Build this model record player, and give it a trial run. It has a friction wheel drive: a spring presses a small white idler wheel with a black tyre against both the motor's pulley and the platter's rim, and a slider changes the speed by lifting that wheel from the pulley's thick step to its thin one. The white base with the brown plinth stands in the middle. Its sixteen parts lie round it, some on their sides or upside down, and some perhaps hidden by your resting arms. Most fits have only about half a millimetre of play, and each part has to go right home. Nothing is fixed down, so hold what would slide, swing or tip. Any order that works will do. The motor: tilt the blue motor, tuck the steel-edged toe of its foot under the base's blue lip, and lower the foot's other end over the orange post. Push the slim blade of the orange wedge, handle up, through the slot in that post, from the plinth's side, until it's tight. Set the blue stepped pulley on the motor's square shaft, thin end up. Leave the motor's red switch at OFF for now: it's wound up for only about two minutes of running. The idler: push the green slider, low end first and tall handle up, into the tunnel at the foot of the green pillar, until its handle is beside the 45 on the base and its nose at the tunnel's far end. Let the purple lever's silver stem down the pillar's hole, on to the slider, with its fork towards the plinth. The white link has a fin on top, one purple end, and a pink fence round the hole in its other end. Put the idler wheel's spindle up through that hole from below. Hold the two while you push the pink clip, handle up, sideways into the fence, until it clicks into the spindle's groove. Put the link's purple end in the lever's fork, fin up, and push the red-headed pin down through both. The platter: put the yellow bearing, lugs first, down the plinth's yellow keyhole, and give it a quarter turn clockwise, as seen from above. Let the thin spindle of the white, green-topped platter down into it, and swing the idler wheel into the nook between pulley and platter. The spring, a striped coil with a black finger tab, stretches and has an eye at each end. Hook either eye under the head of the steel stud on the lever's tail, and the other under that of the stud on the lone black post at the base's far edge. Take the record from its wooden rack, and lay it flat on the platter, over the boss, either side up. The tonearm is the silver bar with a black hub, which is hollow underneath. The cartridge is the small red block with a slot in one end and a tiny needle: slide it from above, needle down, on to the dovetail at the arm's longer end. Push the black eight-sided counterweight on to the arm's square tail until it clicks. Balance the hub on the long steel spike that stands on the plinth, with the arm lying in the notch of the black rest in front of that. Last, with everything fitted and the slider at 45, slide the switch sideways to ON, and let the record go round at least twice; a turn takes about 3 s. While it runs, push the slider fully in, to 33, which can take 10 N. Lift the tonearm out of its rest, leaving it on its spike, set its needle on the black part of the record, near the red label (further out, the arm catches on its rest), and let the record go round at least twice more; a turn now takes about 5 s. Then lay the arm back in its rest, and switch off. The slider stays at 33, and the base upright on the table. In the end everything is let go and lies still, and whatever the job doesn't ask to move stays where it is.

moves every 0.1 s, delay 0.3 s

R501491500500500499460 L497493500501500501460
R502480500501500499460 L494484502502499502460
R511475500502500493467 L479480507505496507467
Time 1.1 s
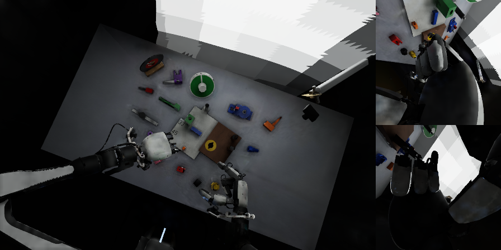C581 R523749240426480565442469425091 L475760259529577443590500544090

R521474500503500487482 L466479512509494510483
R536480498504501477492 L448481516512490515493
R547485497504501470500 L438481518513486518500
R555490495502500465500 L433481520513483519500
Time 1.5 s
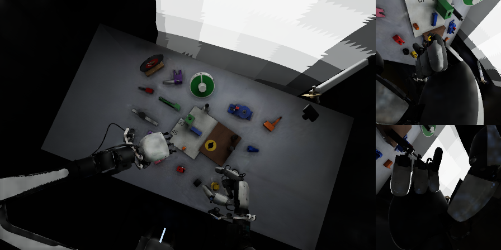C581 R525743239425485564441473424054 L468755261523582448588505547054

R559493493501499463500 L432480520512483518500
R561494493500498462500 L432480519510481517500
R561495492499497462500 L432481519509479516500
R559495492497496463500 L435482517507479514500
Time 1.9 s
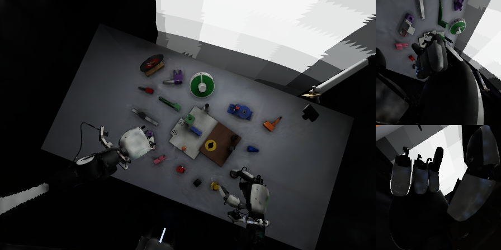C581 R542740238423516562437502422052 L444749268507594466576517563053

R558495491495495462500 L437484515505478513500
R557494492494494463500 L444486512504479510500
R556494492493493464500 L449489509502480508500
R556494493491491465500 L470494504500488503500
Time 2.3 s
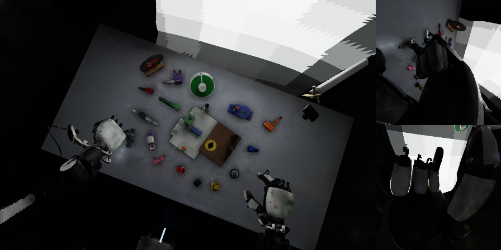C581 R567740234440558555452530417052 L417742275491597476549525583053

R554494493490490466500 L488498502500495500500
R552494494490489467500
R549495495489488468500
R542497496489489472500
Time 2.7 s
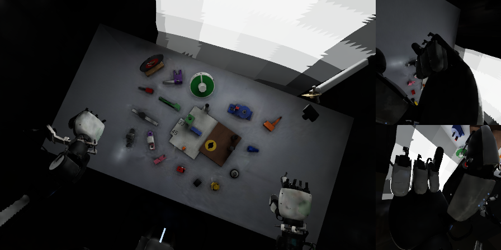C581 R585739231465583543475536410052 L405739276489596476535527590053

R536498497490490476500
R520499498494493487500
R506500499497497496500
hold
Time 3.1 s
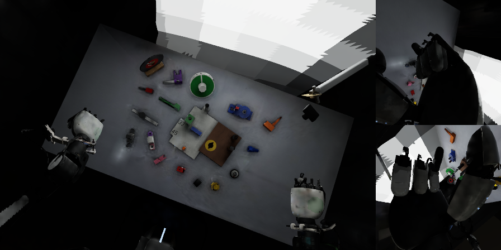C581 R602737230495596528501529404052 L405739277489596476535526590053

hold
hold
hold
R492505509502500508512
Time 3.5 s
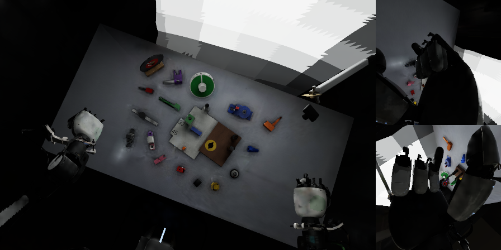C581 R604738230499597525505525403052 L405739277489596476535526590053

R485511518505500516512
R479514530507500521507
R476517537506499523505
R471519546505498523500
R470519552504497521500
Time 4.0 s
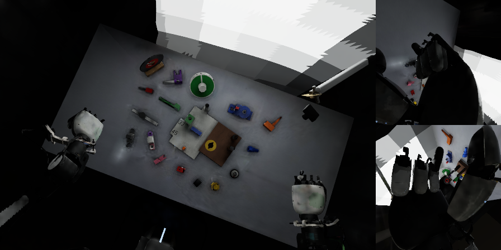C581 R598742236479593529499529404055 L405739277489596476535526590053

R468519557502497518500
R468519561499497514500
R468518563497498510500
R469517565495499507500
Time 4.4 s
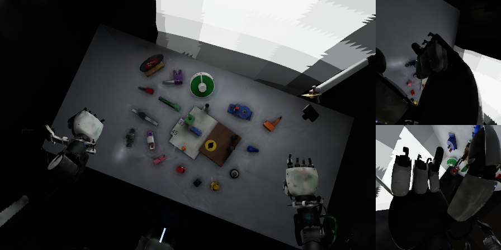C581 R589748251457585530495530405055 L405739277489596476535526590053

R469517565493501505500
R470516566492503501500
R468516564491505498500
R465516562490506497500
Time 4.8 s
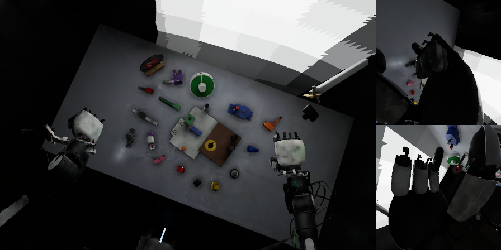C581 R580755273448582523491521403055 L405739277489596476535526590053

R463514554491507497500
R463513548492507495500
R475507529496504495500
R487503513499500496500
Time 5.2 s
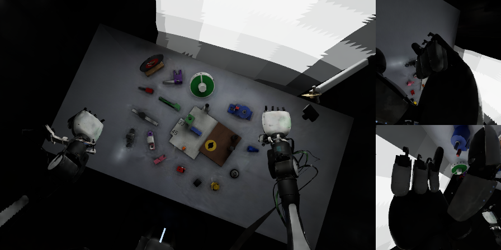C581 R570762295454587516480507402055 L405739277489596476535526590053

R495501503
R504501500
R504500500
R502500500
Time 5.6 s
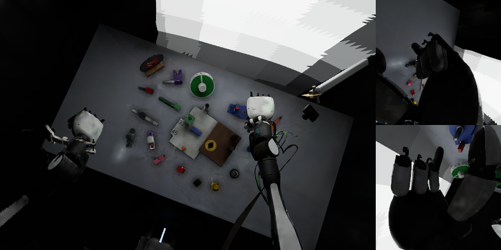C581 R563764301457589514480506402055 L405739277489596476535526590053

hold
hold
hold
R491510509496505496500
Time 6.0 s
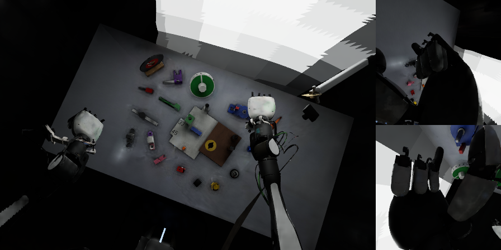C581 R564764301457589515479506402055 L405739277489596476535526590053

R480520519492509491500
R471526522492509490500
R460527523495506493500
R468528515497502496500
R482528507498501498500
R494528500
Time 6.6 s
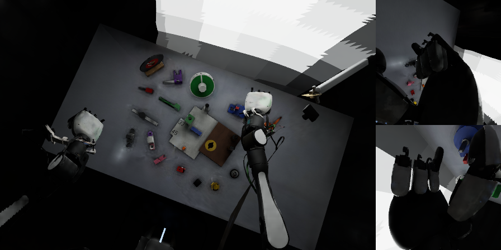C581 R558771308470594513466502406055 L405739277489596476535526590053

R503524498
R502515498
R500507498
R497503500500499500460
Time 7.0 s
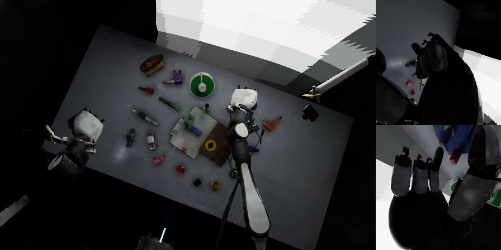C581 R556779309471595512464501407055 L405739277489596476535526590053

R496502500500499500460
R497502500500499500460
R497502500499499500460
R498502500499499500460
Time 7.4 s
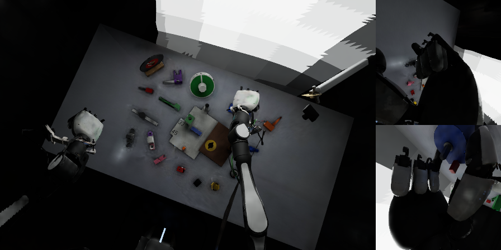C581 R557780309472595512463501407047 L405739277489596476535526590053

R496502500500499501460
R497502499
R498502499
R498502499
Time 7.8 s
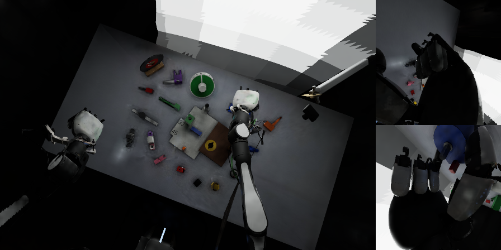C581 R557780309472595512464501407047 L405739277489596476535526590053

R497502500
R497502500
R498502499
R498502499
R498502499
R497502499
R497502499
R498502499
R498502500
R498502500
R498502499
R498502499
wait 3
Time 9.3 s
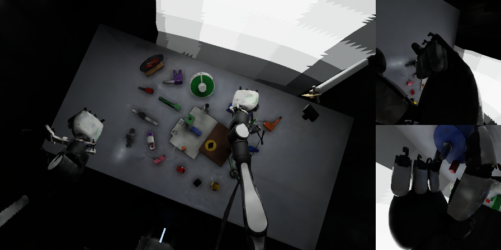C581 R557780309472595512464501407047 L405739277489596476535526590053

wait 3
R500492500
R500482500
R499472501501499500490
R499466502503498501490
R498460501507492503490
R496460497510486504490
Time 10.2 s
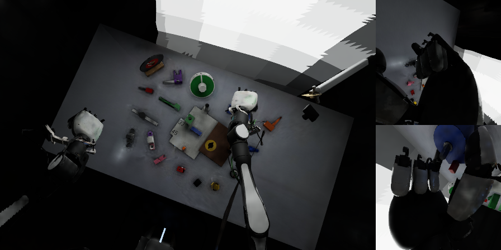C581 R555779307471595509466498406047 L405739277489596476535526590053

R486464487511478506490
R477466480511473507490
R465470473509471509490
R458474469508470509490
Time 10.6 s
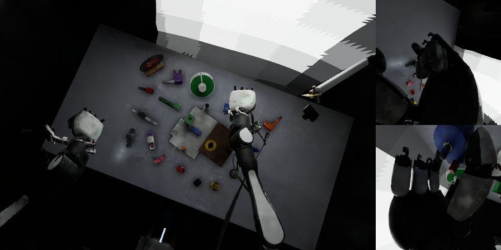C581 R547765305461592511490508401047 L405739277489596476535526590053

R453480466504470508490
R451485464501469507490
R453493465499467503490
R451497466496468504490
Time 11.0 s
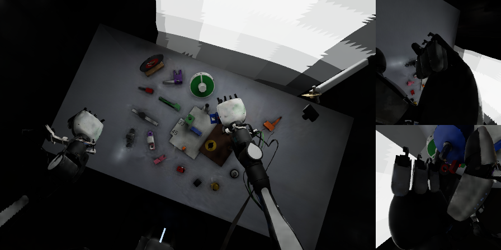C581 R531758294447585501522516404047 L405739277489596476535526590053

R453504471493469502490
R454509475490469501490
R460514483490474499490
R467516489491479497490
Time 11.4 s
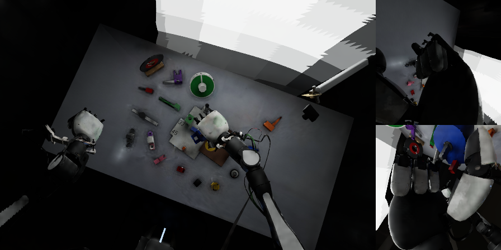C581 R514759279449581473560511421047 L405739277489596476535526590053

R479517497495487498490
R487519502498494499490
R493518503
R497516503
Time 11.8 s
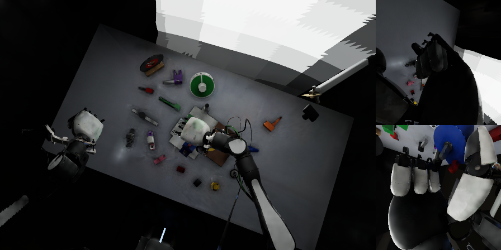C581 R503766273463577449581500441047 L405739277489596476535526590053

R499508503
R499501503
R499496503
R498495504
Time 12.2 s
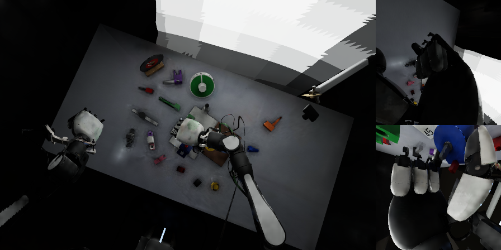C581 R502773273464577447581498442047 L405739277489596476535526590053

R498496504
R498496504
R498495504
R498495504
R499496504
R499496504
R498495504
R498495503
R498496504
R499496504
R499496504
R499496504
R499496504
R498495503
R498496503
R499496504
R499496504
R499496504
R499496504
R499496504
R499496504
R498495504
R497495504
R497495504
R497495504
R498495504
R498495505
R498495504
R498495504
R499495505
R499495505
R499495505
R498495504
R498495504
R498496504
R499496503
R499496503
R499496503
R499496504
R499496504
R499496503
R499496503
R499496503
R499496503
R499496503
R500496504
R500497503
R499496503
R499496503
R499496504
R500497505
R499497507
R498497508
R498497507
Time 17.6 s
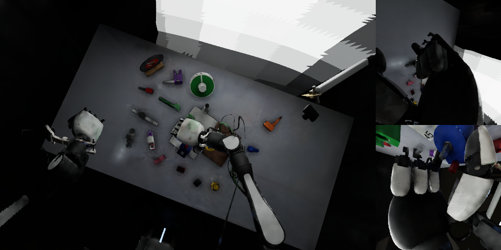C581 R502773273464577447581498442047 L405739277489596476535526590053

R497496507
R498497507
R498497508
R498497508
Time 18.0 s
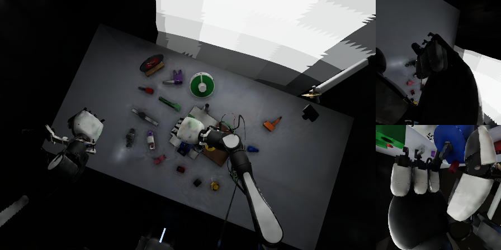C581 R501773275464577447581498442047 L405739277489596476535526590053

R498499506
R499501504
R499503502
R500504501
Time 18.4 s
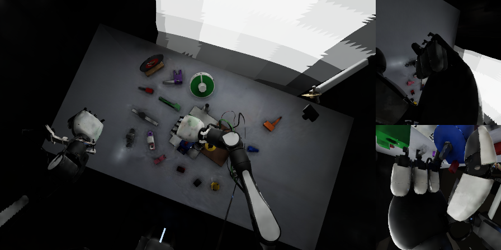C581 R501774276463577448581499442047 L405739277489596476535526590053

R500504500
R500504501
R500506500
R500507500
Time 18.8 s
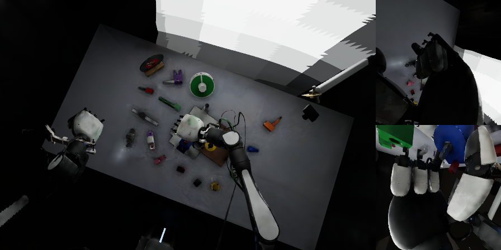C581 R501774277463577448581500442047 L405739277489596476535526590053

R500500500
hold
hold
hold
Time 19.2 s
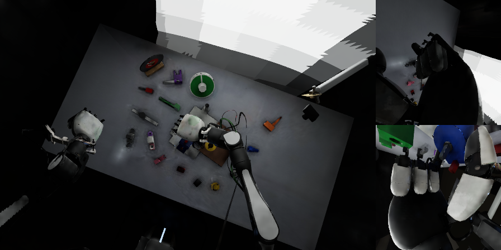C581 R501774277462577448581501442047 L405739277489596476535526590053

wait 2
R502500501
R503500503
R504500504
R503500505501500500490
R504500506
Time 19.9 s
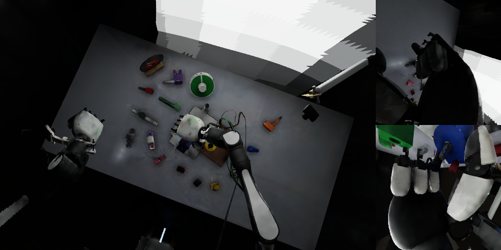C581 R501774277462577448582501442047 L405739277489596476535526590053

R505501507502501499490
R506501508503501498490
R506501509503501498490
R507501511504501498490
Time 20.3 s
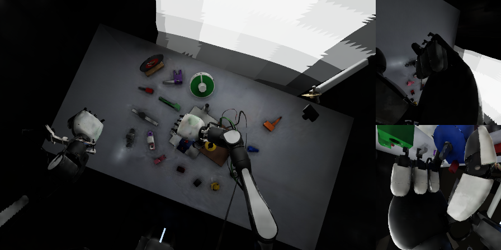C581 R501773277462576447582501443047 L405739277489596476535526590053

R507503509506502496490
R506504508508503494490
R505505507509503493490
R507504506509503494490
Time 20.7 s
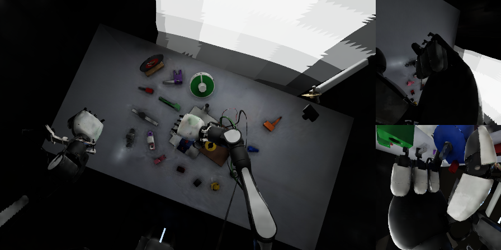C581 R500774278464578448583501444047 L405739277489596476535526590053

R508504505509502494490
R509504505508503494490
R508505505508503493490
R508506504508502493490
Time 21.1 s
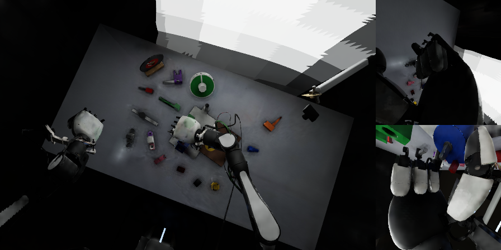C581 R499775277468584456583502444047 L405739277489596476535526590053

R508507504508502493490
R508507503507502493490
R508508503507502493490
R509509503507502493490
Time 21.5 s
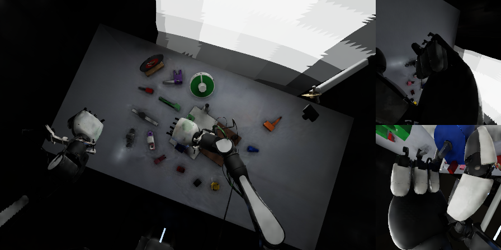C581 R499775277471588462583503444047 L405739277489596476535526590053

R500500500500500500490
R500500500500500500490
R502501501
R502502501
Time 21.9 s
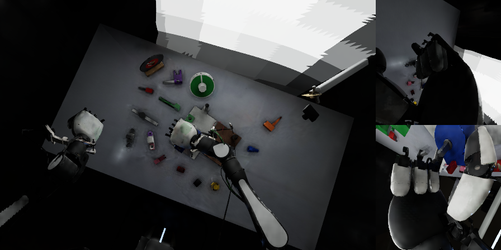C581 R499775277474591467583503444047 L405739277489596476535526590053

R502502501
R502502501
R503500501498501501490
R503498501496501503490
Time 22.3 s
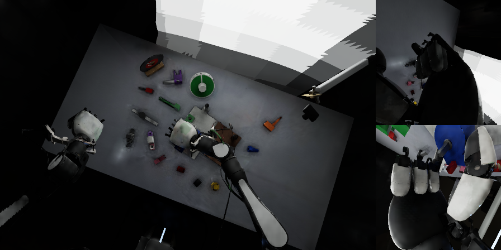C581 R498775278474591467583503444047 L405739277489596476535526590053

R503497501494501504490
R503496501494500504490
R503497500497500502490
R504498499
R505499497
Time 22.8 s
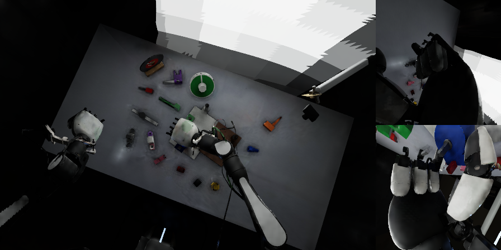C581 R499774278470587461582503443047 L405739277489596476535526590053

R505499496
R506498497
R506498497
R504500498
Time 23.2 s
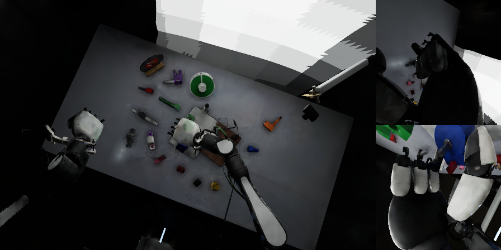C581 R500774277471587461582502443047 L405739277489596476535526590053

R503503499
R502504499
R501506498
R501507498
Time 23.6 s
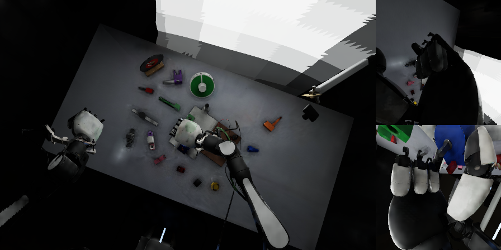C581 R502774276470587461582502443047 L405739277489596476535526590053

R502509498
R503508497
R503508497
R500500500500500500490
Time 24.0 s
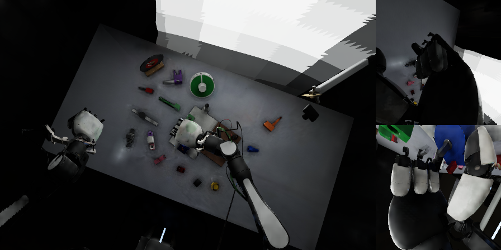C581 R502774276468587462582504442047 L405739277489596476535526590053

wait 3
R501501501
R501500502500500498490
R502500504
R503500505501500498490
R504501505
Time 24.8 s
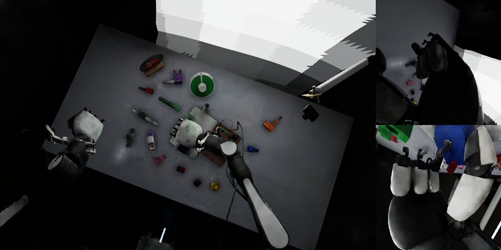C581 R502774276469587461582503443047 L405739277489596476535526590053

R504501506502501498490
R505501507503501498490
R506501508503501498490
R500500500500500500490
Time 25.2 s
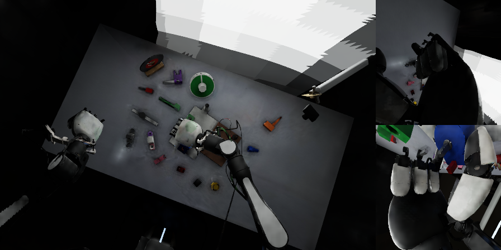C581 R502774276470587460582503443047 L405739277489596476535526590053

hold
hold
hold
R501499502
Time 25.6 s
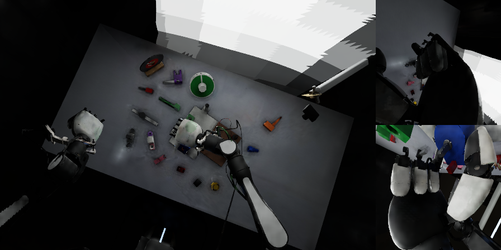C581 R502774276470587461583503444046 L405739277489596476535526590053

R501497501500501501490
R502497503501501500490
R502498504
R502499505502501499490
R504499506
R505500507
R506500509503501498490
R508500509503501498490
R509500510503501498490
R510500511502502498490
R511500512502502498490
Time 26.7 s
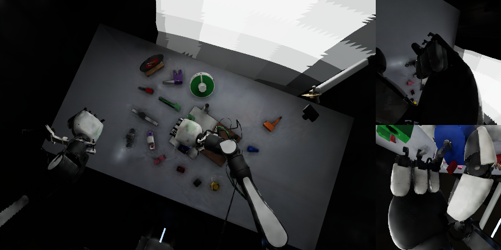C581 R502774276470587460583503444046 L405739277489596476535526590053

R512500513503503498490
R513501513504503497490
R514501514504503497490
R515501515504503497490
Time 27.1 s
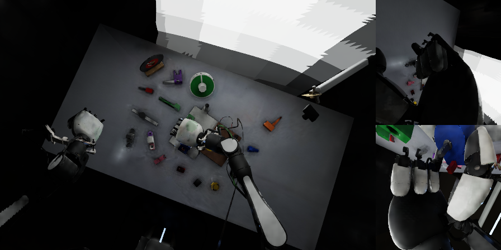C581 R502774277470586458584503445046 L405739277489596476535526590052

R500500500500500500490
R500500500500500500490
R502500502
R502499503
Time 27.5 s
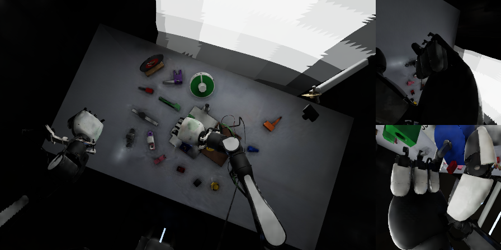C581 R504774278470586460583503445047 L405739277489596476535526590052

R502499502
R501500502503501498490
R501502502504502497490
R501502503505502496490
R501502503506502496490
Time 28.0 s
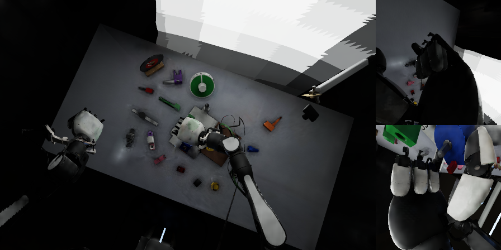C581 R503774278471587461583503445047 L405739277489596476535526590052

R501502502507502495490
R501502502507502495490
R501502502507501495490
R501502503506501496490
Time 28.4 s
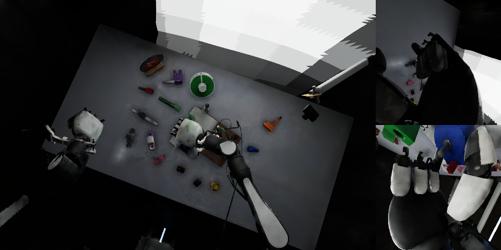C581 R503775278474590466583503444047 L405739277489596476535526590052

R501502503506501496490
R501502503507501496490
R501502503507501495490
R501502502506501495490
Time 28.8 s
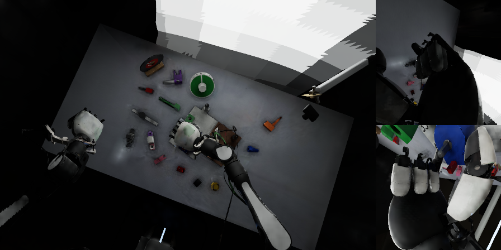C581 R503776277478594473583503444047 L405739277489596476535526590052

R501502502506500496490
R501502502506500496490
R501503502507501495490
R500503502508501495490
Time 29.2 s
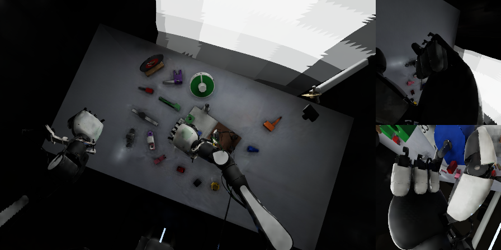C581 R502777277483596479583503444046 L405739277489596476535526590052

R500504502508501495490
R501504501507501495490
R501504501505501496490
R500500500500500500490
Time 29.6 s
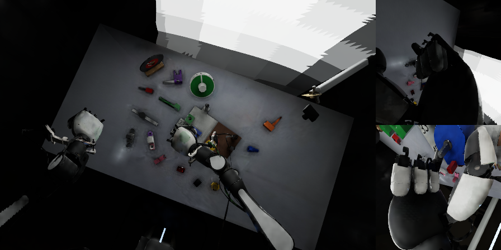C581 R502778276487598487583503444046 L405739277489596476535526590052

R500500500500500500490
hold
hold
hold
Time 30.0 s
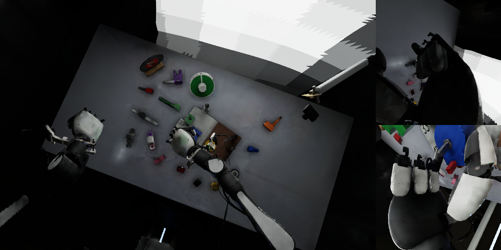C581 R502778276490599491583503444046 L405739277489596476535526590052

hold
R501500500
R502499499
R501499499500500500517
R501499500500500500517
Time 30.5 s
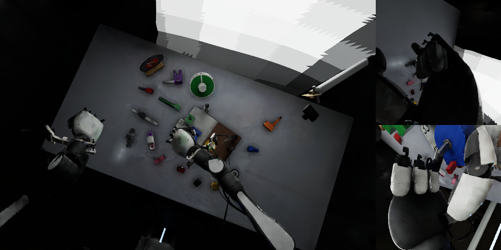C581 R502778276490599491583503444046 L405739277489596476535526590052

R501499500500500500514
R500499499500500500508
R499499499499500501506
R499500499499500501505
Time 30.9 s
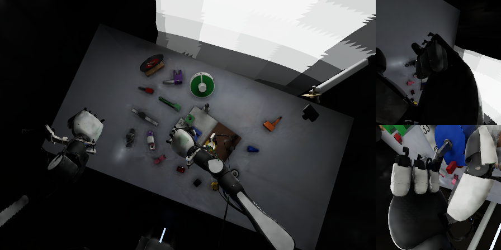C581 R502778277491599492583503444050 L405739277489596476535526590052

hold
R499499499
hold
hold
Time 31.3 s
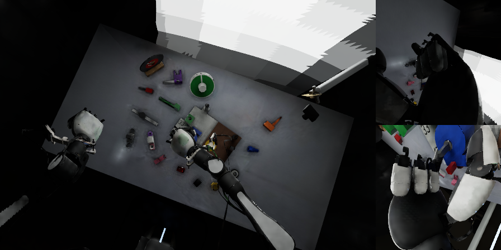C581 R502778277491599492583503444051 L405739277489596476535526590052

R499499499
R499499499
R499489499
R499480499
R504471506502502501500
R509465513504505502500
R522465526505514504486
R533466536506522506486
R547471543506528508492
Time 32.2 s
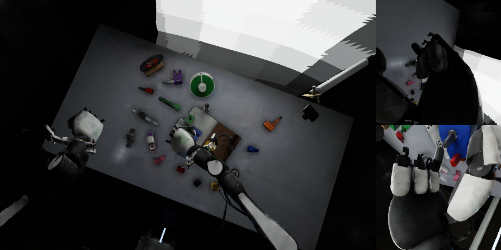C581 R503771277488599490581504441051 L405739277489596476535526590052

R556476544506532509500
R561483538503534509500
R562488533502533508500
R558493525501529506500
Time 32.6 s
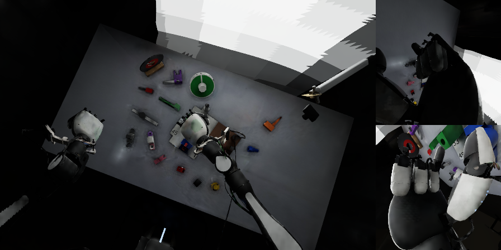C581 R517760291477597502556515418044 L405739277489596476535526590052

R554496520501526504500
R530498510500515503500
R509499504500505502500
R495499501
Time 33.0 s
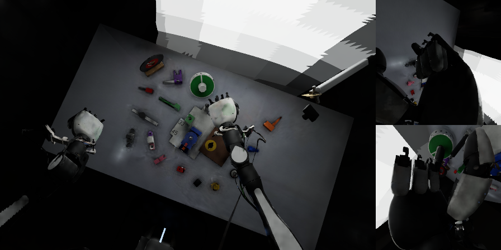C581 R540757302473595515517520403044 L405739277489596476535526590052

R494499501
R496499501
R497499501
R497499501
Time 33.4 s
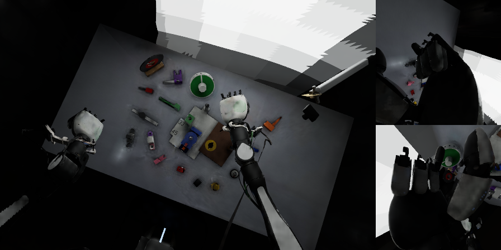C581 R544757303472595516511520403044 L405739277489596476535526590052

R497499500
R497499500
R497499500
R498499501
R498499501
R497499500
R497499500
R498499500
R498499500
hold
R498499501
R498499501
R498499500
R497499500
R498499500
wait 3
R515504503499508501500
R533509506498517502500
R550515505496526503500
R557518502495530503500
R561522494494532504500
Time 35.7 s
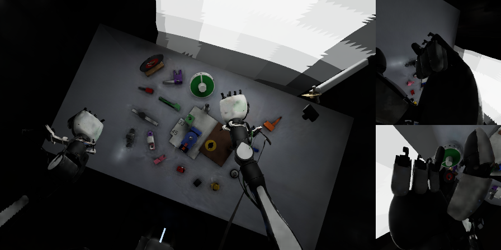C581 R546758304471594518503519402044 L405739277489596476535526590052

R560524488493533504500
R552525482492531504500
R545525479492529503500
R531525483494522502500
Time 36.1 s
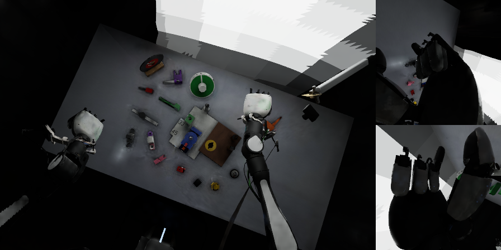C581 R570764303474594523460511409044 L405739277489596476535526590052

R519526487495515502500
R507526493497507501500
R500526497
R497524499
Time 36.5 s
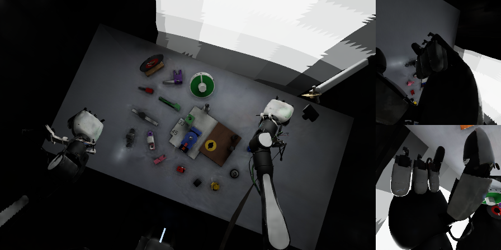C581 R586774295479595523432502427043 L405739277489596476535526590052

R496522500
R498514500
R498507499
R498502500500500500460
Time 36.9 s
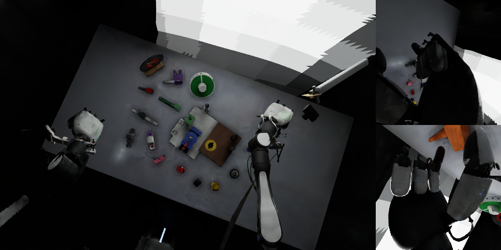C581 R585781295478595522431501427043 L405739277489596476535526590052

R499501500500500500460
R499501500500500500476
R499501500500500500484
R499502500499499500484
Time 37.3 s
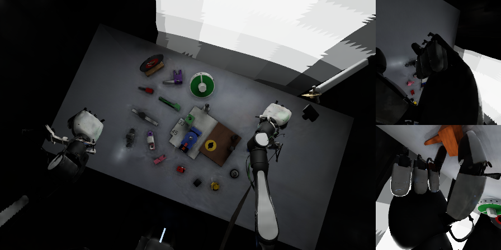C581 R585783295478595522432502427021 L405739277489596476535526590052

R499502500499499500484
hold
hold
hold
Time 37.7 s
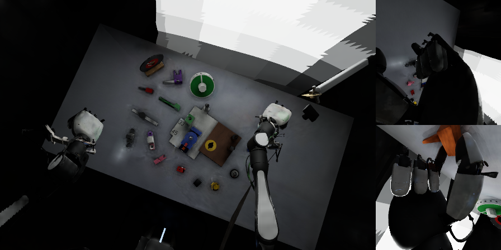C581 R586783295479595522432502427021 L405739277489596476535526590052

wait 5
R499491500
R499481500
R501473499501498501490
R506468498502496501490
R517474489502488500490
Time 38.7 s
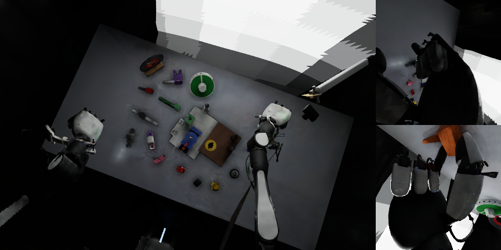C581 R584782294479596519433500426021 L405739277489596476535526590052

R525482481503482500490
R530489470502474500490
R531495461501469499490
R532498456501469499490
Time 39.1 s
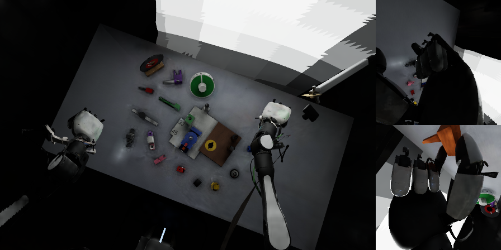C581 R584773292472594517452501412021 L405739277489596476535526590052

R532499454500468498490
R529501459500473498490
R527504464499477498490
R521510475499486498490
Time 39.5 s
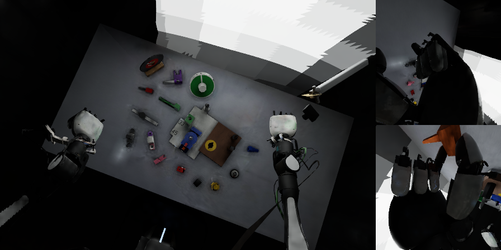C581 R591774280468595505490502401021 L405739277489596476535526590052

R516515485499492498490
R508517492499497499490
R502519497
R498513499
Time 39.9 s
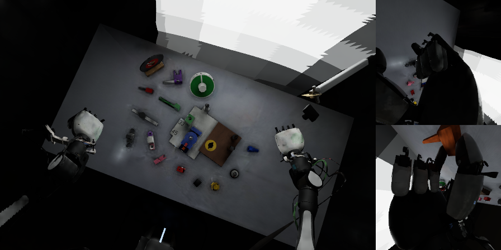C581 R600778270470596497513501401021 L405739277489596476535526590052

R497507500
hold
R503498500
R504498500
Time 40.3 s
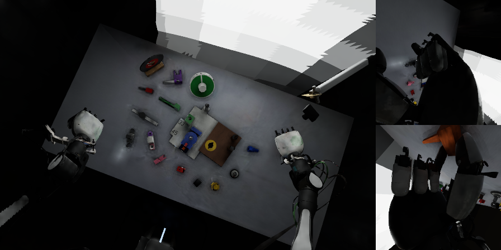C581 R598782270470595496514500401021 L405739277489596476535526590052

R503498500
R503498500
R503498499
R503498499
R503498500
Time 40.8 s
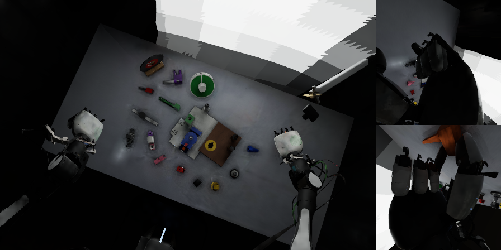C581 R599782270470595496514501401021 L405739277489596476535526590052

R503498500
R502498500
R502498500
R503498500
R503498500
R503498500
R503498500
R503498500
R502498500
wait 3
R500502499
R500505499
R500506500
R501507499
R499506500
R498505499
R500500500500500500490
hold
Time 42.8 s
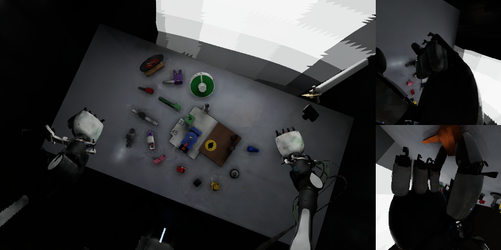C581 R600783270470595498513502401021 L405739277489596476535526590052

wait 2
R500501500500500500521
R500501500500500500521
R500501500500500500516
R500501500500500500509
R500501500500500500507
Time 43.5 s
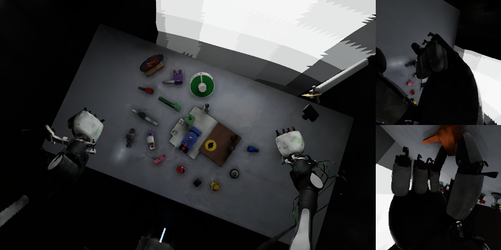C581 R600783270470595498513502401025 L405739277489596476535526590052

R499500500500500500505
R499500500500500500505
R500500500500500500505
hold
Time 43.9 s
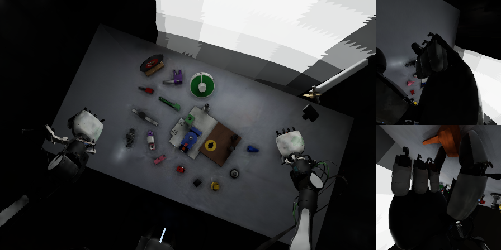C581 R600783270470595497513501401030 L405739277489596476535526590052

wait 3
R499489500
R499479500
R505472499
R515468497
R529473491
R537478487
R527487491
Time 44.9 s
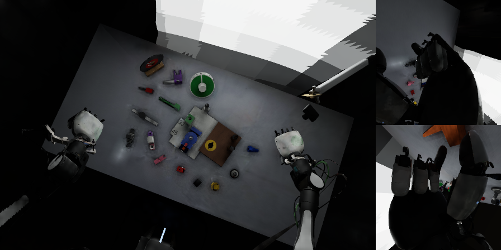C581 R601776269469595496514500401030 L405739277489596476535526590052

R515494495
R504498499
hold
R498501500
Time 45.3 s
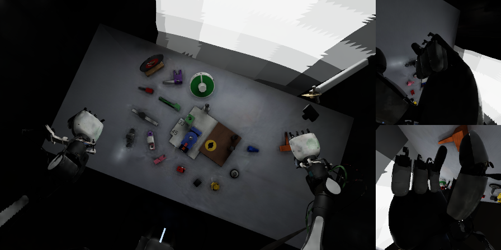C581 R610770266471596498512502401030 L405739277489596476535526590052

hold
hold
hold
R494504499496502494508
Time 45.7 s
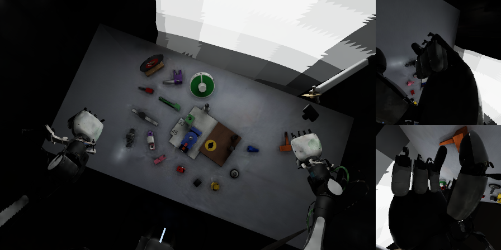C581 R610771266472596497512500401031 L405739277489596476535526590052

R488508499492503488508
R485505503493504481507
R487500507496503475505
R492495509501502470505
R497491511506499465505
R492495508509497468500
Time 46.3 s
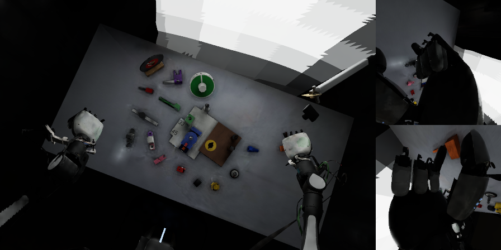C581 R606775266500599488506488401033 L405739277489596476535526590052

R488498509511492468500
R482510505508491477500
R478521502505492486500
R485526500503494493500
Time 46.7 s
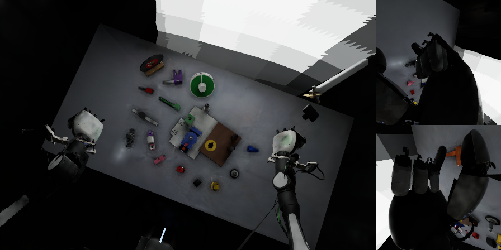C581 R606771269542591502506499400034 L405739277489596476535526590052

R492526500501497497500
R498523499
R501520500
R501512500
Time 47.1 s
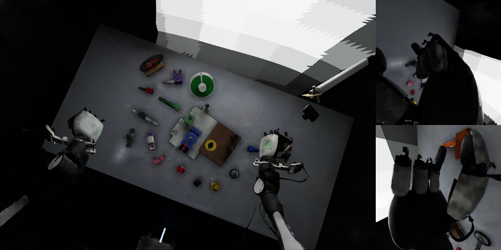C581 R600779269549587507513501401034 L405739277489596476535526590052

R500505501
R499501501501500500463
R500501501501500500463
R500501500500500500478
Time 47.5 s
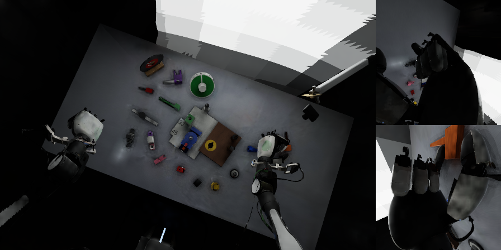C581 R601783269550586508513501401034 L405739277489596476535526590052

R500500500500500500484
R500500500500500500484
R500500500500500500484
hold
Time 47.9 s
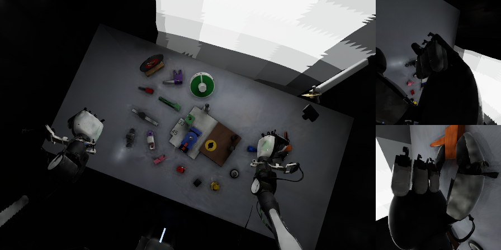C581 R600783269550586508513501401021 L405739277489596476535526590052

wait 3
R500490500
R500481500
R502473500500501502490
R508466500500503502490
R515468493498507509490
R519473487496510516490
R517480481495511523490
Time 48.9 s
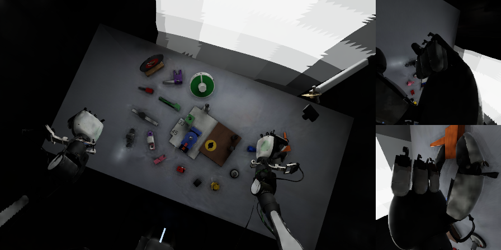C581 R600777268547588504512498401021 L405739277489596476535526590052

R512487478495511529490
R501492476494508532490
R492494476495505532490
R483493477497502533490
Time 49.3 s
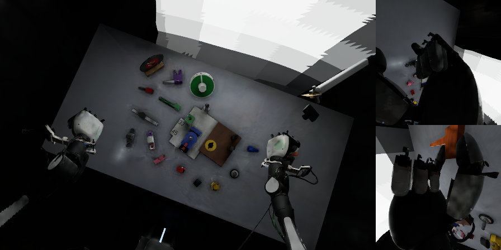C581 R603773262520598493501492400021 L405739277489596476535526590052

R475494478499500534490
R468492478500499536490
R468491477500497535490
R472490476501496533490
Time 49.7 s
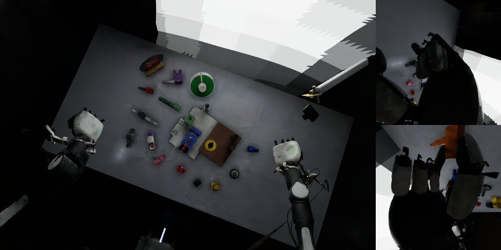C581 R592771253468594487504487401021 L405739277489596476535526590052

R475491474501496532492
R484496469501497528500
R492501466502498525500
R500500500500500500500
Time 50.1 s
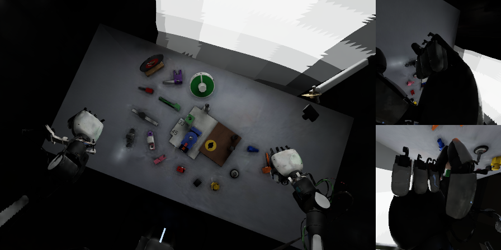C581 R580767246433572486513493401000 L405739277489596476535526590052

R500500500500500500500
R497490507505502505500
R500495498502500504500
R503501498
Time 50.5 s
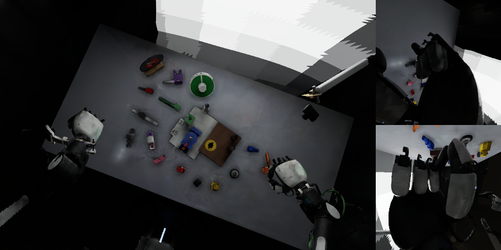C581 R578766242421560487514498401000 L405739277489596476535526590052

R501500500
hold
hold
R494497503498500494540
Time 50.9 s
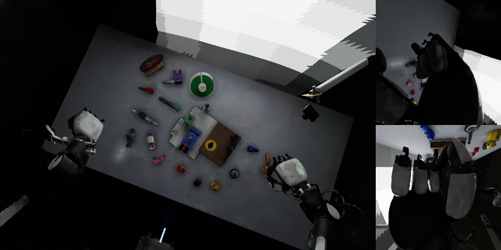C581 R578766241420559487514498401000 L405739277489596476535526590052

R487495506496499489540
R486493509497499483532
R493492510499500477520
R506495509501502471513
R514496509503502468509
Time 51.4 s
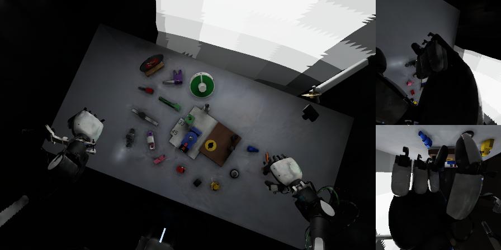C581 R575768241433572480515488402027 L405739277489596476535526590052

R519497507504502467506
R521496508505500466505
R519495507506499467505
R516495507507497467505
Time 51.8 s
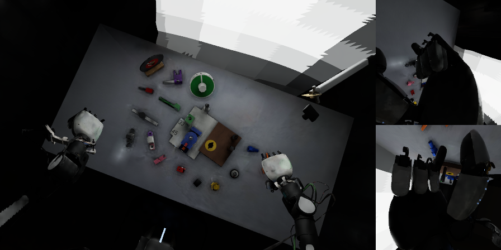C581 R580768243465592482509484402033 L405739277489596476535526590052

R506497507509494468500
R500499506510489468500
R486507502508486474500
R477514499507485480500
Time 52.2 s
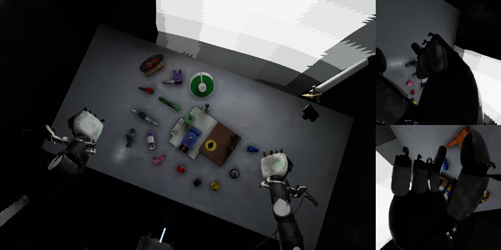C581 R589764247511599493505493400034 L405739277489596476535526590052

R478522496504489488500
R483527495502492494500
R490529496500496498500
R496528498
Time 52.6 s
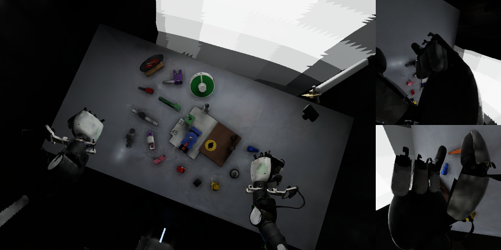C581 R584767248540591509521500402034 L405739277489596476535526590052

R499527500
R498526500
R498524500
R497522500
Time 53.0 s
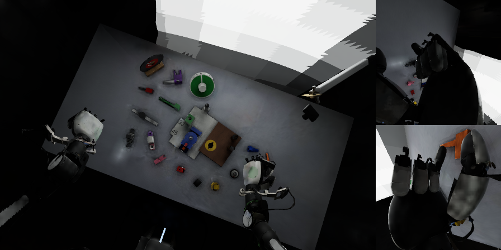C581 R582778247541591510524500403034 L405739277489596476535526590052

R498513500
R498506500
R499503500500500501463
R499503500500500501463
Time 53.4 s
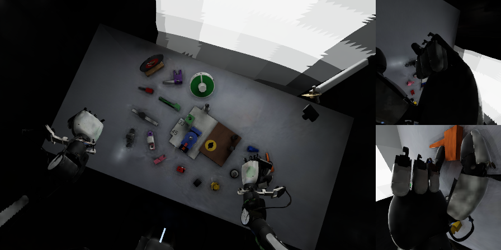C581 R582783247541590510524500403034 L405739277489596476535526590052

R499503500499500500480
R499502499499500500484
R498502499500500501484
R498502499500500501484
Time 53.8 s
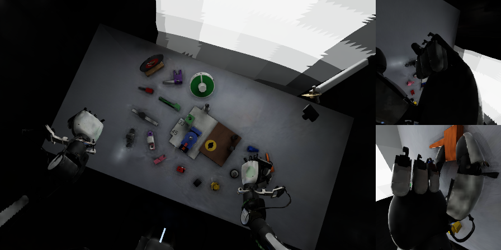C581 R582784247541590511524500403021 L405739277489596476535526590052

R499502499
R499502499
R499502499
R499502499
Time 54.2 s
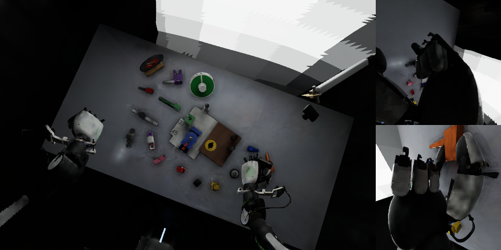C581 R582784247541590511524501403021 L405739277489596476535526590052

R499502499
R498502500
R499502500
R499502500
R499501500
R498501499
R498502499
R499502500
hold
R499501499
R498501499
R499501499
R499501500
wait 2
R499501499
R499502499
R499501500
hold
R499501499
R499501499
R499491500
R499482500
R503473500499502501490
R510465503499504501490
R524465503497510506490
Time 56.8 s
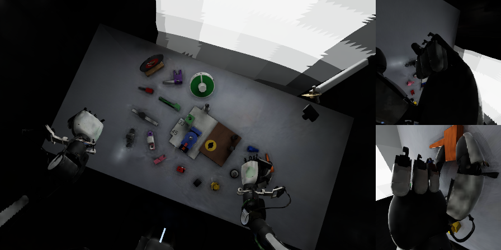C581 R581783245539592508525497403021 L405739277489596476535526590052

R534469501494515511490
R533477496492518518490
R526484493492518525490
R511490491492514530490
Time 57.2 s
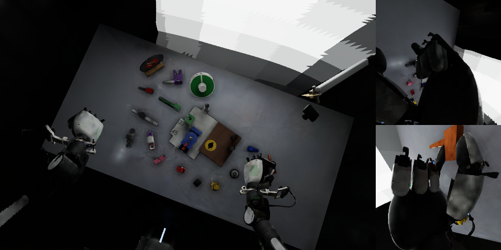C581 R585775245531595496515491402021 L405739277489596476535526590052

R500492491493511532490
R490492492495507533490
R484492494497504533490
R479489497500503536490
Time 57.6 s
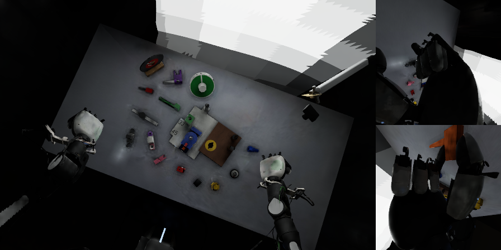C581 R588773241489597480501480402021 L405739277489596476535526590052

R478487498500502536490
R484488498502500534490
R489489499504499533490
R498498492505499529490
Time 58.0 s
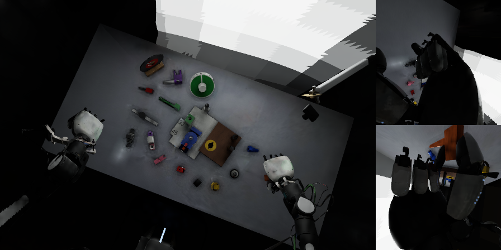C581 R578768240439576480508481402021 L405739277489596476535526590052

R507506486506499524490
R516519476504499516490
R520527470503499510490
R515531473501499505490
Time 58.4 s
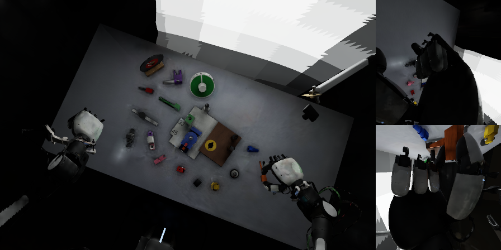C581 R576765238414549486514495401021 L405739277489596476535526590052

R509532479
R504528489
R502523496
R501514499
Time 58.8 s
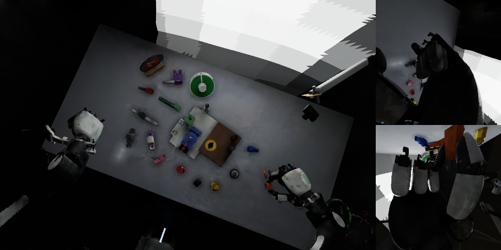C581 R581774230411543486515498401021 L405739277489596476535526590052

R500506500
hold
R502500501
R502499501
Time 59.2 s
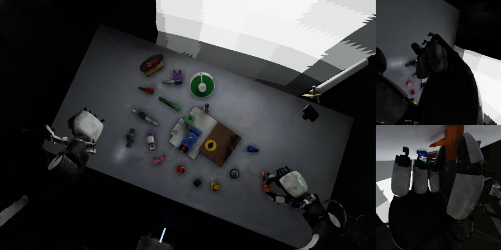C581 R581780229411542485515498401021 L405739277489596476535526590052

R502499501
R502499501
R502499501
R502499501
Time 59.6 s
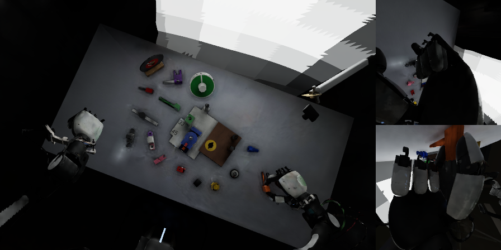C581 R581780229411543485515498401021 L405739277489596476535526590052

R502499501
R502499501
R502499501
R502499501
hold
R500500501501500500490
R497500502501500501490
R496499503
R497499502
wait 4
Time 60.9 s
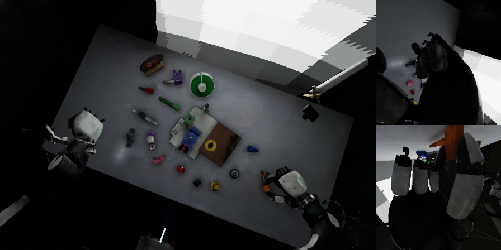C581 R581780229410542486515498401021 L405739277489596476535526590052

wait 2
R500502501
R500505501501501501490
R500506501
R499507501
R499505500
R499504499
R500500500
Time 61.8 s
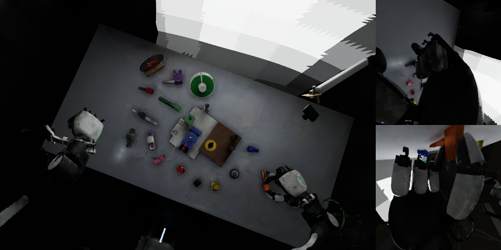C581 R581780231410542487514501401021 L405739277489596476535526590052

hold
hold
hold
R500501500500500500520
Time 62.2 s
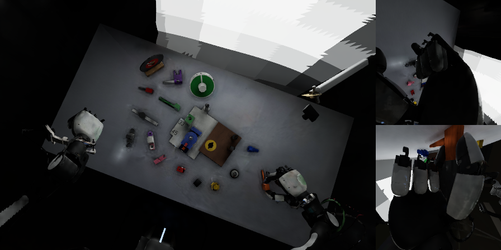C581 R581780231410541487514500401021 L405739277489596476535526590052

R501501500500500500520
R501501500500500500516
R500500499500500500509
R500500499500500500507
R500500500500500500505
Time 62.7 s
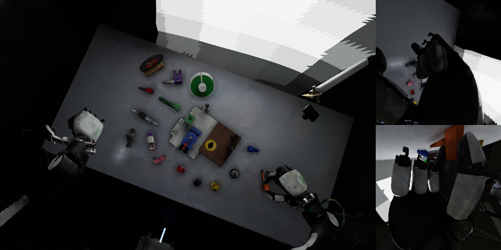C581 R581780231410541487514500401027 L405739277489596476535526590052

R500500500500500500505
R500500500500500500505
R500500500
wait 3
R501493500
R501485500
R499479499
R502474501
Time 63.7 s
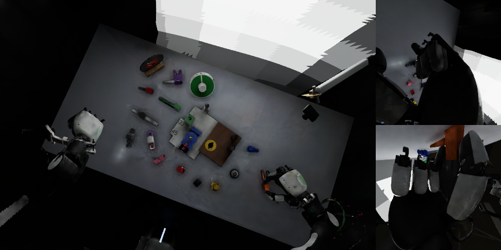C581 R581779230410541487514500401030 L405739277489596476535526590052

R503473501
R502473500
R501482499
R501491500
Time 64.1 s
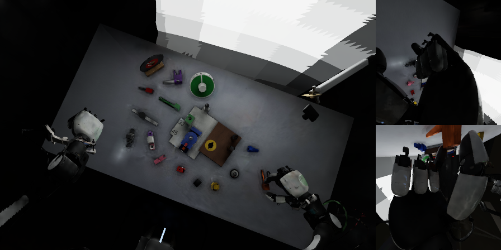C581 R580773230410541487514500401030 L405739277489596476535526590052

R501497500
hold
hold
hold
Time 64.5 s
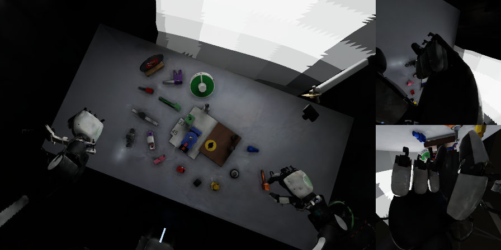C581 R581768231410542487514500401030 L405739277489596476535526590052

R500487508494507500500
R500475518488515500500
R502466519485522498500
R506462517485526497500
R506470505484529496500
R504480497484530496500
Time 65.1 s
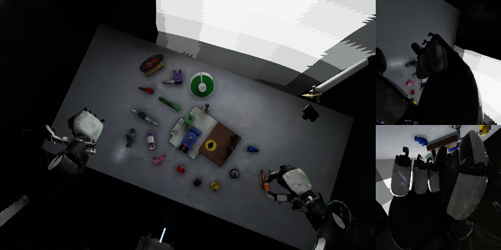C581 R579764234408538496498484401030 L405739277489596476535526590052

R502494489483530496500
R503502487484530494500
R502510486485530492500
R502515486487528490500
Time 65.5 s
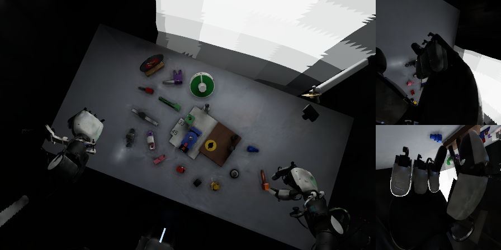C581 R581758233415546526454460421030 L405739277489596476535526590052

R501517488490526489500
R503518491493523485500
R504515493495517483500
R501512497497516485500
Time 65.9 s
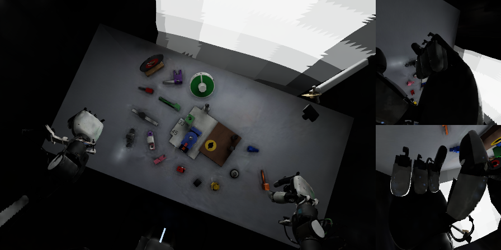C581 R582764229436561547423457453030 L405739277489596476535526590052

R497508499499508492500
R493505501
R497502500
hold
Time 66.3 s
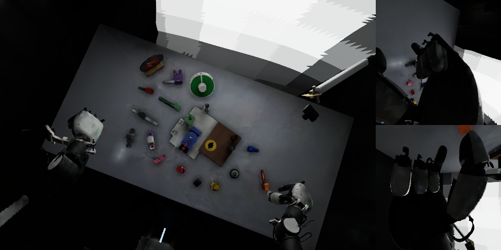C581 R584767227456572554410469469030 L405739277489596476535526590052

hold
R499504503501504494500
R497508505502509489500
R491512507503509485500
R485514509504508484500
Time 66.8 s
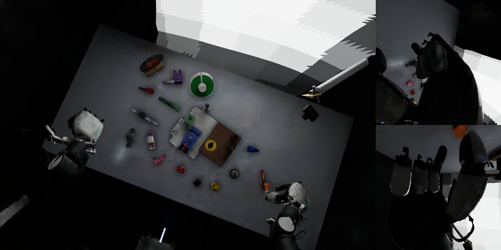C581 R585767228460572556408472471030 L405739277489596476535526590052

R484518508504505487500
R485522507504503490500
R490526502501501494500
R492528499
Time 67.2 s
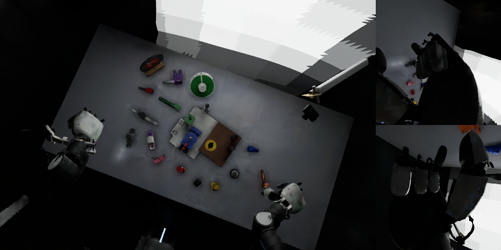C581 R582771232485573567402495483030 L405739277489596476535526590052

R496526499
R499523499
R499515499
R499507498
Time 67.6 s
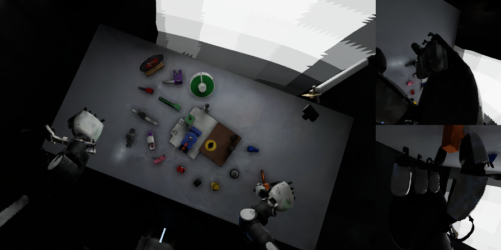C581 R580779232488573568401499484030 L405739277489596476535526590052

R500502499500500499467
R501501499500500499467
R500501499499500500481
R500501500499500500488
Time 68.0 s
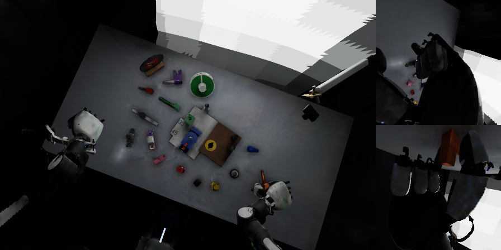C581 R580782232488573567401499483019 L405739277489596476535526590052

R500500500500500500488
R500501500500500500488
R500501500
hold
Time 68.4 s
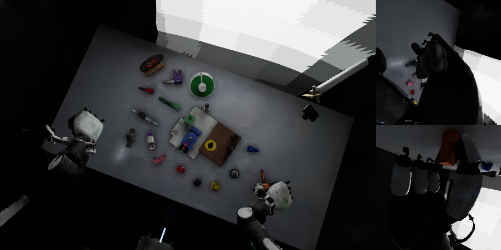C581 R580782232488573567401500483016 L405739277489596476535526590052

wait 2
R500491500
R500481500
R497473501500499501490
R496468504
R482470509503495502490
R468474514503490503490
R452481519502484504490
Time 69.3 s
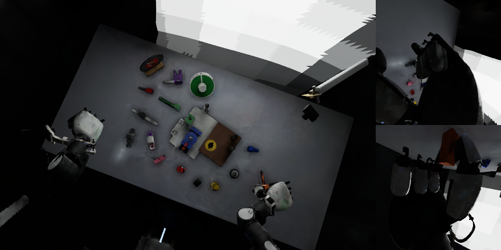C581 R578774232486575565402499480016 L405739277489596476535526590052

R441484524503481505490
R435488527503479504490
R432492528503478503490
R431497529502478502490
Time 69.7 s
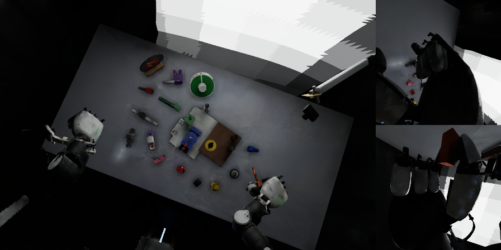C581 R562767238471573562408496461016 L405739277489596476535526590052

R430500529502477500490
R429504528502477499490
R430507527501478499490
R437513523500482499490
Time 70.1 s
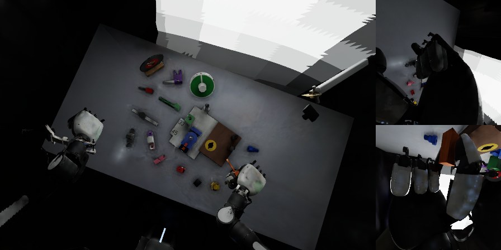C581 R541766247456572554421497439016 L405739277489596476535526590052

R443516519500485499490
R460520512500490499490
R474522507500493500490
R487522502500497500490
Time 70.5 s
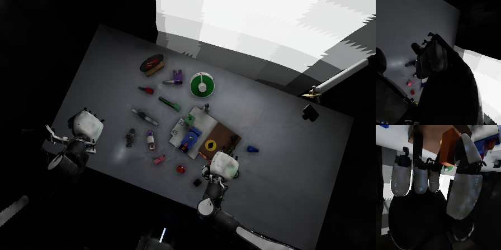C581 R519770256447574542437500422016 L405739277489596476535526590052

R496522499
R500513499
R500506499
hold
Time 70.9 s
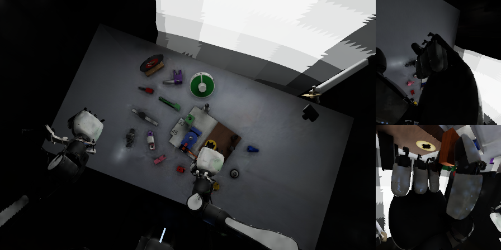C581 R513777258445573540442501419016 L405739277489596476535526590052

hold
hold
hold
R499501500499500499490
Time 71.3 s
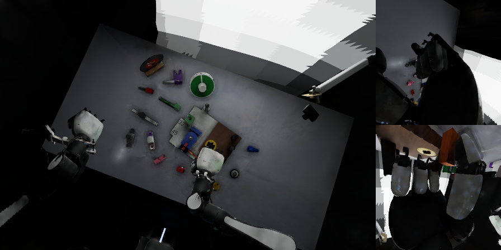C581 R512778258445573540442500419016 L405739277489596476535526590052

R498501500498500498490
R497501501498500497490
R496501501498500498490
R494500503
R494500503
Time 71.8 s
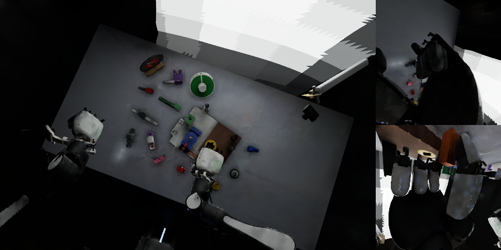C581 R513780257447576538442500419016 L405739277489596476535526590052

R494500503
R500500500500500500490
R500500500
hold
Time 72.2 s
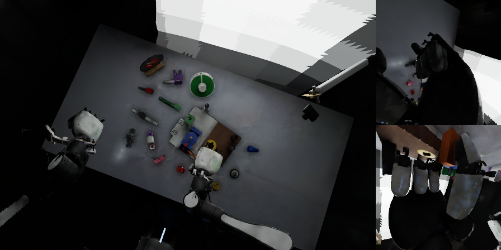C581 R512779258449577538441501419016 L405739277489596476535526590052

hold
hold
R499499501
R498499501
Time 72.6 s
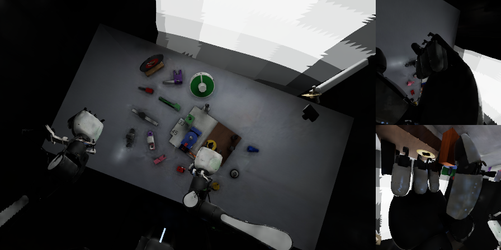C581 R512779258449577538441501419016 L405739277489596476535526590052

R497499501
R496499502500499500490
R495499503
R494499503
R494499504
R493499504
R494500504500499501490
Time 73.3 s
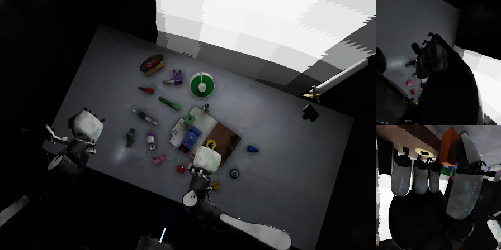C581 R510779259448577538442501419016 L405739277489596476535526590052

R494500503501499502490
R495500503
R495501503501500502490
R494502504
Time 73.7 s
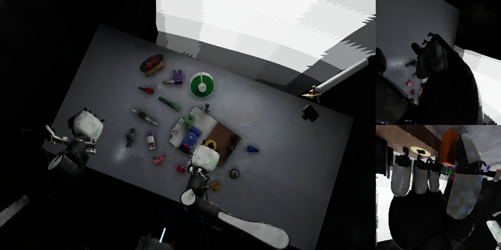C581 R509779260447576538442500419016 L405739277489596476535526590052

R494502504
R493501505501500501490
R500500500500500500490
R500500500
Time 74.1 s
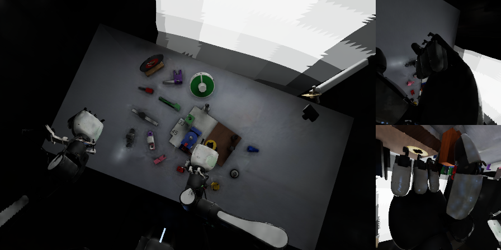C581 R508780261447575539442500419016 L405739277489596476535526590052

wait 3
R498500501
R496499502
R495499503
R493499503501500501490
R491500503
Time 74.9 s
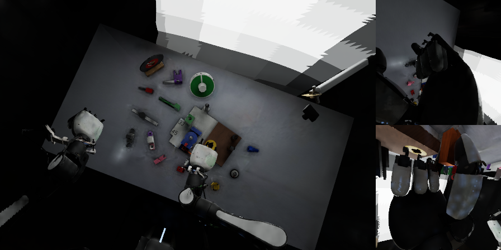C581 R507780261447576539441500419016 L405739277489596476535526590052

R490500503
R500500500500500500490
R500500500
hold
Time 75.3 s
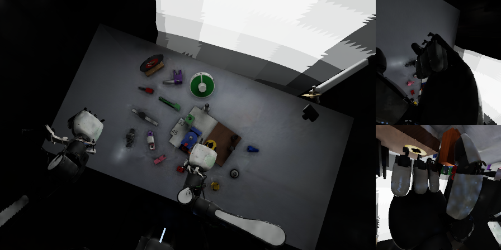C581 R506780262447575539441501420016 L405739277489596476535526590052

hold
R500499500500500500517
R500499500500500500517
R500500500500500500513
R500500500500500500507
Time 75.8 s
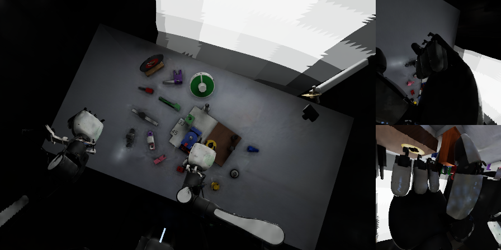C581 R506780262447575539441501419016 L405739277489596476535526590052

R500500500500500500506
R500500500500500500505
R500500500500500500505
hold
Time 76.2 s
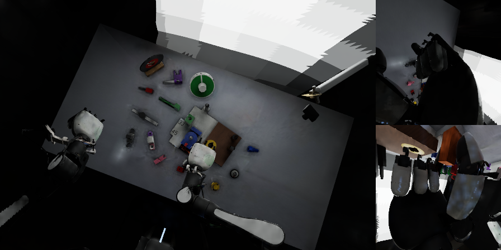C581 R506780262447575539441501419021 L405739277489596476535526590052

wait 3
L514509502495507497460
L528518505490515495460
L541522509489519492463
L548523511489519489479
L554522510491517486493
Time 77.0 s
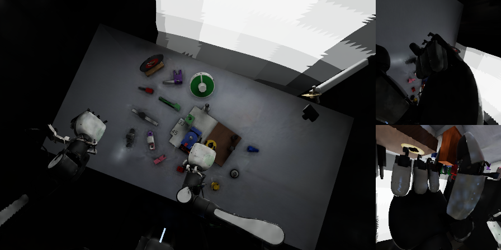C581 R506780262447575539441501419022 L413744277493594468548531582017

L558522511492515485500
L560520510494511484500
L561519511495508483500
L562518511496505482500
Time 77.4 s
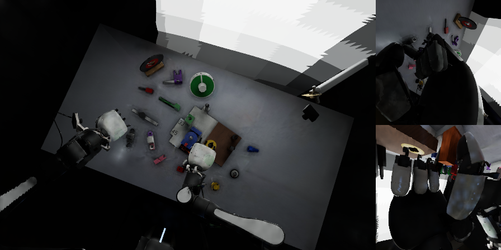C581 R506780262447575539441501419022 L431751279502590457569530566000

L562518511497501482500
L562520511498498483500
L562522510498495484500
L562526508497492486500
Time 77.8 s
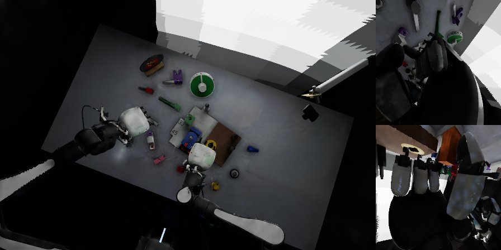C581 R506780262447575539441501419022 L455757283522584451578514561000

L560529506496489487500
L550534502496489492500
L542536498496490495500
L527534496497494497500
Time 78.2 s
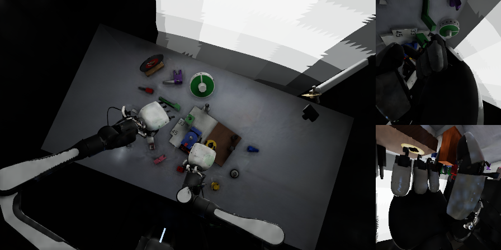C581 R506780262447575539441501419022 L479766288548574454570499572000

L516530496498497499500
L506526497
L501522500
L499513501
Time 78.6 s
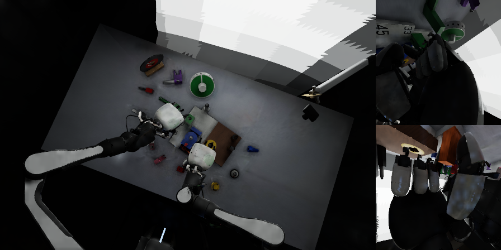C581 R506780262447575539441501419022 L489777286554570454565500576000

L499507500
L500502500
hold
hold
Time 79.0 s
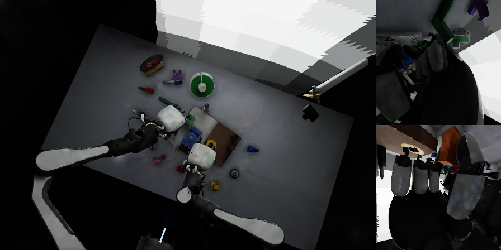C581 R506780262447575539441501419022 L489781287554571455564500577000

hold
L499503500
L499505500
L498506498
L498507496
L497507494
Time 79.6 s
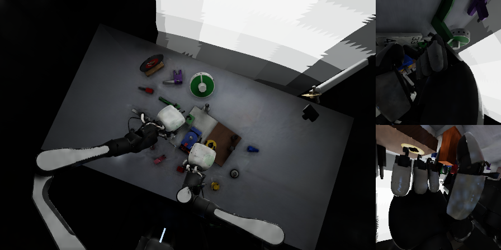C581 R506780262447575539441501419022 L489782287554571455564500577000

L498507494
L498506494
L497507492
L497509491
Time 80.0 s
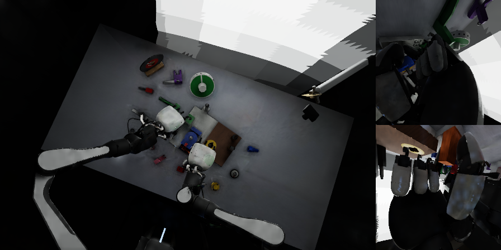C581 R506780262447575539441501419022 L488783287556571457563498578000

L496510491
L497509491
L497509491498502502500
L497509491498502502500
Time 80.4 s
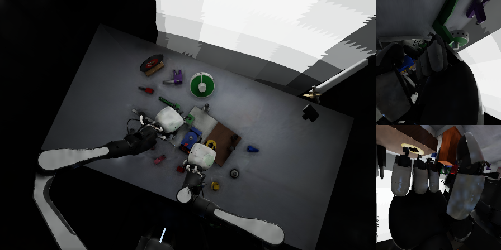C581 R506780262447575539441501419022 L488783287557571458562496578000

L497509491498502502500
L497509491497501503500
L497509491497501503500
L497509490498502502500
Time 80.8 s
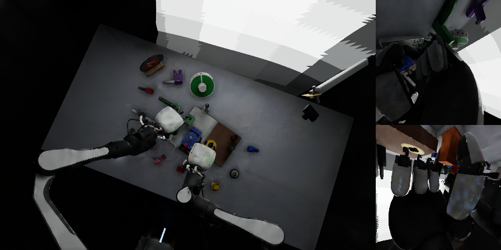C581 R506780262447575539441501419022 L488783287558570458562496578000

L497509491498502502500
L497509491497502503500
L496511489497502503500
L496513487497502502500
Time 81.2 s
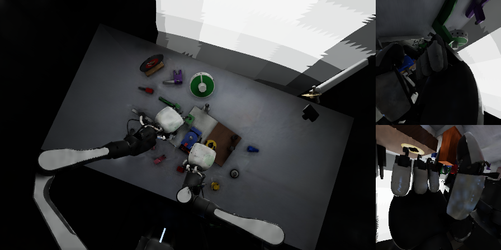C581 R506780262447575539441501419022 L488783287558571459562495579000

L495514486497502502500
L494516485497502503500
L494516485497503504500
L495515485496503504500
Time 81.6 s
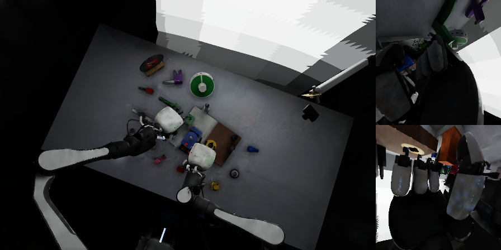C581 R506780262447575539441501419022 L488783287559570460561494579000

L495515485496503504500
L495515486496503504500
L495516485496503504500
L495516485496503504500
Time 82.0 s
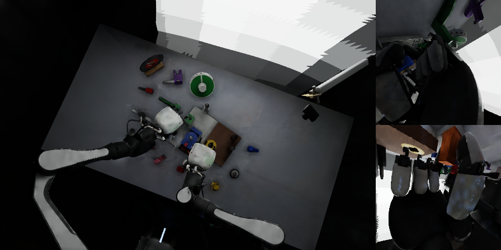C581 R506780262447575539441501419022 L488783287559570460561493579000

L495515486496503504500
L495515486495503504500
R500490500 L495515485495503504500
R500481500 L495515485496502504500
R500473502501497500500 L495515485496502504500
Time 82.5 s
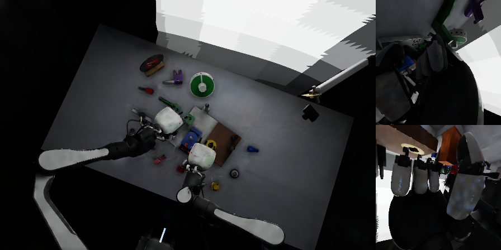C581 R506780262447576539441500419022 L488783287559570460561493579000

R502470503502495500500 L495515485496503504500
R507474503502487498475 L495515485495503504500
R511479504502480496475 L494516486495503504500
R514484502502474493486 L495515485495503504500
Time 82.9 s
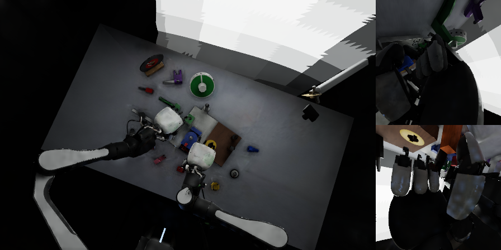C581 R505772262446576537445501417022 L488783287559570461561493579000

R517487501503471491500 L495515485496503505500
R515490498503469490500 L495515486496503505500
R513492497503469489500 L495515485495503504500
R511494495502470488500 L495515485495503504500
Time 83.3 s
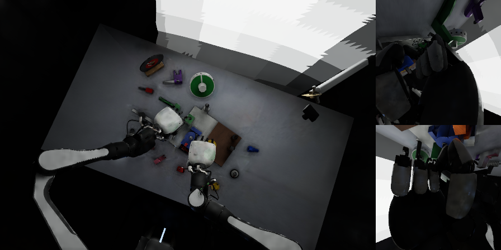C581 R507766262443580519477507403000 L488783287559570461561493579000

R509495495502469487500 L495515486495503504500
R509497495503470488500 L495515486496503504500
R509499494503470488500 L494515486496503504500
R510502493503469487500 L495515485496503504500
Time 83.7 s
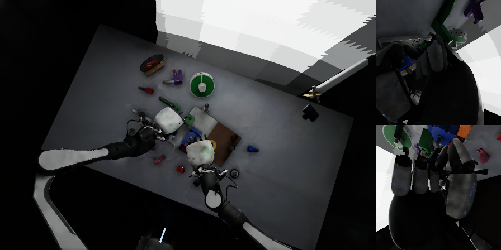C581 R510764260454589498523510403000 L488783287559570461561493579000

R509503494502469487500 L495515485495503504500
R509504495502469488500 L495515485495503504500
R507505494501469490500 L494515486496503504500
R507506494500469489500 L495515486496503504500
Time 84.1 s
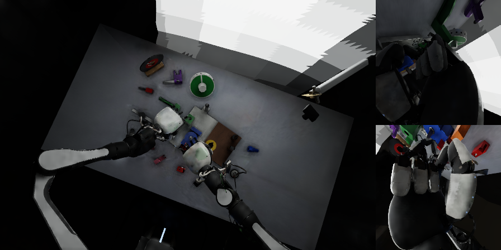C581 R512764258476596487564506424000 L488783287559570461561493579000

R508507495500469489500 L495515486495503505500
R507507497500468489500 L494516485495502505500
R506507496499467490500 L495515485496503504500
R506506498498466491500 L495515485496503504500
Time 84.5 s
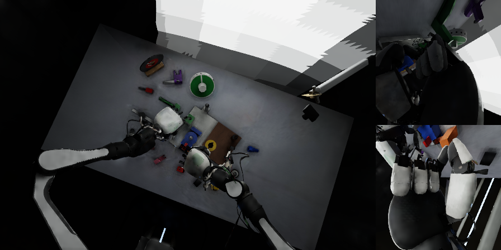C581 R516767256497598483590495457000 L488783287559570460561493579000

R505506499497467492500 L494516486495503504500
R504505501496468492500 L495515486495503504500
R503503501495467492500 L495515485496503504500
R498502503494471494500 L495515485496503505500
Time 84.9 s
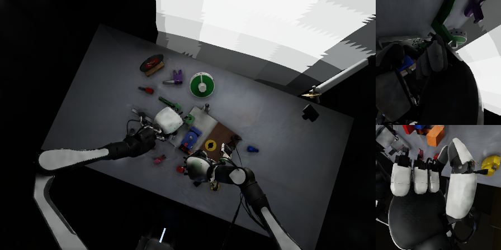C581 R520770254520597485598481507000 L488783287559570460561493579000

R495503505494476496500 L495515486496503505500
R490507508496484498500 L495515485495503504500
R487510509498491498500 L494515486495503504500
R485512509499496499500 L494515486495503504500
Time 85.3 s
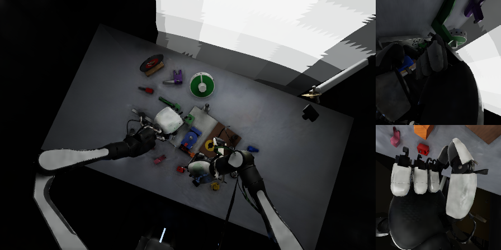C581 R521771255531594489588475540000 L488783287559570461561493579000

R485513507 L495515486496503504500
R490509504 L495515485496503504500
R496505500 L494515485496503504500
R499502500 L495515485496503504500
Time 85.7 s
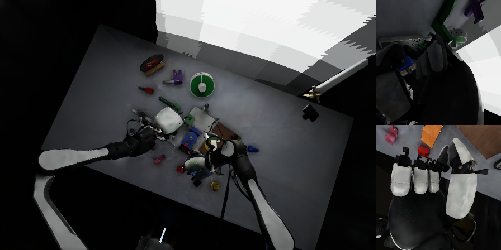C581 R516774259533594490585475547000 L488783287559570460561493579000

L495516485495502504500
L494515486495502504500
L494515486496503505500
L495515485496503505500
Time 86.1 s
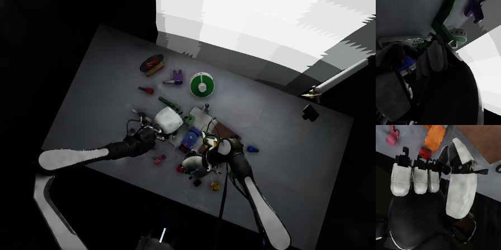C581 R516775259534594490584475547000 L488783287559570461561493579000

L495515485496503504500
L495515485495503504500
L494516486495503504500
R497500502 L494515486495503504500
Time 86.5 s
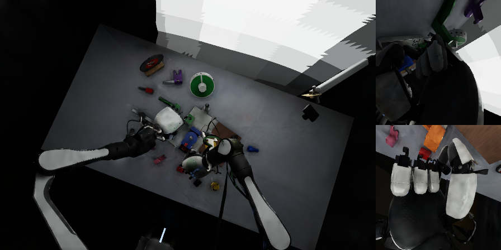C581 R516775259534594490584475547000 L488783287559570461561493579000

R495500504 L495515485495503504500
R495499503 L495516485496503505500
R495499503 L494515486496503505500
R494499504 L495515485496503504500
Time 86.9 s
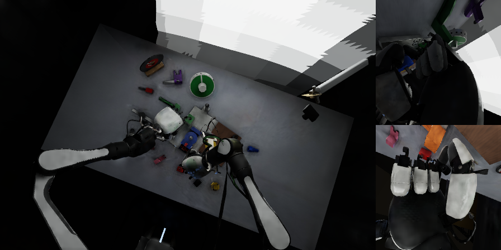C581 R515775259534594490584475547000 L488783287559570460561493579000

R496499504 L494515485495503504500
R495498503 L495515485495503504500
R494497503 L495515486495503504500
R494497503 L494515486495503504500
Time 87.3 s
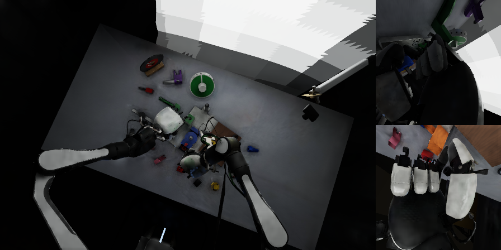C581 R513776260534594490584475548000 L488783287559570461561493579000

R493496504 L494515486496503504500
R492496504 L495515486496503505500
R491496504 L495516485496503505500
R489495505 L495515485496503504500
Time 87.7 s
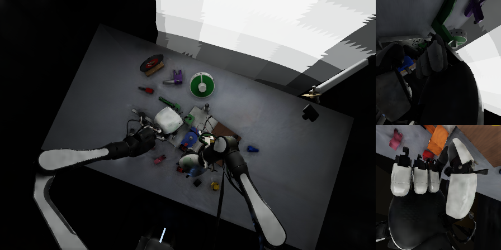C581 R513776260535593488584474548000 L488783287559570460561493579000

R487494507 L494515486495503504500
R487494507 L494515486495503504500
R485493508502499502500 L495515485496503504500
R483492509503500503500 L495515485496502504500
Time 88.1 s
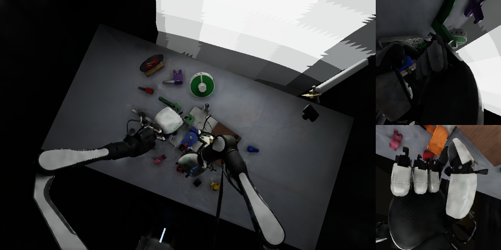C581 R513775260536592487584474548000 L488783287559570460561493579000

R482492509503500503500 L495515485496502504500
R480492510503500504500 L495515486495503504500
R478491511503499504500 L494515485495503504500
R477490511504499504500 L494515486495503505500
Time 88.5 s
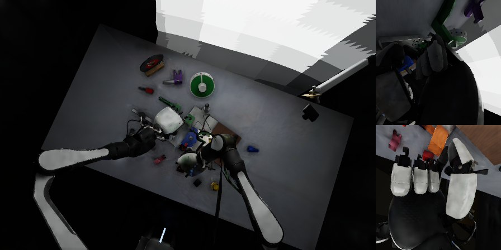C581 R512775260538591486583472548000 L488783287559570461561493579000

R478491511504499505500 L495515486496503505500
R478491511505499505500 L495515485496503504500
R478491511505500506500 L494515485496503504500
R478491511505500506500 L494515485496503504500
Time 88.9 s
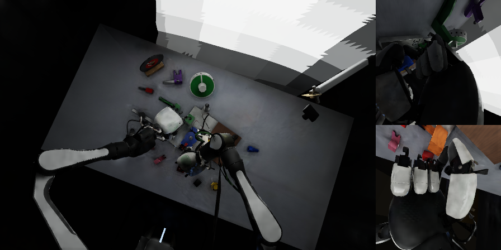C581 R512775260540591485583472548000 L488783287559570461561493579000

R478491511504500506500 L495515485495503504500
R478491511505500506500 L495515486495503504500
R478491511505500506500 L494515486495503504500
R478491511505500506500 L494515485496503504500
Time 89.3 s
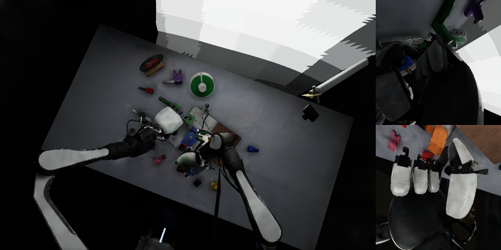C581 R512775260540590485583472548000 L488783287559570461561493579000

R478491511505500506500 L495515485496503505500
R485493507505500506500 L495515486496503505500
R492495503505500506500 L495515485495503504500
R497496501504500505500 L494515486495503504500
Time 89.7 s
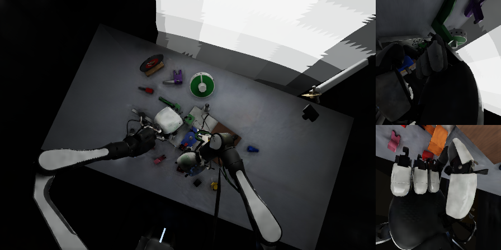C581 R512775260540591485583472548000 L488783287559570461561493579000

R500497499503500504500 L494515486495503504500
R503498498502500503500 L494515485496503504500
R502498499 L495516485496503504500
R505499498 L495515486496503504500
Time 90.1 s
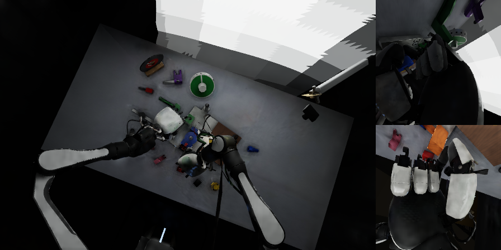C581 R513775260536593489583473548000 L488783287559570460561493579000

R506500497 L494515485495503505500
R507501496 L494515486495503505500
R508501497 L495515486496503504500
R509501496 L495515485496503504500
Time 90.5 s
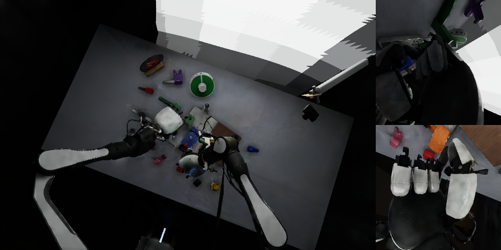C581 R512775260534594491584474548000 L488783287559570461561493579000

R507501497 L495515485495503504500
R505501498 L494515486495502504500
R503500499 L494515485496502504500
L495515485496503504500
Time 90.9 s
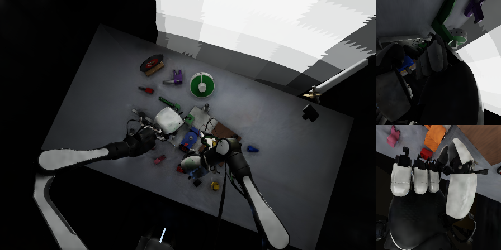C581 R515775259534594491584474548000 L488783287559570460561493579000

L495515485496503504500
L494515486495503504500
L494515486495503505500
L494515486495503505500
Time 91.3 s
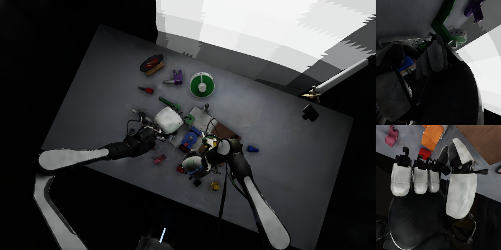C581 R515775259534594491584474548000 L488783287559570461561492579000

L495515485495503504500
L495515485496503504500
L494515486496503504500
R499502500 L494515485496503504500
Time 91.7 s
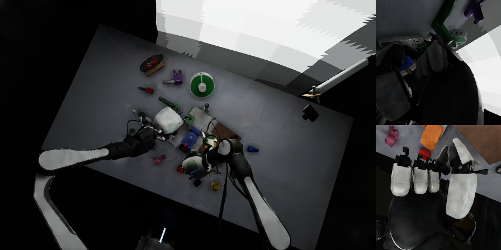C581 R516775259534594491584474548000 L488783287559570461561493579000

R498504501 L494515485495503504500
R497506501 L494515486495503504500
R497507500 L495515486495503505500
R497508501 L494515486496502505500
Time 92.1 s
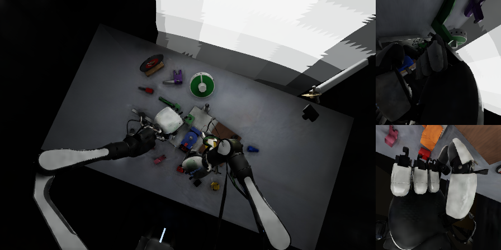C581 R516775258534594491584474548000 L488783287559570461561493579000

R496508501 L495515485496503504500
R495505502 L495515485496503504500
R493502503 L494516486495503504500
R493501504 L494515485495503504500
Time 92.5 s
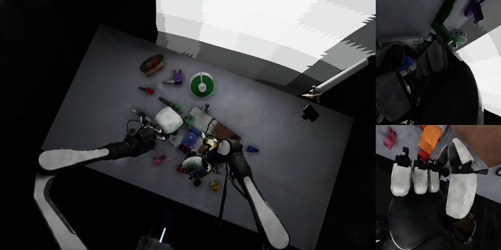C581 R515778259534594491584474547000 L488783287559570461561493579000

R492500505 L494515486496503504500
R492499504 L495515485496503505500
R491498504 L495515485495503505500
R493499503 L495515485495503504500
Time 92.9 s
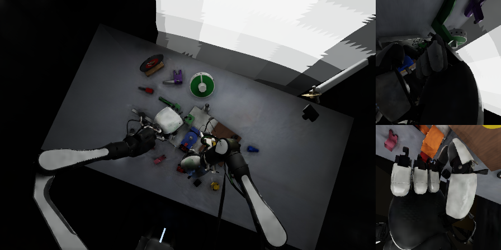C581 R514779259534594490584474548000 L488783287559570460561493579000

R493499503 L494515486495503504500
R493497504 L494515486496503504500
R493497504 L495515485496503504500
R491497505 L494515486495502504500
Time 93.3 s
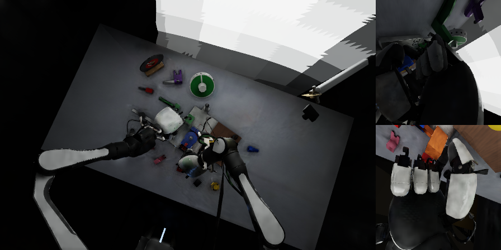C581 R512779259535593489584474548000 L488783287559570460561493579000

R488496506 L494515486495502504500
R488496506 L495515485496503504500
R486495507 L495515485496503505500
R485494508 L494515485496503505500
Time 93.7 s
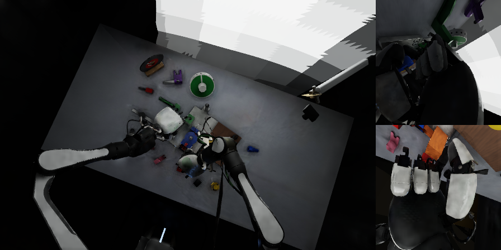C581 R512779259536593488584474548000 L488783287559570460561493579000

R485494508502500502500 L495515485495503504500
R482494509502500503500 L494515486495503504500
R480493510503499503500 L494515485495503504500
R480493510503499503500 L494515485496503504500
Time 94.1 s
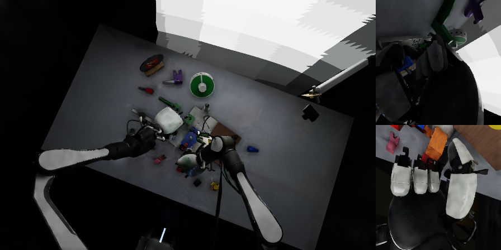C581 R512779259537592487584473548000 L488783287559570461561493579000

R478492511504499504500 L495515485496503504500
R476492512504499505500 L495515485495503504500
R476492512504499505500 L494515485495503504500
R476492512504500505500 L494515485496503504500
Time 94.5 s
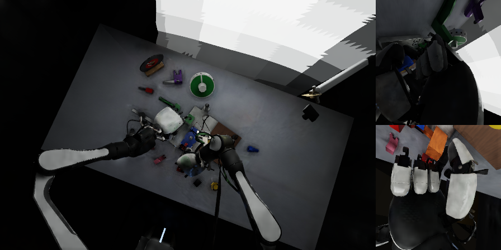C581 R512779260539591485583472548000 L488783287559570461561493579000

R476492511504500505500 L494515486496503504500
R477492511505499505500 L494515485495503505500
R477492511505499505500 L495515485495502505500
R476492511505499505500 L495515485495503504500
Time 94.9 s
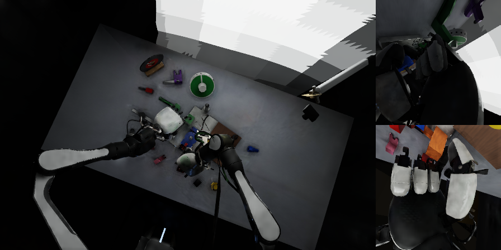C581 R512779260539591484583472548000 L488783287559570461561493579000

R477492511505500505500 L495515485496503504500
R477492511505500505500 L494515486496503504500
R477492511505499506500 L495515485495503504500
R477492512504499506500 L494515486495503504500
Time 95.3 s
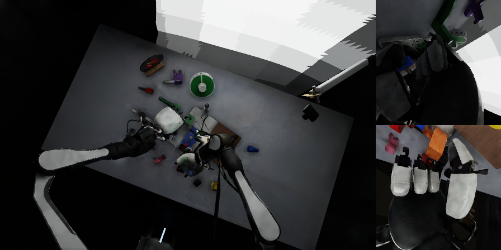C581 R512779260540590485583472548000 L488783287559570461561493579000

R477492512504499506500 L494515486495503504500
R477492511505500506500 L494515485495503505500
R477492511505500506500 L495515485496503505500
R477492511505500505500 L495515485496503504500
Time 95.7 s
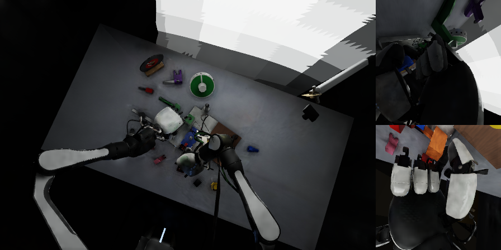C581 R512779260540590484583472549000 L488783287559570460561493579000

R477492512505500505500 L495515485496503504500
R477492512505499506500 L494515485495503504500
R474491513505499506500 L494515485495503504500
R472490514505499506500 L494515486495503504500
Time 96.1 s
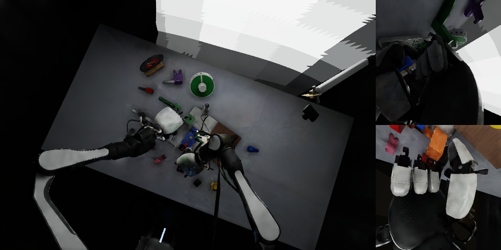C581 R512779259540590484583472548000 L488783287559570461561493579000

R470490515505500506500 L494515486495503504500
R468489516505500506500 L495515485496503505500
R465488517505499506500 L494515486496502505500
R463488518506499507500 L495515485496503504500
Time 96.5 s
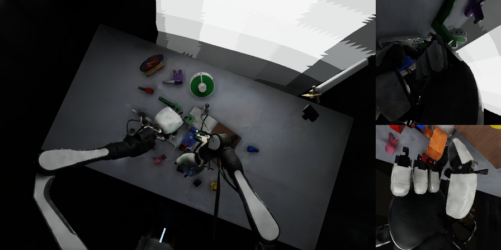C581 R512779260540590483583472548000 L488783287559570460561493579000

R461488519507499507500 L494515485495503504500
R459487520507499508500 L494515486495503504500
R457486521508499508500 L494515486495503504500
R456486522508499509500 L495515485495502504500
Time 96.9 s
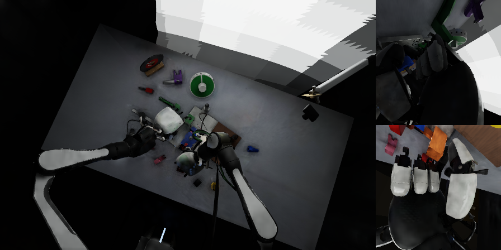C581 R512779260542589482582471549000 L488783287559570461561493579000

R457486521508499509500 L495515484495502504500
R459486520508499509500 L496515483495503504500
R461486520508499509500 L497515483495503504500
R461486519508499509500 L497515483495503504500
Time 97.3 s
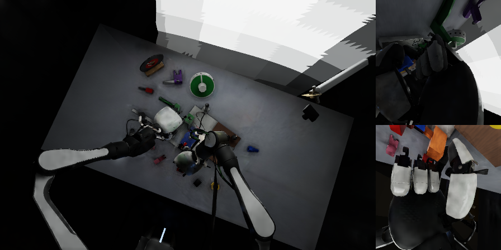C581 R510778260543588481582470549000 L487783288559571462560493579000

R462486519509500510500 L497515483495504504500
R462486519509500510500 L497515482494504503500
R462486519508499509500 L497515482494503503500
R500500500500500500500 L497515482495503504500
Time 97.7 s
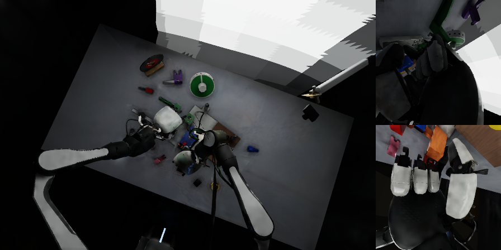C581 R510778260543588481582470549000 L487783288559571462561492579000

L497515482495503504500
R494498503 L497515483495503504500
R494498503 L497515483495503504500
R494498504 L497515483495503504500
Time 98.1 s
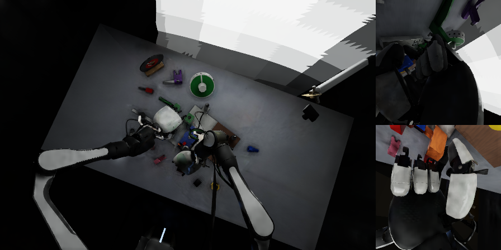C581 R510778260543588482582470549000 L487783288559571462560492579000

R500497499 L500508488495504504500
R506496495 L502500494494503504500
R511489491 L503489496495503503500
R515484489 L504479500497503501500
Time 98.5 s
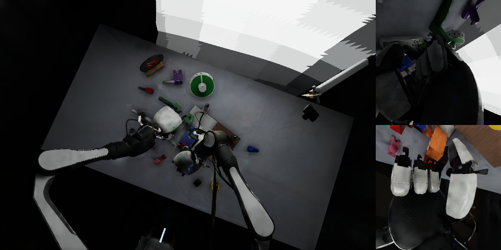C581 R510778260543589482582470549000 L487783288558572462560493579000

R519479491500504502536 L499468504500501500500
R519477492500507504536 L492462509503498500500
R520480494499514508529 L472462513507495501500
R521483494499520512518 L458464515509494502500
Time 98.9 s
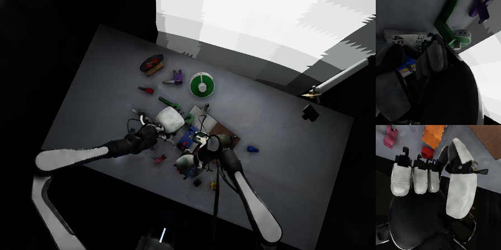C581 R513774257540590482583472549004 L488779286553572455564501577000

R524486497499525514511 L444467517511491505500
R526487499498527514508 L436469519513489506500
R526489501498526512506 L432470518514489508500
R524490502498523510505 L429473515513489510500
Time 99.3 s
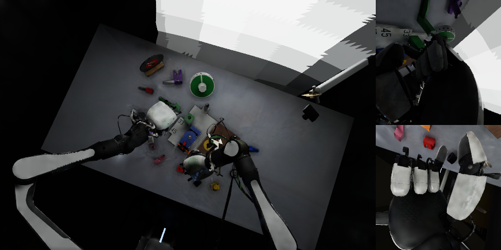C581 R518766255520594474595488529027 L475766291553578466559495581000

R516494501499514506505 L430473515513488511500
R509498499500505501505 L430473515513488513500
R503501499 L431473515513489514500
L432473515513489515500
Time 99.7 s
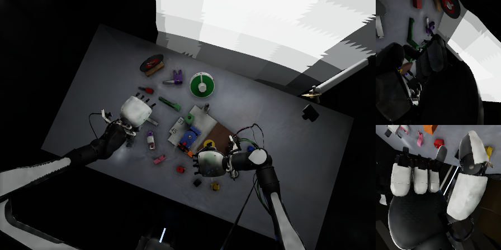C581 R526761256498595469600502500029 L448755298545589491547485587000

L434472515513490516500
L437472515513491516500
L444473514511492515500
L451475512510493515500
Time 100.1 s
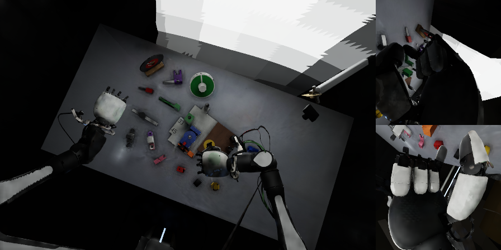C581 R527762255499595469600502500030 L426746303529595510539479590000

L471484507506496508500
L488493503502499503500
L497498501
hold
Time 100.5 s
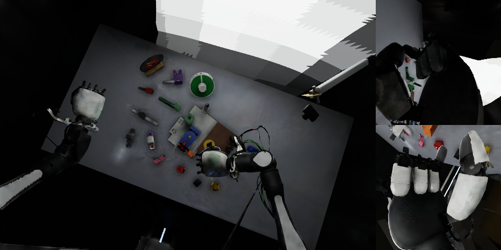C581 R526762255499595469600502500030 L409737308510597524536474590000

hold
hold
R501500499
R504500497499500499500
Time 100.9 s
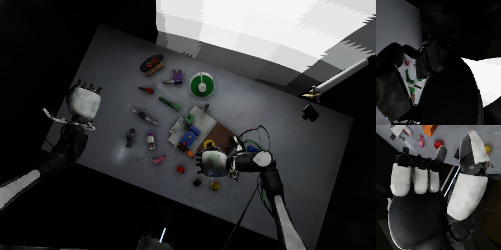C581 R526762255499595469600502500030 L408737308510597524536474590000

R506500497
R504500498
R502500499
hold
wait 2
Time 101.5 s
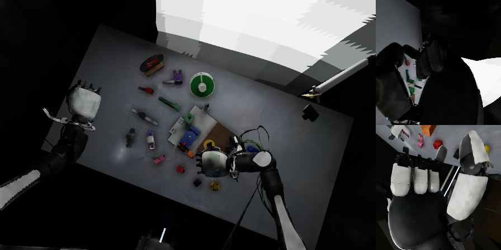C581 R527762255499595468600501500030 L408737308510597524536474590000

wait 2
R507494499499509504500
R512488500498517509500
R520483502498524512500
R526482503498528513500
R530482505497531514500
R532483506495532514500
R535487509494532513500
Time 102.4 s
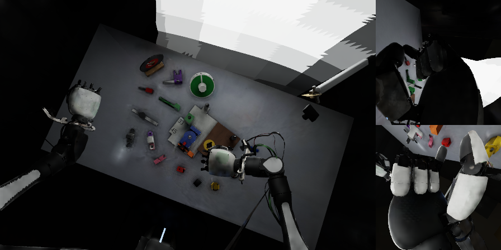C581 R532755256472591470593519469030 L408737308510597524536474590000

R535490510494532512500
R536496512492532512500
R536500512491532512500
R536509513489531512500
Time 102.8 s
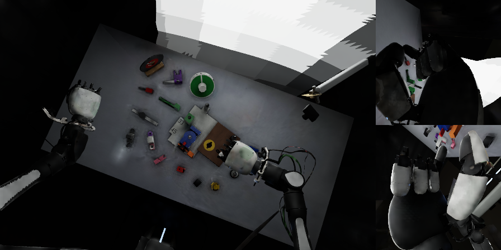C581 R542750260447582479571530436030 L408737308510597524536474590000

R535515512487530511500
R534525511485529511500
R531532510485529511500
R526542506484526511500
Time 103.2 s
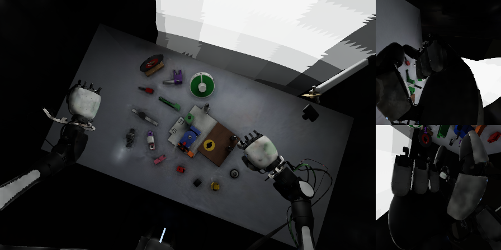C581 R554751265428569496532528410030 L408737308510597524536474590000

R519548503483523511500
R511548500486517508500
R505545499490512505500
R500538499495506503500
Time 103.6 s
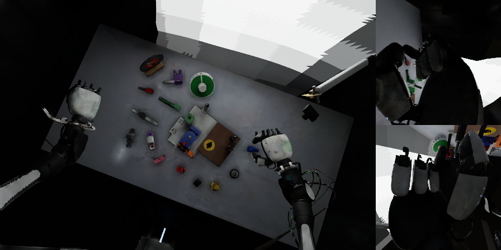C581 R567766269419557513490509401030 L408737308510597524536474590000

R497532499497502502500
R496526499
R496523500
R497514500
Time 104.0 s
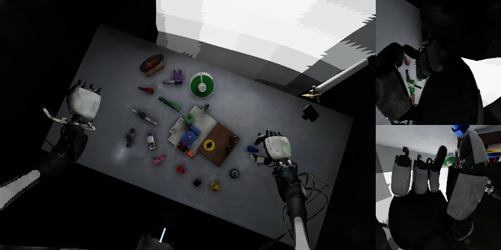C581 R569777268418555516481502402030 L408737308510597524536474590000

R497507500
R497502501500500501468
R499501501500500500468
R499501501500500500483
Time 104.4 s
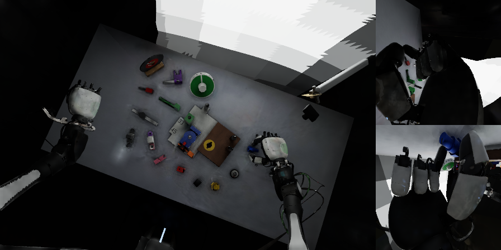C581 R568783268418555516482501402026 L408737308510597524536474590000

R498501501500500500485
R499501501500500500485
R498500501500500500485
R498500501
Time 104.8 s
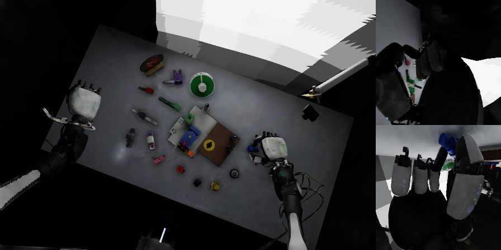C581 R568783268418555516482501402020 L408737308510597524536474590000

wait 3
R499491500
R499481500
R498475499501498499490
R502468501503498498490
R504473499505494491490
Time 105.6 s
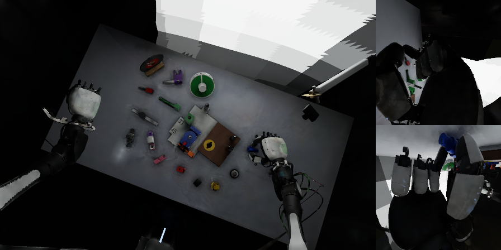C581 R567781267418556514483499401020 L408737308510597524536474590000

R503480497507490485490
R501489496510485480490
R500494496512483478490
R500496497513482477490
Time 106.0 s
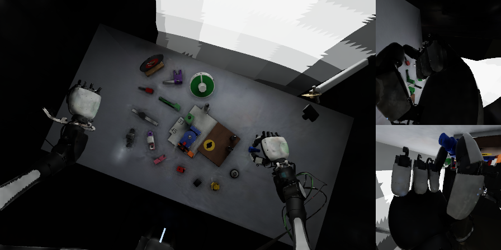C581 R568774267425565511491507401020 L408737308510597524536474590000

R501497498513483477490
R503498499513483476490
R504499499513483476490
R504498500514483476490
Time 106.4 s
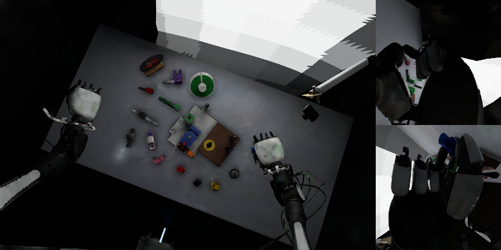C581 R569772267449585509521523405020 L408737308510597524536474590000

R505498501514484476490
R505499500514485476490
R504500500514484476490
R502501499514484476490
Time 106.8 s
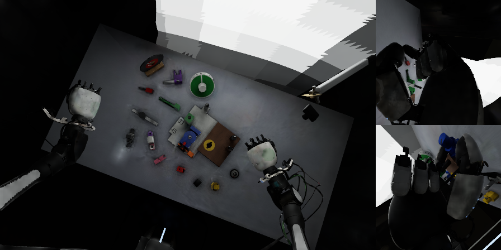C581 R572770268484596522555528421020 L408737308510597524536474590000

R502502499515484476490
R501504496514484477490
R500506494514484477490
R499510493512485480490
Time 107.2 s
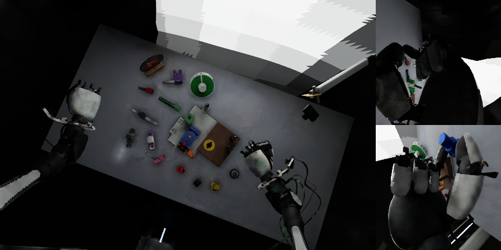C581 R575769269509591540577520439020 L408737308510597524536474590000

R498514492510487484490
R497520494506492490490
R497524495502496495490
R496524497
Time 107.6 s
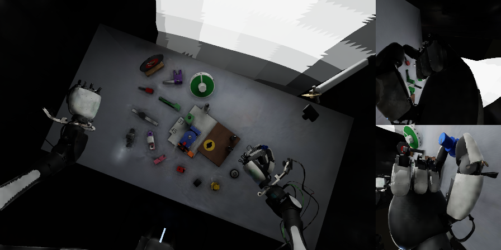C581 R575770267524576560591504459020 L408737308510597524536474590000

R497522499
R498513500
R498506500
hold
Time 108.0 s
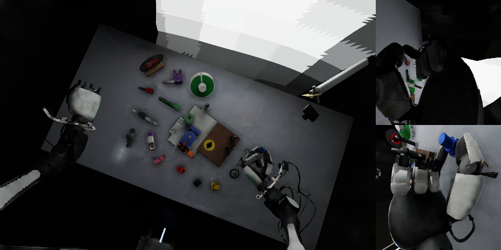C581 R575778266525574563593500463020 L408737308510597524536474590000

hold
hold
hold
hold
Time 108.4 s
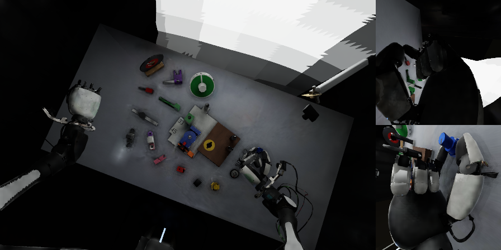C581 R574780266525574563593501463020 L408737308510597524536474590000

R500502500
R500504500
R500506500
R499508499
R499505500
R499503500
hold
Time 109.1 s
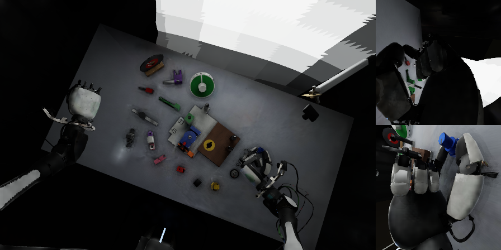C581 R575781266525574563593500463020 L408737308510597524536474590000

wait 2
R499500500500500500517
R499500500500500500517
R499500500500500500513
R500500500500500500507
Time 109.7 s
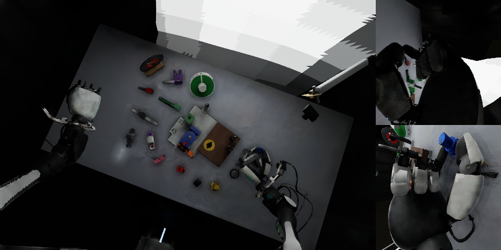C581 R574782266525574563593500463020 L408737308510597524536474590000

R500500500500500500506
R500500500500500500505
R499500500500500500505
R500500500500500500505
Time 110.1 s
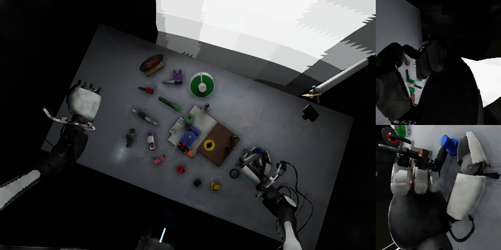C581 R574782266525574563593500463025 L408737308510597524536474590000

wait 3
R500492500
R500484500
R501476499
R506469500
R514468497502500500500
R520470494
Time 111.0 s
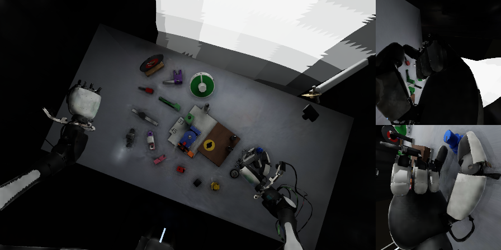C581 R573779265524575562593501463026 L408737308510597524536474590000

R525485492
R528498490499500498500
R519503492
R507504496
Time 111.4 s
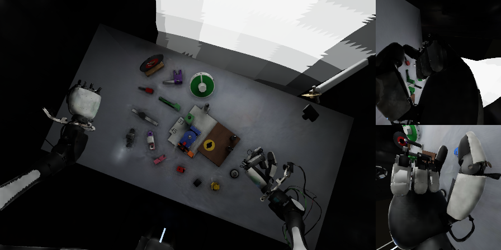C581 R580768263523573564593503463026 L408737308510597524536474590000

R499502499
R499502499
hold
hold
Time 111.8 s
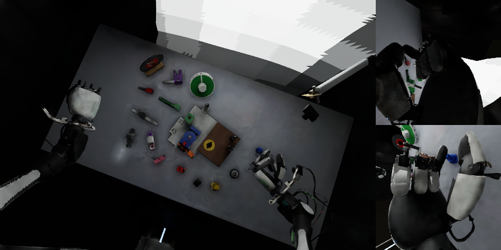C581 R584769262525573563593501463026 L408737308510597524536474590000

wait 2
R495496508494507504500
R490491517489514508500
R487482520487519510500
R490476518486522510500
R495477510486525510500
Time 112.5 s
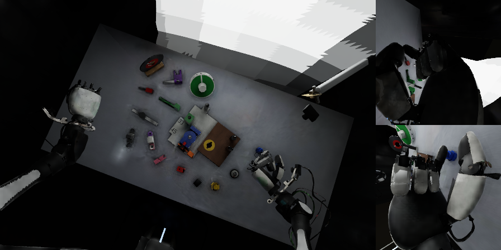C581 R580771264525584549588502452026 L408737308510597524536474590000

R497479506487527509500
R500484500487528509500
R502487498488529509500
R506491496489530508500
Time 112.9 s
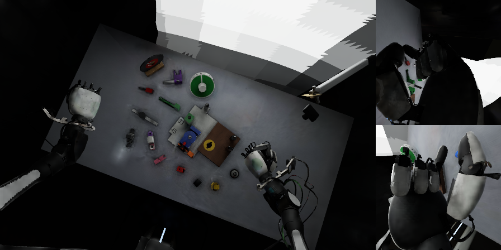C581 R578767267523594523569501427026 L408737308510597524536474590000

R508493496490531507500
R507496496492532508500
R504497498494532507500
R506496503495531502500
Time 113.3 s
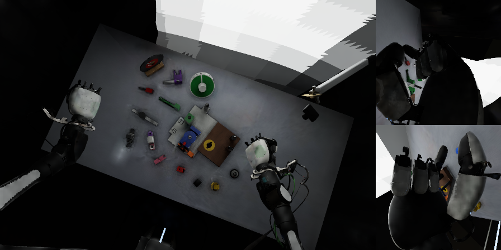C581 R581764264516599497533492406026 L408737308510597524536474590000

R503498503496533504500
R501499504498533502500
R500500505499533501500
R496501507500532500500
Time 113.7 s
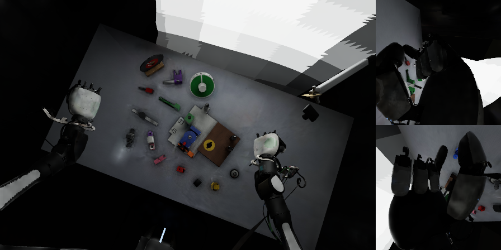C581 R583765262502599485488485402026 L408737308510597524536474590000

R493501509502533499500
R489502510503533497500
R486503511504532496500
R482506511504530494500
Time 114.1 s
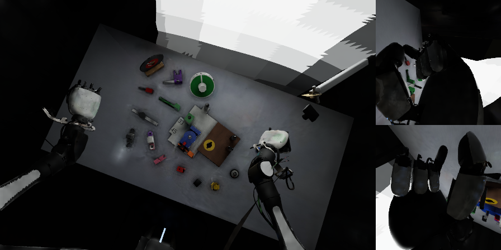C581 R583765263493599488440486421026 L408737308510597524536474590000

R480507510505528493500
R481512507504520494500
R484516505502514495500
R490520502500507497500
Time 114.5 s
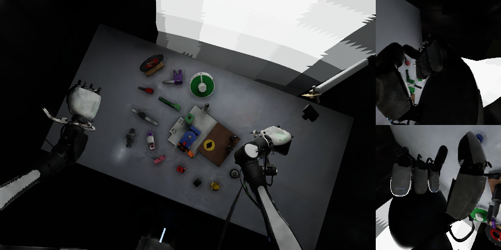C581 R579767266497600499412497452026 L408737308510597524536474590000

R495523500500503499500
R498522499
R501519499
R501511500
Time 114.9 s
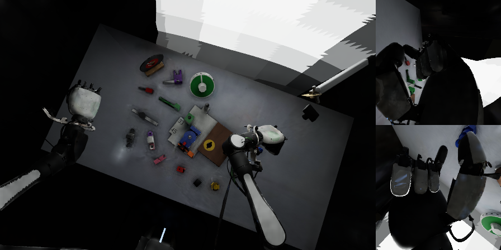C581 R575773267500600501408500461026 L408737308510597524536474590000

R500504500
R500501500500500499472
R500500500500500499472
R500500500500500500484
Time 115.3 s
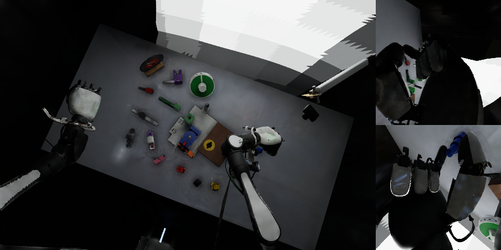C581 R575778267500600500408500461026 L408737308510597524536474590000

R500500500500500500493
R501500500500500500493
R501499500500500500493
hold
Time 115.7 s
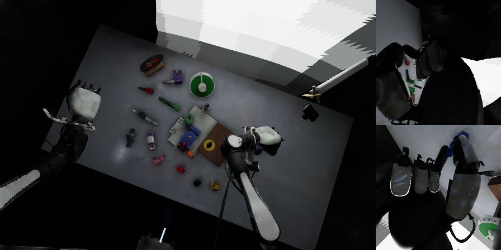C581 R575778267501600500408501460011 L408737308510597524536474590000

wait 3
R500490500
R500481501
R497472502501499501493
R498464505502499501493
R489458510505493502493
R479456515507488504493
R466453518509482505493
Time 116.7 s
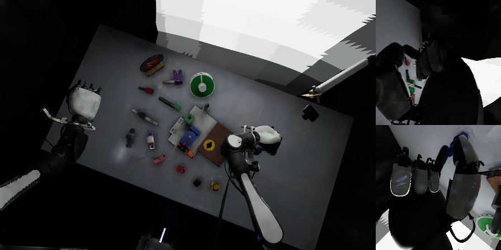C581 R573771267500600499409499458011 L408737308510597524536474590000

R459451519510479505493
R452453517510475504493
R449455515510474502493
R443463512508472500493
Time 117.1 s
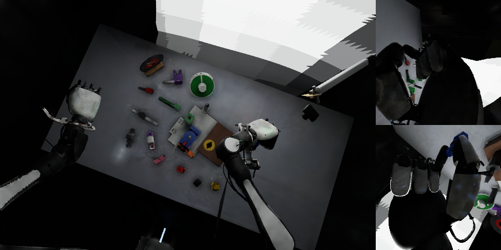C581 R562754273494600507420499440011 L408737308510597524536474590000

R439469510507471498493
R436484508503472496493
R433495507501473494493
R430511506497474493493
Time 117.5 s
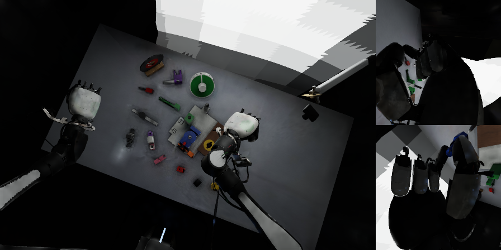C581 R542740278489598514447506416011 L408737308510597524536474590000

R430523504495475493493
R438536500493480494493
R446541498493483494493
R463539497494489495493
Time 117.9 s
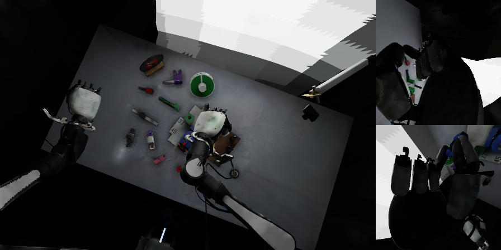C581 R519741280494599510478508403011 L408737308510597524536474590000

R475535497496493497493
R487528499498497498493
R495522499
R500512500
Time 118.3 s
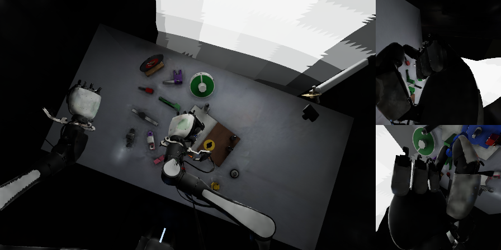C581 R503755280499600502495502400011 L408737308510597524536474590000

R500505500
hold
hold
hold
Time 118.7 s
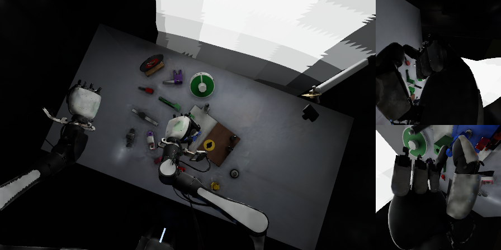C581 R503761279500600500495500400011 L408737308510597524536474590000

R500502501
R499505500
R499506500
R499506499
R500506499
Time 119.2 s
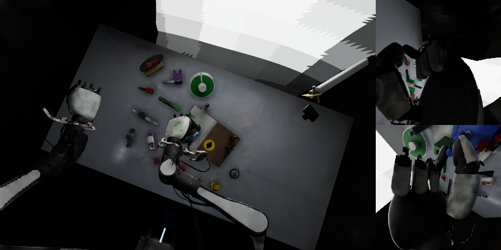C581 R503761280500600501495501400011 L408737308510597524536474590000

R500506500
R500507500
R500508500
R500500500
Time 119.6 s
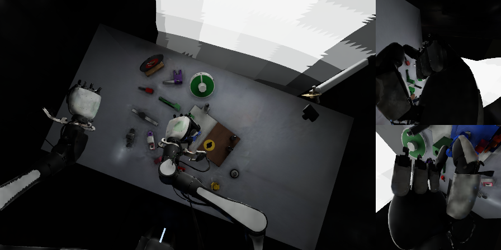C581 R503763280500600501495501400011 L408737308510597524536474590000

hold
hold
hold
R501502501500495500493
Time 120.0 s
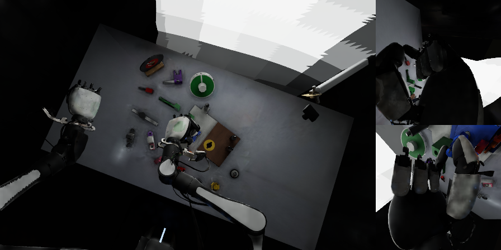C581 R503764280501600501496501400011 L408737308510597524536474590000

R502503501500490500493
R500503501500487501493
R500502501500487501493
R501500500500488500493
R501500500500487500493
R500500500500500500493
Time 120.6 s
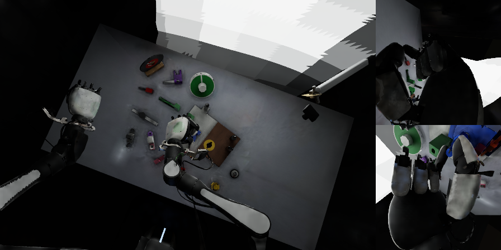C581 R503765280501600500509500400011 L408737308510597524536474590000

R500500500500500500493
hold
hold
hold
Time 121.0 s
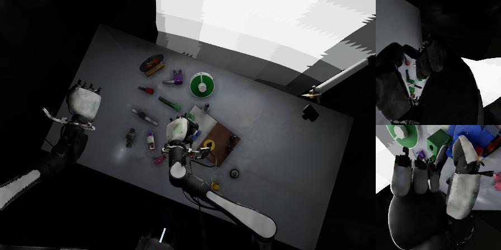C581 R503765280500600500516500401011 L408737308510597524536474590000

R500502500
R500505500501501500493
R500507501
R500509500500501500493
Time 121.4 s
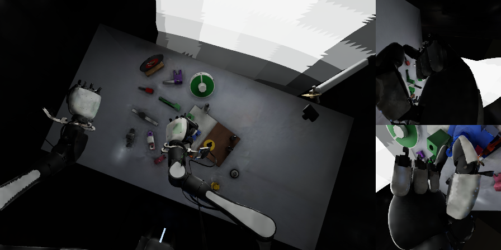C581 R503765280500600500517500401011 L408737308510597524536474590000

R500500500500500500493
R500500500
hold
hold
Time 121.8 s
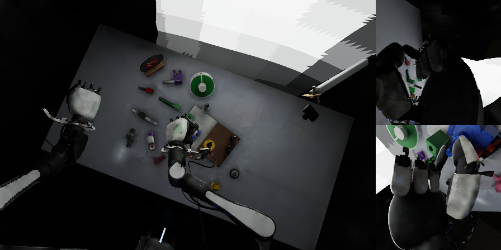C581 R503766280500600501516501401011 L408737308510597524536474590000

R499502500500501500493
R499503500
R500504499500502500493
R501504498
R500505497500502500493
R499505497
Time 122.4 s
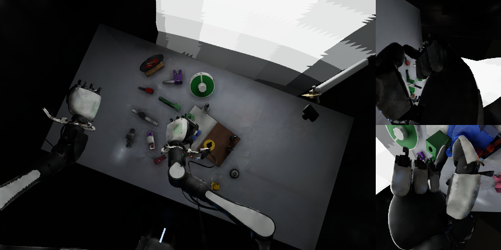C581 R503767280499600501515501401011 L408737308510597524536474590000

R499506497499502499493
R499507498
R500507498499502500493
R501507498499502500493
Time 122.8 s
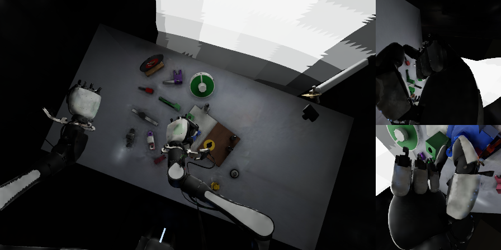C581 R503768280500600502513502401011 L408737308510597524536474590000

R500508496499502500493
R500509495499503500493
R500500500500500500493
R500500500500500500493
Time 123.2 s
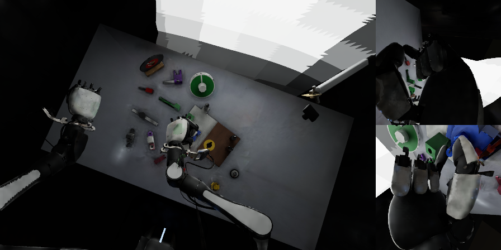C581 R503768280500600503511502401011 L408737308510597524536474590000

hold
hold
R500502499
R500501499
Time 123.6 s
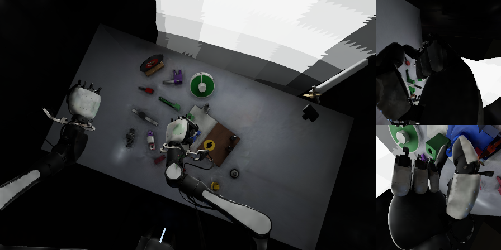C581 R503768280501600503510503401011 L408737308510597524536474590000

R500499499
R501499499500500500518
R500500499500500500518
R500500499500500500514
R500500500500500500508
R500500500500500500506
R500500499500501500505
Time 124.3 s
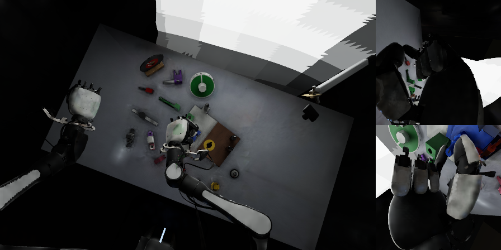C581 R503768280500600503510503401017 L408737308510597524536474590000

R500500499499501500505
R500500499499500500505
R501500500500500500505
hold
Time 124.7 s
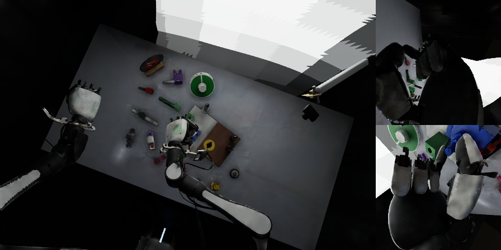C581 R502768280500600503510503401018 L408737308510597524536474590000

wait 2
R500489500 L516499505500506495532
R500480500 L533499510499512489532
R506474497499501500500 L546500511496516486527
R512471495499502499500 L551503510493518486516
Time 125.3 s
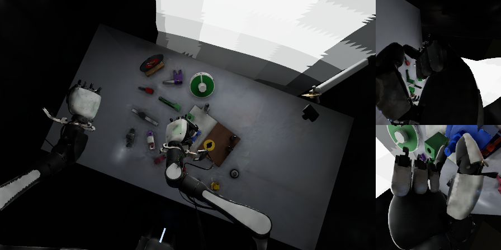C581 R502767279500600502511501401019 L412737309515596523540473587008

R530476486498504497500 L553509505490519489511
R543482479496505496500 L551514501487518492508
R557487472494507495500 L547522497484515497506
R565488469494509495500 L541527496483512502505
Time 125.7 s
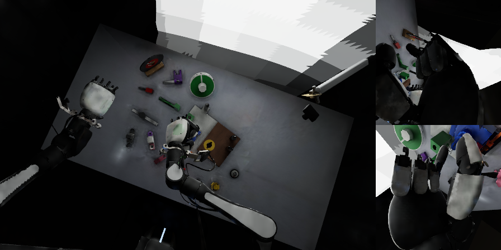C581 R507758275503600499510499401019 L432739311535594506558474578024

R568486469495510495500 L537531496483508507505
R570485469495512495500 L534533498484504510505
R570483471496514496500 L534531500488500513505
R570481472496515497500 L534528503492496514500
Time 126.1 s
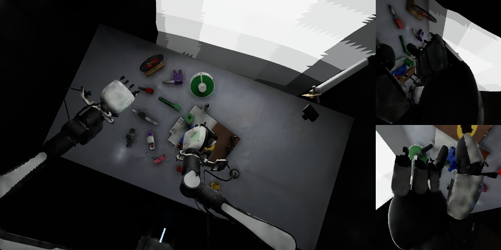C581 R526755266509599491503491400019 L444748309531593483568491573025

R569480473497516498500 L535522505496494513500
R568480473497518499500 L536518505498494511500
R569480472498520500500 L527510501499498505500
R568481472498521502500 L515504499
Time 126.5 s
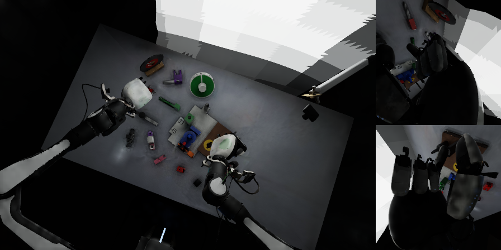C581 R550748256512598483487485402019 L452758311515595472563512576026

R569483470499522504500 L505500499
R569485468500524506500 L499500501
R566488466500524507500
R563491464501524509500
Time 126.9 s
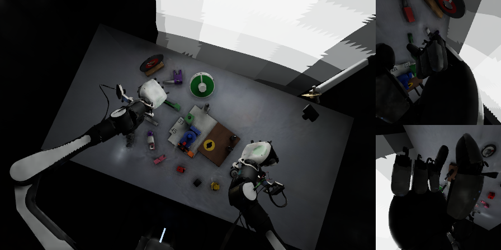C581 R577741246505597477462481410019 L460761311511595471562516577026

R554495465501522510500
R547499467502521510500
R527500479501513507500
R511500490501505503500
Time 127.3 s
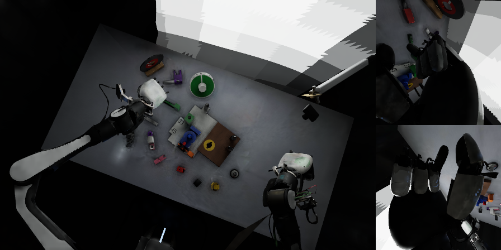C581 R596737235491597478443477421019 L460761311511595472562516577026

R501500497
R498500502
hold
hold
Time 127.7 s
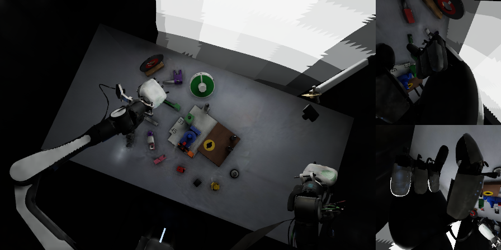C581 R604738229483597480435474429019 L460761311511595472562516577026

hold
L516503499502498502500
L531506499503497505500
L549509496505496505500
L564510493508496503500
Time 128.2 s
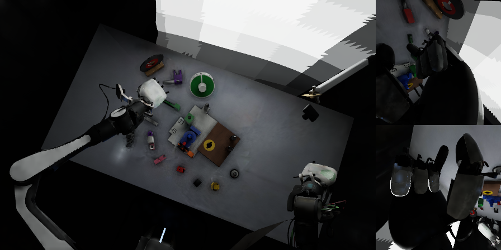C581 R604738229483597481435474428019 L459761313511596474559515579026

L564511491510496502500
L560514489510496500500
L542518490507498500500
L527523491504499501500
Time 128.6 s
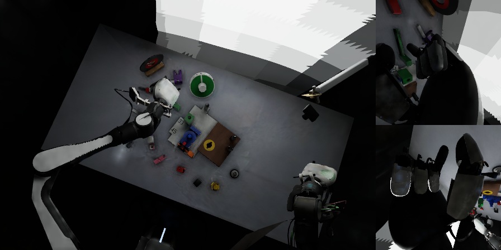C581 R604738229483597481435474428019 L480763313509599489551505586026

L512524495
L503524497
L500521498
L499519499
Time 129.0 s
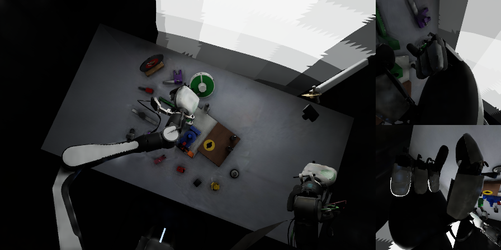C581 R604738230483597481435474428019 L490771311510599495549499587026

L500512499
L499506499
L502502498500501500472
L501501499500500500472
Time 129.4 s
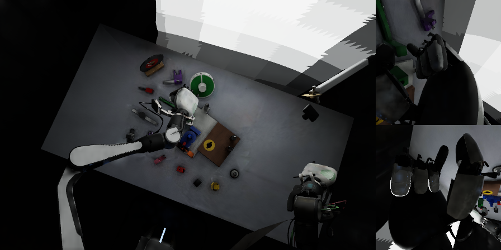C581 R604738230483597481435474428019 L488776312508600496548500588026

L501501499500500500483
L501501499499500500488
L501501498499500500488
L501501499500500500488
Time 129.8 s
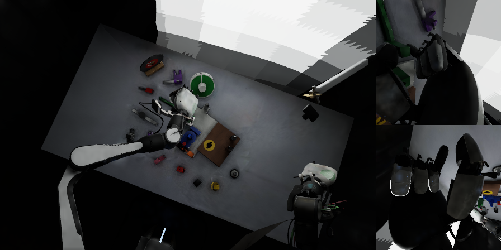C581 R604738230483597481435474428019 L489776312509600496548500587016

hold
L501501498
L500501498
L500501498
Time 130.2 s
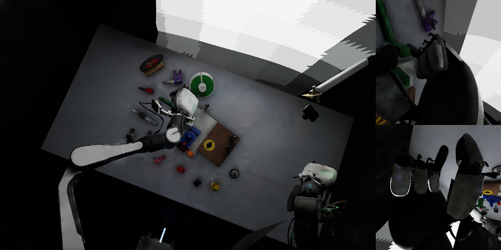C581 R604738230483597481435474428019 L489776312508600496548500588016

hold
L500492499
L500482500
L501474499499502499490
L500468502501504498490
L496470500502511498490
L493475497502518498490
L491480489501526498490
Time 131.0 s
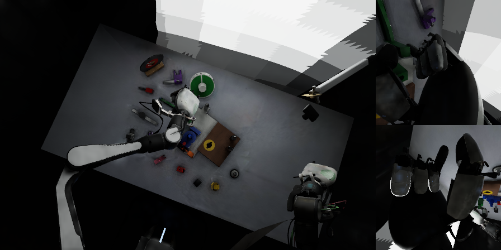C581 R604738230482597481435474428019 L489769311508599494551501586016

L489482484501531498490
L489484477501533498490
L490486473502533499490
L492489468502533500490
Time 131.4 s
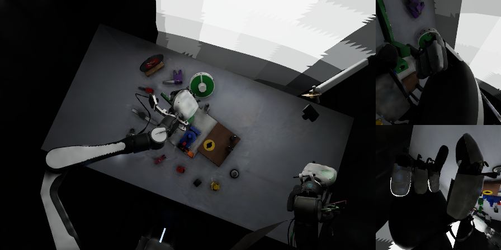C581 R604738230482597481435474428019 L489760306509599493580497560016

L495490465501534500490
L496493465500534500490
L496494466501533501490
L494498468501533501490
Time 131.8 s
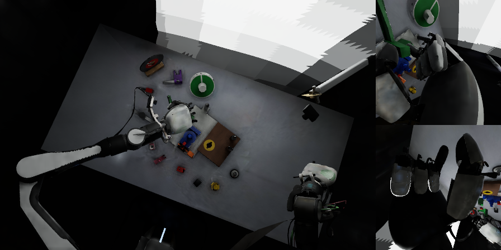C581 R604738230482597481435474428019 L488756294506600493598495517016

L494500469500534501490
L492504473498533503490
L490506480499531503490
L492510487499524502490
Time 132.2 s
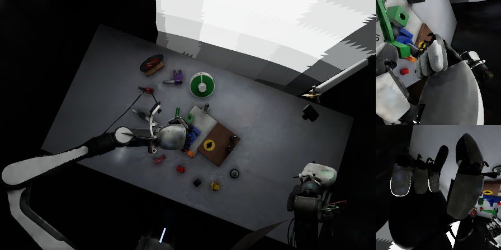C581 R604738230482597481435474428019 L487756280500600492595497469016

L493514491498518502490
L497520494498511501490
L500524497499506500490
L500526499
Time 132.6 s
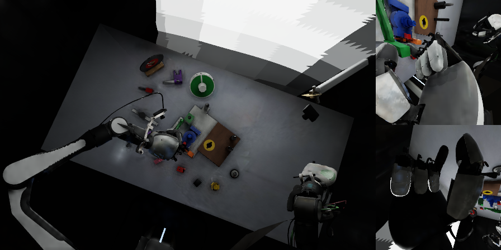C581 R604738230482597481435474428019 L483759276495600492582500443016

L500526499
L500523499
L500521500
L500513499
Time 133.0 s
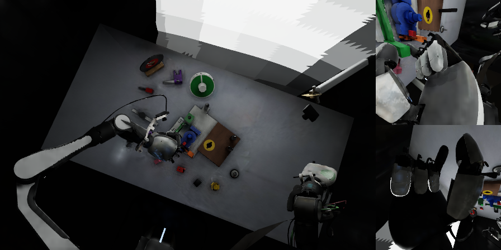C581 R604738230482597481435474428019 L483767275495600493580499440016

L501506499
hold
hold
hold
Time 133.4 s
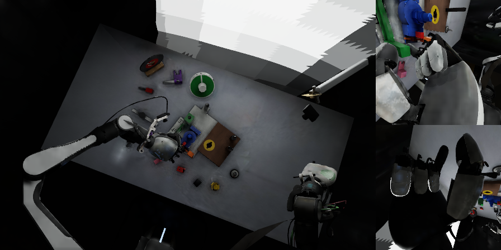C581 R604738230482597481435474428019 L482772275494600492580500440016

hold
L501499501499500500490
L502499501
L503500501
L504499501500500501490
L504499501
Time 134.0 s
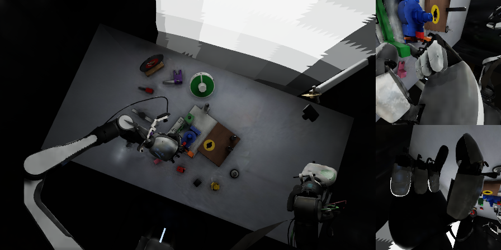C581 R604738230482597481435474428019 L483773276494599491580500440016

L505498502499500500490
L504500502
L502502502
L501503500
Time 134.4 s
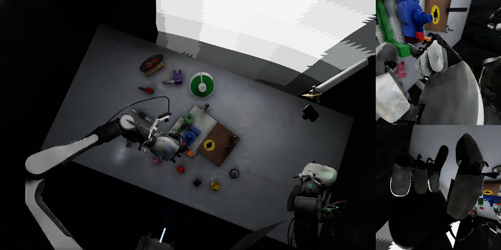C581 R604738230482597481435474428019 L484773276493599490580500440016

L500504499
L500504499
L500505499
L499505499
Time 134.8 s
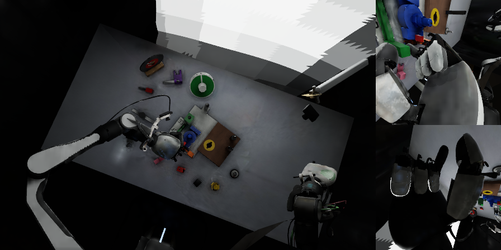C581 R604738230482597481435474428019 L485773277494599491580499440016

L499506499
L499505498
L500500500500500500490
hold
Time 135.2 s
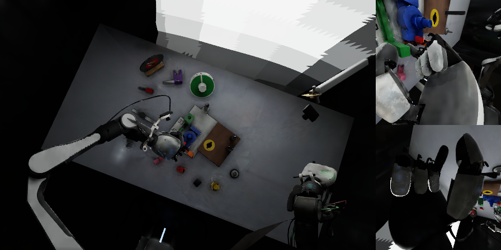C581 R604738230482597481435474428019 L485773277495599491580499440016

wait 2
L500500501
L501499503499500502490
L502499503
L503500504
L503501504
L503501504
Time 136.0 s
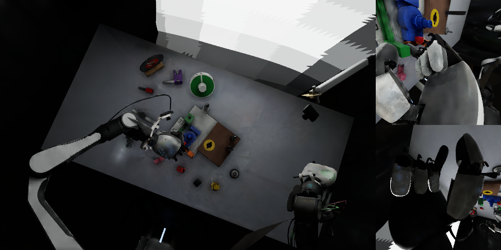C581 R604738230482597481435474428019 L485773277493599490580499440016

L503501504
L504501505
L505501506
L505501507
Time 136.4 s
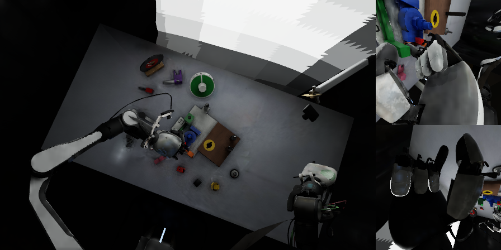C581 R604738230482597481435474428019 L486773278493599489580499439016

L505501507502500499490
L506502507
L506502508
L500500500500500500490
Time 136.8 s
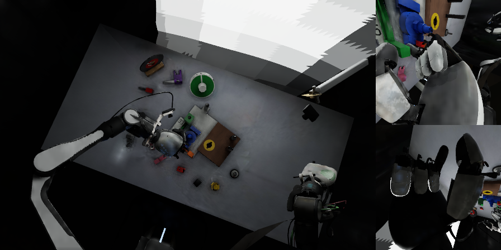C581 R604738230482597481435474428019 L486773279493599488580499439016

L500500500
hold
L501500502
L501501503503499499490
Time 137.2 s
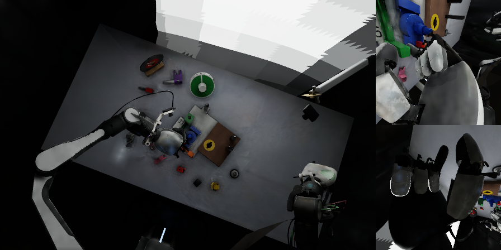C581 R604738230482597481435474428019 L487773280493599488579498439016

L502502505505498499490
L504501507504498499490
L506501507
L507501508
L508501509
L500500500500500500490
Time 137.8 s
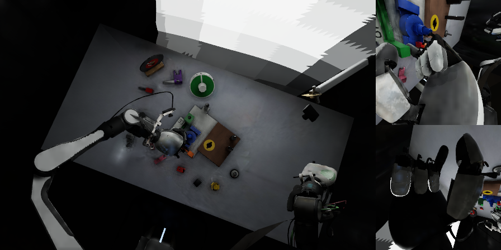C581 R604738230482597481435474428019 L487773280494599489580498440016

L500500500
hold
L501500502
L501501500503500499490
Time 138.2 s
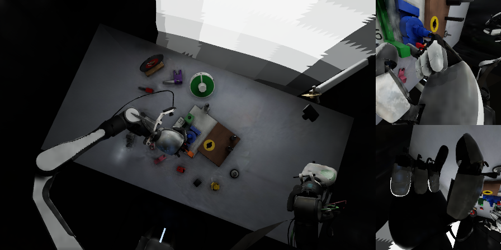C581 R604738230482597481435474428019 L487773280494599488580498440016

L502503499504499499490
L502502501504499499490
L502501504
L503501505
L504501504
L505502504
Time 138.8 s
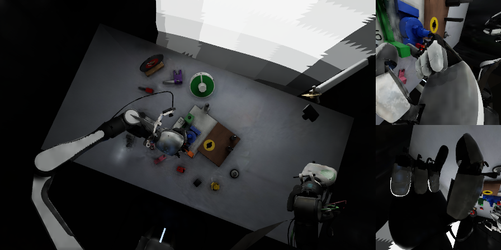C581 R604738230482597481435474428019 L488773280495599491580498441016

L506502504
L506502504
L505501504
L504501505
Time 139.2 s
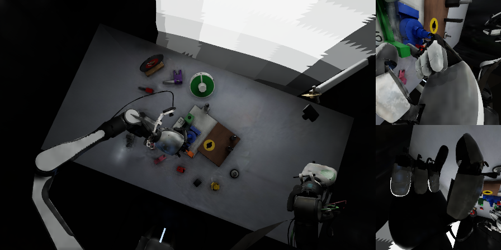C581 R604738230482597481435474428019 L488773281495599491581498441016

L503502505
L504502505
L505502505
L500500500500500500490
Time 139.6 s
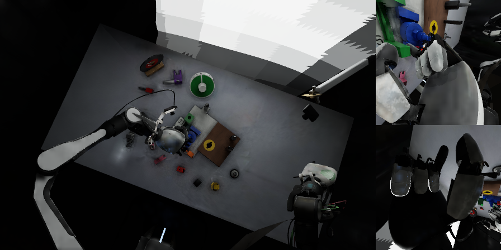C581 R604738230482597481435474428019 L489773282495599491580498440016

hold
hold
L501500502
L501501504
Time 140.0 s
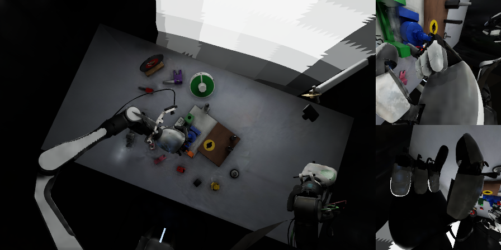C581 R604738230482597481435474428019 L489773282495599490580498440016

L501501505503499501490
L502501504
L503502504
L504502505
L505502506
L500500500500500500490
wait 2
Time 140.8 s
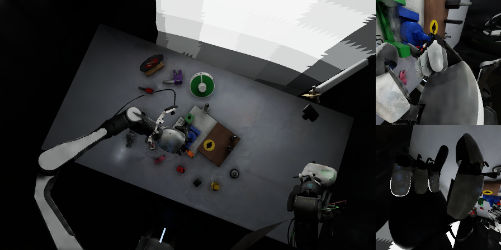C581 R604738230482597481435474428019 L489773282494599490580499440016

hold
hold
L501500501
L501500500500500501490
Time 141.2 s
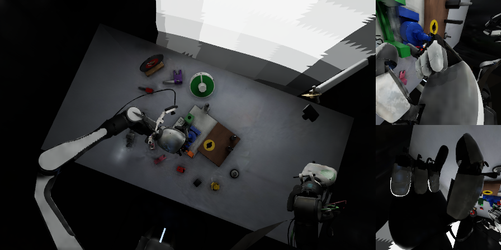C581 R604738230482597481435474428019 L489773282494599490580499440016

L502500500
L502499501
L502500502
L503501502
L503501503
L504501503
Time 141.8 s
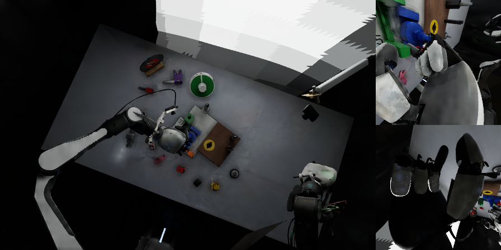C581 R604738230482597481435474428019 L489773282493599490580499440016

L504501504
L505500504
L505500505
L506499505
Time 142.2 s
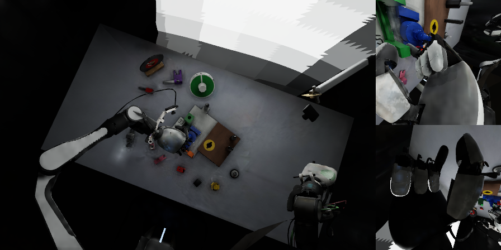C581 R604738230482597481435474428019 L489773282493599489579499439016

L506500506
L506500507
L500500500500500500490
hold
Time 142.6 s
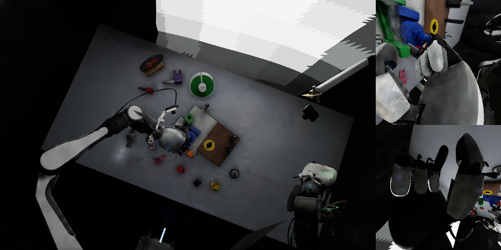C581 R604738230482597481435474428019 L489773282492599488579499439016

hold
hold
hold
L500500500500499498490
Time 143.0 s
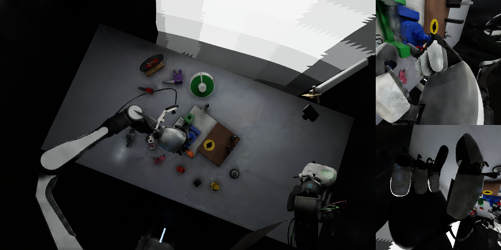C581 R604738230482597481435474428019 L489773282492599488579499439016

L499500499500498496490
L498501499499499496490
L496501499497500497490
L497501499497501499490
L498500500
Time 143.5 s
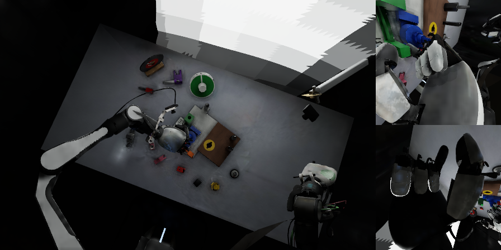C581 R604738230482597481435474428019 L490773283497599489580496441016

L499500500
L500500501
L500500501
L500500501
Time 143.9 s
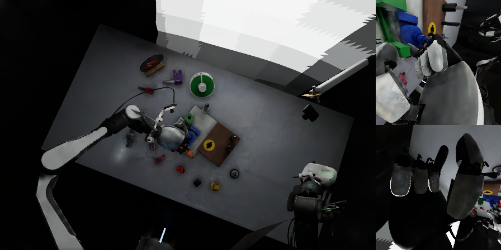C581 R604738230482597481435474428019 L490773284499599488580494440016

L500500501
L500500501
hold
L498500498
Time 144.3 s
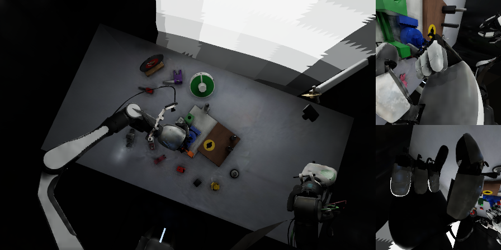C581 R604738230482597481435474428019 L491773285499599488580494440016

L497500498
L497500498
L497500498
L497500498
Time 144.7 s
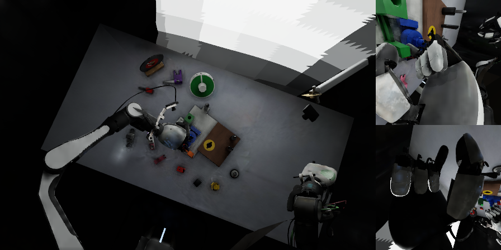C581 R604738230482597481435474428019 L491773285499599488580494440016

L497500498
L498500498
L499500498
L499500498
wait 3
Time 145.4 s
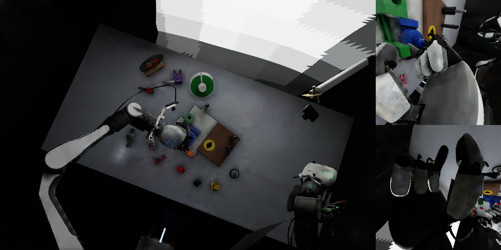C581 R604738230482597481435474428020 L491773285499599487580494440016

hold
hold
L500500498
L499500498
L499500498
L499500497
L499500497
L500500498
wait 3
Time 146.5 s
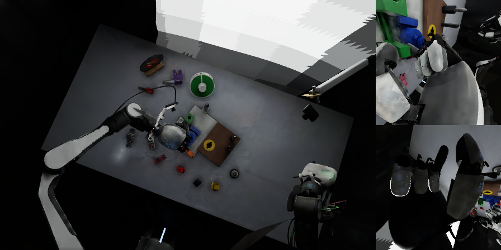C581 R604738230482597481435474428020 L491773285498599488580494440016

L500500499
L499500498
L499500498
hold
L500500499500500500516
L500500499500500500516
L500500499500500500512
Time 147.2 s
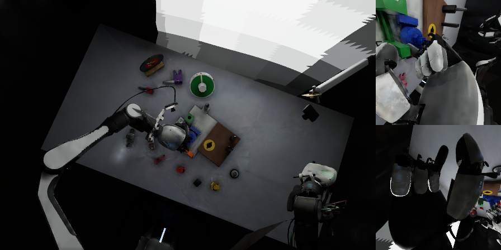C581 R604738230482597481435474428020 L491773284499599487580494440016

L500500500500500500507
L500500501501500500506
L500500501501500500505
L500500501500500500505
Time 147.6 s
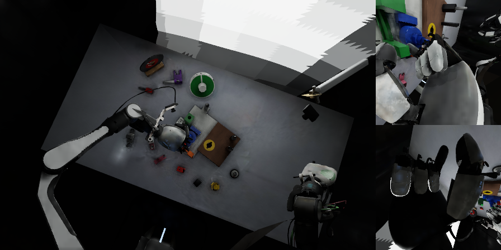C581 R604738230482597481435474428020 L491773284499599487580493440021

L500500501500499500505
L500500501500499500505
L499500501500500500505
L499500501501500500505
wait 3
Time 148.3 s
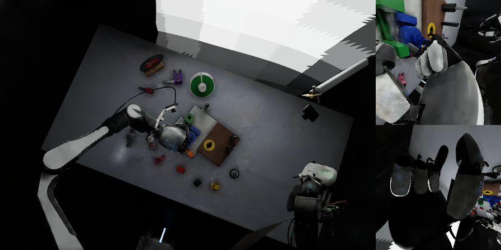C581 R604738230482597481435474428020 L491773283499599487580493440021

hold
L500490502
L500480501
L501472505500497499500
L502468508499493498500
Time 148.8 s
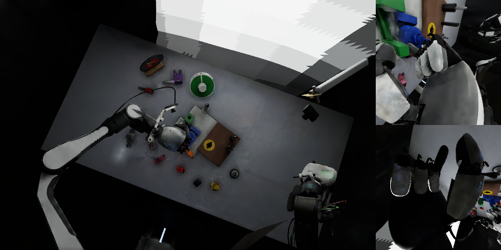C581 R604738230482597481435474428020 L490773283497599487580495440022

L500472515497484499500
L499475521496477499500
L497481528494471499500
L496485531493467499500
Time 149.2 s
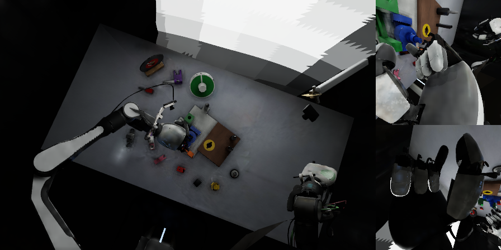C581 R604738230482597481435474428020 L490764285499599483586492449022

L495491532492467499500
L494493531491469499500
L494496529492472499500
L496497527494475498500
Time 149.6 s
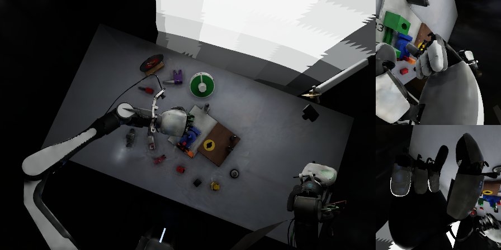C581 R604738230482597481435474428020 L489758297511595472599488496022

L498499516497486499500
L500500506499496500500
hold
L501498500
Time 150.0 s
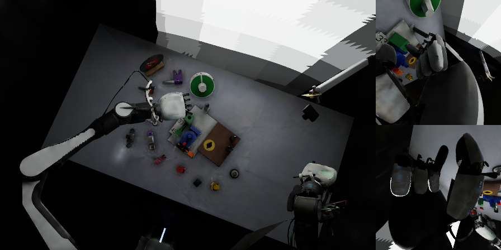C581 R604738230482597481435474428020 L487757306520593469596487524022

L501498501
L501498501
hold
hold
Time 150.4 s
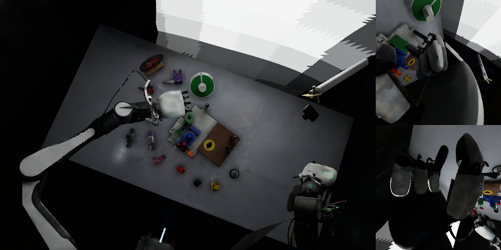C581 R604738230482597481435474428020 L486757305520593469596488524022

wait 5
L499500507497491499500
L498500515493481498500
L496501524491474497500
L497503528490471496500
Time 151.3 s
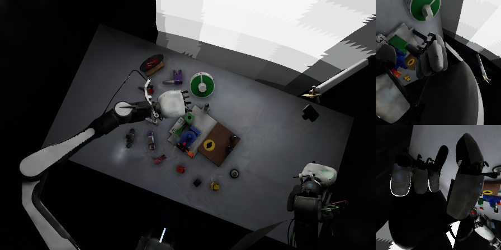C581 R604738230482597481435474428020 L487757306522592468595487528022

L496507531490469496500
L496510533490468497500
L497514534490467497500
L498517534490467497500
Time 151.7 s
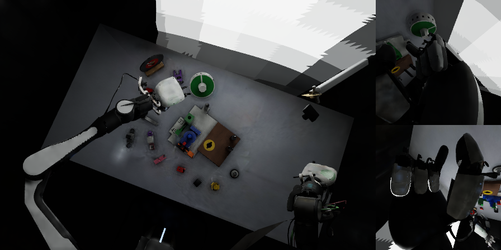C581 R604738230482597481435474428020 L485758316540585467576489564022

L498520533492467497500
L498522532492466497500
L499524527493468498500
L500526523494469499500
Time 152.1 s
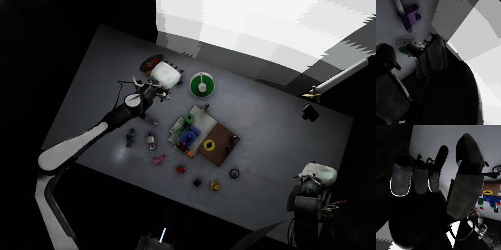C581 R604738230482597481435474428020 L483764331561577481533497594022

L501528514496477500500
L502529507497483500500
L502529502498491501500
L501529499499497501500
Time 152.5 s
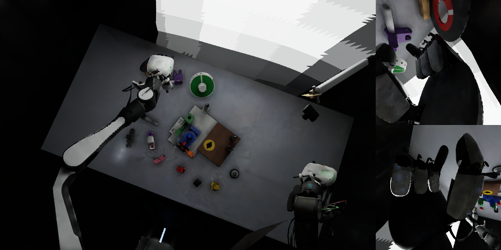C581 R604738230482597481435474428020 L481771339567574499498503600022

L501526498
L500523498
L500514498
L500507498
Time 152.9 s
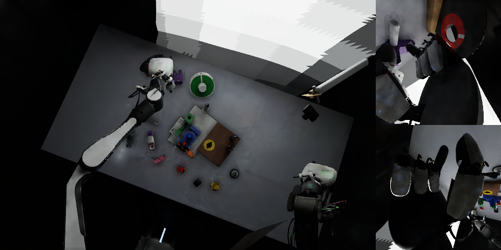C581 R604738230482597481435474428020 L482781340568573504489505599022

L500503499500500501476
L499502500500500501476
L499502499500500501488
L499502499500500500495
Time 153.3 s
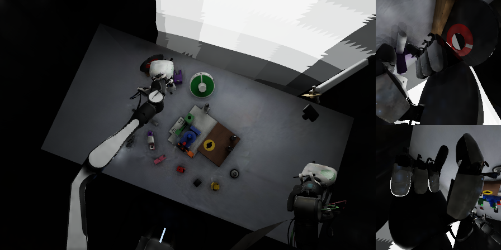C581 R604738230482597481435474428020 L482783340568574503490505599013

L500502499500500500495
L499502499499500501495
L499502499
hold
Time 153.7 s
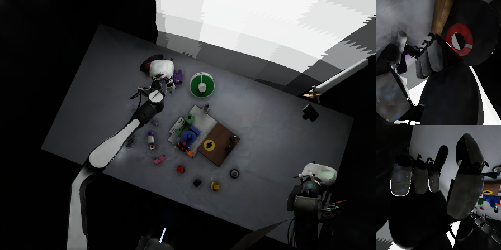C581 R604738230482597481435474428020 L482783340568574504489504599010

L500502499
L500502498
L500502498
L500502498
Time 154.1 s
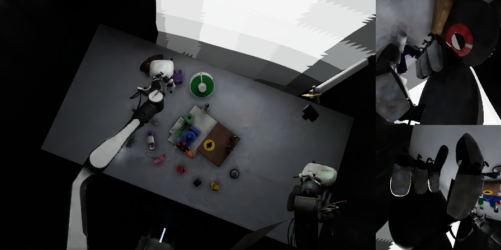C581 R604738230482597481435474428020 L482783340567574503489505599010

hold
hold
L498501499
L499501499
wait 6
L500492500
L500483500
L501474500500501498495
L502468501501502497495
L500469500500508493495
L500473496499514490495
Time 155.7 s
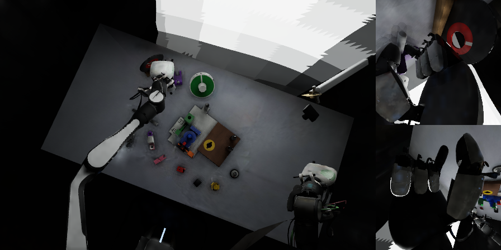C581 R604738230482597481435474428020 L483781338567575501491507599010

L499476488499521487495
L498477482500525484495
L496478474501527483495
L492480469501527483495
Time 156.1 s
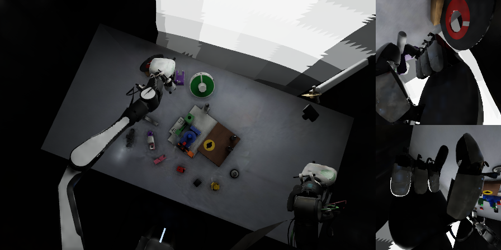C581 R604738230482597481435474428020 L485770334575564484515508599010

L489481464501528483495
L488481462503528483495
L484483460504527483495
L481486459504526483495
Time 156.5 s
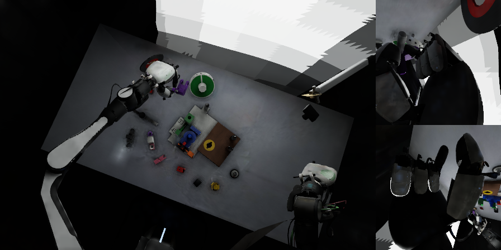C581 R604738230482597481435474428020 L485763321576547455551499586010

L477491461505524485495
L475495463505523486495
L472499468505519488495
L472501472504516490495
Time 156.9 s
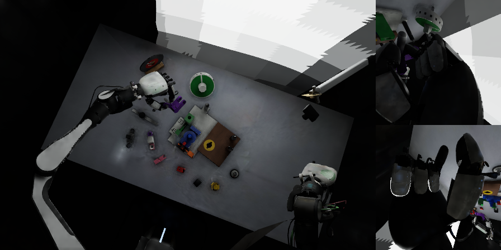C581 R604738230482597481435474428020 L481759306567534434573482566009

L483502483502510495495
L493501494501504498495
hold
hold
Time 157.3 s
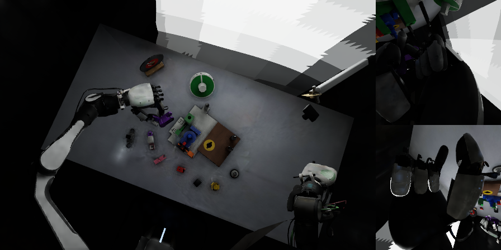C581 R604738230482597481435474428020 L470759296556532423582469548009

hold
L500498500
hold
hold
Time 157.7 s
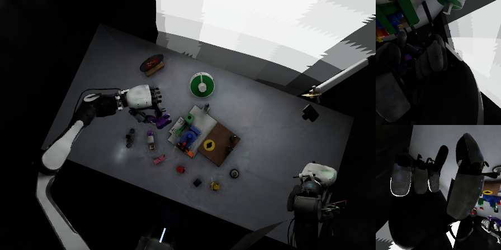C581 R604738230482597481435474428020 L471759296556531423582469547009

hold
R492503507503491498514
R484506514507482496514
R469508521510473496511
R461509523510469496508
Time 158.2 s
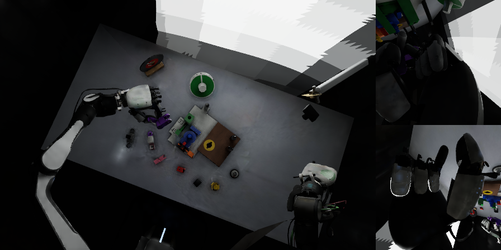C581 R602738232485597483440478423024 L471758296556531423582468547009

R451508524511468498506
R444507525512467500505
R438506526512467502505
R436506525512468504505
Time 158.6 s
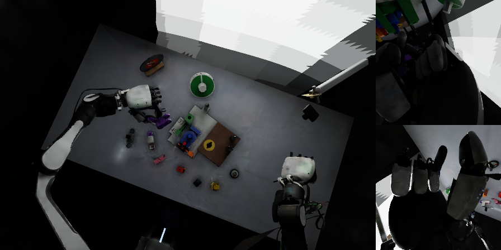C581 R589740241493600493471491405029 L471758296556531423582468547009

R435505525512470506500
R434504524511471507500
R434503525512472508500
R431502527512472511500
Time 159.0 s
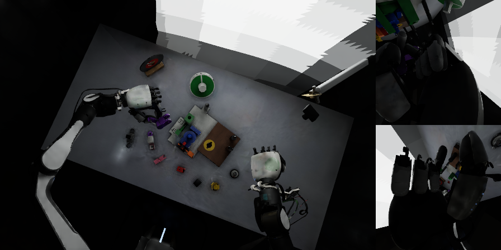C581 R565741252488599507512509401029 L471758296556531423582468547009

R431502529513474513500
R433503530514475515500
R432504532514476517500
R432506533514476517500
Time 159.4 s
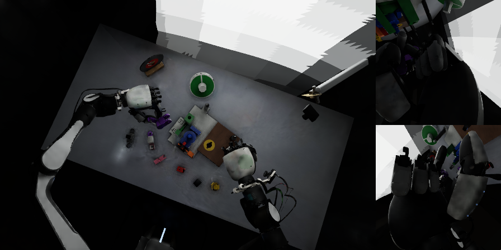C581 R540741262472594517544529415030 L471758296556531423582468547009

R432508534515478518500
R431511535516479520500
R430515531516481520500
R429518528516483520500
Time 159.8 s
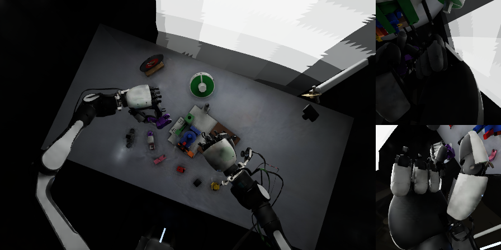C581 R515740277442578524556560443030 L471758296556531423582468547009

R433520520513486517500
R439520514510489513500
R454518507505493508500
R466515504502497504500
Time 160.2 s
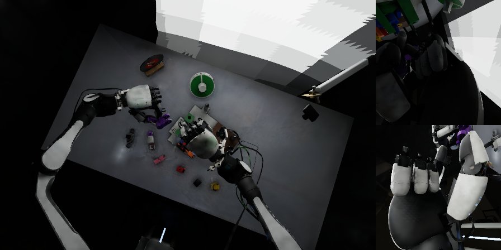C581 R493745287422557525549581468030 L471758296556531423582468547009

R481509501
R492504501
hold
hold
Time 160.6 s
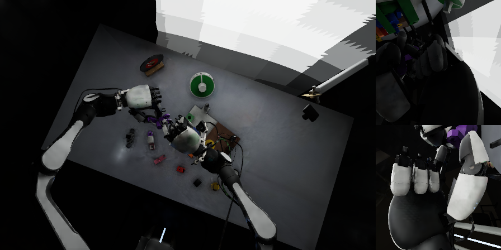C581 R481749288417551523545585473030 L471758296556531423582468547009

hold
hold
R497503501
R493506502
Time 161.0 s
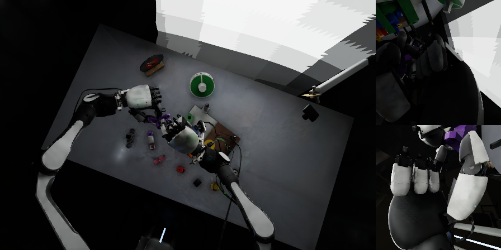C581 R482749289418552524545585473030 L471758296556531423582468547009

R491507502
R489506501
R490505501
R492505501
R492505501
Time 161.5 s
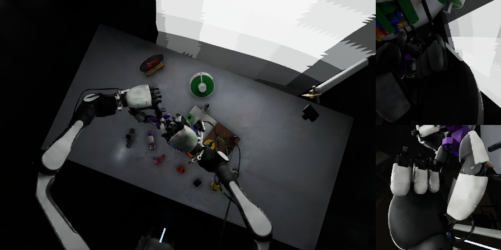C581 R480751290418552524545585473030 L471758296556531423582468547009

R492505501
R493504501
R496502500
R498501499
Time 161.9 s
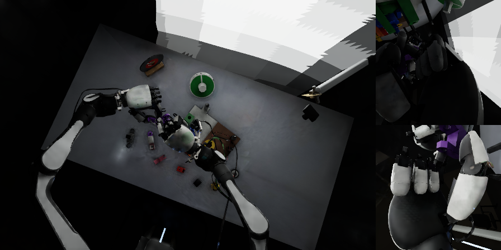C581 R477752290418552524545585473030 L471758296556531423582468547009

R499501499500500500468
R499501500500500500468
R500501500500500500481
R499500499500499500486
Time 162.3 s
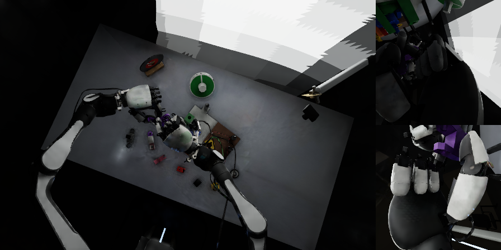C581 R477753290418552524546585473020 L471758296556531423582468547009

R499500499500499500486
R499499500500500500486
hold
hold
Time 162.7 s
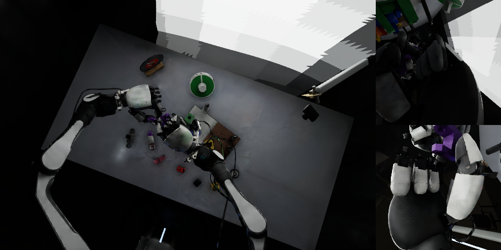C581 R477753290418552524545585473019 L471758296556531423582468547009

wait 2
L500500500500500500523
L500500500500500500523
L500500500500500500514
L500500500500500500511
L500500500500500500508
L500500500500500500506
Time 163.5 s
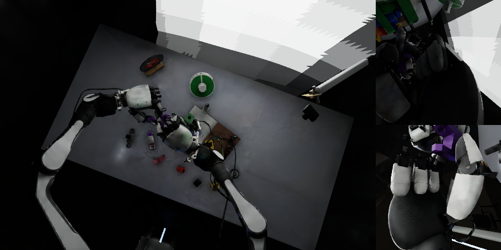C581 R477754290418553524546584472019 L471758296556531423582468547018

L500500500500500500505
L500500500500500500505
L500500500500500500505
L500500500500500500505
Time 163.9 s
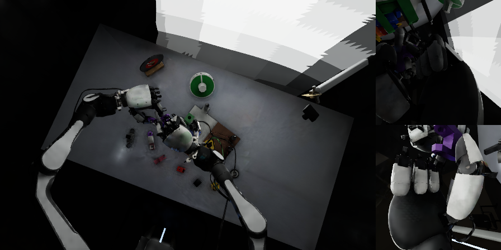C581 R477754290418552524546584472018 L470758296556530423582468547021

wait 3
L495497508
L490494516
R500495502495494496490 L484492524
R500490505490487492490 L481491527
R508487510486487487490 L471492524507497501500
R518484516485491484490 L463493519511496502500
R530486518482497482490 L452492508515493505500
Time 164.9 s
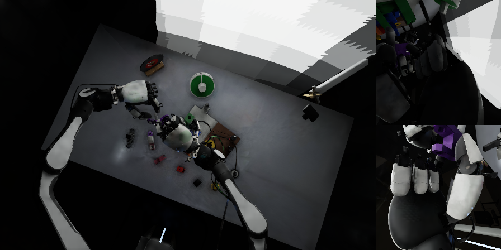C581 R475755288419557509553579470018 L465755302556529422582469547021

R539488519480502482490 L444487504520490507500
R543489517478508483490 L443481498520487511500
R543489516478511484490 L447479496520485514500
R541488516478516487490 L454479495519483517500
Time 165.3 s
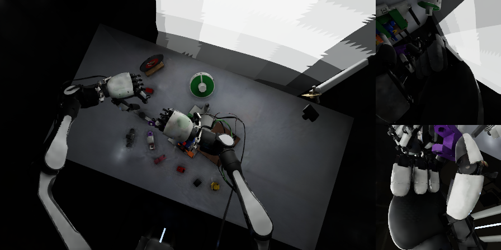C581 R483752290435572477573550453018 L448751309563551442577458548022

R539487516480519489490 L458482494519482519500
R533486515482522492490 L461484493517483521500
R530486516484524494490 L461488492515483522500
R522488516488523497490 L462489491514484523500
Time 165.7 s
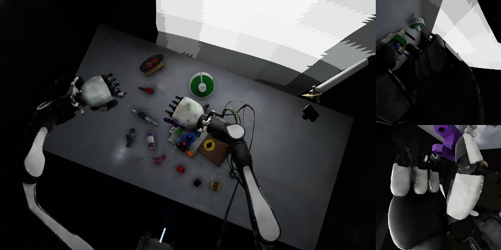C581 R495750293441572463569521431018 L432744312562575475573457552022

R515491515492520499490 L463490490512485523500
R508500511496514500490 L466492487510487522500
R505508509499509500490 L469492488509488520500
R502514505499505500490 L483496490503493511500
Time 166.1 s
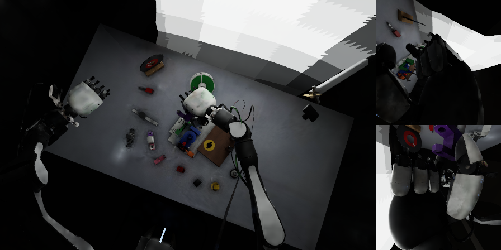C581 R503746297434567467545500411018 L416740311537592507572466561022

R501517503 L496500493499498503500
R501513501 L499500498
R499505501
hold
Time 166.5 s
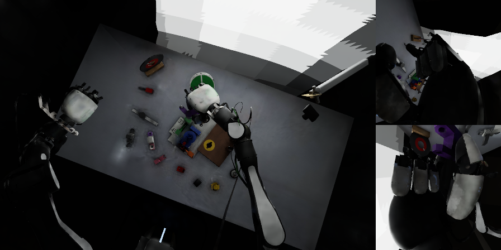C581 R505751299432567471539499408018 L409737308520596518570474566022

R500498503
R500498503
R500498503
R500498503
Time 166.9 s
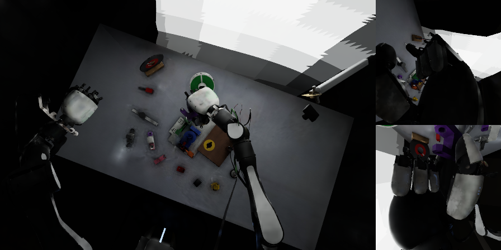C581 R505752298432567470539498408018 L408737308519597518570474566022

R500498503
R500498503
R500498502
R500498501
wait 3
R501499502500503501490
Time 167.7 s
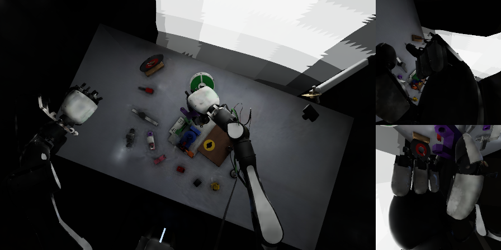C581 R505752299432567471538499407018 L408737308519597518570474566022

R502498503500504500490
R501498503501505500490
R501498504501505500490
R502501502500503500490
R503504501
R502506500
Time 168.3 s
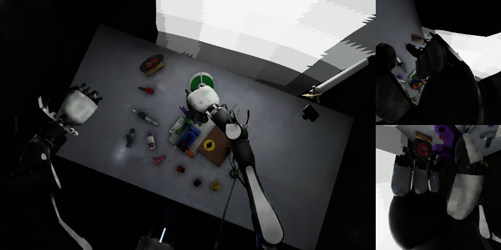C581 R504751300429566475532499405018 L408737308519597518570474566022

R500508499
R501508499
R501508499
R501509499
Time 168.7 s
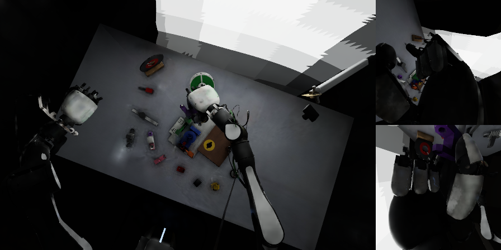C581 R505751301429567477532500405018 L408737308519597518570474566022

R500510500
R499509499
R499509499
R500500500
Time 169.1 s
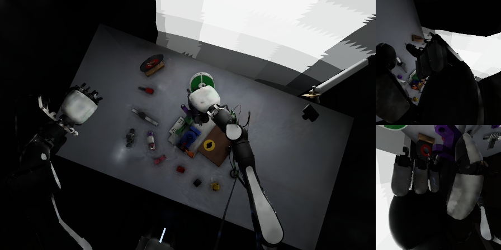C581 R506754301429566477531500405018 L408737308519597518570474566022

hold
hold
R500503499
R500503499
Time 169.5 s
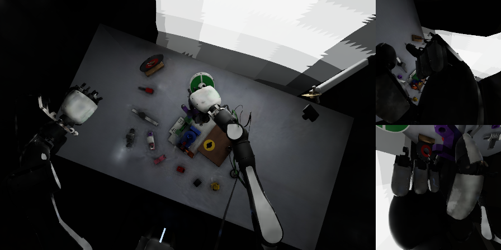C581 R506754301429566476531499405018 L408737308519597518570474566022

R500502499
R499501498
R498501497501499499490
R499503498
R499504499
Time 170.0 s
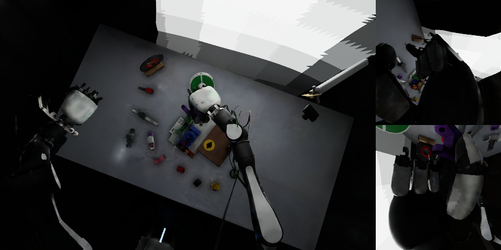C581 R506754301429567476531499405018 L408737308519597518570474566022

R500505498
R500505497
R500505498
R499505499
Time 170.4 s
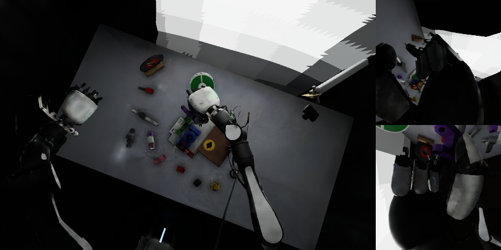C581 R505755301430568477532501405018 L408737308519597518570474566022

R499505499
R500505500
R499507499
R498509499
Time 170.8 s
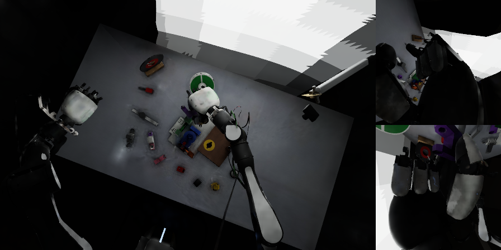C581 R506756300430568477532501405018 L408737308519597518570474566022

R498507499
R498507499
R498508499
R498507499
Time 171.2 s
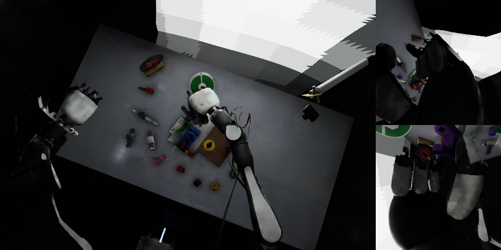C581 R506758300430567477532501405018 L408737308519597518570474566022

R498510499
R500500500
R500500500500500500490
hold
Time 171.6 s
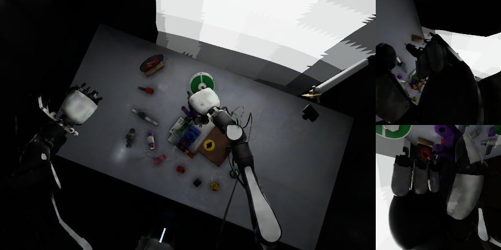C581 R506758300429567477532501405018 L408737308519597518570474566022

hold
hold
hold
R501501499
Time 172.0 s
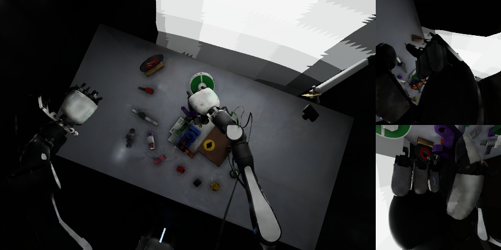C581 R506758300429567477533501405018 L408737308519597518570474566022

R501501498499501499490
R502503499
R501505500
R501506499
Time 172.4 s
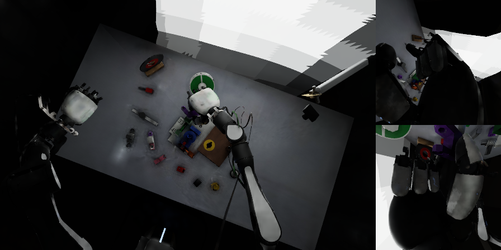C581 R506759300429567477531501405018 L408737308519597518570474566022

R501508498
R500509498
R500511498
R500500500500500500490
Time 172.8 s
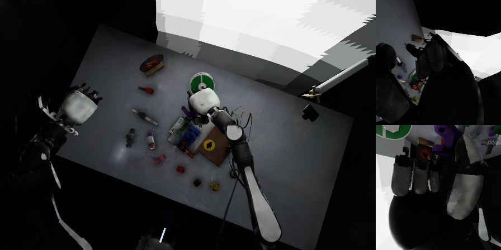C581 R506759300429566477532501405018 L408737308519597518570474566022

hold
hold
hold
hold
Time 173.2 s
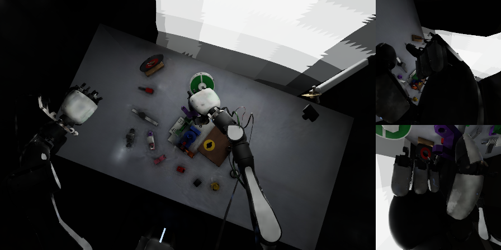C581 R506759300428566477531502405018 L408737308519597518570474566022

R500502499502500500490
R500501499503500500490
R502501499504501500490
R501499498504501500490
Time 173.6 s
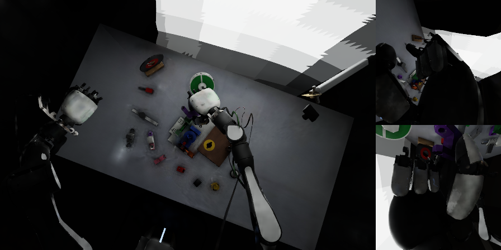C581 R505760300429567478532503405018 L408737308519597518570474566022

R501499498
R501501499
R501502499
R500503499
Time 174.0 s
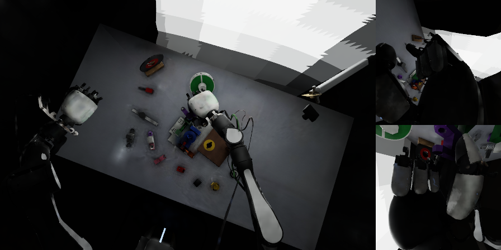C581 R505761300429568481531506405018 L408737308519597518570474566022

R500504499
R500504500
R501504501
R501506501
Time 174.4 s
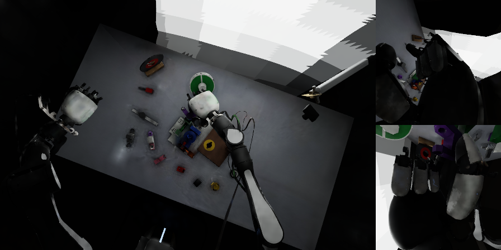C581 R505761300429568481531507405018 L408737308519597518570474566022

R500507500
R500508500
R501506500
R501506500
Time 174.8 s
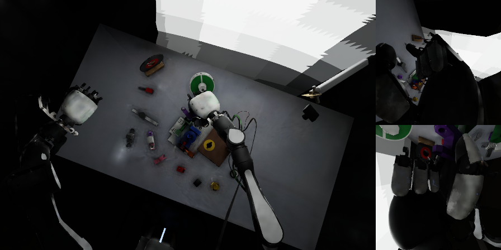C581 R505763300429568482531507405018 L408737308519597518570474566022

R501506500
R501506500
R501507500
R501507500
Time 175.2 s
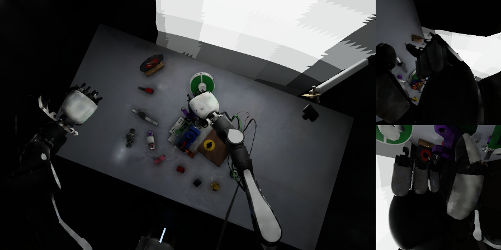C581 R506764300428567482531507405018 L408737308519597518570474566022

R500507500
R500507500
R500500500500500500490
hold
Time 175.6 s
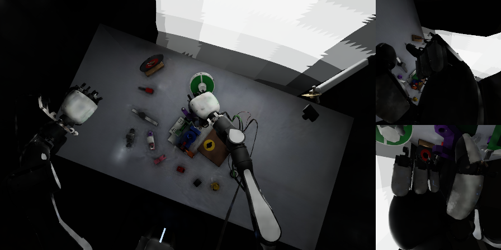C581 R506764300427566482531508405018 L408737308519597518570474566022

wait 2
R501500500
hold
R501500500500500500518
R501500500500500500518
R501500499500500500514
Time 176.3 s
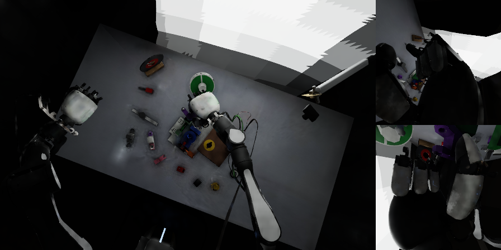C581 R506764300427566482531507405018 L408737308519597518570474566022

R500499499500500500508
R500499499500500500506
R500499499500499501505
R500498499500499501505
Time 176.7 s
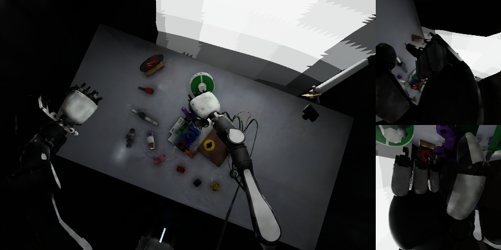C581 R506765300428567482530507405024 L408737308519597518570474566022

R500499499500499501505
R500499499500500501505
hold
hold
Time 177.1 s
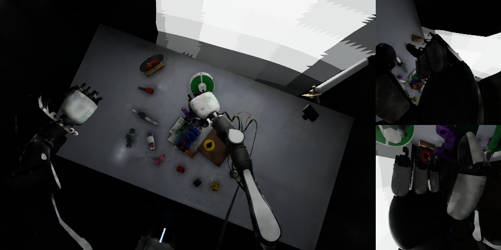C581 R506765300428567482531508405025 L408737308519597518570474566022

hold
R503491500
R507483501
R513475500
R517468500503499501500
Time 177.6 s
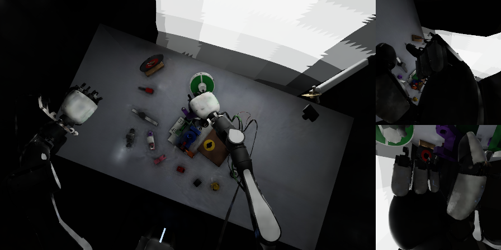C581 R506765299428566481531506405026 L408737308519597518570474566022

R522468487505497503520
R525469475505497506520
R526473458506497508516
R526476448507497509510
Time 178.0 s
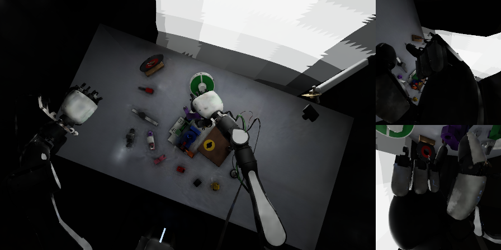C581 R510755297427566481534510406032 L408737308519597518570474566022

R520482439505498511507
R518492434503500510506
R513500435500503509505
R510505437498505507505
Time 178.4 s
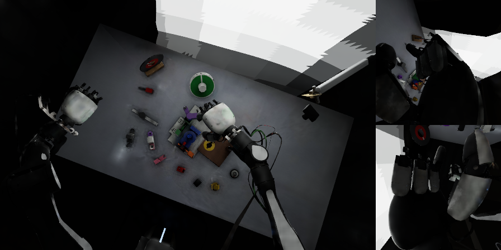C581 R516746282422560483537523410040 L408737308519597518570474566022

R509511446496507505500
R508514452495507504500
R506510471496505502500
R503504487497502501500
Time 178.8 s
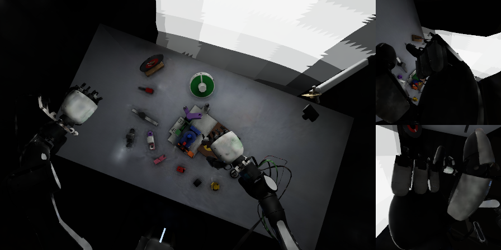C581 R519748260416553488530527409041 L408737308519597518570474566022

R502500497
R501498501
R501498501
R501498501
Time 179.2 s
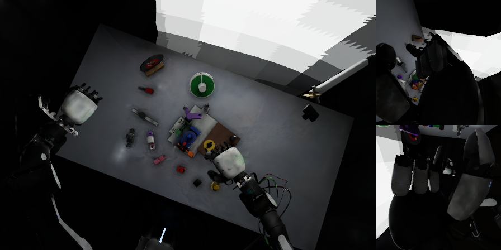C581 R520752252415552489526523406041 L408737308519597518570474566022

R500498501
R500498501
R501498501
R501498501
R501498501
R500498501
R500498501
R500498500
R500498500
R501498501
R501498501
R501498501
R501498501
R500498501
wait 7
R503507486498503499500
R507514472495507498500
R510526460490509498500
R513536456487510496500
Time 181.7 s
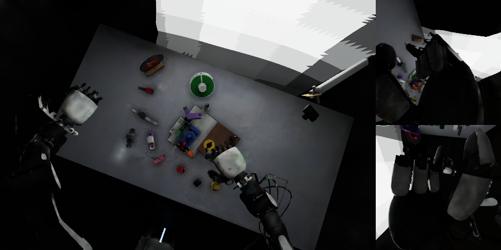C581 R520751252415552491525525406042 L408737308519597518570474566022

R514541459486509495500
R513542462486508495500
R510538473490505496500
R505534481493503498500
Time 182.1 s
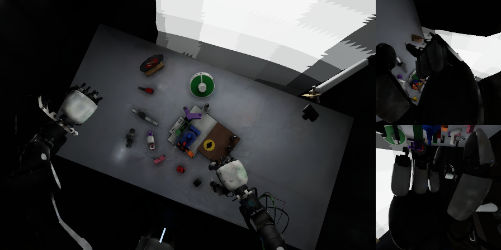C581 R525763239417556495514511402042 L408737308519597518570474566022

R500530490496501500500
R498527494
R497523497
R497521498
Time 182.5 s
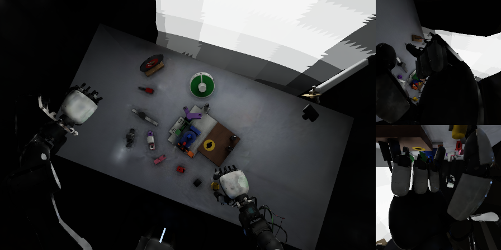C581 R529775231420559494508502400042 L408737308519597518570474566022

R497513498
R498507498
R499503498499500500460
R500502499500500500460
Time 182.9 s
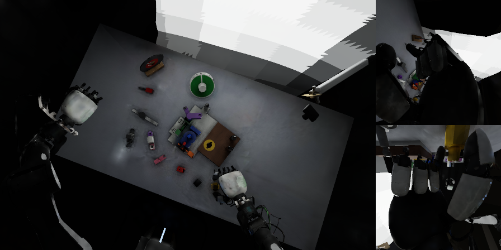C581 R529781231419559494508501400042 L408737308519597518570474566022

R500502499500500500470
R500502498499500500475
R499502498499500500475
R499502499500500500475
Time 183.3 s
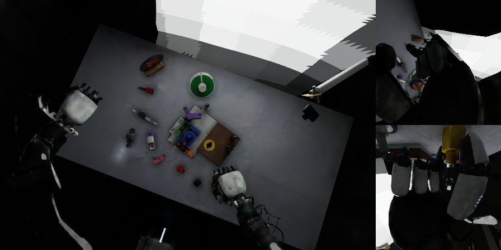C581 R529781231419559494508501400030 L408737308519597518570474566022

hold
R499502498
R499502498
R499502498
R499502498
R499502498
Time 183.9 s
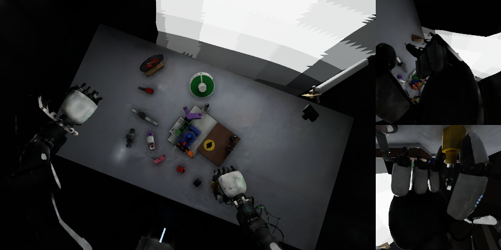C581 R529781231419559495508502400030 L408737308519597518570474566022

R500502498
R500502499
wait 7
R500491499
R500482499
R500474499500499498490
R503468502503499497490
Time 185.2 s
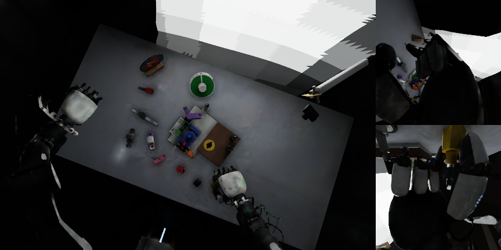C581 R529781231419558494508501400030 L408737308519597518570474566022

R504472501508494492490
R504479498510490488490
R503488495513486483490
R503493495516483480490
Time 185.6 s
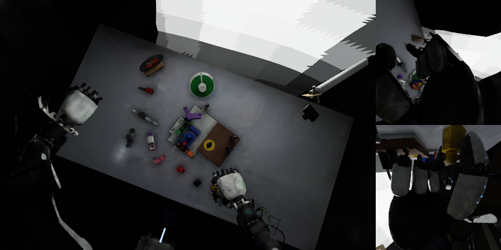C581 R528773229424565490515503401030 L408737308519597518570474566022

R502495495517483481490
R503497496517483481490
R504498497517482481490
R505497499517482480490
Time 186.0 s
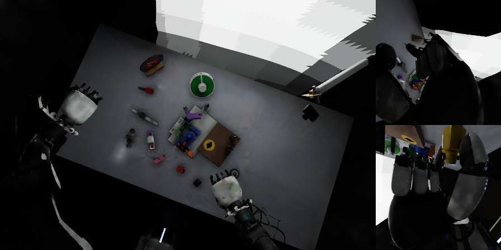C581 R530772228445583491537515409030 L408737308519597518570474566022

R505497500518482481490
R504497500518482482490
R504498500519482482490
R504498500519482482490
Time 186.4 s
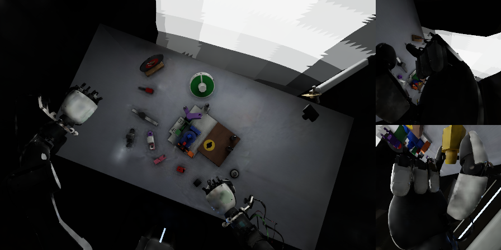C581 R533771227476597506568521430030 L408737308519597518570474566022

R504500499518482483490
R504501498519482483490
R503502495519482484490
R502504492518481485490
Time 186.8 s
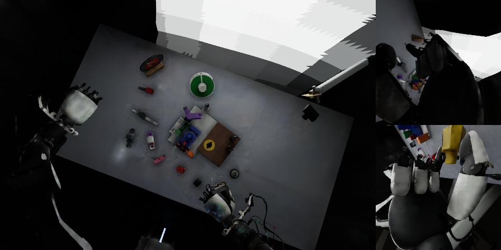C581 R535771228499595530588515456030 L408737308519597518570474566022

R501508490515483488490
R502511490513486490490
R501516492508492494490
R500519495504496498490
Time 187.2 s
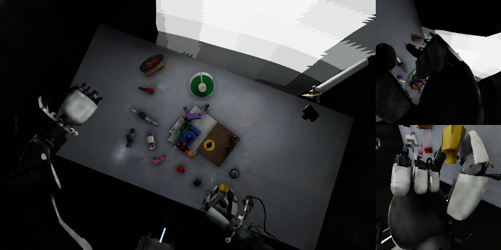C581 R535772226507585552598504480030 L408737308519597518570474566022

R499518498
R498517500
R498509501
R498502501
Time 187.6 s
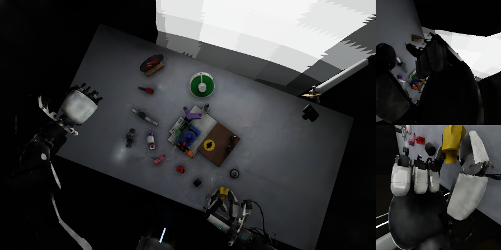C581 R536778224508581559599499488030 L408737308519597518570474566022

R500498501
R501497502
R501497502
R501497502
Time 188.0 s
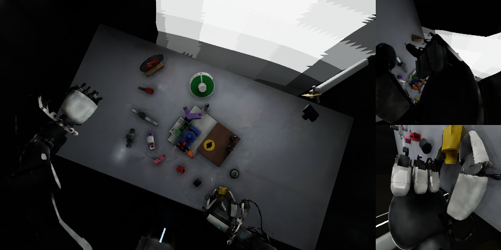C581 R535781223507581558599500488030 L408737308519597518570474566022

R501497502
R500497502
R500497502
R500496502
R500497502
R500496502
R501496502
R501497502
R501497502
R500496502
R500496502
R500497502
R501497502
R501497502
R500496502
R500496502
R500496502
R501497502
R501497502
R500499502
R500501502
R500502502
R500503502
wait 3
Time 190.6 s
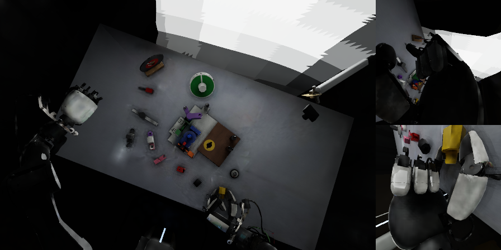C581 R536783224507581559599500488030 L408737308519597518570474566022

R500498501
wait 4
R500499500500500500519
R500499500500500500519
R500500500500500500515
R500500500500500500508
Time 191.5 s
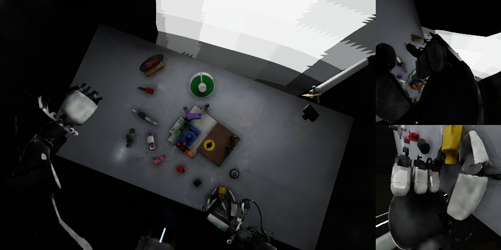C581 R536783224507581559599500488030 L408737308519597518570474566022

R500500500500500500506
R500500500500500500505
R500500500500500500505
R500500500500500500505
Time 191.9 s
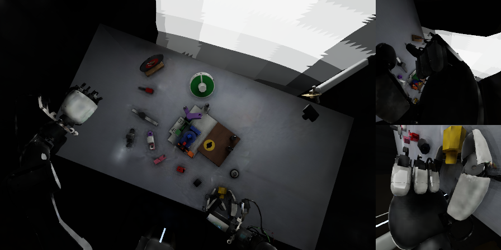C581 R536783224507580559599500488036 L408737308519597518570474566022

R500500500499500500505
hold
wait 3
R501493500
R500486500
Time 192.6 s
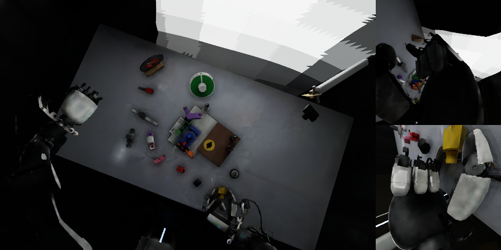C581 R535783224507581558599500488037 L408737308519597518570474566022

R501479500
R501476501
R501474502
R501474502
R501483501
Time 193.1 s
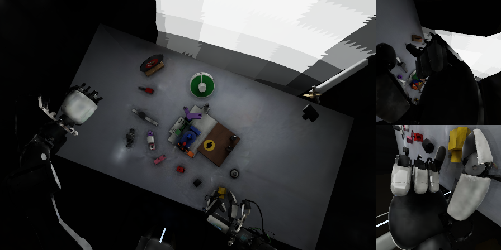C581 R535776223507582557599500488037 L408737308519597518570474566022

R502492501
R501498501
hold
hold
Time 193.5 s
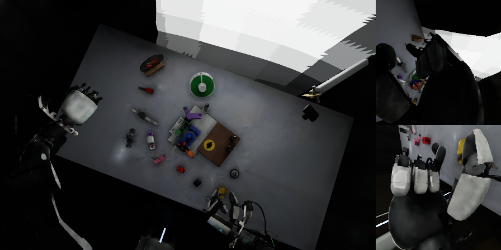C581 R536770223507581558599500488037 L408737308519597518570474566022

R500498505496499505508
R500496509491498509508
R502493513489496511507
R504492514487496511506
R504493511484495510505
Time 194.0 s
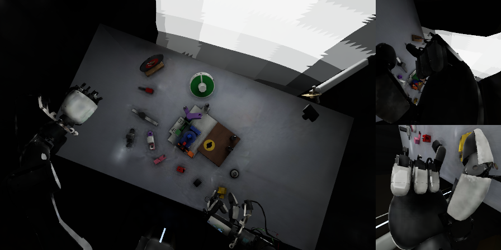C581 R534771224497588547599509489040 L408737308519597518570474566022

R503495508482494509500
R504497505481494507500
R504499504480494506500
R504502502479494505500
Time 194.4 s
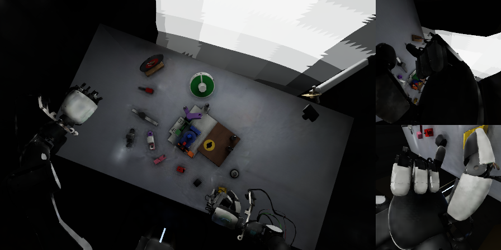C581 R534771224482596523597521490041 L408737308519597518570474566022

R503503502478495503500
R501505501476495501500
R500504502476495500500
R500503507476495498500
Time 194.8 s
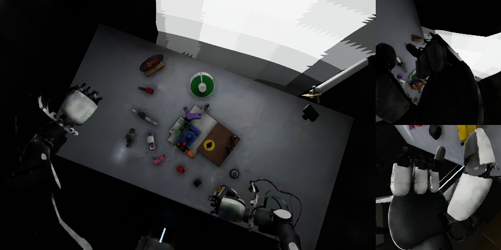C581 R537772222476596486597523488041 L408737308519597518570474566022

R498502509475496497500
R495499515477497495500
R493498518478497494500
R491502519485497495500
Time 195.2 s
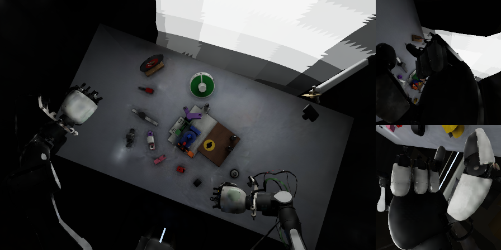C581 R538773220480583448598513484041 L408737308519597518570474566022

R491507517490498496500
R492515510494499498500
R494520506
R496522502
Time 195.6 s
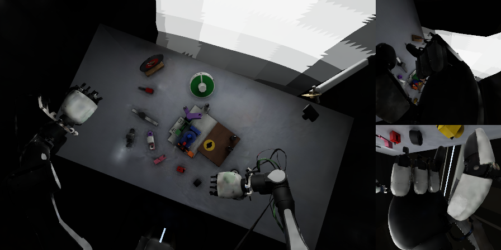C581 R537774225487568428599500483041 L408737308519597518570474566022

R498522498
R499514498
R499506499
R498502500500500500460
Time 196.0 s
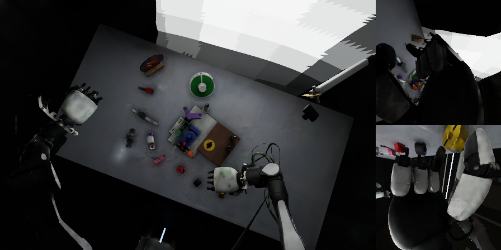C581 R536781227488568427599500484041 L408737308519597518570474566022

R499501500500500500460
R499501500500499500472
R499501500500499500475
R498500500500500500475
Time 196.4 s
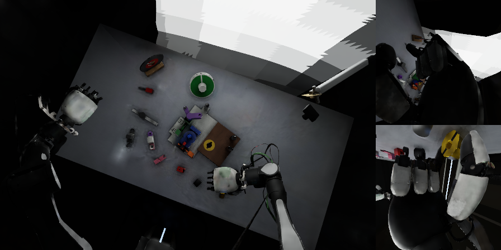C581 R536782227488567427599500484030 L408737308519597518570474566022

R498501500500500500475
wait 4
R499491500
R499481501
R500475500502499501490
R503471500505499502490
R506478496511497504490
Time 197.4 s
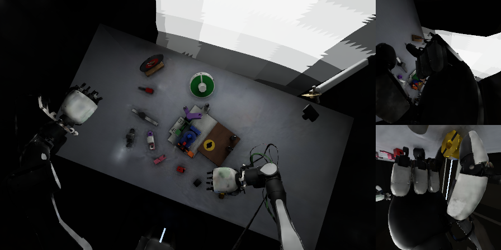C581 R535779226489567426599499485030 L408737308519597518570474566022

R507485493518495506490
R507492491523494507490
R506496489526493507490
R505497489527494506490
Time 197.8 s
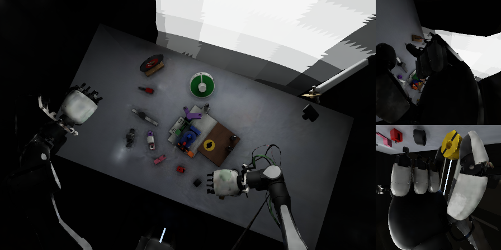C581 R535772227488581442599509493030 L408737308519597518570474566022

R503496490527495506490
R502494492527495506490
R501494493526495505490
R500495495526496504490
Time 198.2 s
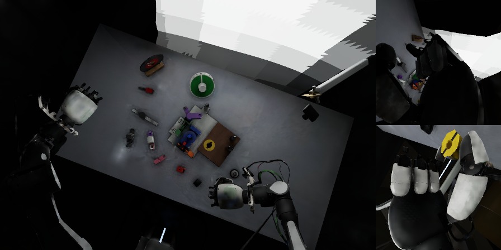C581 R535770226482596480597520510030 L408737308519597518570474566023

R500496496525496503490
R501498494524496501490
R501498494525497501490
R502501492524497500490
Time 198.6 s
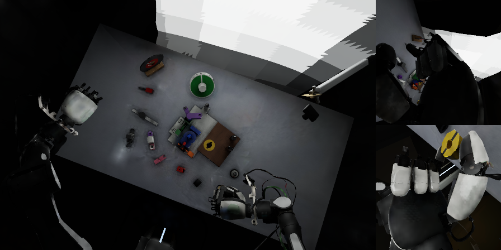C581 R534768227476596514595520524030 L408737308519597518570474566023

R503505490523497499490
R503511488520497499490
R502516486515498499490
R501521489508499499490
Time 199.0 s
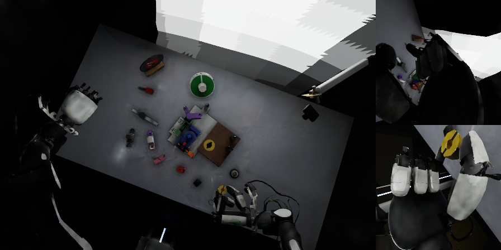C581 R535765226475583550593507535030 L408737308519597518570474566023

R501524492503499499490
R500522497
R500521498
R499513499
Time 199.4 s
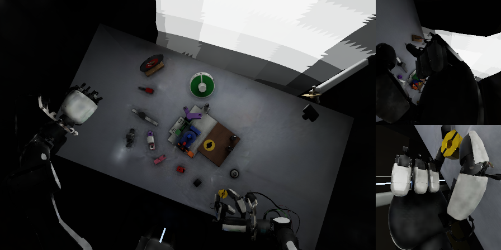C581 R535773223474574562592499539030 L408737308519597518570474566023

R499506499
hold
hold
hold
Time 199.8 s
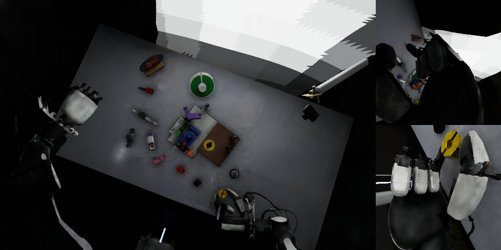C581 R535777222474574562592500539030 L408737308519597518570474566023

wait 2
R500502500
R500504500
R500506500
R499506500
R499504500
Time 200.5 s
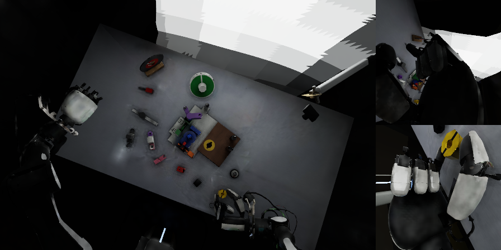C581 R535778222474574562592500539030 L408737308519597518570474566023

R499502500
hold
hold
R500501500500500500519
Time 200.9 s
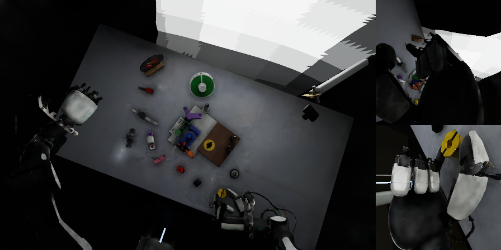C581 R535779223474574562592500539030 L408737308519597518570474566023

R500501500500500500519
R500501500500500500515
R500500500500500500508
R501500500500501500506
R501500500500501500505
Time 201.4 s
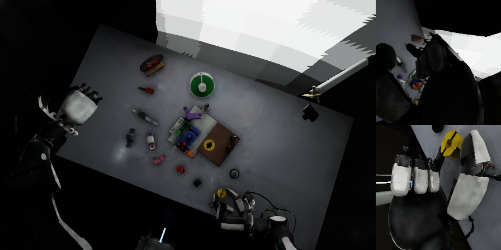C581 R535779222473574562592500539035 L408737308519597518570474566023

R501500499500500500505
R500500499500500500505
R500500500500500500505
hold
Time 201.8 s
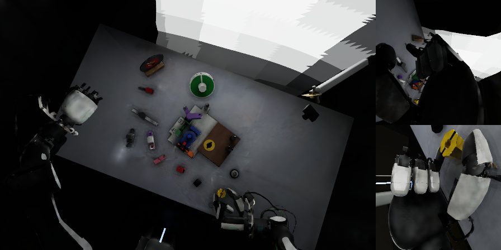C581 R535779222474574562592501538037 L408737308519597518570474566023

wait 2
R500492500
R500484500
R501478500
R503475501
R502474502
R501473501
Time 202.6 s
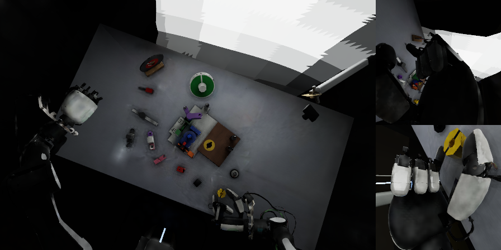C581 R535776222474574562592501538037 L408737308519597518570474566023

R501482501
R502491501
R502497501
hold
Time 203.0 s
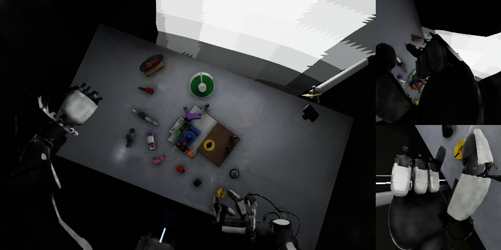C581 R535767222474574562592501538038 L408737308519597518570474566023

hold
R497495502497506500508
R495491504494513501508
R495487504491517501507
R496487503490519501505
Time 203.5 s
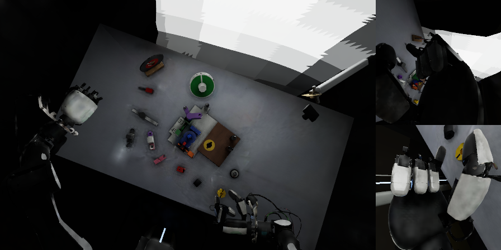C581 R535767222477576561594502533039 L408737308519597518570474566023

R497489502491518500505
R498491500490517500505
R499495498494509500500
R501497499499503500500
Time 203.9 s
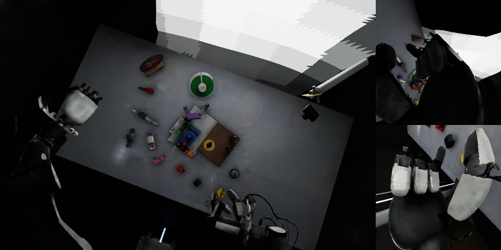C581 R533763225488582557599507511041 L408737308519597518570474566023

R502499500
hold
hold
hold
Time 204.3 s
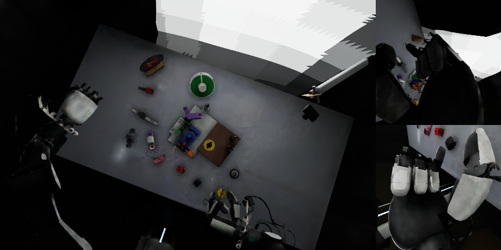C581 R532762224492585553600508503041 L408737308519597518570474566023

R500500502495508501500
R499500505490517502500
R498500504487523504500
R497499503485525506500
R500501500483526507500
R501502498483527507500
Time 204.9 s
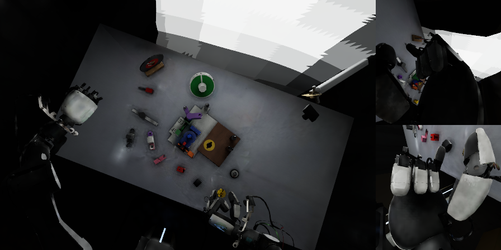C581 R533763225500590543598509482042 L408737308519597518570474566023

R502504496483528508500
R502505495482527510500
R501504496482526512500
R502503499484526512500
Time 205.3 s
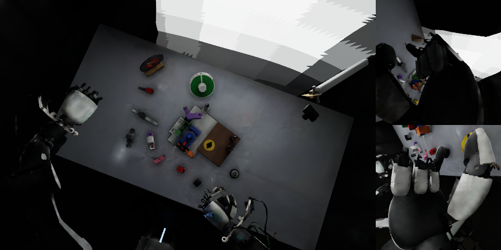C581 R535766224501599515580508440042 L408737308519597518570474566023

R500502502486525514500
R497502503487523515500
R496506505490516512500
R495510506493511510500
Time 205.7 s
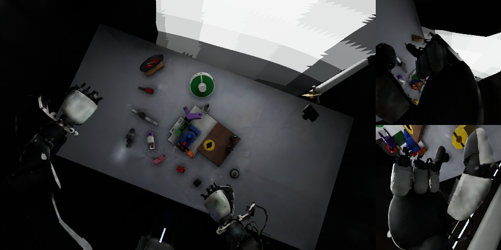C581 R536768222485599493552502415042 L408737308519597518570474566023

R496517504497506506500
R496521502499502503500
R496523500
R496523498
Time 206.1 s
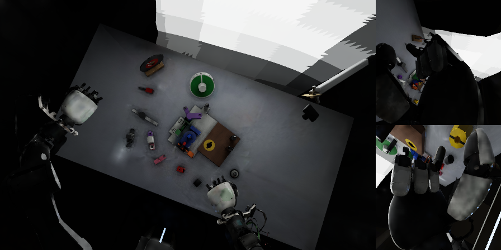C581 R535770224473596489539501408042 L408737308519597518570474566023

R497514499
R497506499
R498502500500500500460
R499501501500500500460
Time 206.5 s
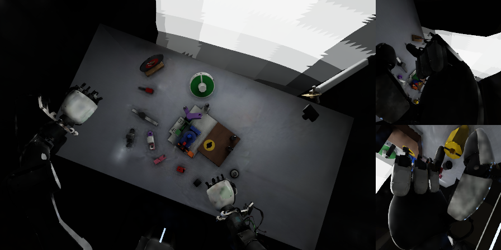C581 R535777224473596489539500408042 L408737308519597518570474566023

R498500500500500501470
R498500500500500500475
R499500500500500500475
R498500500500500501475
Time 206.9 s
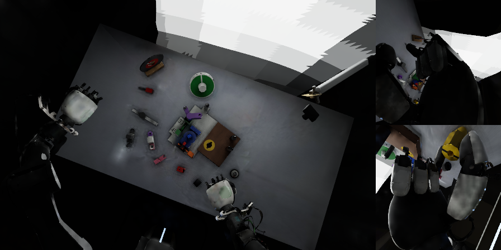C581 R535778224473596489539500408030 L408737308519597518570474566023

hold
hold
hold
hold
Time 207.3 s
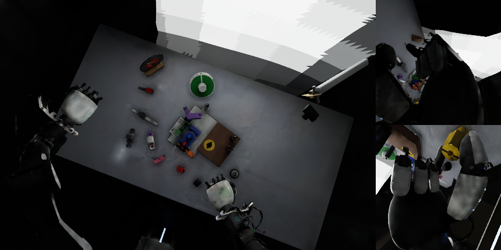C581 R535778224472595489538501408030 L408737308519597518570474566023

R499491500
R499481501
R498472504500499501490
R498467511502498501490
R494472523502496503490
R490477534501494505490
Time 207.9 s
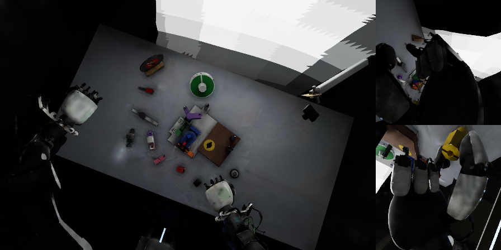C581 R533772223470594486540499408030 L408737308519597518570474566023

R493484546500495502490
R495489553500497499490
R495493556498503497490
R495494556497506496490
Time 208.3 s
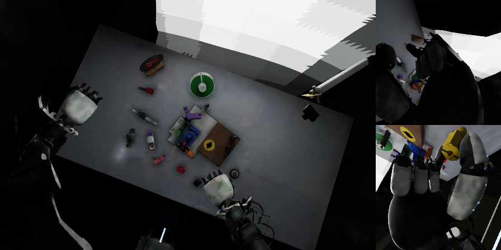C581 R530765232466592482544499410030 L408737308519597518570474566023

R494494557500512494490
R494493561503515490490
R488493561506517492490
R481492557510514494490
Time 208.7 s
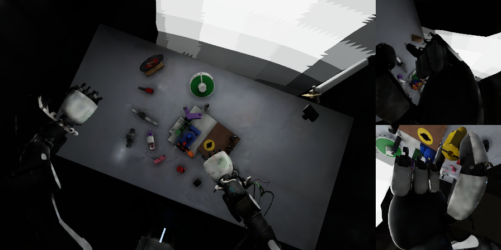C581 R530764250466592479536492407030 L408737308519597518570474566023

R480502536507508498490
R483511522505504499490
R491517510
R498520502
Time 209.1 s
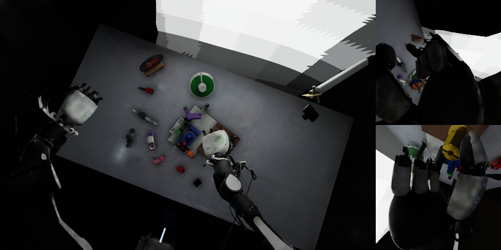C581 R526763269469595494514499401030 L408737308519597518570474566023

R501514499
R501506500
hold
hold
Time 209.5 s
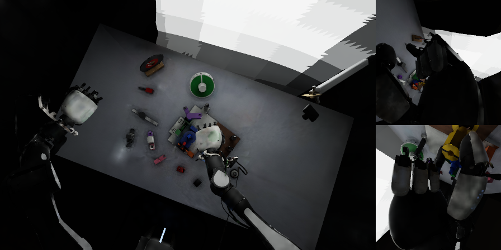C581 R523768272469595497512501401030 L408737308519597518570474566023

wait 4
R499501500
R499503500
R499504500
R500505500
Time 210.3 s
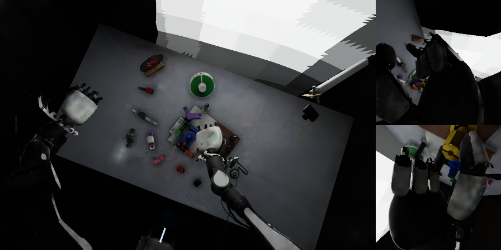C581 R523769272470595497512501401030 L408737308519597518570474566023

R501506500
R500506499
R500506499
R500507499
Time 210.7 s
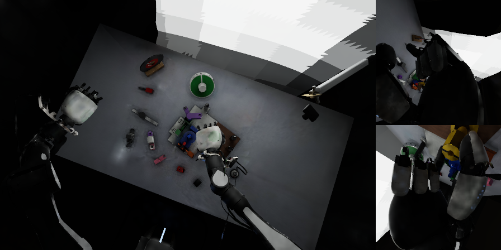C581 R523770272469595498512501401030 L408737308519597518570474566023

R500507500
R500507500
R500507500
R501506500
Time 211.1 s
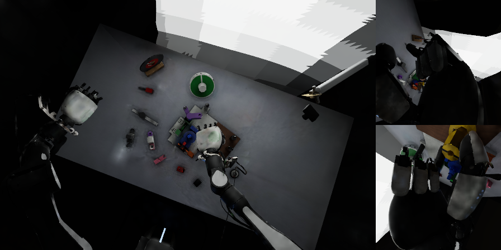C581 R523772272469595498512501401030 L408737308519597518570474566023

R500506500
R500506500
R500506500
R500506500
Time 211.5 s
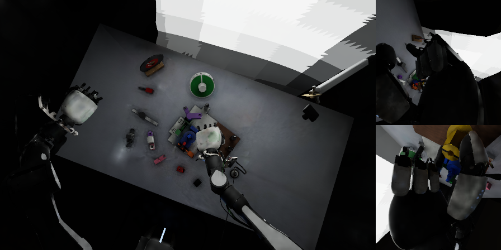C581 R523774272469595498512501401030 L408737308519597518570474566023

R500500500
hold
R500500500
hold
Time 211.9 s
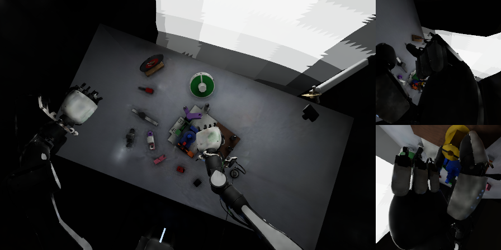C581 R523775272469595498512501401030 L408737308519597518570474566023

hold
R500501499500507501490
R501502499500514501490
R500502499500517500490
R499502499499518500490
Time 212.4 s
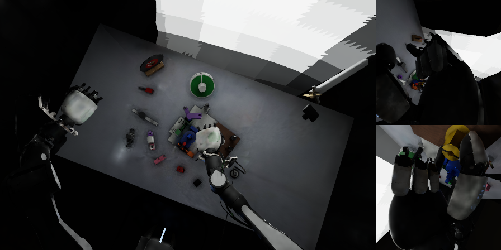C581 R523775272469595499507502400030 L408737308519597518570474566023

R499502499499519500490
R499502499499518500490
R499502499499518500490
R499502499500518500490
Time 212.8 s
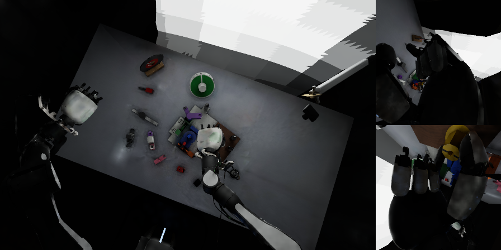C581 R523775272469595506486501401030 L408737308519597518570474566023

R499502499500518500490
R499502499499518500490
R499502499499518500490
R499502499499519500490
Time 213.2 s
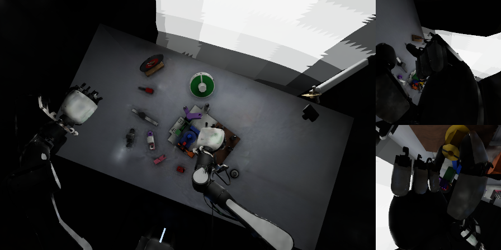C581 R523775272471595513462502407030 L408737308519597518570474566023

R499502499499519500490
R499502499499518500490
R499502499499518500490
R499502499499518500490
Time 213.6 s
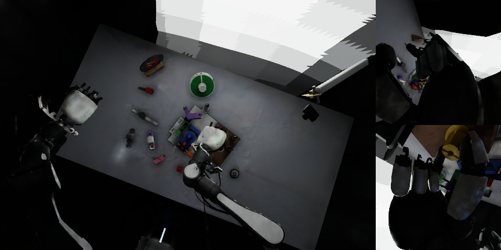C581 R523775272475595520441501420030 L408737308519597518570474566023

R499502499500518500490
R498502499500518500490
R499502499499518501490
R499502499499518501490
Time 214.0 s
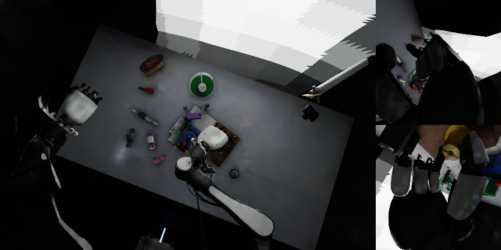C581 R523775272481595526421501439030 L408737308519597518570474566023

R499502499499511500490
R498502499500505500490
R498502499
R499502499
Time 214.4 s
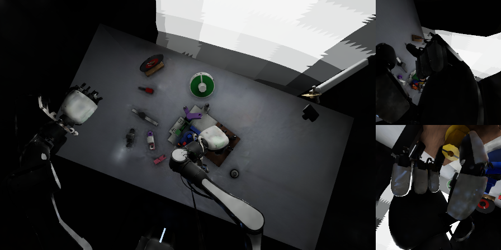C581 R523775272486595528411501454030 L408737308519597518570474566023

hold
R499502499
R500501499
hold
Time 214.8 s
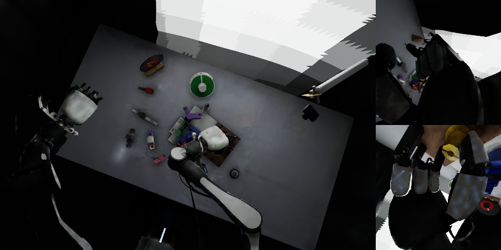C581 R523775272487595529411501455030 L408737308519597518570474566023

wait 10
R499500499499500500521
R499499499499500500521
R500499499500500500517
R501498501500500500509
R502497501500500499507
R501497502501500499505
R501496502501489499505
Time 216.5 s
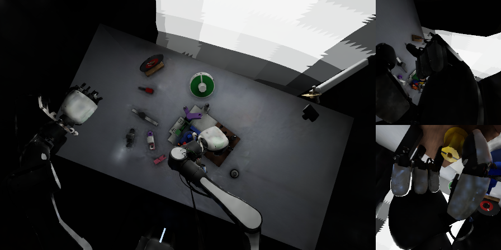C581 R523775271485595528411499455038 L408737308519597518570474566023

R502496502501478499505
R501497501501470500500
R502497501501466499500
R504497500502466499500
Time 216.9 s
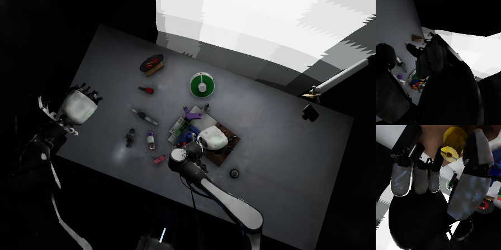C581 R522775271481595524421500439039 L408737308519597518570474566023

R505497500502466500500
R506498499501473500500
R507498499501480499500
R508498500501490498500
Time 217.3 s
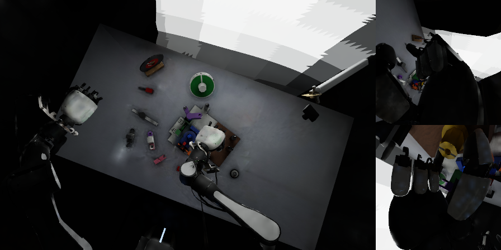C581 R521775272472595515453500412040 L408737308519597518570474566023

R507498501501497498500
R505498501501500498460
R504498501501500498460
R504499500500501499472
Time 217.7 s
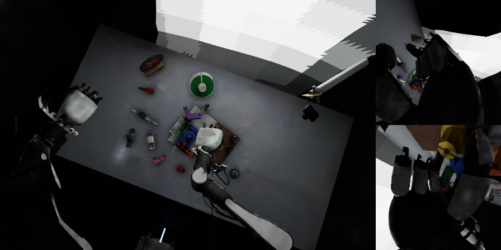C581 R521775272469594510469500405040 L408737308519597518570474566023

R504499500500501499476
R504499500500501499476
R504499500500501499476
R504499500
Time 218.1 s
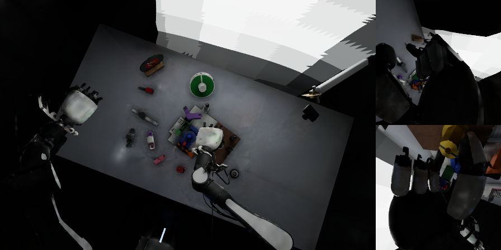C581 R522775272469594510470500405029 L408737308519597518570474566023

R504499500
R503499500
R503499500
R503499500
R503499500
R503499500
R503499500
R501501500500505500490
R500502500500510501490
R499502500500513501490
R499502499500514500490
R499502499500514500490
R498502499499513500490
R498502499499513500490
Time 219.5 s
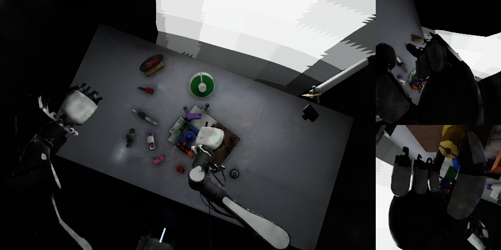C581 R522775272470594516454501411029 L408737308519597518570474566023

R498502499499513500490
R498502499499513500490
R498502498499513500490
R498502498500513500490
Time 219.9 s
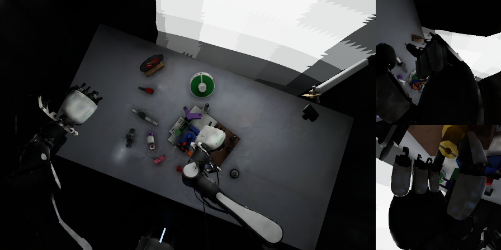C581 R522775273473594521440500420029 L408737308519597518570474566023

R498502498499513500490
R498502498499513500490
R498502498499514500490
R498502498499514500490
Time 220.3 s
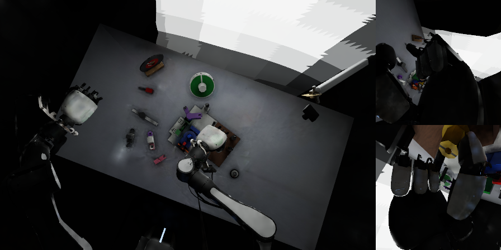C581 R522775273476594525428500430029 L408737308519597518570474566023

R497502498499513500490
R497502498499508500490
R497502498499503500490
R498502498
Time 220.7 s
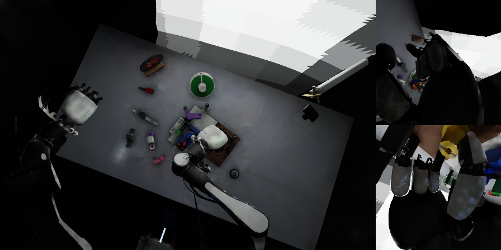C581 R522775273481594529416500445029 L408737308519597518570474566023

R498502498
R498502498
R498501498
R498502498
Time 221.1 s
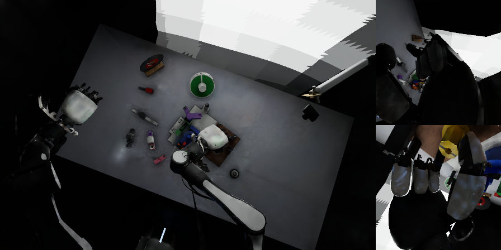C581 R522775273482594529415500447029 L408737308519597518570474566023

R498502498
R498501498
R499501498
R499501498
R499501498
R499501498
R499501498
R499501498
R499501498
R500501499
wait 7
R500500500
R499499502
R499499502500500500520
R499499502500500500520
R499499502500500500515
R498499504502499501509
R496497508504498501507
R497496509504498501506
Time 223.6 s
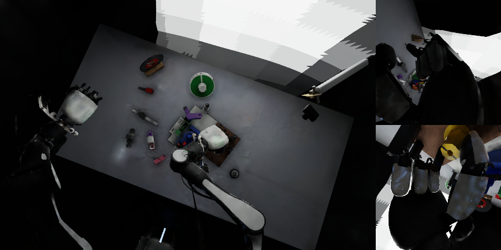C581 R523776271484595525414499449035 L408737308519597518570474566023

R496497509504498501505
R496497509504498501505
R496497509504498501500
R497497509504498501500
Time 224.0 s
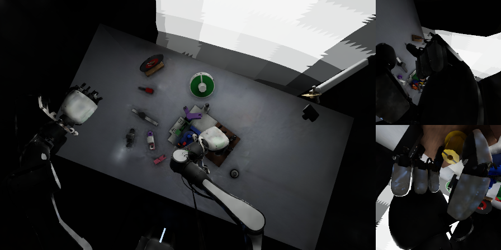C581 R524776271484595525414499449037 L408737308519597518570474566023

R496497509503498501500
R496497508503498501500
R496497508503498501500
R496497508503498501500
R496497508503498501500
R496497508503498501500
R496497508503498501500
R496498506503498501500
R497498504
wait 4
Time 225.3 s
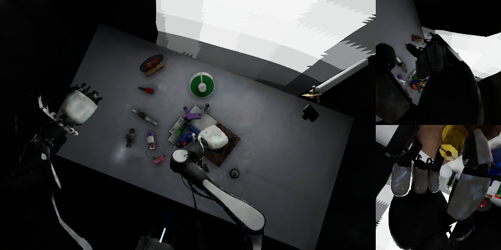C581 R522776272482594528415499448038 L408737308519597518570474566023

R501490500 L513509488498508503507
R501480500 L525518477496516505507
R505470501 L536523468496522505506
R508463502502500501500 L539524466498525505505
R520455503506499502500 L543526462500529504505
R533450503509499502500 L544526462501531503505
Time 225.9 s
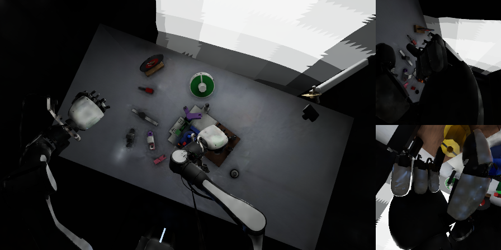C581 R522771272482595526416499446038 L416742301513598511585483550025

R546446499511499502500 L543525463504531501505
R552445494513499502500 L542523466507531500500
R555448484513498501500 L542523466508531499500
R556451477513498500500 L541523468509530498500
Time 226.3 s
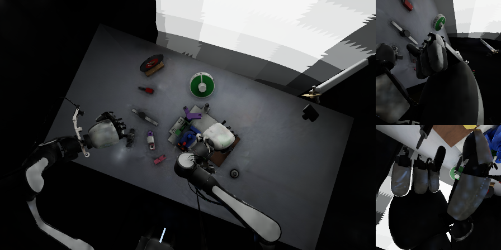C581 R529754273478592534418501443038 L433752286510599509599490507025

R556457467512499499500 L539522472511529496500
R555462461511499499500 L537521473511528495500
R555473453508500496500 L534520476510524494500
R556481449507500494500 L531518479510521494500
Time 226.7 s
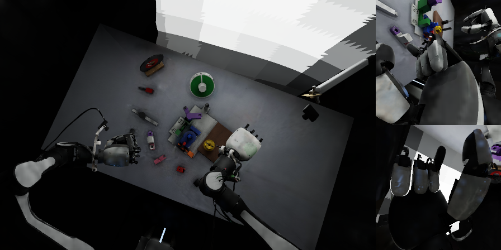C581 R546735267475585547422511438038 L448760272516597517592492461025

R557494449501501490500 L519511488506512496500
R558503450496502487500 L508505497501503498500
R561511455491503485500 L502501501
R562517459487503484500 L500500502
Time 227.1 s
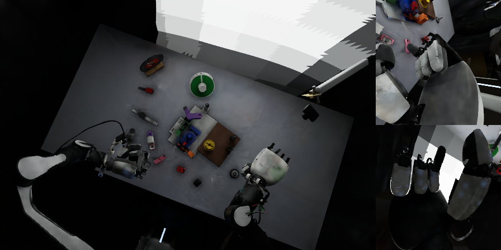C581 R566727249482583552427524436038 L459767262528594522576493435025

R563520465483503483500
R564520469481503483500
R558517475482502485500
R552513478484502486500
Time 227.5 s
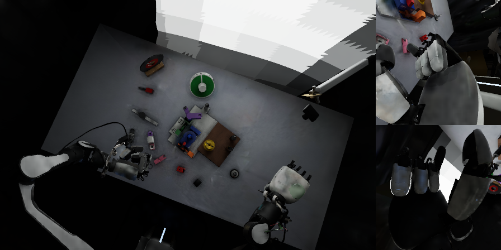C581 R584732238498592539432528432038 L459767263528594522576493435025

R532507486490502491500
R515503493496501496500
R504501498
R503500498
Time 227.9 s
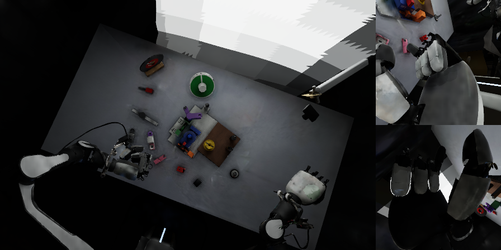C581 R603737230516597520435525428038 L459767263528594522576493435026

R502499498
R502499499
R502499499
R502499499
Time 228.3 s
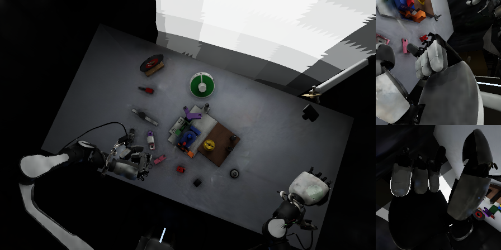C581 R603738230516597520436526428038 L459767263528593523575494434026

R502499499
R502499499
R502499499
R502499499
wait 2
L508505493504507499500
L517511485508514497500
L521516482509516495500
L523520481508516495500
L517522486505511496500
L512522492502506497500
L505523495
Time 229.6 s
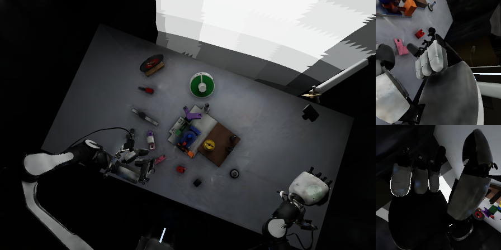C581 R603738230516597520436526428038 L466773257539588528559500419026

L502523497
L501521498
L500520497
L500512497
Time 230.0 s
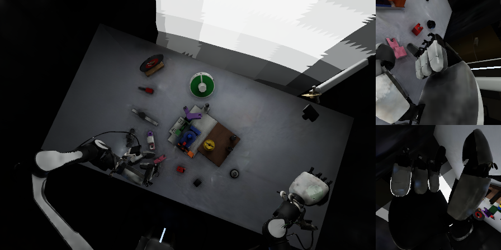C581 R603737230516597520436526428038 L468779256542587528556500417026

L499506498
L499502498500500500472
L499501499500500500472
L499502499500500501483
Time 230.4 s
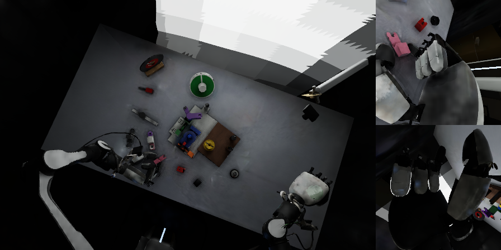C581 R603737230516597520436526428038 L469784255542587528556500417022

L499501499500500501489
L499501499500500500489
L499501499500500500489
L499501499
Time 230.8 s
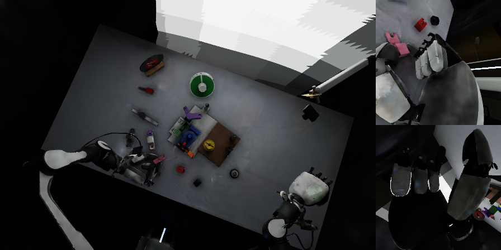C581 R603737230516597520436526428038 L469784255542586528556500417015

hold
L499501499
L499501499
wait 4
R483498507504499504507 L499491499
R466496514508497508507 L499481500
R450494523511494511506 L498473502500499502490
R442492527512492513505 L496467505500498503490
R438492532511491513505 L488466509499493509490
R437492535510491513505 L479468513498488514490
R437497539507491512505 L469469516499482519490
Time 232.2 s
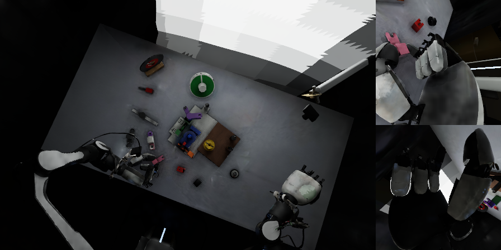C581 R590735235504595531436526428041 L467777255539588527556500417015

R437500541505490510500 L463469518498477521490
R438508543501490508500 L459470517498474520490
R440514544498491507500 L459470517499473519490
R442523542495493506500 L458472515499471517490
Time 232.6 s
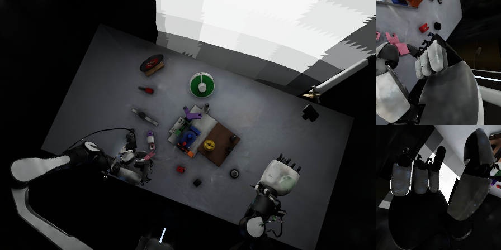C581 R568734248486591540439524425041 L457768259509596525572511432015

R441530540493493504500 L460470516501469513490
R441538534491494503500 L459472515500468511490
R441543528490494502500 L460473514501468509490
R444546520490495501500 L461473515502467505490
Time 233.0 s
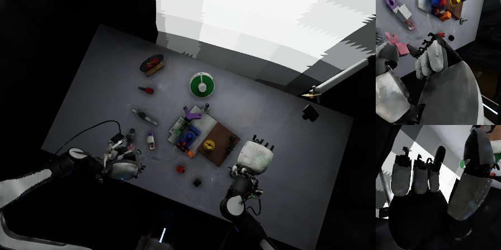C581 R549741263476591535443516420042 L441759265477596516589528464015

R446548515490496500500 L462474515502466503490
R457545508492497500500 L461477514501466502490
R466542504494497500500 L465477515502466499490
R480535501496498500500 L467478515503467496490
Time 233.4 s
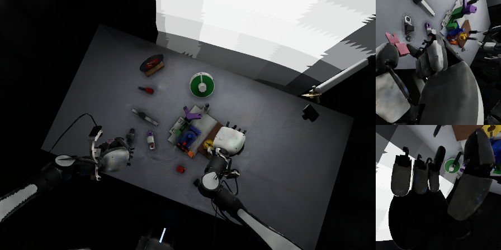C581 R531756271474594523446505416042 L425751269464593499593536507015

R491530500 L469480514503468495490
R496524499 L472483513503472494490
R498521499 L476485512503475494490
R498513499 L485490508502485496490
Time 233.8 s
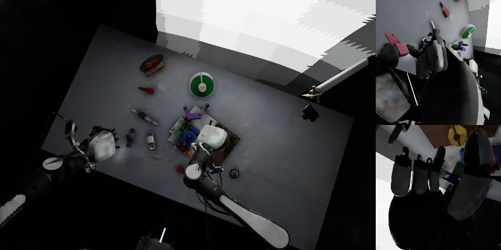C581 R523771272472595517448500415042 L411743274474595484580531552015

R497507499 L493495504501495499490
R497502500500499500460 L499498501
R498501500500500500460
R498501500500500500470
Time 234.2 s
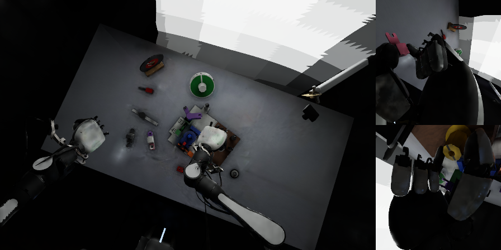C581 R523775272473595517447500415037 L406740276481596482570526566015

R498501500500500501475
R498501500500500501475
R498501500500500500475
R498501500
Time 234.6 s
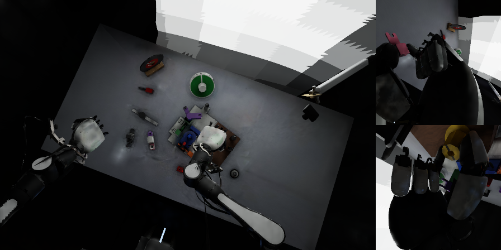C581 R523775272473595517447500415030 L407740276481597482571526566015

R498501500
R498501500
R498501500
R498501500
R498501500
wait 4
R499501500500502501490
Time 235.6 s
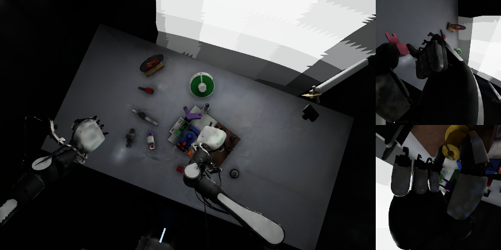C581 R523775272474595517447501415030 L407740276481597482571526566015

R499502500500505501490
R499501501500508500490
R499501501500508500490
R499501501500508500490
R499501501500508501490
R499501501500507501490
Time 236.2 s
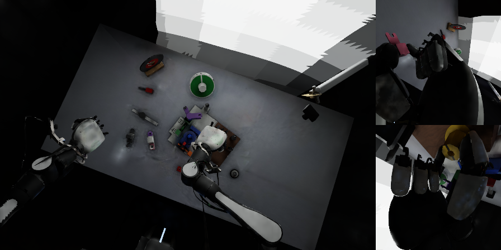C581 R523775272476595519440501420030 L407740276481597482571526566015

R500500500500500500490
R500500500500500500490
hold
hold
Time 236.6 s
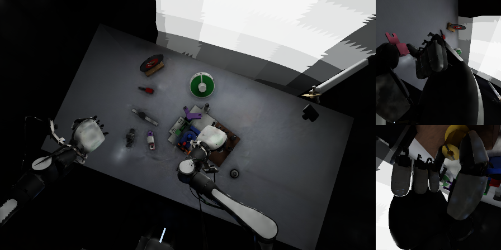C581 R523775272477595520435501424030 L407740276481597482571526566015

hold
R501499500
R501498500
R501498500500500500519
R501498499500500500519
R502498500500500500515
R503498500500501500508
R503498500500501500506
R503498500500501499505
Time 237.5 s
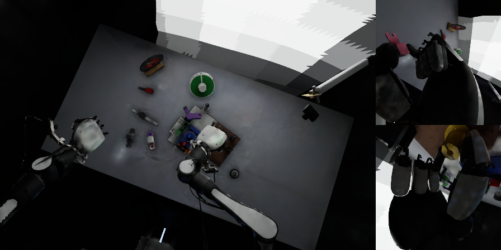C581 R523775272476595520435500424036 L407740276481597482571526566015

R503498500500500499505
R503498499500500499505
R503497500500501499505
R503497500
R503497500
R503498500
R503498499
R503498499
R503498500
R503499500
R502499500
R502499500
R502498500
R502498500
R502499499
R502499499
R503499500
R503498500
R502498500
R502498500
R503498500
R502499500
R502499500
R503499500
R502498500
R502498500
R502498500
R502489500
R502479500
R497471502502497502500
R491467503504494504500
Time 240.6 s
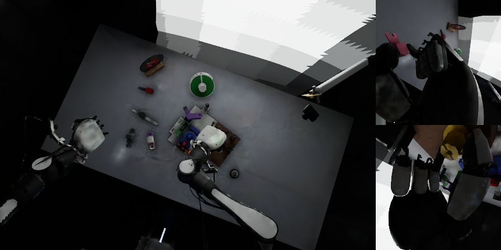C581 R523775271477595519435500424038 L407740276481597482571526566015

R477467505507487508496
R466470507509481512500
R451474506510475515500
R444477504510472516500
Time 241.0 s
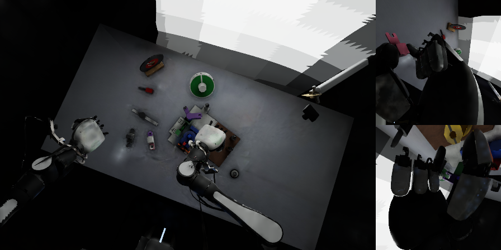C581 R516763272467592521445499416038 L407740276481597482571526566015

R440484502508472515500
R440490501506473514500
R445497501504476512500
R450502501502479509500
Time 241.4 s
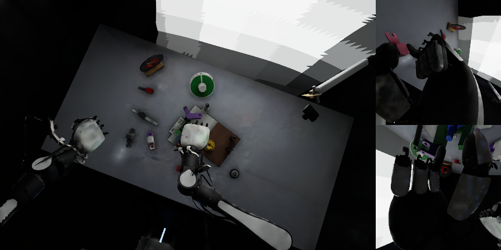C581 R496757274444582516474501403038 L407740276481597482571526566015

R471503500501488505500
R489503499500496502500
hold
R503501501
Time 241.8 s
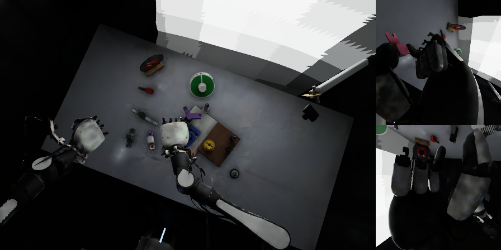C581 R477755274430572502501504400038 L407740276481597482571526566015

R503501501
R503501501
R502500501
R502500501
R503500501
R503500501
R503500501
R502500501
R502500501
R502500501
R502500501
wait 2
R487508502499495502500
R473515504498490504500
R464523504498488504500
R457526501497486505500
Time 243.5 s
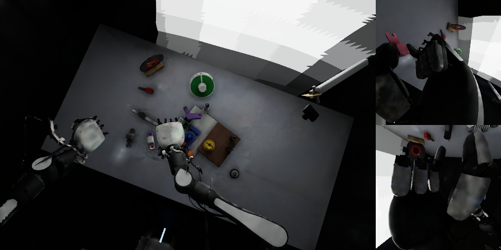C581 R476756276430571500503503400038 L407740276481597482571526566015

R466527498497489504500
R477527498498493502500
R489526498499496500500
R495524499
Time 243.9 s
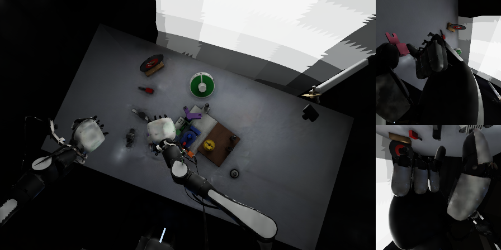C581 R464764277426567488517501401038 L407740276481597482571526566015

R498522499
R499519498
R498512497
R496506497
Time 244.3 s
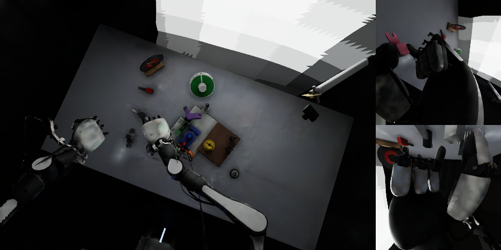C581 R463772277427567487518501402038 L407740276481597482571526566015

R497501498500499500463
R498500499500500500463
R498500499500500500478
R498501498500499500485
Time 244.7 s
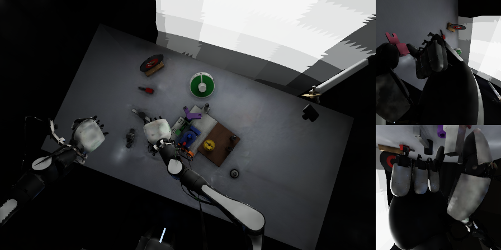C581 R462775277427567486519501402022 L407740276481597482571526566015

R498500498500499500485
R498501498500500500485
R498501499
R499501499
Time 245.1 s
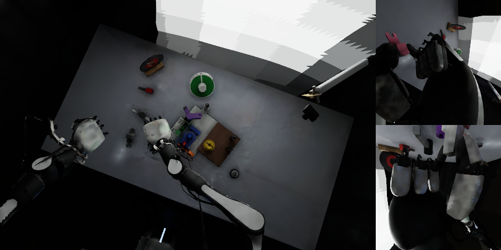C581 R462775277427567487519501402020 L407740276481597482571526566015

R498501498
R498501498
R498501498
R498501498
R498501498
R498501498
R498501498
R498501499
R498501498
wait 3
R500491499
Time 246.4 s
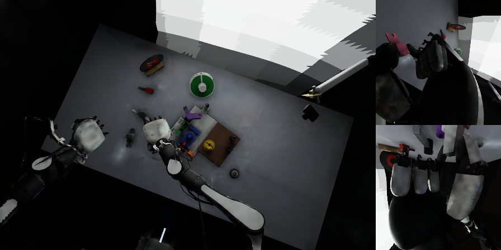C581 R462775277427567487518501402020 L407740276481597482571526566015

R500481499
R503470500
R508463503501500502490
R525460504503499503490
R540462501503498503490
R557466495503498502490
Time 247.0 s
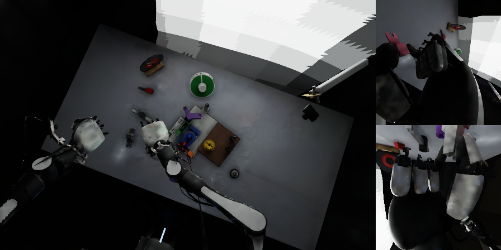C581 R461769274428567483521499402020 L407740276481597482571526566015

R568469491504499503490
R573474486504499503490
R576479481503499501490
R576485478502499501490
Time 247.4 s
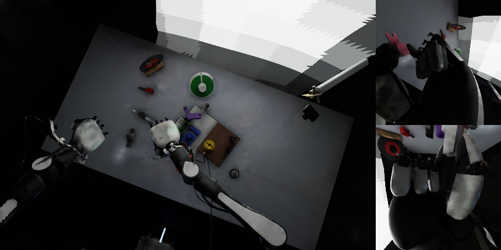C581 R476757271426564481527503404020 L407740276481597482571526566015

R575489477
R575495477501501500490
R574500476
R574505478498502500490
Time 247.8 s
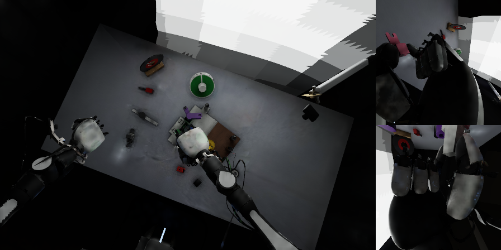C581 R504751262426564479532507406020 L407740276481597482571526566015

R575508479498502498490
R573511483498503495490
R567513483498503496490
R549515488498502497490
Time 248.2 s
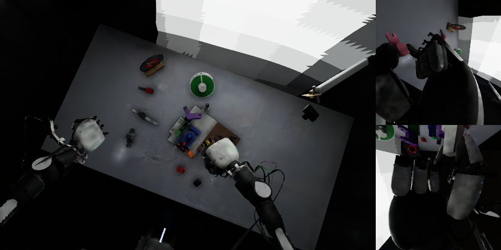C581 R528754254427564478533505406020 L407740276481597482571526566015

R533517491498502498490
R518517496
R506517498
R499510499
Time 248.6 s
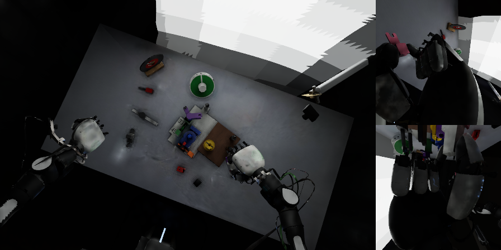C581 R546760250430568479530502405020 L407740276481597482571526566015

R498504499
hold
R501498501
R501498502
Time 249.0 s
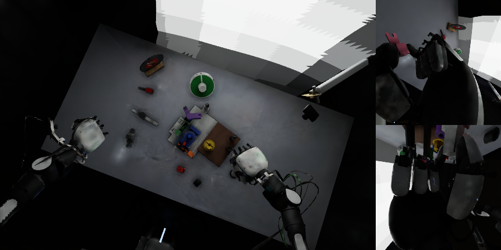C581 R546764249429567477531501405020 L407740276481597482571526566015

R501498502
R502498502
R501498502
R501498502
R501498502
R501498501
R501498501
R501499501
R501499501
R501498501
R501498501
R501498501
R501499501
hold
R501498501
R501498501
R501499501
hold
R501498501
R501498501
R502498502
R502498502
R502500502
R501502501
R500503501
R500504501
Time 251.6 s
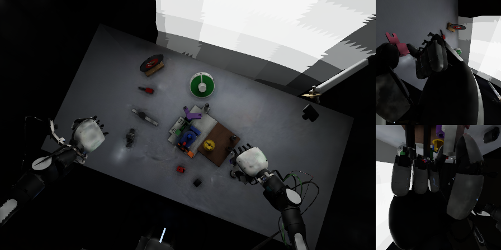C581 R547764249429567478530501405020 L407740276481597482571526566015

R500505501
R500505500
R500506500
R500506500
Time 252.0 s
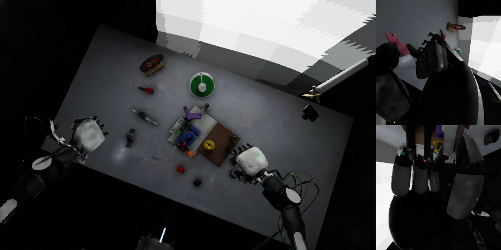C581 R547765249429567478531501405020 L407740276481597482571526566015

R499504501
R499504501
R500506501
R500505500
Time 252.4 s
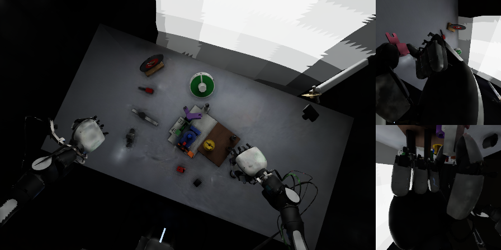C581 R547768249429567478531501405020 L407740276481597482571526566015

R500505500
R500505501
R500504501
R500503501
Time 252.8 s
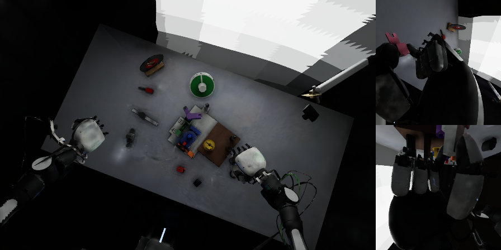C581 R547770249429567478531501405020 L407740276481597482571526566015

R500503501
R500504501
R500505501
R500506500
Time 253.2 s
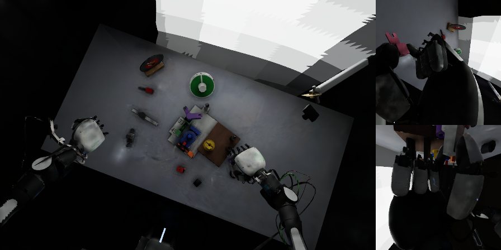C581 R547771249429567478530501405020 L407740276481597482571526566015

R499507500
R500500500500500500490
hold
hold
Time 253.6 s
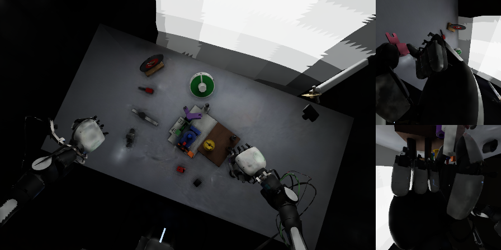C581 R547771250427566479530503405020 L407740276481597482571526566015

hold
L518506496499508499490
L535513490498517498490
L551517484498524497490
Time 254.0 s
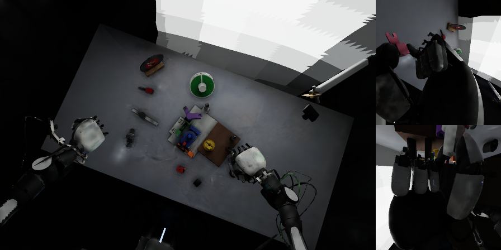C581 R547771250428566479530502405020 L407740276481597483571526565015

L563520479497529495490
L569520476498531494490
L571518475498533493490
L572516475499534491490
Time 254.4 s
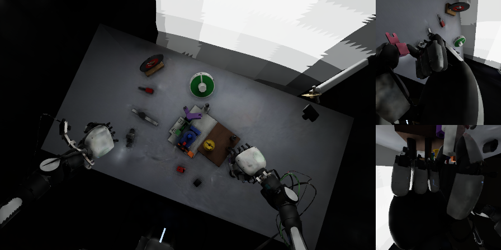C581 R547771250428566479530502405020 L424745272478597489589525539015

L573514475500534490490
L573514476502534490490
L573513478503534489490
L572513478504534488490
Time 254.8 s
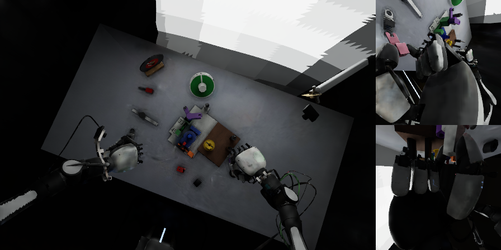C581 R547771250428566479530502405020 L446750264483598498598517500015

L573513479505534487490
L572514479505532487490
L573514479505531487490
L573516479506529487490
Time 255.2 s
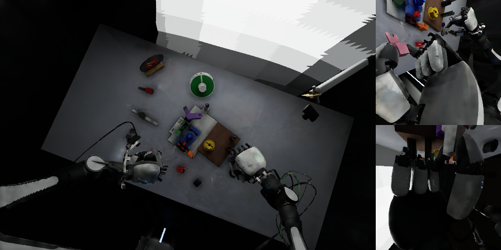C581 R547771250428566479530502405020 L472755258499599512590506457015

L574516479506527486490
L574518476506526487490
L572518474506524488490
L570518472505521489490
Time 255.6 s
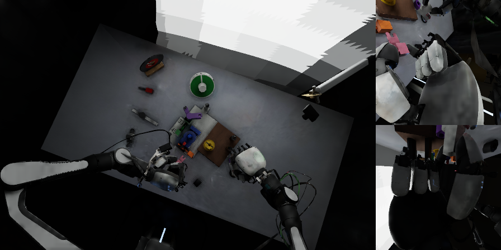C581 R547771250428566479530502405020 L498760252521596519567500426015

L567518472505519489490
L554519476504515492490
L542520481502510495490
L527519488501506497490
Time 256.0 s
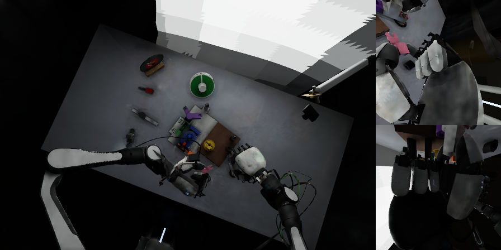C581 R547771250428566479530502405020 L522767244541589519542500409015

L516519495
L507513499
L502506499
hold
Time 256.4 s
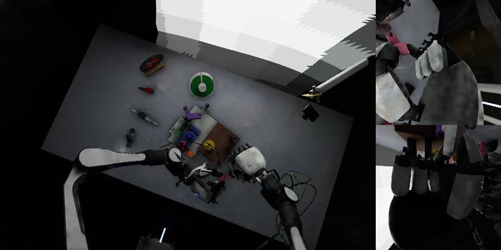C581 R547771250428566479530502405020 L535774239548586517533500406015

hold
hold
L501501501500501500490
L502501502500502500490
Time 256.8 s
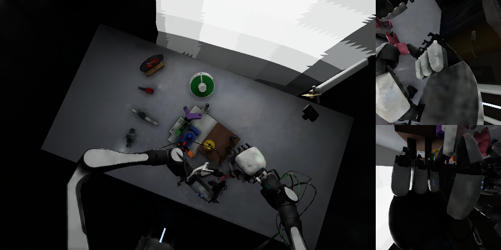C581 R547771250428566479530502405020 L535774239547586517533500406015

L503502504500502500490
L504501503500503500490
L505501502
L507499502
L507499502
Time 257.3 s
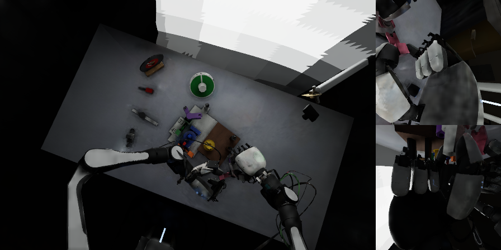C581 R547771250428566479530502405020 L535776240548587516530500405015

L506499501
L504501501
L503503500
L502504500
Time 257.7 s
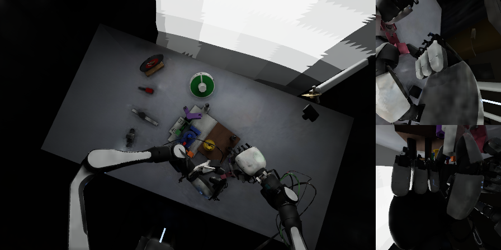C581 R547771250428566479530502405020 L537776241548587515530500405015

L501505500
L501505500
L501505501
L502503501
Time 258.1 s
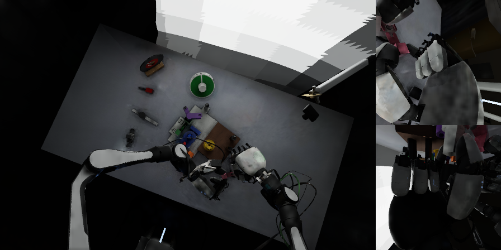C581 R547771250428566479530502405020 L537776241548587515529500404015

L502501501
hold
hold
hold
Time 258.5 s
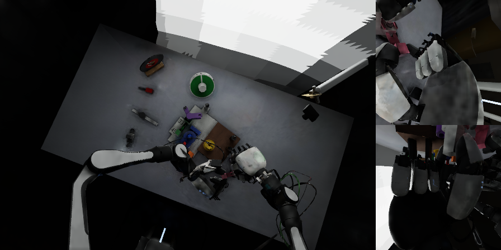C581 R547771250428566479530502405020 L537778241548587515529500404015

L499500500
L497499499
L496499499500499500490
L496498498
L497496498
L497495499
L498494500
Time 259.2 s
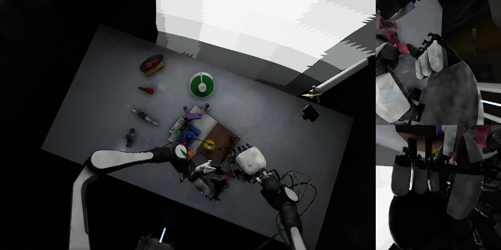C581 R547771250428566479530502405020 L537778240548586515530500405015

L498494500
L499493500
L499493500
L501495500
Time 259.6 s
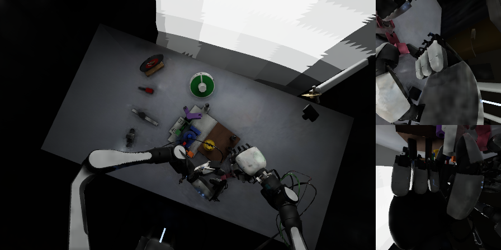C581 R547771250428566479530502405020 L536776240548587515530500405015

L503497501
L505498501
L506499502
L504501502
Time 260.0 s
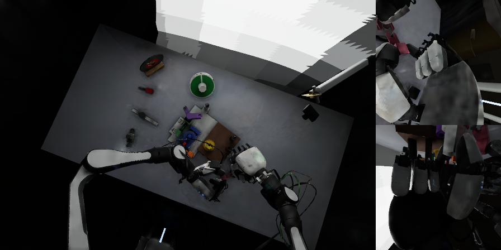C581 R547771250428566479530502405020 L536775240548587515530500405015

L502503499
L501505499
L501506499
L501504499
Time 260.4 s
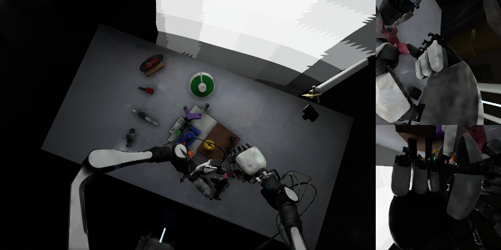C581 R547771250428566479530502405020 L537775241547587515530500405015

L500503499
L500500500
hold
hold
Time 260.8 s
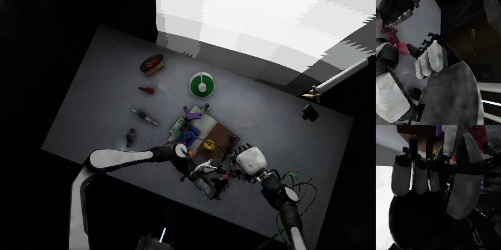C581 R548771250428566479529502404020 L538775241549586515530500405015

hold
L502501501
L504501502
L506500502
L507501502
L508501502
R498500500 L508501501
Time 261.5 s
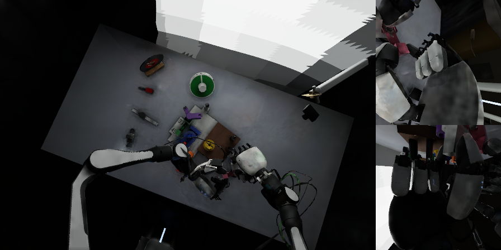C581 R548771250429567480529502404020 L538775241548586514529499404015

R500500500 L500500500500500500490
R500500500500500500490 L500500500
hold
hold
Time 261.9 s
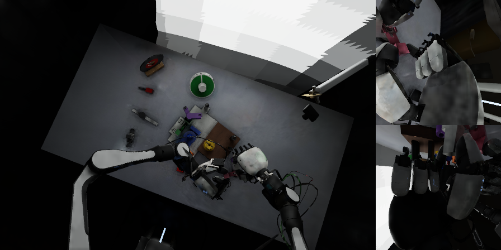C581 R549771250429568480529502404020 L539775241548587514529499404015

hold
hold
L500500500
L499499499
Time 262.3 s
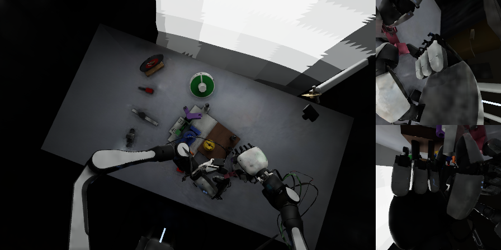C581 R549771250429568480529502404020 L539775241548587514529499404015

L498499498501499500490
L498498499
L500499500
L501499500
L502500500
L503499500
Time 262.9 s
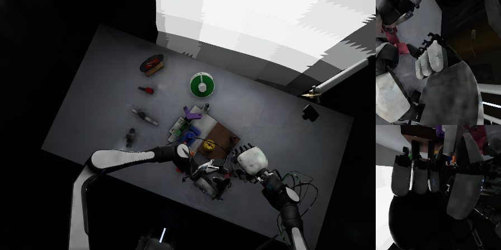C581 R549771250429568480529502404020 L539775241548587515530500405015

L502500500
L502501500
L503502500
L503503500
L503504500
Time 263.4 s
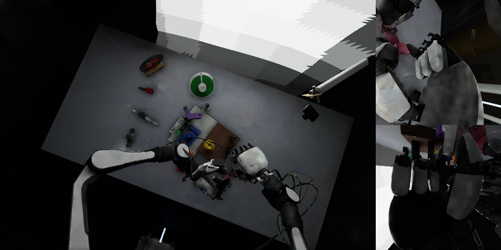C581 R549771250429568480529502404020 L539775241548587515530500404015

L503505500
L503504500
L500500500500500500490
hold
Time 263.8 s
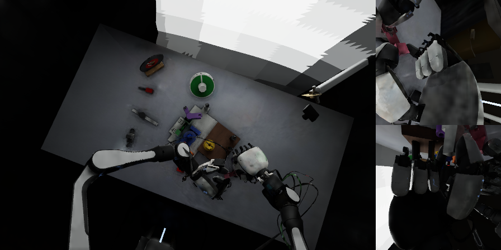C581 R550771250429568480528502404020 L540775241549586514529499404015

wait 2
L500499499
L500498497501499500490
L500499498
hold
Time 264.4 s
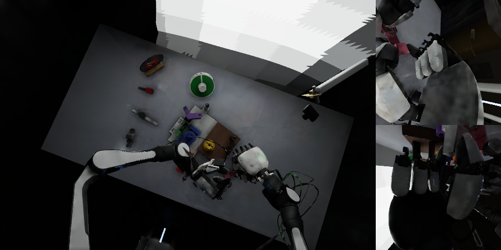C581 R550771250429568480528502404020 L540775241549586515529500404015

L501500499
L502500500
L503500500
L504500500
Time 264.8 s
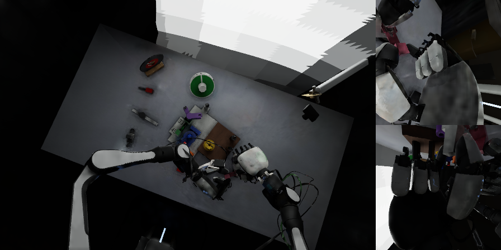C581 R550771250429568480529502404020 L540775241548586516530500405015

L506500500
L507501501
R503500500 L506501502
R503500500 L506501502
R500500500 L504500502
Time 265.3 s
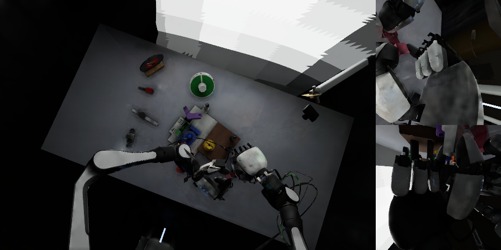C581 R548772250429567480529502404020 L541775241548586515530500405015

R498499500 L504499502
R496499499 L504499502
R494499498 L505498502
R492498498 L505498503
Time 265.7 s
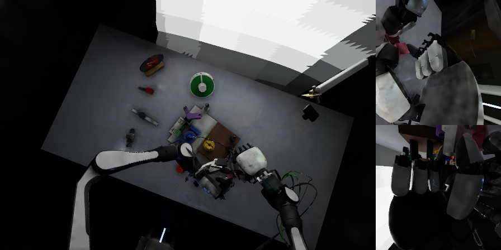C581 R548772250429568480529502404020 L542775242548586514529500404015

R490498498 L506498503
R490498498 L506498503
R491498498 L506498503
R491498498 L506498503
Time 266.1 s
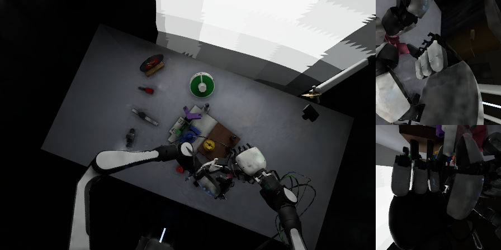C581 R548771250431569481528501404020 L542775242548587513528499404015

R491498498 L506498503
R491499498 L506498503
R491499498 L506498503
R491498498 L506498503
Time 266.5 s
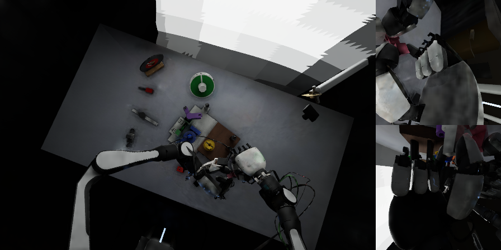C581 R548771250431570481528501404020 L542775242547587513528499404015

R491499498 L506499503
R492499498 L505499503
R493499498 L503498502
R494499499 L502498502
R495499499 L501498502
R495499499 L502499502
R494499499 L502499502
R495499499 L502498502
R495499499 L502498502
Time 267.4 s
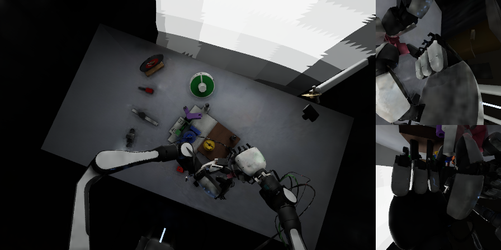C581 R548771250431570481528501404020 L542775241547587514529500404015

R495499499 L502498502
R495499499 L502499502
R495499499 L502499502
R495499499 L501499502
R496499499 L502498502
R495499499 L502499502
R495499499 L502499502
R496499499 L502498502
R496499499 L502498502
R496499499 L503499502
R497499499 L504500503
R497499499 L504500503
R497499499 L504499503
R496498499 L503499503
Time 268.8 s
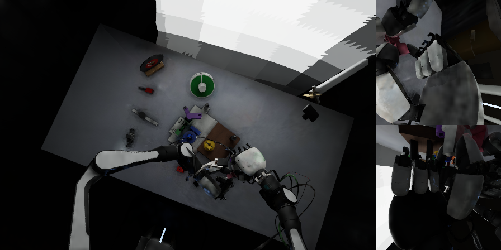C581 R548771250430569480528501404020 L542775241548587514529499404015

R496498499 L503499503
R496498500 L503499503
R496498500 L503499503
R496498500 L503499503
R496498500 L503499503
R496498500 L503499502
R496498500 L502498502
R496498500 L502498501501499500514
R496498500 L502498502501499500514
R496498500 L502498502500499500510
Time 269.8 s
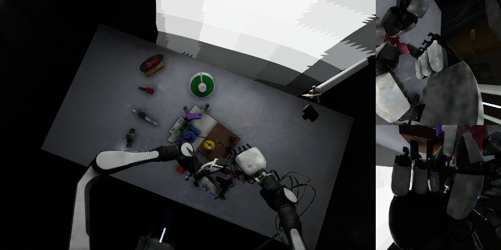C581 R548772250430569480528501404020 L542775241547587514529499404015

R496499500 L502498502500499499505
R503498501 L502498501500500499505
R503499501 L501498501500500499505
R503499501 L501498501500500499505
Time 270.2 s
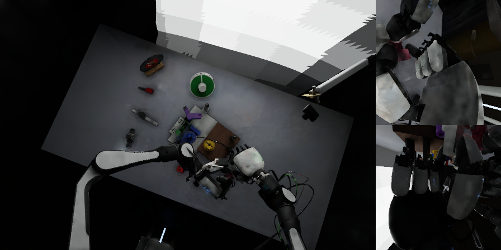C581 R546772249429568479529501404020 L543775242547587515530500405017

R503498501 L501498501500500499505
R503499501 L501498501
R503499501 L501498501
R503498501 L501498501
R503499501 L501498501
R503499501 L501498501
R503498501 L501498501
R503499501 L501498501
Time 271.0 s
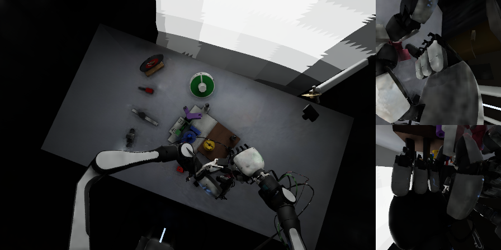C581 R546771249429568479529501404020 L543775242547587515530500405018

R503499501 L501498501
R503499501 L501498501
R503499501 L501498501
R503499501 L501499501
R503499501
R503499501 L501498500
R503499501 L501499500
R503499501
R503499501
R503499500
R503499500
R502499500
R502499500
R502499500
R502499500
R502499500
L500490500
L500480501
L495473503500498500500
L490470503499497500500
L473477508498492502500
R504501501 L455487512496487504500
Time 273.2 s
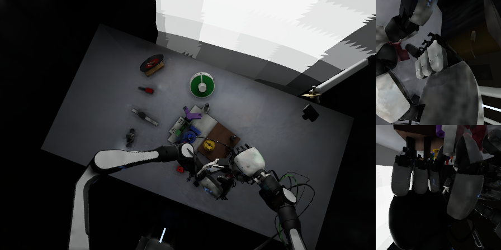C581 R546771250429567480529502404020 L543771242546588515531500405018

R506502501 L439494521496481507500
R507500502 L429499524497477510500
R506500502 L425499523498475511500
R506499502 L427495523498474511500
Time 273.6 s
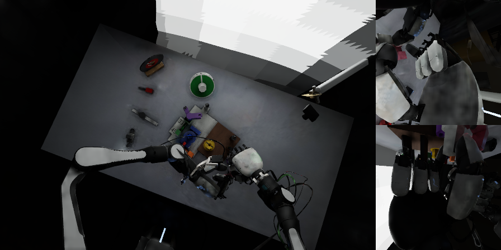C581 R544771249429567478531502405020 L533761247542589519548497412018

R506499502 L429492526499473511500
R507500502 L431489528500472511500
R507500501 L433487530501471511500
R506499501 L435486531502471510500
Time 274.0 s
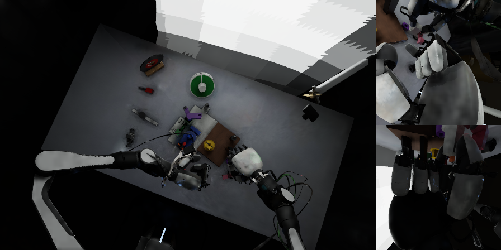C581 R544771249429567478531501405020 L508759257522594528576502435018

R506499502 L437484533503471509500
R507499502 L439484534503471508500
R507499502 L441482535503471507500
R506499502 L442481535503470505500
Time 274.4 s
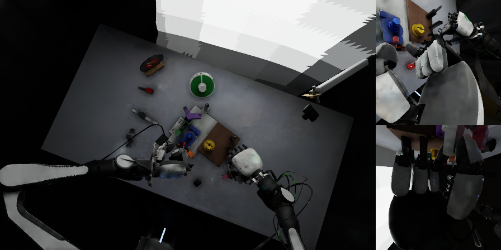C581 R544771249429567478531501405020 L482754272494594532596515476018

R506499502 L441481535503470504500
R506499502 L441481534503470503500
R507499502 L440482533501469502500
R507499502 L440482532500469500500
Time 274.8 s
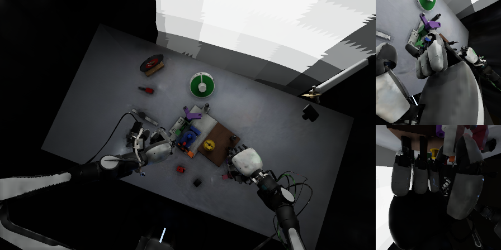C581 R544771249429567478531501405020 L463748284476593529597522511018

R505500501 L440482532500468498500
R505500501 L437483532499466497500
R505499501 L440487527496466495500
R505499501 L443489524495467492500
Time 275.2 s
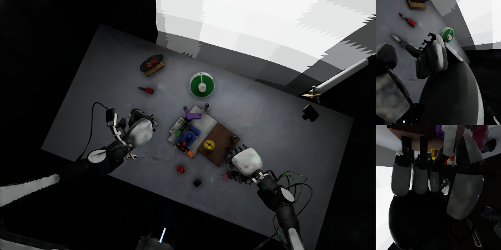C581 R544771249429567478531501405020 L438741296465593513581523554018

R505499501 L450492520493468490500
R504499501 L455494517492469489500
R504500501 L465497513492474488500
R504500502 L474499510492478487500
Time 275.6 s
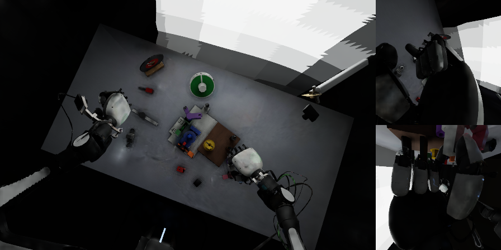C581 R544771249429567478530501405020 L420738303472596493557523579018

R504499501 L487500507496487492500
R505499501 L496499505499495497500
R505500501 L500499503
R504500501 L502500501
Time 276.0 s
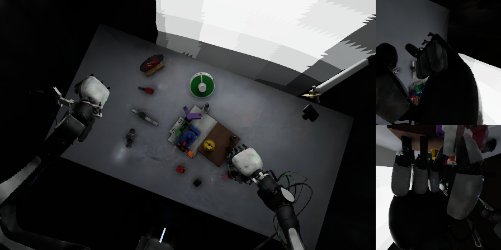C581 R544771249429567478530501405020 L408737306491597476534526590018

R504499501
R504499501
R505499501
R504499501
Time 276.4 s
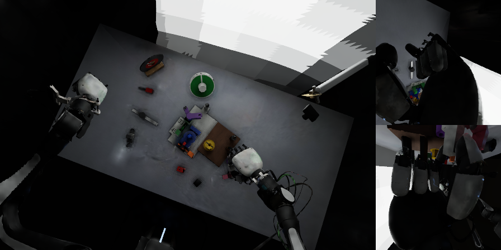C581 R544771249429567478530501405020 L408737306491597476534526590018

R504500502
R504500501
R505500501
R504499501
R504499501
R505499501
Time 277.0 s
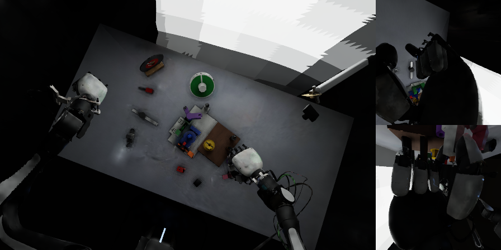C581 R544772249429567478530501405020 L408737307491597476534525590018

R505499501
R504500501
R504500501
R504499502
R504499502
R504499501
R505500501
R505500501
R504499501
R505499501
R505499501
R504490501
R503480501
R502470503
R501463506503502500490
R491459510506505501490
R481457513508507502490
R469457520508509504490
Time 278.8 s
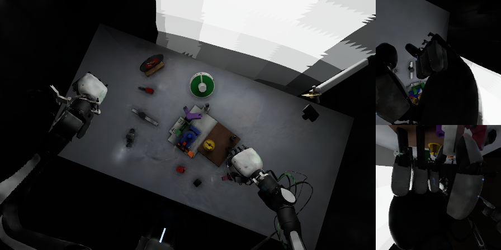C581 R542762249428566478530501405020 L408737307491597476534525590018

R463457527508511504490
R466465539505513503490
R469471547502513503490
R472481557499511501490
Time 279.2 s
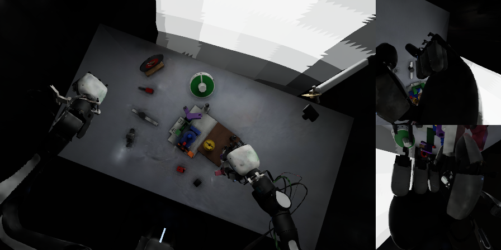C581 R533749255425565491520509402020 L408737307491597476534525590018

R475487563497511500490
R475493562494509499490
R473496559493507499490
R475502544495505500490
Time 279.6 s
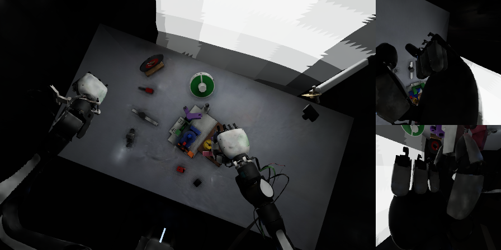C581 R523742277425565504501508400020 L408737307491597476534525590018

R479508531497503500490
R489514516
R497517507
R504513502
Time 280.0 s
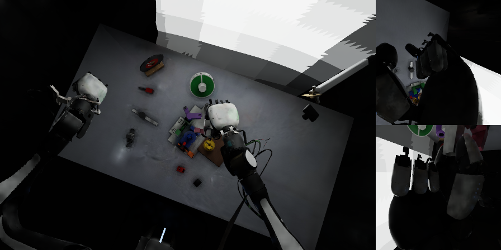C581 R515743291425566505495502400020 L408737307491597476534525590018

R505507501
R505502501
R504499502
R504499502
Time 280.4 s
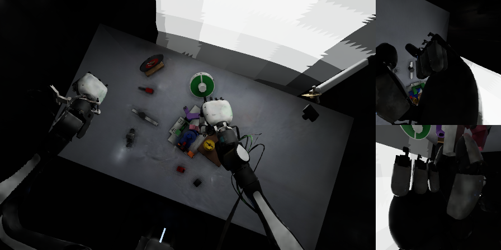C581 R514748292425566504495500400020 L408737307491597476534525590018

R504499502
R505499501
R505499501
R504499501
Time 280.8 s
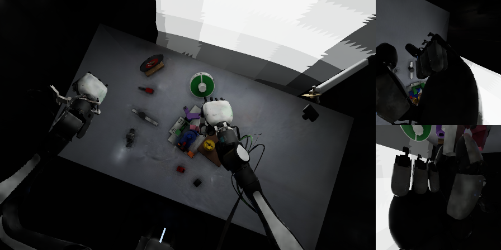C581 R514748292425566504495501400020 L408737307491597476534525590018

R504499502
R504499502
R504499501
R505499501
R504499501
R504499502
R504499502
R504499502
R504499501
R504499501
R504499501
R505499502
R505499502
R503499501
R503499501
R503499501
R502500501
R501501502500499500490
R500501502
R500501502500499501490
R498502501
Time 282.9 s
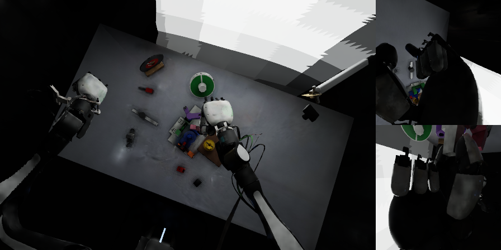C581 R515748292426567504496501400020 L408737307491597476534525590018

R499503501500499500490
R500503501
R501504501
R501504501
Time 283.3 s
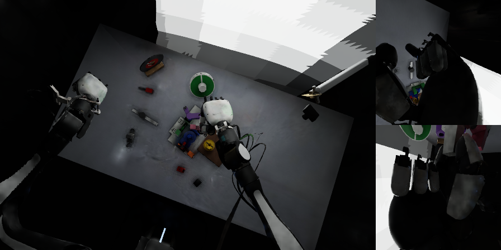C581 R514749293425567503497501400020 L408737307491597476534525590018

R502504501
R502504501
R502504501
R502504501
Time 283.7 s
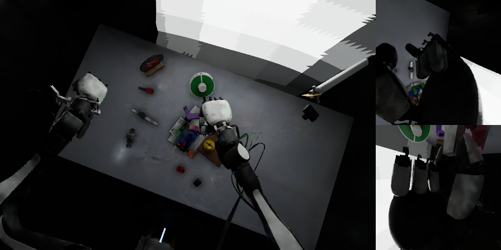C581 R514750293425566502498501400020 L408737307491597476534525590018

R502504501
R501504500
R502505500
R501506500
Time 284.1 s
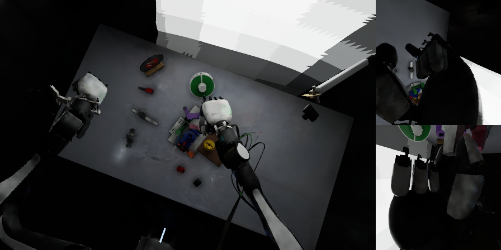C581 R514750293425566503497502400020 L408737307491597476534525590018

R501508499
R500500500500500500490
R500500500
hold
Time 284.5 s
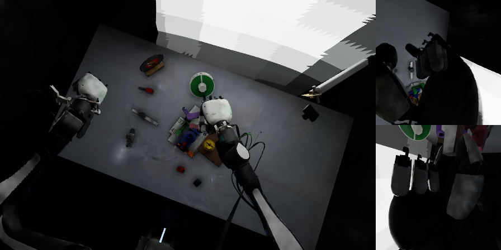C581 R514750294425566504498503400020 L408737307491597476534525590018

hold
hold
R502498499
R503494497498500500490
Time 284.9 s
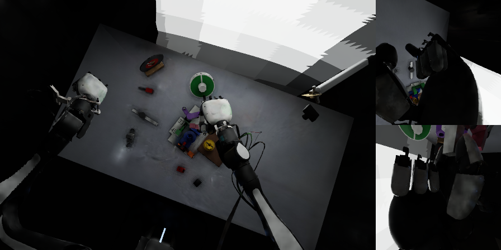C581 R514750294425566504498503400020 L408737307491597476534525590018

R507495498
R510498500
R513500501
R516500501
R514504501
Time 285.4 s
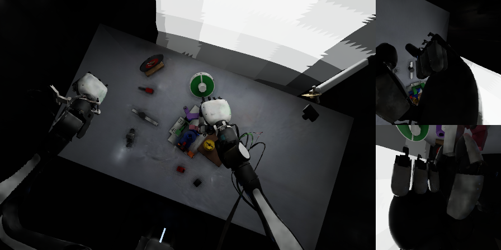C581 R513750293425566500500501400020 L408737307491597476534525590018

R510508501
R506510501
R504512500
R505511499
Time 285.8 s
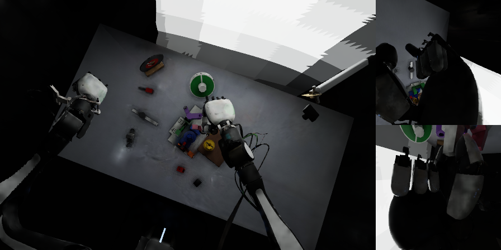C581 R516750294424565502499501400020 L408737307491597476534525590018

R506513498
R506516497498501498490
R506515497497501497490
R505517496497501496490
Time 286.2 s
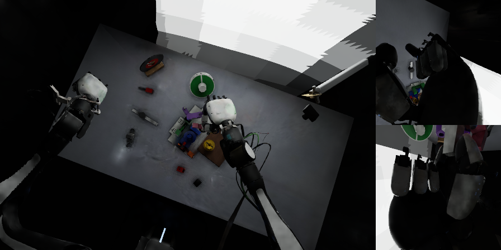C581 R517750295422563503498503400020 L408737307491597476534525590018

R505520495497501497490
R505520494497500496490
R505519493496500496490
R505519493496501496490
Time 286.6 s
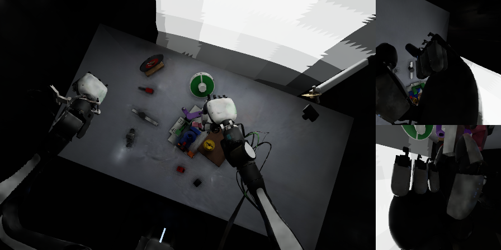C581 R517750296421562504498505400020 L408737307491597476534525590018

R505519493495501496490
R506519493496501495490
R506519493495501496490
R507519493496501495490
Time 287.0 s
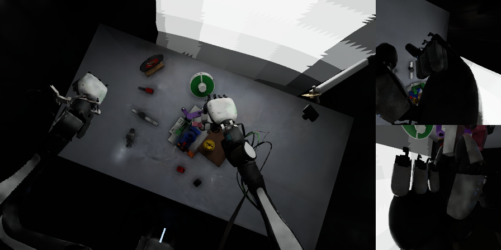C581 R517750296421562504499506400020 L408737307491597476534525590018

R506519493495502496490
R506519493496501495490
R506519493496501495490
R506519493496501495490
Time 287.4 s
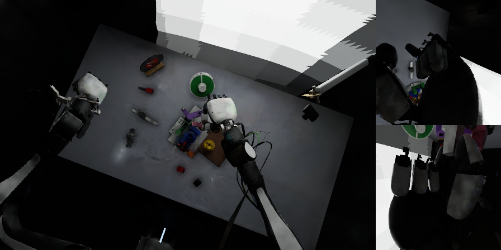C581 R517750296421561504499505400020 L408737307491597476534525590018

R506518493496501496490
R505518493496501496490
R506518493496501496490
R506518493496501496490
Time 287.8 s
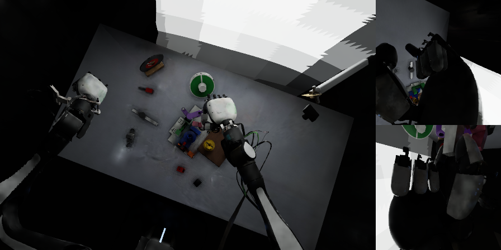C581 R516750296421562505499506400020 L408737307491597476534525590018

R506518493496501496490
R505518493496501496490
R505518493496501496490
R506519493496501495490
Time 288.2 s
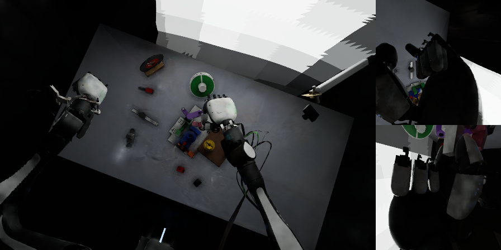C581 R516750296421562505499506400020 L408737307491597476534525590018

R506518493496501496490
R506518493495501496490
R505518493495501496490
R505518493495501496490
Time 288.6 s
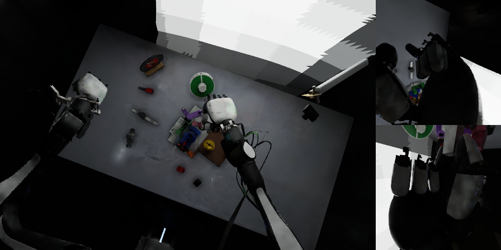C581 R516750296421562505499506400020 L408737307491597476534525590018

R505518493496501496490
R506518493496501496490
R506519493496501496490
R506518493496501496490
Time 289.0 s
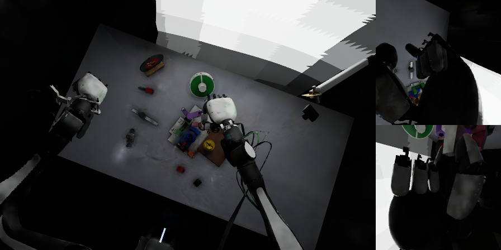C581 R516750296422562504499506400020 L408737307491597476534525590018

R506518493496501496490
R505515494496501496490
R504511495496501496490
R503508496495501496490
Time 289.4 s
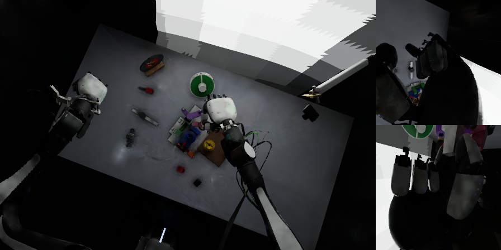C581 R516750296421562504499506400020 L408737307491597476534525590018

R503505497496501497490
R502502498496502498490
R501500499497502498490
R503498499
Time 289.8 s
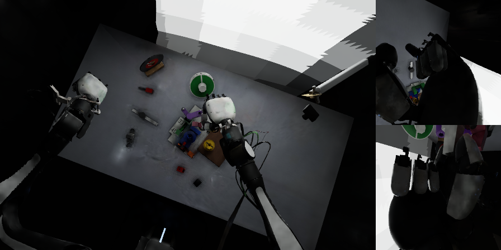C581 R516750296423564503500504400020 L408737307491597476534525590018

R506497499
R507495500
R507495500
R506497500
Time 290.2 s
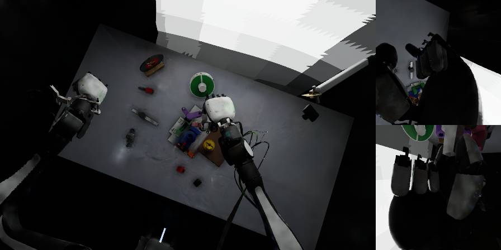C581 R516750295425566502499502400020 L408737307491597476534525590018

R505498500
R505498500
R505498500
R505498501
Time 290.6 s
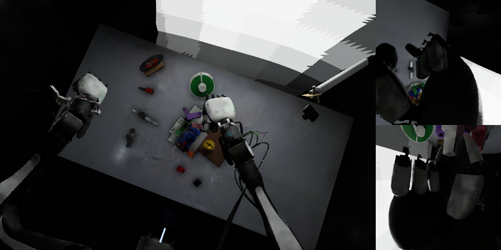C581 R516750295425566501499500400020 L408737307491597476534525590019

R504498501
R503498501
R503498501
R503498501
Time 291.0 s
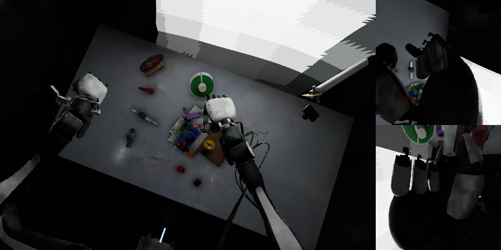C581 R517750295425566501499500400020 L408737307491597476534525590019

R502498501
R503498501
R503498501
R503498501
R503498501
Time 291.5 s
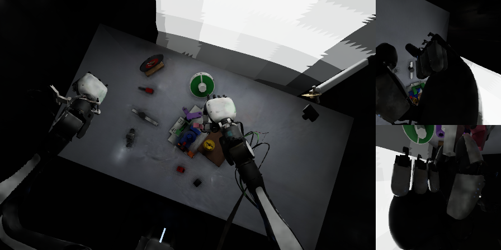C581 R517750295425566501499500400020 L408737307491597476534525590019

R502498501
R503498501
R503498501
R503498501
R503498501
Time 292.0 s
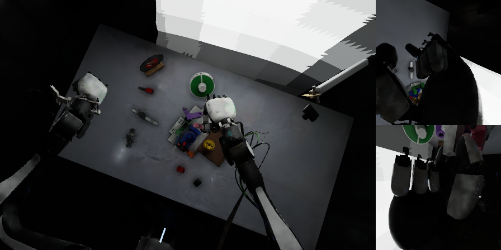C581 R517750295425566501499500400020 L408737307491597476534525590019

R502498501
R503498501
R502498501
R502498501
R502498501
R502498501
R504499502501495500490
R506499502501491500490
R504497503499492505490
R505497504499490505490
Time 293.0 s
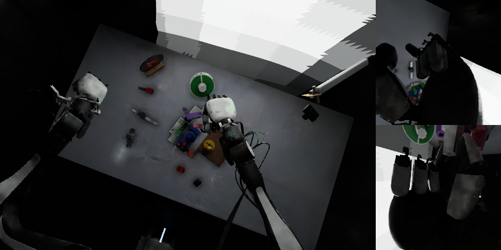C581 R518751294428569497504500400020 L408737307491597476534525590019

R503499504499493505490
R499501504500495505490
R497502503500499505490
R497505500499501503490
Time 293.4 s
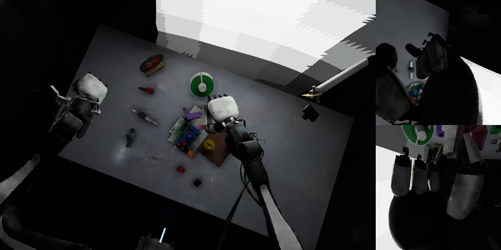C581 R521751295428569491514501401020 L408737307491597476534525590019

R499508499
R500507500
R499507500
R499507500
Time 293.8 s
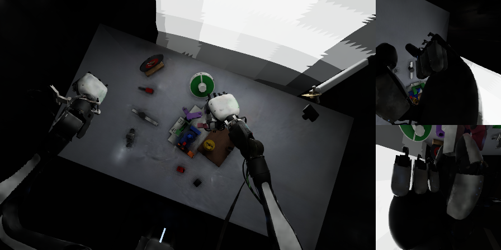C581 R520751296426566491514502401020 L408737307491597476534525590019

R499506500
R499506500
R499507500
R500507500
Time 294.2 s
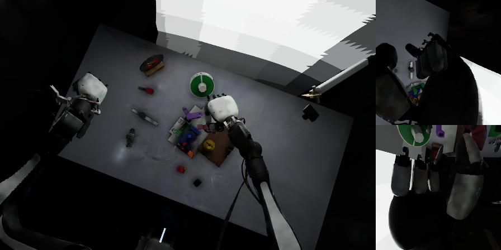C581 R520755295426566490514501401020 L408737307491597476534525590019

R500504500
hold
hold
hold
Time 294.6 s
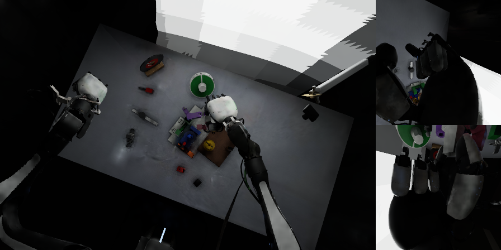C581 R520756295426566490514501401020 L408737307491597476534525590019

hold
R499500501
R497500500
R495500499
R495500499
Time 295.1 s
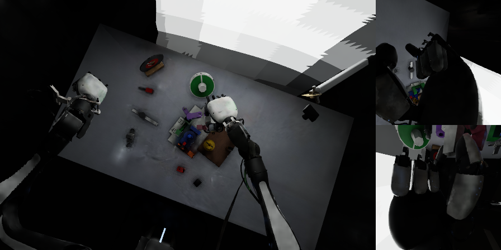C581 R520757295426566490514501401020 L408737307491597476534525590019

R494500499
R494500499
R493500498
R493499498
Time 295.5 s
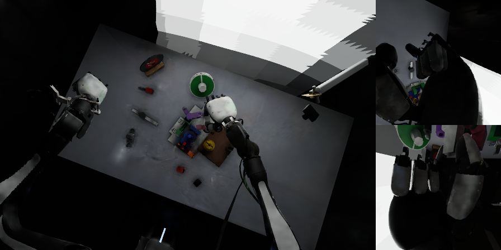C581 R518757295426566491513501401020 L408737307491597476534525590019

R493499498
R493499498
R492499498
R491499498
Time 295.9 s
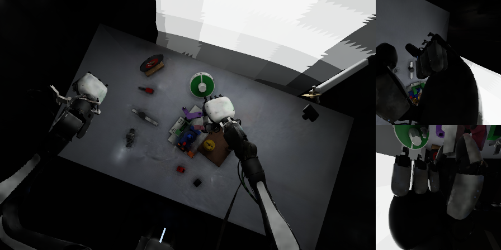C581 R517757295426567492512501401020 L408737307491597476534525590019

R491499497
R492499497
R492499497
R492499497
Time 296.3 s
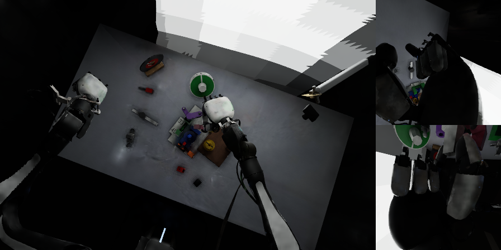C581 R517757295427568493511502401020 L408737307491597476534525590019

R492499497
R492499497
R492499497
R492499497
R492499497
R492499497
R492499497
R492499497
R492499497
R492499497
R492499497
R492499497
R492499497
R500500500500500500490
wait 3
R502500500499499501490
R505499500
R507499501499499502490
R506498501
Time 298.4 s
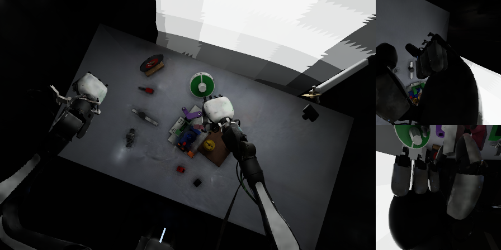C581 R517757295427567491513501401020 L408737307491597476534525590019

R505498502
R505499502
R505499502
R504499502
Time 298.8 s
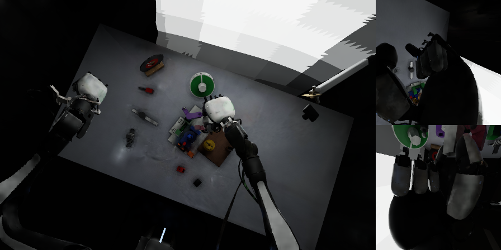C581 R518757295425566490514500401020 L408737307491597476534525590019

R504499502
R505499502
R505499502
R504499502
R504499502
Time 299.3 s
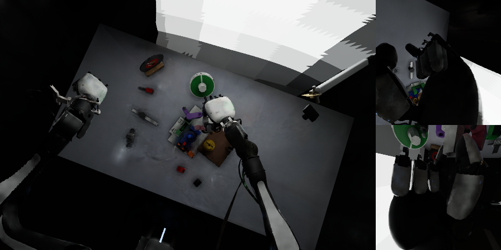C581 R518757295425566490514500401020 L408737307491597476534525590019

R505499502
R505499502
R504499502
R504499502
R505499502
R505499502
R504499502
R504499502
R505499502
R505499502
R505499502
R504499502
R504499502
R504499502
R504499502
R504499502
R504499502
R502499501
R500499501
R499499501
R497499500
R496499499
R495500499
R493500499
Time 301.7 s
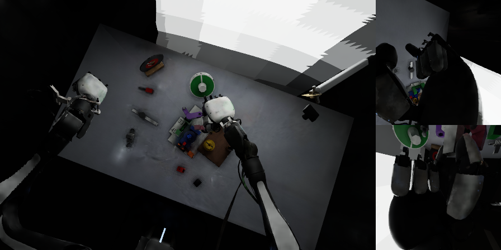C581 R517757295426567491513501401020 L408737307491597476534525590019

R492499498
R492499498
R500500500500500500490
hold
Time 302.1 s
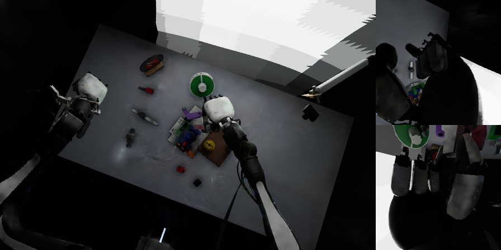C581 R517757295426567492512501401020 L408737307491597476534525590019

hold
hold
hold
R502500500
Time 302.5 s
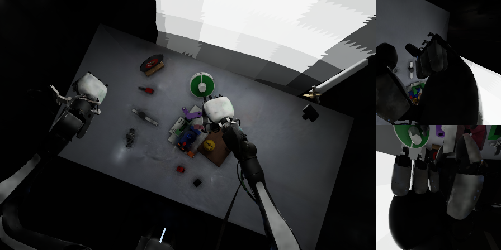C581 R517757295426567492512501401020 L408737307491597476534525590019

R505500501
R506500501499499501490
R505501501
R505503502
R504503501
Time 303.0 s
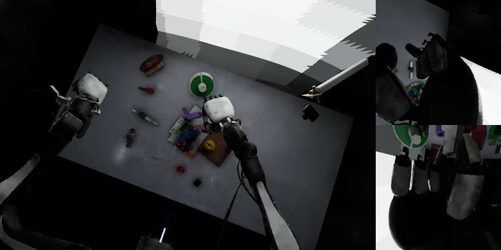C581 R517757295426566490514501401020 L408737307491597476534525590019

R504503501
R504502501
R504502501
R504503500
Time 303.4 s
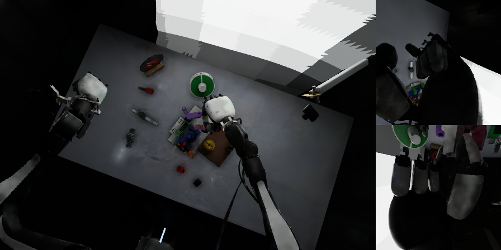C581 R517757295425566490514501401020 L408737307491597476534525590019

R504502500
R505502500
R504502500
R504502500
R505502500
R504502500
R504502500
R504502500
R504502500
R505502500
R505502500
R504502501
R504502501
R504502500
R504502501
R504501501
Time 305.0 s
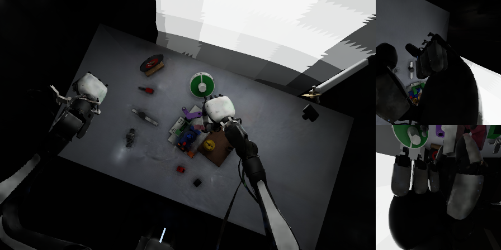C581 R517757295425565490514501401020 L408737307491597476534525590019

R504501501
R504502500
R504502500
R504502501
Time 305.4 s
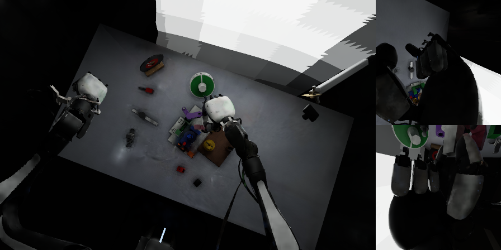C581 R517757295425565490514500401020 L408737307491597476534525590019

R502501500
R500501500
R499502499
R497502499
R496501498
R494501498
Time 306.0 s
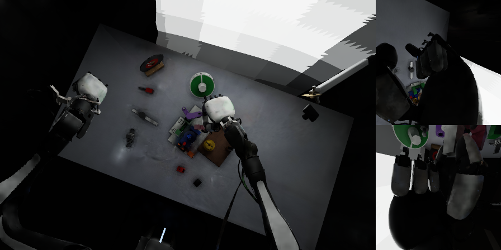C581 R517757295426566490513501401020 L408737307491597476534525590019

R493502497
R492501497
R492501497
R500500500500500500490
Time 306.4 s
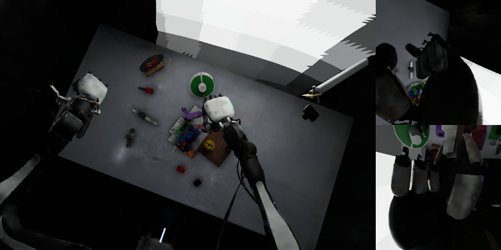C581 R517757295426567492512501401020 L408737307491597476534525590019

hold
hold
hold
hold
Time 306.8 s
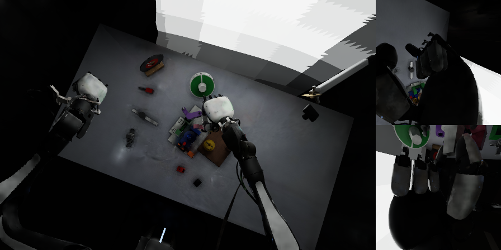C581 R517757295426567492512502401020 L408737307491597476534525590019

R502501499
R504501499
R506501500499500501490
R508501500
R507501500
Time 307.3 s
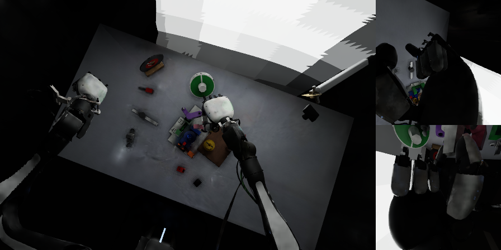C581 R517757295426567491513501401020 L408737307491597476534525590019

R507501501
R507501501
R507501501
R506501501
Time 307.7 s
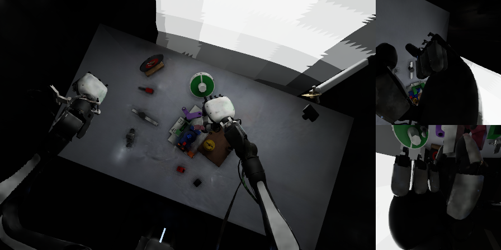C581 R517757295425566490513501401020 L408737307491597476534525590019

R506501501
R506502501
R505501501
R505501501
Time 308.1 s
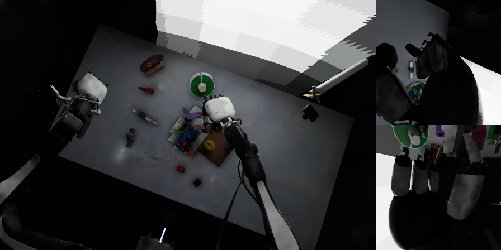C581 R517757295425566490513501401020 L408737307491597476534525590019

R505501501
R505501502
R505501502
R506501501
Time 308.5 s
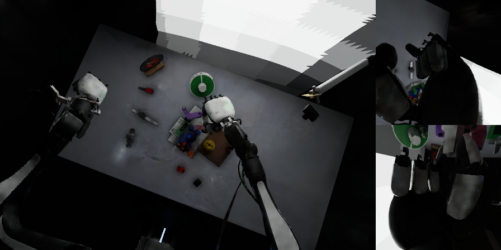C581 R517757295425566490513501401020 L408737307491597476534525590019

R505501501
R505501501
R505501501
R505501501
R506501502
R506501502
R506501501
R505501501
R505501501
R505501501
R505501501
R506501502
R507499502500500500490
R507497502500499502490
R507496503500499503490
R507496504500500503490
R506498503
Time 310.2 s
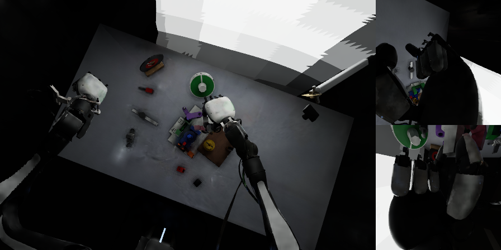C581 R518757294424564488516500401020 L408737307491597476534525590019

R504499502
R502499501
R503499501
R503499502
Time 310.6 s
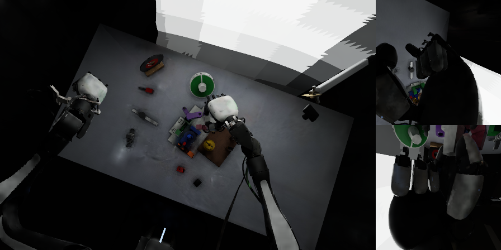C581 R519756295423562488516500401020 L408737307491597476534525590019

R503499502
R503499502
R503499502
R503499502
R502499502
R502499502
R503499502
R503499502
R503499502
R503499502
R503499502
R503499502
R503499502
R502499502
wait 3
R499500500
R497500499
R496500499
R495499498
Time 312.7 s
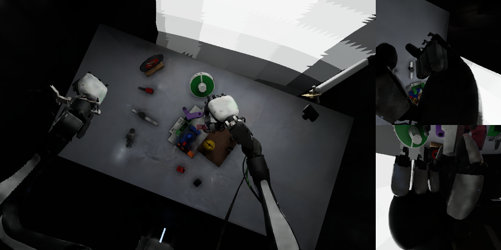C581 R520756295423563488516500401020 L408737307491597476534525590019

R496499499
R496499499501500501490
R497500499
R497501498
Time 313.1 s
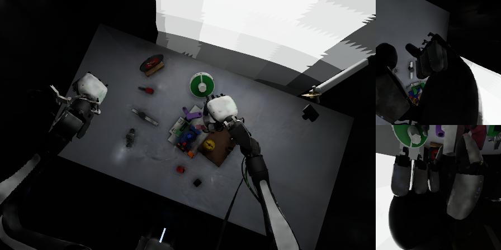C581 R518756295423563488516500401020 L408737307491597476534525590019

R497502498
R497502497
R497502497
R496502497
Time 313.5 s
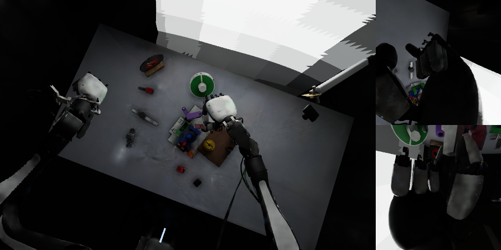C581 R518755296423563490515502401020 L408737307491597476534525590019

R497502498
R497503497
R497503497
R497503497
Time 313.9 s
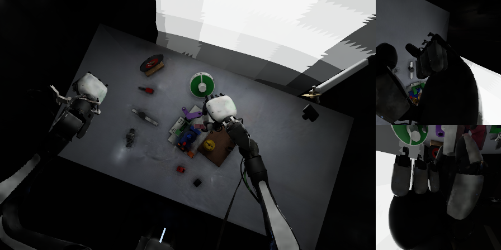C581 R518755295423563490514502401020 L408737307491597476534525590019

R496503498
R496504498
R496504497
R496504497
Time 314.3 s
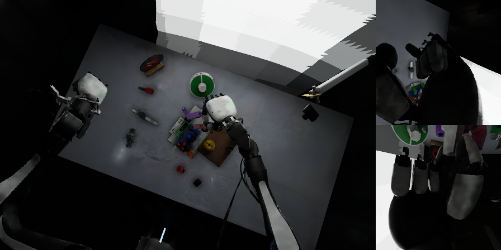C581 R517755296423563491514503401020 L408737307491597476534525590019

R495503498
R495503498
R495504498
R495504497
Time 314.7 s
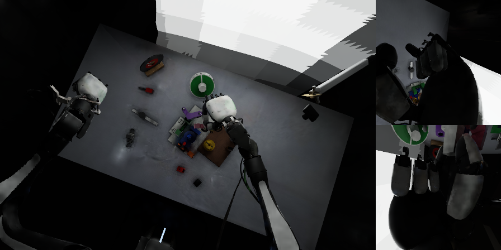C581 R517755296423563491514503401020 L408737307491597476534525590019

R495504497
R495504497
R495504497
R497504498
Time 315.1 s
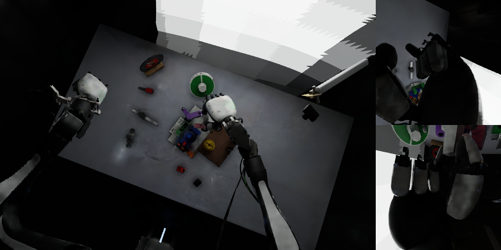C581 R517756296422562491514503401020 L408737307491597476534525590019

R498504498
R498504498
R499503498
R499503499
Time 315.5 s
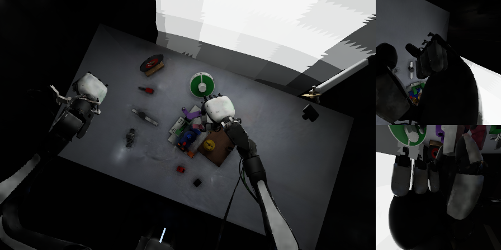C581 R516756295422562490515503401020 L408737307491597476534525590019

R499503499
R499503498
R499503498
R499503498
R499503498
R499503498
R500503499
R500503498
R499503498
R499503498
R500503498
R500503498
R500503499
R500503499
R499503498
R499503498
R499503498
R499503498
R499503498
R500503498
R500503498
R500503499
R500503499
R500503498499498499490
R499502498499496499490
R498502498500494500490
R498502498500494500490
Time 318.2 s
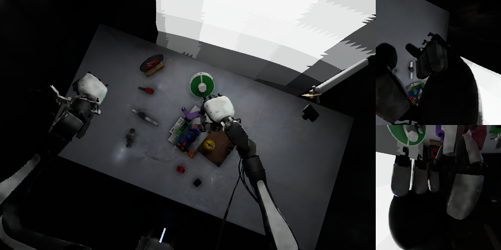C581 R516756295422562490515503401020 L408737307491597476534525590019

R497502498499495501490
R499502498499496500490
R498502498499495500490
R498502498499494500490
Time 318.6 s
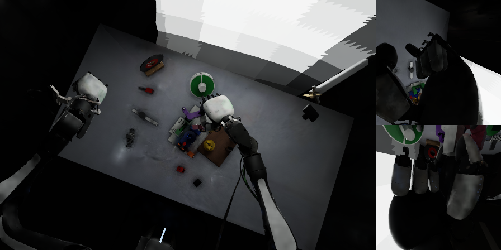C581 R516756295423562484522503403019 L408737307491597476534525590019

R496503498499496500490
R495503497
R495503497
R494503497
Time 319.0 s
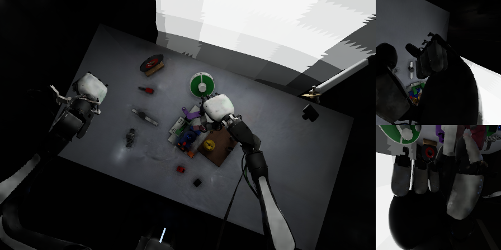C581 R516756295424562480527502404019 L408737307491597476534525590019

R494502496
R494503496
R494503496
R496503497
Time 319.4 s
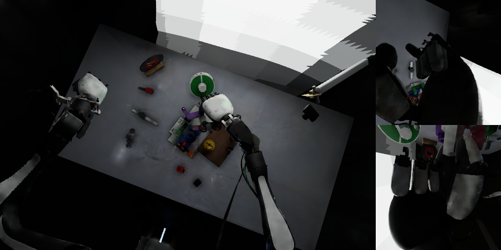C581 R515756295424562481526502404019 L408737307491597476534525590019

R497502497
R499502498
R499502498
R499503498
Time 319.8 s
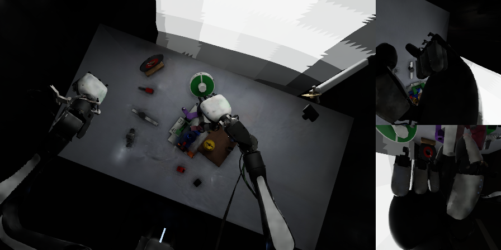C581 R513756295424562480527503404019 L408737307491597476534525590019

R499503498
R499503498
R500502498
R499502498
R499503498
R499503498
R499503498
R500502498
R499502498
R499502498
R499503498
R499503498
R499503498
R499503498
R499503498
R499502498
R499502498
R499502498
R499502498
R499502498
R500502498
R500502499500500500519
R500502499500500500519
R500502498499500500515
R501501499499500500509
R501501500500500499506
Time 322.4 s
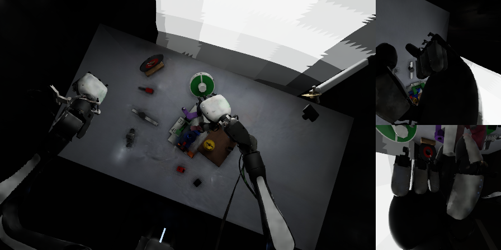C581 R513756294424562480527503404024 L408737307491597476534525590019

R501500500500500499505
R501500501500500500505
R501500501500500500505
hold
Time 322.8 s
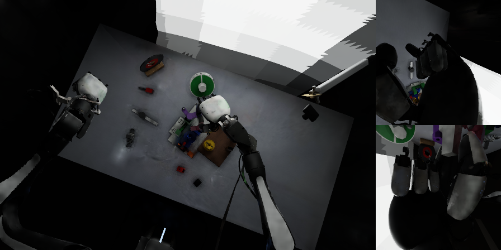C581 R512757294424562479528502404027 L408737307491597476534525590019

hold
hold
hold
R501491500 L513505508501501507513
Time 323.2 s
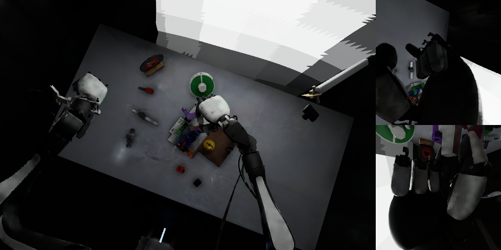C581 R512757294424562479528502404028 L408737307491597476534525590019

R501481500 L526510515502502515513
R506474496502498498500 L543520518501506518511
R510469493502497497500 L551527517501507517508
R526474481502495493500 L550532513501507513506
R538480472502493489500 L544533511502505511505
R550484463501493487500 L527523505501503506505
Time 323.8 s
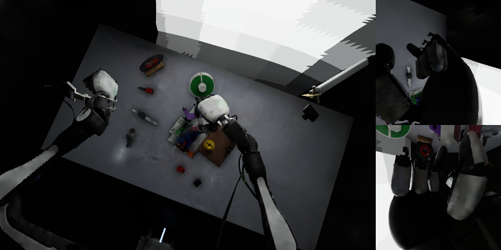C581 R512750291425562476530500405028 L419742313472594481531527591027

R558486460501494486500 L513511501499502503505
R563486460501496486500 L501502500
R565485462501497486500 L497500501
R566484464501500487500
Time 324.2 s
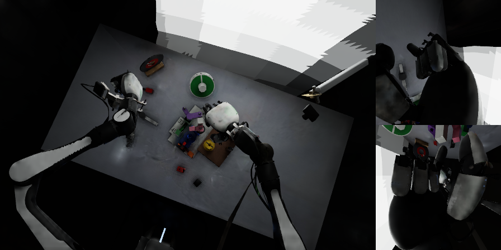C581 R527744279440574469541495409028 L431751316464592484534529590027

R565484465500502488500
R565485466500504489500
R565485467500506490500
R564487466500509492500
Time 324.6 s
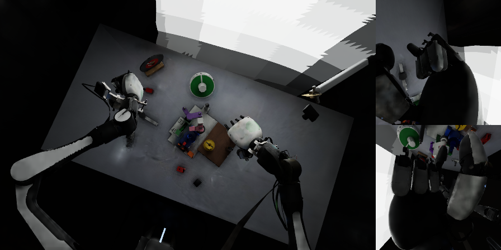C581 R553738265458585468542486410028 L431751316464592484533529590028

R564489465499510494500
R562493462498512496500
R562495460498514498500
R558502458498515502500
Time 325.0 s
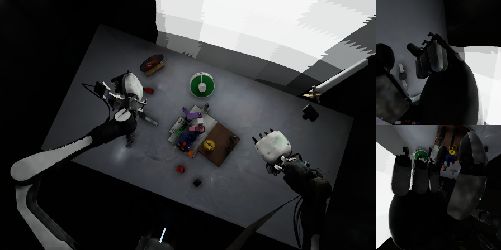C581 R576734253465589470532481407028 L431751316463592484533529590028

R553507457497516505500
R543513459496515507500
R534516462497514509500
R518511477499509507500
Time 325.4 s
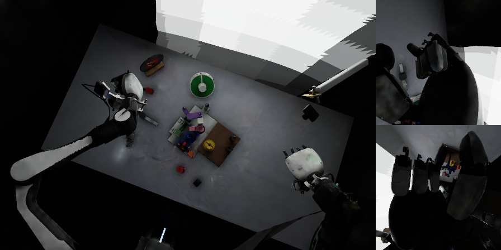C581 R597734238460588472514476404028 L431751316463592484533529590028

R506506491500504504500
R500502498
R498499501
hold
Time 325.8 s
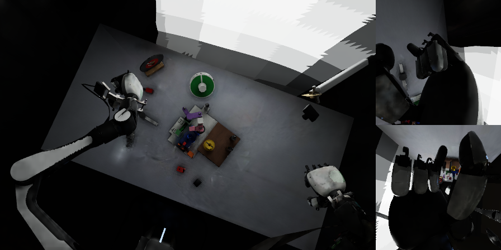C581 R605738229451584475505474404028 L431751316463592484533529590028

hold
L500500501
L500501503499501501500
L500502504
L501502503
L501501501
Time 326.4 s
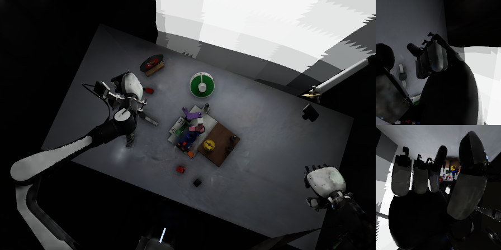C581 R604738230451584475506474404028 L430751316462591483532530590028

L502501500
L502501500
L502500500
L502500500
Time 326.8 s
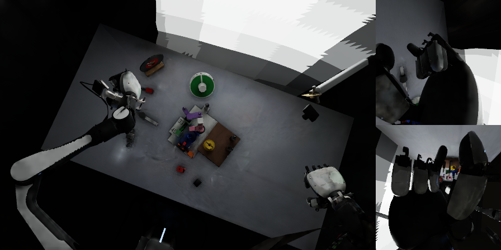C581 R604738230451584475506474404028 L429751318462591485532528590028

L502500500
L502500500
L502500500
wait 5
L515510506504501501500
L529520512507501501500
L544533514509501501500
L553540515510501501500
L555543514511501501500
L555545513512500499500
L544542508509500499500
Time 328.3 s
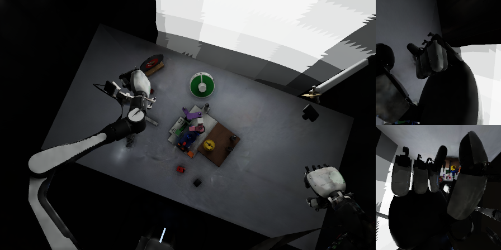C581 R604738230451584475506474404028 L444761325463593499531514594028

L533540503507500499500
L519535500504500500500
L508530499
L501524499
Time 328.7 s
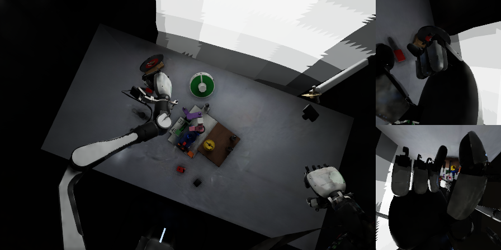C581 R604738230451584475506474404028 L459774329466593511532501595028

L499520500
L499512500
L498505500
L498503499500500500470
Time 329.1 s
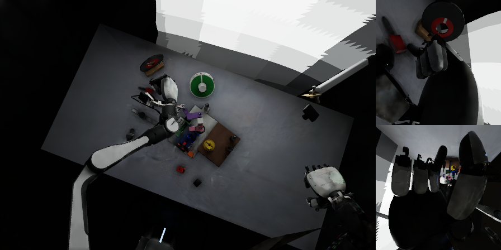C581 R604738230451584475506474404028 L461783329466593512531500595028

L500501499500500500470
L499501500500500500482
L499500500500500500488
L499501500500500500488
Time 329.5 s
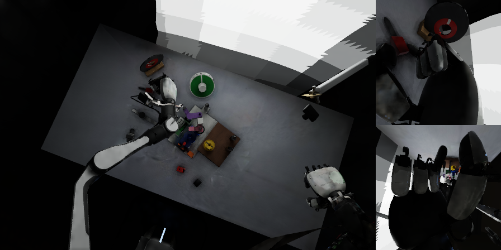C581 R604738230451584475506474404028 L460784329465593512531500595016

L499501500500500500488
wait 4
L500491500
L500482500
L502474501500501498490
L502466505501502497490
L504465508500506491490
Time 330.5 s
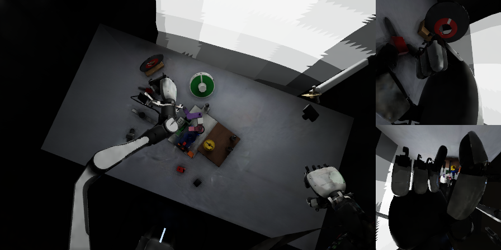C581 R604738230451584475506474404028 L461782328465593510532501595016

L506466509499509485490
L511466506498513479490
L515466502497516475490
L519466492494518474490
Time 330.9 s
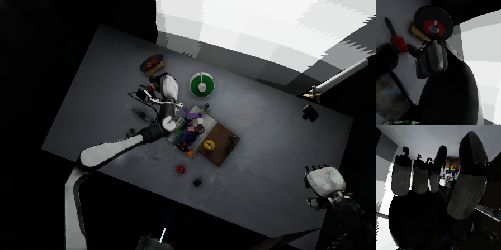C581 R604738230451584475506474404028 L465772330480597512541497591016

L521466485492519475490
L526465478490520476490
L528467473489520477490
L532468469487520479490
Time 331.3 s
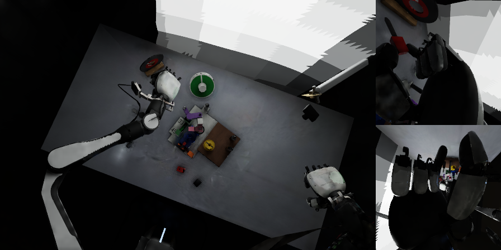C581 R604738230451584475506474404028 L474762327514599504557488581016

L532471467485520481490
L535472469482520482490
L535474471480521485490
L535477479477518490490
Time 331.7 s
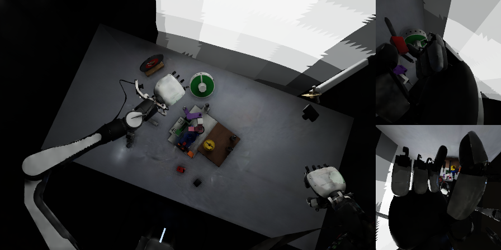C581 R604738230451584475506474404028 L487752314541588478573483567016

L538478484476517493490
L539481488477514496490
L539484490478512499490
L530494495486508501490
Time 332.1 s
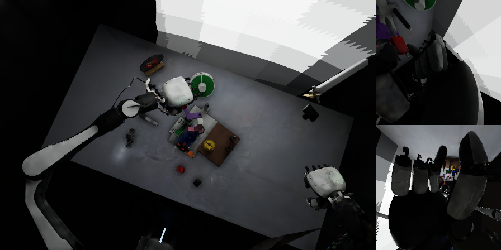C581 R604738230451584475506474404028 L501743302543564437586492550016

L522502497492504501490
L512511498496502500490
L506515499
L499512502
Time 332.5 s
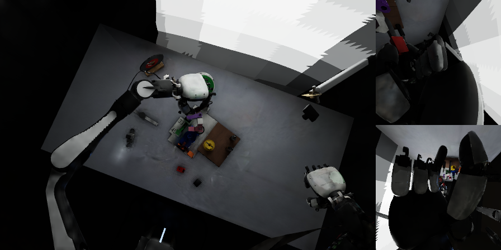C581 R604738230451584475506474404028 L512741299536550422591500542016

L498505502
hold
L501498502
L501498502
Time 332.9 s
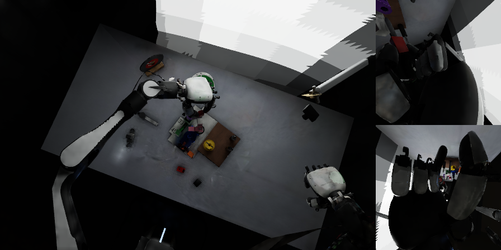C581 R604738230451584475506474404028 L512745298535550421591501541016

L501498502
L501498502
L501498502
L500498501
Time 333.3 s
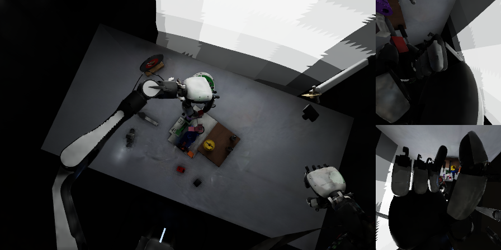C581 R604738230451584475506474404028 L512745299535550421591501541016

L500498501
L501498501
L501498502
L501498502
L501498501
L501498501
hold
L501498501
hold
L501498501
L500498501
L500498501
L501498501
L501498501
L501499501
L501499502
L501499504499500501490
L501501506
L501502506
L502504502
L501505500
L500506500
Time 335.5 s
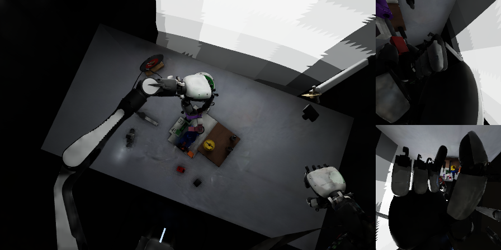C581 R604738230451584475506474404028 L511745301536550421591502542016

L500506500
L500506500
L501507500
L500508500
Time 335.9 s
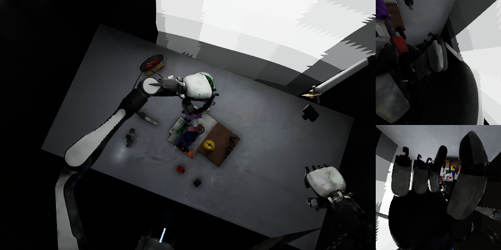C581 R604738230451584475506474404028 L511747301536549421591502542016

L500508501
L500508501
L500509501
L500510500
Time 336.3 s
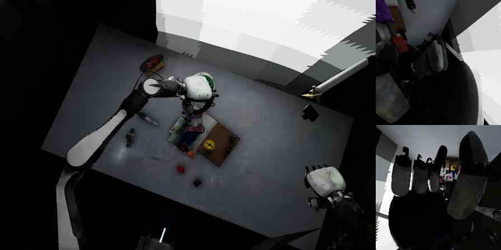C581 R604738230451584475506474404028 L511749301535549420591502542016

L501510500
L501509500
L501509500
L500509500
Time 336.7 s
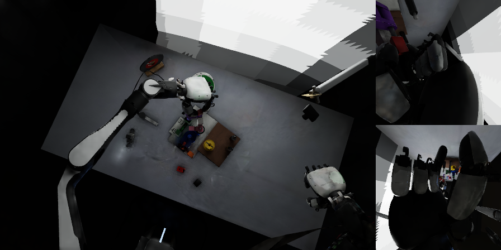C581 R604738230451584475506474404028 L511752301535549421591502542016

L500509500
L501507500
L501506500
L501507500
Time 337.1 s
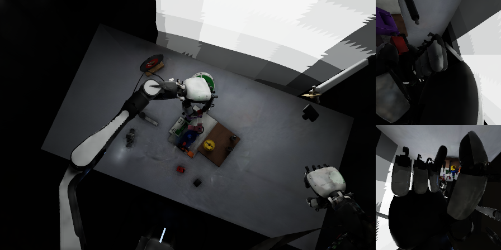C581 R604738230451584475506474404028 L511755301536549420591502542016

L500500500500500500490
hold
hold
hold
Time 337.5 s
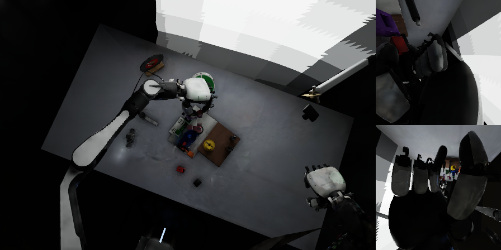C581 R604738230451584475506474404028 L511755301536548420591501542016

L499503501
L499504502
L499505501
L500506499
L499507498
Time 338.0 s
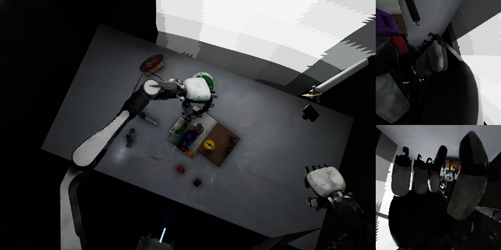C581 R604738230451584475506474404028 L511755301536548420591501542016

L498509498
L497510500
L496511501
L497512500
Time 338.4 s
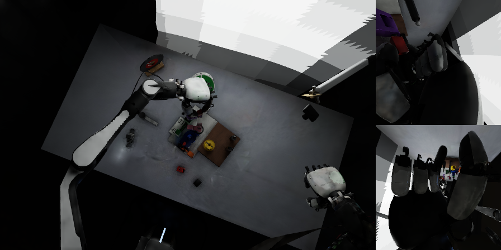C581 R604738230451584475506474404028 L511755301537547420591500542016

L498513499
L500500500500500500490
hold
hold
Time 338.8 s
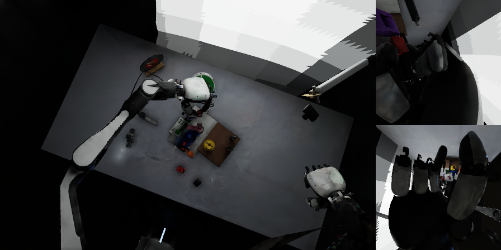C581 R604738230451584475506474404028 L511755301538546420591499542016

L499502501
L499502501
L499502501
L500502500500500502490
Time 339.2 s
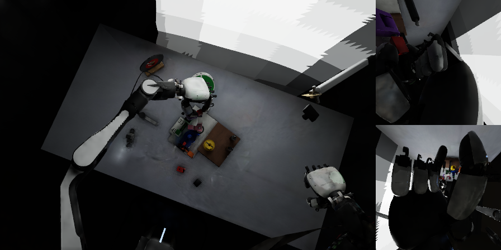C581 R604738230451584475506474404028 L511755301538546420590499543016

L500502500501500504490
L501502499501501504490
L502500499
L503498498500500502490
L502500499
L501501499
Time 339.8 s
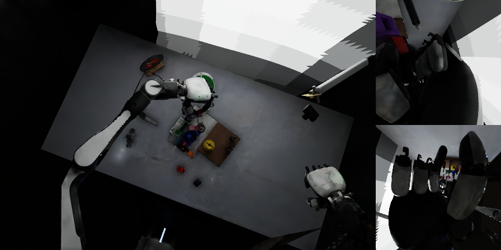C581 R604738230451584475506474404028 L512756301535549421590504542016

L501502499
L500503500
L500504500
L501504499
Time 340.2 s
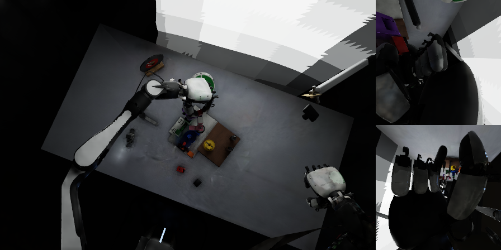C581 R604738230451584475506474404028 L512756301535550421590504543016

L501505499
L501506498
L501508498
L501509499
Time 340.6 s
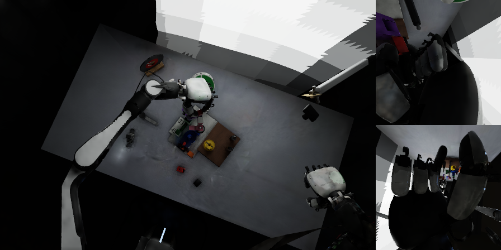C581 R604738230451584475506474404028 L512757301536549420590504543016

L500508499
L500500500500500500490
hold
hold
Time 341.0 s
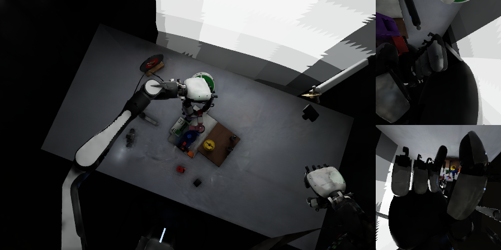C581 R604738230451584475506474404028 L512757302536548420590503543016

hold
L499500501
L499499501
L499499501500500500518
L500499500500500500518
L500499500500500500514
L501498499500500499509
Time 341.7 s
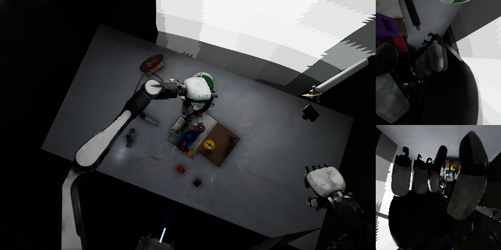C581 R604738230451584475506474404028 L511757302536548420590504543018

L501498499499500499507
L501498498499500499505
L501498498499501499505
L501498498499501499505
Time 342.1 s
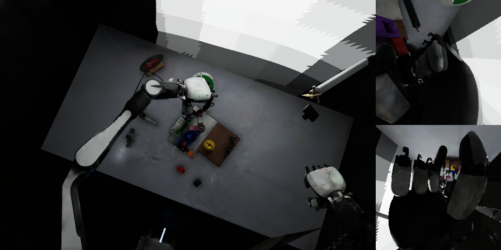C581 R604738230451584475506474404028 L512757302536549421590504543023

L501498499499500499505
L500498499
L500498499
L501498499
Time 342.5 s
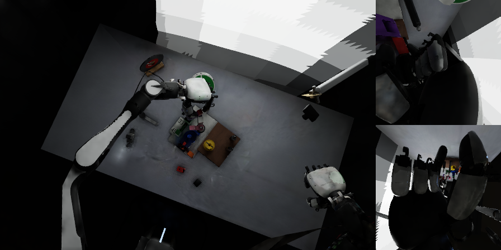C581 R604738230451584475506474404028 L512757302536549421590504543023

L501498498
L501498498
L501498499
L501498498
L501498499
L501498499
L501498498
L501498498
L501498499
L501498499
L501498498
L500498498
L500498499
L501498499
L501498498
L501498498
L501498499
L501498499
L501498498
L501498499
L501498499
L501489499
L500479499
L502473501502499500500
L502469504504498499500
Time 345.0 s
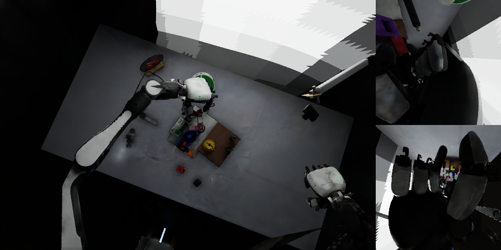C581 R604738230451584475506474404028 L511757302535550421590505543024

L502478512511493500518
L501486518517489501518
L501495525524485501515
L502500529527484500510
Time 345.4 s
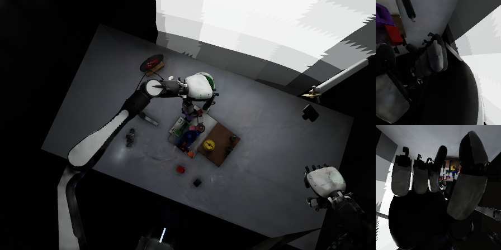C581 R604738230451584475506474404028 L512750304537556426588504547027

L503506531528485499507
L502514531529486499506
L502523528528489499505
L503530523527491498505
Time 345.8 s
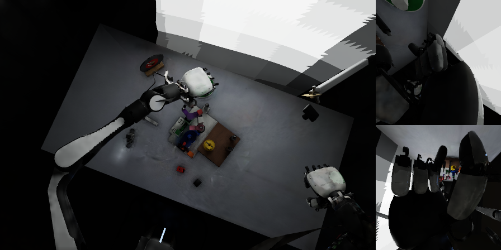C581 R604738230451584475506474404028 L511750320549581468574481564037

L506535512519495499500
L508538503513498500500
L508533500506500500500
L507529500
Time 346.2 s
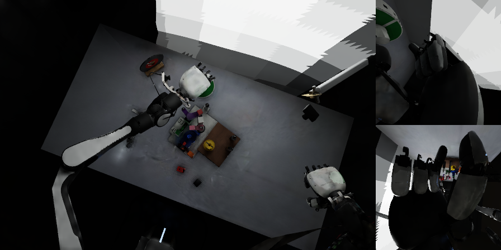C581 R604738230451584475506474404028 L511758329552586501567459562037

L506524500
L506519501
L504512500
L502506499
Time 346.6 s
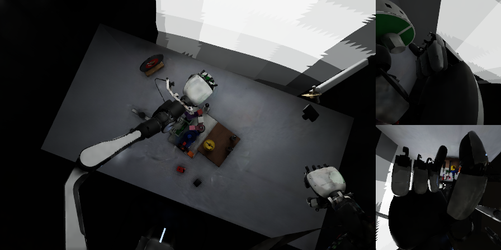C581 R604738230451584475506474404028 L513768329552585506568455559037

L501502500499499499460
L500500501499499499460
L499501501499499500474
L499501500499500500478
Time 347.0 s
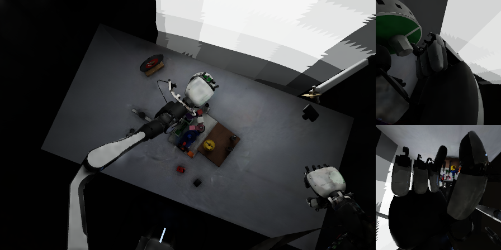C581 R604738230451584475506474404028 L515771329552585506567455559027

L500501500499500500478
L499501500499499500478
hold
hold
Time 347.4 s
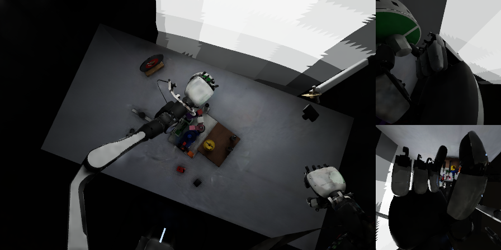C581 R604738230451584475506474404028 L515771329552585506567455559027

hold
hold
L500491500
L500482500
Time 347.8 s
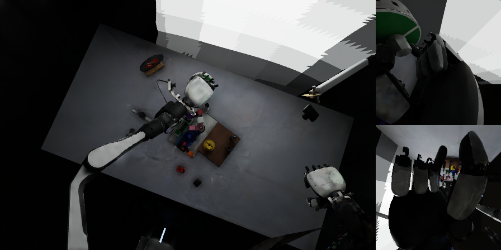C581 R604738230451584475506474404028 L514771330552585507567455559027

L503472497498502499490
L505462498499502498490
L510451494498504495490
L515446486495506493490
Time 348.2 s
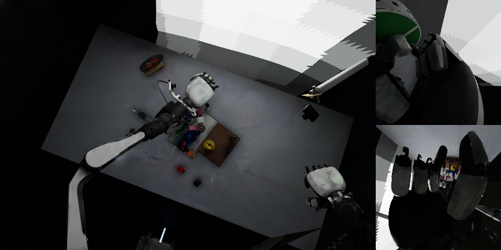C581 R604738230451584475506474404028 L515769327550586503568459560027

L518445473491510493490
L519445464488513493490
L516451455486515496490
L512457450486515498490
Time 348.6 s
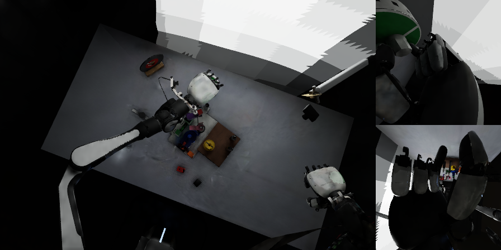C581 R604738230451584475506474404028 L521750319555583488572460557027

L507470443485516501490
L504480438485518504490
L499494437483518508490
L496502437483517510490
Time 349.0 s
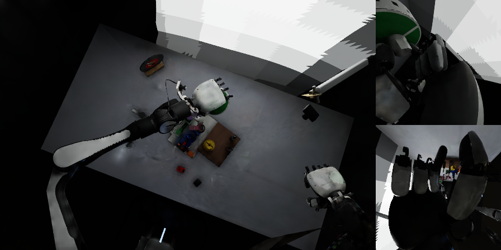C581 R604738230451584475506474404028 L525738299549577460583472548027

L493511448486514511490
L492517457488511511490
L495519473492507507490
L497521485496504504490
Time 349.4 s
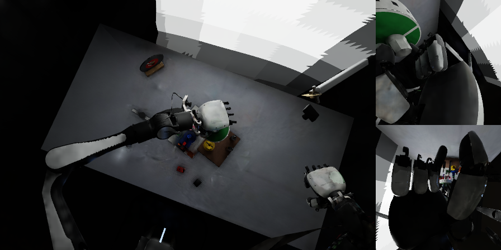C581 R604738230451584475506474404028 L523741276528571435594494533027

L499520495
L501518499
L502510502
L502503502
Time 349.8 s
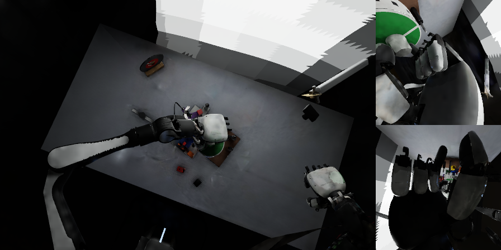C581 R604738230451584475506474404028 L521748271520568429596501528027

L502498501
L502497501
L502498501
L502497501
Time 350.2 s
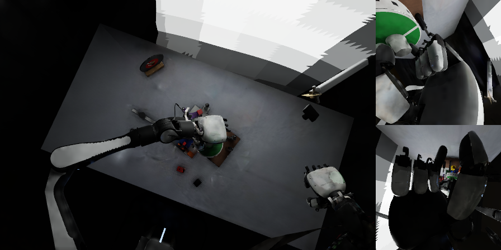C581 R604738230451584475506474404029 L521751271520568430596502529027

L502497501
L502498501
L502497501
L502497501
L502498501
L502498501
L502497501
L502497501
L502498501
L502498501
L502497501
L502497501
L502498501
L502498501
L502497501
L502497501
L502498501
L502498501
L502497501
L504498500502499500490
L505498499504499501490
L507497497505500501490
L509496494505501502490
L508495495
L507494496
L504495498
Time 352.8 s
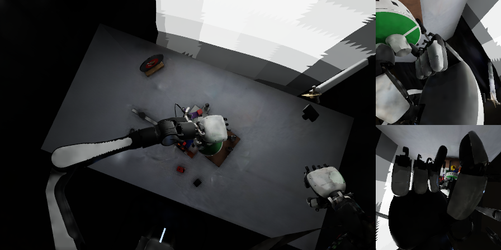C581 R604738230451584475506474404029 L521752272518574435595504531027

L503496500
L503496500
L503496500
L502496500
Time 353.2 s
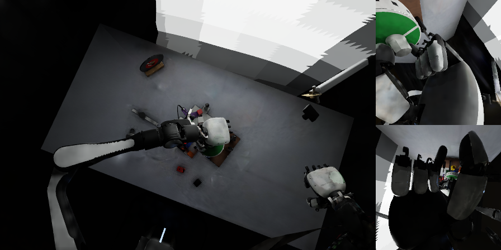C581 R604738230451584475506474404029 L522752271517574435595504530027

L502496500
L502496500
L503496500
L503496500
L503496500
L502496501
L502496501
L502496501
L503496500
L503496501
L503496501
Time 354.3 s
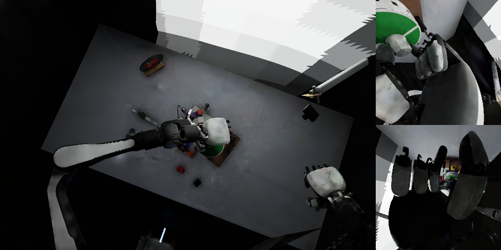C581 R604738230451584475506474404029 L522752271517574435595504529027

L502496501
L502496500
L502496501
L502496501
L503496500
L503497501
L503496501
L502496501
L502497500
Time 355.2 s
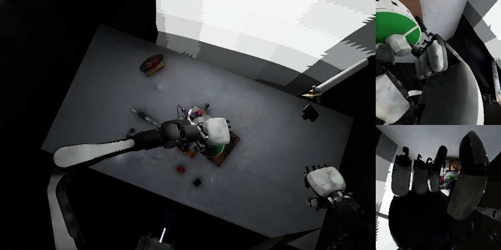C581 R604738230451584475506474404029 L522752270517574435595504529027

L501498500
L501499500
hold
hold
L502497500
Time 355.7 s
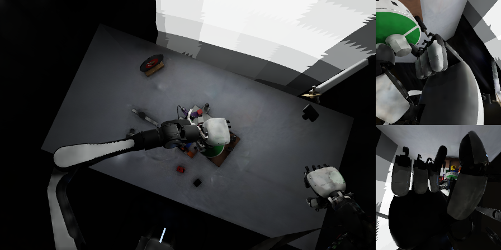C581 R604738230451584475506474404029 L522752270517574435595504529027

L502497500
L501498500
L501498500
L502498500
L502498500
L501498501
L501498501
L501498501
L501498501
L502498501
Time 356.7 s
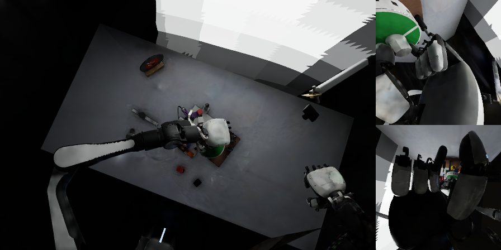C581 R604738230451584475506474404029 L523752270517574434596504529027

L502498500
L501498500
L501498501
L501498501
L501498500
L501498501
L502498501
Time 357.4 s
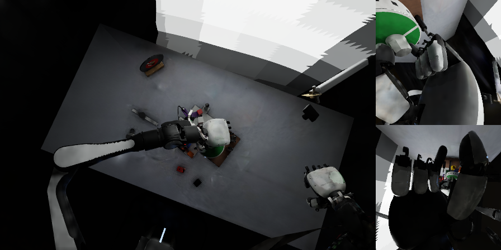C581 R604738230451584475506474404029 L523752270517574435596504529027

L502498500
L501498501
L501498501
L501498501
L501498501
L502498501
L502499501
L502500501
L502501501
L501503501
L501504501
L501504502
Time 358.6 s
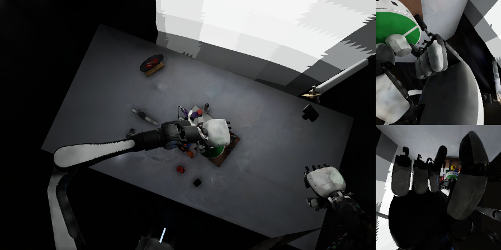C581 R604738230451584475506474404029 L523752270517574434596504529027

L501505502
L501505500
L501506500
L501507500
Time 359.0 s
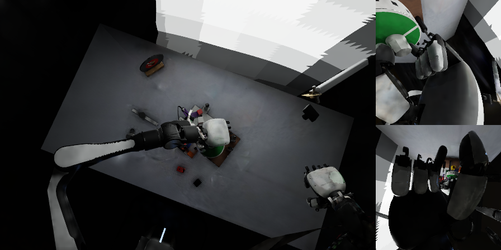C581 R604738230451584475506474404029 L523754270518574435596503529027

L500506500
L500506500
L500507500
L500506500
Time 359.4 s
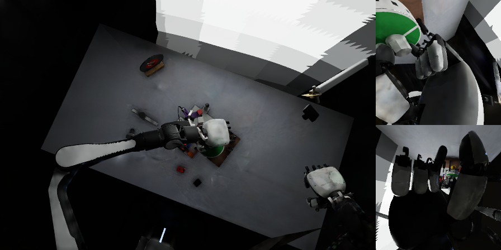C581 R604738230451584475506474404029 L523756270518574435596503529027

L501506500
L501507500
L500506500
L501506500
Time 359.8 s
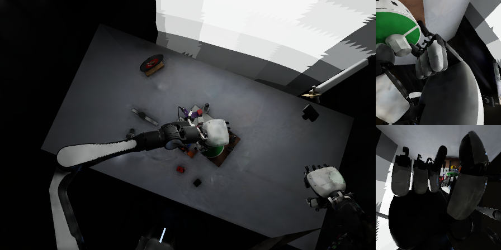C581 R604738230451584475506474404029 L523758270518574435596503529027

L500507500
L500506500
L501504500
L501504500
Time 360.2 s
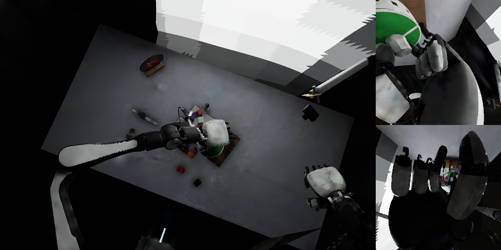C581 R604738230451584475506474404029 L523761270518574435596503529027

L501505500
L500505499
L500505500
L501506499
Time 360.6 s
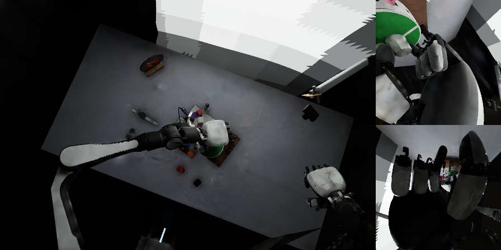C581 R604738230451584475506474404029 L523762271518574435596503529027

L500500500
L500500500
hold
hold
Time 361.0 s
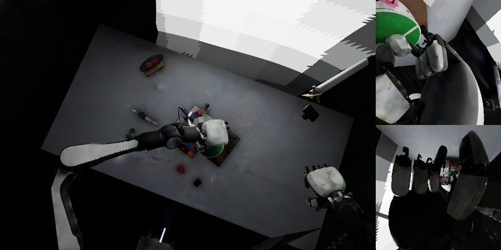C581 R604738230451584475506474404029 L523762271519573434595503530027

L500501500500500500518
L500501500500500500518
L500501500500500500514
L500501500500500500508
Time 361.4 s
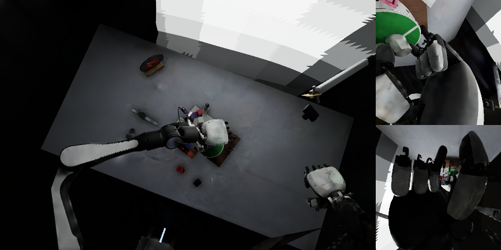C581 R604738230451584475506474404029 L523762271519573434595503530027

L500501500500500500506
L500500500500500500505
L500500500500500500505
L500501500500500500505
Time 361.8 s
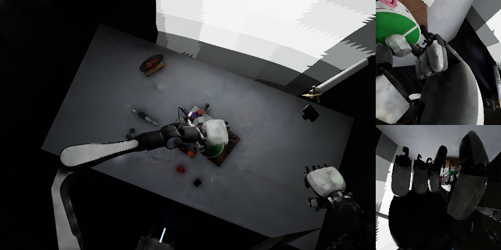C581 R604738230451584475506474404029 L523762271518573435596502530033

L500501500500500500505
L499501499500500500505
L499500499
hold
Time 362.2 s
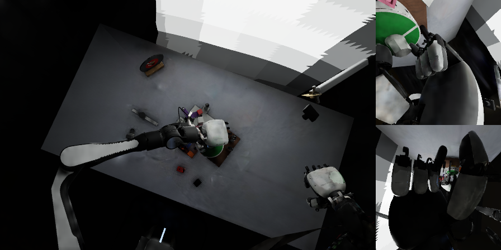C581 R604738230451584475506474404029 L523762271518574435596502529033

hold
hold
L500491500
L500481500
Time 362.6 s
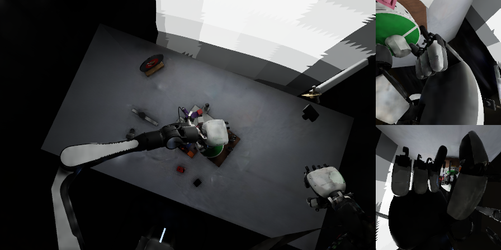C581 R604738230451584475506474404029 L523763271518574435596502529033

L495475501499498498500
L488473504499496497500
L468484507497490494495
L453493508495485491495
L435501510495478490500
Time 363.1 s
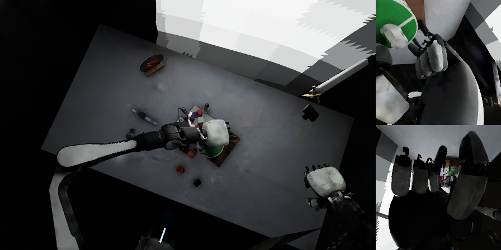C581 R604738230451584475506474404029 L522756270521572434595502532033

L424505511496473491500
L421504510497469493500
L421504510499468495500
L422507510501467498500
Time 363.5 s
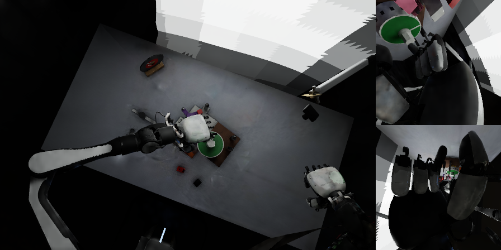C581 R604738230451584475506474404029 L500754272552561440580491560033

L423510510502467502500
L425515509504470506500
L428517508505472509500
L432521506505475511500
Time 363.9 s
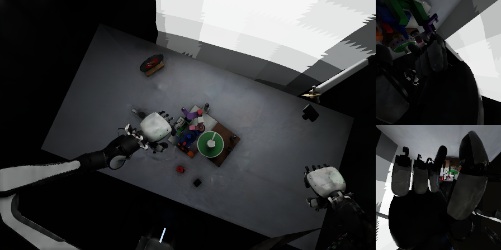C581 R604738230451584475506474404029 L476756276574557465550489586033

L437523503505479512500
L451525500503485510500
L464526498502490508500
L481527497501495504500
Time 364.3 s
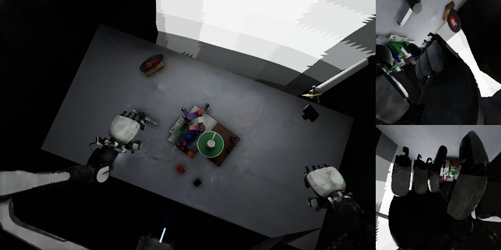C581 R604738230451584475506474404029 L447763280572569499515485598033

L491528498500498502500
L497525499
L500523499
L500514499
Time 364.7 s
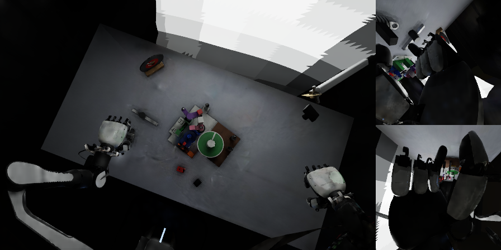C581 R604738230451584475506474404029 L440773279568573505510485598033

L500507499
L500502500500500500468
L500500501500500500468
L499500501500500500481
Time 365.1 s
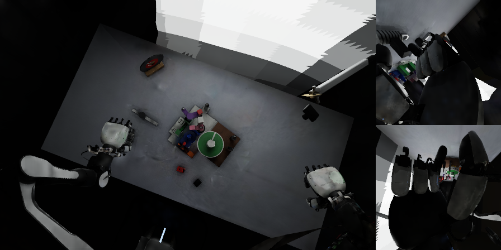C581 R604738230451584475506474404029 L441778278568573503510486599028

L499500501500500500492
L499500501500500500492
L499500501500500500492
hold
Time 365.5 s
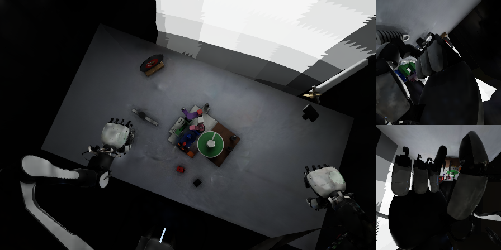C581 R604738230451584475506474404029 L441778278568573503510486599012

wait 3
L500490501
L500481501
L503472503
L508468504500501499492
L522470509497506498492
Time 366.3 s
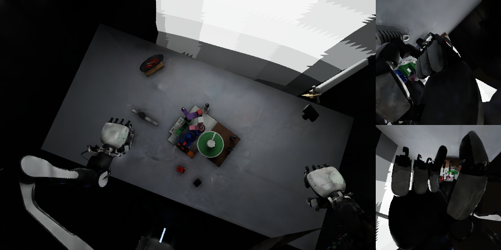C581 R604738230451584475506474404029 L440775279568573503510487599012

L533472514495509497492
L548473521495515495492
L555474526494519494492
L558473531496523494492
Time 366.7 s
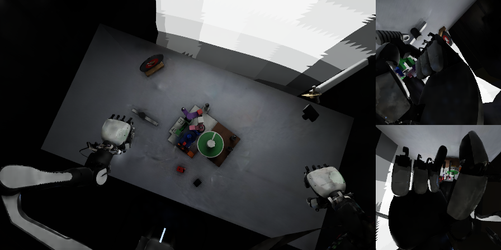C581 R604738230451584475506474404029 L447767280567574494518492598012

L558472532497526494492
L558473532499529495492
L559473533500531495492
L560474533502532495492
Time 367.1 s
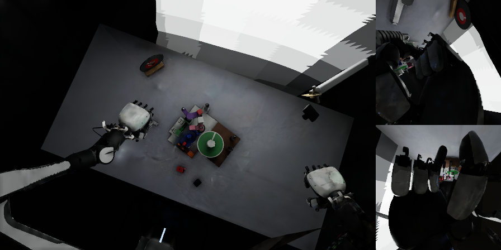C581 R604738230451584475506474404029 L465758290563571469546498589012

L561475532504533496492
L562478525505532495492
L560482519506530495492
L547493510504522496492
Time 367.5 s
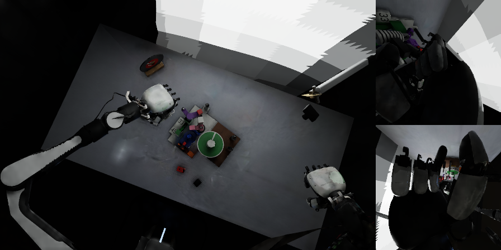C581 R604738230451584475506474404029 L485750302547570446579494560012

L536503505503514497492
L521514501501507499492
L510521500
L501523501
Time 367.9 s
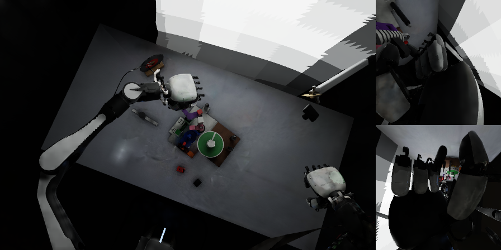C581 R604738230451584475506474404029 L503746307532572439594486532012

L499521501
L500512499
L500505499
L502500499
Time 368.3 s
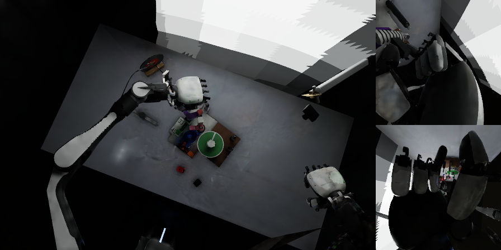C581 R604738230451584475506474404029 L504753307531572438594486530012

L502499499
L502499499
L502498500
L502498500
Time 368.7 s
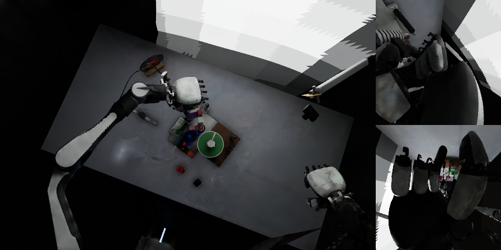C581 R604738230451584475506474404029 L503756307530572438594487530012

L502499500
L502498500
L502498499
L501498499
L501498500
L501499500
L502499500
L502498500
L501499500
L501498500
L501498499
L502499500
L502499500
L502498500
L501498500
L501498500
L502498500
L501498500
L502498500
L504499500
L505498500
L505498500
L504499501
L503500501
L502501500
L502502499
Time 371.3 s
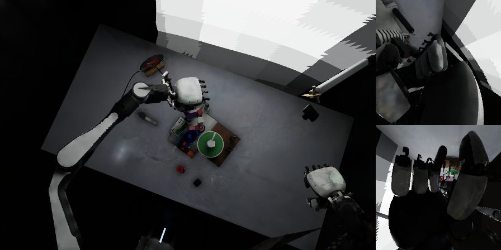C581 R604738230451584475506474404029 L504756308530573438594487530012

L501503500
L501504500
L501503500
L501503499
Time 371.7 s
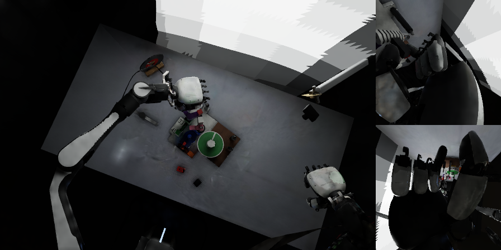C581 R604738230451584475506474404029 L505756308530572438594486530012

L501503499
L501503499
L501503499
L502503499
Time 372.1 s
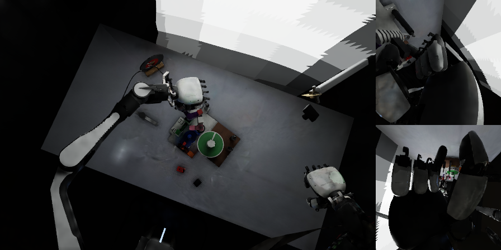C581 R604738230451584475506474404029 L505757308530572438594486530012

L502503500
L502503499
L501504499
L501504499
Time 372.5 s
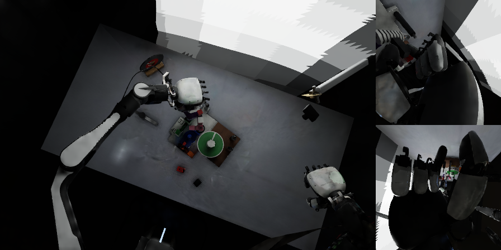C581 R604738230451584475506474404029 L505759308530572438594486531012

L501502499
hold
hold
hold
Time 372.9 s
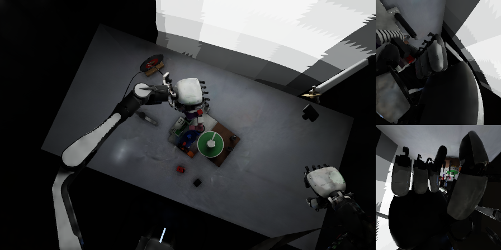C581 R604738230451584475506474404029 L505760308531572438594486531012

hold
L502499500501502497492
L503498501501503494492
L503498501501502493492
L503498502501502493492
L502498501501502492492
L503498501501502492492
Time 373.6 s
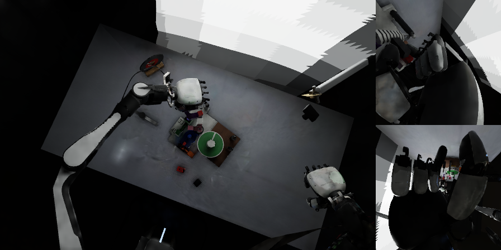C581 R604738230451584475506474404029 L506759308534571439594479528012

L502499500500502492492
L502499500500502492492
L503500500501501495492
L506500499
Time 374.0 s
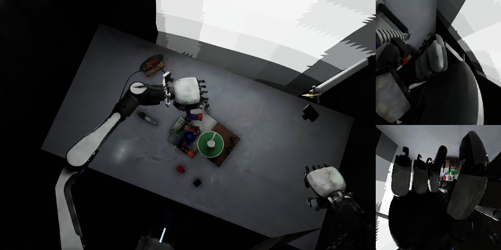C581 R604738230451584475506474404029 L507758309541567439591467525012

L509499499
L510499499
L510500498
L510500498
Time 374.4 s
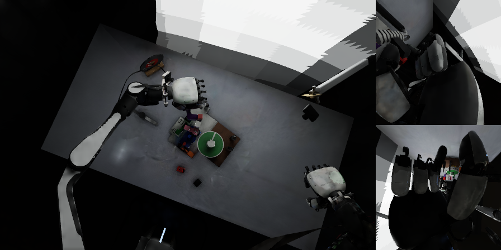C581 R604738230451584475506474404029 L508757309543566439590464524012

L510500498
L511500498
L509499497
L507500497
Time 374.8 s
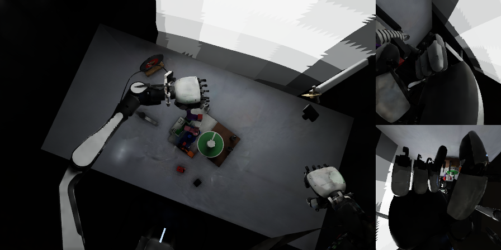C581 R604738230451584475506474404029 L510757310543567440590464525012

L505500497
L504500497
L504500497
L504500497
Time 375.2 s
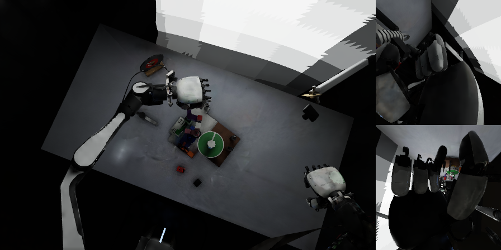C581 R604738230451584475506474404029 L511757310544567440590464525012

L504500497
L504500497
L504500497
L504500497
L504500497
L503500497
L503500497
L503500497
L503500497
L503500497
L503500497
L503500497
L502500498
L502500498
L502500498
L502500498
L501501498
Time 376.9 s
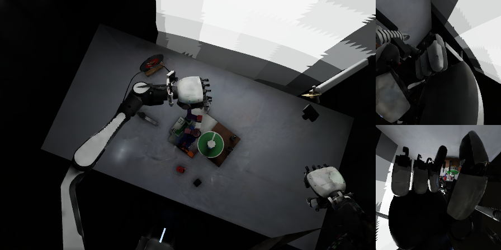C581 R604738230451584475506474404029 L512757310543567440590464525012

L501500498
L501501498
L500502498499500503492
L500503498499500505492
L500502497499500505492
L500502497499501505492
L500501497499501503492
L502499499
L502499499
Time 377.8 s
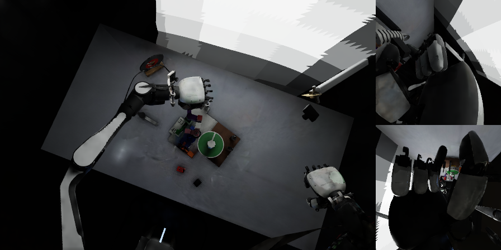C581 R604738230451584475506474404029 L511758309538570439592471525012

L501499499
L501499499
hold
L501500499499500501492
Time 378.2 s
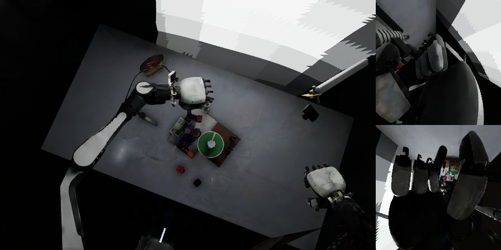C581 R604738230451584475506474404029 L511758309538570439593472525012

L501501499499500502492
L502501499499500503492
L503501499499500503492
L504500499499500503492
L503501499499500504492
L503501499499500504492
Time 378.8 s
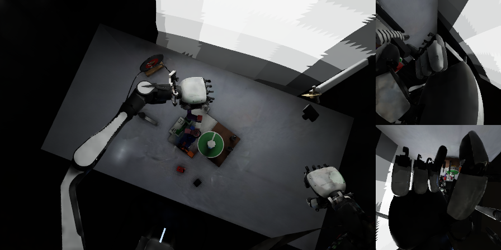C581 R604738230451584475506474404029 L511759309535571439594476525012

L503500499499500503492
L503500499499500503492
L503501499499500504492
L503501499499500504492
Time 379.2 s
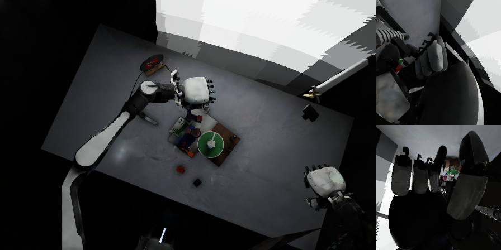C581 R604738230451584475506474404029 L512759310530573439595482526012

L503500499499501504492
L502501499498500504492
L502501499498500504492
L501501499
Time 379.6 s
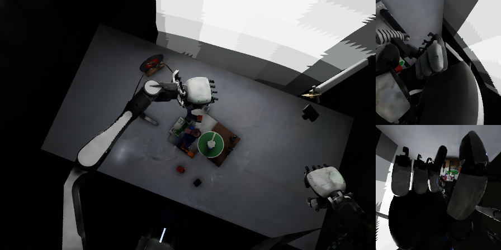C581 R604738230451584475506474404029 L512760310526574438596488526012

L501502499
L500502498
L500502498
L500502498
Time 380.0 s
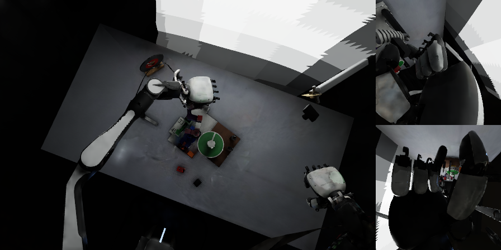C581 R604738230451584475506474404029 L513760310524574437596491526012

L500502499
L500502498
L500502498
L499502498
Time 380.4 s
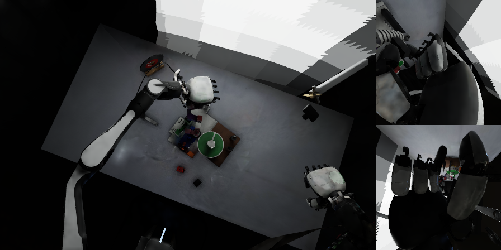C581 R604738230451584475506474404029 L513760310524574437596491526012

L499502498
L500502498
L500502498
L499502498
L499502498
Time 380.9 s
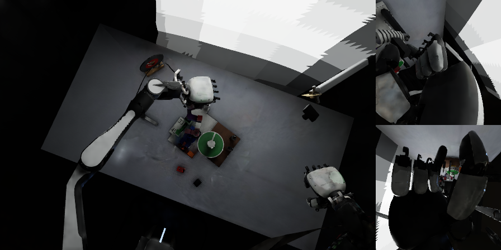C581 R604738230451584475506474404029 L513760310524574437596491526012

L500502498
L500502498
L499502498
L500502498
L499502498
L499502498
L500502498
L500502498
L499502498
L499502498
L500502498
L499502498500501499492
L499502498500501498492
L498503498500500497492
L498503498
L498503498499500497492
L498503498499500497492
L497504498499500497492
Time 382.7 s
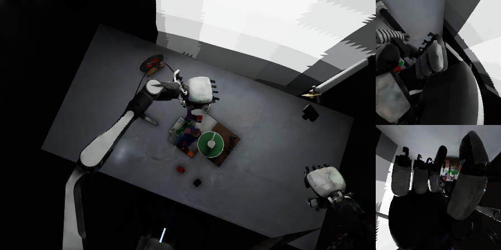C581 R604738230451584475506474404029 L512760310527574438596487526012

L498504497500501498492
L498505497
L498505497
L498504498
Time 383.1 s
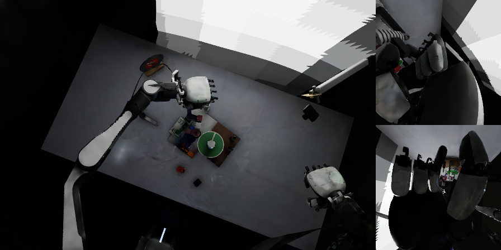C581 R604738230451584475506474404029 L512760310530572438595483526012

L498504498
L498504498
L499504498
L499504498
L499504498
L499504498
L499504498
L499504498
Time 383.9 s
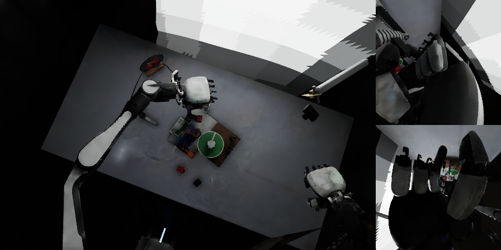C581 R604738230451584475506474404029 L512760310530572438595482526012

L499504498
L499504498
L497503498
L496502498500500502492
L495502498
L495501498500500502492
L497501498
L497501498
L497501499
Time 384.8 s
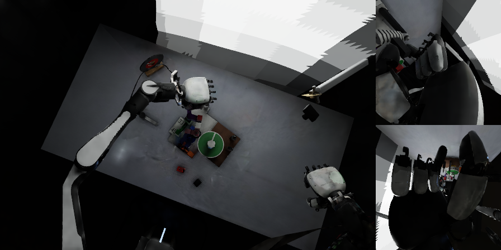C581 R604738230451584475506474404029 L511760309530573438595484526012

L497501499
L497501499
L497501498
L497501499
L497501499
L497501499
L497501499
L497501499
L497501499
L500499500
L502498500
L502498500
L502498501500501500521
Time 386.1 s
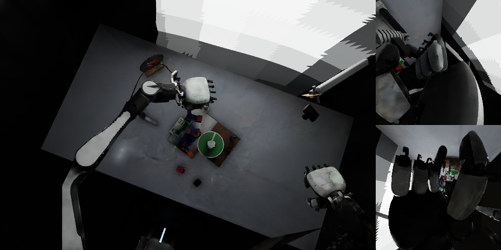C581 R604738230451584475506474404029 L511760309529573438595484526012

L502498500500501500521
L502498501500500500516
L501496504500498499510
L499494507501498498507
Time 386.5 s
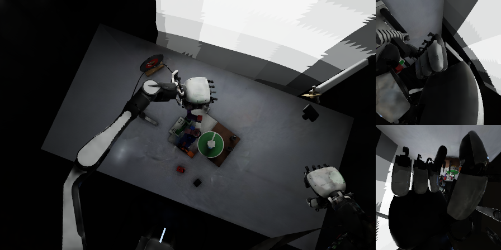C581 R604738230451584475506474404029 L512761308526573436596486524018

L498495508501498499506
L498495508501498499505
L499495508502498499505
L499494508502497499505
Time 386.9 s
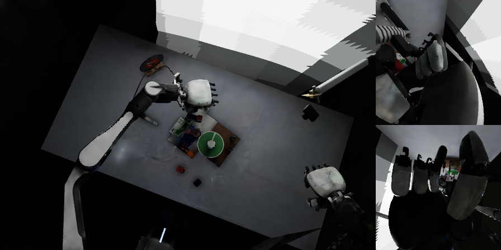C581 R604738230451584475506474404029 L513761307526572435596486523022

L499494508501497499505
L499494508
L499494508
L499494508
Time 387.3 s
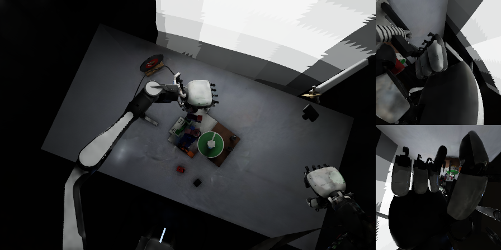C581 R604738230451584475506474404029 L513761307526572436596487523022

L498494508502498499500
L498494508502498499500
L498494508501498499500
L499494508501498498500
L499494509502497498500
L499494509501497499500
L498495509
L499494508
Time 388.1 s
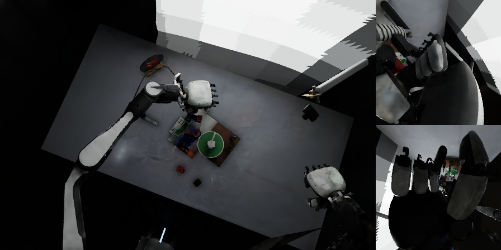C581 R604738230451584475506474404029 L513761306526572435596486523023

L499494509502498499500
L499493508502498499500
L499493508502498498500
L499493508501497498500
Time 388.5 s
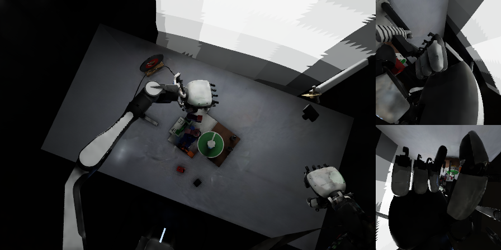C581 R604738230451584475506474404029 L513761306525572435596487523023

L499494508501497499500
L499494508
L499494508
L499494508
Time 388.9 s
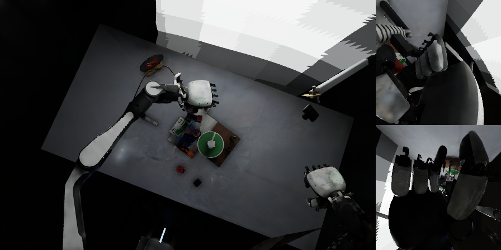C581 R604738230451584475506474404029 L513761306525572435596487523023

L499494508
L499494508
L499493509502498498500
L499493508
L499494508
L499494508
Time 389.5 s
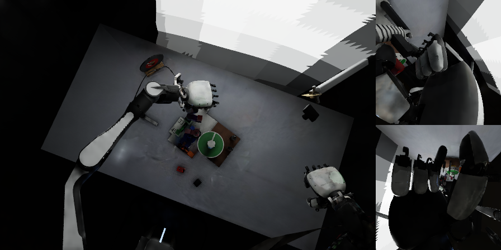C581 R604738230451584475506474404030 L513761306526572435596486523023

L498495508
L498495509
L498486508
L499478508
L497470510501496498500
L497465512501495497500
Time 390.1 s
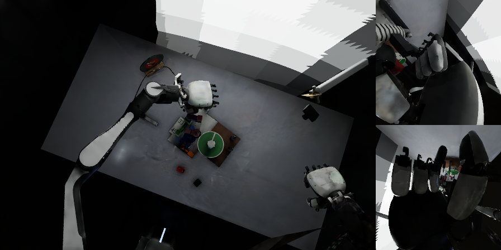C581 R604738230451584475506474404030 L513761306524572435597488522023

L488468518501488497496
L480471524501482495500
L470477529500476495500
L463482531499472495500
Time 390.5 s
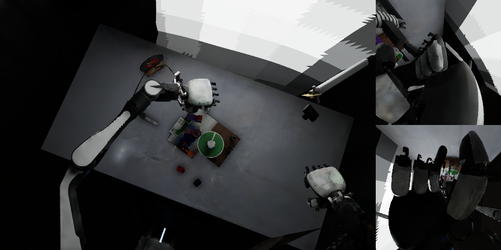C581 R604738230451584475506474404030 L512753306528571435595487528023

L463486531499473496500
L465489527498476497500
L476493519499485499500
L488494511501493499500
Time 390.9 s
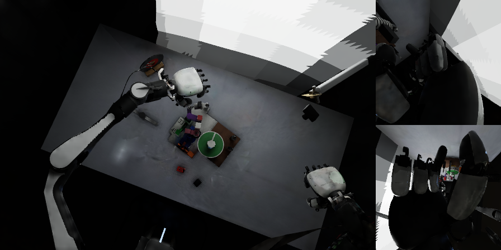C581 R604738230451584475506474404030 L501746316553566448579482559023

L496494506502497499500
L498495504
L497496505
L496495507
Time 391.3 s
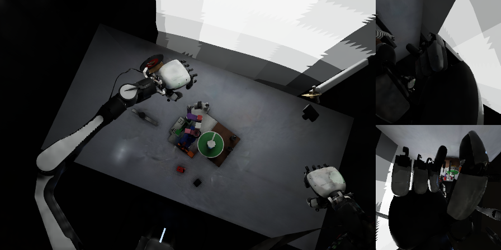C581 R604738230451584475506474404030 L497746319558565452574483565023

L496496507
L497495507
L496495507
L496495507
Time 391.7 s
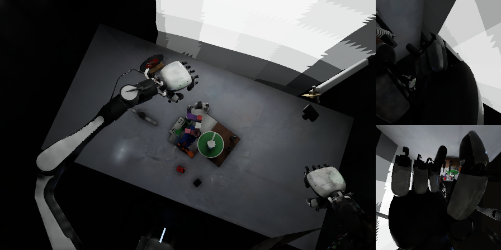C581 R604738230451584475506474404030 L498746318558566452574483565023

L496495507
L496495507
L497495507
L498496505
L498497503
L499498503
L499498503
L499498503
L499498502
L499498502
L499498503
L499498503
L499497503
L499497502
L499498502
L499498502
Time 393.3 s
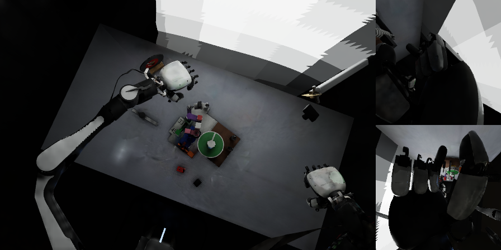C581 R604738230451584475506474404030 L497746319558566452574482565023

L500499501
L501502498499501501500
L501503497
hold
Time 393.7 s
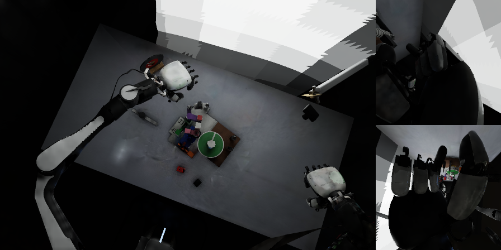C581 R604738230451584475506474404030 L497746319558566452574483565023

hold
L499499502
L499499502
hold
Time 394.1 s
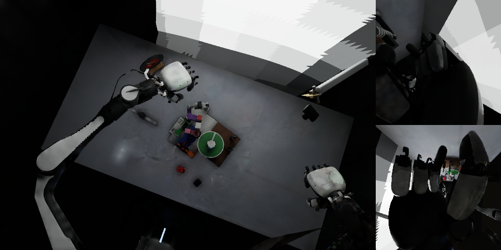C581 R604738230451584475506474404030 L497746318557566451574484565023

L490495509499490498500
L481492517497481497500
L470492525496473497500
L464492531496469497500
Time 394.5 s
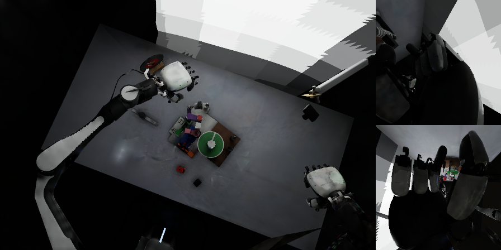C581 R604738230451584475506474404030 L498746319560564453571483568023

L460495535496466498500
L459498537496465498500
L462502536495465498500
L464505536495465499500
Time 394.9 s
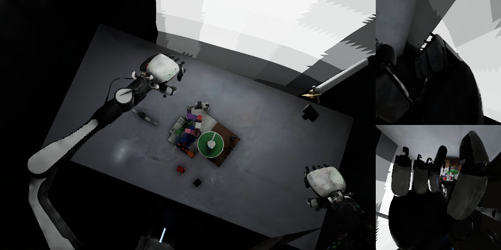C581 R604738230451584475506474404030 L485744329577559477538486591023

L467507535495465500500
L469508533495465499500
L474511527495467499500
L477513523495468500500
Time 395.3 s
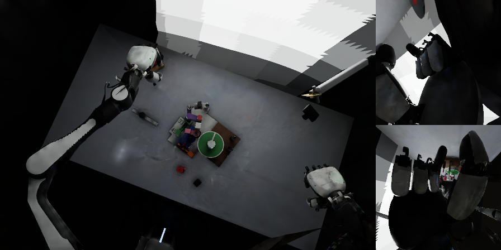C581 R604738230451584475506474404030 L468746344580558516485494599023

L485516515497476501500
L492518509498483501500
L498522503498491501500
L501525501499496500500
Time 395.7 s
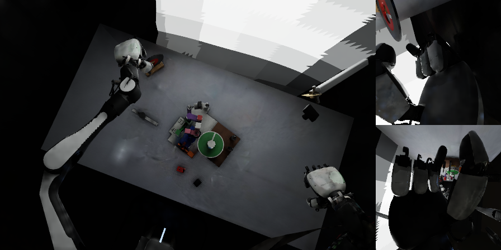C581 R604738230451584475506474404030 L459750352570558541450499587023

L501523500
L499521500
L499512500
L500505500
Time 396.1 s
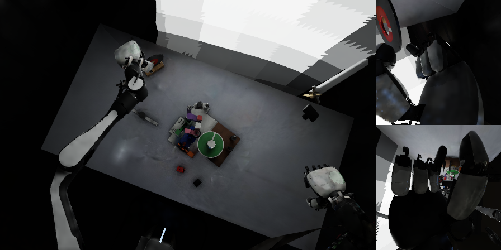C581 R604738230451584475506474404030 L458758353567558546443500582023

L500500500500500500479
L501499500500500500479
L500499501500500500489
hold
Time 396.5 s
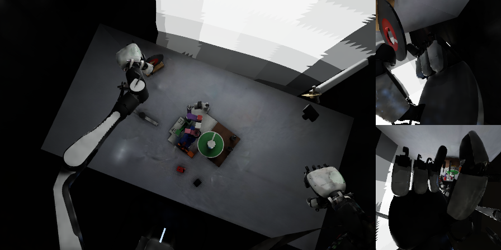C581 R604738230451584475506474404030 L458762353567559545444500583009

hold
hold
hold
hold
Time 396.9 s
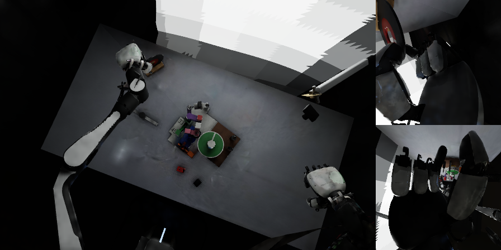C581 R604738230451584475506474404030 L458762353567559546443500582003

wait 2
L501491500
L501482500
L508477497499501496500
L514478494497503491500
L528484488494507484500
L539489483491509478500
L550487478491511474500
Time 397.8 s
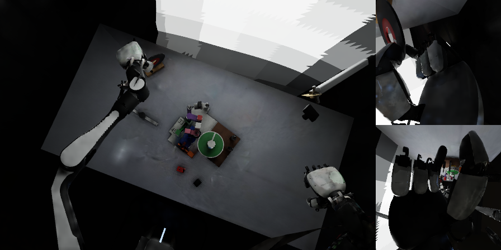C581 R604738230451584475506474404030 L463755351572556541446508584003

L555483476492512472500
L556476474493513471500
L553471475494512471500
L550463476496510470500
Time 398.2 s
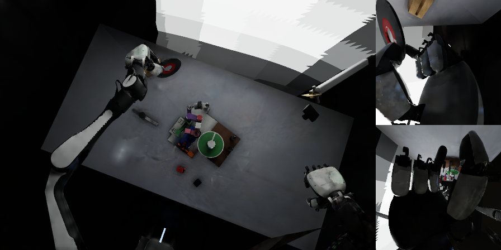C581 R604738230451584475506474404030 L482751342593530524466536587003

L545459477497509471500
L540454477497508471500
L538451477497507471500
L534446478497506470500
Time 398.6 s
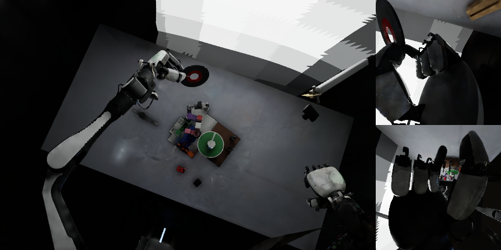C581 R604738230451584475506474404030 L500739333599495511493550586003

L531444479497505470500
L525440481497503469500
L521438482496502469500
L514438485495500468500
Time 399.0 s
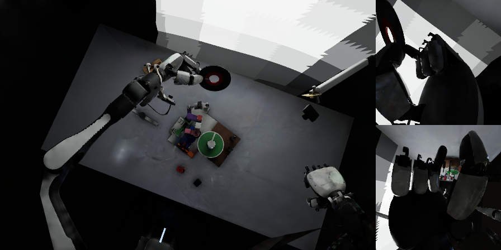C581 R604738230451584475506474404030 L514719325589455506521552582003

L510438487494499467500
L503443490492496468500
L500448493491495469500
L496458495488493471500
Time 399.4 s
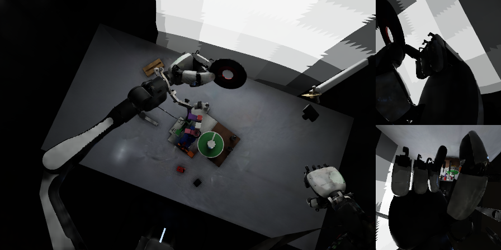C581 R604738230451584475506474404030 L520696321561422512542545579003

L493466499485491472500
L495481499483490475500
L496492499480490477500
L499510497477490483500
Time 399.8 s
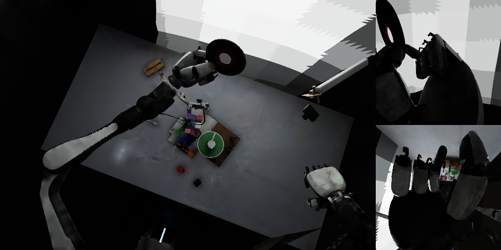C581 R604738230451584475506474404030 L516678322521408533550539577003

L502522494475490487500
L507536487472490492500
L511545481471491496500
L516550471472495501500
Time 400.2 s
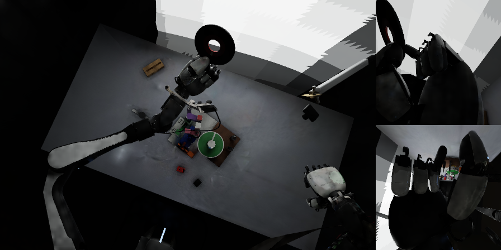C581 R604738230451584475506474404030 L512681325488423562549550571003

L518553465474497504500
L516552460476498507500
L515551457477500509500
L513548453479502511500
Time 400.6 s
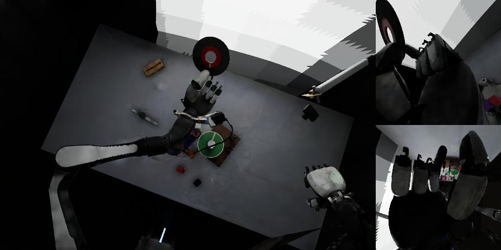C581 R604738230451584475506474404030 L515704316477458588541578547003

L511545451481503512500
L508543448482504513500
L507542446482505513500
L504538444483506514500
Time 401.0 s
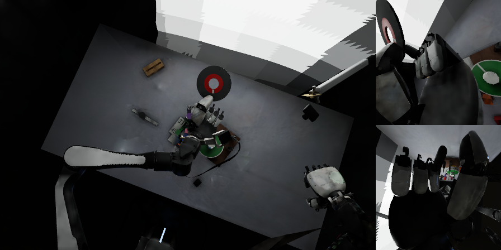C581 R604738230451584475506474404030 L518722302481482596530592524003

L502536442484508515500
L498532443486509515500
L496530444487509515500
L495527456490507512500
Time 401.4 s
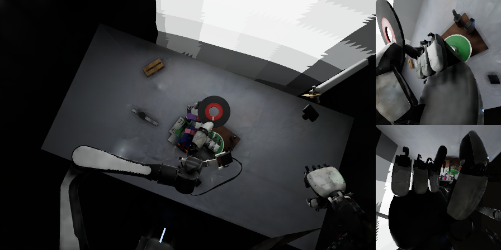C581 R604738230451584475506474404030 L519740279489507599509599494003

L497524467493506508500
L498521481497504504500
L499519490499502502500
L499512496
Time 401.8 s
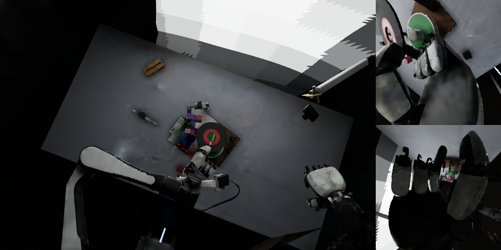C581 R604738230451584475506474404030 L518749264495518598495598482003

L500505498
hold
hold
hold
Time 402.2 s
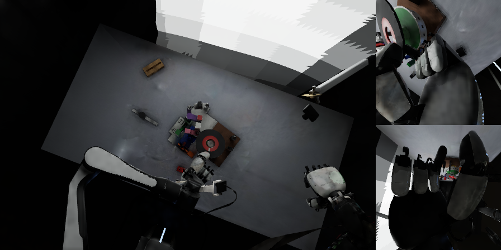C581 R604738230451584475506474404030 L516755262497519598491598481003

L502500500
L503501500
L503503500
L502505500
L501505500
L500506499
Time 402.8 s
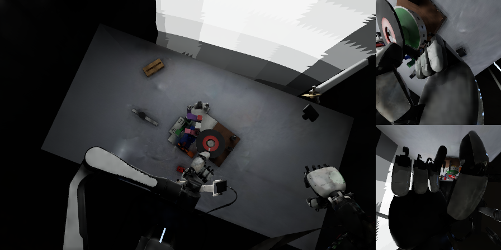C581 R604738230451584475506474404030 L517755262497519598492598481003

L500506499
L500506499
L500506499
L499506499
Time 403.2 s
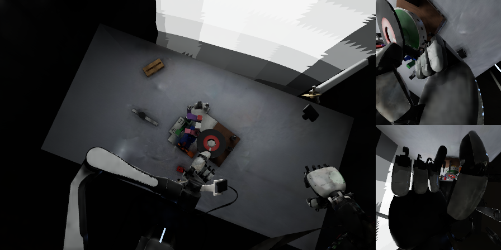C581 R604738230451584475506474404030 L518756262497519598492598481003

L499506499
L499506499
L500504500
L500502500
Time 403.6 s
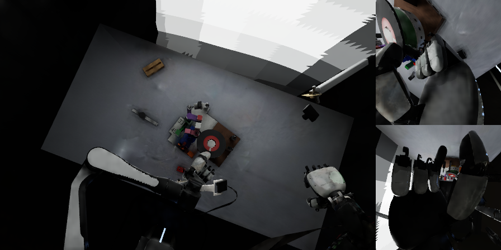C581 R604738230451584475506474404030 L518758262497519598492598481003

hold
hold
L500501500500500501514
L500501500500500501512
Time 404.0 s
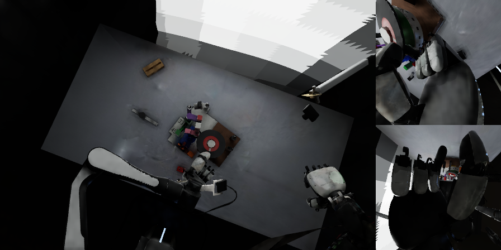C581 R604738230451584475506474404030 L518759262497519598492598481003

L500500500500500500509
L500500499500500500505
L500500499500500500505
L499500500500500500505
hold
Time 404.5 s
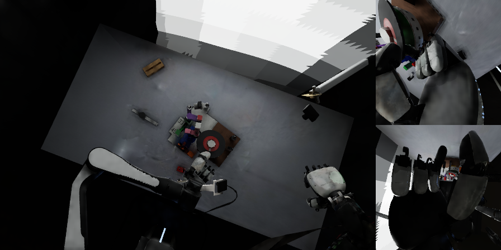C581 R604738230451584475506474404030 L518759262497519598492598481005

hold
L499499496
L497499492
L495498489
L495498487
L496498488
L497499490
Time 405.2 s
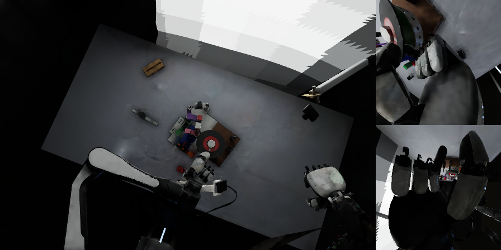C581 R604738230451584475506474404030 L517758261496519598493598481006

L497499492
L497499492
L496499491
L496499491
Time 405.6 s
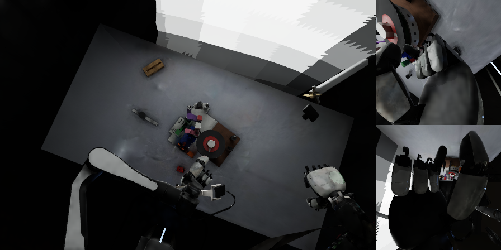C581 R604738230451584475506474404030 L516758257496519598493598481006

L498500493
L499500496
hold
hold
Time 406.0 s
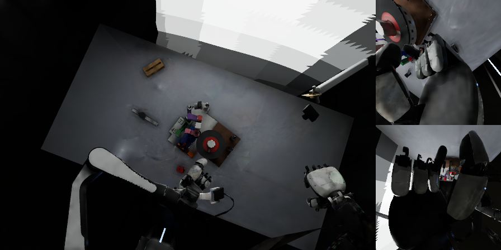C581 R604738230451584475506474404030 L515757255496519598492598481006

hold
L498493495500501500528
L496486492500501500528
L495483490500502501522
L496481492502503500513
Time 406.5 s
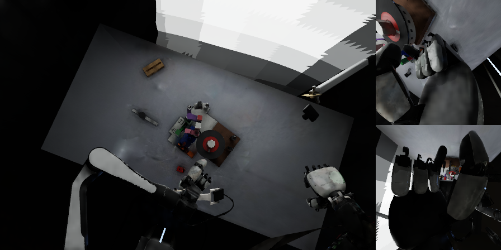C581 R604738230451584475506474404030 L514756253497519598491598481016

L494488498504507501509
L492496501505511502507
L493501503503507502506
L493503502501501502505
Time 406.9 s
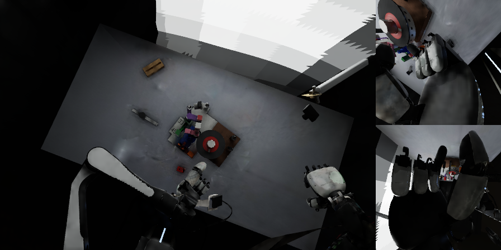C581 R604738230451584475506474404030 L513751250503517599490598484028

L497501501500500501505
L500500500500500500505
hold
hold
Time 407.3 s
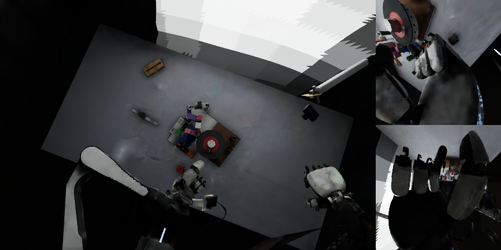C581 R604738230451584475506474404030 L511751252507513599487598488029

L497505503504508503500
L494509506509516505500
L487515506511521508500
L482517507512523510500
L481516504513524511500
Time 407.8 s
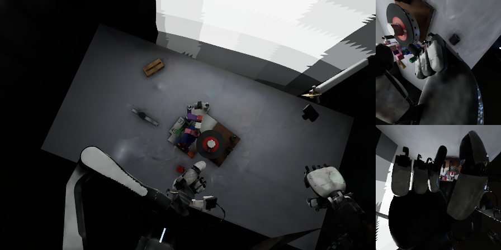C581 R604738230451584475506474404030 L513751252520507598485599496030

L482514501514524512500
L483513498515524513500
L484512496515525513500
L485513494515525514500
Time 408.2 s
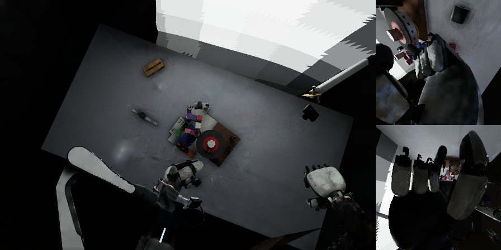C581 R604738230451584475506474404030 L509756253554493584474593524030

L485512493515523514500
L486512492515523514500
L487512491515524514500
L487512492515524514500
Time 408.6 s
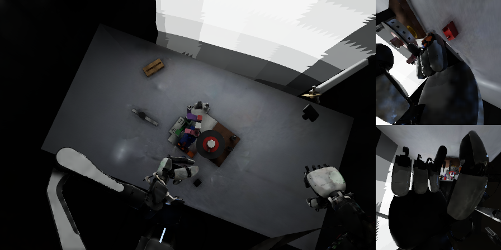C581 R604738230451584475506474404030 L505760250585490552473576559030

L486512493516523515500
L486512494517522515500
L487512495517522515500
L488513496518522515500
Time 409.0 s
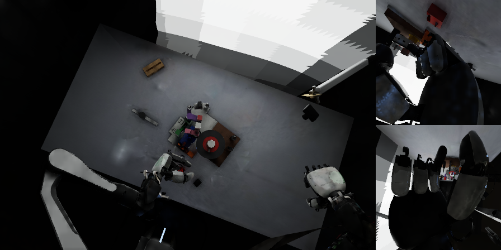C581 R604738230451584475506474404030 L501764246598499521483558580030

L489512498518521514500
L489512500519520515500
L489511502520520515500
L491511504519519514500
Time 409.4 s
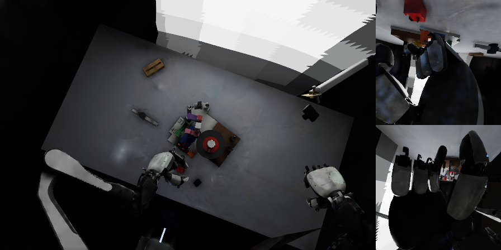C581 R604738230451584475506474404030 L497768244597521488506529596030

L492511506518517513500
L494515506514512509500
L496518505510508506500
L496523503505504505500
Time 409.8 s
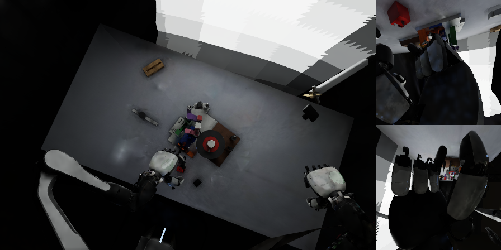C581 R604738230451584475506474404030 L494772245586544473528505596030

L499525499501502502500
L499524499
L498522499
L499514499
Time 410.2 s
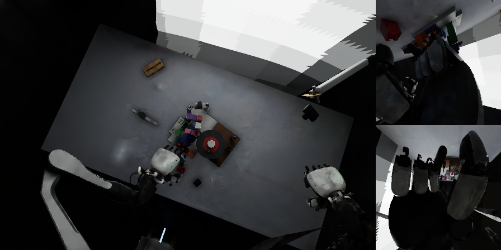C581 R604738230451584475506474404030 L493778247582550472533499594030

L500507499
L500502500500500501468
L500501501500500501468
L500500500500500500480
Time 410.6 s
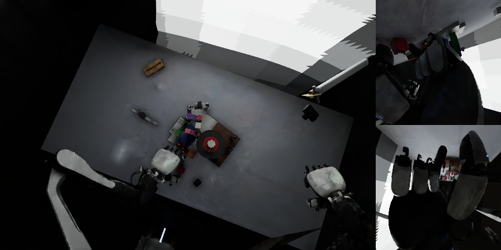C581 R604738230451584475506474404030 L493783246582550471534500594030

L500500500500500500487
L500501500500500500487
L500500501500500500487
hold
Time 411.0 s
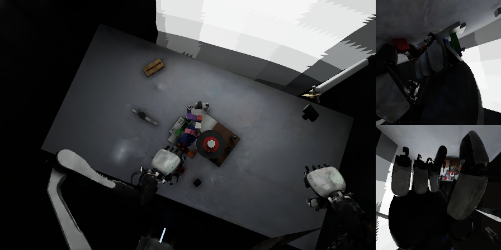C581 R604738230451584475506474404030 L493783246582550471534500594018

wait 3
L500491500
L500481500
L502472502502501499490
L505466505504502497490
L510467510510506494490
L515469514516510492490
L518475513521514491490
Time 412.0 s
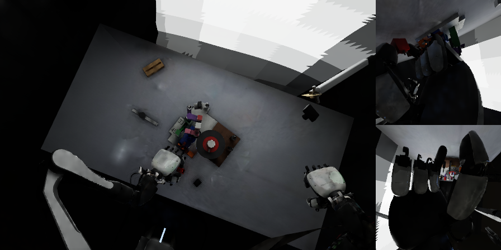C581 R604738230451584475506474404030 L494774247581550471536495593018

L521479511523517491490
L521483505524519491490
L520487500523520492490
L520489492523521492490
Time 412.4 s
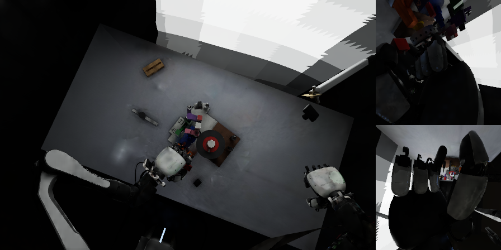C581 R604738230451584475506474404030 L504761251581548467553462576018

L520491488523521493490
L519494483523521494490
L519496481523522494490
L518499478523522494490
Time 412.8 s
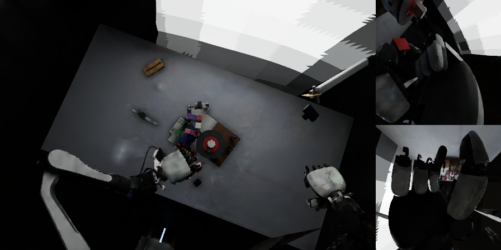C581 R604738230451584475506474404030 L512755246575551459565434538018

L517502478524521494490
L517506477524522495490
L517509477524522496490
L517512481525520496490
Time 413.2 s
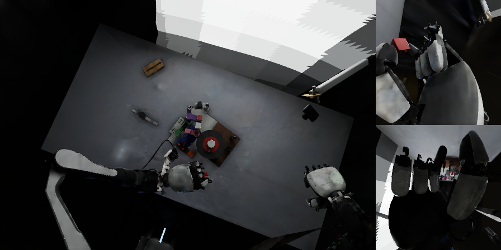C581 R604738230451584475506474404030 L517755237567559455565424497018

L518513482525520496490
L519516486526520497490
L521518490527519497490
L524518497528517497490
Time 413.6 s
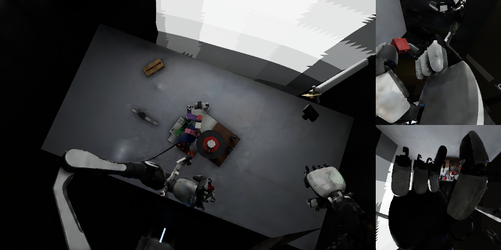C581 R604738230451584475506474404030 L522759227555572459553431450018

L526518500528516497490
L531516505529514497490
L533514510529513497490
L534512513526511497490
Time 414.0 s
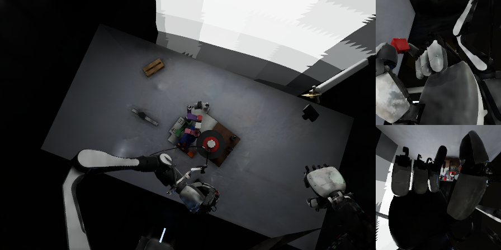C581 R604738230451584475506474404030 L529769224547586480530463412018

L533510515523509497490
L524513511515505498490
L516515506507502499490
L507518501
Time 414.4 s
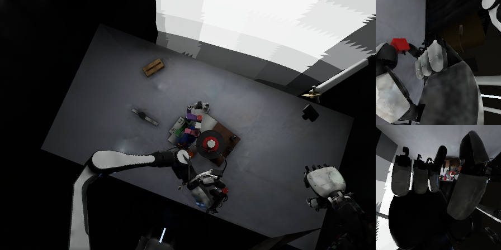C581 R604738230451584475506474404030 L540776229548588504516496401018

L503518499
L500513497
L500506497
L500501498
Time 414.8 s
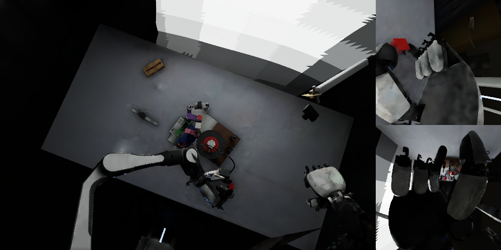C581 R604738230451584475506474404030 L543781231549587508515501401018

hold
hold
hold
hold
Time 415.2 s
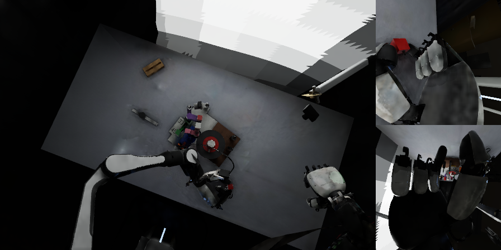C581 R604738230451584475506474404030 L543783230548587507514500401018

L501502499
L501504499
L501505499
L501506499
L500505499
L499504499
L498504499
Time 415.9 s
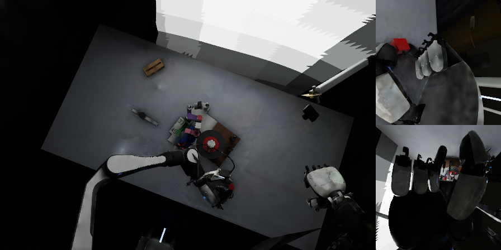C581 R604738230451584475506474404030 L544783230550587507514500401018

L498504499
L498504499
L498504499
L498504500
L498504500
L500500500
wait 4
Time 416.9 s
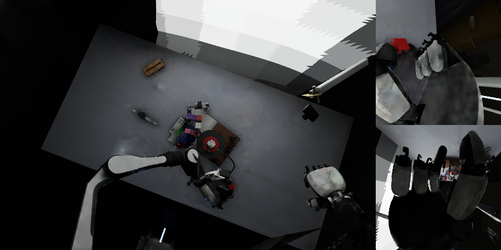C581 R604738230451584475506474404030 L544783230550587506514499401018

L500501501500500500519
L499501501500500499519
L500501500500500499514
L500500500500500500508
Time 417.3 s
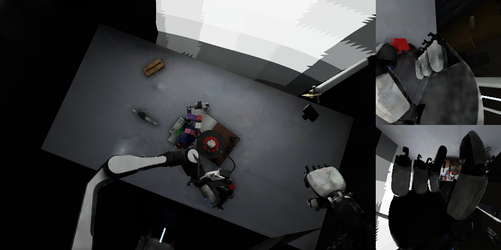C581 R604738230451584475506474404030 L544783230549587507514500401020

L501497500500500499506
L502496500500500499506
L502497501500500499505
L502497501500500499505
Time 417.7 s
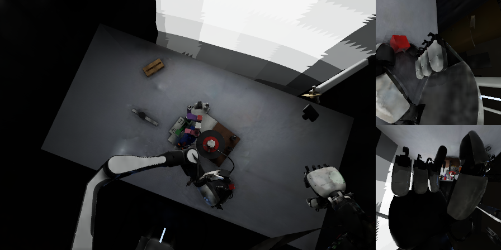C581 R604738230451584475506474404030 L543784230549587507514500401024

L502497501500500499505
L502496501500500499505
L502497500500500499505
L502497500500500499505
L502497501
L502497501
L502497501
L502497501
L502497501
L501497501
L501497500
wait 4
L501490500
L501481500
L501472500499498501500
L499469503499496503500
L496473505497489507517
L493477507496483511517
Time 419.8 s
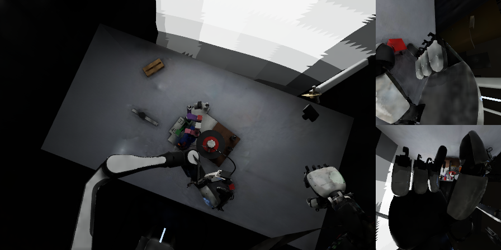C581 R604738230451584475506474404030 L544779229547588507515499401026

L488482506493478514514
L485484504491475514509
L481487502489473513507
L479489501488473513506
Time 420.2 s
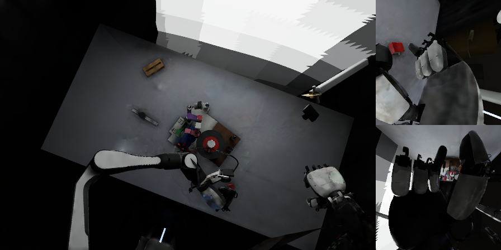C581 R604738230451584475506474404030 L541772232526596508542496409036

L477492500487473512505
L478493499486473510505
L477495497484473509500
L477497497484473508500
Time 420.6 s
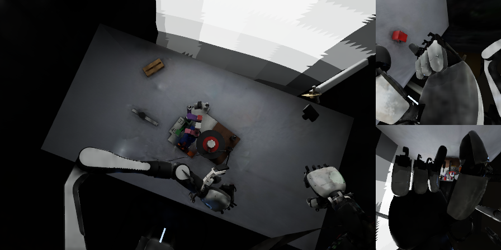C581 R604738230451584475506474404030 L534769232508600498571493430038

L478499497484472507500
L478501497483472506500
L480502496483472504500
L481503497483472503500
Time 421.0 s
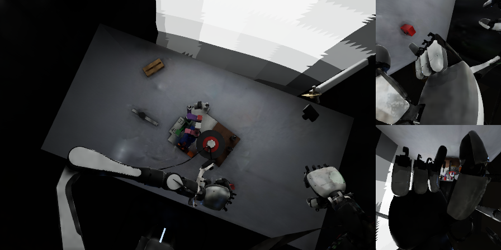C581 R604738230451584475506474404030 L525768231501596472595490470038

L482504498483472503500
L482505499483472502500
L484506502483471500500
L484507504484471499500
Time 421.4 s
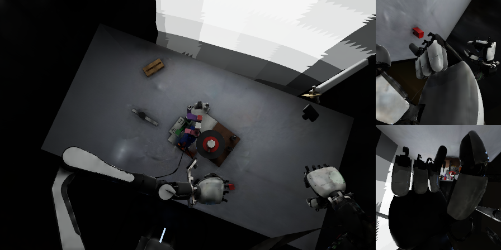C581 R604738230451584475506474404030 L518769230513586451599492512038

L485509507486472499500
L486511508488473498500
L490515507491480498500
L492518505494486499500
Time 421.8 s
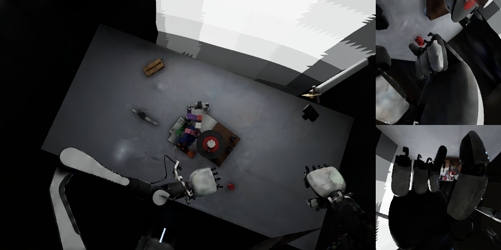C581 R604738230451584475506474404030 L513771231538572442585497552039

L495522503497493500500
L497525501499497501500
L498524499
L498523498
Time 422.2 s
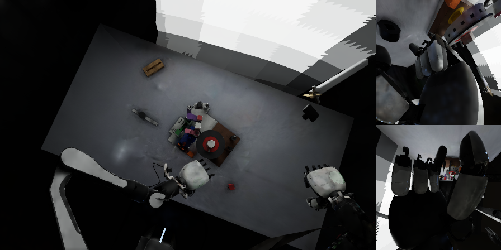C581 R604738230451584475506474404030 L511776234550567445575498566039

L499514498
L499507499
L500502499500500500460
L500501500500500500460
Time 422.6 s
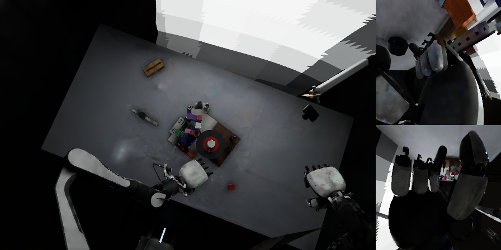C581 R604738230451584475506474404030 L510783234550567445574499567039

L500501499499500500473
L500501499499500500478
L500501499500500500478
L499501500500500501478
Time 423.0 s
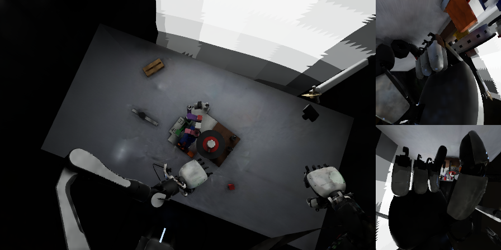C581 R604738230451584475506474404030 L510783234550567445574499567027

hold
hold
hold
hold
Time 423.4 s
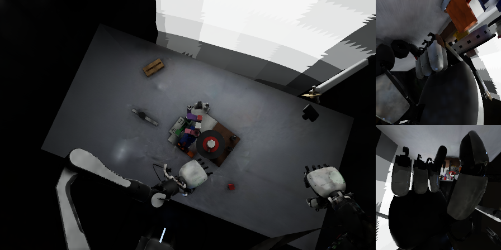C581 R604738230451584475506474404030 L510784234550567445574499567027

L500491499
L500481500
L500473503
L500467508
L490470523501499501490
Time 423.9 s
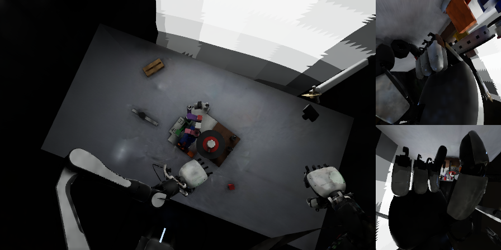C581 R604738230451584475506474404030 L510781233548567444574502567027

L481474535501497504490
L470478549501495505490
L463480557500494505490
L455483559497493504490
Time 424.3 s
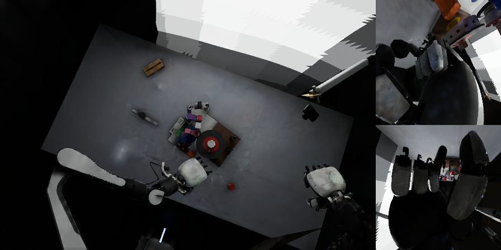C581 R604738230451584475506474404030 L505772240546569444573506568027

L451483558495492503490
L446485557494491501490
L446486555493492498490
L445489554493492495490
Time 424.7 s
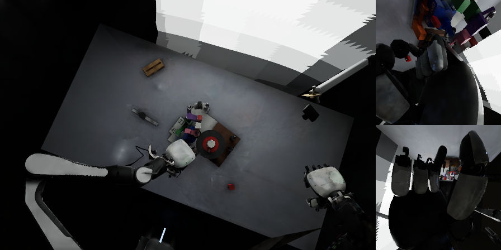C581 R604738230451584475506474404030 L489767257545567441568517571027

L445490557495491493490
L444497558498492494490
L446501560501492494490
L448507561506492495490
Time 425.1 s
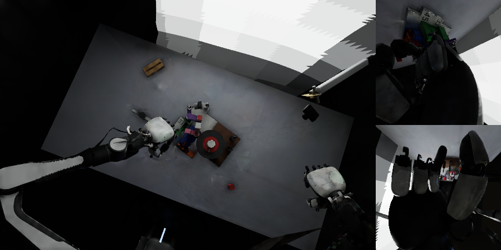C581 R604738230451584475506474404030 L471763275555557439564519575027

L449512558509493497490
L449517554510495501490
L451522550511496503490
L458526540510497504490
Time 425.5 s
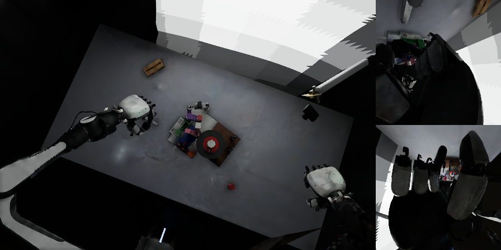C581 R604738230451584475506474404030 L452764297565556449556509582027

L462528532509498505490
L477528517506500504490
L489528507503500503490
L499524500
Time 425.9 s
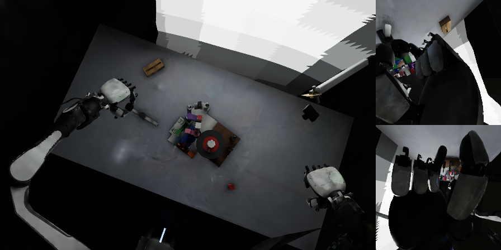C581 R604738230451584475506474404030 L438771311565564460552501585027

L504522495
L504514496
L502506498
hold
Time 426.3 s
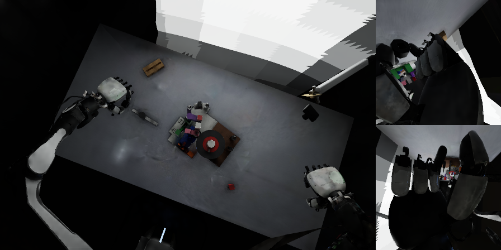C581 R604738230451584475506474404030 L436781312564567461552500586027

L499498502
hold
hold
hold
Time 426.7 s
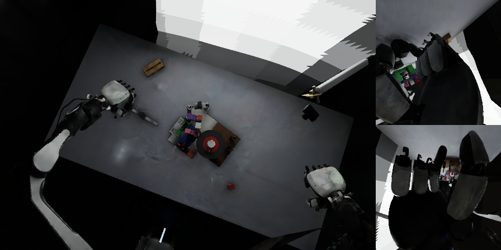C581 R604738230451584475506474404030 L436782312564567461552500585027

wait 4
R488488508497500495500
R476477517494501490500
R461468528494499484500
R452466534494499481500
R443472535496499481500
R439477535498500481500
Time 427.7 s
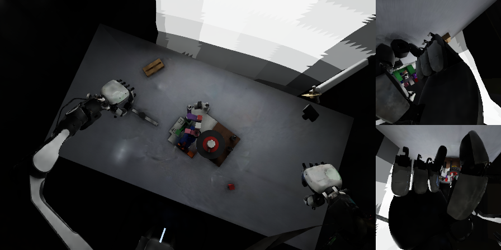C581 R597732234457586472498467405030 L436782312564567461552500585027

R437486534501500484500
R435492534504500486500
R434500533506500489500
R433504532507500491500
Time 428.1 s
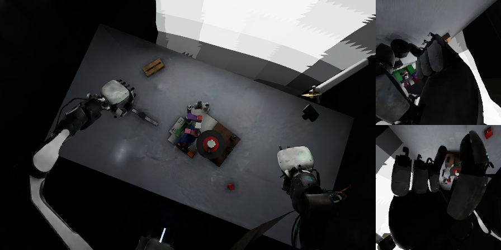C581 R572723247473592473483467407030 L436782312564567461552500585027

R432510531508499495500
R432514530508499497500
R434518528509499500500
R434520527509500502500
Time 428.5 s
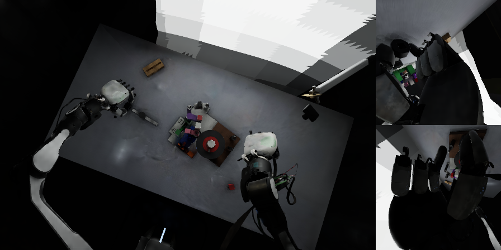C581 R551724258478596483475478406030 L436782312564567461552500585027

R434523526509500505500
R434525526508500506500
R436528525508500508500
R436529525508501509500
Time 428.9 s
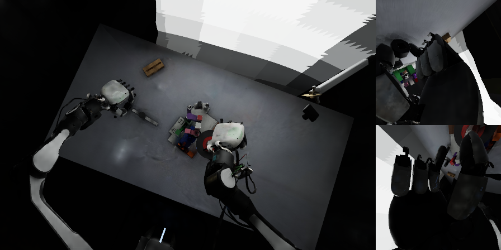C581 R527731268472596499470490405030 L436782312564567461552500585027

R437531524507502510500
R437533524507502511500
R438535523507503512500
R439537523507504513500
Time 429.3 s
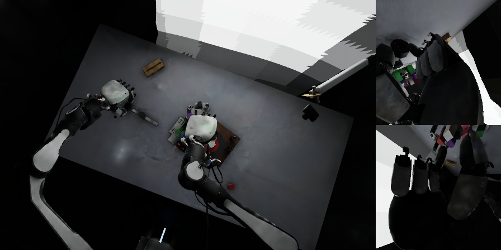C581 R502742280456589515465498406030 L436782312564567461552500585027

R442539521507504513500
R444540520506504512500
R451539516505504511500
R455536514505504510500
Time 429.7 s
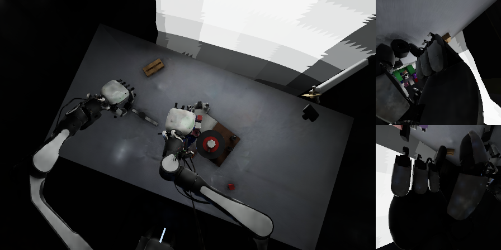C581 R481754290441575529457501410030 L436782312564567461552500585027

R473523506503502505500
R488512500
R495504498
hold
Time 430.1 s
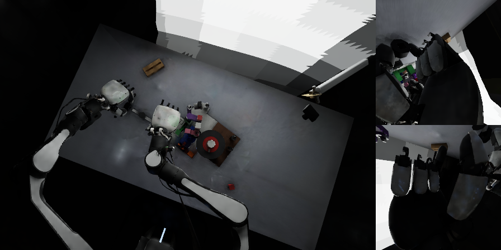C581 R468765295435567536453501412030 L436782312564567461552500585027

hold
hold
hold
hold
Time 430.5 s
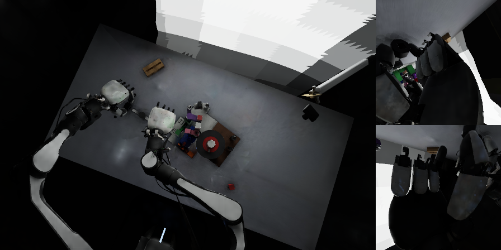C581 R466766293434567535453500411030 L436782312564567461552500585027

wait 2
R491509506502502504500
R482519512503504507500
R483526511503503505500
R480532502501500504500
R486531498
R492528497
R497524498
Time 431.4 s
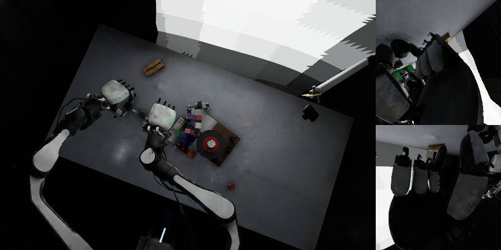C581 R462772299431558543448501415030 L436782312564567461552500585027

R499521498
R499513498
R497506498
R497502499500500501468
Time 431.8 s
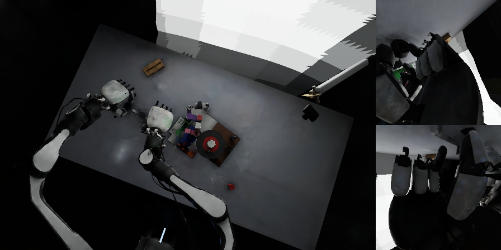C581 R461781299431559543448501415030 L436782312564567461552500585027

R497500499500500501468
R498500499500500500481
R498501499499499500493
R498501499499499500493
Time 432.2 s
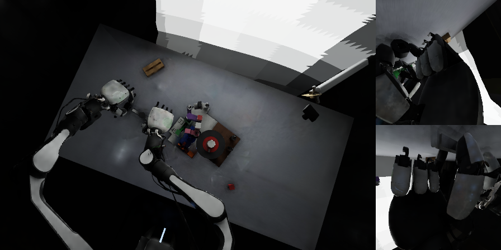C581 R461782299431558543448501415011 L436782312564567461552500585027

R499500499500500500493
R499501499
R498501499
R498501498
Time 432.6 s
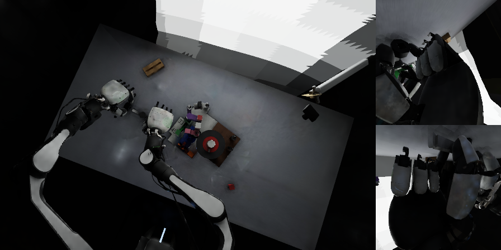C581 R461782299431558543448501415011 L436782312564567461552500585027

R498501498
R498501499
hold
R498501498
R498501498
R498501498
R499501499
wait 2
R498501499
R498501499
R498500498
R499500499
R499501499
L501501499501498500490
L501501498501496500490
L501501495499495500490
L502503493498495500490
L504502494499497500490
L506502495
L505501496
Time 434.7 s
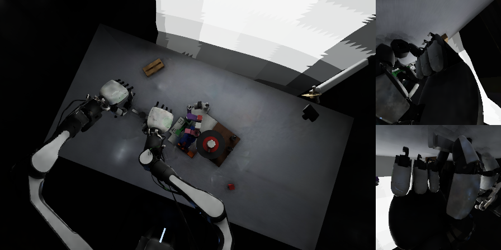C581 R461782299431558543448501415011 L436782312566568467546499589027

L503500498
hold
hold
hold
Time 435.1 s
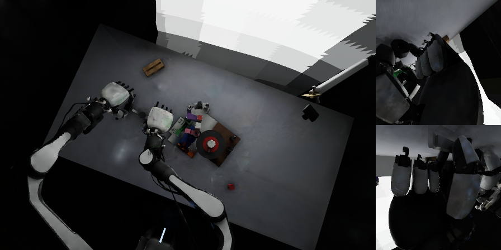C581 R461782299431558543448501415011 L437783311566568466546500589027

L503500499
L504500498
L505500497
L505500497
L505500497
L505501497
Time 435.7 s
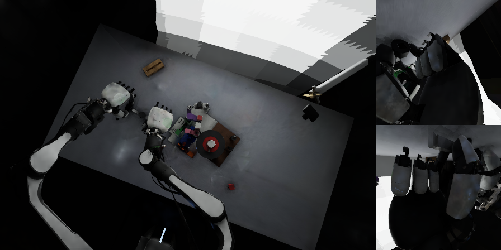C581 R461782299431558543448501415011 L438783311566568467546500589027

R499499500 L505501497
R497498499 L505501497
R496498499 L504500498
R494497499 L505500498
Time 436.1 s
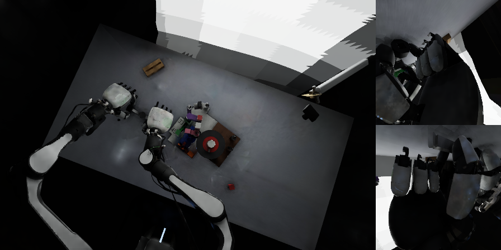C581 R461782299431558543448501415011 L439783310566568467546500589027

R493497499 L505501497
R492496498 L505502496
R491496498 L505502496
R489496497 L505502495
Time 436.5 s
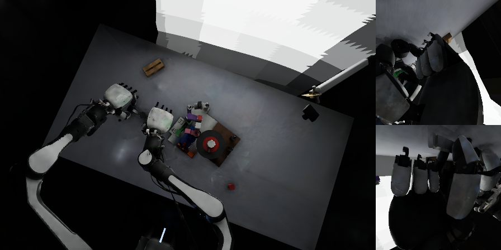C581 R461782299432559544447502415011 L440783310565569467546499589027

R488496497 L505501496
R487495497 L506501497
R489496497 L505500498
R489497497 L504500499
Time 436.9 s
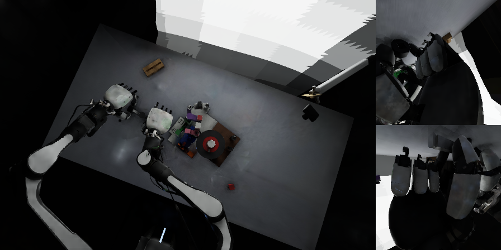C581 R460782298433559544446502416011 L440783309565568467545499589027

R489497497500497501493 L504500499
R489497497500497501493 L503500499
R489497498500497501493 L503500499
R489497497499497501493 L503500499
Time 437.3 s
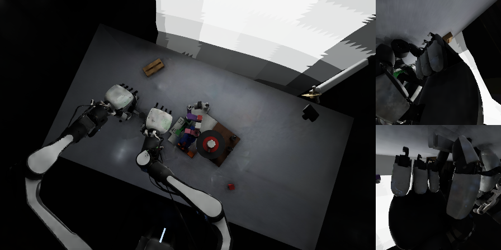C581 R460782298433559545446502416011 L440783309565569467545500589027

R489497497499497501493 L503500499
R489498497500497502493 L503500499
R490498498500498502493 L503500500
R490497498 L503500500
R489496498500497502493 L502500500
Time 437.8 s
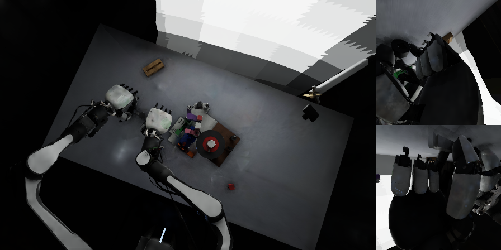C581 R460782298433560544446502416011 L440783309565569467545500589027

R489497498500497501493 L502500499
R489497498 L502500500
R489497498500497502493 L502500500
R489497498500497502493
R490497498
R490497498
R490497498
R490497498
R490497498
R490498497
R491499497
R492499498
R493499498
R494499498
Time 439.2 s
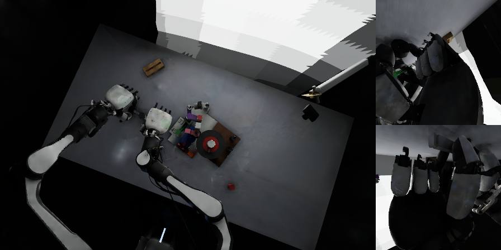C581 R460782298433560543447501415011 L441783309565569467546499589027

R494499498
R494499498 L502500498
R494499498 L504500497
R494499498 L505500496501497501490
R495499499 L506500495501494502490
R495500498 L508500492499495501490
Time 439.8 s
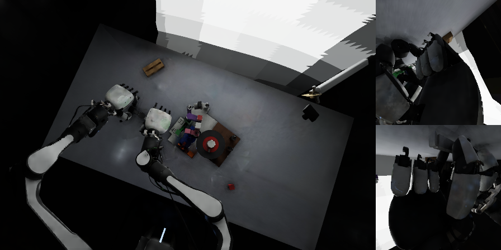C581 R459782298432560543447501415011 L441783309565569468546499589027

R494500498 L509500491498497498490
R495500499 L510499491497499495490
R495500499 L512499491496502493490
R494499499 L513500491496504493490
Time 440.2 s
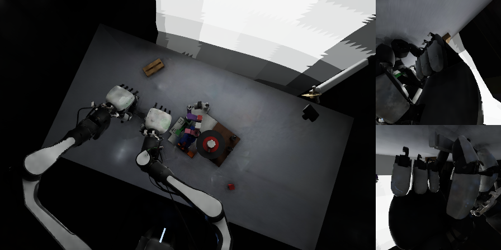C581 R460782298433560543447502415011 L441783309563573474540498592027

R493499499 L514501491497506494490
R492500499 L515502490498507497490
R491499499 L515503490499508499490
R491499499 L515503491500506500490
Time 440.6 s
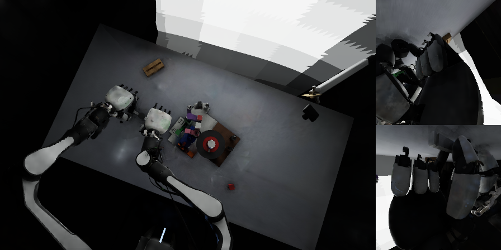C581 R459782297433560543447501415011 L441783308564570468545500589027

R491499499 L512503492501504500490
R491499498 L511503492500501499490
R489499498 L511504490498499498490
R488499497 L512504489496497496490
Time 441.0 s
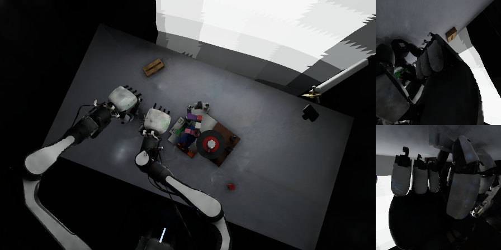C581 R459782297433560543447501415011 L443783307561572466550499587027

R487499497 L512504489495495494490
R487499497 L512504489495494494490
R487499496 L512504489496493494490
R487499496 L512504489497497497490
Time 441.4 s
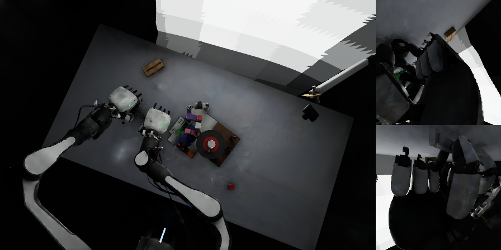C581 R459782298434561544447503416011 L444783307563571469546498589027

R487499496 L512503489498501499490
R487500496499499503494 L512503489498504499490
R487500496 L511503489497505498490
R487499496500498502494 L511504490497504497490
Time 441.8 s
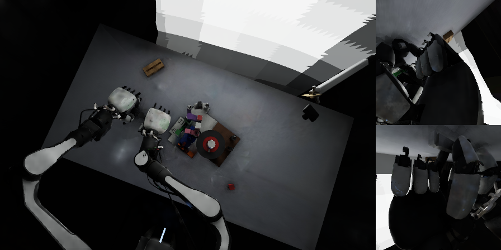C581 R459782298434561544446503416011 L444783307565571472541498591027

R488499497 L508504493498502498490
R490499497 L505504495
R490500497 L505503494
R490500497 L505503494
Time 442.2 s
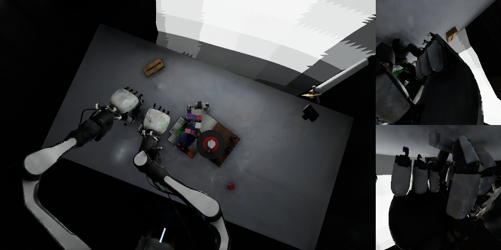C581 R458782298434560544446502416011 L446783306565569469545499589027

R490499497 L505504494
R490499497 L505504494
R490499497 L505503494
R490499497 L505504494
R490499497 L505504494
R490499497 L505503494
R491500497 L505503494
R491500497 L505504494
R493500498 L504503496
R494500499 L503502497
R496500499 L502501498
R497501500 L502500498
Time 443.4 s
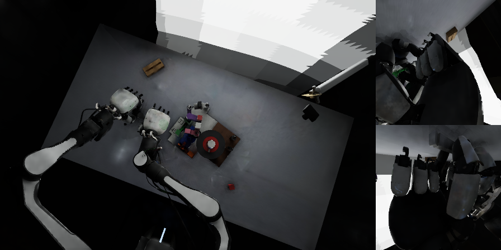C581 R458782298434560544446503416011 L446783306565569468545499589027

R499501500 L501500499
R501501500 L501499501
hold
hold
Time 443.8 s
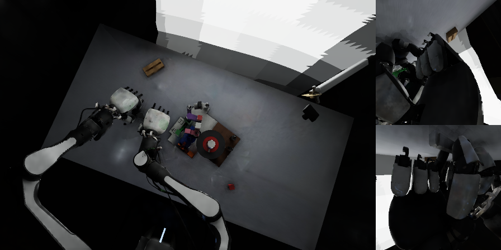C581 R458782298433560544447502415011 L445783306564569467546500589027

hold
hold
hold
R502501501 L500499499
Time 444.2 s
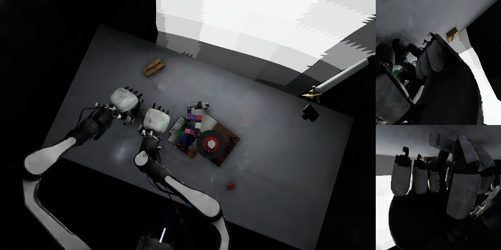C581 R458782298432559543447502415011 L445783306565569467546500589027

R503501501 L498499499
R503501502 L497500498
R504501502 L497500498
R506501502 L498500498
R507501503 L498500498
R507501503 L498500498
R507501503 L499500498
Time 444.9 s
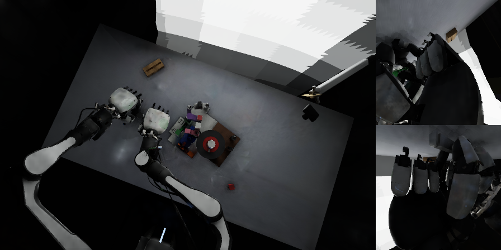C581 R458782298431559542448501414011 L445783306565568467545499589027

R507500503
R507500503
R506500503
R506500503
R506500503
R507500503
R507500503
R507500503
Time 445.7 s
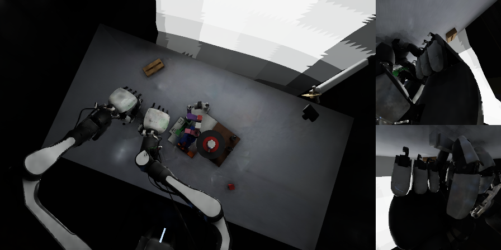C581 R457782298430558542449501414011 L444783306565569467545499589027

R507500503
R507500503
R507500503
R507500503
R506500502
R505500502
R507500500 L498500502
R509500499 L495500504
R509499499 L495500504
R508499501 L495500505501499501520
R507500502 L494500505501499502520
R506500502 L493500505501499502516
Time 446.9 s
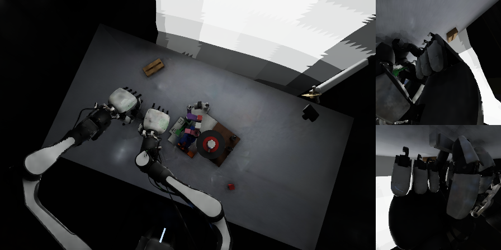C581 R458782297431559542449501414011 L445783305566567466546500589027

R507500502 L492501505501500503509
R507500502 L491501505501500504506
R508500502 L491502506501499504505
R508499503 L491501506501499504505
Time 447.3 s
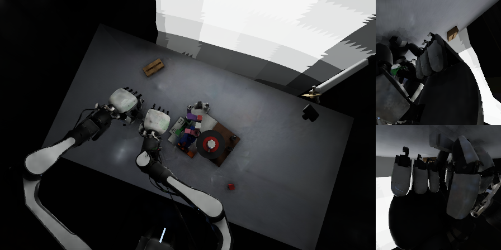C581 R457782297430558541449500414011 L446782305568565466546499589034

R508499503 L491501506502499503505
R508500503 L491501506502500503505
R508500502 L491501505501500504500
R508500502 L490502505501500504500
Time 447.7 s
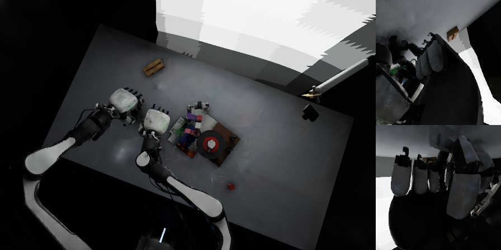C581 R457782297430558541449500414011 L446782305568566466545499589035

R508500502 L490502506501499504500
R508500503 L489501506501499504500
R508500503 L490502505501499504500
R507500502 L490501506501499504500
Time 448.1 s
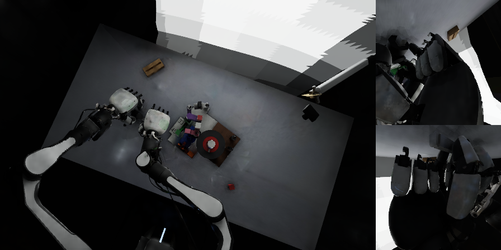C581 R457782297430558541449500414011 L446782305568565466546499589036

R507500502 L490501506501500504500
R507499503 L490502506501500504500
R507499503 L490502506502499504500
R507500503 L490501505501499504500
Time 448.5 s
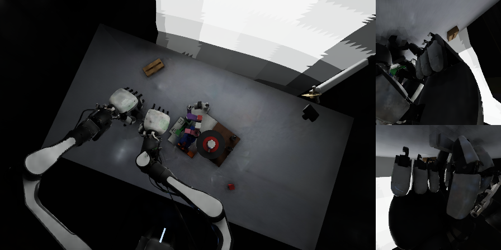C581 R457782297430558541449500414011 L446782305567566466546499589036

R508500503 L490501505501500503500
R507500502 L489501506501500504500
R507500502 L489502506501499504500
R507500502 L489502506501499504500
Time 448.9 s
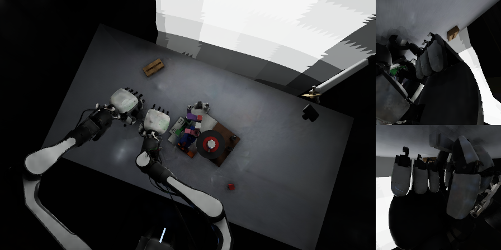C581 R457782297430558541449500414011 L447782304568565466546499589036

R507500503 L489502506501500504500
R507500503 L489502506501500504500
R506501502 L489502506502499504500
R506500502 L489502506502499505500
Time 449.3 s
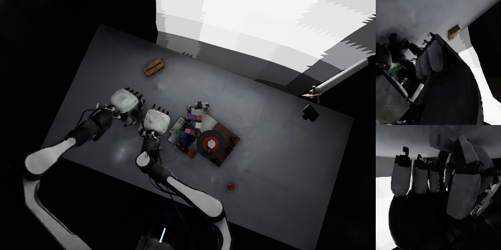C581 R457782296430558541449500414011 L447782304568565466546499589036

R506500502 L489502506501499504500
R505500502 L489502506501499504500
R505500502 L489502506501500504500
R505500502 L489502505501500504500
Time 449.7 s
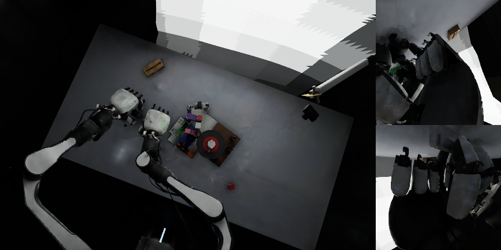C581 R458782297430558541449500414011 L447782305568565466546498589036

R505500502 L489502506501499504500
R505500502 L489502506501499504500
R504500502 L489502506501500504500
R503500501 L489502506501500505500
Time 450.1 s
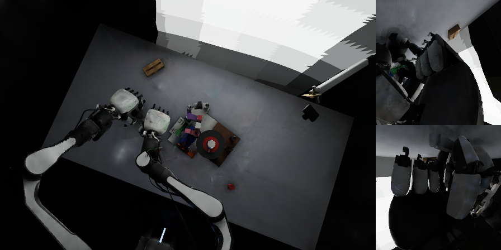C581 R458782297430558541449500414011 L447782304568564466546498589036

R502500500 L489502506501499505500
L489502506501499504500
R502500501 L489501506501499504500
L489501506502499504500
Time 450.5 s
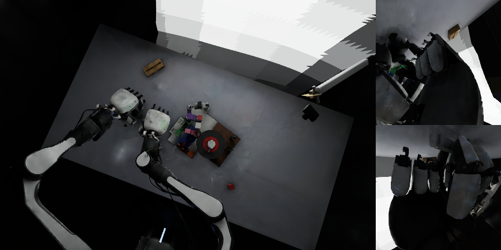C581 R458782297430558541449500414011 L447782305568565466546499589036

L489502505501500504500
L489502505501500504500
L489502506501499504500
L489502506501499504500
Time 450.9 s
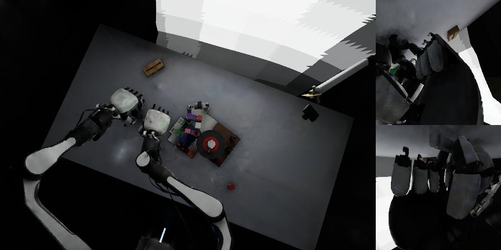C581 R458782297430558542449500414011 L447782305568565466546499589036

L489502506502500504500
L488502506502500505500
L489502506501499505500
L489502505501499504500
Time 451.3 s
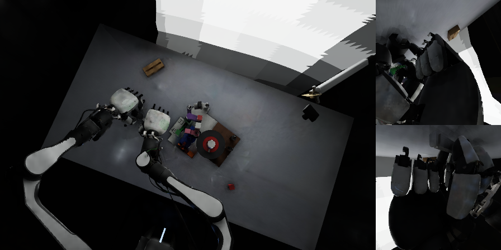C581 R458782297430558542449500414011 L447782305569564466546498589036

L489502505501500504500
L489502506501500504500
L489501507501499504500
L489501506501499504500
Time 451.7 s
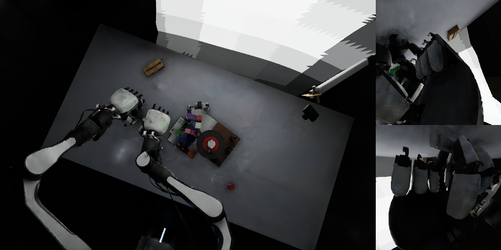C581 R458782297430558542449500414011 L447782305568565466546498589036

L489502505501500504500
R500500500500500500522 L489502506501500504500
R500500500500500500522 L489502506501499505500
R500500500500500500516 L488502506502499505500
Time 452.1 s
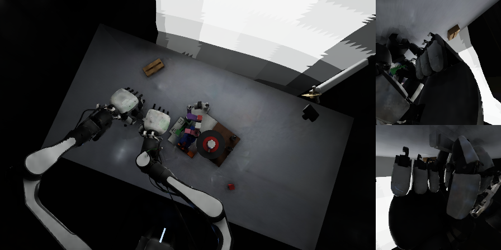C581 R458782297430558542449500414011 L447782304568565466546498589036

R500500500500500500511 L489502505501499504500
R500500500500500500508 L489502505501500504500
R500500500500500500506 L489502506501500504500
R500500500500500500505 L489502506501499504500
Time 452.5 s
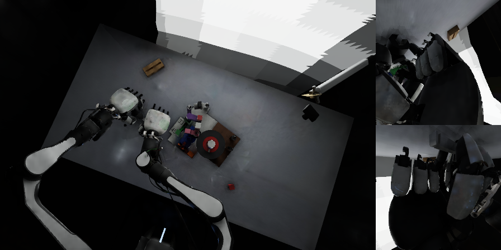C581 R458782297430558542449500414020 L447782305568565466546498589036

R500500500500500500505 L489502506501499504500
L489501505501499504500
L489501506501500504500
L489502506501500504500
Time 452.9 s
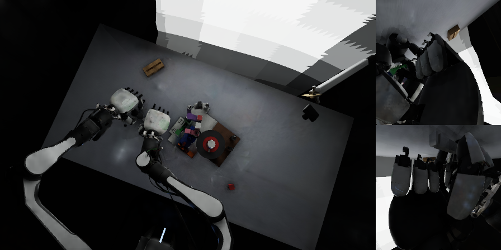C581 R458782297430558542449500414022 L447782305568565466545498589036

L489502506502499505500
L489502506502499505500
L490502505501500504500
L489502505500500504500
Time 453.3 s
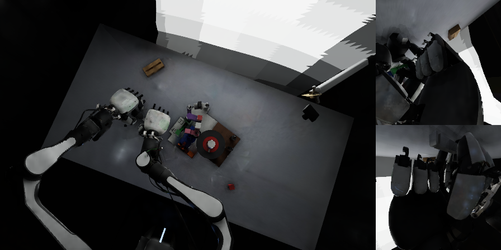C581 R458782297430558542449500414022 L447782305568565467545498589036

L489502506501499504500
L489502506501499504500
L489502505501500504500
L489502505501500504500
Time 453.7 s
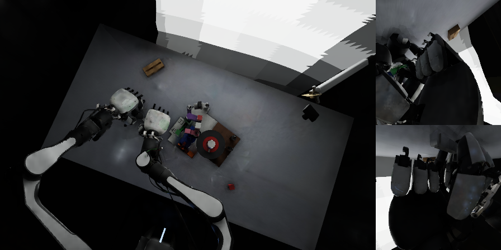C581 R458782297430558542449500414022 L447782305568565466545498589036

L489502506501499504500
L489502506501499504500
L489502506501499504500
L489502505501500505500
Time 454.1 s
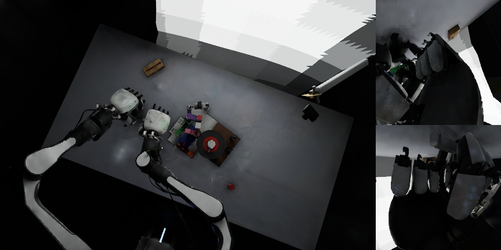C581 R458782297430558542449500414022 L447782304568565466546499589036

L489502505501500505500
L489502506501499504500
L489502506501499504500
L489502506501500504500
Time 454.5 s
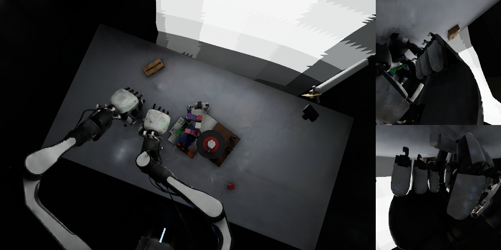C581 R458782297430558542449500414022 L447782304568565466546499589036

L489502505501500504500
L488502506502499504500
L489502506502499504500
L489502505501500504500
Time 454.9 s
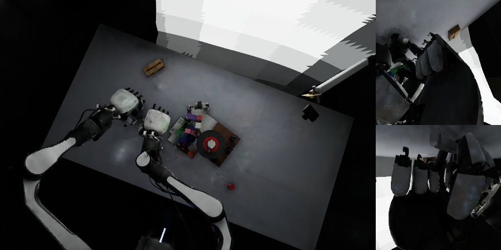C581 R458782297430558542449500414022 L447782304568565465546499589036

L489502505501500505500
L488502506501499505500
L489502506501499504500
L489502506501499504500
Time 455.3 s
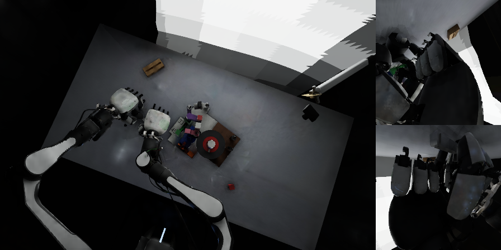C581 R458782297430558542449500414022 L447782305568565466546498589036

L489502506501499504500
R500493500 L489502505501500504500
R500485500 L489502505501500505500
R501478501500500500511 L488502506501499505500
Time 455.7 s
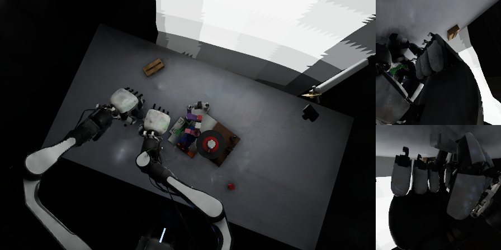C581 R458782296430559542449500414022 L447782305568565466546498589036

R502471503501500501511 L489501506501499504500
R509468505500499501510 L489501506501500504500
R516468506500497501507 L489502506501500504500
R524469508500496501506 L489502506501499504500
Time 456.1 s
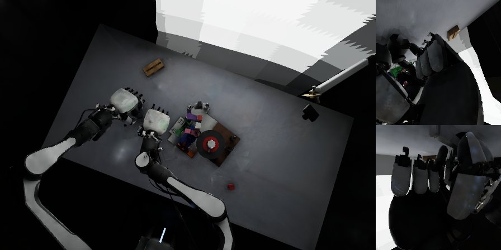C581 R458775296430559540450500413027 L447782305568565466546499589036

R530471508500496501505 L489502506501499504500
R522481506 L489502506501499504500
R513491504 L489502506502500504500
R504498502 L489502505502500504500
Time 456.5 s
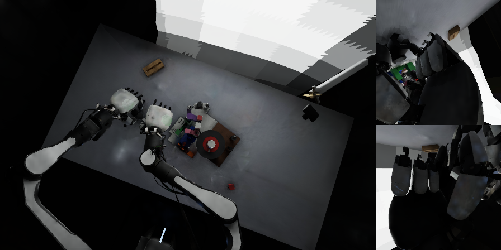C581 R463766297428559536455499411029 L447782304568565466546499589036

R498500499 L489502505501499504500
R497500499 L489502505501499505500
R498500499 L489502506501500505500
R498500499 L489502505501500504500
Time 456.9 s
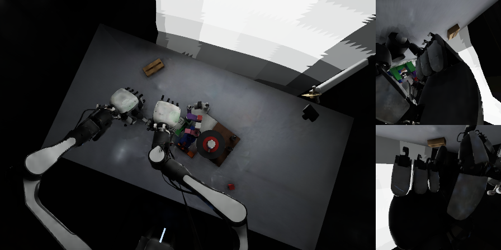C581 R468763300428558537453499411029 L447782305569565467545498589036

R498500499 L489502506501499504500
R498500499 L488502506501499504500
R498500499 L489502505501499504500
L489502506501499505500
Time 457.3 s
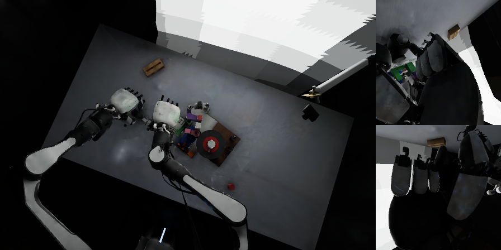C581 R468763300428558537454499411029 L447782305568565466546498589036

L489502506501500504500
L489502505501500504500
L489502506501499504500
L489502506501499504500
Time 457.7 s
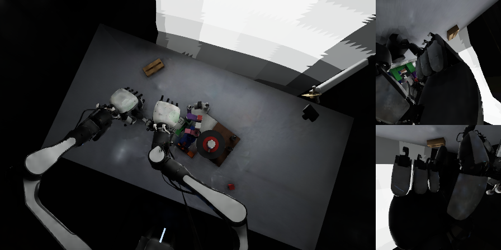C581 R468763299428558537454499411029 L447782305568565466546499589036

L489502506501500504500
L489502505501500505500
L489502506501499505500
L489501506501499504500
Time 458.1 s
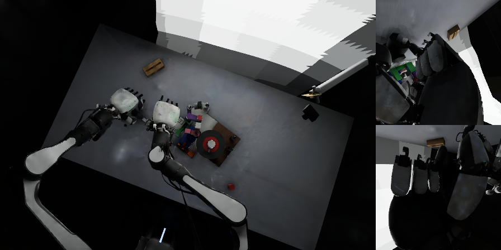C581 R467763299428558537454499411029 L447782305568565466546498589036

L489501506501499504500
L489502506501500504500
L489502505501500504500
L489502506502499504500
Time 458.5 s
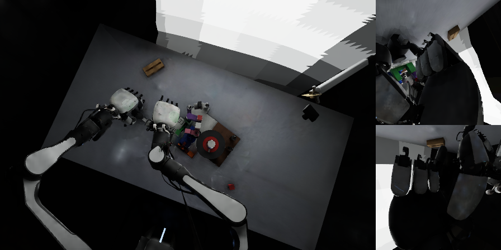C581 R467763299428558537454499411029 L447782304568565466546499589036

L489501506502499504500
L489502506501500504500
L489502506501500504500
L489502506501499504500
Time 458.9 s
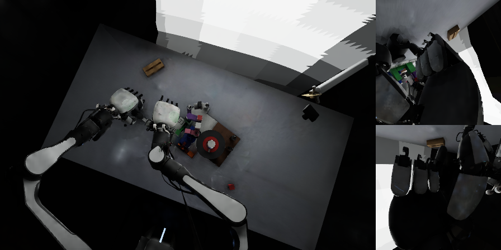C581 R467763299428558537454499411029 L447782305569565467545498589036

L489502506501499505500
L489502505501499505500
L489502505501499504500
L489501506501500504500
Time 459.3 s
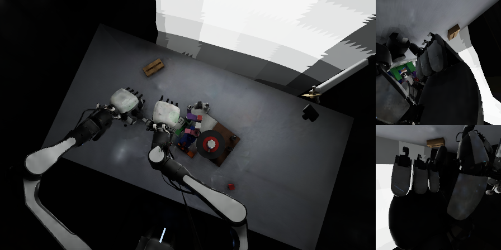C581 R467763299428558537454499411029 L447782305568565466546498589036

L489502505501500504500
L489502506501499504500
L489502506501499504500
L489502506501499504500
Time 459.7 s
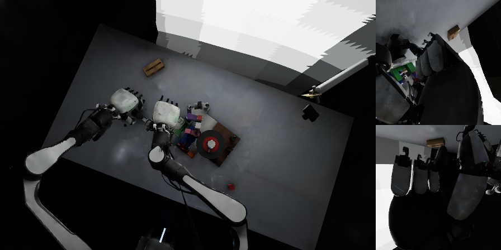C581 R467763299428558537454499411029 L447782305568565466546499589036

L489502506501500504500
R512486502501498501500 L489502506501500504500
R523472503502496501500 L489502506502499505500
R538458503503494502500 L488501506502499505500
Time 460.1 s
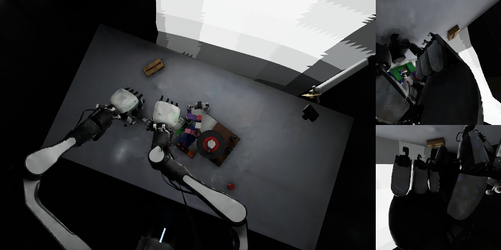C581 R467763299427558536455499411029 L447782304568565466546499589036

R551450505504494502500 L489501505501500504500
R558449497504494503500 L489502505501500504500
R558450488504493504500 L489502506501499504500
R555455475504490504500 L490502505501499504500
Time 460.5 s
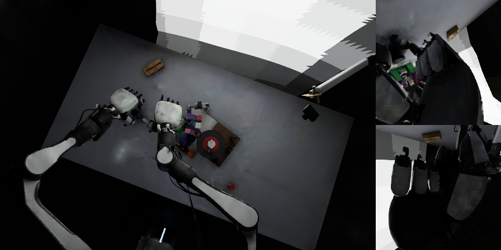C581 R474751298422557528466499406029 L447782305568565466546498589036

R553459467504488504500 L489502505501499504500
R550469456504487504500 L489502505501500504500
R547476450505487505500 L489502505501500504500
R542490443505486505500 L489502506501500504500
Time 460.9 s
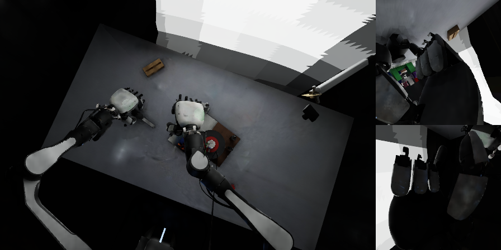C581 R491735289417553517482502402029 L447782305568565467545498589036

R538499440504486505500 L489502506501499504500
R536513440503487504500 L489502506501499505500
R535522442502490504500 L489502506501499505500
R538533449501493501500 L489502506501500504500
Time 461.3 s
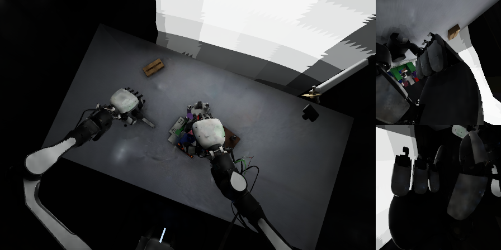C581 R503729269412548501505510401029 L447782305569564466546498589036

R537537455498497503500 L489501506501500504500
R542544461496499498500 L488501506501499504500
R544548466495501495500 L489502506501499504500
R547549469495502493500 L489502505501499504500
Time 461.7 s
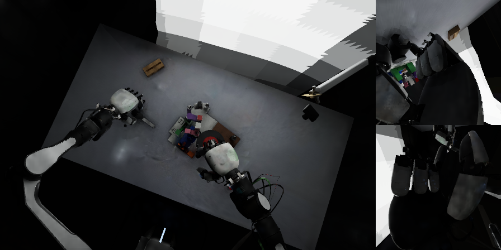C581 R515741248412545489519513403029 L447782304568565466546499589036

R547549470494503492500 L489502506501500504500
R545548471494503492500 L489502506501500504500
R542545471493502492500 L489502506502499505500
R534540476494501493500 L488501507502499504500
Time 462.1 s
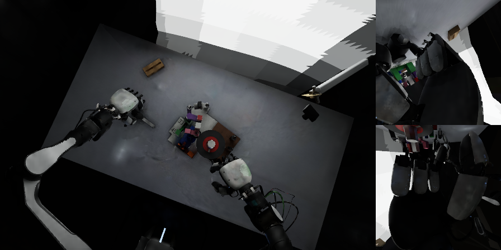C581 R529756238415551488519508402029 L447782304568565465546499589036

R523537482496501495500 L489501505501500504500
R511532490498501498500 L489502506501500504500
R504529493 L489502506501499504500
R499524497 L489502506501499504500
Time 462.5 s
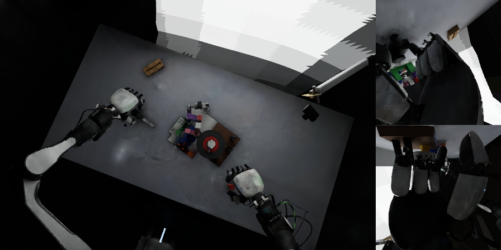C581 R543772230420559487516501401029 L447782305568565466546498589036

R498521498 L489502505501499504500
R499513499 L489502505501499505500
R500506499 L489502505501500505500
R501502500500500500468 L489502505501500504500
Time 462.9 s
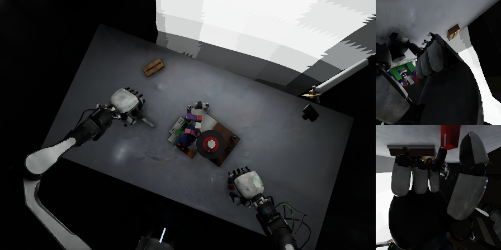C581 R544780229420559487516500401029 L447782305569565466545498589036

R502501500500500499468 L489502506501499504500
R502501500499500499481 L489502506501499504500
R501500499499500500487 L489502506501500504500
R502500500500500500487 L489502506501500504500
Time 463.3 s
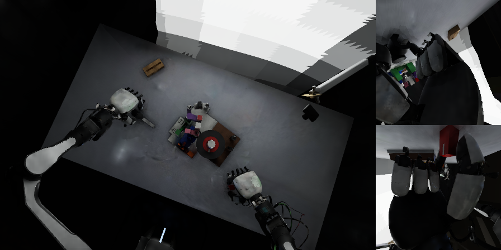C581 R543781229420559487516500401017 L447782305568565466546498589036

R502501499500500499487 L489501506501499504500
L489501506502499504500
L489502506502499504500
L489502506501500504500
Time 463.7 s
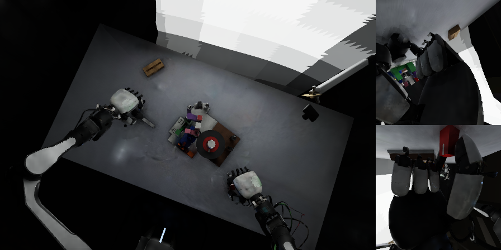C581 R544781229420559487516500401017 L447782305568565466546499589036

L488502505501500505500
L488502506501499505500
L489502506501499504500
L489502506501499504500
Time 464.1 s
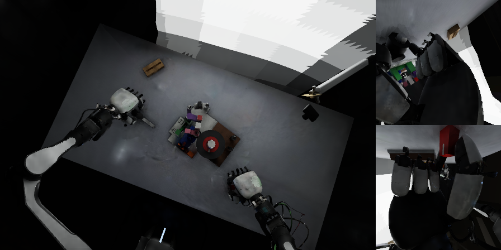C581 R544781229420559487516500401017 L447782305568565466546498589036

L489502506501499504500
L489502505501500504500
L489502505501500505500
L489502506501499505500
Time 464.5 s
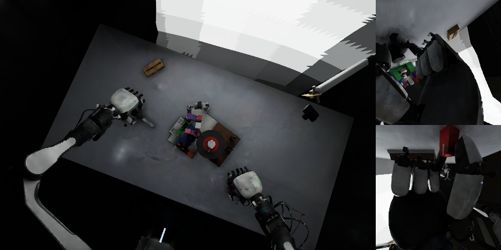C581 R544781229420559487516500401017 L447782305568565466546498589036

L489501506501499504500
L489502506501500504500
L489502506501500504500
L489502506501499504500
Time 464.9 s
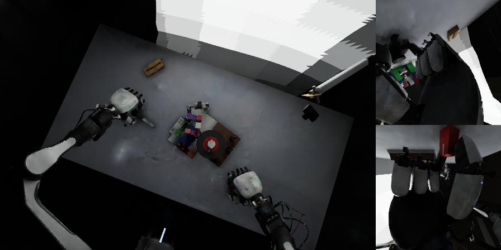C581 R544781229420559487516500401017 L447782305568565466546499589036

L489502505501499504500
L489502505501499504500
L489502506501500504500
L489501506501500504500
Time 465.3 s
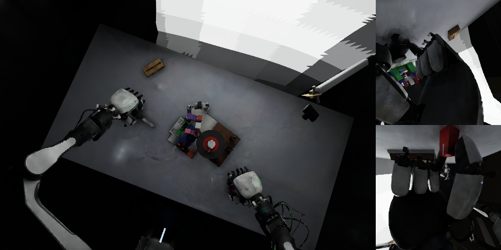C581 R544781229420559487516500401017 L447782305568565466546499589036

L488501506502499505500
L489502506502499505500
L489502505501500504500
L490502505501500504500
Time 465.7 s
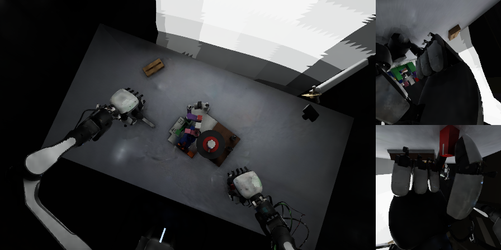C581 R544781229420559487516500401017 L447782305568565466545498589036

L489502506501499504500
L489502506501499504500
L489502506501499504500
L489502505501499504500
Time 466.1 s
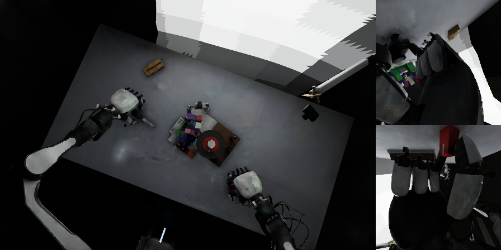C581 R544781229420559487516500401017 L447782305568565466546498589036

L489502505501500504500
L489502506501500504500
L489501506501499504500
L489501506501499504500
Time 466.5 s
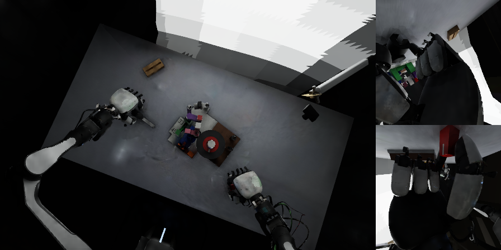C581 R544781229420559487516500401017 L447782305568565466546498589036

L489502506501500504500
L489502506501500505500
L489502506501499505500
L489501506501499504500
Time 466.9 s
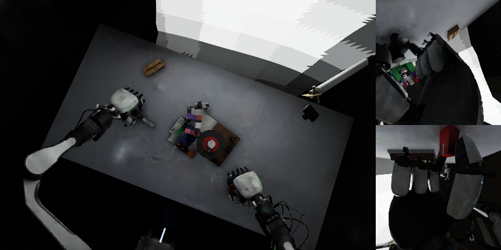C581 R544781229420559487516500401017 L447782304568565466546499589036

L489501506501499504500
L489502506502499504500
L490500504504501509500
L492499502506503513500
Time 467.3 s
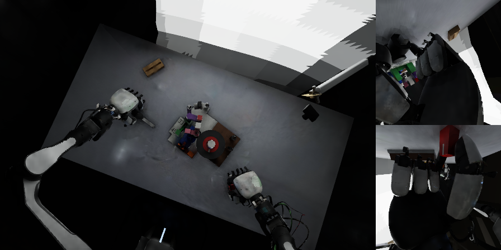C581 R544781229420559487516500401017 L447782305568565466545499589036

L496496498506504513500
L497495498506504513500
L496494499506504514500
L497495499506504514500
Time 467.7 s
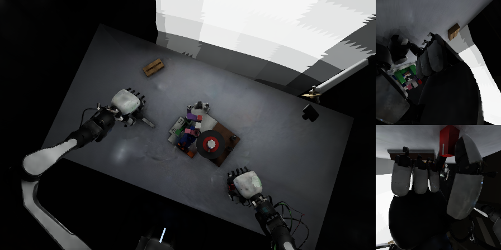C581 R544781229420559487516500401017 L447782304557576469550498587036

L498497498505504513500
L498500497505504513500
L498502496505505513500
L499503496505505512500
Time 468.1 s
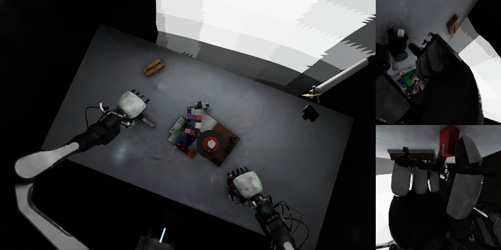C581 R544781229420559487516500401017 L448781303544586473554499584036

L498502498503503508500
L498501499501501504500
L495501502500501503461
L493501504500501502461
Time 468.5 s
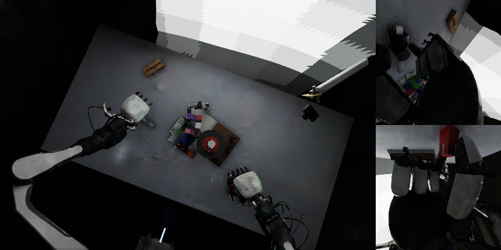C581 R544781229420559487516500401017 L448781302531592478557501582036

L492501504500501503477
L491501504501500504480
L491502504501500503480
L491502504500501503480
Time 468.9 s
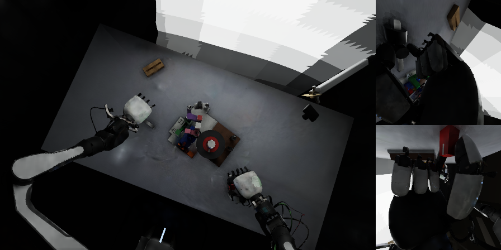C581 R544781229420559487516500401017 L450781301532592477558500581024

L490501504500501504490
L490501504501500504490
L491502503500500503490
L491501504500501503490
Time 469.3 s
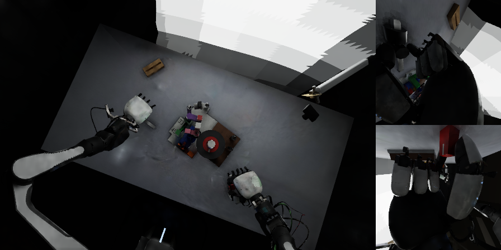C581 R544781229420559487516500401017 L450781301532592477558500581024

L491501505501501503490
L490501505501500504490
L490501504500500504490
L491501504500500503490
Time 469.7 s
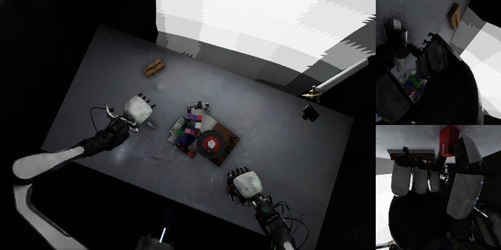C581 R544781229420559487516500401017 L450781301532592477559500581024

L491502504500501503490
L490502504500501504490
L490502504501500504490
L490501504500500503490
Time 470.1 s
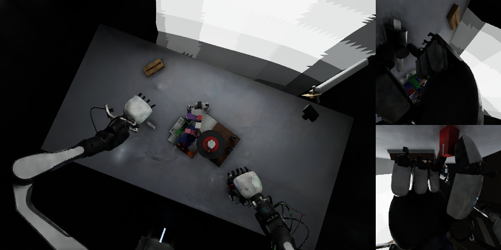C581 R544781229420559487516500401017 L450781301532592477558500581024

L491501503500501503490
L490501504501500504490
L491502504501500504490
L491501504500501503490
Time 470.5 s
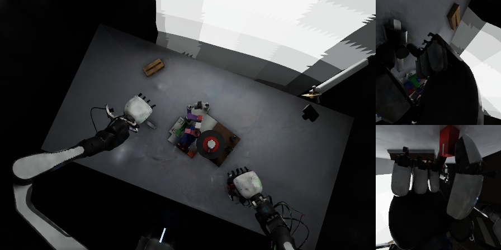C581 R544781229420559487516500401017 L450781301532592477558500581024

L491501504500501503490
L490501505501500504490
L491501504501500504490
L491501504500501503490
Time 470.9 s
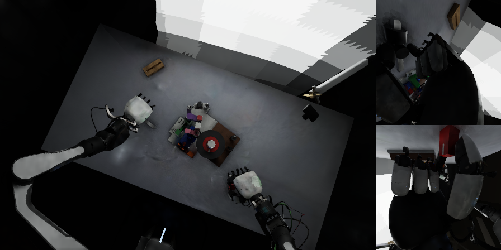C581 R544781229420559487516500401017 L450781301532592477558500581024

L491502504500501503490
L490502505501500504490
L490501504501500503490
L491501504500500503490
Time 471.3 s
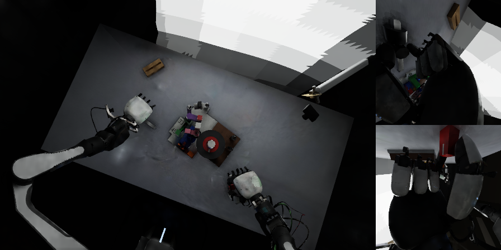C581 R544781229420559487516500401017 L450781301532592477558500581024

L490501505500500504490
L491501504501501504490
L491502503500501503490
L490502504500501503490
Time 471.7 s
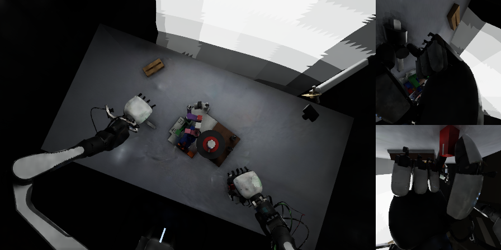C581 R544781229420559487516500401017 L450781301532592477558500582024

L490501505501500504490
L490501504501500504490
L491501504500501503490
L491501504500501503490
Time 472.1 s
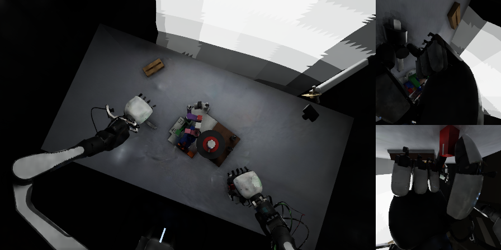C581 R544781229420559487516500401017 L450781301532592477558500582024

L490501505501500504490
L490502504501500504490
L491502504500500503490
L491501504500500503490
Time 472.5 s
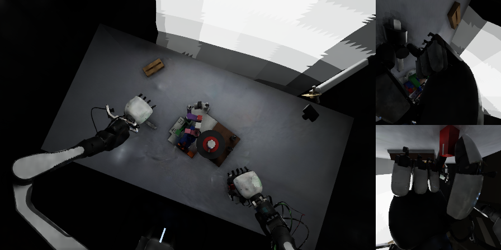C581 R544781229420559487516500401017 L450781301532592477558500581024

L490501504501501504490
L490493505501501504490
L490485505501501503490
L488481506504504503490
L484479510507506503490
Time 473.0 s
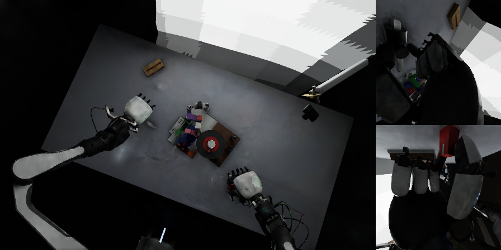C581 R544781229420559487516500401017 L450780300531592476559501581024

L483482509508510502490
L484486509509513503490
L487491508508515503490
L491492507506516502490
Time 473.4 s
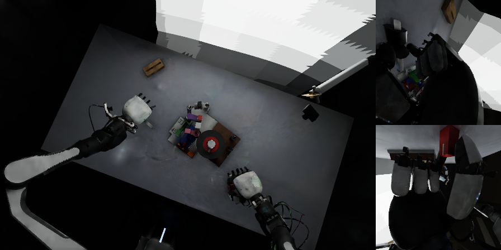C581 R544781229420559487516500401017 L451773301531593479567494574024

L494495507505517502490
L493496509504518503490
L493500510502518504490
L492503511501518505490
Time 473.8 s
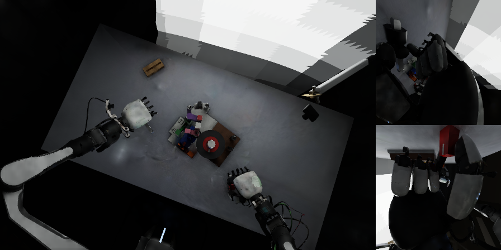C581 R544781229420559487516500401017 L454770298527593475585488551024

L489508515500516507490
L488509518500515508490
L486512521501510508490
L486513522502506508490
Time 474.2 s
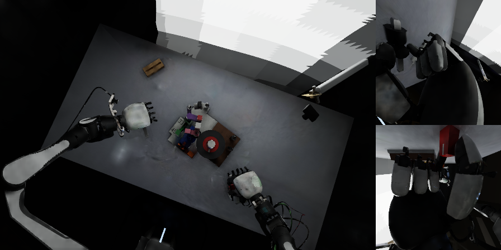C581 R544781229420559487516500401017 L453772296516593466596494528024

L488516519502502506490
L491515517503499504490
L490510513503499503490
L490506510503499503490
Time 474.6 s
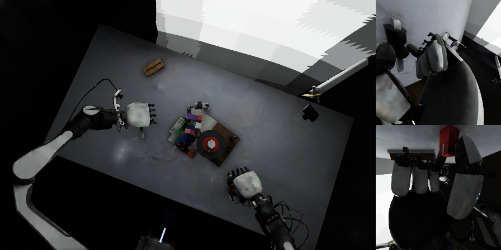C581 R544781229420559487516500401017 L451777299504592461599502515024

L490502510503498502490
L490501511503498503490
L489500512504498503490
L489499512504498503490
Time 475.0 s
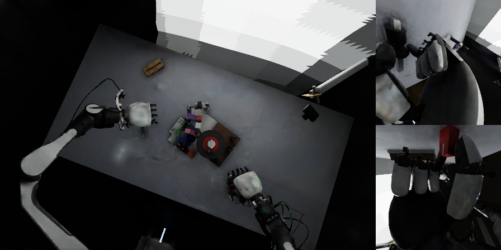C581 R544781229420559487516500401017 L452780299504592460599501514024

L490499511504498503490
L489499512504498503490
L490499512504498502490
L490499512503498502490
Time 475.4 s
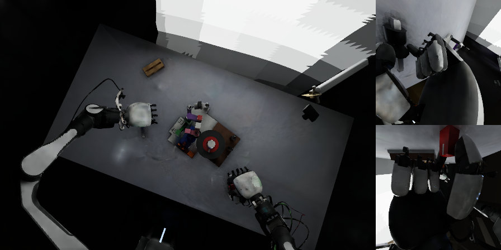C581 R544781229420559487516500401017 L451781299503592461599502514024

L490500511503498503490
L490500511504498503490
L490499512504498502490
L490499512503498502490
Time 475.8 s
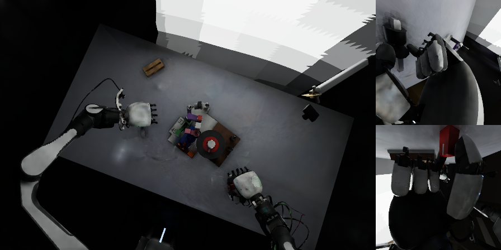C581 R544781229420559487516500401017 L451781299503592460599502513024

L489499511503498503490
L490500512504498503490
L490500512504498503490
L490499511504498502490
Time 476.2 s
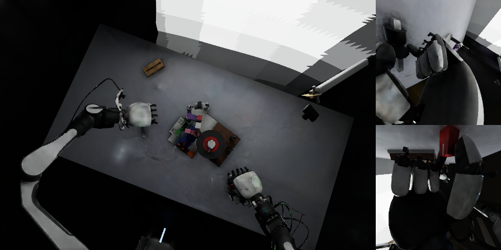C581 R544781229420559487516500401017 L452780299503592460599502513024

L490499511504498502490
L490499511503498503490
L489500512503498503490
L489499512504498503490
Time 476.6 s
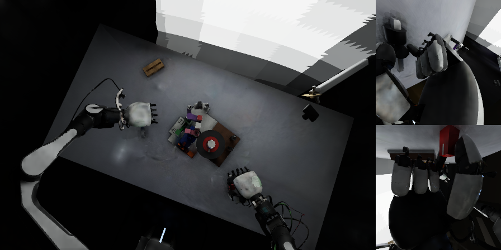C581 R544781229420559487516500401017 L452780299504592461599501514024

L490499511504498502490
L490500511503498502490
L489500512503498503490
L490500511504498503490
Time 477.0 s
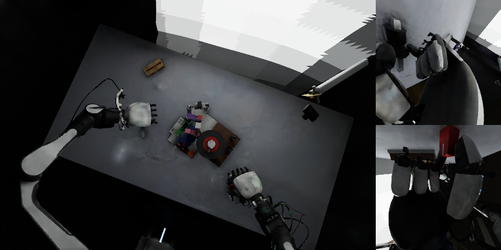C581 R544781229420559487516500401017 L452780299504592461599502514024

L493499510504498502490
L497498507503498499490
L499498506502498499490
L495499506
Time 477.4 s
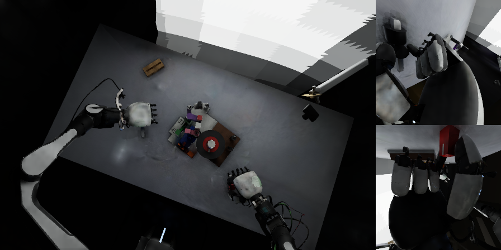C581 R544781229420559487516500401017 L452780299505592461599501514024

L492500509503499502490
L491500510503499502490
L491500511504498502490
L491500511504498503490
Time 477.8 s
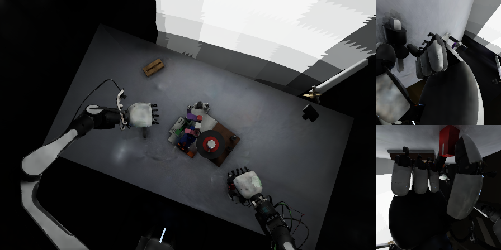C581 R544781229420559487516500401017 L454780298507591460599499514024

L490500511503498503490
L490500511503498503490
L491499511503498502490
L491499511504498502490
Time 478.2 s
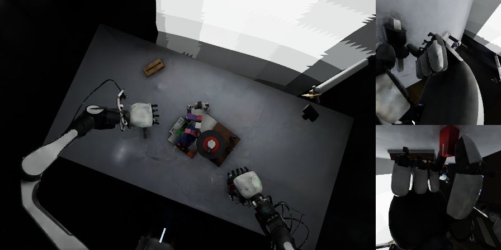C581 R544781229420559487516500401017 L454780298507591460599499513024

L491500511504498502490
L490500511503498503490
L489500511503498503490
L490500512504498503490
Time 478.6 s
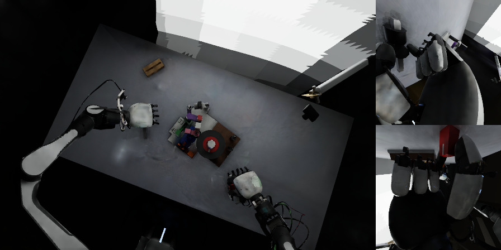C581 R544781229420559487516500401017 L454780298508591460599498514024

L491500511504498502490
L490500511503498502490
L490500511503498503490
L490500511504498503490
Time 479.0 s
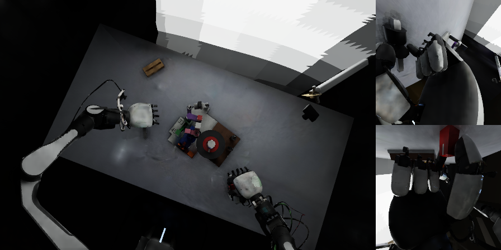C581 R544781229420559487516500401017 L454780298507591460599498514024

L490500511504498503490
L490500511503498503490
L490500511503498503490
L490499512504498502490
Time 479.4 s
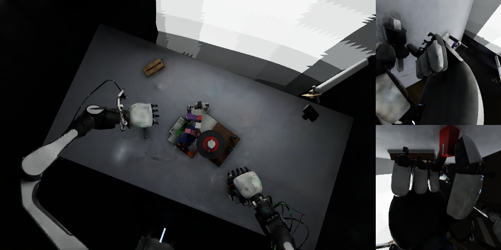C581 R544781229420559487516500401017 L454780298507591460599498514024

L491499512504498502490
L490500511503498502490
L490500511503498503490
L490500511503498503490
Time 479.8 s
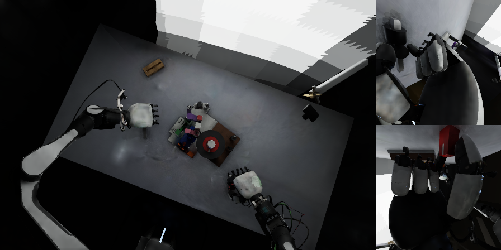C581 R544781229420559487516500401017 L454780298507591460599498514024

L490501511504498503490
L491500511504498502490
L490500511503498502490
L490500511503498503490
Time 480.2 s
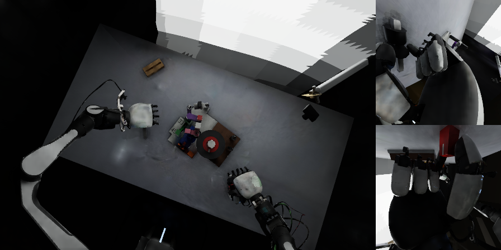C581 R544781229420559487516500401017 L454780298507591460599498514024

L490500511503498503490
L490500511503498503490
R500490501 L490500511504498502490
R500480501 L491500511504498502490
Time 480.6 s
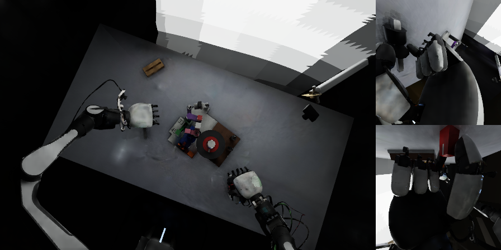C581 R544781229420559487516500401017 L454780298507591460599498513024

R496472503501498500490 L490500510503498503490
R492466507504497500490 L490500511503498503490
R478470513509491499490 L490500511504498503490
R464475516512485498490 L490500512504498503490
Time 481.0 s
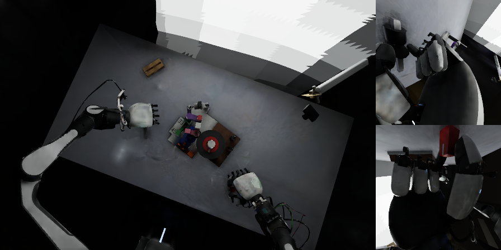C581 R543778227421559484517496402017 L454780298507591460599498514024

R450480522517479495490 L490500511503498502490
R441483526521475494490 L490499512503498502490
R437484529522474493490 L490500511503498503490
R439485530523475492490 L490500511504498503490
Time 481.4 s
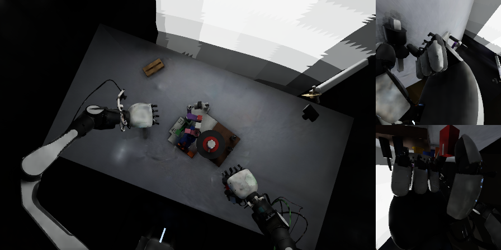C581 R534770232429567479535508407017 L454780298507591460599498514024

R442486531524476490490 L491500512504498502490
R445488531525477489490 L490499512504498502490
R447489533525478488490 L490500511503498503490
R447490533525479487490 L490500510503498503490
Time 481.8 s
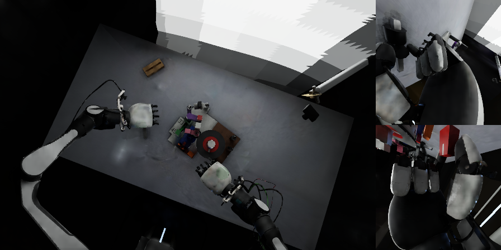C581 R515766243448583480566524429017 L454780298507591460599498514024

R448491535526480486490 L490500511504498503490
R447493534526480486490 L490500512504498502490
R443495533526481486490 L489500512504498503490
R441497531526481486490 L489500511503498503490
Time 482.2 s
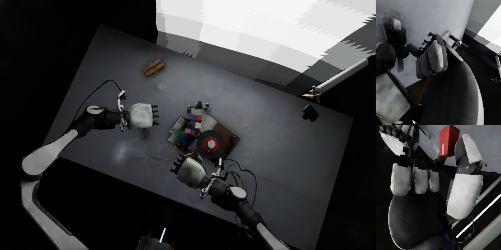C581 R496764257474596504590526464017 L454780298507591460599498514024

R435501527526481486490 L490500511503498503490
R432504524526482486490 L490500512503498503490
R433509517522484489490 L491499512504498502490
R437512511519486492490 L491499512504498502490
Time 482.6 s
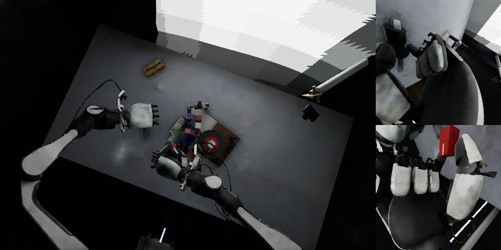C581 R478765269492593535599512493017 L454780297507591460599499513024

R454517505512490495490 L490500511503498502490
R470522501505494498490 L490500511503498503490
R484521500501497500490 L490500511504498503490
R494520503 L490500511504498503490
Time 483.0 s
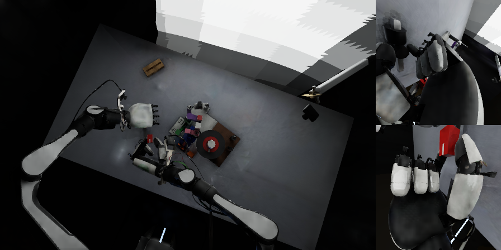C581 R459769274494582556599500511017 L454780297507591459599498513024

R497512502 L490499511503498502490
R497504500 L489499512503498503490
R496499498 L490500512504498503490
R495497498 L490500512504498502490
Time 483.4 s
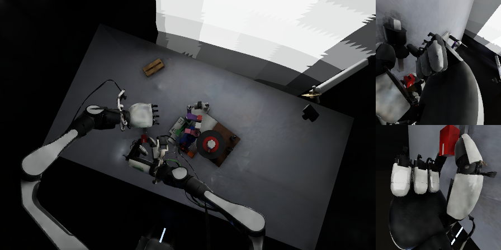C581 R459776276496582557600498510017 L454780297507591459599498513024

R495497498 L490499512504498502490
R495497498 L490500511503498503490
R496497499 L490500511503498503490
R496497499 L490500511504498503490
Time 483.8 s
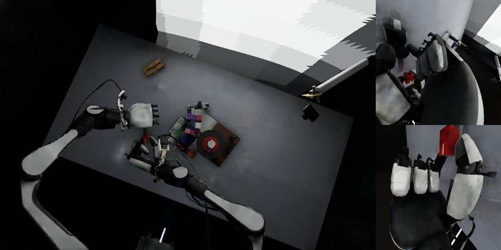C581 R459776276496582557599498510017 L454780297507591460599498513024

R496498499 L491500511504498502490
R496497499 L490500511503498502490
R496497499 L489500512503498503490
R496498499 L490500511504498503490
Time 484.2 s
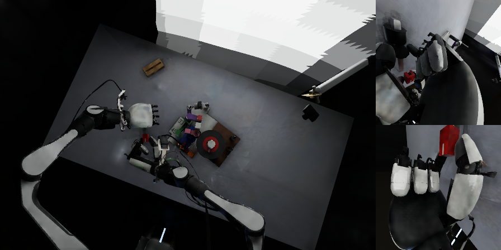C581 R459776276496582557599498510017 L454780298507591460599498514024

R496497499 L490500512504498503490
R496497499 L490500511503498503490
R497497499 L489500512504498503490
R497498499 L491499512504498502490
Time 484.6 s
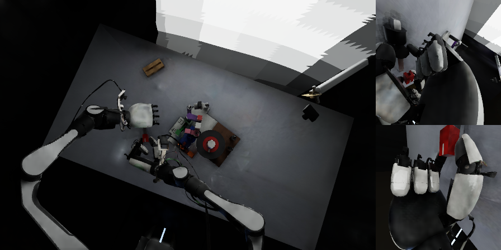C581 R458776276496582557599498510017 L454780298507591460599498513024

R497498499 L490499511503497502490
R497497499 L490500511503498503490
R497498499 L489500511504498503490
R497498499 L490500512504498503490
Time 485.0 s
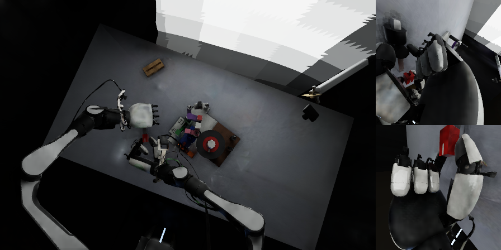C581 R458776276496582557599498510017 L454780298507591460599498514024

R497498499 L490500512503498503490
R497497499 L490500512503498502490
R497497499 L491499512504498502490
R498498500 L490500511504498502490
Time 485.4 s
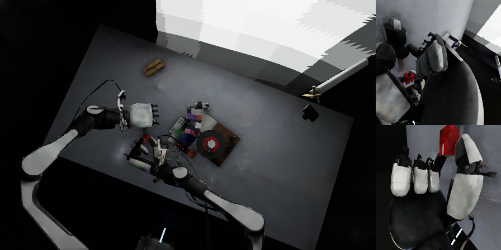C581 R458776276496582557599498510017 L454780297506591460599499513024

R498498500 L489500511504498503490
R498498500 L489500511503498503490
R498498500 L489499512503498503490
R498498499 L490500512504498503490
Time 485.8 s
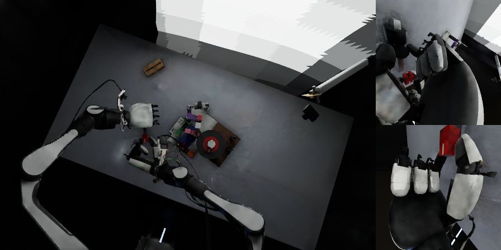C581 R458775276495582557599499510017 L454780298507591460599498513024

R498498499 L491500511504498502490
R498498500500498501490 L491499511503497502490
R499498500 L490500511503498503490
R499498500 L489500511504498503490
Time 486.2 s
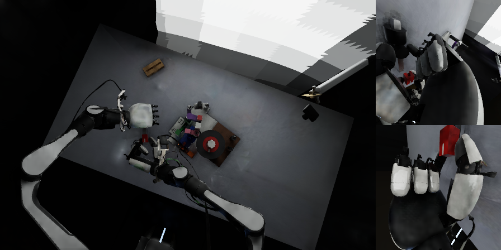C581 R458775275495582556599499511017 L454780298508591460599498514024

R500498501 L490500512504498503490
R499498500 L489500511503498503490
R499498500 L489500511503498503490
R499498500 L490499512504498502490
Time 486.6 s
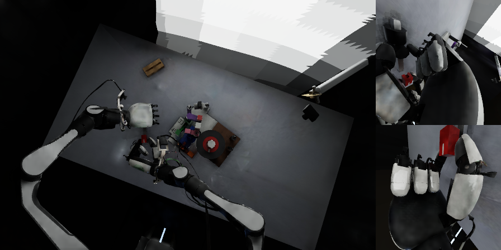C581 R457775275493583556599500512017 L454780298507591460599498514024

R499498501 L491499512504498502490
R499498501 L490500511503498503490
L490500511503498503490
L490500511504498502490
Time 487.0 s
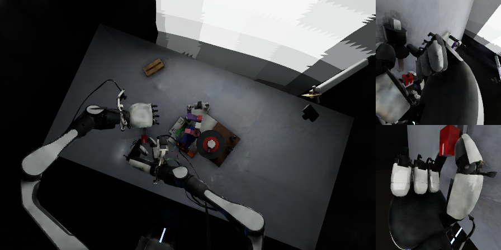C581 R457775275493583556599500512017 L454780298507591460599498513024

L491499511504498502490
L490500511503498503490
L490500511503498503490
L490500512504498503490
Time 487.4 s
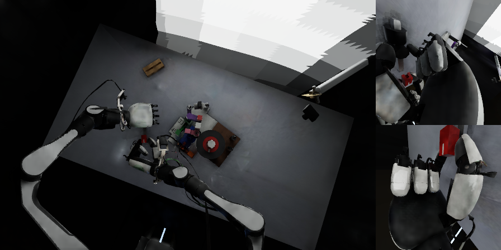C581 R457775275493583556599500512017 L454780298507591460599498514024

L490500512504498503490
L490500512503498502490
L491499511503498502490
L491500510503498502490
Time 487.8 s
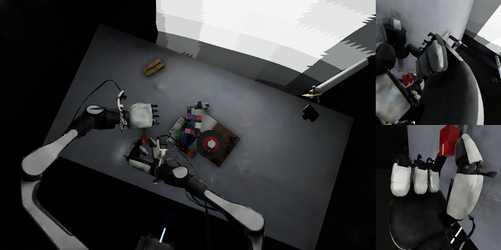C581 R457775275493583556599500513017 L454780298507591460599499514024

L490500511504498503490
L490500511504498503490
L490500511503498503490
L490500512503498503490
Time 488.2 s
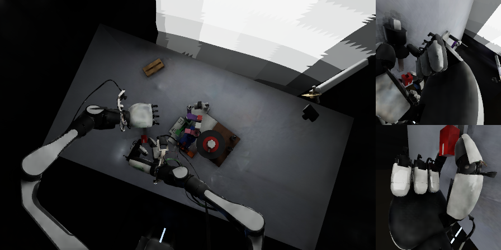C581 R457775275493583556599500513017 L454780298507591460599498514024

L490499512504498502490
L491499511504498502490
L490500511503498503490
L489500511503498503490
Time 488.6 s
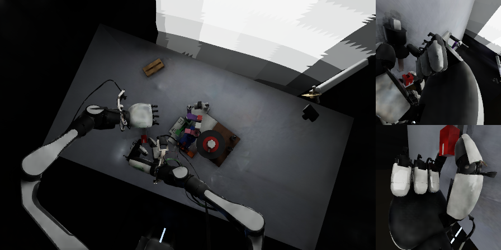C581 R457775275493583556599500513017 L454780298507591460599498514024

L490499512504498502490
L491499511504498502490
L490500511504498503490
L490500512504498503490
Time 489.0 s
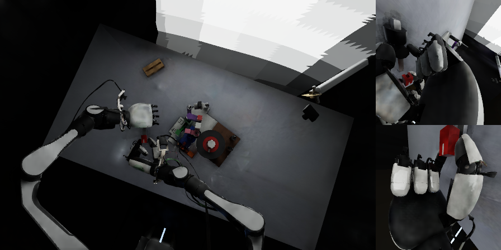C581 R457775275493583556599500513017 L454780298507591459599498514024

L489500512503498503490
L489500511503498503490
L490500511504498502490
L491500511504498502490
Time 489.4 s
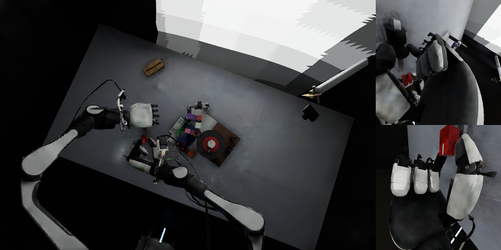C581 R457775275493583556599500513017 L454780298507591460599499513024

L490500511503498503490
L490500511503498503490
L490500511504498503490
L490500511504498503490
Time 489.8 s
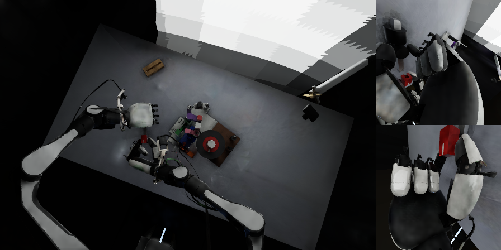C581 R457775275493583556599500513017 L454780298507591460599498513024

L490500512503498503490
L490499511503498502490
L491499512504498502490
L491500511503498502490
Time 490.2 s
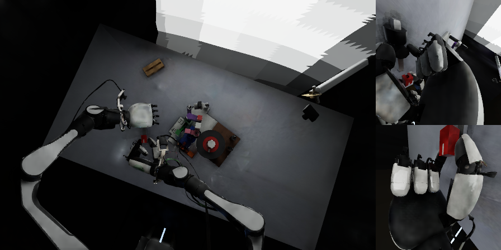C581 R457775275493583556599500513017 L454780297507591460599499513024

L490500511503498503490
L490500511504498503490
L490500511504498503490
L490499511503498502490
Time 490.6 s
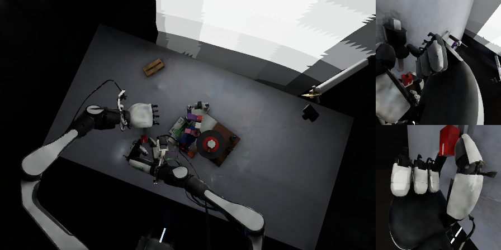C581 R457775275493583556599500513017 L454780297507591459599498513024

L490499512504498502490
L490500512504498503490
L489500511503498503490
L489500512503498503490
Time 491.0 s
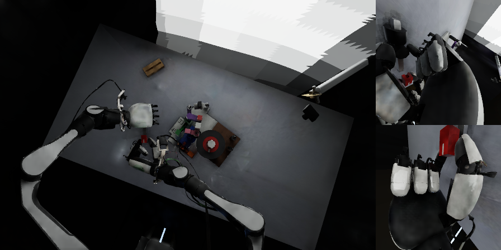C581 R457775275493583556599500513017 L454780298508591460599498514024

L490500512504498502490
L491500511504498502490
L490500510503498503490
L490500511503498503490
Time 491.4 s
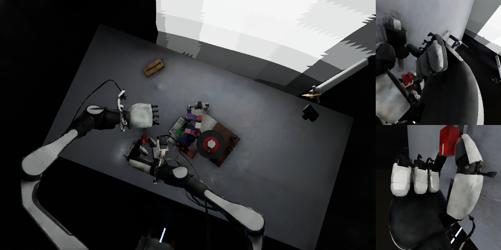C581 R457775275493583556599500513017 L454780297507591459599498514024

L490500512504498503490
L490499512504498503490
L490499511503498502490
L490499512503498502490
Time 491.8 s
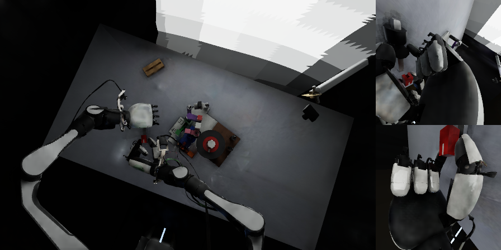C581 R457775275493583556599500513017 L454780298507591460599499513024

L490499512504498503490
L490500512504498503490
L490500512504497502490
L490499512503498502490
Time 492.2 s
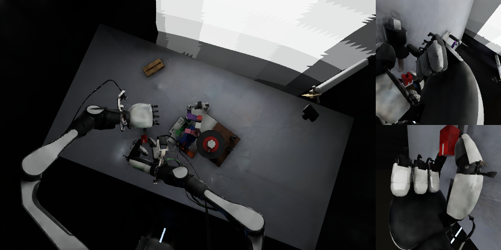C581 R457775275493583556599500513017 L454780297507591460599498513024

L490500510503498503490
L490500511504498503490
L490500511504498503490
L490499512504498503490
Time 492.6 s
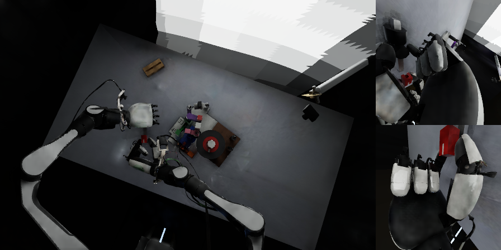C581 R457775275493583556599500513017 L454780298507591459599498514024

L490499511503498502490
L490499512503498502490
L490500512504498502490
L490500511504498503490
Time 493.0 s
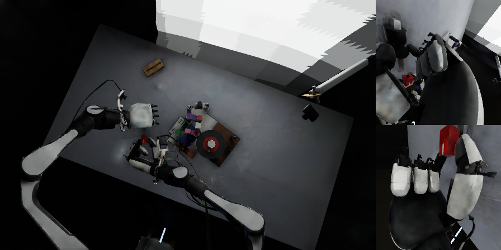C581 R457775275493583556599500513017 L454780298507591460599499514024

L490500510503498503490
L489500511503498503490
L490500512503498503490
L490500512504498503490
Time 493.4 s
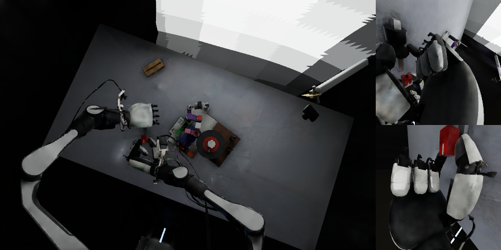C581 R457775275493583556599500513017 L454780298507591460599498513024

L491499512504498502490
L491499511503498502490
L490500511503498502490
L490500511504498503490
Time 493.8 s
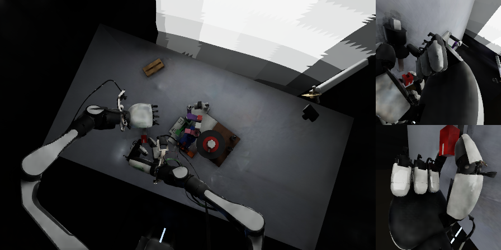C581 R457775275493583556599500513017 L454780297507591459599498514024

L490500511504498503490
L490500511504498503490
L490499512504498502490
L489499512503498503490
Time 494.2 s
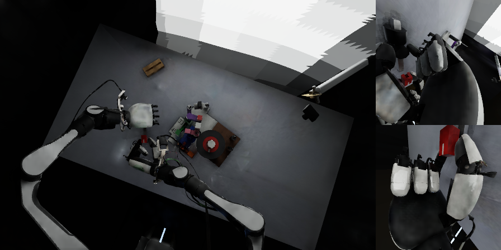C581 R457775275493583556599500513017 L454780298507591460599498514024

L489500511503498503490
L490500512504498502490
L490499512504498502490
L490500511503498503490
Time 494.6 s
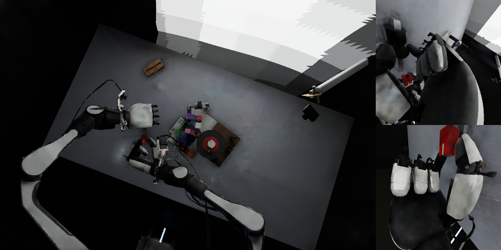C581 R457775275493583556599500513017 L454780297507591459599498513024

L490500511503498503490
L490500511504498503490
L490500511504498503490
L490500511503498503490
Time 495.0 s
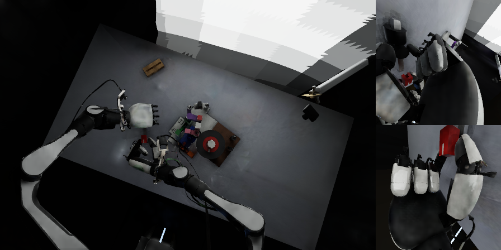C581 R457775275493583556599500513017 L454780297507591460599498513024

L490500512503498502490
L490499512504498502490
L491500511503498502490
L490500511503498503490
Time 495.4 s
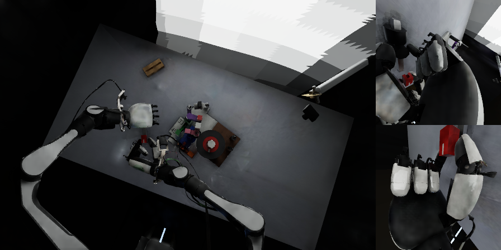C581 R457775275493583556599500513017 L454780297507591460599498513024

L490500511504498503490
L490500512504498503490
L490500511503498503490
L489499512504498503490
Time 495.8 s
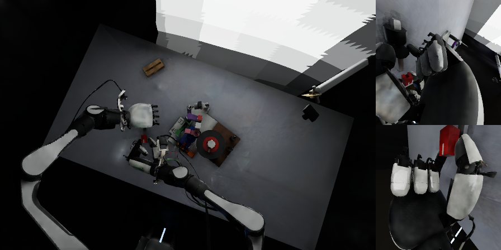C581 R457775275493583556599500513017 L454780297507591459599498513024

L491499512504497502490
L491499512503497502490
L489500511503498503490
L490500511504498503490
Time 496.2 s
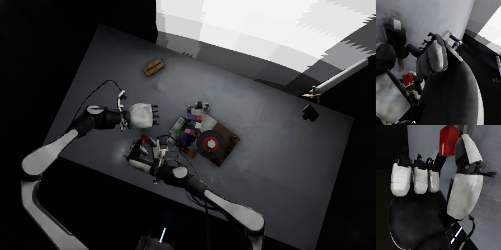C581 R457775275493583556599500513017 L454780298507591460599498514024

L491499511504498502490
L490499511503498502490
L489500511503498503490
L489500512504498503490
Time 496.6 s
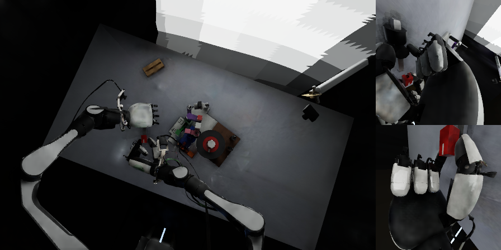C581 R457775275493583556599500513017 L454780298507591460599498514024

L490500512504498503490
L490500511503498502490
L490500511503498503490
L490500511503498503490
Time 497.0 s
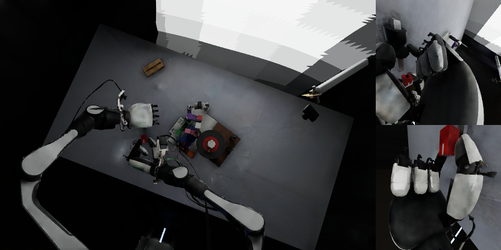C581 R457775275493583556599500513017 L454780297507591459599498514024

L490500512504498503490
L491499512504498502490
L491499511504498502490
L490500511503498502490
L490500511503498503490
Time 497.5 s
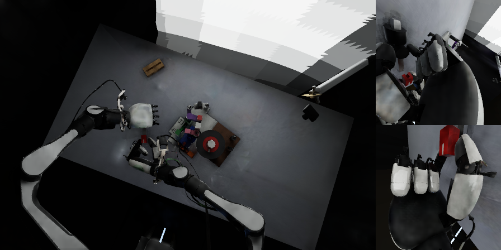C581 R457775275493583556599500513017 L454780297507591459599499514024

L490500511504498503490
L490500511504498503490
L490500512503498502490
L489500512503498502490
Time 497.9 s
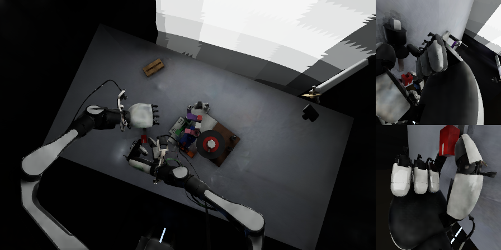C581 R457775275493583556599500513017 L454780298507591460599499514024

L490500511504498502490
L490500511504498503490
L490500511503498503490
L489500512503498503490
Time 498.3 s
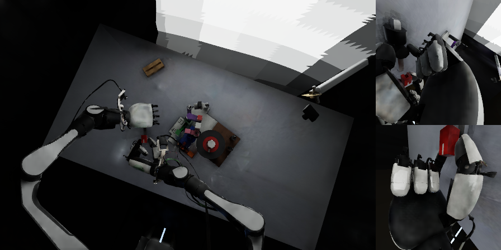C581 R457775275493583556599500513017 L455780298508591460599497514024

L489500511504498503490
L490500511504498503490
L490500511503498503490
L490500511503498503490
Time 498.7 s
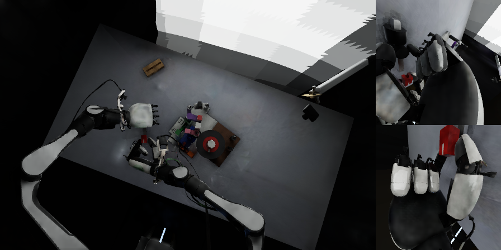C581 R457775275493583556599500513017 L454780298507591460599498513024

L490499512504498502490
L491499511504498502490
L490500511503498503490
L489500511503498503490
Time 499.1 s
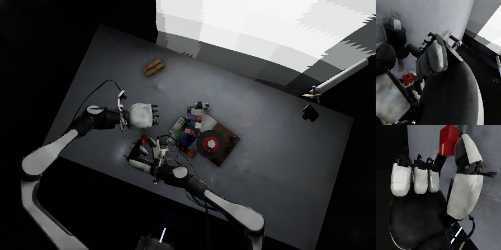C581 R457775275493583556599500513017 L454780298507591460599498514024

L490500512504498502490
L491499512504498502490
L490500511503498503490
L490500511503498503490
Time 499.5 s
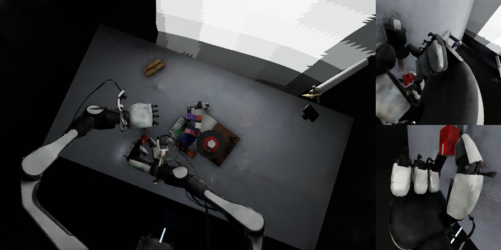C581 R457775275493583556599500513017 L454780298508591460599498514024

L490500511504498503490
L490500511504498502490
L490500511503498502490
L490500511503498503490
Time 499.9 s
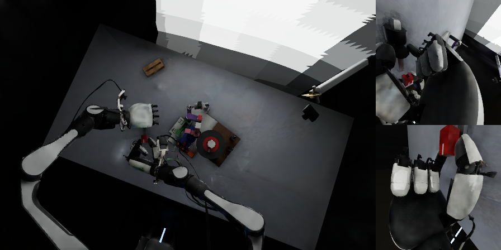C581 R457775275493583556599500513017 L454780298507591460599499513024

L490500511504498503490
L490500511503498503490
L490500511503498503490
L490499512504498502490
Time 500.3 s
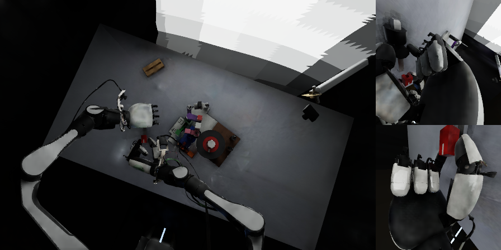C581 R457775275493583556599500513017 L454780298507591460599498514024

L491499512504498502490
L490500511503498503490
L490500511503498503490
L490500512504498502490
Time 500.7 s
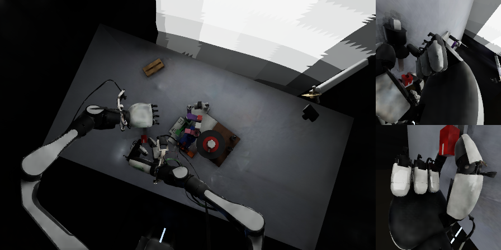C581 R457775275493583556599500513017 L454780298507591460599498513024

L491500512504498502490
L490500510503498503490
L490500510503498503490
L490500511504498503490
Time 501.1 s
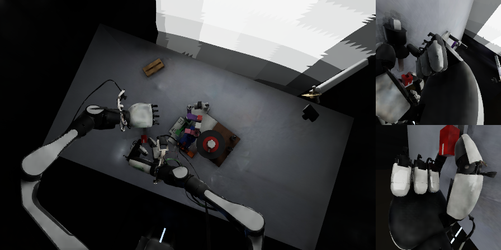C581 R457775275493583556599500513017 L454780298508591460599498514024

L490500512504498503490
L490500512503497503490
L490499512503498502490
L491499512504498502490
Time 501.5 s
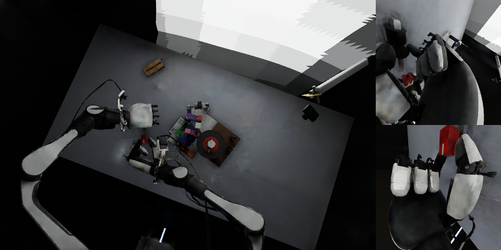C581 R457775275493583556599500513017 L454780298507591460599499513024

L491499511504498502490
L490500511503498503490
L489500511503498503490
L490500512504498503490
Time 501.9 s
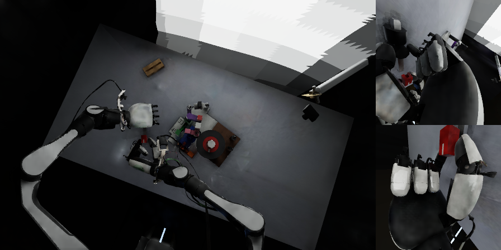C581 R457775275493583556599500513017 L454780298507591460599498514024

L491500512504498502490
L490499511504498502490
L490500511503498503490
L490500511503498503490
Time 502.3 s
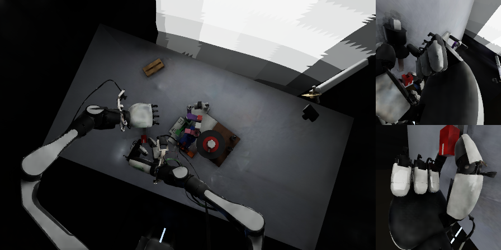C581 R457775275493583556599500513017 L454780298507591460599498514024

L489500512504498503490
L491499511504498502490
L490500511503498502490
L489500511503498503490
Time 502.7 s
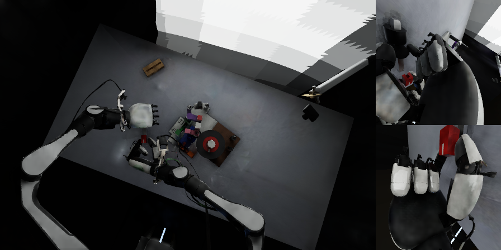C581 R457775275493583556599500513017 L454780298507591460599498514024

L490500511504498503490
R500502499500500501490 L490500511504498503490
R500504499499499503490 L489500512503497503490
R500506498498499504490 L489500511503498503490
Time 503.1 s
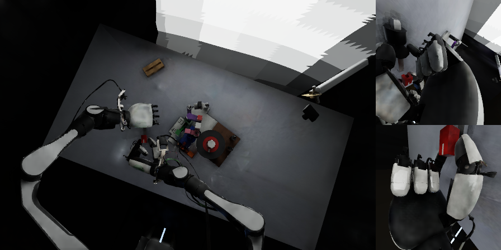C581 R457775275493582556599500513017 L454780298507591460599498514024

R501507498498499503490 L490500512504498502490
R500507498 L490499512504498502490
R499506499 L490500511503498503490
R499505499 L490500510503498503490
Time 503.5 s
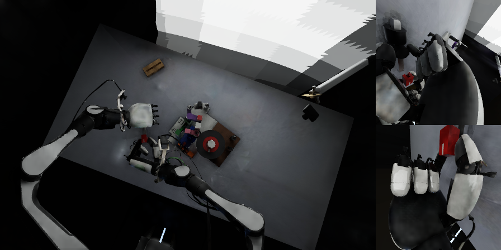C581 R458776275489583555599504514017 L454780298508591460599498514024

R499505498 L490500511503498503490
R499504499 L490500512504498502490
R499503499 L490499512504498502490
R499501499 L490500511503498503490
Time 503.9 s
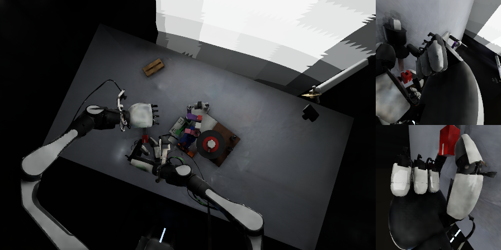C581 R458778275489583555599504514017 L454780298507591460599499514024

R498500499 L490500511503498503490
R499501499 L490500512504498503490
R499501499 L491499511504498502490
R498500499 L491499511503498502490
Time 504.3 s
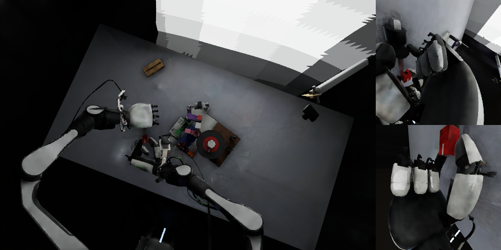C581 R458778275489583555599504514017 L454780297507591460599499513024

R499501499 L490500511503498503490
R499500499 L490500512504498503490
L491499512504498502490
L491499512504498502490
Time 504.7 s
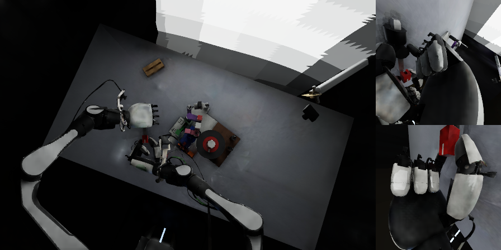C581 R458778275489583555599504514017 L454780297507591459599499513024

L491500511503498502490
L490500511503498503490
L490500511503498503490
L491500511504498502490
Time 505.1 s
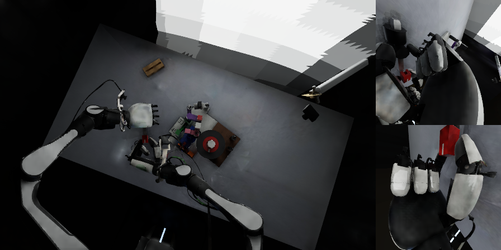C581 R458778275489583555599504514017 L454780298507591460599498513024

L491499511504498502490
L490500511503498503490
L490500511503498503490
L490500512504498503490
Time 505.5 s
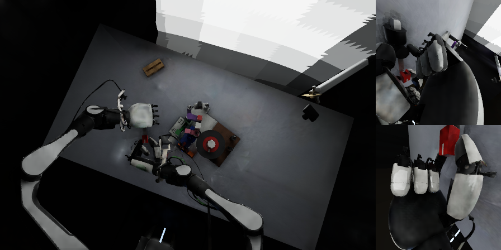C581 R458778275489583555599504514017 L454780298507591460599498513024

L491499512504498502490
L491499512504498502490
L490499511503498502490
L490500511503498503490
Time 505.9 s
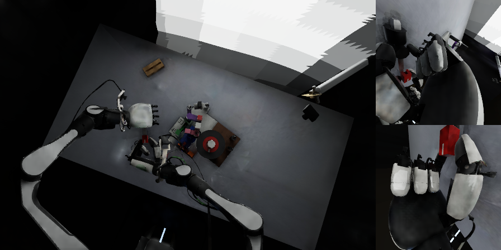C581 R458778275489583555599504514017 L454780298507591460599498514024

L490500511504498503490
L490500511504498503490
L490500511503498502490
L490500512503498502490
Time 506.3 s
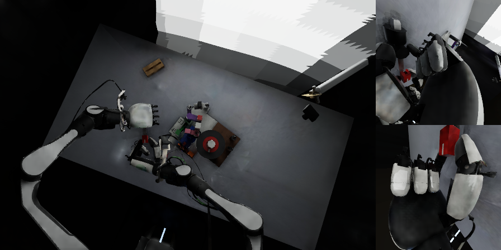C581 R458778275488583555599504514017 L454780298507591460599498514024

L490500512504498503490
L490500512504498503490
L490500511503498503490
L490500511503498503490
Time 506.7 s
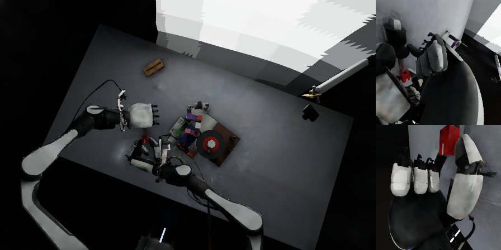C581 R458778275488583555599504514017 L454780298507591460599498513024

L491499511504498502490
L491499511504498502490
L490500511503498503490
L489500511503498503490
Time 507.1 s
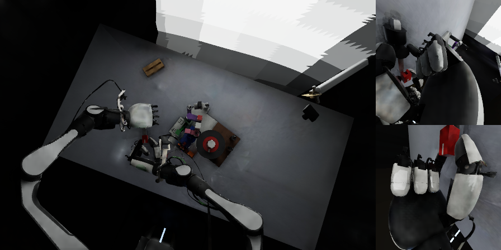C581 R458778275488583555599504514017 L454780298507591460599498514024

L490499512504498502490
L491499512504498502490
L490500511503498503490
L490500511503498503490
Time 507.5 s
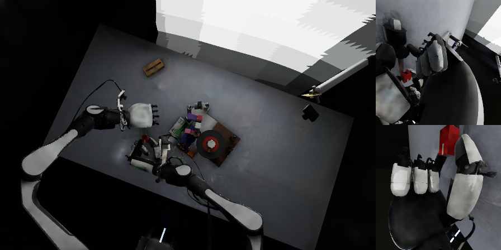C581 R458778275488583555599504514017 L454780298507591460599498514024

L490500512504498503490
L491499512504498502490
L491499511503498502490
L491500511503498502490
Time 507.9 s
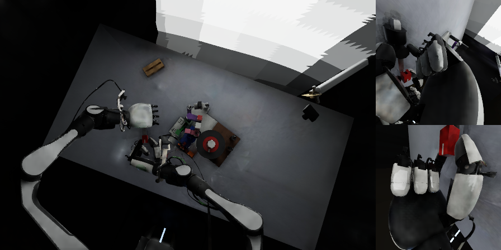C581 R458778275488583555599504514017 L454780297507591460599499513024

L490500511504498503490
L490500511504498503490
L490500511504498503490
L490499512504498502490
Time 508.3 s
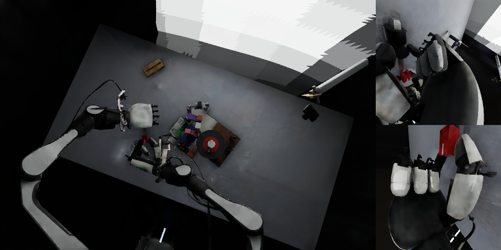C581 R458778275488583555599504514017 L454780297507591459599498513024

L490499512503498502490
L490500511503498503490
L490500511504498503490
L490500511504498503490
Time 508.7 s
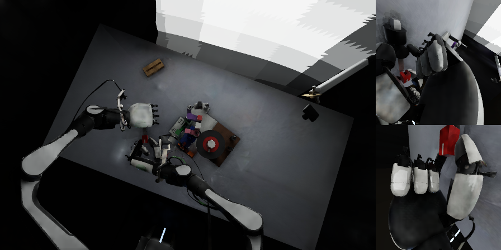C581 R458778275488583555599504514017 L454780298507591460599498513024

L490500511503498502490
L490500512503498502490
L490500511503498503490
L490500511504498503490
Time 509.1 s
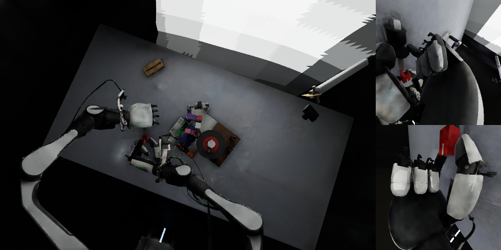C581 R458778275488583555599504514017 L454780298507591460599498513024

L490500511504498503490
L490499511503498502490
L490500512503498503490
L490500512504498503490
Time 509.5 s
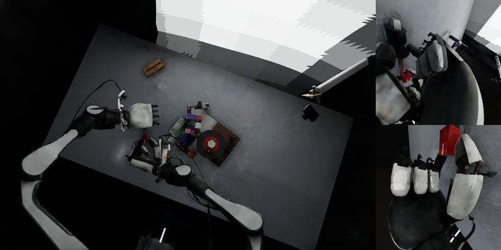C581 R458778275488583555599504514017 L454780298507591460599498513024

L490500512504498502490
L491499511503497502490
L490500511503498503490
L490500511504498503490
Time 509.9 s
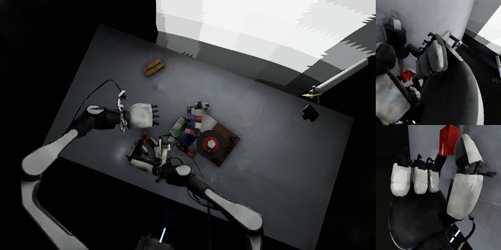C581 R458778275488583555599504514017 L454780298508591460599498514024

L490500511504498503490
L490500511503498503490
L489500511503498503490
L490499512504498502490
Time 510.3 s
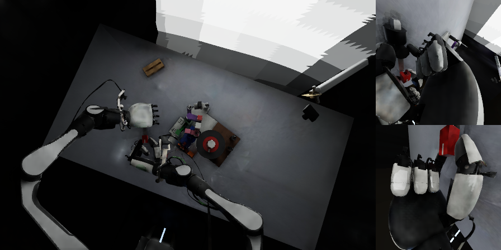C581 R458778275488583555599504514017 L454780298507591460599499514024

L491499512504498502490
L490500511503498502490
L490500511503498503490
L490500511504498503490
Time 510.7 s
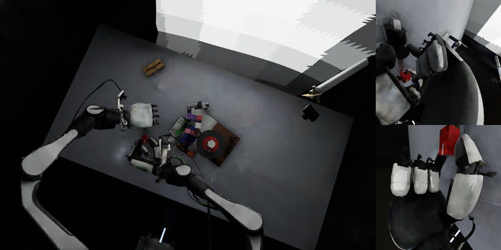C581 R458778275488583555599504514017 L454780298507591460599498514024

L490500511504498503490
L490500511503498502490
L490500511503498503490
L490500511503498503490
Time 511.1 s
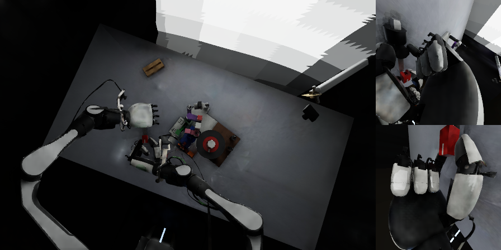C581 R458778275488583555599504514017 L454780298507591460599498514024

L490500511504498503490
L491499511504498502490
L490499511503498502490
L490500511503498503490
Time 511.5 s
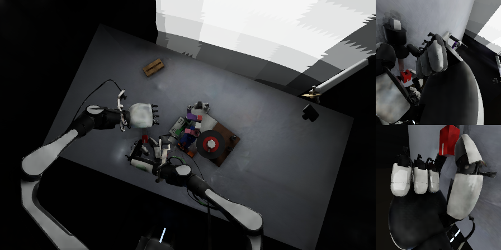C581 R458778275488583555599504514017 L454780298507591460599499514024

L490500512504498503490
L490500512504498502490
L490499512503498502490
L490500511503498503490
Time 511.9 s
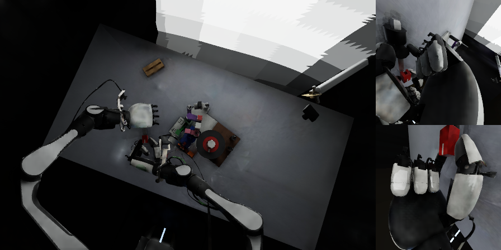C581 R458778275488583555599504514017 L454780298507591460599498514024

L490500511504498503490
R499501499500499501490 L490500511504498502490
R499501499500499502490 L490500511503498502490
R499502498500500503490 L490500511503498503490
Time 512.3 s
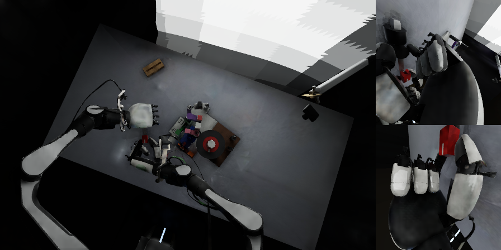C581 R458778275488583555599504514017 L454780298507591460599499514024

R499503499500500503490 L490500511504498503490
R500504498 L490500511504498503490
R500503499 L489500511503498503490
L489500511503498503490
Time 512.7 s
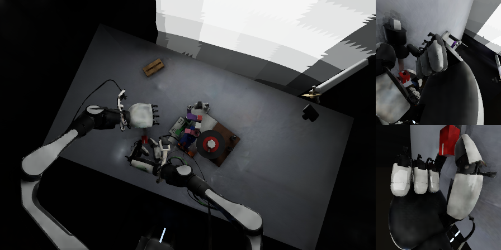C581 R457779274485582555599508515017 L454780298507591460599498514024

L490500512504498503490
L490500512504498502490
L490500511503498502490
L490500510503498503490
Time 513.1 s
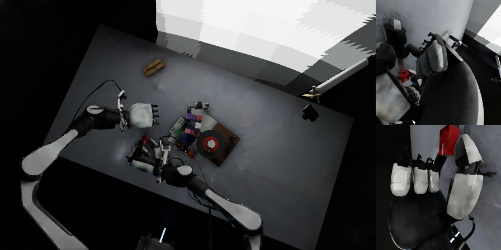C581 R457779274485582555599508515017 L454780298507591460599498514024

L490500511504498503490
L490500511504498503490
L490500511503498503490
L490500511503498503490
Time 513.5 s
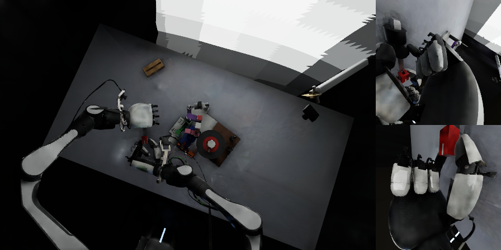C581 R457779274485582555599508515017 L454780298507591460599498514024

L490499512504498502490
L491499512504498502490
L490500511503498503490
L489500511503498503490
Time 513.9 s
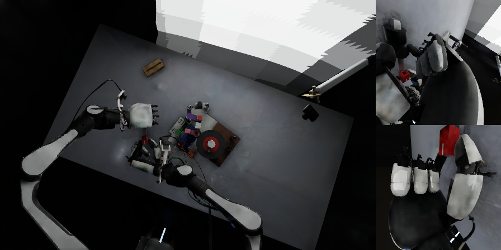C581 R457779274485582555599508515017 L454780298507591460599498514024

L490500512503498502490
L491500511504498502490
L491500511504498503490
L490500511503498503490
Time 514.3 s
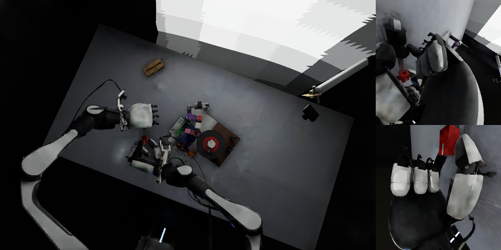C581 R457779274485582555599508515017 L454780297507591460599498513024

L489500511503498503490
L490499512504498502490
L491499512504498502490
L490500511503498503490
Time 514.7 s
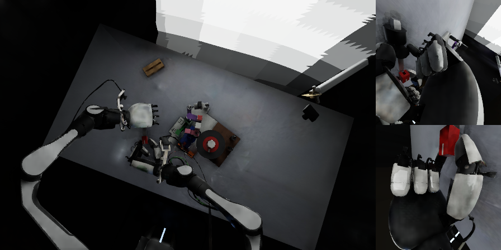C581 R457779274485582555599508515017 L454780298507591460599499513024

L490500511503498503490
L490500511504498502490
L491499512504498502490
L490500511503498503490
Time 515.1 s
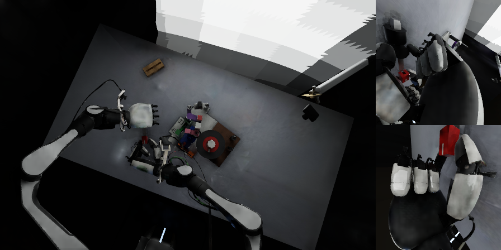C581 R457779274485582555599508515017 L454780297506591460599499513024

L490500511503498503490
L490500511504498502490
L491500511504498502490
L490500511503498503490
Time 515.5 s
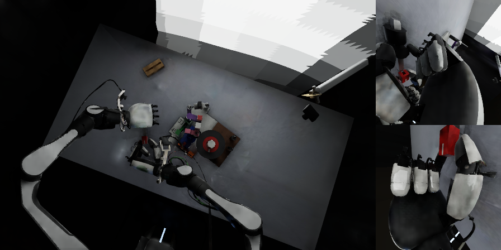C581 R457779274485582555599508515017 L454780298507591460599498513024

L490500511503498503490
L490500511504498503490
L490500511504498503490
L490500512503498503490
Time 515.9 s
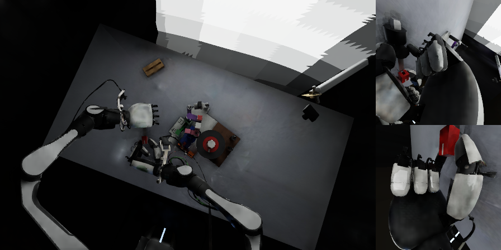C581 R457779274485582555599508515017 L454780298507591460599498513024

L490499512503498502490
L491499512504498502490
L491499511504498502490
L490500511503498503490
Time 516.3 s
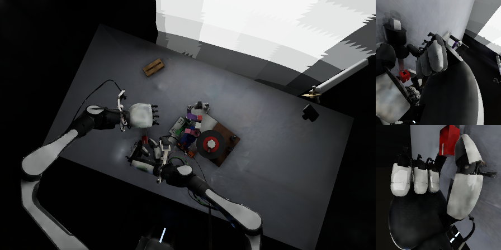C581 R457779274485582555599508515017 L454780297507591459599498513024

L489500511503498503490
L490500512504498503490
L491499512504497502490
L490499512504497502490
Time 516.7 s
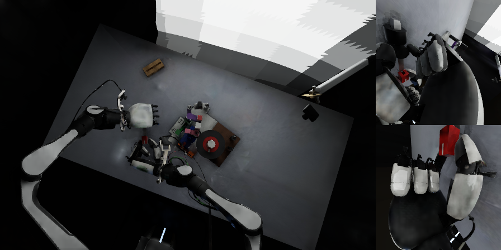C581 R457779274485582555599508515017 L454780297507591459599499513024

L489500512503498503490
L489500511503498503490
L490500511504498503490
L491500511503498502490
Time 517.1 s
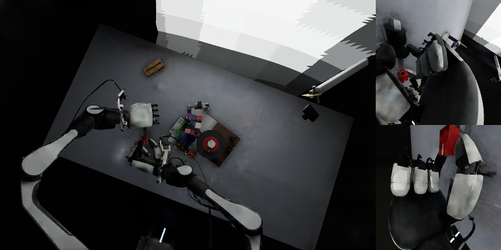C581 R457779274485582555599508515017 L454780298507591460599498514024

L490500511504498503490
L490500511504498503490
L490500511503498503490
L490499511503498502490
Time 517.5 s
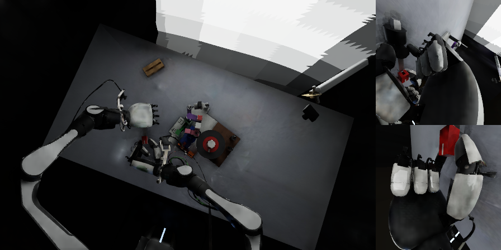C581 R457779274485582555599508515017 L454780298507591460599498514024

L490499512504498502490
L490500511504498502490
L490500511503498503490
L490500511503498503490
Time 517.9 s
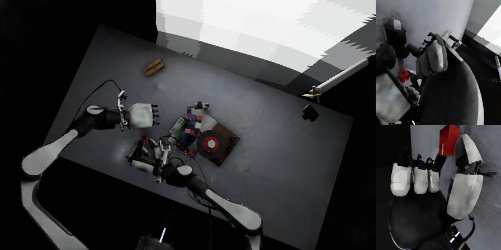C581 R457779274485582555599508515017 L454780298508591460599498514024

L490500512504498503490
L490500511504498503490
L490500511503498503490
L489499512503498502490
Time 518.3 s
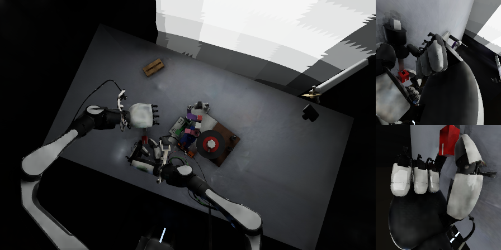C581 R457779274485582555599508515017 L454780298507591460599498514024

L490499512504498502490
L491500511504498502490
L490500511503498503490
L489500511503498503490
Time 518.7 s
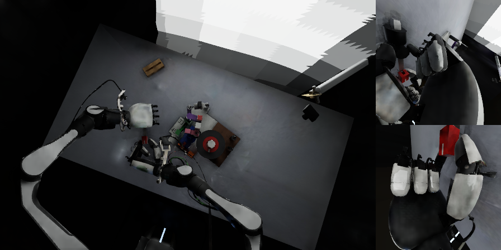C581 R457779274485582555599508515017 L454780297508591459599498514024

L490500511504498503490
L490500511504498503490
L490500512503498503490
L489500512503498503490
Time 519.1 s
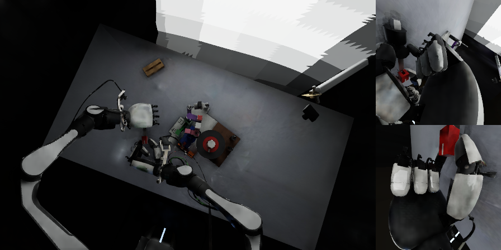C581 R457779274485582555599508515017 L454780297507591459599498514024

L491499512504498502490
L491499512504498502490
L491500511503498502490
L490500511503498503490
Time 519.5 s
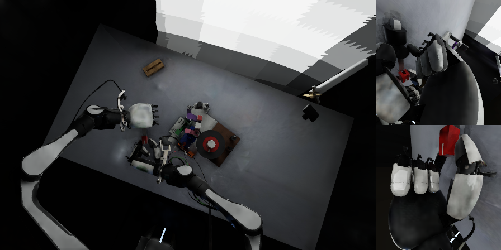C581 R457779274485582555599508515017 L454780297507591459599498514024

L490500511504498503490
L490500511504498502490
L490499511504498502490
L489500511503498503490
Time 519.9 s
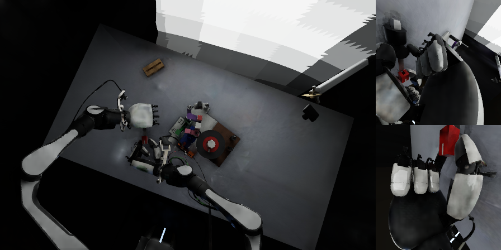C581 R457779274485582555599508515017 L454780297507591459599499514024

L489500512503498503490
L490500512504498503490
L490500511504498503490
L490500511503498503490
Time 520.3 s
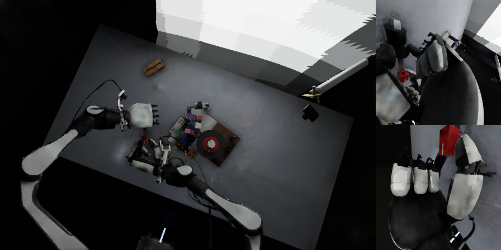C581 R457779274485582555599508515017 L454780298507591460599498514024

L489500511503498503490
L490499512504498502490
L491499511504498502490
L490500511503498503490
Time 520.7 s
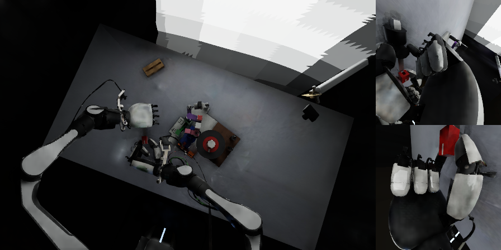C581 R457779274485582555599508515017 L454780298506591460599499513024

L489500511503498503490
L490500512504498502490
L490499512504498502490
R500501500 L490500511503498503490
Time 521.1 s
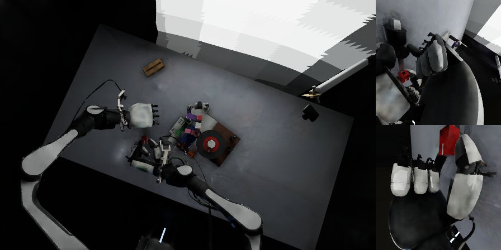C581 R457779274485582555599508515017 L454780297507591460599499513024

L490500511503498503490
R500502500 L490500511504498503490
R500503500 L490500511504498503490
R500503501 L490500511503498502490
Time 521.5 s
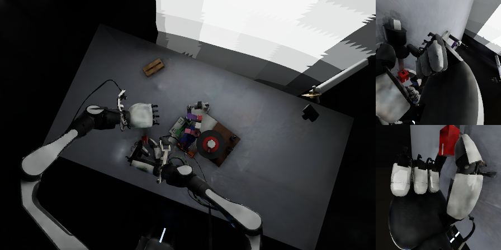C581 R457779274485582555599508515017 L454780297507591460599498513024

R499503500 L490499512503498502490
R500504500 L490500511503498502490
R500504500 L491500510503498502490
R501505500 L492499510503498502490
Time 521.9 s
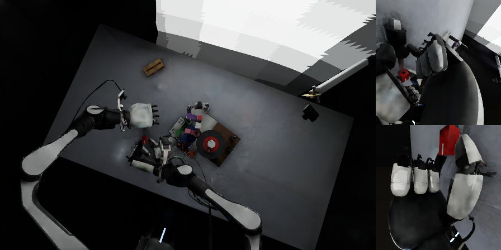C581 R457780274484582555598509516017 L454780298507591460599499513024

R501505500 L492499510503498502490
R501506500 L492499510503498502490
R502506499 L492499510503498502490
R502506499 L492498511503498502490
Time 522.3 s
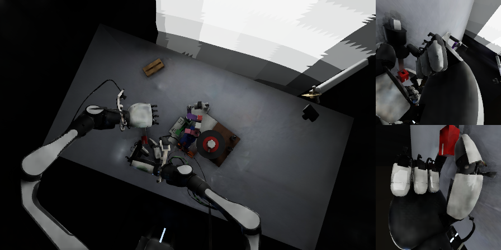C581 R456780274483581556598509516017 L453780298506592460599499514024

R500505499 L492498511503498502490
R500504500 L491499512504498502490
R500504500 L491499512504498502490
R500504500 L491499511503498502490
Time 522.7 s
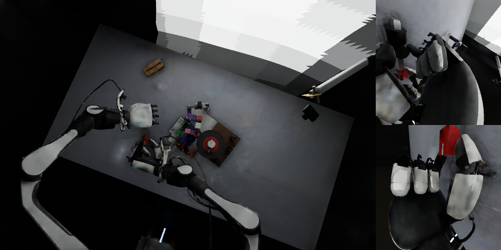C581 R457782274484582555598509515017 L454780298507591460599499514024

R500504500 L490499511503498502490
R500503500 L491500511503498502490
R500501500 L491500510503498502490
R500500500 L491500510503498502490
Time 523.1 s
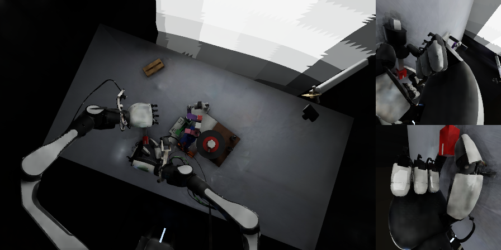C581 R457783274485582555598508515017 L454780298507592460599499514024

L491499510503498502490
L491499510503498502490
L491500510503498502490
R500500500500500500520 L491499511503498503490
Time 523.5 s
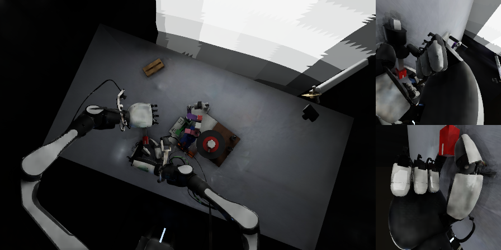C581 R457783274484582555598509515017 L454780298507591460599498514024

R500500500500500500520 L491499511503498503490
R500500500500500500515 L491499511504498502490
R501500501500500500509 L491499511504498502490
R502501501500501500507 L491500510503498502490
R502501501500501499506 L490500511503498502490
R502502500500500499505 L490500511503498502490
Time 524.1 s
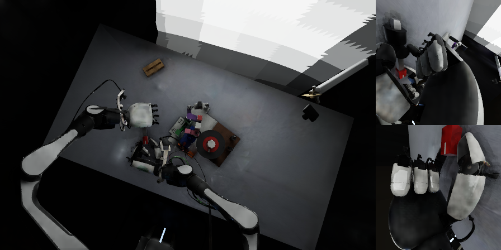C581 R456783274483582555598509516024 L454780298507591460599499514024

R502501501 L491500510503499503490
R501501501 L491500510503499503490
R502501501 L491499511504498502490
R502501501 L492499512504497502490
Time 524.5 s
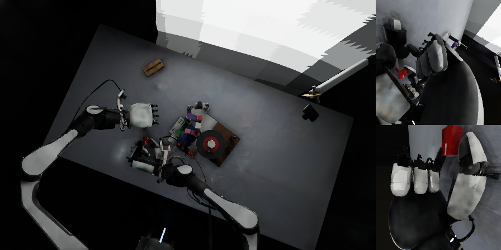C581 R456783274483582555598509516025 L454780297506591460599499513024

R502501501 L490499511503498502490
R502501501 L490499512503498503490
R502501501 L490500511504498503490
R502501501 L491499512504498502490
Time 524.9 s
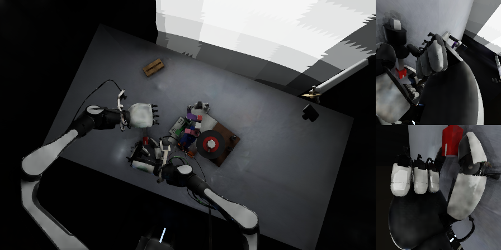C581 R456783274483582555598509516025 L454780298507591460599498514024

L490499512503498502490
L490500511503498502490
L490500510503498503490
L490500511503498503490
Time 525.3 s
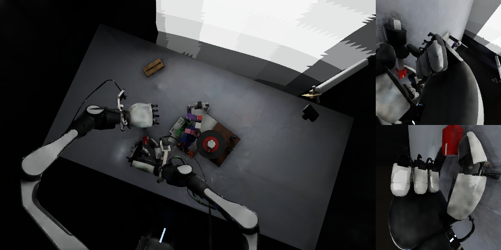C581 R456783274483582555598509516025 L454780298507591460599498513024

L491500512504498502490
L491499512504498502490
L491500511503498503490
L490500511503498503490
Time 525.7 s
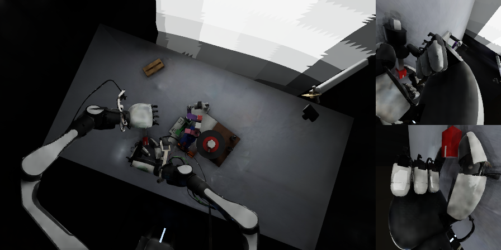C581 R456783274483582555598509516025 L454780297507591459599498514024

L491499511504498502490
L491499511504498502490
L490499511503498502490
L490499512503498502490
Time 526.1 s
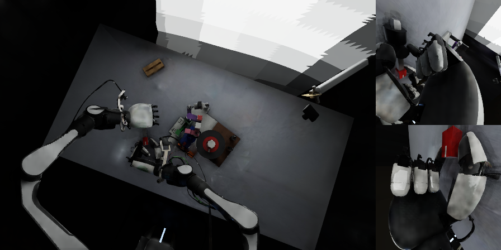C581 R456783274483582555598509516025 L454780297507591460599499514024

L490500511504498503490
L490500511504498503490
L490500511503498503490
L490499511503498502490
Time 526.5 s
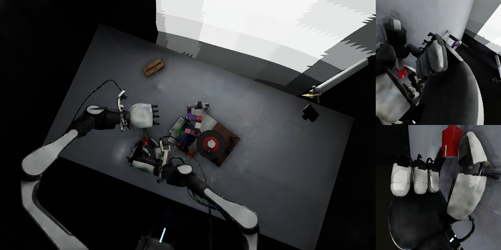C581 R456783274483582555598509516025 L454780297507591460599498513024

L491499512504498502490
L491499511504498502490
L490500511503498503490
L489500512503498503490
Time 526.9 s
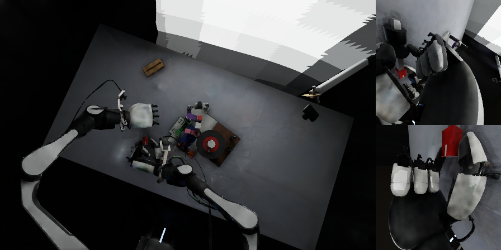C581 R456783274483582555598509517025 L454780298507591460599498514024

L490499512504498502490
L491499512504498502490
R501494492 L490500511503498503490
R502488485 L490500511503498503490
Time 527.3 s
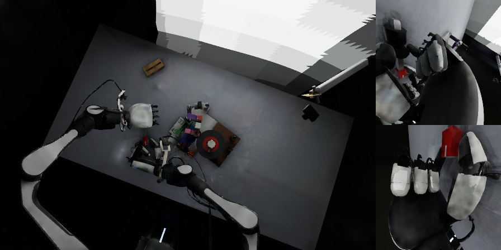C581 R456783274483582555598509517025 L454780297507591460599498513024

R506482478499501500500 L491499511503498502490
R508477474 L491499511504498502490
R522475474497503500500 L491499511504498502490
R536475475495507498500 L490500511503498503490
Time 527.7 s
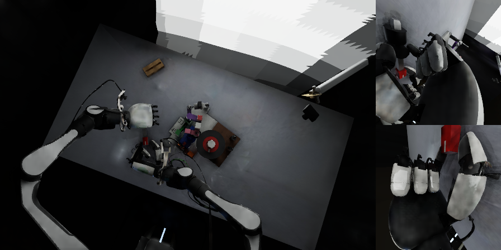C581 R458781270486583555599507514025 L454780297506591460599499513024

R553475478494511495500 L489500512503498503490
R562474480493514493500 L490499512504497502490
R566472481493516492500 L491499512504497502490
R565469482494517493500 L490500511503498503490
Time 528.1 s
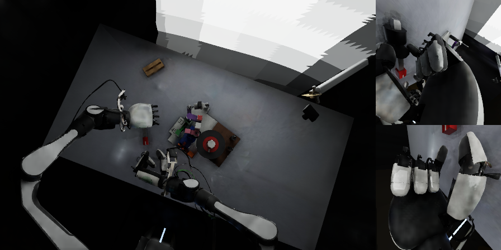C581 R470775261494587549600504505025 L454780297506591460599499513024

R565469483495519493500 L489500511503498503490
R565469484496520492500 L490500512504498502490
R565470486497522492500 L491499511504498502490
R564470487497523493500 L490500510503498503490
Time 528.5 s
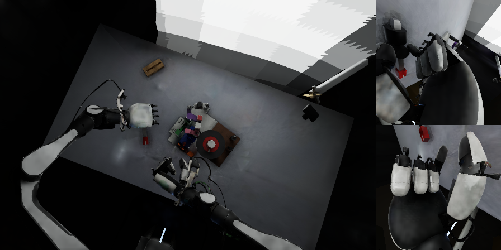C581 R498766253518592535597490478025 L454780298507591460599498514024

R564469491499523493500 L490500511503498503490
R564471491499525495500 L490500512503498503490
R564472492499526496500 L490500511503498503490
R564472492500526496500 L491500511504498502490
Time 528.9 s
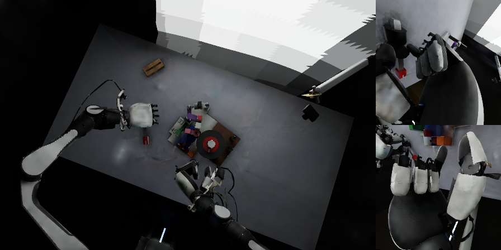C581 R520759249535591523586479453025 L454780298507591460599498514024

R564473492501528498500 L491499511504498502490
R564474492501529500500 L490499511503498503490
R564475492501529502500 L490500511503498503490
R565476492502531503500 L490499512504498502490
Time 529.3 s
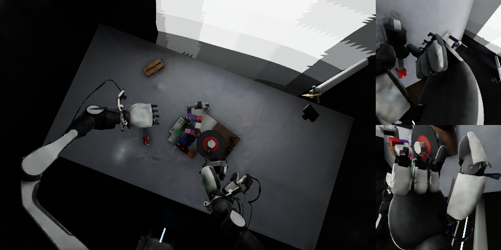C581 R546750246545589504561473426025 L454780298507591460599498514024

R565478490503532506500 L491499512504498502490
R563480488503532508500 L490500511503498502490
R560483486503532511500 L490500511503498503490
R557485485503533512500 L490500511504498503490
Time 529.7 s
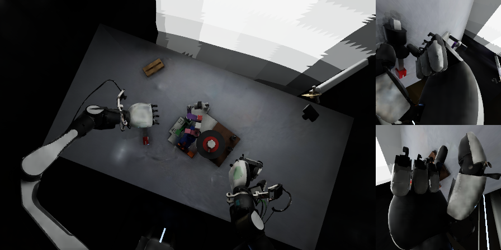C581 R570743241540590485527473408025 L454780298507591460599498514024

R549489485504531514500 L490500511504498503490
R543492487504529516500 L490499511503498502490
R534496489504525516500 L490499511503498502490
R527497491504522515500 L490500511504498502490
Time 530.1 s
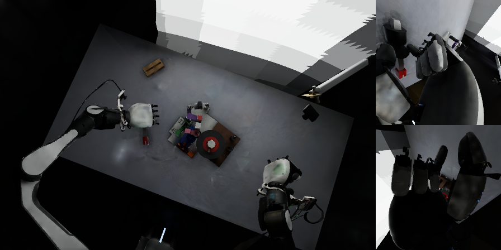C581 R593738235517595473487475404026 L454780298507591460599499514024

R513498497503512509500 L490500511504498503490
R503497503503503504500 L490500511503498503490
R497497507502498501500 L490500512503498503490
R496497507502498500500 L490499512503498502490
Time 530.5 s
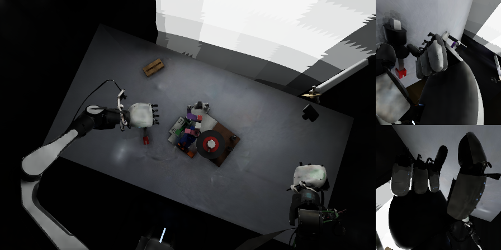C581 R605738228490596474462472412026 L454780298507592460599498514024

R497497507502498499500 L491499511504498502490
R497498506502498499500 L491499511504498502490
R497498506502497500500 L489500511503498503490
R498498506502497499500 L489500512503498503490
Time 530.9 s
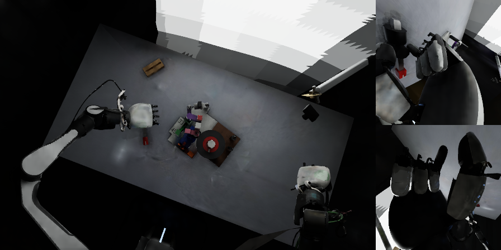C581 R604738229489596474463472412026 L454780298508591460599498514024

R498497505502498499500 L490500512504498503490
R498497505 L491500511504498502490
R498498505 L491500511503498502490
R498498505 L490500511503498503490
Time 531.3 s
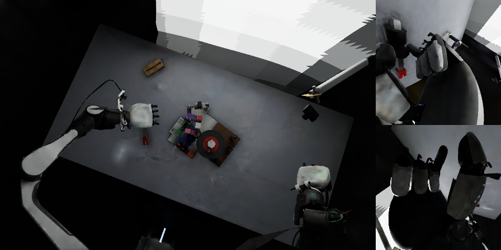C581 R604738229489596474463472411026 L454780297507591460599498513024

R498498505 L490500511503498503490
R497498505 L490500511503498503490
R497498505 L491499511504498502490
R498498505 L491499512504498502490
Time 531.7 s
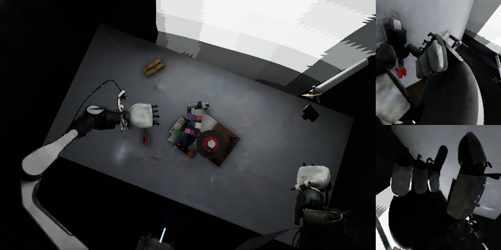C581 R604738229489596474463472411026 L454780297507591459599499513024

R498498505 L490499511503498502490
R498497505 L489500511504498503490
R498497505 L490500511504498503490
R498498505 L490500511503498503490
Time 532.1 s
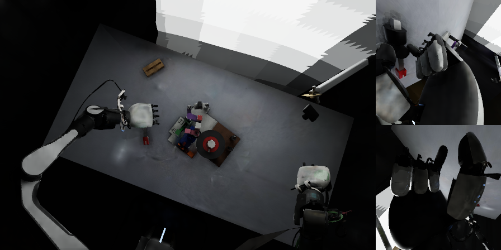C581 R604738229489596474463472411026 L454780298507591460599498513024

R498498505 L490499511503498503490
R498498505 L490499512503498502490
R498498505 L491499512504498502490
R498498505 L491499511504498502490
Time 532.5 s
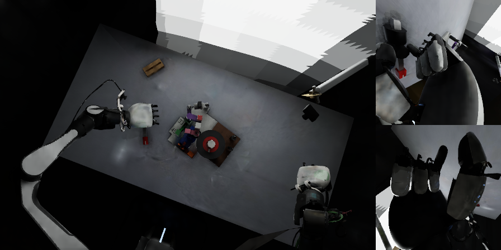C581 R604738229489596474463472411026 L454780298506591460599499513024

R498497505 L490500511503498503490
R498497505 L489500512503498503490
R498498504 L490499512504498502490
R498498504 L491499511504498502490
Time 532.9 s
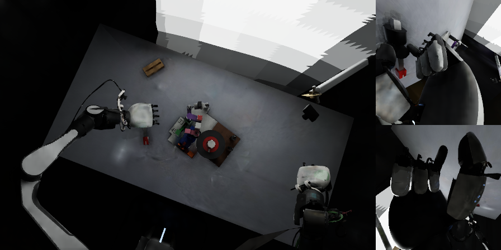C581 R604738229489596474463472411026 L454780298507591460599498513024

R498498504 L490500511503498503490
R498499504 L489500511503498503490
R498499504 L490499512504498502490
R499499503 L491499512504498502490
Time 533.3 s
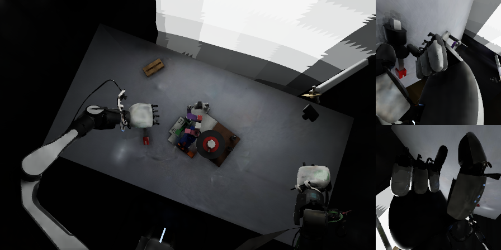C581 R604738229489596474463472411026 L454780297507591460599499513024

R499499502 L490500511503498503490
R499499502 L490500511503498503490
R499499502 L490500511504498502490
R499499502 L491499512504498502490
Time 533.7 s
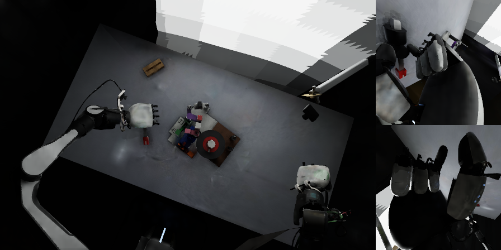C581 R604737229490596475463473411026 L454780297507591460599499513024

R499499502 L490500511503498503490
R499499502 L490500511503498503490
L491499511503497502490
L491499511504498502490
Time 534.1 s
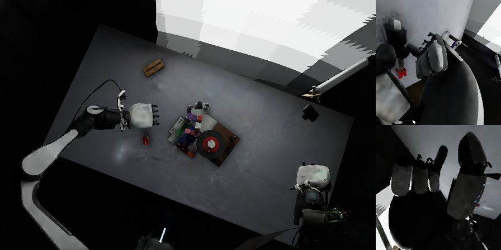C581 R604737229490596475464473411026 L454780297507591460599498513024

L490500512504498503490
L489500512503498503490
L490499512503498503490
L491499511504498502490
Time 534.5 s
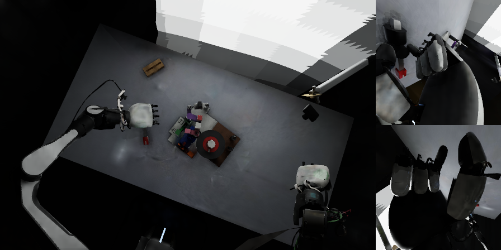C581 R604737230490596475464473411026 L454780298507591460599498513024

L491499512504498502490
L490500511503498502490
L490500511503498503490
L490500511503498503490
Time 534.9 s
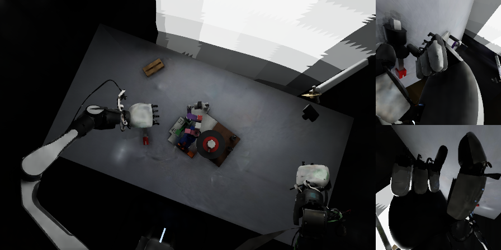C581 R604737230490596475464473411026 L454780298507591460599498513024

L490499512504498502490
L491499512504498502490
L491500511503498502490
L490500511503498503490
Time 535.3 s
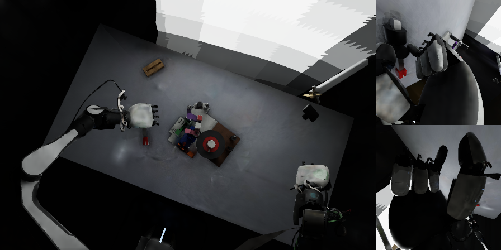C581 R604737230490596475464473411026 L454780297507591459599498513024

L490500511504498503490
L490500512504498503490
L490499512503497502490
L490499512504498502490
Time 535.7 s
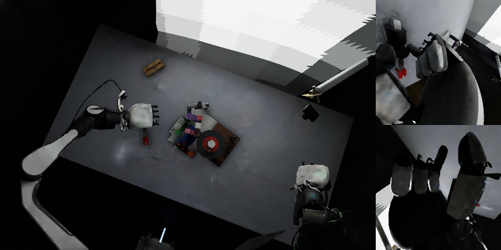C581 R604737230490596475464473411026 L454780297507591459599499513024

L490499511504498502490
L490500511503498503490
L490500511503498503490
L490499512504498503490
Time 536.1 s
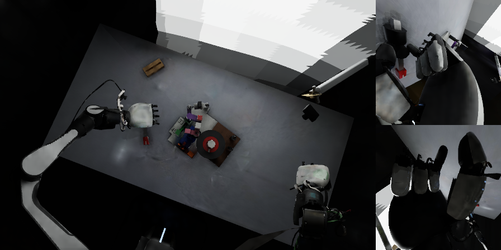C581 R604737230490596475464473411026 L454780298508591460599498514024

L491499512504498502490
L490499512504498502490
L490499511503498502490
L490500511503498503490
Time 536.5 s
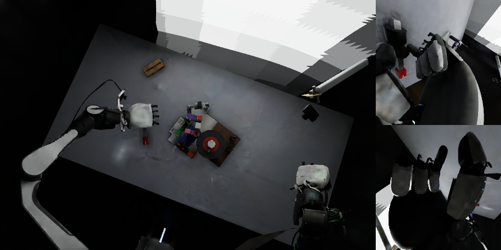C581 R604737230490596475464473411026 L454780298507591460599498514024

L490500512504498503490
L490500511504498503490
L490499511503498502490
L490499512503498502490
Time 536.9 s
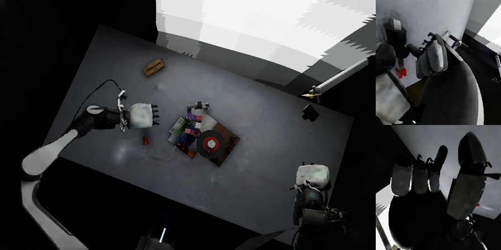C581 R604737230490596475464473411026 L454780298507591460599499513024

L490499512503498502490
L490500511504498503490
L490500511504498503490
L490500511503497503490
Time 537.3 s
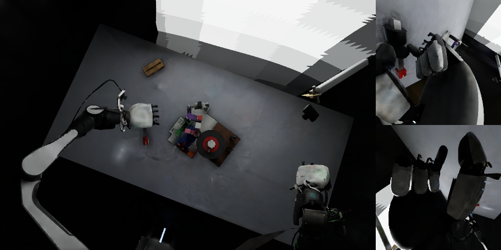C581 R604737230490596475464473411026 L454780297507591460599498513024

L490500512503497503490
L490499512504498502490
L491499512504498502490
L490499511503498502490
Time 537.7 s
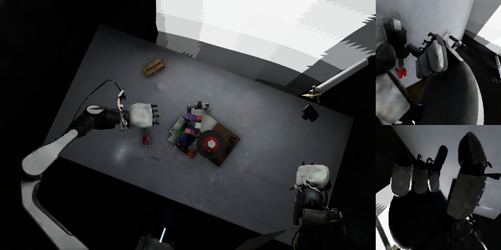C581 R604737230490596475464473411026 L454780298507591460599499514024

L489500511503498503490
L490500511504498503490
L490500511504498503490
L490499511503498503490
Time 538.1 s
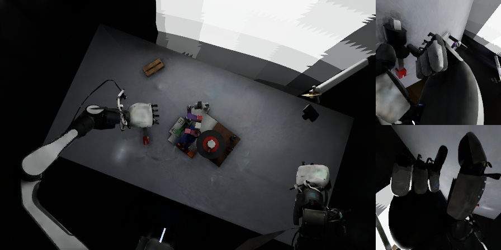C581 R604737230490596475464473411026 L454780298507591460599498514024

L490499511503498502490
L490499512504498502490
L490499511504498502490
L490500511503498503490
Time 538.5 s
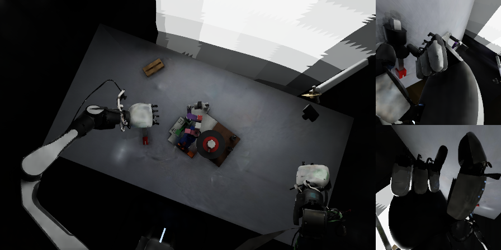C581 R604737230490596475464473411026 L454780298507591460599499514024

L489500512503498503490
L490500512504498503490
L491500511504498502490
L490500511503498502490
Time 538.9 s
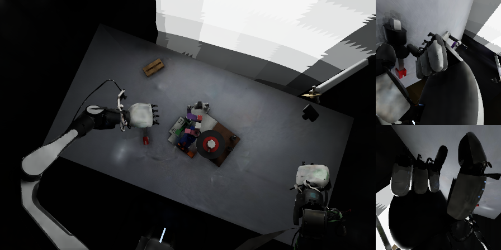C581 R604737230490596475464473411026 L454780297507591460599499513024

L489500511503498503490
L490500511503498503490
L490500511503498503490
L490500511504498502490
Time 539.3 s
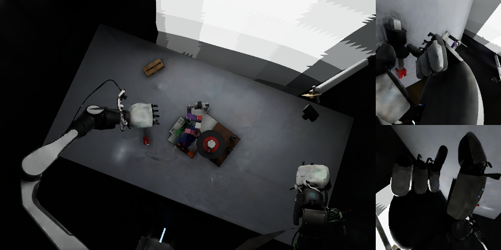C581 R604737230490596475464473411026 L454780297507591460599498513024

L491499512504498502490
L490500511503498503490
L490500511503498503490
L491499511504498502490
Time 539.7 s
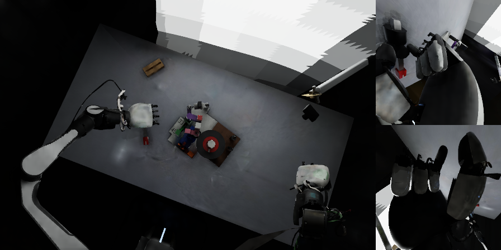C581 R604737230490596475464473411026 L454780298507591460599498513024

L491499511504498502490
L490499511503498503490
L489500512503498503490
L490499513504498502490
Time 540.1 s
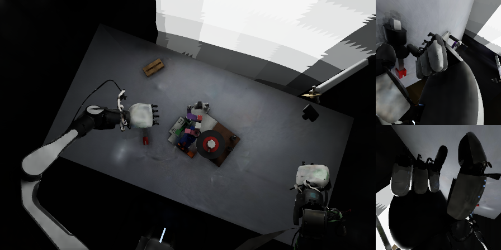C581 R604737230490596475464473411026 L454780298507591460599498514024

L491499512504498502490
L491500511503498503490
L490500511503498503490
L491499511504498502490
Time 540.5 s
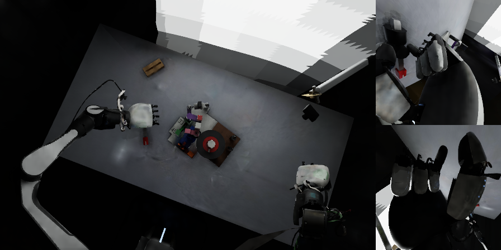C581 R604737230490596475464473411026 L454780297507591459599498513024

L491499512504498502490
L490500511503498502490
L490500511503498503490
L490500511503498503490
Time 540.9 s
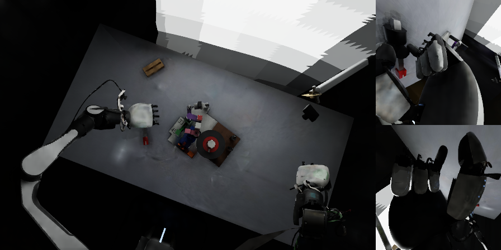C581 R604737230490596475464473411026 L454780298507591460599498513024

L490500512504498503490
L491499512504498502490
L491499511503497502490
L491499511503498502490
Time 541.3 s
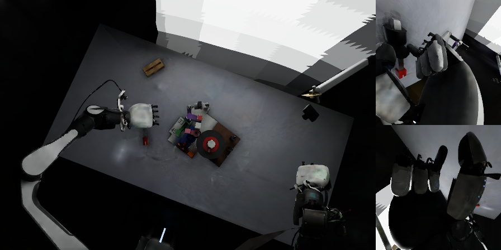C581 R604737230490596475464473411026 L454780297506591459599499513024

L490500511504498502490
L490500512504498502490
L490500511503498503490
L490500511503498503490
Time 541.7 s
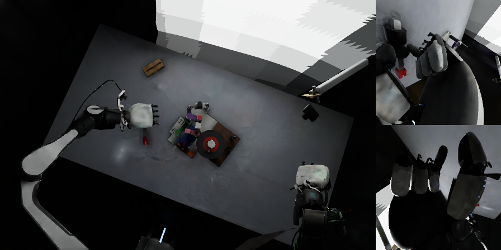C581 R604737230490596475464473411026 L454780298508591460599498514024

L490500511504498503490
L490499511504498502490
L490499511503498502490
L489500512503498503490
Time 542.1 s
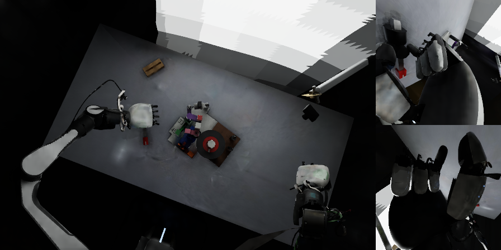C581 R604737230490596475464473411026 L454780298507591460599498514024

L490500512504498503490
L491500511504498503490
L491500511503498502490
L490499512503498502490
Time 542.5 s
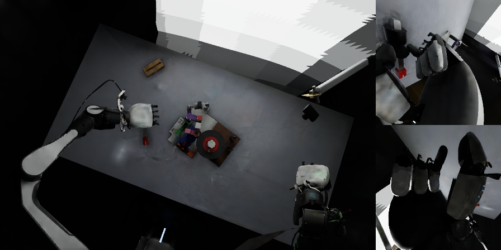C581 R604737230490596475464473411026 L454780297507591460599498513024

L491490511503498502490
L491481511504498503490
L498471513505498501490
L505467511504499498490
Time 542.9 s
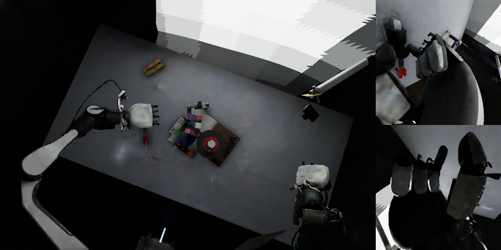C581 R604737230490596475464473411026 L454780297506591459599499513024

L520466508504502495490
L532467506504504493490
L545466505504506490490
L551466503504508489490
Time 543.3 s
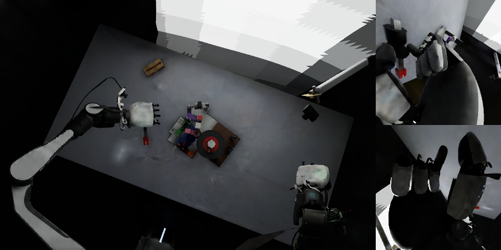C581 R604737230490596475464473411026 L460768297508591459600496509024

L555467502504509491490
L557467501504509492490
L559468503504509493490
L559469505505509494490
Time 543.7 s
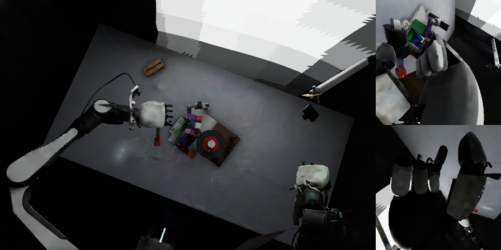C581 R604737230490596475464473411026 L476757294512590459599485497024

L561473506505509497490
L564475505505508499490
L567480503506507502490
L570483500505507503490
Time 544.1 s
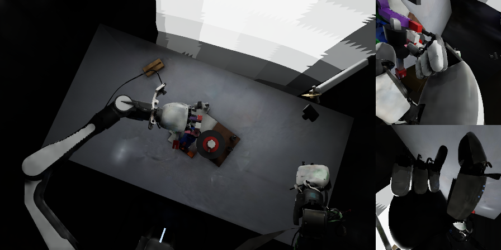C581 R604737230490596475464473411026 L501746291509591459596481479024

L571491496505506505490
L572496493505505507490
L565504489504503508490
L560508486503502508490
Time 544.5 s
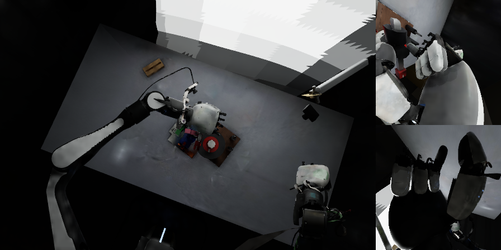C581 R604737230490596475464473411026 L524742289497593463594491468024

L543514490503501506490
L529518495503499504490
L515520500
L503521509502497500490
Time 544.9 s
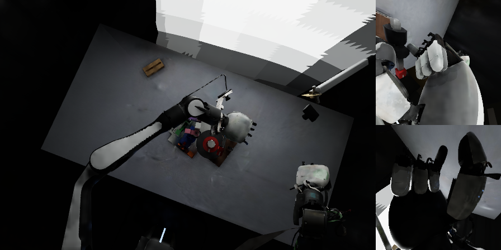C581 R604737230490596475464473411026 L542745283485593466593501463024

L498514513502497499490
L497507514502496500490
L499501513502496499490
L499501513502497499490
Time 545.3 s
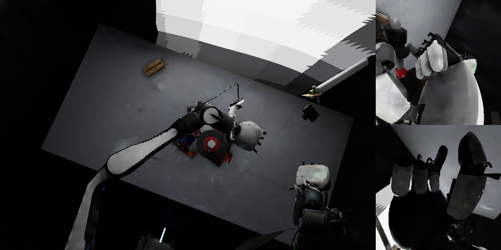C581 R604737230490596475464473411026 L545752279482592465592503462024

L498501512502497499490
L498501513502497499490
L498501513503497499490
L499501512502497499490
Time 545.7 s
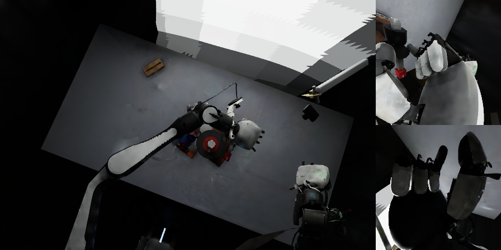C581 R604737230490596475464473411026 L545752280483592465593503462024

L498501512502497499490
L498501512502497499490
L498501512503497499490
L499501512503497499490
L499501512502497499490
L499501512502497499490
L499501512502496499490
L498501512502496499490
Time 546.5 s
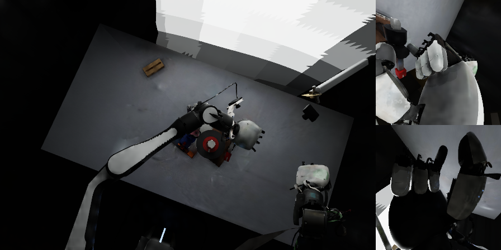C581 R604737230490596475464473411026 L545752280483592465593503462024

L498501513502497499490
L499501512502497499490
L499501512502497499490
L498501512502497499490
L498501512502497499490
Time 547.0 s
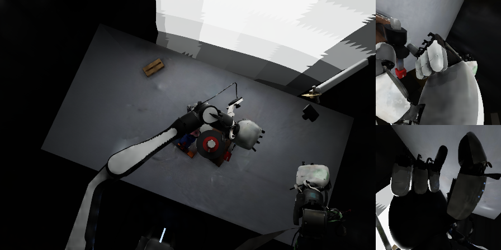C581 R604737230490596475464473411026 L545752280483592465593503462024

L498501513503497499490
L499501512503497499490
L498501512502497499490
L499501512502497499490
L500498508502497498490
L503493500500498497490
L504490497499499496490
L503493503500499497490
L501497509502498498490
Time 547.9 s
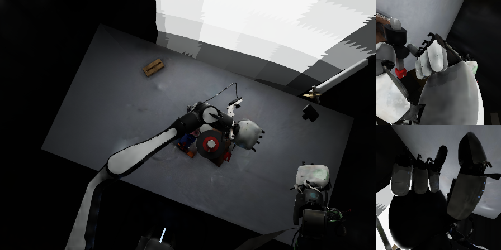C581 R604737230490596475464473411026 L546751279483592465593502462024

L499500512502497499490
L499500513502497499490
L499500513502496499490
L499500513502496499490
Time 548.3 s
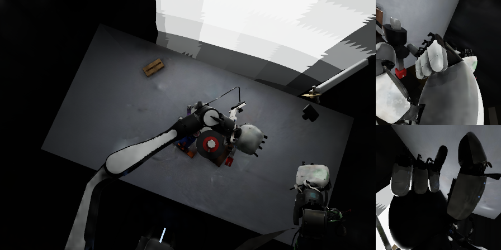C581 R604737230490596475464473411026 L547749275484592463591500460024

L500499512502497498490
L500499512502497498490
L499500512502497499490
L499500513503497499490
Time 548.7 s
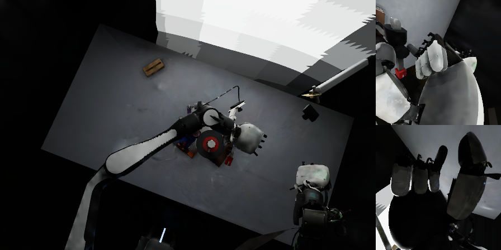C581 R604737230490596475464473411026 L547749276484591463592500460024

L499500513503497499490
L500499512502497498490
L500499512502497498490
L499500512502496499490
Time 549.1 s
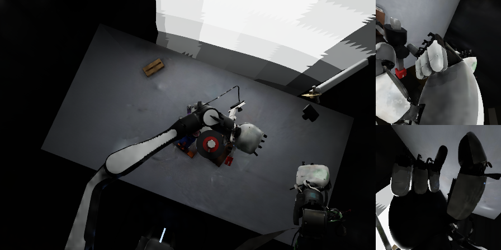C581 R604737230490596475464473411026 L547749276484592463592500460024

L499500512502496499490
L500500512502497499490
L500500512502497499490
L500499512502497498490
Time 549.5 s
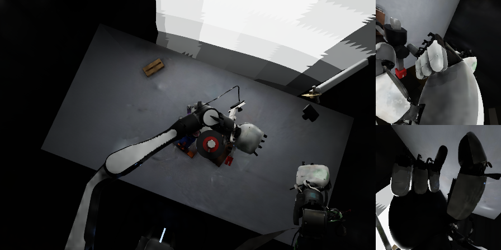C581 R604737230490596475464473411026 L547749276484592463592500460024

L499499513502497498490
L499500512502497499490
L499500512502497499490
L500500512502497499490
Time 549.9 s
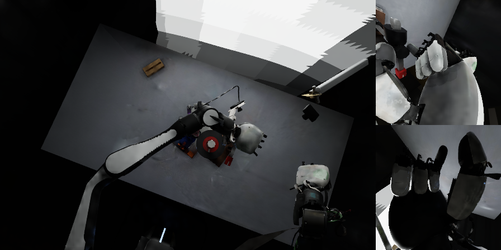C581 R604737230490596475464473411026 L547749276484591463592500460024

L500499512502497498490
L500499513502496498490
L500500512502496499490
L500500513502497499490
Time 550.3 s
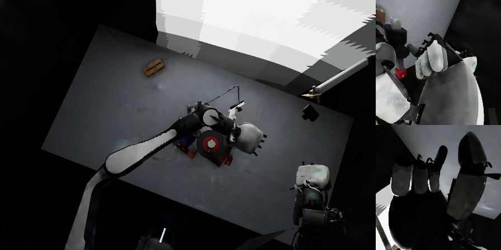C581 R604737230490596475464473411026 L546749276484591463592500460024

L500500512502497499490
L499500512502497498490
L499499512503497498490
L499500512502496499490
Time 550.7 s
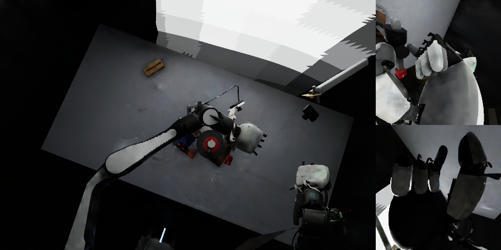C581 R604737230490596475464473411026 L546749276484591463592500460024

L500500511502497499490
L500500513502497499490
L500500513502497499490
L500500513502496498490
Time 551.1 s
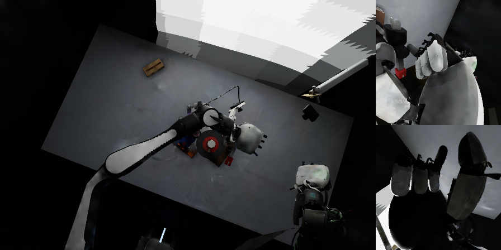C581 R604737230490596475464473411026 L547749276484592463592500460024

L499499512502496498490
L499499512502497499490
L499500511502497499490
L500500512502497499490
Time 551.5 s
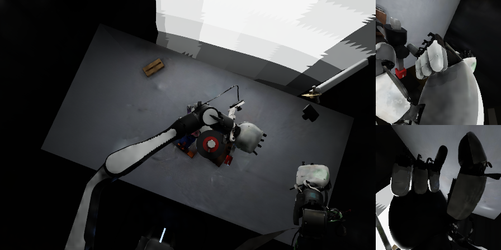C581 R604737230490596475464473411026 L547749276484592463592500461024

L500500512502497498490
L500500512502497498490
L499500512502497499490
L499501512502497499490
L499500512502497499490
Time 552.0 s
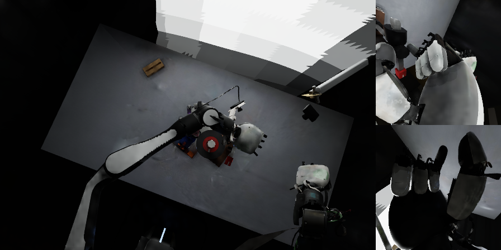C581 R604737230490596475464473411026 L547749276484591463592500460024

L499500512502496499490
L499500513502497499490
L500500512502497498490
L500500511502497498490
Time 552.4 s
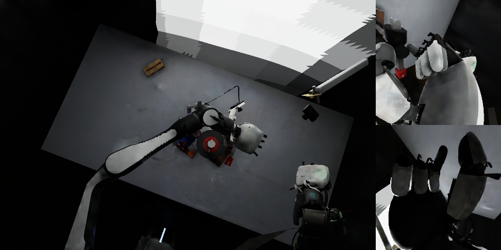C581 R604737230490596475464473411026 L547749276484591463592500460024

L500500513503496499490
L500500512502497499490
L500500512502497499490
L500500512502497498490
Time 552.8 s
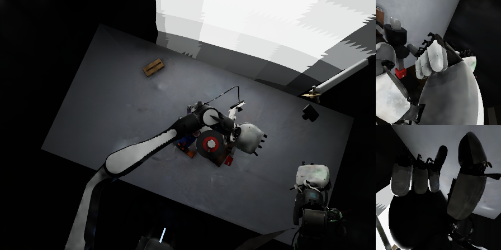C581 R604737230490596475464473411026 L547749276484592463592500460024

L499500513502497498490
L499500512502496499490
L499501512502496499490
L500500512502497499490
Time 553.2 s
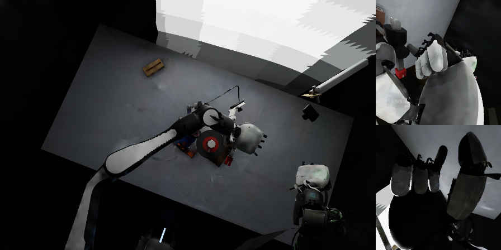C581 R604737230490596475464473411026 L547749276484591463592500460024

L500500511502497499490
L499500512502497499490
L499500512502497498490
L500500512502497498490
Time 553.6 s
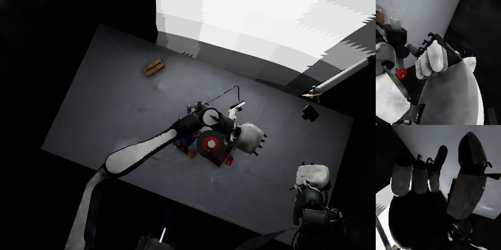C581 R604737230490596475464473411026 L547749276484591463592500460024

L499500512502497499490
L499501512502497499490
L499501512502497499490
L500500512502496499490
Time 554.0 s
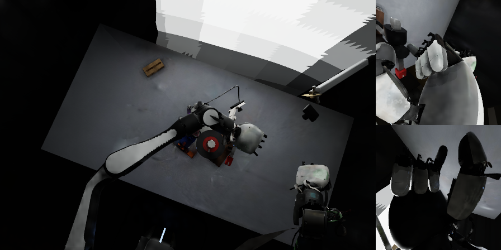C581 R604737230490596475464473411026 L547749276484591463592500460024

L500500512502496499490
L499500512502497499490
L499500512502497498490
L500500512502497498490
L499500512502497499490
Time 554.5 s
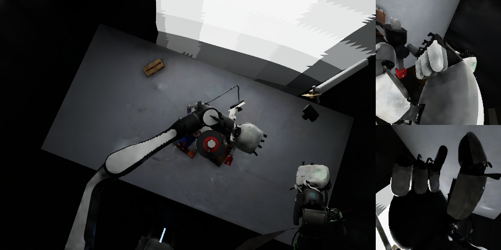C581 R604737230490596475464473411026 L547749276484592463592500460024

L499501512502497499490
L500501512502497499490
L500500512502497499490
L499500512502497499490
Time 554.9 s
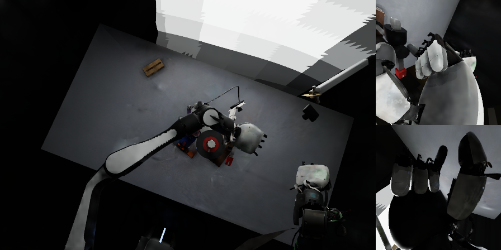C581 R604737230490596475464473411026 L547749276484591463592500460024

L499500513502496498490
L499500512502496498490
L499500512502497499490
L499501512502497499490
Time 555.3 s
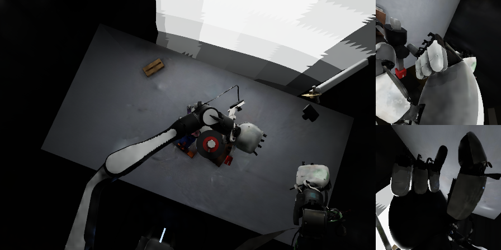C581 R604737230490596475464473411026 L546749276484591463592500461024

L500501513503497499490
L500500512502497499490
L499500512502497499490
L499500513502496498490
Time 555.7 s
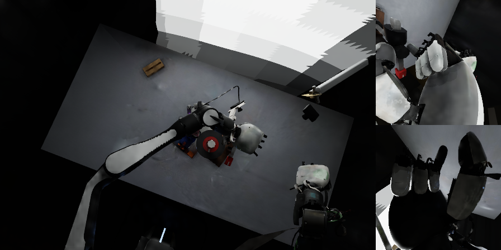C581 R604737230490596475464473411026 L547749276484591463592500460024

L499500512502497498490
L499500512502497499490
L499501512502497499490
L500501512502497499490
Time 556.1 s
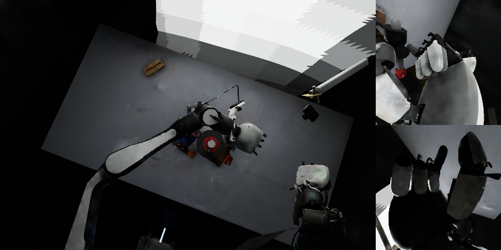C581 R604737230490596475464473411026 L547749276484591463592500461024

L500500512502497499490
L500500512502497499490
L499500512502496499490
L499500512502496499490
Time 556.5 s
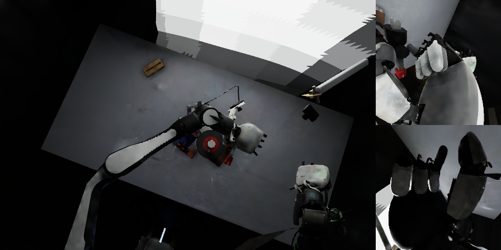C581 R604737230490596475464473411026 L546749276484591463592500460024

L499500512502497498490
L500500512502497498490
L500500511502497499490
L500501511503497499490
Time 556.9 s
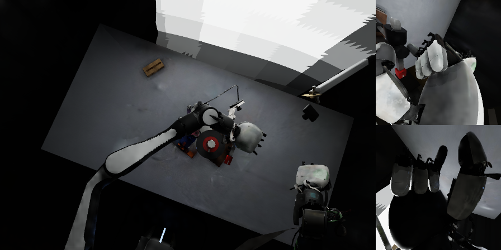C581 R604737230490596475464473411026 L546749276484591463592500461024

L500500512502497499490
L500500512502497499490
L500500512502497498490
L499500512502497498490
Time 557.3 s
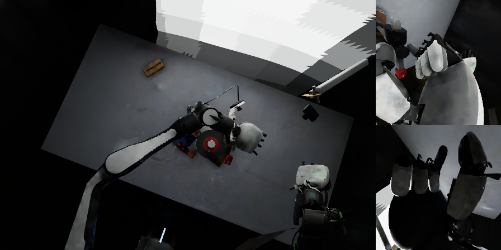C581 R604737230490596475464473411026 L546749276484592463592500461024

L499500512502497499490
L499501512502497499490
L500500512502497499490
L500500512502496499490
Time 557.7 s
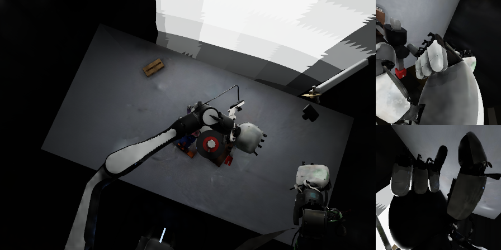C581 R604737230490596475464473411026 L546749276484591463592500460024

L499500512502496499490
L499500512502497498490
L499501515503497498490
L499502517503496498490
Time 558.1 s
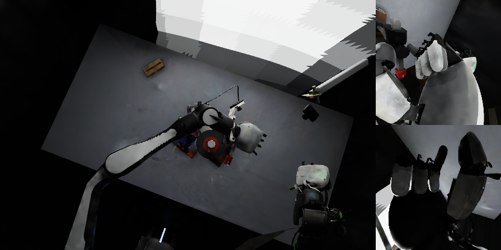C581 R604737230490596475464473411026 L546749277484592463592501461024

L499503518503495499490
L499503519503495499490
L498503520503495498490
L498503520503495498490
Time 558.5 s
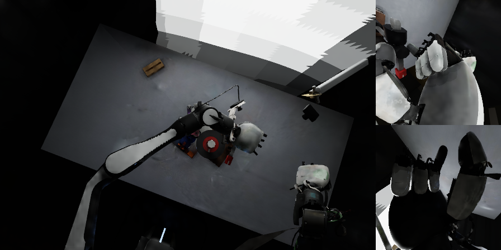C581 R604737230490596475464473411026 L547749277485592464592500461024

L498503516502496499490
L498503515502496499490
L499502513502496499490
L499502511502497499490
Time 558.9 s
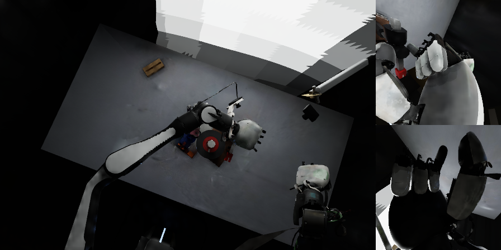C581 R604737230490596475464473411026 L546750280486592464593500463024

L499501511502497499490
L499501511502497499490
L499501511502497499490
L499501511502497499490
L499501512502497499490
L499501512502497499490
L499501511502497499490
L499501511502497499490
L498501512502497499490
L498501512502497499490
L499501512502497499490
L499501512502496499490
L499501512503496499490
L498501512503497499490
L498501511502497499490
L499501511502497499490
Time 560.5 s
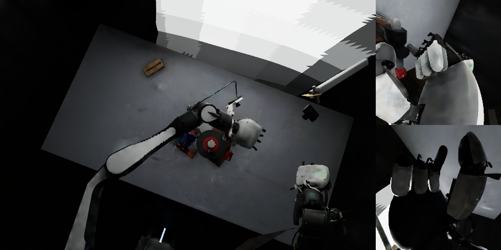C581 R604737230490596475464473411026 L546750281486593465593500464024

L499501511502497499490
L499501511502497499490
L499501512502497499490
L499501512502497499490
L499501508
L499501508
L499501508
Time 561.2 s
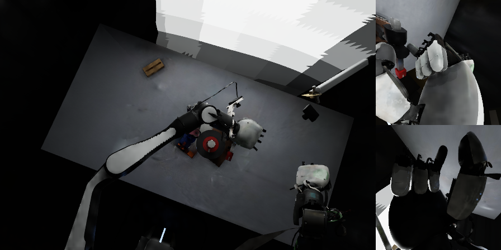C581 R604737230490596475464473411027 L546750281487593465593500464024

L499501508
L497503506500498500490
L497505505
L497506506
L498506506
L498506507
L499506507
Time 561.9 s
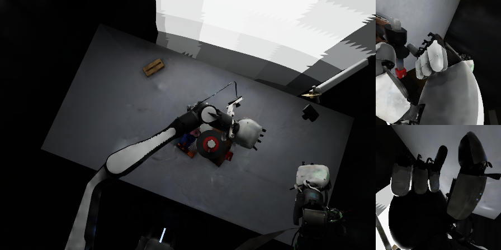C581 R604737230490596475464473411027 L546751280486592464593500464024

L499507507
L499506508
L499507508
L499507508
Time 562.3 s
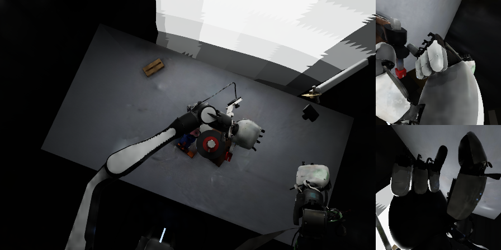C581 R604737230490596475464473411027 L546753280486592464593500464024

L498508508
L499508508
L499507508
L499507508
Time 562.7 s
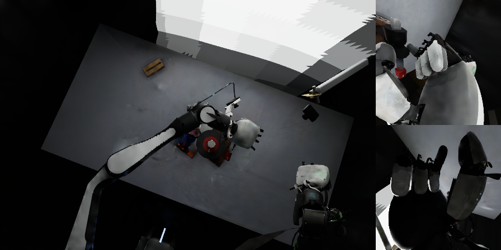C581 R604737230490596475464473411027 L546755280486592464593500464024

L499507508
L499508508
L499507508
L499507507
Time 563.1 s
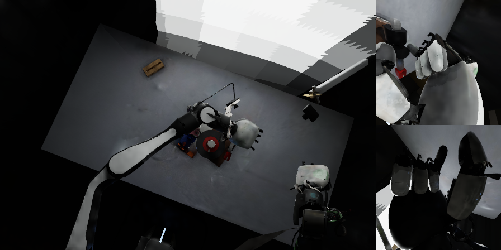C581 R604737230490596475464473411027 L546757281487592464593499464024

L498507508
L497507509
L497506509
L498506510
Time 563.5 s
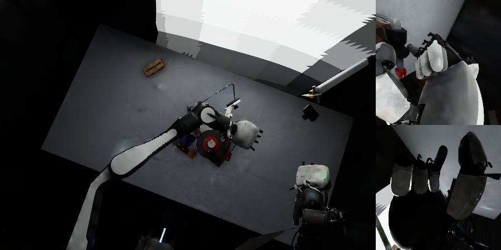C581 R604737230490596475464473411027 L546758280487592464593499464024

L500500500500500500490
hold
L500501503
L499502505
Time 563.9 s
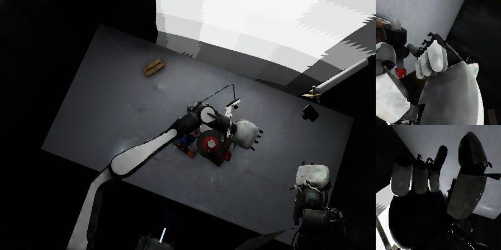C581 R604737230490596475464473411027 L546758280487592463593499464024

L499502505
L499503504501499500522
L499502504501499500522
L499502505501499500517
L499503505501499500510
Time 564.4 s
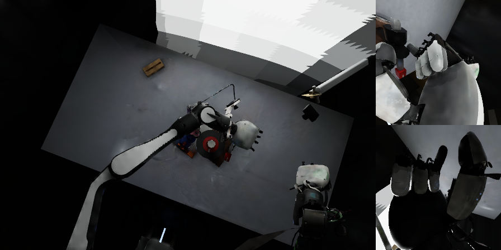C581 R604737230490596475464473411027 L546758280487592463593499464024

L499502506501498500507
L499502506501498500506
L498503507502498500505
L498503508502498500505
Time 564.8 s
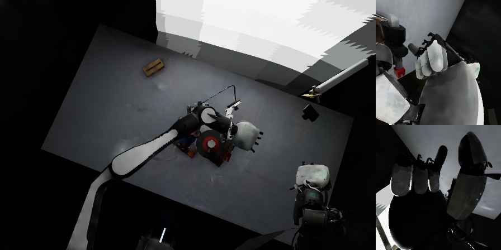C581 R604737230490596475464473411027 L547758279486592462593499462034

L498502508502498500505
L498502508501498500505
L498502508
L498503508
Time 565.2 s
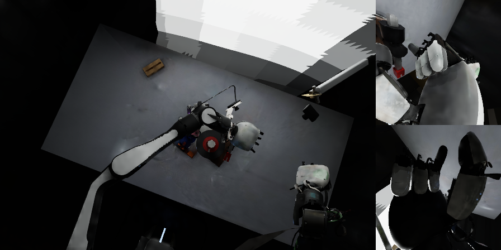C581 R604737230490596475464473411027 L547758279486592463593499463034

L498503508
L498502507
L498503507
L498503507
L498502508
L498502508
L498503508
L498503507
L498503507
L498502507
L498502507
L498503507
L498503508
L498503508
L498502508
L498502507
L498503507
L498502507
L498503508
L498503508
L498503508
L498493507
L498484507
L497472507501499496500
L495466506501500493500
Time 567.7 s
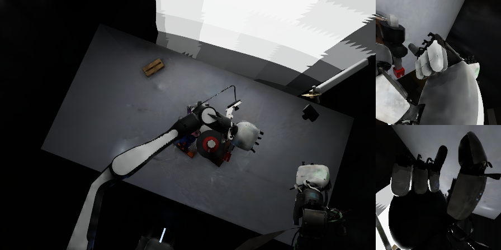C581 R604737230490596475464473411027 L546757279486591462593500463035

L482461510499499487463
L472459512497498481463
L457459513495494477477
L446461512493491475500
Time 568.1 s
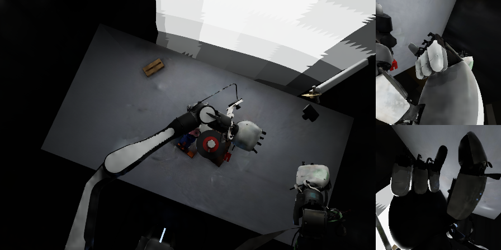C581 R604737230490596475464473411027 L546743277498591459591485462016

L440468508491487478500
L437477505490484482500
L440491504489481487500
L444501502487479491500
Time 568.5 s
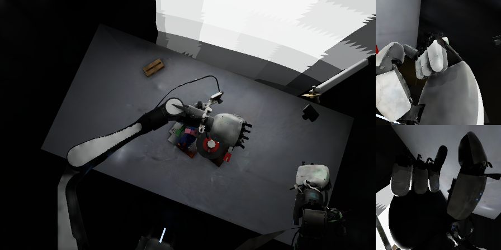C581 R604737230490596475464473411027 L533726278531582452583452472000

L448520505486477499500
L451533505485478505500
L455548504485479511500
L458556503485481514500
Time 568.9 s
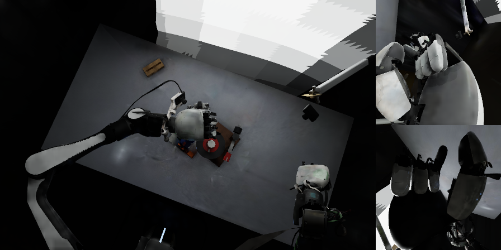C581 R604737230490596475464473411027 L515722280559564451576435505000

L460562501486483516500
L462564499487485517500
L464562495488489518500
L465559493489491517500
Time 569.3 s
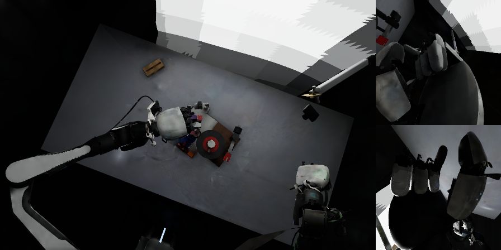C581 R604737230490596475464473411027 L500740282564562455577449539000

L469551493490493515500
L471547493492494514500
L481529496496497509500
L491513497498499505500
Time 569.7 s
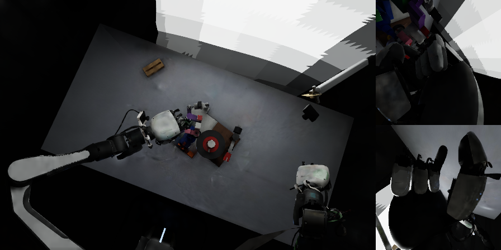C581 R604737230490596475464473411027 L488760280558566453577472557000

L496504501
L497502503
L497502503
L497502503
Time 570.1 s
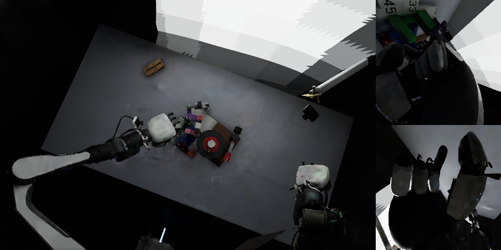C581 R604737230490596475464473411027 L484767278555568452577481561000

L497502502
L497502502
L497502502
L497502502
L497502502
L497502502
L497502502
L498502502
L498501501
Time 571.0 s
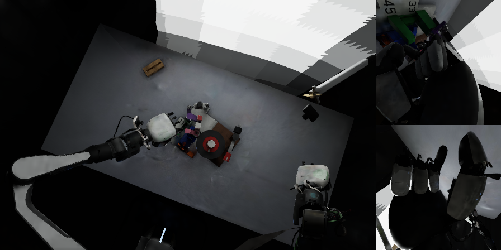C581 R604737230490596475464473411027 L484768278554569452577481560000

L498501501
L498501501
L497502502
L498502502
L498501502
L498501501
L498501501
L498501501
L498501501
L498501502
L499504499
L502507497
L503509494
L504509492500502501500
L504510491
L504509492
L505510494
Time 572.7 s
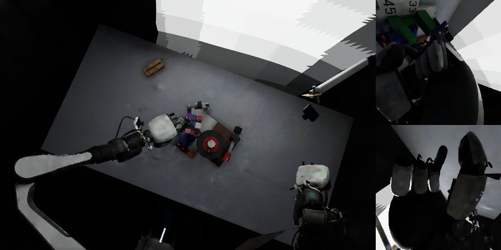C581 R604737230490596475464473411027 L486769277554569452577481560000

L506509496
L505508498499501502500
L504507498
L504507500
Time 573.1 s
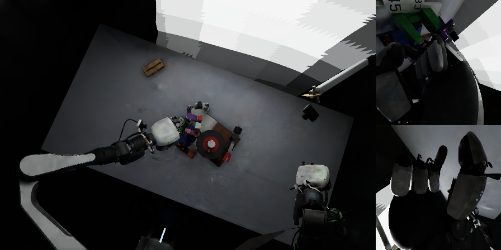C581 R604737230490596475464473411027 L488772274554569451578481559000

L505506500
L504505500
L501504501
L499502502
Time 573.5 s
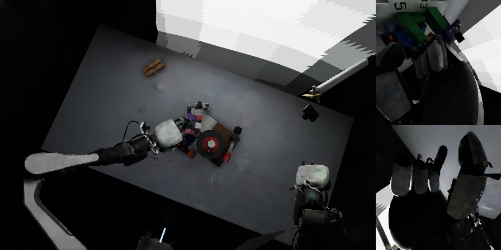C581 R604737230490596475464473411027 L490775273552569450579483559000

L498501503
L498501502
L498501502
L498501502
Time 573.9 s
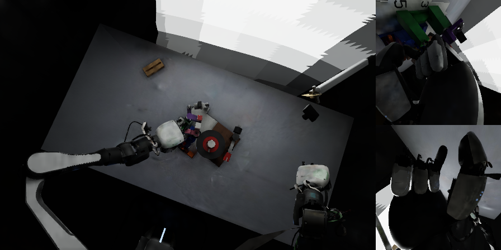C581 R604737230490596475464473411027 L491775273552569450579483559000

L498501502
L498501502
L498501502
L498501502
L499501502
L499501502
L498501502
L499501502
L499501502
L499501501
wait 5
L501501499
L504501497
L504500496
L506499495
L506500495
L506500495
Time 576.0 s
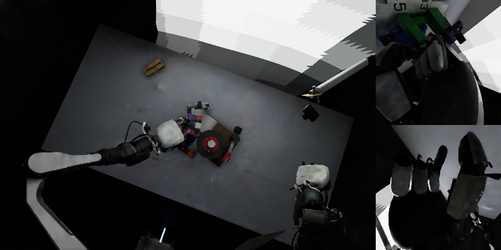C581 R604737230490596475464473411027 L491775273552570451579483559000

L506500494
L507500493
L507499492
L508499491
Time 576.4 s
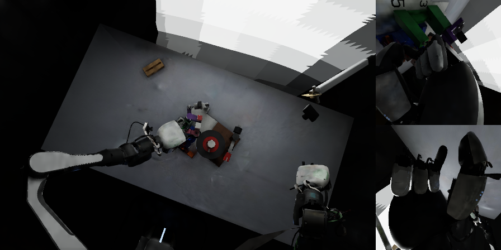C581 R604737230490596475464473411027 L492775273552570452578483560000

L510499489
L510499489
L511499487498502498500
L512500485498502498500
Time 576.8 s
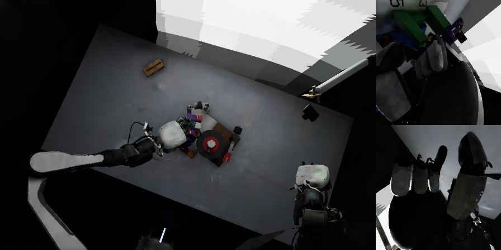C581 R604737230490596475464473411027 L493775273552572454578483561000

L513500484498502499500
L500500500500500500500
L500500500
L501501498
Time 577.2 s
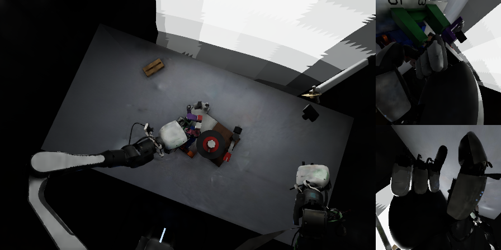C581 R604737230490596475464473411027 L494775273553572455577482561000

L501501498
L501501497
L500500497
L498498496
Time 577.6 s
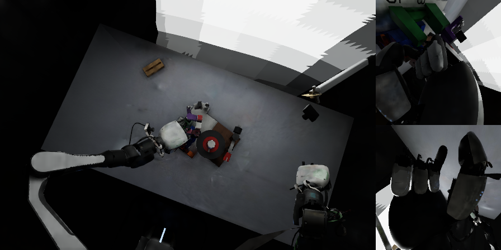C581 R604737230490596475464473411027 L494775273553572455577482561000

L497497496
L496497496
L499498495
L502499494
L503500494
L504500493
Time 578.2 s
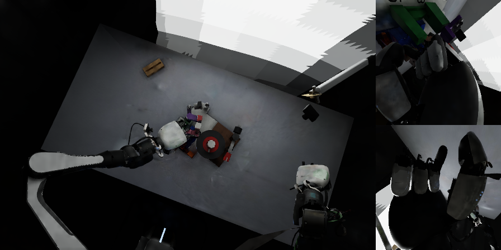C581 R604737230490596475464473411027 L493774273553571454577482561000

L505500492
L506500491
L507500490
L508500489
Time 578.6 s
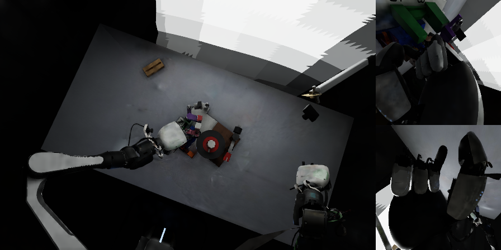C581 R604737230490596475464473411027 L493774272553572456577482561000

L509500488
L509500487
L510500486
L510500486
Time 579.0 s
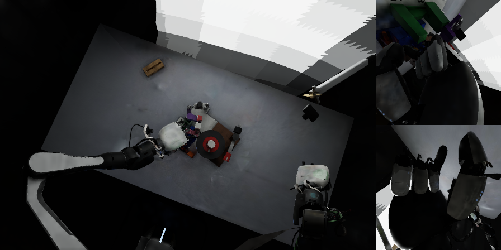C581 R604737230490596475464473411027 L493774272553573456576482562000

L511500485
L509500486
L507500487
L509500486
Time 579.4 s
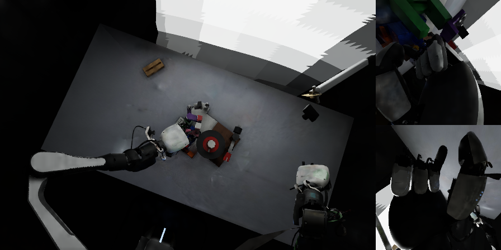C581 R604737230490596475464473411027 L495774270553573456577481562000

L510500485
L511500483498502499500
L511500484498502499500
L511500484497503499500
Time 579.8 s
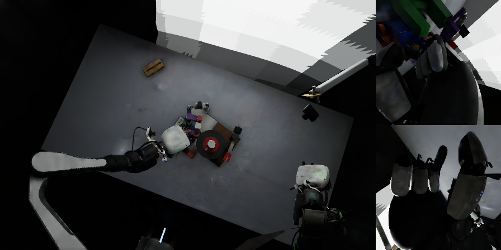C581 R604737230490596475464473411027 L496774270553574458576481563000

L511500484496503498500
L500500500500500500500
hold
L502500497
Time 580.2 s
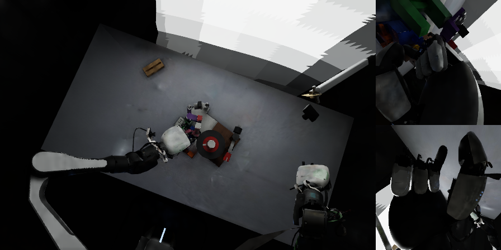C581 R604737230490596475464473411027 L496774270553574459575481563000

L502500497
L502500497
L502500497
L502500497
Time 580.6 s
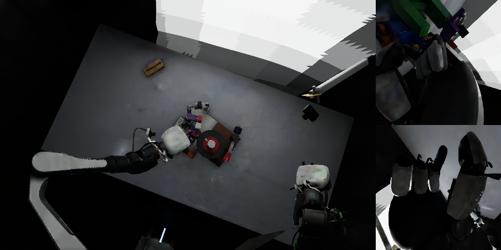C581 R604737230490596475464473411027 L496774270553574459575481563000

R500500500500500500515 L496499501497502499500
R500500500500500500515 L489499505496504497500
R502499502507498493512 L483500509496505498500
R504499504513495486508 L478502514496503500500
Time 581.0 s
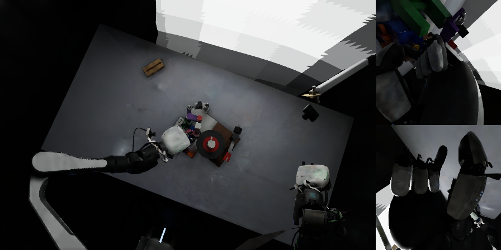C581 R604737230490596475464473411029 L496774270553573457576481563000

R495495510516487483506 L478503513506509500500
R488492513516482484505 L480503511517516499500
R473490523517475488505 L482502509520518498500
R460491530515469491505 L483503507519519497500
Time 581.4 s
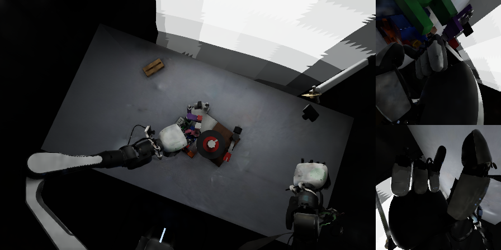C581 R603735235505600492469494405036 L493773269550568447583479552000

R450496533511466496500 L484502506519519497500
R447500533507465499500 L485502507519519497500
R444506532504465503500 L488505510519519497500
R443511531501464505500 L490507514519519497500
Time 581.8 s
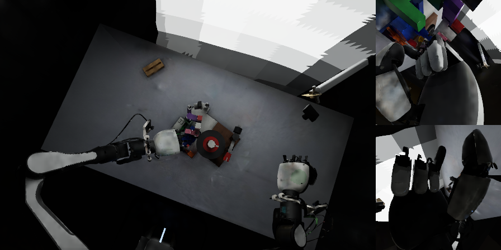C581 R589731247513597519506518402037 L488773269539580455592465518000

R446518528497464505500 L491509515519520497500
R451520528495463502500 L492510515519520496500
R456525528490465503500 L493510516519520496500
R459527529488465502500 L493510515519520497500
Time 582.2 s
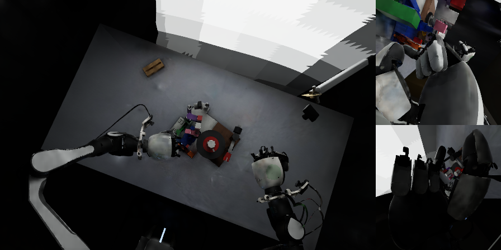C581 R568734258495597525548524416037 L484775271531589467590462480000

R465524533486468500500 L498507513511511498500
R468522535484471499500 L501503512504502499500
R472513537485476497500 L503501510
R473507535485480496500 L503502508
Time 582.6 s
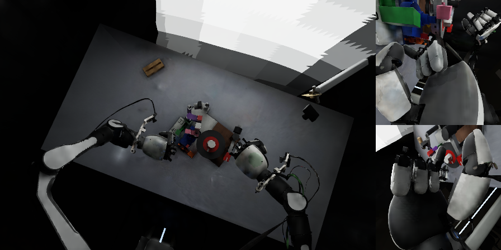C581 R554745265485599502579513441037 L482779275527594480580467450000

R480500524492488498500 L502501506
R486498513498495500500 L500500504
R493499503 L498499503
L497499503
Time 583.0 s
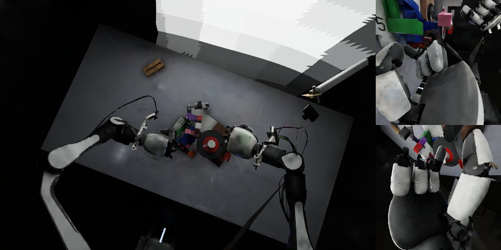C581 R546749277492598481592500462037 L484780277528594481580466451000

R502500500 L498499503
R502500500 L498499503
L498499503
L498500503
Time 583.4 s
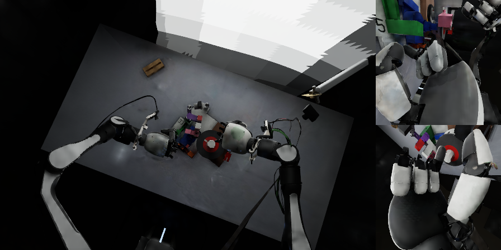C581 R544748277491598480593501463037 L484780277528594481580466451000

L497500503
L498499502
L498499501
L498500502
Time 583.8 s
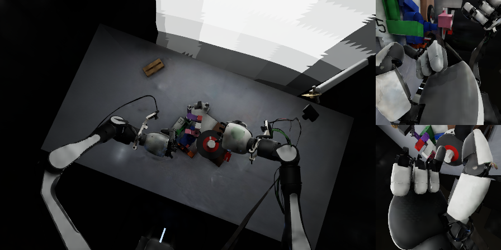C581 R544748277491598480593501463037 L484780278528594482580467451000

L498500502
L498500502
L498500501
L498500501
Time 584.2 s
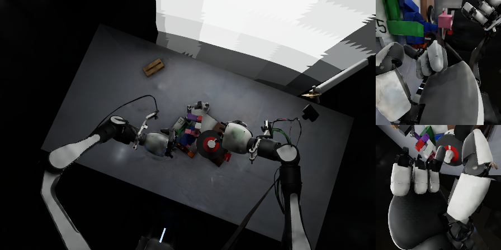C581 R545748277491598480593501462037 L484780278528594482580467451000

L498499501
L498499502
L498500502
L498500502
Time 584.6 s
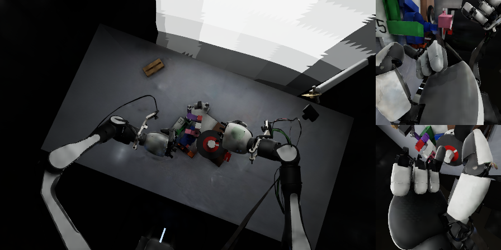C581 R545748277491598480593501462038 L484780278528594482580467451000

hold
L498500501
L498500501
hold
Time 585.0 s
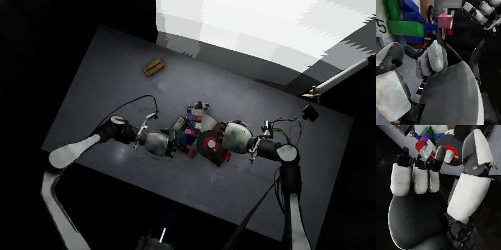C581 R545748277491598480593501462038 L484780278528594482580467451000

hold
hold
hold
hold
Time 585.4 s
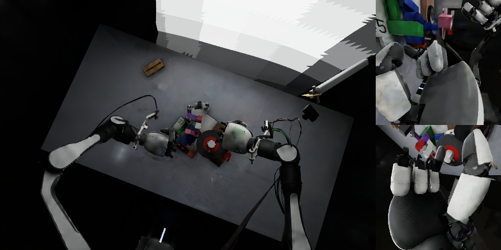C581 R545748277491598480593501462038 L484780278528594482580466451000

hold
hold
hold
hold
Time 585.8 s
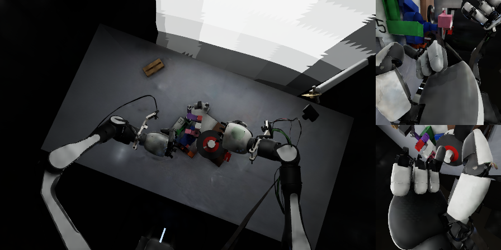C581 R545748277491598480593501462038 L484780278528594481580466450000

hold
hold
hold
hold
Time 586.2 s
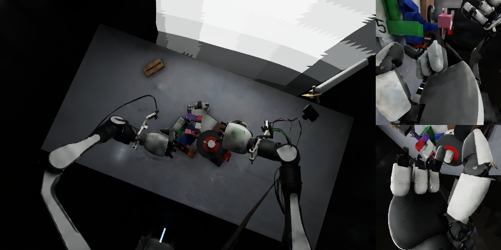C581 R545748277491598480593501462038 L484780278528594481580466450000

hold
hold
hold
hold
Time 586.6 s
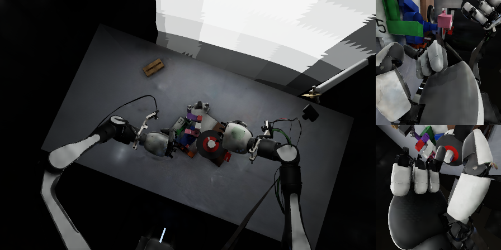C581 R545748277491598480593501462038 L484780278528594481580466450000

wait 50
L501499503
L502499506
L501499506
L503499506
L505499505
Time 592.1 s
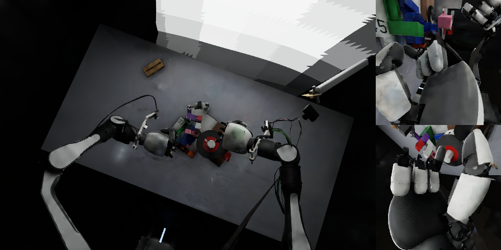C581 R545748277491598480593501462038 L483780279528594482581467451000

L505500505
L506499506
L506500506
L506499505
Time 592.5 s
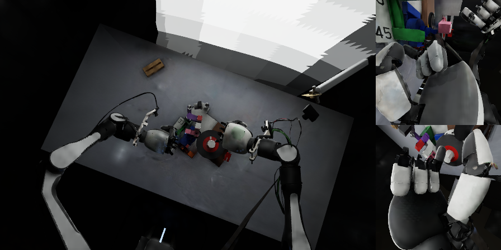C581 R545748277491598480593501462038 L484779281528594482581467451000

L506499505
L506499506
L506499507
L506500507
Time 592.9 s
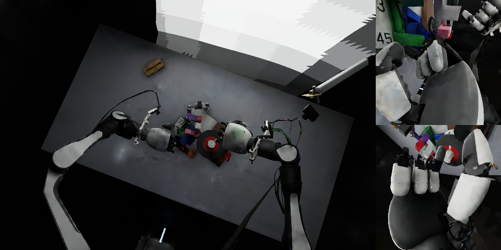C581 R545748277491598480593501462038 L485779282527594481580467450000

L507499509
L508499510
L508499510
L508499511
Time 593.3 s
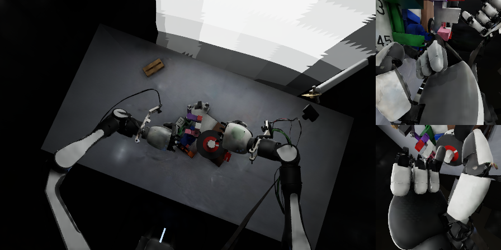C581 R545748277491598480593501462038 L486780283527594479579466449000

L508499511
L508498510
L508498511
L508498510
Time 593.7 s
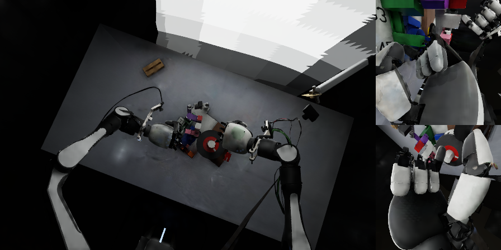C581 R545748277491598480593501462038 L488780286527594480580467450000

L508498511
L508498510
L508498510
L507498509
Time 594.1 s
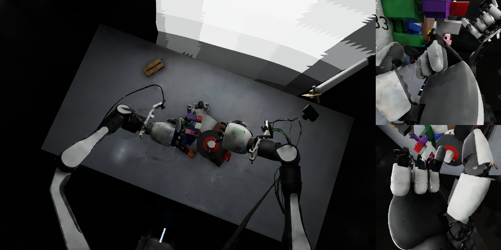C581 R545748277491598480593501462038 L490780288527594480580467450000

L506498509
L506498509
L506498509
L506498509
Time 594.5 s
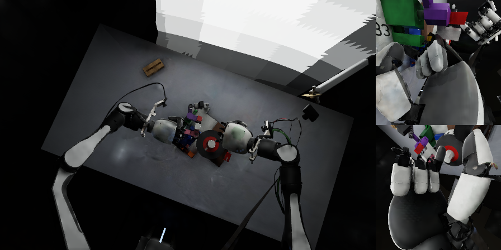C581 R545748277491598480593501462038 L491779290527594480580467449000

L506498509
L505499507
L505499508
L506499509
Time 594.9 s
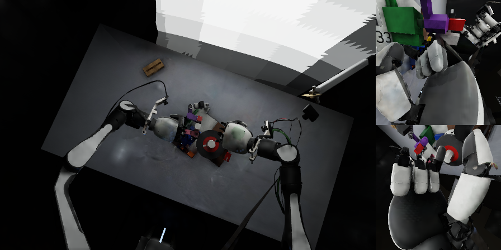C581 R545748277491598480593501462038 L492779291527594480580466450000

L507498511
L507498510501498499500
L507498510502497499500
L507498510502496499500
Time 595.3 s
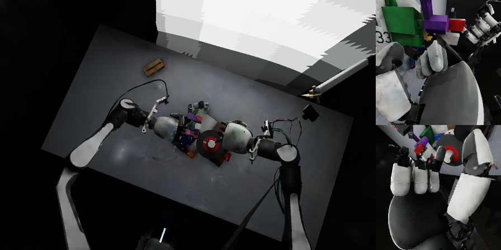C581 R545748277491598480593501462038 L492779292526594478579466448000

L507498510502496499500
L507498510503496499500
L506499510503496499500
L500500500500500500500
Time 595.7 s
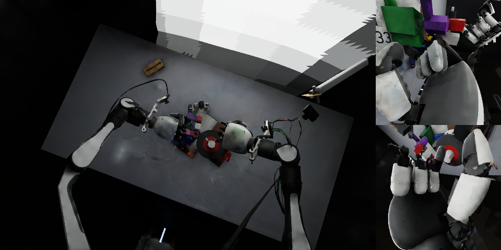C581 R545748277491598480593501462038 L492779292526594477578466448000

hold
L501500502
L501500502
L501500502
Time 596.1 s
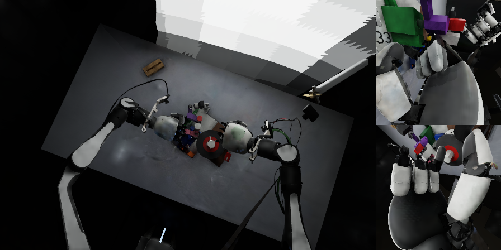C581 R545748277491598480593501462038 L492779292526594477578466448000

L498500498
L495500494
L492500491
L491500487
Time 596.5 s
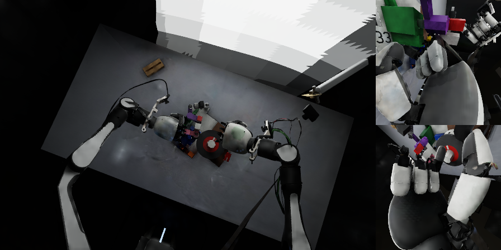C581 R545748277491598480593501462038 L492779291527594478578466448000

L484491490
L479481494
L475473498
L474471500
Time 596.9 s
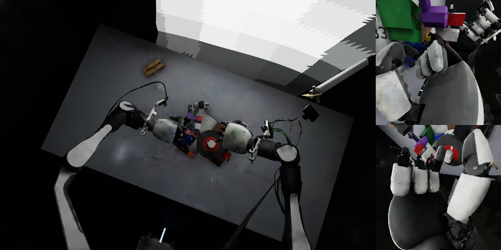C581 R545748277491598480593501462038 L490777288527594478578465449000

L483481499
L492491499
L498497499
L501499496
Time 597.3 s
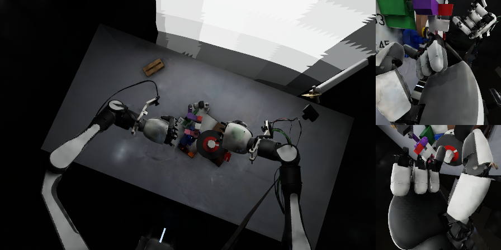C581 R545748277491598480593501462038 L482769289527594479579466449000

L501500496
L500500496
L500500497
L500500497
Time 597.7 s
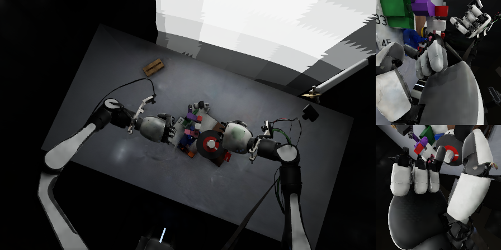C581 R545748277491598480593501462038 L481769290527594479579466449000

L500500497
L500500497
L500500497
L500500497
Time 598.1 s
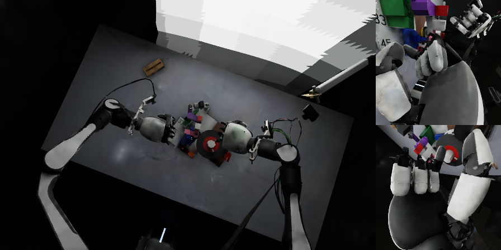C581 R545748277491598480593501462038 L481769289527594479579466449000

L500500496
L500500496
L500500498
hold
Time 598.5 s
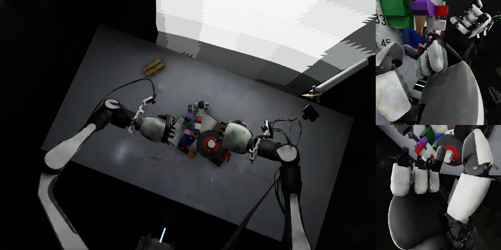C581 R545748277491598480593501462038 L481769289527594479579466449000

hold
L500500498
L500500498
hold
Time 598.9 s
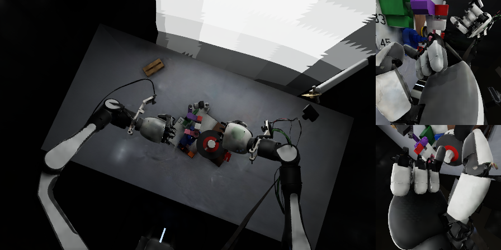C581 R545748277491598480593501462038 L481769289527594479579466449000

hold
hold
hold
hold
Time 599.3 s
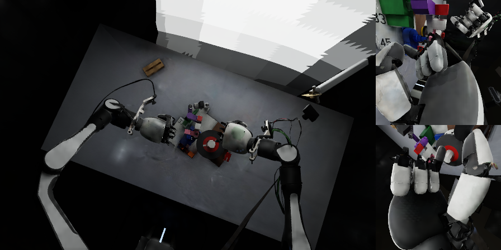C581 R545748277491598480593501462038 L481769289527594479579466449000

hold
hold
hold
hold
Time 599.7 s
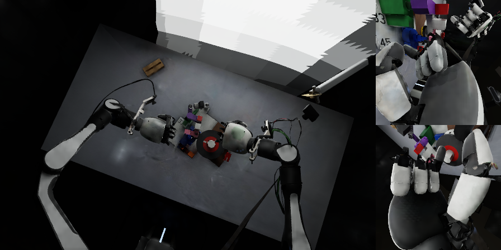C581 R545748277491598480593501462038 L481769289527594479579466449000

hold
hold
hold
hold
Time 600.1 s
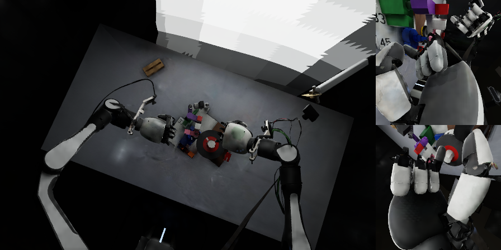C581 R545748277491598480593501462038 L481769289527594479579466449000

hold
hold
hold
hold
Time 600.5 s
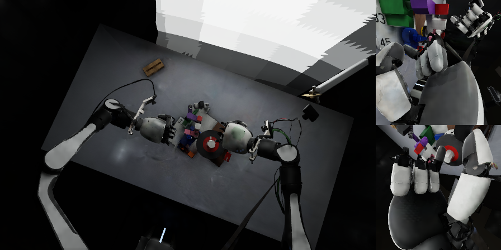C581 R545748277491598480593501462038 L481769289527594479579466449000

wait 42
R501508500
R502515501501500499500
R502514500
R502515498
R501512500
R502512500
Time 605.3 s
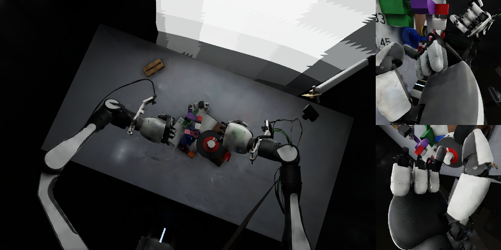C581 R546751278492598482593501462038 L481769289527594479579466449000

R500511500
R499509500
R498508500
R499509500
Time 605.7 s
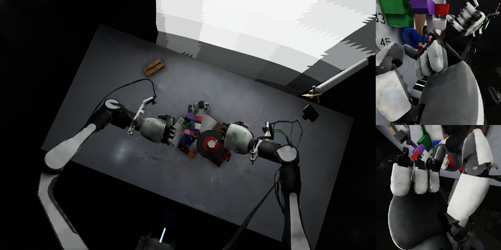C581 R547755278492598482592501462038 L481769289527594479579466449000

R499509500
R499507499
R499504499
R499502500500499500460
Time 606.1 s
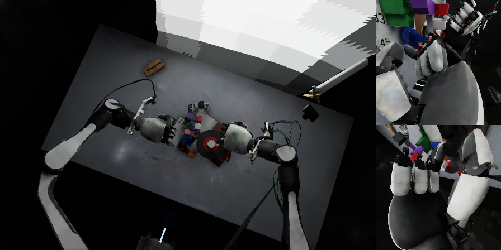C581 R547757278492598482592501462038 L481769289527594479579466449000

R499501500500499500460
R500502499499500499475
R500501499499500500480
R500501500500499500480
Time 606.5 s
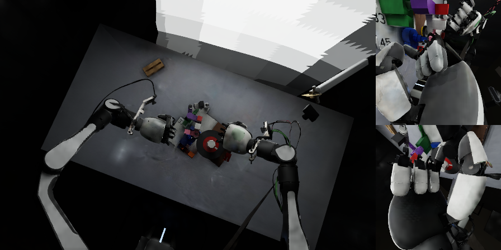C581 R546758278491598482593501462025 L481769289527594479579466449000

R500501500500499500480
hold
hold
hold
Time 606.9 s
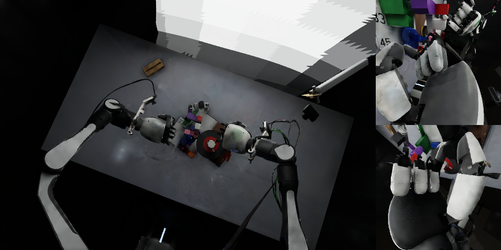C581 R546758278491598482593501463025 L481769289527594479579466449000

hold
hold
hold
R500501499498500500490
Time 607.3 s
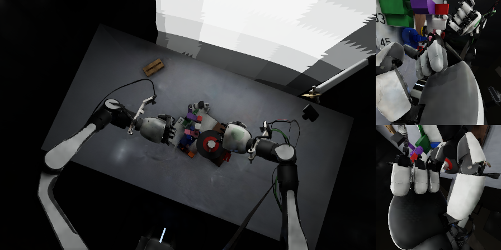C581 R546758278491598482593501463025 L481769289527594479579466449000

R500500499495500501490
R500500500494500502490
R500500500494499502490
R499500500493499503490
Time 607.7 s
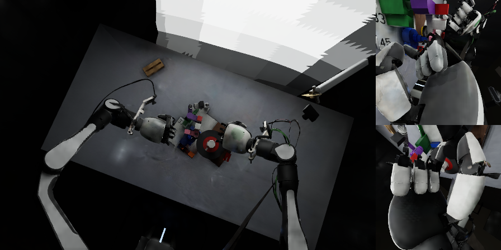C581 R546758278490597479593501462025 L481769289527594479579466449000

R499499500493500503490
R499499500493500503490
R499499500493499502490
R499499500495503502490
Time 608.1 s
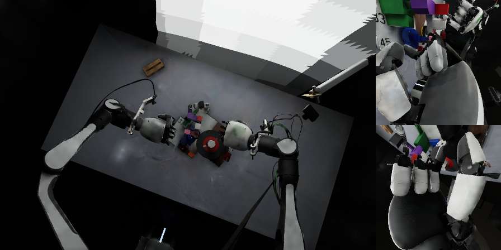C581 R546758278487595471593501462025 L481769289527594479579466449000

R499500499498507501490
R500500498500509500490
R501500498500509500490
R501499498500509500490
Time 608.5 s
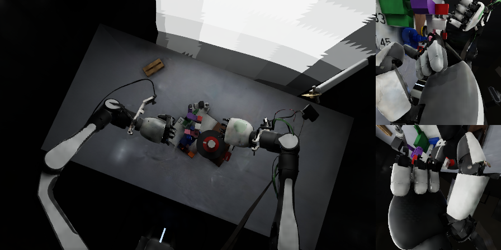C581 R546758278483592466591501458025 L481769289527594479579466449000

R501499498500510500490
R501500498500510500490
R501499498500510500490
R501499498500510500490
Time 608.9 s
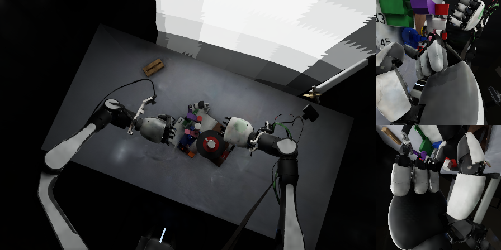C581 R546758278479593468584500445025 L481769289527594479579466449000

R501499498500509500490
R501500498500509501490
R500500499500510501490
R501500498500510500490
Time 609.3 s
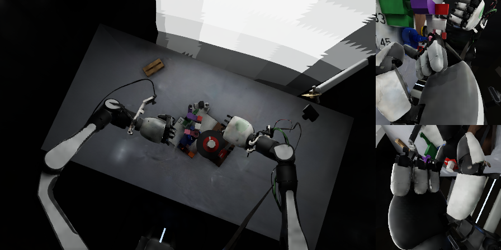C581 R546758278476593471577500436025 L481769289527594479579466449000

R500499498500510500490
R500499498500510500490
R500499499500509500490
R500500499502505498490
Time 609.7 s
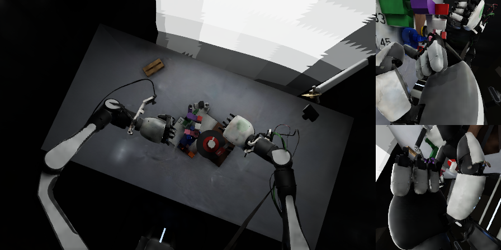C581 R546758279471592475567501426025 L481769289527594479579466449000

R500500498503502496490
R500500498504501496490
R500500499504500495490
R500500498504500494490
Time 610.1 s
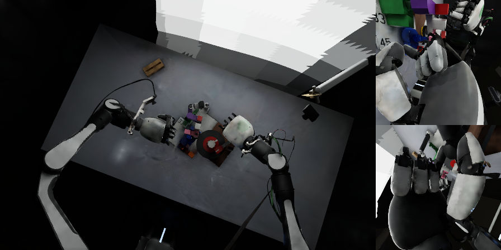C581 R546758278471593479561501421025 L481769289527594479579466449000

R500500498505500494490
R500500498503500496490
hold
hold
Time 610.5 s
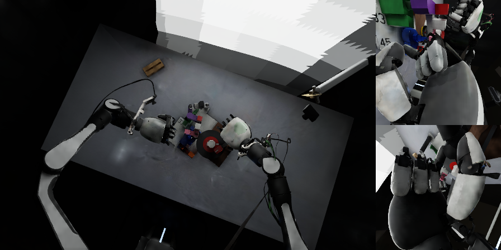C581 R546758278479596484562501421025 L481769289527594479579466449000

hold
hold
hold
hold
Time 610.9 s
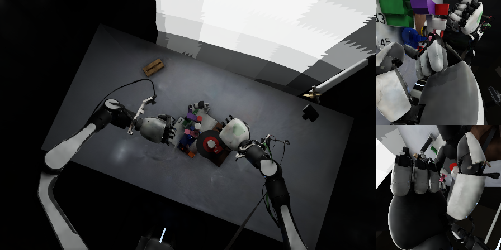C581 R546758278480597486561501421025 L481769289527594479579466449000

hold
hold
hold
hold
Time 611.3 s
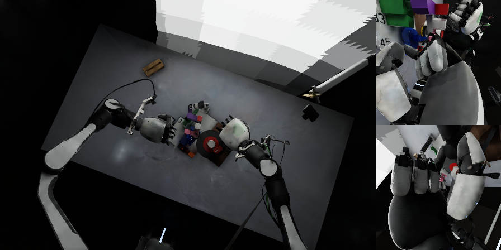C581 R546758278480597486561501421025 L481769289527594479579466449000

hold
hold
hold
hold
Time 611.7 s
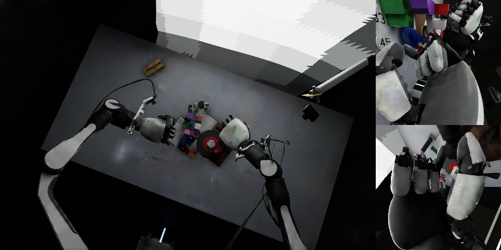C581 R546758278480597486561501421025 L481769289527594479579466449000

hold
hold
hold
hold
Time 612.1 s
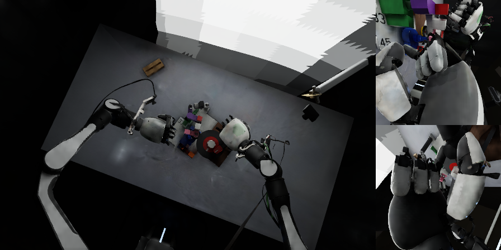C581 R546758278480597486561501421025 L481769289527594479579466449000

hold
hold
hold
hold
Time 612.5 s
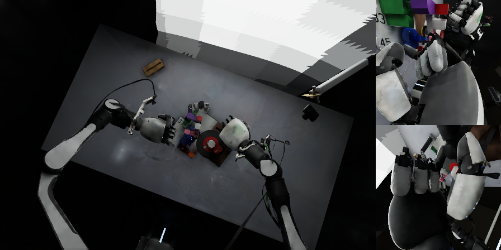C581 R546758278480597486561501421025 L481769289527594479579466449000

hold
hold
hold
hold
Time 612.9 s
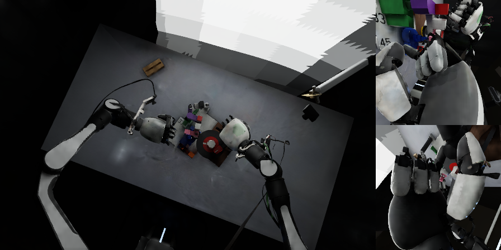C581 R546758278480597486561501421025 L481769289527594479579466449000

hold
hold
hold
hold
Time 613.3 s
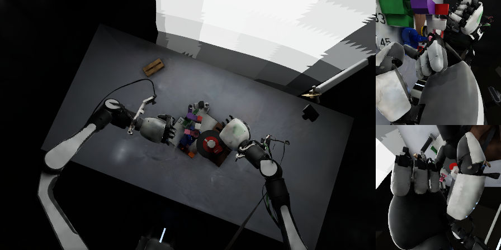C581 R546758278480597486561501421025 L481769289527594479579466449000

hold
hold
hold
hold
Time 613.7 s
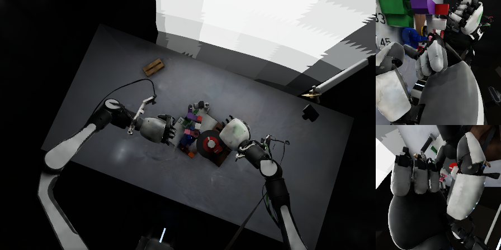C581 R546758278480597486561501421025 L481769289527594479579466449000

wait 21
R500500500500498500490
R500500500500497501490
R499500500500497501490
R499500500500497500490
R499501501501498499490
hold
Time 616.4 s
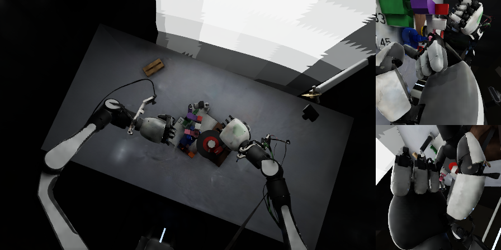C581 R546758278480597485564502423025 L481769289527594479579466449000

R499501501501500499525
R499501501500500499525
R500501501500500499520
R499500502501500499511
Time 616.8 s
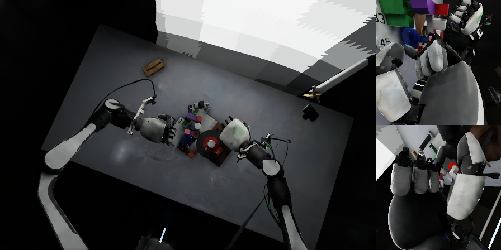C581 R546758278481597486565502424025 L481769289527594479579466449000

R498499502501500500507
R498499503501500500506
R499499503501500500505
R498499503
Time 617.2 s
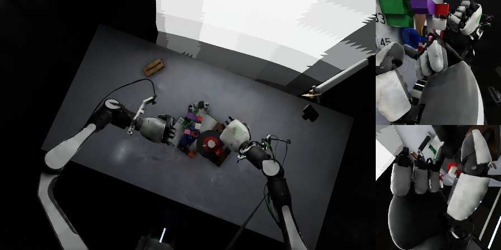C581 R546758277482597485565500424037 L481769289527594479579466449000

R497499503
R497499503
R497499503
R498499503
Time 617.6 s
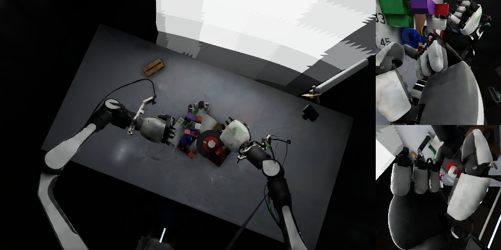C581 R546758277482597485565500424037 L481769289527594479579466449000

R497499503
R498499503
R497499503
R497499503
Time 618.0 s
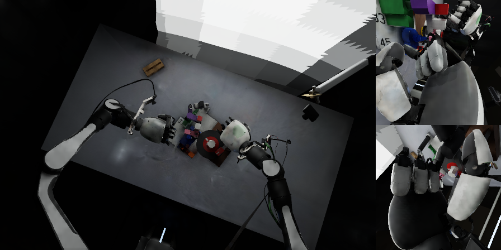C581 R546758277482597485565500424037 L481769289527594479579466449000

R497499503
R498499503
R498499503
R498499503
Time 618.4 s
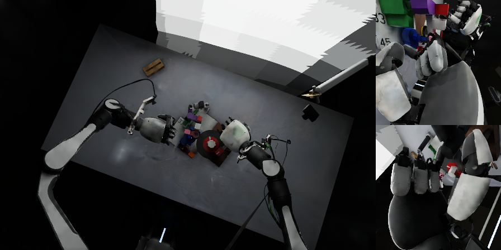C581 R546758277482597485565500424037 L481769289527594479579466449000

R498500503
R498500502
R498500501
R499499501
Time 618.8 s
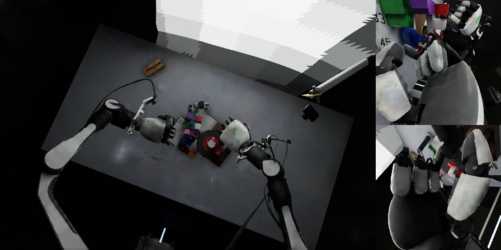C581 R547758277482597485565500424037 L481769289527594479579466449000

R498499502
R498499502
R498499502
R498499502
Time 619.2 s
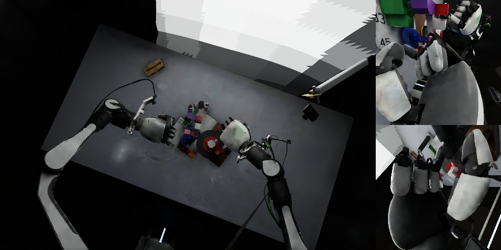C581 R547758277482597485565501424037 L481769289527594479579466449000

R498499502
R498499502
R498499501
hold
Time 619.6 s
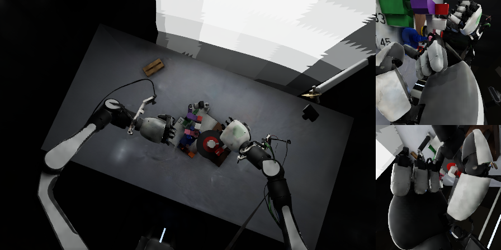C581 R547758277482597485565501424037 L481769289527594479579466449000

hold
hold
hold
hold
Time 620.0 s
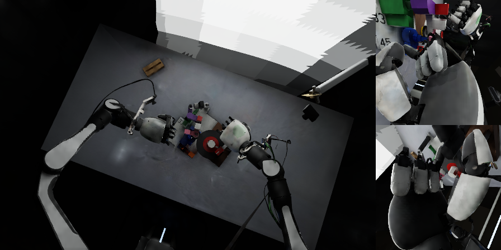C581 R547758277482597485565501424037 L481769289527594479579466449000

hold
hold
hold
hold
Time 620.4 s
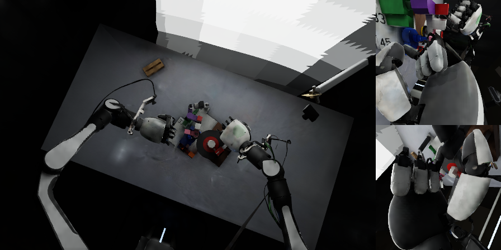C581 R547758277482597485565501424037 L481769289527594479579466449000

hold
hold
hold
hold
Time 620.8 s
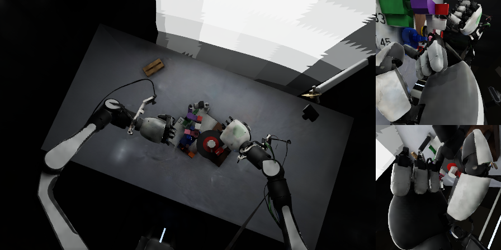C581 R547758277482597485565501424038 L481769289527594479579466449000

hold
hold
hold
hold
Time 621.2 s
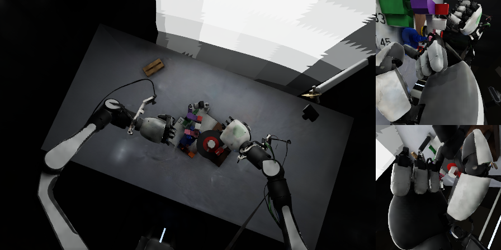C581 R547758277482597485565501424038 L481769289527594479579466449000

hold
hold
hold
hold
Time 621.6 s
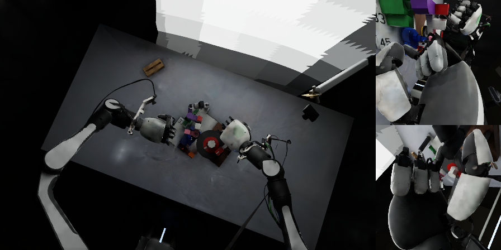C581 R547758277482597485565501424038 L481769289527594479579466449000

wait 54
L507494491501499504530
L515489481502499508530
L523484471504498510526
L526483468506497510515
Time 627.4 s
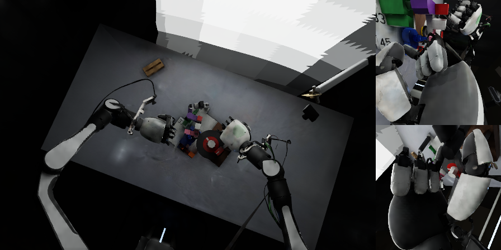C581 R547758277482597485565501424038 L482769288523595479580469449002

L526487468509495510510
L526492470510494510507
L524496474510493508506
L524498479510494505505
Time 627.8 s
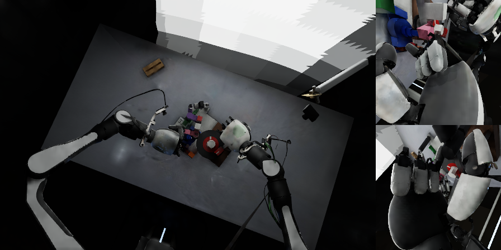C581 R547758277482597485565501424038 L491766277508599487586487450022

L515499486506496503505
L507499492502499500505
L503499497500500499505
L500500500500500500505
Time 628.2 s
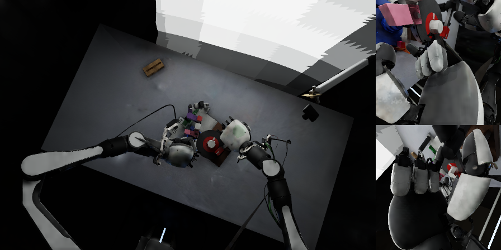C581 R547758277482597485565501424038 L497766270499600500590501457023

hold
hold
hold
hold
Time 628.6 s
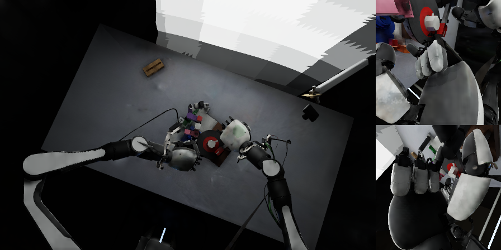C581 R547758277482597485565501424038 L499766268500600500590500456024

hold
hold
hold
hold
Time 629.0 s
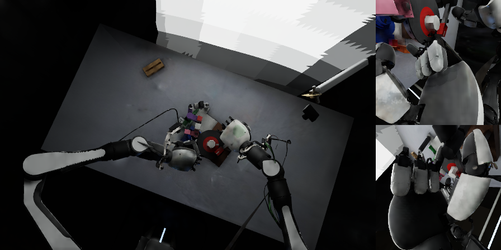C581 R547758277482597485565501424038 L499766268500600500590500456024

hold
hold
hold
hold
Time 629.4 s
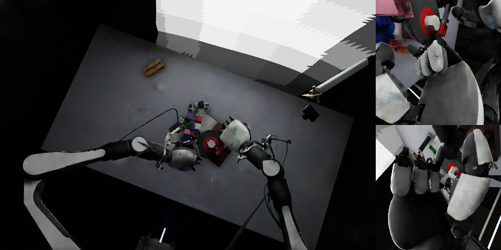C581 R547758277482597485565501424038 L499766268500600500590500456024

hold
hold
hold
hold
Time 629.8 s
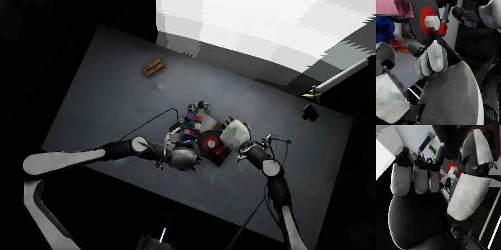C581 R547758277482597485565501424038 L499766268500600500590500456024

hold
hold
hold
hold
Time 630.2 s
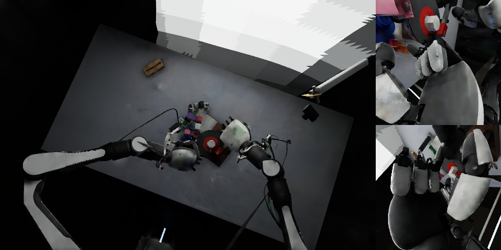C581 R547758277482597485565501424038 L499766269500600500590500456024

hold
hold
hold
hold
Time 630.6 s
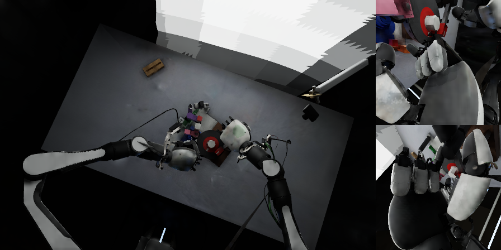C581 R547758277482597485565501424038 L499766269500600500590500456024

hold
hold
hold
hold
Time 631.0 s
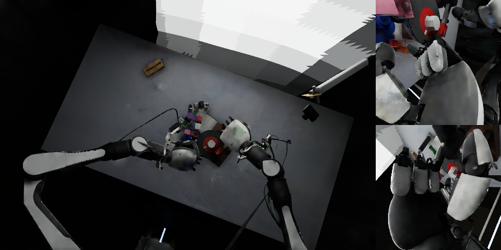C581 R547758277482597485565501424038 L499766269500600500590500456024

hold
hold
hold
hold
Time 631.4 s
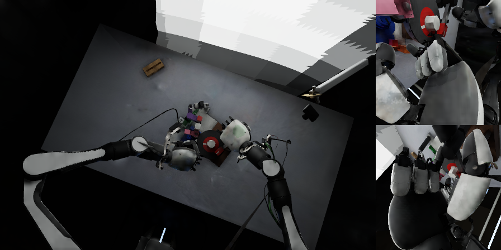C581 R547758277482597485565501424038 L499766269500600500590500456024

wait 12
R500500500500498499500
R500500500501496499500
R500500500501497500460
R500501500500500500460
R501501500499500500475
R500501500499500500481
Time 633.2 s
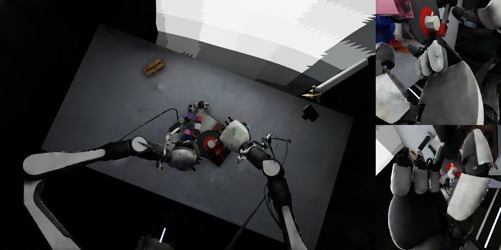C581 R546758278483598486567502426028 L499766269500600500590500456024

R500500499500500500481
R500500499500500500481
hold
hold
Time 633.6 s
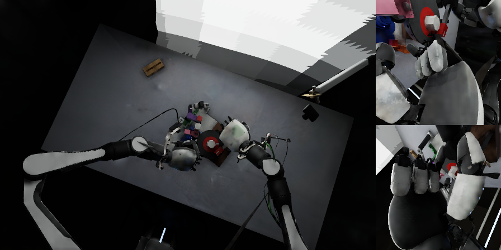C581 R546758278483598486567501426024 L499766269500600500590500456024

hold
hold
hold
hold
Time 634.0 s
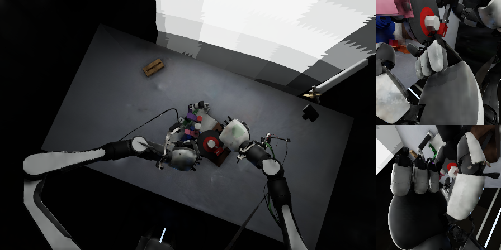C581 R546758278483598486567501426024 L499766269500600500590500456024

R501500500498500502490
R501500500496500504490
R499499500495499505490
R499499500496499505490
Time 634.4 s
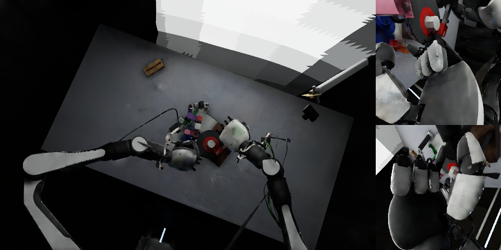C581 R546758278482597485567501426024 L499766269500600500590500456024

R499499500496499505490
R499500500495500505490
R499500499495500505490
R498500499495499505490
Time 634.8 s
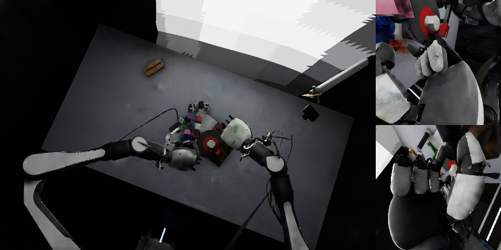C581 R546758278477595480567501426024 L499766269500600500590500456024

R498500499497494503490
R498500498498490502490
R497500498499488501490
R497500498499488501490
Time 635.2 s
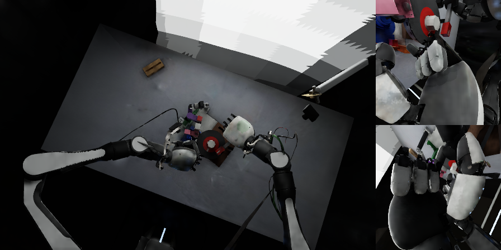C581 R547758278473593475570501428024 L499766269500600500590500456024

R497500498498488501490
R497500498498488501490
R497500498499489501490
R497500498499489500490
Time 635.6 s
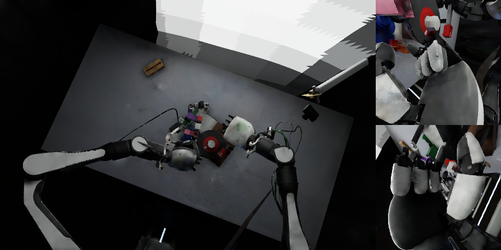C581 R547758278477593471580501440024 L499766269500600500590500456024

R497500498498489500490
R497500498498489500490
R497500498498489501490
R497500497499489501490
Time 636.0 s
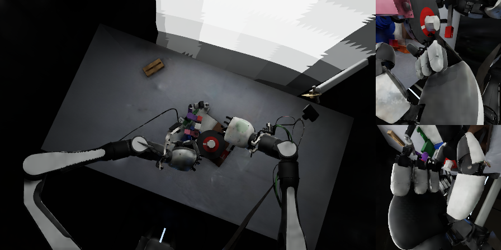C581 R547758279481593468587501451024 L499766269500600500590500456024

R497500497499490500490
R497500497498490500490
R497501497501493499490
R497501497505496498490
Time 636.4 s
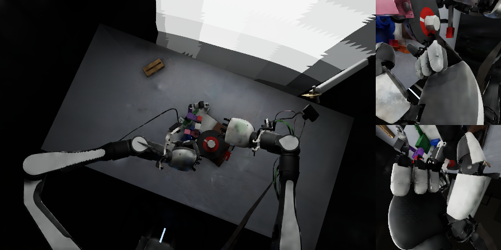C581 R547758279485593467593501462024 L499766269500600500590500456024

R499500497504499499490
R502499498
hold
hold
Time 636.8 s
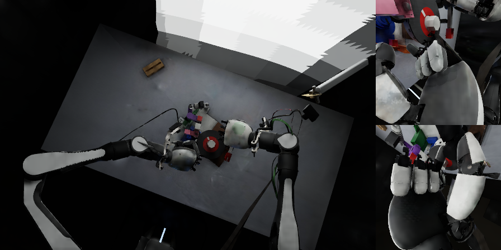C581 R546758278489595470594500467024 L499766269500600500590500456024

hold
hold
hold
hold
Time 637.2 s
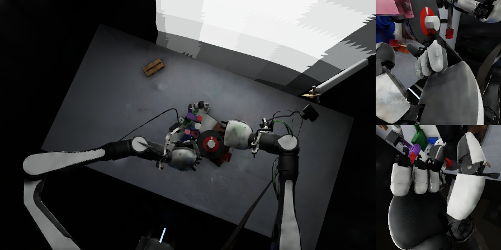C581 R546758278489595470594501467024 L499766269500600500590500456024

hold
hold
hold
hold
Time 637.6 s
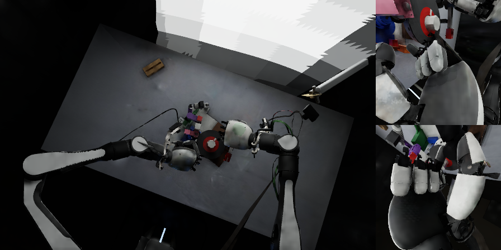C581 R546758278489595470594501467024 L499766269500600500590500456024

hold
hold
hold
hold
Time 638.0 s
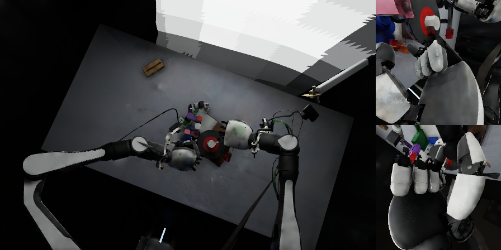C581 R546758278489595470594501467024 L499766269500600500590500456024

hold
hold
hold
hold
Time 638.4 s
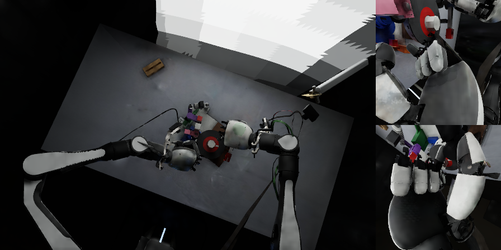C581 R546758278488595470594501466024 L499766269500600500590500456024

hold
hold
hold
hold
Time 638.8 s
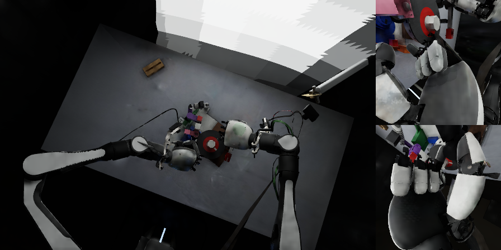C581 R546758278488595470594501466024 L499766269500600500590500456024

hold
hold
hold
hold
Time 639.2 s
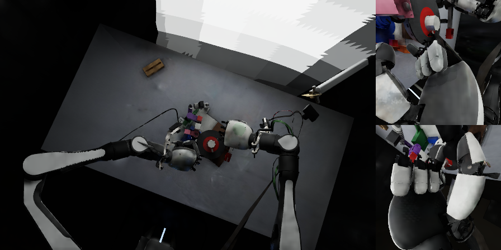C581 R546758278488595470594501466024 L499766269500600500590500456024

hold
hold
hold
hold
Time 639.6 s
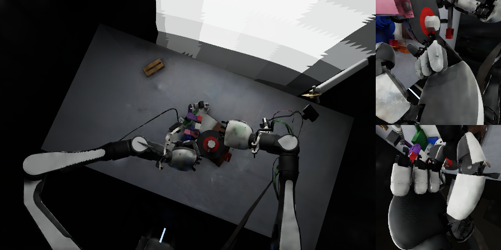C581 R546758278488595470594501466024 L499766269500600500590500456024

hold
hold
hold
hold
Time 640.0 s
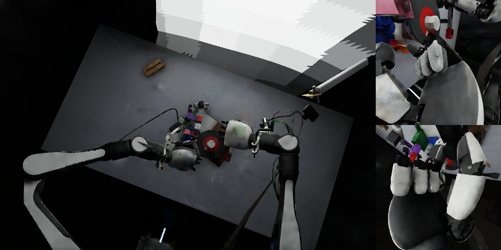C581 R546758278488595470594501466024 L499766269500600500590500456024

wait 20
R500501500501500499490
R500501500503500498490
R500501500504501498490
R500501500505501498490
R501501501505501498490
R501501501505501498490
R501501501505501498490
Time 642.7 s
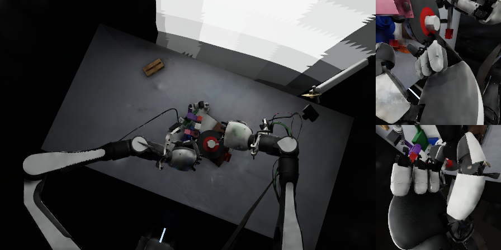C581 R546758278490596474594501466024 L499766269500600500590500456024

R501502501505501498490
R500502501503500499490
hold
hold
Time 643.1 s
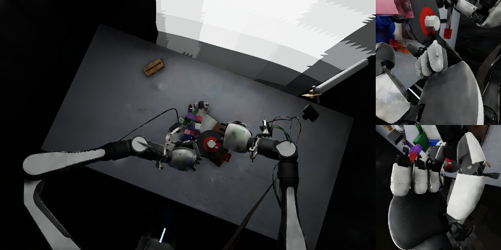C581 R546758278491598480594501466024 L499766269500600500590500456024

hold
hold
hold
R500501501500500499525
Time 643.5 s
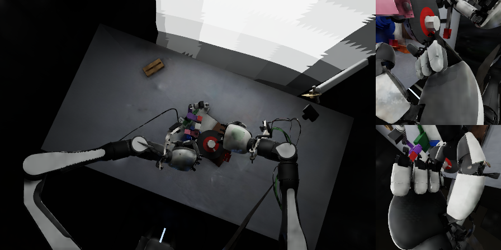C581 R546758278491598481594501466024 L499766269500600500590500456024

R500501501500500499525
R500501500500500499520
R499500501500500500511
R499499501500500500508
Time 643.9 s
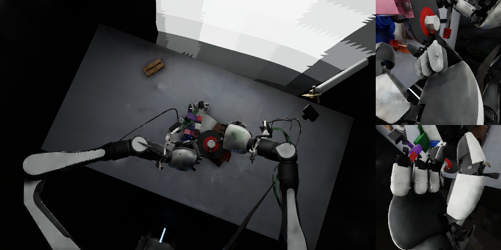C581 R546758278492598481594501466030 L499766269500600500590500456024

R499499501500500500506
R498499502501500500505
R498498502
R498498502
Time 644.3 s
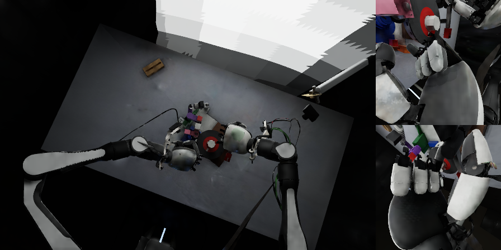C581 R547758277493598480594500466037 L499766269500600500590500456024

R499499502
R499498502
R499498502
R499499502
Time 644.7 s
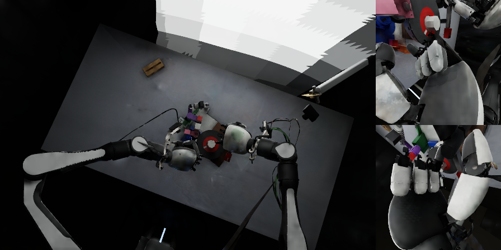C581 R546758277493598480594500466037 L499766269500600500590500456024

R499498502
R499498502
R499499502
R499499502
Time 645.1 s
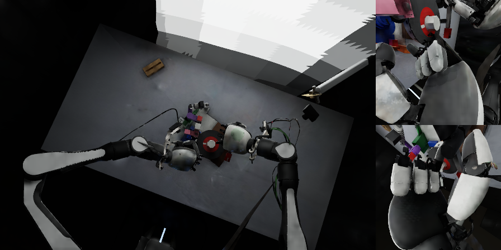C581 R546758277493598480594500466037 L499766269500600500590500456024

R498498502
R498499501
R499498502
R499498502
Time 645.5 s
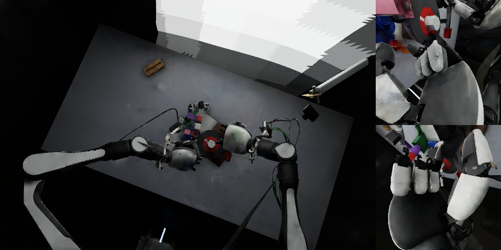C581 R546758277493598480594500466037 L499766269500600500590500456024

R499499502
R499498502
R499498502
R499499502
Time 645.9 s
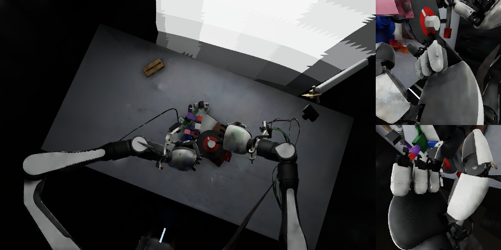C581 R546758277493598480594500466037 L499766269500600500590500456024

R499498502
R498498502
R498499502
R499498502
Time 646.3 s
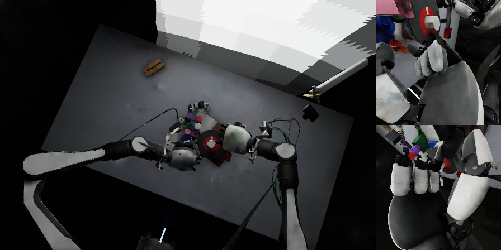C581 R546758277493598480594500466037 L499766269500600500590500456024

R499498502
R499499502
R499498502
R499498502
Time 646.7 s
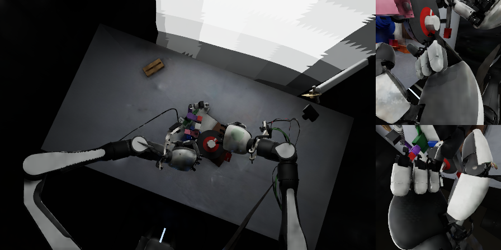C581 R546758277493598480594500466037 L499766269500600500590500456024

R499498502
R498498502
R498487502 L500504500
R499476502 L499508501
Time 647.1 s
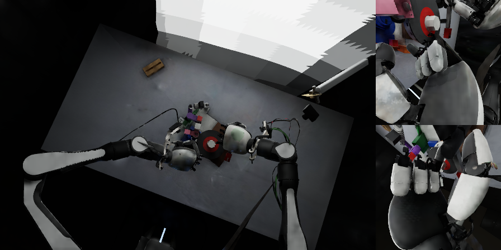C581 R546758277493598480594500466037 L499766269500600500590500456024

R499468503 L499510501
R500465503 L498511501
R508472492 L500507499
R514479482 L500504498
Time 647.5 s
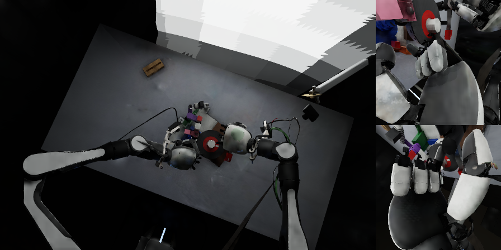C581 R547752277493597478594499466037 L498767270500600501590500457024

R519486477 L500502498
R515491485
R511492489
R509492490
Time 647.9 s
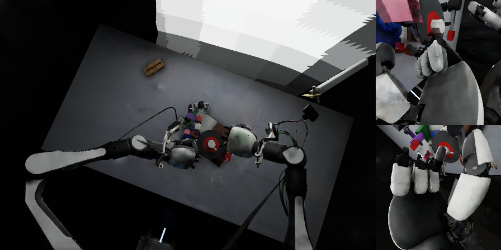C581 R551746271493598479594499466037 L498769270500600500590501457024

R507492490
R506493491
R506494493
R505494494
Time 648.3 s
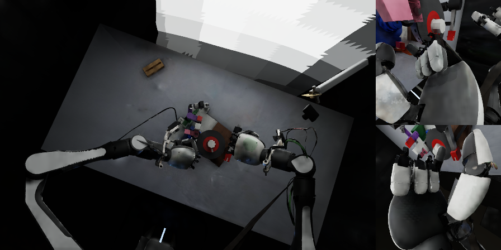C581 R554744267493598479594499466037 L498769270500600500590500457024

R504494495
R504495495
R504495496
R502496497
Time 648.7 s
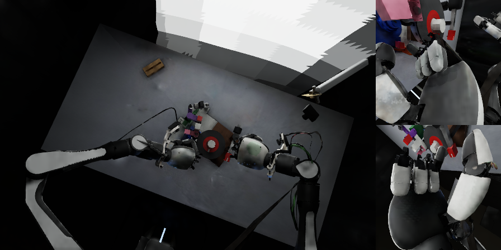C581 R556743264493598479594499466037 L498769270500600500590500457024

R500496500
R499497501
R499497502
R499498502
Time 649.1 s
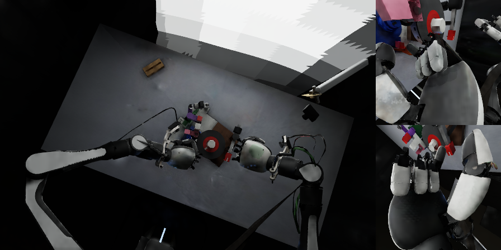C581 R558742262493598479594499466037 L498769270500600500590500457024

R499498502
R499498502
R499498501
R498498501
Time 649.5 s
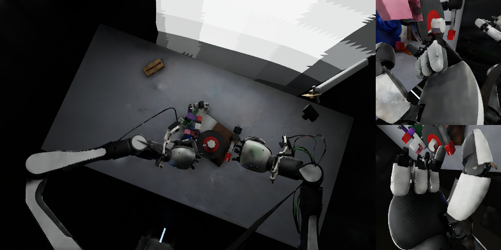C581 R558742262493598480594499466037 L498769270500600500590500457024

R499498501
R499498502
R499498502
R499498502
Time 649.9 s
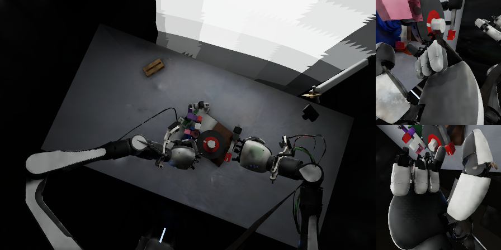C581 R557742262493598480594499466037 L498769270500600500590500457024

R499498502
R499498502
R499498501
R499499501
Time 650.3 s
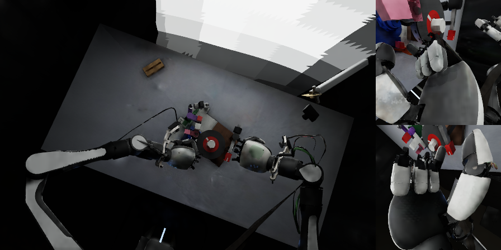C581 R557742262493598480594499466037 L498769270500600500590500457024

hold
hold
hold
hold
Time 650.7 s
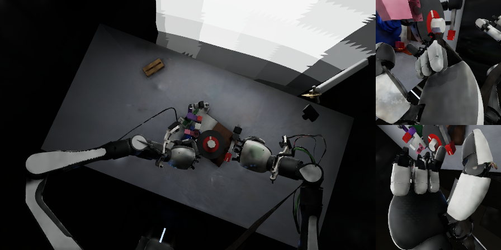C581 R557741263493598480594500466037 L498769270500600500590500457024

hold
hold
hold
hold
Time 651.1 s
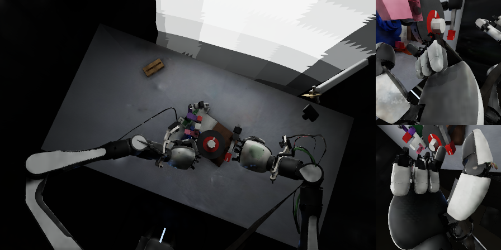C581 R557741263493598480594500466037 L498769270500600500590500457024

hold
hold
hold
hold
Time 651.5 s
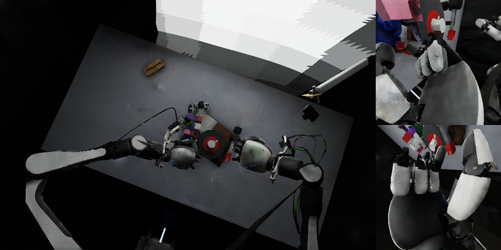C581 R557741263493598480594500466038 L498769270500600500590500457024

hold
hold
hold
hold
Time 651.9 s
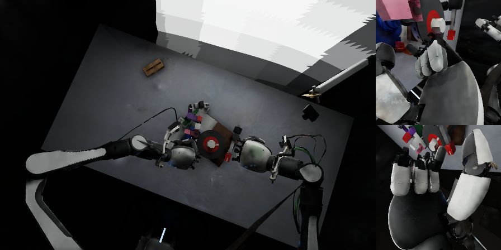C581 R557741263493598480594500466038 L498769270500600500590500457024

hold
hold
hold
hold
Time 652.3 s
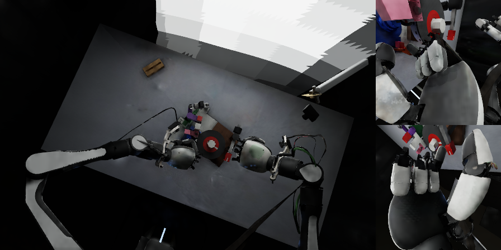C581 R557741263493598480594500466038 L498769270500600500590500457024

hold
hold
hold
hold
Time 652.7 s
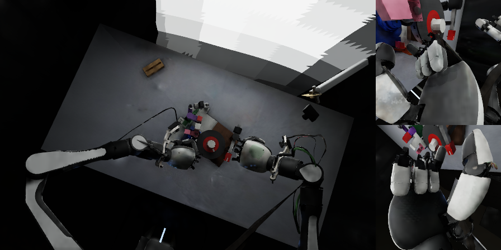C581 R557741263493598480594500466038 L498769270500600500590500457024

hold
hold
hold
hold
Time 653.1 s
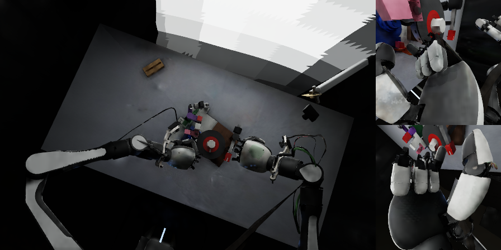C581 R557741263493598480594500466038 L498769270500600500590500457024

hold
hold
hold
hold
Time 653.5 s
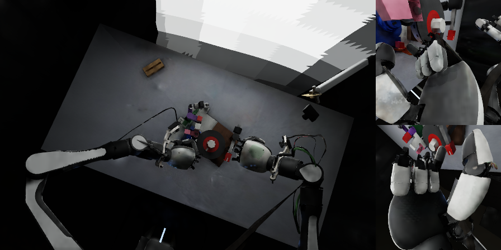C581 R557741263493598480594500466038 L498769270500600500590500457024

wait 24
L501502500
L501505501
L500507500
L500508500
L500508500
L500508500
L499505502
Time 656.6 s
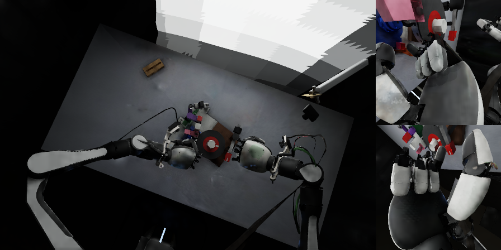C581 R557741263493598480594500466038 L498771270500600500590500457024

L497503503
L496501504
L495500505
L495501505
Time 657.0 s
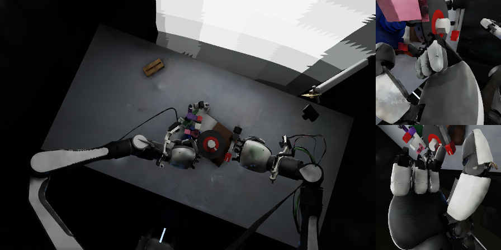C581 R557741263493598480594500466038 L498773270500600500590500456024

L495501506
L494501506
L493501507
L492501508
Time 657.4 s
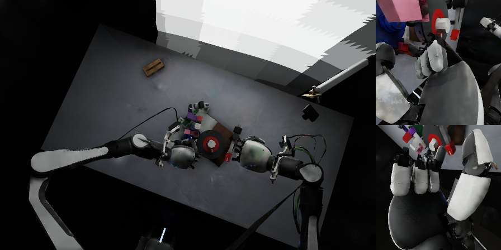C581 R557741263493598480594500466038 L498773270501600499589499455025

L492501509
L492501509
L493501509
L492501510
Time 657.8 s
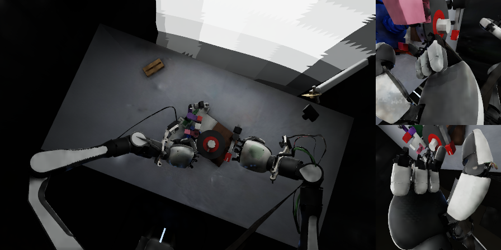C581 R557741263493598480594500466038 L497773271501600498589498455025

L492501510
L493500509
L494500508
L493500509
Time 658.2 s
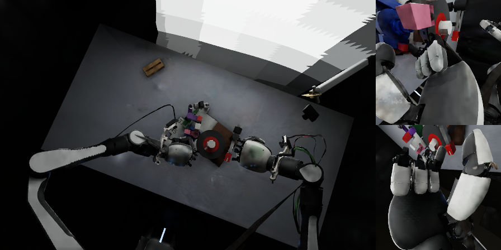C581 R557741263493598480594500466038 L495773273500600499590499455025

L492500510
L491500511
L490500513
L491500512502498502500
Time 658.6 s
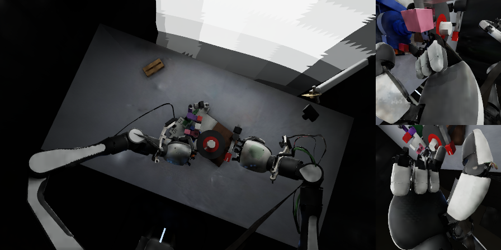C581 R557741263493598480594500466038 L495773273501600498589498454025

L491501512502497502500
L492500512502497501500
L492500512502497501500
L491501512502497502500
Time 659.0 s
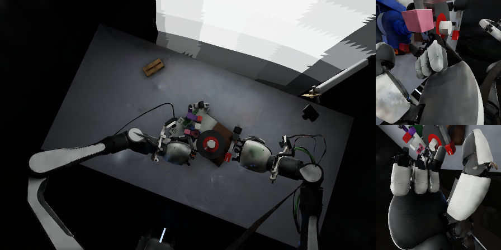C581 R557741263493598480594500466038 L494773273501600497588498453026

L491501512502497502500
L492500512503497502500
L492500512503497502500
L492500512502497501500
L492500512502497501500
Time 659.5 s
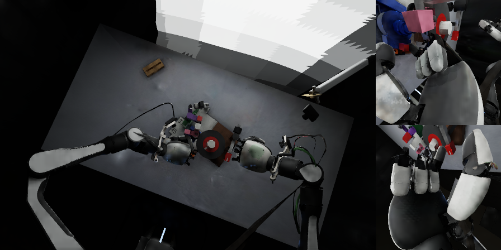C581 R557741263493598480594500466038 L494773273501600497588498453026

L492501512502497502500
L492501512503497502500
L492500512503497501500
L492501512502497501500
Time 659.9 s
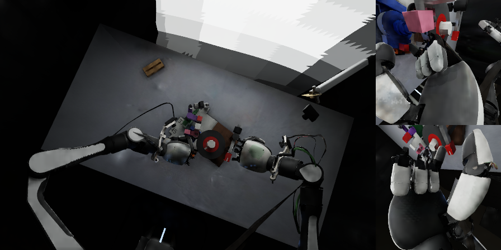C581 R557741263493598480594500466038 L494773273501600497589497454026

L492501512502497502500
L492501512502497502500
L492500512503497502500
L492500512503497502500
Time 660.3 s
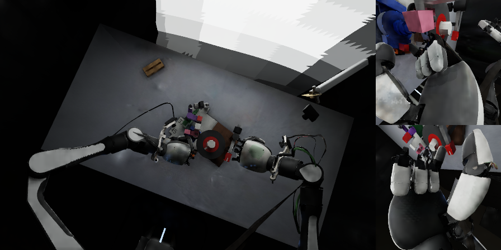C581 R557741263493598480594500466038 L494773273502600497589497454026

L492500512503497502500
L492500512502497501500
L492501512502497501500
L492501512502497502500
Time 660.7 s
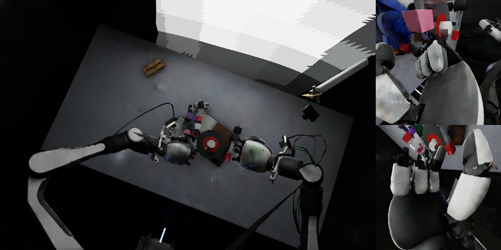C581 R557741263493598480594500466038 L494773273501600497588497453026

L492501512503497502500
L492500512503497502500
L492501512502497502500
L494500509503497501500
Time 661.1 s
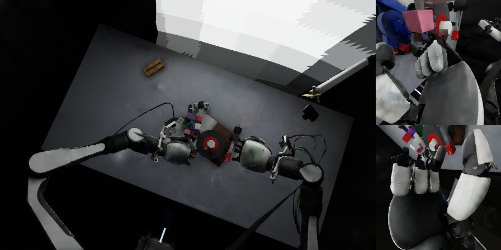C581 R557741263493598480594500466038 L494773273501600497588497453026

L496500506503497501500
L498501502502497502500
L500501500501498502500
L502500498
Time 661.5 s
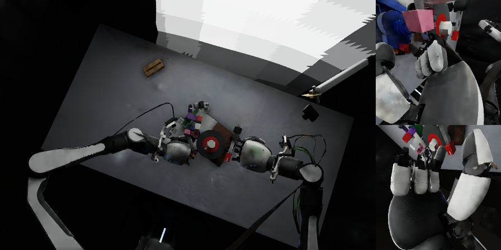C581 R557741263493598480594500466038 L494773273501600498589498454026

L503500495
L503496495
L501492497
L500489498
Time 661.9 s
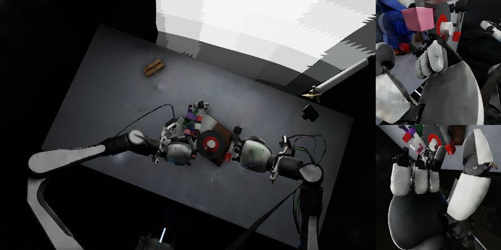C581 R557741263493598480594500466038 L495773273499600499590500456026

L500488501
L498484499
L497480497
L497477496
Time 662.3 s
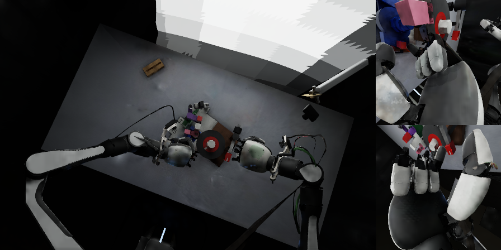C581 R557741263493598480594500466038 L494770272498600499590501456026

L497477496
L498485498
L499492500
L499498501
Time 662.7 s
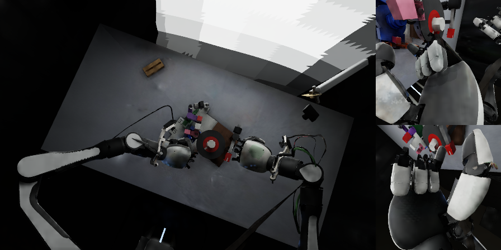C581 R557741263493598480594500466038 L493764270498600499590501456026

hold
hold
hold
R509499495501510501500 L485494508501490501500
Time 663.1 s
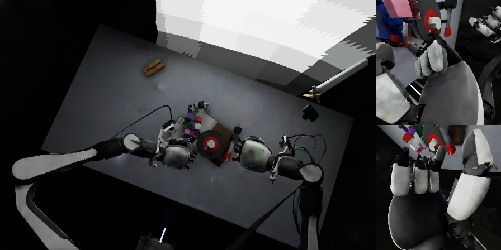C581 R557741263493598480593500464038 L492762270499600499591501458026

R518498490503519501500 L470490515501480503500
R528498483504527500500 L454487522501472504500
R534498479504531500500 L447484525502468504500
R536498475504533500500 L443483525502465503500
R535498473504535501500 L442482525503464502500
R534499472504535500500 L441483524504464502500
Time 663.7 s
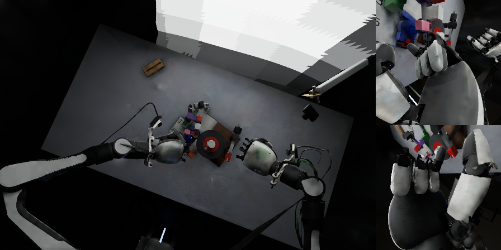C581 R565740259485598489576504435038 L477757278495600498600505494026

R534499471504535500500 L442483525504464500500
R534499471504535499500 L444482525506464498500
R535499470504535498500 L443482525506464498500
R536498470505534496500 L443483524506464497500
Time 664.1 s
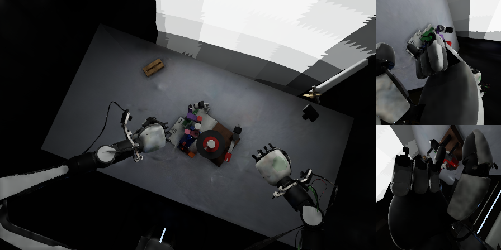C581 R576739251482598501544509411038 L458752286495600497593506537026

R537498469505534495500 L444483524507465497500
R538497468505533493500 L444483525509465496500
R538497469505530491500 L446483524510466495500
R535496473505525489500 L448484524511468496500
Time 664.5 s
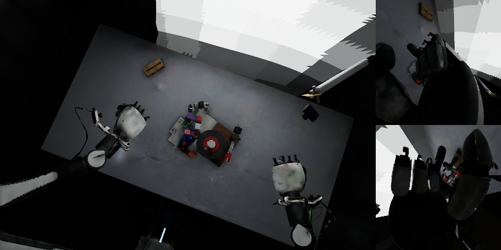C581 R590738240489598517494516401038 L435745296500600505560496580026

R533495476504520487500 L448485523511468496500
R518498485502511493500 L454486520511471496500
R506500493499504497500 L460487517510475496500
R501501498 L479494510506486498500
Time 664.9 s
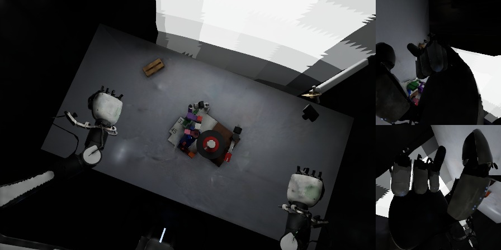C581 R603737231507597525465526410038 L415739305502598520520480596026

L493498504502495500500
hold
L502501500
hold
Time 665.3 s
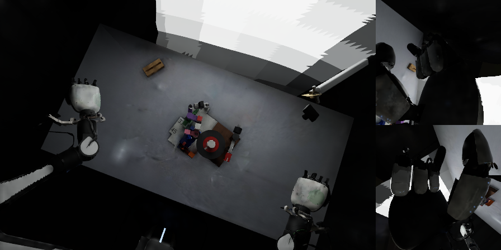C581 R604737230510597523464525410038 L406736308500596527501473596026

hold
L516508495498503497472
L531515489497506494472
L547521483495508492484
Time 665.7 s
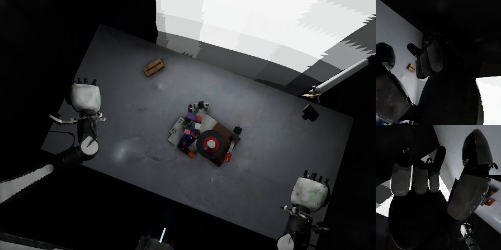C581 R604737230509597523463525410038 L407737308500596527502473596022

L553524480493509492500
L557527478493510491500
L559527477493510490500
L559527475492510491500
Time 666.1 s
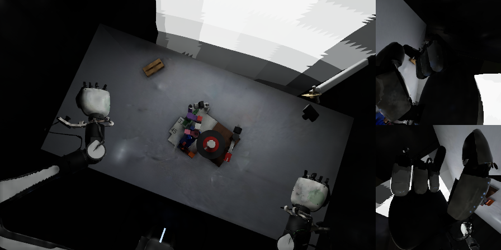C581 R604737230509597524463525410038 L420743303511597521507478597000

L559528475492509491500
L559528475492508491500
L559529475492508491500
L560529475492507491500
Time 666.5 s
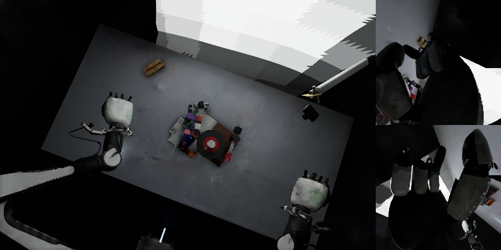C581 R604737230509597524463525410038 L441752296526596511515485598000

L558529476492506492500
L558528477493505492500
L558528476493505492500
L551528478493505494500
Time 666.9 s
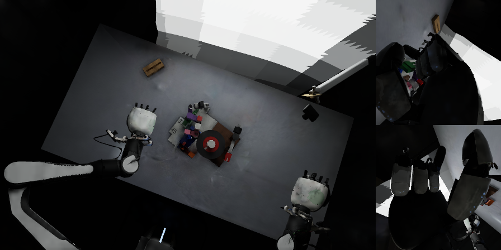C581 R604737230509597524463525410038 L465764286540592497522493597000

L543528481494504495500
L527526487497502497500
L515526492
L505523496
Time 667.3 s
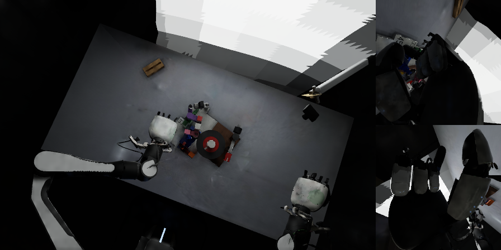C581 R604737230509597524463525410038 L483773279548587488526498596000

L501521499
L499513499
L498506500
hold
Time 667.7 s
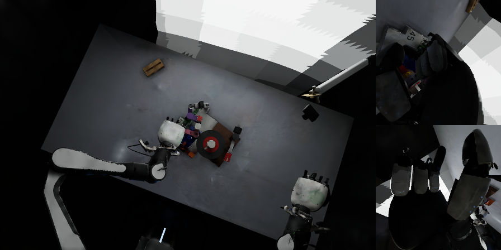C581 R604737230509597524463525410038 L485781278548587488526498597000

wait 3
L500502500
L500504500
L499506498
L498506497
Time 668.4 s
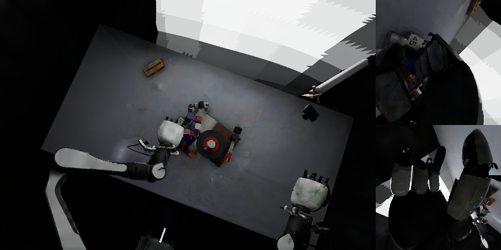C581 R604737230509597524463525410038 L485782278548587488526499596000

L497506496
L497505495
L497507495
L496508493
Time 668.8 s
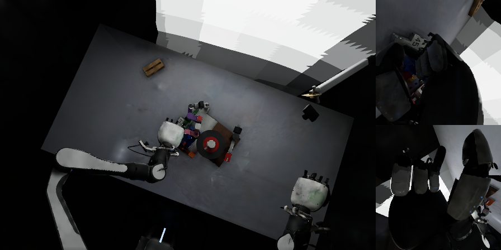C581 R604737230509597524463525410038 L485783277548587489527498596000

L496508494
L496508494497500501500
L496507494497500501500
L496507494497500501500
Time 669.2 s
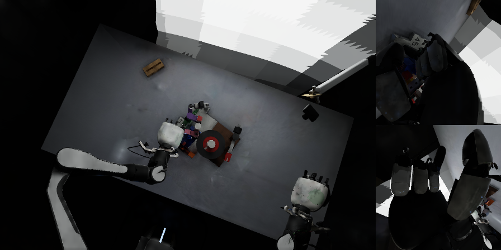C581 R604737230509597524463525410038 L485783277549587491526495596000

L496508494497500501500
L496508494497500501500
L496507494497500501500
L496507494497500501500
L495510492497500502500
L495512490497500502500
L494513490497500502500
L494512490496500502500
L494512490495500502500
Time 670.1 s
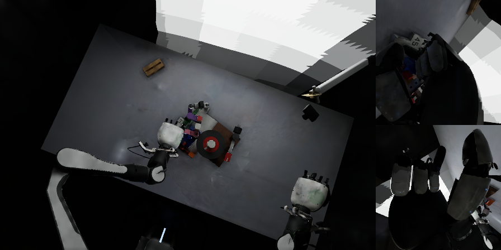C581 R604737230509597524463525410038 L485783277549587491526494596000

L494512490495500502500
L494512490495500502500
L494512490495500502500
L494512490495500502500
L494512490495500502500
L494512490495500502500
R482507498495493499460 L494512490495500502500
R465513496490487499460 L494512490495500502500
R447520495485480498475 L494512490495500502500
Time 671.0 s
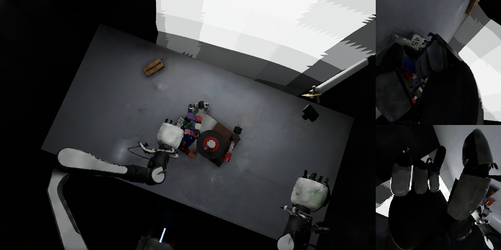C581 R604737230509597523464525410033 L485783277550587492526494596000

R439522495484477499495 L494512490495500502500
R433522497485472499500 L494512490495500502500
R431521499486470498500 L494512490495500502500
R435519501487467495500 L494512490495500502500
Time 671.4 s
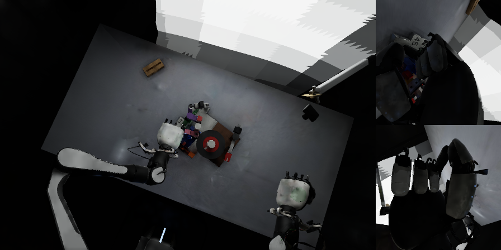C581 R586744228511599506491507401000 L485783277550586492526494596000

R435520503489467498500 L494512490495500502500
R441519507491465497500 L494512490495500502500
R445518510493464495500 L494512490495500502500
R448518515496464495500 L494512490495500502500
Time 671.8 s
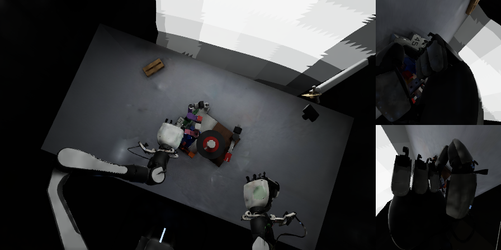C581 R566750228518598496528491404000 L485783277550586492526494596000

R449520518498464496500 L494512490495500502500
R451522524500464496500 L494512490495500502500
R451524528502464498500 L494512490495500502500
R449529531504466500500 L494512490495500502500
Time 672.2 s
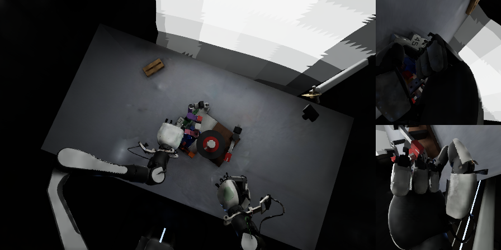C581 R545757234529596504573481434000 L485783277550586492526494596000

R449534532504468502500 L494512490495500502500
R451537530503472502500 L494512490495500502500
R453536528504476502500 L494512490495500502500
R461531522503484502500 L494512490495500502500
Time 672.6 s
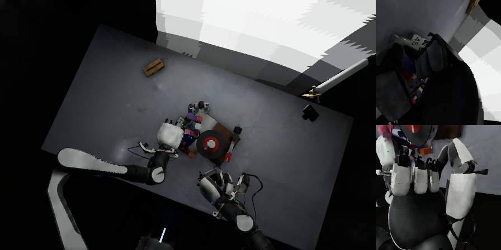C581 R528765247526593525594482472000 L485783277550586492526494596000

R468528515500491503500 L494512490495500502500
R477522510499496502500 L494512490495500502500
R483518508 L494512490495500502500
R490512504 L494512490495500502500
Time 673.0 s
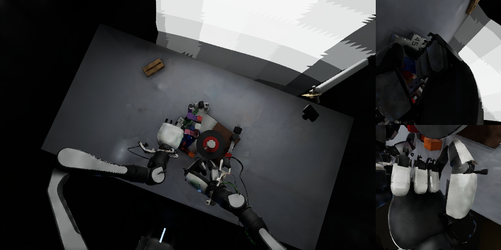C581 R517774255519592534598484489000 L485783277550586492526494596000

R494507501 L494512490495500502500
R498504499 L494512490495500502500
R499502499 L494512490495500502500
R499503499 L494512490495500502500
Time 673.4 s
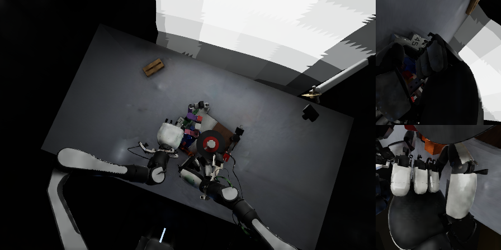C581 R513778258518593533598485490000 L485783277550586492526494596000

R499502499 L494512490495500502500
R499502499 L494512490495500502500
R499502499 L494512490495500502500
R499502499 L494512491495500502500
R499502499 L494512490495500502500
R499502499 L494512490495500502500
R499502499 L494512490495500502500
L494512490495500502500
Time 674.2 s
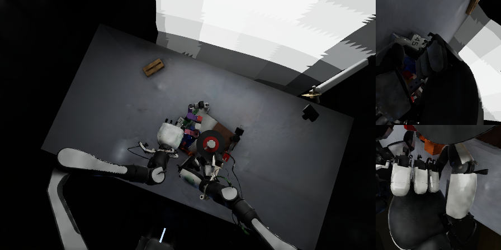C581 R513778258518593533598485490000 L485783277550586492526494596000

L494512490495500502500
L494512491495500502500
L494512491495500502500
R499500501 L494512490495500502500
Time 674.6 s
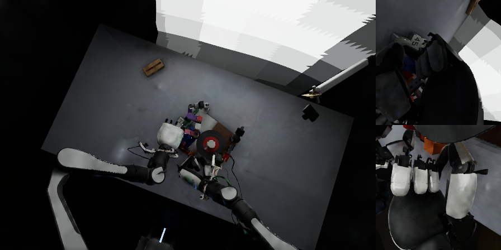C581 R513779258518593533598485490000 L485783277550586492526494596000

R498500502 L494512490496500502500
R496500503 L494512490496500502500
R495499504 L494512490495500502500
R495498504 L494512490495500502500
R494498504 L494512490495500502500
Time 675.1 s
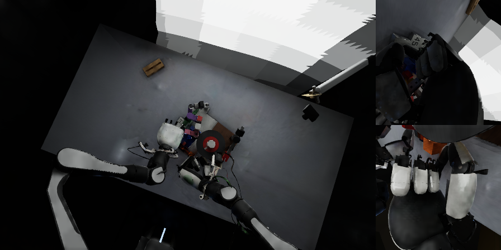C581 R512779258518593532598484490000 L485783277550586492526493596000

R494497504 L494512490495500502500
R494497503 L494512490495500502500
R494496503 L494512490495500502500
R493496502 L494512490495500502500
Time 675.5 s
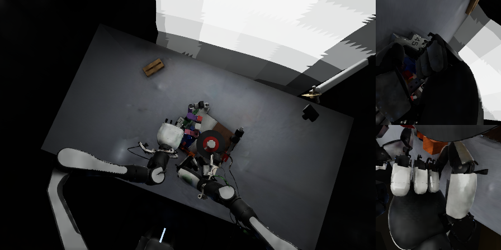C581 R511780258518593531598484490000 L485783277550586492526493596000

R493496503 L494512490495500502500
R492496502 L494512490495500502500
R491495502 L494512490495500502500
R490495502 L494512490495500502500
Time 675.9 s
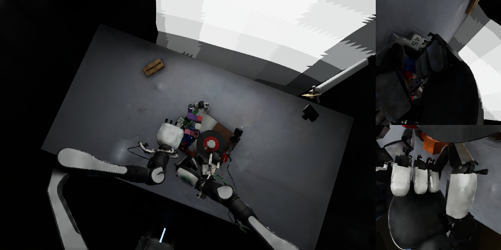C581 R510780258519593531598484490000 L485783277550586492526493596000

R489494503 L494512490495500502500
R488494503 L494512491495500502500
R486493503 L494512490495500502500
R485493503502498501500 L494512490495500502500
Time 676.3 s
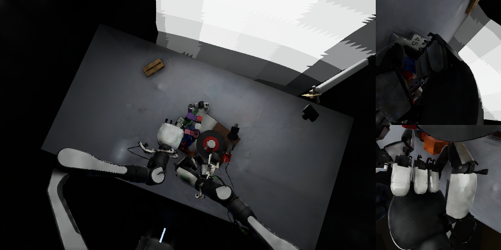C581 R510780258520593530598483488000 L485783277550586492526493596000

R484492503503497501500 L494512491495500502500
R482492503503497501500 L494512490495500502500
R481492504502497501500 L494512490495500502500
R479491504502496502500 L494512491495500502500
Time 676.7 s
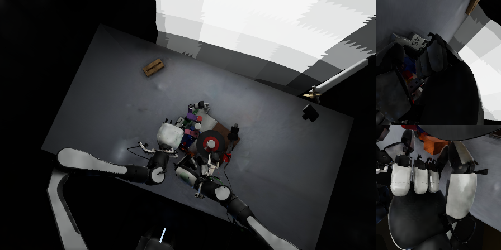C581 R510780258521593529598482487000 L485783277550586492526493596000

R500500500500500500500 L494512490495500502500
R500500500 L494512490495500502500
R497499501 L494512490495500502500
R497498501 L494512491495500502500
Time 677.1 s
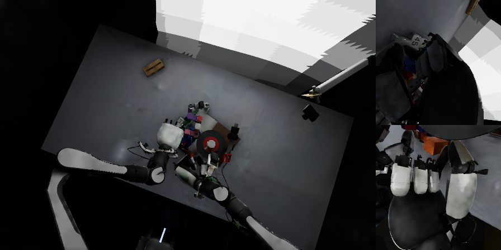C581 R510780258522593528597481486000 L485783277550586492526493596000

R498498500 L494512490495500502500
R499497499 L494512490495500502500
R500497498 L494512491495500502500
R501497498 L494512491495500502500
R503497498 L494512490495500502500
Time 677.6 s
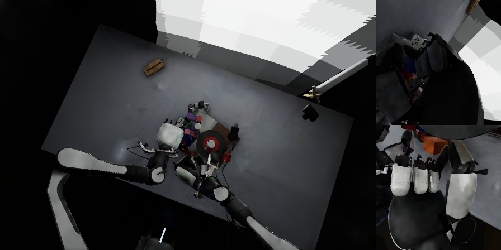C581 R510780258522593529597481487000 L485783277550586492526493596000

R503496498 L494512490495500502500
R502495498 L494512491495500502500
R503494499 L494512490495500502500
R503494500 L494512490495500502500
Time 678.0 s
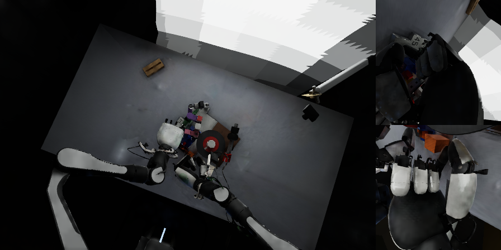C581 R509779257521593529598482488000 L485783277550586492526493596000

R503493501 L494512490495500502500
R503493501 L494512491495500502500
R503492502 L494512490495500502500
R503492501 L494512490495500503500
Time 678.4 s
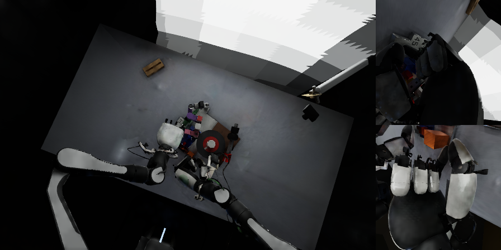C581 R510778256521594528598482488000 L485783277550586492526493596000

R502492501 L494512490495500502500
R502494502 L495512490495500502500
R502496502 L494512490495500502500
R502497502 L495512490495500502500
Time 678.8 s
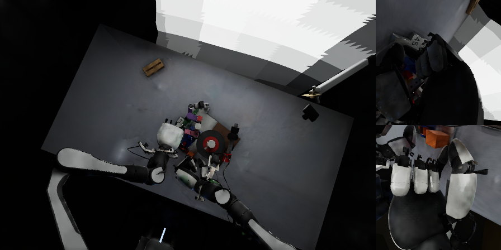C581 R510777256521594528598482488000 L485783277550586492526493596000

R502497502 L494512491495500502500
R502497502 L494512490495500502500
R502497502 L494512490495500502500
R502497502 L494512490495500502500
R502497502 L494512491495500502500
R502497502 L494512491495500503500
R502497502 L494512490495500503500
R501498501 L495512490495500502500
L495512490495500502500
L495512490495500502500
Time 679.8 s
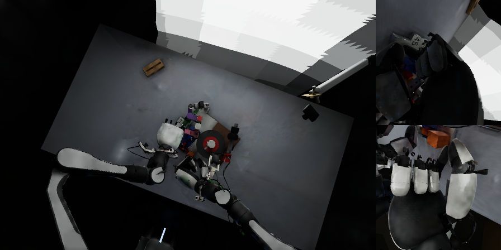C581 R511776256521593529598482487000 L485783277550586492527494596000

L495512490495500502500
L495512490495500502500
R501490500 L497504495495500502500
R501480500 L499496500495500502500
R502470501 L500485503496500501500
R502466501 L501475507
R503463501 L496467509502499500500
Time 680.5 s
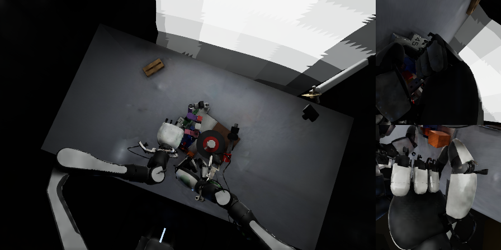C581 R511773255521594527598482487000 L485783277549587489527498596000

R503461501 L487463513504498501500
R502461502 L469466517504497503500
R502461502 L456468522506497505500
R501461502 L443469526508495507500
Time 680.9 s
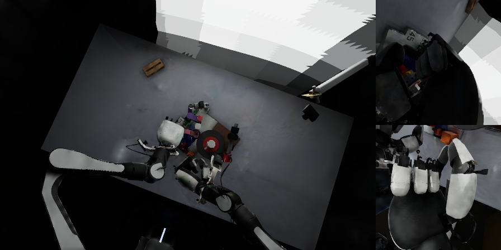C581 R511761255521594527598482487000 L483774278546588488527499596000

R501461502 L438470527508494508500
R500461502 L436470526508494509500
R500461502 L436470527508493510500
R500461502 L436470527509492510500
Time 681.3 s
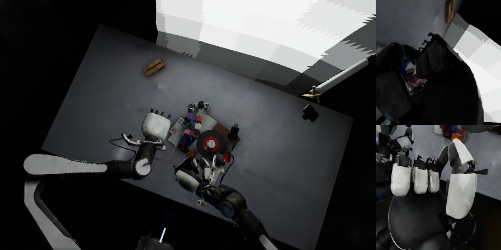C581 R511747255521594528598482487000 L465764286538592496524494597000

R500461502 L437470526509491510500
R501464503 L437470525508491510500
R502466504501500499500 L437470525508490510500
R509479511497503497540 L438471525508490510500
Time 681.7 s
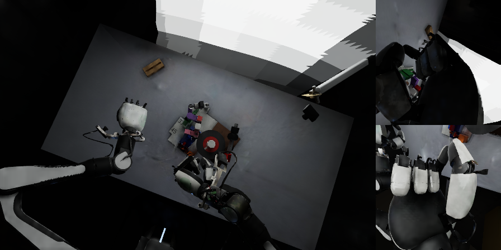C581 R511732255521594528598482488000 L440752296522597511517485598000

R516491519495505495540 L440472525507490510500
R525510529492509492537 L445475522506490508500
R532524535489513490524 L450477519506491507500
R535532539488515489515 L469485511504494504500
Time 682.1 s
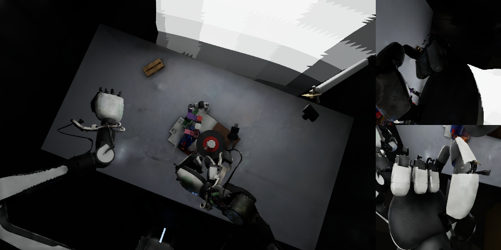C581 R516726258525594523596479484018 L421743304508598520510480597000

R534537537486515488510 L486493504502497502500
R529535533487514489507 L496498501
R524532529489512490506
R511520518494507494505
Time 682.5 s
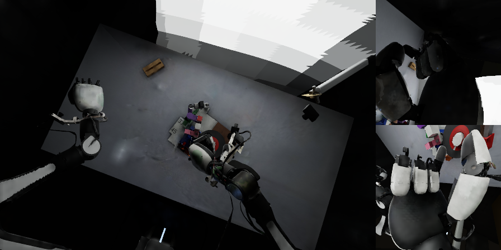C581 R530735272540592502587463469036 L407737309500597526502474597000

R500509507497502498505
R496503501
R497501500
hold
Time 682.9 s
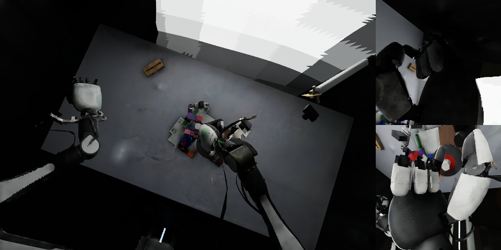C581 R537743279548587489579452462037 L407737309500597526503474597000

hold
R500504500499500499510
R501507499499500498510
R501508499499500497508
R501508499499500497506
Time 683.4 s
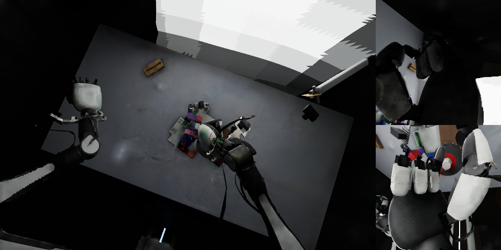C581 R537743279548587489579452463040 L407737309500597526503474597000

R501508499499500497505
R500508499499501497505
R501509499499501497505
R500509499499500497505
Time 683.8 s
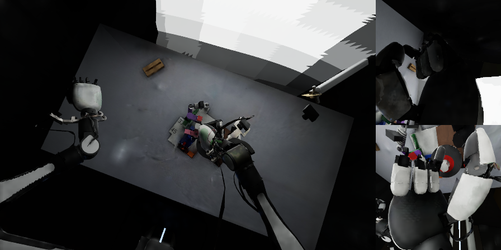C581 R538746278551585487577448463043 L407737309500597526503474597000

R500508499
R501508499
R502508499
R504508499
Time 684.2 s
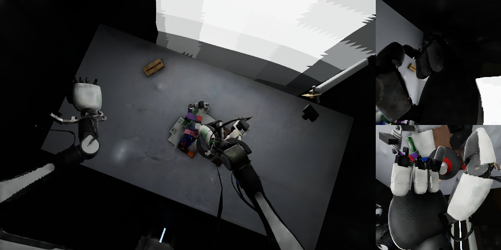C581 R539748278554583486575445463043 L407737309500597526503474597000

R505508499
R505508498
R506508498
R506508498
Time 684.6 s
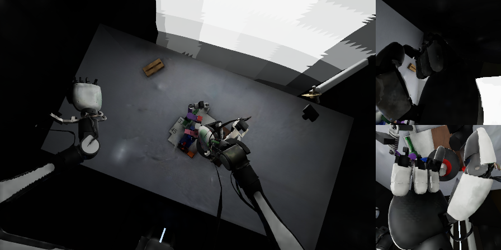C581 R539750278554583487575445464043 L407737309500597526503474597000

R506508498
R506509498
R506509498
R504506498
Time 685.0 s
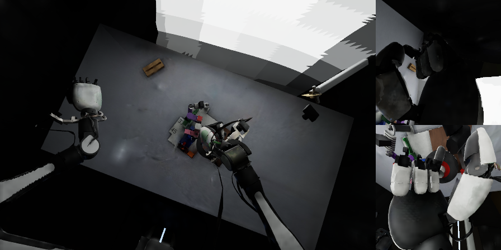C581 R540753278554583487575445464043 L407737309500597526503474597000

R503503499
hold
hold
hold
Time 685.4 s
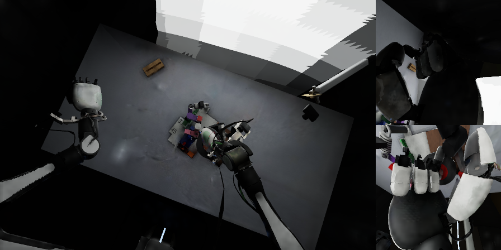C581 R541755277554583486575445464043 L407737309500597526503474597000

R501502500497501498500
R501503500495501497500
R500503501494500496500
R495503502494500496500
R495503502494500496500
R496502502495499496500
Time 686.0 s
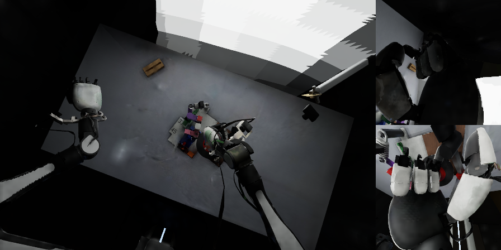C581 R544756277556581481573441465044 L407737309500597526503474597000

R496501501497499498494
R496501501498499499494
R497501500
R497501500
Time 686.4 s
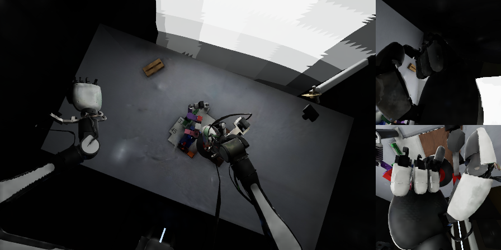C581 R543756278560577476570436469043 L407737309500597526503474597000

R497501500
R497500500
R497500499500500500460
R497501499500500500460
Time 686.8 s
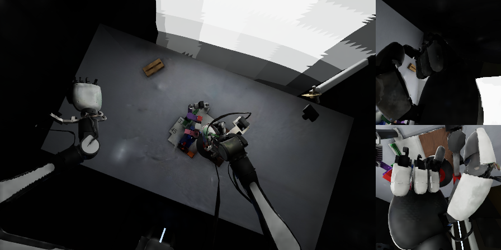C581 R543756278560576476570435469043 L407737309500597526503474597000

R498501500500500500476
R499501500500499500494
R499503499
R499503499
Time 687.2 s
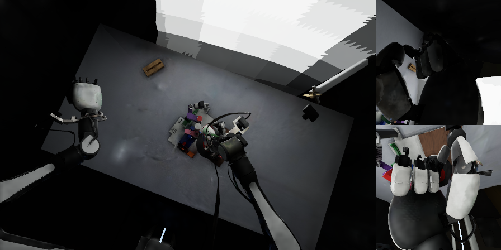C581 R543756278560576476569435469001 L407737309500597526503474597000

R498503499
R498503499
R498503500
R498503500
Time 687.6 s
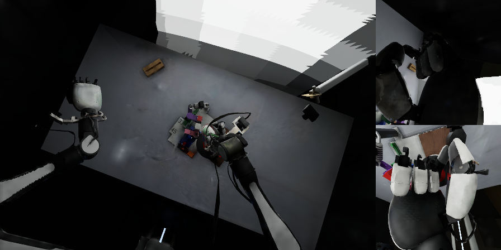C581 R543756278560576476570435469001 L407737309500597526503474597000

R498503499
R498503499
R498503499
R498503500
R498503500
R498503499
R498503499
R498503499
R498503499
R499503500
R498498500
R498493500
R497490500
R498487501
R498485501
R497484502
R499487502502503506540
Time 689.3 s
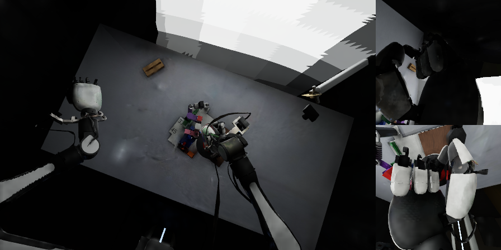C581 R543755277560576475570435470000 L407737309500597526503474597000

R501490501503505513540
R504491501504507517539
R511491500505509517526
R513491500505510517517
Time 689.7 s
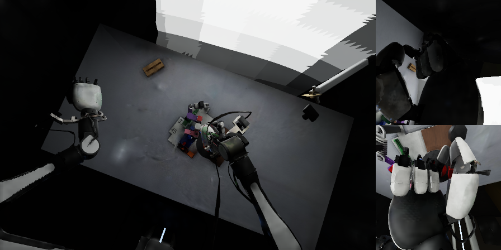C581 R539751277550583475576444467022 L407737309500597526503474597000

R512492500504510517511
R511492500504509517507
R511492500504509517506
R511493499504509518505
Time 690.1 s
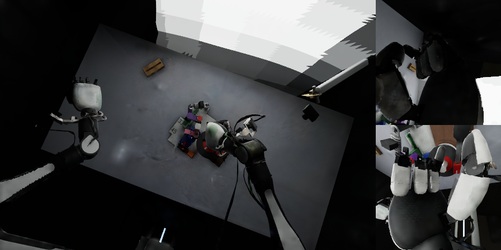C581 R541749277530592475582462458038 L407737309500597526503474597000

R511494499504509518505
R511495498503509517500
R511496497503509516500
R509497498502506510500
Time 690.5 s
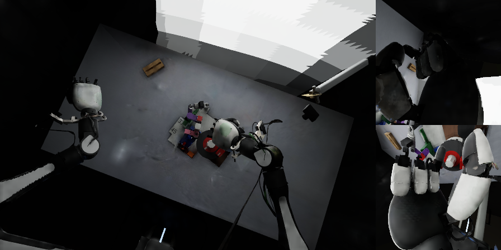C581 R543746278503598480584487448039 L407737309500597526503474597000

R507500498500503503500
R504500499
hold
hold
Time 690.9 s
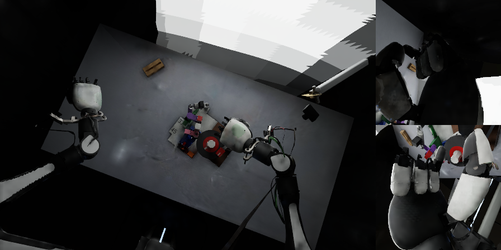C581 R546745278488598483581500441039 L407737309500597526503474597000

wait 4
R500502500500502500500
R499505500500504501500
R499507501501505501500
R500508499500504500500
R501508499500504500500
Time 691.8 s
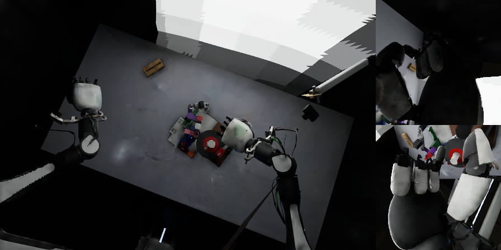C581 R546746278487598484579500439039 L407737309500597526503474597000

R501508499500505500500
R501509499500506500500
R501508499500505500500
R500508499
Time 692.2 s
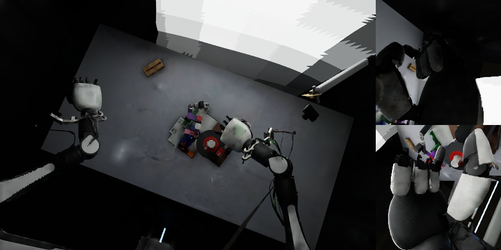C581 R546748278486598485576501434039 L407737309500597526503474597000

R501508498
R500507499
R500507499
R500508499
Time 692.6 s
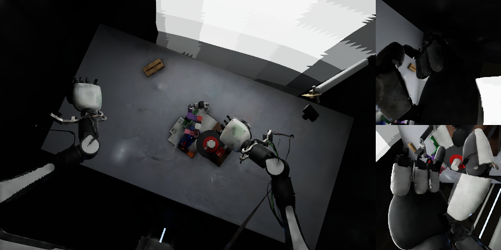C581 R546751278485598486573501431039 L407737309500597526503474597000

R500507499
R500508499
R500508500
R501508500
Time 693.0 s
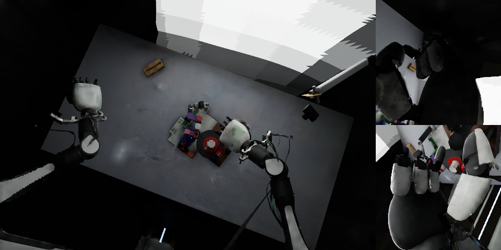C581 R546754278485598486573501431039 L407737309500597526503474597000

R500508500
R499508500
R499507500
R499504500
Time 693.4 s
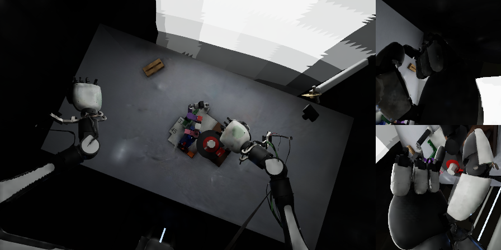C581 R546756278485598486572501431039 L407737309500597526503474597000

R500502500
hold
hold
R499501500500500500460
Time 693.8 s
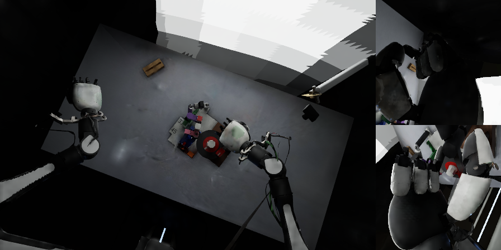C581 R546757278485598486572501431039 L407737309500597526503474597000

R499501500500500500460
R500501500500500500475
R500500500500499500481
R500500499499500500481
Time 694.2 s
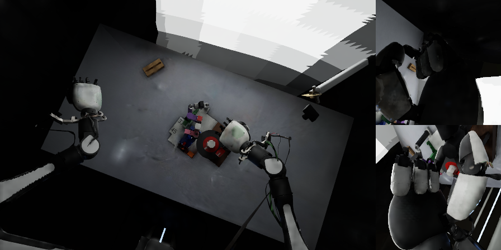C581 R546758278485598486572501431024 L407737309500597526503474597000

R500500499499500500481
R501500500
hold
hold
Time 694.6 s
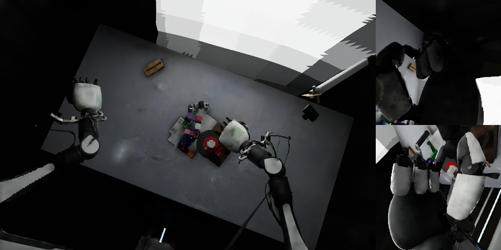C581 R546758278485598486572501431024 L407737309500597526503474597000

hold
hold
R500500500498500502490
R500499500496500504490
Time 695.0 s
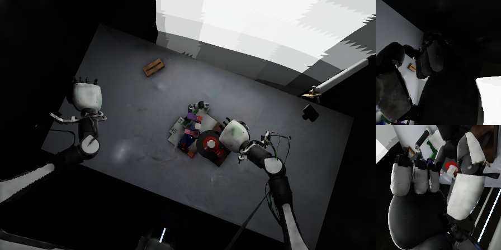C581 R546758278484598485572501431024 L407737309500597526503474597000

R500499500495500505490
R499498500495499505490
R498498500495499505490
R498499500495499505490
R498499500496495504490
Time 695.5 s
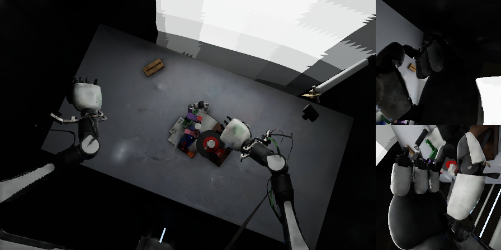C581 R546758278479595479573501431024 L407737309500597526503474597000

R498500500498490502490
R498500499499488501490
R498500499499488500490
R498500499500488500490
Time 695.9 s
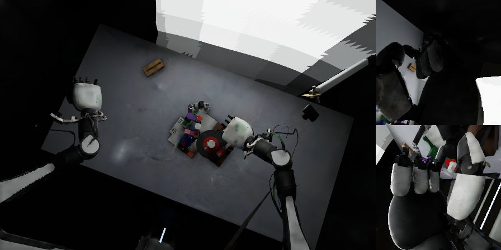C581 R546757278478594474578501437024 L407737309500597526503474597000

R498500499500487500490
R498500499499487501490
R498500499499487501490
R498501499499487500490
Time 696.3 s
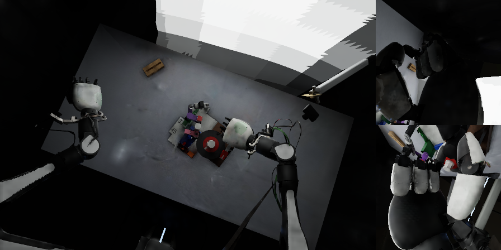C581 R546757278482594472586501449024 L407737309500597526503474597000

R498501499499488500490
R498500500499492500490
R497500500499497500490
R497500500
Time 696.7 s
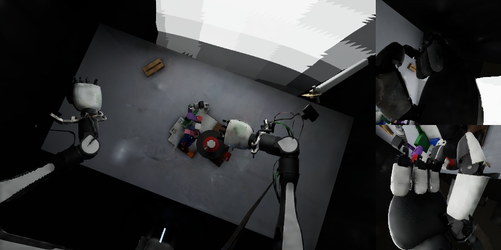C581 R546757278487594469593501464024 L407737309500597526503474597000

hold
hold
R500501499501500499490
R500501499503500499490
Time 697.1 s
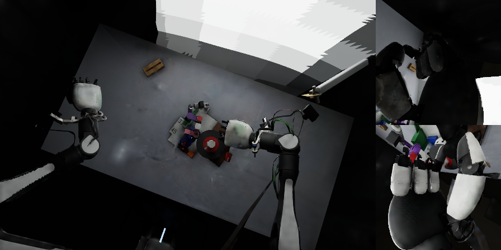C581 R546757278488594468594501466024 L407737309500597526503474597000

R499501499505500499490
R500500499505500499490
R500500499505500499490
R500500499505500499490
R500500499505501499490
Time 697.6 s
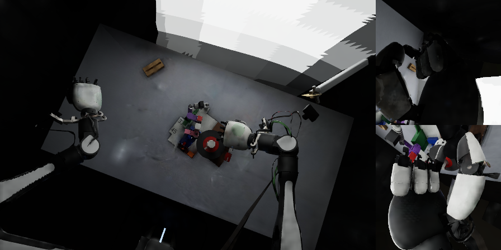C581 R546758278490596473594500467024 L407737309500597526503474597000

R500501499505501499490
hold
hold
hold
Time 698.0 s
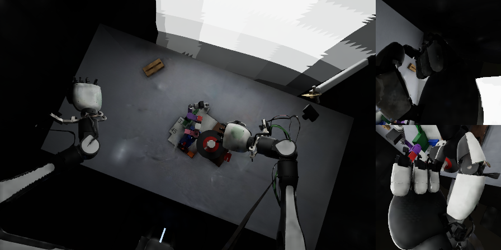C581 R546758278492598479594501467024 L407737309500597526503474597000

hold
R500501500500500500527
R500501500500500500527
R500501500500500499522
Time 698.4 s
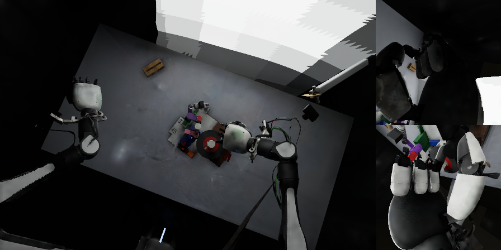C581 R546757278491598481594502466024 L407737309500597526503474597000

R500499500500500500512
R499498501500500500508
R500498501500500500506
R500498501500500501505
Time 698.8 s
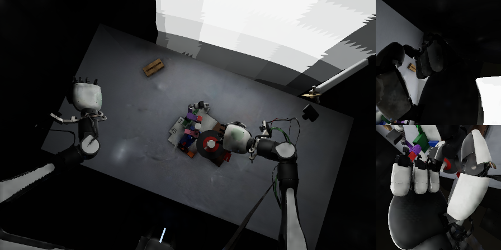C581 R546758278493598480594500467037 L407737309500597526503474597000

R500498501500500501505
R500498501500500501505
R500498501500501500505
R499498501
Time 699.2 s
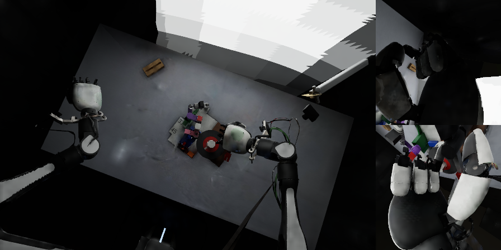C581 R546758278493598480594500467039 L407737309500597526503474597000

R499498501
R499498501
R500498501
R500498502
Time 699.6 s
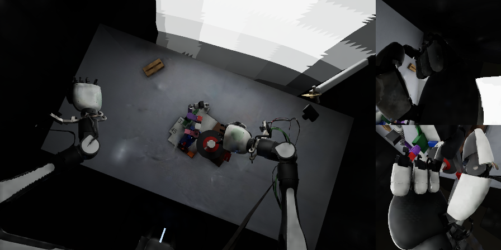C581 R546759277493598480594500467039 L407737309500597526503474597000

R500498502
R499498501
R500498501
R500498501
R500498501
R500498501
R500498501
R500498501
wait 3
R500490500
R500481500
R501471499
R503466496502499501500
R510464483503499500500
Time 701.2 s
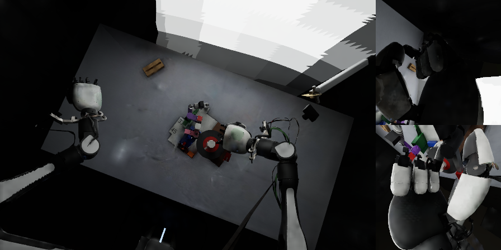C581 R546755277493597478594499466039 L407737309500597526503474597000

R516463471503499499500
R522465456503500499500
R526468448504501498500
R529475443503504497500
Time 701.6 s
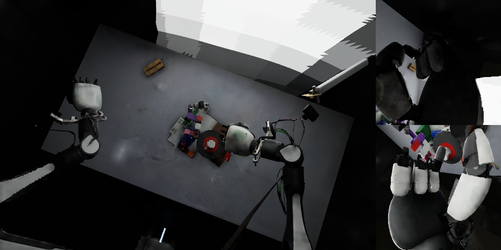C581 R547744272494598479595499468039 L407737309500597526503474597000

R530479441503506497500
R534487443501510497500
R538493446499514497500
R547500456496520498500
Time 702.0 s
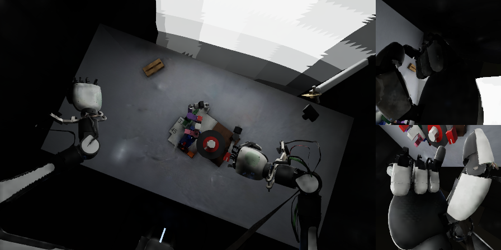C581 R556734252497598482594496465039 L407737309500597526503474597000

R552505465494523500500
R558508477491526502500
R561509485488527504500
R559508493487527505500
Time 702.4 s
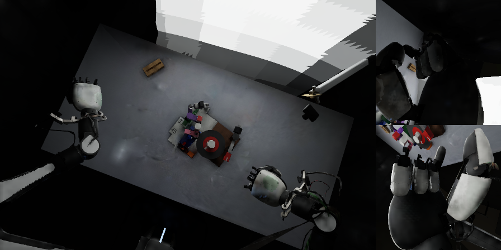C581 R572733235496597475583489445040 L407737309500597526503474597000

R554505498486525507500
R541501502487521507500
R533499504488519507500
R518497505493510504500
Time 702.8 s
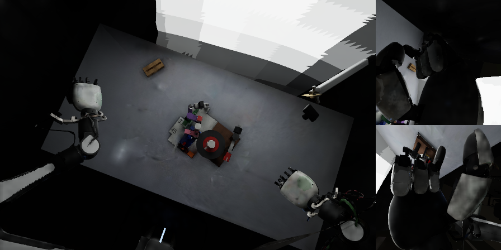C581 R598738229476589460555479419040 L407737309500597526503474597000

R505496506498503502500
R499497504
R498498502
hold
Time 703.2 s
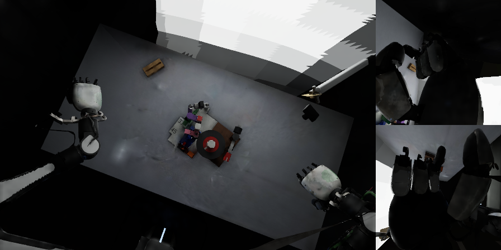C581 R604737230466584457545474415040 L407737309500597526503474597000

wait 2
L500500500500500500540
L501500500500500500540
L500500500500500500537
L500500500500500499525
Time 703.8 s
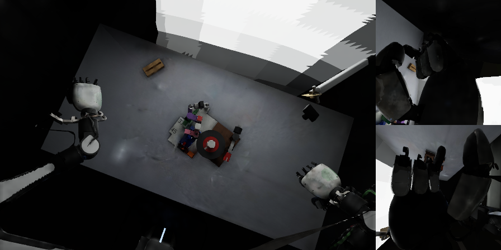C581 R604737230466584457546474415040 L407737309500597526503474597011

L500500500500500500516
L500500500500500500510
L500500500500500500507
L500500500500500500506
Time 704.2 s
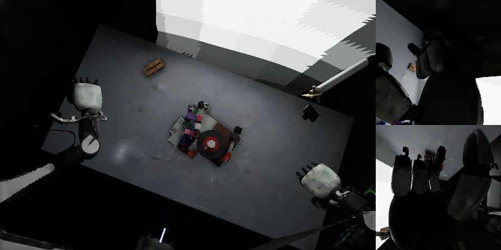C581 R604737230466584457546474415040 L407737309500597526503474597035

L500500500500500500505
L500500500500500500505
L499500500500500500505
L499500500500500500505
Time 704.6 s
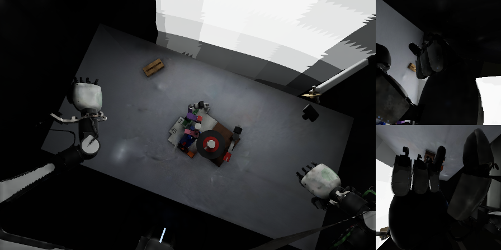C581 R604737230466584457546474415040 L407737309500597526503474597038

L499500499500500500505
hold
hold
hold
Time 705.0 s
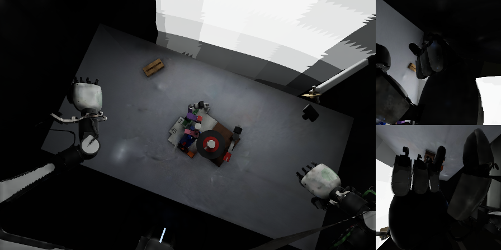C581 R604737230466584457546474415040 L408737309500597526503474597038

hold
hold
hold
hold
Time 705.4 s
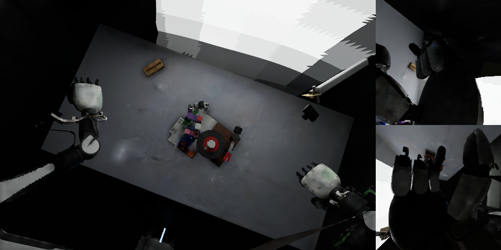C581 R604737230466584457546474415040 L408737309500597526504474597038

hold
hold
hold
hold
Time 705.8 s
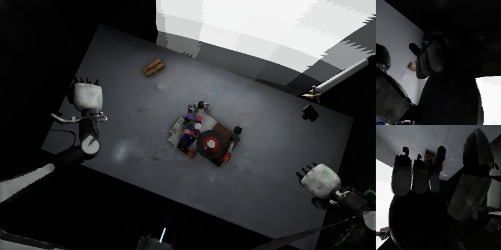C581 R604737230466584457546474415040 L408737309500597525504475597039

done
